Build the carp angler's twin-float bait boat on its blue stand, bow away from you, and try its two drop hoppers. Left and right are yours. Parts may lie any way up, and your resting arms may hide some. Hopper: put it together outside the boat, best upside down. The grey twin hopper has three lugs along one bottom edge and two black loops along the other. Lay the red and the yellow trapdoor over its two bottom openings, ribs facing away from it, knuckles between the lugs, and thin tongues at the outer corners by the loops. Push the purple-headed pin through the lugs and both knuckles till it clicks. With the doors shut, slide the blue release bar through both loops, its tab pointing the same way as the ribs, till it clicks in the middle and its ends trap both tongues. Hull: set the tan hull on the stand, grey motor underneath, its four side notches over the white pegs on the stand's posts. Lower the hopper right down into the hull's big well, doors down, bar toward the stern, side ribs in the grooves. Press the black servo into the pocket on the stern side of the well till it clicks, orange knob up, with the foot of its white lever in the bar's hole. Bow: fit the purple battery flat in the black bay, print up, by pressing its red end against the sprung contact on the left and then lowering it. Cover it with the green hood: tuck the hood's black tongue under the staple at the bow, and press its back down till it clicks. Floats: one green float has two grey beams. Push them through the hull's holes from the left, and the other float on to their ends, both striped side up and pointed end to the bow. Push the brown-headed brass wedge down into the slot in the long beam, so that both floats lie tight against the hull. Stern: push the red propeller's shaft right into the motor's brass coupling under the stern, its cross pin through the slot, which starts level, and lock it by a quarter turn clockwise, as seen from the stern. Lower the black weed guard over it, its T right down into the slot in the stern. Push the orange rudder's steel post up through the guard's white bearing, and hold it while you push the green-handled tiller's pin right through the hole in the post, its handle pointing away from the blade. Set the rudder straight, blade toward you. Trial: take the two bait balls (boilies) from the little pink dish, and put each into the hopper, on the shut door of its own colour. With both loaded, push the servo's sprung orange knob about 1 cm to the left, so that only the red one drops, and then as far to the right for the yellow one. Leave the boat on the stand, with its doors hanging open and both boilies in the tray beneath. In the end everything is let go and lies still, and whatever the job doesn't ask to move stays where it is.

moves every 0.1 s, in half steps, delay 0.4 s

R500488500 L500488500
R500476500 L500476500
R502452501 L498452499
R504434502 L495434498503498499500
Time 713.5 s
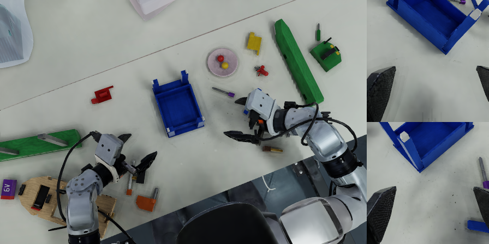C579 R526698290420558517535521591083e587671245 L475702274563547561577465447084e453679203

R518430508505506502500 L476438490503492499500
R533436514509510504500 L462448483505486498500
R557436525517516505500 L432456470509476500500
R573432528522518505500 L414456462514470502500
R576428527527516503500 L401448452518468508500
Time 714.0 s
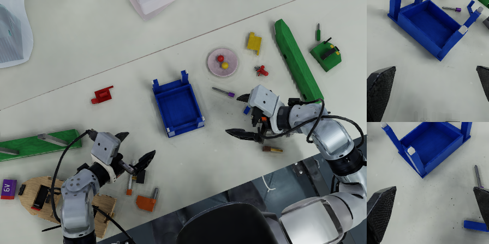C579 R527690290420558517535520591083e588669247 L474694274563547562578466447084e452677203

R573426523530514500500 L398438449522468514500
R575442522521518496500 L405434443519472521500
R582456523511522494500 L413432440517474525500
R601468525498532495500 L414444436506472520500
R619474524491542496500 L411458430496468514500
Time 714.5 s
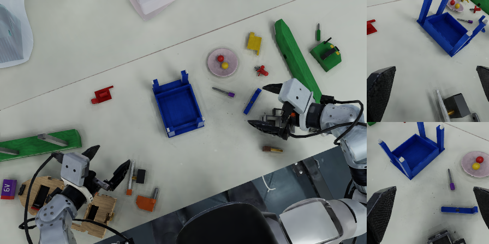C579 R541676294422552534545509589083e593664241 L456685264546544577588471464084e452674191

R628472517487548499500 L401466417488460508500
R624466511488546501500 L393468405484454502500
R609462504492540503500 L400460404486454503500
R596460501495536502500 L411452409488456503500
R573466497497530503500 L430446421492462503500
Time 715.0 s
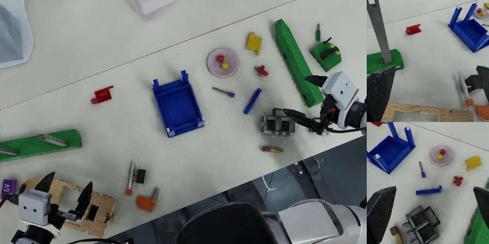C579 R562669298433555550564509576083e596658236 L438676250523547585597483483084e454667180

R559470495497524503500 L443446431494468504500
R544476495498518504500 L458452447495476502500
R537480496499514502500 L466460457497480503500
R522488499500510500500 L474468469497484501500
R513494499 L479474473497486501500
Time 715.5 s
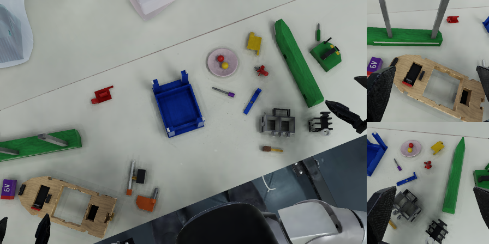C579 R580663298445556562580514558083e597653232 L421667232498555584598484513084e455658173

R509498500 L486484483497492501500
R506498501 L491492490
R506498501 L494496493
R506498501 L496498494
R506498501 L495498496
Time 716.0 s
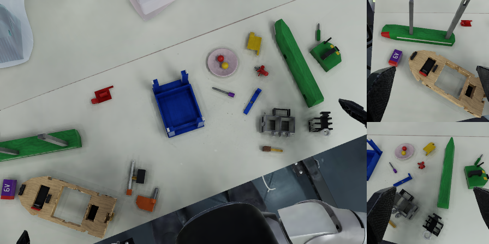C579 R584660297448556564583515554083e598651231 L417661225489557582596485523084e455653172

R506498501 L495498496
R506498501 L495498496
R507500499 L495498496
R507500499 L495498496
L495498496
L497500497
hold
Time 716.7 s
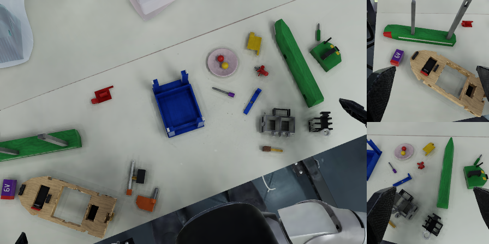C579 R584660297448556565583515554083e598651232 L417661225489556582596485523084e455653172

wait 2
R496508505500494496491
R492516508500490491491
R486530511497482486480
R482536512496478483484
R477546514499472478484
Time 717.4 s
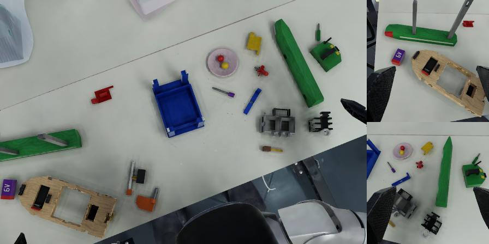C579 R584660298449557565583514553080e598651232 L416660225488557581596486524084e455653171

R473554512498466475492
R464570506496454470500
R457584499496444465500
R453596482493436466500
R453600468490432467500
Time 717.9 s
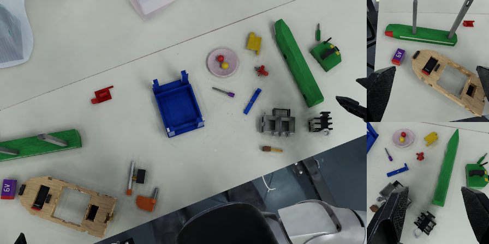C579 R581668300448565555575504566053e598650234 L416660225488557581596486524084e455653171

R458590456490434474500
R465582450489438480500
R473564451489450486500e500490511
R477550457489458491500e500486511
R482534466493470495500
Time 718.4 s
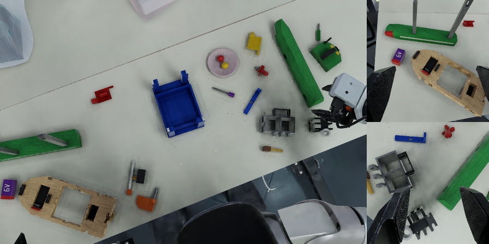C579 R572687295447581526538495592053e598650237 L416660225488557581596486524084e455653171

R484524476496478500500
R490512487498488499500
R494506493497494501500
R496500500
R495500502
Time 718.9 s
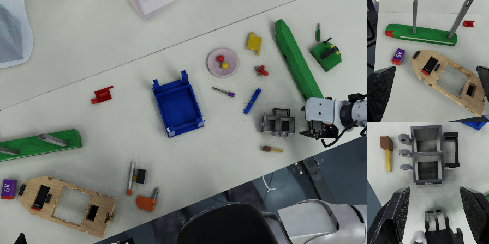C579 R568698287449586505509499600053e598648239 L416660225488557581596486524084e455653171

R495498502
R495498502
R497498503
R497498503
R497498503
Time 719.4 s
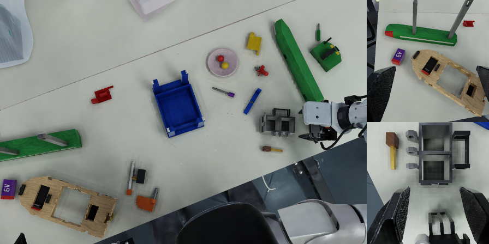C579 R568699286450586503507500600053e597649239 L416660225488557581596486524084e455653171

R495498502
R495498502
R495498502
R495498502
R490508502
R486520503
R482532501
R480540500500498500500
R483536499
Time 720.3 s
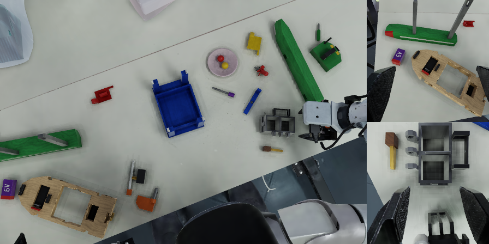C579 R568699286449586503506501600053e597649240 L416660225488557581596486524084e455653171

R486530498
R488524497
R487520499
R491512500
R496506500
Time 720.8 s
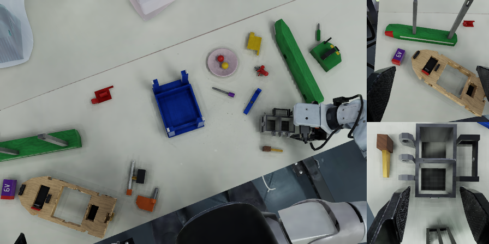C579 R565706286449586502505500600053e597652241 L416660225488557581596486524084e455653171

hold
hold
R496500500
R496500500
R497500501
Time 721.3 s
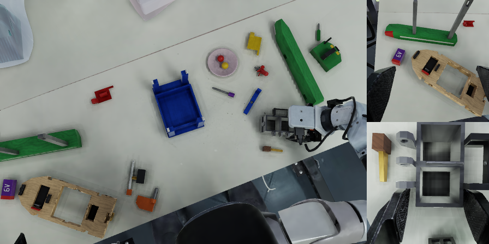C579 R564708286449586502505501600053e596653242 L416660225488557581596486524084e455653171

R497500501
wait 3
R497498501
hold
hold
R497500501500500500472
R497500501500500500472
R498500499500500500484
R498500499500500500487
R498500499500500500487
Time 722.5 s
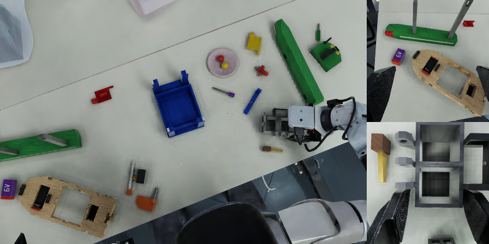C579 R563708286449586502505500600041e596653242 L416660225488557581596486524084e455653171

R500500500500500500487
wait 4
R500472500
R500444500
R497448501
R492468508
R494488504
R497494501
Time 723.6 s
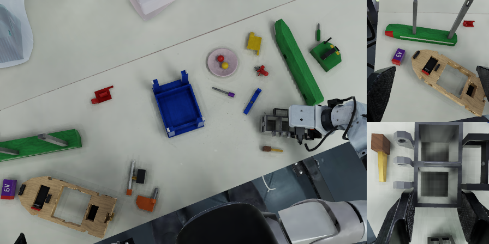C579 R564707286450587502506501600040e596652242 L416660225488557581596486524084e455653171

R497494501
R497496501
hold
hold
hold
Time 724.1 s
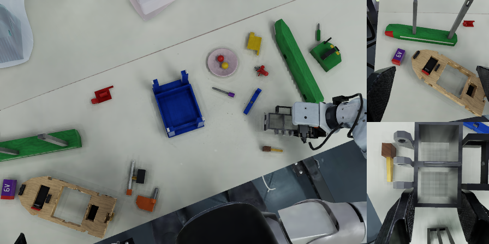C579 R563702286450586503505500600040e597650241 L416660225488557581596486524084e455653171

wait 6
R504488500
R509476500
R510460502504500502490
R506448507505502504490
R480454520511502514490
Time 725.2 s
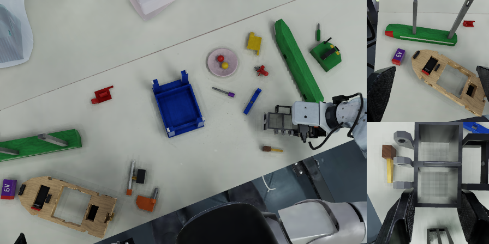C579 R563701286449586503505500600040e597649241 L416660225488557581596486524084e455653171

R458464532515502520490
R421474542522500529490
R397480545524502535490
R382476540523500538490
R378472534521498537490
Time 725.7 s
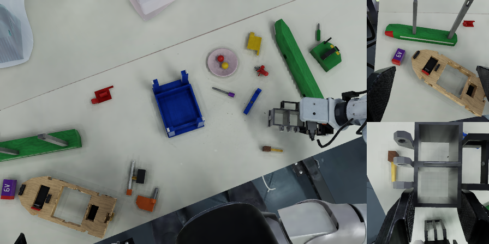C579 R561692289444583508506495600040e597648241 L416660225488557581596486524084e455653171

R385468524518496534490
R391466515515494531490
R396464507514494528490
R397460501515492526490
R407464492510490522490
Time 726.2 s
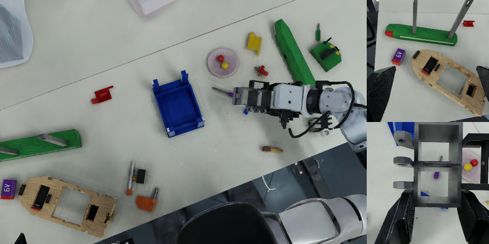C579 R537684299424561522509476597040e594654248 L416660225488557581596486524084e455653171

R419468486508490517490
R437490470501486503490
R447506457494480493490
R461528435487472475490
R471544417481466463490
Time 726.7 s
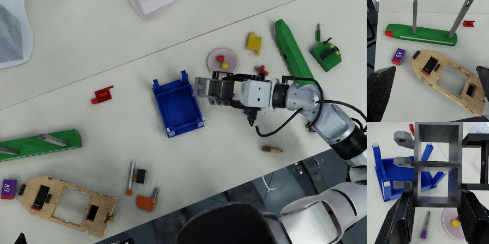C579 R516674300413543523508467594040e589659257 L416660225488557581596486524084e455653171

R493560401479464449490
R511568396477464442490
R535564406481468439490
R547558418482474442490
R548556440487484451490
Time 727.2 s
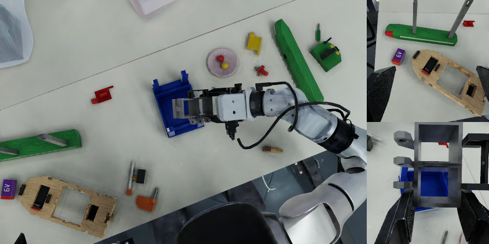C579 R508678287419559501483475596040e584656264 L416660225488557581596486524084e455653171

R538556453491488461490
R520570474495494476490
R503580488499496488490
R495578496
R493568501
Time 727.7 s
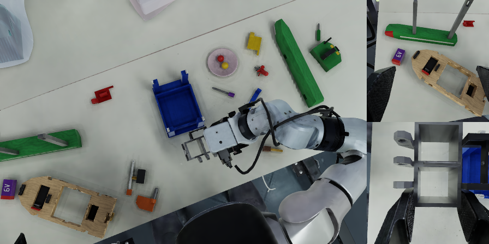C579 R516690270449584481461497592040e581652269 L416660225488557581596486524084e455653171

R494548504
R494536504
R497526503
R496520500
R496512500
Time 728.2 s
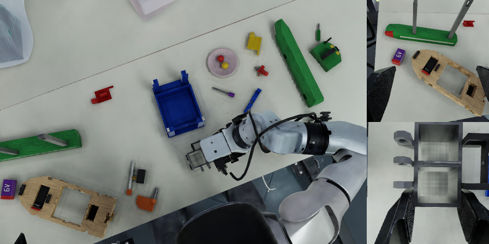C579 R516705268454586478460502592040e580657269 L416660225488557581596486524084e455653171

R496506500
R496504498
R498504499
R498504499
R498504499
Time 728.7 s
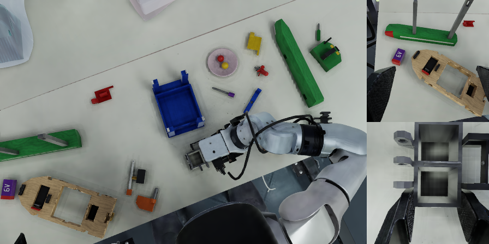C579 R516708269454586479460501592040e579659268 L416660225488557581596486524084e455653171

R499504497
hold
hold
hold
hold
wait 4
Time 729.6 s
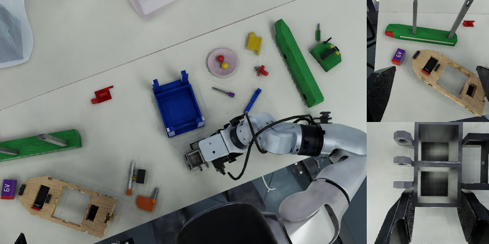C579 R516708269454586480459500591040e579659268 L416660225488557581596486524084e455653171

R501502498500500500514
R501502498500500500514
R500500500500500500510
R497496503
R497496503
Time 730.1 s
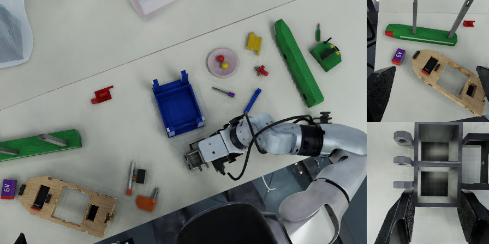C579 R516709269454586480459500591042e579659268 L416660225488557581596486524084e455653171

R497496503
R500486504
R504478506
R509462510
R511452509
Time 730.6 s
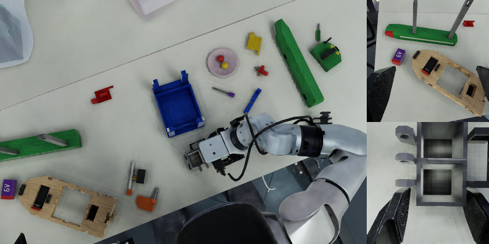C579 R516709268455587480460500591052e580659268 L416660225488557581596486524084e455653171

R515440511
R514432513
R507450510
R498472505
R493488501
R495492502
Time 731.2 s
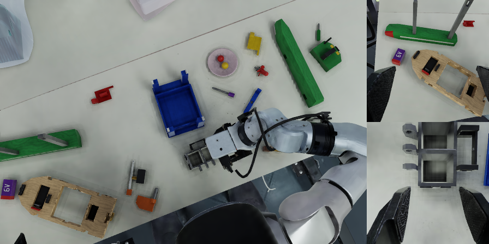C579 R521700270455587480460500592052e582654267 L416660225488557581596486524084e455653171

R496492505
R496492505
R496492505
R496492505
R496492505
R496492505
R496492505
R496492505
R496492505
R497494503
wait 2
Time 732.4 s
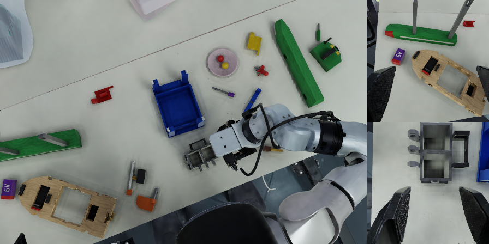C579 R521697271454587480459500591052e583651267 L416660225488557581596486524084e455653171

hold
L500496500502500501488
L501492503502500501488
L503488503503500503482
L504488506503502503488
L504488506502502505482
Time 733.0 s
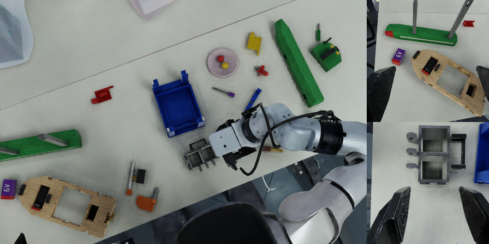C579 R520697271454586480459499591052e583651267 L416660225488557581596486524079e455653171

L504488506501502503487
L506486511502504505483e502490496
L509488515504504506489e501492498
L516488529507510514488
L520486539511512520493
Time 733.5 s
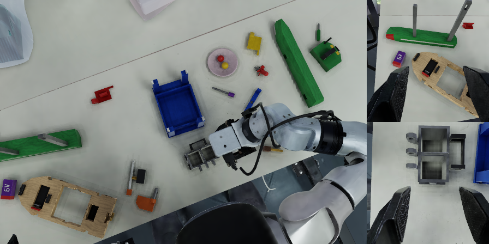C579 R520697271454586480459499591052e583651267 L417659225487556582596487524050e455653172

L531490564513518534500
L542494584516524544500
L556496607519532556500
L562500617521534562500
L562500617521534562500
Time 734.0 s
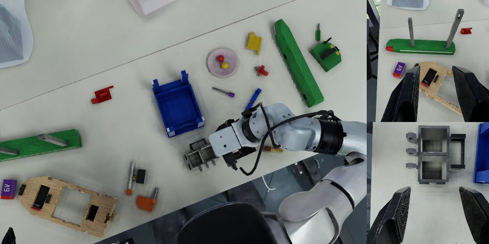C579 R520697271454586480459499591052e583651267 L419656232485549586598498518033e454656173

L558500611519532561500
L553500602518530558500
L551500597518530554500
L549498592518528549500
L545498585517526547500
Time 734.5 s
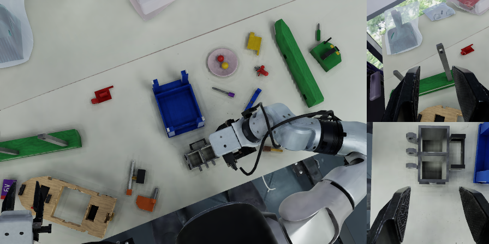C579 R520697271454586480459499591052e583651267 L430655255488529595592540499033e453666180

L541500577515522541500
L539502570514520539500
L536504562512518538500
L532506558510518537500
L529510552505522539500
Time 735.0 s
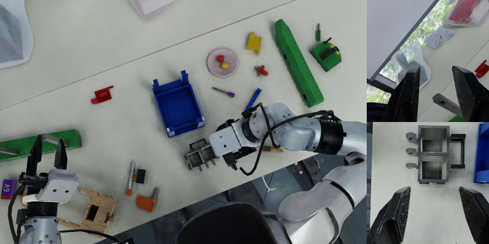C579 R520697271454586480459499591052e583651267 L439654275499514599570570491033e449667188

L528512550501524542500
L526520546496526549500
L525526544492526553500
L521536536486526557500
L518540530481526557500
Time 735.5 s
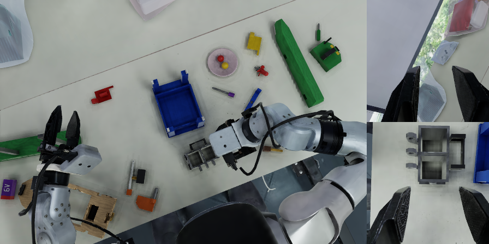C579 R520697271454586480459499591052e583651267 L444655286509509599549586488033e445666195

L514546523476528559500
L510548522473528562500
L506556516468530567500
L503560512466530572500
L500564509463530575500
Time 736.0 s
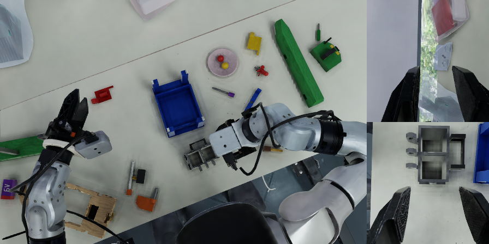C579 R520697271454586480459499591052e583651267 L449661295523526594504596472033e442660206

L499564508463528575500
L497564507462528573500
L495560507464528572500
L494554508467524566500
L494550508471522561500
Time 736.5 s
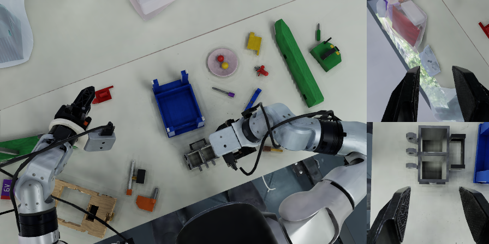C579 R520697271454586480459499591052e583651267 L450673298520560577450574455033e441655217

L493544510474520554500
L493538510478518549500
L493536512480516546500
L491534516483516543500
L491532520487512534500
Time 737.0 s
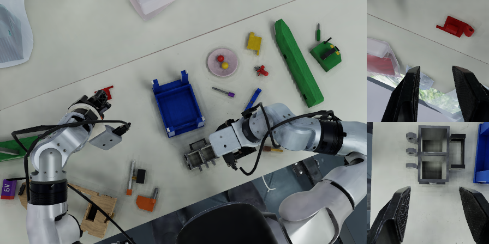C579 R520697271454586480459499591052e583651267 L450686300500582557416531455033e444652229

L489532521494508524500
L490522522499506513500
L492512523503504508500
L496500518505502504500
L499488517507502505500
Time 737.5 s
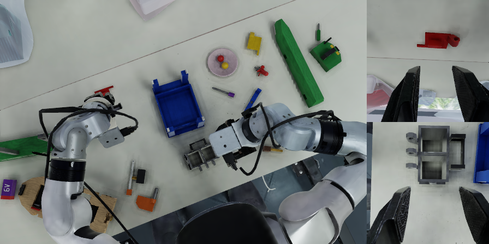C579 R520697271454586480459499591052e583651267 L449697301483587546407502462033e448653236

L501482513505500502500
L501484512
L503484512
L503482512
L503482512
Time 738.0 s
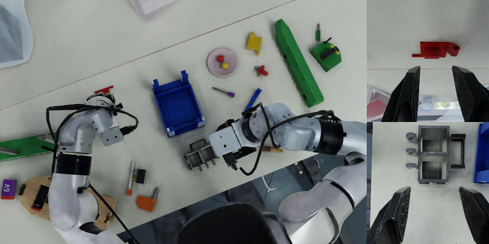C579 R520697271454586480459499591052e583651267 L448701302482587545407499463033e450654238

L503482512505502502500
L503482512505502502500
L503482512505502502500
L503482512
L503482512
L502484510
L503488508
L502490505
L502490505
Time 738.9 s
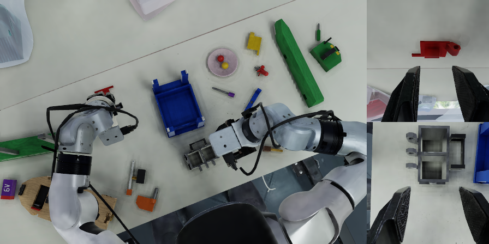C579 R520697271454586480459499591052e583651267 L448700303482587546407500463033e450654238

L502490505
L500492504
L500492504
L499492506
L500492504
L500492504
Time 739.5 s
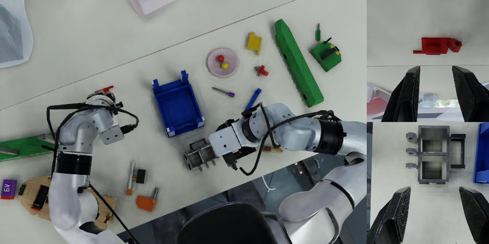C579 R520697271454586480459499591052e583651267 L448700303481587546407500463033e451654239

L500492504
L500492504
L499504508
L497516512
L493530516500500500500
L491538516
L489534515
L489522515
L490514513
L492510514
L494502513
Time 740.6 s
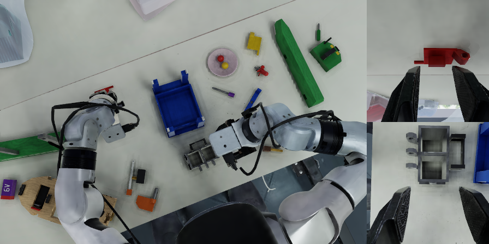C579 R520697271454586480459499591052e583651267 L448707305483587546407501464033e453655241

L494498508
L497498503
hold
hold
hold
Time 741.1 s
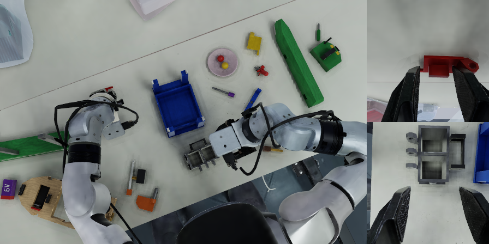C579 R520697271454586480459499591052e583651267 L447710307482587547407501463033e455656243

hold
hold
hold
hold
L499496502499502502500
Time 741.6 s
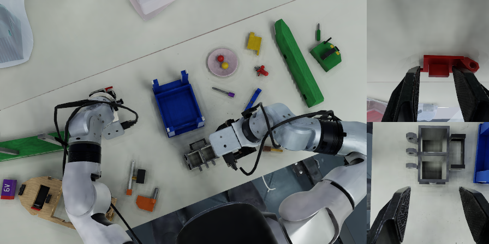C579 R520697271454586480459499591052e583651267 L447710307482587546407500463033e456656243

L495496502
L496498500
hold
hold
hold
L500498500500500500475
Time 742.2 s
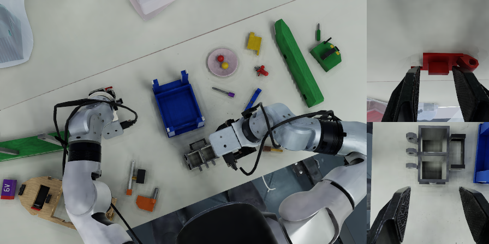C579 R520697271454586480459499591052e583651267 L446709308481587546407499464033e456655243

L500498500500500500475
L500500500500500500486
L500500500500500500489
L500498500500500500489
L500498500500500500489
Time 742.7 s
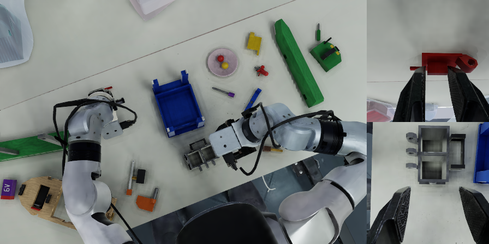C579 R520697271454586480459499591052e583651267 L446709308481587546407499464020e456655243

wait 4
L499472502
L499444502
L502452501
L507478499
L507498499
hold
hold
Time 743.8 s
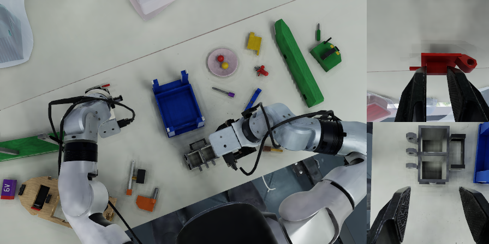C579 R520697271454586480459499591052e583651267 L445702308480586546407498464020e455653243

hold
L500496496501492498490
L500494489501486498490
L503488484501478498490
L505484483501472498490
L507478479502466496490
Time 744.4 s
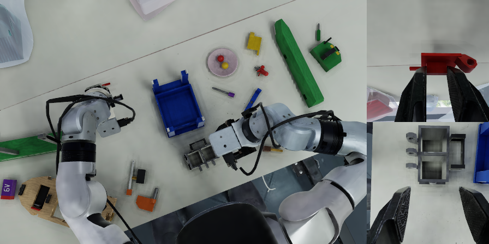C579 R520697271454586480459499591052e583651267 L446702307480587546407498464020e454652243

L506476476503462497490
L506470472503456497490
L507468468503452497490
L507468468503452497490
L507472468503454497490
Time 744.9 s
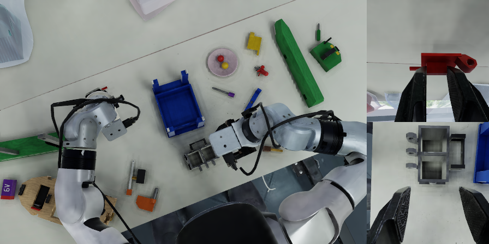C579 R520697271454586480459499591052e583651267 L446699302470587540417497445020e452656240

L508476471503456497490
L506478472503458497490e486466498
L505484469501458498490
L505494465499456497490
L511510459495456496490
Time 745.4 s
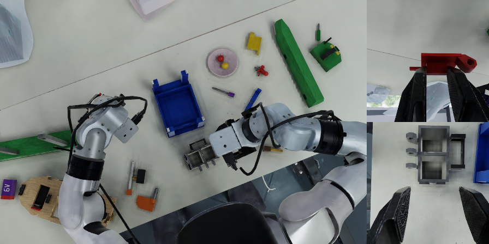C579 R520697271454586480459499591052e583651267 L446693295458586529441498420020e451657238

L504510456495452496490
L501512452497448497490
L500512450496442498490
L499516447498436499490
L499520443498430499490
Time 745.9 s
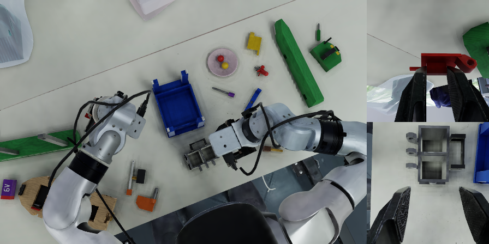C579 R520697271454586480459499591052e583651267 L447688290451586518467501406020e450646239

L498530436498422499490
L498534434500414500490
L499544432500410500490
L498548434502406501490
L499548438502410501490
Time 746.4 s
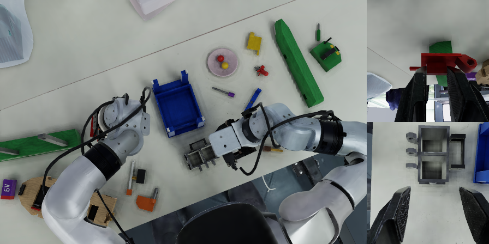C579 R520697271454586480459499591052e583651267 L449690279450587494511500401020e454639244

L500548441501414503490
L497544457503436503490
L498544471503454503490
L496536489503476503490
L496530500503490503490
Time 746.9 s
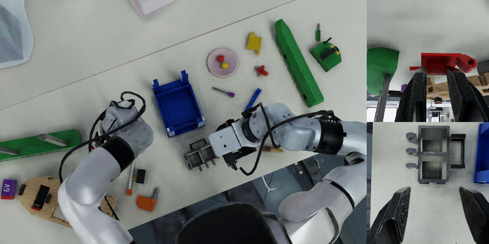C579 R520697271454586480459499591052e583651267 L451701265465587465569499427020e458643247

L494522504e512508507
L494518504e510502507
L499512497
L494506499
L494502499
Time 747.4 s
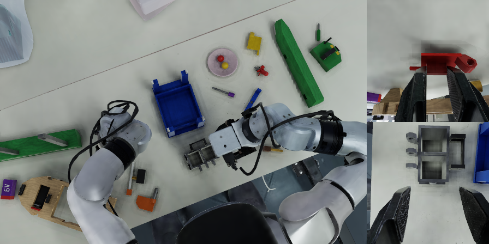C579 R520697271454586480459499591052e583651267 L450708261471587460581500442020e459649248

L494502499
L494502499
L494502499
L494502499
L494502499
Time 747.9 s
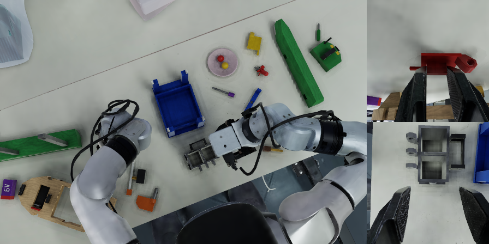C579 R520697271454586480459499591052e583651267 L451709261472587459582499443020e460649248

L494502499
L494502499
L494502499
L494502499
L494502499
L498500499
L502500501500500500490
L502500501500500500514
L502500501500500500514
L503500499501500498511
hold
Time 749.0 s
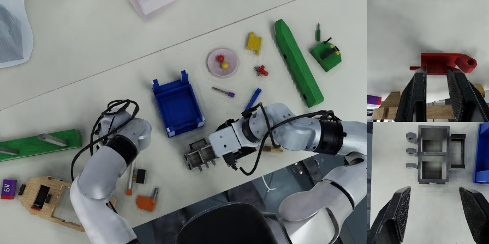C579 R520697271454586480459499591052e583651267 L451709261472587459582500443020e461649248

L504498500
L504498502
L504498502
L507490505
L509480510
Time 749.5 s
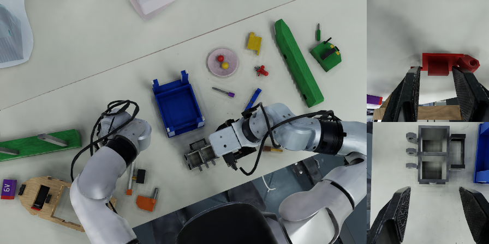C579 R520697271454586480459499591052e583651267 L451710261471587459582500442033e461649248

L513466515
L517458516e521454516
L517448516e526446516
L520446513497496497500
L511466505
L507484499
L503496497
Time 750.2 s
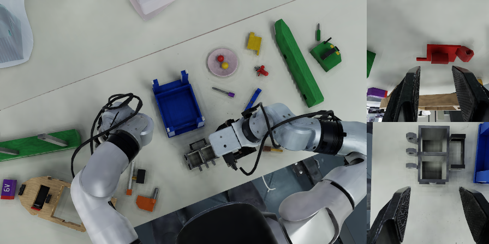C579 R520697271454586480459499591052e583651267 L453702265470587461581501441033e463644250

L504496500
L504496502
L504496502
L504496502
L504496502
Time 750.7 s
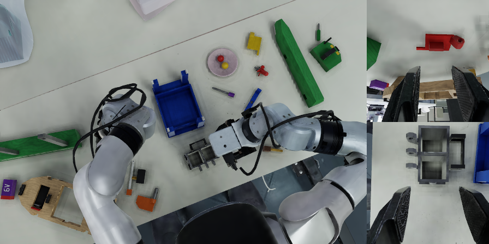C579 R520697271454586480459499591052e583651267 L453698265471587460582501442033e465639251

L504496500
L504496502
L502496501
L502496501
L502496501
L502496501
L501496498501512494500
L499498497500524489500
L500502496503546484500
L503502499504560480500
L503502499507572475500
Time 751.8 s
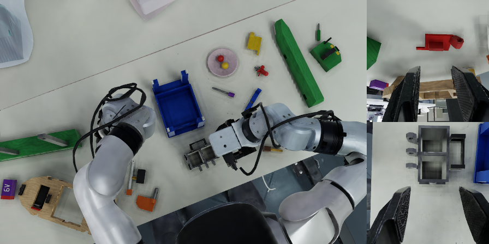C579 R520697271454586480459499591052e583651267 L454698265472587460581500442033e464638250

L504502500506580472500
L506504496506582472495e457468448
L508504497506582472495
L510508493503576473500
L508508492502572475500
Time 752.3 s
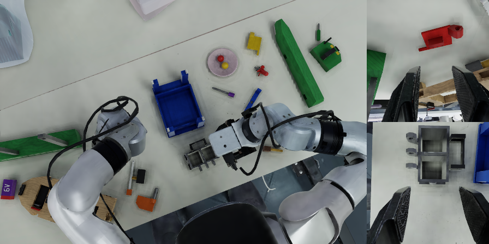C579 R520697271454586480459499591052e583651267 L451698263472592473552491415033e455633243

L509506495503566479500
L508504497502560481500
L508504497502556481500
L505502498504552482500
L503500497503550484500
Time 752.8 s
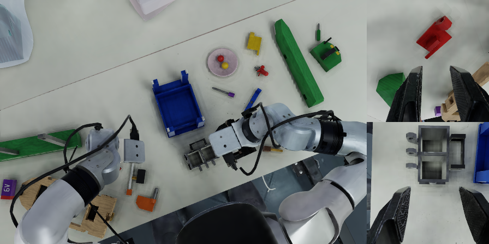C579 R520697271454586480459499591052e583651267 L451698262480598490501489401028e447629231

L505500498503550484500
L505500498503548484495
L503502497503546484495
L503504497501536487500
L503504497500528489500
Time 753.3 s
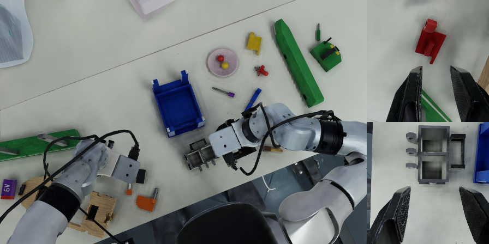C579 R520697271454586480459499591052e583651267 L451699261489599496467493406028e443628224

L505502498501516492500
L505502498502508496500
L504500500
L506502501
L504500502
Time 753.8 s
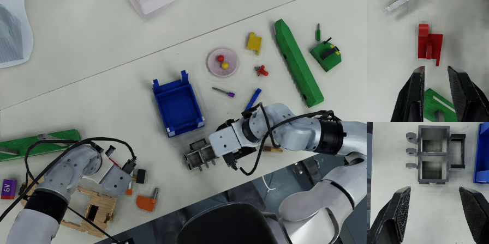C579 R520697271454586480459499591052e583651267 L450699261498600499443498418024e442629221

L504500502
L505500502
L504500502
L504500502
L504500502
L505500502
L505500502
L504500502
L507512503
L509526504
L508538506500502496500
L510542507
L507536505
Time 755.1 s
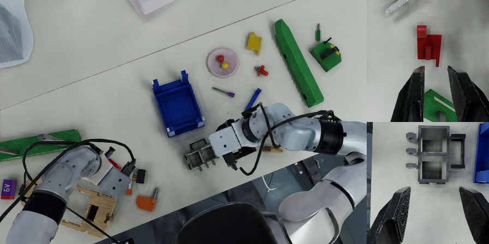C579 R520697271454586480459499591052e583651267 L451700260499600500441499419024e442629222

L505530504
L500524504
L501522503
L502514501
L502508501
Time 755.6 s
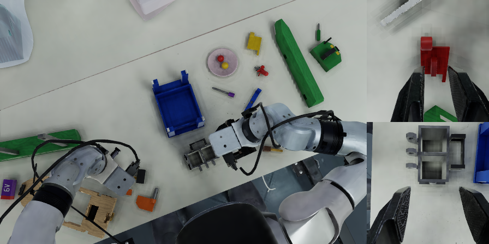C579 R520697271454586480459499591052e583651267 L452707261500600499440499420024e443632225

L502504501
L503502499
L504502500
L504502500
L504502500
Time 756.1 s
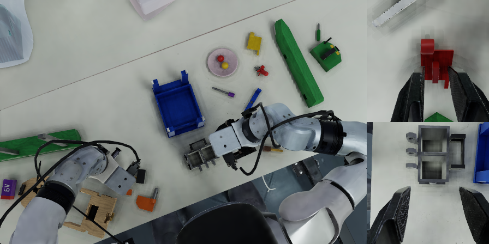C579 R520697271454586480459499591052e583651267 L452710262500600500441500420024e443634226

L504502500
L505502498
L504502500
L504502500
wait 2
L503500499500500500476
L502500501500500500476
L502500501500500500489
L503500499501500498495
L503500499501500498495
L503500499500500500495
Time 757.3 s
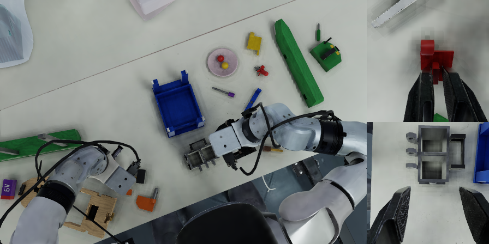C579 R520697271454586480459499591052e583651267 L452710262500600499441499419006e443634226

hold
hold
hold
hold
L502472501
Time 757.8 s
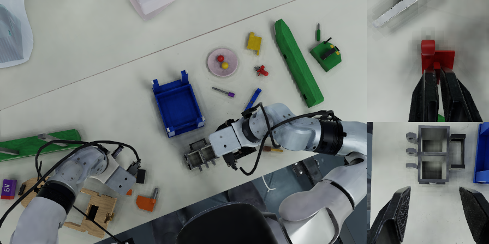C579 R520697271454586480459499591052e583651267 L452710261500600500441500419006e443633226

L500444500
L502452501
L506478496
L505496498
L504498500
L504498502
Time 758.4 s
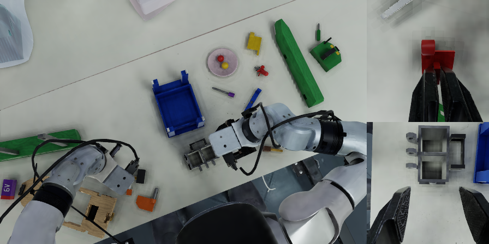C579 R520697271454586480459499591052e583651267 L451704262499600501441500419006e443632224

L504498502
L501496503
L502498501
L501498503
L501496503
L501496503
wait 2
R491492496496500509500 L501498503
R482484490491502516500
R462460481483504534500
R447438477477506547500
R440410482475510563500 L510490502501502498495
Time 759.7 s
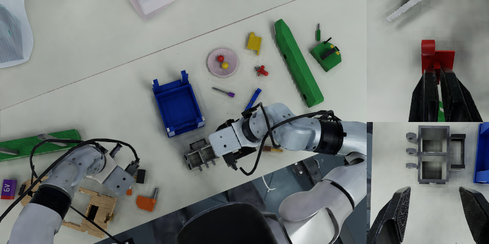C579 R520696271453586480459499591052e584652266 L452703261500600499440499420006e443631223

R444390493475516572500 L519482502500506500495
R461388509481520568500 L541468501500512500495
R477394518486520562500 L555462498500516500495
R501422529491522544500 L583464499500522500495
R520446535494526533500 L602470501498528499495
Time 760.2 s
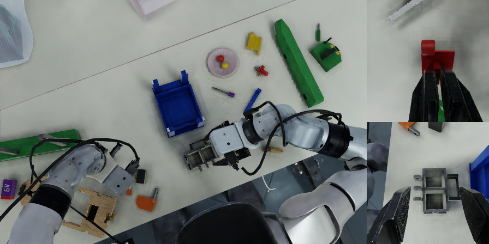C579 R511684267426561471465503594052e587655262 L453702262500600500439500420006e443630224

R536472542498530519500 L621482503498532499495
R544486543499532513500 L627490503500534500495
R557494545500534504500 L624496506500532500495
R568500543500536500500 L619496508503530499495e556512572
R585504544502540495500 L603496510503524499495e554516561
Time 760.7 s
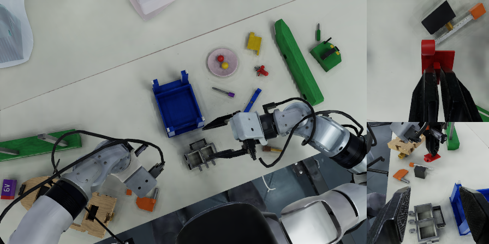C579 R512671272407534483483503599052e592657252 L472695263500600500426500433006e447627230

R599506543504544491500 L594496511503522497495
R603506534506540487500 L571496512503516499495
R598504526505538483500 L555498509503512499495
R582504518505530483500 L538496508503508499495
R567504512503524484500 L532496507503506499495
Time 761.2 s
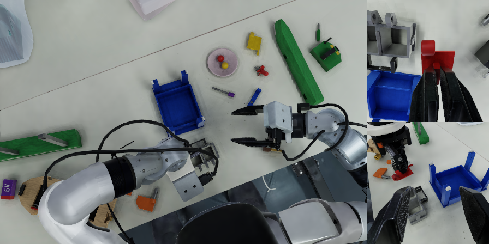C579 R528673281407535510513506599052e596656238 L498695264500600500411500454006e458627244

R550504506501516487500 L517496505
R540504502500514491500 L509498504
R524502500500508496500 L501498503
R513502499
R507504499
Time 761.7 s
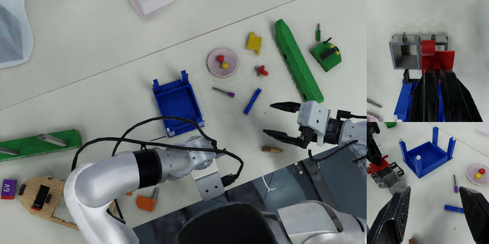C579 R545674285416544530534500594052e597654227 L507694265501600500408501460006e465628249

R507504499
R505504498
R505504498
R503504497
R503504497
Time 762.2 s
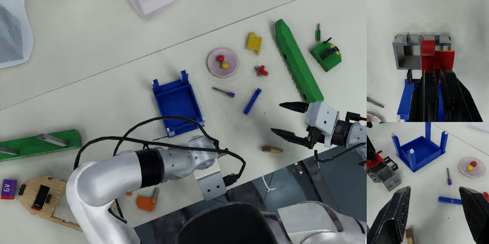C579 R547674285417545533537499593052e597654225 L507694265501600501408501460006e466628249

R503504497
R503504497
R503502497
R503502497
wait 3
L499506502
L498510499
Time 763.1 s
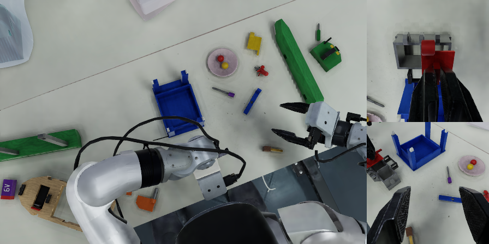C579 R548674285418546533537500593052e597654225 L507694265501600501408501460006e466628250

L498514499
L498514499497500501495
L498512499
L497510501
L498508499
L500506500
L500506500
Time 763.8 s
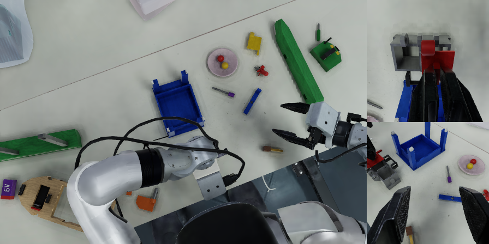C579 R548674285418546533537500593052e597653225 L507696265500600500409501460006e466629250

L500506500
L500506500
L501504498
L501504498
L501504498
L501504498
L501504498
L501504498
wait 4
L500504500
L500506500
L500506500
L501506503
L501506503
L500508500
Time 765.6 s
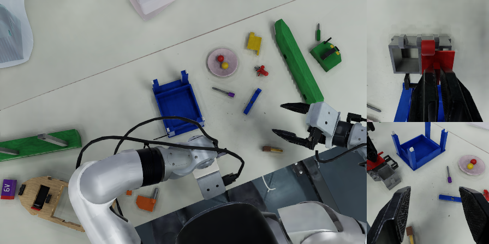C579 R548674285418546533537500593052e597653225 L507697265500600500408500460006e466630250

L498504499
hold
hold
hold
hold
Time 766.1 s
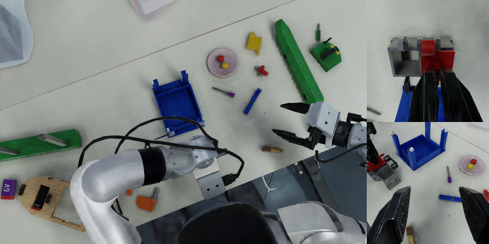C579 R548674285418546533537500593052e597653225 L507699265500600500408500460006e467631251

L500504500
L499510502
L499512502
L499514502
L499508502
L499504502
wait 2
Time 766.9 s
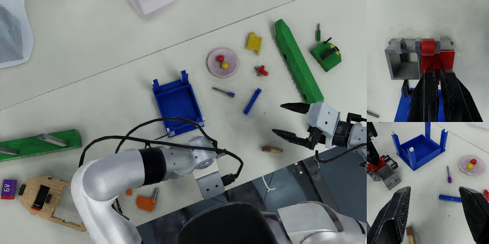C579 R548674285418546533537500593052e597653225 L507700265500600500408500460006e467631251

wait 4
L500502500502500501514
L500502500502500501508
hold
L497500497
hold
hold
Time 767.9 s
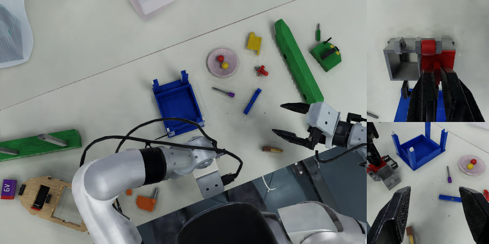C579 R548674285418546533537500593052e597653225 L507701266502600501408502460015e467632251

hold
L499490497
L499480497
L501462498
L505450498497500497500
L505438498
L506432496
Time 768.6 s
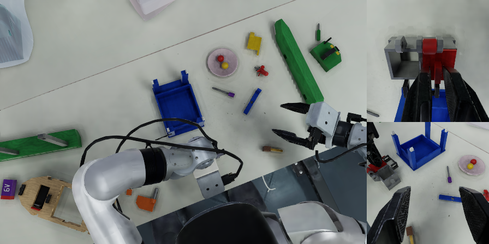C579 R548674285418546533537500593052e597653225 L506700266499600501408500460013e467631250

L507452499
L508476497
L505492498
L504494500
L504494502
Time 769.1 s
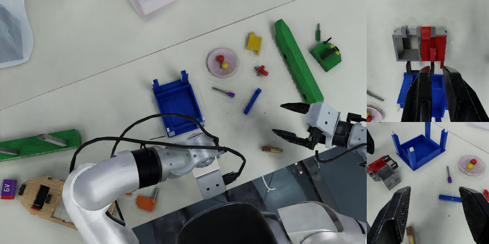C579 R548674285418546533537500593052e597653225 L506689266499600501408500460013e465626248

L504494502
L504494502
L505494502
L505494502
L504496502
L502496501
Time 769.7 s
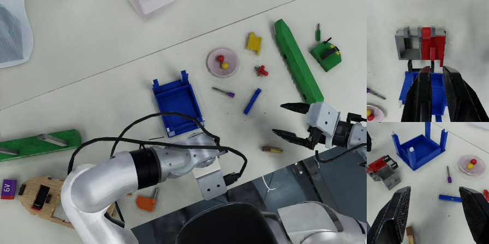C579 R548674285418546533537500593052e597653225 L506688265500600500408500460013e465625248

L502496501
L502496501
L504498500
L504498500
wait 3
R499506513498508499500
R498510523496516498500
R495520541493530497500
R493526551491538496500
R492532558488542497500
R493534556486542496500
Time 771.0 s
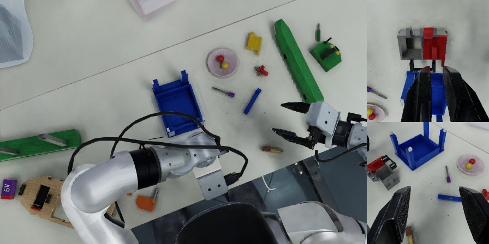C579 R548675287419547537541500591052e597654226 L507688265501600500408500460013e465625248

R494534554486540496500
R495534550487540494500
R498534549487538494505
R499536548487538494505
R499536548487538494500
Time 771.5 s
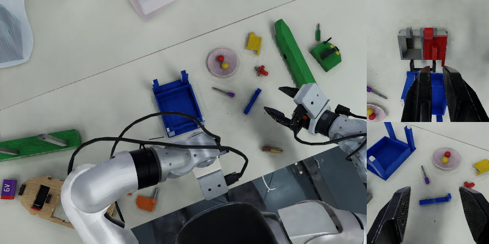C579 R547680300435551556566503575052e596656233 L507688265501600500408500460013e465625248

R499536548487538494500
R499536548487540494500
R498538549487540494500
R497540551485542494500
R500542555486544492500
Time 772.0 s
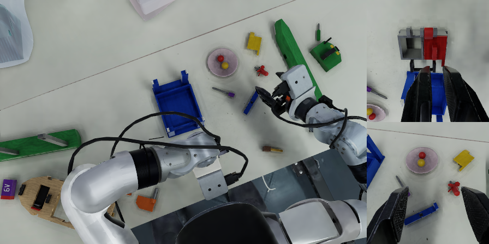C579 R546685312454556569585506552057e593661245 L507688265501600500408500460013e465625248

R499544561486548492500
R499544567486552492500
R499540567487552490505
R503536563488548488505
R506526551492538488500
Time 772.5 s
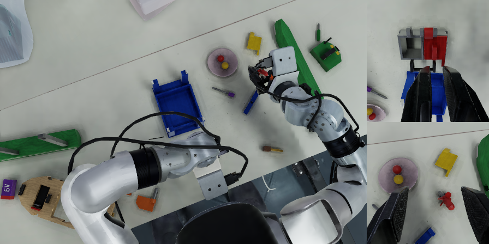C579 R544692325480563575598506521057e583667258 L507688265501600500408500460013e465625248

R506516542495530491500
R505506533499522493500
R500500530501516494500
R497492521504508495500
R495486515506502496500
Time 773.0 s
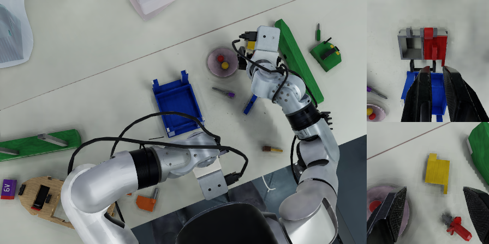C579 R544701337506571570599503488061e568671268 L507688265501600500408500460013e465625248

R493480512506498496500
R492482509506498496500
R490482509505496498500
R489480510507496499500
R489480510507496499500
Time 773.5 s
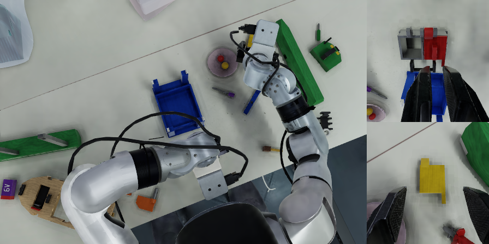C579 R545703339514572568598501479061e564670271 L507688265501600500408500460013e465625248

R489480510507496499500
R489480510507496499500
R490480509507496499500
R492480509508496497500
R492480509508496497500
R492480509505498498500
R492480509505498498500
R490482509505496498500
R489480510507496499500
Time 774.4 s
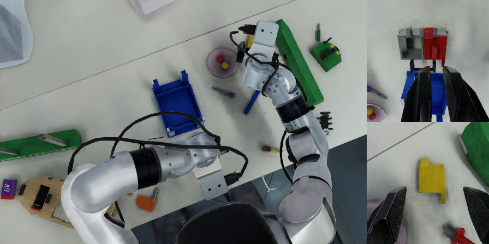C579 R545703339514572568598500479061e564670271 L507688265501600500408500460013e465625248

R487480510507496499500
R489488519505496498500
R490494528505498498500
R493504536
R495506537505498498500
R496504533506498496500
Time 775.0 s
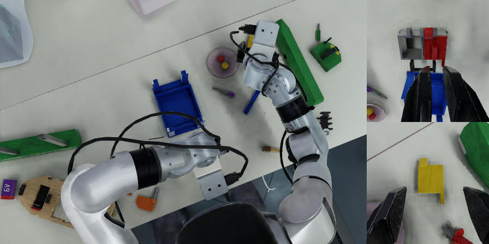C579 R545703339514572568598500479061e564670271 L507688265501600500408500460013e465625248

R495500531508498497500
R492496527508496497500
R493492525508496497500
R491486520505496498500
R488482517505496498500
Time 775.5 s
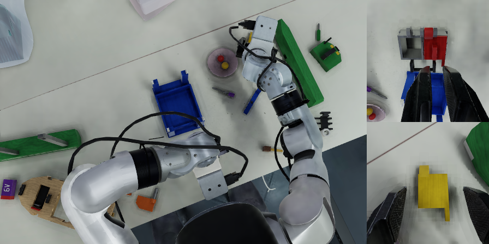C579 R546708344515573567597500478061e560668273 L507688265501600500408500460013e465625248

R487478514508496497500
R487478514508494497500
R485476513508494497500
R488478512506494496500
R488478512506496496500
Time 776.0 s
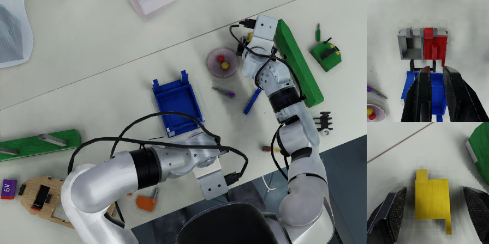C579 R547710346516573566597500477061e558668274 L507688265501600500408500460013e465625248

R488478512505496498500
R488478512505496498500
R488476512507494499500
R488476512507494499500
R487476514507496499500
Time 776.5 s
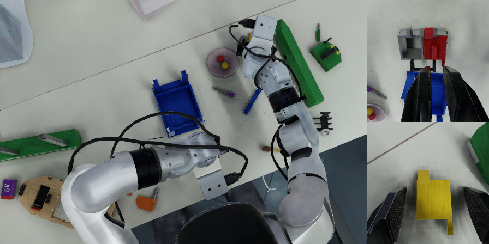C579 R546710346515573567597500477061e558668274 L507688265501600500408500460013e465625248

R490478513505496498500
R491478511506496496500
R488476512508496497500
R488476512508496497500
R488478512505496498500
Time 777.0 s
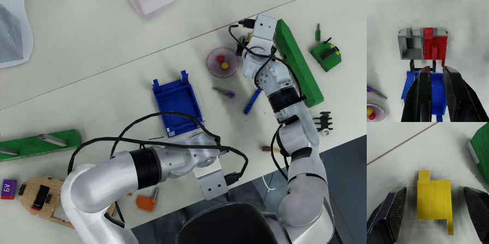C579 R547710346515573567597500477061e558668274 L507688265501600500408500460013e465625248

R488480512505496498500
R488480512505496498500
R485476513507494499460
R486476511507494499460
R486476511507494499471
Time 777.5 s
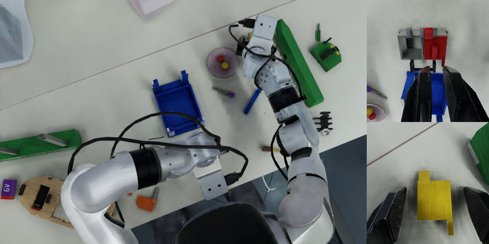C579 R547710346516573567597500477061e558668274 L507688265501600500408500460013e465625248

R488478512507496499488
R491478511505496498488
R491478511506496496488
R491478511505496498490
R490478513507496499490
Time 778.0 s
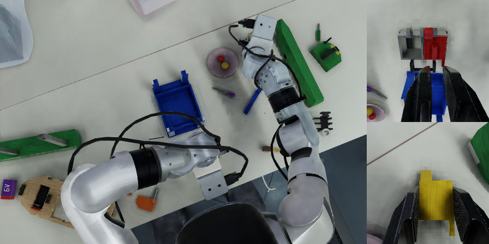C579 R546710346515573567598500478032e558668274 L507688265501600500408500460013e465625248

R490478513507496499490
R490478513507496499490
R490478513506496496490
R490478513506496496490
R493478512506498496490
R488478512507496499490
R488478512507496499490
R488478512507496499490
R488478512507496499490
R488478512507496499490
R488478512507496499490
R491480511505496498490
R492484508
R496492505
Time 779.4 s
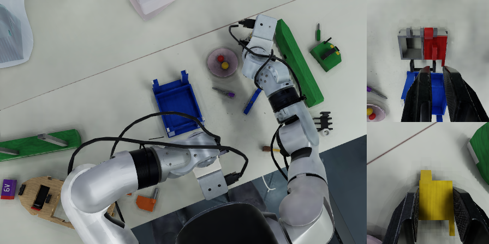C579 R546710346515572567598500478032e558667274 L507688265501600500408500460013e465625248

R498494504
R499496502
R499496502
R499496502
R499496502
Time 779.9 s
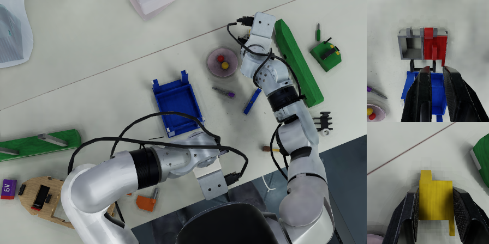C579 R545708347514571569598500479032e558667275 L507688265501600500408500460013e465625248

R499496502
R499496502
R499496502
hold
hold
R500470500
R500442500
R497452501
R494478499
R496498498
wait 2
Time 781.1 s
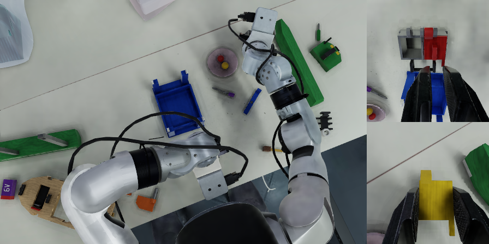C579 R545701348515570570598499480032e559666275 L507688265501600500408500460013e465625248

hold
hold
R492496492502496505490 L499498502495496496500
R489492486504492511490 L498496504491492490500
R481484474510482517490 L497490507482482477500
R476478465514476523490 L495486511474474469500
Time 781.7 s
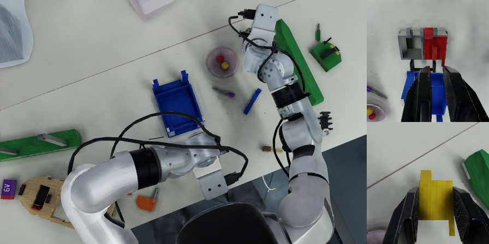C579 R545700348515570569598499480032e560666275 L507688265501600500408500460013e464625248

R463466455519468530490 L496480518466464459500
R452456450523464536490 L497474521461460450500
R447448442526458544490 L498470523457454444500
R442440438531454549490 L498466525456454441500
R445438436531454549490 L500464526456454441500
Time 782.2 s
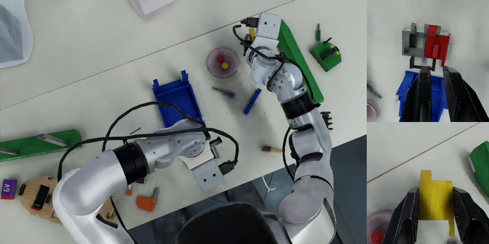C579 R542698342498567574599512493032e568669269 L505686268518598488416508446013e460629246

R447436437529454548490 L498460530456454441500
R456440441528458545490 L498458530458454442500
R460446441527460543490 L497458531458452440500
R462448442528462541490 L496458529458452440500
R463452440526462540490 L493458532456452441500
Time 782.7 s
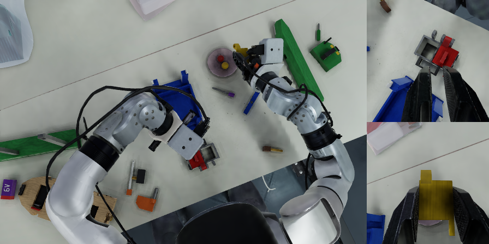C579 R530689327452544576586542529032e578674256 L504682272561574472446512416013e454640244

R464454438525460542490 L493458532456452441500
R465456435525460542490 L492458534456452441500
R463458431527458543490 L492458534456452441500
R460462426526456544490 L491458535456452441500
R461464424525454544490 L491460531461456446500
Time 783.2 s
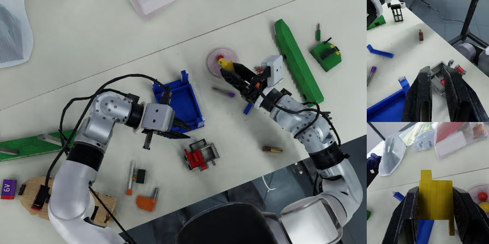C579 R520678314421510561555556562032e581677247 L503676278593533482483496402013e451649240

R461462424525454544490 L493462525465460450500
R466468433521460536490 L496468520474470460500
R471478441517466531490 L498472514482480470500
R482488457510476522490 L501480507492490483500
R485494469506482516490 L501488503497496492500
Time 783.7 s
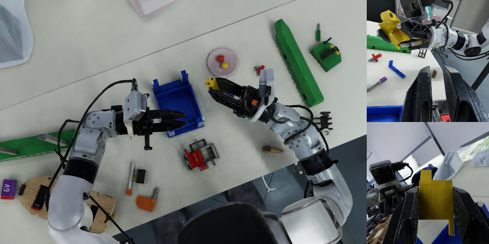C579 R511666298409470529511552585032e577681245 L500671285599493514511465407013e448656235

R495500482503490508490 L502492501
R498504490 L503494499e500510496
R502508496 L503494499e500510496
R502506496 L503494499
R502506496 L503494499
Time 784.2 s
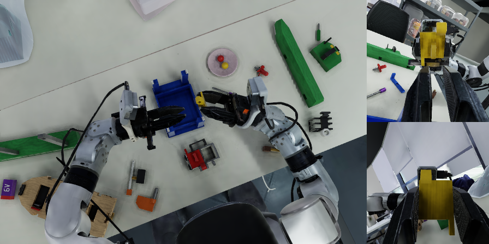C579 R506662290412454510488542590032e573683246 L500668286596484524515457411013e447658232

R502506496 L503494497
R502506496 L503496499
R502506496 L503496497
R502506496 L503496497
R502506496 L503496497
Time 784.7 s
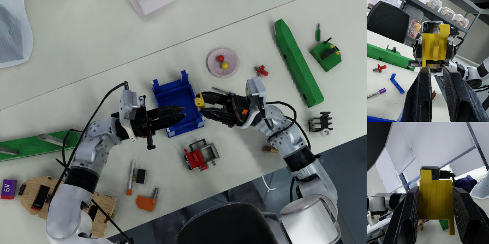C579 R506662290412453508486541590032e572683247 L500668287595483525515456411013e447659231

R501506498 L503496497
R501504498 L502496496
L503496497
L503496497
L511492500
L521488503501500498500
L531486505
L536482507501498498500
L533484506
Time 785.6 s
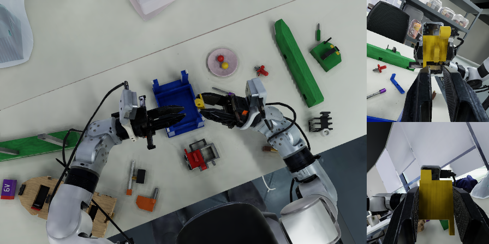C579 R506662290412453508486542590032e572683246 L500668287595483525515456411013e447659232

L529484504
L524486504
L523486503e508512506
L515488500e506512501
L508490497
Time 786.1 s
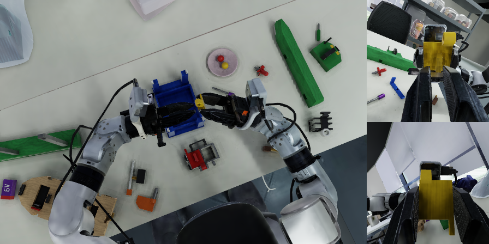C579 R506662290412453509486542589032e572683246 L506667288595484527517456412013e448659233

L503492497
L504494495
L503494497
L503494497
L504494495
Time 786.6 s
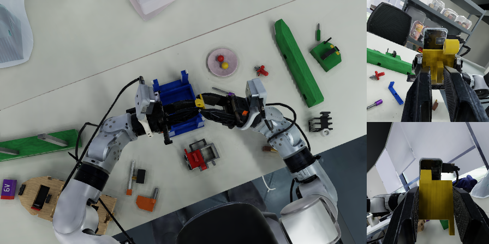C579 R506662290412453509486542589032e572683246 L508666289595483527517456412013e449661233

L504494495
L503494497
L503496497
L503496497
L503494497
L504494495
L504494495501502498486
L504494495501502498486
L503496499501500498495
L503496499501500498495
L503496499501500498495
L503496499
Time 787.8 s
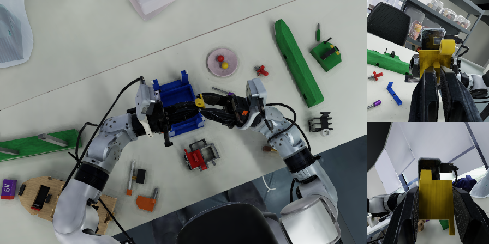C579 R506662290412453509487543589032e572683246 L508665289595483526516456412005e449661233

L503496499
L503496499
L503496499
L503496499
L503496499
L503496499
L503496499
L503496499
L503496499
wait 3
R498500499500500500514
R498500499500500500511
R499502502498502499507
R500502504
R499504506
R499504506
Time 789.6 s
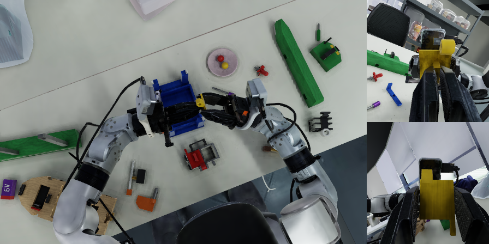C579 R506662289413452507485542590042e572683246 L509665289595482526516456412005e449661233

R508510506
R518514504
R531520505
R538520508
R534516508
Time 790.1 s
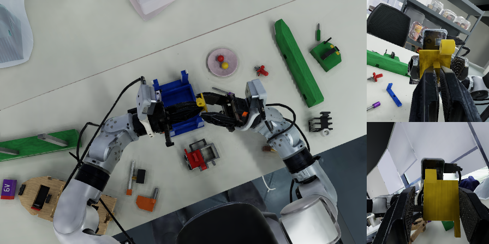C579 R506662288413452507484542589042e573683246 L509665289595482526516456412005e449661233

R529514508
R525512509
R523512508
R520512509
R520512509
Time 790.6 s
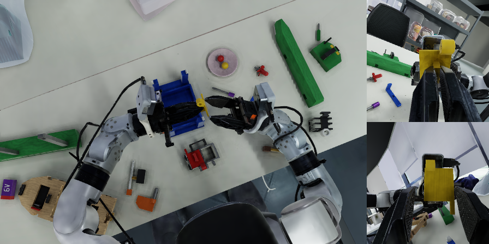C579 R512665288413452507484542589042e575683244 L509665289595482526516456412005e449661233

R520512509
R520512509
R516510509
R511506509
R507504510
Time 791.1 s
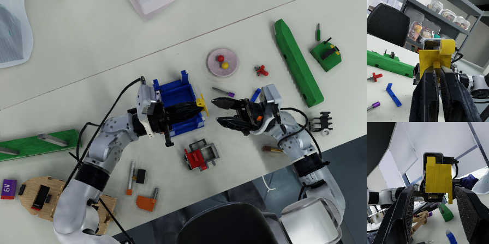C579 R515667287413452507484542589042e576682243 L509665289595482526516456412005e449661233

R507504510
R505504509
R505504509
R505504509
R505504509
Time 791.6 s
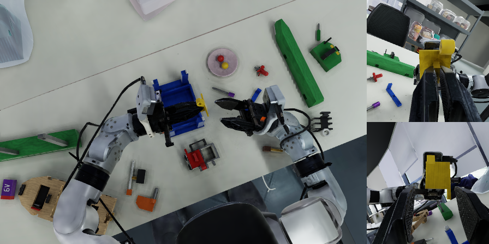C579 R517667287413452507484542589042e576682242 L509665289595482526516456412005e449661233

R505504509
R505504509
R504502506
R501502503
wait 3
R508494508
R516486514
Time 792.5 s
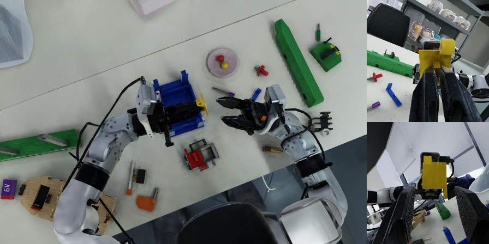C579 R517668288413452509486543589042e577681242 L509665289595482526516456412006e449661233

R533468523
R546454529498502499500
R555438529 L508502492504506506495
R557430525 L516504488509510510495
R549438517501498503500 L538512473517522521495
R542448510 L554518461522530529495
R533460506 L571526444531542540495
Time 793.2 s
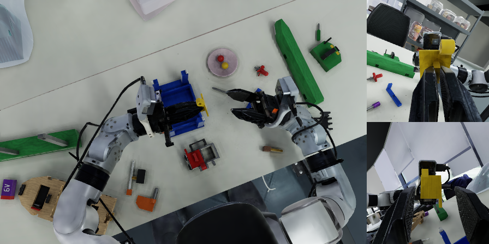C579 R524662293412454510488544589042e581678244 L509665289595482526516456411006e450660234

R526468505 L575534434536548548495
R514480502 L570544430542552553495
R508488501 L559550430543554556495
R504494502 L542558435545554557495
R504496502 L531562439545552557495e530474531
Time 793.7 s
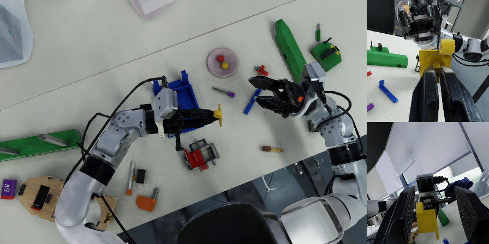C579 R532652295412454509487543589042e586672246 L520667281600502502502476403006e452656239

R504496502 L514566449545550557495e530474526
R504496502 L502564455547550558495
R504496502 L487560470549548558495
R504496502 L480562476547548558495
R504496502 L468558488547546558495
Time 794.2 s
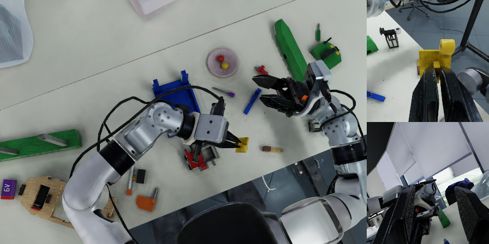C579 R533651295412453509486543589042e587671246 L530677268584546472467504406006e458648246

L462554497549546558495
L452546510550546559495
L449542517551546557495
L448532525547540553495e528476506
L451526527543534547495
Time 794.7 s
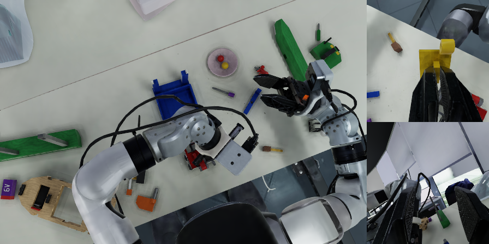C579 R533650295412453509486543589042e587671246 L526687263545585472431513429006e465639251

L463516525531524533495
L471512520524516526495
L485508513511508514495
L492506508508504508495
L495504507
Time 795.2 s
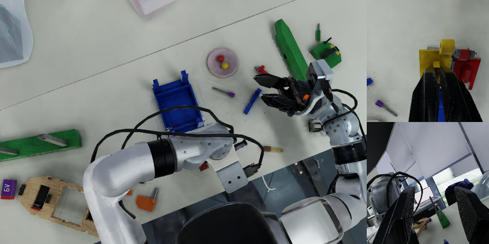C579 R534650295412453510487543589042e587671246 L517693267506600495410503457006e471632253

L495502507
L497502507
L497502507
L497502507
L497502507
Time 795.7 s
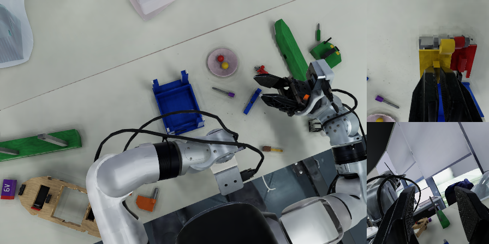C579 R534650295412453510487543589042e587671246 L515693268500600500408500461006e473631253

L497502507
L498502505
L498502504
hold
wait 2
L499506502
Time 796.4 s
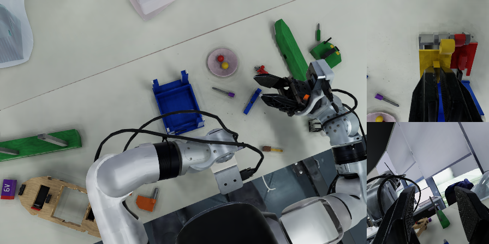C579 R534650295412453510487543589042e587671246 L515693268500600501408500461006e473631253

L500512500
L500512500
L500510500
L499508502
L500508500
L500506500
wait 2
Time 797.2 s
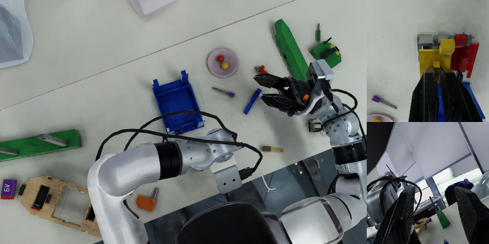C579 R534650295412453510487543589042e587671246 L514695269499600501408499460006e473632253

hold
hold
hold
L503502499
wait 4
L500504500
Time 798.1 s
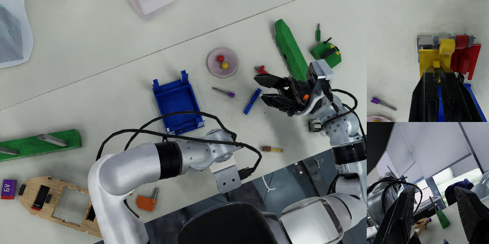C579 R534650295412453510487543589042e587671246 L515696268499600501408500461006e473633253

L500506500
L499508502
L499508502
L500506500
hold
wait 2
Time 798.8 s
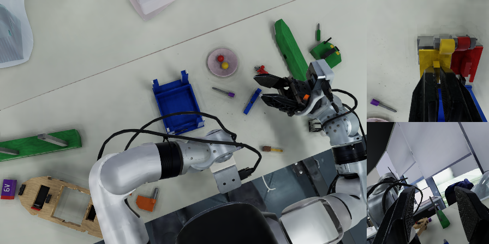C579 R534650295412453510487543589042e587671246 L514698269499600501408500460006e473633253

L500504500
L500508500
L500512500501502498495
L499512502
L499508502
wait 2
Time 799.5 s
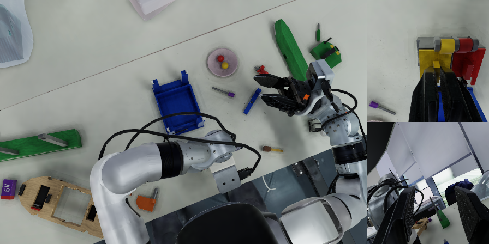C579 R534650295412453510487543589042e587671246 L515699269500600501408500460006e473634254

hold
L500500500500500500514
L500500500500500500508
L500500500500500500505
hold
hold
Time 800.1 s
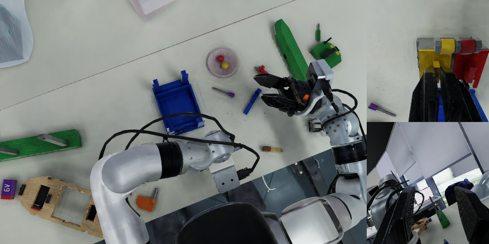C579 R534650295412453510487543589042e587671246 L515700269500600501408501461008e473635254

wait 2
L500490500
L500480500
L501462498
L502450496
L502440495
L502434495
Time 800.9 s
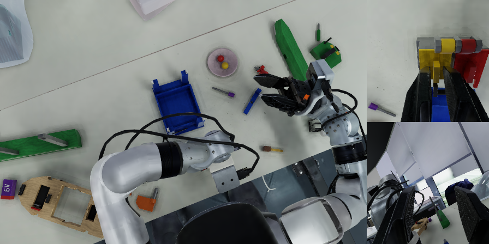C579 R534650295412453510487543589042e587671246 L515699269500600502408501461013e473634253

L502454495
L502476495
L502494495
L501494498
L501496498
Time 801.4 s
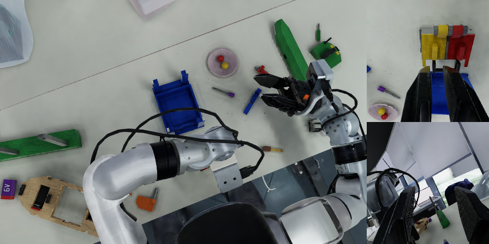C579 R534650295412453510487543589042e587671246 L514688269500600503408501461013e472629252

L501496498
L501496498
L501496498
L501496498
L501496498
L501496498
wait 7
R499504502502500490500
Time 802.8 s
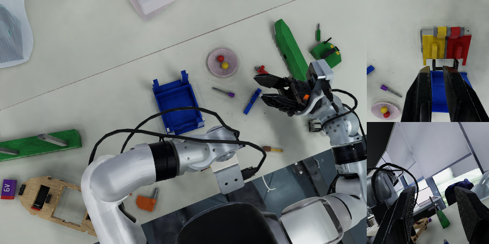C579 R534650295412453510487543589042e587670247 L515687269501600501408501461013e472628252

R498508504504502480500
R500524511507504459500
R500538515510506443500
R501560518510508432500
R502578521511510430500
R503600523512510427500
R503616523516508420500
R507630525515508415500
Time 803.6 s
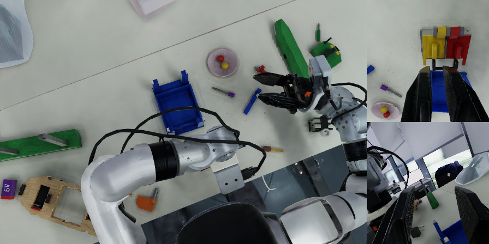C579 R533656297402482510502540591042e590664248 L515687269501600501408501461013e472628252

R507632525516508413500
R507622525513508421500
R508614521512508427500
R511592516509508440500
R510574511508506451500
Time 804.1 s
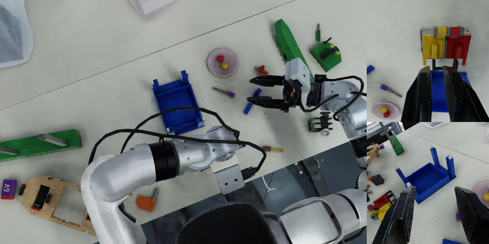C579 R534680302409539517527522594042e592657251 L515687269501600501408501461013e472628252

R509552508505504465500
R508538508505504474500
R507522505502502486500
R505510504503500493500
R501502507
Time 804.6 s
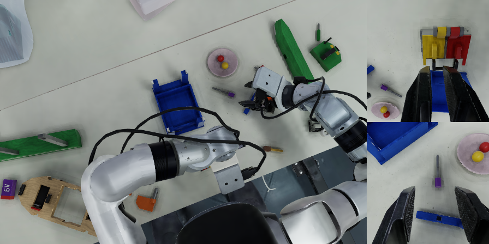C579 R534698304431569522535504594042e590656256 L515687269501600501408501461013e472628252

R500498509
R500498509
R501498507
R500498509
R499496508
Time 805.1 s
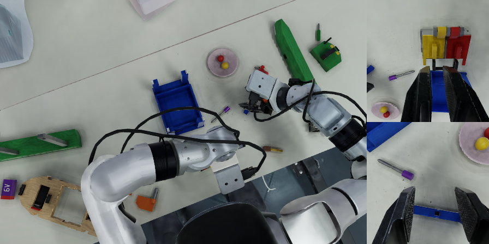C579 R535702304438575523535501594042e589656258 L515687269501600501408501461013e472628252

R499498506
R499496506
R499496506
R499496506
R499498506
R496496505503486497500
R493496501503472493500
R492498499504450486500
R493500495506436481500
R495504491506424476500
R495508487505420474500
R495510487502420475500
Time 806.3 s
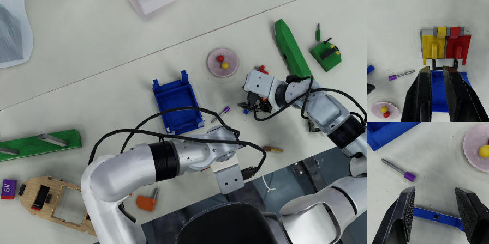C579 R533701304436576514521499598042e587656261 L515687269501600501408501461013e472628252

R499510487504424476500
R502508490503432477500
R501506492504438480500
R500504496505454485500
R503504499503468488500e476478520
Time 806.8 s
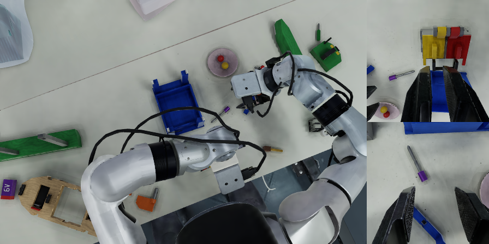C579 R529700301448584482463497593042e579655270 L515687269501600501408501461013e472628252

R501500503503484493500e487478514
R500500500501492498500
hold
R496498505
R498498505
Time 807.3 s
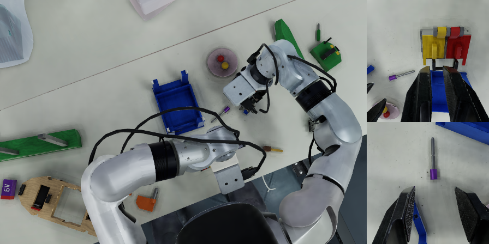C579 R530700300466589470434500576042e572655275 L515687269501600501408501461013e472628252

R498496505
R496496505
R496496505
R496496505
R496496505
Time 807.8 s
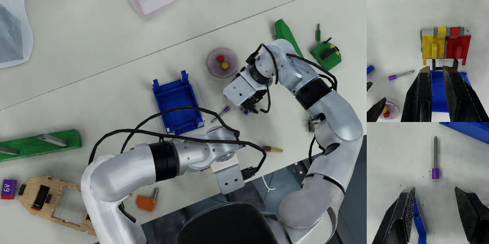C579 R530701299466589469434501575042e572654275 L515687269501600501408501461013e472628252

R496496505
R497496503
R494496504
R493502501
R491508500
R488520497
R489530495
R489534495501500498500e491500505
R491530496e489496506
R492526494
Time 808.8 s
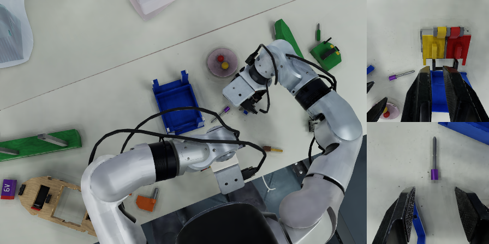C579 R529702299466589469434500575042e571654276 L515687269501600501408501461013e472628252

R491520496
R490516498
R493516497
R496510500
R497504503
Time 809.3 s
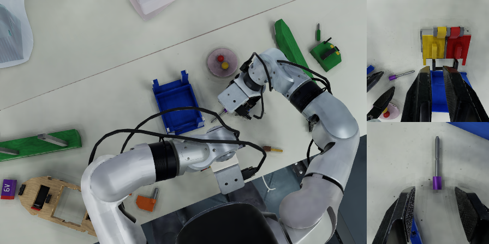C579 R528709297466589469434501575042e570655276 L515687269501600501408501461013e472628252

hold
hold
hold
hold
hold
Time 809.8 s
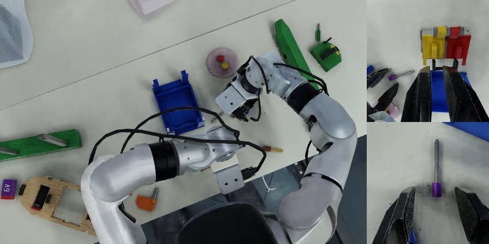C579 R527710297466589469434501575042e570656276 L515687269501600501408501461013e472628252

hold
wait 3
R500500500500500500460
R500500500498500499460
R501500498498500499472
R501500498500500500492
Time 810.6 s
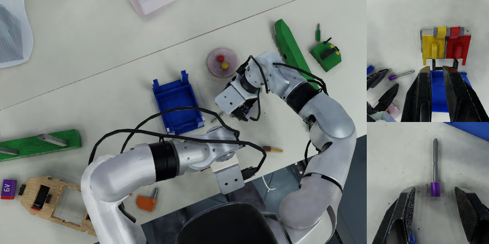C579 R527711297466589470434501575042e569656276 L515687269501600501408501461013e472628252

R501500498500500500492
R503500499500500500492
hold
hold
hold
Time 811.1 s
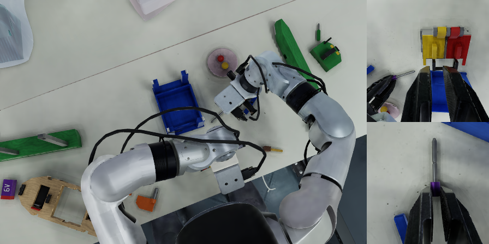C579 R526710297466589470434501575009e569655276 L515687269501600501408501461013e472628252

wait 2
R503472499
R500444500
R496450498
R490472498
R493490497
R496492500
R495494502
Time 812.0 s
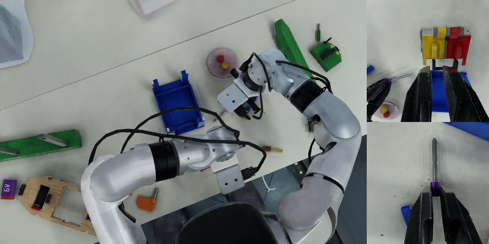C579 R527705297467590470434501575009e571654276 L515687269501600501408501461013e472628252

R495494502
R495494502
R493494501
R493494501
R493494501
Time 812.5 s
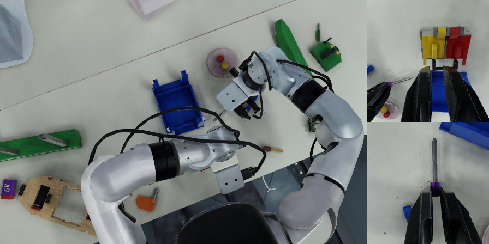C579 R527704297467589470434501575009e571653276 L515687269501600501408501461013e471628251

R493494501
R493494501
R493494501
R493494501 L488498497
R493494501 L477496492
R493494501 L456494481
R496494500 L443492471
R497496501 L425492461
L415492456
L416492457
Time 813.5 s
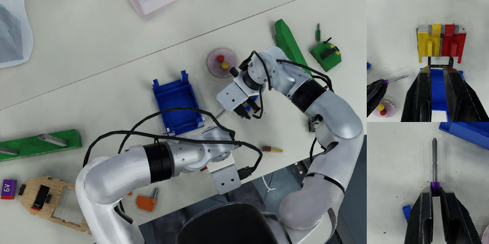C579 R527704297467589470434501575009e571653276 L512686268501600502408501460013e468627250

L423494455497506501500
L442498464497506501500
L452500470497506503500
L467502477497506503500
L471502481
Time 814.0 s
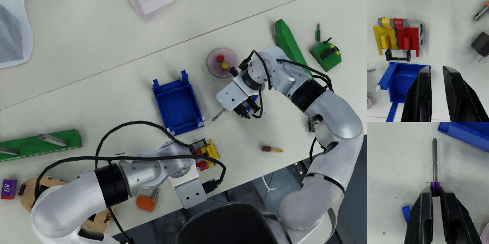C579 R527704297466589470434501575009e571652276 L495683261501600503409503458013e454625239

L484504486
L493506490
L499508493
L498508495
L498506495
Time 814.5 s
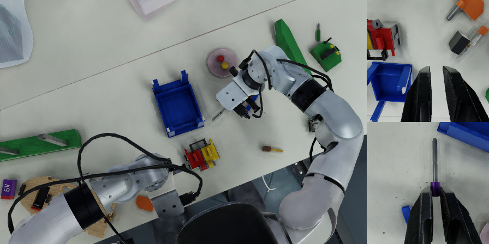C579 R527704297466589470434501575009e571652276 L485681257501600503408502460013e447625229

L498506495
L500506496
L500506496
L499506497
L499506497
L500506496
L499506497
L497506497
L498506495
R505454502 L497506497
R512406507 L499506497
R518374508 L499506497
R517370505496502498492 L499506497
R513418501 L499506497
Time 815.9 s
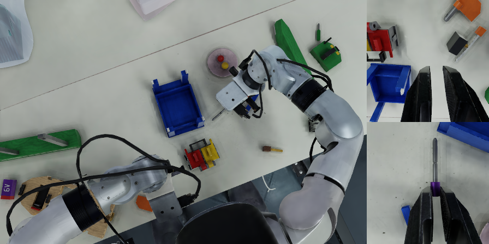C579 R527702297466589470434501575009e571650276 L485682256501600503408502461013e447625228

R512476492493502495492 L499506497
R511518490490502493492 L499504497
R508510497
R505506498
R503504499
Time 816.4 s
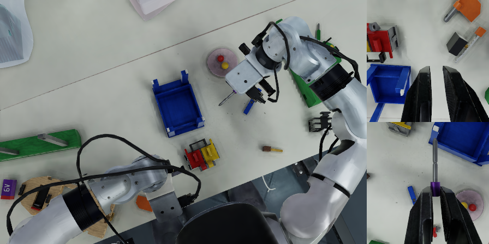C579 R529679299466590471433499575009e573638276 L485682256501600502408501461013e447625229

R503504499
R502504501
R502502501
R504502502
R502504501
R503504499
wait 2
R504502502
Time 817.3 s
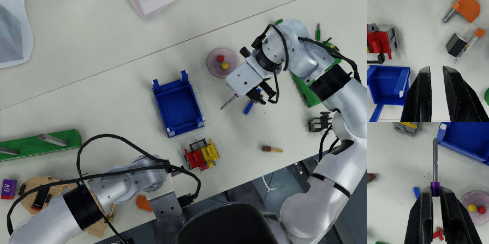C579 R530680299467590470434501575009e573638276 L485682256500600502408501461013e447625229

R503504499e503502499
R500506496498502504492e505504498
R498510490497504507492e511510494
R496512485493508510492e515514491
R493512482493510512492e520518489
R492512479494512515492e524520484
R492512474495514515492e529520480
R492508473495514515492e530518476
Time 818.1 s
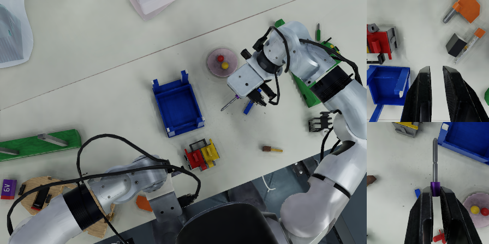C579 R530682297465588468435502576009e575639275 L485682256500600502408501461013e447625229

R492504473497516516492e532516472
R494502473498518514492e533514471
R499500471500518511492e532508466
R501498472503518508492e532504466
R504498471505516504492e531498464
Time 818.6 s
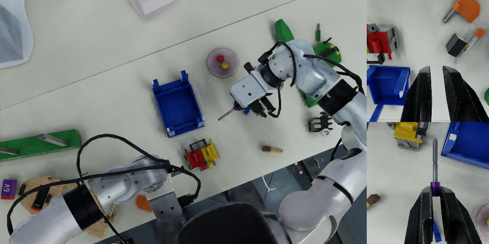C579 R529685292454582467442501582009e580643271 L485682256500600502408501461013e447625229

R505498469505516502492e529494465
R507498470505514498492e526490466
R507500468506512496492e521486468
R507500468508508492492e517482470
R511504465506506492492e516480474
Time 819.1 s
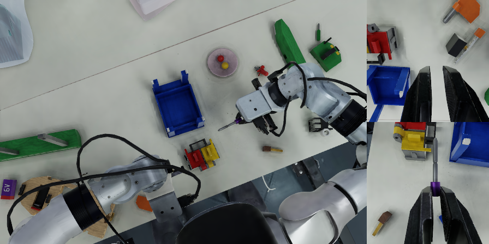C579 R530687284446579472454500589009e587645264 L485682256500600502408501461013e447625229

R508504466507504490492e512480477
R508506466507502490492e509480480
R507506468507500490492e506482485
R508508471505500489492e506484487
R508506477504500491492e501486492
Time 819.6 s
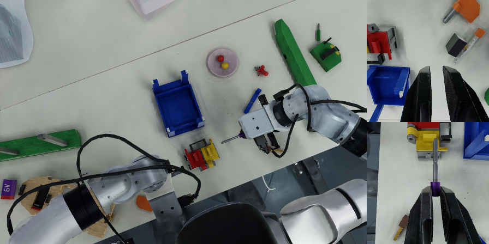C579 R533689276448583478462500592009e591642257 L485682256500600502408501461013e447625229

R506506481501500492492e501490494
R506506487e502494496
R505504493e501498498
R506506496
R505506498
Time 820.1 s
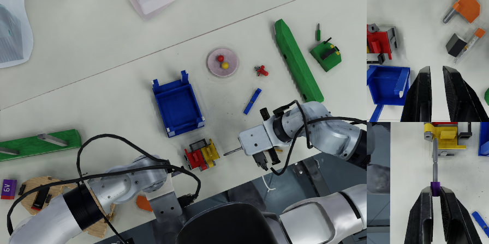C579 R534690270454587481462500592009e593639254 L485682256500600502408501461013e447625229

R506506496
R504506495
R504506495
R504506495
R506508496
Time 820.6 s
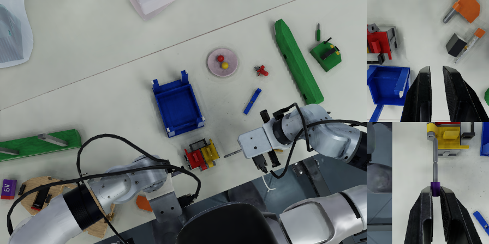C579 R534690270454587482462499592009e593638254 L485682256500600502408501461013e447625229

R506508496
R506508496
R506508496
R506506496
R505506498
R503504499
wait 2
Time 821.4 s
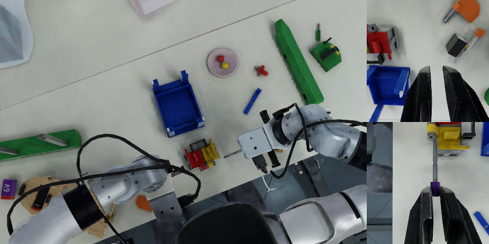C579 R534690269454587481462500592009e593638254 L485682256500600502408501461013e447625229

hold
hold
R494496508505500504492
R487490519509504510492
R475478537515508520492
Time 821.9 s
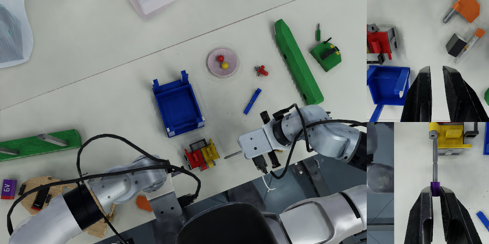C579 R534690269455587481462501592009e593638254 L485682256500600502408501461013e447625229

R464468552522512529492
R458456567528514536492
R455448572530516541492
R462444571529516539492
R468448562526514535492
R476454550522512529492
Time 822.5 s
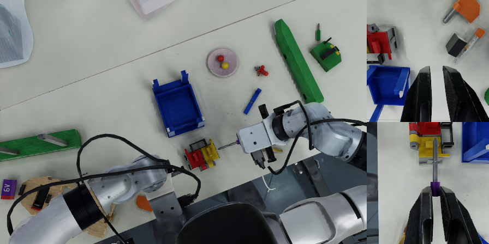C579 R529686276441580493468485594009e593641253 L485682256500600502408501461013e447625229

R480462541518510523492
R489492515507502510492
R496518494497496497492
R505548469488490482492
R509564454482486472492
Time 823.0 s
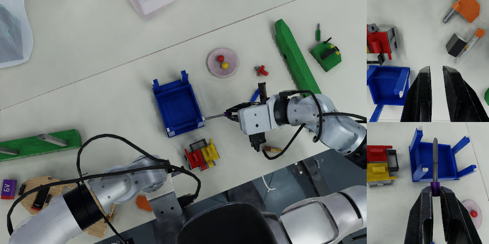C579 R522676289423562513485462591009e593646253 L485682256500600502408501461013e447625229

R523578438477484464492
R532586431472484459492
R540578433473486462492
R543566438476488465492
R540550450482492472492
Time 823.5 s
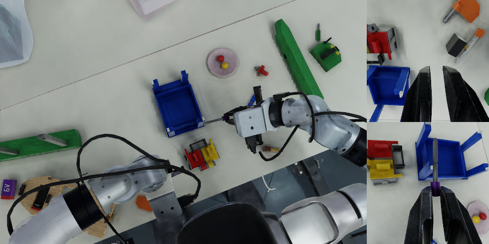C579 R523685283430572503475472593009e592646255 L485682256500600502408501461013e447625229

R534538458484494476492
R524526469490496483492
R520520474491496485492
R513512486494498493492
R506506492
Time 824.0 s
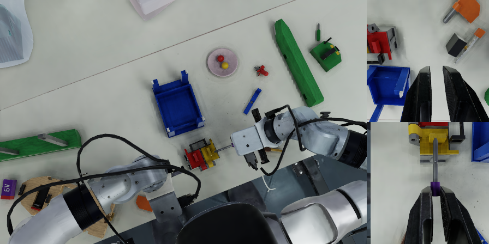C579 R530697272449585485464494593009e592644256 L485682256500600502408501461013e447625229

R502502496
hold
hold
hold
hold
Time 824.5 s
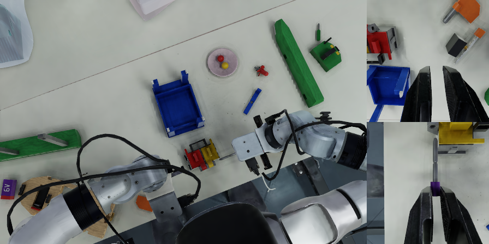C579 R533700269454587482462500593009e592644257 L485682256500600502408501461013e447625229

hold
R499500497501498498492
R495500496
R493500497502498496492
R493500497
R495500496500498496492
R495500496
R495500496
hold
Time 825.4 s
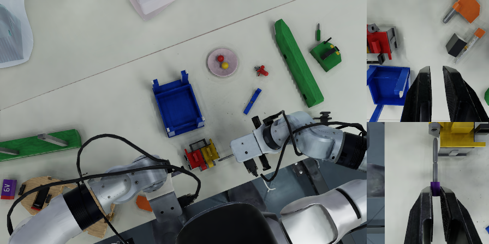C579 R532700268455588482461499592009e591645257 L485682256500600502408501461013e447625229

hold
hold
hold
R497500501
hold
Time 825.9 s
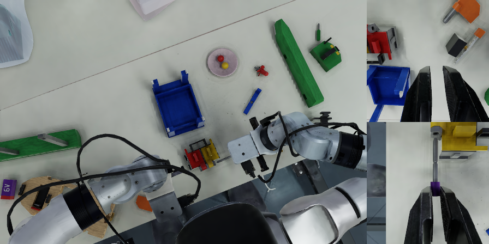C579 R531700268457588481460500592009e591646258 L485682256500600502408501461013e447625229

hold
hold
hold
hold
R497498501
R495498498
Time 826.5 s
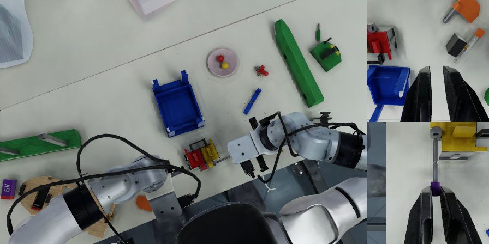C579 R531700268457588481460500592009e590646259 L485682256500600502408501461013e447625229

R493500497
R494500493500498500492
R493500495
R493500495
R493502495
R493502495
R497500497
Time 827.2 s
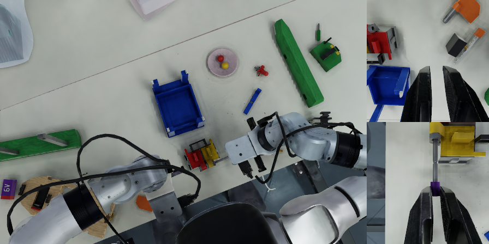C579 R529699267457588481460500592009e590648260 L485682256500600502408501461013e447625229

R498500499
hold
hold
R503500499499504502492
R507500499498508504492
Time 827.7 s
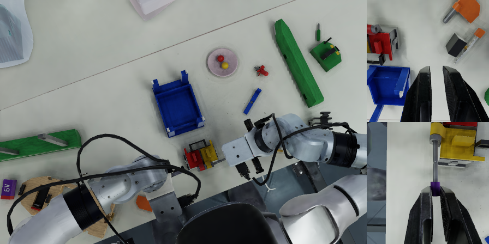C579 R528699266457588481459500591009e589648260 L485682256500600502408501461013e447625229

R509498500500508504492
R504496500500508504492
R502494501502506505492
R503496499500506504492
R500496500
R497496501
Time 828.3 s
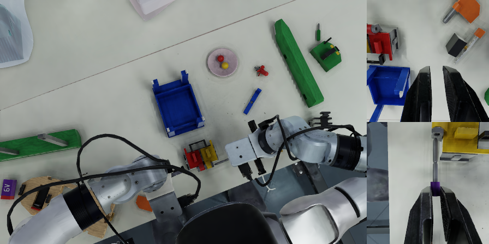C579 R530700266456588482464500593009e591647258 L485682256500600502408501461013e447625229

hold
hold
hold
hold
R499500497
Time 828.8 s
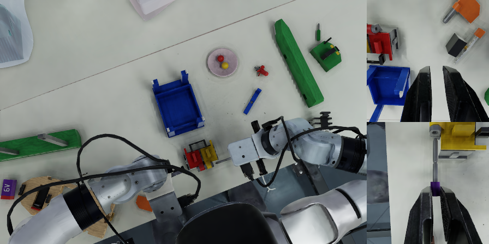C579 R530700266454587484466499594009e592646257 L485682256500600502408501461013e447625229

R497500497499500497492
hold
R500502496
R502504495
hold
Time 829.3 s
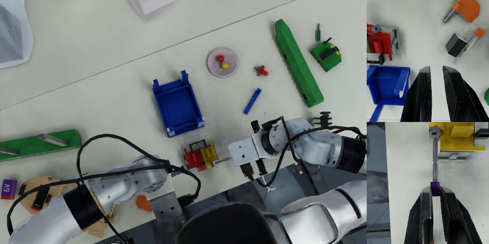C579 R530699266454587484466499594009e591646257 L485682256500600502408501461013e447625229

hold
hold
R498500495
hold
hold
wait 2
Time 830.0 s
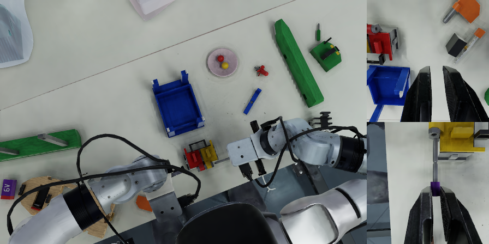C579 R530700266455588484466500594009e591646257 L485682256500600502408501461013e447625229

hold
R501500503
hold
hold
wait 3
R502500501503500499492
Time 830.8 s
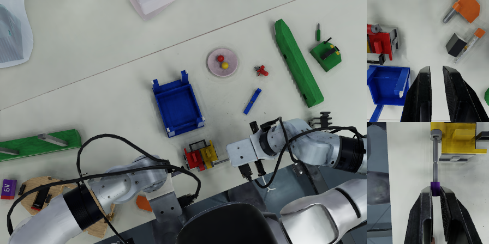C579 R530699266454587484466500594009e591646257 L485682256500600502408501461013e447625229

R500500500
hold
hold
hold
hold
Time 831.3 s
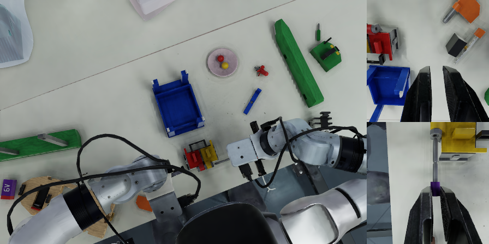C579 R530700266455588484466500594009e591646257 L485682256500600502408501461013e447625229

hold
R499500502
hold
hold
hold
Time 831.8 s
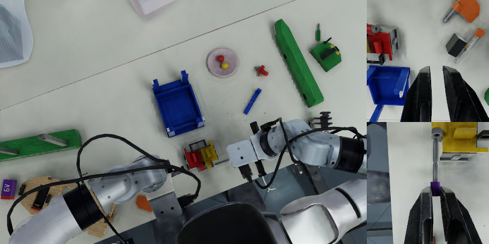C579 R530700266455588484466499594009e591646258 L485682256500600502408501461013e447625229

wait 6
R498500499
R496500498
R495500498
R493500495
R493502495
R494502493
R496502494
R496502494
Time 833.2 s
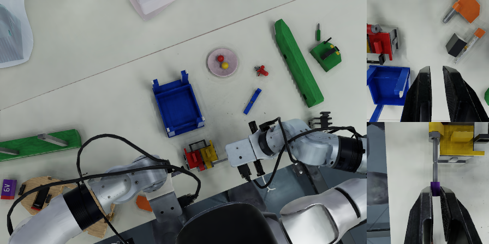C579 R529699266454588485466499594009e591647258 L485682256500600502408501461013e447625229

R498502495
R500500496e498492505
Re498490504
R500500496
R500502496
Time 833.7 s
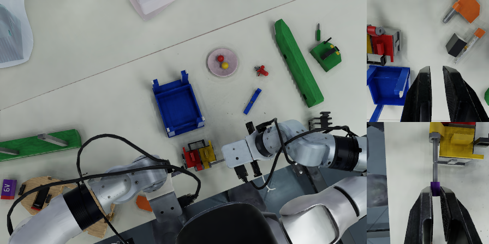C579 R527700265455588485466499594009e590649259 L485682256500600502408501461013e447625229

hold
hold
hold
R503500497498504499492
R506500496
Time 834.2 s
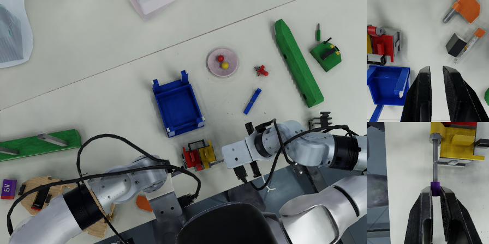C579 R527699265455588485466499594009e590648260 L485682256500600502408501461013e447625229

R507500499500508500492
R504498500501508503492
R503498499501508503492
R502496501501506503492
R502496501e503482497
Re501484498
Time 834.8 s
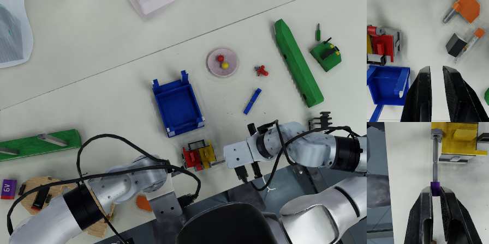C579 R529700265454588486470500595009e590647259 L485682256500600502408501461013e447625229

hold
hold
hold
hold
R498500499
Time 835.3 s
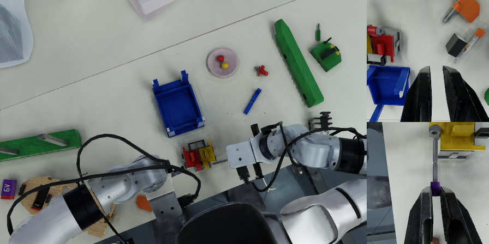C579 R529700265453587488473499596009e591645258 L485682256500600502408501461013e447625229

R498500499499500497492
hold
R502502496
R502502495
hold
hold
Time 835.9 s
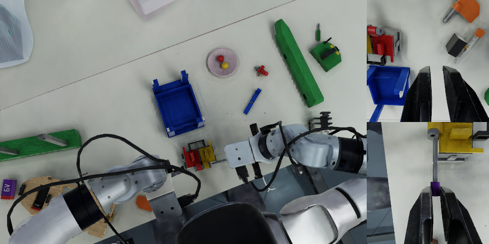C579 R528699265453588488473499596009e591645258 L485682256500600502408501461013e447625229

hold
hold
R499500497
R497500497
hold
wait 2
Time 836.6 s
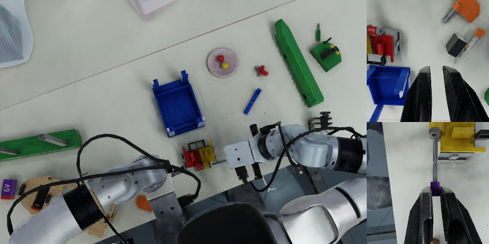C579 R529700265454588487473500596009e590646258 L485682256500600502408501461013e447625229

hold
hold
R502500501
R504500502501500498492
R501498503
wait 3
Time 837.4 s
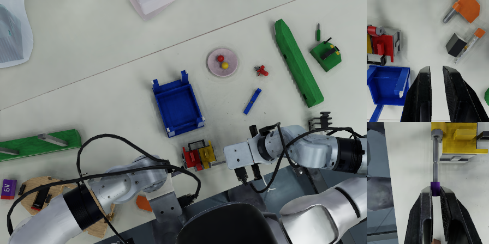C579 R529700264454588487473500596009e590646259 L485682256500600502408501461013e447625229

hold
hold
hold
R499502497
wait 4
R501498503
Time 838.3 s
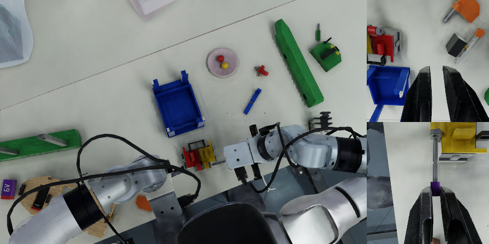C579 R529700264455588487472500596009e590646259 L485682256500600502408501461013e447625229

R503498503
hold
hold
hold
hold
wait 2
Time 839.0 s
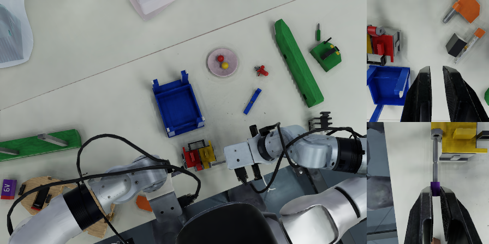C579 R529699264455588487472500596009e590646259 L485682256500600502408501461013e447625229

hold
R498500499
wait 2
R499502497
R498502495
hold
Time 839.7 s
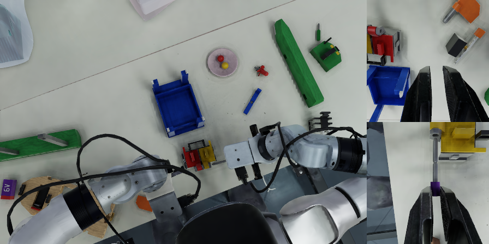C579 R529699265455588488473499596009e590646259 L485682256500600502408501461013e447625229

hold
hold
hold
hold
hold
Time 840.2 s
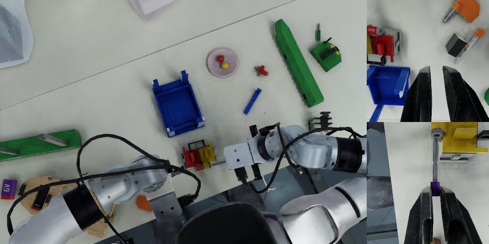C579 R529700264455588487473500596009e590646259 L485682256500600502408501461013e447625229

R501500503
hold
hold
hold
hold
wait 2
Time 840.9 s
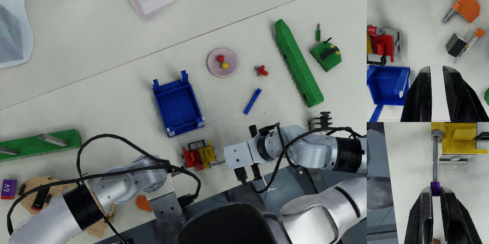C579 R528700264454588487473500596009e590646259 L485682256500600502408501461013e447625229

R500500500
hold
hold
hold
hold
R500498500
R502498501502500501492
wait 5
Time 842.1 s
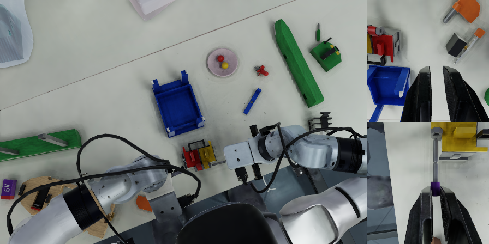C579 R529700264455588487473500596009e590646259 L485682256500600502408501461013e447625229

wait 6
R497500501
R496502500
hold
hold
hold
hold
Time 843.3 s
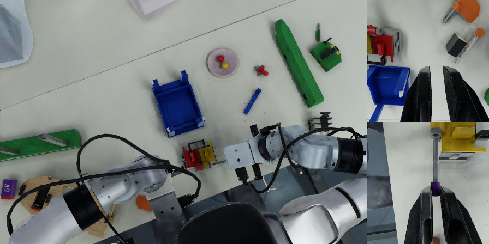C579 R528699265454588488473499596009e590645259 L485682256500600502408501461013e447625229

hold
R501500503
hold
hold
hold
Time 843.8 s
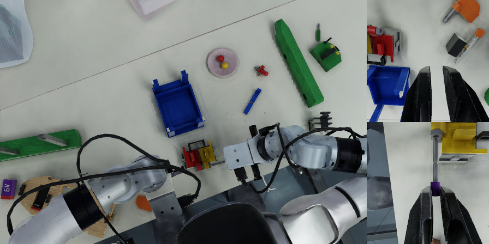C579 R528700264455588488473500596009e590646259 L485682256500600502408501461013e447625229

hold
hold
hold
hold
hold
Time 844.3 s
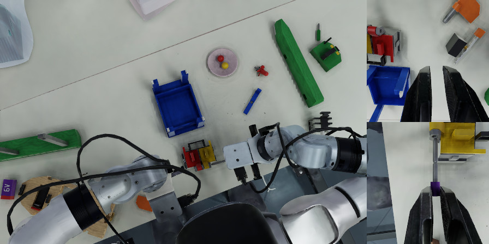C579 R528700265454588488473499596009e590646259 L485682256500600502408501461013e447625229

R501500498
hold
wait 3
R496498498
R494498499
R492500499
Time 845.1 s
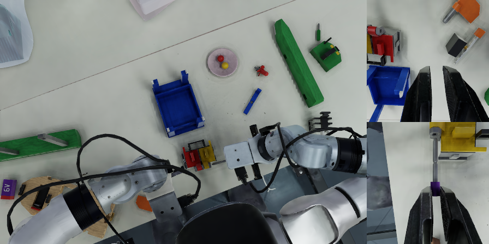C579 R529700265455588488473499596009e590646259 L485682256500600502408501461013e447625229

R493502495
R494502493
R493502495
R492502494
R493500495e493496510
R496502494e497492507
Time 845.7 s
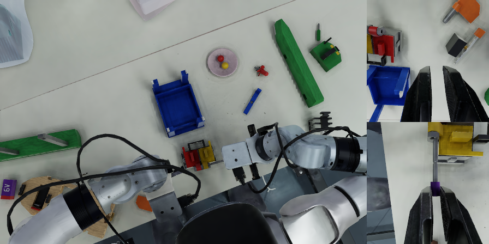C579 R527699265455588488473498596009e589647260 L485682256500600502408501461013e447625229

R500502496
R498502495
hold
hold
hold
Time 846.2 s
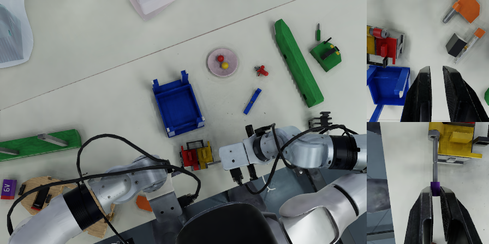C579 R526699264455589488472499596009e588647261 L485682256500600502408501461013e447625229

R503502499500506500492
R503504497501510498492
R507504494501514498492
R505502493501514498492
R504502495501508498492
hold
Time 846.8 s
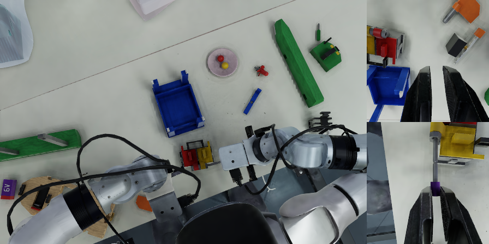C579 R526700264455588489474499597009e588648261 L485682256500600502408501461013e447625229

R500500496
R498498495
R498498495
R498498495
R498498495
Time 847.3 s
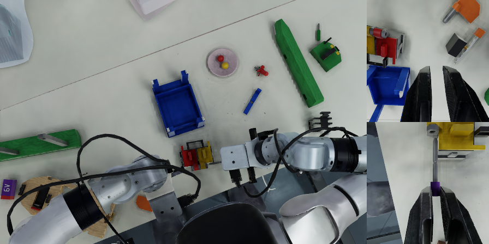C579 R527700264455589493481498598009e589648261 L485682256500600502408501461013e447625229

R498498495
R498498495
R498498495
R498498495
R498500495
R498500495
R496500494
R495500491
R495500491
R500500489
R500500491
R500500491
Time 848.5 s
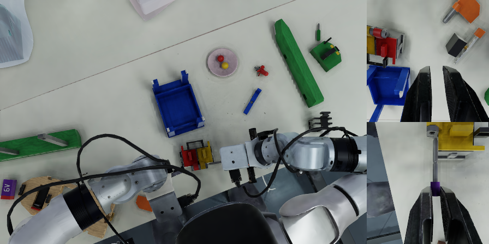C579 R527700264455589494482497598009e589648261 L485682256500600502408501461013e447625229

R500500491
R500500491
R499500493
R499500493
R499500493
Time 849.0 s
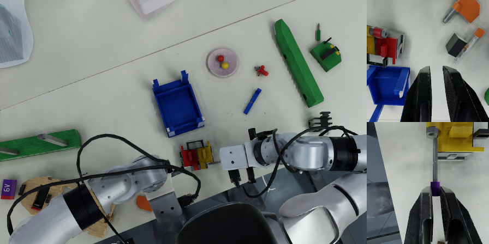C579 R527700264455589493482498598009e588647262 L485682256500600502408501461013e447625229

R499500493
R499500493
R499500493
R499500493
R499498493
R499500493
R499500493
R499500493
R498498495
R498498495
R496498494
R495498491
R498500490
R500502489
R500502491
R500500491
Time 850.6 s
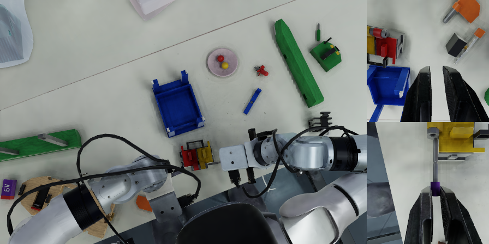C579 R526700264455589494482497598009e588647262 L485682256500600502408501461013e447625229

R499500493
R499500493
R499500493
R499500493
R499500493
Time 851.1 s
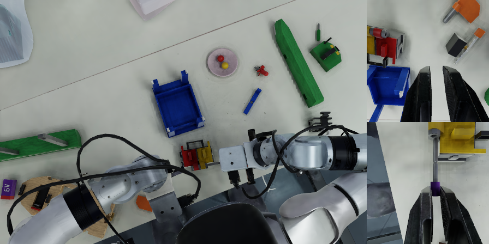C579 R527700263455589493481498598009e588647262 L485682256500600502408501461013e447625229

R499500493
R499500493
R499500493
R499500493
R500498496
R500498496
R498498495
R498498495
R498498495
R500500496
R500500496
R502500496
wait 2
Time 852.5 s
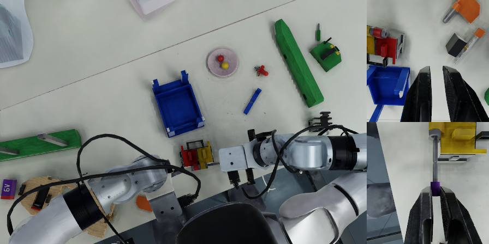C579 R526700263455589493481499598009e588646262 L485682256500600502408501461013e447625229

hold
hold
hold
hold
R500498500
R500498500
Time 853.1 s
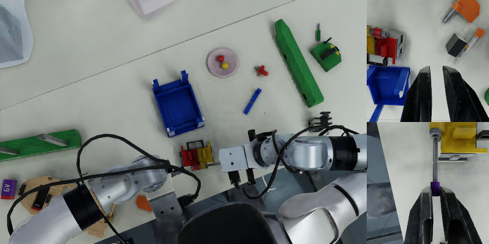C579 R527700263455589493481498598009e588646262 L485682256500600502408501461013e447625229

R498500499
R498500499
hold
hold
hold
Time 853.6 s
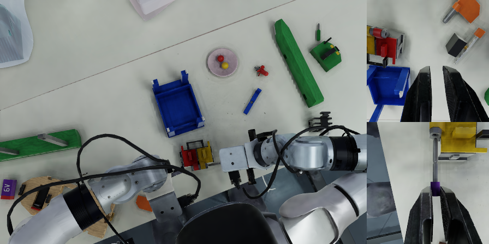C579 R527700263455589493481498598009e588646262 L485682256500600502408501461013e447625229

R498500499
R496500498
R493500495
R492500494
R492500492
R494500493e495500507
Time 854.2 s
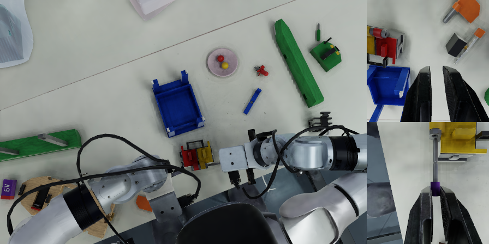C579 R526700263455589493481498598009e588647262 L485682256500600502408501461013e447625229

R495502491
R493502490
R495502491
R498500495
hold
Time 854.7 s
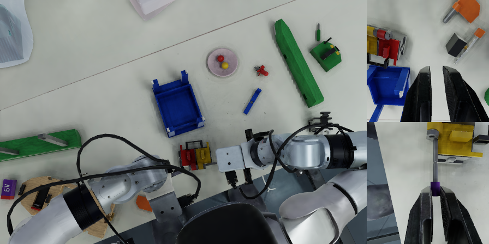C579 R525700263455589494480497598009e587648264 L485682256500600502408501461013e447625229

hold
hold
hold
hold
hold
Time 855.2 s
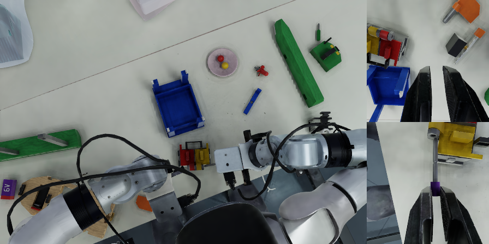C579 R524700263455589493480498598009e586649265 L485682256500600502408501461013e447625229

hold
R501500498499502502492
R501500498499504502492
R501500498501506503492
R499498497
R501498494500504500492
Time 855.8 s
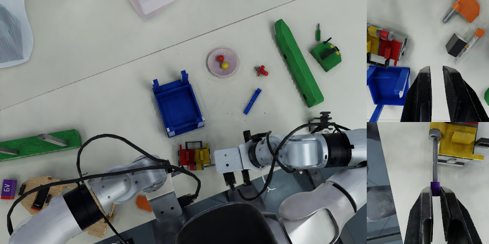C579 R524700262455589493480498598009e586648265 L485682256500600502408501461013e447625229

R500500489
R499500487497502501492
R500500489
R500500491499502502492
R499500488
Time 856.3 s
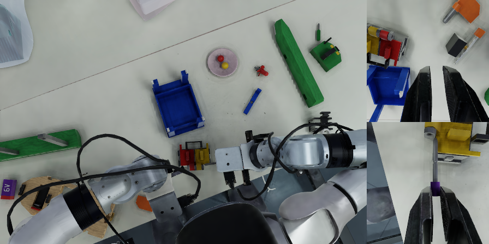C579 R524700263455589495485498599009e586647264 L485682256500600502408501461013e447625229

R500500489
R500500489
R500500489500500500492
R500500489
R501500487498502499492
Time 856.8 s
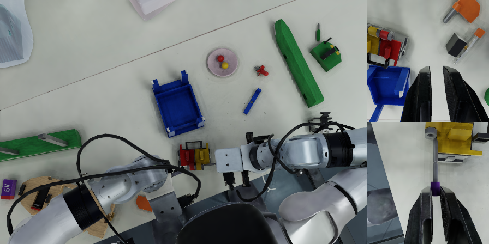C579 R524700263454589496487497599009e586645265 L485682256500600502408501461013e447625229

R503500488
R503500488499502502492e498482499
R501500492497502501492
R500502489
R499502487
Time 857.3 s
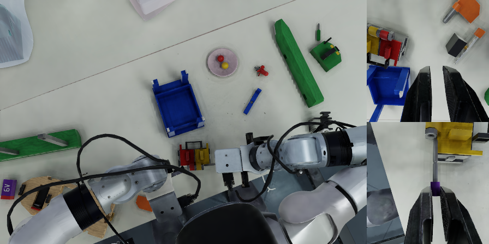C579 R524700262455589497489498599009e585642266 L485682256500600502408501461013e447625229

R500500489
R500500491
R500500491
R501500492
R501500494
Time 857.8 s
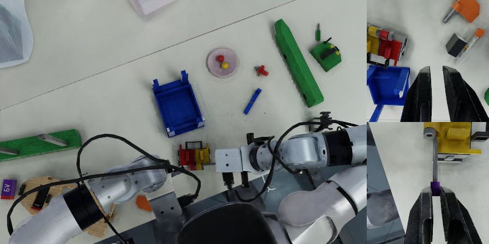C579 R524700262454589498491498600009e585640266 L485682256500600502408501461013e447625229

R501500494
R499500493
R499500493
R499500493
R501500494
R501500494
R501500494
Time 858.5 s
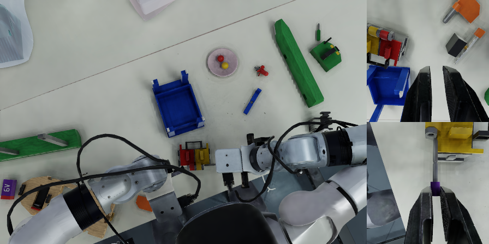C579 R524700262455589497491499600009e585641266 L485682256500600502408501461013e447625229

R501500494
R500500496e500500500
R501500498e500500500
R500500500500500500492e500500500
Re500500500
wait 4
R499500497
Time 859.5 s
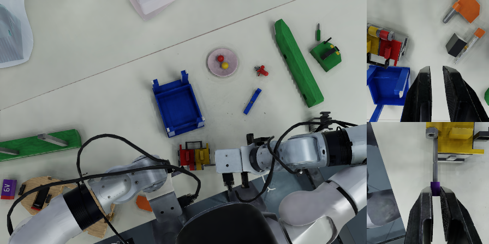C579 R524700262455589497490499600009e585641266 L485682256500600502408501461013e447625229

R500500496502502501492
R499498493501504503492
R499498493497502501492
R500498491
R501500494
R500500496
R500500496
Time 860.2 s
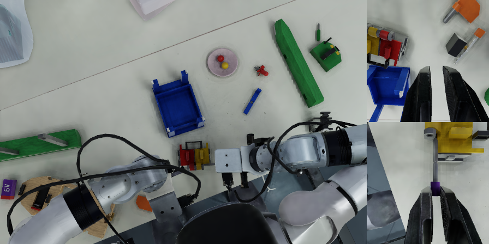C579 R524701262454589498493499600009e585641266 L485682256500600502408501461013e447625229

R500500496
R500500496
R500500496
R500500496
R500500496
R500500496
R500500496
R500500496
R500498496
R501498494
R501498492
R501498494
R501498494
R501498494
R501498494
R499498493
R499498493
R499500493
R500500491
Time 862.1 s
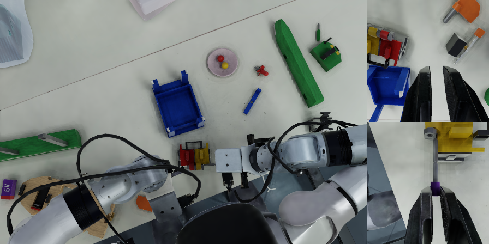C579 R524701262455589498493499600009e585640266 L485682256500600502408501461013e447625229

R499498493
R499498493
R499498493
R499498493
R499498493
R499498493
R500498491
R499496488499496502492
R498498490
R500498491
R499500493
R501498494
R499498493
R501498494
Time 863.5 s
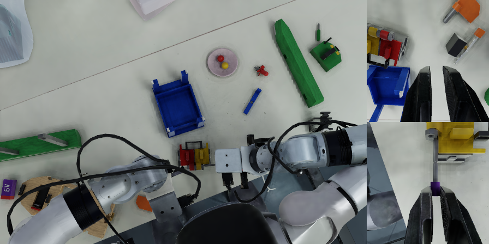C579 R524700261454589497493500600009e585640266 L485682256500600502408501461013e447625229

R499498493
R501498494
R499498493
R500500491
R499500493
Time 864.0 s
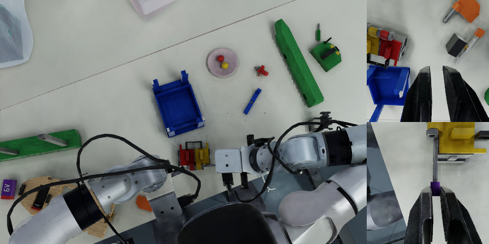C579 R524700261454589497493500600009e585640266 L485682256500600502408501461013e447625229

R501500492
R499498493
R499498493
R501498494
R501498492
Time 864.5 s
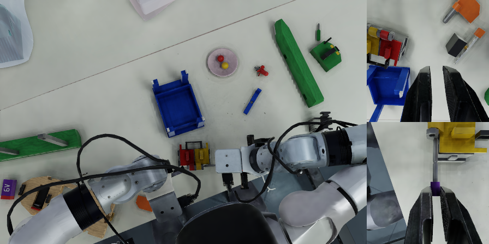C579 R524701261454589496493500600009e585640266 L485682256500600502408501461013e447625229

R499498493
R499498493
R499498493
R502498490
R501498492497496501492
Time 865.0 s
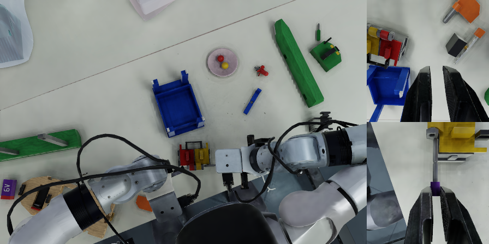C579 R524700261454589497493500600009e585640266 L485682256500600502408501461013e447625229

R501498492
R501498494
R499500493
R501500494
R501500494
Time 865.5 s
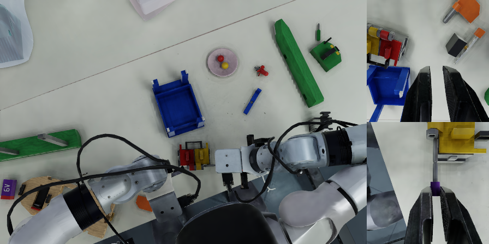C579 R524700261454589496492500600009e585640266 L485682256500600502408501461013e447625229

R501500494
R501500494
R501500494
R501500494
R501500494
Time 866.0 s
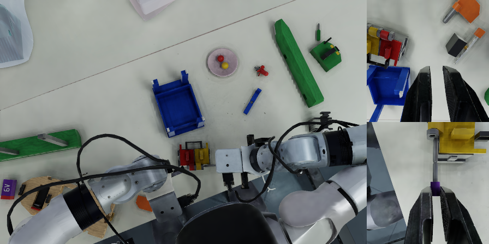C579 R524700261454589496492500600009e585639266 L485682256500600502408501461013e447625229

R501500494
R501500494
R498500495
R500500496
R500500491502500501492
R501500494500500500492
R500500491
R500498491
R499498493
R499498493
R499498493
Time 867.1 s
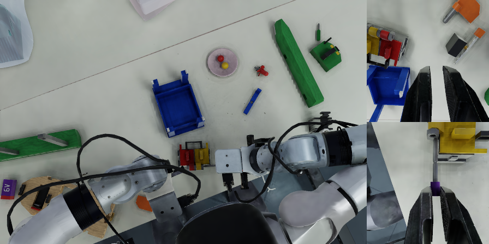C579 R524701261454589496492500600009e585640266 L485682256500600502408501461013e447625229

R499498493
R499498493
R499498493
R499498493
R499498493
R499498493
R499498493
R499498493
R499498493
R499498493
R499496493
R499498493
R499498493
R501498494
R501498494
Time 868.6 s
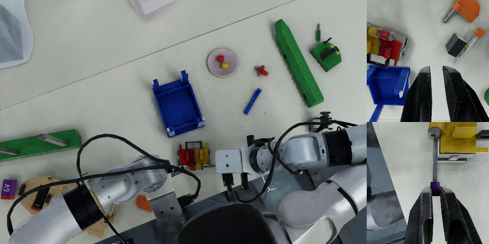C579 R524701261454589496493500600009e585640266 L485682256500600502408501461013e447625229

R499498493
R499500493
R500500491
R500500491
R499498493
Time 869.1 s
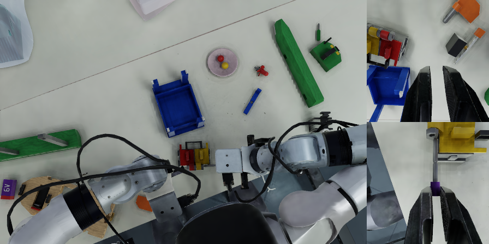C579 R524700261454589497493500600009e585639266 L485682256500600502408501461013e447625229

R499498493
R500498491
R500498489
R500498491
R500500491
R500500491
R500498491
R500498491
R500498491
R500498491
R500498491
R500498491
R500498491
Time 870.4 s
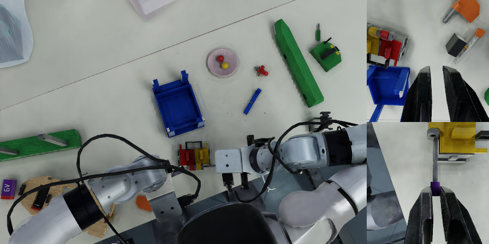C579 R524700261454589496493501600009e585639266 L485682256500600502408501461013e447625229

R500498491
R499498493
R499498493
R500500491
R502498490
R501498492498498499492
R499498493
R500500491
R501500492
R501500494
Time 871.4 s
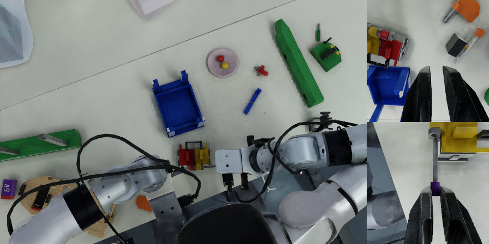C579 R524700261454589496493501600009e585639266 L485682256500600502408501461013e447625229

R501500494
R501500494
R501500494
R501500494
R501500494
R501500494
R501500494
R501498494
R501500494
R501498494501498503492
R500500496
R500500496
R501500494
R501500494
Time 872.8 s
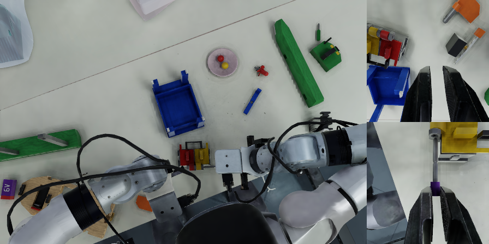C579 R524700261454589495493502600009e585639266 L485682256500600502408501461013e447625229

R501500494
R501500494
R501498494
R501498494
R499498493
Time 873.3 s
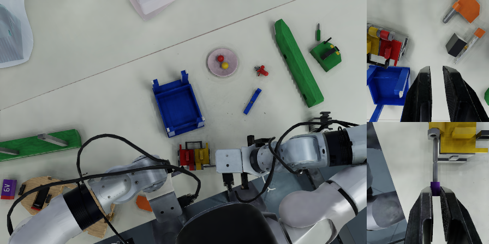C579 R524700261454589496493501600009e585639266 L485682256500600502408501461013e447625229

R499498493
R499498493
R501500492
R501500492
R499498493
R498498495
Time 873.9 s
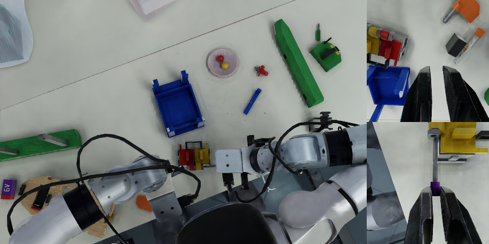C579 R524700261454588496493501600009e585639266 L485682256500600502408501461013e447625229

R499498493
R501500492
R500498491
R499498493
R499498493
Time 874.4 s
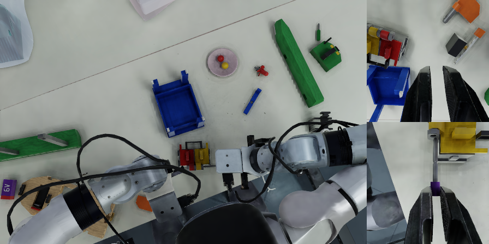C579 R524700261454589496493501600009e585639266 L485682256500600502408501461013e447625229

R501498494
R501496492
R501496494
R499496493
R501498494
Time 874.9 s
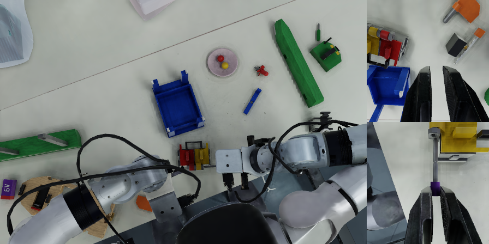C579 R524701261454589496493501600009e585639266 L485682256500600502408501461013e447625229

R499498493
R499498493
R498498495
R499498493
R499498493
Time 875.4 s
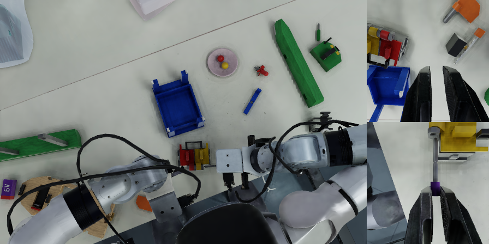C579 R525700261454589495493502600009e585638266 L485682256500600502408501461013e447625229

R499498493
R499498493
R499498493
R499498493
R500498491
R500498491
R500496491
R500498491
R500498491
R501498492
R500498491
R501498494
R501498494
R501498492
R501498494
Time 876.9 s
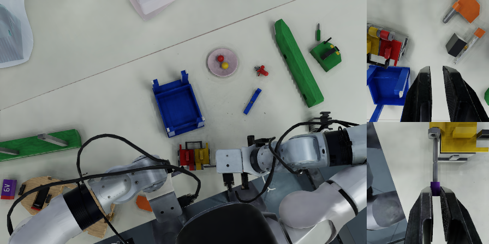C579 R524700261454589496493501600009e585638266 L485682256500600502408501461013e447625229

R501498494
R501498494
R501498492
R501500492
R501500492
R501498492
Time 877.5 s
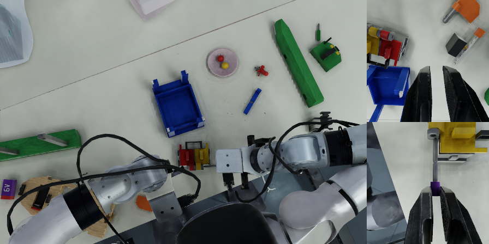C579 R524700261454588496493501600009e585638266 L485682256500600502408501461013e447625229

R501498494
R499498493
R500498491
R500498491
R501500492
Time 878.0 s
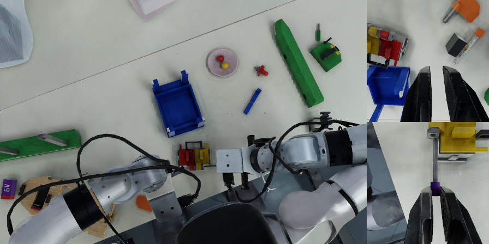C579 R524700261454589496493501600009e585638266 L485682256500600502408501461013e447625229

R501498487
R500498489497498501492
R500498491
R500498491
R500498491
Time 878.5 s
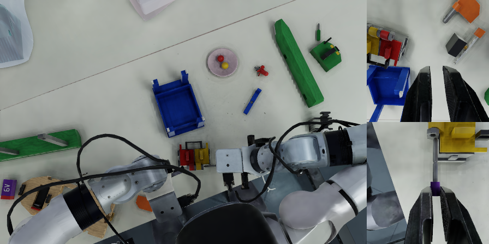C579 R524700261454589496493501600009e585638266 L485682256500600502408501461013e447625229

R501498492
R501498492
R499498493
R499498493
R499498493
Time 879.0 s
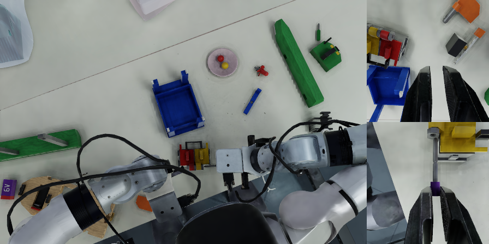C579 R525700261454589496493501600009e585638266 L485682256500600502408501461013e447625229

R501500492
R499498493
R499498493
R499498493
R501500492
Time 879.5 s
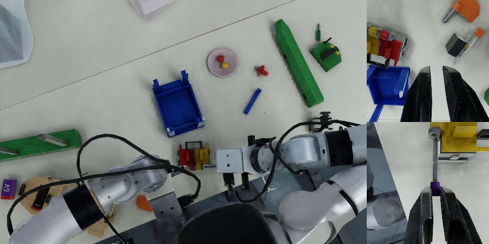C579 R525700261454588495493502600009e585637266 L485682256500600502408501461013e447625229

R501500492
R500498491
R499498493
R499498493
R501500492
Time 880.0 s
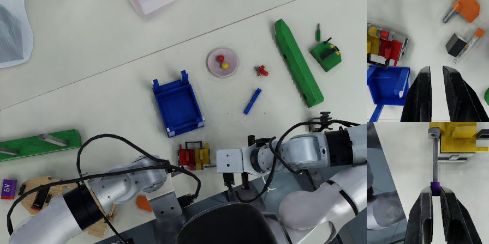C579 R525700261454588495493502600009e585637266 L485682256500600502408501461013e447625229

R501500492
R500500489
R499500488
R499500488
R499498488
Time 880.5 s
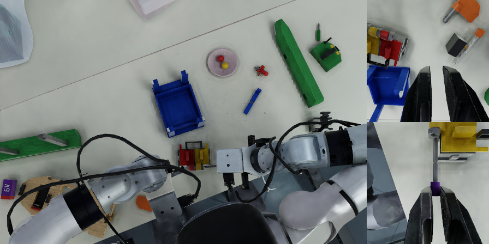C579 R525700261454588495493502600009e585637266 L485682256500600502408501461013e447625229

R500498489
R500498489
R500498489
R502498490
R501498492
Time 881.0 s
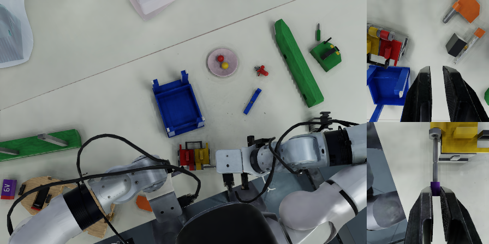C579 R524700260454588495493502600009e585637266 L485682256500600502408501461013e447625229

R500498491
R500498491
R500498491
R500498491
R500496491
R500496491
R498498495e500500500
R501500498500500500492e500500500
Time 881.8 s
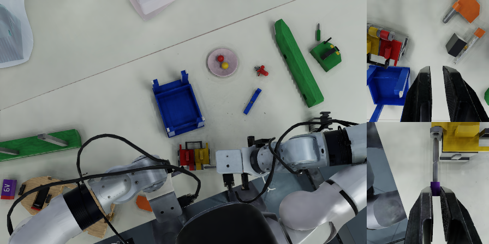C579 R525701260454589495493502600009e585637266 L485682256500600502408501461013e447625229

R500500500e500500500
Re500500500
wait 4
R505496504501494503492 L501504503496492494500
R507492505499488506492 L503510503492484488500
R509486515500480509492 L507520510484466476509
R506484520500474509492 L512526512480452467509
R509480534505472504492 L513530519474442460513
R512480553507474499492 L515530522473438457508
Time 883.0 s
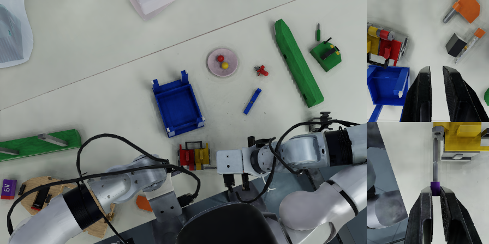C579 R525700260453588493491503600009e585636265 L485683256502600500409502458013e446626229

R517480575511476496492 L516530522474436456512
R519482596513480495492 L516530522474434456508
R520490623516488494492 L516528524474434456512
R521498642518494493492 L515528526474434456509
R520514638518502495492 L515524526475438456512
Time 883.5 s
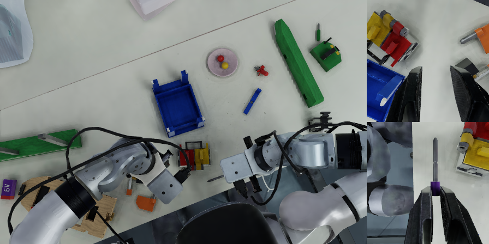C579 R526694254454584472456506590009e587633262 L488691259532594488436513424032e444633228

R520526633518510495492 L515524526475440456508
R520536624515520496492 L514518523481448463508
R521538616514526493492 L513512521485458469505
R520532609514532493492 L510504517490470478500
R520524605515534491492 L507502514492478483500
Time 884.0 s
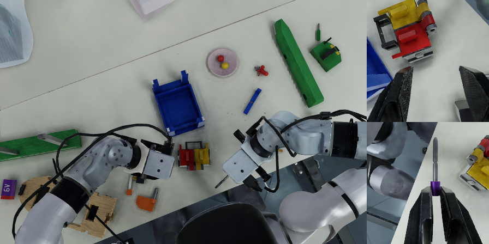C579 R527692258464584460429504571009e585635265 L490699262564576494482507402051e442641227

R520518603513538490492 L507496510496488489500
R520518603513538490492 L507494505501494494500
R520516603512538492492 L505494504
R519516602512538492492 L505494502
R519516600512538492492 L505494502
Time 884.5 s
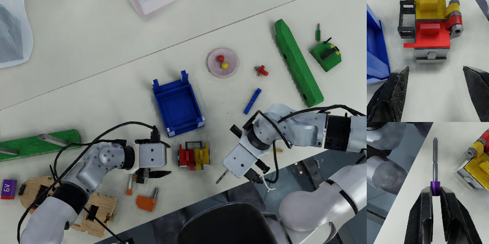C579 R527695260465584459425502567009e584637266 L491702265575566503506498400056e442646226

R521518601513540490492 L506494501
R520518603513540490492 L504494500
R521518601513538490492 L504494500
R521518601513538490492 L504494502
R520518603513538490492 L504494502
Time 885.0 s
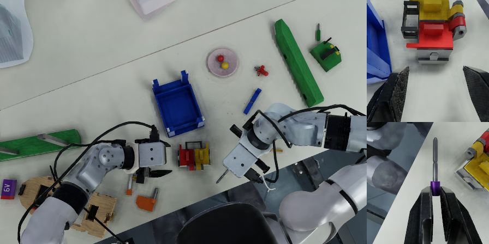C579 R527694260465584458425502567009e584637267 L492702265575566505507499400056e442646226

R519516602513538490492 L504494502
R519516600513538490492 L504494502
R519516602513540490492 L504494502
R500500500500500500492 L500500500500500500500
hold
R501504527503510499492
R501518583510532493492
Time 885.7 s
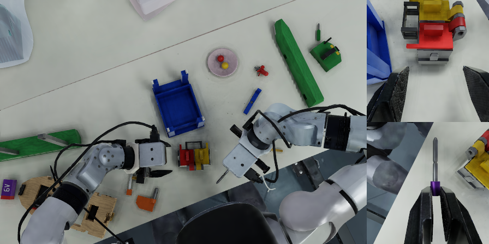C579 R527695260466584458425503567009e584637267 L492702265575565505507499400056e442646226

R500520594512536492492
R499516572510528493492e500500500
R499506528503512497492e500500500
R499502513501504498492e500500500
R495510537503514497492e500500500
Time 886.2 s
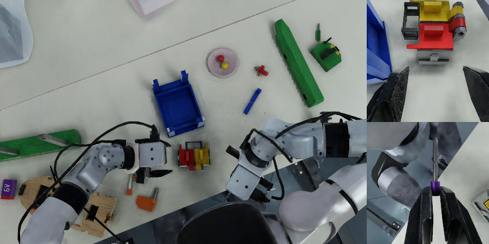C579 R527692247471581448415503553009e584637267 L492702265575565505507499400056e442646226

R491518566507526494492
R490518568505528493492
R493518567505528493492
R493518567505528493492
R493518567505528493492
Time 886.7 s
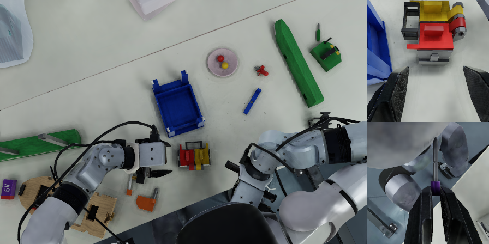C579 R528690240474579445410502544009e584637267 L492702265575565505507499400056e442646226

R493518567505526493492
R493518567505526493492
R493518567505526493492
R493518567505526493492
R493518567505528493492
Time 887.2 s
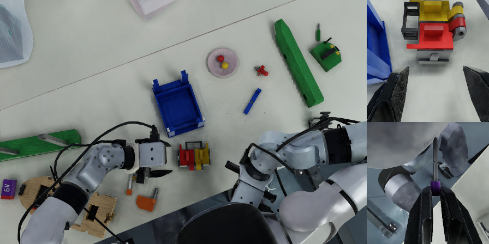C579 R528690240474579445410501544009e584637267 L492702265575565505507499400056e442646226

R492518568505528493492
R492518568505528493492
R490518568505526493492
R500500500500500500492
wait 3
Le500500500
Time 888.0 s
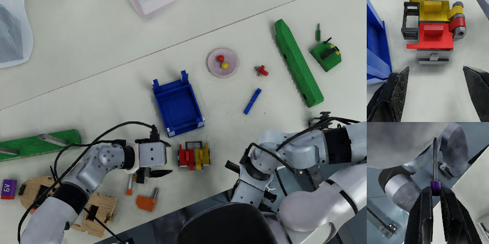C579 R528690240474579444410502544009e584637267 L492702265575565505507499400056e442646226

Le500500500
Le500500500
Le500500500
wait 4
R498504510503502499492 L500498500
R497506521 L502496501
R494514543508508497492 L502496501501500498500
R491522566513516495492 L504494502
R487528595515528491492 L503494503
R486532623517540490492 L501494503
R485534649520554489492 L501496503
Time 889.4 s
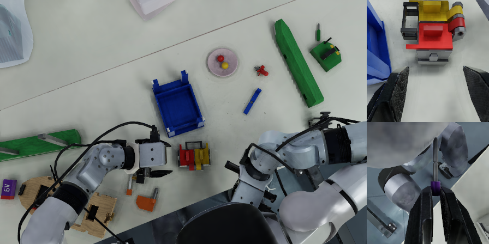C579 R528690240475580445409500542009e584637267 L492702265575566504507499400056e442646226

R487536665522564490492 L501496503
R495532660520566489492 L501496503
R506528656518566488492 L501496503
R512522641516562489492 L501496503
R516520632515560491492 L501496503
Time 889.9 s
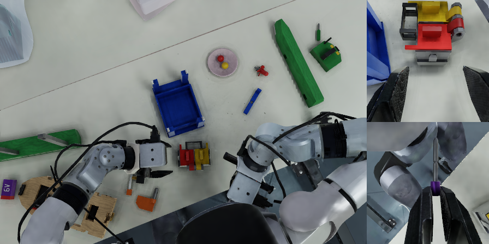C579 R528692246474582448411502546009e583638268 L492702265576565504506499400056e442646225

R516516618514552493492 L501496503
R517514610514546493492 L501496503
R515512600514540493492 L501496503
R514512592514536493492 L501496503
R512512586513534495492 L501496503
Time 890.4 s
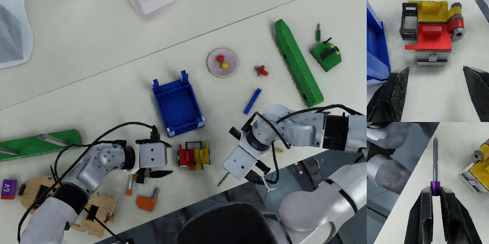C579 R528695260467584457425504566009e584638267 L492702265576565504506499400056e442646225

R512512586513534495492 L501496503
R512512586514534493492 L501496503
R512510586516532494492
R512510586514532493492
R512510586515532496492
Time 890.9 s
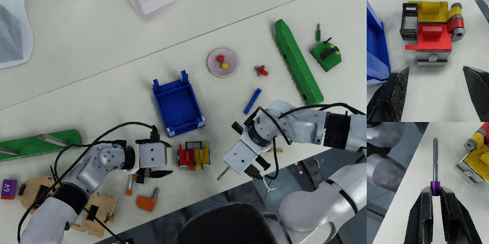C579 R528695261466584458427504568009e584637267 L492702265576565504507499400056e442646225

R512510588515532496492
R512510588515532496492
R512510586514532493492
R512510586514532493492
R512510586514532493492
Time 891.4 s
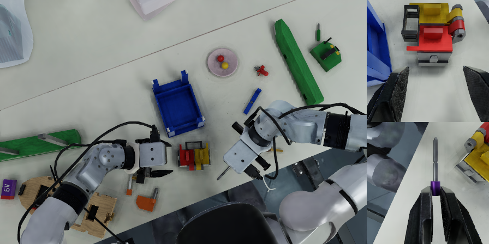C579 R528695261466584458427504569009e584637267 L492701265576565505507499400056e442646225

R500500500500500500492
hold
R502504521503508499492
R503514569511526496492
R500516579513530495492
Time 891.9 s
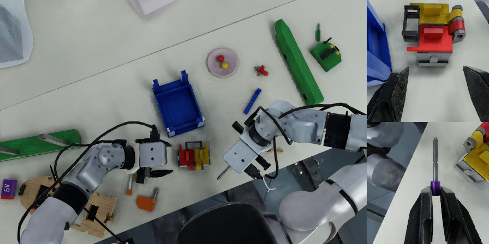C579 R528695259467584456425505566009e584637267 L492701265576565505507499400056e442646225

R501516581514530493492
R501516581514530493492
R501516583514532493492
R501516583513532495492
R501516583513532495492
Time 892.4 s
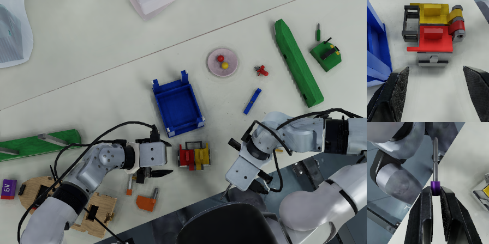C579 R528693251470581449419506558009e584637267 L492701265576565505507499400056e442646225

R501516583513530495492 Le500500500
R502516584514532493492 Le500500500
R502516584514532493492 Le500500500
R501516583514532493492 Le500500500
R502516584514532493492
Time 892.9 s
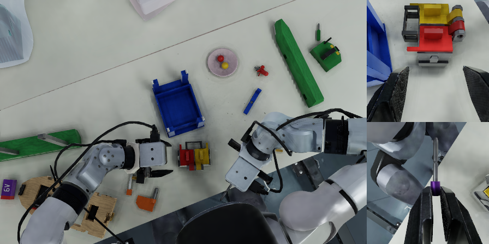C579 R528693251470581449419506558009e584638267 L492701265576565505507499400056e442646225

R500516585514532493492
R500516585513532495492
R500516585513532495492
R500516585515532496492
R502516584516532494492
R502516584514530493492
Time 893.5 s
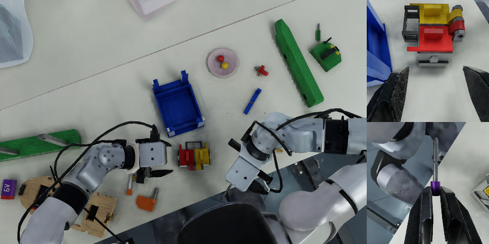C579 R528693251470581449419507558009e584637267 L492701265576565505507499400056e442646225

R503516582514530493492
R502516586514532493492
R502516586514532493492
R502516586514532493492
R502516586516532494492
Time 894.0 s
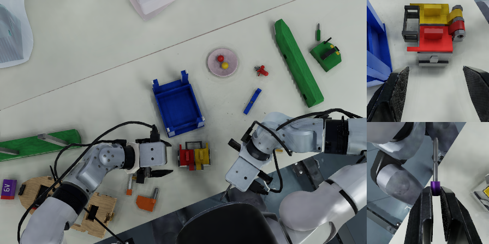C579 R528693251470580449419506558009e584637267 L492701265576565505507499400056e442646225

R500516585515532496492
R500500500500500500492
hold
R500506520503508497492
R493518567511526496492
R490520577511530494492 L508510501
R492520577511532494492 L514520502
R491522579512532492492 L523530503
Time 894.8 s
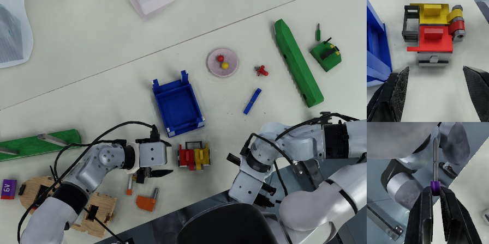C579 R529691242475577441412507546009e584638267 L492701265576565505507499400056e442646226

R491522579514532493492 L522536501500502500500
R491522579512530492492 L520532500
R491522579514532493492 L515526500
R491522581514532493492 L513518499
R491522581514532493492 L513518499
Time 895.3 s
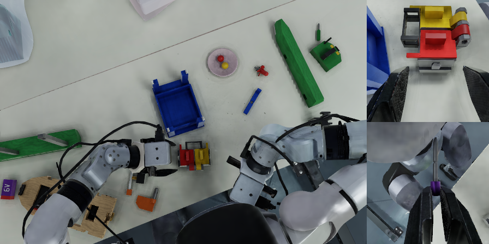C579 R529691241475577441411507546009e584637267 L496705266577564504506499400056e443648228

R491522581513532495492 L507514499
R491522581513532495492 L503510497
R491522581513532495492 L499506497
R492522582512532492492 L500506496
R492522582512532492492 L500506496
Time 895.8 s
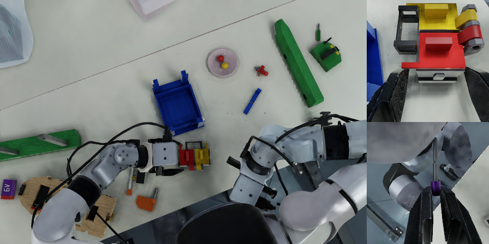C579 R529691241475577441411507546009e584638267 L499708266577564504506500400056e444651230

R494520574512528492492 L500506496
R494518567511526494492 L500506496
R494518567511526494492 L500506496
R493518567511526494492 L502506496
R494518567511526494492 L501504498
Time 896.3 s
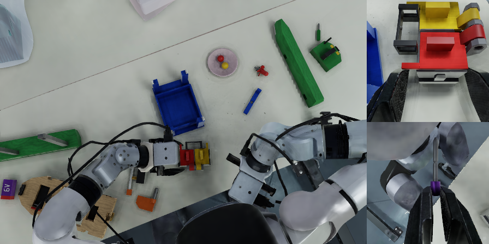C579 R529691243474577442413506548009e584638267 L499708267577564505506500400056e444652230

R494518567511526494492
R494518567511524494492
R494518567511524494492
R494518567511524494492
R493518567511526494492
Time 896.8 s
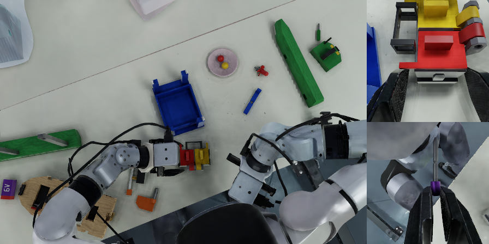C579 R529691243474577442413507549009e584638267 L499709266577564504506500400056e444652230

R493518567511526494492
R493518567511526496492 L501500498500500500469
R493516567511524496492 L501500498500500500469
R493516567511524496492 L501500498500500500482
R494518569511526494492 L500500500498500499486
R494518569511526494492 L500500500498500499486
R494518569511526494492 L500500500500500500486
R494518569511526494492
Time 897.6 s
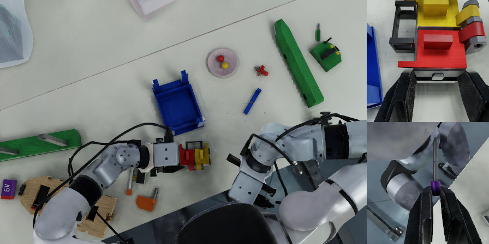C579 R529691243474577442413507548009e584638267 L499709266577564504506500400040e444652230

R494518569511526494492
R494518569511526494492
R495516561511522496492
R495512550508518497492
R497508538506514496492
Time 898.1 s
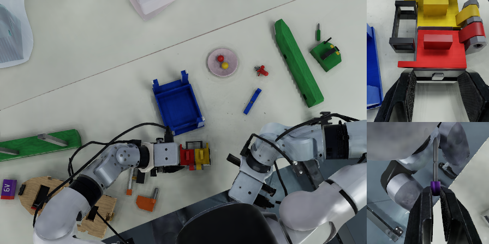C579 R529691244473578443413507550009e584638267 L499709266577564504506500400040e444652230

R496508533505512498492
R497506531505512498492
R498506530505510498492
R498506530505510498492
R498506530505510498492
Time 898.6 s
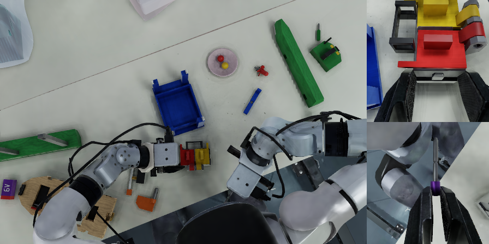C579 R528693248472579446416507554009e584638267 L499709266577564504506500400040e444652230

R497506531505510498492
R497506531505512498492
R497506531505512498492
R497506531505512498492
R498506530503510497492
R498506530503510497492
R498504525503508499492
R497504521503508499492
R498504519503508499492
R498504519503506499492
R499502517503506499492
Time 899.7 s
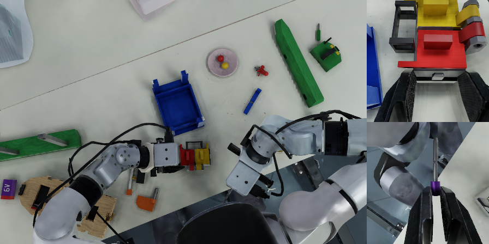C579 R528693249471580447417507556009e584638267 L499709266577564504506500400040e444652230

R498504519503506499492
R498504519503506499492
R496504518503506499492
R498504519503506499492
R498504519503508499492
R498504519503508499492
R498502519503508499492
R499502517503506499492
R499502517503506499492
R498504519503506499492 L500496496500490500490
R498504519503506499492 L501492492500482500490
R498504519503508499492 L503494488498478499490
R498504519503506499492 L509496489499478497490
R498504519503506499492 L509496489499478497490
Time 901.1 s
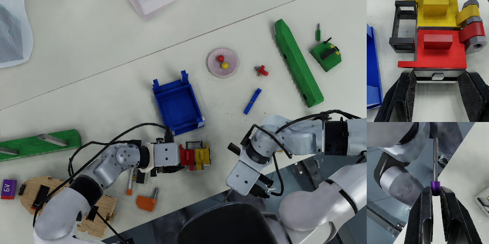C579 R528693249471580447417507556009e584638267 L499709266576564505507500400040e444651229

R498504519503506499492 L509496489499476497490
R498504519503506499492 L510496487499476497490
R498504519503506499492 L510498487499476497490
R498502514502506501492 L510498487499478497490
R499502513 L510498487499478497490
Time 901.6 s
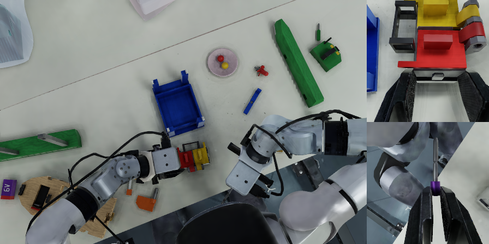C579 R528693249471580447417507556009e584638267 L499708264573565519525500403040e442650225

R500502511 L510498487499478497490
R500502511 L510498487499478497490
R500504511 L510498487499478497490
R500504511 L510500487499478497490
R500502511 L509500484499478497490
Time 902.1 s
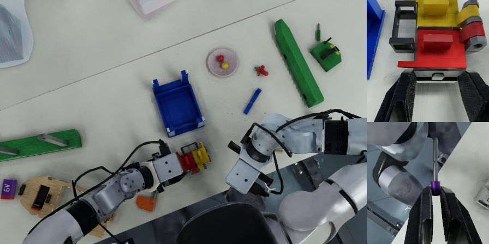C579 R528693250470580448418506556009e584638267 L499708262569565532542501409040e441650221

R500502511 L508500486499480497490
R500502511 L508502486498482499490
R500504511 L509506489498486499490
R500504511 L508506491499492497490
R499502506 L508506491
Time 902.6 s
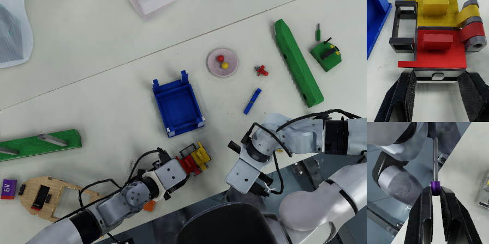C579 R528693250470580448418506556009e584637267 L500709260562565544557502418040e440651218

R499502506 L506504492
R499502506 L506504492
R500502504 L504504491
R500502504 L506504492
R499502506 L506504492
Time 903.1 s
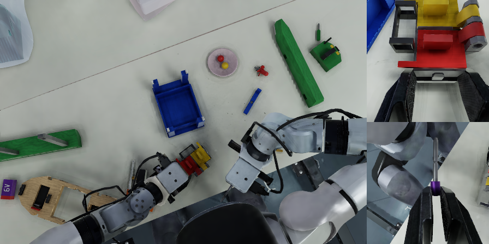C579 R528693250470580448418506557009e584637267 L501709260559564549563502422040e440652217

R500502504 L506504492
R500502504 L506504492
R500502504 L504504491
R499502506 L504504491
R500502504 L504504491
R500502504 L503504493
R500502504 L503504493
R500502504 L503504493
R500502504 L503504493
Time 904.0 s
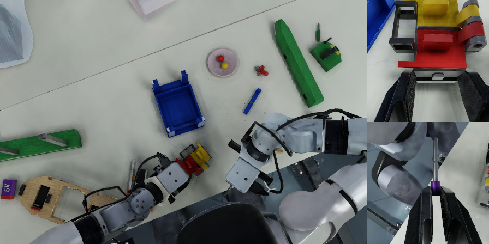C579 R528693251470580448418506557009e584638267 L501709260559564549563502422040e440652218

R500502504 L503504493
R500502504 L503504493
L502504495
L500504496
L499502497
L499502497
L499502497
L499502497
L499502497
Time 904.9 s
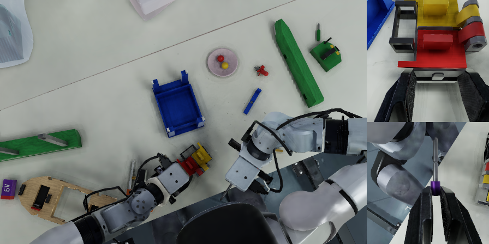C579 R528693251470580449419507558009e584638267 L501709259560564549562501422040e440652218

L499502497
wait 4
R499504508503506497492
R497508516506512496492
R493516530511522494492
R491520540515528496492
R492522542516530494492
R494522539513530495492
R497518527509522495492
R498512519506516496492
R500506509502508496492
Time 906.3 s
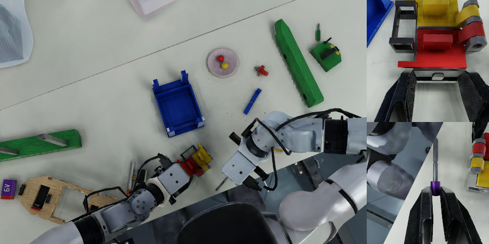C579 R527697258465585461429503570009e584638267 L501709259560564549562501422040e440652218

R501504503
hold
hold
hold
hold
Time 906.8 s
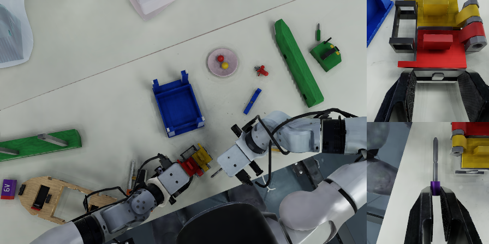C579 R526699262463588469437501577009e584639267 L501709259560564549562501422040e440652218

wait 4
R509498510502500501492
R518500519501500503492
R520500529
R519502532501500503492
R504502530
R494502528
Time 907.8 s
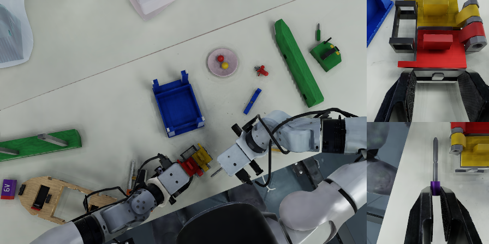C579 R526699263463588469438501578009e584638267 L501709259560564549562501422040e440652218

R489502515
R490502509
R492500503
R489500500
R494498499
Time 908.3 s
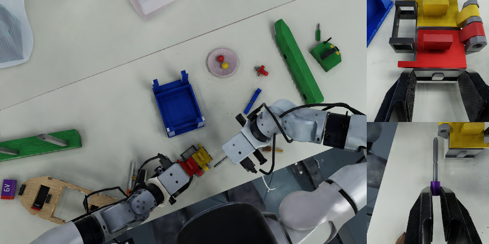C579 R527700268462587469438501578009e584638267 L501709259560564549562501422040e440652218

R496498500
R498498504
R498498504
R498496504
R498496504
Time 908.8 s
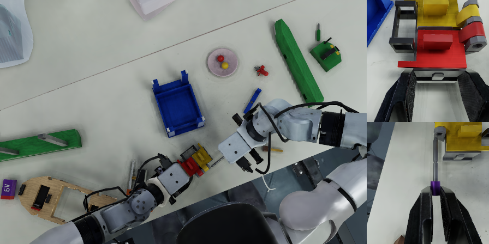C579 R526700268462587468438502578009e583639268 L501709259560564549562501422040e440652218

R498498504
R498498504
R498496504
R499496502
R497498501
R497498503
R498498504
R496496505
R495494507
R495494507
R498496505
R498496504
R497496503
R497496501
R497496501
R499496502
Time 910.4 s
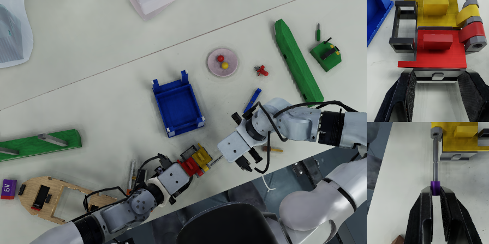C579 R526700269462587469438501579009e583639268 L501709259560564549562501422040e440652218

R499496502
R499496502
R497496501
R497496501
R499496502
R498496504
R497496501
R498496499
R497496501
R497496501
R499496502
R497496501
R497496501
R498496504
R498496504
R498496504
R497496503
R497496503
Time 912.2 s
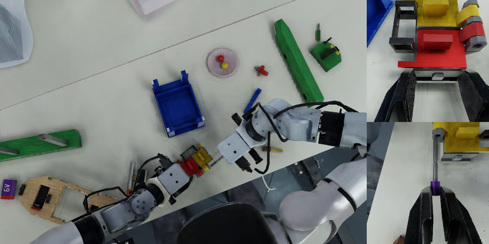C579 R526700268463587469438501578009e583639268 L501709259560564549562501422040e440652218

R497498501
R499498502
hold
hold
R501498503
R500498504
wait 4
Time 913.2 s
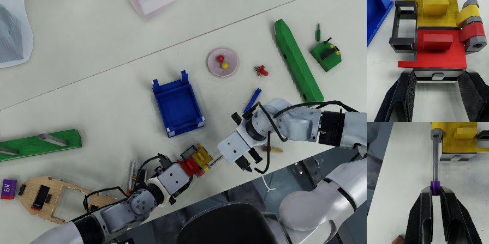C579 R526700269462587469438500578009e583639268 L501709259560564549562501422040e440652218

R498500499
R499502497
hold
hold
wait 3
R503502497
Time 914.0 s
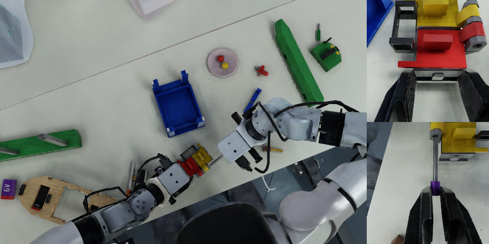C579 R526699269462587469438500578009e583639268 L501709259560564549562501422040e440652218

hold
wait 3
R500500500
hold
hold
hold
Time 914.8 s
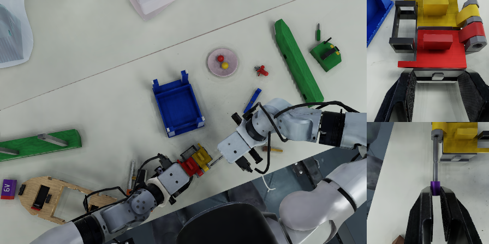C579 R526700268462587469438500578009e583639268 L501709259560564549562501422040e440652218

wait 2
R497500501
hold
R497500501
R496500500
R494498499
R494498499
R495498498
R493498497
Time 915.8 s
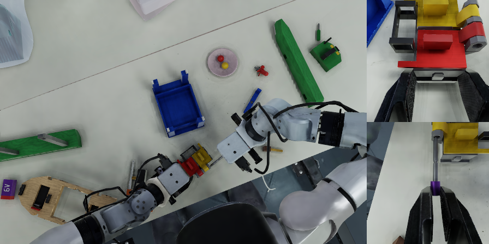C579 R526700268462587469438501578009e583640268 L501709259560564549562501422040e440652218

R495498498
R496498498
hold
hold
hold
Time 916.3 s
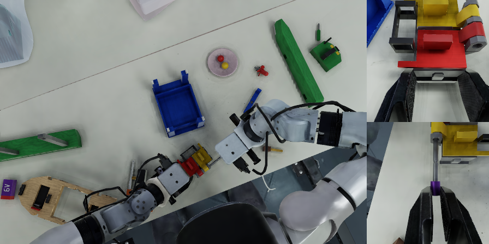C579 R525700268463588469438501578009e582640269 L501709259560564549562501422040e440652218

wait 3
R496500498
R493500495
R492498494499498502492
R494498493
R494498493
R492498492
R493500495
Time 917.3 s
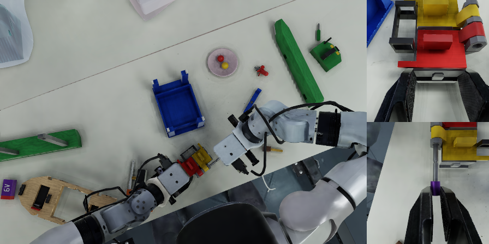C579 R524700267462587469437500578009e582640269 L501709259560564549562501422040e440652218

R497500497
hold
hold
hold
R497498497
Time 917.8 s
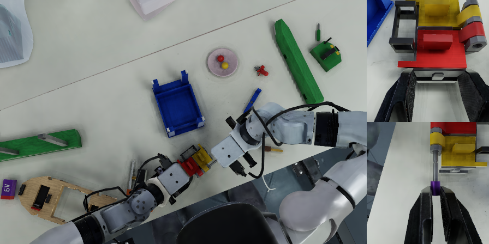C579 R522700266462587469437500578009e581641270 L501709259560564549562501422040e440652218

R494498493
R491498492
R489498491
R490500489
R490500489499500502492
R490498489
R490498489
R492498492
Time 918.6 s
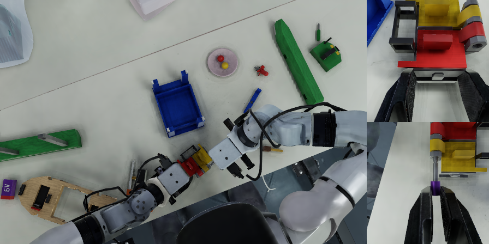C579 R521700265462587469438500578009e580641271 L501709259560564548562501422040e440652218

R496498494
R497498497
R497498497
R497498497
R497498497
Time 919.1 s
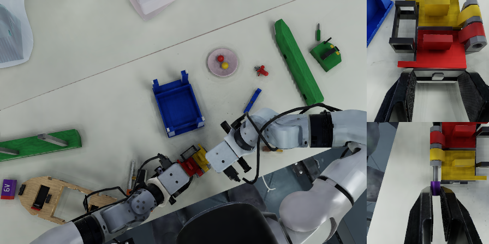C579 R519700264461587470438500579009e579642272 L501709259560564548562501422040e440652218

R497498497
hold
R496498494499498502492
R492498492
R491498490
R490498489498498504492
R491498490
R490496489
R490496489
R490496489
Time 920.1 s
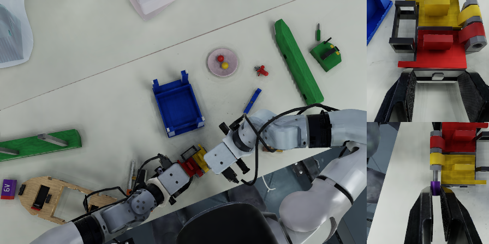C579 R518700263461587469438500578009e579643272 L502709259560564548562501421040e440652218

R488496488
R488496488498496504492
R491496490
R494496493
R496496494
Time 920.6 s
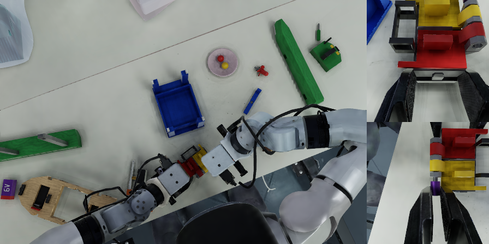C579 R517700261461587469438500579009e578643273 L502709259560564548562501421040e440652218

R496496494
R496496494
R494496493
R494496493
R496496494
R496496494
R496496494
R496496494
R496496494
R496498494
R495498496
R495498496
R495498496
R495498496
R495498496499498502514
R497498497499498502508
hold
R502502505
R502502505
R502502505
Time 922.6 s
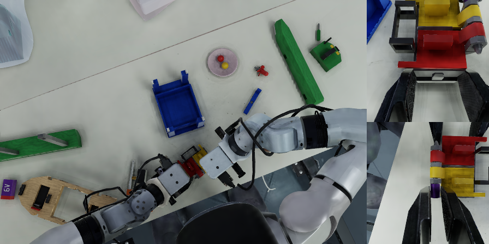C579 R516699259460586467436500577018e577644273 L502709259560564548562500421040e440652217

R502504505
R508494508
R513486510
R514470513502504496500
R521466522502508490500
R520454520501508492500
R520448520501510492500
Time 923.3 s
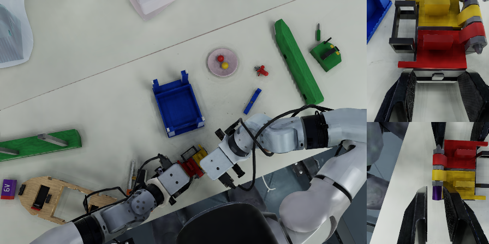C579 R515697259458584465434498575016e578642273 L502709259560564548562500421040e440652217

R516468518501510494500
R511490514501510494500
R511506516501510494500
R510508517501510492500
R510508517501510492500
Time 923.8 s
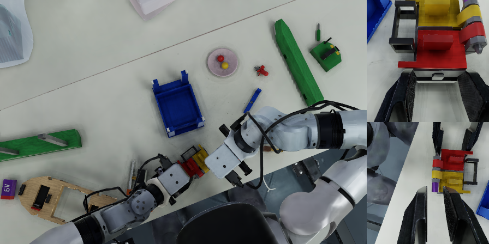C579 R517686260459585466434498575016e580637271 L502709259560564548562500421040e440652217

R510508517503510493500
R510508517502512495500
R509508519502512495500
R509508519502512495500
R508508517502510495500
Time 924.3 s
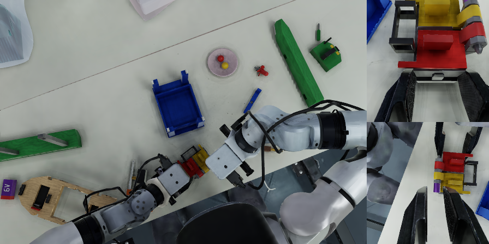C579 R518686259460584465433499574016e580636270 L502709259560564548562500421040e440652217

R508510517501510492500
R510510517501510492500
R510510517501512492500
R510508517502512495500
R510508517502512495500
R509508519503510493500
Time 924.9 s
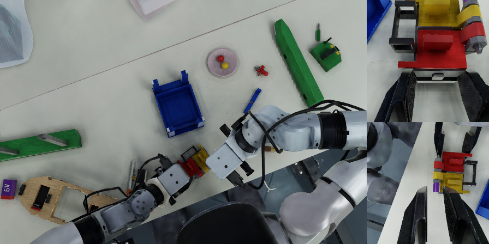C579 R517686259460584464433499574016e580636270 L502709259560564548562500421040e440652217

R510508517503510493500
R510510517503510493500
R509510519502512495500
R509508519502512495500
R509508519502512495500
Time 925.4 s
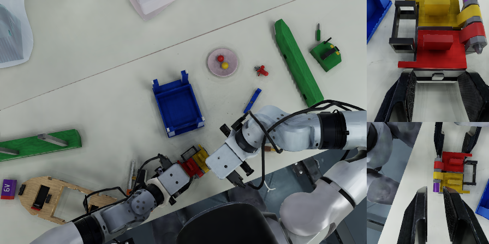C579 R517686259460584465433499574016e580636270 L502709259560564548562500421040e440652217

R518508530503508493500
R524508539504506491500
R538506563509500489509
R548506580510496487510
R559508596513492486515
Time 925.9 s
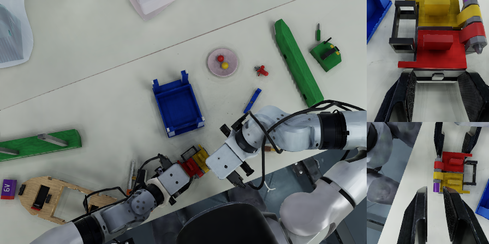C579 R518685259460584464433499574016e580636270 L502709259560564548562500421040e440652217

R563508604513490486510
R567514606514492484511
R566520603514494484507
R563528595513496486500
R562530593513498486500
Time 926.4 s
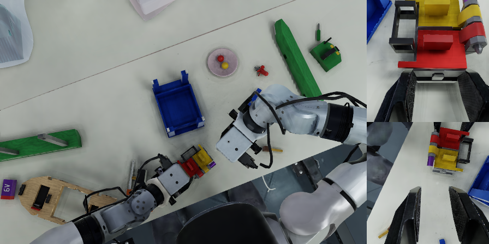C579 R525685272467588465424498565034e581636269 L502709259560564548562500421040e440652217

R559534585510500487500
R557534580510502487500
R554534572509504489500
R554534567509504489500e471506520
R549530558507506488500e470504519
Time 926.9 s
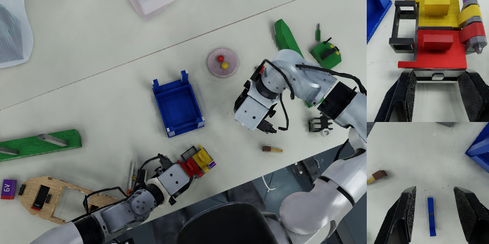C579 R535689290476592469417497555040e578639272 L502709259560564548562500421040e440652217

R547528553506506487500
R538524543504508491500
R537518540506510492500
R538510534506512492500
R531508529503510493500
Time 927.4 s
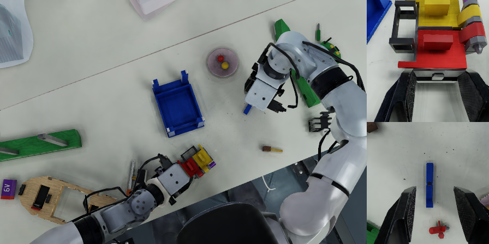C579 R542696302483595473413498549040e572643277 L502709259560564548562500421040e440652217

R528508525503510493500
R524506524504510495500e474502510
R524500519504512495500e484496506
R520500513502514495500
R518500510501514494500
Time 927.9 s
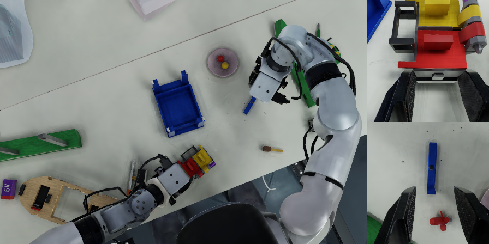C579 R545700307485596474412499547040e566646279 L502709259560564548562500421040e440652217

R515498511502514496500
R515496511502514496500
R515498511502512496500
R515498511502512495500
R515498511502512495500
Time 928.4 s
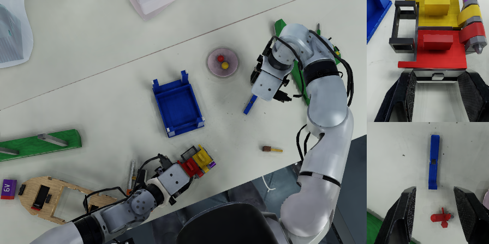C579 R546700308486596475412499547040e563647280 L502709259560564548562500421040e440652217

R516498509502514495500
R518498510502514495500
R518498510502514495500
R517498512502512495500
R519498513501512494500
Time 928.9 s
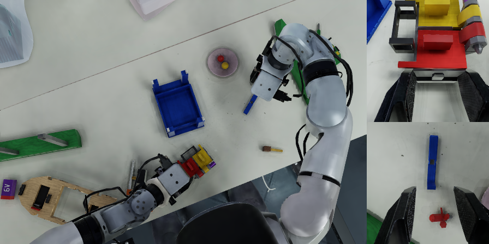C579 R546700308485596475412499547040e563647280 L502709259560564548562500421040e440652217

R517498512501512494500
R513496510502514496500
R518496510502514495500
R518498510502514495500
R517500512502512495500
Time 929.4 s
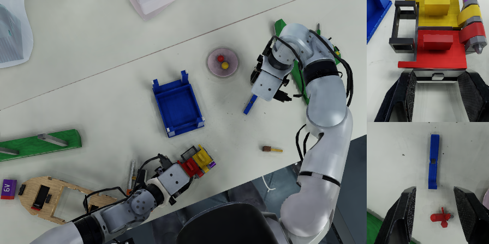C579 R546700308486596475411499546040e563647280 L502709259560564548562500421040e440652217

R515498511502512495500
R518498510502514495500
R518498510502514495500
R519506511501514494500
R520514513501512494500
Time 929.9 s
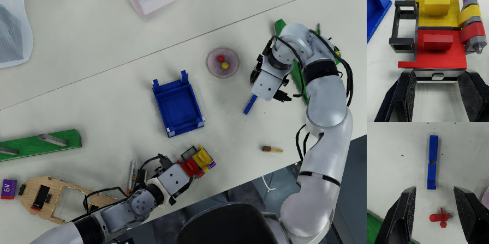C579 R546700308485596475411498547040e563647280 L502709259560564548562500421040e440652217

R520524513502512495500
R524528515504514495500
R526526511505514493500
R525518509503514493500
R525508509503512493500
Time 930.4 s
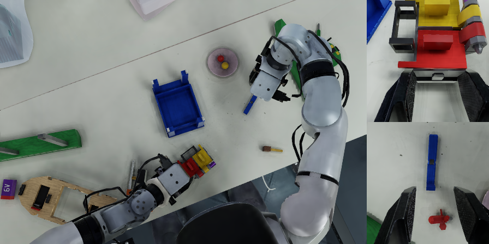C579 R546702308485596475411498546040e561649281 L502709259560564548562500421040e440652217

R523502508501512492500
R520502509501512492500
R521502507501512492500
R521502507501512492500
R521500507501512492500
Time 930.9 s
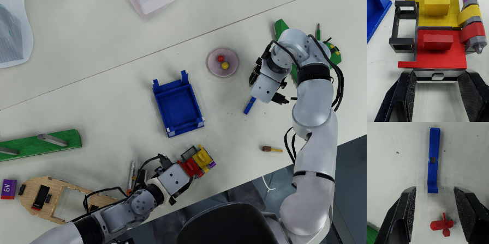C579 R546705309484596477412497547040e558652281 L502709259560564548562500421040e440652217

R523500508501512492500
R523500508501514492500
R522500510501514492500
R523502508501514492500
R523502508501512492500
R523500508501512492500
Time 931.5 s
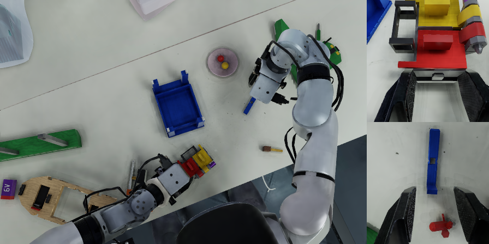C579 R546705309484596477411496546040e558652281 L502709259560564548562500421040e440652217

R525502509500512489500
R525500509502514490500e496502500
R524500510501514492500
R519502511501516492500
R519506513503516493500
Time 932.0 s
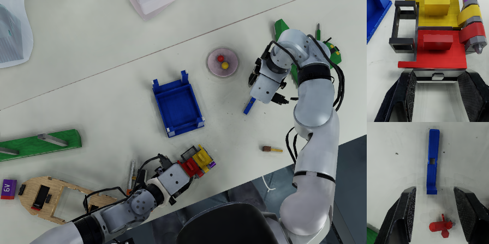C579 R546705308484596477411496546040e559652281 L502709259560564548562500421040e440652217

R519510511502516490500
R522510510502518490500
R525514509501518487500
R527514508503518488500
R529514508504518486500e521488498
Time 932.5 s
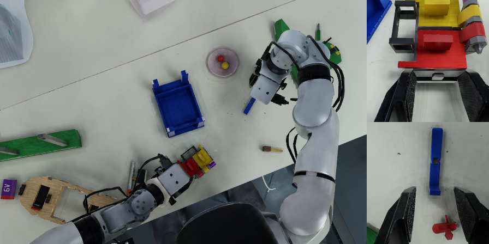C579 R546706308485596477412497548040e559652281 L502709259560564548562500421040e440652217

R527514508503516488500e521488498
R527510508503516488500
R522506510502514490500
R521500511504512491500
R520498515504512491500
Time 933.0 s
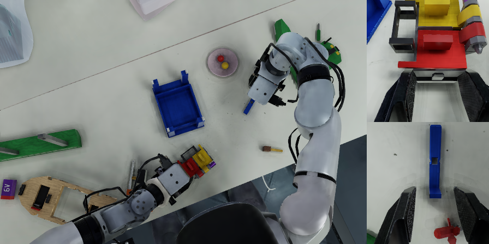C579 R547709308486596477414500551040e560652280 L502709259560564548562500421040e440652217

R522498514504512491500
R521498516504512491500
R522498514505512493500
R520498515505512493500
R520498513505512493500
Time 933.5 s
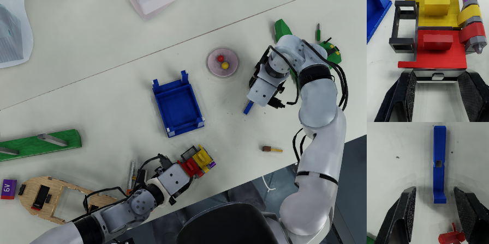C579 R547710308487596477414501552040e562651280 L502709259560564548562500421040e440652217

R522498514503512493500
R522498514503512493500
R520498515505512493500
R522498514503514493500
R521500511503512493500
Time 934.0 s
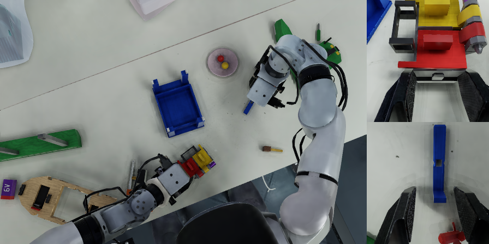C579 R547710307487596476414501551040e561651280 L502709259560564548562500421040e440652217

R522500514504512491500
R523498512503514493500
R523500512503514493500
R523498512503514493500
R523498512503512493460
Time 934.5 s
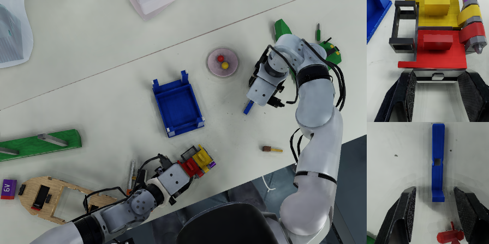C579 R547710308487596477414501551040e560651280 L502709259560564548562500421040e440652217

R523498512503512493460
R520500513505512493474
R519500513505514493489
R521500511503514493490
R523500512504512491490
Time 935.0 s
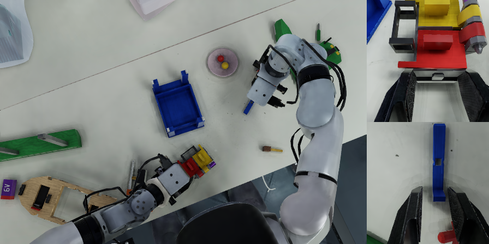C579 R547710308487596477414501551019e561651280 L502709259560564548562500421040e440652217

R520500513503512493490
R520500513503512493490
R522500514503512493490
R521500511503512493490
R521500511503512493490
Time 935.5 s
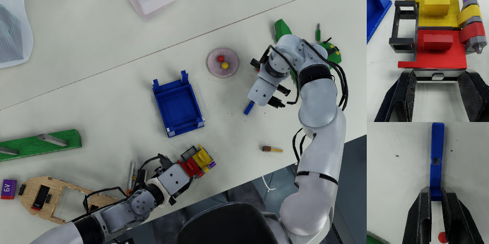C579 R547710308487596477414501552011e561651280 L502709259560564548562500421040e440652217

R521500511503512493490
R523500512504514491490
R523500512504514491490
R523500512504512491490
R522500514503512493490
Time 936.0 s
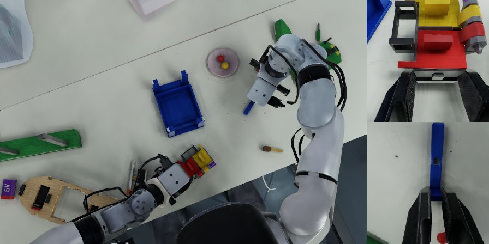C579 R547710308487596477414501551011e561651280 L502709259560564548562500421040e440652217

R522500514503512493490
R520500513503512493490
R521500511503512493490
R519472513503512493490
R519444513503512493490
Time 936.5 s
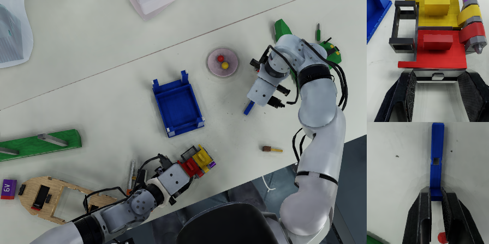C579 R547710308487596477414501552011e562650280 L502709259560564548562500421040e440652217

R519452511503512493490
R515480506502512495490
R515500506502512495490
R519498513502514495490
R518498514503514493490
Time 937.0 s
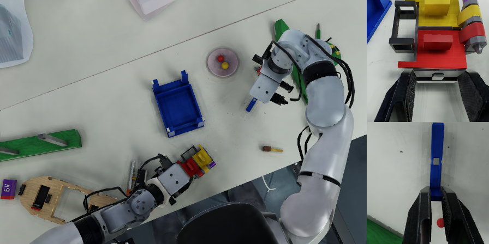C579 R548703308488597478414501552011e564647280 L502709259560564548562500421040e440652217

R518498514504514495490
R516498514504514495490
R520496515504514495490
R520498515503514493490
R518498514503512493490
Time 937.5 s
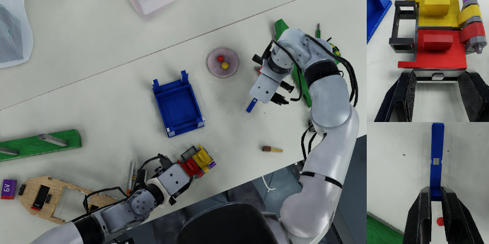C579 R547703307488596476414502551011e565645280 L502709259560564548562500421040e440652217

R516498514504512495490
R516496514504512495490
R518496514504512495490
R518498514504514495490
R518498514504514495490
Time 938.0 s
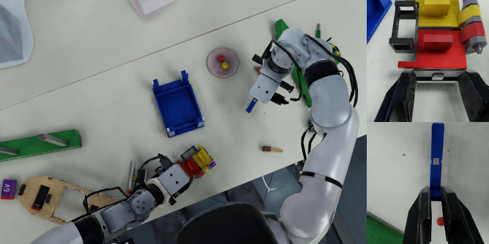C579 R548703308488597477414502551011e565645280 L502709259560564548562500421040e440652217

R516498514504514495490
R519498513504514495490
R519498513502514495490
R520498513503512493490
R518498514503512493490
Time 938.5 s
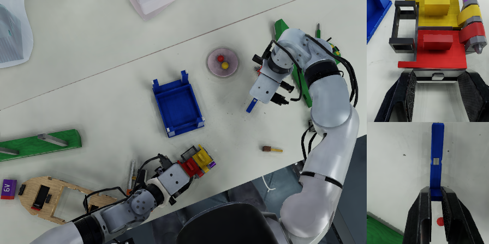C579 R548703308488597477414502551011e565645280 L502709259560564548562500421040e440652217

R513498510503510497490e503498499
R505500504501504498490e500500500
R500500500500500500490e500500500
R505500504e500500500
R512500507502508496490
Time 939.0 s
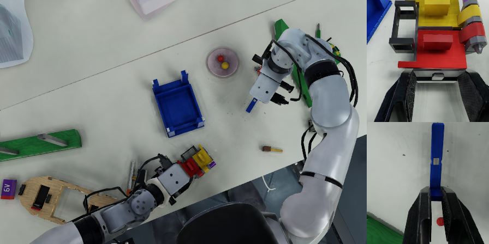C579 R547703308488597477414502551011e565645280 L502709259560564548562500421040e440652217

R515500511502512496490
R517500512502514495490
R517500512504514495490
R517500512504514495490
R520500513503514493490
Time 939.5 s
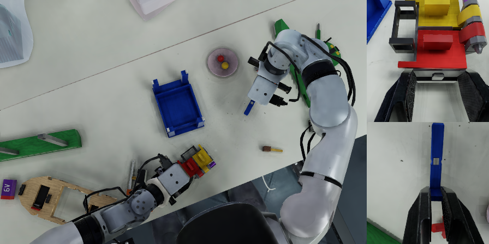C579 R545703306487596475411500546011e564645280 L502709259560564548562500421040e440652217

R518500514503512493490
R518500514503512493490
R519500513502512495490
R519500513502512495490
R517500512504514495490
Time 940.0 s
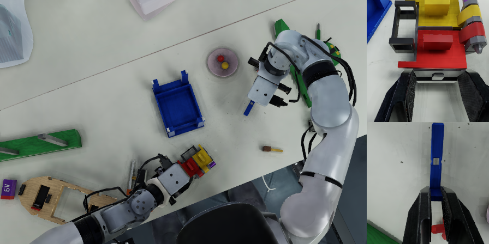C579 R545703306487596475412500547011e565645280 L502709259560564548562500421040e440652217

R517500512504514495490
R517500512502514495490
R518500514503512493490
R518500514502512495490
R518500514502512495490
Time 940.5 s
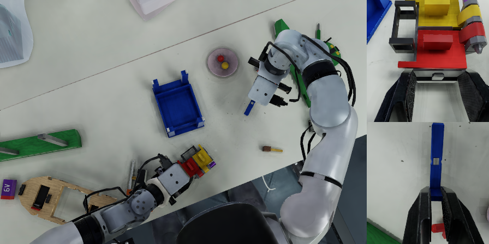C579 R545703306487596475411500546011e564646280 L502709259560564548562500421040e440652217

R516498514502514495490
R512498507504516495490
R506498501504518495490
R505496498503518493490
R499498497502518495490
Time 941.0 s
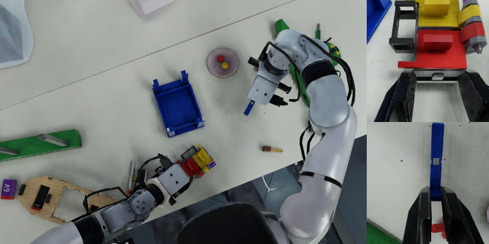C579 R545703306487596475411500546011e565645280 L502709259560564548562500421040e440652217

R494498493502520495490
R490496489504522495490
R484494482505524493490
R479494478503526493490
R473494473503528493490
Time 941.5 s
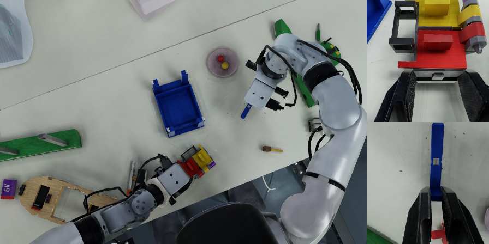C579 R543702303486596475413500550011e568642278 L502709259560564548562500421040e440652217

R469496471502530495490
R466494468503530497490
R464492467503532497490
R464492467504532495490
R462492466504532495490
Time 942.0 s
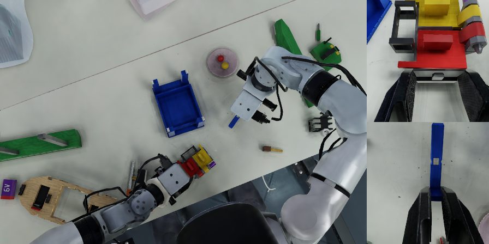C579 R535700295484596477419501558011e572637276 L502709259560564548562500421040e440652217

R467494475504528495490
R473494482504526495490
R482496492504524495490
R488496497506522496490
R498498505506516496490
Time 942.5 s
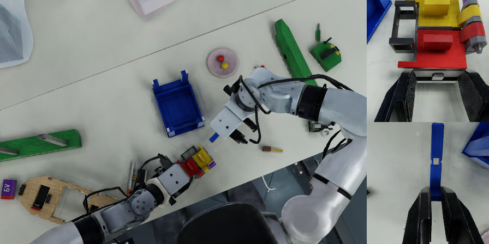C579 R524698284481596479428501569011e572634276 L502709259560564548562500421040e440652217

R504500515506514496490
R508500521506512496490
R508500521506510496490
R508500521506510496490
R510500522506510496490
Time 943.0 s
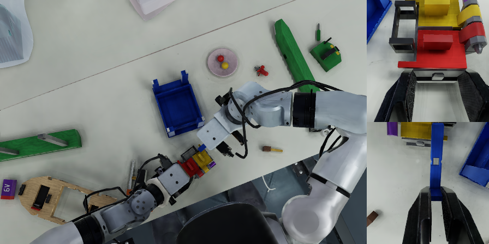C579 R520697280479596480433501574011e570633277 L502709259560564548562500421040e440652217

R510502522506510496490
R508502521506510496490
R508500521506510496490
R510502522506510496490
R510502522506510496490
R510502522506510496490
R510500522506510496490
R509504524506510496490
R507508523505510498490
R506510522505508498490
R506510520503506497490
R507510518503506497490
R509510519503506497490
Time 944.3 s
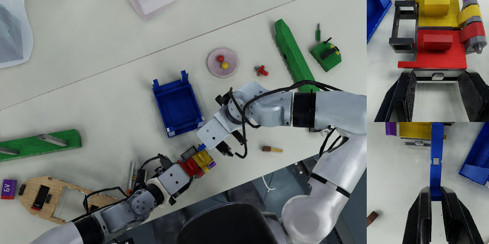C579 R520697280479596481434501575011e570633277 L502709259560564548562500421040e440652217

R509510515503506497490
R509508515502506495490
R508506512502506495490
R510506513504506495490
R511504514504508495490
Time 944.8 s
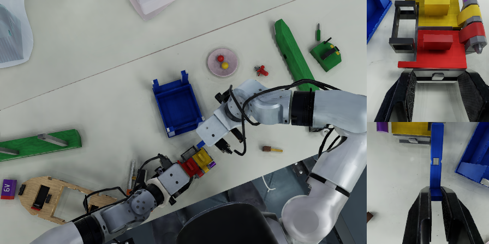C579 R520698282478596481434500575011e569634277 L502709259560564548562500421040e440652217

R510504513504508495490
R511504514503508497490
R510504513503506497490
R510502513503506497490
R508504512502506496490
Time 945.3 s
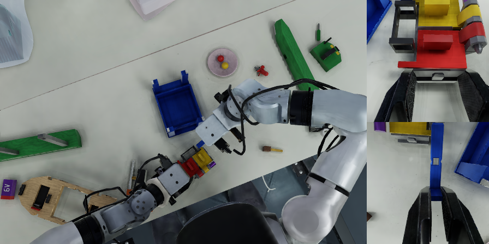C579 R520699282479596481434500575011e569634278 L502709259560564548562500421040e440652217

R508504512502506496490
R508504512503506497490
R510504513504506495490
R510504511504506495490
R509504510504508495490
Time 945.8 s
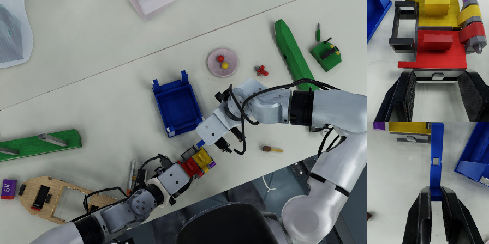C579 R520699282478596481434500575011e569634278 L502709259560564548562500421040e440652217

R508504508503508497490
R507504505503508497490
R507504505502506496490
R508504508502508496490
R507502510502508496490
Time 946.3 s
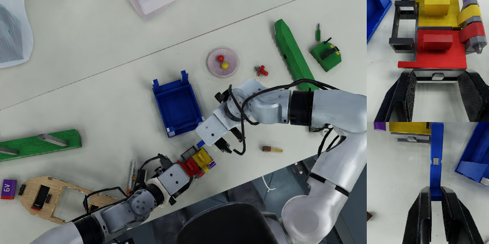C579 R520699282479596482434500575011e569634278 L502709259560564548562500421040e440652217

R507502510503506497490
R507502510503506497490
R506502511503506497490
R507502514503506497490
R507502514503506497490
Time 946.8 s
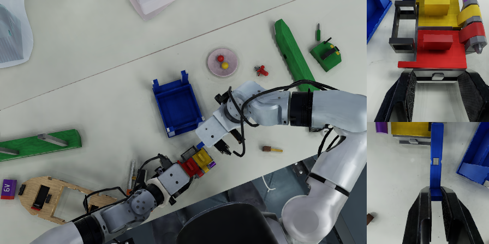C579 R520699281479596481435500576011e569634278 L502709259560564548562500421040e440652217

R508502512503506497490
R508502512503506497490
R508502512503506497490
R508502512503508497490
R508502512503506497490
R507502514503506497490
R507502514503508497490
R507502514503506497490
R508502512503506497490
R508502512503506497490
R508502512503506497490
R506502511504508495490
R503500512504508495490
R503500512504508495490
R503500512503506497490
R505500513503506497490
R503500512503506497490
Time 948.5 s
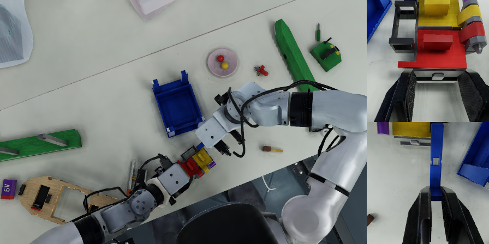C579 R520699281479596481435501576011e569634278 L502709259560564548562500421040e440652217

R503500512503506499490
R505500513504506500490
R505500513505506498490
R505500513503506497490
R505502513503506497490
R505500513503506497490
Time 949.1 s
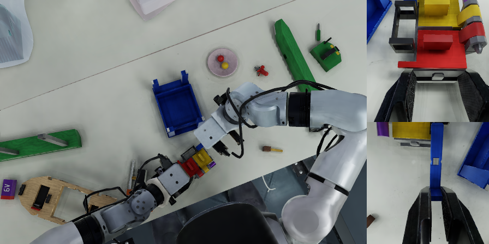C579 R519699280479596481434501575011e568634278 L502709259560564548562500421040e440652217

R505500513503506497490
R506500511503506497490
R505500513503506497490
R505500513503506497490
R505500513505506498490
R505500513505506498490
R505500513505506498490
R506500516503506497490
R506500516503506497490
R506498516503506497490
R507498518505506498490
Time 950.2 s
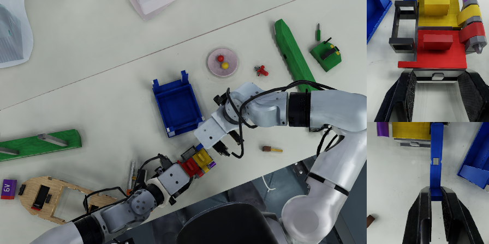C579 R519699280480596481434501576011e568634278 L502709259560564548562500421040e440652217

R507498518505506498490
R506498516505508498490
R506498516505508498490
R506500516503508497490
R506500516503506497490
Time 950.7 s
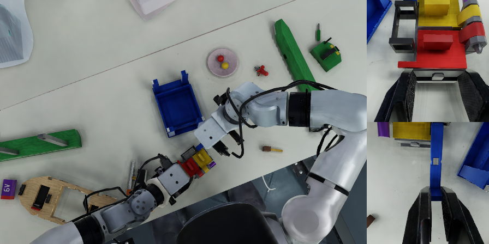C579 R519699280479596481434501575011e568634278 L502709259560564548562500421040e440652217

R504500515503506497490
R505500513505506498490
R505500513505506498490
R507500514505506498490
R506500516503506497490
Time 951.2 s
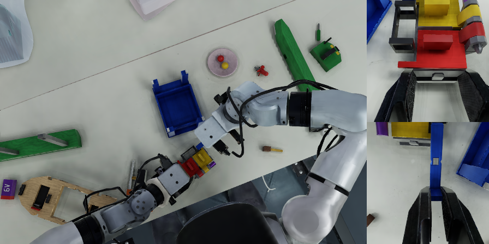C579 R519699281479596481435501576011e569634278 L502709259560564548562500421040e440652217

R506500516503506497490
R505500513503506497490
R505500513505506498490
R505500513505506498490
R506500516505506498490
R506500516503506497490
R506500516503506497490
R507500514503506497490
R505500513505506498490
R505500513505506498490
R507500514505506498490
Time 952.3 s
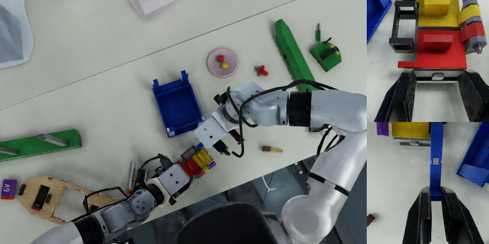C579 R519699281479596481434501576011e568634278 L502709259560564548562500421040e440652217

R506500516505506498490
R506500516503508497490
R504500515503506497490
R505500513503506497490
R505500513505506498490
R506500516505506498490
R506500516505506498490
R506500516505506498490
R507500514503506497490
R507500514503506497490
R506500516505506498490
R505500513505506498490
R505500513505506498490
R506500516503508497490
R506500516503508497490
R506500516505508498490
R505500513505506498490
R505498513505506498490
R504498515503506497490
R504500515503506497490
R504500515503508497490
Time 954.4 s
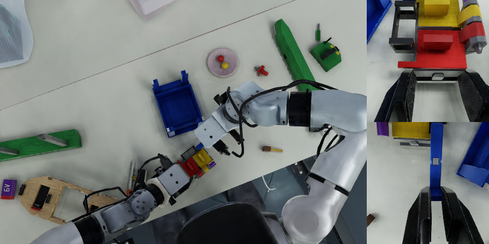C579 R519699281479596481435501576011e568634278 L502709259560564548562500421040e440652217

R505500513505506498490
R505500513505506498490
R505500513505506498490
R506500516505508498490
R506500516503508497490
R506500516503506497490
R505498513503506497490
R505500513503506497490
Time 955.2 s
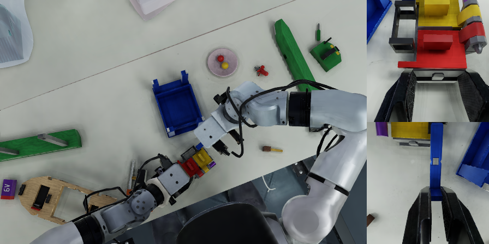C579 R519699281480596481435501576011e568634278 L502709259560564548562500421040e440652217

R505500513503506497490
R506500511503506497490
R506500511505506498490
R506500511505506498490
R507500514503508497490
R506500516503508497490
R507500514503508497490
R505500513503506497490
R505500513503506497490
R505500513505506498490
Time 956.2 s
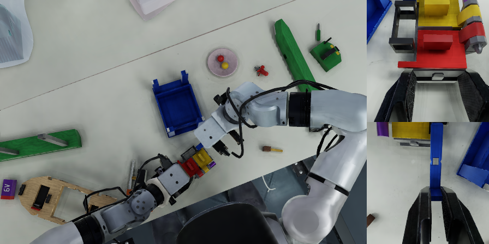C579 R519699281480596481435501576011e568634278 L502709259560564548562500421040e440652217

R505500513505506498490
R507500514505506498490
R506500516503506497490
R506500516503506497490
R504500515503506497490
R505500513505506498490
R505500513505506498490
R507500514505506498490
R506500516505508498490
R506500516505508498490
R506500516503506497490
R507500514503506497490
R505500513503506497490
R505500513505506498490
R507500514505506498490
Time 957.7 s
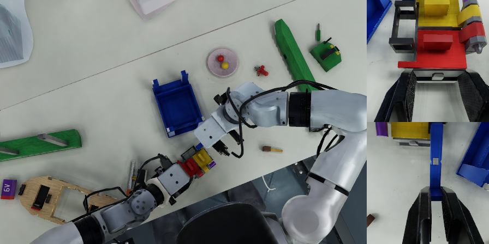C579 R519699281480596482435501576011e568634278 L502709259560564548562500421040e440652217

R507500514503506497490
R506500516503506497490
R505500513503506497490
R505500513505506498490
R505500513505506498490
R507500514503506497490
R506500516506508496490
R506500516506510496490
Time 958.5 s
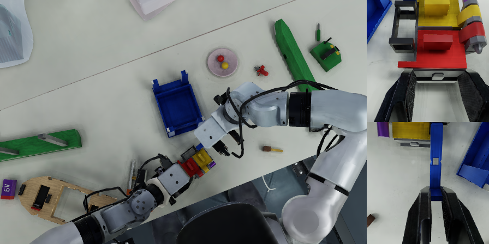C579 R519699281480596481435501576011e568634278 L502709259560564548562500421040e440652217

R506502516506512496490
R505502513506510496490
R505500513506508496490
R506500511505508498490
R505500513503508497490
R505500513503506497490
R507502514503506497490
R505500513503506497490
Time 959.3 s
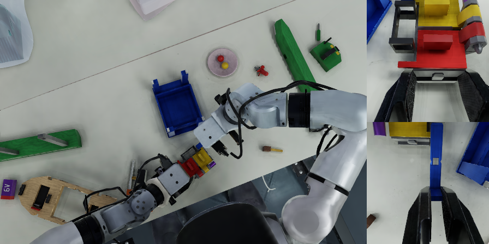C579 R520699281480597484437500578011e568634278 L502709259560564548562500421040e440652217

R505500513503506497490
R507500514503506497490
R507500514505506498490
R507500514505506498490
R507500514505506498490
R506500516503508497490
R507500514503508497490
R506500511503506497490
R504500511
R502500510
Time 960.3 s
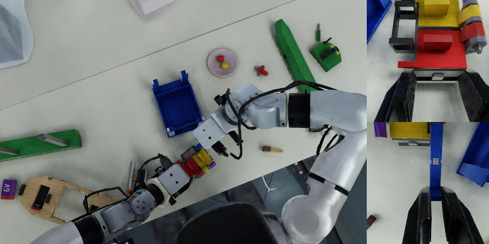C579 R520699281480597484437500578011e568634278 L502709259560564548562500421040e440652217

R502500510
R503500508
R503500508
R503500508
R503500508
R503500508
R503500508
R501500507
R502500505
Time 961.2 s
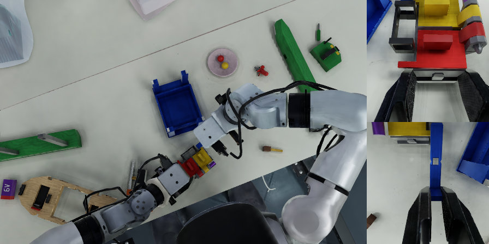C579 R520699281481597484438500578011e568634278 L502709259560564548562500421040e440652217

R502500505
R502500505
R502500505
R502500505
R502500505
R502500505
R502500505
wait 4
R499500497499498502490
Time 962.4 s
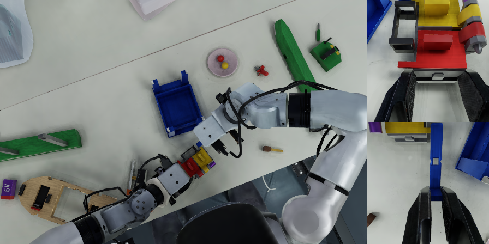C579 R520699282481597485439500579011e568634278 L502709259560564548562500421040e440652218

R498500495
R497502492498496504490
R495502491498496505490
R497502492498496505490
R498502495
R500502496
R500502496
R500504496
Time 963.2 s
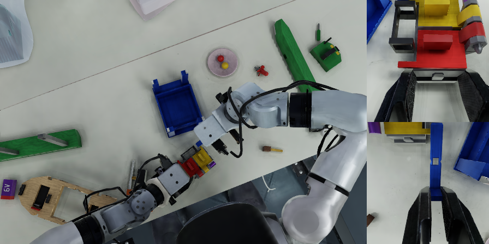C579 R520699282479597485438499579011e569634278 L502709259560564548562500421040e440652218

R499504497
R499502497
hold
R500502496
R500502496
R500502496
R500502496
R499502497
hold
hold
R500502496
R501502494
R501502494
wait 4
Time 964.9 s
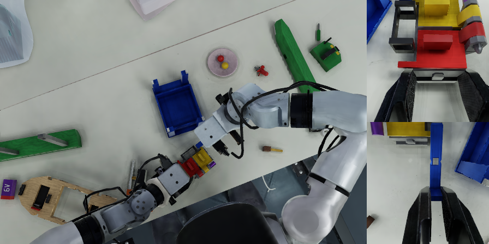C579 R520699281478596484437499578011e569634278 L502709259560564548562500421040e440652218

hold
R498500499
R495500496
R493500495
R492500492
R492500492
R492498494
R492498494
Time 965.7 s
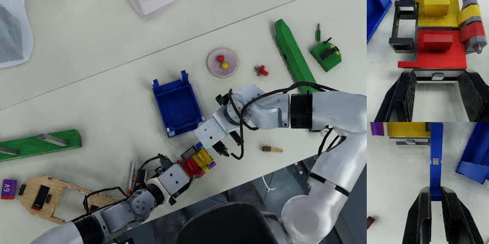C579 R519699281478596485438498578011e569634278 L502709259560564548562500421040e440652218

R493498495
R493498495
R493500495
R493500495
R493500495
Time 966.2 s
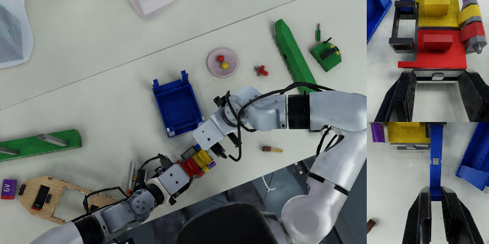C579 R519699280479596485438499579011e568634278 L502709259560564548562500421040e440652218

R493500495
R493498495
R495498496
R495498496
R495500496
R495500496
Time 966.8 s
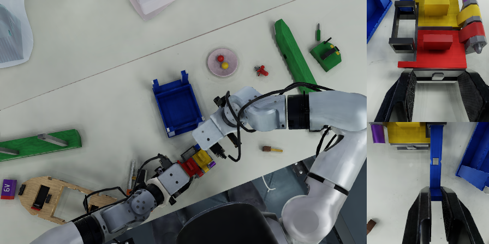C579 R519699280479597485439499579011e568634278 L502709259560564548562500421040e440652218

R495500496
R495500496
R495498496
R497500497
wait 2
R499498497
R493498495
R491498492
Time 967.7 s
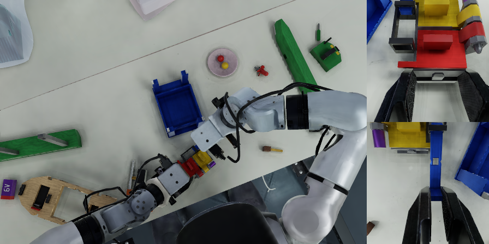C579 R517699279478596484437498578011e567634279 L502709259560564548562500422040e440652218

R492498494
R492498494
R492498494
R491498492
R492498492
R491498492
R492498492
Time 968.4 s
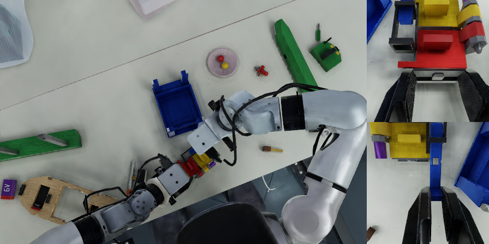C579 R515700277478596484437498578011e565635279 L502709259560564548562500422040e440652218

R495498496
hold
hold
hold
R496498498
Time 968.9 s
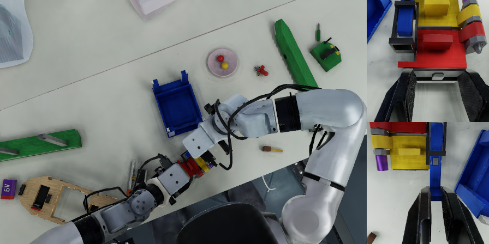C579 R513699276478596485437498578011e563635280 L502709259560564548562500422040e440652218

R493498495
R492498494
R492498494
R492498494
R490498493
R490498493
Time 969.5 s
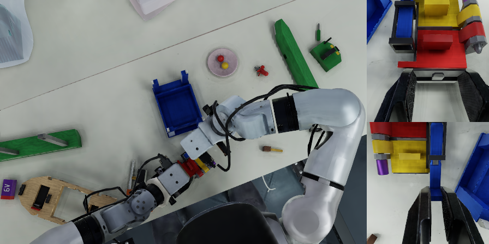C579 R512699275478596485438498578011e562635280 L502709259560564548562500421040e440652218

R492500494
R492500494
R492498494
R492498492
R492498492
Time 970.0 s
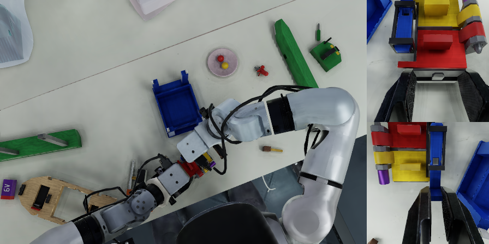C579 R510699274478596484438498578011e560636281 L502709259560564548562500421040e440652218

R493498495
hold
hold
hold
hold
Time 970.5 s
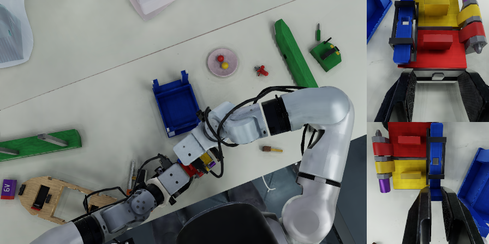C579 R508699272478596485438498578011e558636282 L502709259560564548562500421040e440652218

hold
R500500500500500500514
R500500500500500500508
R499500502500500500505
hold
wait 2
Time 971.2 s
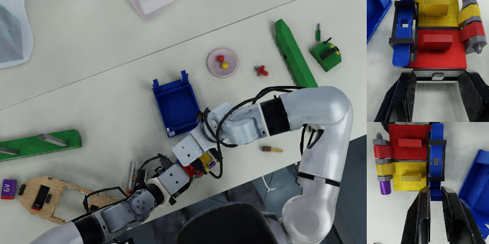C579 R508699272478596484438499578020e558636282 L502709259560564548562500421040e440652218

hold
R503490503
R505480504
R507464505
R505454502
R508442501
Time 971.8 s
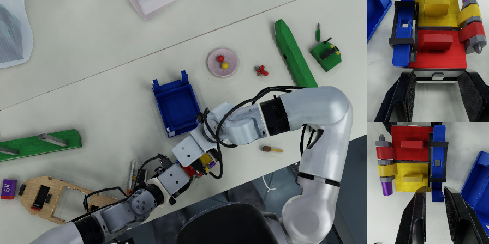C579 R508699272478596484437499578018e558635281 L502709259560564548562500421040e440652218

R508438501
R506460501
R503484499
hold
hold
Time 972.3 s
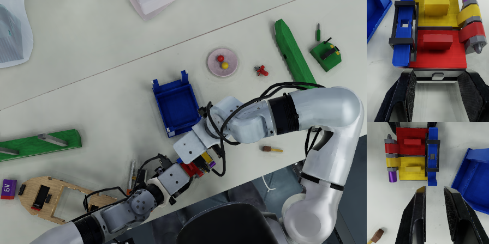C579 R509688273478596485437498577018e560630280 L502709259560564548562500421040e440652218

hold
L500500500499500502514
L500500500500500500513
L502498501499500497509
L510488502501502492500
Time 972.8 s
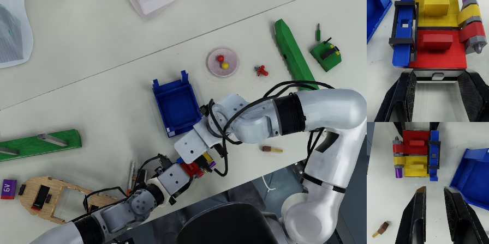C579 R510686272478596484437498577018e561628279 L502709259560564548562500421040e440652218

L511488500501502494500
L513488501502502495500
L506480496502500495500
L502474490503502493500
L499458488503502493500
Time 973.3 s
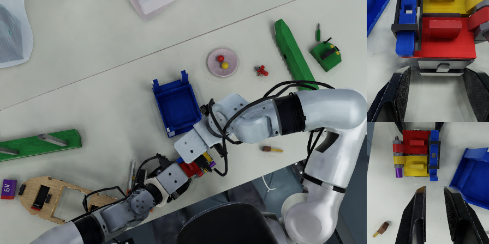C579 R510686273478596484437498578018e561628279 L500711259558567547563501422051e440652217

L503446488504504491500
L506432487502504490500
L506428487500502491500
L511446490500502491500
L517470492500504491500
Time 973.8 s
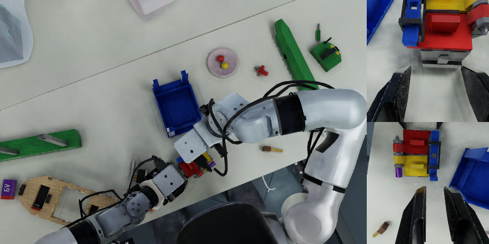C579 R510686273478596484437498578018e561628279 L497708258556567548563503423051e439649214

L519486495500504491500
L513488499501502494500
L513488499501502494500
L513488499503502493500
L513486499503502493500
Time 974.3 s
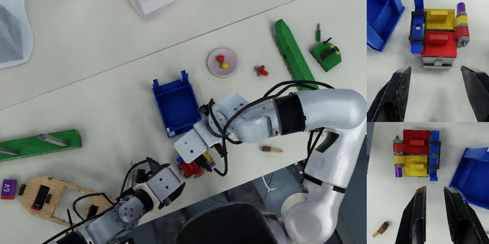C579 R510686273478596484437498578018e561628279 L496699256557566548563502422051e439642210

L513486499503502493500
L513488499502502495500
L513488501502502495500
L513488501502502495500
L513488501501502492500
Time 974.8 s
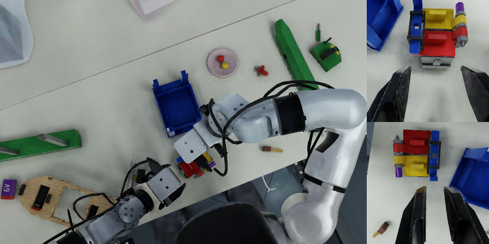C579 R510686273478596484437499578018e561628279 L496699256558566548563501422051e439642210

L513488501503502493500
L511474500502502495500
L510462498502502495500
L509450495501502494509
L510446493501502494509
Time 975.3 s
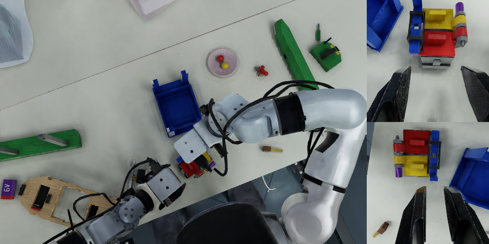C579 R510686273478596484437499578018e561628279 L496699256557566548563502422051e439641209

L511450494501504494508
L514456493499504493500
L514464493499504493500
L511468494
L511472496
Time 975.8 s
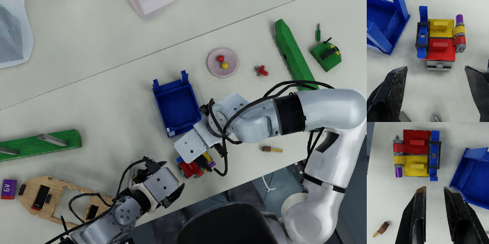C579 R510686273478596484437499578018e561628279 L494691256556566550564504423061e439637206

L507472499498504495500
L509480500498502495500
L510486498501502494500
L512492497501502494500
L512490499502502495500
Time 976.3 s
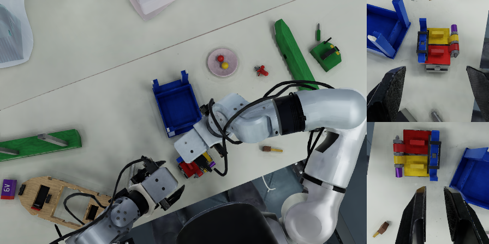C579 R510686273478596484437499578018e561628279 L494686256557567548563503422063e440634203

L512490499502502495500
L512492499501502494500
L512492499502502495500
L511490500502502495500
L511490500502502495500
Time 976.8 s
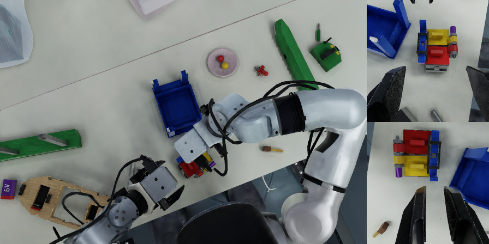C579 R510686273478596484437499578018e561628279 L494685256557567548563502422063e440633202

L511490500502502495500
L512492499502502495500
L512490499502502495500
L511490500502502495500
L508492501e500500500
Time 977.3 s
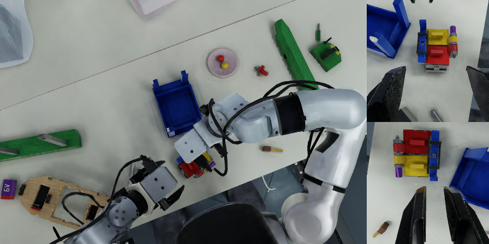C579 R510686273478596484437499578018e561628279 L494686256557567548563502422063e440633202

L503498499501500498500e500500500
L500500500500500500500e500500500
Le500500500
L506496501
L508492501
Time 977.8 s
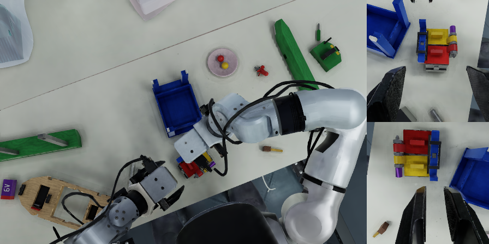C579 R510686273478596484437499578018e561628279 L494686256557567547563502422063e440633202

L508492501
L508492501
L508492501
L508492501
L508492501
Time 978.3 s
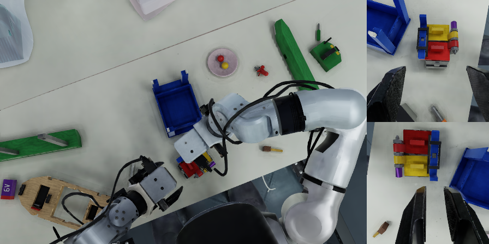C579 R510686273478596484437499578018e561628279 L493687255556569547563502422063e440633202

L508492501
L508492501
L508492501
L506496501
L504498500
hold
L504498500
L503498499
L503498499
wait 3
Le499500502
Le499500502
L499500502e499502502
L498502504499502502500e498504504
L496500505501504503500e498504504
L494500508502504505500e498504504
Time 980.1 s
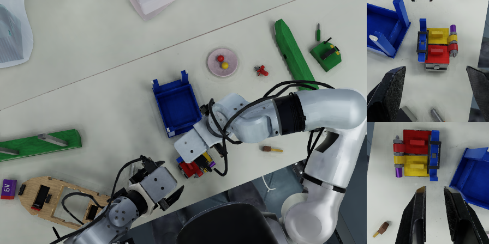C579 R510686273478596484437499578018e561628279 L494686256557567548563502422063e440633202

L492500509502504505500e499506502
L489500510501504507500e498506504
L488496512503504508500e499508502
L487494514504504506500e498508504
L486494516504504506500e498510504
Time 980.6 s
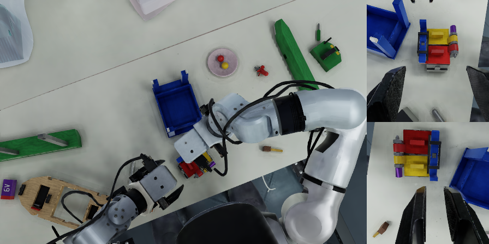C579 R510686273478596484437499578018e561628279 L494686256557568546561502421063e440634203

L484490521506504507500e498510504
L481488522506502507500e497512503
L479486523506500507500e498512499
L476484524508498506500e498514499
L475482526508498506500e499514497
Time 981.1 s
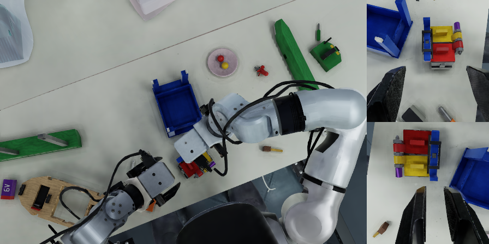C579 R510686273478596484437499578018e561628279 L492685258557569544558504419063e440636203

L473478527508496506500e499514497
L470474528507494505500e499514497
L465474524505490502500e500516491
L461472524506488501500e500516489
L457470523508486501500e501514487
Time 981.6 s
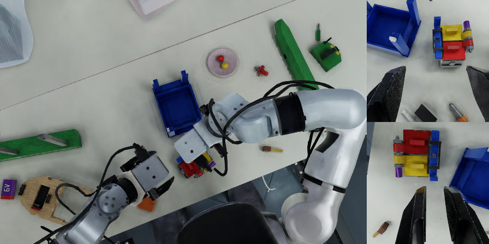C579 R510686273478596484437499578018e561628279 L488683262555570546559507419063e439639203

L455466524510484502500e501514487
L452464520508482501500e502514486
L449464517507480499500e503514484
L443464514505480498500e504512482
L441464509505478498500e504512480
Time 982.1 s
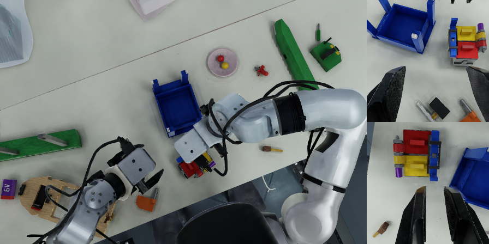C579 R510686273478596484437499578018e561628279 L481680264552569551565506425063e439643200

L438462506505476498500e504510480
L439462499505474498500e506510476
L438462497506474496500e506506476
L438462492506474496500e507506475
L437462490506474496500e509504475
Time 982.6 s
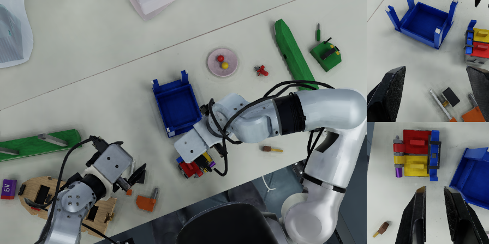C579 R510686273478596484437499578018e561628279 L471675265547567558576504435063e440646196

L438462486506474496500e508502477
L442464483504474495500e508500477
L445464480504474495500e508500477
L449464477503476497500e509498480
L452468475503478497500e509498480
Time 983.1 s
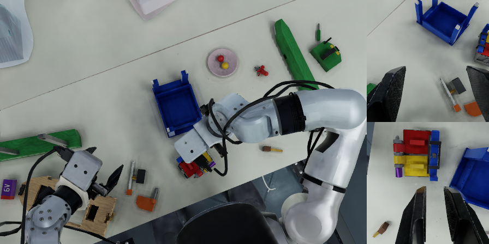C579 R510686273478596484437499578018e561628279 L459669263539564566587500450063e442648191

L454470475503478497500e509498480
L458472475503478497500e508496482
L464472478503480497500e507496484
L468474477503484497500e506496485
L474478480503486497500e506496487
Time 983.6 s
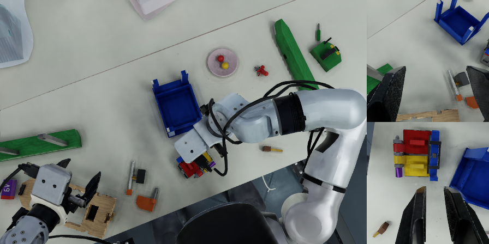C579 R510686273478596484437499578018e561628279 L450664257530562573594496465063e444648186

L475482482501488498500e506496487
L480484485501490498500e504494491
L483488488500492500500e503496493
L490492493502494501500e502498495
L491496496e501500498
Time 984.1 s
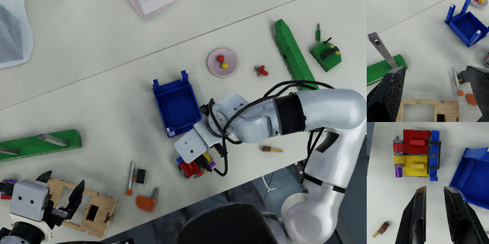C579 R510686273478596484437499578018e561628279 L444660253524560576597494475063e446648182

L495498498
L496498498
L496500500
L496500500
L496500500
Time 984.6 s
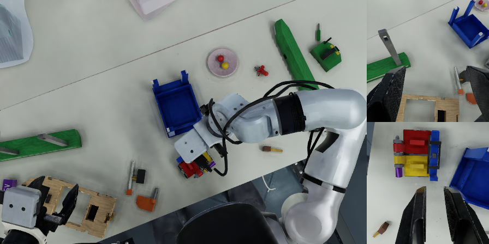C579 R510686273478596484437499578018e561628279 L443658251522559578597493478063e446647181

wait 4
L496508498504500500520
L498516499509500500520
L499528497517502501511
L503534497519506502500
L510540493527506503500
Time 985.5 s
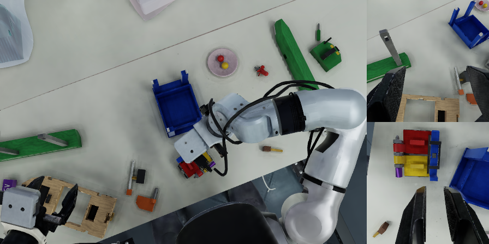C579 R510686273478596484437499578018e561628279 L442658251521559578597493479067e447648181

L517542490531508505500
L529536484534506506500
L536528483535506509500
L531534479522506510500
L523546477509506510500
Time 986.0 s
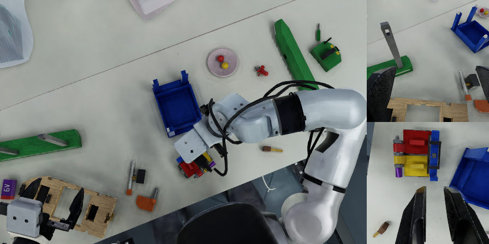C579 R510686273478596484437499578018e561628279 L441666249521544587598495479082e454659175

L516568468490508509500
L514584458481508505500
L518586453477510503500
L523578453479510502500
L524560460484510502500
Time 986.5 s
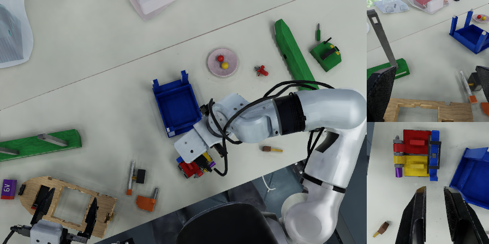C579 R510686273478596484437499578018e561628279 L445674245520532593597503478082e467669170

L523546467487508501500
L521532477491508500500
L520524480494506499500
L514512489496506498500
L511504494
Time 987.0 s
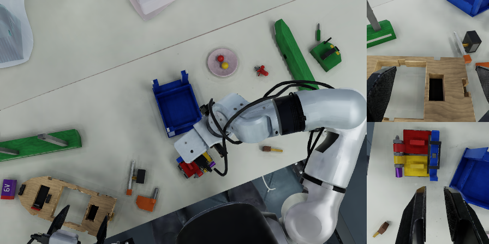C579 R510686273478596484437499578018e561628279 L448692234523547585596501473082e475669167

L510500498
L509498500
L509498500
L509498500
L509498500
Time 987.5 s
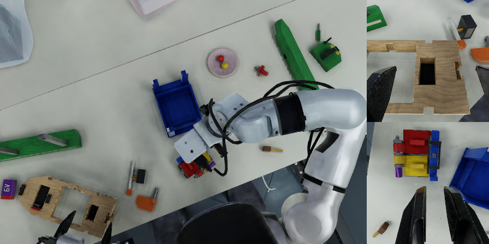C579 R510686273478596484437499578018e561628279 L449695232525550583596500471082e476669166

L509498500
L508498501
L505498502
hold
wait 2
L503506508
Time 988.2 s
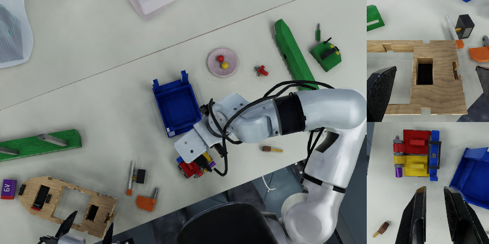C579 R510686273478596484437499578018e561628279 L450695232526550583595500470082e476669166

L506514516
L507524523
L506530527
L505526524
L506522520
L504516515
L504514515
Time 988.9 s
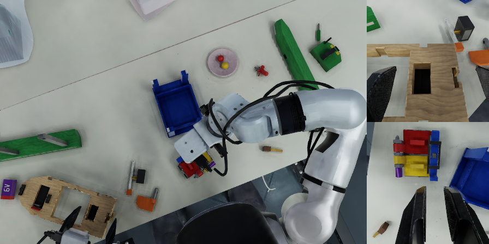C579 R510686273478596484437499578018e561628279 L452698235527549583595499469082e476670167

L502508510
L500506504
hold
hold
hold
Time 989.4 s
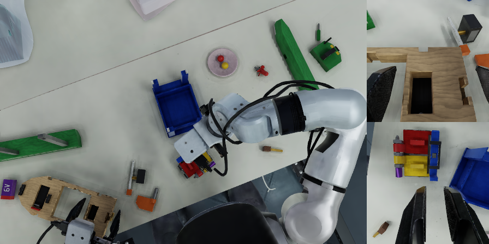C579 R510686273478596484437499578018e561628279 L453701239527549583595499469082e475672169

L499500502500500500460
L499500502500498500460
L499500502500498500473
L500500500500500500486
L500500500498500499486
L500500500498500499486
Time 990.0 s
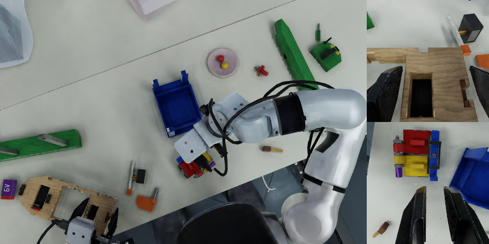C579 R510686273478596484437499578018e561628279 L453701239527549583595499470057e475673169

hold
hold
hold
hold
L500472500
L500444500
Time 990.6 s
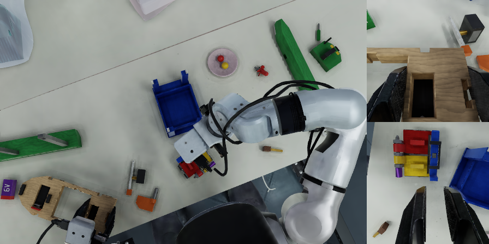C579 R510686273478596484437499578018e561628279 L453701239527550583595499470057e475672169

L502448501
L502466505505502502490
L501488503
L499494502
L499494502
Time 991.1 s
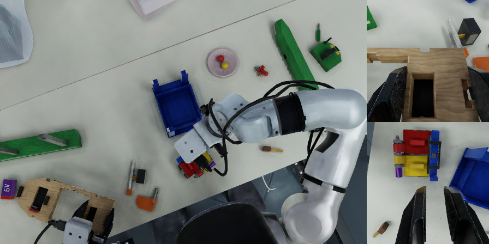C579 R510686273478596484437499578018e561628279 L453696239527551582596497471057e474671168

L499494502
L498494504
L498494504
L499494502
L499494502
L499494502
L499494502
L498494504
Re500502500 L498494504
R498500495497500503500e502504501 L499494502
R492500488493498506500e501510503 L499494502
R487500481490496509500e503516503 L499494502
R481500474486496511500e502524505 L499494502
R478498471485494515500e504528506 L499494502
R474494469483494519500e507532505 L499496502
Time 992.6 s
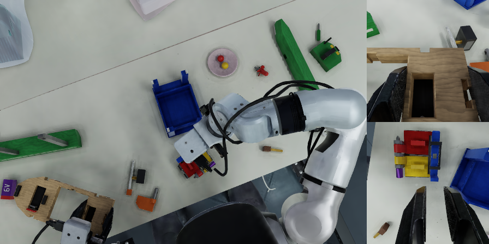C579 R509686272477596483438499578018e561629280 L453695239527551582596497471057e474670168

R471488466480494522500e507536503
R469484467479496523500e510542502
R466480468477498527500e512546499
R466476472477502532500e515550496
R468470477477504533500e521552492
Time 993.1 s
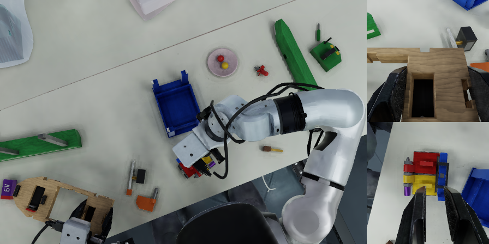C579 R506687265469590469436504577018e563636280 L452695239526550582596498471057e474670168

R470464483478506536500e523552486
R474460489478510536500e525552483
R479458497479514537500e528552475
R486456507479518537500e531552470
R493456516481520538500e533550464
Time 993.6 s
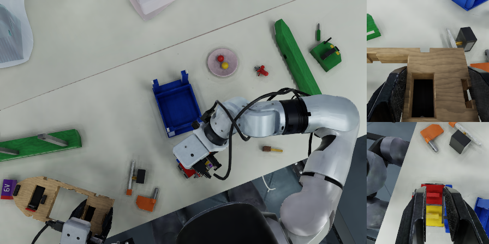C579 R501684259453575454437508577018e567646279 L452694239526550583596498470057e474670168

R500458526484524537500e536546459
R509462534487528534500e536542453
R519466541489532530500e538538449
R529470548492536527500e538532443
R539474550497536523500e539524441
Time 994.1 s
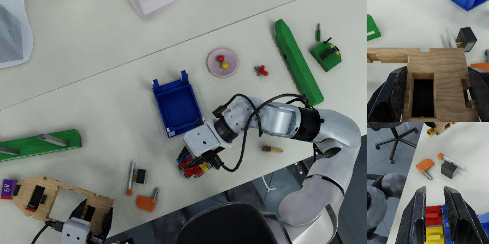C579 R498677261428549451449510585018e575659271 L452694239526550583596498470057e474670168

R548480550498538519500e539518436
R557484549503538514500e537512435
R565490546504538511500e536506433
R568492543507538505500e533498434
R573494537506536501500e531490435
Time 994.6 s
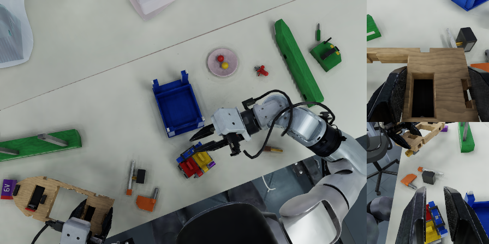C579 R506674271410531471474513596018e583666258 L452694239526550583596498470057e474670168

R576496531508534497500e528486436
R576496525510532493500e525482439
R574496520511530490500e521478442
R572494514510528487500e518474444
R568494510510524487500e515472450
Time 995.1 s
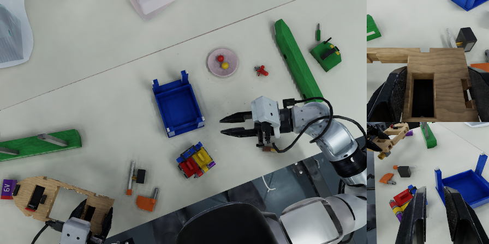C579 R522675281405530500505513599018e591666243 L452694239526550583596499470057e474670168

R561494505509520484500e512472457
R554494502508516486500e510472463
R548494499506514485500e508474466
R540494498506510487500e506476472
R532494497505508489500e503480477
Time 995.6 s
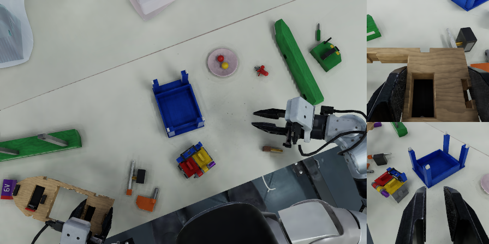C579 R538676285411539523528507596018e595661232 L452694239526550583596499470057e474670168

R524496495504506491500e503484484
R515498496502504495500e501490487
R504500495e501494494
R500500496
R499502493
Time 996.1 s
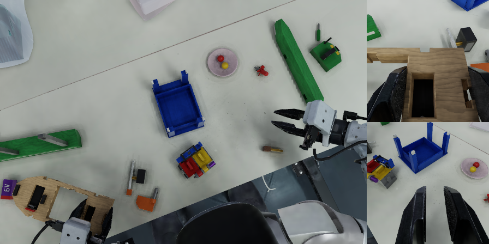C579 R547675286417545533537500593018e596657226 L452694239526550583596499470057e474670168

R499504493
R499504493
R499504493
R499504493
R499504493
R499504493
R498502495
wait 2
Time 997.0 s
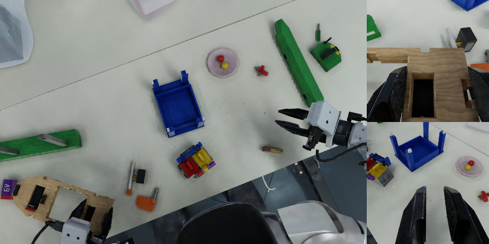C579 R548674286418545534538499593018e596656225 L452694239526550583595499470057e474670168

hold
L497490492
L495482482
L489464471
L487452464502500501490
L487438481510498502490
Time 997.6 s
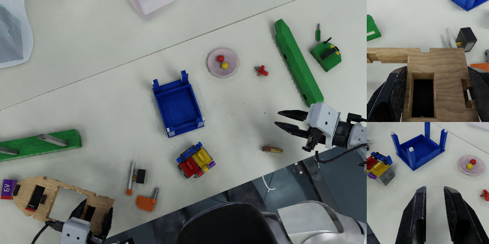C579 R548674285418546534537499593018e596656225 L452694239526550583595499470057e474670168

L486434498514496502490
L491426535524494504490
L493424560531492505490
L496420588539490506490
L497420601541488505490
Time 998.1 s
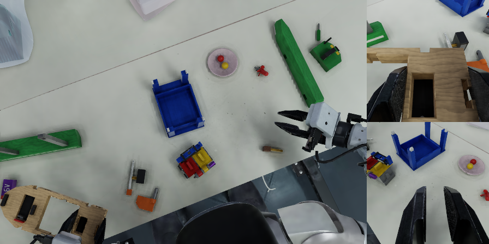C579 R548674285418546533537499593018e596656224 L450684235526546585596501470057e473668167

L498422608541488505490
L502426610540490502490
L500432605538490503490
L499438602536490503490e452514579
L499448591531490505490e461508575
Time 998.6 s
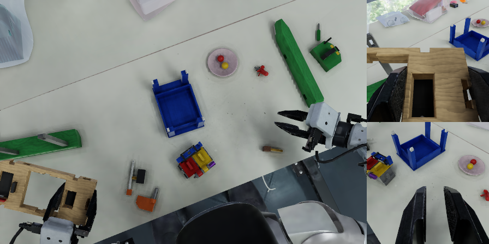C579 R548674285418546533537499593018e596656224 L449667251519523595597514478057e466672173

L497452586529492504490
L504458576524496504490
L508462571521500507490
L524480559509508508490
L539490550500516511490
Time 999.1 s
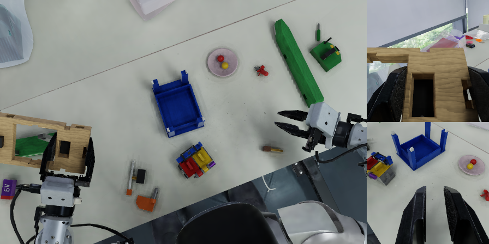C579 R548674285418546533537499593018e596656224 L449650276512492599597523490057e455677192

L563510530484532512490
L582524516474542515490
L600544500460554515490
L611552492453560517490
L609554486450560515490
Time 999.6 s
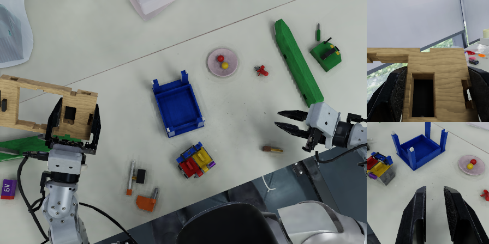C579 R548674285418546533537499593018e596656224 L456645288522488597594529482057e450675204

L602554486451556513490
L597556488452554514490
L593558486452552514490
L585560489455548513490
L581562490458544512490
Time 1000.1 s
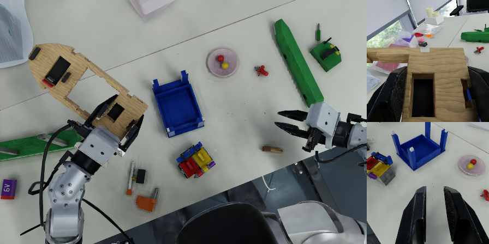C579 R548674285418546533537499593018e596656224 L479654286561521577572525436057e445666212

L568564495467536512490
L556566501473526512490
L544570509485516509490
L537570514493510506490
L525560518
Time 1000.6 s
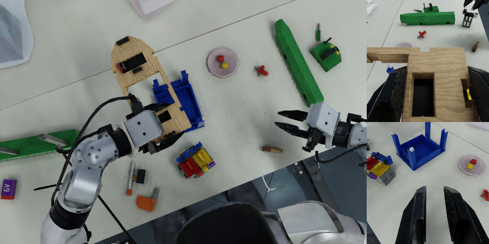C579 R548674285418546533537499593018e596656224 L499666282581545538540505409057e445661225

L518550519
L512534518507498503490
L511524516507498503490
L507508514507500503490
L503498512507500503490
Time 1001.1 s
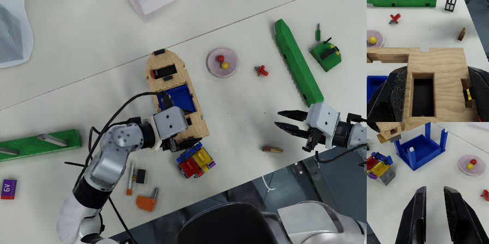C579 R548674285418546533537499593018e596656224 L507681282582551526532496405057e449665230

L501490512505500502490
L501488512506500501490
L500488511506500501490
L500488509506500501490
L502488510506500501490
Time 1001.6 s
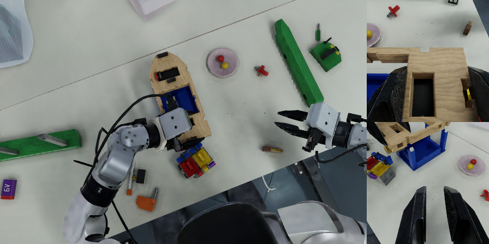C579 R548674285418546533537499593018e596656225 L508687283582551526533496406057e451668230

L500488509505500502490
L500488509507500503490
L500488509505500502490
L502488510508500501490
L500488511505500502490
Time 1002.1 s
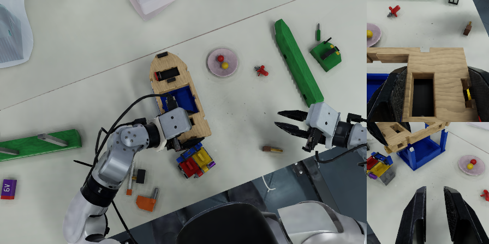C579 R548674285418546533537499593018e596656225 L508687283582551526533496406057e451668230

L500488511505500502490
L500488511505500502490
L500488509506500501490
L502488510506500501490
L500490509505500502490
L500490509
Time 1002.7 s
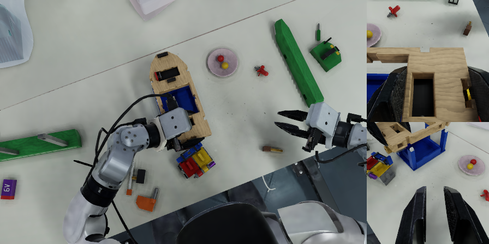C579 R548674285418546533537499593018e596656225 L508687283582551527533496406057e451668230

L501490507
L499500506
L499506506504500500490
L499508506507502499490
L500506504
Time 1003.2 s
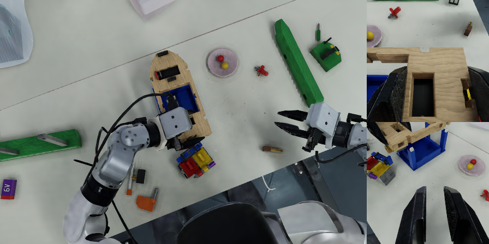C579 R548674285418546533537499593018e596656225 L508686283582551527533497406057e451668230

L502502505
L502502505
L502500505
L502496505
L503496503
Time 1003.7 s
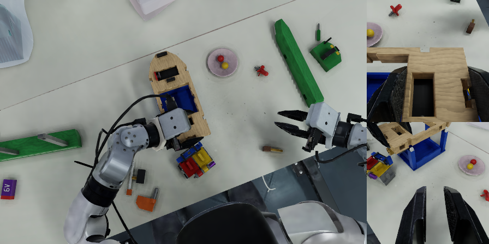C579 R548674285418546533537499593018e596656225 L508688283582550528533498406057e451669229

L503494503
L503494503
L503494503
L503494503
L503494503
L501494503
L501496503
L501496503
L501496503
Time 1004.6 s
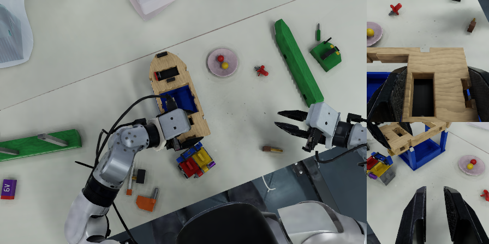C579 R548674285418546533537499593018e596656225 L508689284582550528533499406057e451669229

L499496502
L499496502
L499496502
L499496502
L499496502
L499496502
L499498502
L500496504
L500496504
L500498504
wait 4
L500502500
L498504499
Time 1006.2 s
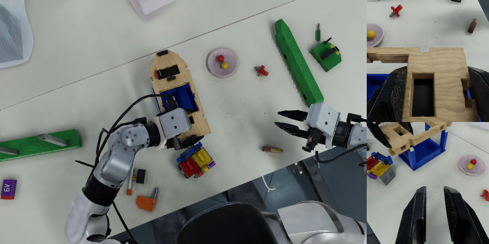C579 R548674285418546533537499593018e596656225 L508689284582550528532500405057e452669229

L498506499498500499490
L499510497
L499514497
L500514496
L501516498
L501518498
L501514498
L500510496
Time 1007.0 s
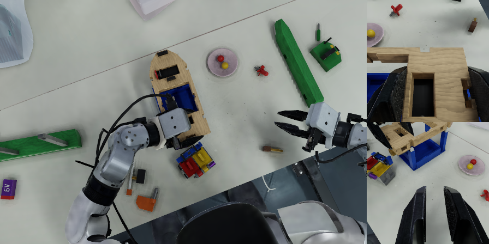C579 R548674285418546533537499593018e596656225 L508690284582550528532500405057e452669229

L501506498
L501504498
L499504497
L500504496
L500504496
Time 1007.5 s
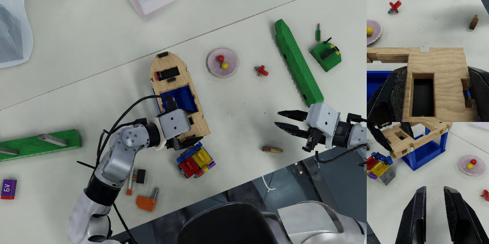C579 R548674285418546533537499593018e596656225 L508691284582550528532500405057e452670229

L500504496
L500504496
L500504496
L500504496
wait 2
L500502500497500501514
L500502500497498501508
L500504500497498501505
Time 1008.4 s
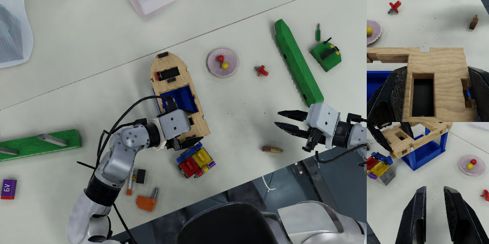C579 R548674285418546533537499593018e596656225 L508692284582550528532500405057e452670229

hold
hold
hold
hold
L490496498
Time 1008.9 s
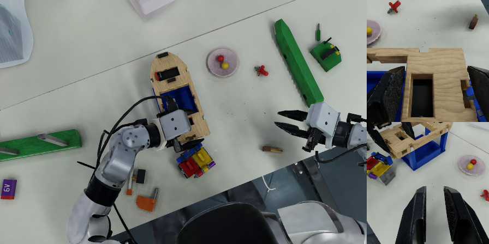C579 R548674285418546533537499593018e596656225 L508692284582550528532500405065e452670229

L485490495500500500500
L475478491
L473470488
L464460487
L463454486
L475466491
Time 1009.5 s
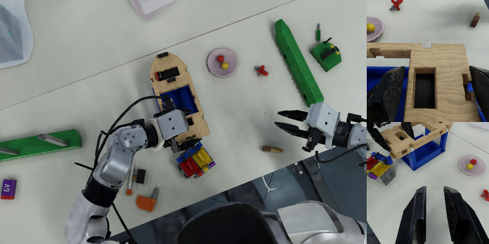C579 R548674285418546533537499593018e596656225 L505691284581551529533500406065e451669228

L491480496
L501492498
L500494500
L498496499
L497496501
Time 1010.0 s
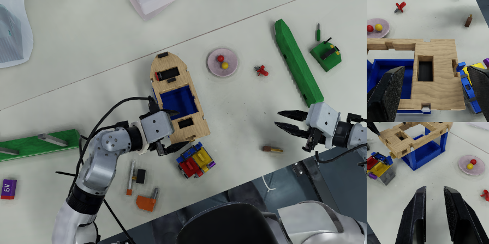C579 R548674285418546533537499593018e596656225 L499685281581551528533500406065e447666225

L497496501
L497496501
L497496501
L497496501
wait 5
R493506497499492502500 L489496495
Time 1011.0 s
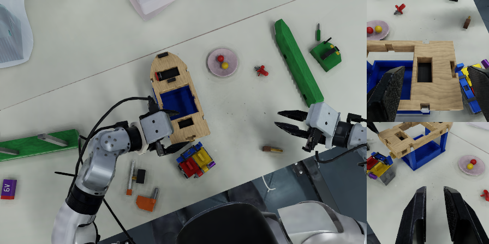C579 R548674285418546533537499593018e596656225 L499684281582550528533500406065e446665224

R485514494499486502500 L476494490
R470528489498472505510 L454486480
R461538485499462508510 L442482472
R454544480498456510513 L440480472
R454550475496454509508 L450480476
R455550474495454507510 L462486483
R457550474495456507507 L471490487500500500500
R457548473495458507510 L484496493
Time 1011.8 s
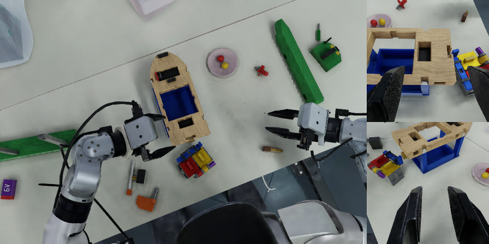C579 R542679283410541516517500598031e595659231 L489681277581551528533500406065e444662219

R458546475497458507507 L491498496
R458546475497458507510
R458546475497458507507e468522554
R459546473496458505510e465518555
R462544472496456505506
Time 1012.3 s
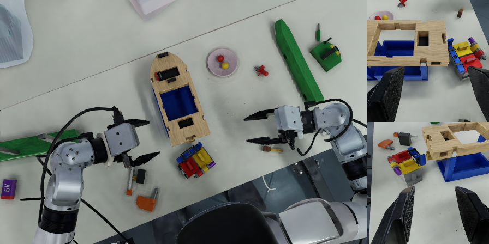C579 R533687279407535488488502599045e591666241 L484679275581551528533500405065e442660215

R461540474496458509509
R465540476497460507506
R474534480498468504506e459506543
R479528482499474502500
R483518484498478504500
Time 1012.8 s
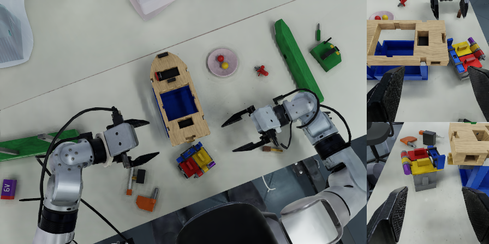C579 R523696275414528458456501590061e582672253 L483679274581551528533500406065e442660215

R483512488498482504500
R488506493499488502500
R493502495499494502500
R495498498
R496494500
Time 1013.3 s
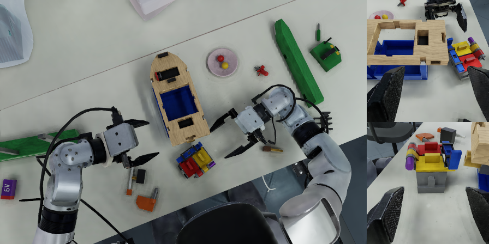C579 R518702272423526442440500580067e575674260 L483679274581551528533500406065e442660215

R493494501
R493494501
R495494502
R493492501
R493492501
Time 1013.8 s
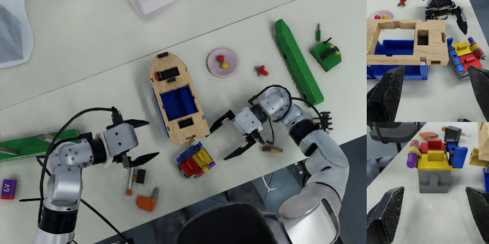C579 R518703271423525441439501579067e574674262 L483679274581551528533500406065e442660215

R495492502
R495492502
R495492502
R493492501
R490496498
R487500494
R482506490504500502500
R479512484
R476512481e499494506
R474510480502498501500e499492508
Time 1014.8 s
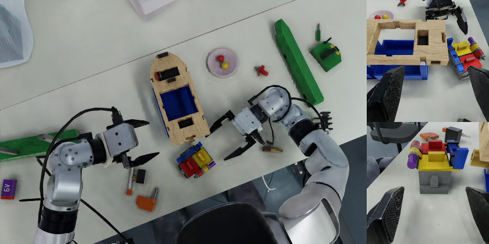C579 R518703271423525441439501579067e574673262 L483679274581551528533500406065e442660215

R478506481
R477502483
R481500487
R481500487
R487500490
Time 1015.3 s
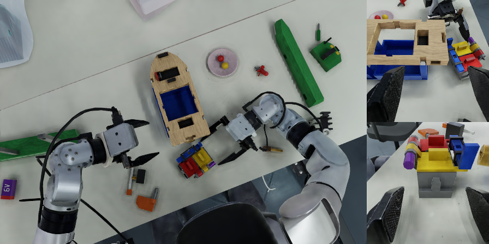C579 R514706267423526442440500580067e574674262 L483679274581551528533500406065e442660215

R491500492
R493498495
R495498496
R495496496
R495496496
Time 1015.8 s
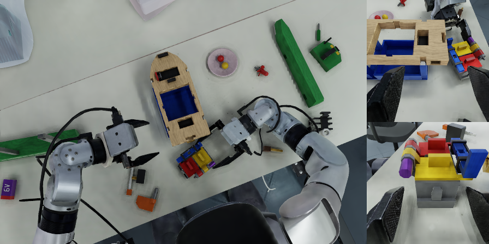C579 R512707266422526443440500580067e573674262 L483679274581551528533500406065e442660215

R495498498
R496498498
R496498498
R495496498
R495496498
R496496498
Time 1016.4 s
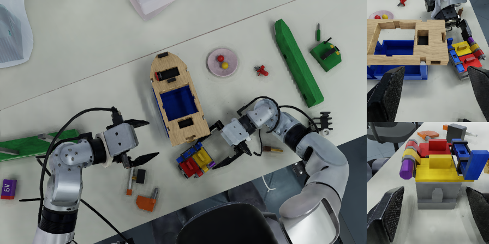C579 R512707266422526443441500580067e573674262 L483679274581551528533500406065e442660215

R496498498
R496498498
R496498498501498503460
R496498498501498503460
R495496498501498503472
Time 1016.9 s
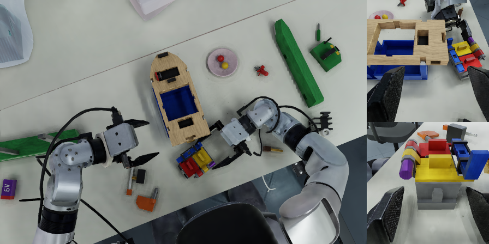C579 R512706266422526442440500580067e573674262 L483679274581551528533500406065e442660215

R495496498502498501487
R495496498500498500487
R496496498500498500487
R496496498
R496496500
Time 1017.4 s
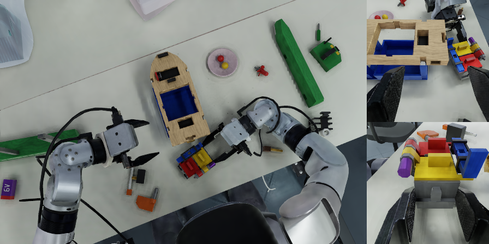C579 R512707266422525443441500580040e573674261 L483679274581551528533500406065e442660215

R496496500
R496496498
R496496500
R496496500
R496496498
R496496500
R496496500
R496496498
R496496500
R496496500
R496496498
R496468500
R496440500
R494444499
R488464497499496506490
R488484497499498506490
R491490500
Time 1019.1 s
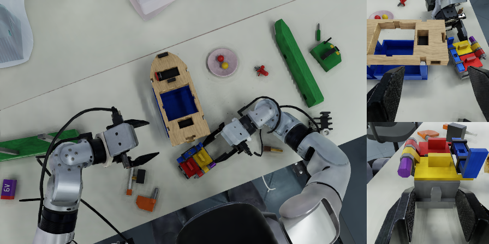C579 R513704266423528443441501581040e575673262 L483679274581551528533500406065e442660215

R493490501
R493490501
R493490501
R493490501
R493490501
R493490501
R493490501
R495492502
R495494502
R497496501
R497496501
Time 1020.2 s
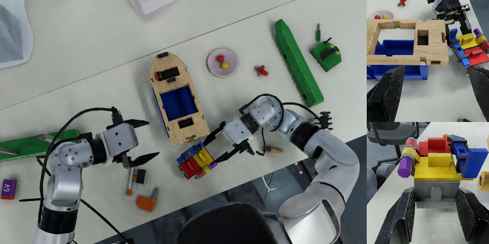C579 R512700265423526442440501580040e577670262 L483679274581551528533500406065e442660215

hold
hold
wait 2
L498496504493496497500
L495492507488494493500
L488478512471486481500
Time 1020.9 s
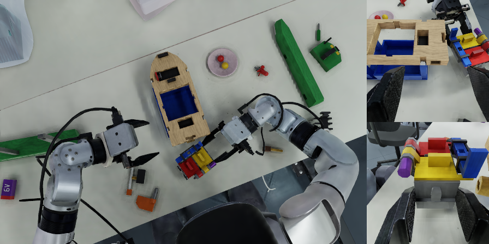C579 R511699265423525442440499580040e577670262 L483679274581551528533500406065e442660216

L485468515459482473500
L486448516445480461500
L490438513438480451500
L494428508442484448500
L497426503447486451500
L500434500459492460500
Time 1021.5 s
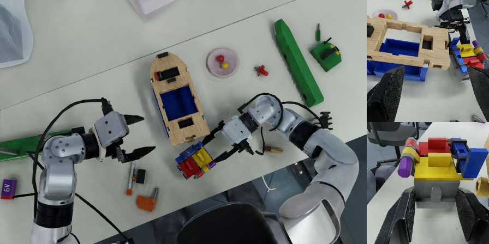C579 R511699265423525442440499580040e577670262 L481673277585545527540477412065e442657220

L503444497467496466500
L505458498476498474500
L505468498482500481500e499476506
L504480500490500489500e499480502
L503492499493500495500
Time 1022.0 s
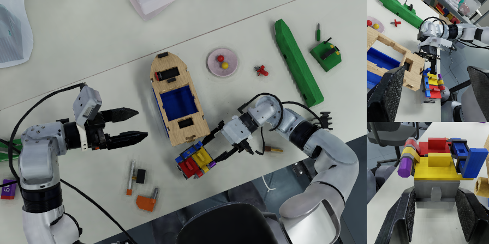C579 R511699265423525442440499580040e577670262 L480659279593526524535439429065e443652226

hold
hold
hold
R509456504
R518410510
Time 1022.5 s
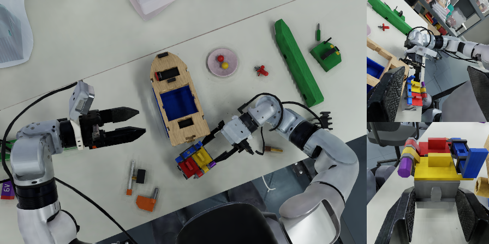C579 R511699265423525442440499580040e577669263 L480653278596518523529429436065e443648228

R520374513
R512360512
R515362511
R516364514
R509410508
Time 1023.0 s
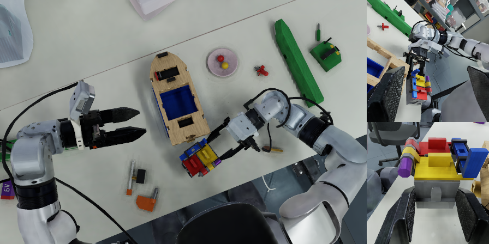C579 R514691267423527442440500580040e581664263 L480654278596518523529429436065e443648228

R503456503
R499488502
R500494504
R502496505
R502496505
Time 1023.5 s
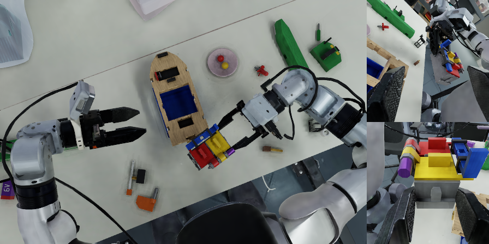C579 R517666269423525442440500580040e586649264 L480653278596518523529429436065e443648228

R501498507
R501498507
R501498507
R501498507
R499498506
R499498506
R500498504
R500498504
R500498504
R500500504
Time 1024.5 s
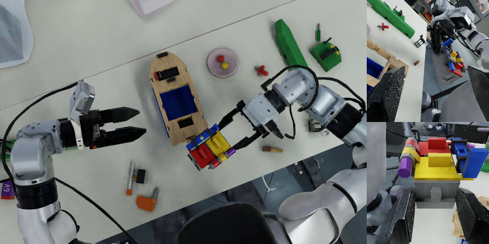C579 R517665269423525442440500580040e586649264 L480653278596518523529429436065e443648228

R500498504
hold
R499500506e500500500
R496504514508506501490e499500502
R491508525517510501490e499500502
R486512537528514501490e497500503
R481512553537518501490e495500507
R476506566547522503490e494498508
R475504576554526506490e492498509
R473494586561528509490e492498509
R472482593569526513490e491498511
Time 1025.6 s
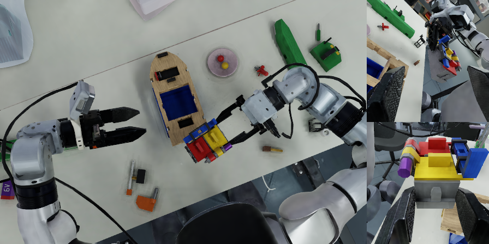C579 R515666275419531451445488583040e586648265 L480653278596518523529429436065e443648228

R473466597574526515490e487496514
R473452595579524519490e487494514
R475438587582522523490e487494514
R475424576585518526490e487494514
R477412562586512527490e485492513
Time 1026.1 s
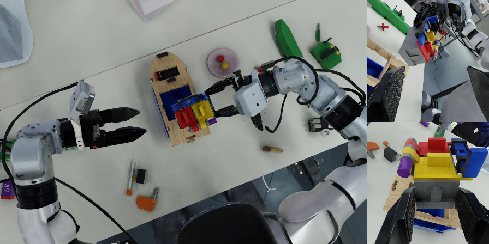C579 R509664293409540484464447577040e584648267 L480653278596518523529429436065e443648228

R477402542586506529490e485490515
R479400523586500529490e485488515
R481404505582494527490e485488515
R481412487580488526490e483488514
R485422474575482522490e483486514
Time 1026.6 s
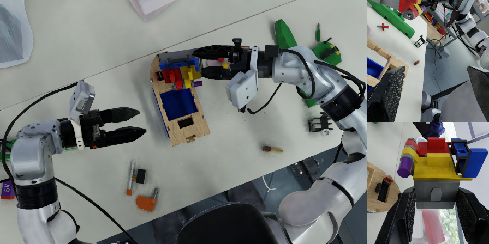C579 R503647308403520515486407533040e581646271 L480653278596518523529429436065e443648228

R488436462571478518490e484484512
R491448455563474515490e484484512
R494464449556472512490e484484511
R496476450550472506490e484484511
R501486452545472502490e485484509
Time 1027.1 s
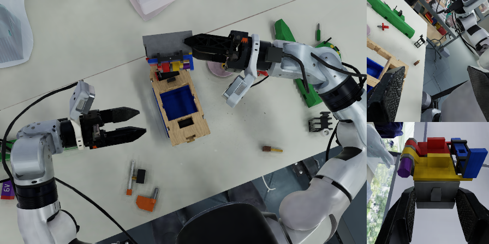C579 R498628305401493508505403475040e577643274 L480653278596518523529429436065e443648228

R504494456539472500490e485484509
R508500462531474498490e486484507
R507504468526476496490e487484505
R509506475520480494490e487486505
R509506480516482494490e489488506
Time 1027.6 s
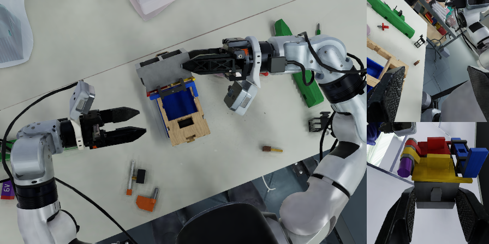C579 R497622293402489481520420444040e574639276 L480653278596518523529429436065e443648228

R511506485511486494490e489488504
R509502489509488495490e492488503
R508502492507490494490e492490503
R506502496504494495490e492494503
Re495496502
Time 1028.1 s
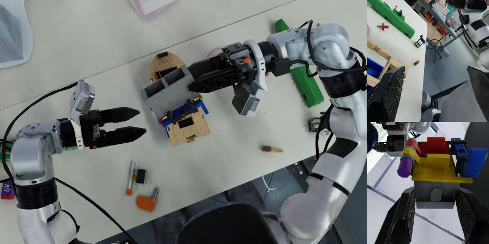C579 R499623287407496464527428436040e571636277 L480653278596518523529429436065e443648228

Re497498501
R499496502
R499496502
R499496502
R501496503
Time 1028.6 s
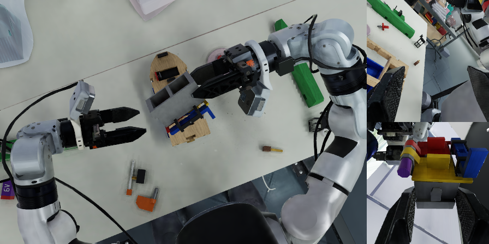C579 R501624285409501460528429435040e570635277 L480653278596518523529429436065e443648228

R501496503
R501496503
R500496504
R500496504
R500496504
R499496502
R499496502
R499496502
R499496502
R501510503
R505522504
R505544502
R505556502
R505578502
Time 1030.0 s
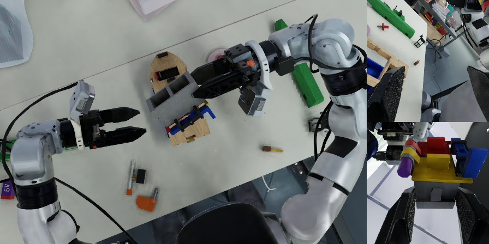C579 R501624286408501460527429435040e571636277 L480653278596518523529429436065e443648228

R505590504
R501594503505500502490
R496586500507498503490
R483568495505498502490
R475558491
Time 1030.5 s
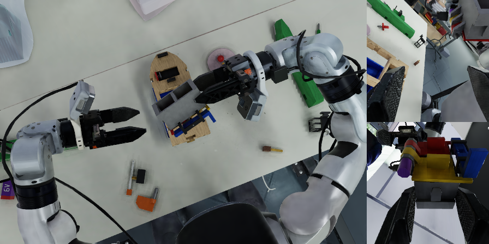C579 R503640286408500461527427437040e574642275 L480653278596518523529429436065e443648228

R469532486
R464518487
R467504486
R471498487
R484494493
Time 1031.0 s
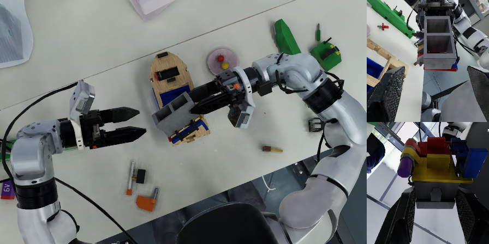C579 R500654285408500460528428436040e575650275 L480653278596518523529429436064e443648228

R491494496
R496494498
R497494497
R497494497
R499494497
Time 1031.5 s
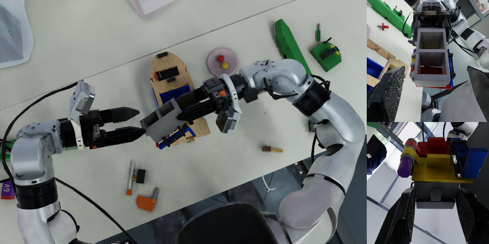C579 R494656283408501460527428436040e572653275 L480653278596518523529429436064e443648228

R498494499
R498494499
R498494499
R498494499
R498494499
R498496499
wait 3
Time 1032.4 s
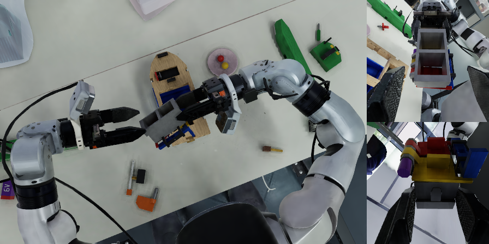C579 R494656283408501460527429435040e572653275 L480653278596518523529429436064e443648228

L509504504
L519506506501502498500
L530506507
L534506508
L530506507
L526504505
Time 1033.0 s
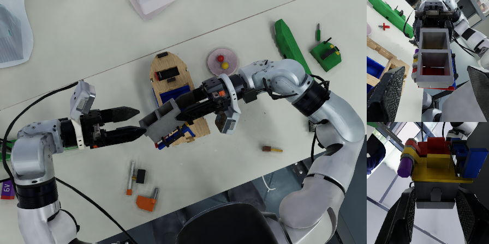C579 R494656283408500460528429435040e572653275 L481654279596519523529429436064e443649228

L521502503
L522502501
L513500499
L507500499e500496500
hold
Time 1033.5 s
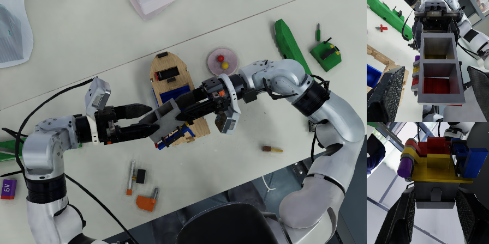C579 R494656283408500460528429435040e572653275 L487655281596518522529429436064e444651230

hold
hold
hold
hold
hold
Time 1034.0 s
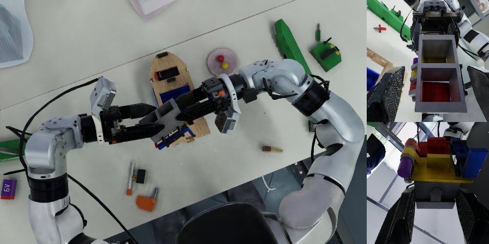C579 R494656283408500460528429435040e572653275 L489656281596518522528429436064e445651231

L500500500500502500461
L500500500500502500461
L500500500500500500475
L500502500500500500486
L500502500500500500486
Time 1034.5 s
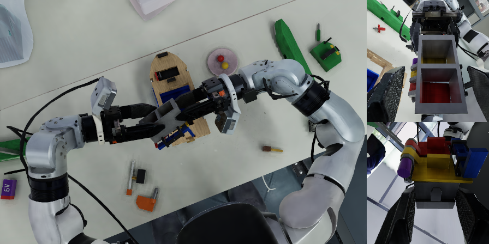C579 R494656283408500460528429435040e572653275 L489656281596517522528429436058e445651231

L500502500500500500486
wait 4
R500498500500500500514
R500498500500500500511
R500500500500500500508
R501504503
R501504503
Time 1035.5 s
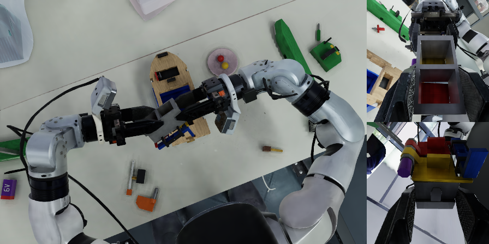C579 R494656283408500460528429435042e572653275 L489656281596517521527429435040e445651231

R501504503
R508504506
R518506510
R530506515
R536508518
R532508516
R527510514
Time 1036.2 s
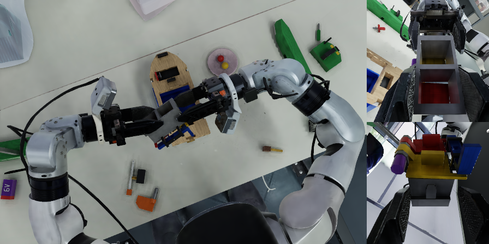C579 R495655283409499459530429436050e573652275 L489656281596517521527429435040e445651231

R523510512
R521510511
R519510511
R519510511
R519510511
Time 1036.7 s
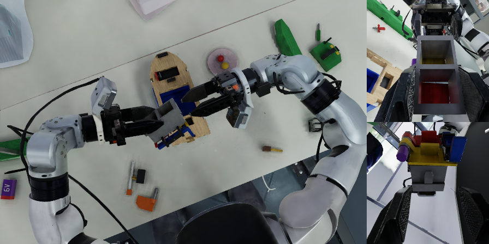C579 R501654286409498459530430436050e575650274 L489656281596517522527429435040e445651231

R518512510
R512512507
R506512507500504496500
R504512506500504496500
R505512504
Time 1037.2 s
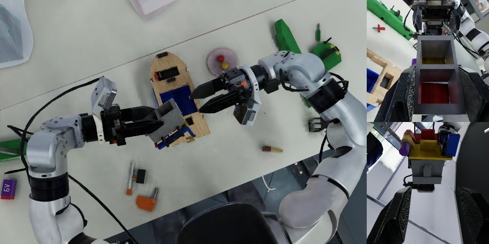C579 R504654287409498459531430436050e576649274 L489656281596517522527429435040e445651231

R503510503
R503510503
R501508503
R502508505
R502508505
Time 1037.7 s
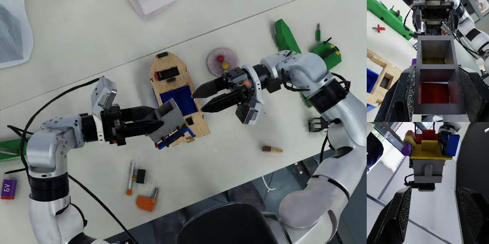C579 R505654287409498459530430436050e576649274 L489656281596517521527429435040e445651231

R502508505
R501508503
R501508503
R501508503
R501506503
R501508503
R501508503
R498494505498504504506
R494482508496508509506
R485454513491514526518
R479434517488518538515
R480416526481524548521
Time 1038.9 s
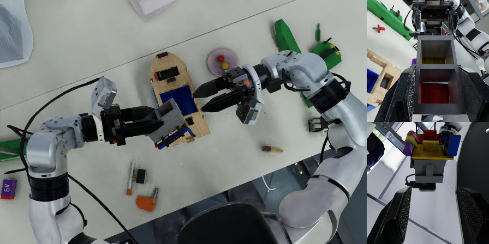C579 R505655288408498460530430435052e576650273 L489656281596517521527429435040e445651231

R486406533477528551514
R502400551465534555507
R515396566456538560500
R536408583445538557500
R548422591439536554500
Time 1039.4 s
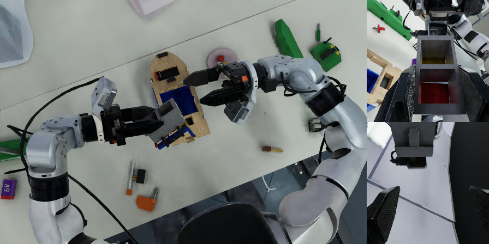C579 R501641292408470475539432438082e576654272 L489656281596517522527429435040e445651231

R560450596432532546500
R565472596426528544500
R568500593420520537500
R565520590419514534500
R560542577418504532500
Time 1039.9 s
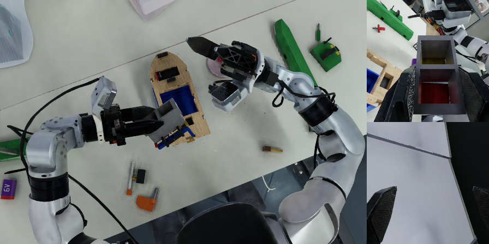C579 R508624309427434519552428454082e576661270 L489656281596517522527429435040e445651231

R554558567416500531500
R540570548419492530500
R530576537422486529500
R507572523428482525500
R491566516430480524500
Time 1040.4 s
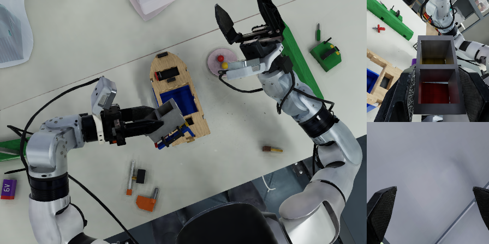C579 R522629329448445566569428493082e578666265 L489656281596517522527429435040e445651231

R460568498427476516500
R438574486425472511500
R424582460425468498500 Le497490497
R422596444424468489500 Le497490497
R430610417425464476500
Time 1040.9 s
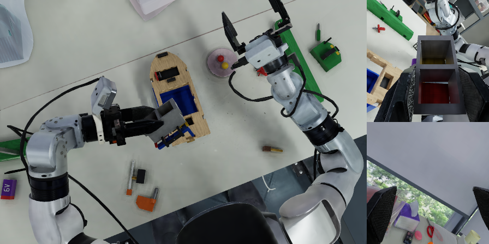C579 R524645335448478583580452537082e579667263 L489656281596517522527429435040e445651231

R439616399426464470500 L502504501
R459610388434464462500
R474600384441464461500
R493586392451468461500
R502574400458472466500
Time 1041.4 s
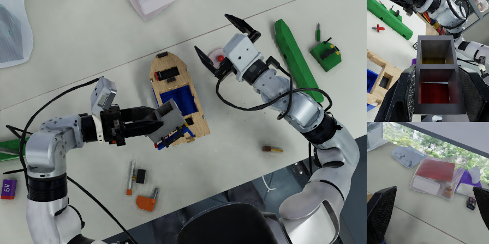C579 R509663323431525568565479573082e576665267 L489656281596517521527429435040e444650230

R509556421468478473500
R509544434475482478500
R507530453483486484500
R506524461487488485500
R505516478493494490500e507484503
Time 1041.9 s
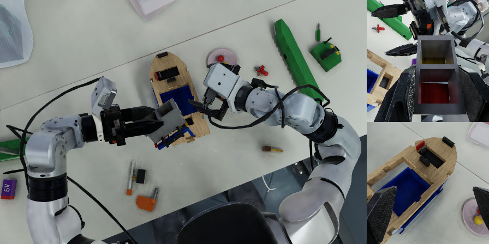C579 R507679301430562537543495590082e576662270 L489656281596517521527429435040e444650230

R503512488495496496500e506486501
R500508496 L502506505506502507490
R495504496 L501510512514504513490
R500504500 L501520522530508526490
R500504500 L502526531544512535490
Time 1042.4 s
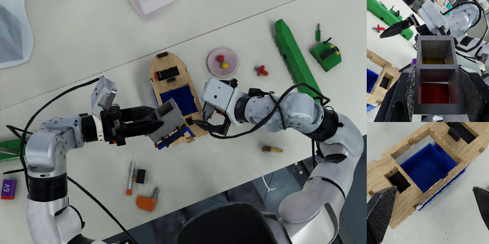C579 R509683295435571527537499593082e576660271 L489656281596517521527429435040e444650231

R500504500 L502534540553514543490
L500538544558514547490
R500504500 L500538544558514547490
Re506490501 L502536545558516547490
Re506490501 L515536541548514541490
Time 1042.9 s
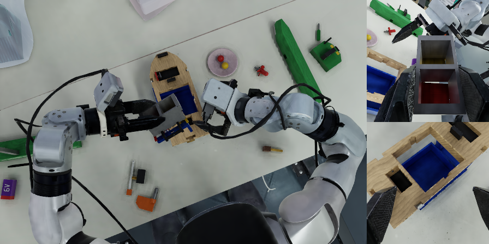C579 R508683294434570526536500593082e577659270 L489659285594527521533446422040e445650232

L524536539540510533490
R497502497 L531530529523504521490
L532524521512502512490
L529520513505500504490
L526518511
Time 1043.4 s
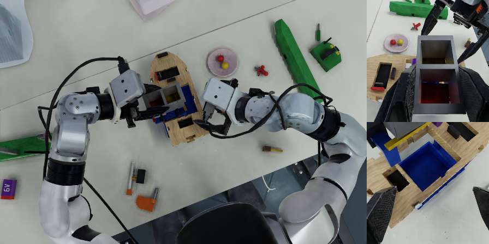C579 R508683295434570527537499593082e577658270 L491668294584547526533493406040e448651236

L514510508
L508504506
L500500504
hold
hold
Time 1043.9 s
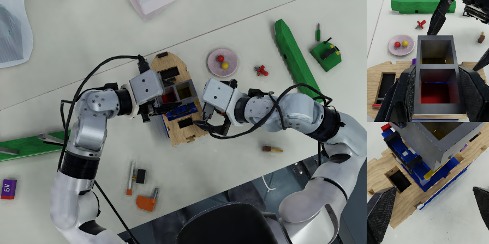C579 R508684294434570526536500593082e577658270 L497673297583549527532498405040e450653239

L501506503
L499514502
L499520502
L499520502
L501514503
L501510503
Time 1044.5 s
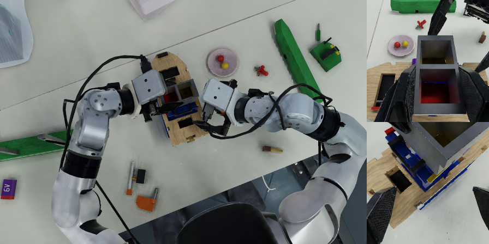C579 R508684294434570526536500593082e577658270 L497674297582549528533498405040e451654239

L502508501
L500508500
L500506500
hold
hold
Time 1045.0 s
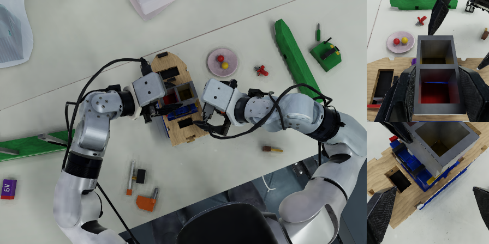C579 R508684294434570526536500593082e577658270 L496677297582550528533499405040e451655239

hold
hold
hold
hold
hold
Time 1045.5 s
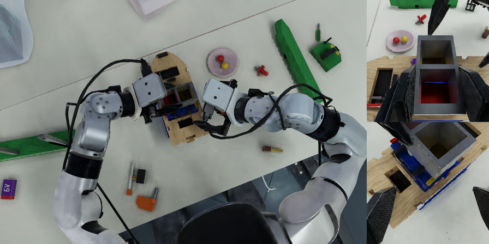C579 R508684294434570526536500593082e577658270 L496678297582550528533499405040e451656238

hold
hold
hold
hold
hold
hold
L502500501
L502500501503500499490
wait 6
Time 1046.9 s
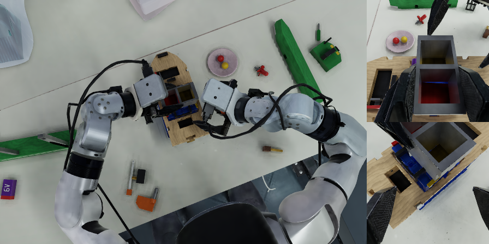C579 R508684294434570526536500593082e577658270 L497678297582549528532500405040e451656238

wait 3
L500504500
L500506500
L500508500
L500510500
L500510500
L500510500
L502512501
L503514499
L503510499
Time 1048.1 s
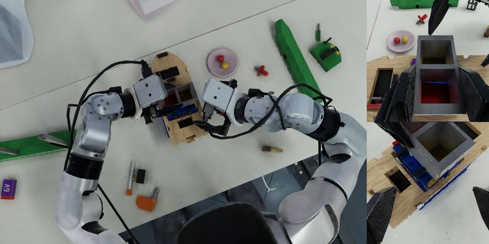C579 R508684294434570526536500593082e577658270 L496679298582549529533501405040e451657238

L503506499
L503504499
L503504499
L503504499
L503504499
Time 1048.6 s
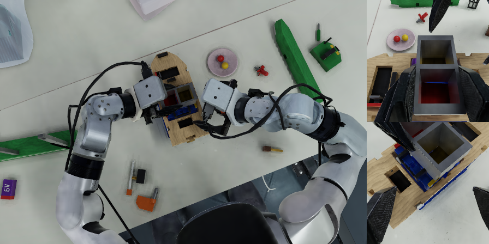C579 R508684294434570526536500593082e577658270 L496680298582549529533501406040e451657238

L503504499
L503504499
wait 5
L500504500
L500506500
L500510500
L500512500
L500508500
L500504500
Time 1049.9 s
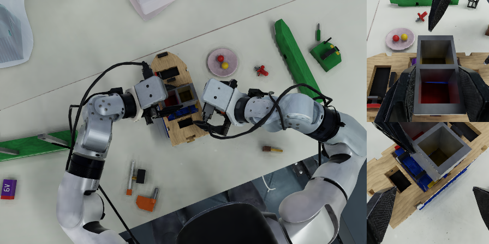C579 R508684294434570526536500593082e577658270 L497681298582549528532500405040e451658238

hold
hold
L498506499
L498510499
L500514500
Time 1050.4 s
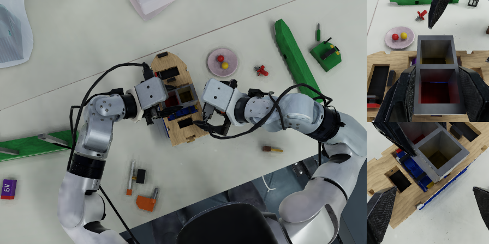C579 R508684294434570526536500593082e577658270 L497682298582549528533500405040e452659238

L500514500
L500514500
L500514500
L500514500498500499490
L500514500
L500514500
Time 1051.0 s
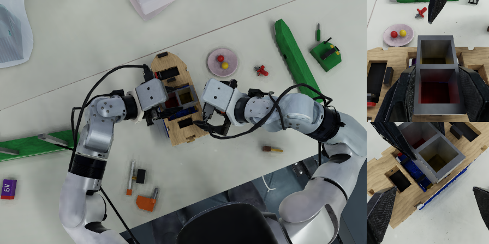C579 R508684294434570526536500593082e577658270 L497685298582549528533500405040e452660238

L500514500
L500510500
L501504498
L499504497
hold
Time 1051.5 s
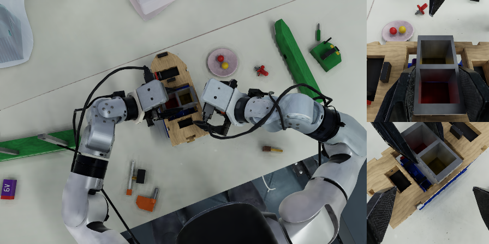C579 R508684294434570526536500593082e577658270 L497688298582549528533500406040e453661238

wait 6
L501502498499500502514
L501502498499500502508
L500502500499500502505
L498498504
L498496504
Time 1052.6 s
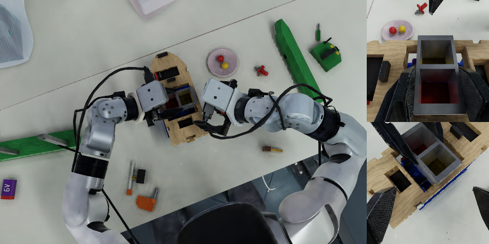C579 R508684294434570526536500593082e577658270 L497688298582549528532500405041e453661238

L498496504
L501496503
L493490501
L483484499
L474474495503500499500
L473462492
L469450491504500495500
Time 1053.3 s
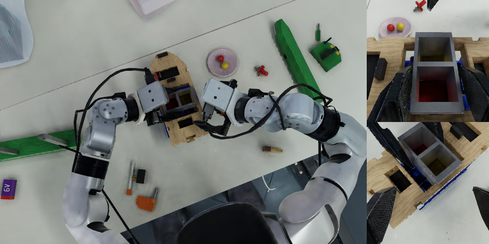C579 R508684294434570526536500593082e577658270 L496689297582550528533499405048e452661237

L465446489
L476458494
L492472499
L503484503
L502486505
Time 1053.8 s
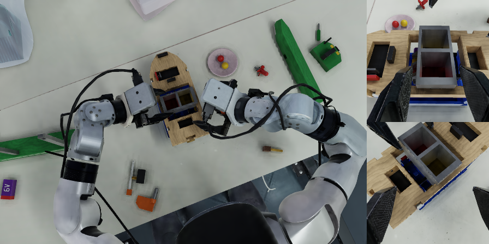C579 R508684294434570526536500593082e577658270 L489684295581551529534500406048e450659235

L500486504
L500486504
L501486503
L500486504
L500488504
L500488504
L500488504
L502488505
L502488505
L500488504
R492496499499498502492 L497478507508496492500
R483492499500494504492 L492468509512490488500
R472486499499490508482 L479444513521478477500
R467482501500488511486 L468426514530468472500
R461476500499486513479 L444402513539458467500
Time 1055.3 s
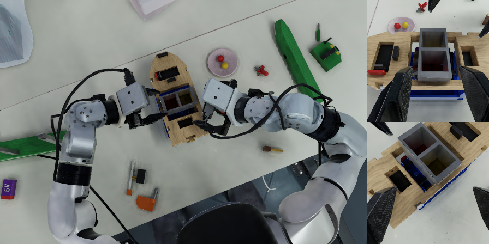C579 R508684294434570526536500593080e577658271 L488682295582550529533500406048e448658232

R454474500501484513486 L428386510545454467500
R443464497502476516492 L407378498548450471500
R433456493504470517500 L398378488548448475500
R423446486506460516500 L394386473544448484500
R419442480509452515500 L397390466542450490500
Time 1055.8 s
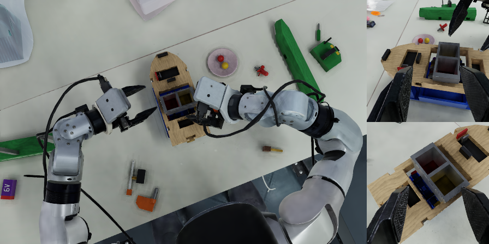C579 R500679293426565518527503596049e572657274 L478670296578528557557508418048e444659222

R426444474514448508500 L407404459536456494500e498490429
R439450471518450504500 L416414457532460497500e503494438
R449472462519452497500 L425444456520466500500
R456492457517454492500 L432468457510472502500
R457520438517454481500 L437506455495476498500
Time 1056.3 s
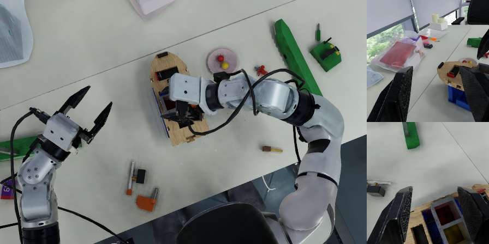C579 R484667289416555496495500600048e562653279 L456653291551503586584518449048e441658205

R456536426519452476500 L437532450485478495500
R460556408525446467500 L437550440474478495500
R464568403532442462500 L435558428467478494500
R477574407539442456500 L439556421465478495500
R487576420545444457500 L444548419465478495500
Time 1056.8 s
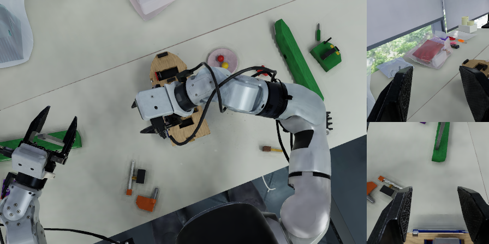C579 R474666276427563473458490590048e549645282 L441655280531504595594516469048e443656192

R501574439550450456500 L452538424468480499500
R506570450553452458500 L463534429470484500500
R513562471559456460500 L473522442475488502500
R516556483562458464500 L478518451478492501500
R516544498559464469500 L483512464482494501500
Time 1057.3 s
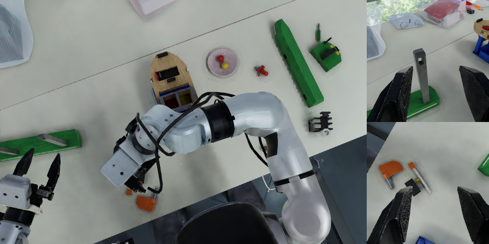C579 R469680254465588468419488557048e529638277 L429670262517531594598503482048e447651181

R515536506558468473500 L485510469487494501500
R510524513548476480500 L488504482491494500500
R507518514541482485500 L491500490
R504510517531488489500 L495498496
R501506513523492493500 L495500496
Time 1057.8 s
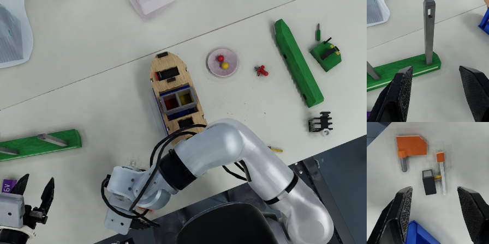C579 R473692248496600504402495522048e513632264 L426675253512545588599500487048e450649176

R498502514514498497500 L495500496
R495500511506500501500 L493500495
R495498511 L493500495
R496496509 L493500495
R496496509 L493500495
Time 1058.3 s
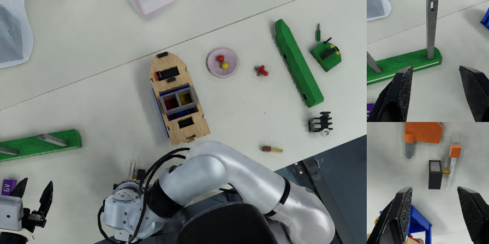C579 R475695248503597524400501509048e508631256 L425675252511547588599499488048e450648175

R496498509 L493500495
R494498508 L495500498
R494498508
R496498509
R497498507
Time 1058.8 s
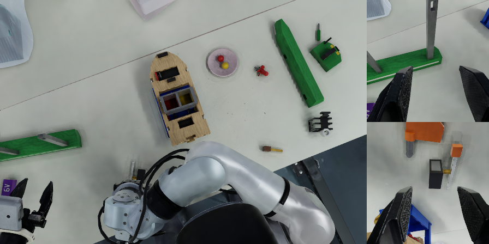C579 R475695249503597524400501509048e508631256 L425675251511547588599499488048e450648175

R497498507
R496498509
R496498509
R495510511
R494522513505502502500
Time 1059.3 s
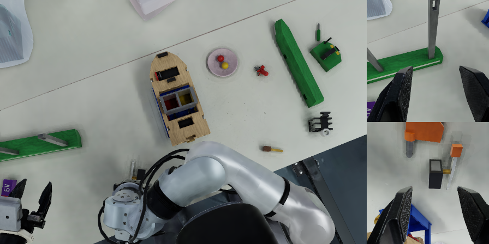C579 R475695249503597524400501509048e508631256 L425675251511547588599500488048e450648175

R495534515505502504500
R495540515505500504500
R496534520505502504500
R495528517505500502500
R495520515
R494520513
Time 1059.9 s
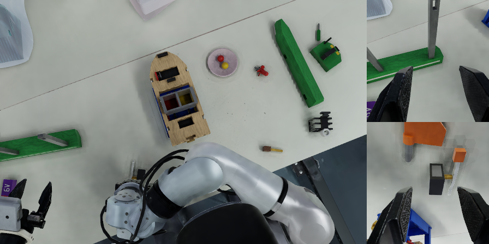C579 R475699249503597524400501509048e508633256 L425675251510547587599500488048e450648175

R495512511
R496506509
R496500509
R497500507
R497500507
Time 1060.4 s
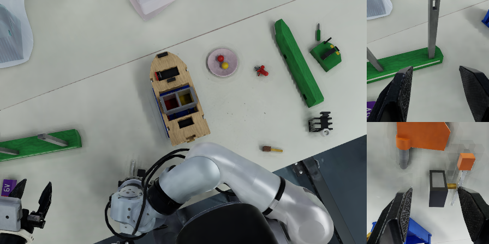C579 R475705251502597525400500509048e507637256 L425675251510547587599500488048e450648175

R497500507
R497500507
R497500507
R497500507
R498500504
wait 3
R499500502500502500460
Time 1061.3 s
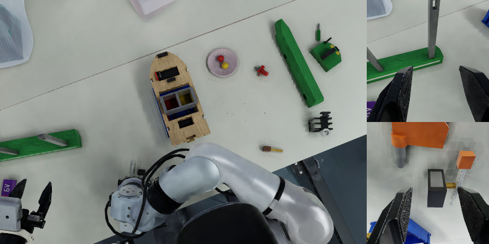C579 R474705252502597526400499509048e507638256 L425675251510547587599500488048e450648175

R500500500500500500460
R500500500500500500473
R500500500500500500489
R500500500500500500489
R500500500500500500489
hold
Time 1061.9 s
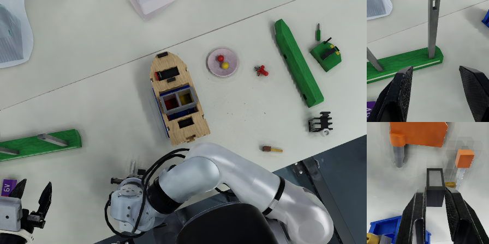C579 R474705252502597526400499509019e507638256 L425675251510547587599500488048e450648175

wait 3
R500472500
R500444500
R499450497
R503476493
R503496493
R502496496
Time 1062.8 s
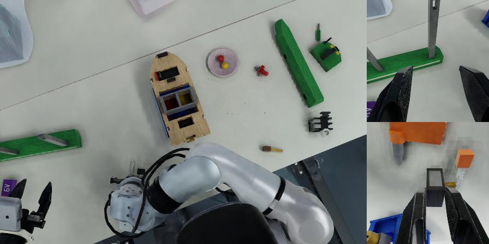C579 R474701253501596527400498509019e508636257 L425675251510547587599500488048e450648175

hold
hold
hold
hold
hold
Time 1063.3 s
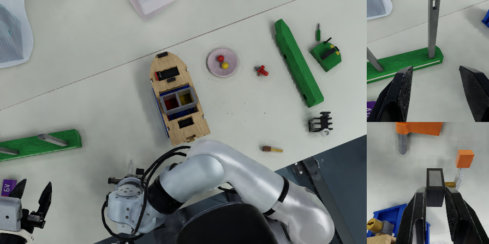C579 R474699252501596526400499509019e508633257 L425675251510547587599500488048e450648175

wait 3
R502494505496504505490 L505504502503502499509
R507490510490506507490 L512510503503502499509
R513482515483512514490 L519516506503502497516
R520478513475514517490 L524518506503504497512
R525468518468518523490 L530520511506504496519
R529462519462520527490 L534524513508506497514
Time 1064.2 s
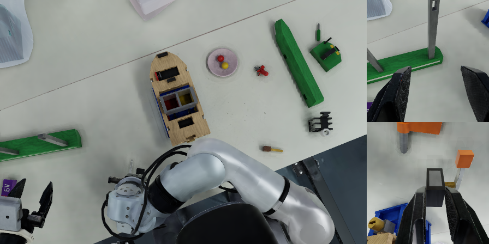C579 R475697253500597525401497512019e511632260 L425676251511546588599500488056e451649175

R531456520458522532490 L552528521511508494510
R530452517457522534490 L567530527514512493500
R528448517455520537490 L596524540523516488500
R529442519454522539490 L618518550530520487500
R529436524451524542490 L631498551535522485500
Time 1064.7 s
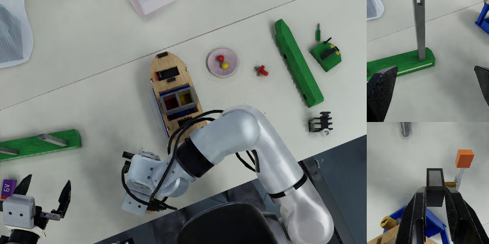C579 R481690261485599503407485532019e526631274 L431680254515542590599498485081e452653175

R530428526447526547490 L633484550538524484500
R529426528444528548490 L622474540532522486500
R530422531445528550490 L609474535528520486500
R526432531448528549490 L601494529512522492500
R524442535450528548490 L597516527502522496500
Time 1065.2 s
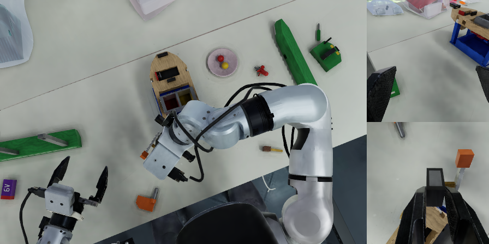C579 R489679269457587476424479561019e553635281 L453681264528519594596495472082e454663177

R521464531456524546490 L606542522488526503500
R520480533459524543490 L614558519482530507500
R518500528466520538490 L612560510482530512500e504532541
R515510526473518532490 L606560503481528513500e507532538
R511512520482514525490 L587548495485524513500
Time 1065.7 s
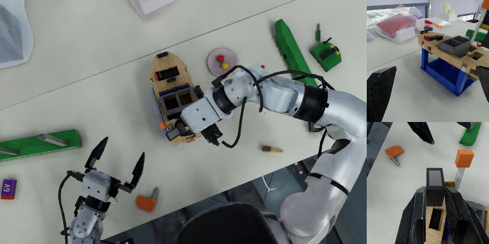C579 R498670278426556463449489585019e573642276 L472680272541508591591495459082e455671183

R505508513486510522490 L574538491488522512500
R502504510488506517490 L558528488492516508500
R503502508489506515490 L550518491496514505500
R500498504493504510490 L536506494499510502500
R498494499497502507490 L526500496500508500500
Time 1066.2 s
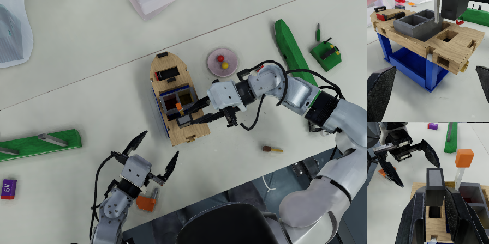C579 R502675284413535466463499593019e579649272 L488691274553522582584499446082e455676190

R495488498499500506490 L519496495501506498500
R495490498499500506490 L518494495502506496500
R495490496499498506490 L517494496502506496500
R495490496499498506490 L517494496
R497492497 L517494496
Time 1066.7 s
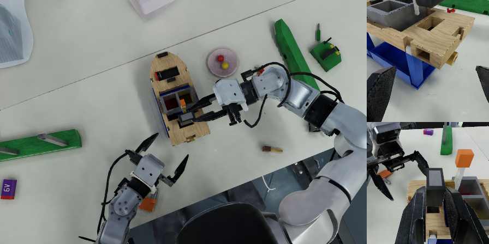C579 R503677285410529468467502594019e579652271 L493695273556527578581500441082e456678192

R497492497 L517492496
R497490497 L517492496
R497490497 L517492496
R495492496 L517492496
R495492496 L517492496
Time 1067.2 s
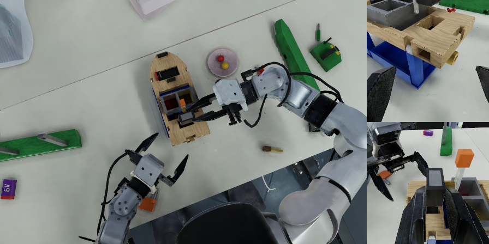C579 R503676286410528468467502594019e579652271 L493695274556527578581500441082e456678192

R495492496 L515494496
R497492497 L510496498
R497492497 L507498499
R497492497 L504498500
R497492497 L504498500
R497494497
R497494497
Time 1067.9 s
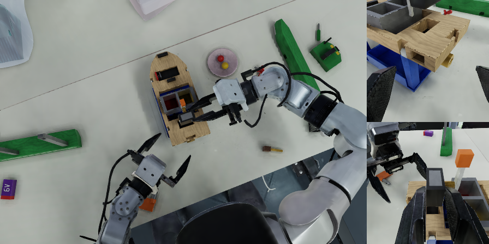C579 R503676286410528468467502594019e579652271 L495694273558526577580500440082e456678192

R497494497
R497494497
R497494497
R497494497
R498496499
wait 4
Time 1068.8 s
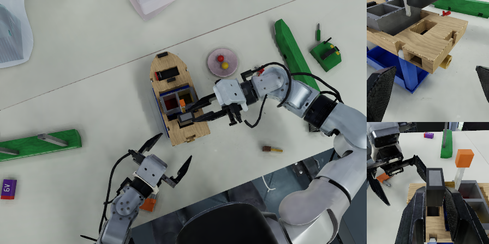C579 R502675285409527467466501594019e579652271 L495694273559526577580499440082e456678192

R500508500
R500516500
R500524500
R500528500
R501524498
R503518499
R503514497
R502514496
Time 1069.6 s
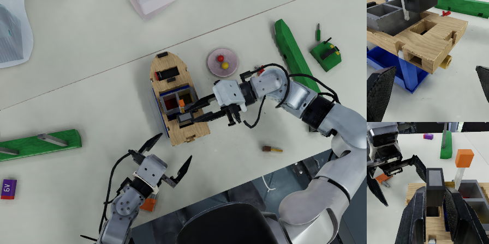C579 R502677285409525467467501594019e578653271 L495694273559526577580499440082e456678192

R502512496
R501510498
R503508499
R501508498
R502506496
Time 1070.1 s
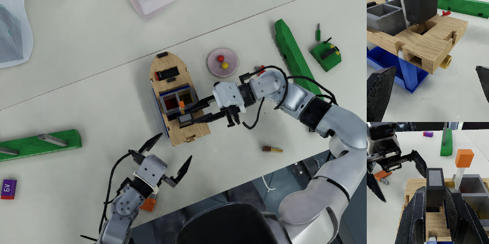C579 R502680285409525467467501594019e578655271 L495694273559526577580499440082e456678192

R502506496
R503506497
R503506497
R503506499
R503506499
R503506499
R501506498
R502506496
R501504498
R501504498
R501504498
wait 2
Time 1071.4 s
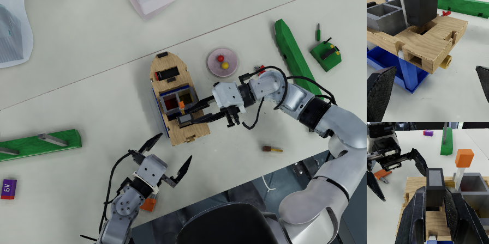C579 R502680285409526467467501594019e578655271 L495694273559526577580499440082e456678192

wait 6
R503502499
hold
hold
hold
hold
R500504500
R500506500
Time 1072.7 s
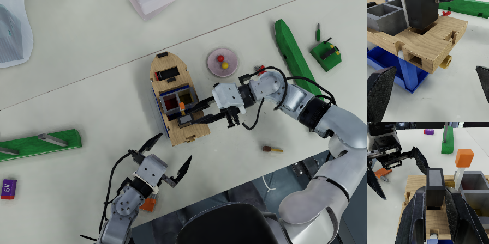C579 R502681285409526467466501594019e578655271 L495694273559526577580499440082e456678192

R502508501
R500508500
R500508500
R500510500
R501512498
R503516499497500497490
R504518500
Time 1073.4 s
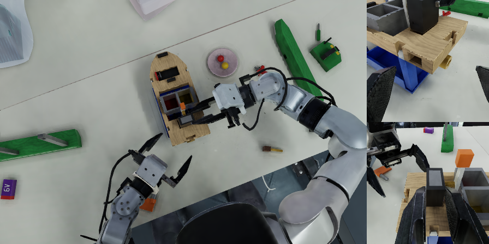C579 R502682285409526467466501594019e578656271 L495694273559526577580499440082e456678192

R505522498496500494490
R505522498496500494490
R506524496497500492490
R505522498497502492490
R505518498498500495490
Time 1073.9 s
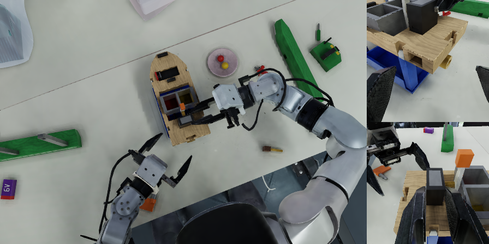C579 R502684285409525467466501594019e577657271 L495694273559526577580499440082e456678192

R505516498498500495490
R505512498
R505510498
R505510498
R505510498
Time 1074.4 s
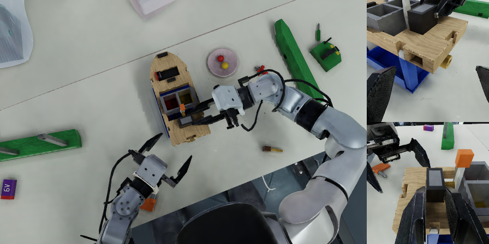C579 R502685285409526467466501594019e577658271 L495694273559526577580499440082e456678192

R505510498
R505510498
R505510498
R505508498
R503506497
R503506497
R503506499
R503506499
R503506499
R503506497
R503506497
R503506499
R503506499
R503506499
R501502498
R500500500500500500490
R500500500500500500514
R500500500500500500508
R497496501501500503505
R496496505
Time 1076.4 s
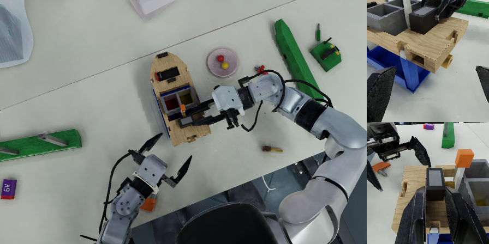C579 R503686285409527467466502594019e577658270 L495694273559526577580499440082e456678192

R496496505
R496496505
R505494509
R513490510
R522482514
R526478516
R518476514
R521464518501502507500
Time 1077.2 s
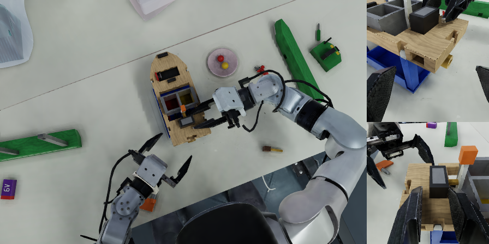C579 R504686285410528466465502594027e577657270 L495694273559526577580499440082e456678192

R528454521503502508500
R520458520503504508500
R503468512504502511500
R490476507504502511500
R490480507504502511500
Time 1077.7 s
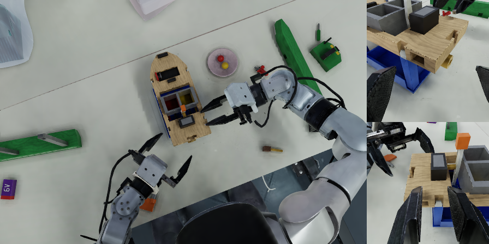C579 R512685287411531466466505594027e580655269 L495694273559526577580499440082e456678192

R489480506504502511500
R489478506504500511500
R489478506505500509500
R490480509505502509500
R490478509505502509500
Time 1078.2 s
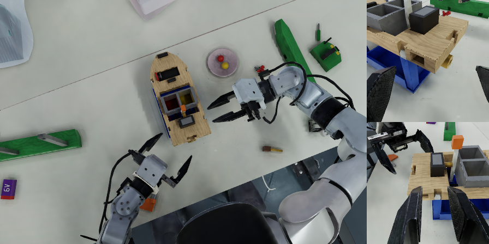C579 R514684288411530466466505594027e581654268 L495694273559526577580499440082e456678192

R490478509505502509500
R490478509505502509500
R490478509505502509500
R490478507505502509500
R491482505503500508500
R494488504504500506500
R494490504
R495492502
R495492502
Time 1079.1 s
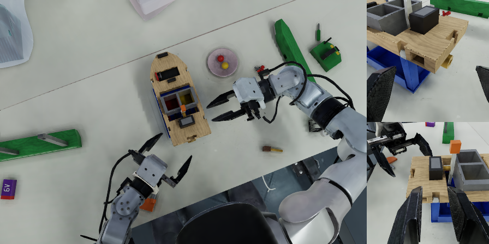C579 R513682288410529467466504594027e581654269 L495694273559526577580499440082e456678192

R495494502
R497494501
R497494501
R497494503
R497494503
R497494503
R497494503
R497494503
R497494503
R495494502 L488500497498492499500
R495494502 L476500494495484498500
R497494501 L447502487489468495500
R497494501 L424500484485456494500
R497494501 L391500479480438491500
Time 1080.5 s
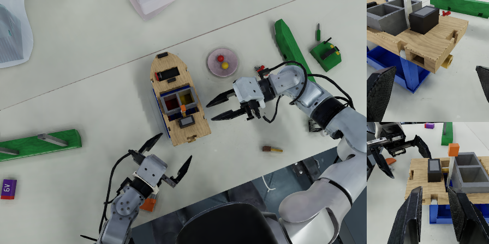C579 R513682288410528467466503594027e581654269 L495694273558526577580499440082e456677191

R497496501 L373498475479428489500
R497496501 L362500472475422487500
R497496501 L358500470475420487500
R497496501 L361500469475420487500
R497496501 L363504464473420486500
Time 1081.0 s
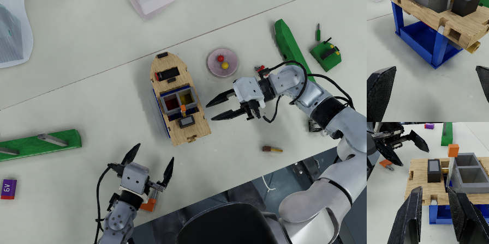C579 R513682288410528467466503594027e581654269 L478696268529535589596489473082e458674183

R497496501 L366508461472422485500
R497496501 L367510459472422485500
R497496501 L370514458472424485500
R497496501 L372514457472424485500
R497496501 L377514457472426485496
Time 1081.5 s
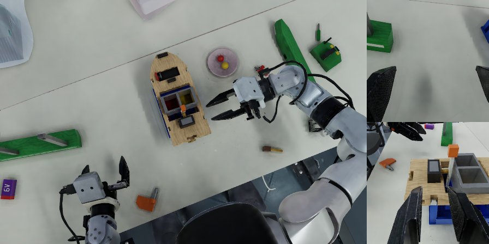C579 R513681288410528467466503594027e581654269 L448696262479550584592481535082e459672179

R498496499 L380514454472428485500
L385512454473430486500
L389516454474432484500e474498565
L400514458477438488500e478500565
L411516459479444489500
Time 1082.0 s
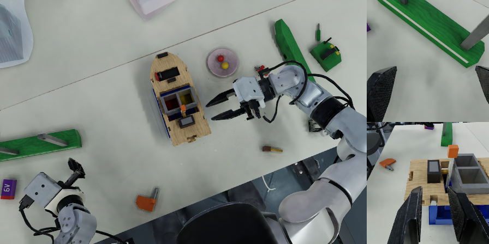C579 R513681288410528467466503594027e581654269 L422696255446567552558485580079e453673189

L429512462481456494500
L442508468485466495500
L455502474488474497500
L461498479490478498500e496496533
L474498484493486501500e500502524
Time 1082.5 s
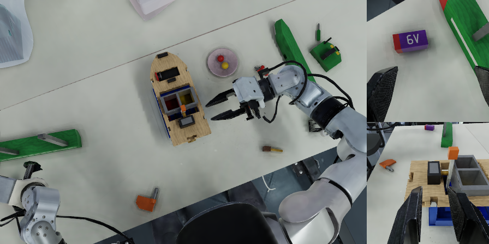C579 R512681288410527467466502594027e581654269 L403699250439577517519494598079e448672201

L484498486495492502500
L489494486497496503500
L492494492
L493494495
L493494495
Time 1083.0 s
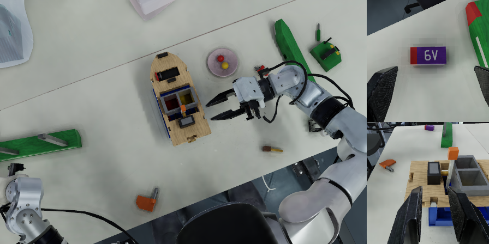C579 R512681288410527467466502594027e581654269 L397700247439579506507498600079e447671207

L493494495
L493494495
L493494495
L493494495
L495494496
L495494498
L495494498
L495496498
L495494498
L496494498
L496494498
L490504498
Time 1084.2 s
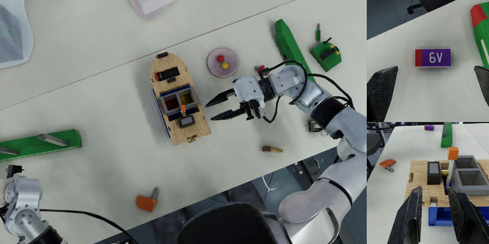C579 R512681288410527467466502594027e581654269 L397700246439579504506500600079e447671207

L485516500
L479528497
L478534499
L480530500
L480524500
L483518499
L483514499
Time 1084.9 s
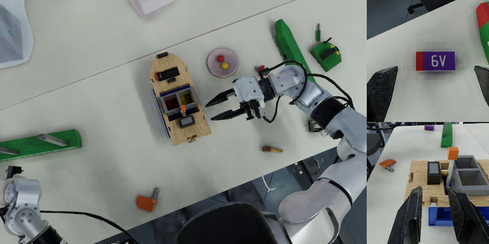C579 R512681288410527467466502594027e581654269 L395704246439579504506500600079e447671208

L487506499
L491500500
L494494499
L496494500
L496494500
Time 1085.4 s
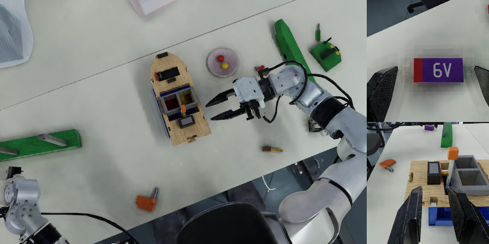C579 R512681288410527467466502594027e581654269 L392710246440580503506500600079e446671209

L496494500
L496494500
L496494500
L496494500
L496494500
L496496500
L497496501
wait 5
L497498501
hold
hold
hold
hold
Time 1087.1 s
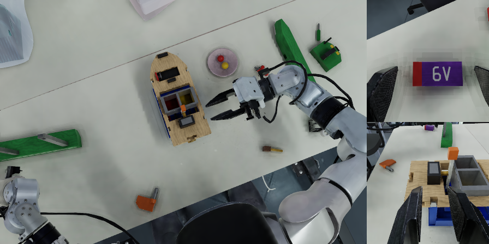C579 R512681288410527467466502594027e581654269 L391709246439579504506500600079e446670209

L500500500500500500460
L500500500500500500460
L500500500500500500468
L500500500500500500486
L500500500500500500486
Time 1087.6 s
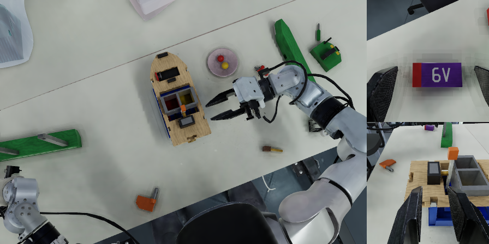C579 R512681288410527467466502594027e581654269 L391709246439579503505500600065e446670210

L500500500500500500486
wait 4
L500472500
L500444500
L501450503
L502476505
L503496503
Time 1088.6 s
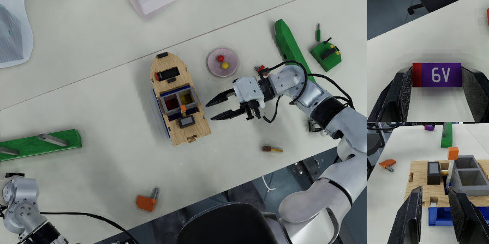C579 R512681288410527467466502594027e581654269 L391708246438579503505501600047e446670210

hold
hold
hold
hold
hold
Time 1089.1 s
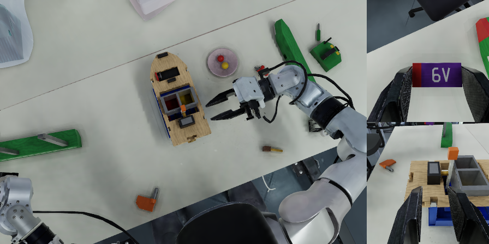C579 R512681288410527467466502594027e581654269 L391702246438579503506500600047e445668210

hold
hold
R503502514500506500507 L504486500
R506502527500514500507 L509474500
R513504549502528501520 L515452505505504504490
R517504562501536503517 L524438506507506505490
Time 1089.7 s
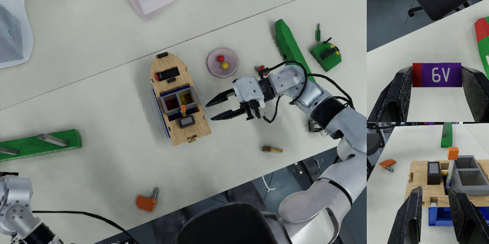C579 R512681288410527467466502594027e581654268 L391702246439579504506500600047e445668209

R520502574503542503525 L528434515512508507490
R521500577503542503517 L532436523518510508490e508516506
R520500570503538503521 L540438537529516508490e514524508
R518500563504534502513 L546436549537522510490
R513500549504528502513 L557420569553528514490
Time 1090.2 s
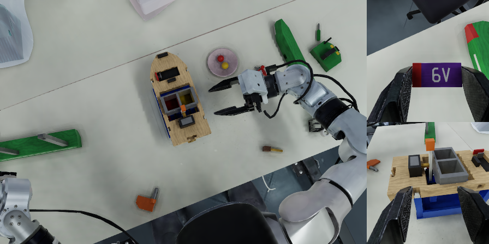C579 R515682298405527485485502599056e582654268 L394692248437577507508497600047e445669209

R509502539502522501507 L570414585563534515490
R506500522501512503500 L581406599575540518490
R501500512 L583402600577542519490
R500500504 L582404597575540518490
L576404590573536519490
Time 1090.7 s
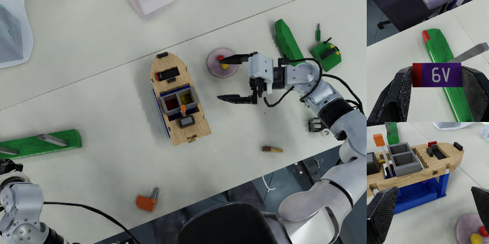C579 R518683310404526509509499600082e582654267 L404676260434564540525468591047e448673211

L570412583566534518490
L567422577560532518490
L566432573553530514490
L569438572548530515490
L581452570533532514490
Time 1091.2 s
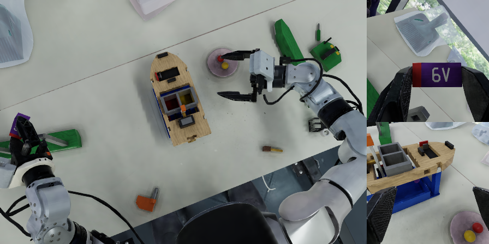C579 R519683311404526511511500599082e582655267 L421656281448520583553432550047e455679216

L591468571520532515490
L603496565494532515490
L609518556474530515490
L605536544456526516490
L604546537451524513490
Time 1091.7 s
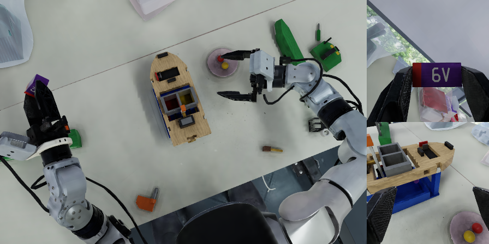C579 R519683311404525511511500599082e582655267 L435642296467487593568428514047e460681224

L597550532449522512490
L596552529449520512490
L599554528446522513490
L602556527444522513490
L602558527442522514490e540460559
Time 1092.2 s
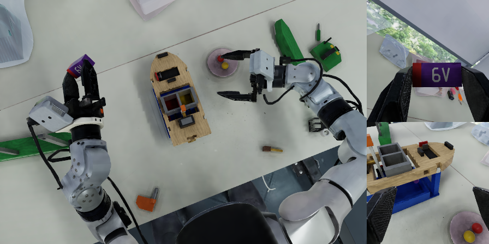C579 R519683312404525511511500599082e582655267 L454647304482510598577440521047e461676232

L600560526442522514490
L593556523446520513490
L583554521449518512490
L583558521451516511490
L581562520454516510490
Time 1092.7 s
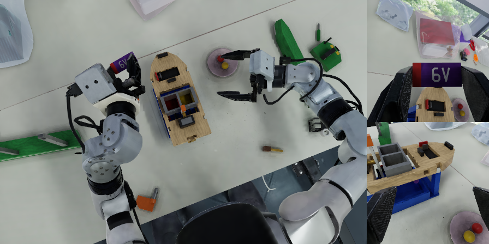C579 R519683311404525511511500599082e582655267 L473656310492545589586458530047e465667244

L568570519461512509490
L556570518471508507490
L535566515484504506490e541508507
L520558515494502504490e532522501
L510542513
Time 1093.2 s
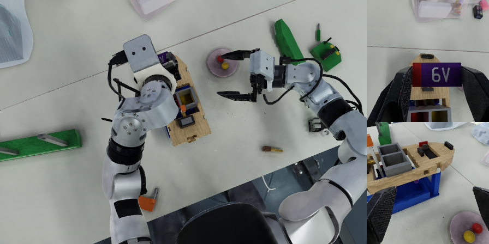C579 R519683311404525511511500599082e582655267 L489667314496572569592475531047e471658251

L504530511504498502490
L510516507
L514504504
L516494503
L517494501
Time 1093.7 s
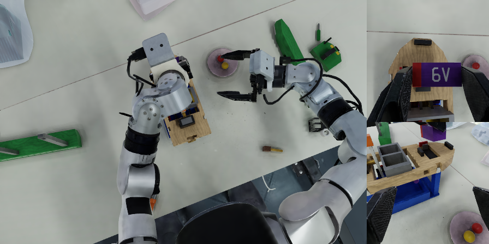C579 R519683311404525511511500599082e582655267 L491679317494577563592480533047e477659252

L517496501
L517496501
L517496501
L517496501
L517496501
L514496502
L515496500
L513496501
L510496502
L511496500
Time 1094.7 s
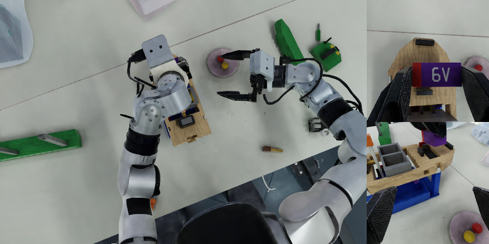C579 R519683312404525511511500599082e582655267 L492680317494577564592479534047e477660252

L511498500
L511496500
L510496502
L510498502
L511498500
L511496500
L511496500
L508496501
L510496502
L511504500
L511512500500502500490
L511514500
L511512500
L509510500
L511506500500504500490
L510502502
L508500501
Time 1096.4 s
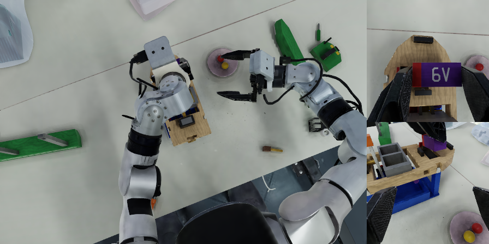C579 R519683312404525511511500599082e582655267 L492683317494577564592479534047e477661251

L508498501
L508498501
L508498501
L508496501
L508496501
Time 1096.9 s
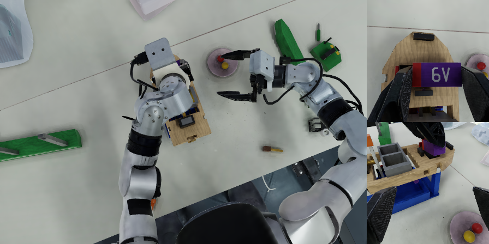C579 R519683312404525511511500599082e582655267 L492684317495577563592479534047e477661251

L508496501
L508496501
L508496501
L506498501
L504498500
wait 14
L502502501
hold
hold
hold
hold
hold
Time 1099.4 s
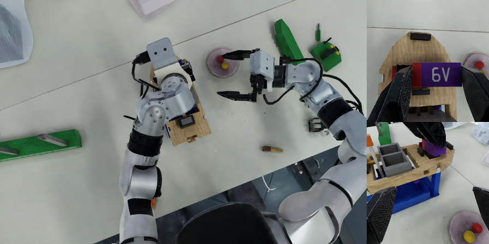C579 R519683312404525511511500599082e582655267 L493683317495577564592479532047e477661251

L500506500
L498508499
L498510499
L499512497
L498512499
L498512499
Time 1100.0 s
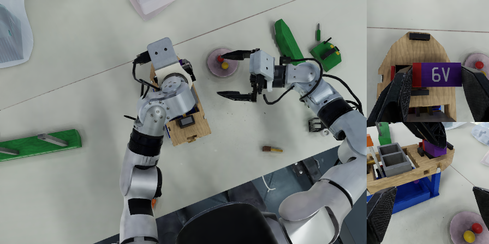C579 R519683312404525511511500599082e582655267 L493684317495577564592479532047e477661251

L498510499
L498508499
L498504499
L496504498
L496504498
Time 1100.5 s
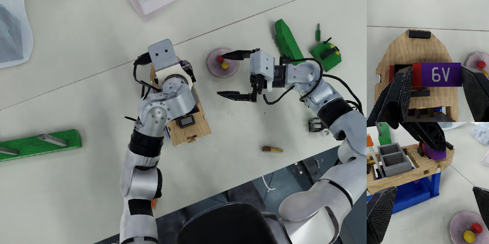C579 R519683312404525511511500599082e582655267 L493686317495577564592479532047e477662251

L498504499
L498504499
L496504498
L496504498
L498504499
L498504499
L496504498
L497504497
L496504498498498499514
L498502499498498499507
L496502498
L499504497
hold
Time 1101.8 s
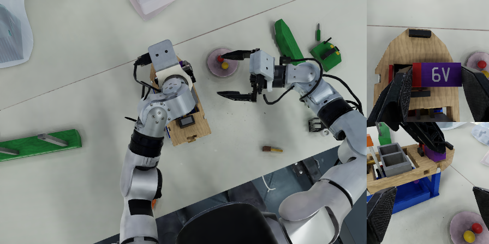C579 R519683312404525511511500599082e582655267 L494686317495577564592479532049e477663251

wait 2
L500500496496500509500
L501496494493500521500
L501494494492500529500
L500496491490500533500
L489500491492498523514
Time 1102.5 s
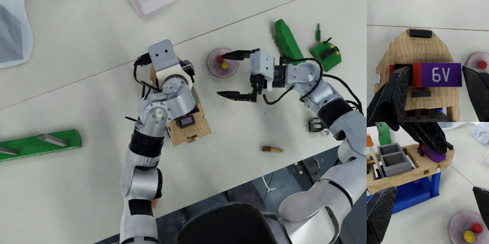C579 R519683312404525511511500599082e582655267 L493686317494577564592480533054e478662251

L480502491496498514514
L475504491499500506508
L478504490
L485504494
L487504494
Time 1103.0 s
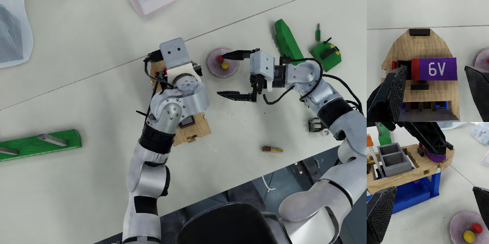C579 R519683312404525511511500599082e582655267 L493684316481578560594497533067e481659253

L485504494
L487504494
L489502495
L489504495
L487504494
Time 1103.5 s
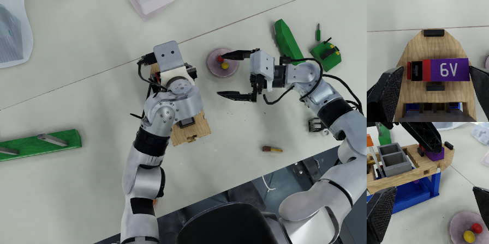C579 R519683312404525511511500599082e582655267 L489685314480577560594499533067e478661252

L485504494
L487506494
L488504497
L490504498
L490504498
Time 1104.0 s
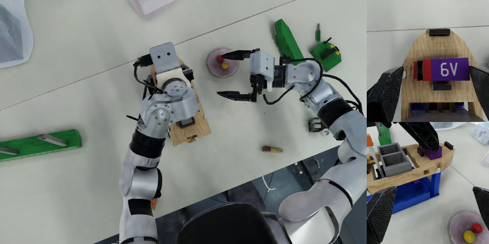C579 R519683312404525511511500599082e582655267 L488685314481577561595498532067e477662251

L491504496
L493504497
L492504499
L492504499
L492504499
L490504498
L490504498
L492504499
L492504499
L490504498
L489506495497496501500
L487506494
L485506494497496503500
L485506495
L486506496
L488506497
L488506497
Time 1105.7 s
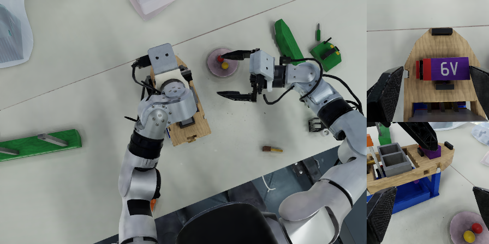C579 R519683312404525511511500599082e582655267 L488685313481577561595498532068e477662251

L488504497
L488504497
L490504498
L490504498
L488504497
L490504498
L490504498
L490504498
L490504498
L490506498
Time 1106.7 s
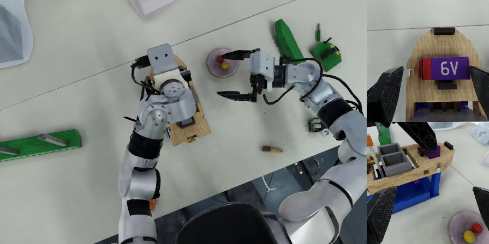C579 R519683312404525511511499599082e582655267 L487685313480577560594499533068e476663251

L491510496
L493510497
L495510498
L496510500
L494512499
L494508499
L494506499
L496504500
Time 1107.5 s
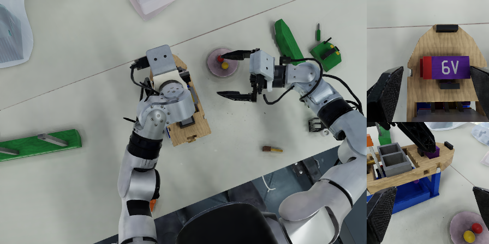C579 R519683312404525511511499599082e582655267 L487687313481578560594498533068e476663250

L497504501
L499504502
L501502503
L504500502
L505500502
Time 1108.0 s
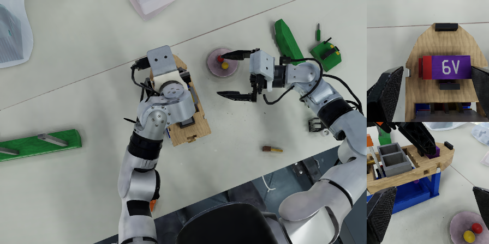C579 R519683312404525511511499599082e582655267 L487687313481578560594498533068e476663250

L505500502
L505498504
L507492505
L509486504
L512476503
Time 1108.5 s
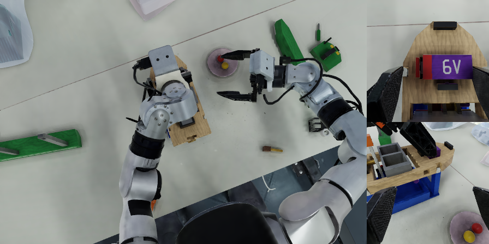C579 R519683312404525511511499599082e582655267 L488688313480578559594499534068e477663251

L512472503
L512480503
L508492501
L509498500
L506498501
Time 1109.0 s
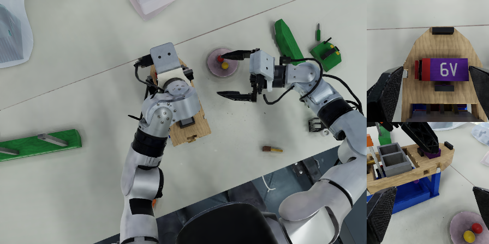C579 R519683312404525511511499599082e582655267 L488684314478577559594501535068e478661251

L506498501
L508498501
L506498501
L506498501
L506498501
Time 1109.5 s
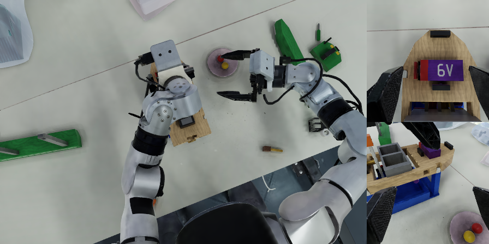C579 R519683312404525511511499599082e582655267 L489684314478578559594500534068e479660252

L506498501
L508498501
L506498501
L504498500
L504498500
L504498502
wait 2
R509502504496510498500
R519502506495518498500
R540506513488538497496
R553508519486552498500
R564508524481564498493
R568506525480570500495
R573504528480574500493
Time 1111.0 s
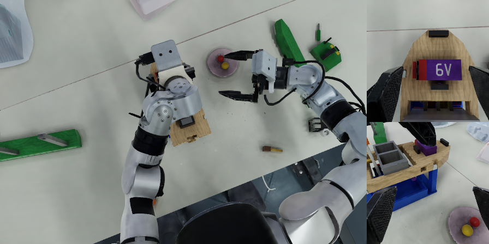C579 R522684313406528520522502598081e585652265 L489684314478578559594500534068e479660252

R575504528482576501495
R575506528483576499493
R577510527481574498495
R576514525479570497494
R575516522479568497500
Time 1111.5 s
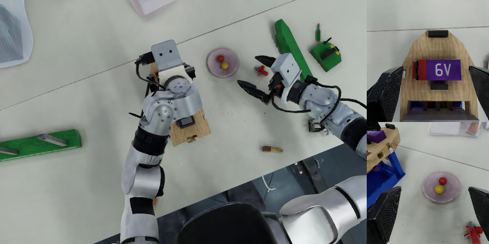C579 R538687318430537561568513572071e591643258 L489683314478578559594500534068e479660252

R575518518480566496494
R574518515481564494495
R572516514481562494494
R570516515482562496500
R573508519485562495494
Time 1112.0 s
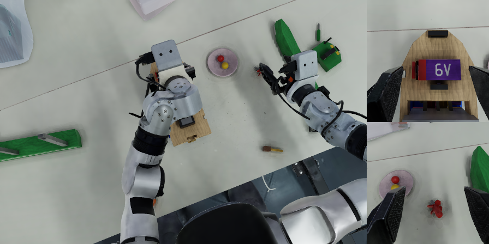C579 R553689324465547581594518530062e591639257 L489683314478578559594500534068e479660252

R576498527486562492500
R584506522481568489493
R594512519476574490495
R595516513476574490494
R593520508476572490500
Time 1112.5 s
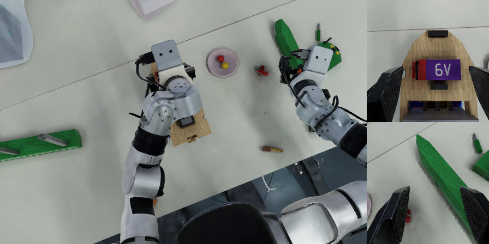C579 R568693328508560579596517477052e591648257 L489683314478578559594500534068e479660252

R579518504479558489495
R566520498481546489500e457524534
R554514497485532489500e466522522
R540510498491524492500
R531496498495514491500
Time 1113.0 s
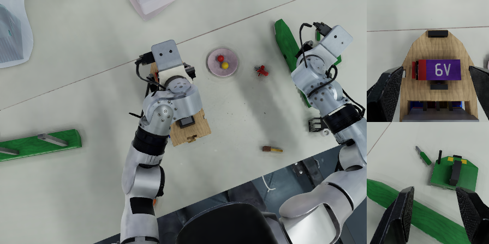C579 R583694334545570556572509431043e583658265 L489683314478578559594500534068e479660252

R516498498498506495500
R507496499
R504496502
R504496502
R504496500
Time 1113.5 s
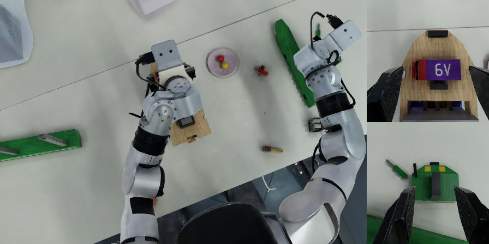C579 R590697333556572542559501419042e577661269 L489683314478578559594500534068e479660252

R502496501
R502496501
R502496501501498494500
R502496501501498494500
R504496502
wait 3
R505504502
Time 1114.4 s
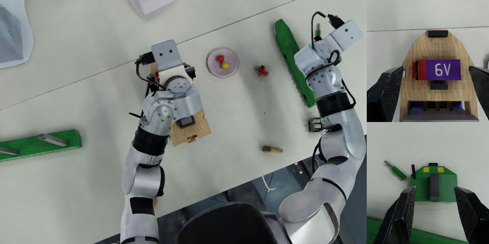C579 R591697333556572542559502419042e577661269 L489683314478578559594500534068e479660252

R507510505
R512520507
R515528511
R517528512e479516508
R518526510e476514509
R518520510
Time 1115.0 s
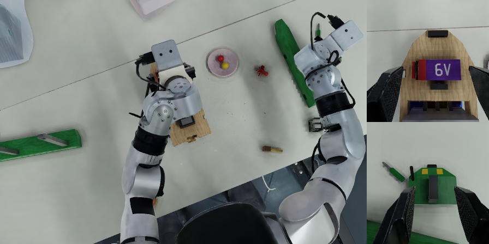C579 R592698334557571542559501419042e576661269 L489683314478578559594500534068e479660252

R520510509
R512512507
R510512507
R507508505
R504504502
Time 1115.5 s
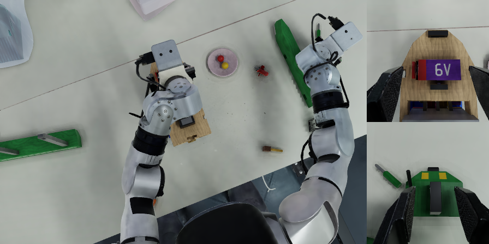C579 R595703336557571542559501419042e573663271 L489683314478578559594500534068e479660252

hold
hold
hold
R497500501499498497460
R497500501499498497460
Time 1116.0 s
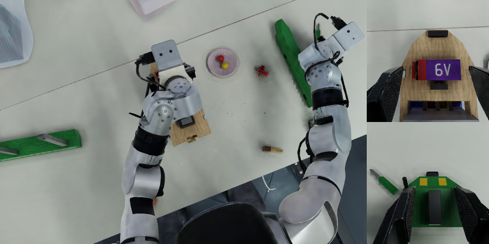C579 R596705337557571542558501419042e572663272 L489683314478578559594500534068e479660252

R497500501499500497473
R497498501501500498490
R500500500500500500490
R500498500500500500490
hold
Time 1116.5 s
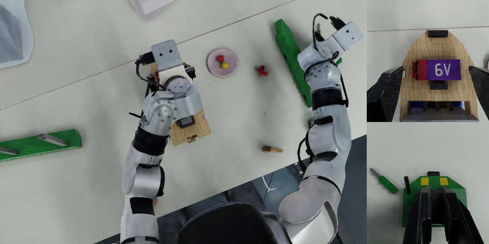C579 R596705337557570542559500419011e571663272 L489683314478578559594500534068e479660252

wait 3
R502472501
R502444501
R499450502
R495476502
R496496500
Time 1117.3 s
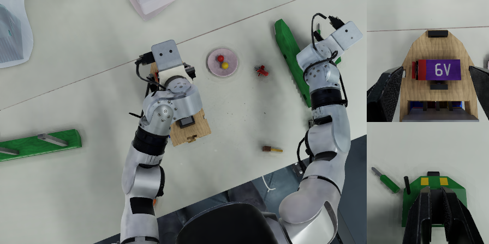C579 R596705337558570542559499419011e571662272 L489683314478578559594500534068e479660252

hold
hold
hold
hold
hold
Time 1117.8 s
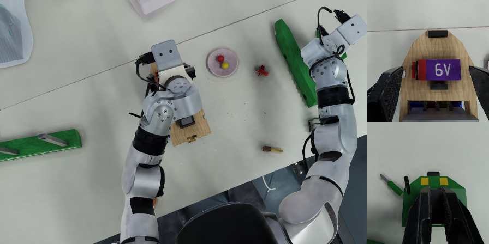C579 R596698337557570542559499419011e573660272 L489683314478578559594500534068e479660252

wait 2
R493490497 L497490497505504498506
R488478493 L493480495510510498506
R471464492501496503490 L491470492519520497511
R459456493502494505490 L484468486525526498508
R436462511506486511490 L483474484532532497506
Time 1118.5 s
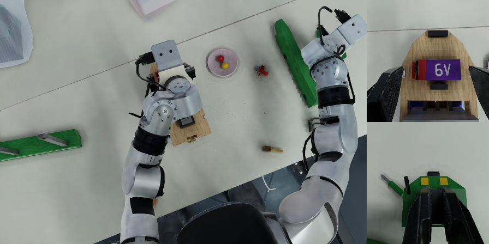C579 R596698337558570541559500419011e574660272 L489683314479577560594500534070e477661251

R420470528511478516490 L488478484535536496500
R394474543515468520490e465514515 L489484486533536495500
R372474553518462523490e456514520 L488486488532532497500
R359464552520458524490 L488490488528526497500e466526457
R364454547523458523490 L488490488526524496500e468524458
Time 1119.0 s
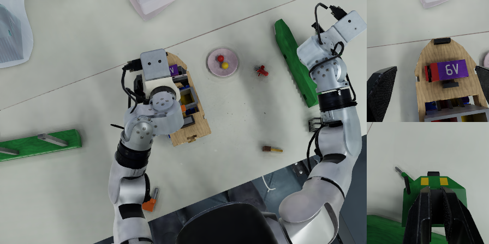C579 R587690338552572547564504423011e574660272 L485679311493566575599493515082e469666246

R351456537520454524490 L486490492525522498500
R343454529520452524490 L480492491525520498500
R343450519518452523490 L484492491526520496500
R346446509518454523490e445500515 L484494491526522496500
R355450497513456521490e444498513 L484494491526522496500
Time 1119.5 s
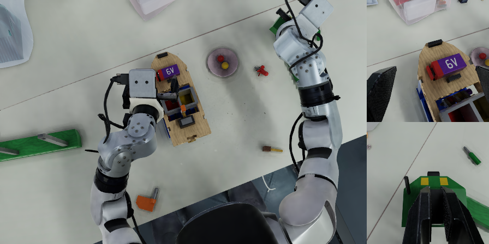C579 R558683347522570568581526447011e566662275 L482678309512550586599489492082e460672236

R366452491508460517490 L484494491528522497500
R383466477495464502490 L482494490528524495500
R378484460482460492490 L481492489530524496500
R371496435470452478490 L474496489532526497500
R371494420468448468490 L473498486532526497500
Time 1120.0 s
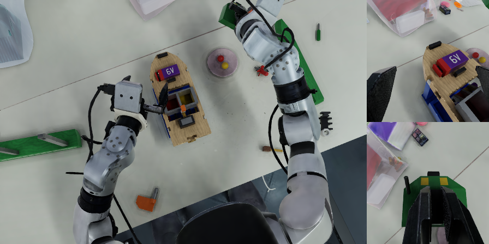C579 R527673349487564576587544478011e555660279 L479678306529534589596489474082e453673225

R385486413475446463490e410440500 L472506485531524498500
R403482412480448461490e415442489 L473510486529524498500
R428478420488454462490 L477514488524520500500
R449472432495462463490 L479518489520516500500
R460476443498466469490 L482520490515510500500
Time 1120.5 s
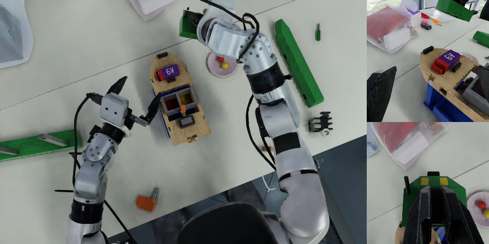C579 R501669336476578557596528502011e541650281 L476678304549513586587493452082e451675218

R462480448501470472490 L482522490512508499500
R473504462503478479490 L486516492507504499500
R478526471504482486490 L489510495
R486536483505488493490 L493502497
R486540487505492498490 L495502498
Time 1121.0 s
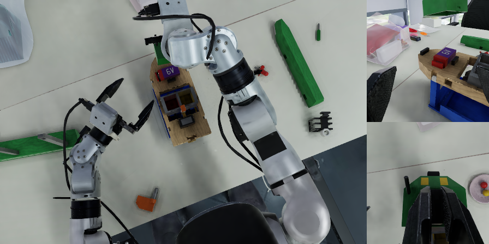C579 R490664323482586547596505527011e530641279 L474681302560500580580499440082e453677217

R486530492504496502490 L495500498
R485522494504496502490 L495500498
R486508496504496502490 L495500498
R487502494e488510493 L495500498
R487496494e488506493 L493500497
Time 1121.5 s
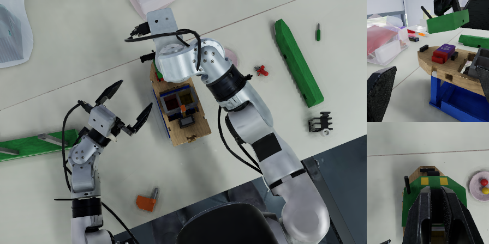C579 R490673320485587546595499532011e529645278 L473682301561499579579500439082e453677218

R489494495 L493500497
R494492499 L494500499
R491494496 L494500499
R489494495 L494500499
R489494495 L494500499
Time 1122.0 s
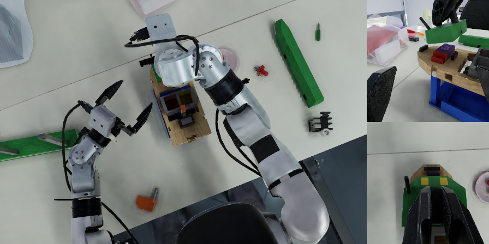C579 R489675320484587547594500533011e529648278 L473682301561499579579500439082e453677218

R489494495 L494500499
R490492493 L495500498
R490494493 L496502498
R487492494
R487494494
R488496493
R487492494
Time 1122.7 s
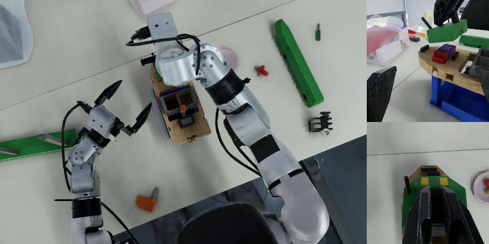C579 R489675320485587547595499532011e529648278 L473682301560499580580500440082e453677218

R487492494
R487494494
R487492494
R487492494
R490500493
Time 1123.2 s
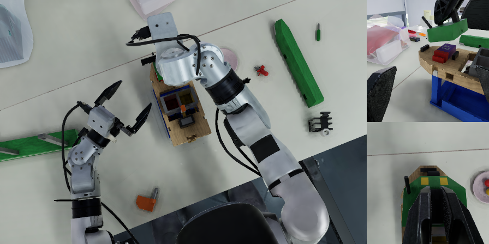C579 R489675320485587547595499532011e529648278 L473682301560499580580500440082e453677217

R487506494
R487510494
R487510494
R488506493
R488502493
R487500494
R487502494e484506491
R487500494e484506491
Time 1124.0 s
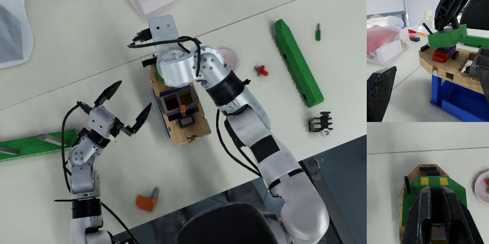C579 R489678320485587547595499532011e529650278 L473682301560499580580500440082e453677217

R491498496
R494492499
R489494495
R488494493
R488494493
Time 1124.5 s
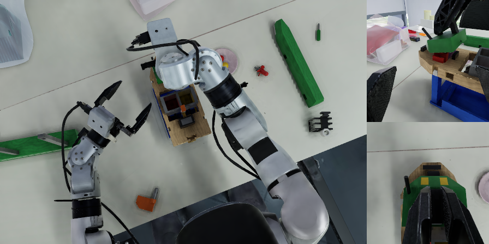C579 R489679320484587547594500533011e529652277 L473682301560499580580500440082e453677217

R488494493
R487494494
R488496493
R488496493
R487494494
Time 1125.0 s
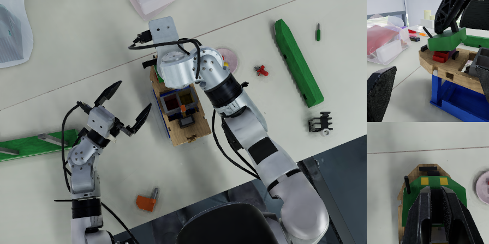C579 R489679320484587547595499532011e529652277 L473682301560499580580500440082e453677217

R485494494502494501490
R485494494
R487492494
R487492494
R487492494
R484490493502494501490
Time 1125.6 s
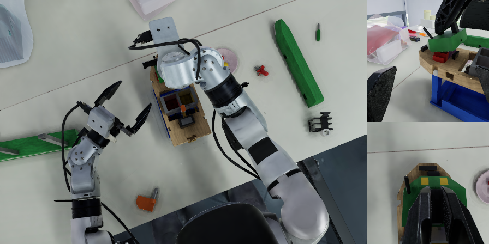C579 R489679320484587547595500533011e529652277 L473682301560499580580500440082e453677217

R480490491504492502490
R482490492504494502490
R483490495504494502490
R485492494503494499490
R485492494
R487490494
R487490494504496500490
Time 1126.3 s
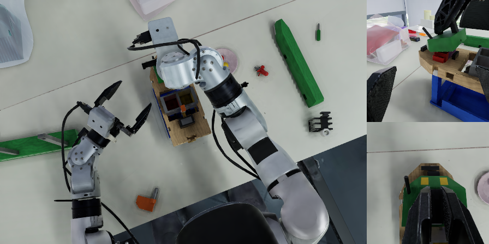C579 R489679320483587547594500534011e529652277 L473682301560499580580500440082e453677217

R487490494504496502490
R485490495504496502490
R487494494
R487494494
R487494494
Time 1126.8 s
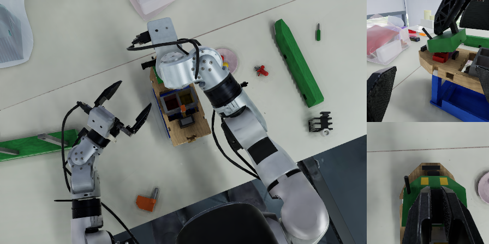C579 R488679320483587547594500534011e528651277 L473682301560499580580500440082e453677217

R487494494
R487492494
R485494494504494500490
R484494491504494500490
R484494491504494500490
R484494491503494499490
R487496494
R487496494
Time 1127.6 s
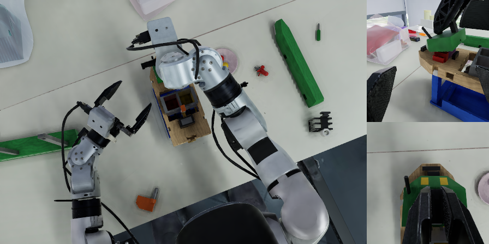C579 R488679320483587547594500534011e528651277 L473682301560499580580500440082e453677217

R485492494
R487490494
R487490494
R485490494
R485490494504496502490
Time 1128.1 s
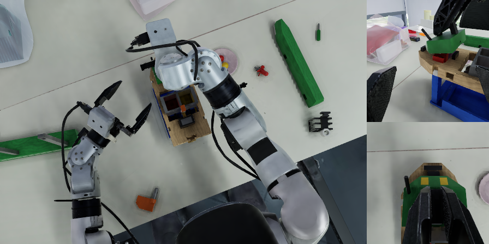C579 R488679319483587547594500534011e528652277 L473682301560499580580500440082e453677217

R485490494504496502490
R485490494504496502490
R487492494
R485494494
R485494494
R487494494
R488494493
R488494493
R487494494
R485494494
R486494492
R488494493
R487494494
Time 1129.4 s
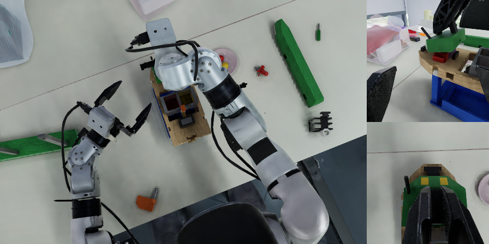C579 R488679319483586548594499534011e528652277 L473682301560499580580500440082e453677217

R487494494
R487496494
R488498493
R488500493
R488502493
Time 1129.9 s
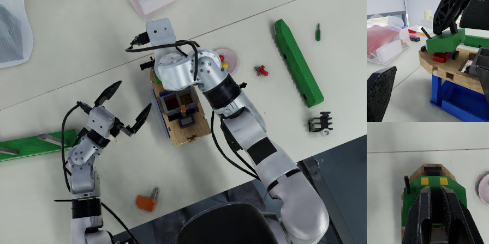C579 R488679319483586547594500534011e528652277 L473682301560499580580500440082e453677217

R487500494
R487500494
R488498493
R488498493
R486496492
R485494494
R487494494
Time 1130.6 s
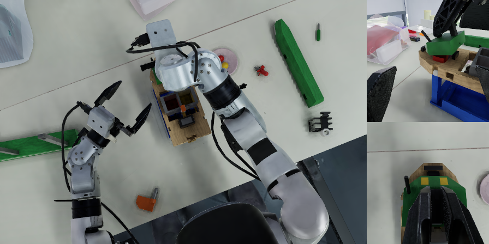C579 R488680319483587547594500534011e528653276 L473682301560499580580500440082e453677217

R487496494
R487494494
R487494494
R487494494
R487494494
R487492494
R487492494
R487492494
R487492494
R487492494
R491494496
R491494496
R491494496
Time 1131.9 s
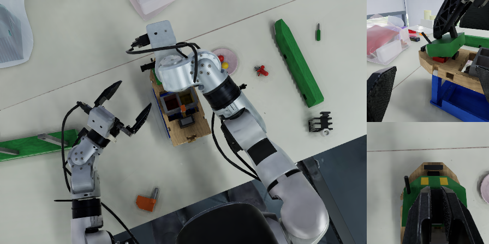C579 R488681319483587547594500535011e528653276 L473682301560499580580500440082e453677217

R492494499
R494494499500496500490
R494494499
R494494499
R493494497
R494492499
R494492499
R492492499
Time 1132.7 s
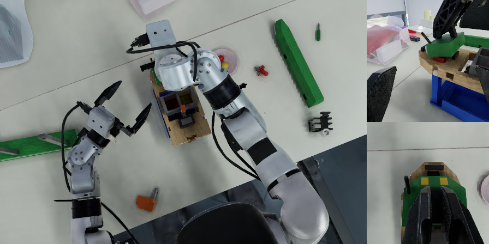C579 R488681319483587546594500535011e528652277 L473682301560499580580500440082e453677217

R493492497
R493494497
R493492497
R493494497
R493494497
R491494496
R491494496
R491494496
R492496499504498502490
R492496499507498503490
R491498500509498504490
R490498502509498504490
R491496500508498501490
R492496499
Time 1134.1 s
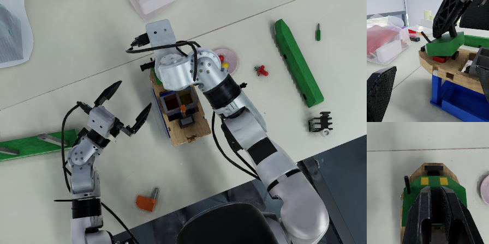C579 R488680319482586547594500535011e529653277 L473682301560499580580500440082e453677217

R493496497
R491496496
R491496496
R491496496
R491496496
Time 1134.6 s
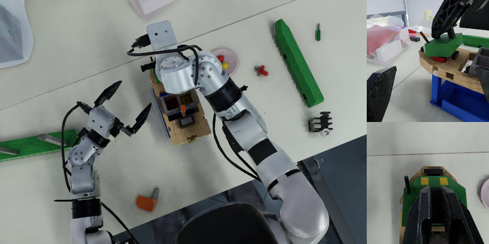C579 R488681320481584551594500535011e529655276 L473682301560499580580500440082e453677217

R491496496
R491496496
R495496498
R495496498
R496496498
R496496498
R496496498
R496496498
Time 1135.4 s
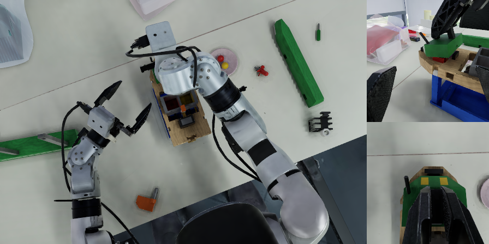C579 R487681320482584551594499535011e529655276 L473682301560499580580500440082e453677217

R495496498
R496496498
R496498498
R496498498
R496498498
R497500503503500503490
R497504507508500506490
R497502507507500505490
R500500504
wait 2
R500500504
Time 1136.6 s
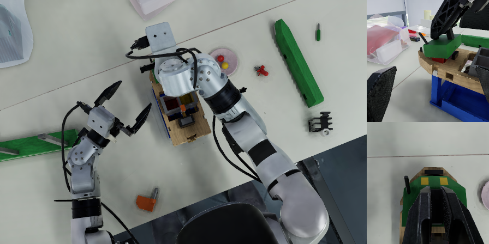C579 R487681321480582554594499535011e529656276 L473682301560499580580500440082e453677217

R499500508502500501490
R500500509
R500500504
R503500503
R503500503
R503500503
R503500503
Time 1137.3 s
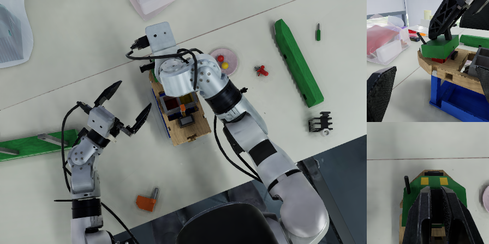C579 R486681321479582554593500536011e530656276 L473682301560499580580500440082e453677217

R503500503
hold
hold
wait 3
R502502501506502501490
R503506499512500503490
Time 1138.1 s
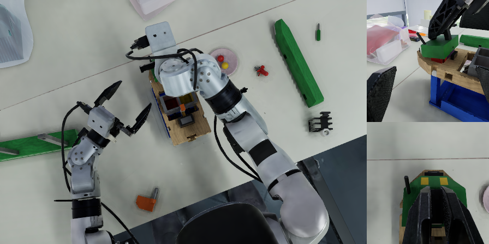C579 R486681321479581554593500536011e530657276 L473682301560499580580500440082e453677217

R502508496515500505490
R501510494515498505490
R501512494515498505490
R501514494515498505490
R502512496510500502490
R500510496
R502510496
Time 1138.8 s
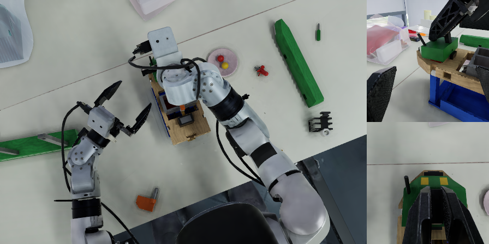C579 R487682321476575562593500536011e532662275 L473682301560499580580500440082e453677217

R502510496
R502510496
R502510496
R502510496
R502510496
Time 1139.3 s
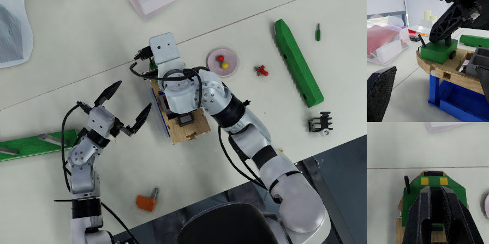C579 R487682321475571566593499536011e533665273 L473682301560499580580500440082e453677217

R502510496
R502510496
R502508496
R502508496
R502508496
R502508496
R502508496
R502508496
R500508496
R499506497
R501506498
R501506498
R501506498
R501506498
R501506498
R501506498
R501502498
R500500500500500500490
R500500500500500500514
R500500500500500500508
R500500500500500500505
R504498502
hold
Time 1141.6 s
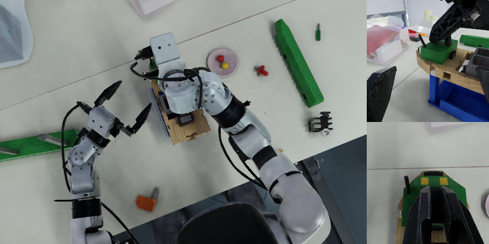C579 R487682321475571566593500536012e533665273 L473682301560499580580500440082e453677217

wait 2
R504484500
R504470495
R502448496
R492428499
R491440500504498506500
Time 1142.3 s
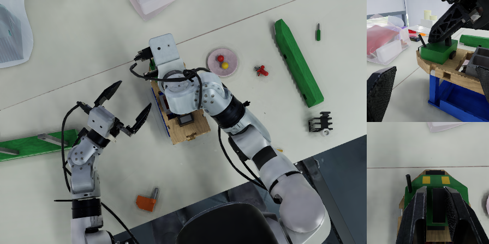C579 R487682321475571566593499536018e533665273 L473682301560499580580500440082e453677217

R492468499
R494482499
R491482500
R491482500
R493482501
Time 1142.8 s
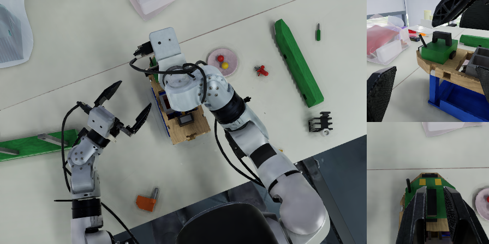C579 R488676320477572565594498535018e531662274 L473682301560499580580500440082e453677217

R493482501
R491482500
R491482500
R493482501
R493482501
R491482500
R491482500
R493482501 L490490507500492500494
R493482501 L480480515503484499494
R491482500 L465468530506472496494
R491482500 L454462541508462492500
R490482502 L439454554512448488500
R491482500 L428446560513438486500
R493482501 L419448556512432483500
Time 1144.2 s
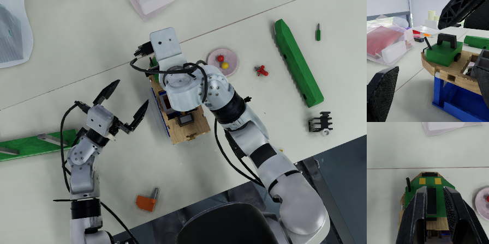C579 R488675320477572565593498536018e532662274 L470680303554498584584501446076e454677218

R493482501 L414454547509430484500
R490482502 L414464532505430483500
R490482502 L414470521504430482500
R493482501 L416480507500430480500
R493482501 L425484498499432478500
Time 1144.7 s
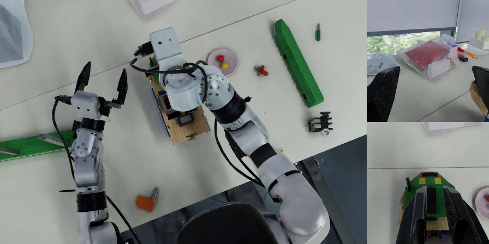C579 R488675320477572565593498536018e532662274 L454670315510488599599493489074e457678223

R492482503 L430496485495432476500
R492482503 L438502477493434475500
R493482501 L448510464491436476500
R493482501 L455518458486436477500e540498533
R493482501 L470526450483438475500e544498530
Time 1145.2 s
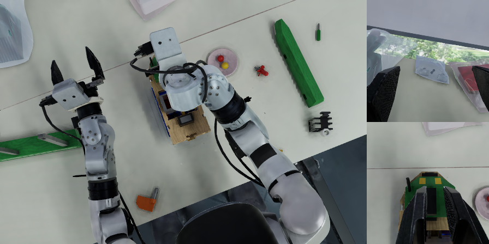C579 R488676320477572565593498536018e532662274 L436667317456491589588476541074e463679229

R492482503 L481526444481438474500
R492482503 L493532431474438475500
R493482501 L509534425472438475500
R493482501 L529536419466438472500
R493482501 L542534414462440472500
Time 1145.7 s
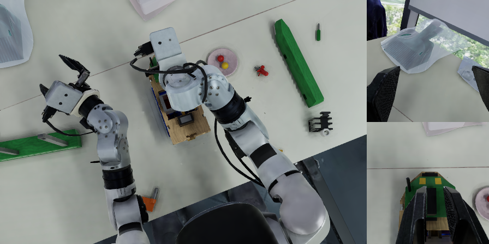C579 R488675320477572565593498536018e532662274 L426673307419514557551467580074e471679236

R493482501 L547532418462448477500
R492482503 L542530424464456482500e568486519
R492482503 L520536439473466488500e554492511
R493482501 L501544448476472494500
R493484501 L471548466486484503500
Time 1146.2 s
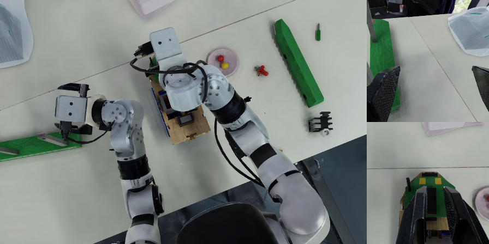C579 R488675320477572565593498536018e532662274 L431683288410544508501484599074e479677241

R493482501 L468554484492494503500
R492482503 L467544496498500505500e495504496
R492482503 L474536504499504506500e502498501
R493484501 L482522507499504508500
R493482501 L483510510500506509500
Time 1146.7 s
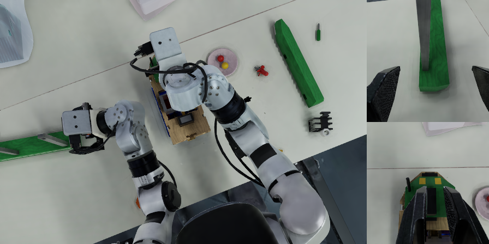C579 R488675320477572565593498536018e532662274 L430696276416552483480500598074e485677242

R493482501 L492496514500506509500
R492482503 L498486514502506510500
R490482502 L503484514500506509500
R493482501 L502480516500506509500
R493482501 L502480516500506509500
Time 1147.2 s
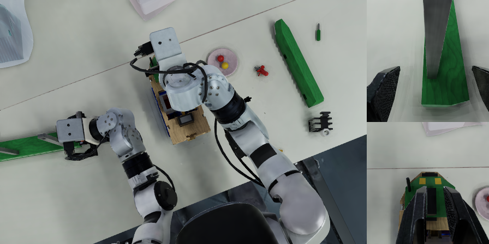C579 R488675320477572565593498536018e532662274 L425704274417552482479501598074e484677241

R493482501 L502480516500508509500
R490482502 L502478516500508509500
R492482503 L502478516500508509500
R493482501 L504480517500508509500
R493482501 L504480517500506509500
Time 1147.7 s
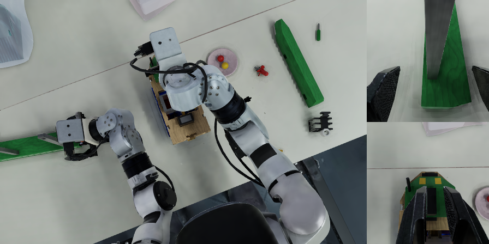C579 R488676320477572565593498536018e532662274 L425705274417552481478501598074e483677241

R493482501 L504480517500506509500
R490482502 L504482517500506509500
R490482502 L504480517500508509500
R493482501 L504480517500508509500
R493482501 L502478516500506509500
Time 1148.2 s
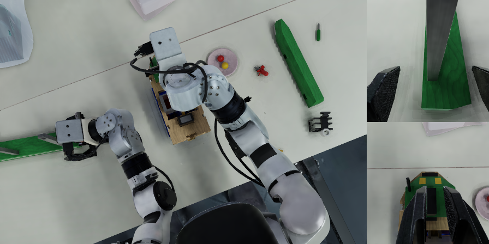C579 R488676320477572565593498536018e532662274 L425705274417552481478500598074e483678241

R493482501 L504480517500508509500
R492482503 L504480517499508508500
R492482503 L496482520500510509500
R493482501 L488488523500510511500
R493482501 L479492523501512513500
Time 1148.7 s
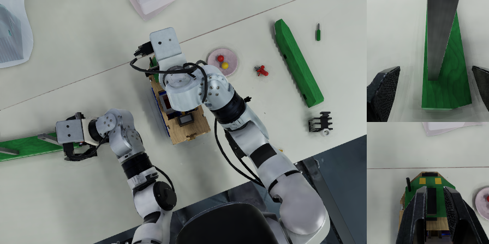C579 R488676320477572565593498536018e532662274 L425705274417552481478500598074e483678241

R493482501 L479496523501512513500
R492482503 L481494522501510512500
R492482503 L483494519500508509500
R493482501 L485492515501508507500
R493482501 L488492512501506507500
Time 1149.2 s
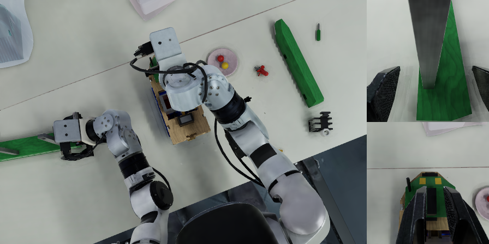C579 R488675320477572565593498536018e532662274 L421706275415550484481500598074e481677241

R492482503 L494488515501506507500
R492482503 L496488514501506507500
R492482503 L500484515501506507500
R493482501 L500480515501506507500
R493482501 L500480515501506507500
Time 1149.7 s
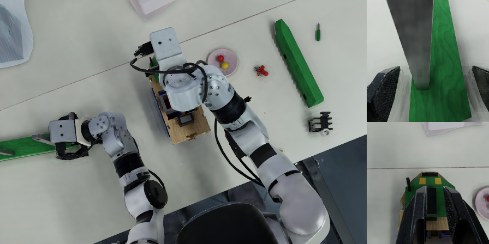C579 R488675320477572565593498536018e532662274 L418709275415550484482500598074e479677241

R493482501 L500482515501506507500
R492482503 L500482515499506508500
R492482503 L500482515499506508500
R493484501 L502482516499506506500
R495484502 L502480516501506507500
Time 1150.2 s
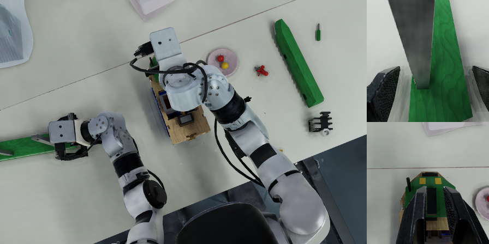C579 R488676320477572565593498536018e531662274 L418709275415550485482499598074e478677241

R495484502 L502480516501506507500
R493486501 L502480516501506507500
R493486501 L502482516501506507500
R493484501 L502482516501506507500
R495486502 L502482516501506507500
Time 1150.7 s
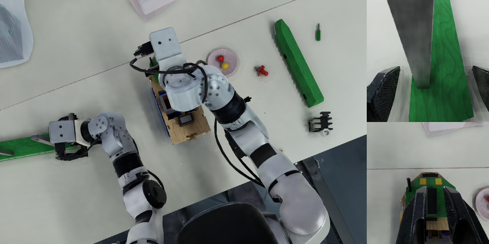C579 R488675320476572565593498536018e531662274 L418709275415550485482499598074e478677241

R493486501 L502482516501506507500
R493486501 L502482516501506507500
R495486502 L501484513501506507500
R495486502 L500488511500504504500
R495486502 L499492506
R495486502 L501496503
R495486502 L501496503
R495488502 L501496503
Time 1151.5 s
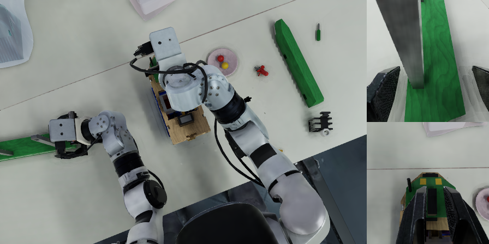C579 R488675320476572565593498536018e531662274 L418707276413548487484498599074e478677241

R497492501
R499496502
hold
hold
hold
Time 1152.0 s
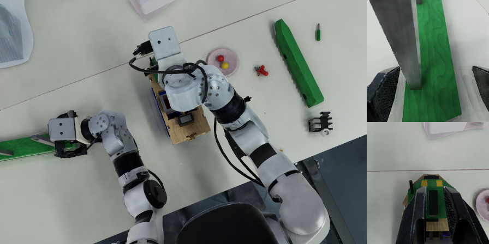C579 R487674320475571566593499536018e531661274 L418707277413548487484498599074e478676242

hold
L499504497
L498506495500498500500
L497508492499496497500
L496510489
L494510489502494496500
L496510489502494496500
L496510489502496496500
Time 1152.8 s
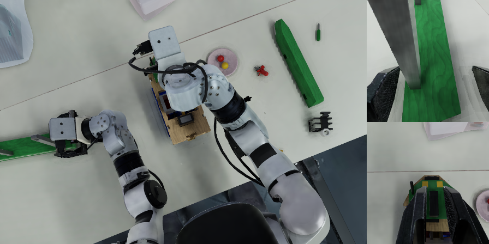C579 R487673320475571566593499536018e531661275 L418707277413548487485499599074e478676241

L498506495
L497502497
L497504497
L497504497
L499504497
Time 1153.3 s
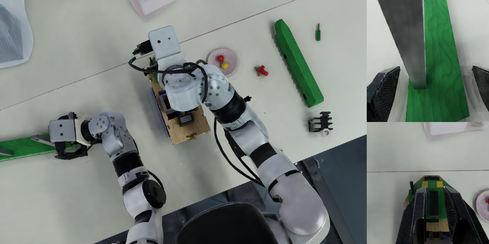C579 R487673320475571566593499536018e531661275 L418708275414548485483499598074e478676241

L499504497
L499504497
L497502497
L497502497
L499502497
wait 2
L499502497501498498460
L499502497501498498460
L499502497500498500469
L498502499500498500486
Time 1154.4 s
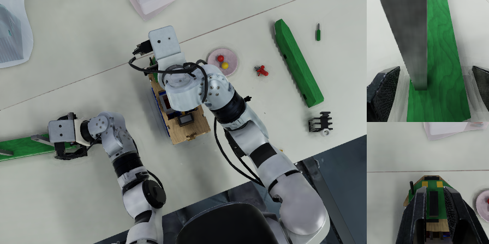C579 R487673320475571566593499536018e531661275 L418708275414549485483499598074e478676241

L498502499500500500486
L498502499500500500486
hold
hold
hold
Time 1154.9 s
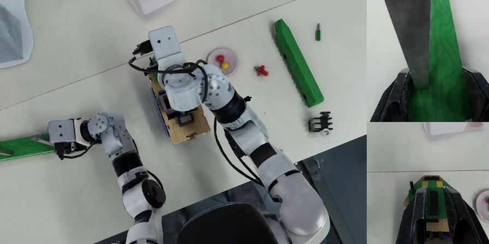C579 R487673320475571566593499536018e531661275 L418708275414549484481500598044e478676241

hold
L498472499
L498444499
L498448499
L497462501
L499484502
L499488502
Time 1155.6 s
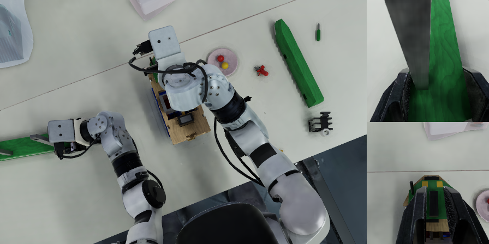C579 R487673320475571566593499536018e531661275 L418707275415551485483501598044e478676241

L499488502
L499488502
L499488502
L499488502
L499488502
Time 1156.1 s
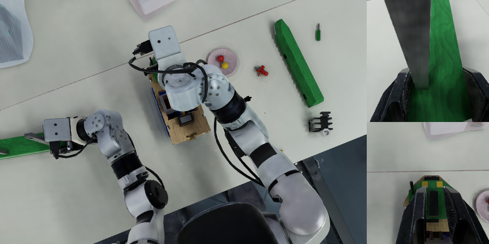C579 R487673320475571566593499536018e531661275 L418703275415550485483501598044e479677241

L499490502
L499494502
L499494502
L499496502
L499496502
L499496502
L499496502
L499496502
L499496502
L499496502
L499496502
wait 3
R498494504502498505510
R499490508503496512510
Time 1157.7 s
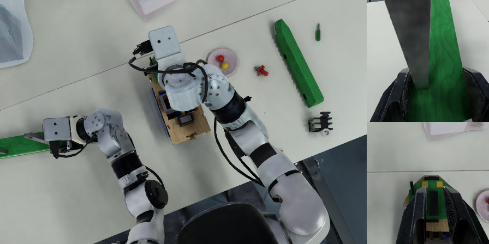C579 R487673320475571566593499536018e532661275 L418702275414549485482500598044e479677241

R499482513505494519520
R501480513505492524515
R501474513508488527520
R499470513511486531513
R499458508515478535507
R498448504519472541500
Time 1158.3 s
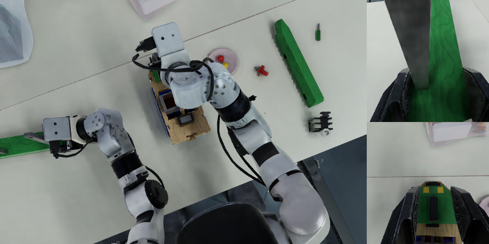C579 R487670322466566567592507539041e535662276 L418702275414549485482499598044e479677242

R499438488522464540500
R496436474524460539500 Le511496505
R495438452525454533500 Le511496505
R497444437526450526500
R498452420523444521500 L498502495
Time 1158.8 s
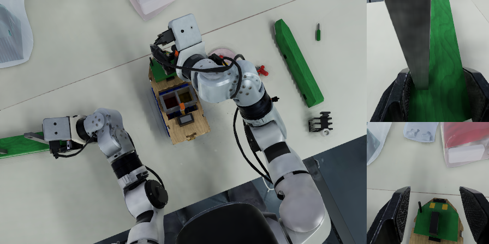C579 R487661324440546565579525555053e544664276 L418702275414549485482499598044e479676242

R501464409521444516500
R510476417524450504500
R521484428529456498500 L502504501
R536496448538464484500 L502504501
R546506459541470476500 L501504498
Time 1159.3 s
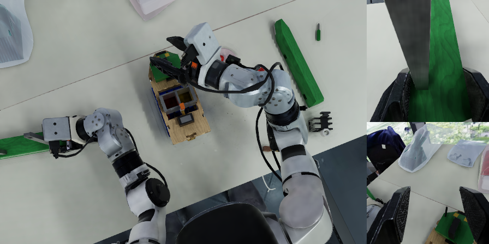C579 R486650310412522542547525585053e555666276 L417701275414549484481499598044e480676242

R555518465544472465500
R559530465543472458500
R557534470535476456500
R552534477527480459500
R538526484517486470500
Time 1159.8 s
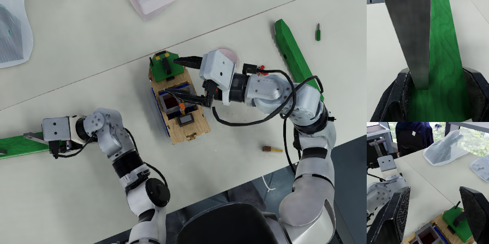C579 R494649297406526522521495598053e568661274 L417701275414549484482499598044e480676242

R529520493511492479500 Le508496506
R516510498504498491500 L505490502e515494506
R511506505 L511476500
R508502508 L516444503
R507502510 L526422505
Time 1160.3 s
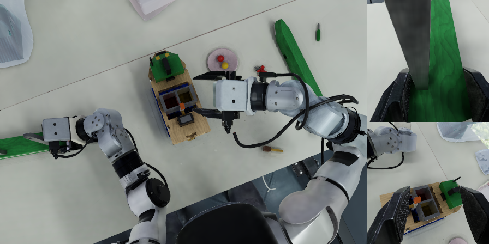C579 R504655291413547514500471596053e579652271 L418702275414549484482499598044e481676242

R506500511 L536396507
R506500511 L542384508499502502490
R507500510 L538390508497506503490
R507500510 L534404506493508506490e533458523
R507500510 L520420509488514517490e529472513
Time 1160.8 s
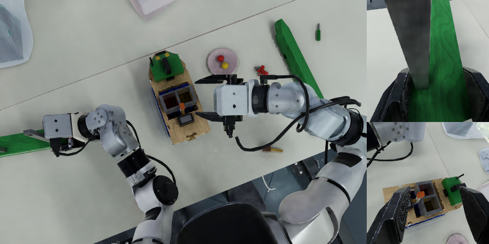C579 R504656290414549513498470595053e580651270 L422693276415550485482499598044e485674244

R507500510 L510430511484520526490
R507500510 L494442513480526535490
R506500511 L496444520481530538490
R506500511 L491450525480534539490
R506500511 L491450526480536541490
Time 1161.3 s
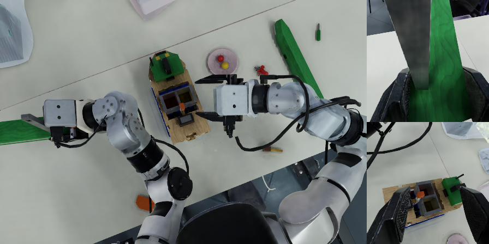C579 R504656290414549513498470595053e580652270 L428671278410543489489503599044e491668248

R507500510 L488452527477540547490
R507500510 L486454531476544550490
R507500510 L484456532475548557490
R507500510 L484456537473552560490
R507500510 L487458536473552560490
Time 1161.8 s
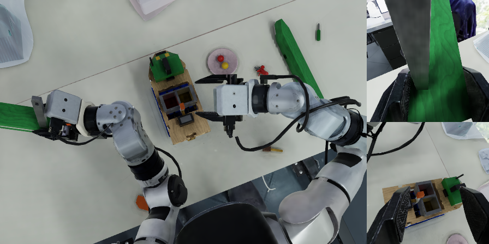C579 R504656290414549513498470595053e580652270 L424662281401516507510519598044e486674243

R507500510 L488458536474554559490
R507500510 L491462531477552558490
R506500511 L490464524479548554490
R505498509 L495466517483546549490
R502498505 L494466513484542547490
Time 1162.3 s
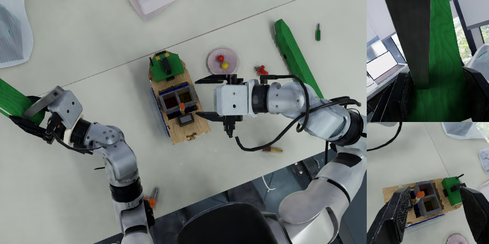C579 R504656290414549513498470595053e580652270 L418655287412480544529550581044e469681230

R502498505 L496464505487540545490
R502498505 L496462500488536543490
R502498505 L497458492491534540490
R502500505 L499456488493532541490
R502498505 L507452484494532539490
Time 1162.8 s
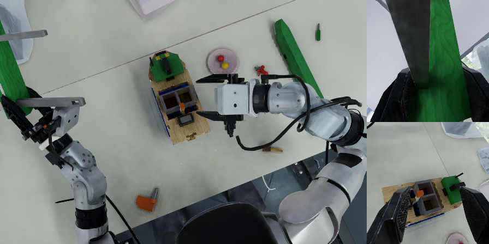C579 R505656291414549514499470595053e580652270 L419650293448464577530577556044e453678214

R503498503 L516448479496534540490
R503500503 L534438473497536542490
R501500503 L549434469496540544490
R501500503 L559426465497542547490
R501500503 L564422465499544548490
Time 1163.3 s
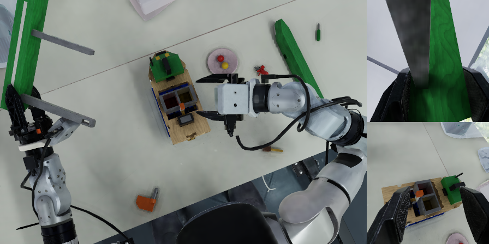C579 R505656291414549514499470596053e580652270 L425646295487466593516592536044e445667207

R501500503 L560424467500542546490
L559430469497542542490
L550438470497538538490
L546442470496534533490
L540448474496530529490
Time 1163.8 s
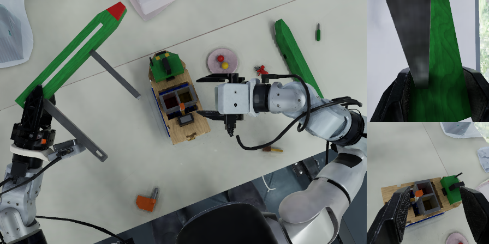C579 R505656291414549514499470595053e580652270 L442637291533482592490597523044e440655206

L539450476498528525490
L540450478499528522490
L544456480498530519490
L548470486498530519490
L552482490497528516490
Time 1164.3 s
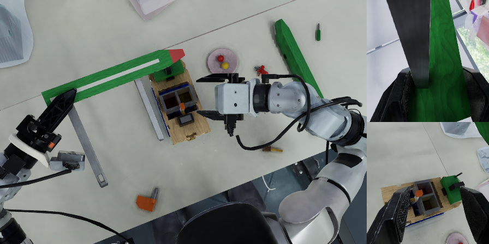C579 R505656291414549514499470595053e580652270 L457631287561508579464591519044e439644215

L548506501500522511490
L544516509504516502490
L536530518507508494490
L532528523514502489490
L526518520516500488490
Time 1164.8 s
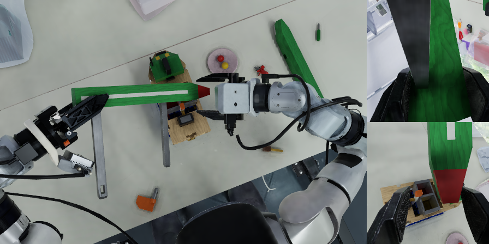C579 R505656291414549515500470596053e580652270 L469632286573531561447582521044e441639224

L519504517517498486490
L507480518518496484490
L506474516516496483490
L500466511515496485490
L497460507514496484490
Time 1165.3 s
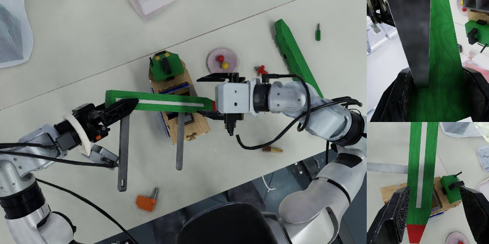C579 R505656291414549515500471596053e580652270 L477650289574536556445581520044e442647227

L493452506514496484490
L494452504513496481490
L494452504513496481490
L494452504514498482490
L495450502514498484490
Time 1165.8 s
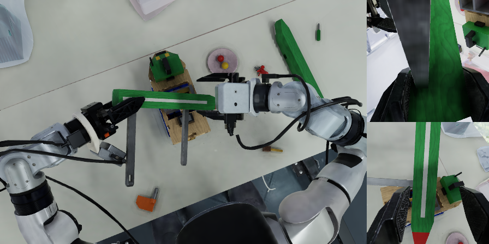C579 R505656291414549515500471596053e580652270 L478653290574536557445581521044e443651227

L494452504512498483490
L494454504512496483490
L495454502512498483490
L495452502512498483490
L495452502512498483490
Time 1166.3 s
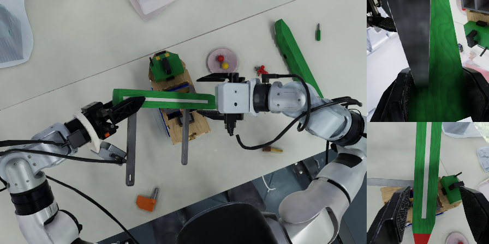C579 R505656291414549515500471596053e580652270 L478652291574535557445581522044e443651227

L495452502512498483490
L500500500500500500490
hold
L499490502
L494476504506496492490
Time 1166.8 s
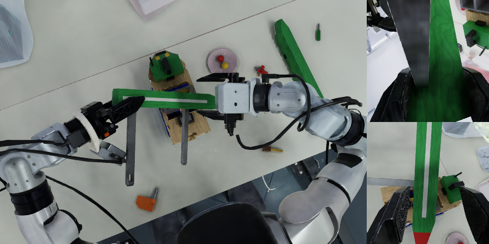C579 R505656291414549515500471596053e580652270 L478652291574536557445581521044e443651227

L492474503506496492490
Re500500500 L491474505506496492490
Re500500500 L491474505507496490490
Re500500500 L489474504507496490490
Re500500500 L489474504507494490490
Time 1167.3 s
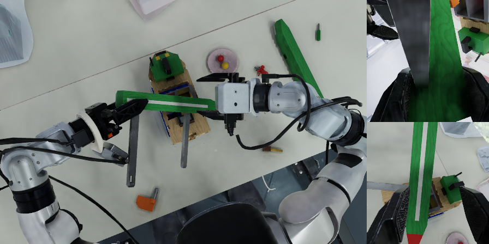C579 R505656291414549515500471596053e580652270 L479655290574540554442579521044e443651228

L489472504507494490490
L489472504507494490490
L489472504507494490490
L489472504507494490490
L489472506507494490490
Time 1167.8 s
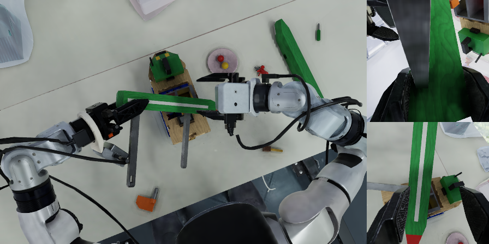C579 R505656291414549515500471596053e580652270 L479655290574540554442579521044e443651228

L489472506507494490490
L489472506507494490490
L489472506507494490490
L489472506507494490490
L489472506507494490490
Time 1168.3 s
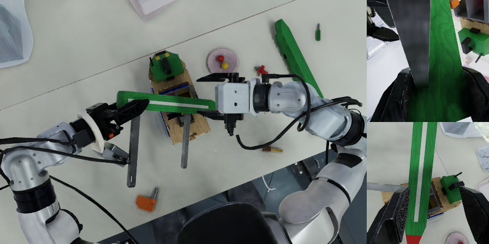C579 R505656291414549515500471596053e580652270 L479655290574540554442579521044e443651227

L489474504507496490490
L494478504506498492490
L499482502503500493490
L503486499502502495490
L505486498504502495490
L505486498504502495490
L505486498504502495490
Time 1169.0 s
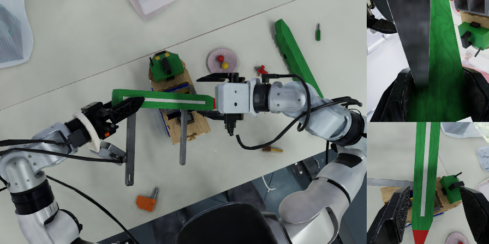C579 R505656291414549515500471596053e580652270 L477654291573538557443580520044e443651227

L505486498504502495490
L505486498504502495490
L505486498504502495490
L505486498504502495490
L504486500504502495490
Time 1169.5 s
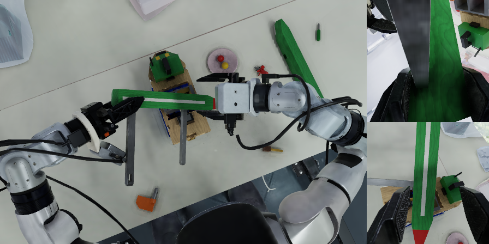C579 R505656291414549515500471596053e580652270 L477654291573538557443580520044e443651227

L504488500502502495490
L503492499e500500500
L503496499501500498490e500500500
L503500499500500500490e500500500
Le500500500
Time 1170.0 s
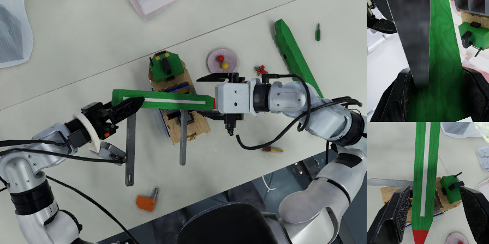C579 R505656291414549515500471596053e580652270 L477654291573538557443580520044e443651227

hold
hold
hold
hold
L502490501503500497490
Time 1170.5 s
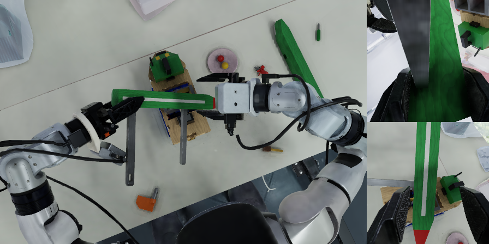C579 R505656291414549515500471596053e580652270 L477654291573538557443580519044e443651227

L501480503506500492490
L501466503508500486490
L500454504512500483490
L502456501512500483490
L500462500512500488490
L501472498508502491490
L503482499504502495490e497490497
L502488501e497490497
L502492501
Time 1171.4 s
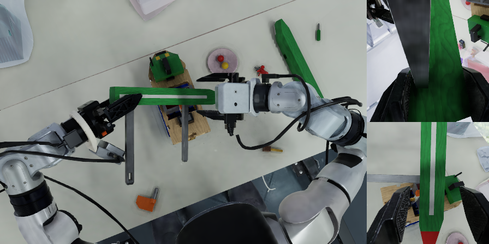C579 R505656291414549515500471596053e580652270 L477649291574530560449583523044e443651227

L506490501504502495490
L504490500504502495490
L503490499
L502492501
L502492501
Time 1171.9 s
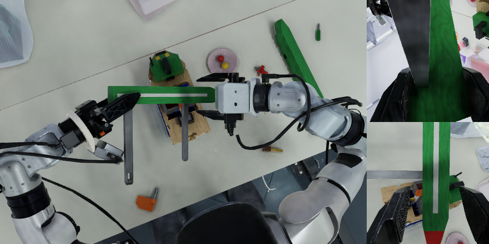C579 R505656291414549515500471596053e580652270 L477648291575529560449583523044e442650226

L502492501
L502492501
L502492501
L502492501
R492508503 L500494500
R483516508 L500494500
R474526510501500503500 L500494500
R471530511 L499498502
R474524510
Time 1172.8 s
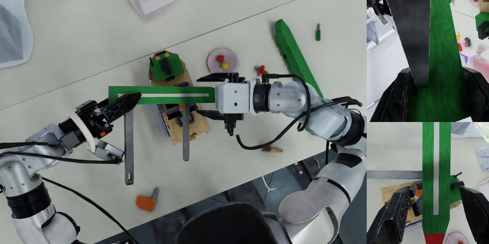C579 R505656291414549515500471596053e580652270 L477647291575527560450583524044e442650226

R479522508502500501500
R480512506
R481510503 L503496499
R488506501
R496502500
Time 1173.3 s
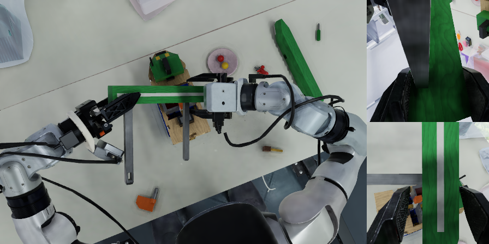C579 R500661293413547514500471596053e577655271 L477647291575527560451584524044e442650226

hold
R497496501
R498498499
R498498499
R496496498
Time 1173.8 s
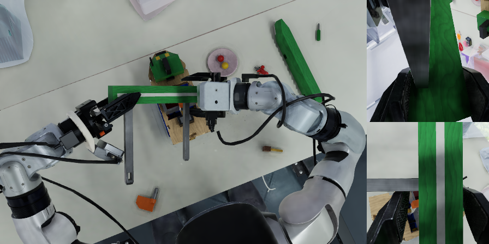C579 R498663294413547515501471596053e575657272 L477647291576527560451583525044e442650226

R496498498
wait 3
R498496499
hold
R501494498
R501492498503500499500
R501490498505500498500
R503488499507502499500
R502490496
R501492498
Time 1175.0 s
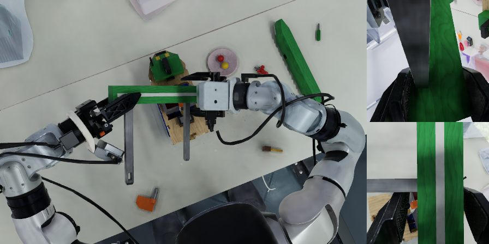C579 R497662294413547515501470595053e575657272 L477646291576526560451584525044e442650226

R499494497
R499494497
R499494497
R499494497
R499494497
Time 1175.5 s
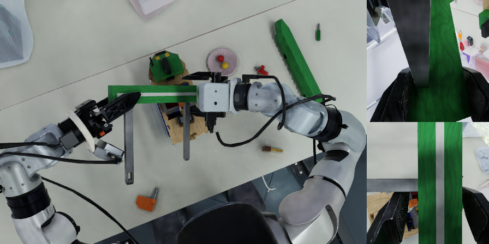C579 R498662294414548518502468595053e575656273 L477646291576526560451584525044e442650226

R499494497
R499494497
R499494497
R498496499
R498496499
R498496499
R498496499
R498496499
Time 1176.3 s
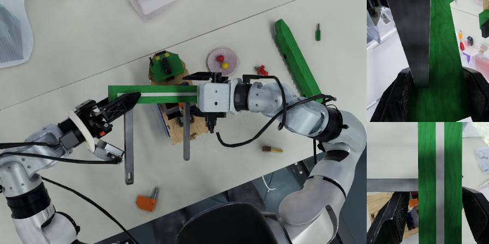C579 R498661294414548518502467595053e575656273 L477646291576526560451584526044e442650226

R498496499
R498496499
hold
hold
hold
R498496499
R498494499
R498494499
R498496499
R498496499
R498496499
R498496499
R496496498
R498496499
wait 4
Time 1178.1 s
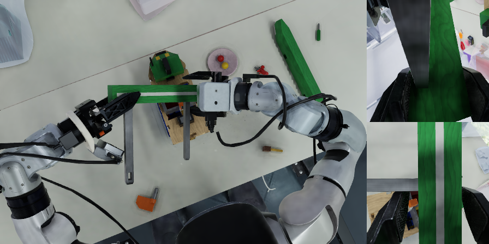C579 R498661294414548518502468595053e575655273 L477646291576525560452584526044e442650226

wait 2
R498498499502498501464
R498498499502498501464
R499498502502500501477
R498500499502500501486
R498500499502500501486
R498500499502500501486
hold
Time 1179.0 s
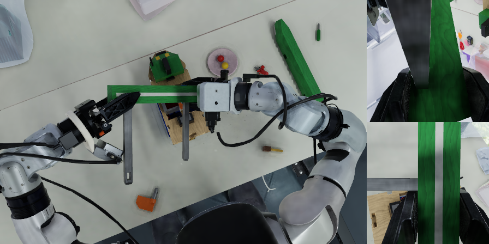C579 R498661294414548517501468595033e575655273 L477646291576526560451583525044e442650226

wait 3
L502500501500500500514
L502500501500500500511
L502500501500500500508
hold
L499496502
L499496502
L493494497
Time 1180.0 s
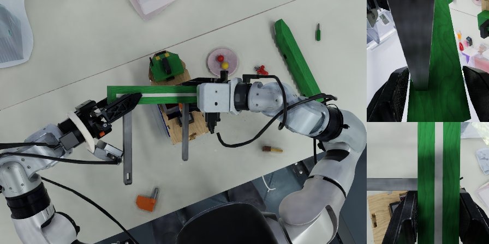C579 R498661294414548517501467595032e575655273 L477647291576527560451583525055e442650226

L484490491
L473486482
R503504503 L468482479
R506506507 L468482484
R506506507 L471484487
R507506505 L475484487
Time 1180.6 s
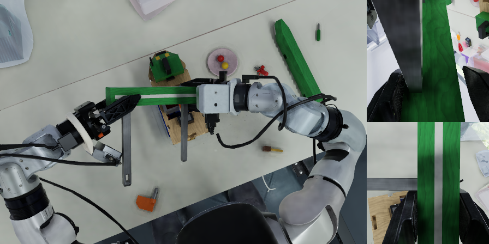C579 R497660293413546516500467594032e575655273 L476646289576528558451583525055e442649225

R507506505 L476484490e492480479
R507506505 L478484490e494478480
R507506505 L479490493
R507506505 L481492494
R507506505 L480488491
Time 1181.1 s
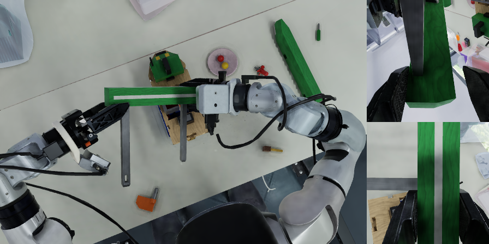C579 R497660293413546516500466594032e575656273 L471645285577527558451583525055e441647223

R507506505 L483486495
R507508505 L488488497
R505506504 L493488501
R503506503 L493488501503496497500
R503506503 L493490501
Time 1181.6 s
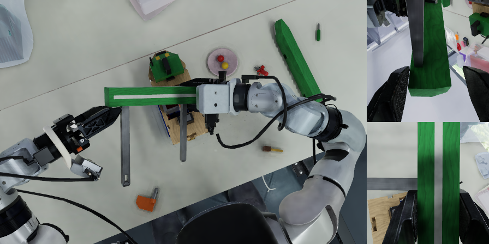C579 R497660293413546517500466594032e575656273 L469644283576528558451583524055e440645222

R504504502 L493490501
R504504502 L495490502
R502504501 L495490502
R502504501 L495490502
R502504501 L493490501
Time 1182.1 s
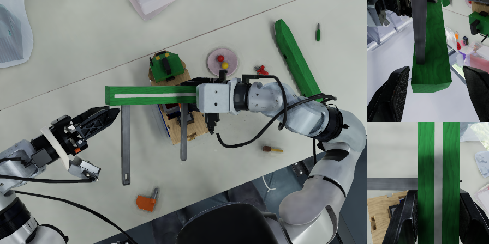C579 R497660294413546517501467594032e575655273 L468644283576528559451583525055e440645221

R502504501 L493490501
R502504501 L493490501
L493490501
L493490501
L493490501
L493490501
L495492502
L496492500
L496492500
L497494501
L497492503
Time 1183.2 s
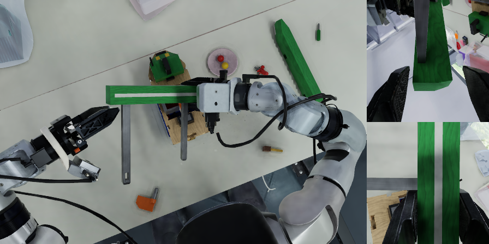C579 R498660294413547517501467594032e575655273 L468644283576528559451584524055e440645221

L497492503
L489486495
L485478489
L477470483502500501500
L472466479
R496500498505496498490 L469474480497498501505
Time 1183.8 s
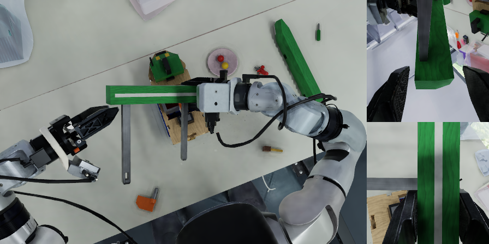C579 R498660294413547517501467594032e575655273 L468643283576527559451584525055e440643221

R493498495511490494490 L469486482495496502505
R485494489526478490490 L474492484494498499505
R476488485538468488490 L473492486
R469490482552458481490 L474490489496498500500
R464492478561450476490 L474490491
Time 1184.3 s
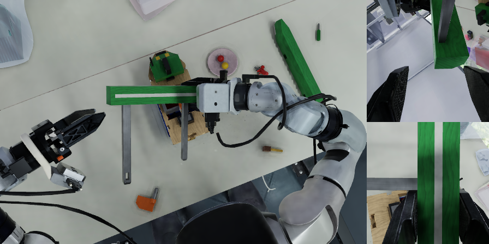C579 R498661294414549517499465594032e575654273 L464635279576526559450582528059e440635219

R462494477567446472490 L474490495501498503500
R463496479567446472490 L474488500504498502500
R462496481567446472490 L485482515515500505500
R462498481567444472490 L493478530525502507500
R466498483562450473490 L506472555541500505500
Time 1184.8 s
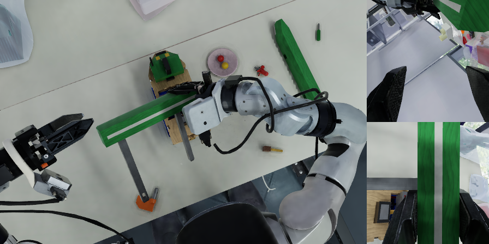C579 R492658289416554509468439572032e572648276 L461630276577527558450582529061e442628218

R469496486559454476490 L514464574553500504500
R475496491548464480490 L511438590564488489500e501520527
R478496495540470485490 L497418597568476480500e503522528
R486496498526480490490 L467412590561464461500
R487492499518486493490 L446412583554456452500
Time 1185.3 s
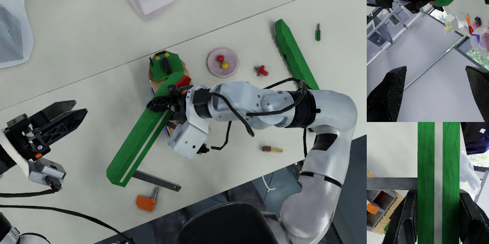C579 R484657283427568505433426510032e563641281 L460627284577519561447573544061e443628221

R493492501510494498490 L415414565544450440500
R493492501 L396420553537446435500
R497492503 L381444537524448430500
R495492502 L371464526518448429500
R495492502 L363490514509452425500
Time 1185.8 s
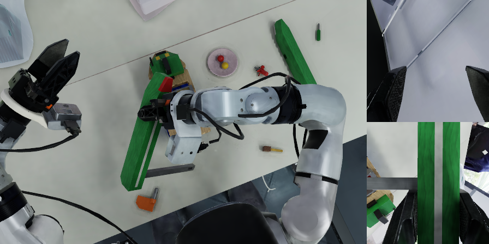C579 R481657282432573508427434483032e557638282 L456616302561481577450565557061e443635227

R495492502 L359508508503454423500
R495490502 L360534500498458420500
R495490502 L367554494495462421500
R495490502 L376580485491466420500
R495490502 L386594481489468421500
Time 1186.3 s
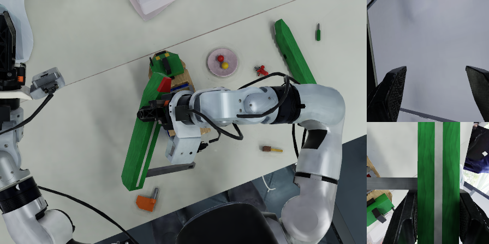C579 R481658282432573508427434482032e557638282 L427613311505454588470584545061e443645228

R495490502 L395604471486472422500
R497492501 L403604466486476422500
R497494501 L410606447486478422500
R498494499 L415606434486480422500
R498494499 L428598416489486425500
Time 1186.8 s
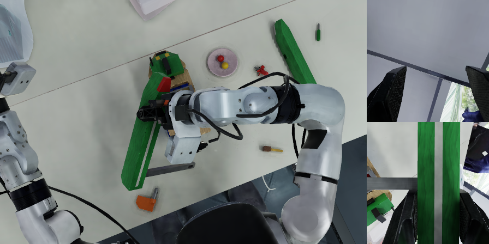C579 R481657282432573508427434482032e557638282 L401634309458475587513593533061e443653227

R498494499 L441586411493490427500
R498494499 L461574404495494426500
R497494501 L480564406499500423500
R498494499 L506542407504508421500
R498496499 L525524413509514421500
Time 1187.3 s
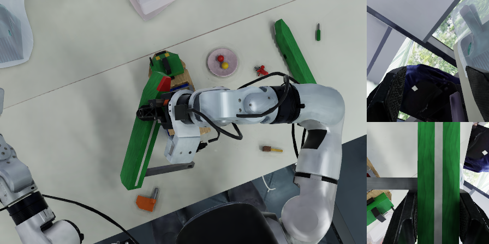C579 R481657282432573509427434482032e557637282 L385660294444515581560575528061e442656220

L554492426513522425500
L574472436516528428500
L597444449520538435500e502478446
L609426456521544437500e505476454
L615412461521548446500
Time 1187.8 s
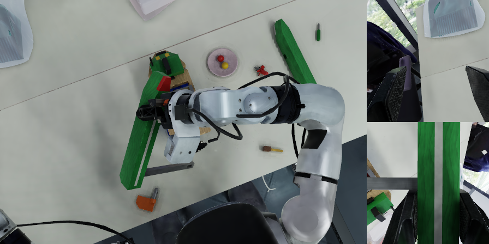C579 R481657283432573509427434482032e557637282 L387673273467544583594527523061e440655207

L615406463519548452500
L622404466517552455500
L625402465514554458500
L618410465511552461500
L611418466509550465500
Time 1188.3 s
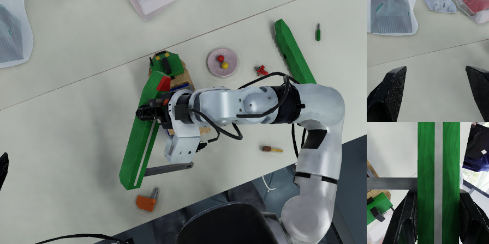C579 R481657282431572509428433482032e557637282 L410662263515538591598479493061e440650196

L599438469507544470500
L590456474505540474500
L573490482502530481500
L559520491500524485500e505518485
L541552501500514491500e507530484
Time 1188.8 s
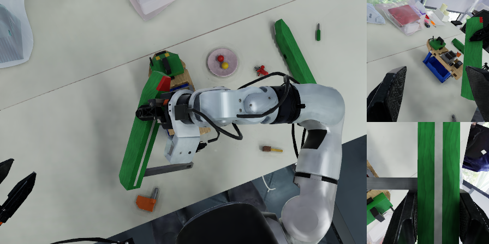C579 R481656282431572509428433482032e557637282 L435644256556519580578455456061e441646193

L529570508501506498500
L519570513
L512562512
L505550509496500505500
L504542506
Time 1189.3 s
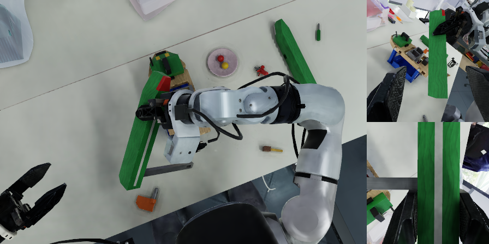C579 R481656282431572509428433482032e557637282 L446648254570510570564448444061e442649191

L501524503
L499514502e500492496
L497506501
hold
L496500500
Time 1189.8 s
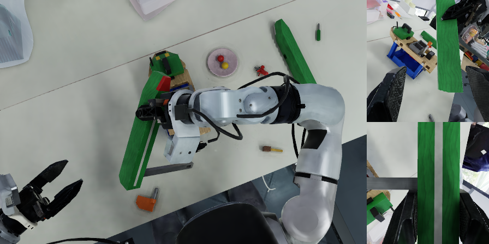C579 R481656282431572509428433482032e557637282 L449659256571509569563447442061e444656190

L496500498
L496500498
hold
hold
hold
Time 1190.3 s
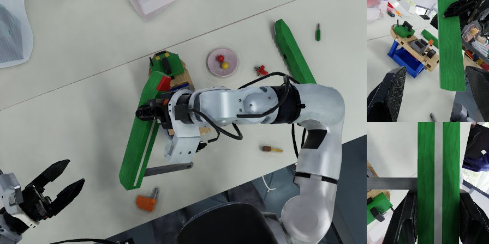C579 R481656282431572509428433482032e557637282 L449660256571510569563448443061e444656189

hold
hold
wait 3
L508500508
L515500515501498498500
L536498527502498495500
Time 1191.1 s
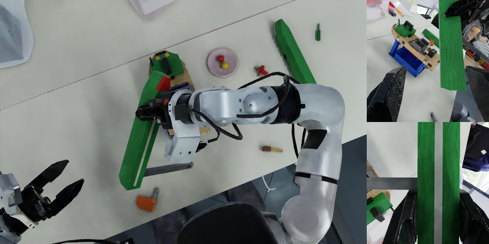C579 R481656282431572509428433482032e557637282 L449660256571511570564448443061e444656189

L550500535503498493500
L566500538502500495500
L574502535500500496500
L577502527496502498500
L579502519
L567502512497504503500
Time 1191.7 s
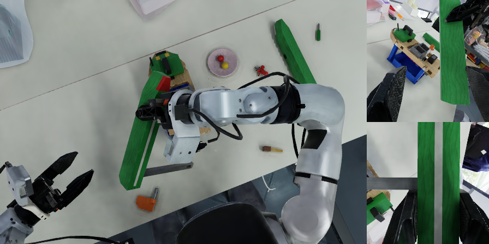C579 R481656282431572509428433482032e557637282 L456659262569509572565448444061e444659190

L556504507
L540502504499506502500
L534502502
L522502501
L513502501
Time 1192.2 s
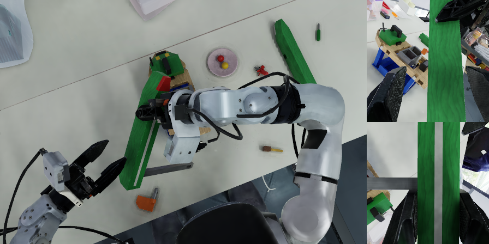C579 R481656282431572509428433482032e557637282 L470660267569511571565448445061e445663192

L506502501
hold
hold
hold
L511502509
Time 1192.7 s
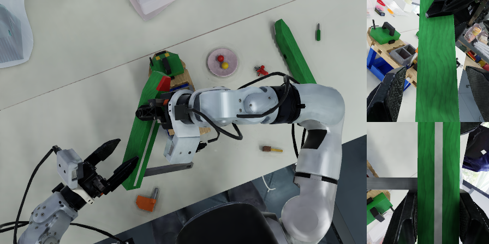C579 R481656282431572509428433482032e557637282 L474660267570512570564448444061e445664193

L517502516502500501500
L525504522
L529506524504500502500
L525504522
L521504518
L515504515
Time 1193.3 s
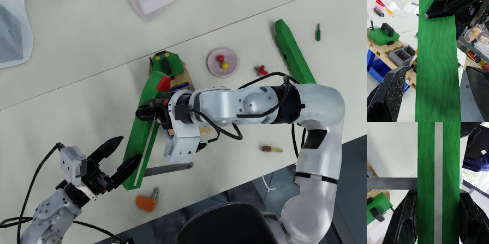C579 R481656282431572509428433482032e557637282 L476660269570511570565449444061e445665195

L516504514
L512502507
L507500503
hold
hold
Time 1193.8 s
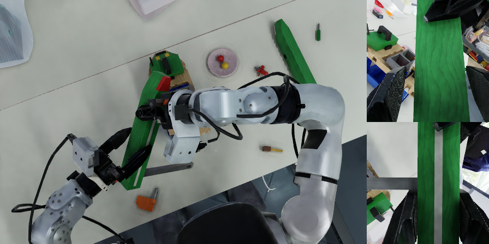C579 R481656282431572509428433482032e557637282 L480661273570511570565450443061e445667199

hold
L502498501501502498468
L502500501501500498468
L500500500501500498481
L499500502500500500486
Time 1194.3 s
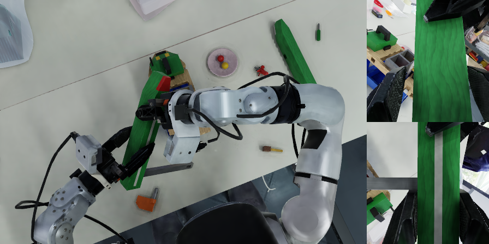C579 R481656282431572509428433482032e557637282 L481661274570511570565450443061e445667199

L499500502500500500486
L499500502500500500486
hold
hold
hold
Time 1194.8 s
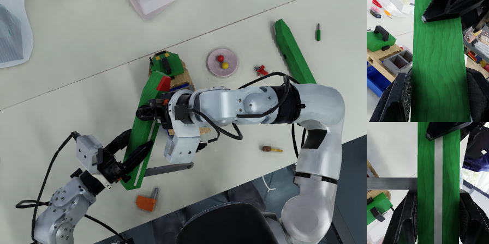C579 R481656282431572509427433482032e557637282 L481661274571511570564449443045e445667200

hold
R500500500500500500514
R500500500500500500511
R500502500500500500508
R504506502
R504506502
R504506500
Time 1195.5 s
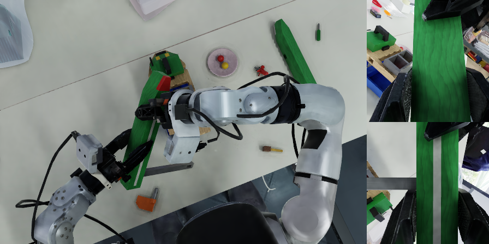C579 R480656282431572509428433482038e557637282 L481662274571511570564449443045e445667200

R511500500
R518492499
R528482497
R535476496
R543468492
R547464492
R534478493
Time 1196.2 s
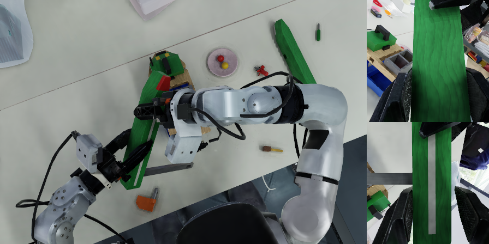C579 R482653282430570509429432482042e559636281 L481662274571511570564449443045e445667200

R518496495498498495500
R507510499499500493500
R506510501499500493500
R505510502498502495500
R505512502496502494500
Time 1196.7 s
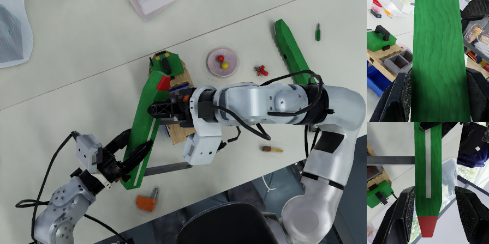C579 R488646281429570509430431482042e563633280 L481661274571511570564449443045e445667200

R505512502498502495500
R505512502498502495500
R507512503498502495500
R507512505498502495500
R507512505498502495500
R507512505498502495500
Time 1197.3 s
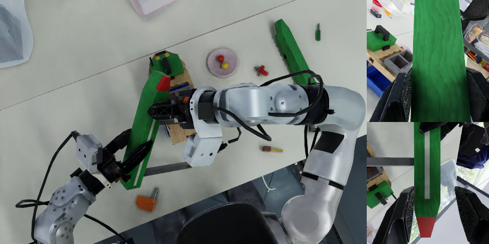C579 R488646281429570509430432481042e563633280 L481661274571511570564449443045e445667200

R507512505498502495500
R507512505498502495500 L494492493
R505512504498502495500 L488484488
R503508503 L473480488499498497490
R504506502 L463478490497496492490
R496514505498500495492 L440492508494488484490
R490524507500498491492 L430502520491484476490
R482538512500496485483 L411522533486476468490
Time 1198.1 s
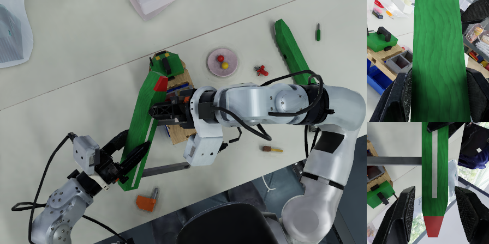C579 R489646281430571509429432482042e563633280 L479659273570511570565450443045e445666199

R479546519502496481487 L400536539480474461490
R476564524502496475491 L398554538476474455490
R478576530505496469500e456498507 L404566534474474449490e506520536
R486590533509494460500e450498504 L419582526471478446490e508524536
R491598535512494457500 L432588520468482442490
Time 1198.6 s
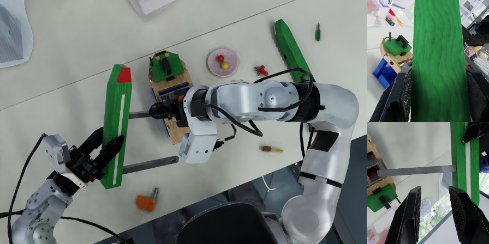C579 R486652282435576506425437481023e559634281 L463660277562504579561435456045e444665200

R499594532512494457500 L451590511468486444490
R505580533516494459500 L469590506470490443490
R513560530519494462500 L487580501472494449490
R517548527521492463500 L496572498474496454490
R522520525521494463500e467470490 L503556497481498463490
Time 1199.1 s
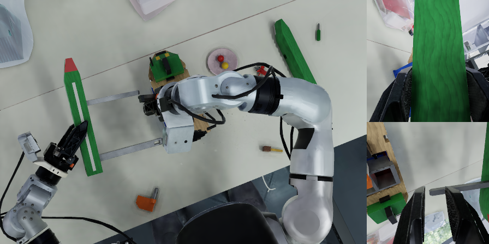C579 R482670288457590507412460475021e548635282 L446676284547499588535409480045e445669207

R524502519521492463500e468458488 L507544499486500472490
R526492516515494470500 L507532499491500481490
R523496508509496475500 L507526499493502486490
R514496504506498485500 L507514499497502492490
R504496500503498493500e493484495 L507506499
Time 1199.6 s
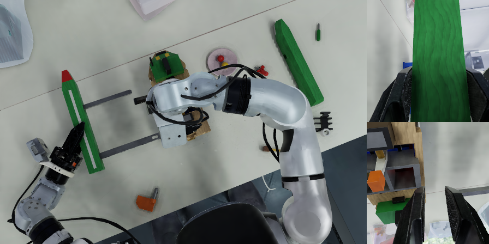C579 R485678293479596518407486467021e540635282 L444690284541500591508400496045e447671213

Re497486497 L507498499
L507496499
L507496499
L505496498
L505496498
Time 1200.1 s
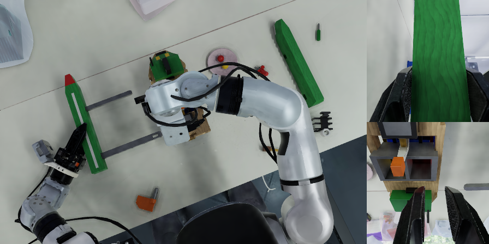C579 R488677295491597524407500464021e537630280 L444694284540501592501400500045e448671216

L507496499
L506496501
L506496501
L507496499
L507496499
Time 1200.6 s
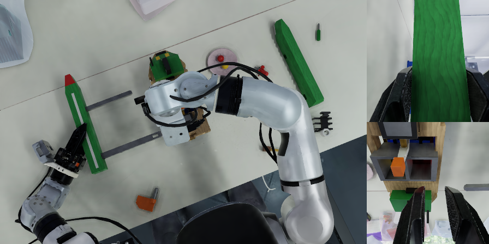C579 R488677295492597524407501464021e537630280 L444694284540500592501400500045e448671216

L507494499
L506494501
L506494501
R499512502 L506494501
R499524506 L504494500
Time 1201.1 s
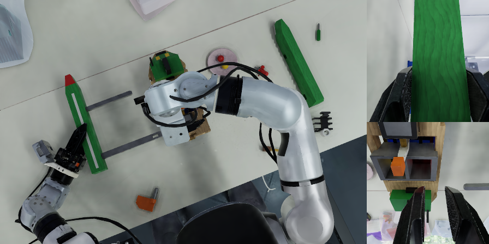C579 R488677295492597524407501464021e537630280 L444694284540501592501400500045e448671216

R499536508501502503500 L504494500
R501544513 L505496498
R500540511e496506500 L505498498
R500532511e494502499 L505496498
R502526510 L504496500
R499524506 L503496499
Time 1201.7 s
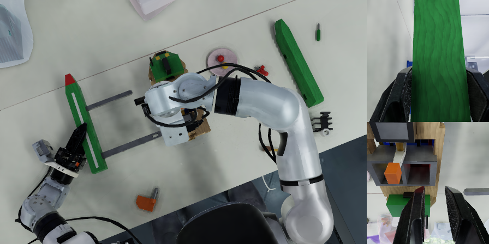C579 R487682295490597523407499464021e536631280 L444694284540500592500400500045e448671216

R500516504 L503496499
R502510505 L503496499
R503506503 L503496499
R503506503 L503496499
R503504503 L504496500
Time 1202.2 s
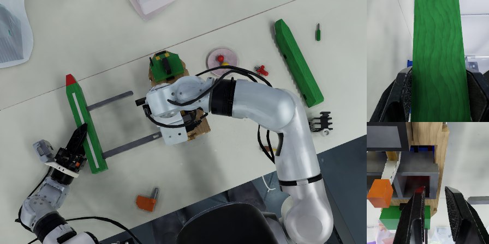C579 R487687296490597524407499464021e536632280 L444694284540501592501400500045e448671216

R504504502 L504496500
R504504502 L504496500
R504506502 L503496499
R503504503 L503496499
R503504503 L503496499
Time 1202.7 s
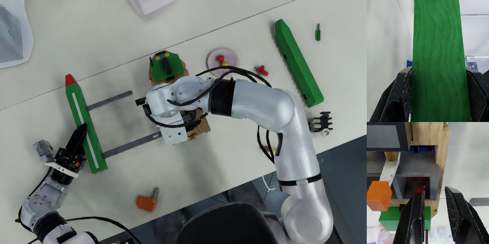C579 R487687297490597524407499464021e535633280 L444694284540500591500400500045e448671216

R503504503 L504496500
R504506502 L504496500
R504506502 L504496500
R504504502501500498479 L504496500
R504504502501500498479 L503496499
R502504501500500500492 L503496499
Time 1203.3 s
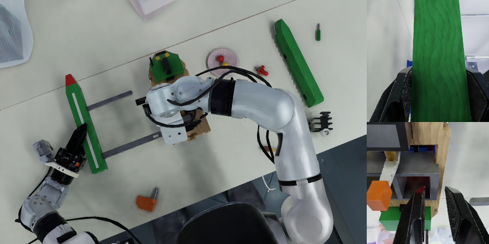C579 R487687297490597524407499464021e535633280 L444694284540500592500400500045e448671216

R502504501500500500494
R502504501500500500494
R502504501500500500494
R502504501
R502504501
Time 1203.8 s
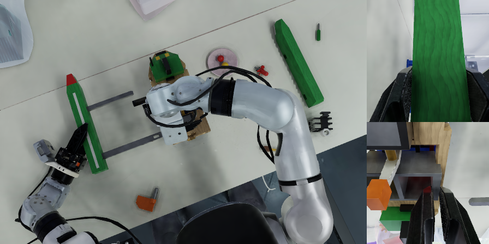C579 R487687297490597524407500464007e536633280 L444694284541500591500400500045e448671216

R502504501
R502504501
R502504501
R502504501
R502504501
R502504501
R502504501
R502504501
R502504501
R502504501
R502504501
R502504501500500500514
R502504501500500500509
R502502501499500497506
R499496502
R499496502
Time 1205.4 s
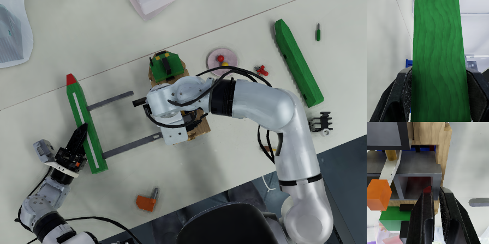C579 R487688297490596524407499464009e536633280 L444694284541500591500400500045e448671216

R500496500
R500486496
R501474494
R500458489501500503500
R499446488
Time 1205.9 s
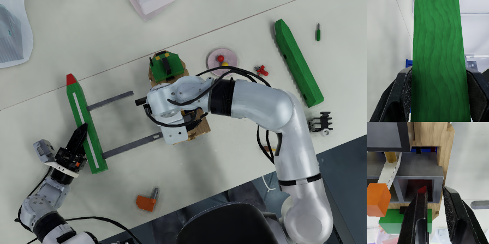C579 R487688297490597524407500464016e536633280 L444694284541500591500400500045e448671216

R499434487
R498428484
R499448487
R498472490e500476491
R498488495e498484495
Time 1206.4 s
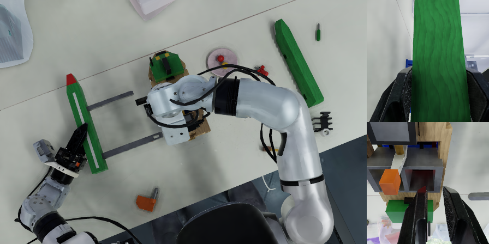C579 R488681296490596525407500464016e537630280 L444694284541500591500400500045e448671216

R499492497
R501496498
R500494500
R498492499
R498492499
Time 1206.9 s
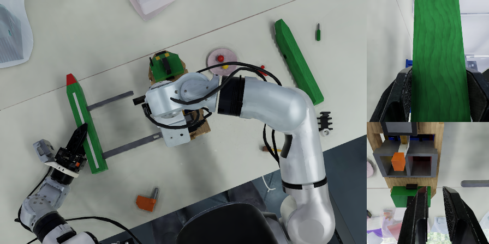C579 R488676295490596525407500464016e537625279 L444694284541500591500400500045e448671216

R498492499
R498492499
R498492499
R498492499
R498492499
R499480497500500500508
R502468496500500500508
R502450495500500500520
R501436492499500502516
R502430490499500502524e501454478
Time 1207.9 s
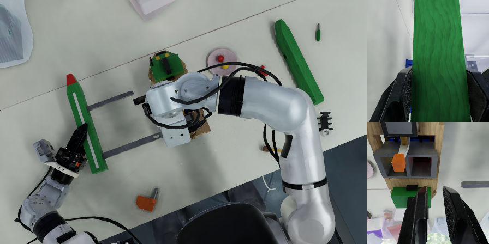C579 R488675294490596525407499464019e538624278 L444694284541500591500400500045e448671216

R503430488497500503516e500452476
R506444487495500502523
R506456487490502502515
R501466483488502508523
R496470479486502511516
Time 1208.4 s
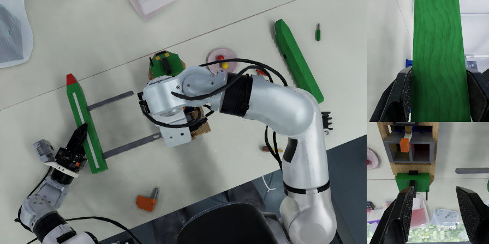C579 R488661293489596526407499463053e538619276 L444694284541500591500400500045e448671216

R489490465477504523509e523480493
R483506453470506528500e532486497
R481540444459508534500
R474562436453508538500
R471576431448508545500
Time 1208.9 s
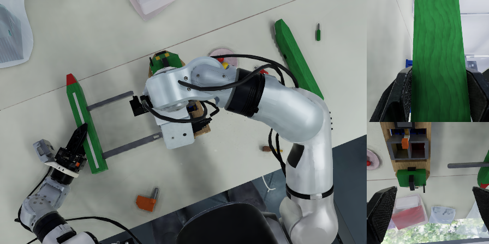C579 R488654289482597517407489465082e540615274 L444694284541500591500400500045e448671216

R468578425448508549500
R468578425448508549500
R467574426450508548500
R472564435454510550500
R480556441459514550500
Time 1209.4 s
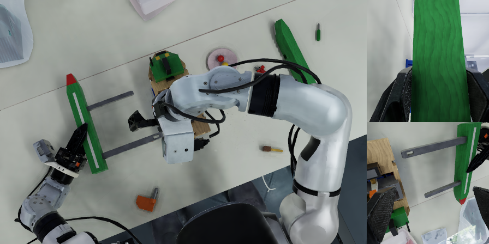C579 R483667275453587486414451483083e549620277 L444694284541500591500400500045e448671216

R494538454467522551500
R507524464471530551500
R526506474478538549500e565566487
R538494482484544547500e568562480
R547476492491550546500
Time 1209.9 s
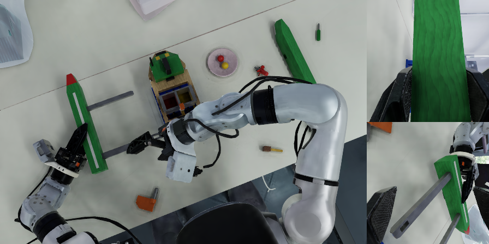C579 R478682263423556468438423515083e556636281 L444694284541500591500400500045e448671216

R547462497494550543500
R551468498495548537500
R551472498496546533500
R548482499495542531500
R546488500496540529500
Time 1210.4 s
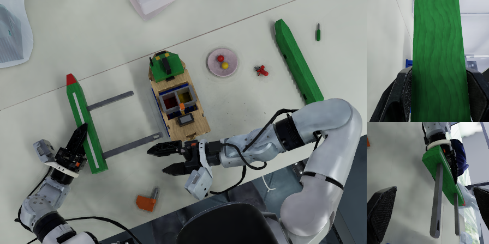C579 R486683262403523496477412542083e569649278 L444694284541500591500400500045e448671216

R533508499497530523500
R524526495498522519500
R512540497500510511500
R505548493498504505500
R500540489
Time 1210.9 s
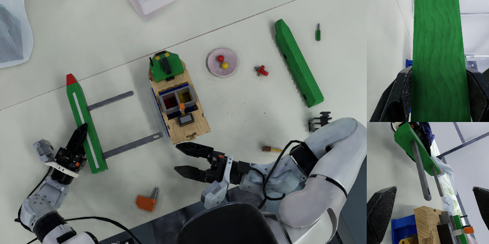C579 R496681264404503528511412546083e575658272 L444694284541500591500400500045e448671216

R500534485495498502500
R502518486
R502508486495496502500
R503500484495496502500
R501500483495496502500
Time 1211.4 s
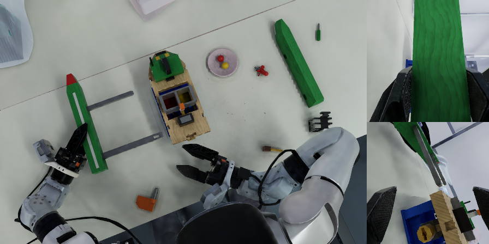C579 R496690265406499534517411543083e574665269 L444694284541500591500400500045e448671216

R501498483495496502500
R503498484495496502500e508506491
R501498483495496502500e508506491
R500496485
R499494487
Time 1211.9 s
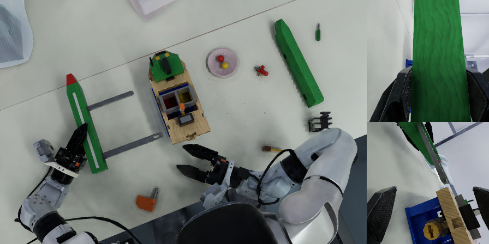C579 R497691265406499534517411543083e573666269 L444694284541500591500400500045e448671216

R500496485495498502500
R500496485495498502500
R500496485495498502500
R500496485495496502500
R501496483495496502500
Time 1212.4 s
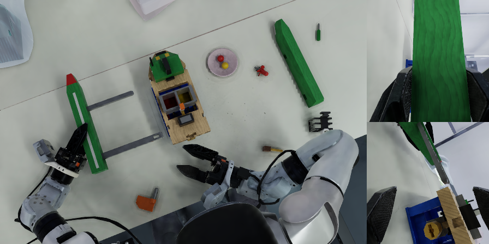C579 R497692265406499534517411543083e574666268 L444694284541500591500400500045e448671216

R499498487495498502500
R501498487
R500498489
R502498490
R502498490
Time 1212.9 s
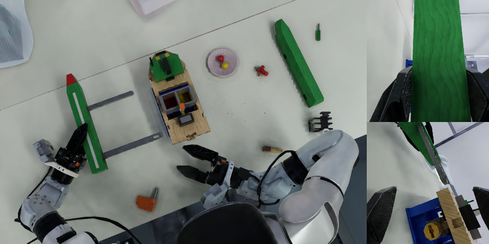C579 R497691265406498533517412544083e574666268 L444694284541500591500400500045e448671216

R501498492
R501498492 L508500497
R501500492 L515500496500500504490
R501500492 L517496496
R501498492 L514490502
R501498492 L507490503
R501498492 L505494502501500503490
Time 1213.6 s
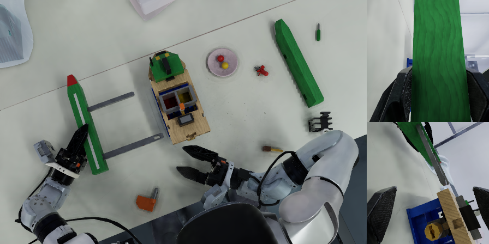C579 R497691264406498533517412544083e574666268 L446695283541502591501400502045e448672214

R501498492 L504496502
R501498492 L503496503
R501500492 L499496502
R501500494
R500500496
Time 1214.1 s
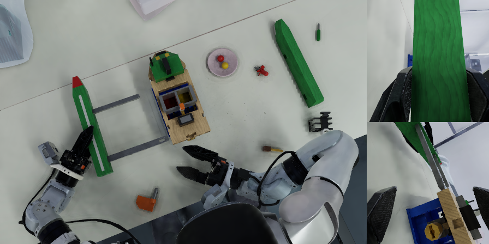C579 R497691264406498533517412544083e574666268 L448694283542502591503400501045e449674211

R500500496
hold
hold
hold
hold
hold
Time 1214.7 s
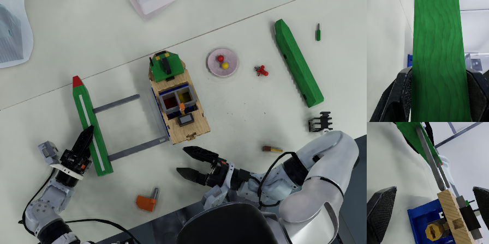C579 R497691264406499533517413545083e574666268 L448694283542502591503400501045e449674211

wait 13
L502500501
L504502502
hold
hold
hold
hold
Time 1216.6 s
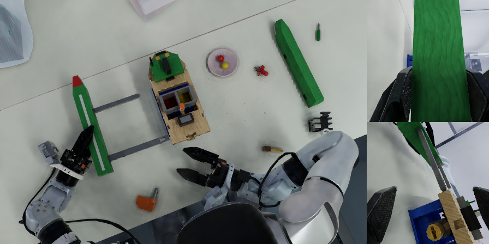C579 R497691263406499533517413546083e574666268 L448694283542502591503400501045e449674211

hold
hold
hold
hold
hold
L500498500
L500498500501498498490
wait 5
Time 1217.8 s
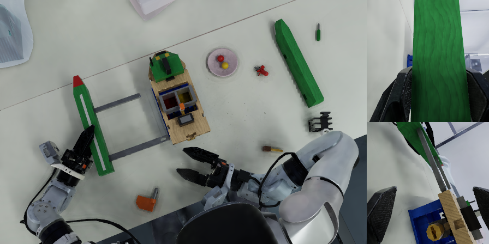C579 R497691263406499533517413546083e574666268 L448694283541502591503400501045e449675210

L504500502
L505500502
L507498503
L505498502
L505498502
L505498502
L504500502
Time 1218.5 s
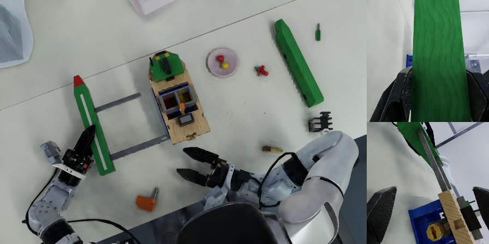C579 R497691263406499533517413546083e574666268 L449694283541501591502400500045e450675210

Le507508505
Le507506505
hold
hold
hold
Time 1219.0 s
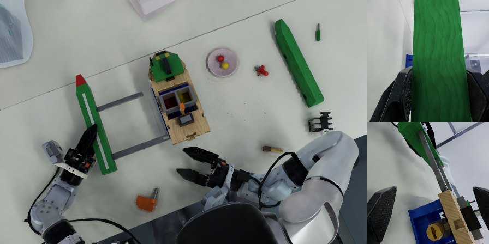C579 R497691263406499533517413546083e574666268 L450694284541501591502400500044e451676210

hold
L507500503
L513502506
L511500505
L512500503
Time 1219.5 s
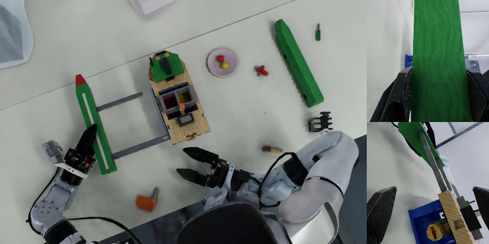C579 R497691263406499533517413546083e574666268 L450694284541501591502400500044e451677210

L512500503501498498490
L512500503
L511500505
L511500505
L509500504503500499490e516514507
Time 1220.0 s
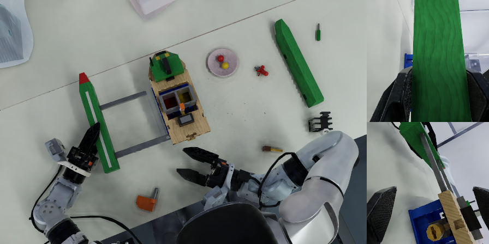C579 R497691263406499533517413546083e574666268 L452694285541501591502400500044e453678210

L506500501e515512506
hold
hold
hold
hold
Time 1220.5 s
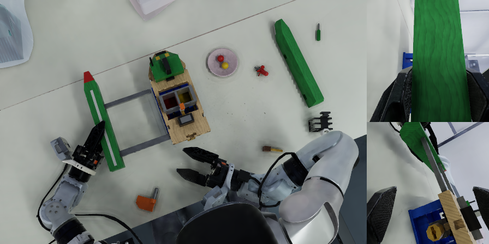C579 R497691263406499533517413546083e574666268 L455694286541499591501400499044e455680210

hold
L504500502
L507500503
L510500502
L510500502
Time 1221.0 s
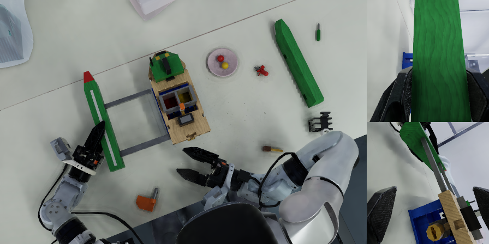C579 R497691263406499533517413546083e574666268 L454694286541499591501400498044e456681210

L510500502
L509500504
L509500504499500497490
L510500502
L508500501
L504498502e511508505
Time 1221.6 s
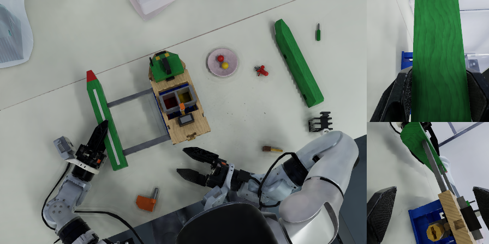C579 R497691263406499533517413546083e574666268 L456694286541499591502400498044e457682210

Le508506506
hold
hold
hold
hold
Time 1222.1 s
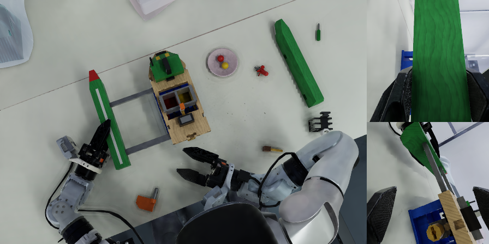C579 R497691263406499533517413546083e574666268 L458694287540499592500400499044e458683210

L509498504
L516498507
L521498507
L517498505
L514498504
L515498505
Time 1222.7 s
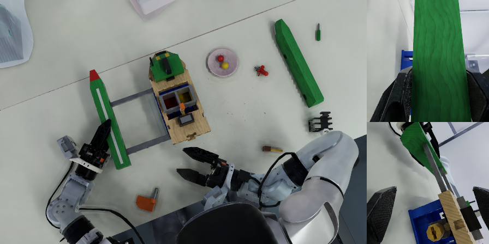C579 R497691263406499533517413546083e574666268 L459694287541499591501400499044e459684211

L517498505
L517498505
L512498503
L506498501e511506505
L504500500
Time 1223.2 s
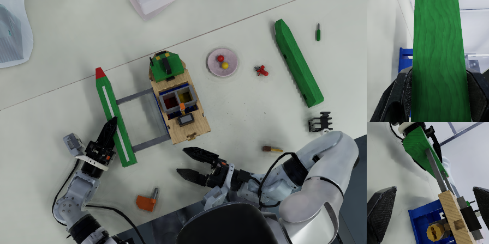C579 R497691263406499533517413546083e574666268 L462694288540500591501400499044e462685211

hold
hold
L504498502
hold
hold
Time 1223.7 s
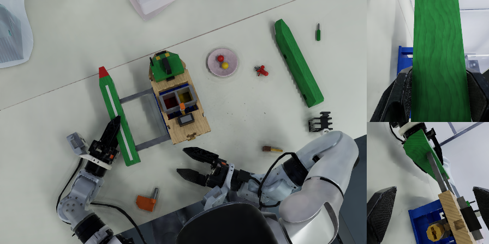C579 R497691263406499533517413546083e574666268 L463694289540500592501400499044e464686212

hold
L509498504
L517498505
L521498507
L521498507
L521498507
L521498507
L517498505
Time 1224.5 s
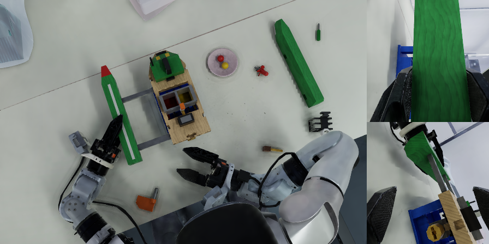C579 R497691263406499533517413546083e574666268 L465694290540500591501400499044e465687212

L519498506
L521500507
L520500504
L514498502
L508498501e513504506
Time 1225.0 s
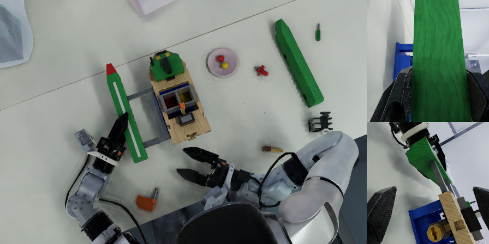C579 R497691263406499533517413546083e574666268 L468694291540500592501400499044e468688213

L508500501e510502507
L506500501
hold
hold
hold
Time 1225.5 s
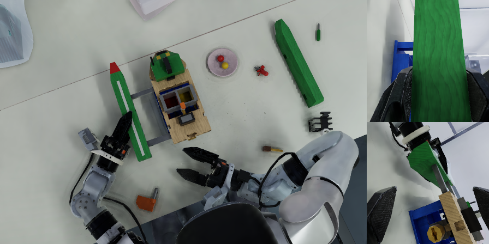C579 R497691263406499533517413546083e574666268 L470694292540500592501400499044e469688213

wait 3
R499496502500500500489
R499490502500498500489
R498488504502498501483
R498486505502500501488
R496486505501500503482
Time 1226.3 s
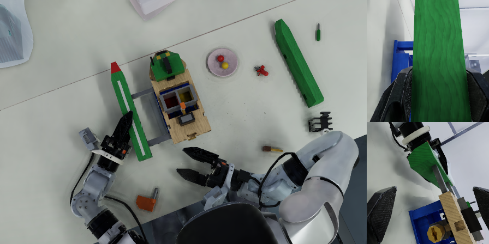C579 R497691263406498533517413546078e574666268 L470694292540500592501400499044e470689214

R498484505502500501488
R497486507502500501483
R497486507502500501488
R497486507502500501482
R497484507502500501488
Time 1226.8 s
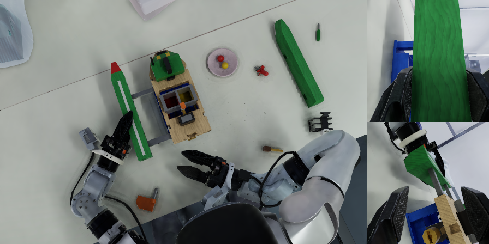C579 R496689263405498532518413546051e575665268 L470694292540500592501400499044e470689214

R497480507501498503486
R494478508503498503492
R489462515504496506495
R483446519504494511500
R474416530506488516500
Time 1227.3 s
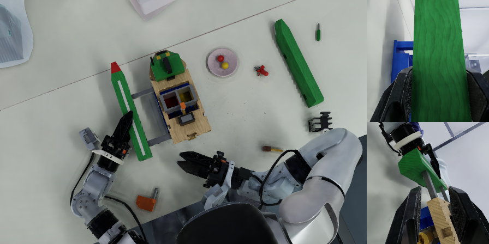C579 R496686264405497532518413545025e575663269 L470694292540500592501400499044e470689214

R467394536506484520500
R462374542507482525500
R459368543506480527500
R463376545507480525500
R467386546508482521500
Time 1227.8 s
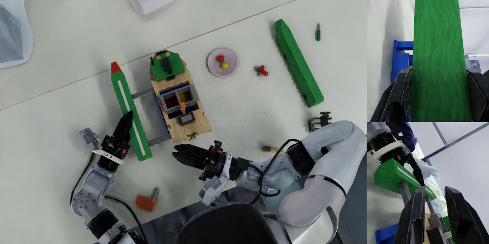C579 R492673269404488525522412542021e575656272 L470694292540500592501400499044e470689214

R479412543511484505500e501466503
R488432543517486490500e508462497
R499454541521488477500
R504466537524488471500
R511484535525490463500
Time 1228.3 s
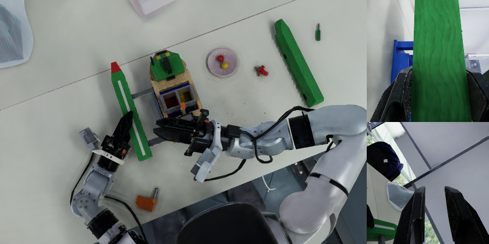C579 R484649277404474509527413542021e574645276 L470694292540500592501400499044e470689214

R514494532527490459500
R517500531528492456500
R520504533527494453500
R522508534529494449500
R524512535529494449500
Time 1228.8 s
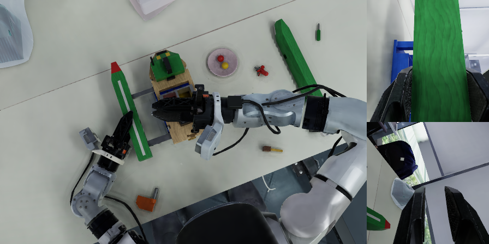C579 R485647282400501495498404527021e575637274 L470694292540500592501400499044e470689214

R526514535530494447500
R525518533530494446500
R529520534533494440500
R530522537534494436500
R533522539536494437500
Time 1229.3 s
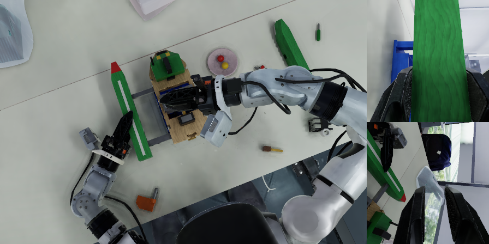C579 R491653287410542491457410505021e574631274 L470694292540499592501400499044e470689214

R532522540536494437500e455486517
R532522540535494441500e456490516
R525514537532494446500
R523510536531496455500
R521512531527498457500
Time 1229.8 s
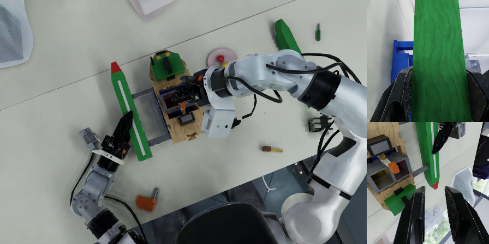C579 R498662292443582500420444480021e566626277 L470694292540499592501400499044e470689214

R519518530526498461500
R515522531525498463500
R509524530518500475500
R503524528513502486500
R499520522508504497500
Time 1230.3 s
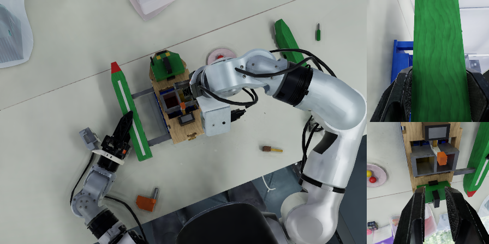C579 R503669297476596514408481466021e558625279 L470694292540499592501400499044e470689214

R496518518504504500500e492496499
R493502512505504504500e495490498
R493494510503504503500
R492484509504504506500
R492482509504504506500
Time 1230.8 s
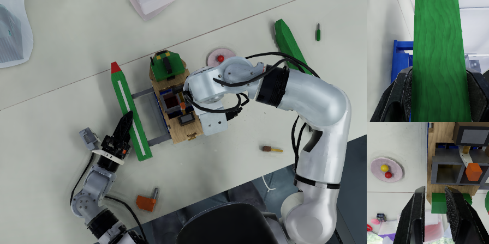C579 R506678300493597522407502462021e553627280 L470694292540499592501400499044e470689214

R491480511503504508500
R491480511503504508500
R491480511504504506500
R492480509504504506500
R492480509504504506500
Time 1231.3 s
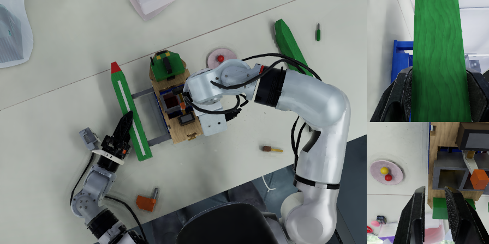C579 R506680300493597523407502463021e552626280 L470694292540499592501400499044e470689214

R492480509504504506500
R492480509504504506500
R492480509504502506500
R492480509504502506500
R488490517503504508500
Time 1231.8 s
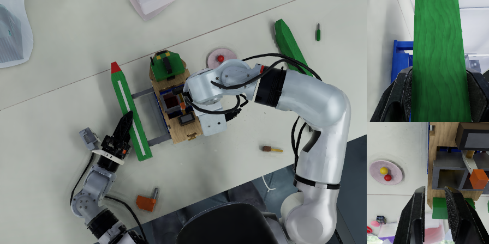C579 R506680300493597523407502463021e552627280 L470694292540499592501400499044e470689214

R486498522505506509500
R484508526505506509500
R484512526505506509500
R485510524505506509500
R489506521505506509500
R490502518504506506500
R490500518504506506500
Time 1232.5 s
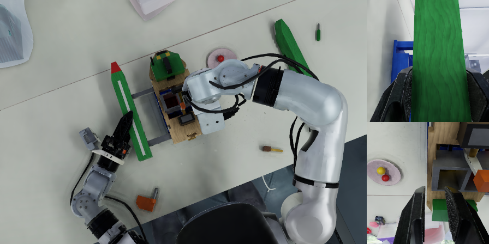C579 R505683302492597523407501463021e551628281 L470694292540499592501400499044e470689214

R489494515504504506500
R492488514504504506500
R491484511502504505500
R492484509502504505500
R492484509502504505500
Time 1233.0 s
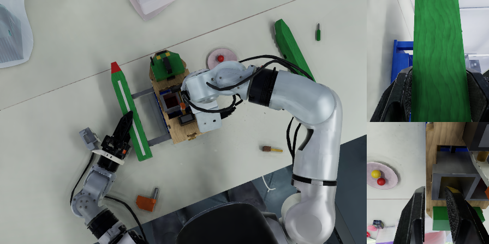C579 R504687304491597524407500464021e551630282 L470694292540499592501400499044e470689214

R492484509502504505500
R493484510502504505500
R493484510502504505500
R493484510502504505500
R493484510502504505500
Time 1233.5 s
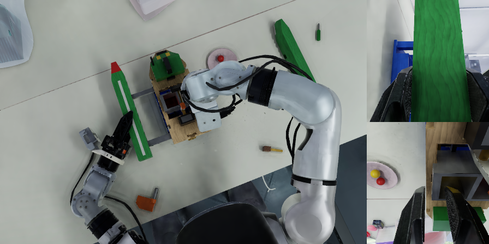C579 R504687304491597525407500464021e550631282 L470694292540499592501400499044e470689214

R493484510502504505500
R492486508502502505500
R492486503
R494490504
R495492502
R495492502
R495492502
R495492502
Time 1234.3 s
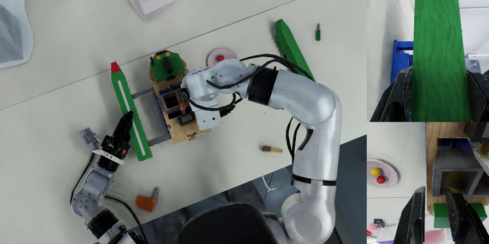C579 R504686305490596525406499465020e550630282 L470694292540499592501400499044e470689214

R495492502
R497494503
R498496504
R498496504
R498496504
R498496504
R498498504
hold
R498498504
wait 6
R501502498
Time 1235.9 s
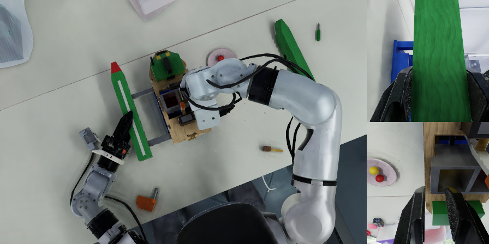C579 R504686305489596525406499465020e550630282 L470694292540499592501400499044e470689214

R502506496499500497500
R503510493
R506512492497498497500
R505512493
R507512494
R507510494
R507510494
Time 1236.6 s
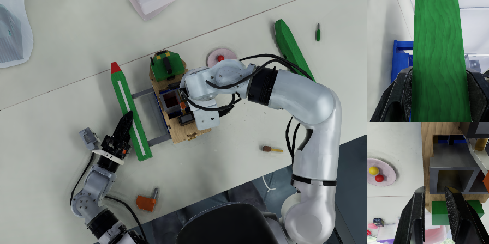C579 R503686305489596525406499465020e550630282 L470694292540499592501400499044e470689214

R507510494
R507512494
R507512494
R506510496
R506508496
R506508496
R506508496
R506508496
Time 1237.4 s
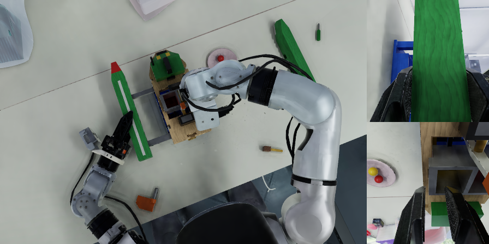C579 R503687304489596525406499465020e550630282 L470694292540499592501400499044e470689214

R506508496
R506506496
R503504497
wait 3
R501502498499500497480
R501502498499500497480
R500502500500500500492
R498500499500500500494
R498500499500500500494
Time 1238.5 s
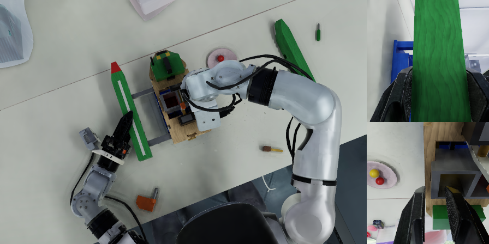C579 R504687304490596524406499465008e550631282 L470694292540499592501400499044e470689214

R498502499500500500494
R498500499
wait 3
L505500502
L511500505
L513500506
L515500506
L516500507
L516500507
L511500505
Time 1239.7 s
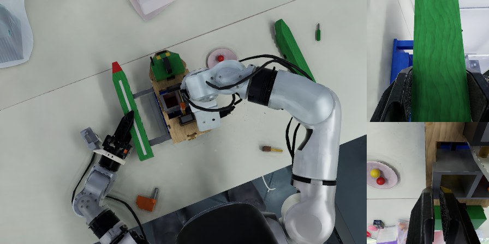C579 R504687304491597524406500465007e550631282 L471694292540499592500400499044e471689214

L504500502
hold
hold
L509500504
L515500506
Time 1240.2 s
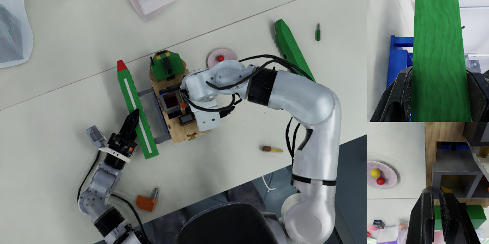C579 R504687304491597525406500465007e550631282 L474694293540499592500400499044e473689214

L518500508
L518500508500500500490
L515500506
L515500506
L515500506
L515500506
L511500505
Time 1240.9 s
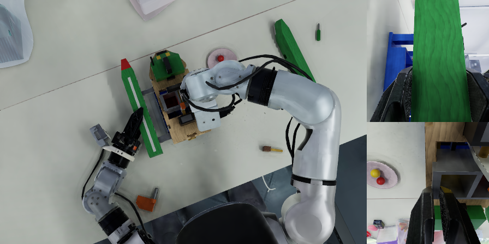C579 R504687304491596525406500465007e550631282 L476694294540499592500400499044e475690214

L505500502
hold
hold
hold
hold
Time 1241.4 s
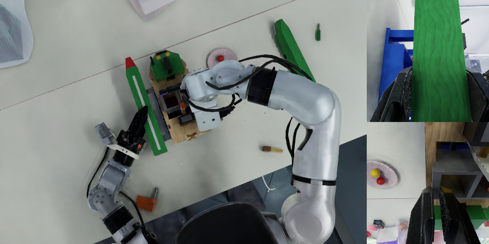C579 R504687304491596525406500465007e550631282 L478694295540499592500400499044e477690215

L501500503500500500514
L501500503500500500507
hold
L496508500
L496508500
L496508500
L496508500
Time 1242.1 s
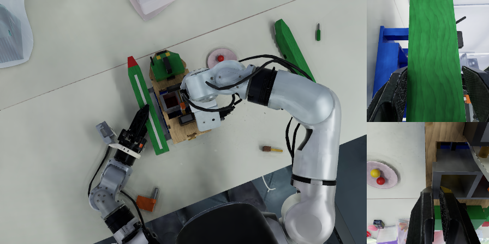C579 R504687304491596525406500465007e550631282 L480693295540498591500400498052e477690215

L490508487
L485506474
L482506466
L479504469
L481504474
L481504479
L483504479
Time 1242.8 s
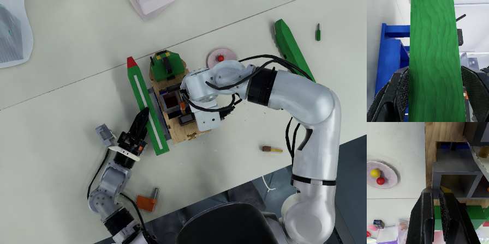C579 R504687304491596525406500465007e550631282 L479693292541497591499400497051e477690213

L482504481
L482504481
L482504481
L484504486
L489518491492496503500
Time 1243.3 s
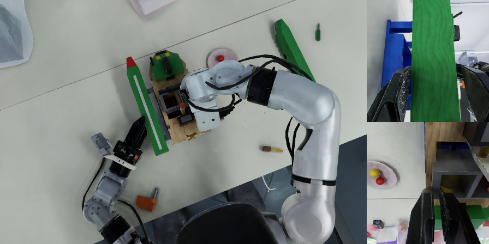C579 R504687304491596525406500465007e550631282 L477693288542498591500400498051e476691210

L490520493490496502500
L491520496490496502500
L491520496490496502500
L491522496490496502500
L491522496491496500500
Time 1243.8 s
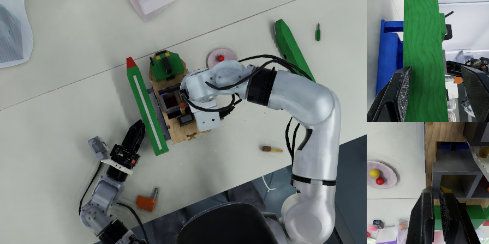C579 R504687304491596525406500465007e550631282 L476691286541494591499400494051e476691209

L491522496491496500500
L491522496490496502500
L491524496490496502500
L491524496490496502500
L491524496490496502500
L491526496490498502500
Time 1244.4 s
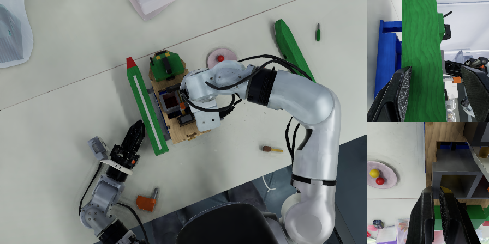C579 R504687304491596525406500465007e550631282 L476690286541494591499400494051e476691208

L491526496488498501500
L493520497490498502500
L495516498493498501500
L495512498495498502500
L495512498495498502500
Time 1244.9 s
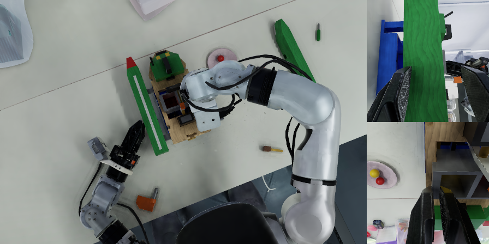C579 R504687304491596525406500465007e550631282 L476691286541495591499400495051e476691208

L495512498495498502500
L495512498495498502500
L495512498495498502500
L495512498495498502500
L495512498495498502500
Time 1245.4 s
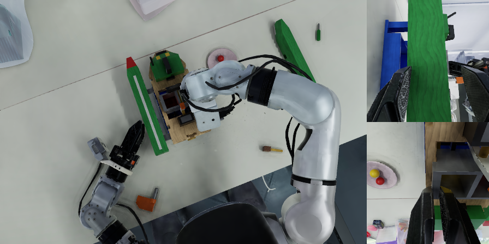C579 R504687304491596525406500465007e550631282 L475692285541496591499400496051e475691208

L495512498495498502500
L496510498
L496506500
hold
hold
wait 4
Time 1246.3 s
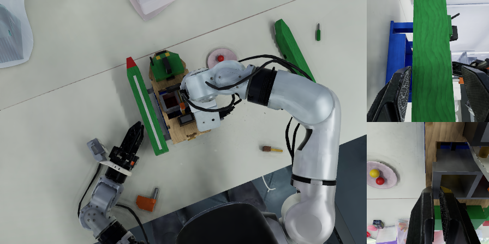C579 R504687304491596525406500465007e550631282 L475693285541498591500400498051e474690208

L499496497504504506508
L497494497508508512508
L496492494512512518512
L498492495513516519508
L498492495513516519512
L498494495512514518509
L498494495514516523507
L493492495518520528500
L491492496521524536500
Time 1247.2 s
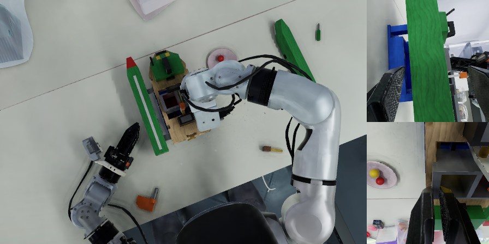C579 R504687304491596525406500465007e550631282 L473691284548497588512401490069e469688208

L491492496524526539500
L488492497529530543500
L486492496532532547500
L485494495533536554500
L484492493536538557500
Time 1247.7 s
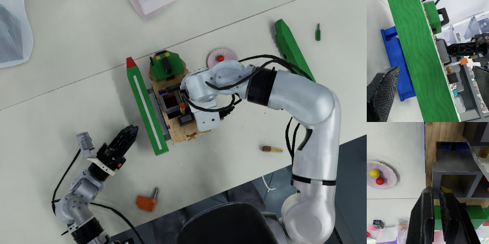C579 R504687304491596525406500465007e550631282 L472689283562498578531409473075e459683210

L481492494537540560500
L481494494537540560500
L483496495536536557500
L483496495534534552500
L485496495530530546500
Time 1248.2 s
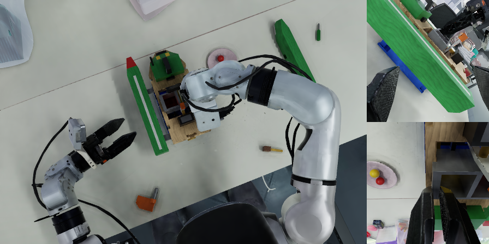C579 R504687304491596525406500465007e550631282 L468687282581509558550436441075e450675215

L486496498528528545500e484464517
L489498500527526543500e485466513
L493498501528526541500
L508504508527524534500
L509508510524522535500
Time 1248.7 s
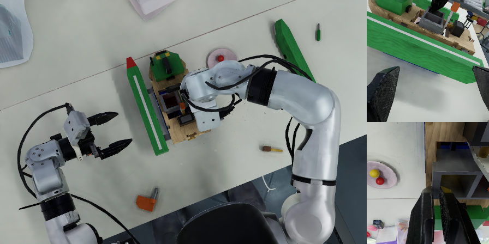C579 R504687304491596525406500465007e550631282 L466686282587529540548472417075e447668221

L520512515516514522500
L527516518510506511500e501496507
L527514518505500502500e500496504
L524508515
L514498513
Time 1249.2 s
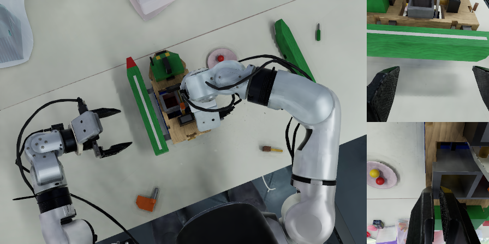C579 R504687304491596525406500465007e550631282 L468689282584545530535497406075e446664224

L505492509
L499490508
L497488507
L497488507
L497488507
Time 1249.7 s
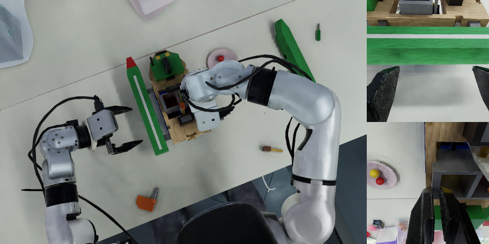C579 R504687304491596525406500465007e550631282 L472693284583547529534498406075e446665225

L497488507
L497488507
L497488507
L497488507
L497488507
L498490505
L498494504
L499496502
hold
L499496502
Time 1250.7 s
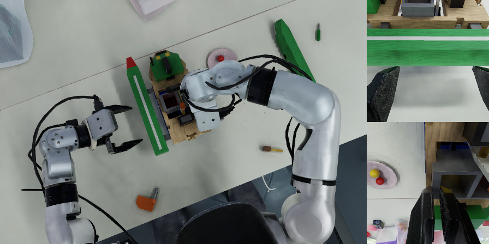C579 R504687304491596524406500465007e550631282 L472692284583546530535499406075e446665225

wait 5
L509500504
L521500507
L519502506
L520502504
L518504504
L516502503
L516504503
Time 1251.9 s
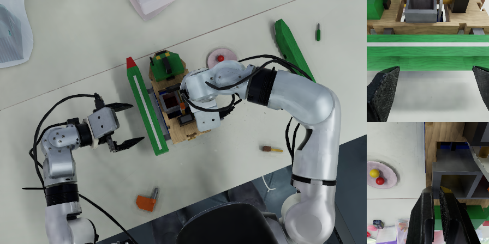C579 R504687304491596524406500465007e550631282 L474691286583546532535500406075e447665225

L518504504
L518502504e498492505
L518502504e498492505
L521502503
L518502504
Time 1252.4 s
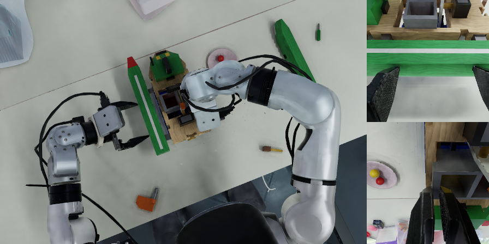C579 R504687304491596524406500465007e550631282 L476691287583546532536500407075e447665225

L514502502
L511502500
L507502499
L507502499
L507502499
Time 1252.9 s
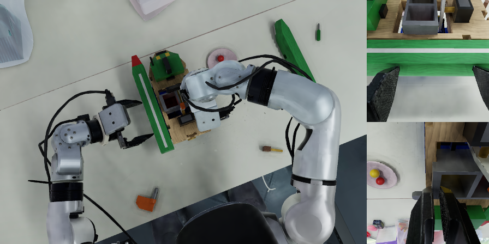C579 R504687304491596524406500465007e550631282 L479691288583546532536500407075e447664226

L507502499
L507502499
L507502499
L507502499
L505502498
L504502500
L504502500
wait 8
R500500500500500500514
R500502500500500500510
R501500498500500500507
hold
hold
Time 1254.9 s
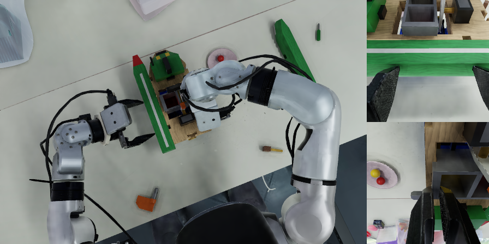C579 R504687304491596525406500465009e550631282 L479691288583546532536500407075e447664226

hold
R504488500
R503478497
R503462493
R500452489
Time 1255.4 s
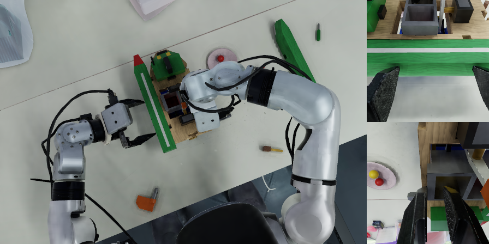C579 R504687304490596524406499465017e550630282 L480691288583546532536500407075e447664226

R501440487
R500436485
R500454489
R500478491
R499492497
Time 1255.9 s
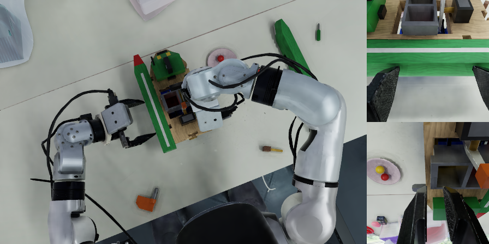C579 R505680303491596525406500466017e552628281 L480691288583546532536500407075e447664226

R496494498
R496494498
R496494500
R496494498
R496494498
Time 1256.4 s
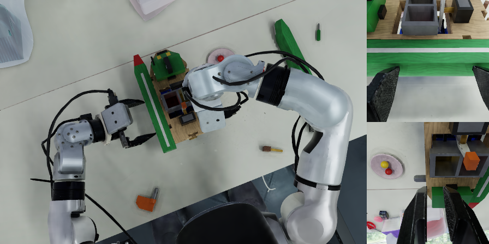C579 R505675302491597524406500465017e552625280 L480691288583546532536500407075e447664226

R496494500
R497494501
R497494501
R498494499
R498494499
R496494498 L500500500500502500507
R496494500 L500500500500502500507
R497494501 L499500502502500501505
R496494500
R496494500 L499496502
R497494501
R497494501 L492492499
R496494498 L482488496
R496494498 L473478492
R496494498 L462468492
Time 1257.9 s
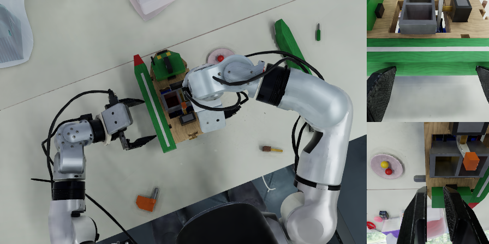C579 R505675302491597524406500465017e552625280 L480691287583546531535499406082e447664226

R497494501 L456458490
R497494501 L455452489
R497494501 L467464494
R497494501 L482480501
R497494501 L492490503
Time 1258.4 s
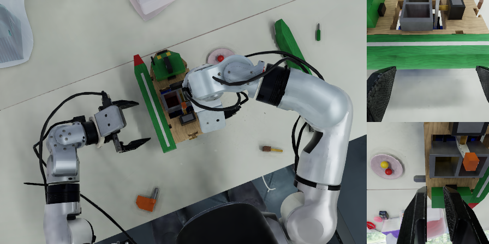C579 R505675301491597524406500465017e552625280 L475688285583546530534499406082e445662225

R498496499 L491490505
R498496499 L494490504
R498496499 L494492504
R497496501 L494492504
R497496501 L494492504
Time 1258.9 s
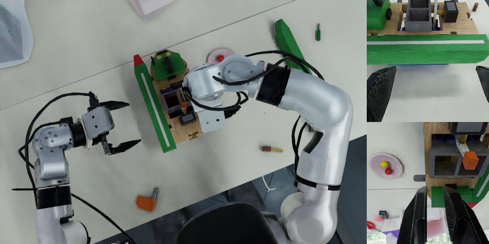C579 R505675302491597524406500465017e552625280 L472685284584546530534500406082e444660224

R497496501 L494492504
R497496501 L494492504
R497496501 L494492504
R497496501 L494494504
R497496501 L497496503
R498496499
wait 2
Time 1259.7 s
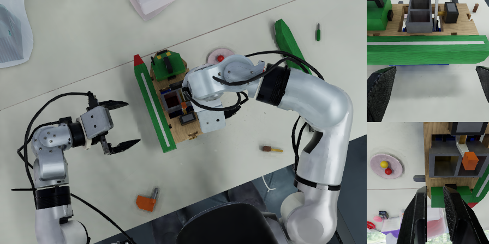C579 R505675302491597524406500465017e552625280 L472684284584546530534500406082e444660224

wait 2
R501466498
R502434495
R503412493
R506412492
R506412492e489454475
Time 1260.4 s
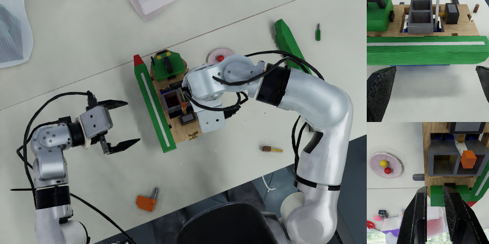C579 R505673301491596525406500465017e552623279 L471684284584546531535500406082e444660224

R506412492e483454475
R508450497
R508488501495502498500
R505506502
R504506502
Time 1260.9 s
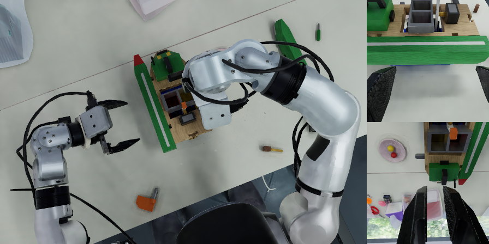C579 R505652300489596527407500464017e551616276 L471684284583546531535500406082e444660224

R504506502
R504506502
R504506502
R504506502
R505506504
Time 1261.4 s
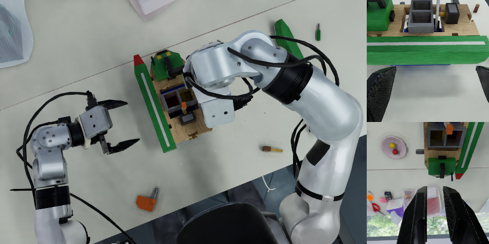C579 R505649300490596525407499464017e550613274 L471684284583546531535500406082e444660224

R503504503
R502504501
R502504501
R502504501
R503502503
R503502503
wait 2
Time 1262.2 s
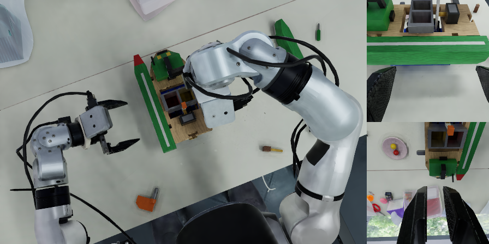C579 R506650300490596525407500464017e550613274 L471684284583546531535500406082e444660224

hold
hold
hold
R498504499e499502502
R492508494494502504500e500506504
R483512488487504510500e501510507
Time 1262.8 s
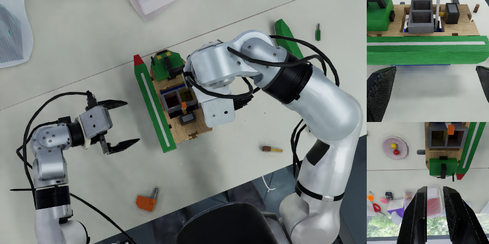C579 R506650300490596525406500465017e550613274 L471684284583546531535500406082e444660224

R471516481481504518500e502516510
R461520474474506526500e505524513
R455520469467508531500e508530517
R449516467462512536500e510536517
R445510465457516542500e512542518
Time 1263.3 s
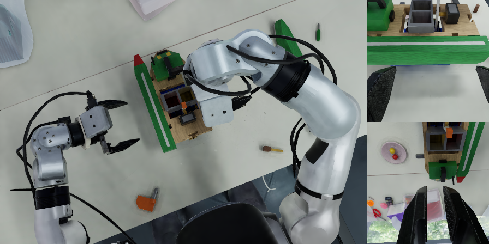C579 R504652299488597519406494468017e550616276 L471684284583546531535500406082e444660224

R442502468454522545500e516546518
R443492475450528550500e519550517
R444484482447532551500e520554513
R450476494446538553500e524558510
R457470509444544554500e528560506
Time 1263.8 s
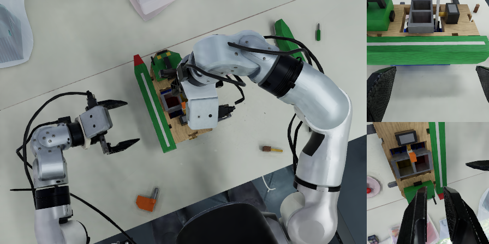C579 R495659292465593492408464486017e552625279 L471684284583546531535500406082e444660224

R468464528444552552500e532560501
R483464545445558550500e535562496
R499468561446562548500e540562489
R517474575448568545500e542560484
R536482588450572539500e545556478
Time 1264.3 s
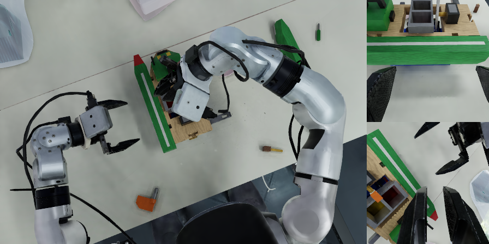C579 R486660293430567474429440536017e558639281 L471684284583546531535500406082e444660224

R557494595452574534500e545552472
R577508597455576528500e547546468
R597520593457578523500e549542463
R614530585460578515500e549536458
R625536574463576510500e548530456
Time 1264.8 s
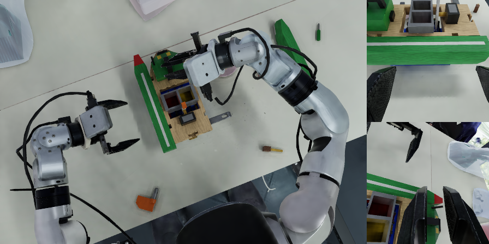C579 R491663310407537497479454587017e567653277 L471684284583546531535500406082e444660224

R637542562467574505500e544522454
R644546546470570500500e543518451
R648546530472566494500e541512450
R646542516475562491500e538506453
R643538502477558488500e536500453
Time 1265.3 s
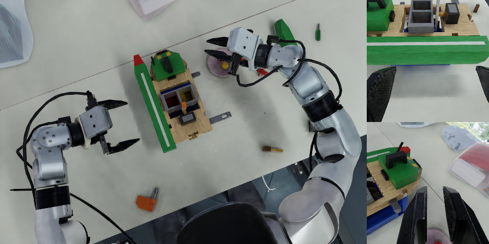C579 R517677327416537540538488592017e577662268 L471684284583546531535500406082e444660224

R635532491480552487500e533496455
R625524485483546484500e528494460
R612516479485540485500e525492463
R598510475488534484500e523490468
R585504476491528485500e518488473
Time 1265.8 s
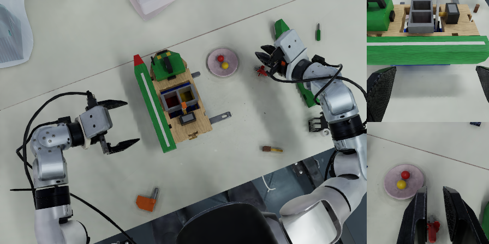C579 R549692329445556562576504564017e585665257 L471684284583546531535500406082e444660224

R568500480493520486500e514490478
R550494485497514488500e511492485
R532490492500508491500e508492491
R516488498503504493500e504494495
R505488502502500495500
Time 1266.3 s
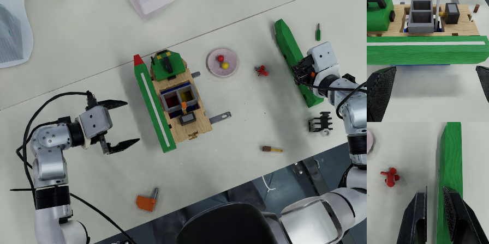C579 R569698324466568565590504543017e590664251 L471684284583546531535500406082e444660224

R502488501504498495500
R502490501
R501488503504498495500
R501488503
R501488503
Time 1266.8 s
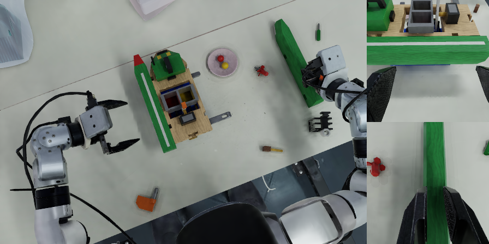C579 R574699322472571565593502538017e591663249 L471684284583546531535500406082e444660224

R501488503
R501488503
R501488503
R501488503
R501488503
R501492503
R502496501
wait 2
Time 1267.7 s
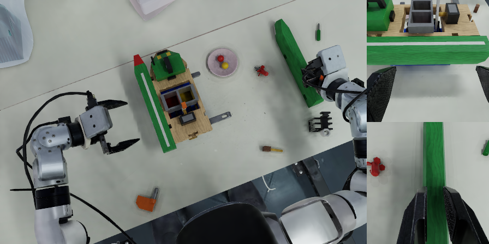C579 R574698322472570565592501538017e591663249 L471684284583546531535500406082e444660224

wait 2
R502498501500500500515
R502498501500500500515
R500500500500500500524
R500500500500500500516
R500500500500500500524
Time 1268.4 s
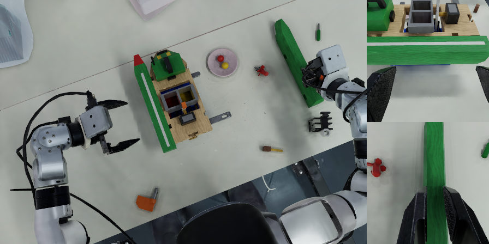C579 R574697322472570566592500539023e591663249 L471684284583546531535500406082e444660224

R500500500500500500516
R500500500500500500509
hold
hold
hold
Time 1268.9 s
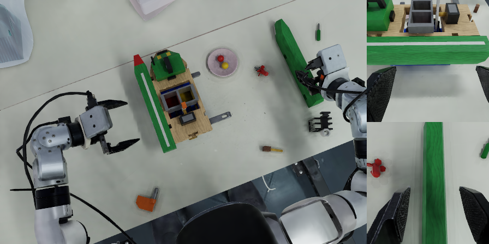C579 R574697322472570566592500539061e591663249 L471684284583546531535500406082e444660224

R498512505
R497522512
R494534519
R491540520
R492536518
R494530515
R493522512
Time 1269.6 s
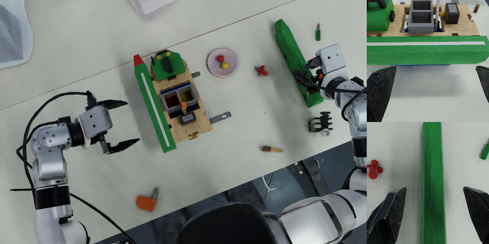C579 R574699324473570566592500538061e590664250 L471684284583546531535500406082e444660224

R491518511
R492512508
R494508504
R495504502
R495502502
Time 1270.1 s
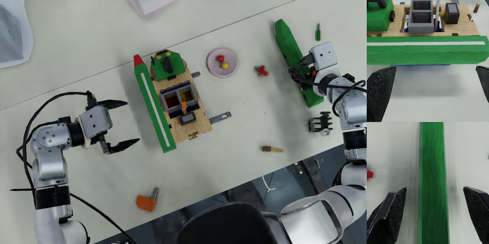C579 R573705328473570566592499538061e588666253 L471684284583546531535500406082e444660224

R495502502
R495500502
R495502502
R493500501
R495500502
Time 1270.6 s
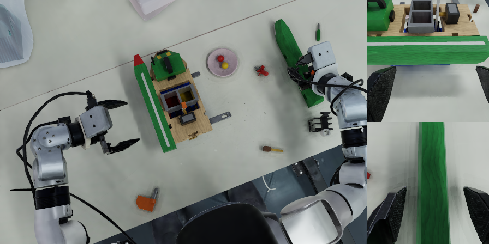C579 R573706328473570566593499538061e587666254 L471684284583546531535500406083e444660224

R493500501
R493500501
R493500501
R493500501
R493500501499498502460
R493500501499498502460
R493502501499500502470
R497502501500500500487
R497502501500500500487
R496500500500500500487
R496502500
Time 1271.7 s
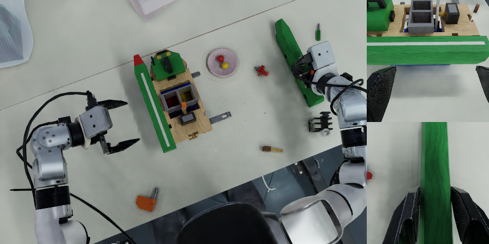C579 R572706328472570566592500539032e587666254 L471684284583546531535500406083e444660224

R496502500
hold
hold
R496502500
hold
hold
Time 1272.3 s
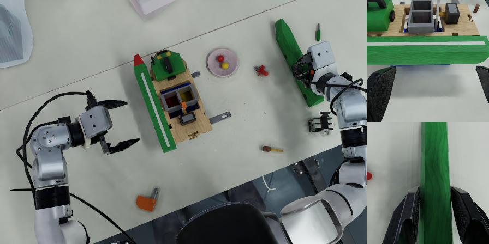C579 R572706328473570566592500538032e587666254 L471684284583546531535500406083e444660224

R497474501
R497446501
R497448501
R499460508
R498480505
R499484506
R499482508
R501484507
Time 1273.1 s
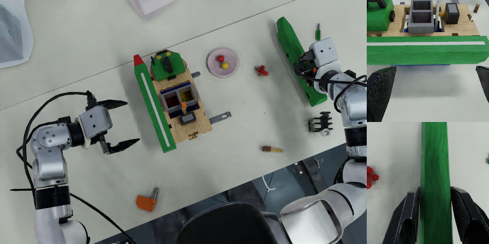C579 R572701327473572564592500538032e588664254 L471684284583546531535500406083e444660224

R501484507
R501484507
R501484507
R501484507
R501486507
R501486507
R501486507
R494478513507494499490 L504492500504494495500
R488472517512490497490 L508484501510488493500
R477464527520482489490 L516470503521478487500
R468460532526474485490 L522458505529472484500
R452442540536462479490 L526448505537468481494
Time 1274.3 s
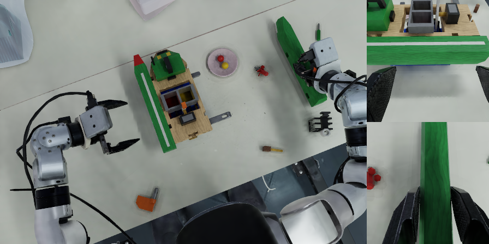C579 R572700328473572564592500538032e588663255 L471683284583545532535501406083e444660222

R440428542542452475490 L529440508540468478494
R426420533545442467490 L529436508542466479493
R418420523547436464490 L527434508544466480500
R414432506543432462490 L526436505543466482495
R414440493540430463490 L526436505542466479500
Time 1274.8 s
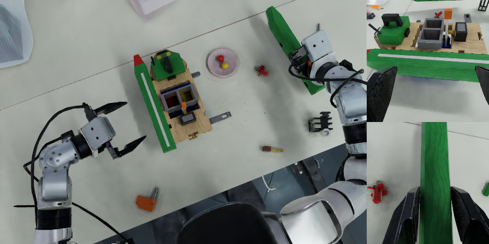C579 R564692334466562570581483555032e588661257 L475678285578529556555512418077e443663212

R421456476535430461490 L527440503541464481500
R427464468532432462490 L523444502540464483500
R423464462535434465490 L522452499534470487495
R416456463539438471490 L518462499529474489495
R401444461548438475490 L517478496519482491500
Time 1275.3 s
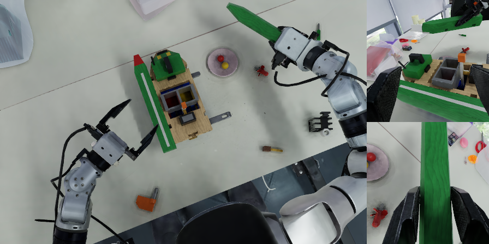C579 R547679334446554565538447576032e587656260 L480666287561498579578523441071e446669204

R393438460555436478490 L515486496514486493500
R393438451560436478490 L511494496508494497500
R395442445560436478490 L509500495
R403450438561438476490 L506504496
R406454435562438477490 L506506496
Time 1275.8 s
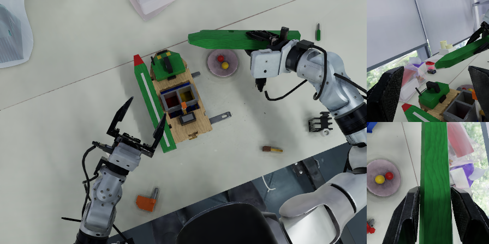C579 R528670326430550550489422561032e586653264 L483657288543476587589526463067e450675202

R419464432564442474490 L506508496
R426468430564444474490 L506508496
R436474432567448472490 L506506496
R441478435567450472490 L505506498
R450484441569454471490 L505506498
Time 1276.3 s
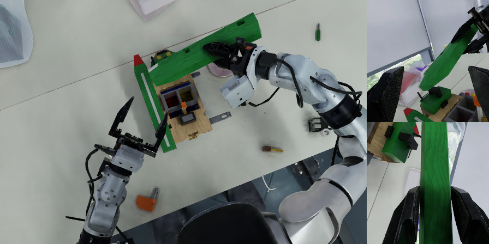C579 R506659312417544534456410507032e581651270 L483656288542474587589526464067e451676203

R456488446569456471490 L506506496
R463490455572460470490 L506506496
R469490462572462470490 L505506498
R474490474569468473490 L506506496
R479490482565474476490 L506506496
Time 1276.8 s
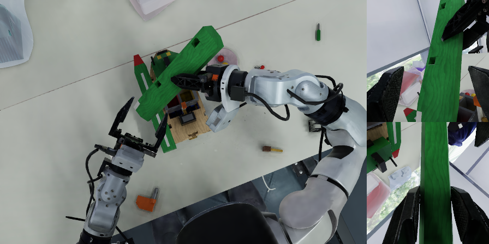C579 R494654298415547524448434445032e574648275 L483656288542474587590526464067e451676203

R484490491556482481490 L506506496
R487488494548484484490 L506506496
R492490499535490489490 L506506496
R492488503527494494490 L505506498
R492490503513498499490 L503504499
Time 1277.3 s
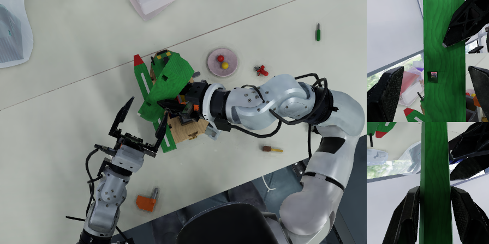C579 R489652290419551527459482410032e568643279 L483656288542474587590526464067e451676203

R493488506505500502490
R495488507
R495488507
R495486507502504505490
R495486507502504505490
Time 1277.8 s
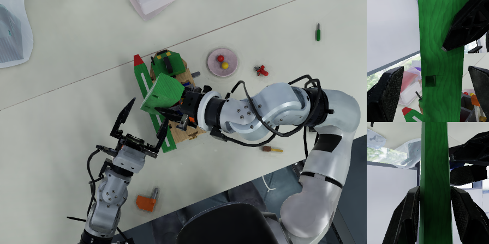C579 R488652289420552530465501406032e565641280 L484657288543474587589526464067e451676202

R495486507
R495486507
R495486507
R495486507
R494486508
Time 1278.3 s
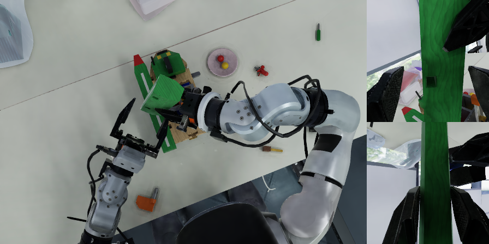C579 R488653289420552530465501406032e565641280 L484657288543474587590526464067e451676202

R494486508
R495490507
R496490505
R496490505
R496492505
R496492505
R496490505
R496492505
R496492505
R496492505
R496492505
R496492505
R496492505 L507500510
R496492505 L512500518499498497500
R498492504 L515500526
R498494504 L516504529
R499494502 L513502525
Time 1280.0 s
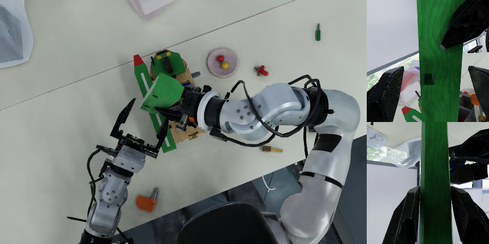C579 R488652289420551531465501406032e565641280 L484657288543474587589526463067e452677203

R499496502 L510502522498498499500
R500496500 L507500518
R500496500 L507498518
R498496499 L503500512
R498496499 L501500507
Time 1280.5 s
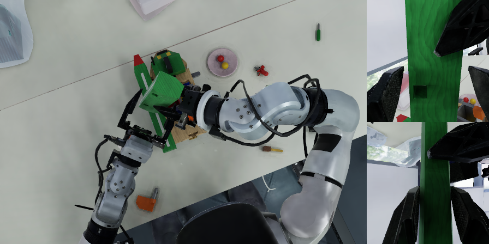C579 R487652290420551531464501407032e565641280 L488657293542474587590524464067e453679208

R498496499
hold
hold
hold
hold
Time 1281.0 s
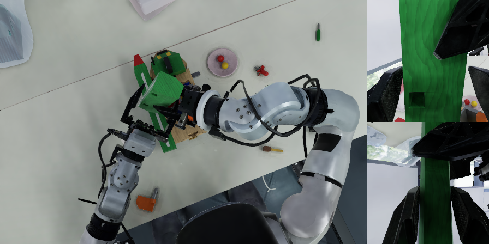C579 R487651290420550531464501407032e565641280 L488657295541474587590524464067e454679211

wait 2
L497496501
L497492503501502503500
L497492503
L495496502
L496500500
hold
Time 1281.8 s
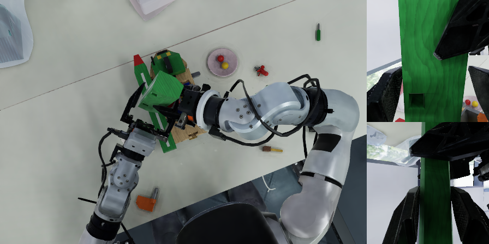C579 R487651290420550532464501407032e565641280 L489656295542474587590525464067e454679211

hold
L497500501498500499463
L497500501498500499463
L498500499500500500477
L501498498500502500487
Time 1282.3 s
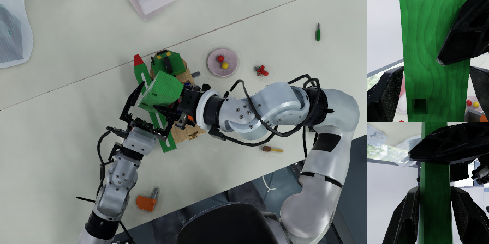C579 R487651290419550532464501407032e565641280 L488655296542474587590526464067e453678212

L501498498500502500486
L500500500500500500486
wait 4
R500500500500500500514
R500500500500500500511
R502502501501500498508
R503508499 L499494497
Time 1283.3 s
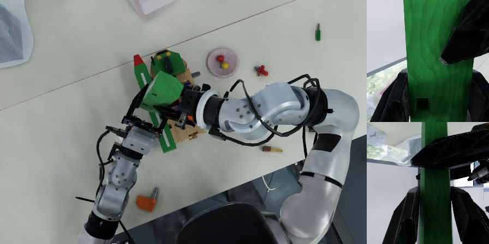C579 R487651290419550532464501407032e565641280 L488656296542474587590525465044e453678212

R503508499 L499494497
R503508499 L499494497
R511502496 L499494497
R519496491 L498494499
R525478489 L498494499
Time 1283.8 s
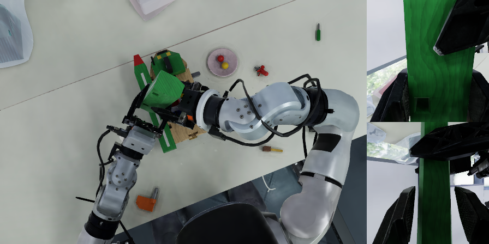C579 R487650290419549532464501407042e565640280 L488656296542476587590525464044e453678212

R523462486 L498494499
R523450486 L498494499
R525448489 L498494499
R518470493495500498500 L498494499
R510496498493500497500 L500496500
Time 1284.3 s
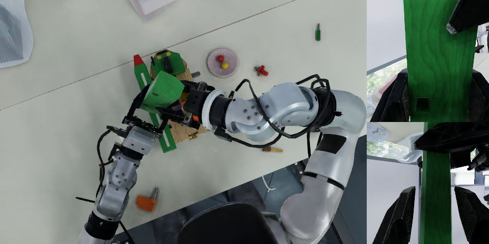C579 R490646289419549533463502407042e567638279 L488656296542476587590525464044e453678212

R504510500495500496500
R504510502
R502512501
R502510501
R502510501
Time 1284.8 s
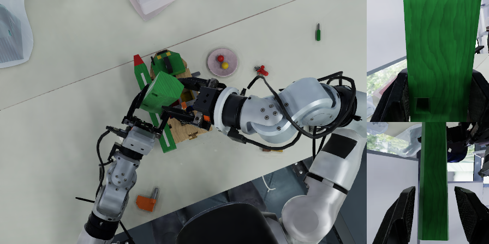C579 R493637287419548532464501407042e568632278 L488656296542475587590525464044e453678212

R502510501
R502510501
R502510501
R502510501
R502510501
R502510501
R510500498
R518490493
R536468483497498501508
R546452474497496503508
R548440466489488510508 L502502496503506508490
R539440460478480516500 L502504495504512517490
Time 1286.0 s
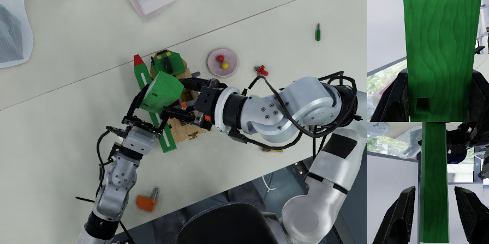C579 R494637287419550532463501407042e570631276 L488656296542475587590525464044e453678212

R533442460468474523500 L504510491508522536490
R528444460463472525500 L503514488512528553490
R525442458456466531500 L502516486515534566490
R524438456451462537500 L503518484517538571490
R525434452443456540500 L502522481516540573490
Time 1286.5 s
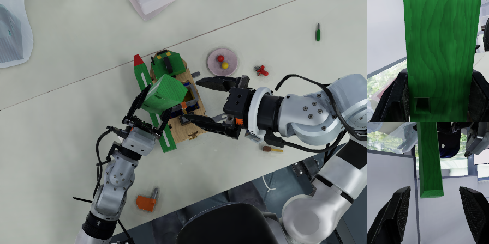C579 R503625281413545521471489405053e575628272 L489656295550477583584534458044e451676212

R525428448441452544500 L502526481516540573490
R524424445438450547500 L499528482514538574490
R525424448438450547500 L496528483514538574490
R527420448437452549500 L494528484511534568490
R530418447439452550500 L491526485511532564490
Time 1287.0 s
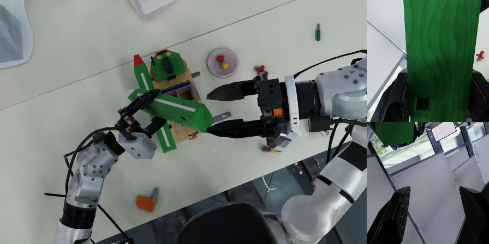C579 R508612272404521482505451413053e577631272 L492659291579502561539574446044e446668217

R529422449441454546500 L491522490510524552490
R528424451443454545500 L490516493508520543490
R526440461450460535500 L493512497503512528490
R524454471455466528500 L491506500502508521490
R522474484463476514500 L492504503500502509490
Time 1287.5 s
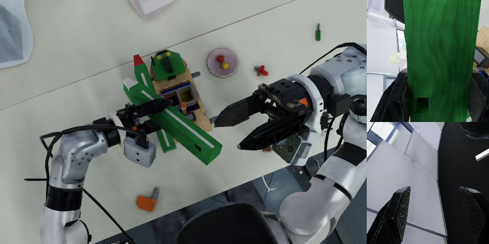C579 R513596262417472451552428453053e577639273 L493663286583540539481586453044e444660225

R521490492470482504500 L491498505
R516516507484492486500 L492496508
R514536517494500473500 L492496508499494497490
R512556527506508461500 L492496508499494497490
R512564532515510456500 L492494508499494497490
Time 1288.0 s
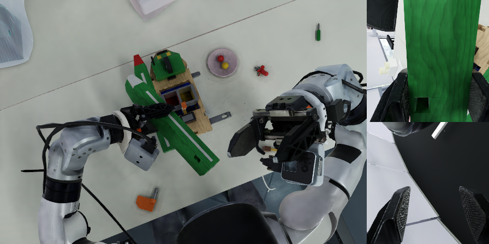C579 R518588256436443449571430490053e578644273 L493665285579552532463583458044e445657228

R512562532517510457500 L490494507499494497490
R509560534515510461500 L490494507499494497490
R507554529511510465500 L490494507499494497490
R506550527512510468500 L492494508499494497490
R507546525509510469500 L492494508499494497490
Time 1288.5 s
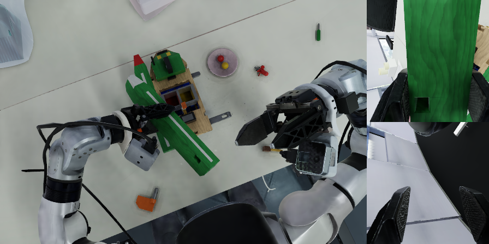C579 R520599262420465452548414482053e583642268 L493665285579552532463583458044e445657228

R507542525510508472500 L490494507500494496490
R505542524508508473500 L490494507500494496490
R506542522507508475500 L490494507500494496490
R506544522508510473500 L492492509499494497490
R506542522508508473500e496502505 L492492508499494497490
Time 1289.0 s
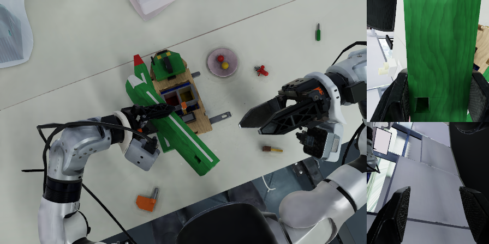C579 R521610268410491457524408468053e584637267 L493666285579552532463583458044e445657228

R507544525509510469500e495506507 L490492507499494497490
R506546527511510470500 L490494507499496497490
R509558534515516461500 L490494507500496496490
R508572541518518453500 L492494508500494496490
R511582544520518445500 L492492508500494496490
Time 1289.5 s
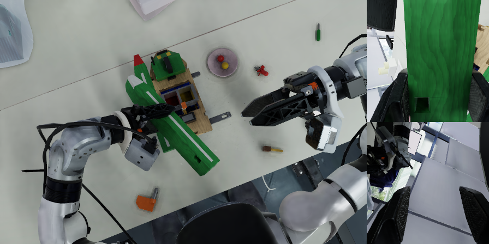C579 R522620274408515463502408460053e583635267 L493665285579552533463583458044e445657228

R512584547520518445500 L492492508498494495490
R509584543518518449500 L492492509497494497490
R510586542517518451500 L492492509499494497490
R507582534517516457500 L492492508500494496490
R505578528514512463500 L492492508500496496490
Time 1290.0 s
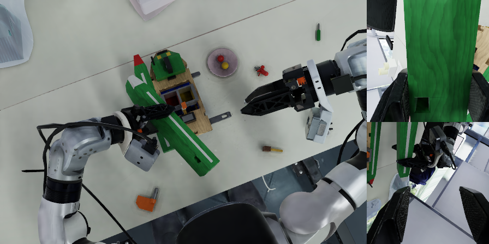C579 R524634282415550480466422448053e581635269 L493666285579552532463583458044e445657228

R499576522511510474500e503508499 L492492508500496496490
R495572515510506482500e505514498 L492492508500494496490
R498568510506504487500 L492492508499494497490
R495558502502500495500 L493492506499494497490
R492540499 L490492507500494496490
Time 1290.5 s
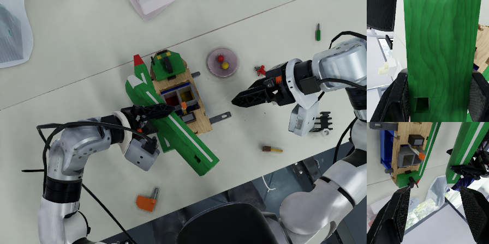C579 R524651290432573495440441446053e580637270 L493666285579552532463583458044e445657228

R492528499 L492492508500494496490
R496512500 L492492508500494496490
R498504499 L492492509500494496490
L492492508500494496490
R500500496 L490494509500494496490
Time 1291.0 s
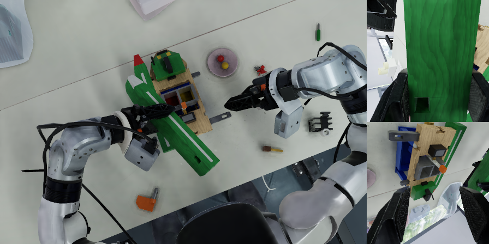C579 R524664291436577497436445446053e581641270 L493666285579552532463583458044e445657228

R500500496 L490494507500494496490
R500500496 L490492509499494497490
R500500496 L492492509499494497490
R500500496 L492492509499494497490
R500500496 L490494507498494495490
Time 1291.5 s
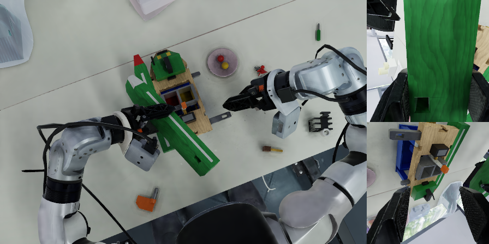C579 R524664291436577499436445446053e581643270 L493666285579552532463583458044e445657228

R500500496 L490494507498494495490
L492492508500494496490
L492492508500496496490
L492492508500496496490
L492492508499494497490
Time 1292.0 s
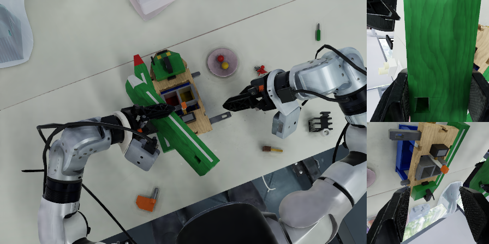C579 R523664291436577498436445446053e581643270 L493666285579552533463583458044e445657228

L492492508499494497490
L492492508499494497490
L490492507500494496490
R487494499 L490492507499494497490
R477488498501500503500 L490492507499494497490
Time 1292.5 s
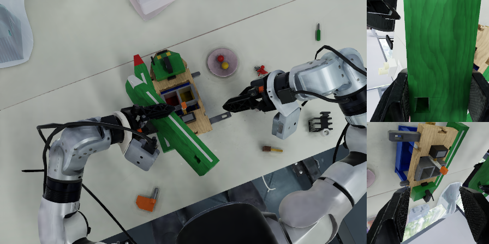C579 R523664291436577498437445445053e581643270 L493666285579552533463583458044e445657228

R457480494500500504500 L492492509500494496490
R443476490499500506500 L492492509500496496490
R426466479 L492492509500496496490
R419462471497500503500 L492492508499494497490
R424466464496502498500 L493492506499494497490
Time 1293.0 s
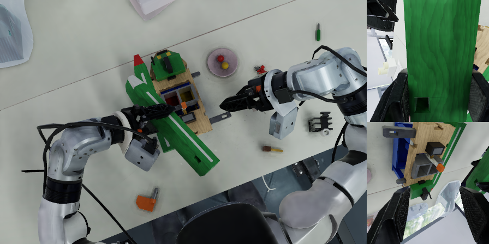C579 R520662291434575499437445445053e579642272 L493666285579552533463583457044e445657228

R435476465496502494500 L493492506499494497490
R455484469497502492500 L490492507500496496490
R466490474497502492500 L490492509500494496490
R478494481499502493500 L490492509500494496490
R479496484e488476503 L492492508500494496490
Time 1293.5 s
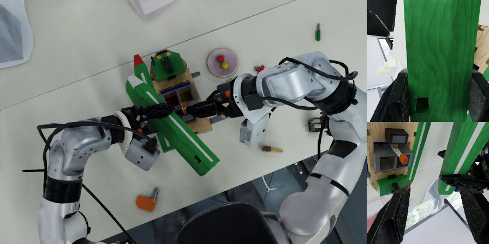C579 R504654284433574499439443444053e572640277 L493666285579552532463583458044e445657228

R489498491e496478500 L492492508499494497490
R495502498 L492492508499494497490
R496504498 L492492508500494496490
L490492507500496496490
L490492507500496496490
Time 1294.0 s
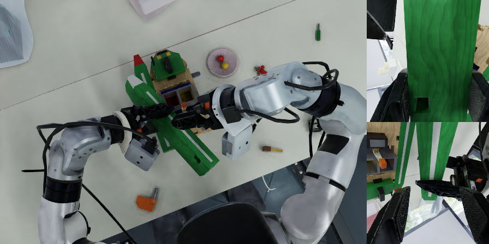C579 R499651280435576499437446445053e568637279 L493666285579552532463583458044e445657228

L490492507500494496490
L492492508497494497490
L492492508497494497490
L492492508500494496490
L492492508500496496490
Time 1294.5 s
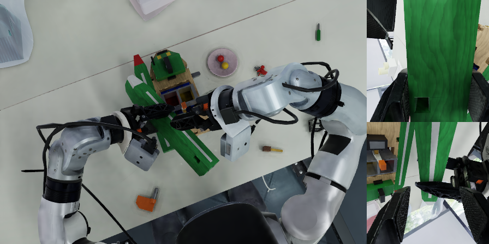C579 R499652280436577498437445445053e568636279 L493666285579552532463583458044e445657228

L492492508500496496490
L492492508500494496490
L492492508498494495490
L495490507500494496490
L492490508500494496490
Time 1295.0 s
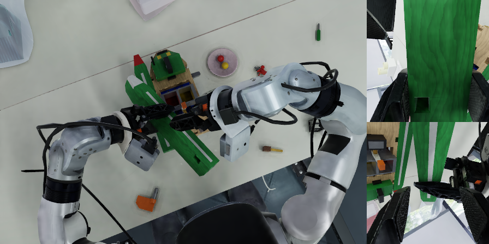C579 R498652280436577498437446445053e567636279 L492666285579552532463583458044e445657228

L492490508500494496490
L492492508500494496490
L492492508500494496490
R496510498 L492492508500494496490
R491520496502502501500 L490492509497494497490
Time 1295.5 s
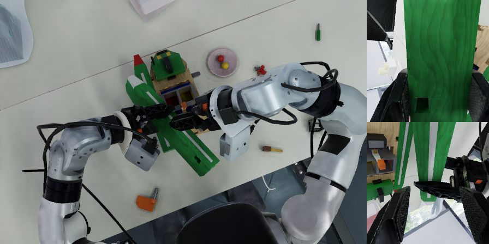C579 R498652280436577498437446445053e567636279 L493666285579552532463583458044e445657228

R487532494502504501500 L490492509497494497490
R485538495 L492494508500496496490
R484534497 L496494505
R486526498502502501500 L496492505
R489520500 L496492505
R489518500 L496494505
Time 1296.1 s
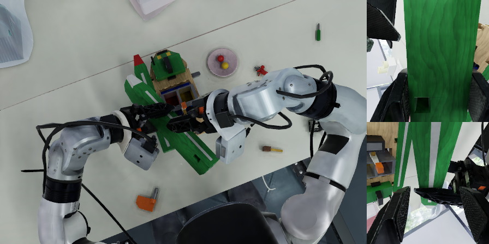C579 R496656279435576500436446445053e567637279 L492666285579552533463582457044e445657228

R494514499 L496494505
R498508499 L496494505
R502506501 L496492505
R503504499 L496492505
R503504499 L496494505
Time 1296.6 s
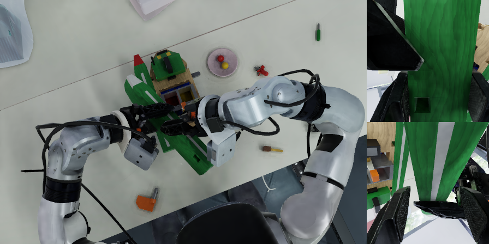C579 R493660279435576501436446445053e566640280 L492666285579552533463583457044e445657228

L496494505
L496494505
L496492505
L496494505
L496494505
L496494505
L497496503
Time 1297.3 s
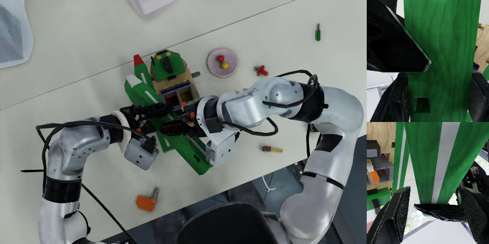C579 R493660279435576501436446445053e566640280 L492665285579552533464583457044e445657228

L497494503
L497494503
L497494503
L497494503
L499494502
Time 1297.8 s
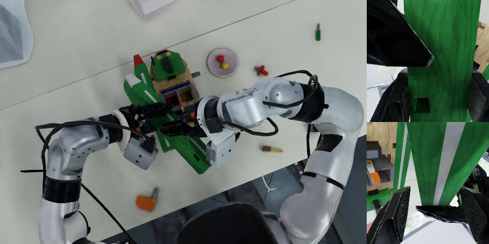C579 R493660279435576501436446445053e566640280 L492665286579551534464583457044e445657228

L499494502
L499496502
L499496502
L499496502
L499496502
R497498501 L499496502
R497498503498498499500 L499496502
R495496507 L499496502
R496496505499496497500
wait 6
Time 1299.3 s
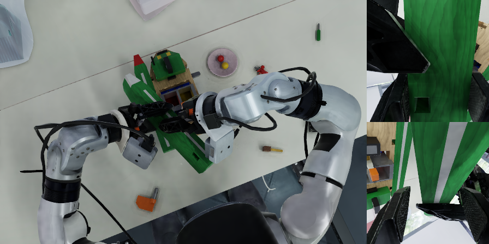C579 R493660280435576500436446445053e565640280 L492665286579551534465583457044e445657228

hold
R497498501
R497496501501498498500
R499496502
hold
hold
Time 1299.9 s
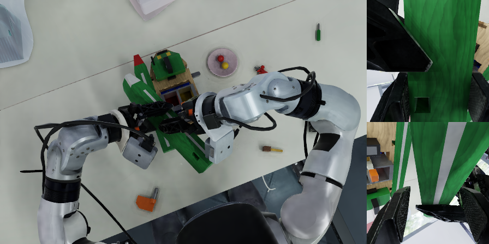C579 R493660280436577499436446445053e564640280 L492665286579551534465583457044e445657228

hold
R500500500501502498465
R500500500500502500465
R500500500500500500478
R500500500500500500487
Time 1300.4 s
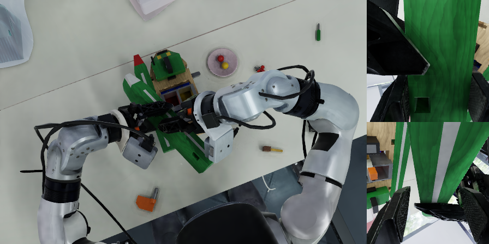C579 R492659280436577499437447444053e564639280 L492665286579551534465583457044e445657228

R500500500500500500487
R500500500500500500487
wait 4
L500500500499500502514
L500500500499500502511
L500502500499500502508
L499506497
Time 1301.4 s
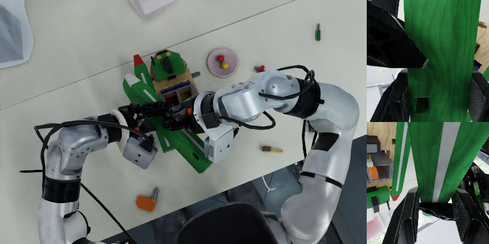C579 R493659280437577499436447444032e564639280 L492665286579551534465583457044e445657228

L499506497
L499506497
L490502493
L482496490
L472488485
L464484482
L455478478
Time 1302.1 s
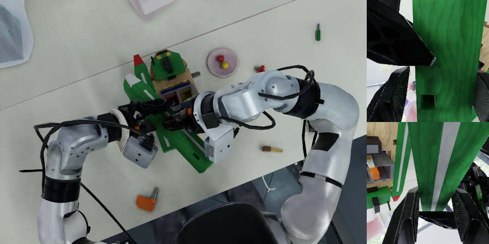C579 R493660280437578499436448444032e564639280 L492664286579550535466584457054e444656228

L451476476
L466486483
L482496490
L493506495
L495508498
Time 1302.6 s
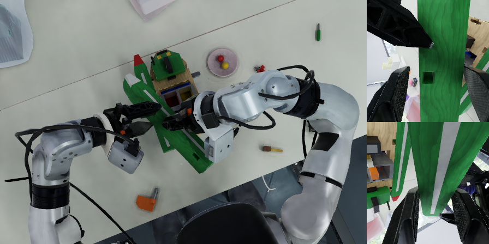C579 R493659280437577499436447444032e564639280 L484659283579550535466584457055e443654226

L495508498
L495508498
L496508498
L496508498
L495508498
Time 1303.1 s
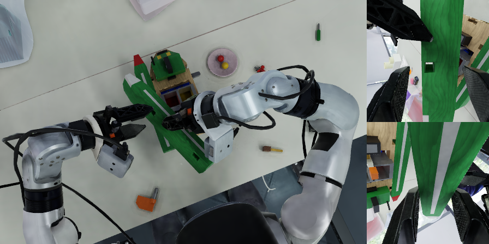C579 R493659280437577499436447444032e564639280 L483657282580550534466584458055e442653225

L495508498
L495508498
L496508498
L496508498
R508496506502502496490 L496508498
R517490512505506493490 L496508498
R534486522509510489490 L496510498
R546486529514512484490 L496510498
R564504539518516479490 L496508498
R572520545522520475490 L496508498
R589544556525524467490e550482470 L496508498
R597560562529526465490e549486467 L496506498
R602574567529528463490 L496506498
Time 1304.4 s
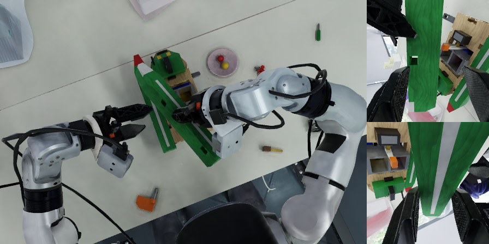C579 R499657284443582509429456445032e567636279 L482657282580550534466584458055e442652225

R591576562526524466490 L498506499
R573576563524520471490 L498506499
R560578563521518477490 L498506499
R535580559515512485490 L498506499
R516578557511508490490 L498506499
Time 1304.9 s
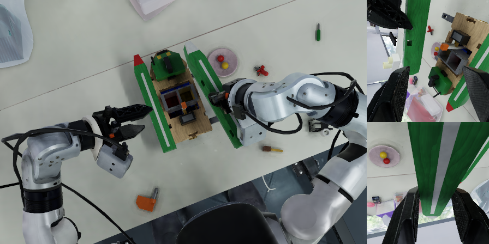C579 R520669298469588536411486456032e576634273 L482657282579551534465583457055e442652225

R501566546507504494490 L498504499
R502556540505504493490 L498504499
R504542530504504495490
R502534525
R506520516
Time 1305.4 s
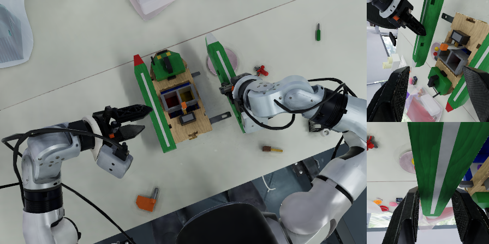C579 R526684308480587545408498462032e578639273 L482658281579551534465583457055e442652225

R507510510
R509504504
R507504503
R507504503
R507504503
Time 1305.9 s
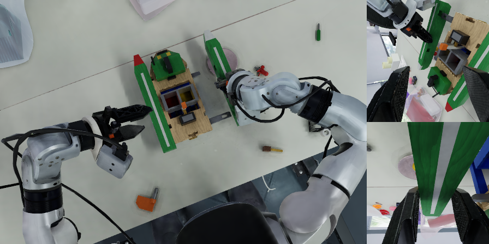C579 R525691313481587546407499463032e575644275 L482658281579551534465583457055e442653225

R506504501
R506504501
R506504501
R507504503
R507504503
R507502503
R506502501
R506504501 L499496502495496496509
R506504501 L497492503488492493509
R507504503 L495498507473484486516
R507502503 L495506507461478480512
R505502502 L494520508455474478508
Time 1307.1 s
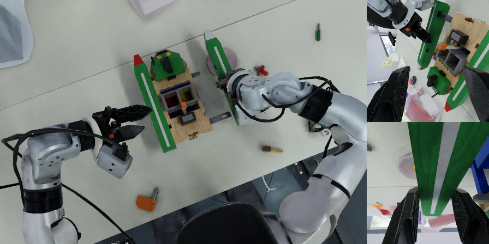C579 R525691313481587546407499464032e575644275 L482658281579551534465583456058e442652224

R506502501 L494532508451474476500
R506502501 L495544511448472473500
R506502501 L494550513445468471500e498502495
R507502503 L494558515441466470500e501504498
R507502503 L494564515439466469500
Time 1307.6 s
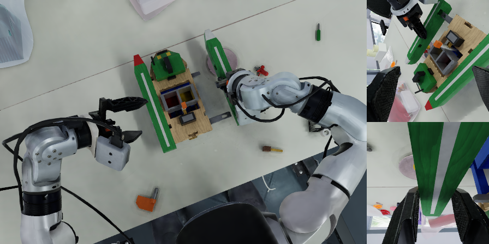C579 R525691313481587546407499464032e575644275 L480662283579551533483570431075e442652223

R507502503 L494562515445466471500
R505502502 L494560515448468473500
R506502501 L493558512453472477500
R505502502 L494558513459476478500
R504502502 L494552508470482485500
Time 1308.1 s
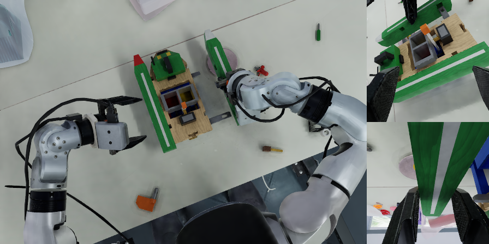C579 R525691313481587546407499464032e575644275 L478675284582549531514535407075e442654223

R505502502 L497544507477486488500
R505502502 L498532505485490494500
R504502502 L499526506490492493500
R505502502 L498514504495496496500
R505502502 L500506504
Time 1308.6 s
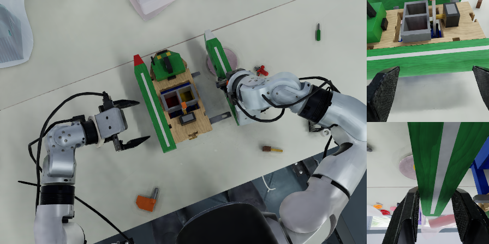C579 R525691313481587546407499464032e575644275 L477688286583547531533505406075e444659224

R504502502
R504502502 L505496502
R504502500 L504496502
R504502500 L504496502
R504502502 L504496502
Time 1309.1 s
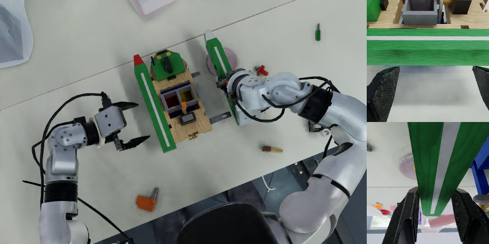C579 R525691313481587546407499464032e575644275 L476692286582547532536500407075e445660225

R505502502 L504496502
R505502502 L505496502
R505502502 L505496502
R505502502 L506496501
R505502502 L504496502
R504502502 L504496502
R504502502 L504496502
R504502500 L504496502
R504502500 L504494502
R504502502 L510494502
R505502502 L515494505
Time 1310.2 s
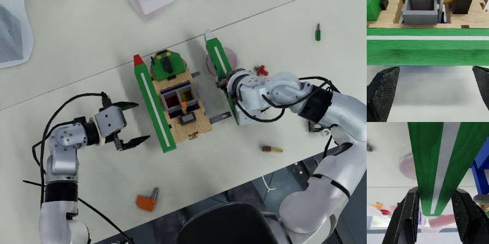C579 R525691313481587546407499464032e575644275 L476692286582547532536500407075e445660225

R505502502 L517496505
R505502502 L516496507
R505502502 L519494506501502498500
R505502502 L515494506
R504502502 L511494505
R504502500 L507494505
R504502500 L505494504
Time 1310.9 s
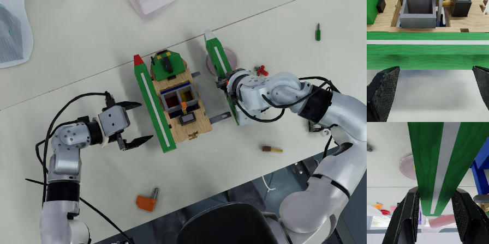C579 R525691313481587546407499464032e575644275 L479692287583547531536499407075e445661225

R504502502 L505494504
R505502502 L505494504
R505502502 L505494504
R504502502 L505494504
R505502502 L505494504
R505502502 L503494503
R504502502 L502496501
R504502500
R504502500
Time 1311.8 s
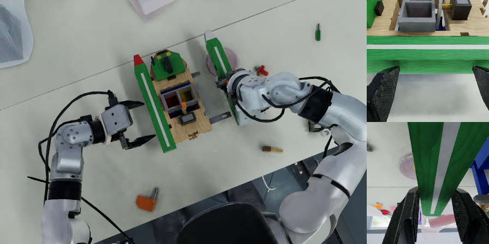C579 R525691313481587546407499464032e575644275 L480692287583546531535499406075e445661226

R504502502
R505502502
R502502501
R498502499
R496502498
R496502500
R494500499
R492500499
R496498500
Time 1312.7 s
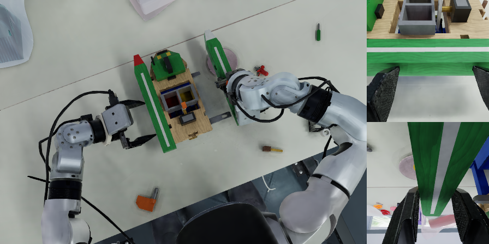C579 R525692313482587546407500464032e574644275 L480691287583546531535500406075e445661226

hold
hold
hold
R498498499
R495498498
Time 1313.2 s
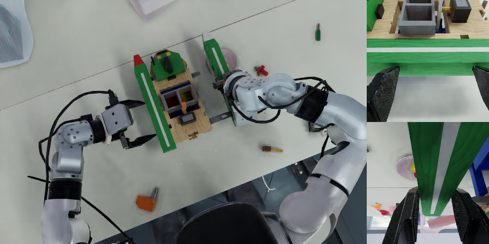C579 R524692313482587546407500464032e573645276 L480691287583546531535500406075e445661226

R493500497
R493500497
R493500497
R493500497
R491500496
R495500498
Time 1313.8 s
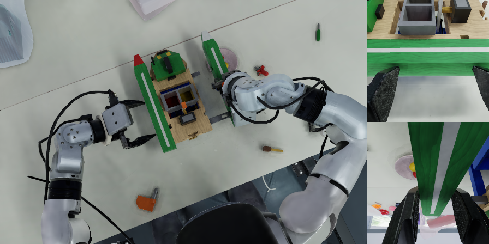C579 R523692312482587547407500464032e573645276 L480691287583546531535500406075e445661226

R496498498
hold
hold
hold
hold
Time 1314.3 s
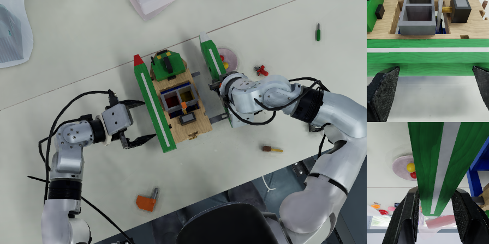C579 R522692312483587547407501464032e572645277 L480691287583546531535500406075e445661226

R493500497
R487500494
R482500492
R484500493
R489500495
R491500496
R489500495500498500490
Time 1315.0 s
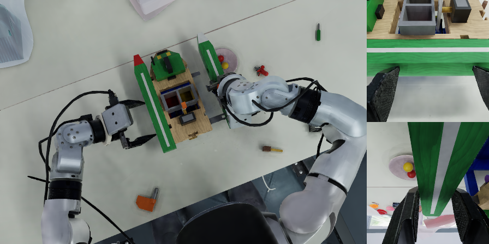C579 R520692311482587547407500464032e571646277 L480691287583546531535500406075e445661226

R487500494
R493502497
hold
hold
hold
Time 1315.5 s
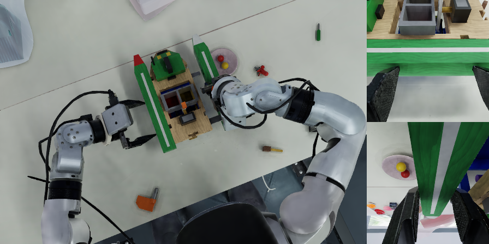C579 R517692310482587547407500463032e569646278 L480691287583546531535500406075e445661226

R496500498
R495500498
R491500496
R491500496
R491500496
R491500496
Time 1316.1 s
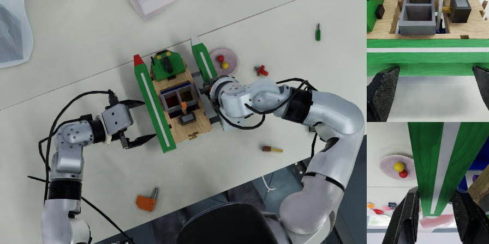C579 R516692310482587547407501463032e568647278 L480691287583546531535500406075e445661226

R495500498
hold
hold
hold
R500500500500500500514
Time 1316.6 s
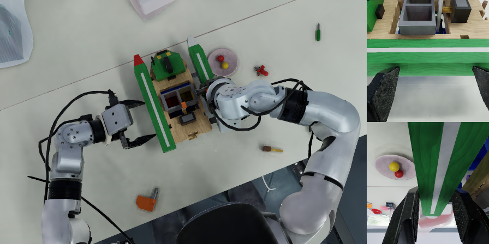C579 R514692309482586547407501463032e567647279 L480691287583546531535500406075e445661226

R500500500500500500507
hold
hold
hold
hold
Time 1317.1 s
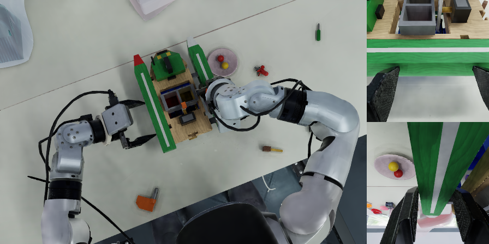C579 R514691309482586547407501463041e567647279 L480691287583546531535500406075e445661226

hold
R502492495
R505484489
R506468485
R505458483
R504446480
R506442476
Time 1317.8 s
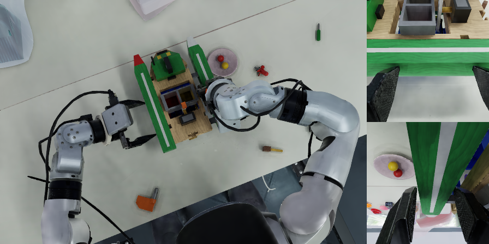C579 R515691308482587547407501463039e567646279 L480691287583546531535500406075e445661226

R505460485e508468497
R502482490e505478498
R502502496
R502506496
hold
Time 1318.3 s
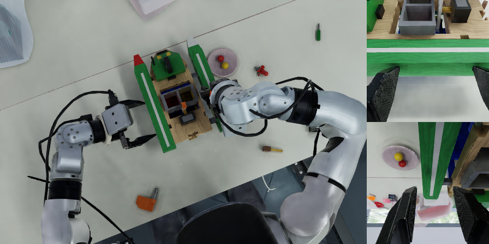C579 R516680304482586548407501463039e569642278 L480691287583546531535500406075e445661226

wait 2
R499494502500500500509
R499488502500500500509
R500484500500500500516
R502482501500500500511
R504484502491512505515e502476496
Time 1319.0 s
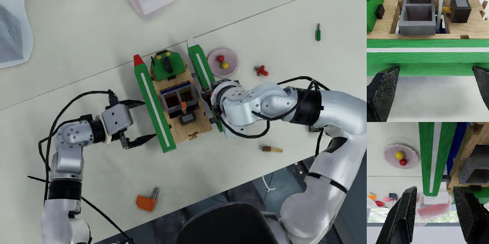C579 R516680304482586547407501463042e570639278 L480691287583546531535500406075e445661226

R505490502483522508510e502474496
R511500500474530510514
R510508498469530511510
R509504500470534513506
R508504501470538513500
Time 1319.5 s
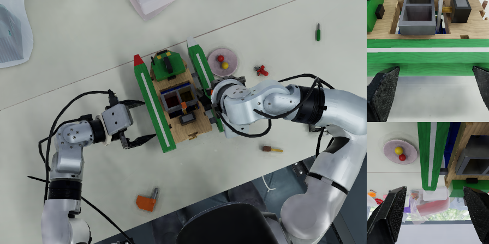C579 R516676304481587546407499465063e569637278 L480691287583546531535500406075e445661226

R508506501465542515500
R510510502462546518500e503492497
R511514500456552520500e503492497
R513518499454556521500
R513520499449560521500
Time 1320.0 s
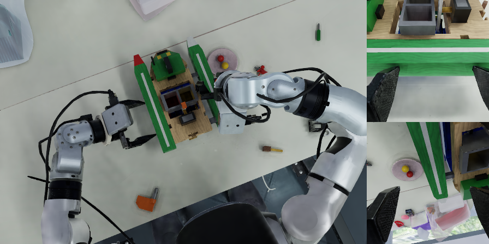C579 R518677303484594530401485493076e570635277 L480691287583546531535500406075e445661226

R513518501448564523500
R512518503448562523500
R510514502450560524500
R509510504455556522500
R507510503460552522500
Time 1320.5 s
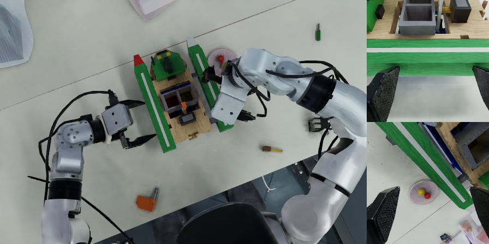C579 R520680303477597505411477540076e571635277 L480691287583546531535500406075e445661226

R505510504463546519500
R505510504466542518500
R503512503471538516500
R503516503471534516500
R503518503477530514500
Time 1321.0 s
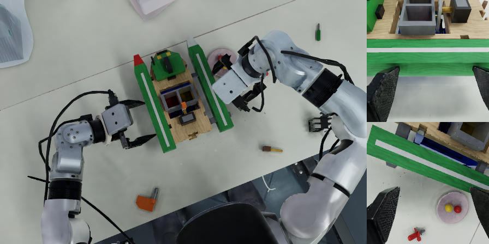C579 R522684303461591485438486577076e573639276 L480691287583546531535500406075e445661226

R502518505479526513500e503506499
R499520502488516508500
R502526501494508504500
R502518501
R500510500
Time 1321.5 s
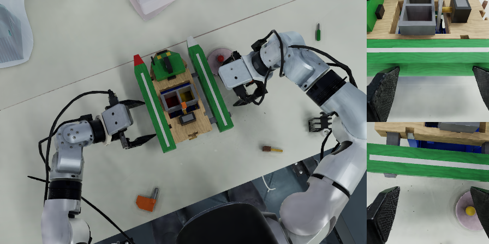C579 R523688303448583479460498592076e574641276 L480691287583546531535500406075e445661226

hold
hold
hold
hold
R489500495
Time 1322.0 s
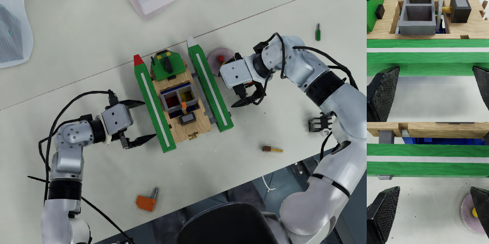C579 R523691304447582479463499593076e574642276 L480691287583546531535500406075e445661226

R480500491
R482500492
R481498494
R483496495
R486496496
R485496495
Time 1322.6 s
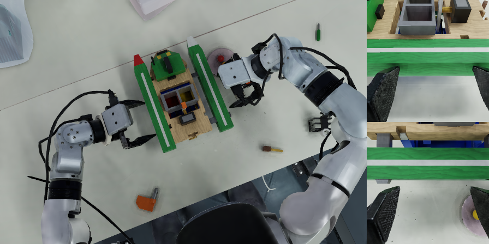C579 R521691303446582479464500593076e573642276 L480691287583546531535500406075e445661226

R483496495
R485496495
R484494493
R482494492
R483494495
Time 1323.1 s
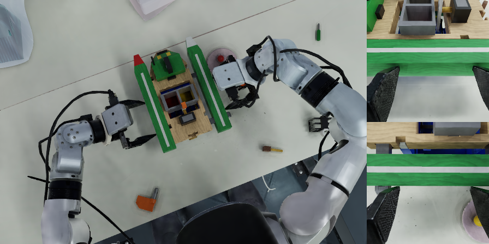C579 R519691302447582480464500593076e573642276 L480691287583546531535500406075e445661226

R488496497
R494496499
R494496499
R494496499
R494496499
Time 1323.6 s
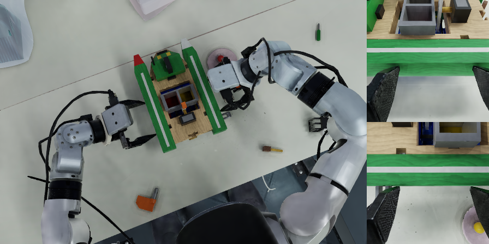C579 R517691301447582480465500593076e572642277 L480691287583546531535500406075e445661226

R495496498
R494496499
R494496499
R494496499
R495496498
R495496498
R495496498
R494496499
R494496499
R494496499
R505498502
R516498507500500500500
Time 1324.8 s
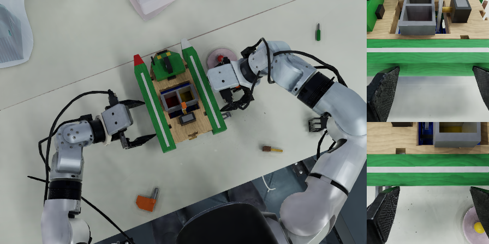C579 R517691301447582479464500593076e572642277 L480691287583546531535500406075e445661226

R536484513
R555472520
R545478517
R524488510
R508496506
R507498505
R508498506
R507500503
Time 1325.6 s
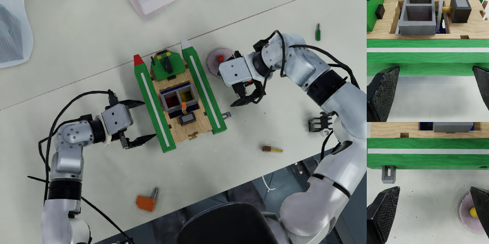C579 R523687303446582479463500593076e574641276 L480691287583546531535500406075e445661226

R507500503
R507500503
R508500506
R508500506
R509500504
R507500503
R507500503
R507500503 L502500501500500500507
R507500503 L502500501500500500507
R509500504
R509500504
R508500506
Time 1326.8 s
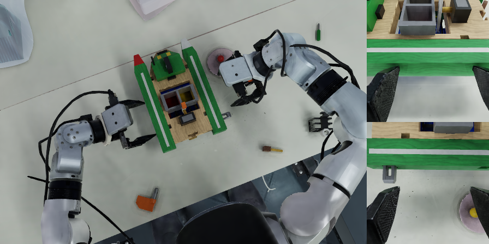C579 R523687303446582479463500593076e574641276 L480691287583546531535500406078e445660226

R508500506
R509500504 L493496497
R507500503 L484490493
R507500503 L474480491
R507500505 L466472487
R507500503 L460464487
R507500503 L456456485
R507500503 L471466492
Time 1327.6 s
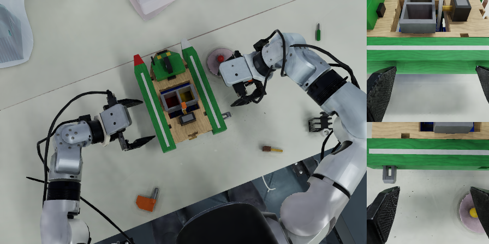C579 R523687303446582479463500593076e574641276 L478690286583546531535500406082e444660225

R509500504 L484480497
R509500504 L496492500
R509500504 L495494502
R509500504 L496494500
R508500506 L496494500
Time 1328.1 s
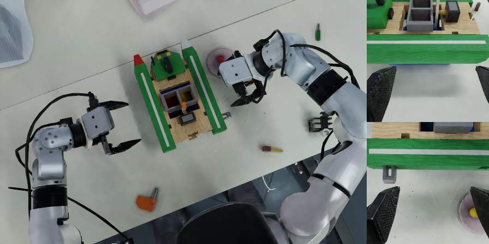C579 R523687303446582479463500593076e574641276 L472684284583546531535500406082e443657223

R505502502 L496496500
R505502502 L496496500
R504502502 L496496500
R504502502 L496496500
R504502502 L496496500
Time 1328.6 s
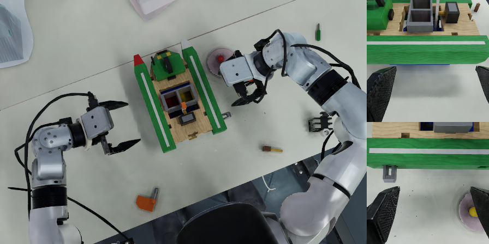C579 R523687303446582479464500593076e574640276 L472684284583546531535500406082e443656223

R504502502 L496496500
R504502502 L496496500
R504502502 L496496500
R504502502 L496496500
R504502502 L497496501
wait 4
R508504491501504494500
R516508483500508489500
R525514467502512481490
R527520457500514474490
R536524448500518470487
R536526442501518468492
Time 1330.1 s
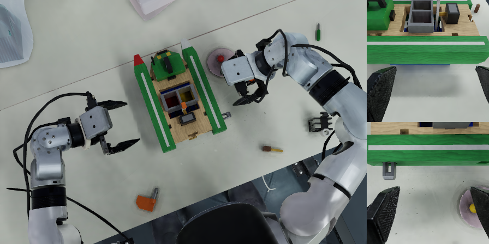C579 R525687303448584482467500594076e576639274 L471684284583546532535500407082e443656223

R542526440502520466488
R541526437501520463492
R544526440501522463488
R548526440501522463492
R546524446502520466490
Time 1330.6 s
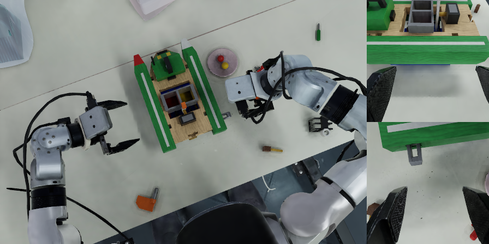C579 R533691294465593490480503598056e580635270 L471684284583546532536500407082e443656223

R541520450503518469494
R534518458500514474492
R530516461499512478495
R528516462498510479494
R526514466498510479500
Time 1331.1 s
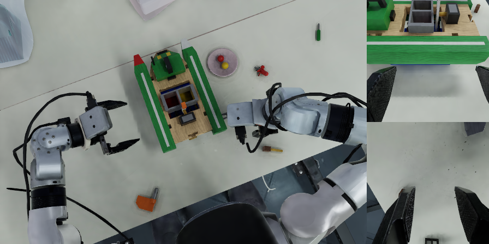C579 R541696283488599497496503600040e581634269 L471684284583546532536500407082e443656223

R523512467497508481495
R523512467496508483500
R522510470497508486500
R519510471495506487500e492486503
R518510475494506489500e491482505
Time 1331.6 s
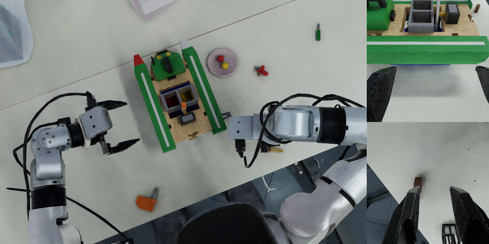C579 R546698277502600500503500600031e579635271 L471684284583546532536500407082e443656223

R518514473494506489500
R518514473491506490500
R511508481494502493500
R508506486495500496500
R507508488495500498500
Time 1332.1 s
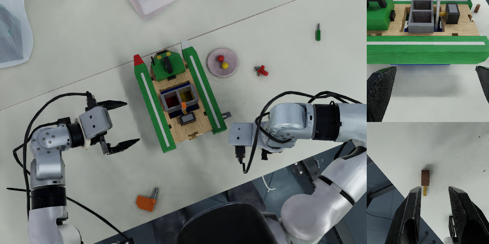C579 R549699274509600501508498600029e577633272 L471684284583546532536500407082e443656223

R507506490
R506506492
R505504493
R505504493
R505504493
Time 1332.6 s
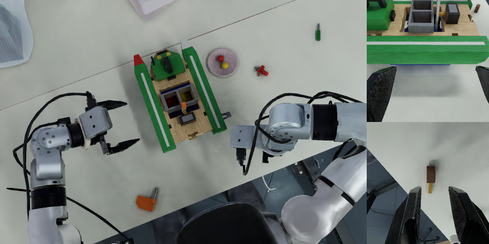C579 R549699273511599500510499600029e577632272 L471684284583546532536500407082e443656223

R505504493
R505504493
R505504493
R505504493
R505504493
R505504493
R504504495
R502502496
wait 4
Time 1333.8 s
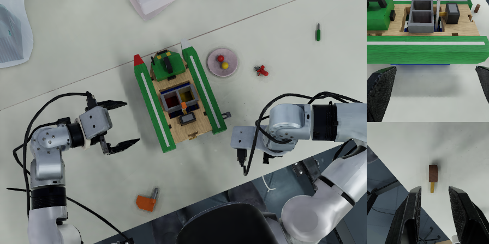C579 R550700272512599499510500600029e577633272 L471684284583546532536500407082e443656223

R501510498
R503516499
R504528502
R503536503
R501536503
R499532506e492506508
R501524507e493502506
R505522504
R504520502
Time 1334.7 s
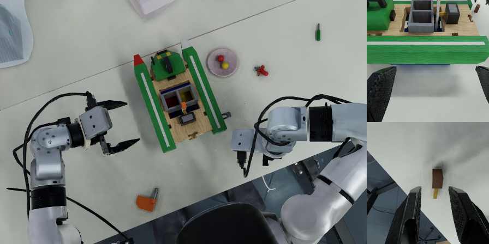C579 R551706271512599497509502600029e577635273 L471684284583546532536500407082e443656223

R504518502
R501510503
R501504503
hold
hold
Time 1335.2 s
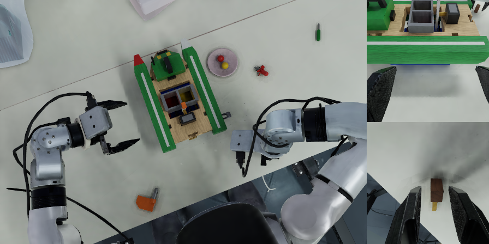C579 R551710272512599498510501600029e576636274 L471684284583546532536500407082e443656223

R502500501503500499471
R502500501502500501471
R500500500500500500485
R499500497500500500489
R500500500500500500489
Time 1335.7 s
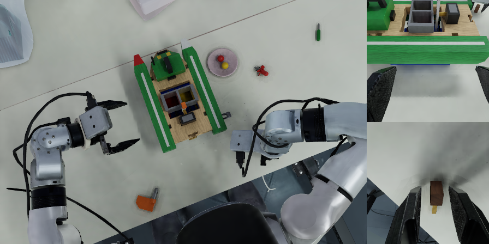C579 R551711272512599499510500600015e576637274 L471684284583546532536500407082e443656223

R500500500500502500489
hold
hold
hold
hold
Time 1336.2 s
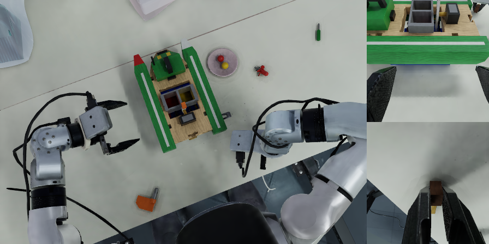C579 R551711272512599499510499600011e576636274 L471684284583546532536500407082e443656223

R501472498
R501444498
R501452498
R501478494
R500496496
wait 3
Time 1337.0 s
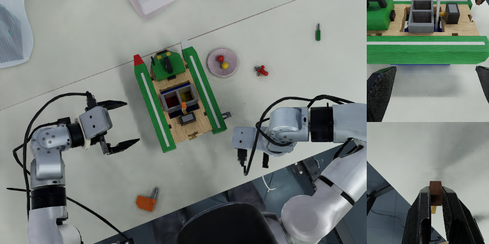C579 R551704272512599500511499599011e577633272 L471684284583546532536500407082e443656223

hold
R497486501
R497472501
R498454499
R499444497
R489442495495502507490
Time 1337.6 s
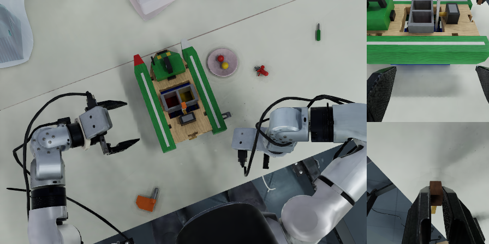C579 R551704272512599499510499599011e577632272 L471684284583546532536500407082e443656223

R482446490490504509490
R459460489481508522490
R435468493478510534490
R405482502473516552490
R380484511472518564490
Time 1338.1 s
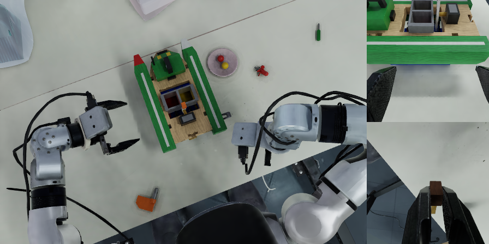C579 R548692272508600499510500600011e578627270 L471684284583546532536500407082e443656223

R370478524472516575490
R368466532475514581490
R381452546481512583490 L508494497499502502500
R394440552485510585490 L518486495
R420428563493506585490 L536470487498506505500e489468491
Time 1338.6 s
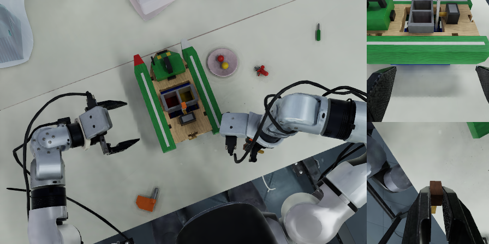C579 R529687270471593477516528595011e578627269 L471683284583546532536500407082e442656223

R439420569500502585490 L550458485496506509500e489460491
R473420571512500582490 L571448477494510513500
R495422570520498579490 L587448471492512514500
R530434561530494570490 L595458467491514516500
R551444553538492563490 L599474465490514518500
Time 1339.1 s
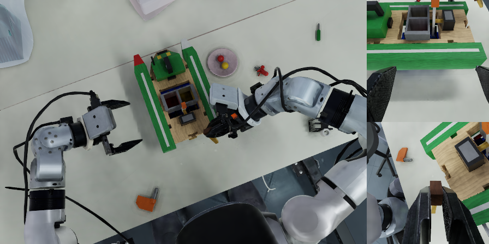C579 R509677279423555469499549587011e579632270 L475678283582549530533502406082e442652223

R573466537544490548490 L597508464489514519500
R585480524547490536490 L594532465489512519500
R580494511544490524490 L580552472490510518500
R570502505541490516490 L570556476493508516500
R541514496535492511490e508528492 L551548483494506513500
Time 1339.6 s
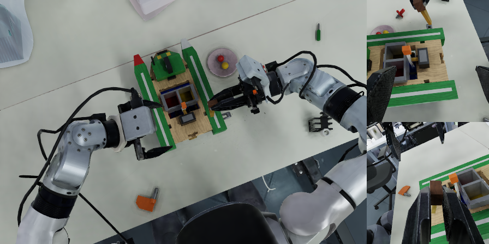C579 R516666291406517470476529593011e582638269 L495668277578560520523503403082e442645226

R517524492526492509490e503534497 L541540485497504512500
R487524490519492506490 L527530492499502508500
R472516494514494504490 L523524493498504505500
R472518494506498501490 L512514497
R476516494 L507508499
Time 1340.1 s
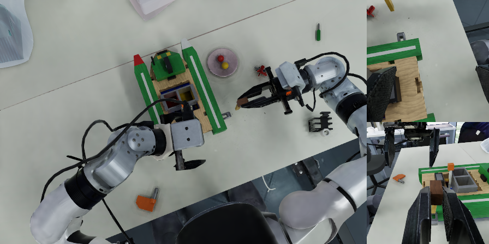C579 R528671290406512467467505594011e583643268 L510677272572568512516500401082e446646234

R488510497 L501504503
R496504500 L501504503
L501504503
hold
hold
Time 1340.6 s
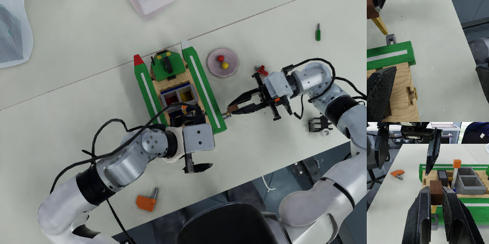C579 R523674288407513465464499593011e582647269 L513680271571570509514499401082e448647237

hold
hold
hold
hold
hold
hold
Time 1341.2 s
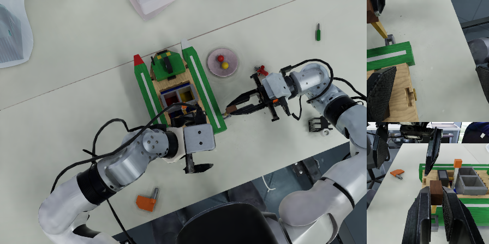C579 R523674288407513465464499593011e582647269 L513680271571570509513499401082e448647237

hold
R500506500
R500512500
R500516500
R500518500
R501516498
R501514498
R502510496
R499510497
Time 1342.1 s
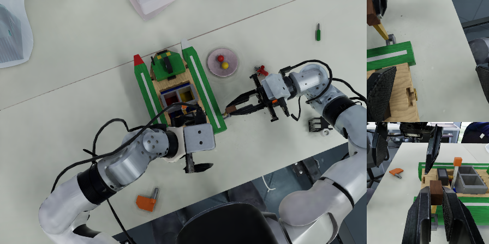C579 R523676289407513465465498594011e582648269 L513680271571570509514499401082e448647237

R500508496
R499506497
R501504498
R501504498
R501504498
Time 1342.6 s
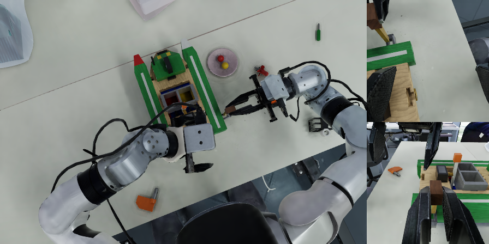C579 R522677289407513465465498594011e581650269 L513680271571570509514499401082e448647237

R500504496
R500504496
R500504496
R501504498
R501504498
R499504497
R499502497
R499502497
R500506496
R500508496
R500508496
R500506496
R502506496
R502504496
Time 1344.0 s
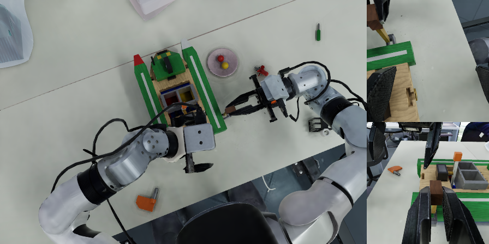C579 R523678289407513465465498594011e581650269 L513680271571570509514499401082e448647237

R501504498
R499504497
R499504497
R499504497
R500504496
R500504496
R500504496
R501504498
R501504498
R501504498
R499502497
R499502497
R499502497
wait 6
R500502500498498499490
R500506500
R498506499
R500504500
R500506500
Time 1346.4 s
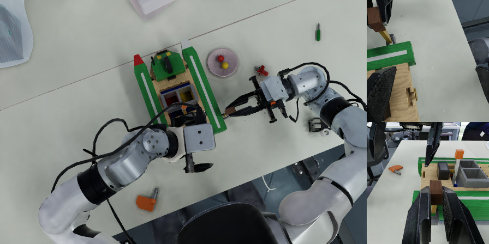C579 R523679288407513465464499593012e581650269 L513680271571570509514499401082e448647237

R500508500
R500506500
R500506500
R502506501
R503506499
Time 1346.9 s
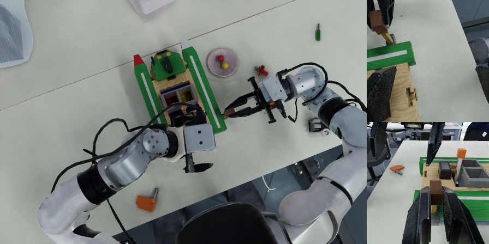C579 R522679288408512463463498593012e581651270 L513680271571570509514499401082e448647237

R500506500
R502506501
R502506501
R502506501
R502506501
R502506501
R501506498
R500506500
R500506500
R501504498
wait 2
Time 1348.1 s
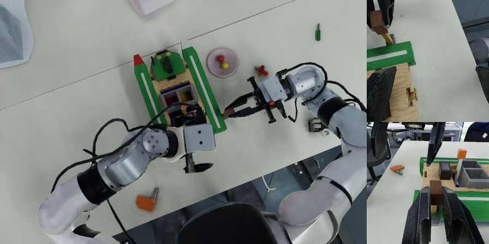C579 R522680288407512464464499593012e580651270 L513680271571570509514499401082e448647237

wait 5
R501504498
R501510498
R501516498
R501518498
R501518498
R501518498
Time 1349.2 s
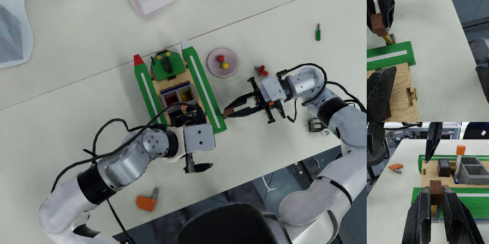C579 R522681288407513465464499593012e580652270 L513680271571570509514499401082e448647237

R500520496
R500520496497500497490
R502520496
R502520496
R502516496
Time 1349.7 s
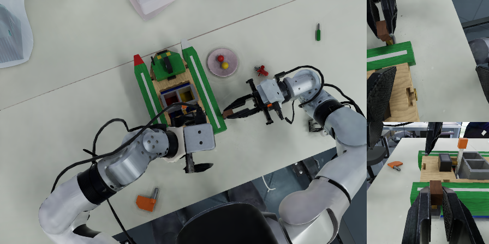C579 R522684288407512465464499593012e579655270 L513680271571570509514499401082e448647237

R500512496
R500510496
R500510496495500496490
R500510496495500496490
R501512494495500496490
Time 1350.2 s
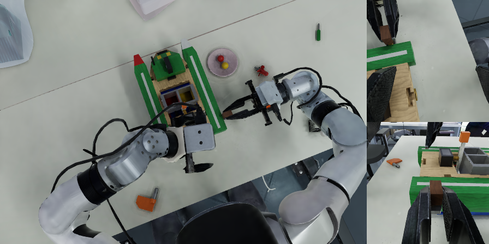C579 R522686288407513464464497593012e578656270 L513680271571570509514499401082e448647237

R502512495495500496490
R502512496495500496490
R502512496495500496490
R502512495495500496490
R500510496495500496490
R500510496495500496490
R501510494495500496490
R501506498496500498490
R500500500500500500490
R499500502500500500514
R500500500500500500508
R500502500500500500505
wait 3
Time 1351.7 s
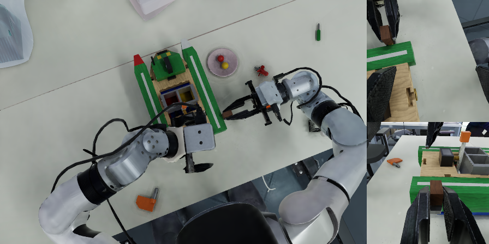C579 R522686288408513464463498593020e578656270 L513680271571570509514499401082e448647237

hold
R498478504
R499458502
R499440502
R496438500
R496458500
R496478500
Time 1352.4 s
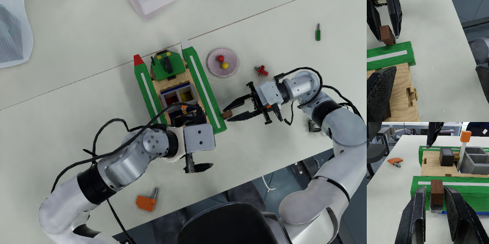C579 R523684288408514464464497593019e579655270 L513680271571570509514499401082e448647237

R495490502
R498492504
R498492504
R498492504
R498492504
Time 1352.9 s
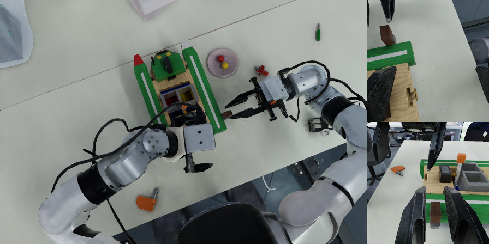C579 R523677288408514463463498593019e581649269 L513680271571570509514499401082e448647237

R498492505
R499494506
R498494505
R498492504
R497492503
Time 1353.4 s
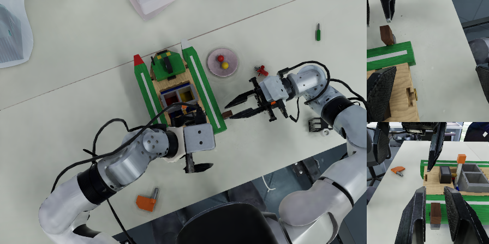C579 R522677287408514463463498593019e582649269 L513680271571570509514499401082e448647237

R498492504
R511492509
R525490513
R546490525501506498500
R562492532500512496500
R567504540497528492505
R563516545496540489505
R557530549493554486500
R554538556494564484500
R552546556493570482500
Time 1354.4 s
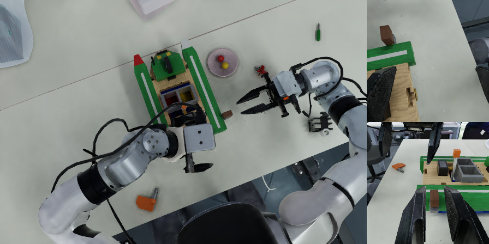C579 R532677292406516469468500595020e583648268 L513680271571570509514499401082e448647237

R550548555493572482500
R549548552493572482500e519486471
R550550550491572481500e518488475
R544542550495564482500
R538534552496560483500
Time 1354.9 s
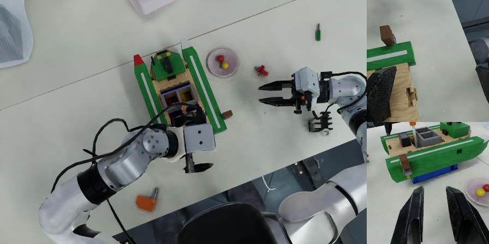C579 R543686302405528512514507599023e588645263 L513680271571570509514499401082e448647237

R532536540495548487500
R527536527494536489500
R522536519494528489500
R517532516495524491500
R511522509496514494500
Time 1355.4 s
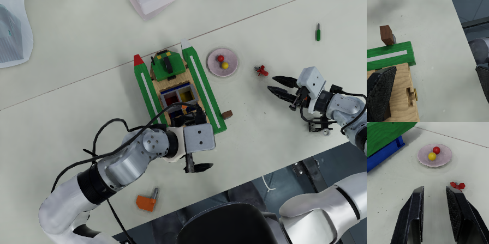C579 R552695313425540552560507580023e590644259 L513680271571570509514499401082e448647237

R505510504497506497500
R506504501
R504502500
R504502500
R504502500
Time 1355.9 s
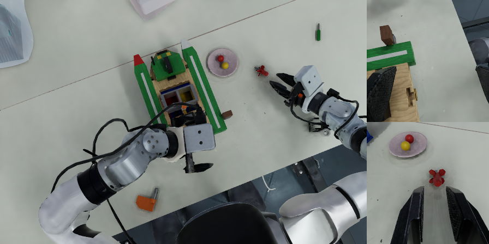C579 R554701316435545561571507570023e590645259 L513680271571570509514499401082e448647237

R504502500
R504502500
R504502500
R504500500
hold
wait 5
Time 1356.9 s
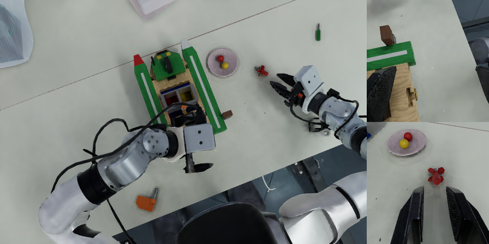C579 R555701316436546561571507570023e590646260 L513680271571570509514499401082e448647237

hold
R495508507
R490516513503500499500
R485526520
R484530521
R487524520
R490518518
R489512515
R488512512
R494506508
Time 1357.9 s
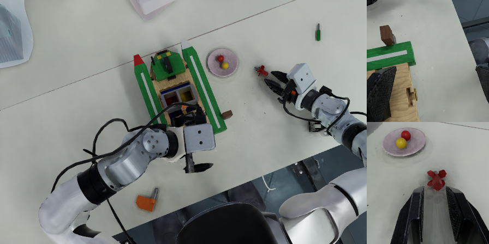C579 R552705319435545561571506570023e588649261 L513680271571570509514499401082e448647237

R496504505
R499500502
hold
hold
hold
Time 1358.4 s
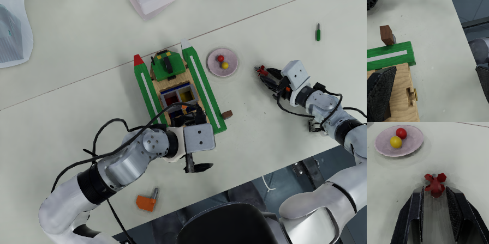C579 R550707322436546562571505570023e587653263 L513680271571570509514499401082e448647237

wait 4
R497498501500500500476
R497498501500502500476
R497500501500500500489
R500500500500500500491
R500498500501500498491
R500498500500500500491
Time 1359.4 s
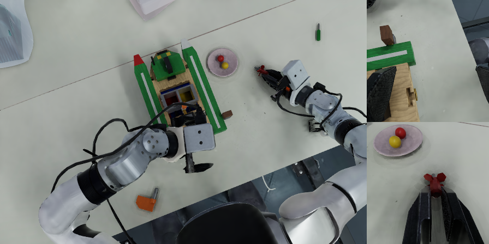C579 R550708322436546562571505570010e587653263 L513680271571570509514499401082e448647237

hold
hold
hold
hold
R500472500
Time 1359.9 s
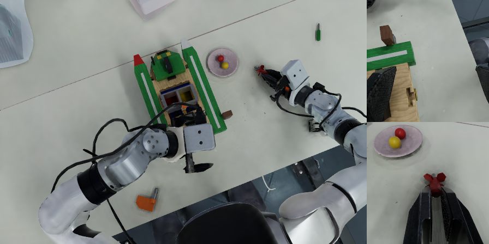C579 R550707322437546562572505570010e587652263 L513680271571570509514499401082e448647237

R500444500
R497452501
R492478499
R495498498
hold
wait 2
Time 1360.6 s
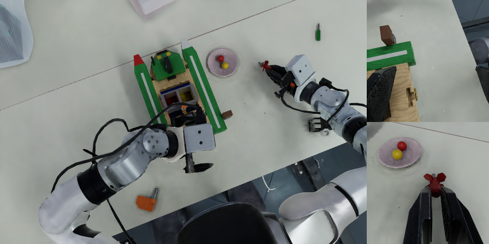C579 R550701322436546562571504570010e588647262 L513680271571570509514499401082e448647237

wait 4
R495500491500504500491
R491502481500508500491
R484502462500512500490
R476506450500514500490
R470506439500516500490
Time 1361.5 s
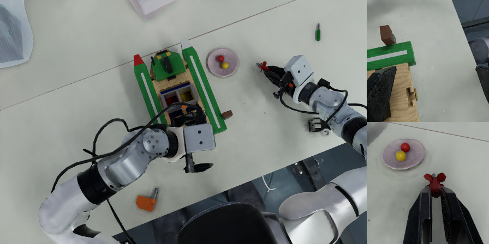C579 R550700322437546563572505569010e589646261 L513680271571570509514499401082e448647237

R466504433501518503490
R465504430501518503490
R465502430501518503490
R465502430499518502490
R462504427498516504490
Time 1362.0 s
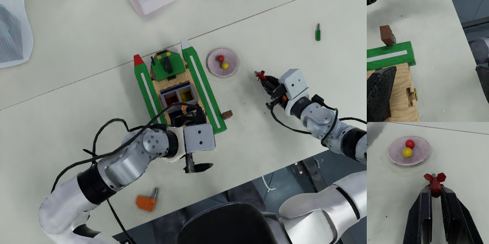C579 R547701313447546571581504558010e590644259 L513680271571570509514499401082e448647237

R465506430498516504490
R466506433499516502490
R474514445499510502490
R478524455499506502490
R486528472
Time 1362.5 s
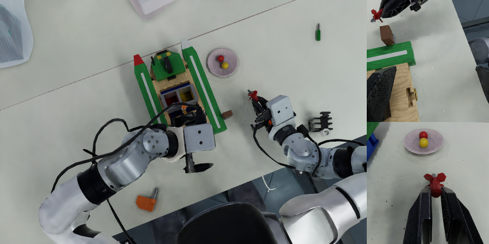C579 R541701301459545580590504544010e590648258 L513680271571570509514499401082e448647237

R491530481
R495526487
R495524487
R493516486
R491510485496494500490
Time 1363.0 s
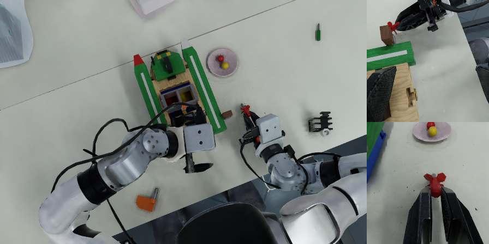C579 R538704295465543583593504537010e590656257 L513680271571570509514499401082e448647237

R492506483496494500490
R492506483496496500490
R491504485
R491504485
R489504484497496503490
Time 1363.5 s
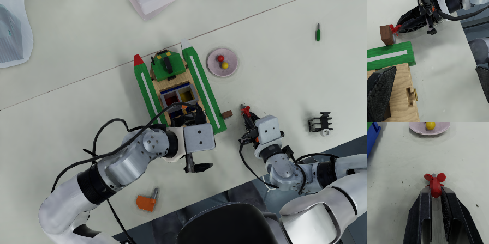C579 R539707295466544583593503537010e589658256 L513680271571570509514499401082e448647237

R490504487
R490504487
R490504487
R491504485
R491504485
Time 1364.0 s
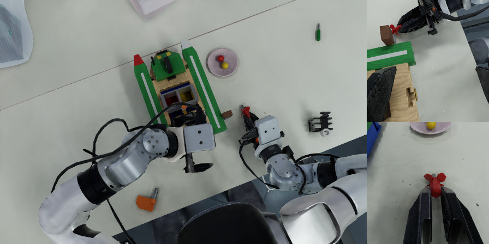C579 R539707295466544583593503537010e589658256 L513680271571570509514499401082e448647237

R491504485
R494502493499498502490
R500500500500500500490
R500500500500500500514
R497500497497498501514
R494502493497498501511
R493502490
R490502489
R488502488
R488502488
R491498481
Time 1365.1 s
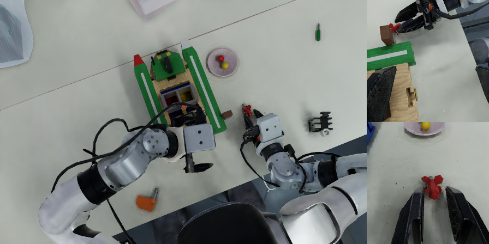C579 R540707296468544584594501535023e589657257 L513680271571570509514499401082e448647237

R494492473
R499484462498494504500
R502478455
R505470450498496504500
R504464445497496503500
R499474458497496503500
R491488472496496505500
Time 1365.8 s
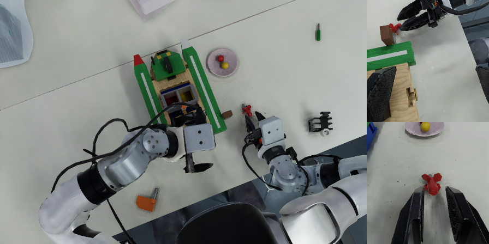C579 R541705294468543584594501535023e590656256 L513680271571570509514499401082e448647237

R488500482496496505500
R492502483497496503500
R492504483497496503500
R492504483495496502500
R494506484495498502500
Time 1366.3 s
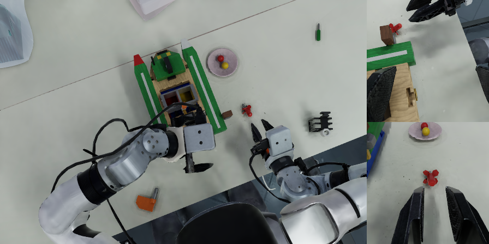C579 R543699288468543585594501535023e592651254 L513680271571570509514499401082e448647237

R494506484495498502500
R494506484495498502500
R494506484495496502500
R494506484495496502500
R494504489
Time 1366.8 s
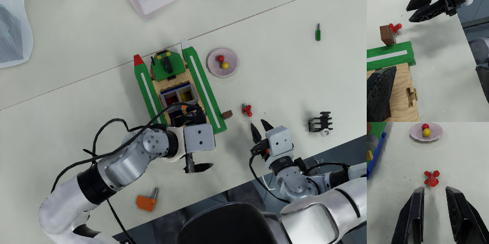C579 R543699288468542585594501535023e592651254 L513680271571570509514499401082e448647237

R496502489
R496502489
R496502489
R496502489
R496502489
R496502489
R496502489
R496502489
R497502492
R498502495
hold
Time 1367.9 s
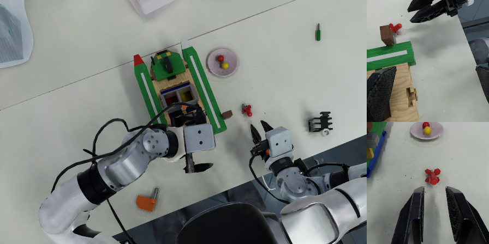C579 R543699287467543584593502536023e592651254 L513680271571570509514499401082e448647237

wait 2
R499500502504488495500
R500500504512476488500
R502498510524456476500
R501498513533440471500
R501496513538430464500
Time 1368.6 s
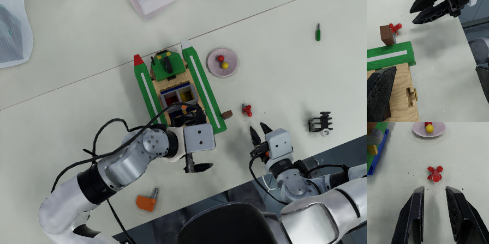C579 R542700286465543583592502538023e592650254 L513680271571570509514499401082e448647237

R501498513538426464500
R503498514540426463500
R504496517540426463500
R505496518541426461500
R507496518541428461500
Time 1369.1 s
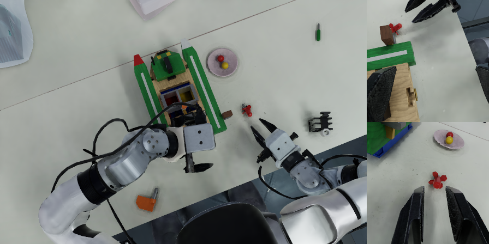C579 R542700287440537570565472571023e592644255 L513680271571570509514499401082e448647237

R509498519541428461500
R511496520543428462500
R512496523543428462500
R512496523543428462500
R514496523540432463500
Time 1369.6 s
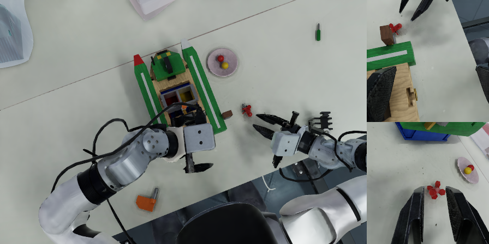C579 R542700289418541539508440579023e591642257 L513680271571570509514499401082e448647237

R514494523539436465500
R514494523535442470500
R512492523533448471500
R512492523528456475500
R510490522528458477500
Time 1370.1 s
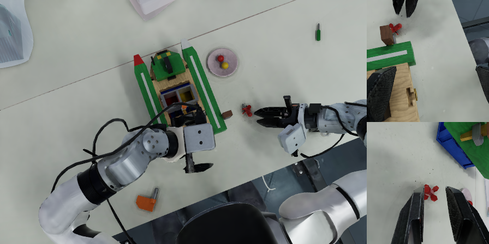C579 R543700290417556505453426548023e588643262 L513680271571570509514499401082e448647237

R506490520522468484500
R505488519520476489500
R501488518512490497500
R493486516510496502500
R490484518507502505500
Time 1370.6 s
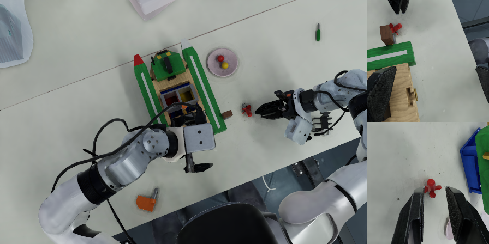C579 R545701292430571489428431513023e585645266 L513680271571570509514499401082e448647237

R490482518507502505500
R492482518507504505500
R491484516506504507500
R490484518506504507500
R490482518506504507500
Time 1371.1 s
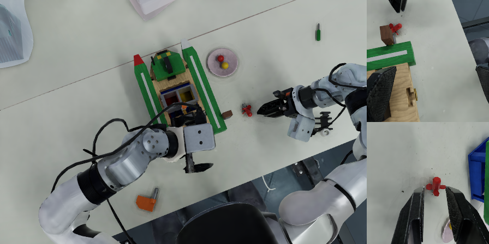C579 R547702292435575486424435503023e584645268 L513680271571570509514499401082e448647237

R492484518507504505500
R491484516507504505500
R490482518506504507500
R490482518506504507500
R493484516504504506500
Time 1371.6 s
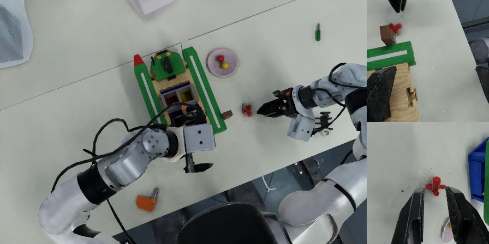C579 R547702292436575486424435503023e584645268 L513680271571570509514499401082e448647237

R490484518506504507500
R490482518506504507500
R490482518506504507500
R482490521508504508500
R473498521508506508500
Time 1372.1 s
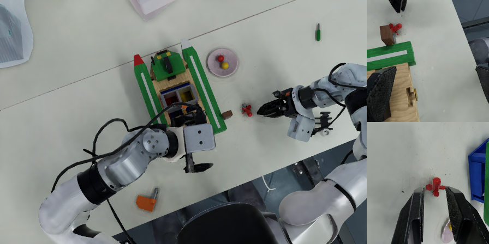C579 R547702292436575486424435503023e584645268 L513680271571570509514499401082e448647237

R465506524509506508500
R462508523509508510500
R467508520507506510500
R471504520508506508500
R477500518506506507500
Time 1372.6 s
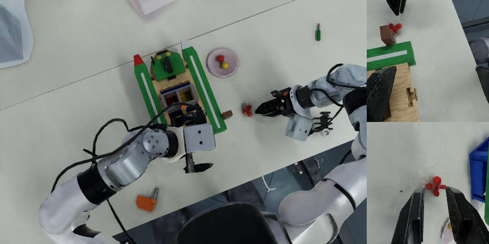C579 R544703293435575488424435503023e583646268 L513680271571570509514499401082e448647237

R479500517504506506500
R483494514504504506500
R487490514504504506500
R492484518505506504500
R493484516504506506500
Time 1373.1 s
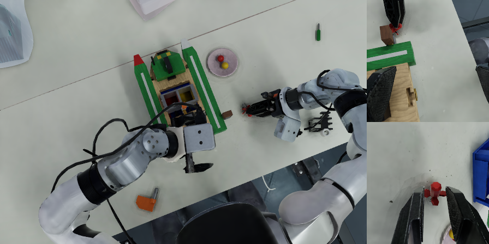C579 R540708294434574489425434502023e582648269 L513680271571570509514499401082e448647237

R493484516504506506500
R493484516506504507500
R492484518504504506500
R495484517505504504500
R495484517505506504500
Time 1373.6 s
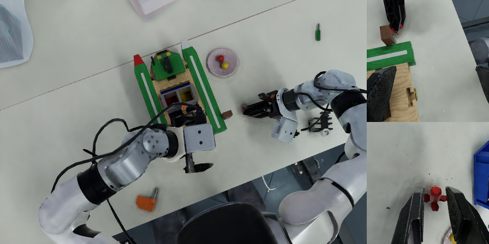C579 R539708293434574489425434503023e582649269 L513680271571570509514499401082e448647237

R492484518507504505500
R492484518506506507500
R491484516504504506500
R493484516504504506500
R493484516504504506500
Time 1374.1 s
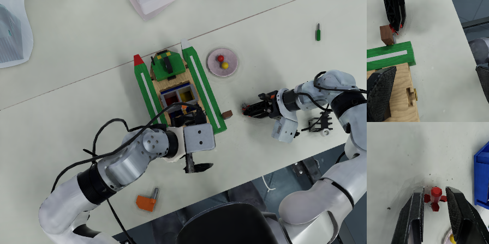C579 R540708294434574489425434502023e582649269 L513680271571570509514499401082e448647237

R492484518504504506500
R490484518504504506500
R490484518505504504500
R490482518507504505477
R489482519506504507477
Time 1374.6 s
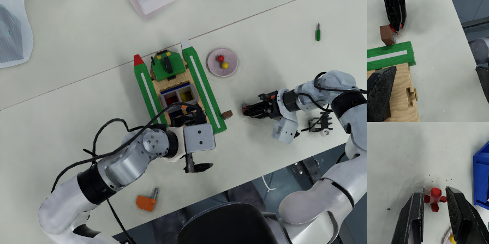C579 R540708293434574489425433502023e582649269 L513680271571570509514499401082e448647237

R491482520506506507490
R492484518504506506490
R492484518504504506490
R492484518504506506490
R493484516504504506490
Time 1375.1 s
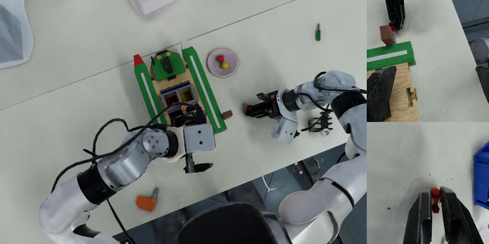C579 R539708293434574489425434502010e582649269 L513680271571570509514499401082e448647237

R492482518507504505490
R492484518507504505490
R492484518507504505490
R492484518504506506490
R493484516504506506490
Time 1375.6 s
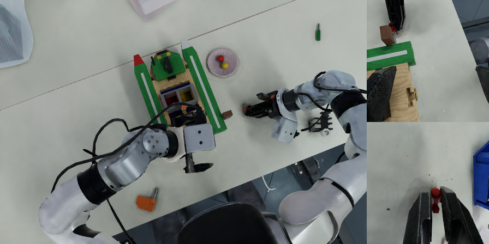C579 R539708293434574489425434503010e582649269 L513680271571570509514499401082e448647237

R493484516504506506490
R493484516504504506490
R492484518504504506490
R492484518504504506490
R492482518504504506490
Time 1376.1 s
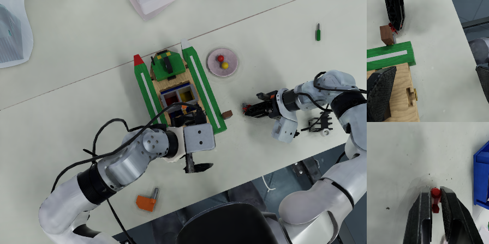C579 R539709293434574489425434502010e582649269 L513680271571570509514499401082e448647237

R492482518507504505490
R490482518507504505490
R492456518507506505490
R490428518504506506490
R490434518503504508490
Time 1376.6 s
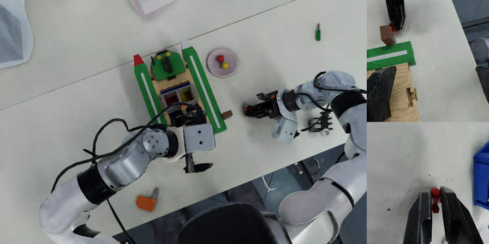C579 R540708293434574488425434503010e582648269 L513680271571570509514499401082e448647237

R483456514502502510490
R488478512503504508490
R486478516505504509490
R487480519506504507490
R490480518506504507490
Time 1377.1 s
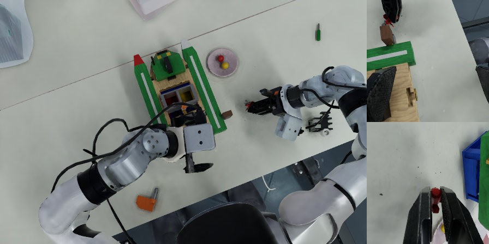C579 R540702293435575489425434502010e583645268 L513680271571570509514499401082e448647237

R490480518506504507490
R490480518506504507490
R489480519506506507490
R490480518506506507490
R490480518506506507490
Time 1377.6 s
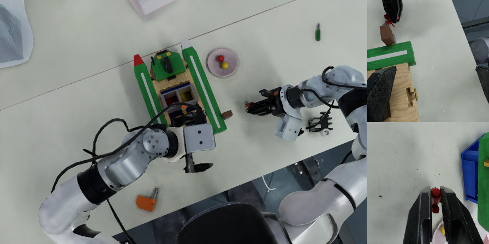C579 R540702293435575489425434502010e583645268 L513680271571570509514499401082e448647237

R492482518504504506490
R492482518504504506490
R493482516504504506490
R493482516506504507490
R493482516506504507490
R493484516506504507490
R492482518506506507490
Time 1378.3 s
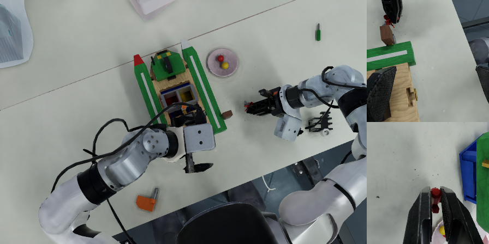C579 R539702293434574489425434503010e583645268 L513680271571570509514499401082e448647237

R494482519507506505490
R492482518506506507490
R492482518504504506490
R490482518504504506490
R490480518504504506490
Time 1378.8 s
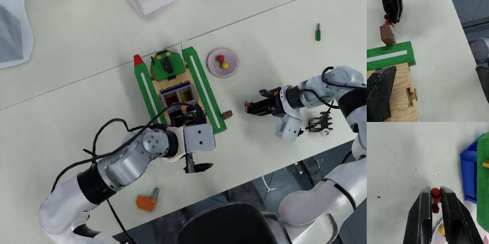C579 R540702293434574489425434502010e583645268 L513680271571570509514499401082e448647237

R492482518506504507490
R490480518506504507490
R490480518506504507490
R490482518506504507490
R491480520506506507490
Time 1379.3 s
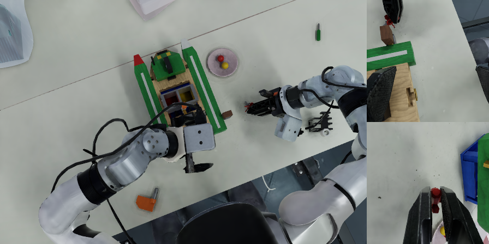C579 R540702293434574488425434503010e583645268 L513680271571570509514499401082e448647237

R492480518506506507490
R492480518506504507490 L490504498505500502500
R492480518506504507490 L480508496512502503500
R490482518506504507490 L466516492523506508500
R488482517506504507490 L457522488531512509500
R489482519506504507490 L450524485535514511500
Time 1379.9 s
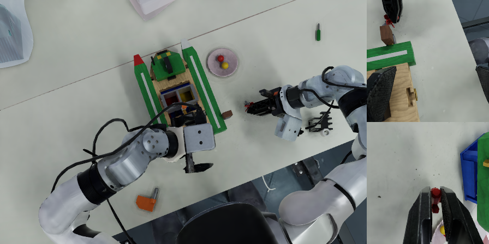C579 R540702293434575489425434503010e583645268 L513680271571570510514499401082e447648235

R490482518506504507490 L450524485537516510500
R490482518504504506490 L460520487533514510500
R490480518506504507490 L470516489527512508500
R490482518506504507490 L480510491520510504500
R490480518506504507490 L482510492515508505500
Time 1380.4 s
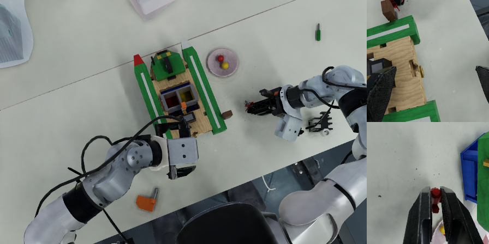C579 R540702293434574489425434502010e583645268 L502685270567571521510520402082e442648226

R492480518506506507490 L491506496510506502500
R492482518506506507490 L495504498505504502500
R492468518504506506490
R493454516504504506490 L499504497
R496426514504502506490 L499504497
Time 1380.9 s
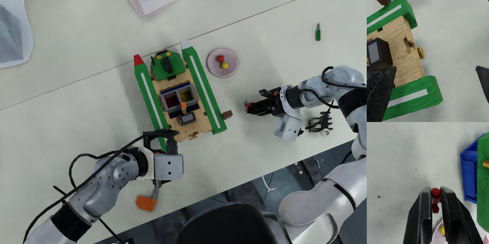C579 R540702293434574489425434502010e583645268 L496688268565571528502534406082e440648217

R499406508502502505490 L499504497
R496392505501500507490 L499504497
R492388499500500509490 L499504497
R481394494501494513490
R473398492504492517490
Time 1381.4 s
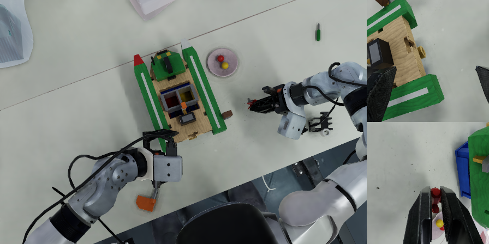C579 R541694294436576490424436502010e584641267 L496688268565570528501536407082e439648217

R447408487507482525490
R430414485513478530490
R405414472519466541490
R387406464527458549490
R386390452535454559490
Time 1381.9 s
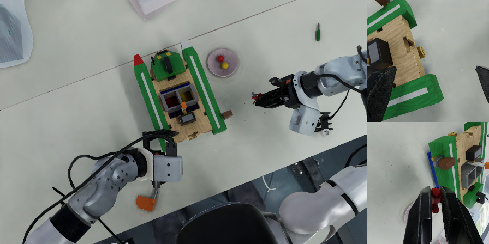C579 R538675292433573486426432496010e584634266 L496688268565571528501535406082e439648217

R394380443537454564490
R416370437540460568490
R432366435541464570490
R459372438542474569490
R473376442541478566490
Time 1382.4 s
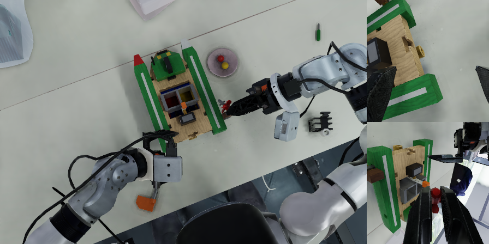C579 R520661283422556473452418469010e582634268 L496688268565571527501535406082e439648217

R489388451537486560490
R498396455534488556490
R505414465529494548490
R507420468527496543490
R510428476523498538490
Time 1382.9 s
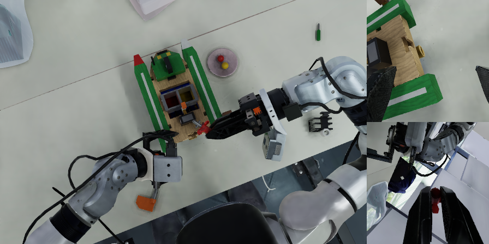C579 R508639268410525463502420440010e584637266 L496688268565571527501535406082e439648217

R512432477521498536490
R513440481518500534490
R514448484517504531490
R506468496512510523490
R500484504508516517490
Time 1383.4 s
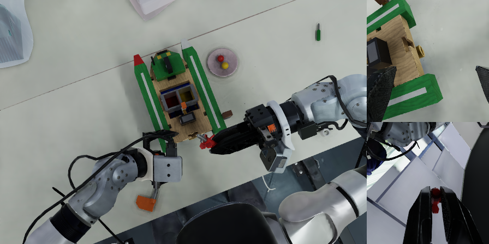C579 R510628262407507463523433430010e588640263 L496688268565571527501535406082e439648217

R490510518498520504490
R483530528492524494490
R479560539482532481490
R476582544476540474490
R482596540472542468490
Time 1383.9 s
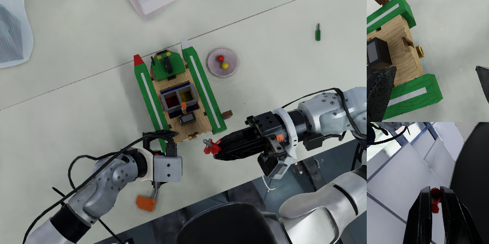C579 R510627262405500470524439425010e589646261 L496688268565571527501535406082e439648217

R488598532472542468490
R498590523472538470490
R504580517475536472490
R509562510480530476490
R509548504484524482490
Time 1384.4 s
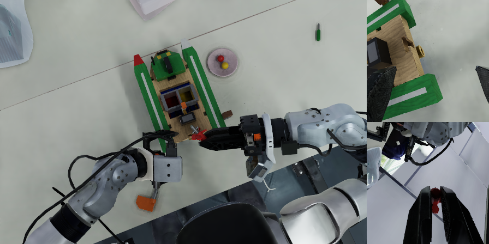C579 R506649269402521495488426434010e591650257 L496688268565571527501535406082e439648217

R507532503488518488490
R507524503489514491490
R507518505492512494490
R507514505492512494490
R507512505493510495490
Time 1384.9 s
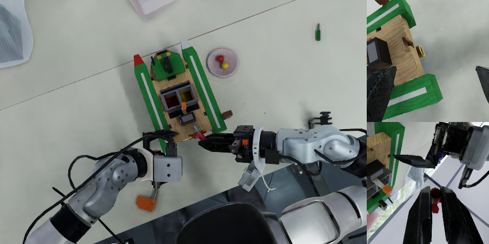C579 R508664270409540510461422451010e593651252 L496688268565571527501535406082e439648217

R507512503493510495490
R505512502493510495490
R505510502493510495490
R508516501492510492490
R509522500491510492490
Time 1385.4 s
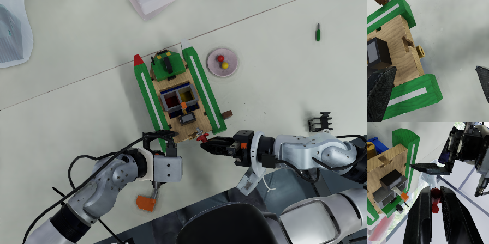C579 R509669270413547513452423458010e594652251 L496688268565571527501535406082e439648217

R508532497491512492490
R508540497491514490490e493544486
R504544495492512492490e487568481
R499540488496506494490
R497538486499502493490
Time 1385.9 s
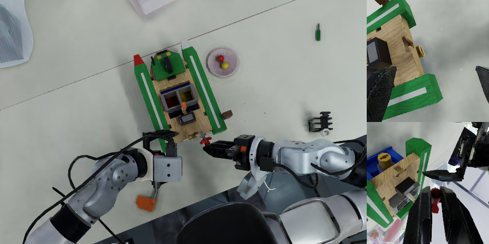C579 R511674268417553516445424465010e594654249 L496688268565571527501535406082e439648217

R496530489500502496490
R493520490
R495516491e488530488
R494514493498500499490e487530485
R495516496
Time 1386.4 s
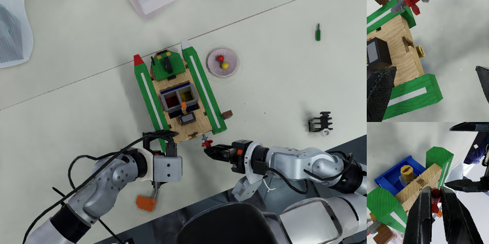C579 R512684268422559520438426473010e592663246 L496688268565571527501535406082e439648217

R498520499
R496518498501502498490
R495518498
R495518496
R495526496
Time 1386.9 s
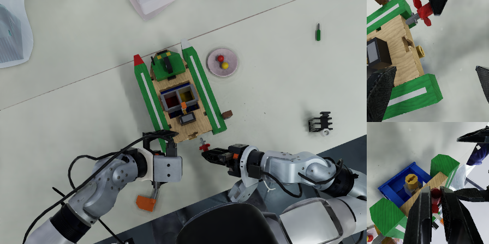C579 R511688267422560521437427473010e590668243 L496688268565571527501535406082e439648217

R493532495498502499490e483530475
R489542495e476536470
R490548493499504497490
R492546492
R492534492
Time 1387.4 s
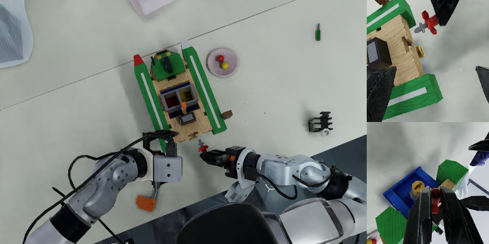C579 R510693267423560522436428473010e588672240 L496688268565571527501535406082e439648217

R493518495
R495506496
R495500496
R495496496
R495496496
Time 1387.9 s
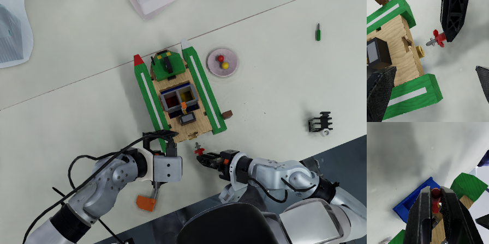C579 R508701266425562524434430474010e584676235 L496688268565571527501535406082e439648217

R495496496
R495496496
R495496496
R495496496
R495496496
R496496494
R497496497
R497498497
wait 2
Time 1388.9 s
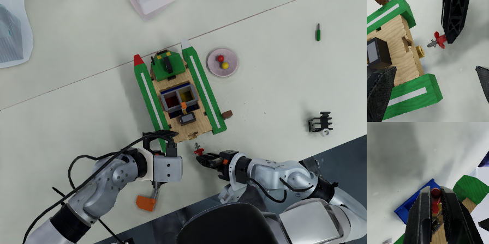C579 R508701266425561524434429474010e584677235 L496688268565571527501535406082e439648217

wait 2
R499498502
R498498505
R497500507501500503490
R497500507
R499502508
R498500510502498501490
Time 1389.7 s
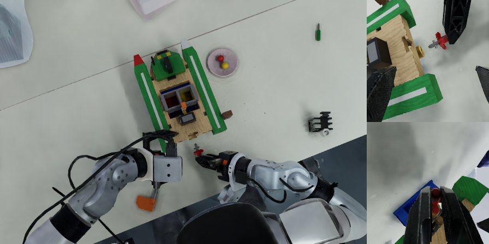C579 R508701265424561523435429474010e584677235 L496688268565571527501535406082e439648217

R499500508
R499500506
R500500504
R500498504
R501498503
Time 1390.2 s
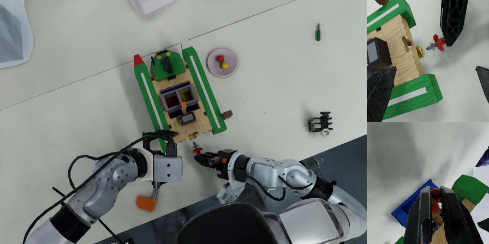C579 R507701266423560523436428473010e584677236 L496688268565571527501535406082e439648217

hold
R500498504
R500498504
hold
hold
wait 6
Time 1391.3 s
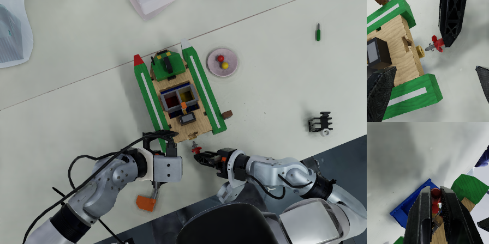C579 R507701267423560523436428473010e583677237 L496688268565571527501535406082e439648217

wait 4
R499500502
R500500504
R499500506
R498500505
R498500505
R498502505
R498500505
R498500505
hold
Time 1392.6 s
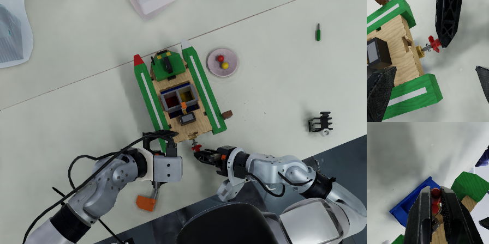C579 R507701268423560523436428473010e583677238 L496688268565571527501535406082e439648217

hold
hold
hold
R498500505
R495500511
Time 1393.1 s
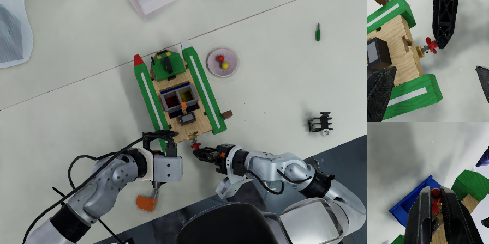C579 R506701269423560523436428473010e583678239 L496688268565571527501535406082e439648217

R494500513
R496500514
R496498514
R496498514
R496500509
R498500505
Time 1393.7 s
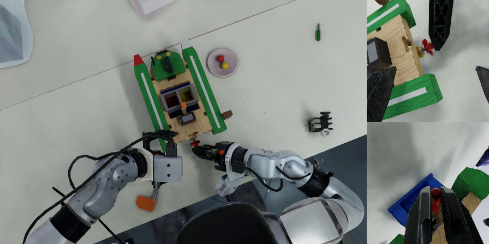C579 R506701271423560523436428473010e582678241 L496688268565571527501535406082e439648217

R500498504
R500498504
R500498504
R500498504
R500498504
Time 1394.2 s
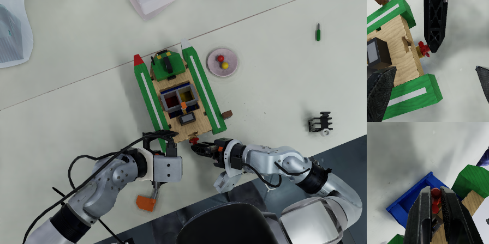C579 R505701272423560522436428473010e582678242 L496688268565571527501535406082e439648217

R500498504
R500498504
R500500504
R498500504
R498500504
R500500504
R498498504497500512490
R499498502493500521490
R499498502490500528490
R499498502490500528490
R500498500490500528490
R499498502489502530490
R501500503494502519514
R501500503498500510508
R502500501501500503505
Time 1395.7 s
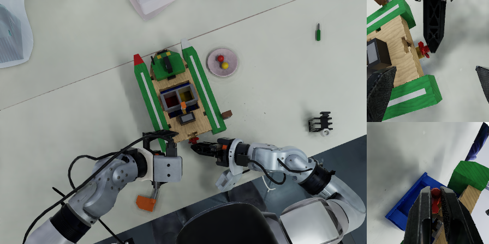C579 R505701272413546518451415479010e583677240 L496688268565571527501535406082e439648217

R500502496
R500502496
R500504496
R500502496
R501502494
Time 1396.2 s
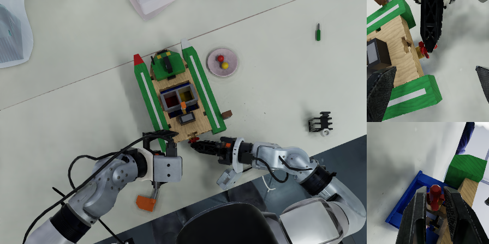C579 R504700273409538518459411481018e583678238 L496688268565571527501535406082e439648217

R501502494
R501502494
R501502494
R501502494
R501502494
R500500496
R500500496
R500500496
R500500496
R500500496
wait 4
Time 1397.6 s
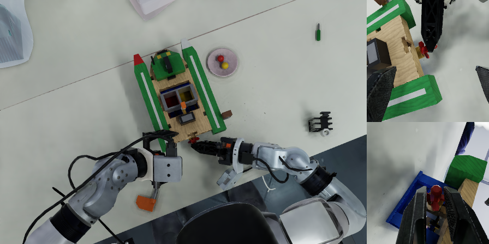C579 R505701273409538517459411481018e583678238 L496688268565571527501535406082e439648217

R498502499504500486500
R498502499509500475500
R496498498511500470500
R497498497512500468500
R497500497512500468500
R499502497512500468500
R501502498510500467500
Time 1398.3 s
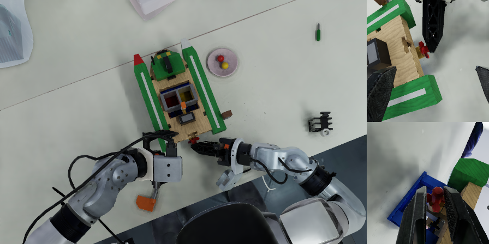C579 R505701273415548519448417478018e582678239 L496688268565571527501535406082e439648217

R500502496509500469500
R500502496509500469500
R500502496510500467500
R500502496511500465500
R501504494511500465500
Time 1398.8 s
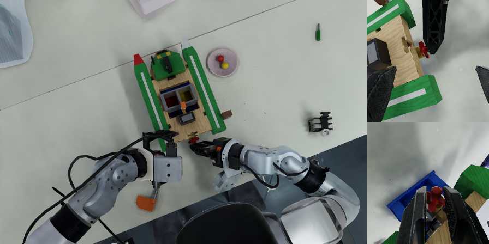C579 R505701273429566525430435470018e579679245 L496688268565571527501535406082e439648217

R502506495511498465500
R503506497511498465500
R503506497511500465500
R503506497511500465500e474430609
R506508496509502465500
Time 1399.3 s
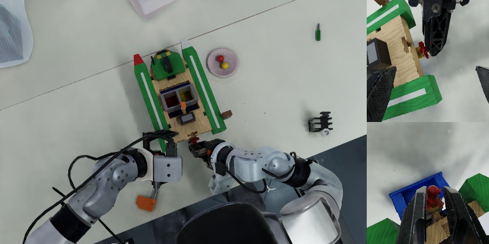C579 R505701273447578532416458465018e572679254 L496688268565571527501535406082e439648217

R508514491505504465500
R510520487499508478500
R514522489495506487500
R511516494496506494482
R499500506502502501482
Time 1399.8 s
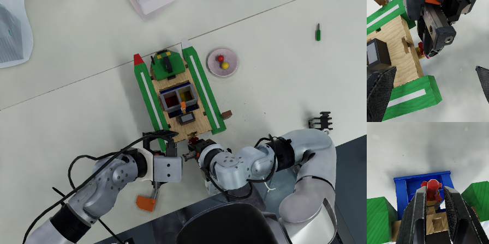C579 R505699274467585541410484459018e564669271 L496688268565571527501535406082e439648217

R498496510504502502491
R498496510504502502491
R500496511504502500491
R498496510498502514491
R496494509493502530491
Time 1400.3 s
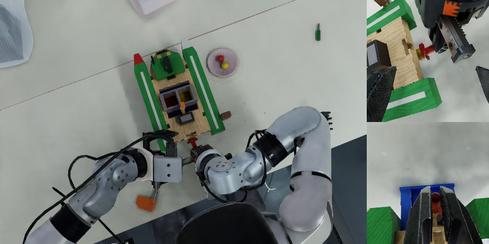C579 R506702271472588539409488461010e559660278 L496688268565571527501535406082e439648217

R496494509489502541491
R496494509488502543491
R496494509488502543491
R496494509490502542491
R495494511490502542491
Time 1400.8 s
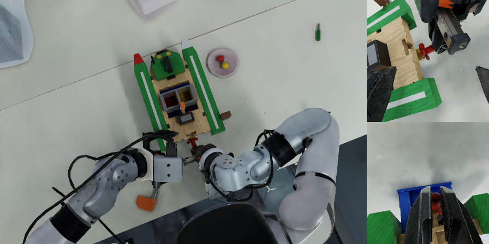C579 R506702271462586535411476462010e564659277 L496688268565571527501535406082e439648217

R497494512490502542491
R497494512488502543491
R499494513488502543491
R499496513488502543491
R499496513489502541491
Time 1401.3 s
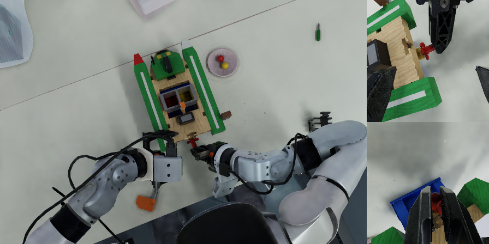C579 R505702271434571524425441469010e578656270 L496688268565571527501535406082e439648217

R501496513489504541491
R501496512489502541491
R503498512495502526514
R503500514500502511508
R501500512504502502505
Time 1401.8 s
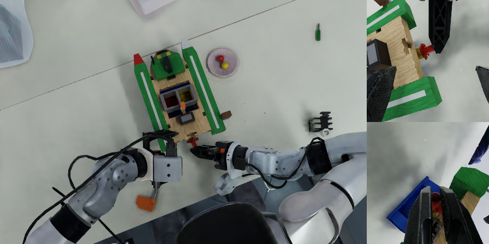C579 R504701270414549517448417479010e584654265 L496688268565571527501535406082e439648217

R500498509
R499498506
R501498507
R501498507
R501498507
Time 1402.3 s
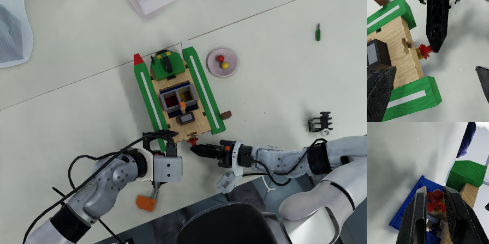C579 R504701271410540516458411483017e585655264 L496688268565571527501535406082e439648217

R500498509
R501498507
R499498506
R499498506
R499498506
R500498504
R500498504
R500498504
R500498504
R500498504
R500498504
R500498504
R498500504507500490500
R497500503509500480500
R496498500512500473500
R497496501514502469500
R497496501513500471500
R497496501512500473500
R498500499512500473500
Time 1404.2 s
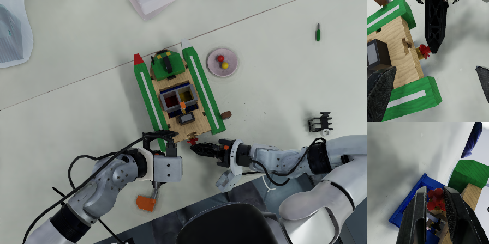C579 R504702272414548519449416479017e584655265 L496688268565571527501535406082e439648217

R498500499512500473500
R498498499513500471500
R500498500513498471500
R500498500513498471500
R502502501511500470500
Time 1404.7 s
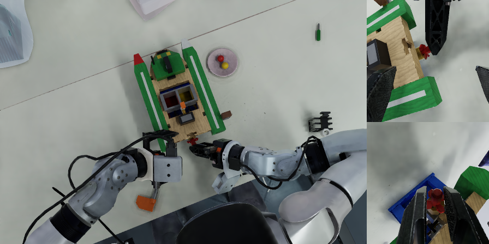C579 R505702272427564524432432473017e581655268 L496688268565571527501535406082e439648217

R500502500511500470500
R502500501511500470500
R504500502513498471500
R504500502513498471500e456518516
R502502501509500480500e471516507
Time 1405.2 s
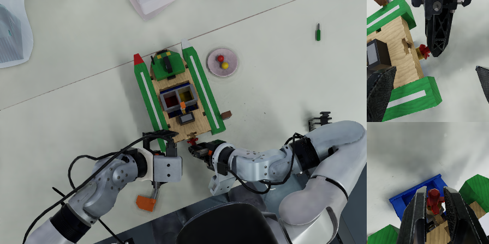C579 R505702272443577530419452468017e575658272 L496688268565571527501535406082e439648217

R499498506507500490500
R500496509505502498482
R498496505503500499482
R498498505502500501490
R496498505502500501491
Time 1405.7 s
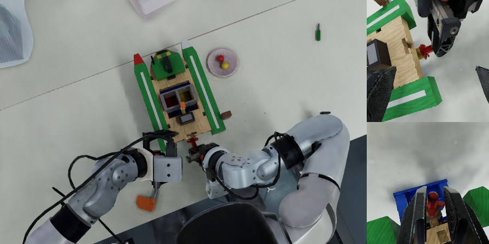C579 R505702271456583534412468465017e568661275 L496688268565571527501535406082e439648217

R498498505502500501491
R496496505496500514491
R496496505492500529491
R496496505488500538491
R496494505489502541491
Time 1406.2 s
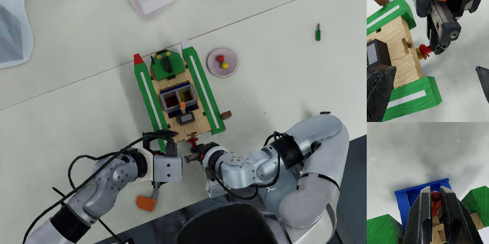C579 R505702272457584534412469464010e569660274 L496688268565571527501535406082e439648217

R494494504489502541491
R496494505487502540491
R497496507488500538491
R497496507487502540491
R498496505487502540491
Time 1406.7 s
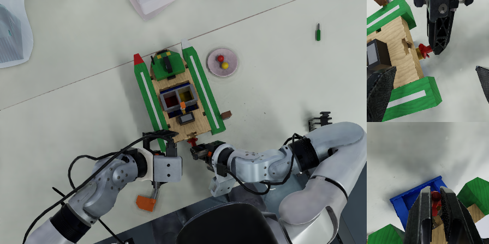C579 R505702271437573527423444469010e578658270 L496688268565571527501535406082e439648217

R498496505487502540491
R499496506491502525514
R499498506497502512508
R499498506501502503505e505504493
hold
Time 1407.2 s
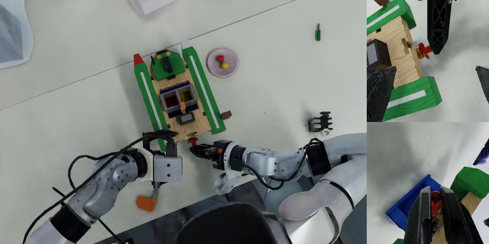C579 R504701271419555521441423475010e584656265 L496688268565571527501535406082e439648217

hold
hold
hold
hold
hold
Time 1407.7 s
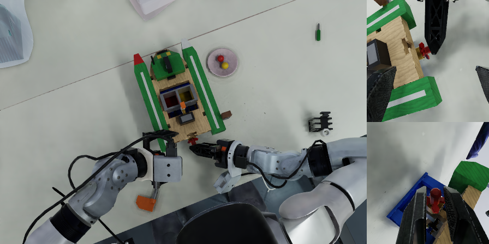C579 R504701272416549521447418478018e585656263 L496688268565571527501535406082e439648217

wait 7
R512494497
R522486494
R527480492
R522478490
R519484491
R516486494
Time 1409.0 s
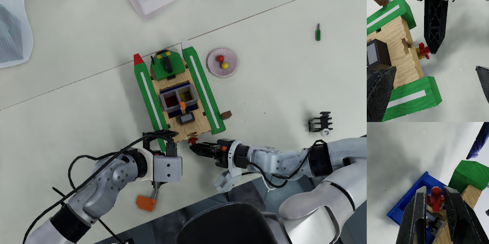C579 R506701272416550521446419478018e586655263 L496688268565571527501535406082e439648217

R513488495
R513488495
R513490495
R513490495
R508494497
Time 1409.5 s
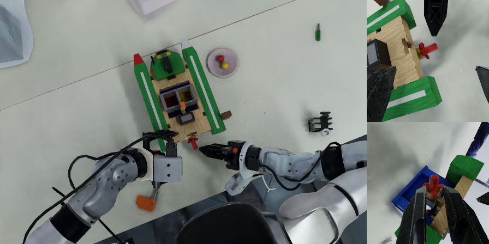C579 R511697271416549521447419477018e589648261 L496688268565571527501535406082e439648217

R503496497
hold
hold
hold
hold
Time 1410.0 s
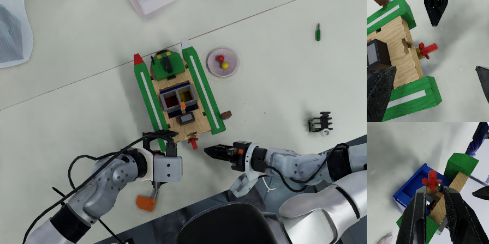C579 R513696270415549521447418477018e590645260 L496688268565571527501535406082e439648217

R496500489499490497509
R489498480502476496509
R480498465503460493521
R479498458504450491516
R486500452506444487510
R493502451505444483500
R507504455507444479500
R514502458508444477500
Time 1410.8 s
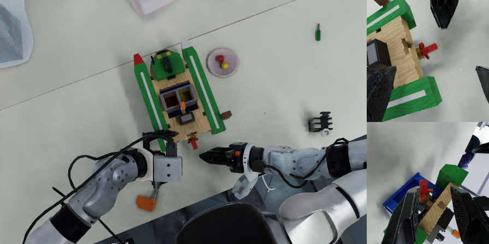C579 R509694265414550505451420465041e588644262 L496688268565571527501535406082e439648217

R527504468509448474500
R534502473509450474500
R544502484513452471500
R550500491514452469500
R561494501516454463500
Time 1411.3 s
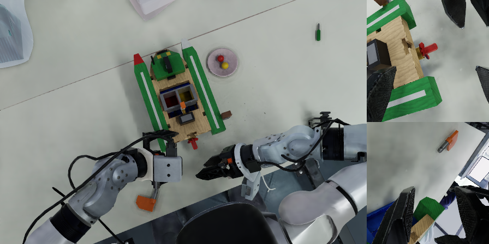C579 R510693256426562474462430440043e585642266 L496688268565571527501535406082e439648217

R568490508518454460500
R575484518520458459500
R577480523518462458500
R574486541513486460500
R565492550505504463500
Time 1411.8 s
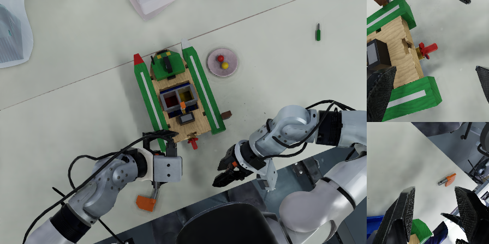C579 R521693254456581461473447420043e581638270 L496688268565571527501535406082e439648217

R562504567497534466500
R558510578494550469500
R568514584494564469500
R579516583494568469500
R601512579496576465500
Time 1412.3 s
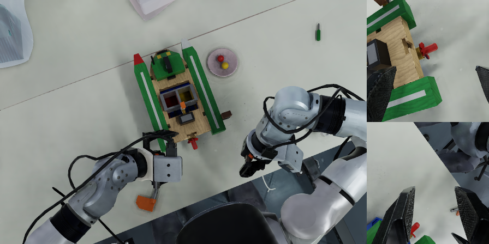C579 R536691262485592464469462413043e578634272 L496688268565571527501535406082e439648217

R617508577498580464500
R626500566501578463500
R632498552501574463500
R624494530500566465500
R616490520501560468500
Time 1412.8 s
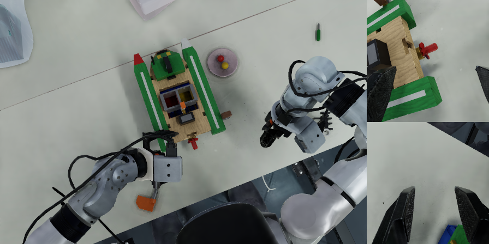C579 R554693279490594467423472443043e579633270 L496688268565571527501535406082e439648217

R592488510500548474500
R577488508501540478500
R559492506501528483500
R547492507502522486500
R527492508504512491500
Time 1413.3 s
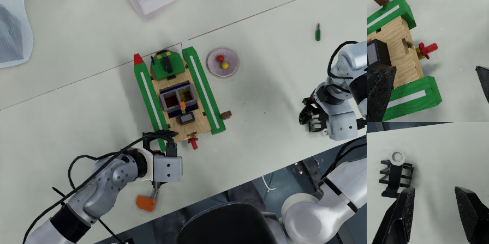C579 R577691287497596472402492483043e580628269 L496688268565571527501535406082e439648217

R516492507502508495500
R506494507
R508496506
R506496507
R506496507
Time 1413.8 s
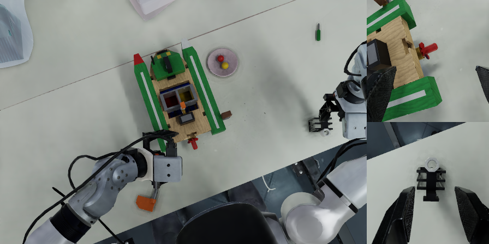C579 R584691287499596472400498496043e579627269 L496688268565571527501535406082e439648217

R506496507
R506496507
R504496506
R503496508
R503496508
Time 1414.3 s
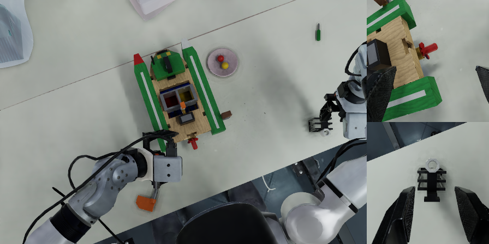C579 R585691286499596472400498497043e579627269 L496688268565571527501535406082e439648217

R503496508
R506496507
R506496507
R506496507
R504508506
R503520503
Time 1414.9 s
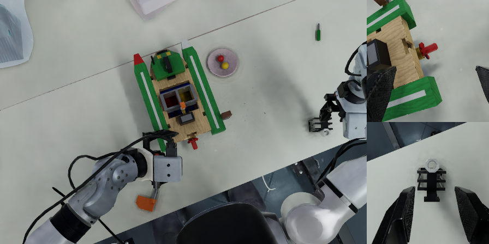C579 R585691286499596472400498497043e579628269 L496688268565571527501535406082e439648217

R500534500
R497538501506502501500
R497534501
R498526504
R500520504
R503518503
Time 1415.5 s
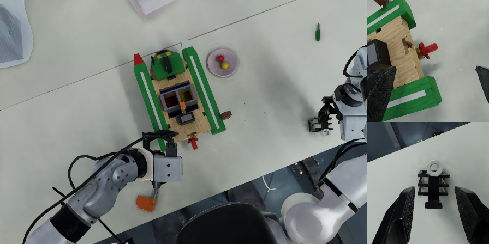C579 R585696285500596472400499497043e580629269 L496688268565571527501535406082e439648217

R505510504
R504504506
R504498506
R504498506
R504498506
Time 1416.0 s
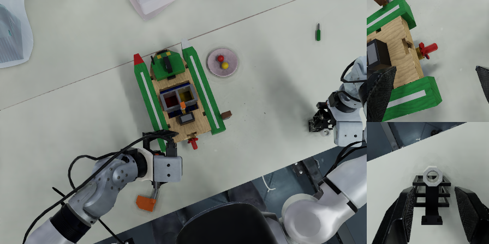C579 R584701284499596473400498497043e581630268 L496688268565571527501535406082e439648217

R506498507
R506498507
R507498505
R507498505
R507498505
R506498507
R506498507
R506498507
R508498506
R509496508
R511496509
R512498507
R509498504
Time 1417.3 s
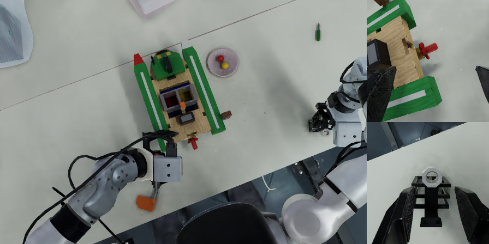C579 R584701285499596473400498497043e581630269 L496688268565571527501535406082e439648217

R505498502
R505498504
R505498504
R503498503
R505498504
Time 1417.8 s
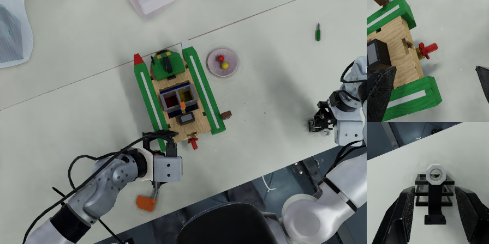C579 R585701285499596473400498498043e580631269 L496688268565571527501535406082e439648217

R505498504
R503498503
R505498504
R505498504
R502498505
R505498504
R505498504501502498460
R505498504501502498460
R505498504502500496471
R505496504502500496487
R503498503501500498487
R502498505503502499487
R502496505
R502496505
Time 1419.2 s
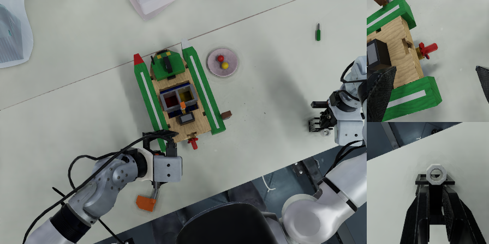C579 R585701285500596473400499497013e580631269 L496688268565571527501535406082e439648217

R500498504
R499498506
R499498506
R499496506
R502498505
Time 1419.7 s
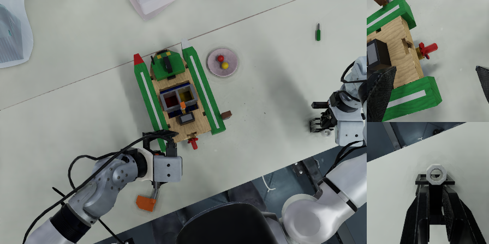C579 R586701285500596473400500498013e580630269 L496688268565571527501535406082e439648217

R502498505
R501496507
R499496506
R499498506
R501498507
R499496506
R502468505
R502442505
R504450502
R507476499
R504494502
R504496506
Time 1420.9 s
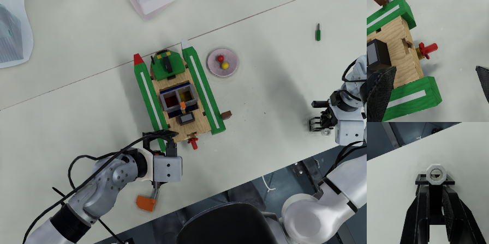C579 R585697286499597475400498498013e581630268 L496688268565571527501535406082e439648217

R502496505
R502496505
R502496505
R502496505
R500496504
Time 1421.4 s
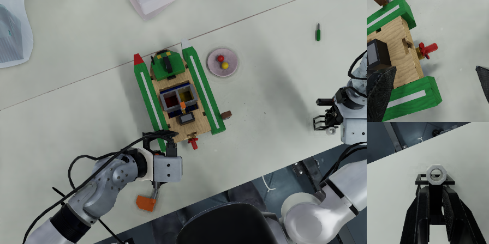C579 R585694285500597474400499498013e581628267 L496688268565571527501535406082e439648217

R502496505
R499496506
R499496506
R499496506
R498486510 L493490501502500495500
R494476513501500503490 L485482504504500491500
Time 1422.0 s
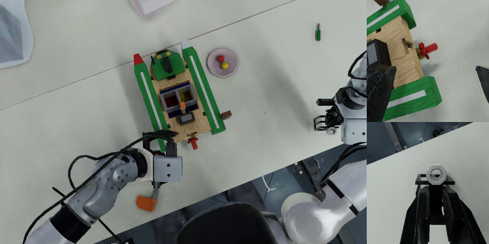C579 R586694285500596474400500498013e581628267 L496688268565571527501535406082e439648216

R490462518503498503490 L472466509508500482500
R484454521505496502490 L468456514509500475500
R466454522507492505490 L462460516512502473500
R453462518505488504490 L464468517514502473500
R430470520505484509490 L470488513512502477500
R413472525508482512490 L477500512510500482500
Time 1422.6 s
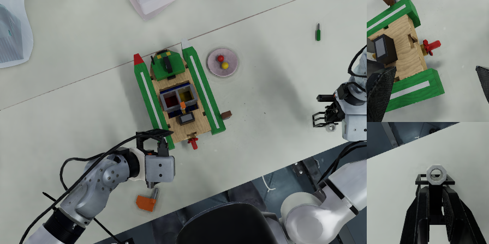C579 R583688288497597477400496496014e579626268 L492685269570565530505537407082e439647213

R409474523510484513490 L485510509507500488500
R410472526511484514490 L489516506505500493500
R417474520511486514490 L495512502
R423474516510486511490 L497504501
R427472512510488511490e484486502
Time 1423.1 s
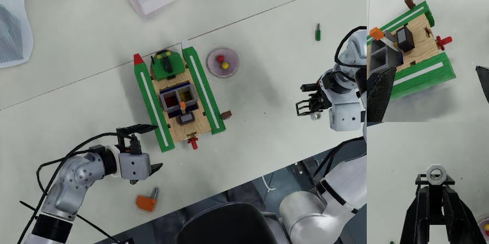C579 R570682292494598480402491485014e575620269 L486683271579552533510542410082e439649211

R428472510509490508490e484488502
R427468507510490513490
R426466505509490510490
R430466504509490510490
R436468501508492508490
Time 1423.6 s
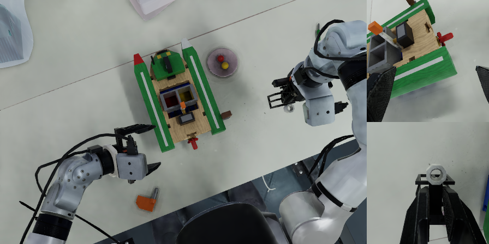C579 R553678295489598485405486473014e568616270 L485685272579551534511543410082e439651211

R435466498507492510490
R433464494507492510490e482486496
R417454485507490510490e475480491
R398442475508488512490
R384428456507486510490
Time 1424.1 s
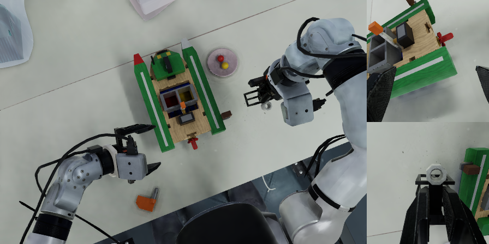C579 R539672295485598488408482464014e563611270 L485685272580550534510543410082e439651211

R385426443503488508490
R391424424495488507490
R398422414492488503490
R418426409491490500490
R432432411490492498490
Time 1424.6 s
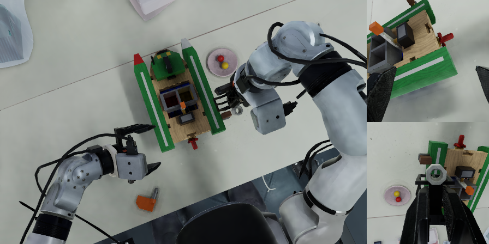C579 R520661287484598490413481454014e554605266 L485685272580550534511543410082e439651211

R452448420489496495490
R461458428488496493490
R477488448491500492490e495500498
R484510462491502492490e500506511
R498548490496508489490
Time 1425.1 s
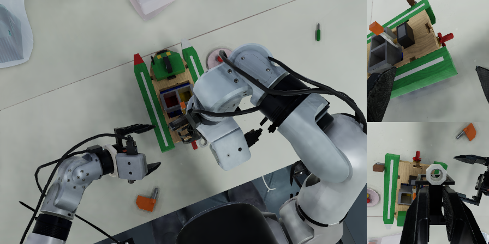C579 R504649268491598482417483448014e544599260 L485685272580550534511543410082e439651211

R505574509502512486490
R513598525504516486490
R519608537504520486490e503540554
R518602538506518487490e508548560
R509586534508514492490
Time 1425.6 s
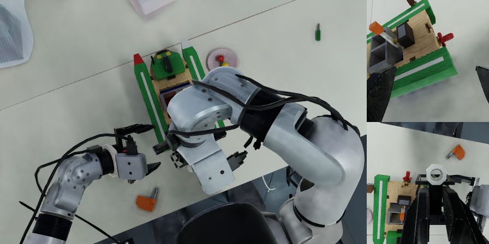C579 R503655261501597474414488451014e541601261 L485685272580550534511543410082e439651211

R501562529509508495490
R502550525506508496490
R499534522505506498490
R497526521507506499490e507524518
R495510515506504501490e509516515
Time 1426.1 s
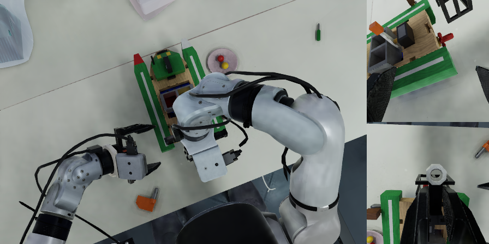C579 R508677266509596473408497462014e540609270 L485685272580550534511543410082e439651211

R491498511505502502490
R490492507505498502490
R490492507
R490492507
R490492507
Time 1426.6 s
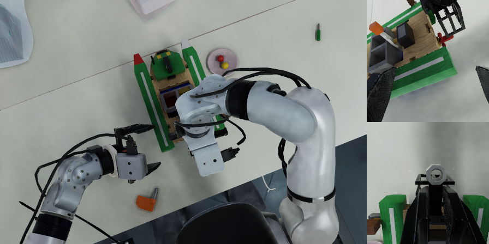C579 R509684268510596473406500465014e540614274 L485685272580550534511543410082e439651211

R490492507
R490492507
R490492507
R491492505
R491492505
R492494503
R492494503
R492494503
R492494503
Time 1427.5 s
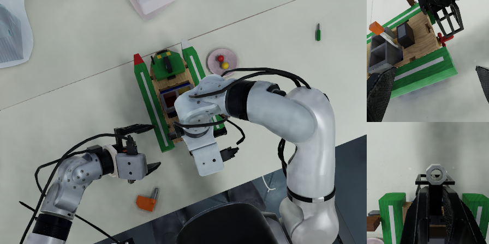C579 R509683269510596474406500465014e540614274 L485685272580550534511543410082e439651211

R494494504
R494494504
R497496503
R497496503
hold
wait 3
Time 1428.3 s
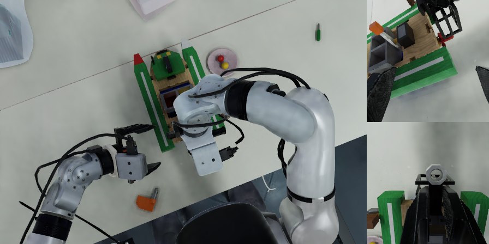C579 R508683269509596475406500465014e539614273 L485685272580550534511543410082e439651211

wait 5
R500506500
R500512500
R499520502
R501528503
R502528505
R502526505e503520512
R502520505502502501490e506516511
R501514503
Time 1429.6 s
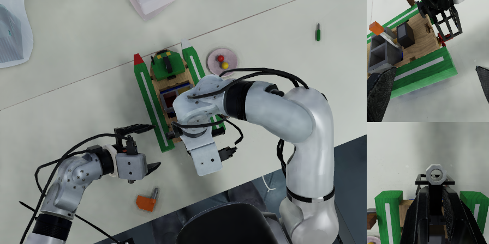C579 R507685269509596475406499465014e539615274 L485685272580550534511543410082e439651211

R501510503
R502510501
R502508501
R502506501
R503506499
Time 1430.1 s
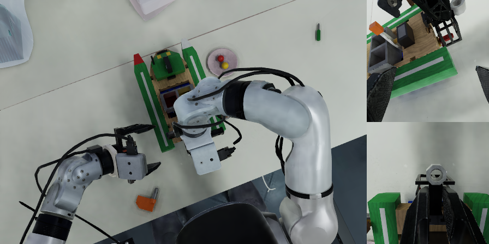C579 R507688270508597475406499465014e539617275 L485685272580550534511543410082e439651211

R503506499
R503504499
R503504499
R503504499
R503504499
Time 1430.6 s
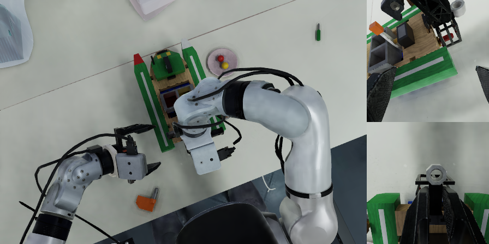C579 R507689270508597476406499466014e539618276 L485685272580550534511543410082e439651211

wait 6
R500500500
R497500501
R497500503
R496500505
R497500503
hold
hold
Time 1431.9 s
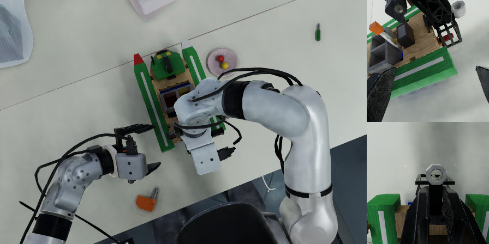C579 R507690270508597475406499465014e539618276 L485685272580550534511543410082e439651211

hold
hold
R500500500
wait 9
R501500503
R501498503
hold
hold
hold
hold
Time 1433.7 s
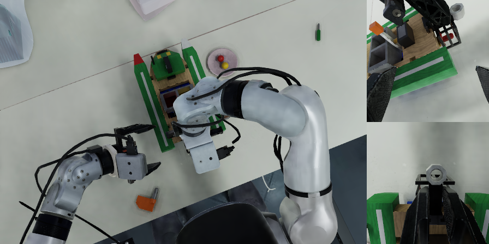C579 R507690270508596475406499465014e538619276 L485685272580550534511543410082e439651211

R499502502
R500504500
R500506500
R502508501
R502512501
R502512501
R504514502
R504516502
R504518500502498496490
R504518500
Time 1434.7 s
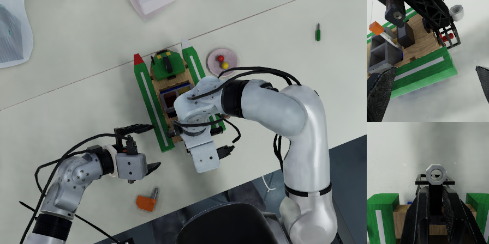C579 R507691271508596475406499466014e538619276 L485685272580550534511543410082e439651211

R504512500
R504508500
R504506500
R504506500
R504506500
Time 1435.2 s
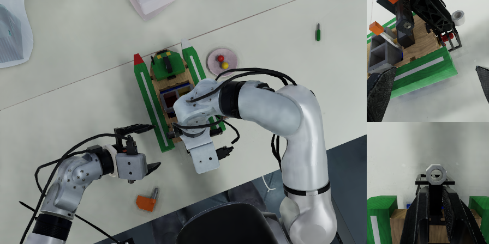C579 R507693271509597475406499465014e538621277 L485685272580550534511543410082e439651211

R504506500
R503504499
R503504499
R503504499
R504506500
R504506500
R503504499
R503504499
R502502501
R500500500
R500500500500500500514
R500500500500500500508
R500500500500500500505
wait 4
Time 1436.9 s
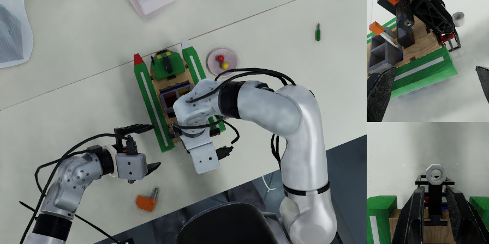C579 R507693271509597475406499465021e538620277 L485685272580550534511543410082e439651211

R499492502
R500482504
R497464507
R493452510
R491440511
R491434511
R492454508
R493476501
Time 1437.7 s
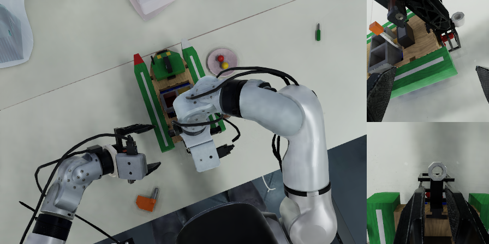C579 R507689272510596476406500465021e538619276 L485685272580550534511543410082e439651211

R496492498
R496494500
R496494500
R496494500
R496494500
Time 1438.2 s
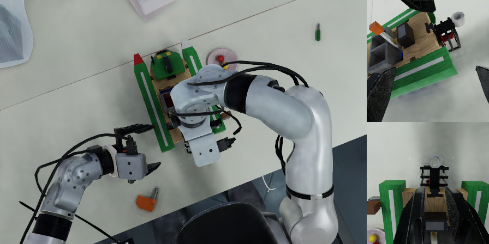C579 R507682273510596475406500465021e539616275 L485685272580550534511543410082e439651211

R496494500
R496494500
R496496500
R497496501
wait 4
L498490510502496496500
L496480518505492493500
L491456540510484487500
L487436555514478484500
L475408572515468472500
L466388577517462462500
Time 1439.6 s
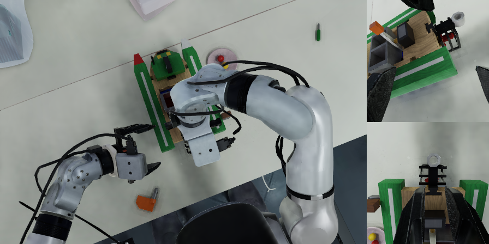C579 R506681273509596475406499465021e539616275 L485684272580549535513543411082e439651211

L449372572516458448500
L435364563516458439500
L422372542514460434500
L416384527512464433500
L418408508509472440500
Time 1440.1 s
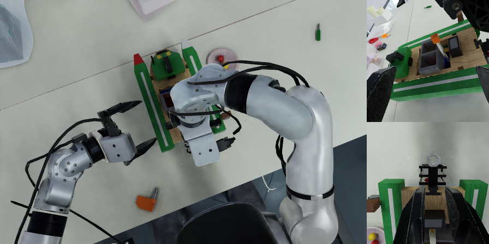C579 R506681273509596475406499465021e539616275 L479666286577528557542546422082e439649212

L424424499510478448500
L425460487503478462500
L427488477497478472500
L428522466487474485500
L430540461482474492500
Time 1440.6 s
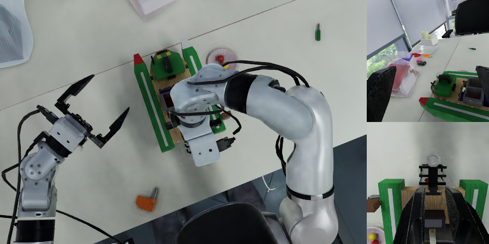C579 R506681273509596475406499465021e539616275 L463646292564492577576522439082e439648208

L437548455479476497500
L439544454481476498500
L447542453480478500500
L450540454480480500500
L456538452479482502500
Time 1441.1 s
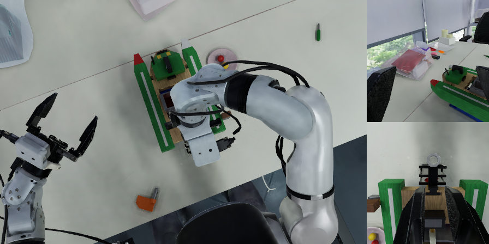C579 R506681273509596475406499465021e539616275 L447653284546496589589506454082e440643200

L457538448477482503500
L456540441474480504500
L456542437473480506500
L454544430469478506500
L457544424466478507500
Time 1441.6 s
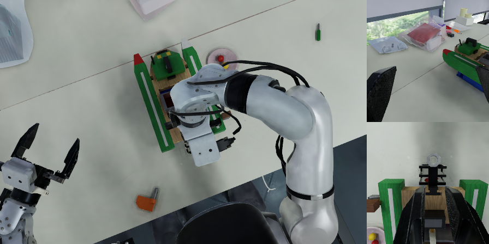C579 R506681273509596475406499465021e539616275 L436664273532513594595500468082e442634195

L463538431468482508500
L470534439472486505500
L478526451476488505500
L481520459481490505500e511490485
L486514472488494503500e507496484
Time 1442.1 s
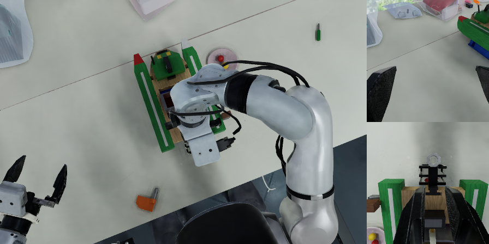C579 R506681273509596475406499465021e539616275 L429671260519533592598499480082e446625195

L491520476488496501500
R492506492500506500500 L491526476487496499500
R485512485500510500500 L492514488493496501500
R477520472499518497500 L493510490495498502500
R474526465500522496500 L493508490495498502500
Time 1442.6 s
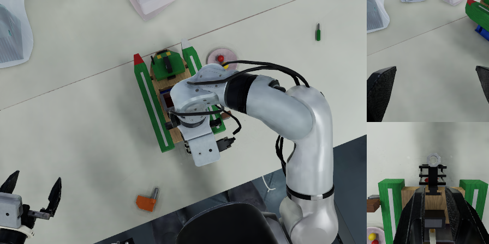C579 R506681273509596475406499465021e539616275 L426674253514543589599499485082e448621194

R468532458499528493500 L494508489
R466536457499532493500 L494508489e503506484
R461538454499534493500 L493508490e501508483
R459538454500536496500 L493516486491498500500
R456538450500538496500 L492526479487496499500
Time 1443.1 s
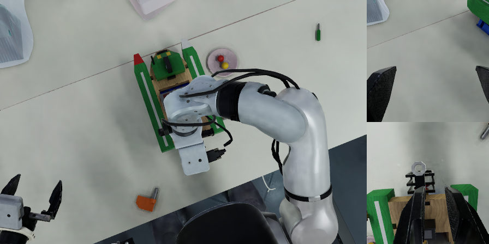C579 R501684267507596474403501476021e535616273 L426674253513544589599499486082e448622193

R456538450500538496500 L493514486493496501500
R456538450501538494500e458528486 L494510489
R457538453500538496500e460532487 L493508490
R462532462500532496500 L493506490
R471526467499526497500 L493506490e500506489
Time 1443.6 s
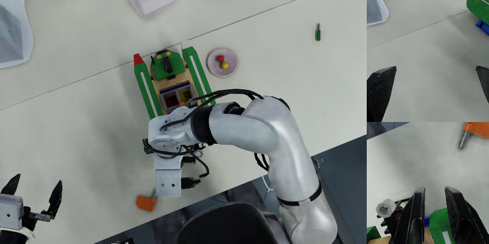C579 R492693256505596473400505501021e525618269 L426674253513544589599499486082e448622191

R477518477499520497500 L493506490e501506487
R482516481499516497500 L493514486493498501500
R490510489499510497500 L493522482490498498500
R497506497 L494514489494498499500
L493510490
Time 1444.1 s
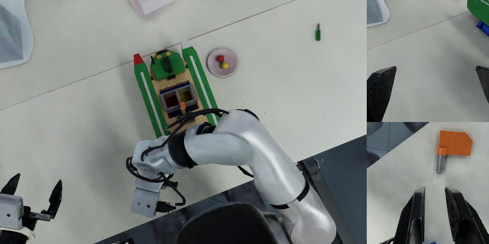C579 R485698248502596472402508520021e518622266 L426673253513543589599500486082e449623191

R502504501 L495508491
R502504501 L495508491
R502504501 L495508491
R502504501 L495506491
R502504501 L494506493
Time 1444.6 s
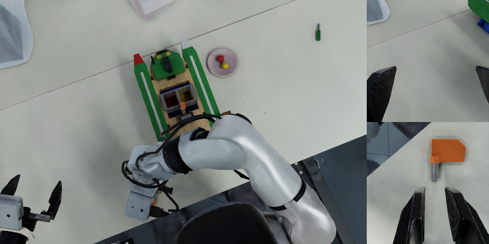C579 R483700246502596472404509525021e516623265 L426674253513545588599499486082e449623190

L494506493
L494506493
L494506493
L494506493
L494506493
L494506493
R499514497499498502500 L494506493
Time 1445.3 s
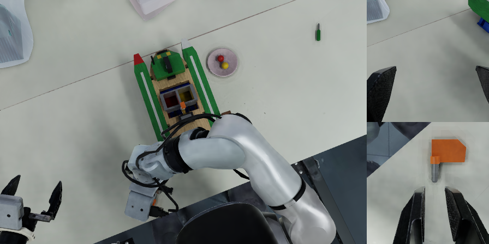C579 R483700246502596472404509526021e516625265 L426675252513545588599499486082e449623190

R500526496 L494504493
R499536493497498501500 L498504495
R500540491496498500500 L499502497
R497536492
R498528495
R498522495
R501520494
R502512495
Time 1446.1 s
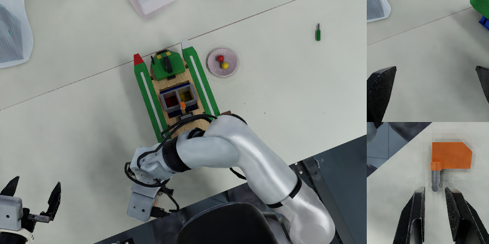C579 R483707244501595469404510525021e515629265 L425675252512546588599500487082e449623190

R501506498
hold
hold
R503502497
R503502497
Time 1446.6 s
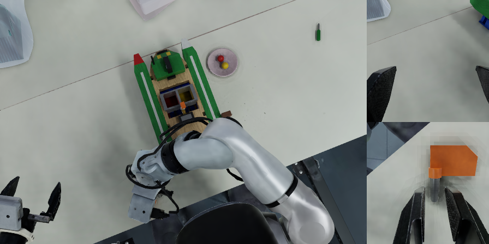C579 R482710244501595469404509525021e514632265 L425675252512546588599499487082e449623190

R503502499
R503502499
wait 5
R503500499500500500479
R503500499500500500479
R503500497500500500491
R503500499500500500491
R503500499500500500491
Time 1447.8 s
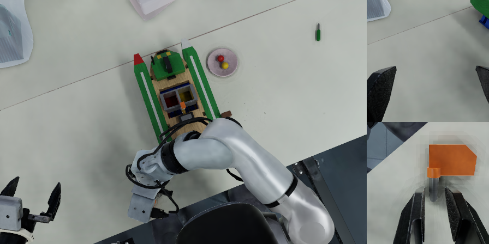C579 R482710244500595469403508525010e514632265 L425675252512546588599500487082e449623190

hold
hold
hold
hold
R503472499
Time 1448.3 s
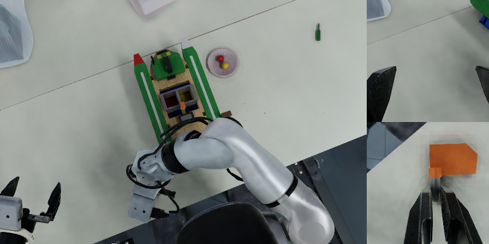C579 R482710244499595469404507525010e514631265 L425675252512546588599500487082e449623190

R503444499
R497448497
R494472493
R496492494
R495494498
R494494499
R494494499
R492494499
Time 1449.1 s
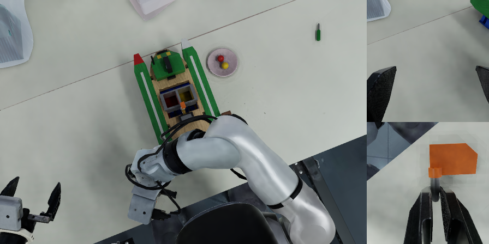C579 R483704244501595470403509524010e515627265 L425675252512546588599500487082e448624190

R492494499
R492494499
R494494499
R494494499
R494494499
R492494499
R494494499 L502502501e498502499
R494494499 L508504508499504497500e495506502
R494494499 L516510518498508495500e492512503
R494494499 L526514531498514490500e486520507
R494494499 L532512542498518490500e483526510
R496496500 L539512550498522490500e479530513
R497498501 L546510555498526490500e479532517
L552508560496528489500e477536523
L552502565495528491500e476538529
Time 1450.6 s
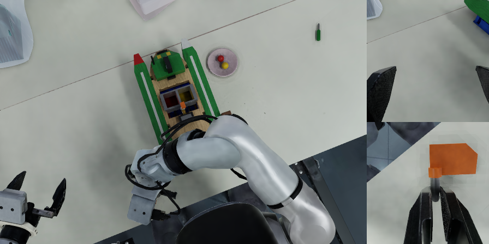C579 R483704244501595469403509525009e515627265 L429677256520547586598495480082e447626191

L555492568496528494500e478538534
L557486569496528498500e480538539
L557476569498528499500e483536545
L556466571500526500500e486534551
L554456567499522502500e489530554
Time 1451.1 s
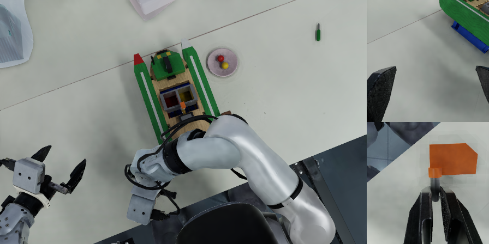C579 R483704244500595469404508525009e515627265 L440679269540546579591486462082e442634197

L553452563499518502500e494526559
L553446558500516500500e498522560
L553440554500514500500e501518562
L551436548501512498500e506514562
L550434541501510498500e508508560
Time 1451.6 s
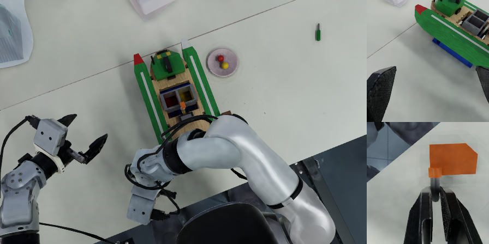C579 R483704244500595469404508525009e515627265 L453674283555548569583483446082e439641207

L548436534502508496500e512504558
L547438527501506494500e514500552
L546442520499506493500e516498548
L543444517499506493500e517496545
L539452511500506496500e515494540
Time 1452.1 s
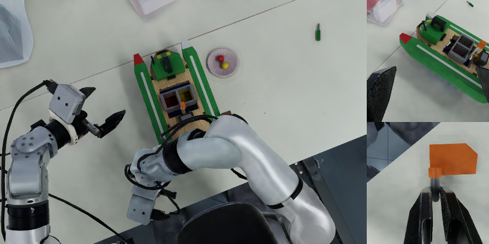C579 R483704244500595469403508525009e515627265 L463665293561548563578480440082e440645219

L534458508500506496500e515494531
L527464503502506496500e511494525
L521472503503504497500e508494517
L514478502e505496509
L512482503505504502500
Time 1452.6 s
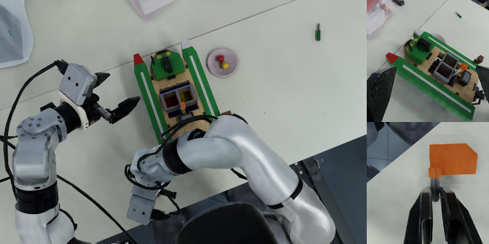C579 R483704244500595469403508525009e515627265 L471655297566547559574473439082e443645229

L514482502505506502500
L513484501505506502500
L513486501505504502500
L513486501505504502500
L513486501506504501500
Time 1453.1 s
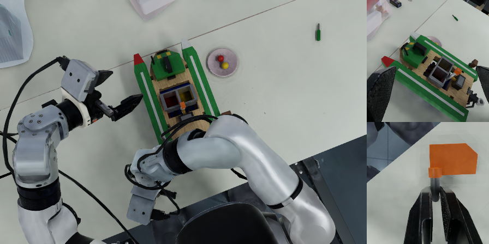C579 R483704244500595469403508525009e515627265 L472654297566546559574471439082e444645231

L513486501506504501500
L513484501506504501500
L513484501505504502500
L513486501505506502500
L513486501505506502500
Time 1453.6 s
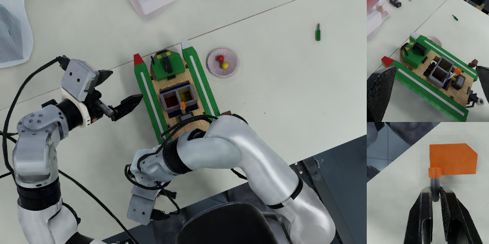C579 R483704244500595469403508525009e515627265 L472654297566546559574471439082e444645231

L514484502505506502500
L512484503506504501500
L513484501506504501500
L513486501506504501500
L513484501505504502500
L513486501505504502500
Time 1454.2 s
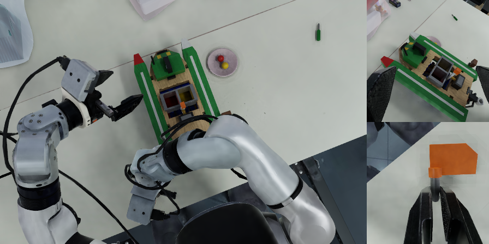C579 R483704244500595469403508525009e515627265 L472654297567546559574471439082e444645231

L513486501505504502500
L513484501505504502500
L513484501506506501500
L513486499504504500488
L512486497504504500488
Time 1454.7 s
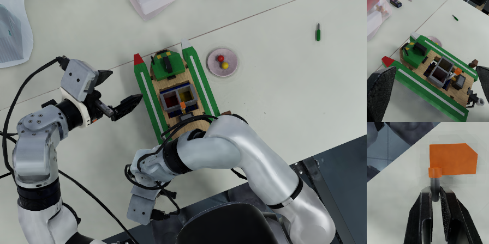C579 R483704244500595469403508525009e515627265 L472654297566546559574472439082e444645231

L513486495504504500481
L515486491504504500487
L514486493504504500480
L514486493504504500486
L512486492505502498480
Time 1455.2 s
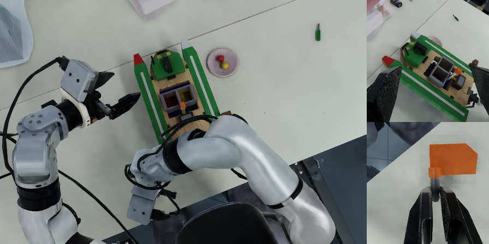C579 R483704244500595469403508525009e515627265 L472654297566546559574471440066e444645230

L512488492505502498487
L516484488507504499487
L521480483506504501493
L526478470508504501500
L532478462508506501500
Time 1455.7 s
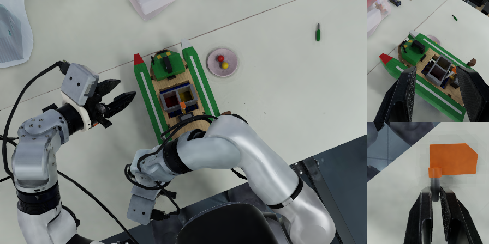C579 R483704244500595469403508525009e515627265 L472654295566546560574470441037e443646229

L535480456508508501500
L535480456507508503500e490494474
L529484463505506504500e489486471
L529486469504508502500
R498492490493498501491 L530492482503508499500
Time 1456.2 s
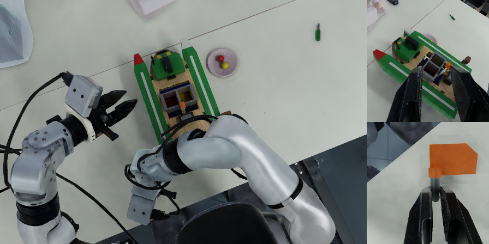C579 R483704244500595469403508525009e515627265 L475654289566545560574470440028e442649226

R495486481487498505491 L518492493504506500500
R490472458473496512491 L512488497506504501500
R491462441462496518491 L509488500504504500500e497486492
R486440422447496527491 L509488500e497484492
R483420410436494535491 L509490500
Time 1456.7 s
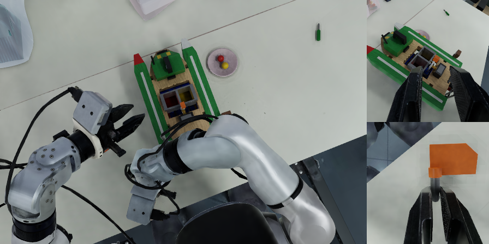C579 R482703243499594467403507524009e516627266 L479653284566546559574472439028e440648221

R482394416430494546491 L513490499504506500500
R482376427427496551491 L511488500504504500500
R489360456432500560491e573538547 L509488500504504500500
R496352474437502564491e577544543 L508488501
R507354503449506567491 L509488500504504500500
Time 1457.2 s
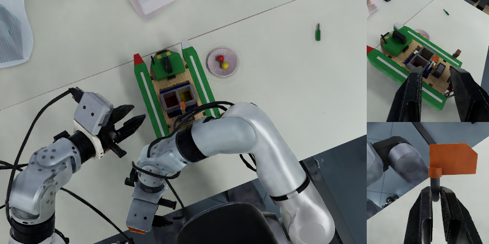C579 R479689229482574435403496522009e524628273 L479653283566546559574472439028e440646220

R518358514457508568491 L508490501
R530376526466512562491 L508490501506502501500
R535390529472512558491 L508490501
R540412528483512549491 L508490501
R539426526489512545491 L509486500504504500500
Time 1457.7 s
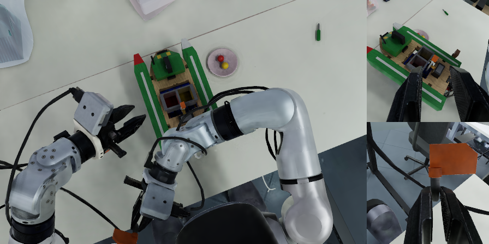C579 R477661229452525416414467538009e541635281 L479653283567546558574472438028e440646220

R533452523505512537491e553512495 L509486500
R528472521519510532491e544510493 L509488500
R515502515542508525491 L509490500
R505524513558508517491 L509490500
R496544518574510511491 L509490500
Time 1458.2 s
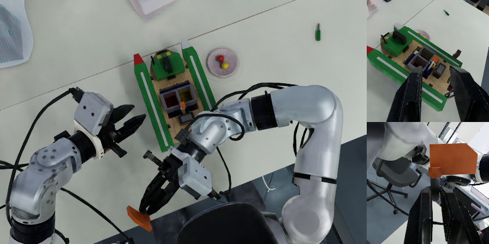C579 R484644238438497422436445553009e556637282 L479653284566546559574472439028e440646220

R492554529582512508491 L509490500
R489556539586512507491 L509490500
R489554550587514505491 L509490500
R492546564588514504491 L507492499
R495540572586514503491e514488493 L504496500
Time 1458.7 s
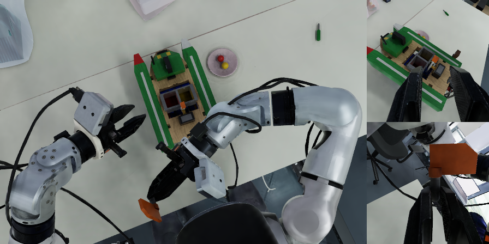C579 R485650244431522431447420527009e562634280 L479653284566546559574472439028e440646220

R497528582587516501491e514492493 L504496500
R498518589589516502491 L503496499
R500504598590518500491 L503498499e498492495
R504494605588518499491
R510480607586522498491 L504498502
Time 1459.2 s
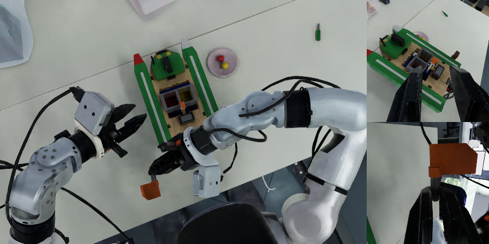C579 R485660256425554461449416482009e565629278 L479652284567545559573473438028e440646220

R514474607582524497491 L506496501
R515464594572522499491 L504496500
R515462585564520499491
R512464567549516502491
R510470552539514502491
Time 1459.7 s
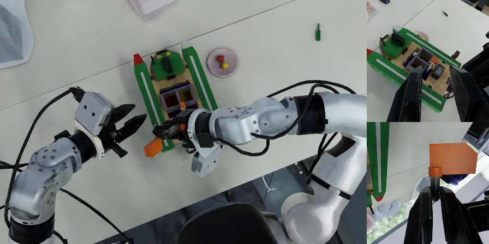C579 R487660280425564517441447439009e568625276 L479652284567546559573473438028e440645220

R507476538528510501491
R504480530523508502491
R501486518514504502491
R498490510508502501491
R497494503
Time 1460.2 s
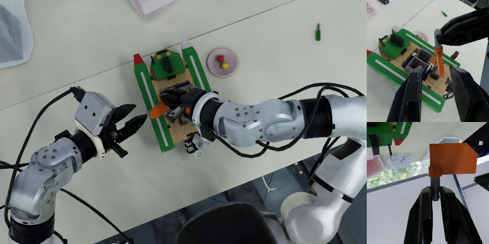C579 R490654294429554546433470432009e569624275 L480652283567545559573473437028e440645220

R497494501
R496496500
R496496500
R496496500
R496496500
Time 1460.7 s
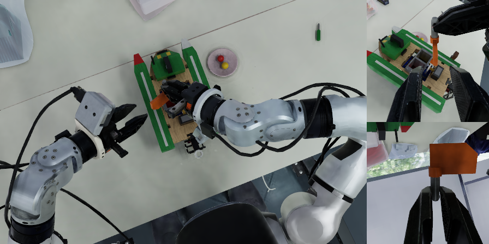C579 R490652296430551550432474432009e569624275 L480652284567545559573473437028e440645220

R496496500
R496496498
R496496500
R496496500
R496498500
R496496498 L508506506498500499500
R496498498 L514512513497502497500
R496496498 L522518519495502496500
R496496498 L521522522495500496500
R496496500 L517520521
R496496500 L515516515
R496496500 L512512512
R496496500 L512512512
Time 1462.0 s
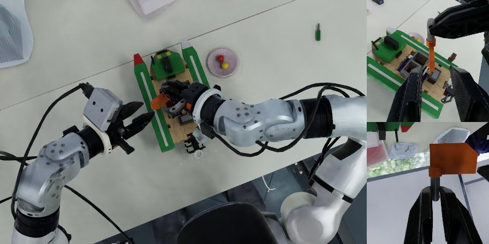C579 R490652296430551550432474432009e569624275 L484654286569545557571471436028e441647223

R496496500 L506508507
R496496500 L502504505
R497496501
hold
hold
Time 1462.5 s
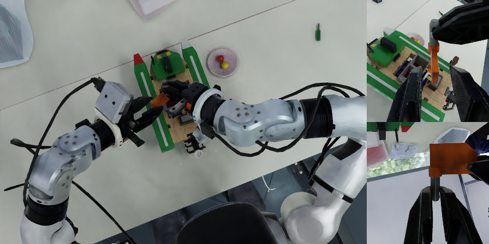C579 R490652296430551550432474432009e569624275 L487657289570545556571470437028e442649226

hold
hold
L497500501
L496498500
L496498500
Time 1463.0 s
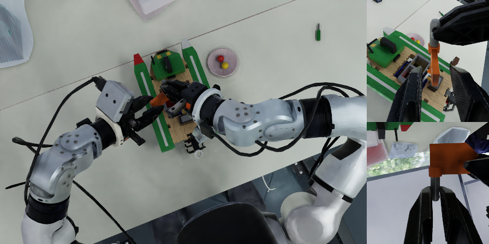C579 R490652296430550551432474432009e569624275 L487657289569545557571469437028e442649226

hold
hold
hold
hold
hold
hold
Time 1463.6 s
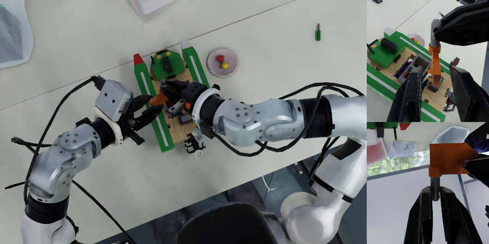C579 R490652296430550551432474431009e569624275 L487657289569544557571469437028e442649226

hold
L498498499
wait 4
L500500500502500501472
L500500500502500501472
L500500500500500500486
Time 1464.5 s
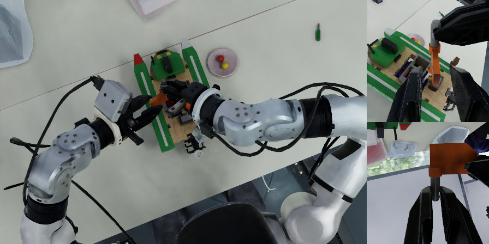C579 R490652296430550551432474431009e569624275 L486656289569545557571470437028e442648226

L500500500500500500495
L500500500500500500495
L500500500500500500495
hold
hold
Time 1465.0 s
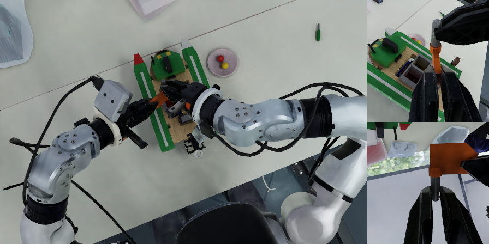C579 R490652296430550551432474431009e569624275 L486656289569545557572470437006e442648226

hold
hold
R501500498500500500514
R501500498500500500511
R501500498500500500508
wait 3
R509494495
R515488491
R520470485
R517456481
R517442481
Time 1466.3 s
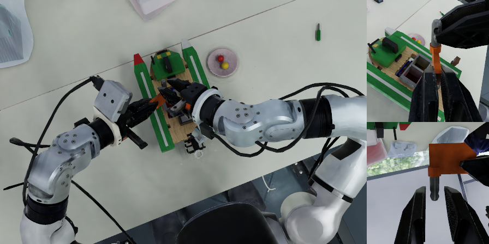C579 R490651296430550551432474431019e570623274 L486657289569545557572470437006e442648226

R516440483
R511460490
R506484496
hold
hold
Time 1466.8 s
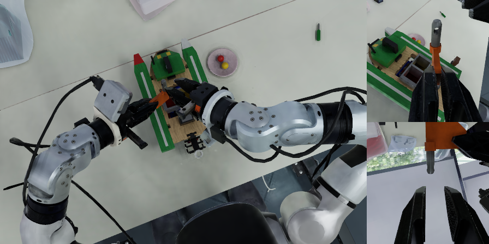C579 R494641293430549552432475431019e573621271 L486657289569545557572470437006e442648226

hold
hold
R492500494485496509508
R481502487468494519508
R470500483447490531516
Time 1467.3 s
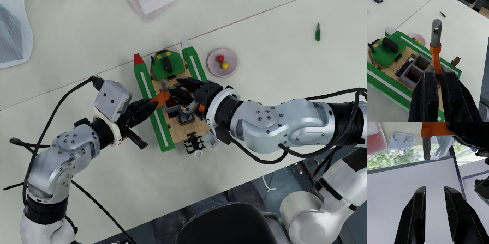C579 R495639293430550551432474431019e574620270 L486657289569545557572470437006e442648226

R463496479434490541512
R464486487431492548507
R469478495430494550500
R482468512431498553500
R490464522432502555500
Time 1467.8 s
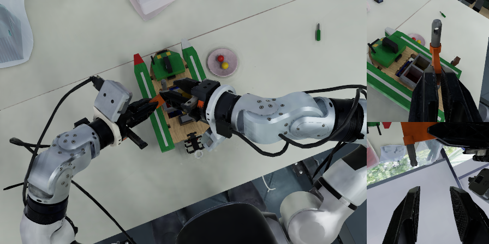C579 R491640290420550534441448439037e574621270 L486657289569545557572470437006e442648226

R503462534434506556500
R510458546436510557500
R524462561436516557500
R535466570437518560500e513534501
R552474582439524560500e516536498
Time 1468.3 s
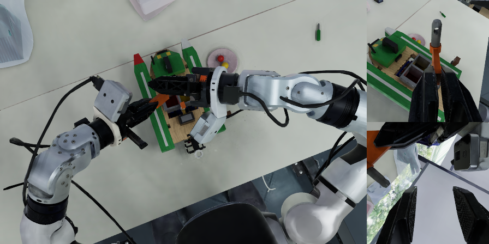C579 R487635293405528514470407478038e575626272 L486657289569545557572470437006e442648226

R561474586442526562500
R574478589447530560500
R589494596448534558500
R599508598450538554500
R602518597452540551500
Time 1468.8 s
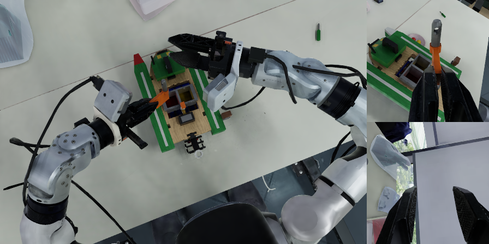C579 R495632310403497526510404527038e578633272 L486657289569545557572470437006e442648226

R607532595453544543500
R611542595455546537500
R613556587456546531500
R614564578457548527500
R612576562456546525500
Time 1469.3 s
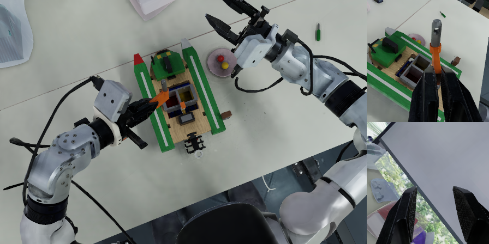C579 R513636329419480555550428548038e581638270 L486657289569545557572470437006e442648226

R614586554457546523500e511526490
R616594540457544523500e512526488
R613586532461544524500
R608582519462542523500
R608596508458542521500
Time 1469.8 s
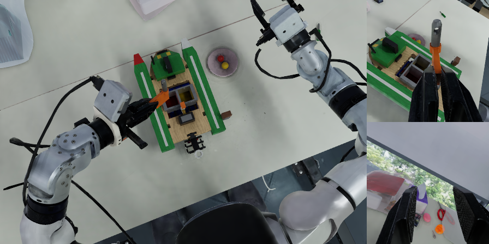C579 R540654348450493586580459543038e582642269 L486657289569545557572470437006e442648226

R606604492459542519500
R604608482459540519500
R593604473462538516500
R586598468463534514500
R573584464468528512500
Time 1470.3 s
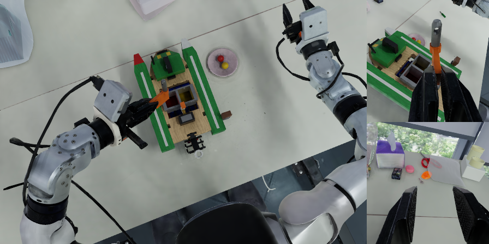C579 R564675351480517596596483523038e584647267 L486657289569545557572470437006e442648226

R564576463471526511500e511522481
R549560469477520507500e510524482
R536540479484516506500
R526514492492510503500
R523518488491508500500
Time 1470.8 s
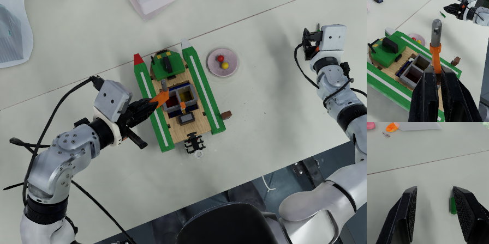C579 R581697345500542591600497501038e586650265 L486657289569545557572470437006e442648226

R515514491493504501500
R508508492
R504504495
R502502496
R502500496
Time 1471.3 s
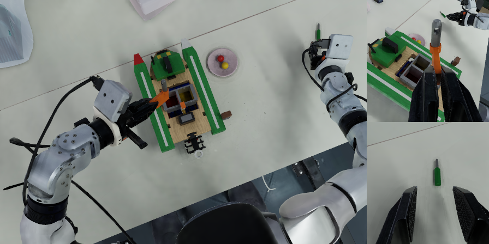C579 R587703342506549587600500493038e587653263 L486657289569545557572470437006e442648226

R502500496
Re503506493
R503500497e503506493
hold
R502494501
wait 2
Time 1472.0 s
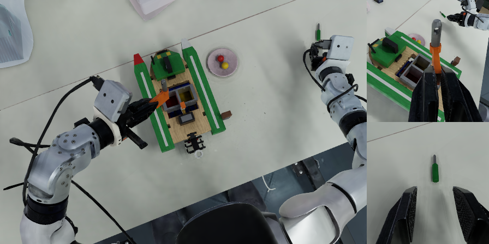C579 R587704341506551586600501492038e587654262 L486657289569545557572470437006e442648226

hold
R503506503
R503512512
R507522523
R508528526
R512528523
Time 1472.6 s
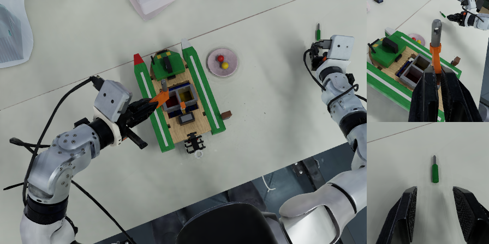C579 R587704341506551586600501492038e586655263 L486657289569545557572470437006e442648226

R513522519499500493500
R512516516498500495500
R510514513
R510508507
R508504501
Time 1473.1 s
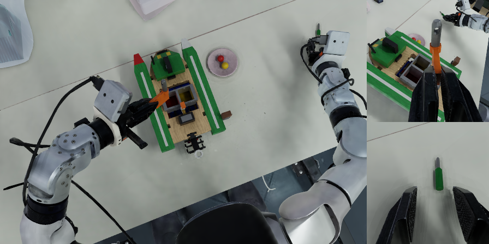C579 R587708347506550587600502492038e580660266 L486657289569545557572470437006e442648226

hold
R496500500
R493502501
R493500501
hold
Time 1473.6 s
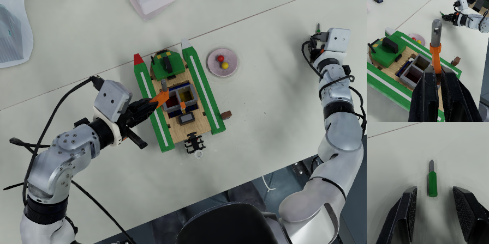C579 R589710349507550586600500491038e576663269 L486657289569545557572470437006e442648226

hold
hold
hold
hold
R499500502501500498461
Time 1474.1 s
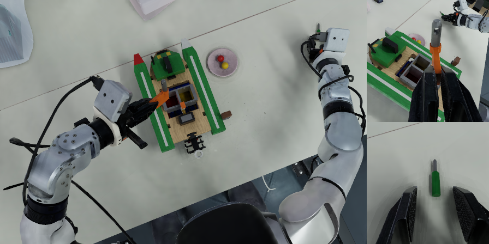C579 R588710349506550586600501492038e575663269 L486657289569545557572470437006e442648226

R499498502501500498461
R500500500500500500476
R497500501500500500493
R500500500500500500493
R500500500500500500493
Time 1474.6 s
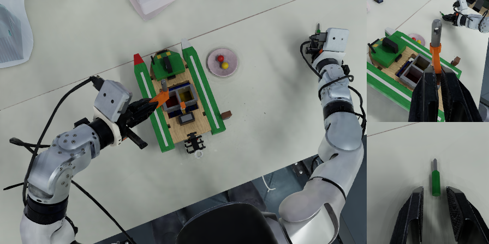C579 R589710349507550586600499493008e576662269 L486656289569545557572470437006e442648226

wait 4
R500472500
R500444500
R496454500
R485484500
R492504499
hold
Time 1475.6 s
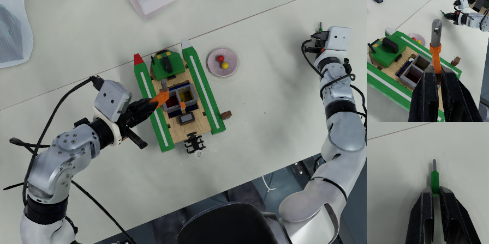C579 R591705349509550586600497492008e577661269 L486656289569545557572470437006e442648226

hold
hold
R494494493504496500493 L500486500
R486488487507490499493 L499474497
R470474478513480495493 L499462493
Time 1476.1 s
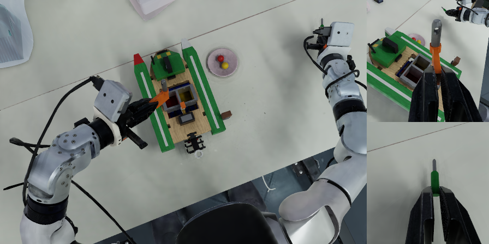C579 R588703349506550586600499494008e582657267 L486656289569545557572470437006e442648226

R458462475518472495493 L499456488
R440454463524462491493 L502472477503504499495
R426452454528452491493 L502492466504506500495
R414448443534442487493 L507522455510508502495
R411446435539436486493 L515532450514512502495
R401448422543430482493e519492467 L515542450517512501495
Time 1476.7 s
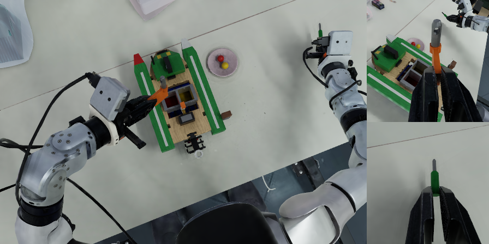C579 R584700342496545589600493507008e587653262 L485649288568544558572471437006e442646225

R396450413546424481493e515500470 L515540456521510503495
R391444411550420480493 L511538459523510503495
R390440408552418481493 L511536459522510505495
R396452398548418480493 L510538463522508505495
R401458393546420479493 L510540463520508504495
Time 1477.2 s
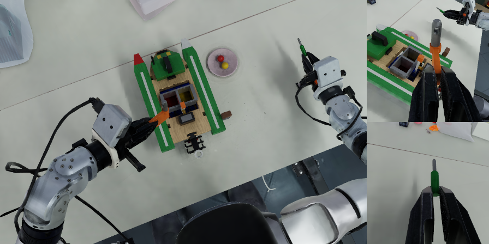C579 R568692326460526588585474546008e592649255 L486659278571542556568475431006e440651214

R405462393545420476493 L509542460520508504495
R405464393545420476493 L509542460520510504495
R411472395543424477493 L510548458522510505495
R413474401539428480493 L510552456521510507495
R422492409537434481493 L514560454521510507495
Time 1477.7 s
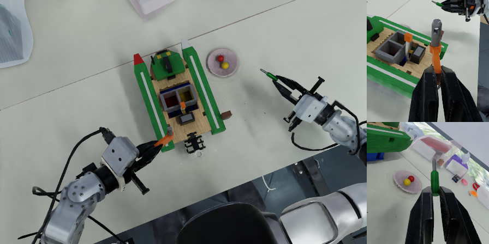C579 R546681306418508556542441569008e593648253 L488670268574537557565484426006e442659200

R429508418536440483493 L516562454521512507495
R442538433528450486493 L525574463517512505495
R453554442523458488493 L533584469514510504495
R466558457517470490493 L545586487508508501495
R478556466511476490493 L552582497503508499495
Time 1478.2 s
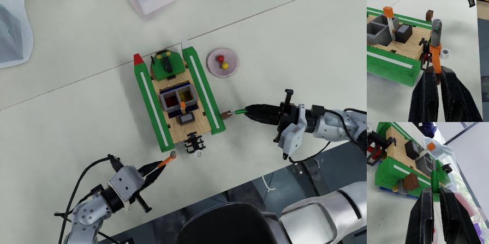C579 R529677286401512510496418557008e592647255 L490682259576531557561496421006e449667188

R484542476508484492493 L549568504498506499495
R487530479506488496493 L542558503496504498495
R494518484503492499493 L537542501496504498495
R494506493 L531534498495504496495
R496496498 L525520493495504496495
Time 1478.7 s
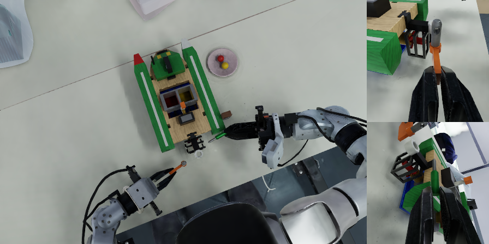C579 R521688277402519489478412542008e590656257 L496698259577528557558504419006e457675186

R495494496 L519510491
R495494496 L516502489
R495494496 L515498491
R495494496 L515498491
R495494496 L512498492
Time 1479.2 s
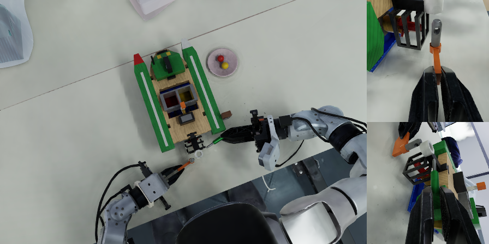C579 R521691276403522487475412540008e589658257 L499705261578530556557504418006e459679189

R495494496 L510498491
R497496497 L510498491
R496496498 L510498493
R498498499 L511498494
L511498494
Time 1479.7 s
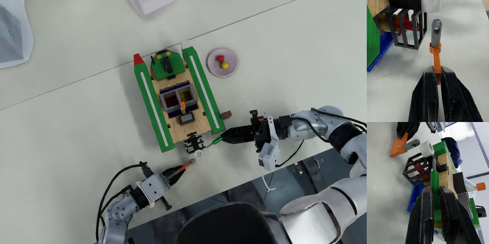C579 R520690276403521486475412539008e589658257 L500705260578530555557503418006e459679189

L510498493
L510498493
L510498493
L510498493
L510498493
L513498499
L515496505
L513498510500500500495
L513500510
L513500510
L513500510
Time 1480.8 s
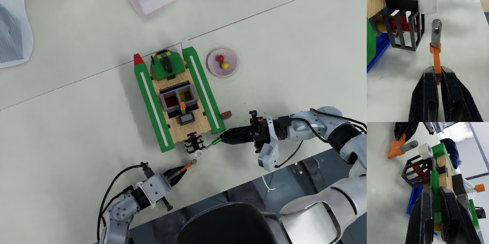C579 R520690275403520486476412540008e589659257 L501705260579529555557503418006e460680189

L508500506
L505502502
hold
hold
hold
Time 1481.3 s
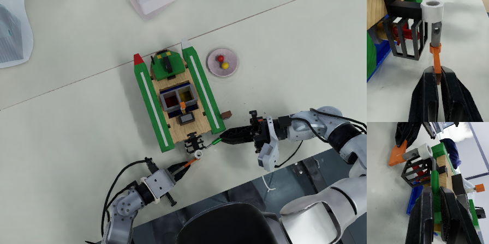C579 R520690275403520486476412540008e589659257 L503704263578529555557503418006e460681191

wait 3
L499500502
L498500504
L496500505
L496500505
L497500503
hold
hold
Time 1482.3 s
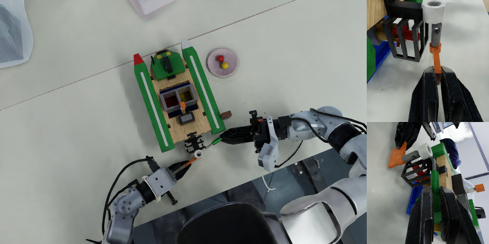C579 R520690275403520486476412540008e589659257 L503705264578529555557503418006e460681192

L500496500
L500496500
hold
hold
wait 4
L500496500
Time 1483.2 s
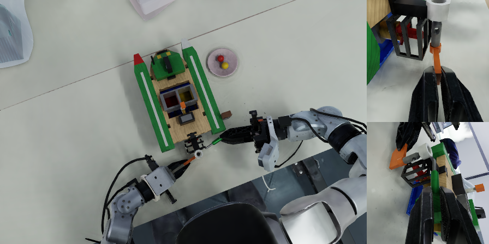C579 R520690275403520486476412540008e589659257 L502705264578529555557503418006e460681192

L500494500
L500492500
L500492500
L500492500
L500492500
L498496499
hold
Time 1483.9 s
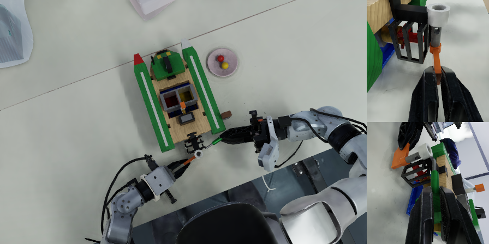C579 R520690275403520486476412540008e589659257 L503703264578528555557503418006e460681192

hold
hold
hold
L500496500
L500494500
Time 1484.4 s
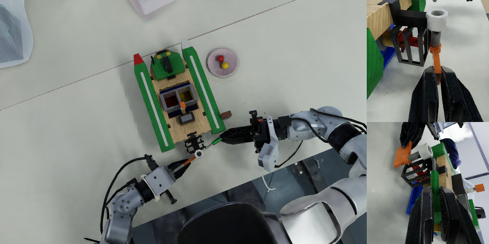C579 R520690275403520486476412540008e589659257 L503702264578529555557503418006e459681192

L500490500
L500490500502500501495
L499490502
L499490502
L500494500
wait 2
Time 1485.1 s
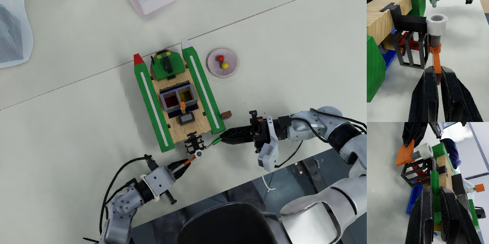C579 R520690275403520486476412540008e589659257 L503701264578529555557503418006e459680192

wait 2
L500496500
L499490502
L500486500
L500484500
L499490502
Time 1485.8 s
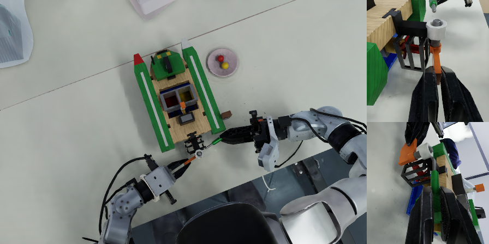C579 R520690275403520486476412540008e589659257 L503700264578529555557504418006e458680192

L499496502
hold
hold
hold
R497500497
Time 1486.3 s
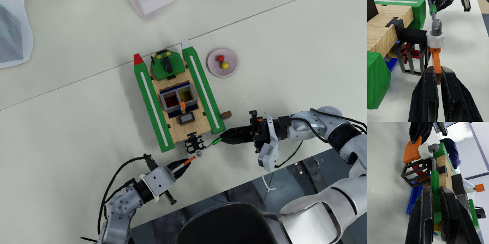C579 R520690275403520486476412540008e589659257 L503697264578529555557503418006e458679192

R494498493
R492498492501502498493
R493498495
R495500498
R495500498
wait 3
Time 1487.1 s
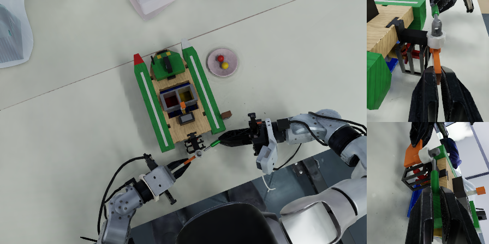C579 R519690274403520487476412540008e589658256 L503697264578529555556504418006e458679192

hold
R496500498
R495500498
R493500495
R493500495
R493500495
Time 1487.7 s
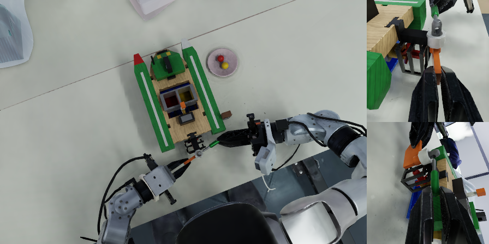C579 R518690274403521487476412540008e589658256 L503697264578529555556503418006e458679192

R493500495
R495502496
hold
hold
hold
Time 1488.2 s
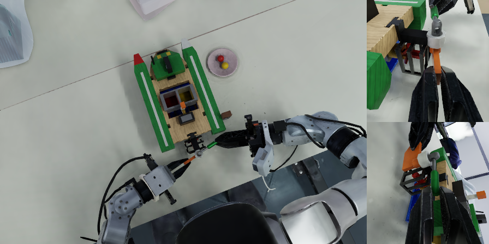C579 R517690273403521487476412540008e589658256 L503697264578529555556503418006e458679192

R495500496
R492500492
R489498491
R489498491
R489498491
R489498491
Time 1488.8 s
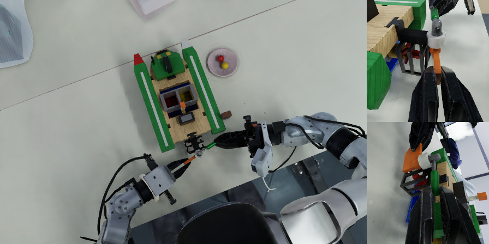C579 R516690273403521487475412540008e589658256 L503697264578529555556503418006e458679192

R489498491
R489498491
R492498492
R495498496
R497498497
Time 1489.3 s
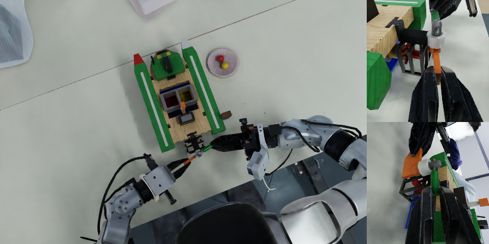C579 R514690271403522487475412540008e590659255 L503697264578529555556504418006e458679192

R497498497
R497498497
R497498497
R497498497
R497498497
R499498497
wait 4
L500498500500500500514
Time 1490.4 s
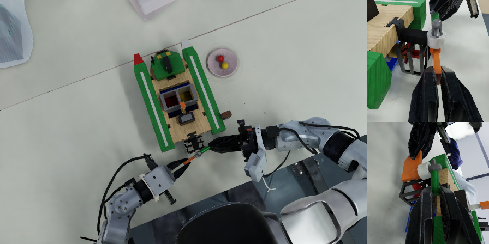C579 R513690270403522488475412540008e590659255 L503697264578529555556504418006e458679192

L500498500500500500507
hold
L502500496
L502500496
L502500496
L502500496
R500502500 L502500496
R498504499 L502500496
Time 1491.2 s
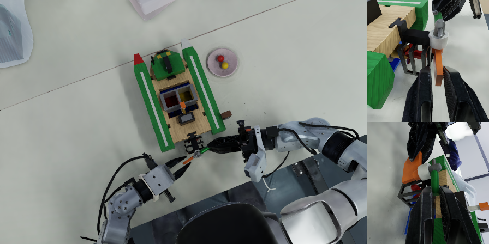C579 R513689270403521487476412540008e589659255 L502697265578529556557504418013e457679192

R498504499 L502500496
R496506498
R498506499
R498504499
R500504500
R500504500
hold
R498504499
R498504499
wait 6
R500502500 L500502500499500502504
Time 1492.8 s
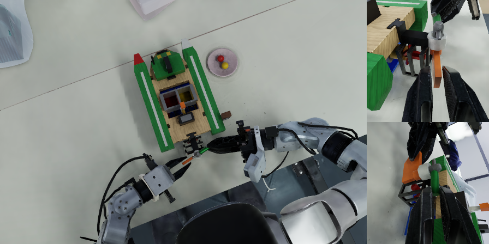C579 R512690270403520487476412540008e589659255 L502697264578529556557504418013e457679192

R500498500
R500498500500500500514 L493498495
R500498500499500502512 L487492490
R500498500490502493509 L476484485
R498496504480506485500 L472478483
R499494506481506487500 L481482489
R497494507484508491500 L484480493
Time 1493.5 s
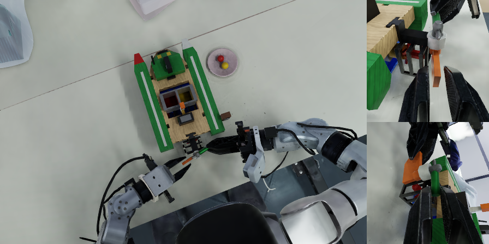C579 R512690269403521487475412540018e589659255 L501697263578530555557503418016e457678191

R499496506486506492500 L484480491
R499494506489506491500 L482482490
R499494506491506492500 L486482492
R499496506492506494500 L487484494
R499496506493504495500 L489488495
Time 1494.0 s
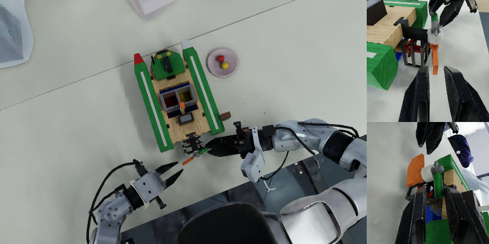C579 R512690269405529485467420550019e590656256 L497694260578530555557503418016e455675188

R499496508488506488500 L492492499
R499496508480510480500 L496496500
R497496507476512476500
R498496505474512474500
R498498505475512472500
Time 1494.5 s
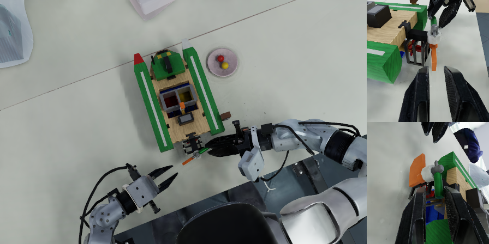C579 R512690269408535485463425555019e590653257 L494692258578530555557503418016e454672186

R499498506475512472500
R499500506476512470500
R500500504477512468500
R500502504477512468500
R502504505477510468500
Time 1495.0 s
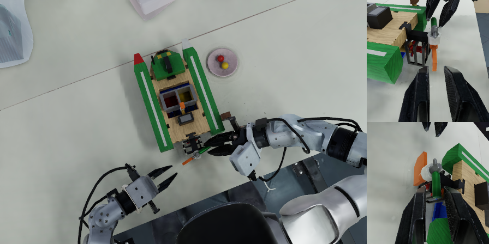C579 R512690269415551483453445569019e589648260 L494691258578529555557504418016e454672186

R502504505478510466500
R502504505479510464500
R505504504479510464500
R505506504480508465500
R504506506481508463500
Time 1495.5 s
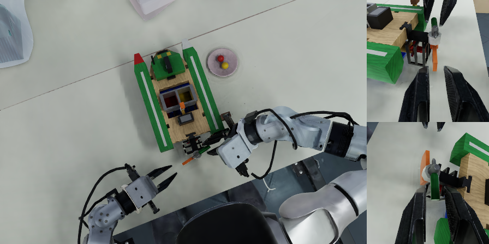C579 R511690269428566477446469578019e586647264 L494691258578529556557504418016e454672186

R505506509481508463500
R507506510487508475500
R507504510495508487500
R502500510499506497500
R497496512
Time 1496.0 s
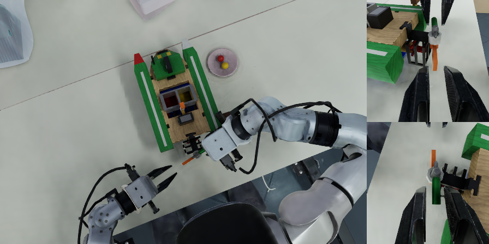C579 R511690268447578468442494582019e580648270 L494691258578529556557504418016e454672186

R495496511
R495496511
R495494511
R495494511
R495496511
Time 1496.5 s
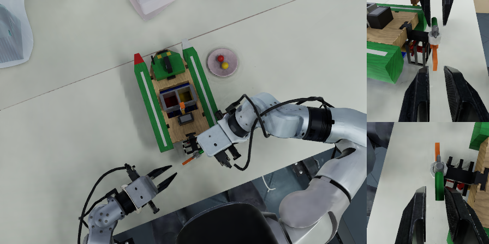C579 R512691268451580466444501583019e578648273 L494691258578529556557504418016e454672186

R495494511
R495494511
R495494511
R497494512
R497496512
R495496511
R495496511
R496496509
R498496510
R496496509
R496496509
R496496509
R496496509
R496496509
R497496507
R498496505
R498498504
hold
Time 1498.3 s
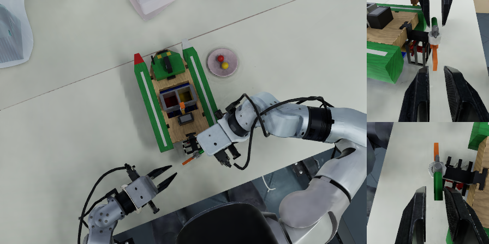C579 R512691269451580466444501583019e578648273 L494691258578529556557504418016e454672186

hold
R498498504504490495500
R496498505508480492500
R496502505509474489495
R500508504507474488495
R500508504507472488500
R500506504507472488500
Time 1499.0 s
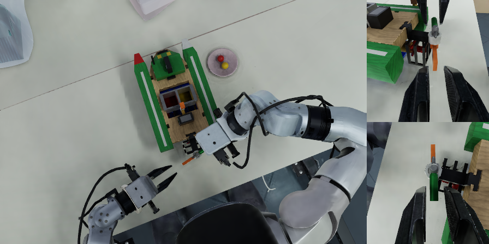C579 R510689270453581466440499580019e576648274 L494691258578529556557504418016e454672186

R498504504509472489500
R498504504511472490500
R500504504510472491500
R500504504510472491500
R498504504512472492500
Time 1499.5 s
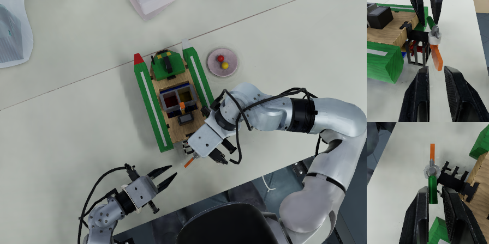C579 R510690270467586462425500566014e569647278 L494691258578529556557504418016e454672186

R497502503512472492500
R498502504512472492500e474476508
R498502504512472492500e476472509
R499504502512472492500
R499506497510472493500
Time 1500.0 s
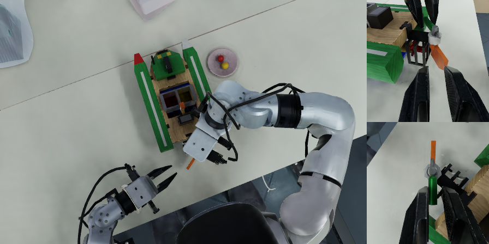C579 R509690270479590463413500550014e564646280 L494691258578529556557504418016e454672186

R497504501513472495500
R497502503513472495500
R497500503515472496500e479472504
R497500503514472497500e479466502
R499502502512472497500
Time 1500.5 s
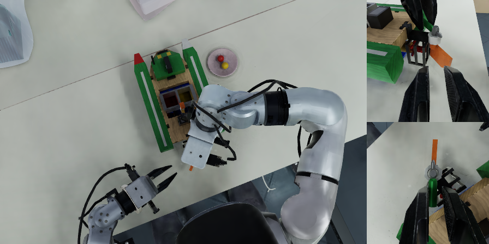C579 R508690270491594468404500528014e558642282 L494691258578529556557504418016e454672186

R500506496509472495500
R496504498512470499500
R497500503513472499500
R497500503515472500500e484472497
R496500500515470500500e482466496
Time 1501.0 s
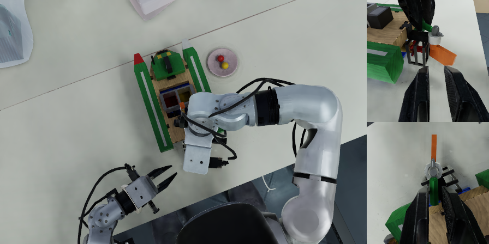C579 R507690270499597477400501507014e554637282 L494691258578529556557504418016e454672186

R498502499513470499500
R501506494510472498500
R500502500507482499500
R499500502504490500500
R501500503
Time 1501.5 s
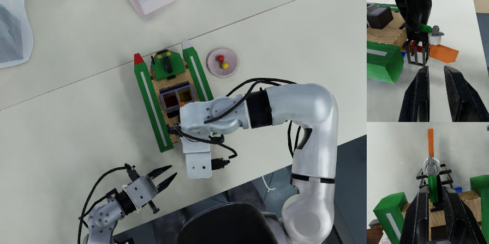C579 R506690271503599487401501486014e550634282 L494691258578529556557504418016e454672186

R503500503
R503500503e499484497
Re497484497
hold
R503502499
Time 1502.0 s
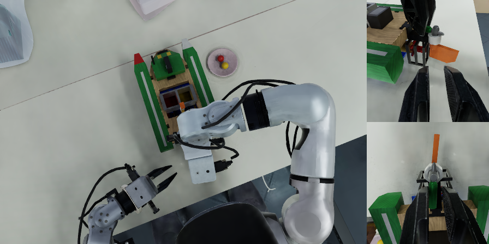C579 R506690270504599490403501477014e549633282 L494691258578529556557504418016e454672186

hold
hold
R500500500500492500500
R498498499500482500500
R496498498501474498500
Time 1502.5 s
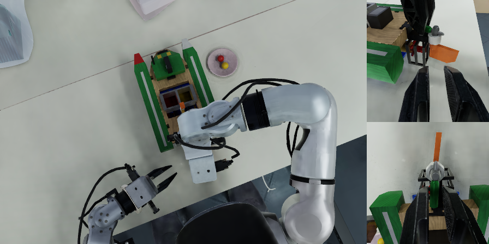C579 R507690270504600491403502476014e549631282 L494691258578529556557504418016e454672186

R494498499503472499500
R495498502503482499500
R497498503502492501500e495488498
R500498504e497484497
R503500503
R504502500
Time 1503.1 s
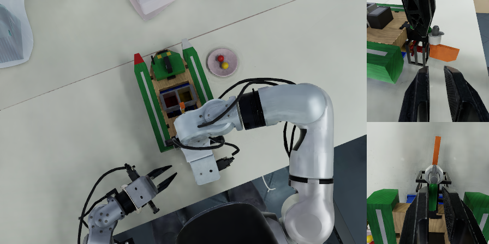C579 R506690269506599491407502463014e547631282 L494691258578529556557504418016e454672186

hold
hold
hold
R501498503
R500498504
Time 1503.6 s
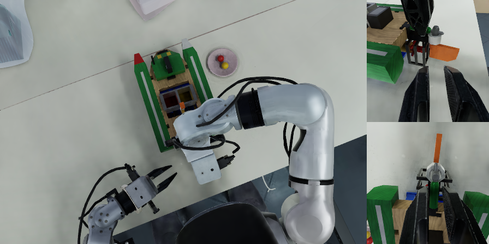C579 R506690270506600492408502461014e547630281 L494691258578529556557504418016e454672186

R499498506
R499498508
R499500506
Re496490498
R499500502500500500492e496490498
R500500500500500500492
hold
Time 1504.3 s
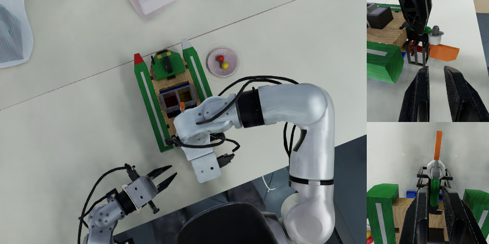C579 R506690271505600492408502461014e547629281 L494691258578529556557504418016e454672186

hold
hold
hold
R502502496
R502502495
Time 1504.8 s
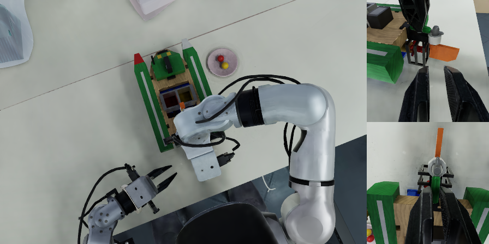C579 R506690271505600492408502461008e547628281 L494691258578529556557504418016e454672186

R503502493
R503504493
R503504493
R502504495
R502504495498496499507
R502504495498498499507
R502502496499498497505
hold
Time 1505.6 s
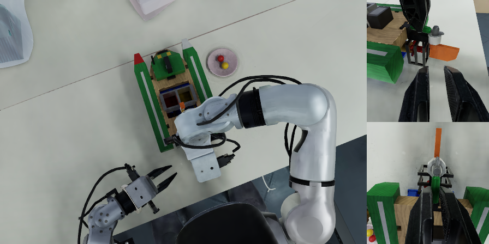C579 R506690271505600493407502462008e547628281 L494691258578529556557504418016e454672186

hold
hold
hold
hold
hold
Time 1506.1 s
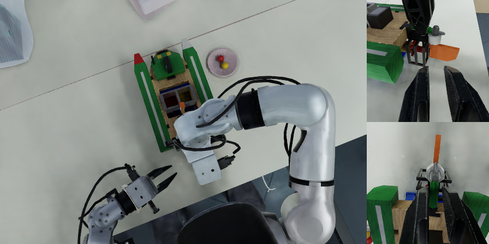C579 R506690270505600492408502460014e547628281 L494691258578529556557504418016e454672186

hold
R500500500500500500506
R500500500500500500506
hold
hold
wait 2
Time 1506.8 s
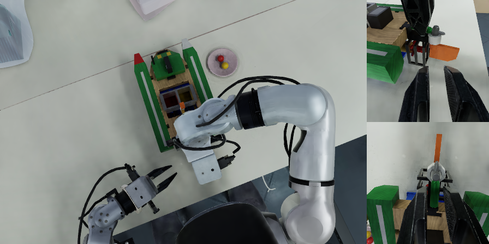C579 R506690270506600492408502461020e547628281 L494691258578529556557504418016e454672186

R499490502
R497480501
R497462503
R496450505
R496440505
R495434502
R495454502e499466487
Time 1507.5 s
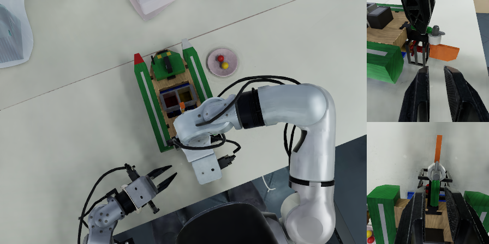C579 R506688270506599492408503460020e547627281 L494691258578529556557504418016e454672186

R497476501e498476490
R502496501
hold
hold
hold
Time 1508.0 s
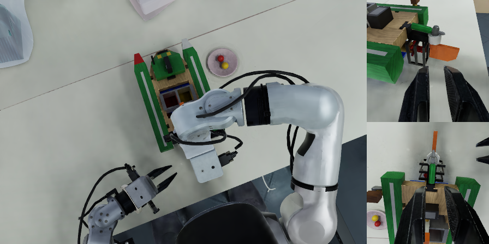C579 R506677271506600493408503460020e547622279 L494691258578529556557504418016e454672186

R495490498498502504507
R488480493494502508507
R475474482485504515506
R464470473479506523500
R439466456464512537500e504500500
R423464442452516549500e507510505
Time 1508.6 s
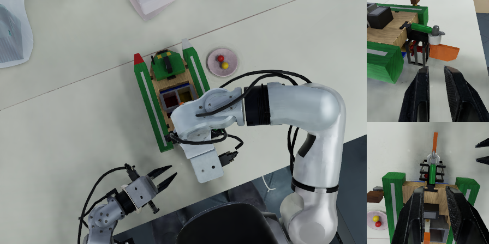C579 R506676270505599491408501461026e548620278 L494691258578529556557504418016e454672186

R412452442443522556500
R411442448439526559500
R414422467439532559500
R419410480439534559500
R431400503440538557500
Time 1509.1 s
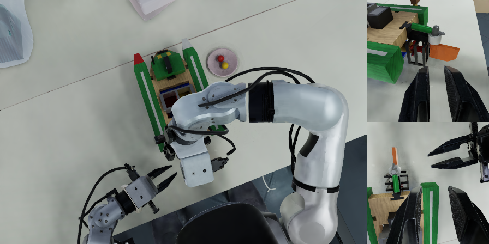C579 R493670261477591465409467474028e549622279 L494691258578529556557504418016e454672186

R442396518440540557500
R457394542441544555500e533540506
R467394555442546553500e533540504
R482398575445548550500
R495402587446550548500
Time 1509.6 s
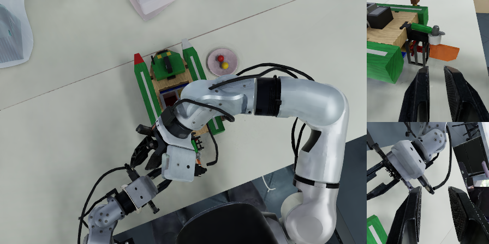C579 R476654258433551445431431521028e554628281 L494691258578529556557504418016e454672186

R514414607445552546500
R528422615445552546500
R545438622448554543500
R555448624452554540500
R561468619456550531500
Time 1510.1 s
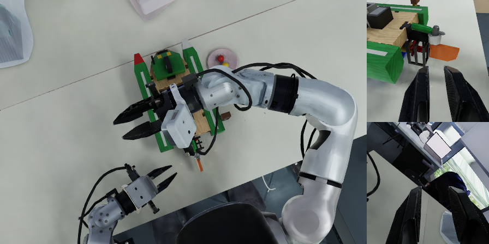C579 R472635276406502467474434571028e561636281 L494691258578529556557504418016e454672186

R561482610456546525500
R555512594460542511500e528518486
R547534582461538500500e525516487
R545568572460536487500
R548586565457536479500
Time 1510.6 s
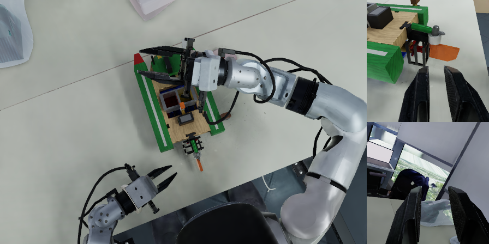C579 R483629303404475512521465591028e570640278 L494691258578529556557504418016e454672186

R558612556454536471500
R564626548452536466500
R573632532451536463500
R578634521453534464500
R587632505454532460500
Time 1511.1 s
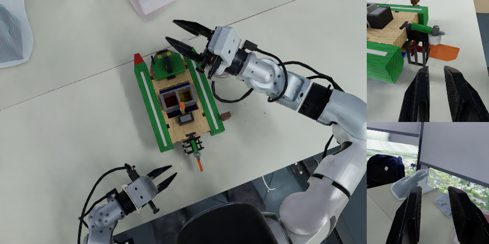C579 R495645321412494547547490588028e575642275 L494691258578529556557504418016e454672186

R592630494456530461500
R592616484460528461500
R587608475464524462500
R572594475471518467500e515510487
R562590479476514474500e510520491
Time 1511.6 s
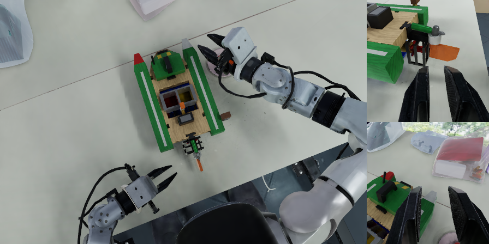C579 R513673326431537563568502573028e580641271 L494691258578529556557504418016e454672186

R534566491489508486500
R513544506501502492500
R503536508
R504532506
R505518504
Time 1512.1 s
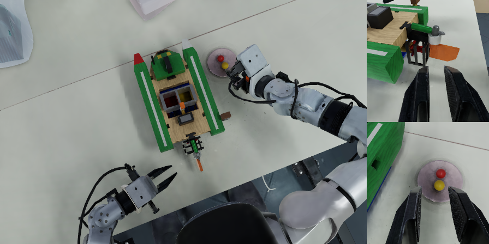C579 R527694321450563559578503563028e583642268 L494691258578529556557504418016e454672186

R502506501
hold
hold
hold
R496510505
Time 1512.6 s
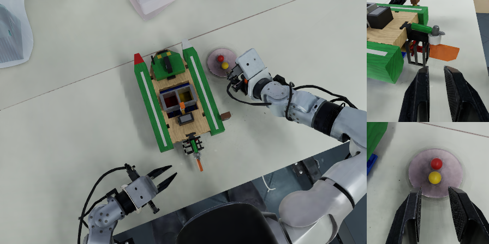C579 R528701322453564560579500562028e582646269 L494691258578529556557504418016e454672186

R493520512
R487528519
R490530522
R491524520
R492518518
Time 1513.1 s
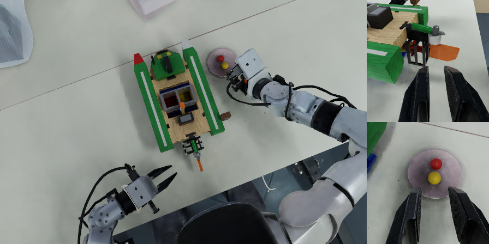C579 R527702323452564560578500562028e581647270 L494691258578529556557504418016e454672186

R491510516
R491506516
R493502510
R496500505
hold
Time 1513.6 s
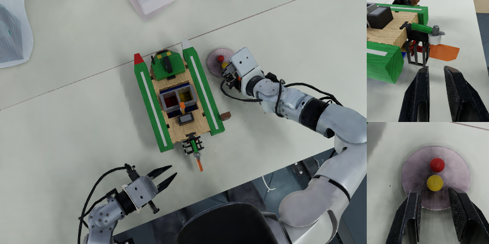C579 R526708326453564560579500562028e577652272 L494691258578529556557504418016e454672186

hold
hold
R497498501500498500482
R500500500500500500482
R499498502500500500490
R497498501500500500495
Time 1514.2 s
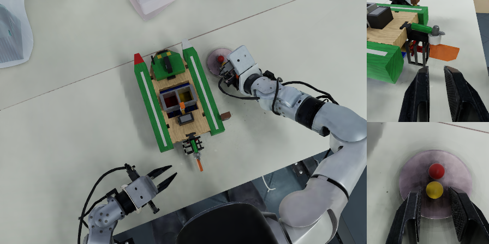C579 R525709328453564561579500562028e576653273 L494691258578529556557504418016e454672186

R498498499500500500495
R500498500500500500495
R500484500500500500505
R500468500
R500456500
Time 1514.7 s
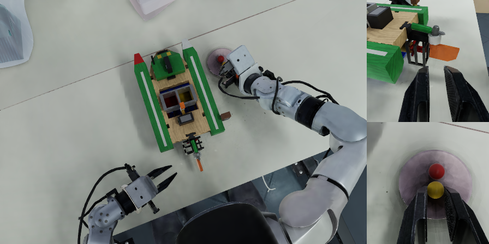C579 R525709328453564560578499562017e576652273 L494691258578529556557504418016e454672186

R497454501
R496468500
R496484500
R497494501
R499492502
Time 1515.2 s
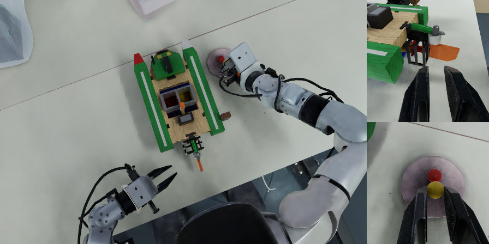C579 R525703328453564560578498562017e577650273 L494691258578529556557504418016e454672186

R498492504
R498492504
R498492504
R498492504
R498492504
R498492504
R498492504
R499494502
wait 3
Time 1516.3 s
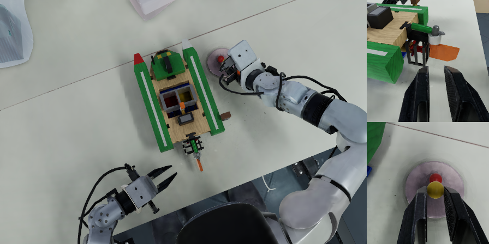C579 R525702327453564560578499562017e577648273 L494691258578529556557504418016e454672186

hold
R495490496501492498500
R491480492502484496500
R479456478502466490500
R469442467503452484500
R465430456503442479500
R463432449500436476500
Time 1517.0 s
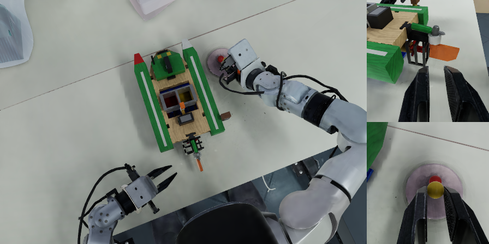C579 R524699327451564559576499564017e578646273 L494691258578529556557504418016e454672186

R467442451500438476500
R470452454502440477500
R473468457502442477500
R470476459502442477500
R468494458502438475500
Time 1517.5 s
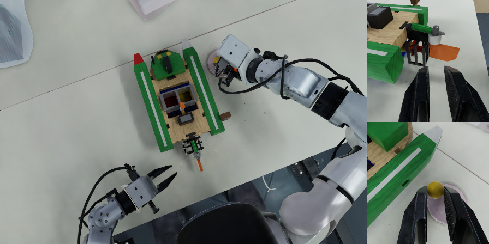C579 R515682319438569537542489590017e577638273 L494691258578529556557504418016e454672186

R468504458502434475500
R465518456504430476500
R466526459506430476500
R471526466504440480500e454518521
R478522475505452483500e460518517
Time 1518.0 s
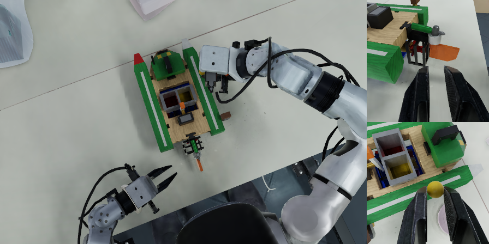C579 R507676308438578508493485599017e571634276 L494691258578529556557504418016e454672186

R485512485505468489500
R487508490504476491500
R493504495502486496500
R496502498501494498500
hold
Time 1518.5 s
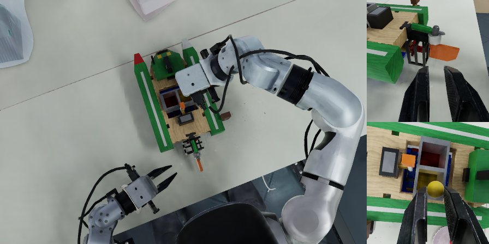C579 R501680301449585486454486588017e563635280 L494691258578529556557504418016e454672186

hold
hold
hold
hold
hold
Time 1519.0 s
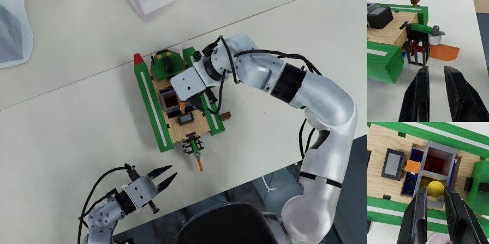C579 R500681300452586483447487584017e560636281 L494691258578529556557504418016e454672186

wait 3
R500508500
R499514502
R497518501
R500522500
R501518498
R501516498
R501516498
R501514498
R501508498
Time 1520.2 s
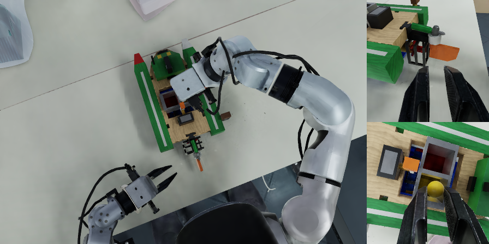C579 R500683300452586484447486583017e560637281 L494691258578529556557504418016e454672186

R500504500
R501504498
R501504498
R501504498
R501504498
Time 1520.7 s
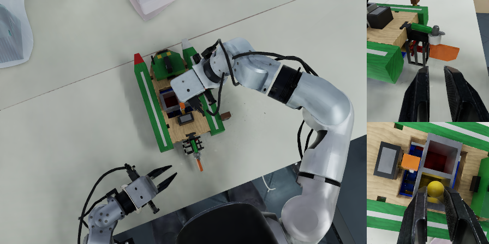C579 R500685300452586484447486583017e560638281 L494691258578529556557504418016e454672186

R501504498
R501504498
R501504498
R501504498
hold
R500502500500502500514
R501502498500502500505
R501502498
hold
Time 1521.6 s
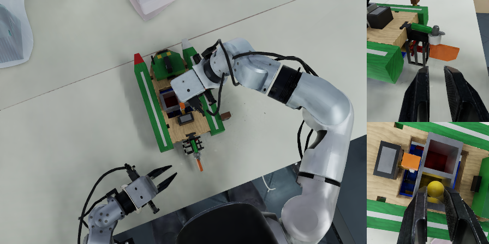C579 R500685300452586484447486584017e560638281 L494691258578529556557504418016e454672186

hold
hold
hold
hold
hold
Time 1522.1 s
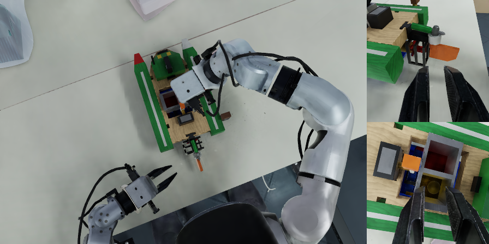C579 R500685300452586484447486583022e560638281 L494691258578529556557504418016e454672186

R500490500
R500482500
R500464500
R496448498
R495458498
R495476498
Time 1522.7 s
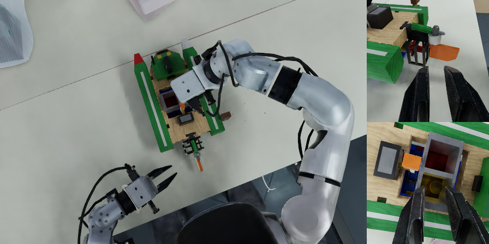C579 R500685300453587484448487584021e560638281 L494691258578529556557504418016e454672186

R496488498
R496490498
R496490500
R496490500
R494490499
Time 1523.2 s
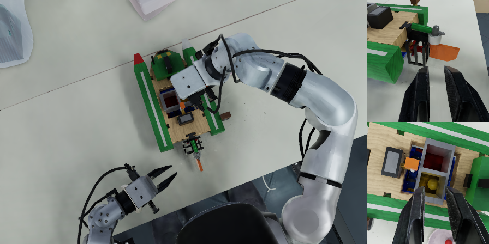C579 R500680300453587484448487584021e560635281 L494691258578529556557504418016e454672186

R495490498
R494490499
R494490499
R494490499
R495490498
R495490498
R496492498
R496494498
R496494498
R496494498
R496494498
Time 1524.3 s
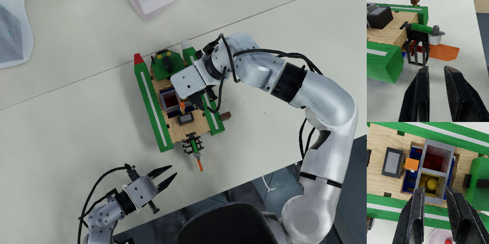C579 R500679300453587484448487584021e560635281 L494691258578529556557504418016e454672186

R496494498
R496494498
R497494501
R498496499
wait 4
R506498507499508502500
R510500511500516504500
R523500523498534510500
R531504529496548514500
R540506537494562519500
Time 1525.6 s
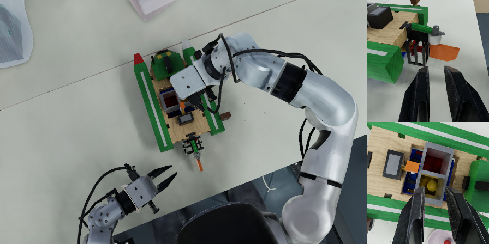C579 R500679300452586485448486584021e561635281 L494691258578529556557504418016e454672186

R542504543495570522500
R542504543494572524505
R542502543494572524505
R541506540495566522500
R540510537495564522500
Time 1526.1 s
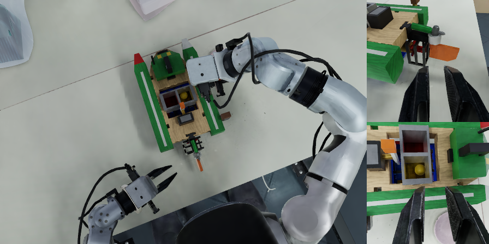C579 R507679308440580505485483597021e569636277 L494691258578529556557504418016e454672186

R537518536496560520500
R535522535496558520500
R532536536496556518500
R536548538496556518500e513542490
R529562533497546516500e507550494
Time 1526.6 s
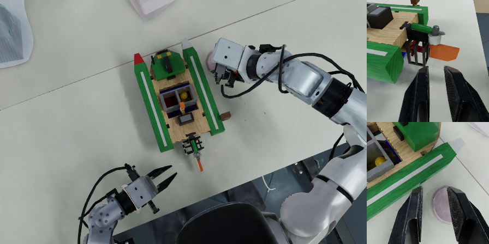C579 R517681318439571535538488592026e578638273 L494691258578529556557504418016e454672186

R522562529502538516500
R518548528504528511500
R515546520503522508500
R514538513501516503500
R515536506500512500500
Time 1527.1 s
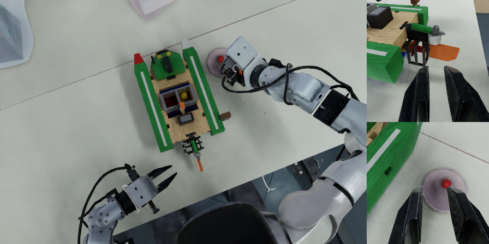C579 R523693324447566553569498572026e580646271 L494691258578529556557504418016e454672186

R514524504501508498500
R509516500
R505510498
R506510496
R504510495
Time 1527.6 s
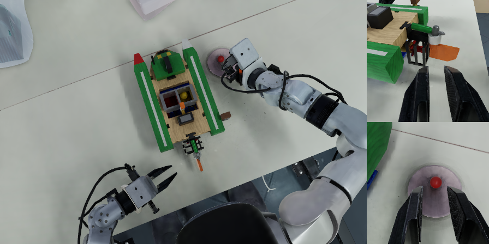C579 R525700327452563560578500562026e579651271 L494691258578529556557504418016e454672186

R506510496
R506510496
R506510496
R506510496
R504510495
R503508497
R502504496
R501504498
R501504498
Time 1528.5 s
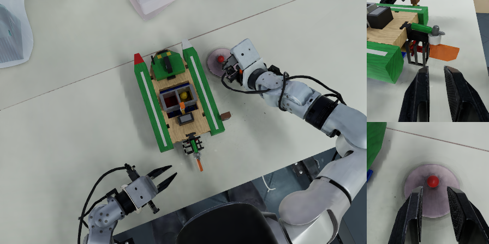C579 R526700327453564561579500562026e579651271 L494691258578529556557504418016e454672186

R501504498
R501504498
R502504496
R501504498
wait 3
R496510505
R492520509
R487528514
R487528520
R487522520
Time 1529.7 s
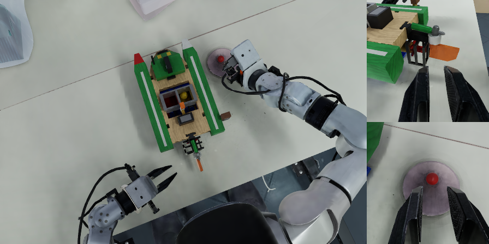C579 R526701327453564561579499562026e579653271 L494691258578529556557504418016e454672186

R489516519
R493510516
R492508514
R495502511
R497498507
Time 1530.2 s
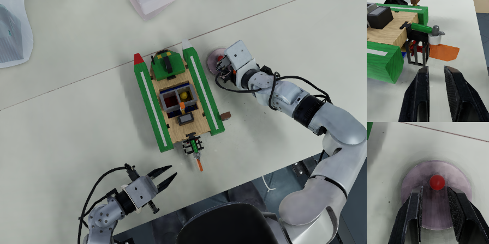C579 R523708330453564560579500562026e575657273 L494691258578529556557504418016e454672186

R498496504
R497496501
R497498501
R497498501
R497498501
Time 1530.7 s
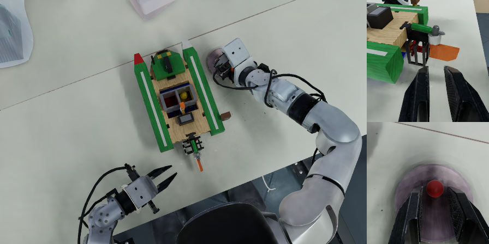C579 R522709332453564561579499561026e573658273 L494691258578529556557504418016e454672186

R497498501
R497496501
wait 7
R500500500499500502485
R500500500499500502485
R500500500500500500491
R502500501500500500495
R502500501500500500495
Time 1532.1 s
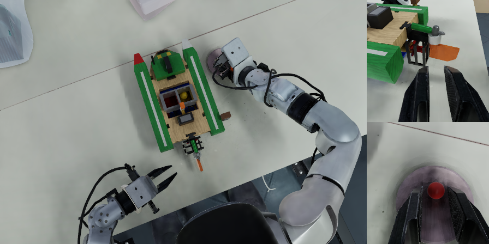C579 R522709332453564561579499562020e572658274 L494691258578529556557504418016e454672186

R502500501500500500495
R502486501500500500505
R502470501
R500460500
R496456498
R496472498
R496486498
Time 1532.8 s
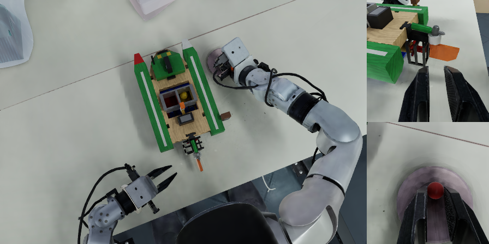C579 R522707332453564560578499562017e573657274 L494691258578529556557504418016e454672186

R496496500
R497496501
R497496501
R497496501
R498496504
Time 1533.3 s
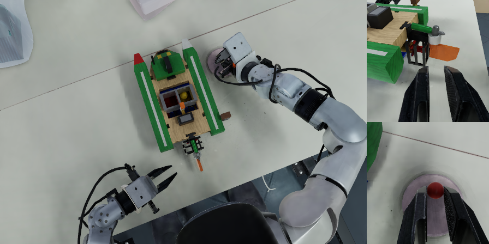C579 R522702332452564560578499563017e575653274 L494691258578529556557504418016e454672186

R498496504
R498496504
R499496502
R497496501
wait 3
R496486498503496499500
R493476495503490497500
R491454490508480492500
R489438486510474491500
R483432479515460485500
R475434472519450482500
R474450469521444477500
R478470466521446477500
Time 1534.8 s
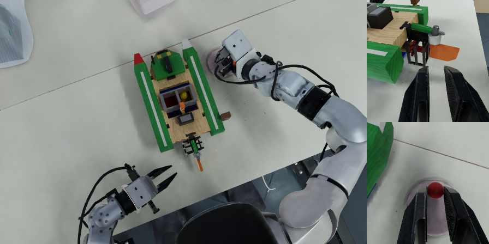C579 R521694331449563558572494569017e576650274 L494691258578529556557504418016e454672186

R481484470521448477500
R481486474520448478500
R476488474522444479500
R477490472525442478500
R476494470526438476500
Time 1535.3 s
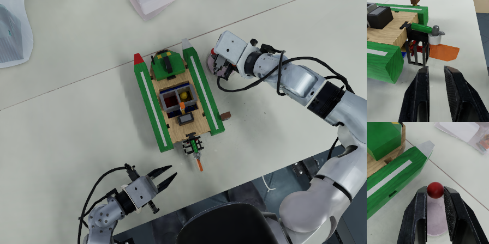C579 R515683325437563546542477588017e577642274 L494691258578529556557504418016e454672186

R472494468528434475500
R471498467529428473500
R471498466532426472500
R471500466533426471500
R473500466531426470500e463510521
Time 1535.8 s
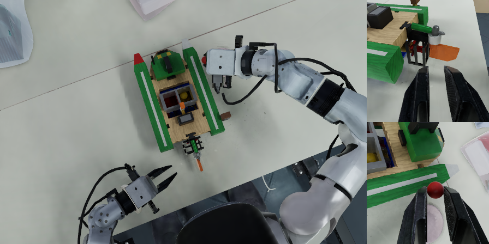C579 R509679317430566525492457590017e575640275 L494691258578529556557504418016e454672186

R475502467527430473500e458510521
R477498472528434475500
R482496477528440477500
R481500474525442478500
R484506476522446479500
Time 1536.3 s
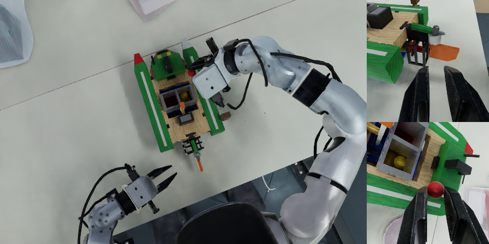C579 R502678310435575504443447562017e569640278 L494691258578529556557504418016e454672186

R484506476520446478500
R483508475522444479500
R481510474523440477500
R484516478522446479500
R487520481520454480500
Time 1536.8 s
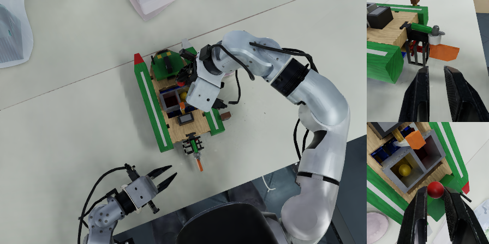C579 R496677303449586492415450515017e557640282 L494691258578529556557504418016e454672186

R496518489514468484500
R497514492509476489500
R501508498505488493500
R502506501503494497500
R502504501
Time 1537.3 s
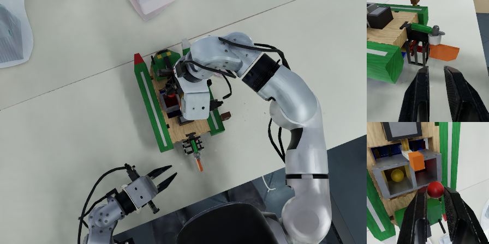C579 R492679298464593489411462474017e546639283 L494691258578529556557504418016e454672186

hold
hold
hold
R500508500
R500514500
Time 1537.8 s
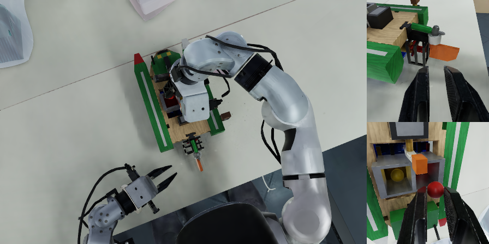C579 R492680298466594489412465468017e543639282 L494691258578529556557504418016e454672186

R500518500
R501522498
R501522498
R501520498
R501514498
R503510499
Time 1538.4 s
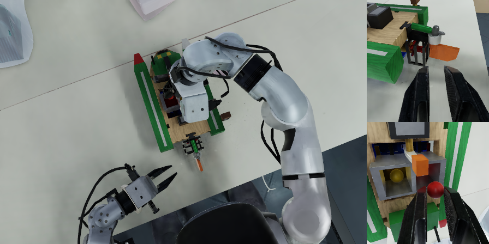C579 R491682298466594489412465468017e543640282 L494691258578529556557504418016e454672186

R503506499
R502506496
R502506496
R503506499
R503506499
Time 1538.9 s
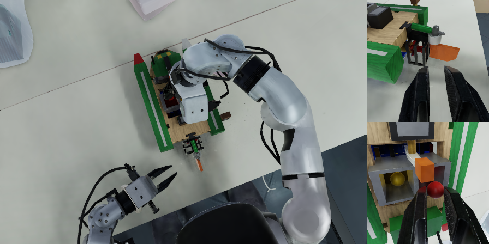C579 R491684298466594490412465468017e543641282 L494691258578529556557504418016e454672186

R503506499
R503506499
R504506502
R503504499
R503504499
R503504499
R503504499499502497514
R501504498499502497505
R501504498
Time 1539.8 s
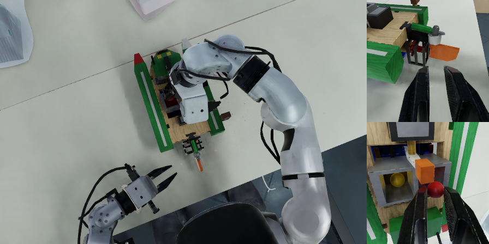C579 R491684298466594489412465468017e543641282 L494691258578529556557504418016e454672186

R503504499
R501504498
R501504498
R501504498
R501504498
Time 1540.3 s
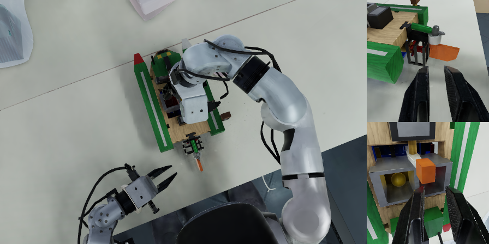C579 R491684299467594490412465468022e543641282 L494691258578529556557504418016e454672186

R501504498
R501494498
R501486498
R499466497
R499450497
R501464498
R503484499
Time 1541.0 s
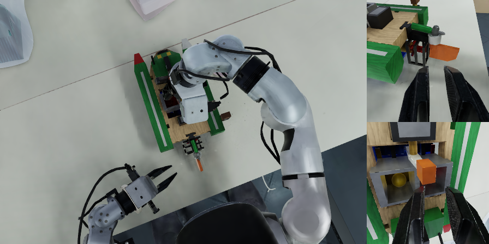C579 R492684298468594490411466468022e543640282 L494691258578529556557504418016e454672186

hold
hold
hold
R502484501500500500492
R504472502500500500492
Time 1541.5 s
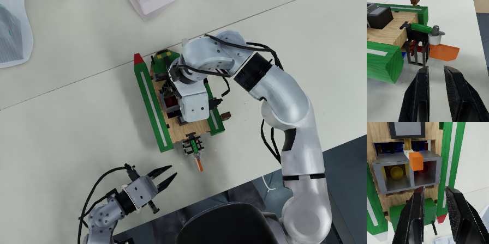C579 R492678298468594489412466468022e542637282 L494691258578529556557504418016e454672186

R503458499496502505487
R503452497492504509491
R487458485477510523492 L500490511501500498500
R470464474465514535500e521494503 L498482519
R457470468450522548500e529508504 L496462540500500496492
R456476470443526551500 L495450552497500497492
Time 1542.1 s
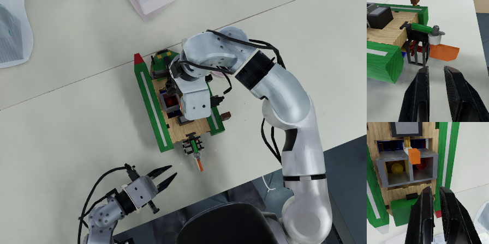C579 R492673298467594489412465469005e543636282 L494691258578529556557504418016e454672186

R457466479440530557500 L490442568497500497493
R464456493441534555500 L489446576495500496500
R477442512445540557500 L485464583494498493495
R485436524445542555500 L484480587492498492500
R501436542448546554500 L485498574494498493500
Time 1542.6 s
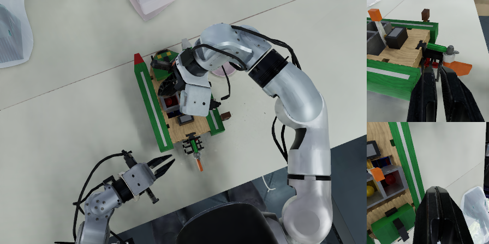C579 R485667293436570469426433502000e550638282 L494682268579527555556506417005e451673196

R511434551448548554500 L486504562495498496500
R527440562452550549500 L486508546
R537444564457550544500 L489502539
R542458560461544535500 L492500523
R541470551466538529500e541514481 L494498513
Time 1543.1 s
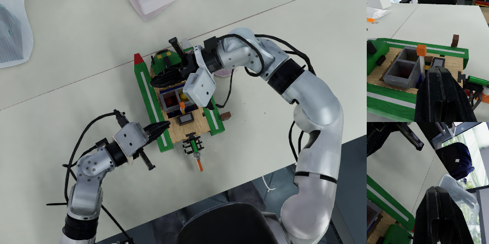C579 R483657298409531474460422547000e559644282 L492676284580524555556502417000e448673213

R536498527463526514500e537514481 L497494507
R535516511462516503500 L498492505
R538542484451506492500 L498492505
R542564464442500483500 L498492505
R546574444435496478500 L498492505
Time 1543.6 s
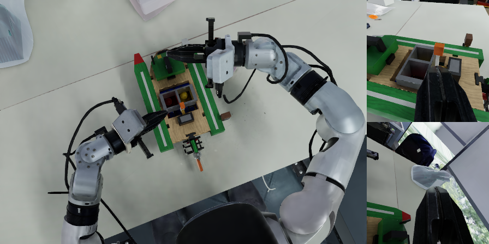C579 R492651311400503505502438579000e571646277 L490678289580525555557500418000e449673217

R546574431433492477500 L498492505
R539562430443490481500 L498492505
R533552434453490484500 L498492504
R520546454470492489500 L499494502
R513546471482496492500 L499496502
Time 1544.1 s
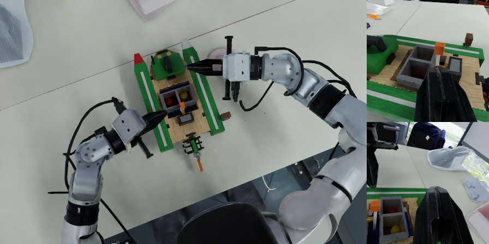C579 R503663304402518503498475597000e579645272 L490678289580525555557500418000e449673218

R504542486491498496500 L499496502
R501536492 L499496502
R501524498 L499496502
R503514499 L499496502
R503506499
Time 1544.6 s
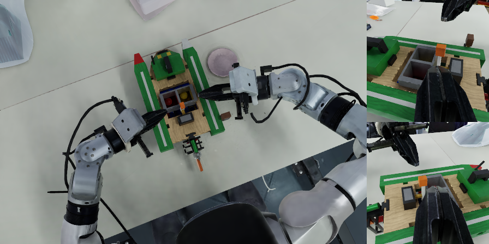C579 R507672296403525494493498600000e583644268 L490677289580525555557501418000e449673218

R503504497
R503504497
R503504497
R503506497
R503506497
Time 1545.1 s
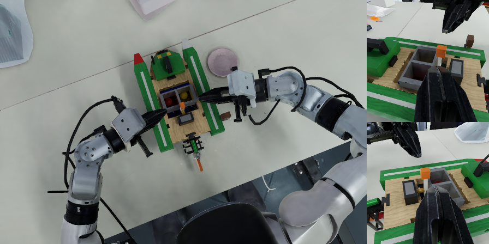C579 R507675295403525493492498600000e582646269 L490677289580525555557501418000e449672218

R503504497
R503504499
R503504499
R503504499
R503504499
R492508494
R479512489
R470512485
R470510485
R480504491
R482502492
R484500493
R484500491
R486500492
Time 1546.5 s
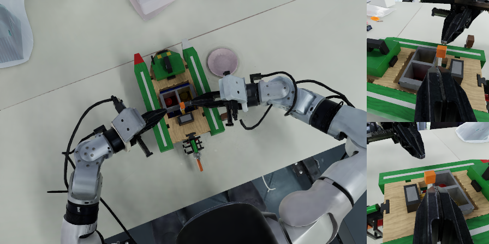C579 R502677293404525493493499600000e581648270 L490677289580525555557501418000e449672218

R484500491
R482500490
R482500490
R488500493
R492498494
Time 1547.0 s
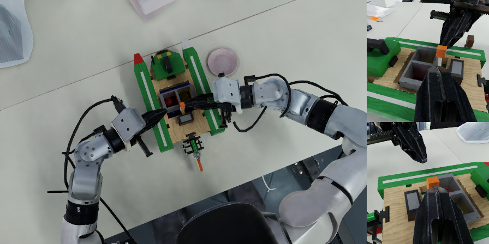C579 R499678292404526493493499600000e580648271 L490677289580525555557501418000e449672218

R496498494
R496498494
R496498494
R496498494
R496498494
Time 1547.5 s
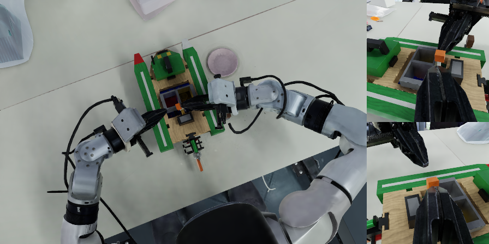C579 R497678292404526494493499600000e579649271 L490677289580525555557501418000e449672218

R497498497
R497498497
hold
hold
hold
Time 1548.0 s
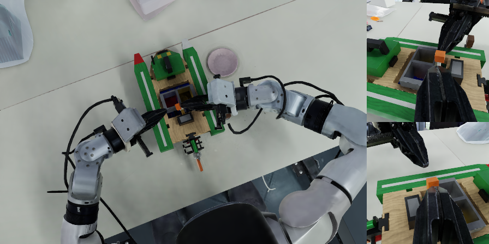C579 R497678292404526494493498600000e579649271 L490677289580525555557501418000e449672218

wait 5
R505500502
R514500504
R519500506
R523500512
R535498520
R542494523
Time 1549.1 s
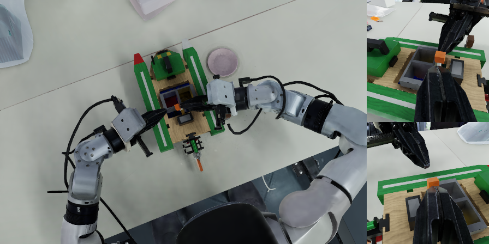C579 R497677291404525492492498600000e579648271 L490677289580525555557501418000e449672218

R542490523500506500500
R527492518
R523494517
R521496516
R526496516
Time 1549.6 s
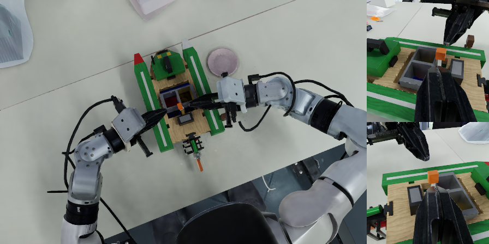C579 R503677292404526491490498600000e581647270 L490677289580525555557501418000e449672218

R523496517
R523496517
R523496517
R523496517498506499500
R518498514
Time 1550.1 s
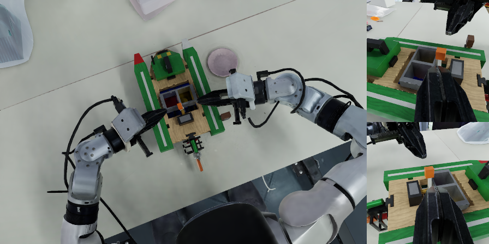C579 R507675294404525491490498600000e583645269 L490677289580525555557501418000e449672218

R512500512
R510502511
R509502510
R509502510
R509502510
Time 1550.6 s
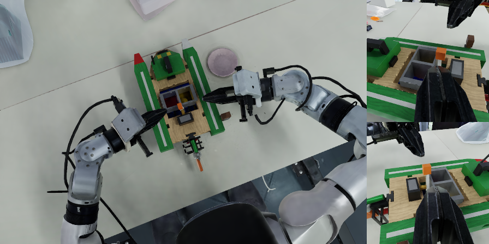C579 R509674295404525491490499600000e583644268 L490677289580525555557501418000e449672218

R509502510
R509502510
R507500510
R504500506
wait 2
L511504505
L523508508500502500500
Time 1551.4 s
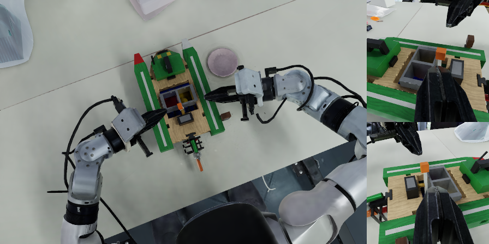C579 R510674296404525493492499600000e584644268 L490677289580525555557501418000e449673218

L531510509
L529512508
L519510506
L515506505
L515502505
L514502504
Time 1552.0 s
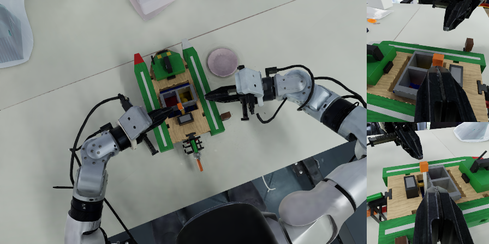C579 R510674296404525493492499600000e584644268 L494677291581524554556501417000e451673220

L514502504
L514502504
L516502503
L518504504
L514502502
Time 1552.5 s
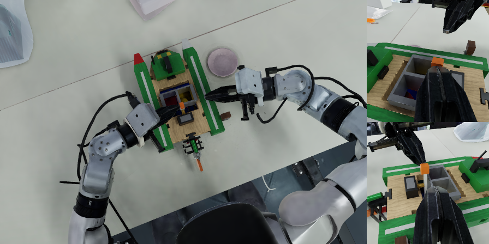C579 R510674296404525493492499600000e584644268 L497678292580524554556501417000e452674222

L509502500
L505502498
L505502498
L505502498
L505502498
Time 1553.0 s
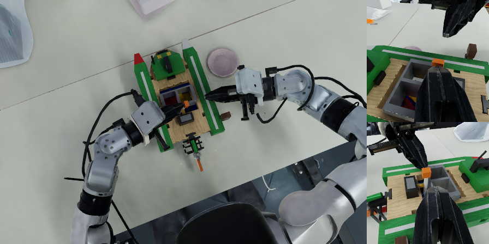C579 R510674296404525493492499600000e584644268 L499678293580525555556501417000e453674223

L505502498
L503502497
hold
hold
hold
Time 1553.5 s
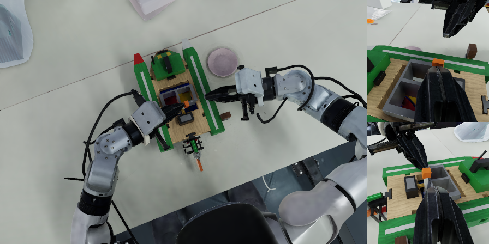C579 R510674296404525493492499600000e584644268 L499678293580525555556502417000e452674223

L495502498
L487502494
L481502494
L476500494
L466492494
L458488490
L459486489
L475488493
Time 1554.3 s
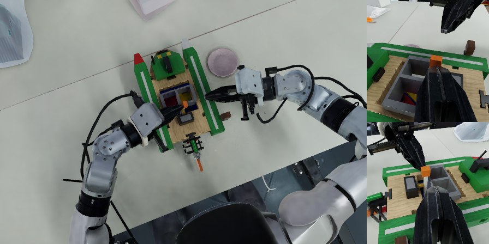C579 R510674296404525493492499600000e584644268 L498679292580526554555502417000e452674222

L477488497
L477490497
L474492495
L476492496
L477490497
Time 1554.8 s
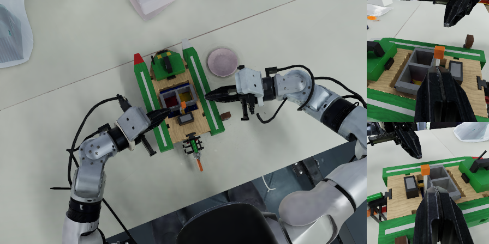C579 R510674296404525493492499600000e584644268 L492677290580526554555502417000e449672219

L477490497
L477492497
L484494497
L489496500
L491496500
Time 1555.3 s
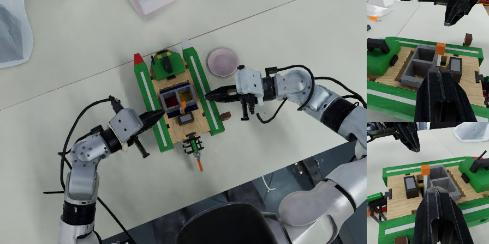C579 R510674296404525493492499600000e584644268 L488676289580526554555502417000e448671218

L493496501
L493496501
L493496501
L493496501
L493496501
L493498501
L495498502
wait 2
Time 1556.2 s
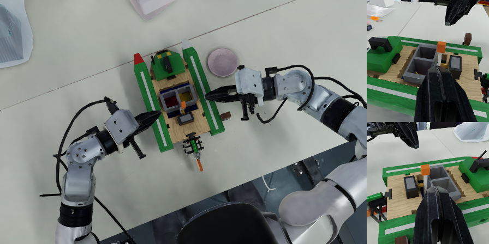C579 R510674296404525493492499600000e584644268 L487675288580525554555502417000e448671217

hold
R508502501494504499514 L493506497494496493514
R514504502487508501509 L490510493488492488507
R523506502475512502520 L479522484475484478513
R529508499466514503514 L470532478465478471508
R533508499462516503524 L462540472454472460522
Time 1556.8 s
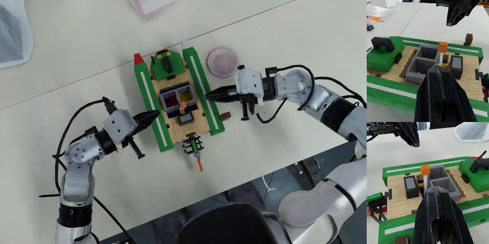C579 R511674296404525493493499600003e584644267 L486675288580524555556501417003e448671216

R533510499460518502517 L458542471448468453516
R531512498460518502524 L454546467446466450524
R531514498462516503516 L451548468444466449517
R533520499462516503522 L455544469448468453522
R537524501460518502515 L460540472451470457514
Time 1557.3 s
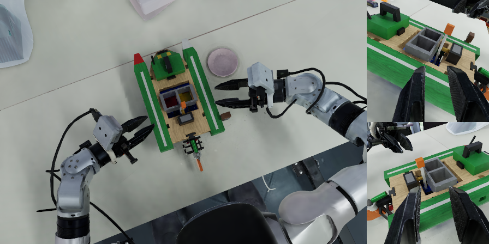C579 R517675297403523500505521598038e586642265 L480683283575522562565465433030e448673209

R541534501455520502510 L469534476461476465514
R547540503451524502500 L474528480466482472508
R547550503448524503500 L483522484477488479507
R547554503448524503500 L489518486481490483500
R545556502453522503500 L493512490489494491500
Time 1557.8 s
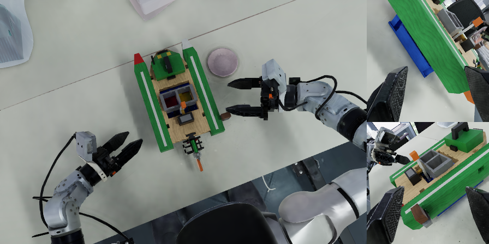C579 R523678297403522506515545588067e588641263 L471692277567523570560427466060e449674202

R543554501455522502500 L498506495493498495500
R533536506468516503500 L502504496
R523524508475512502500 L502504496
R517518505481510503500 L503502497
R518520499482508501500 L503502499
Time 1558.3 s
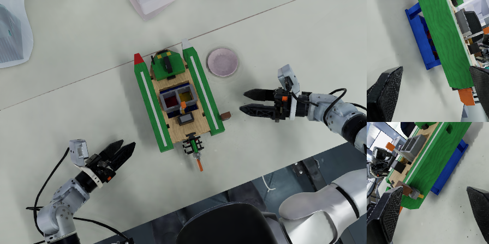C579 R534691298404524516529576559069e589645261 L468695274564524573552417482069e450674201

R511512500489504500500 L503502497
R505506498 L503502497
R502504496 L503502497
R500502496 L503504497
R500502496 L503504497
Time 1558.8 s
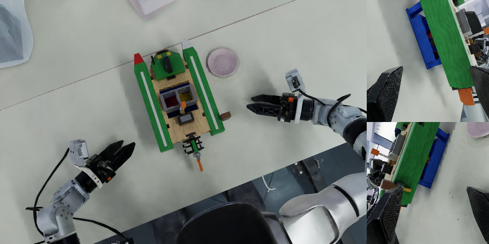C579 R538695299405525520532583546069e589649259 L468695274564525573552416483069e450674201

R500502496 L503502497
R501502498 L503504497
R502504496 L503502497
R502504496 L503504497
R500502496 L503502497
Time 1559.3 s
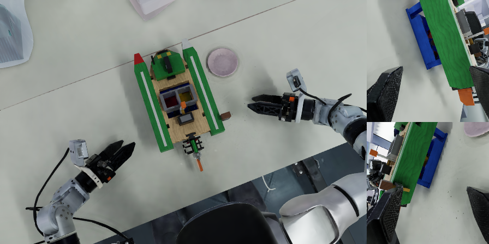C579 R538695300405526520532583546069e589650259 L467695274564525573552416483069e450674201

R502502496 L503504497
R502502496 L503502497
R502504496 L503504497
R500504496 L503504497
R502504496 L503504497
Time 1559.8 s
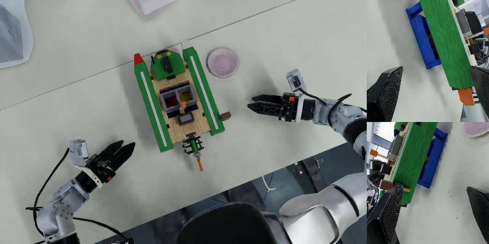C579 R538695300405526520532583545069e589650260 L467695274564525573552416483069e450674201

R502504496 L503504497
R502504496 L503502497
R500504496 L503502497
R500504496 L502502496
R500504496 L502502496
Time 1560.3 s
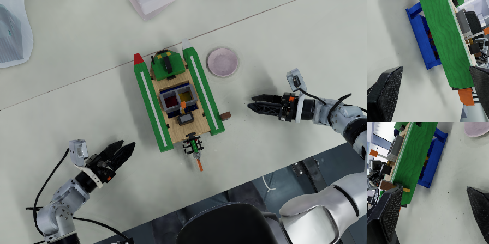C579 R538695300405526520532583545069e589650260 L467695274564525573552416483069e450674201

R500504496 L503502497
R500504496 L503502497
R500504496
R500504496 L503502497
done
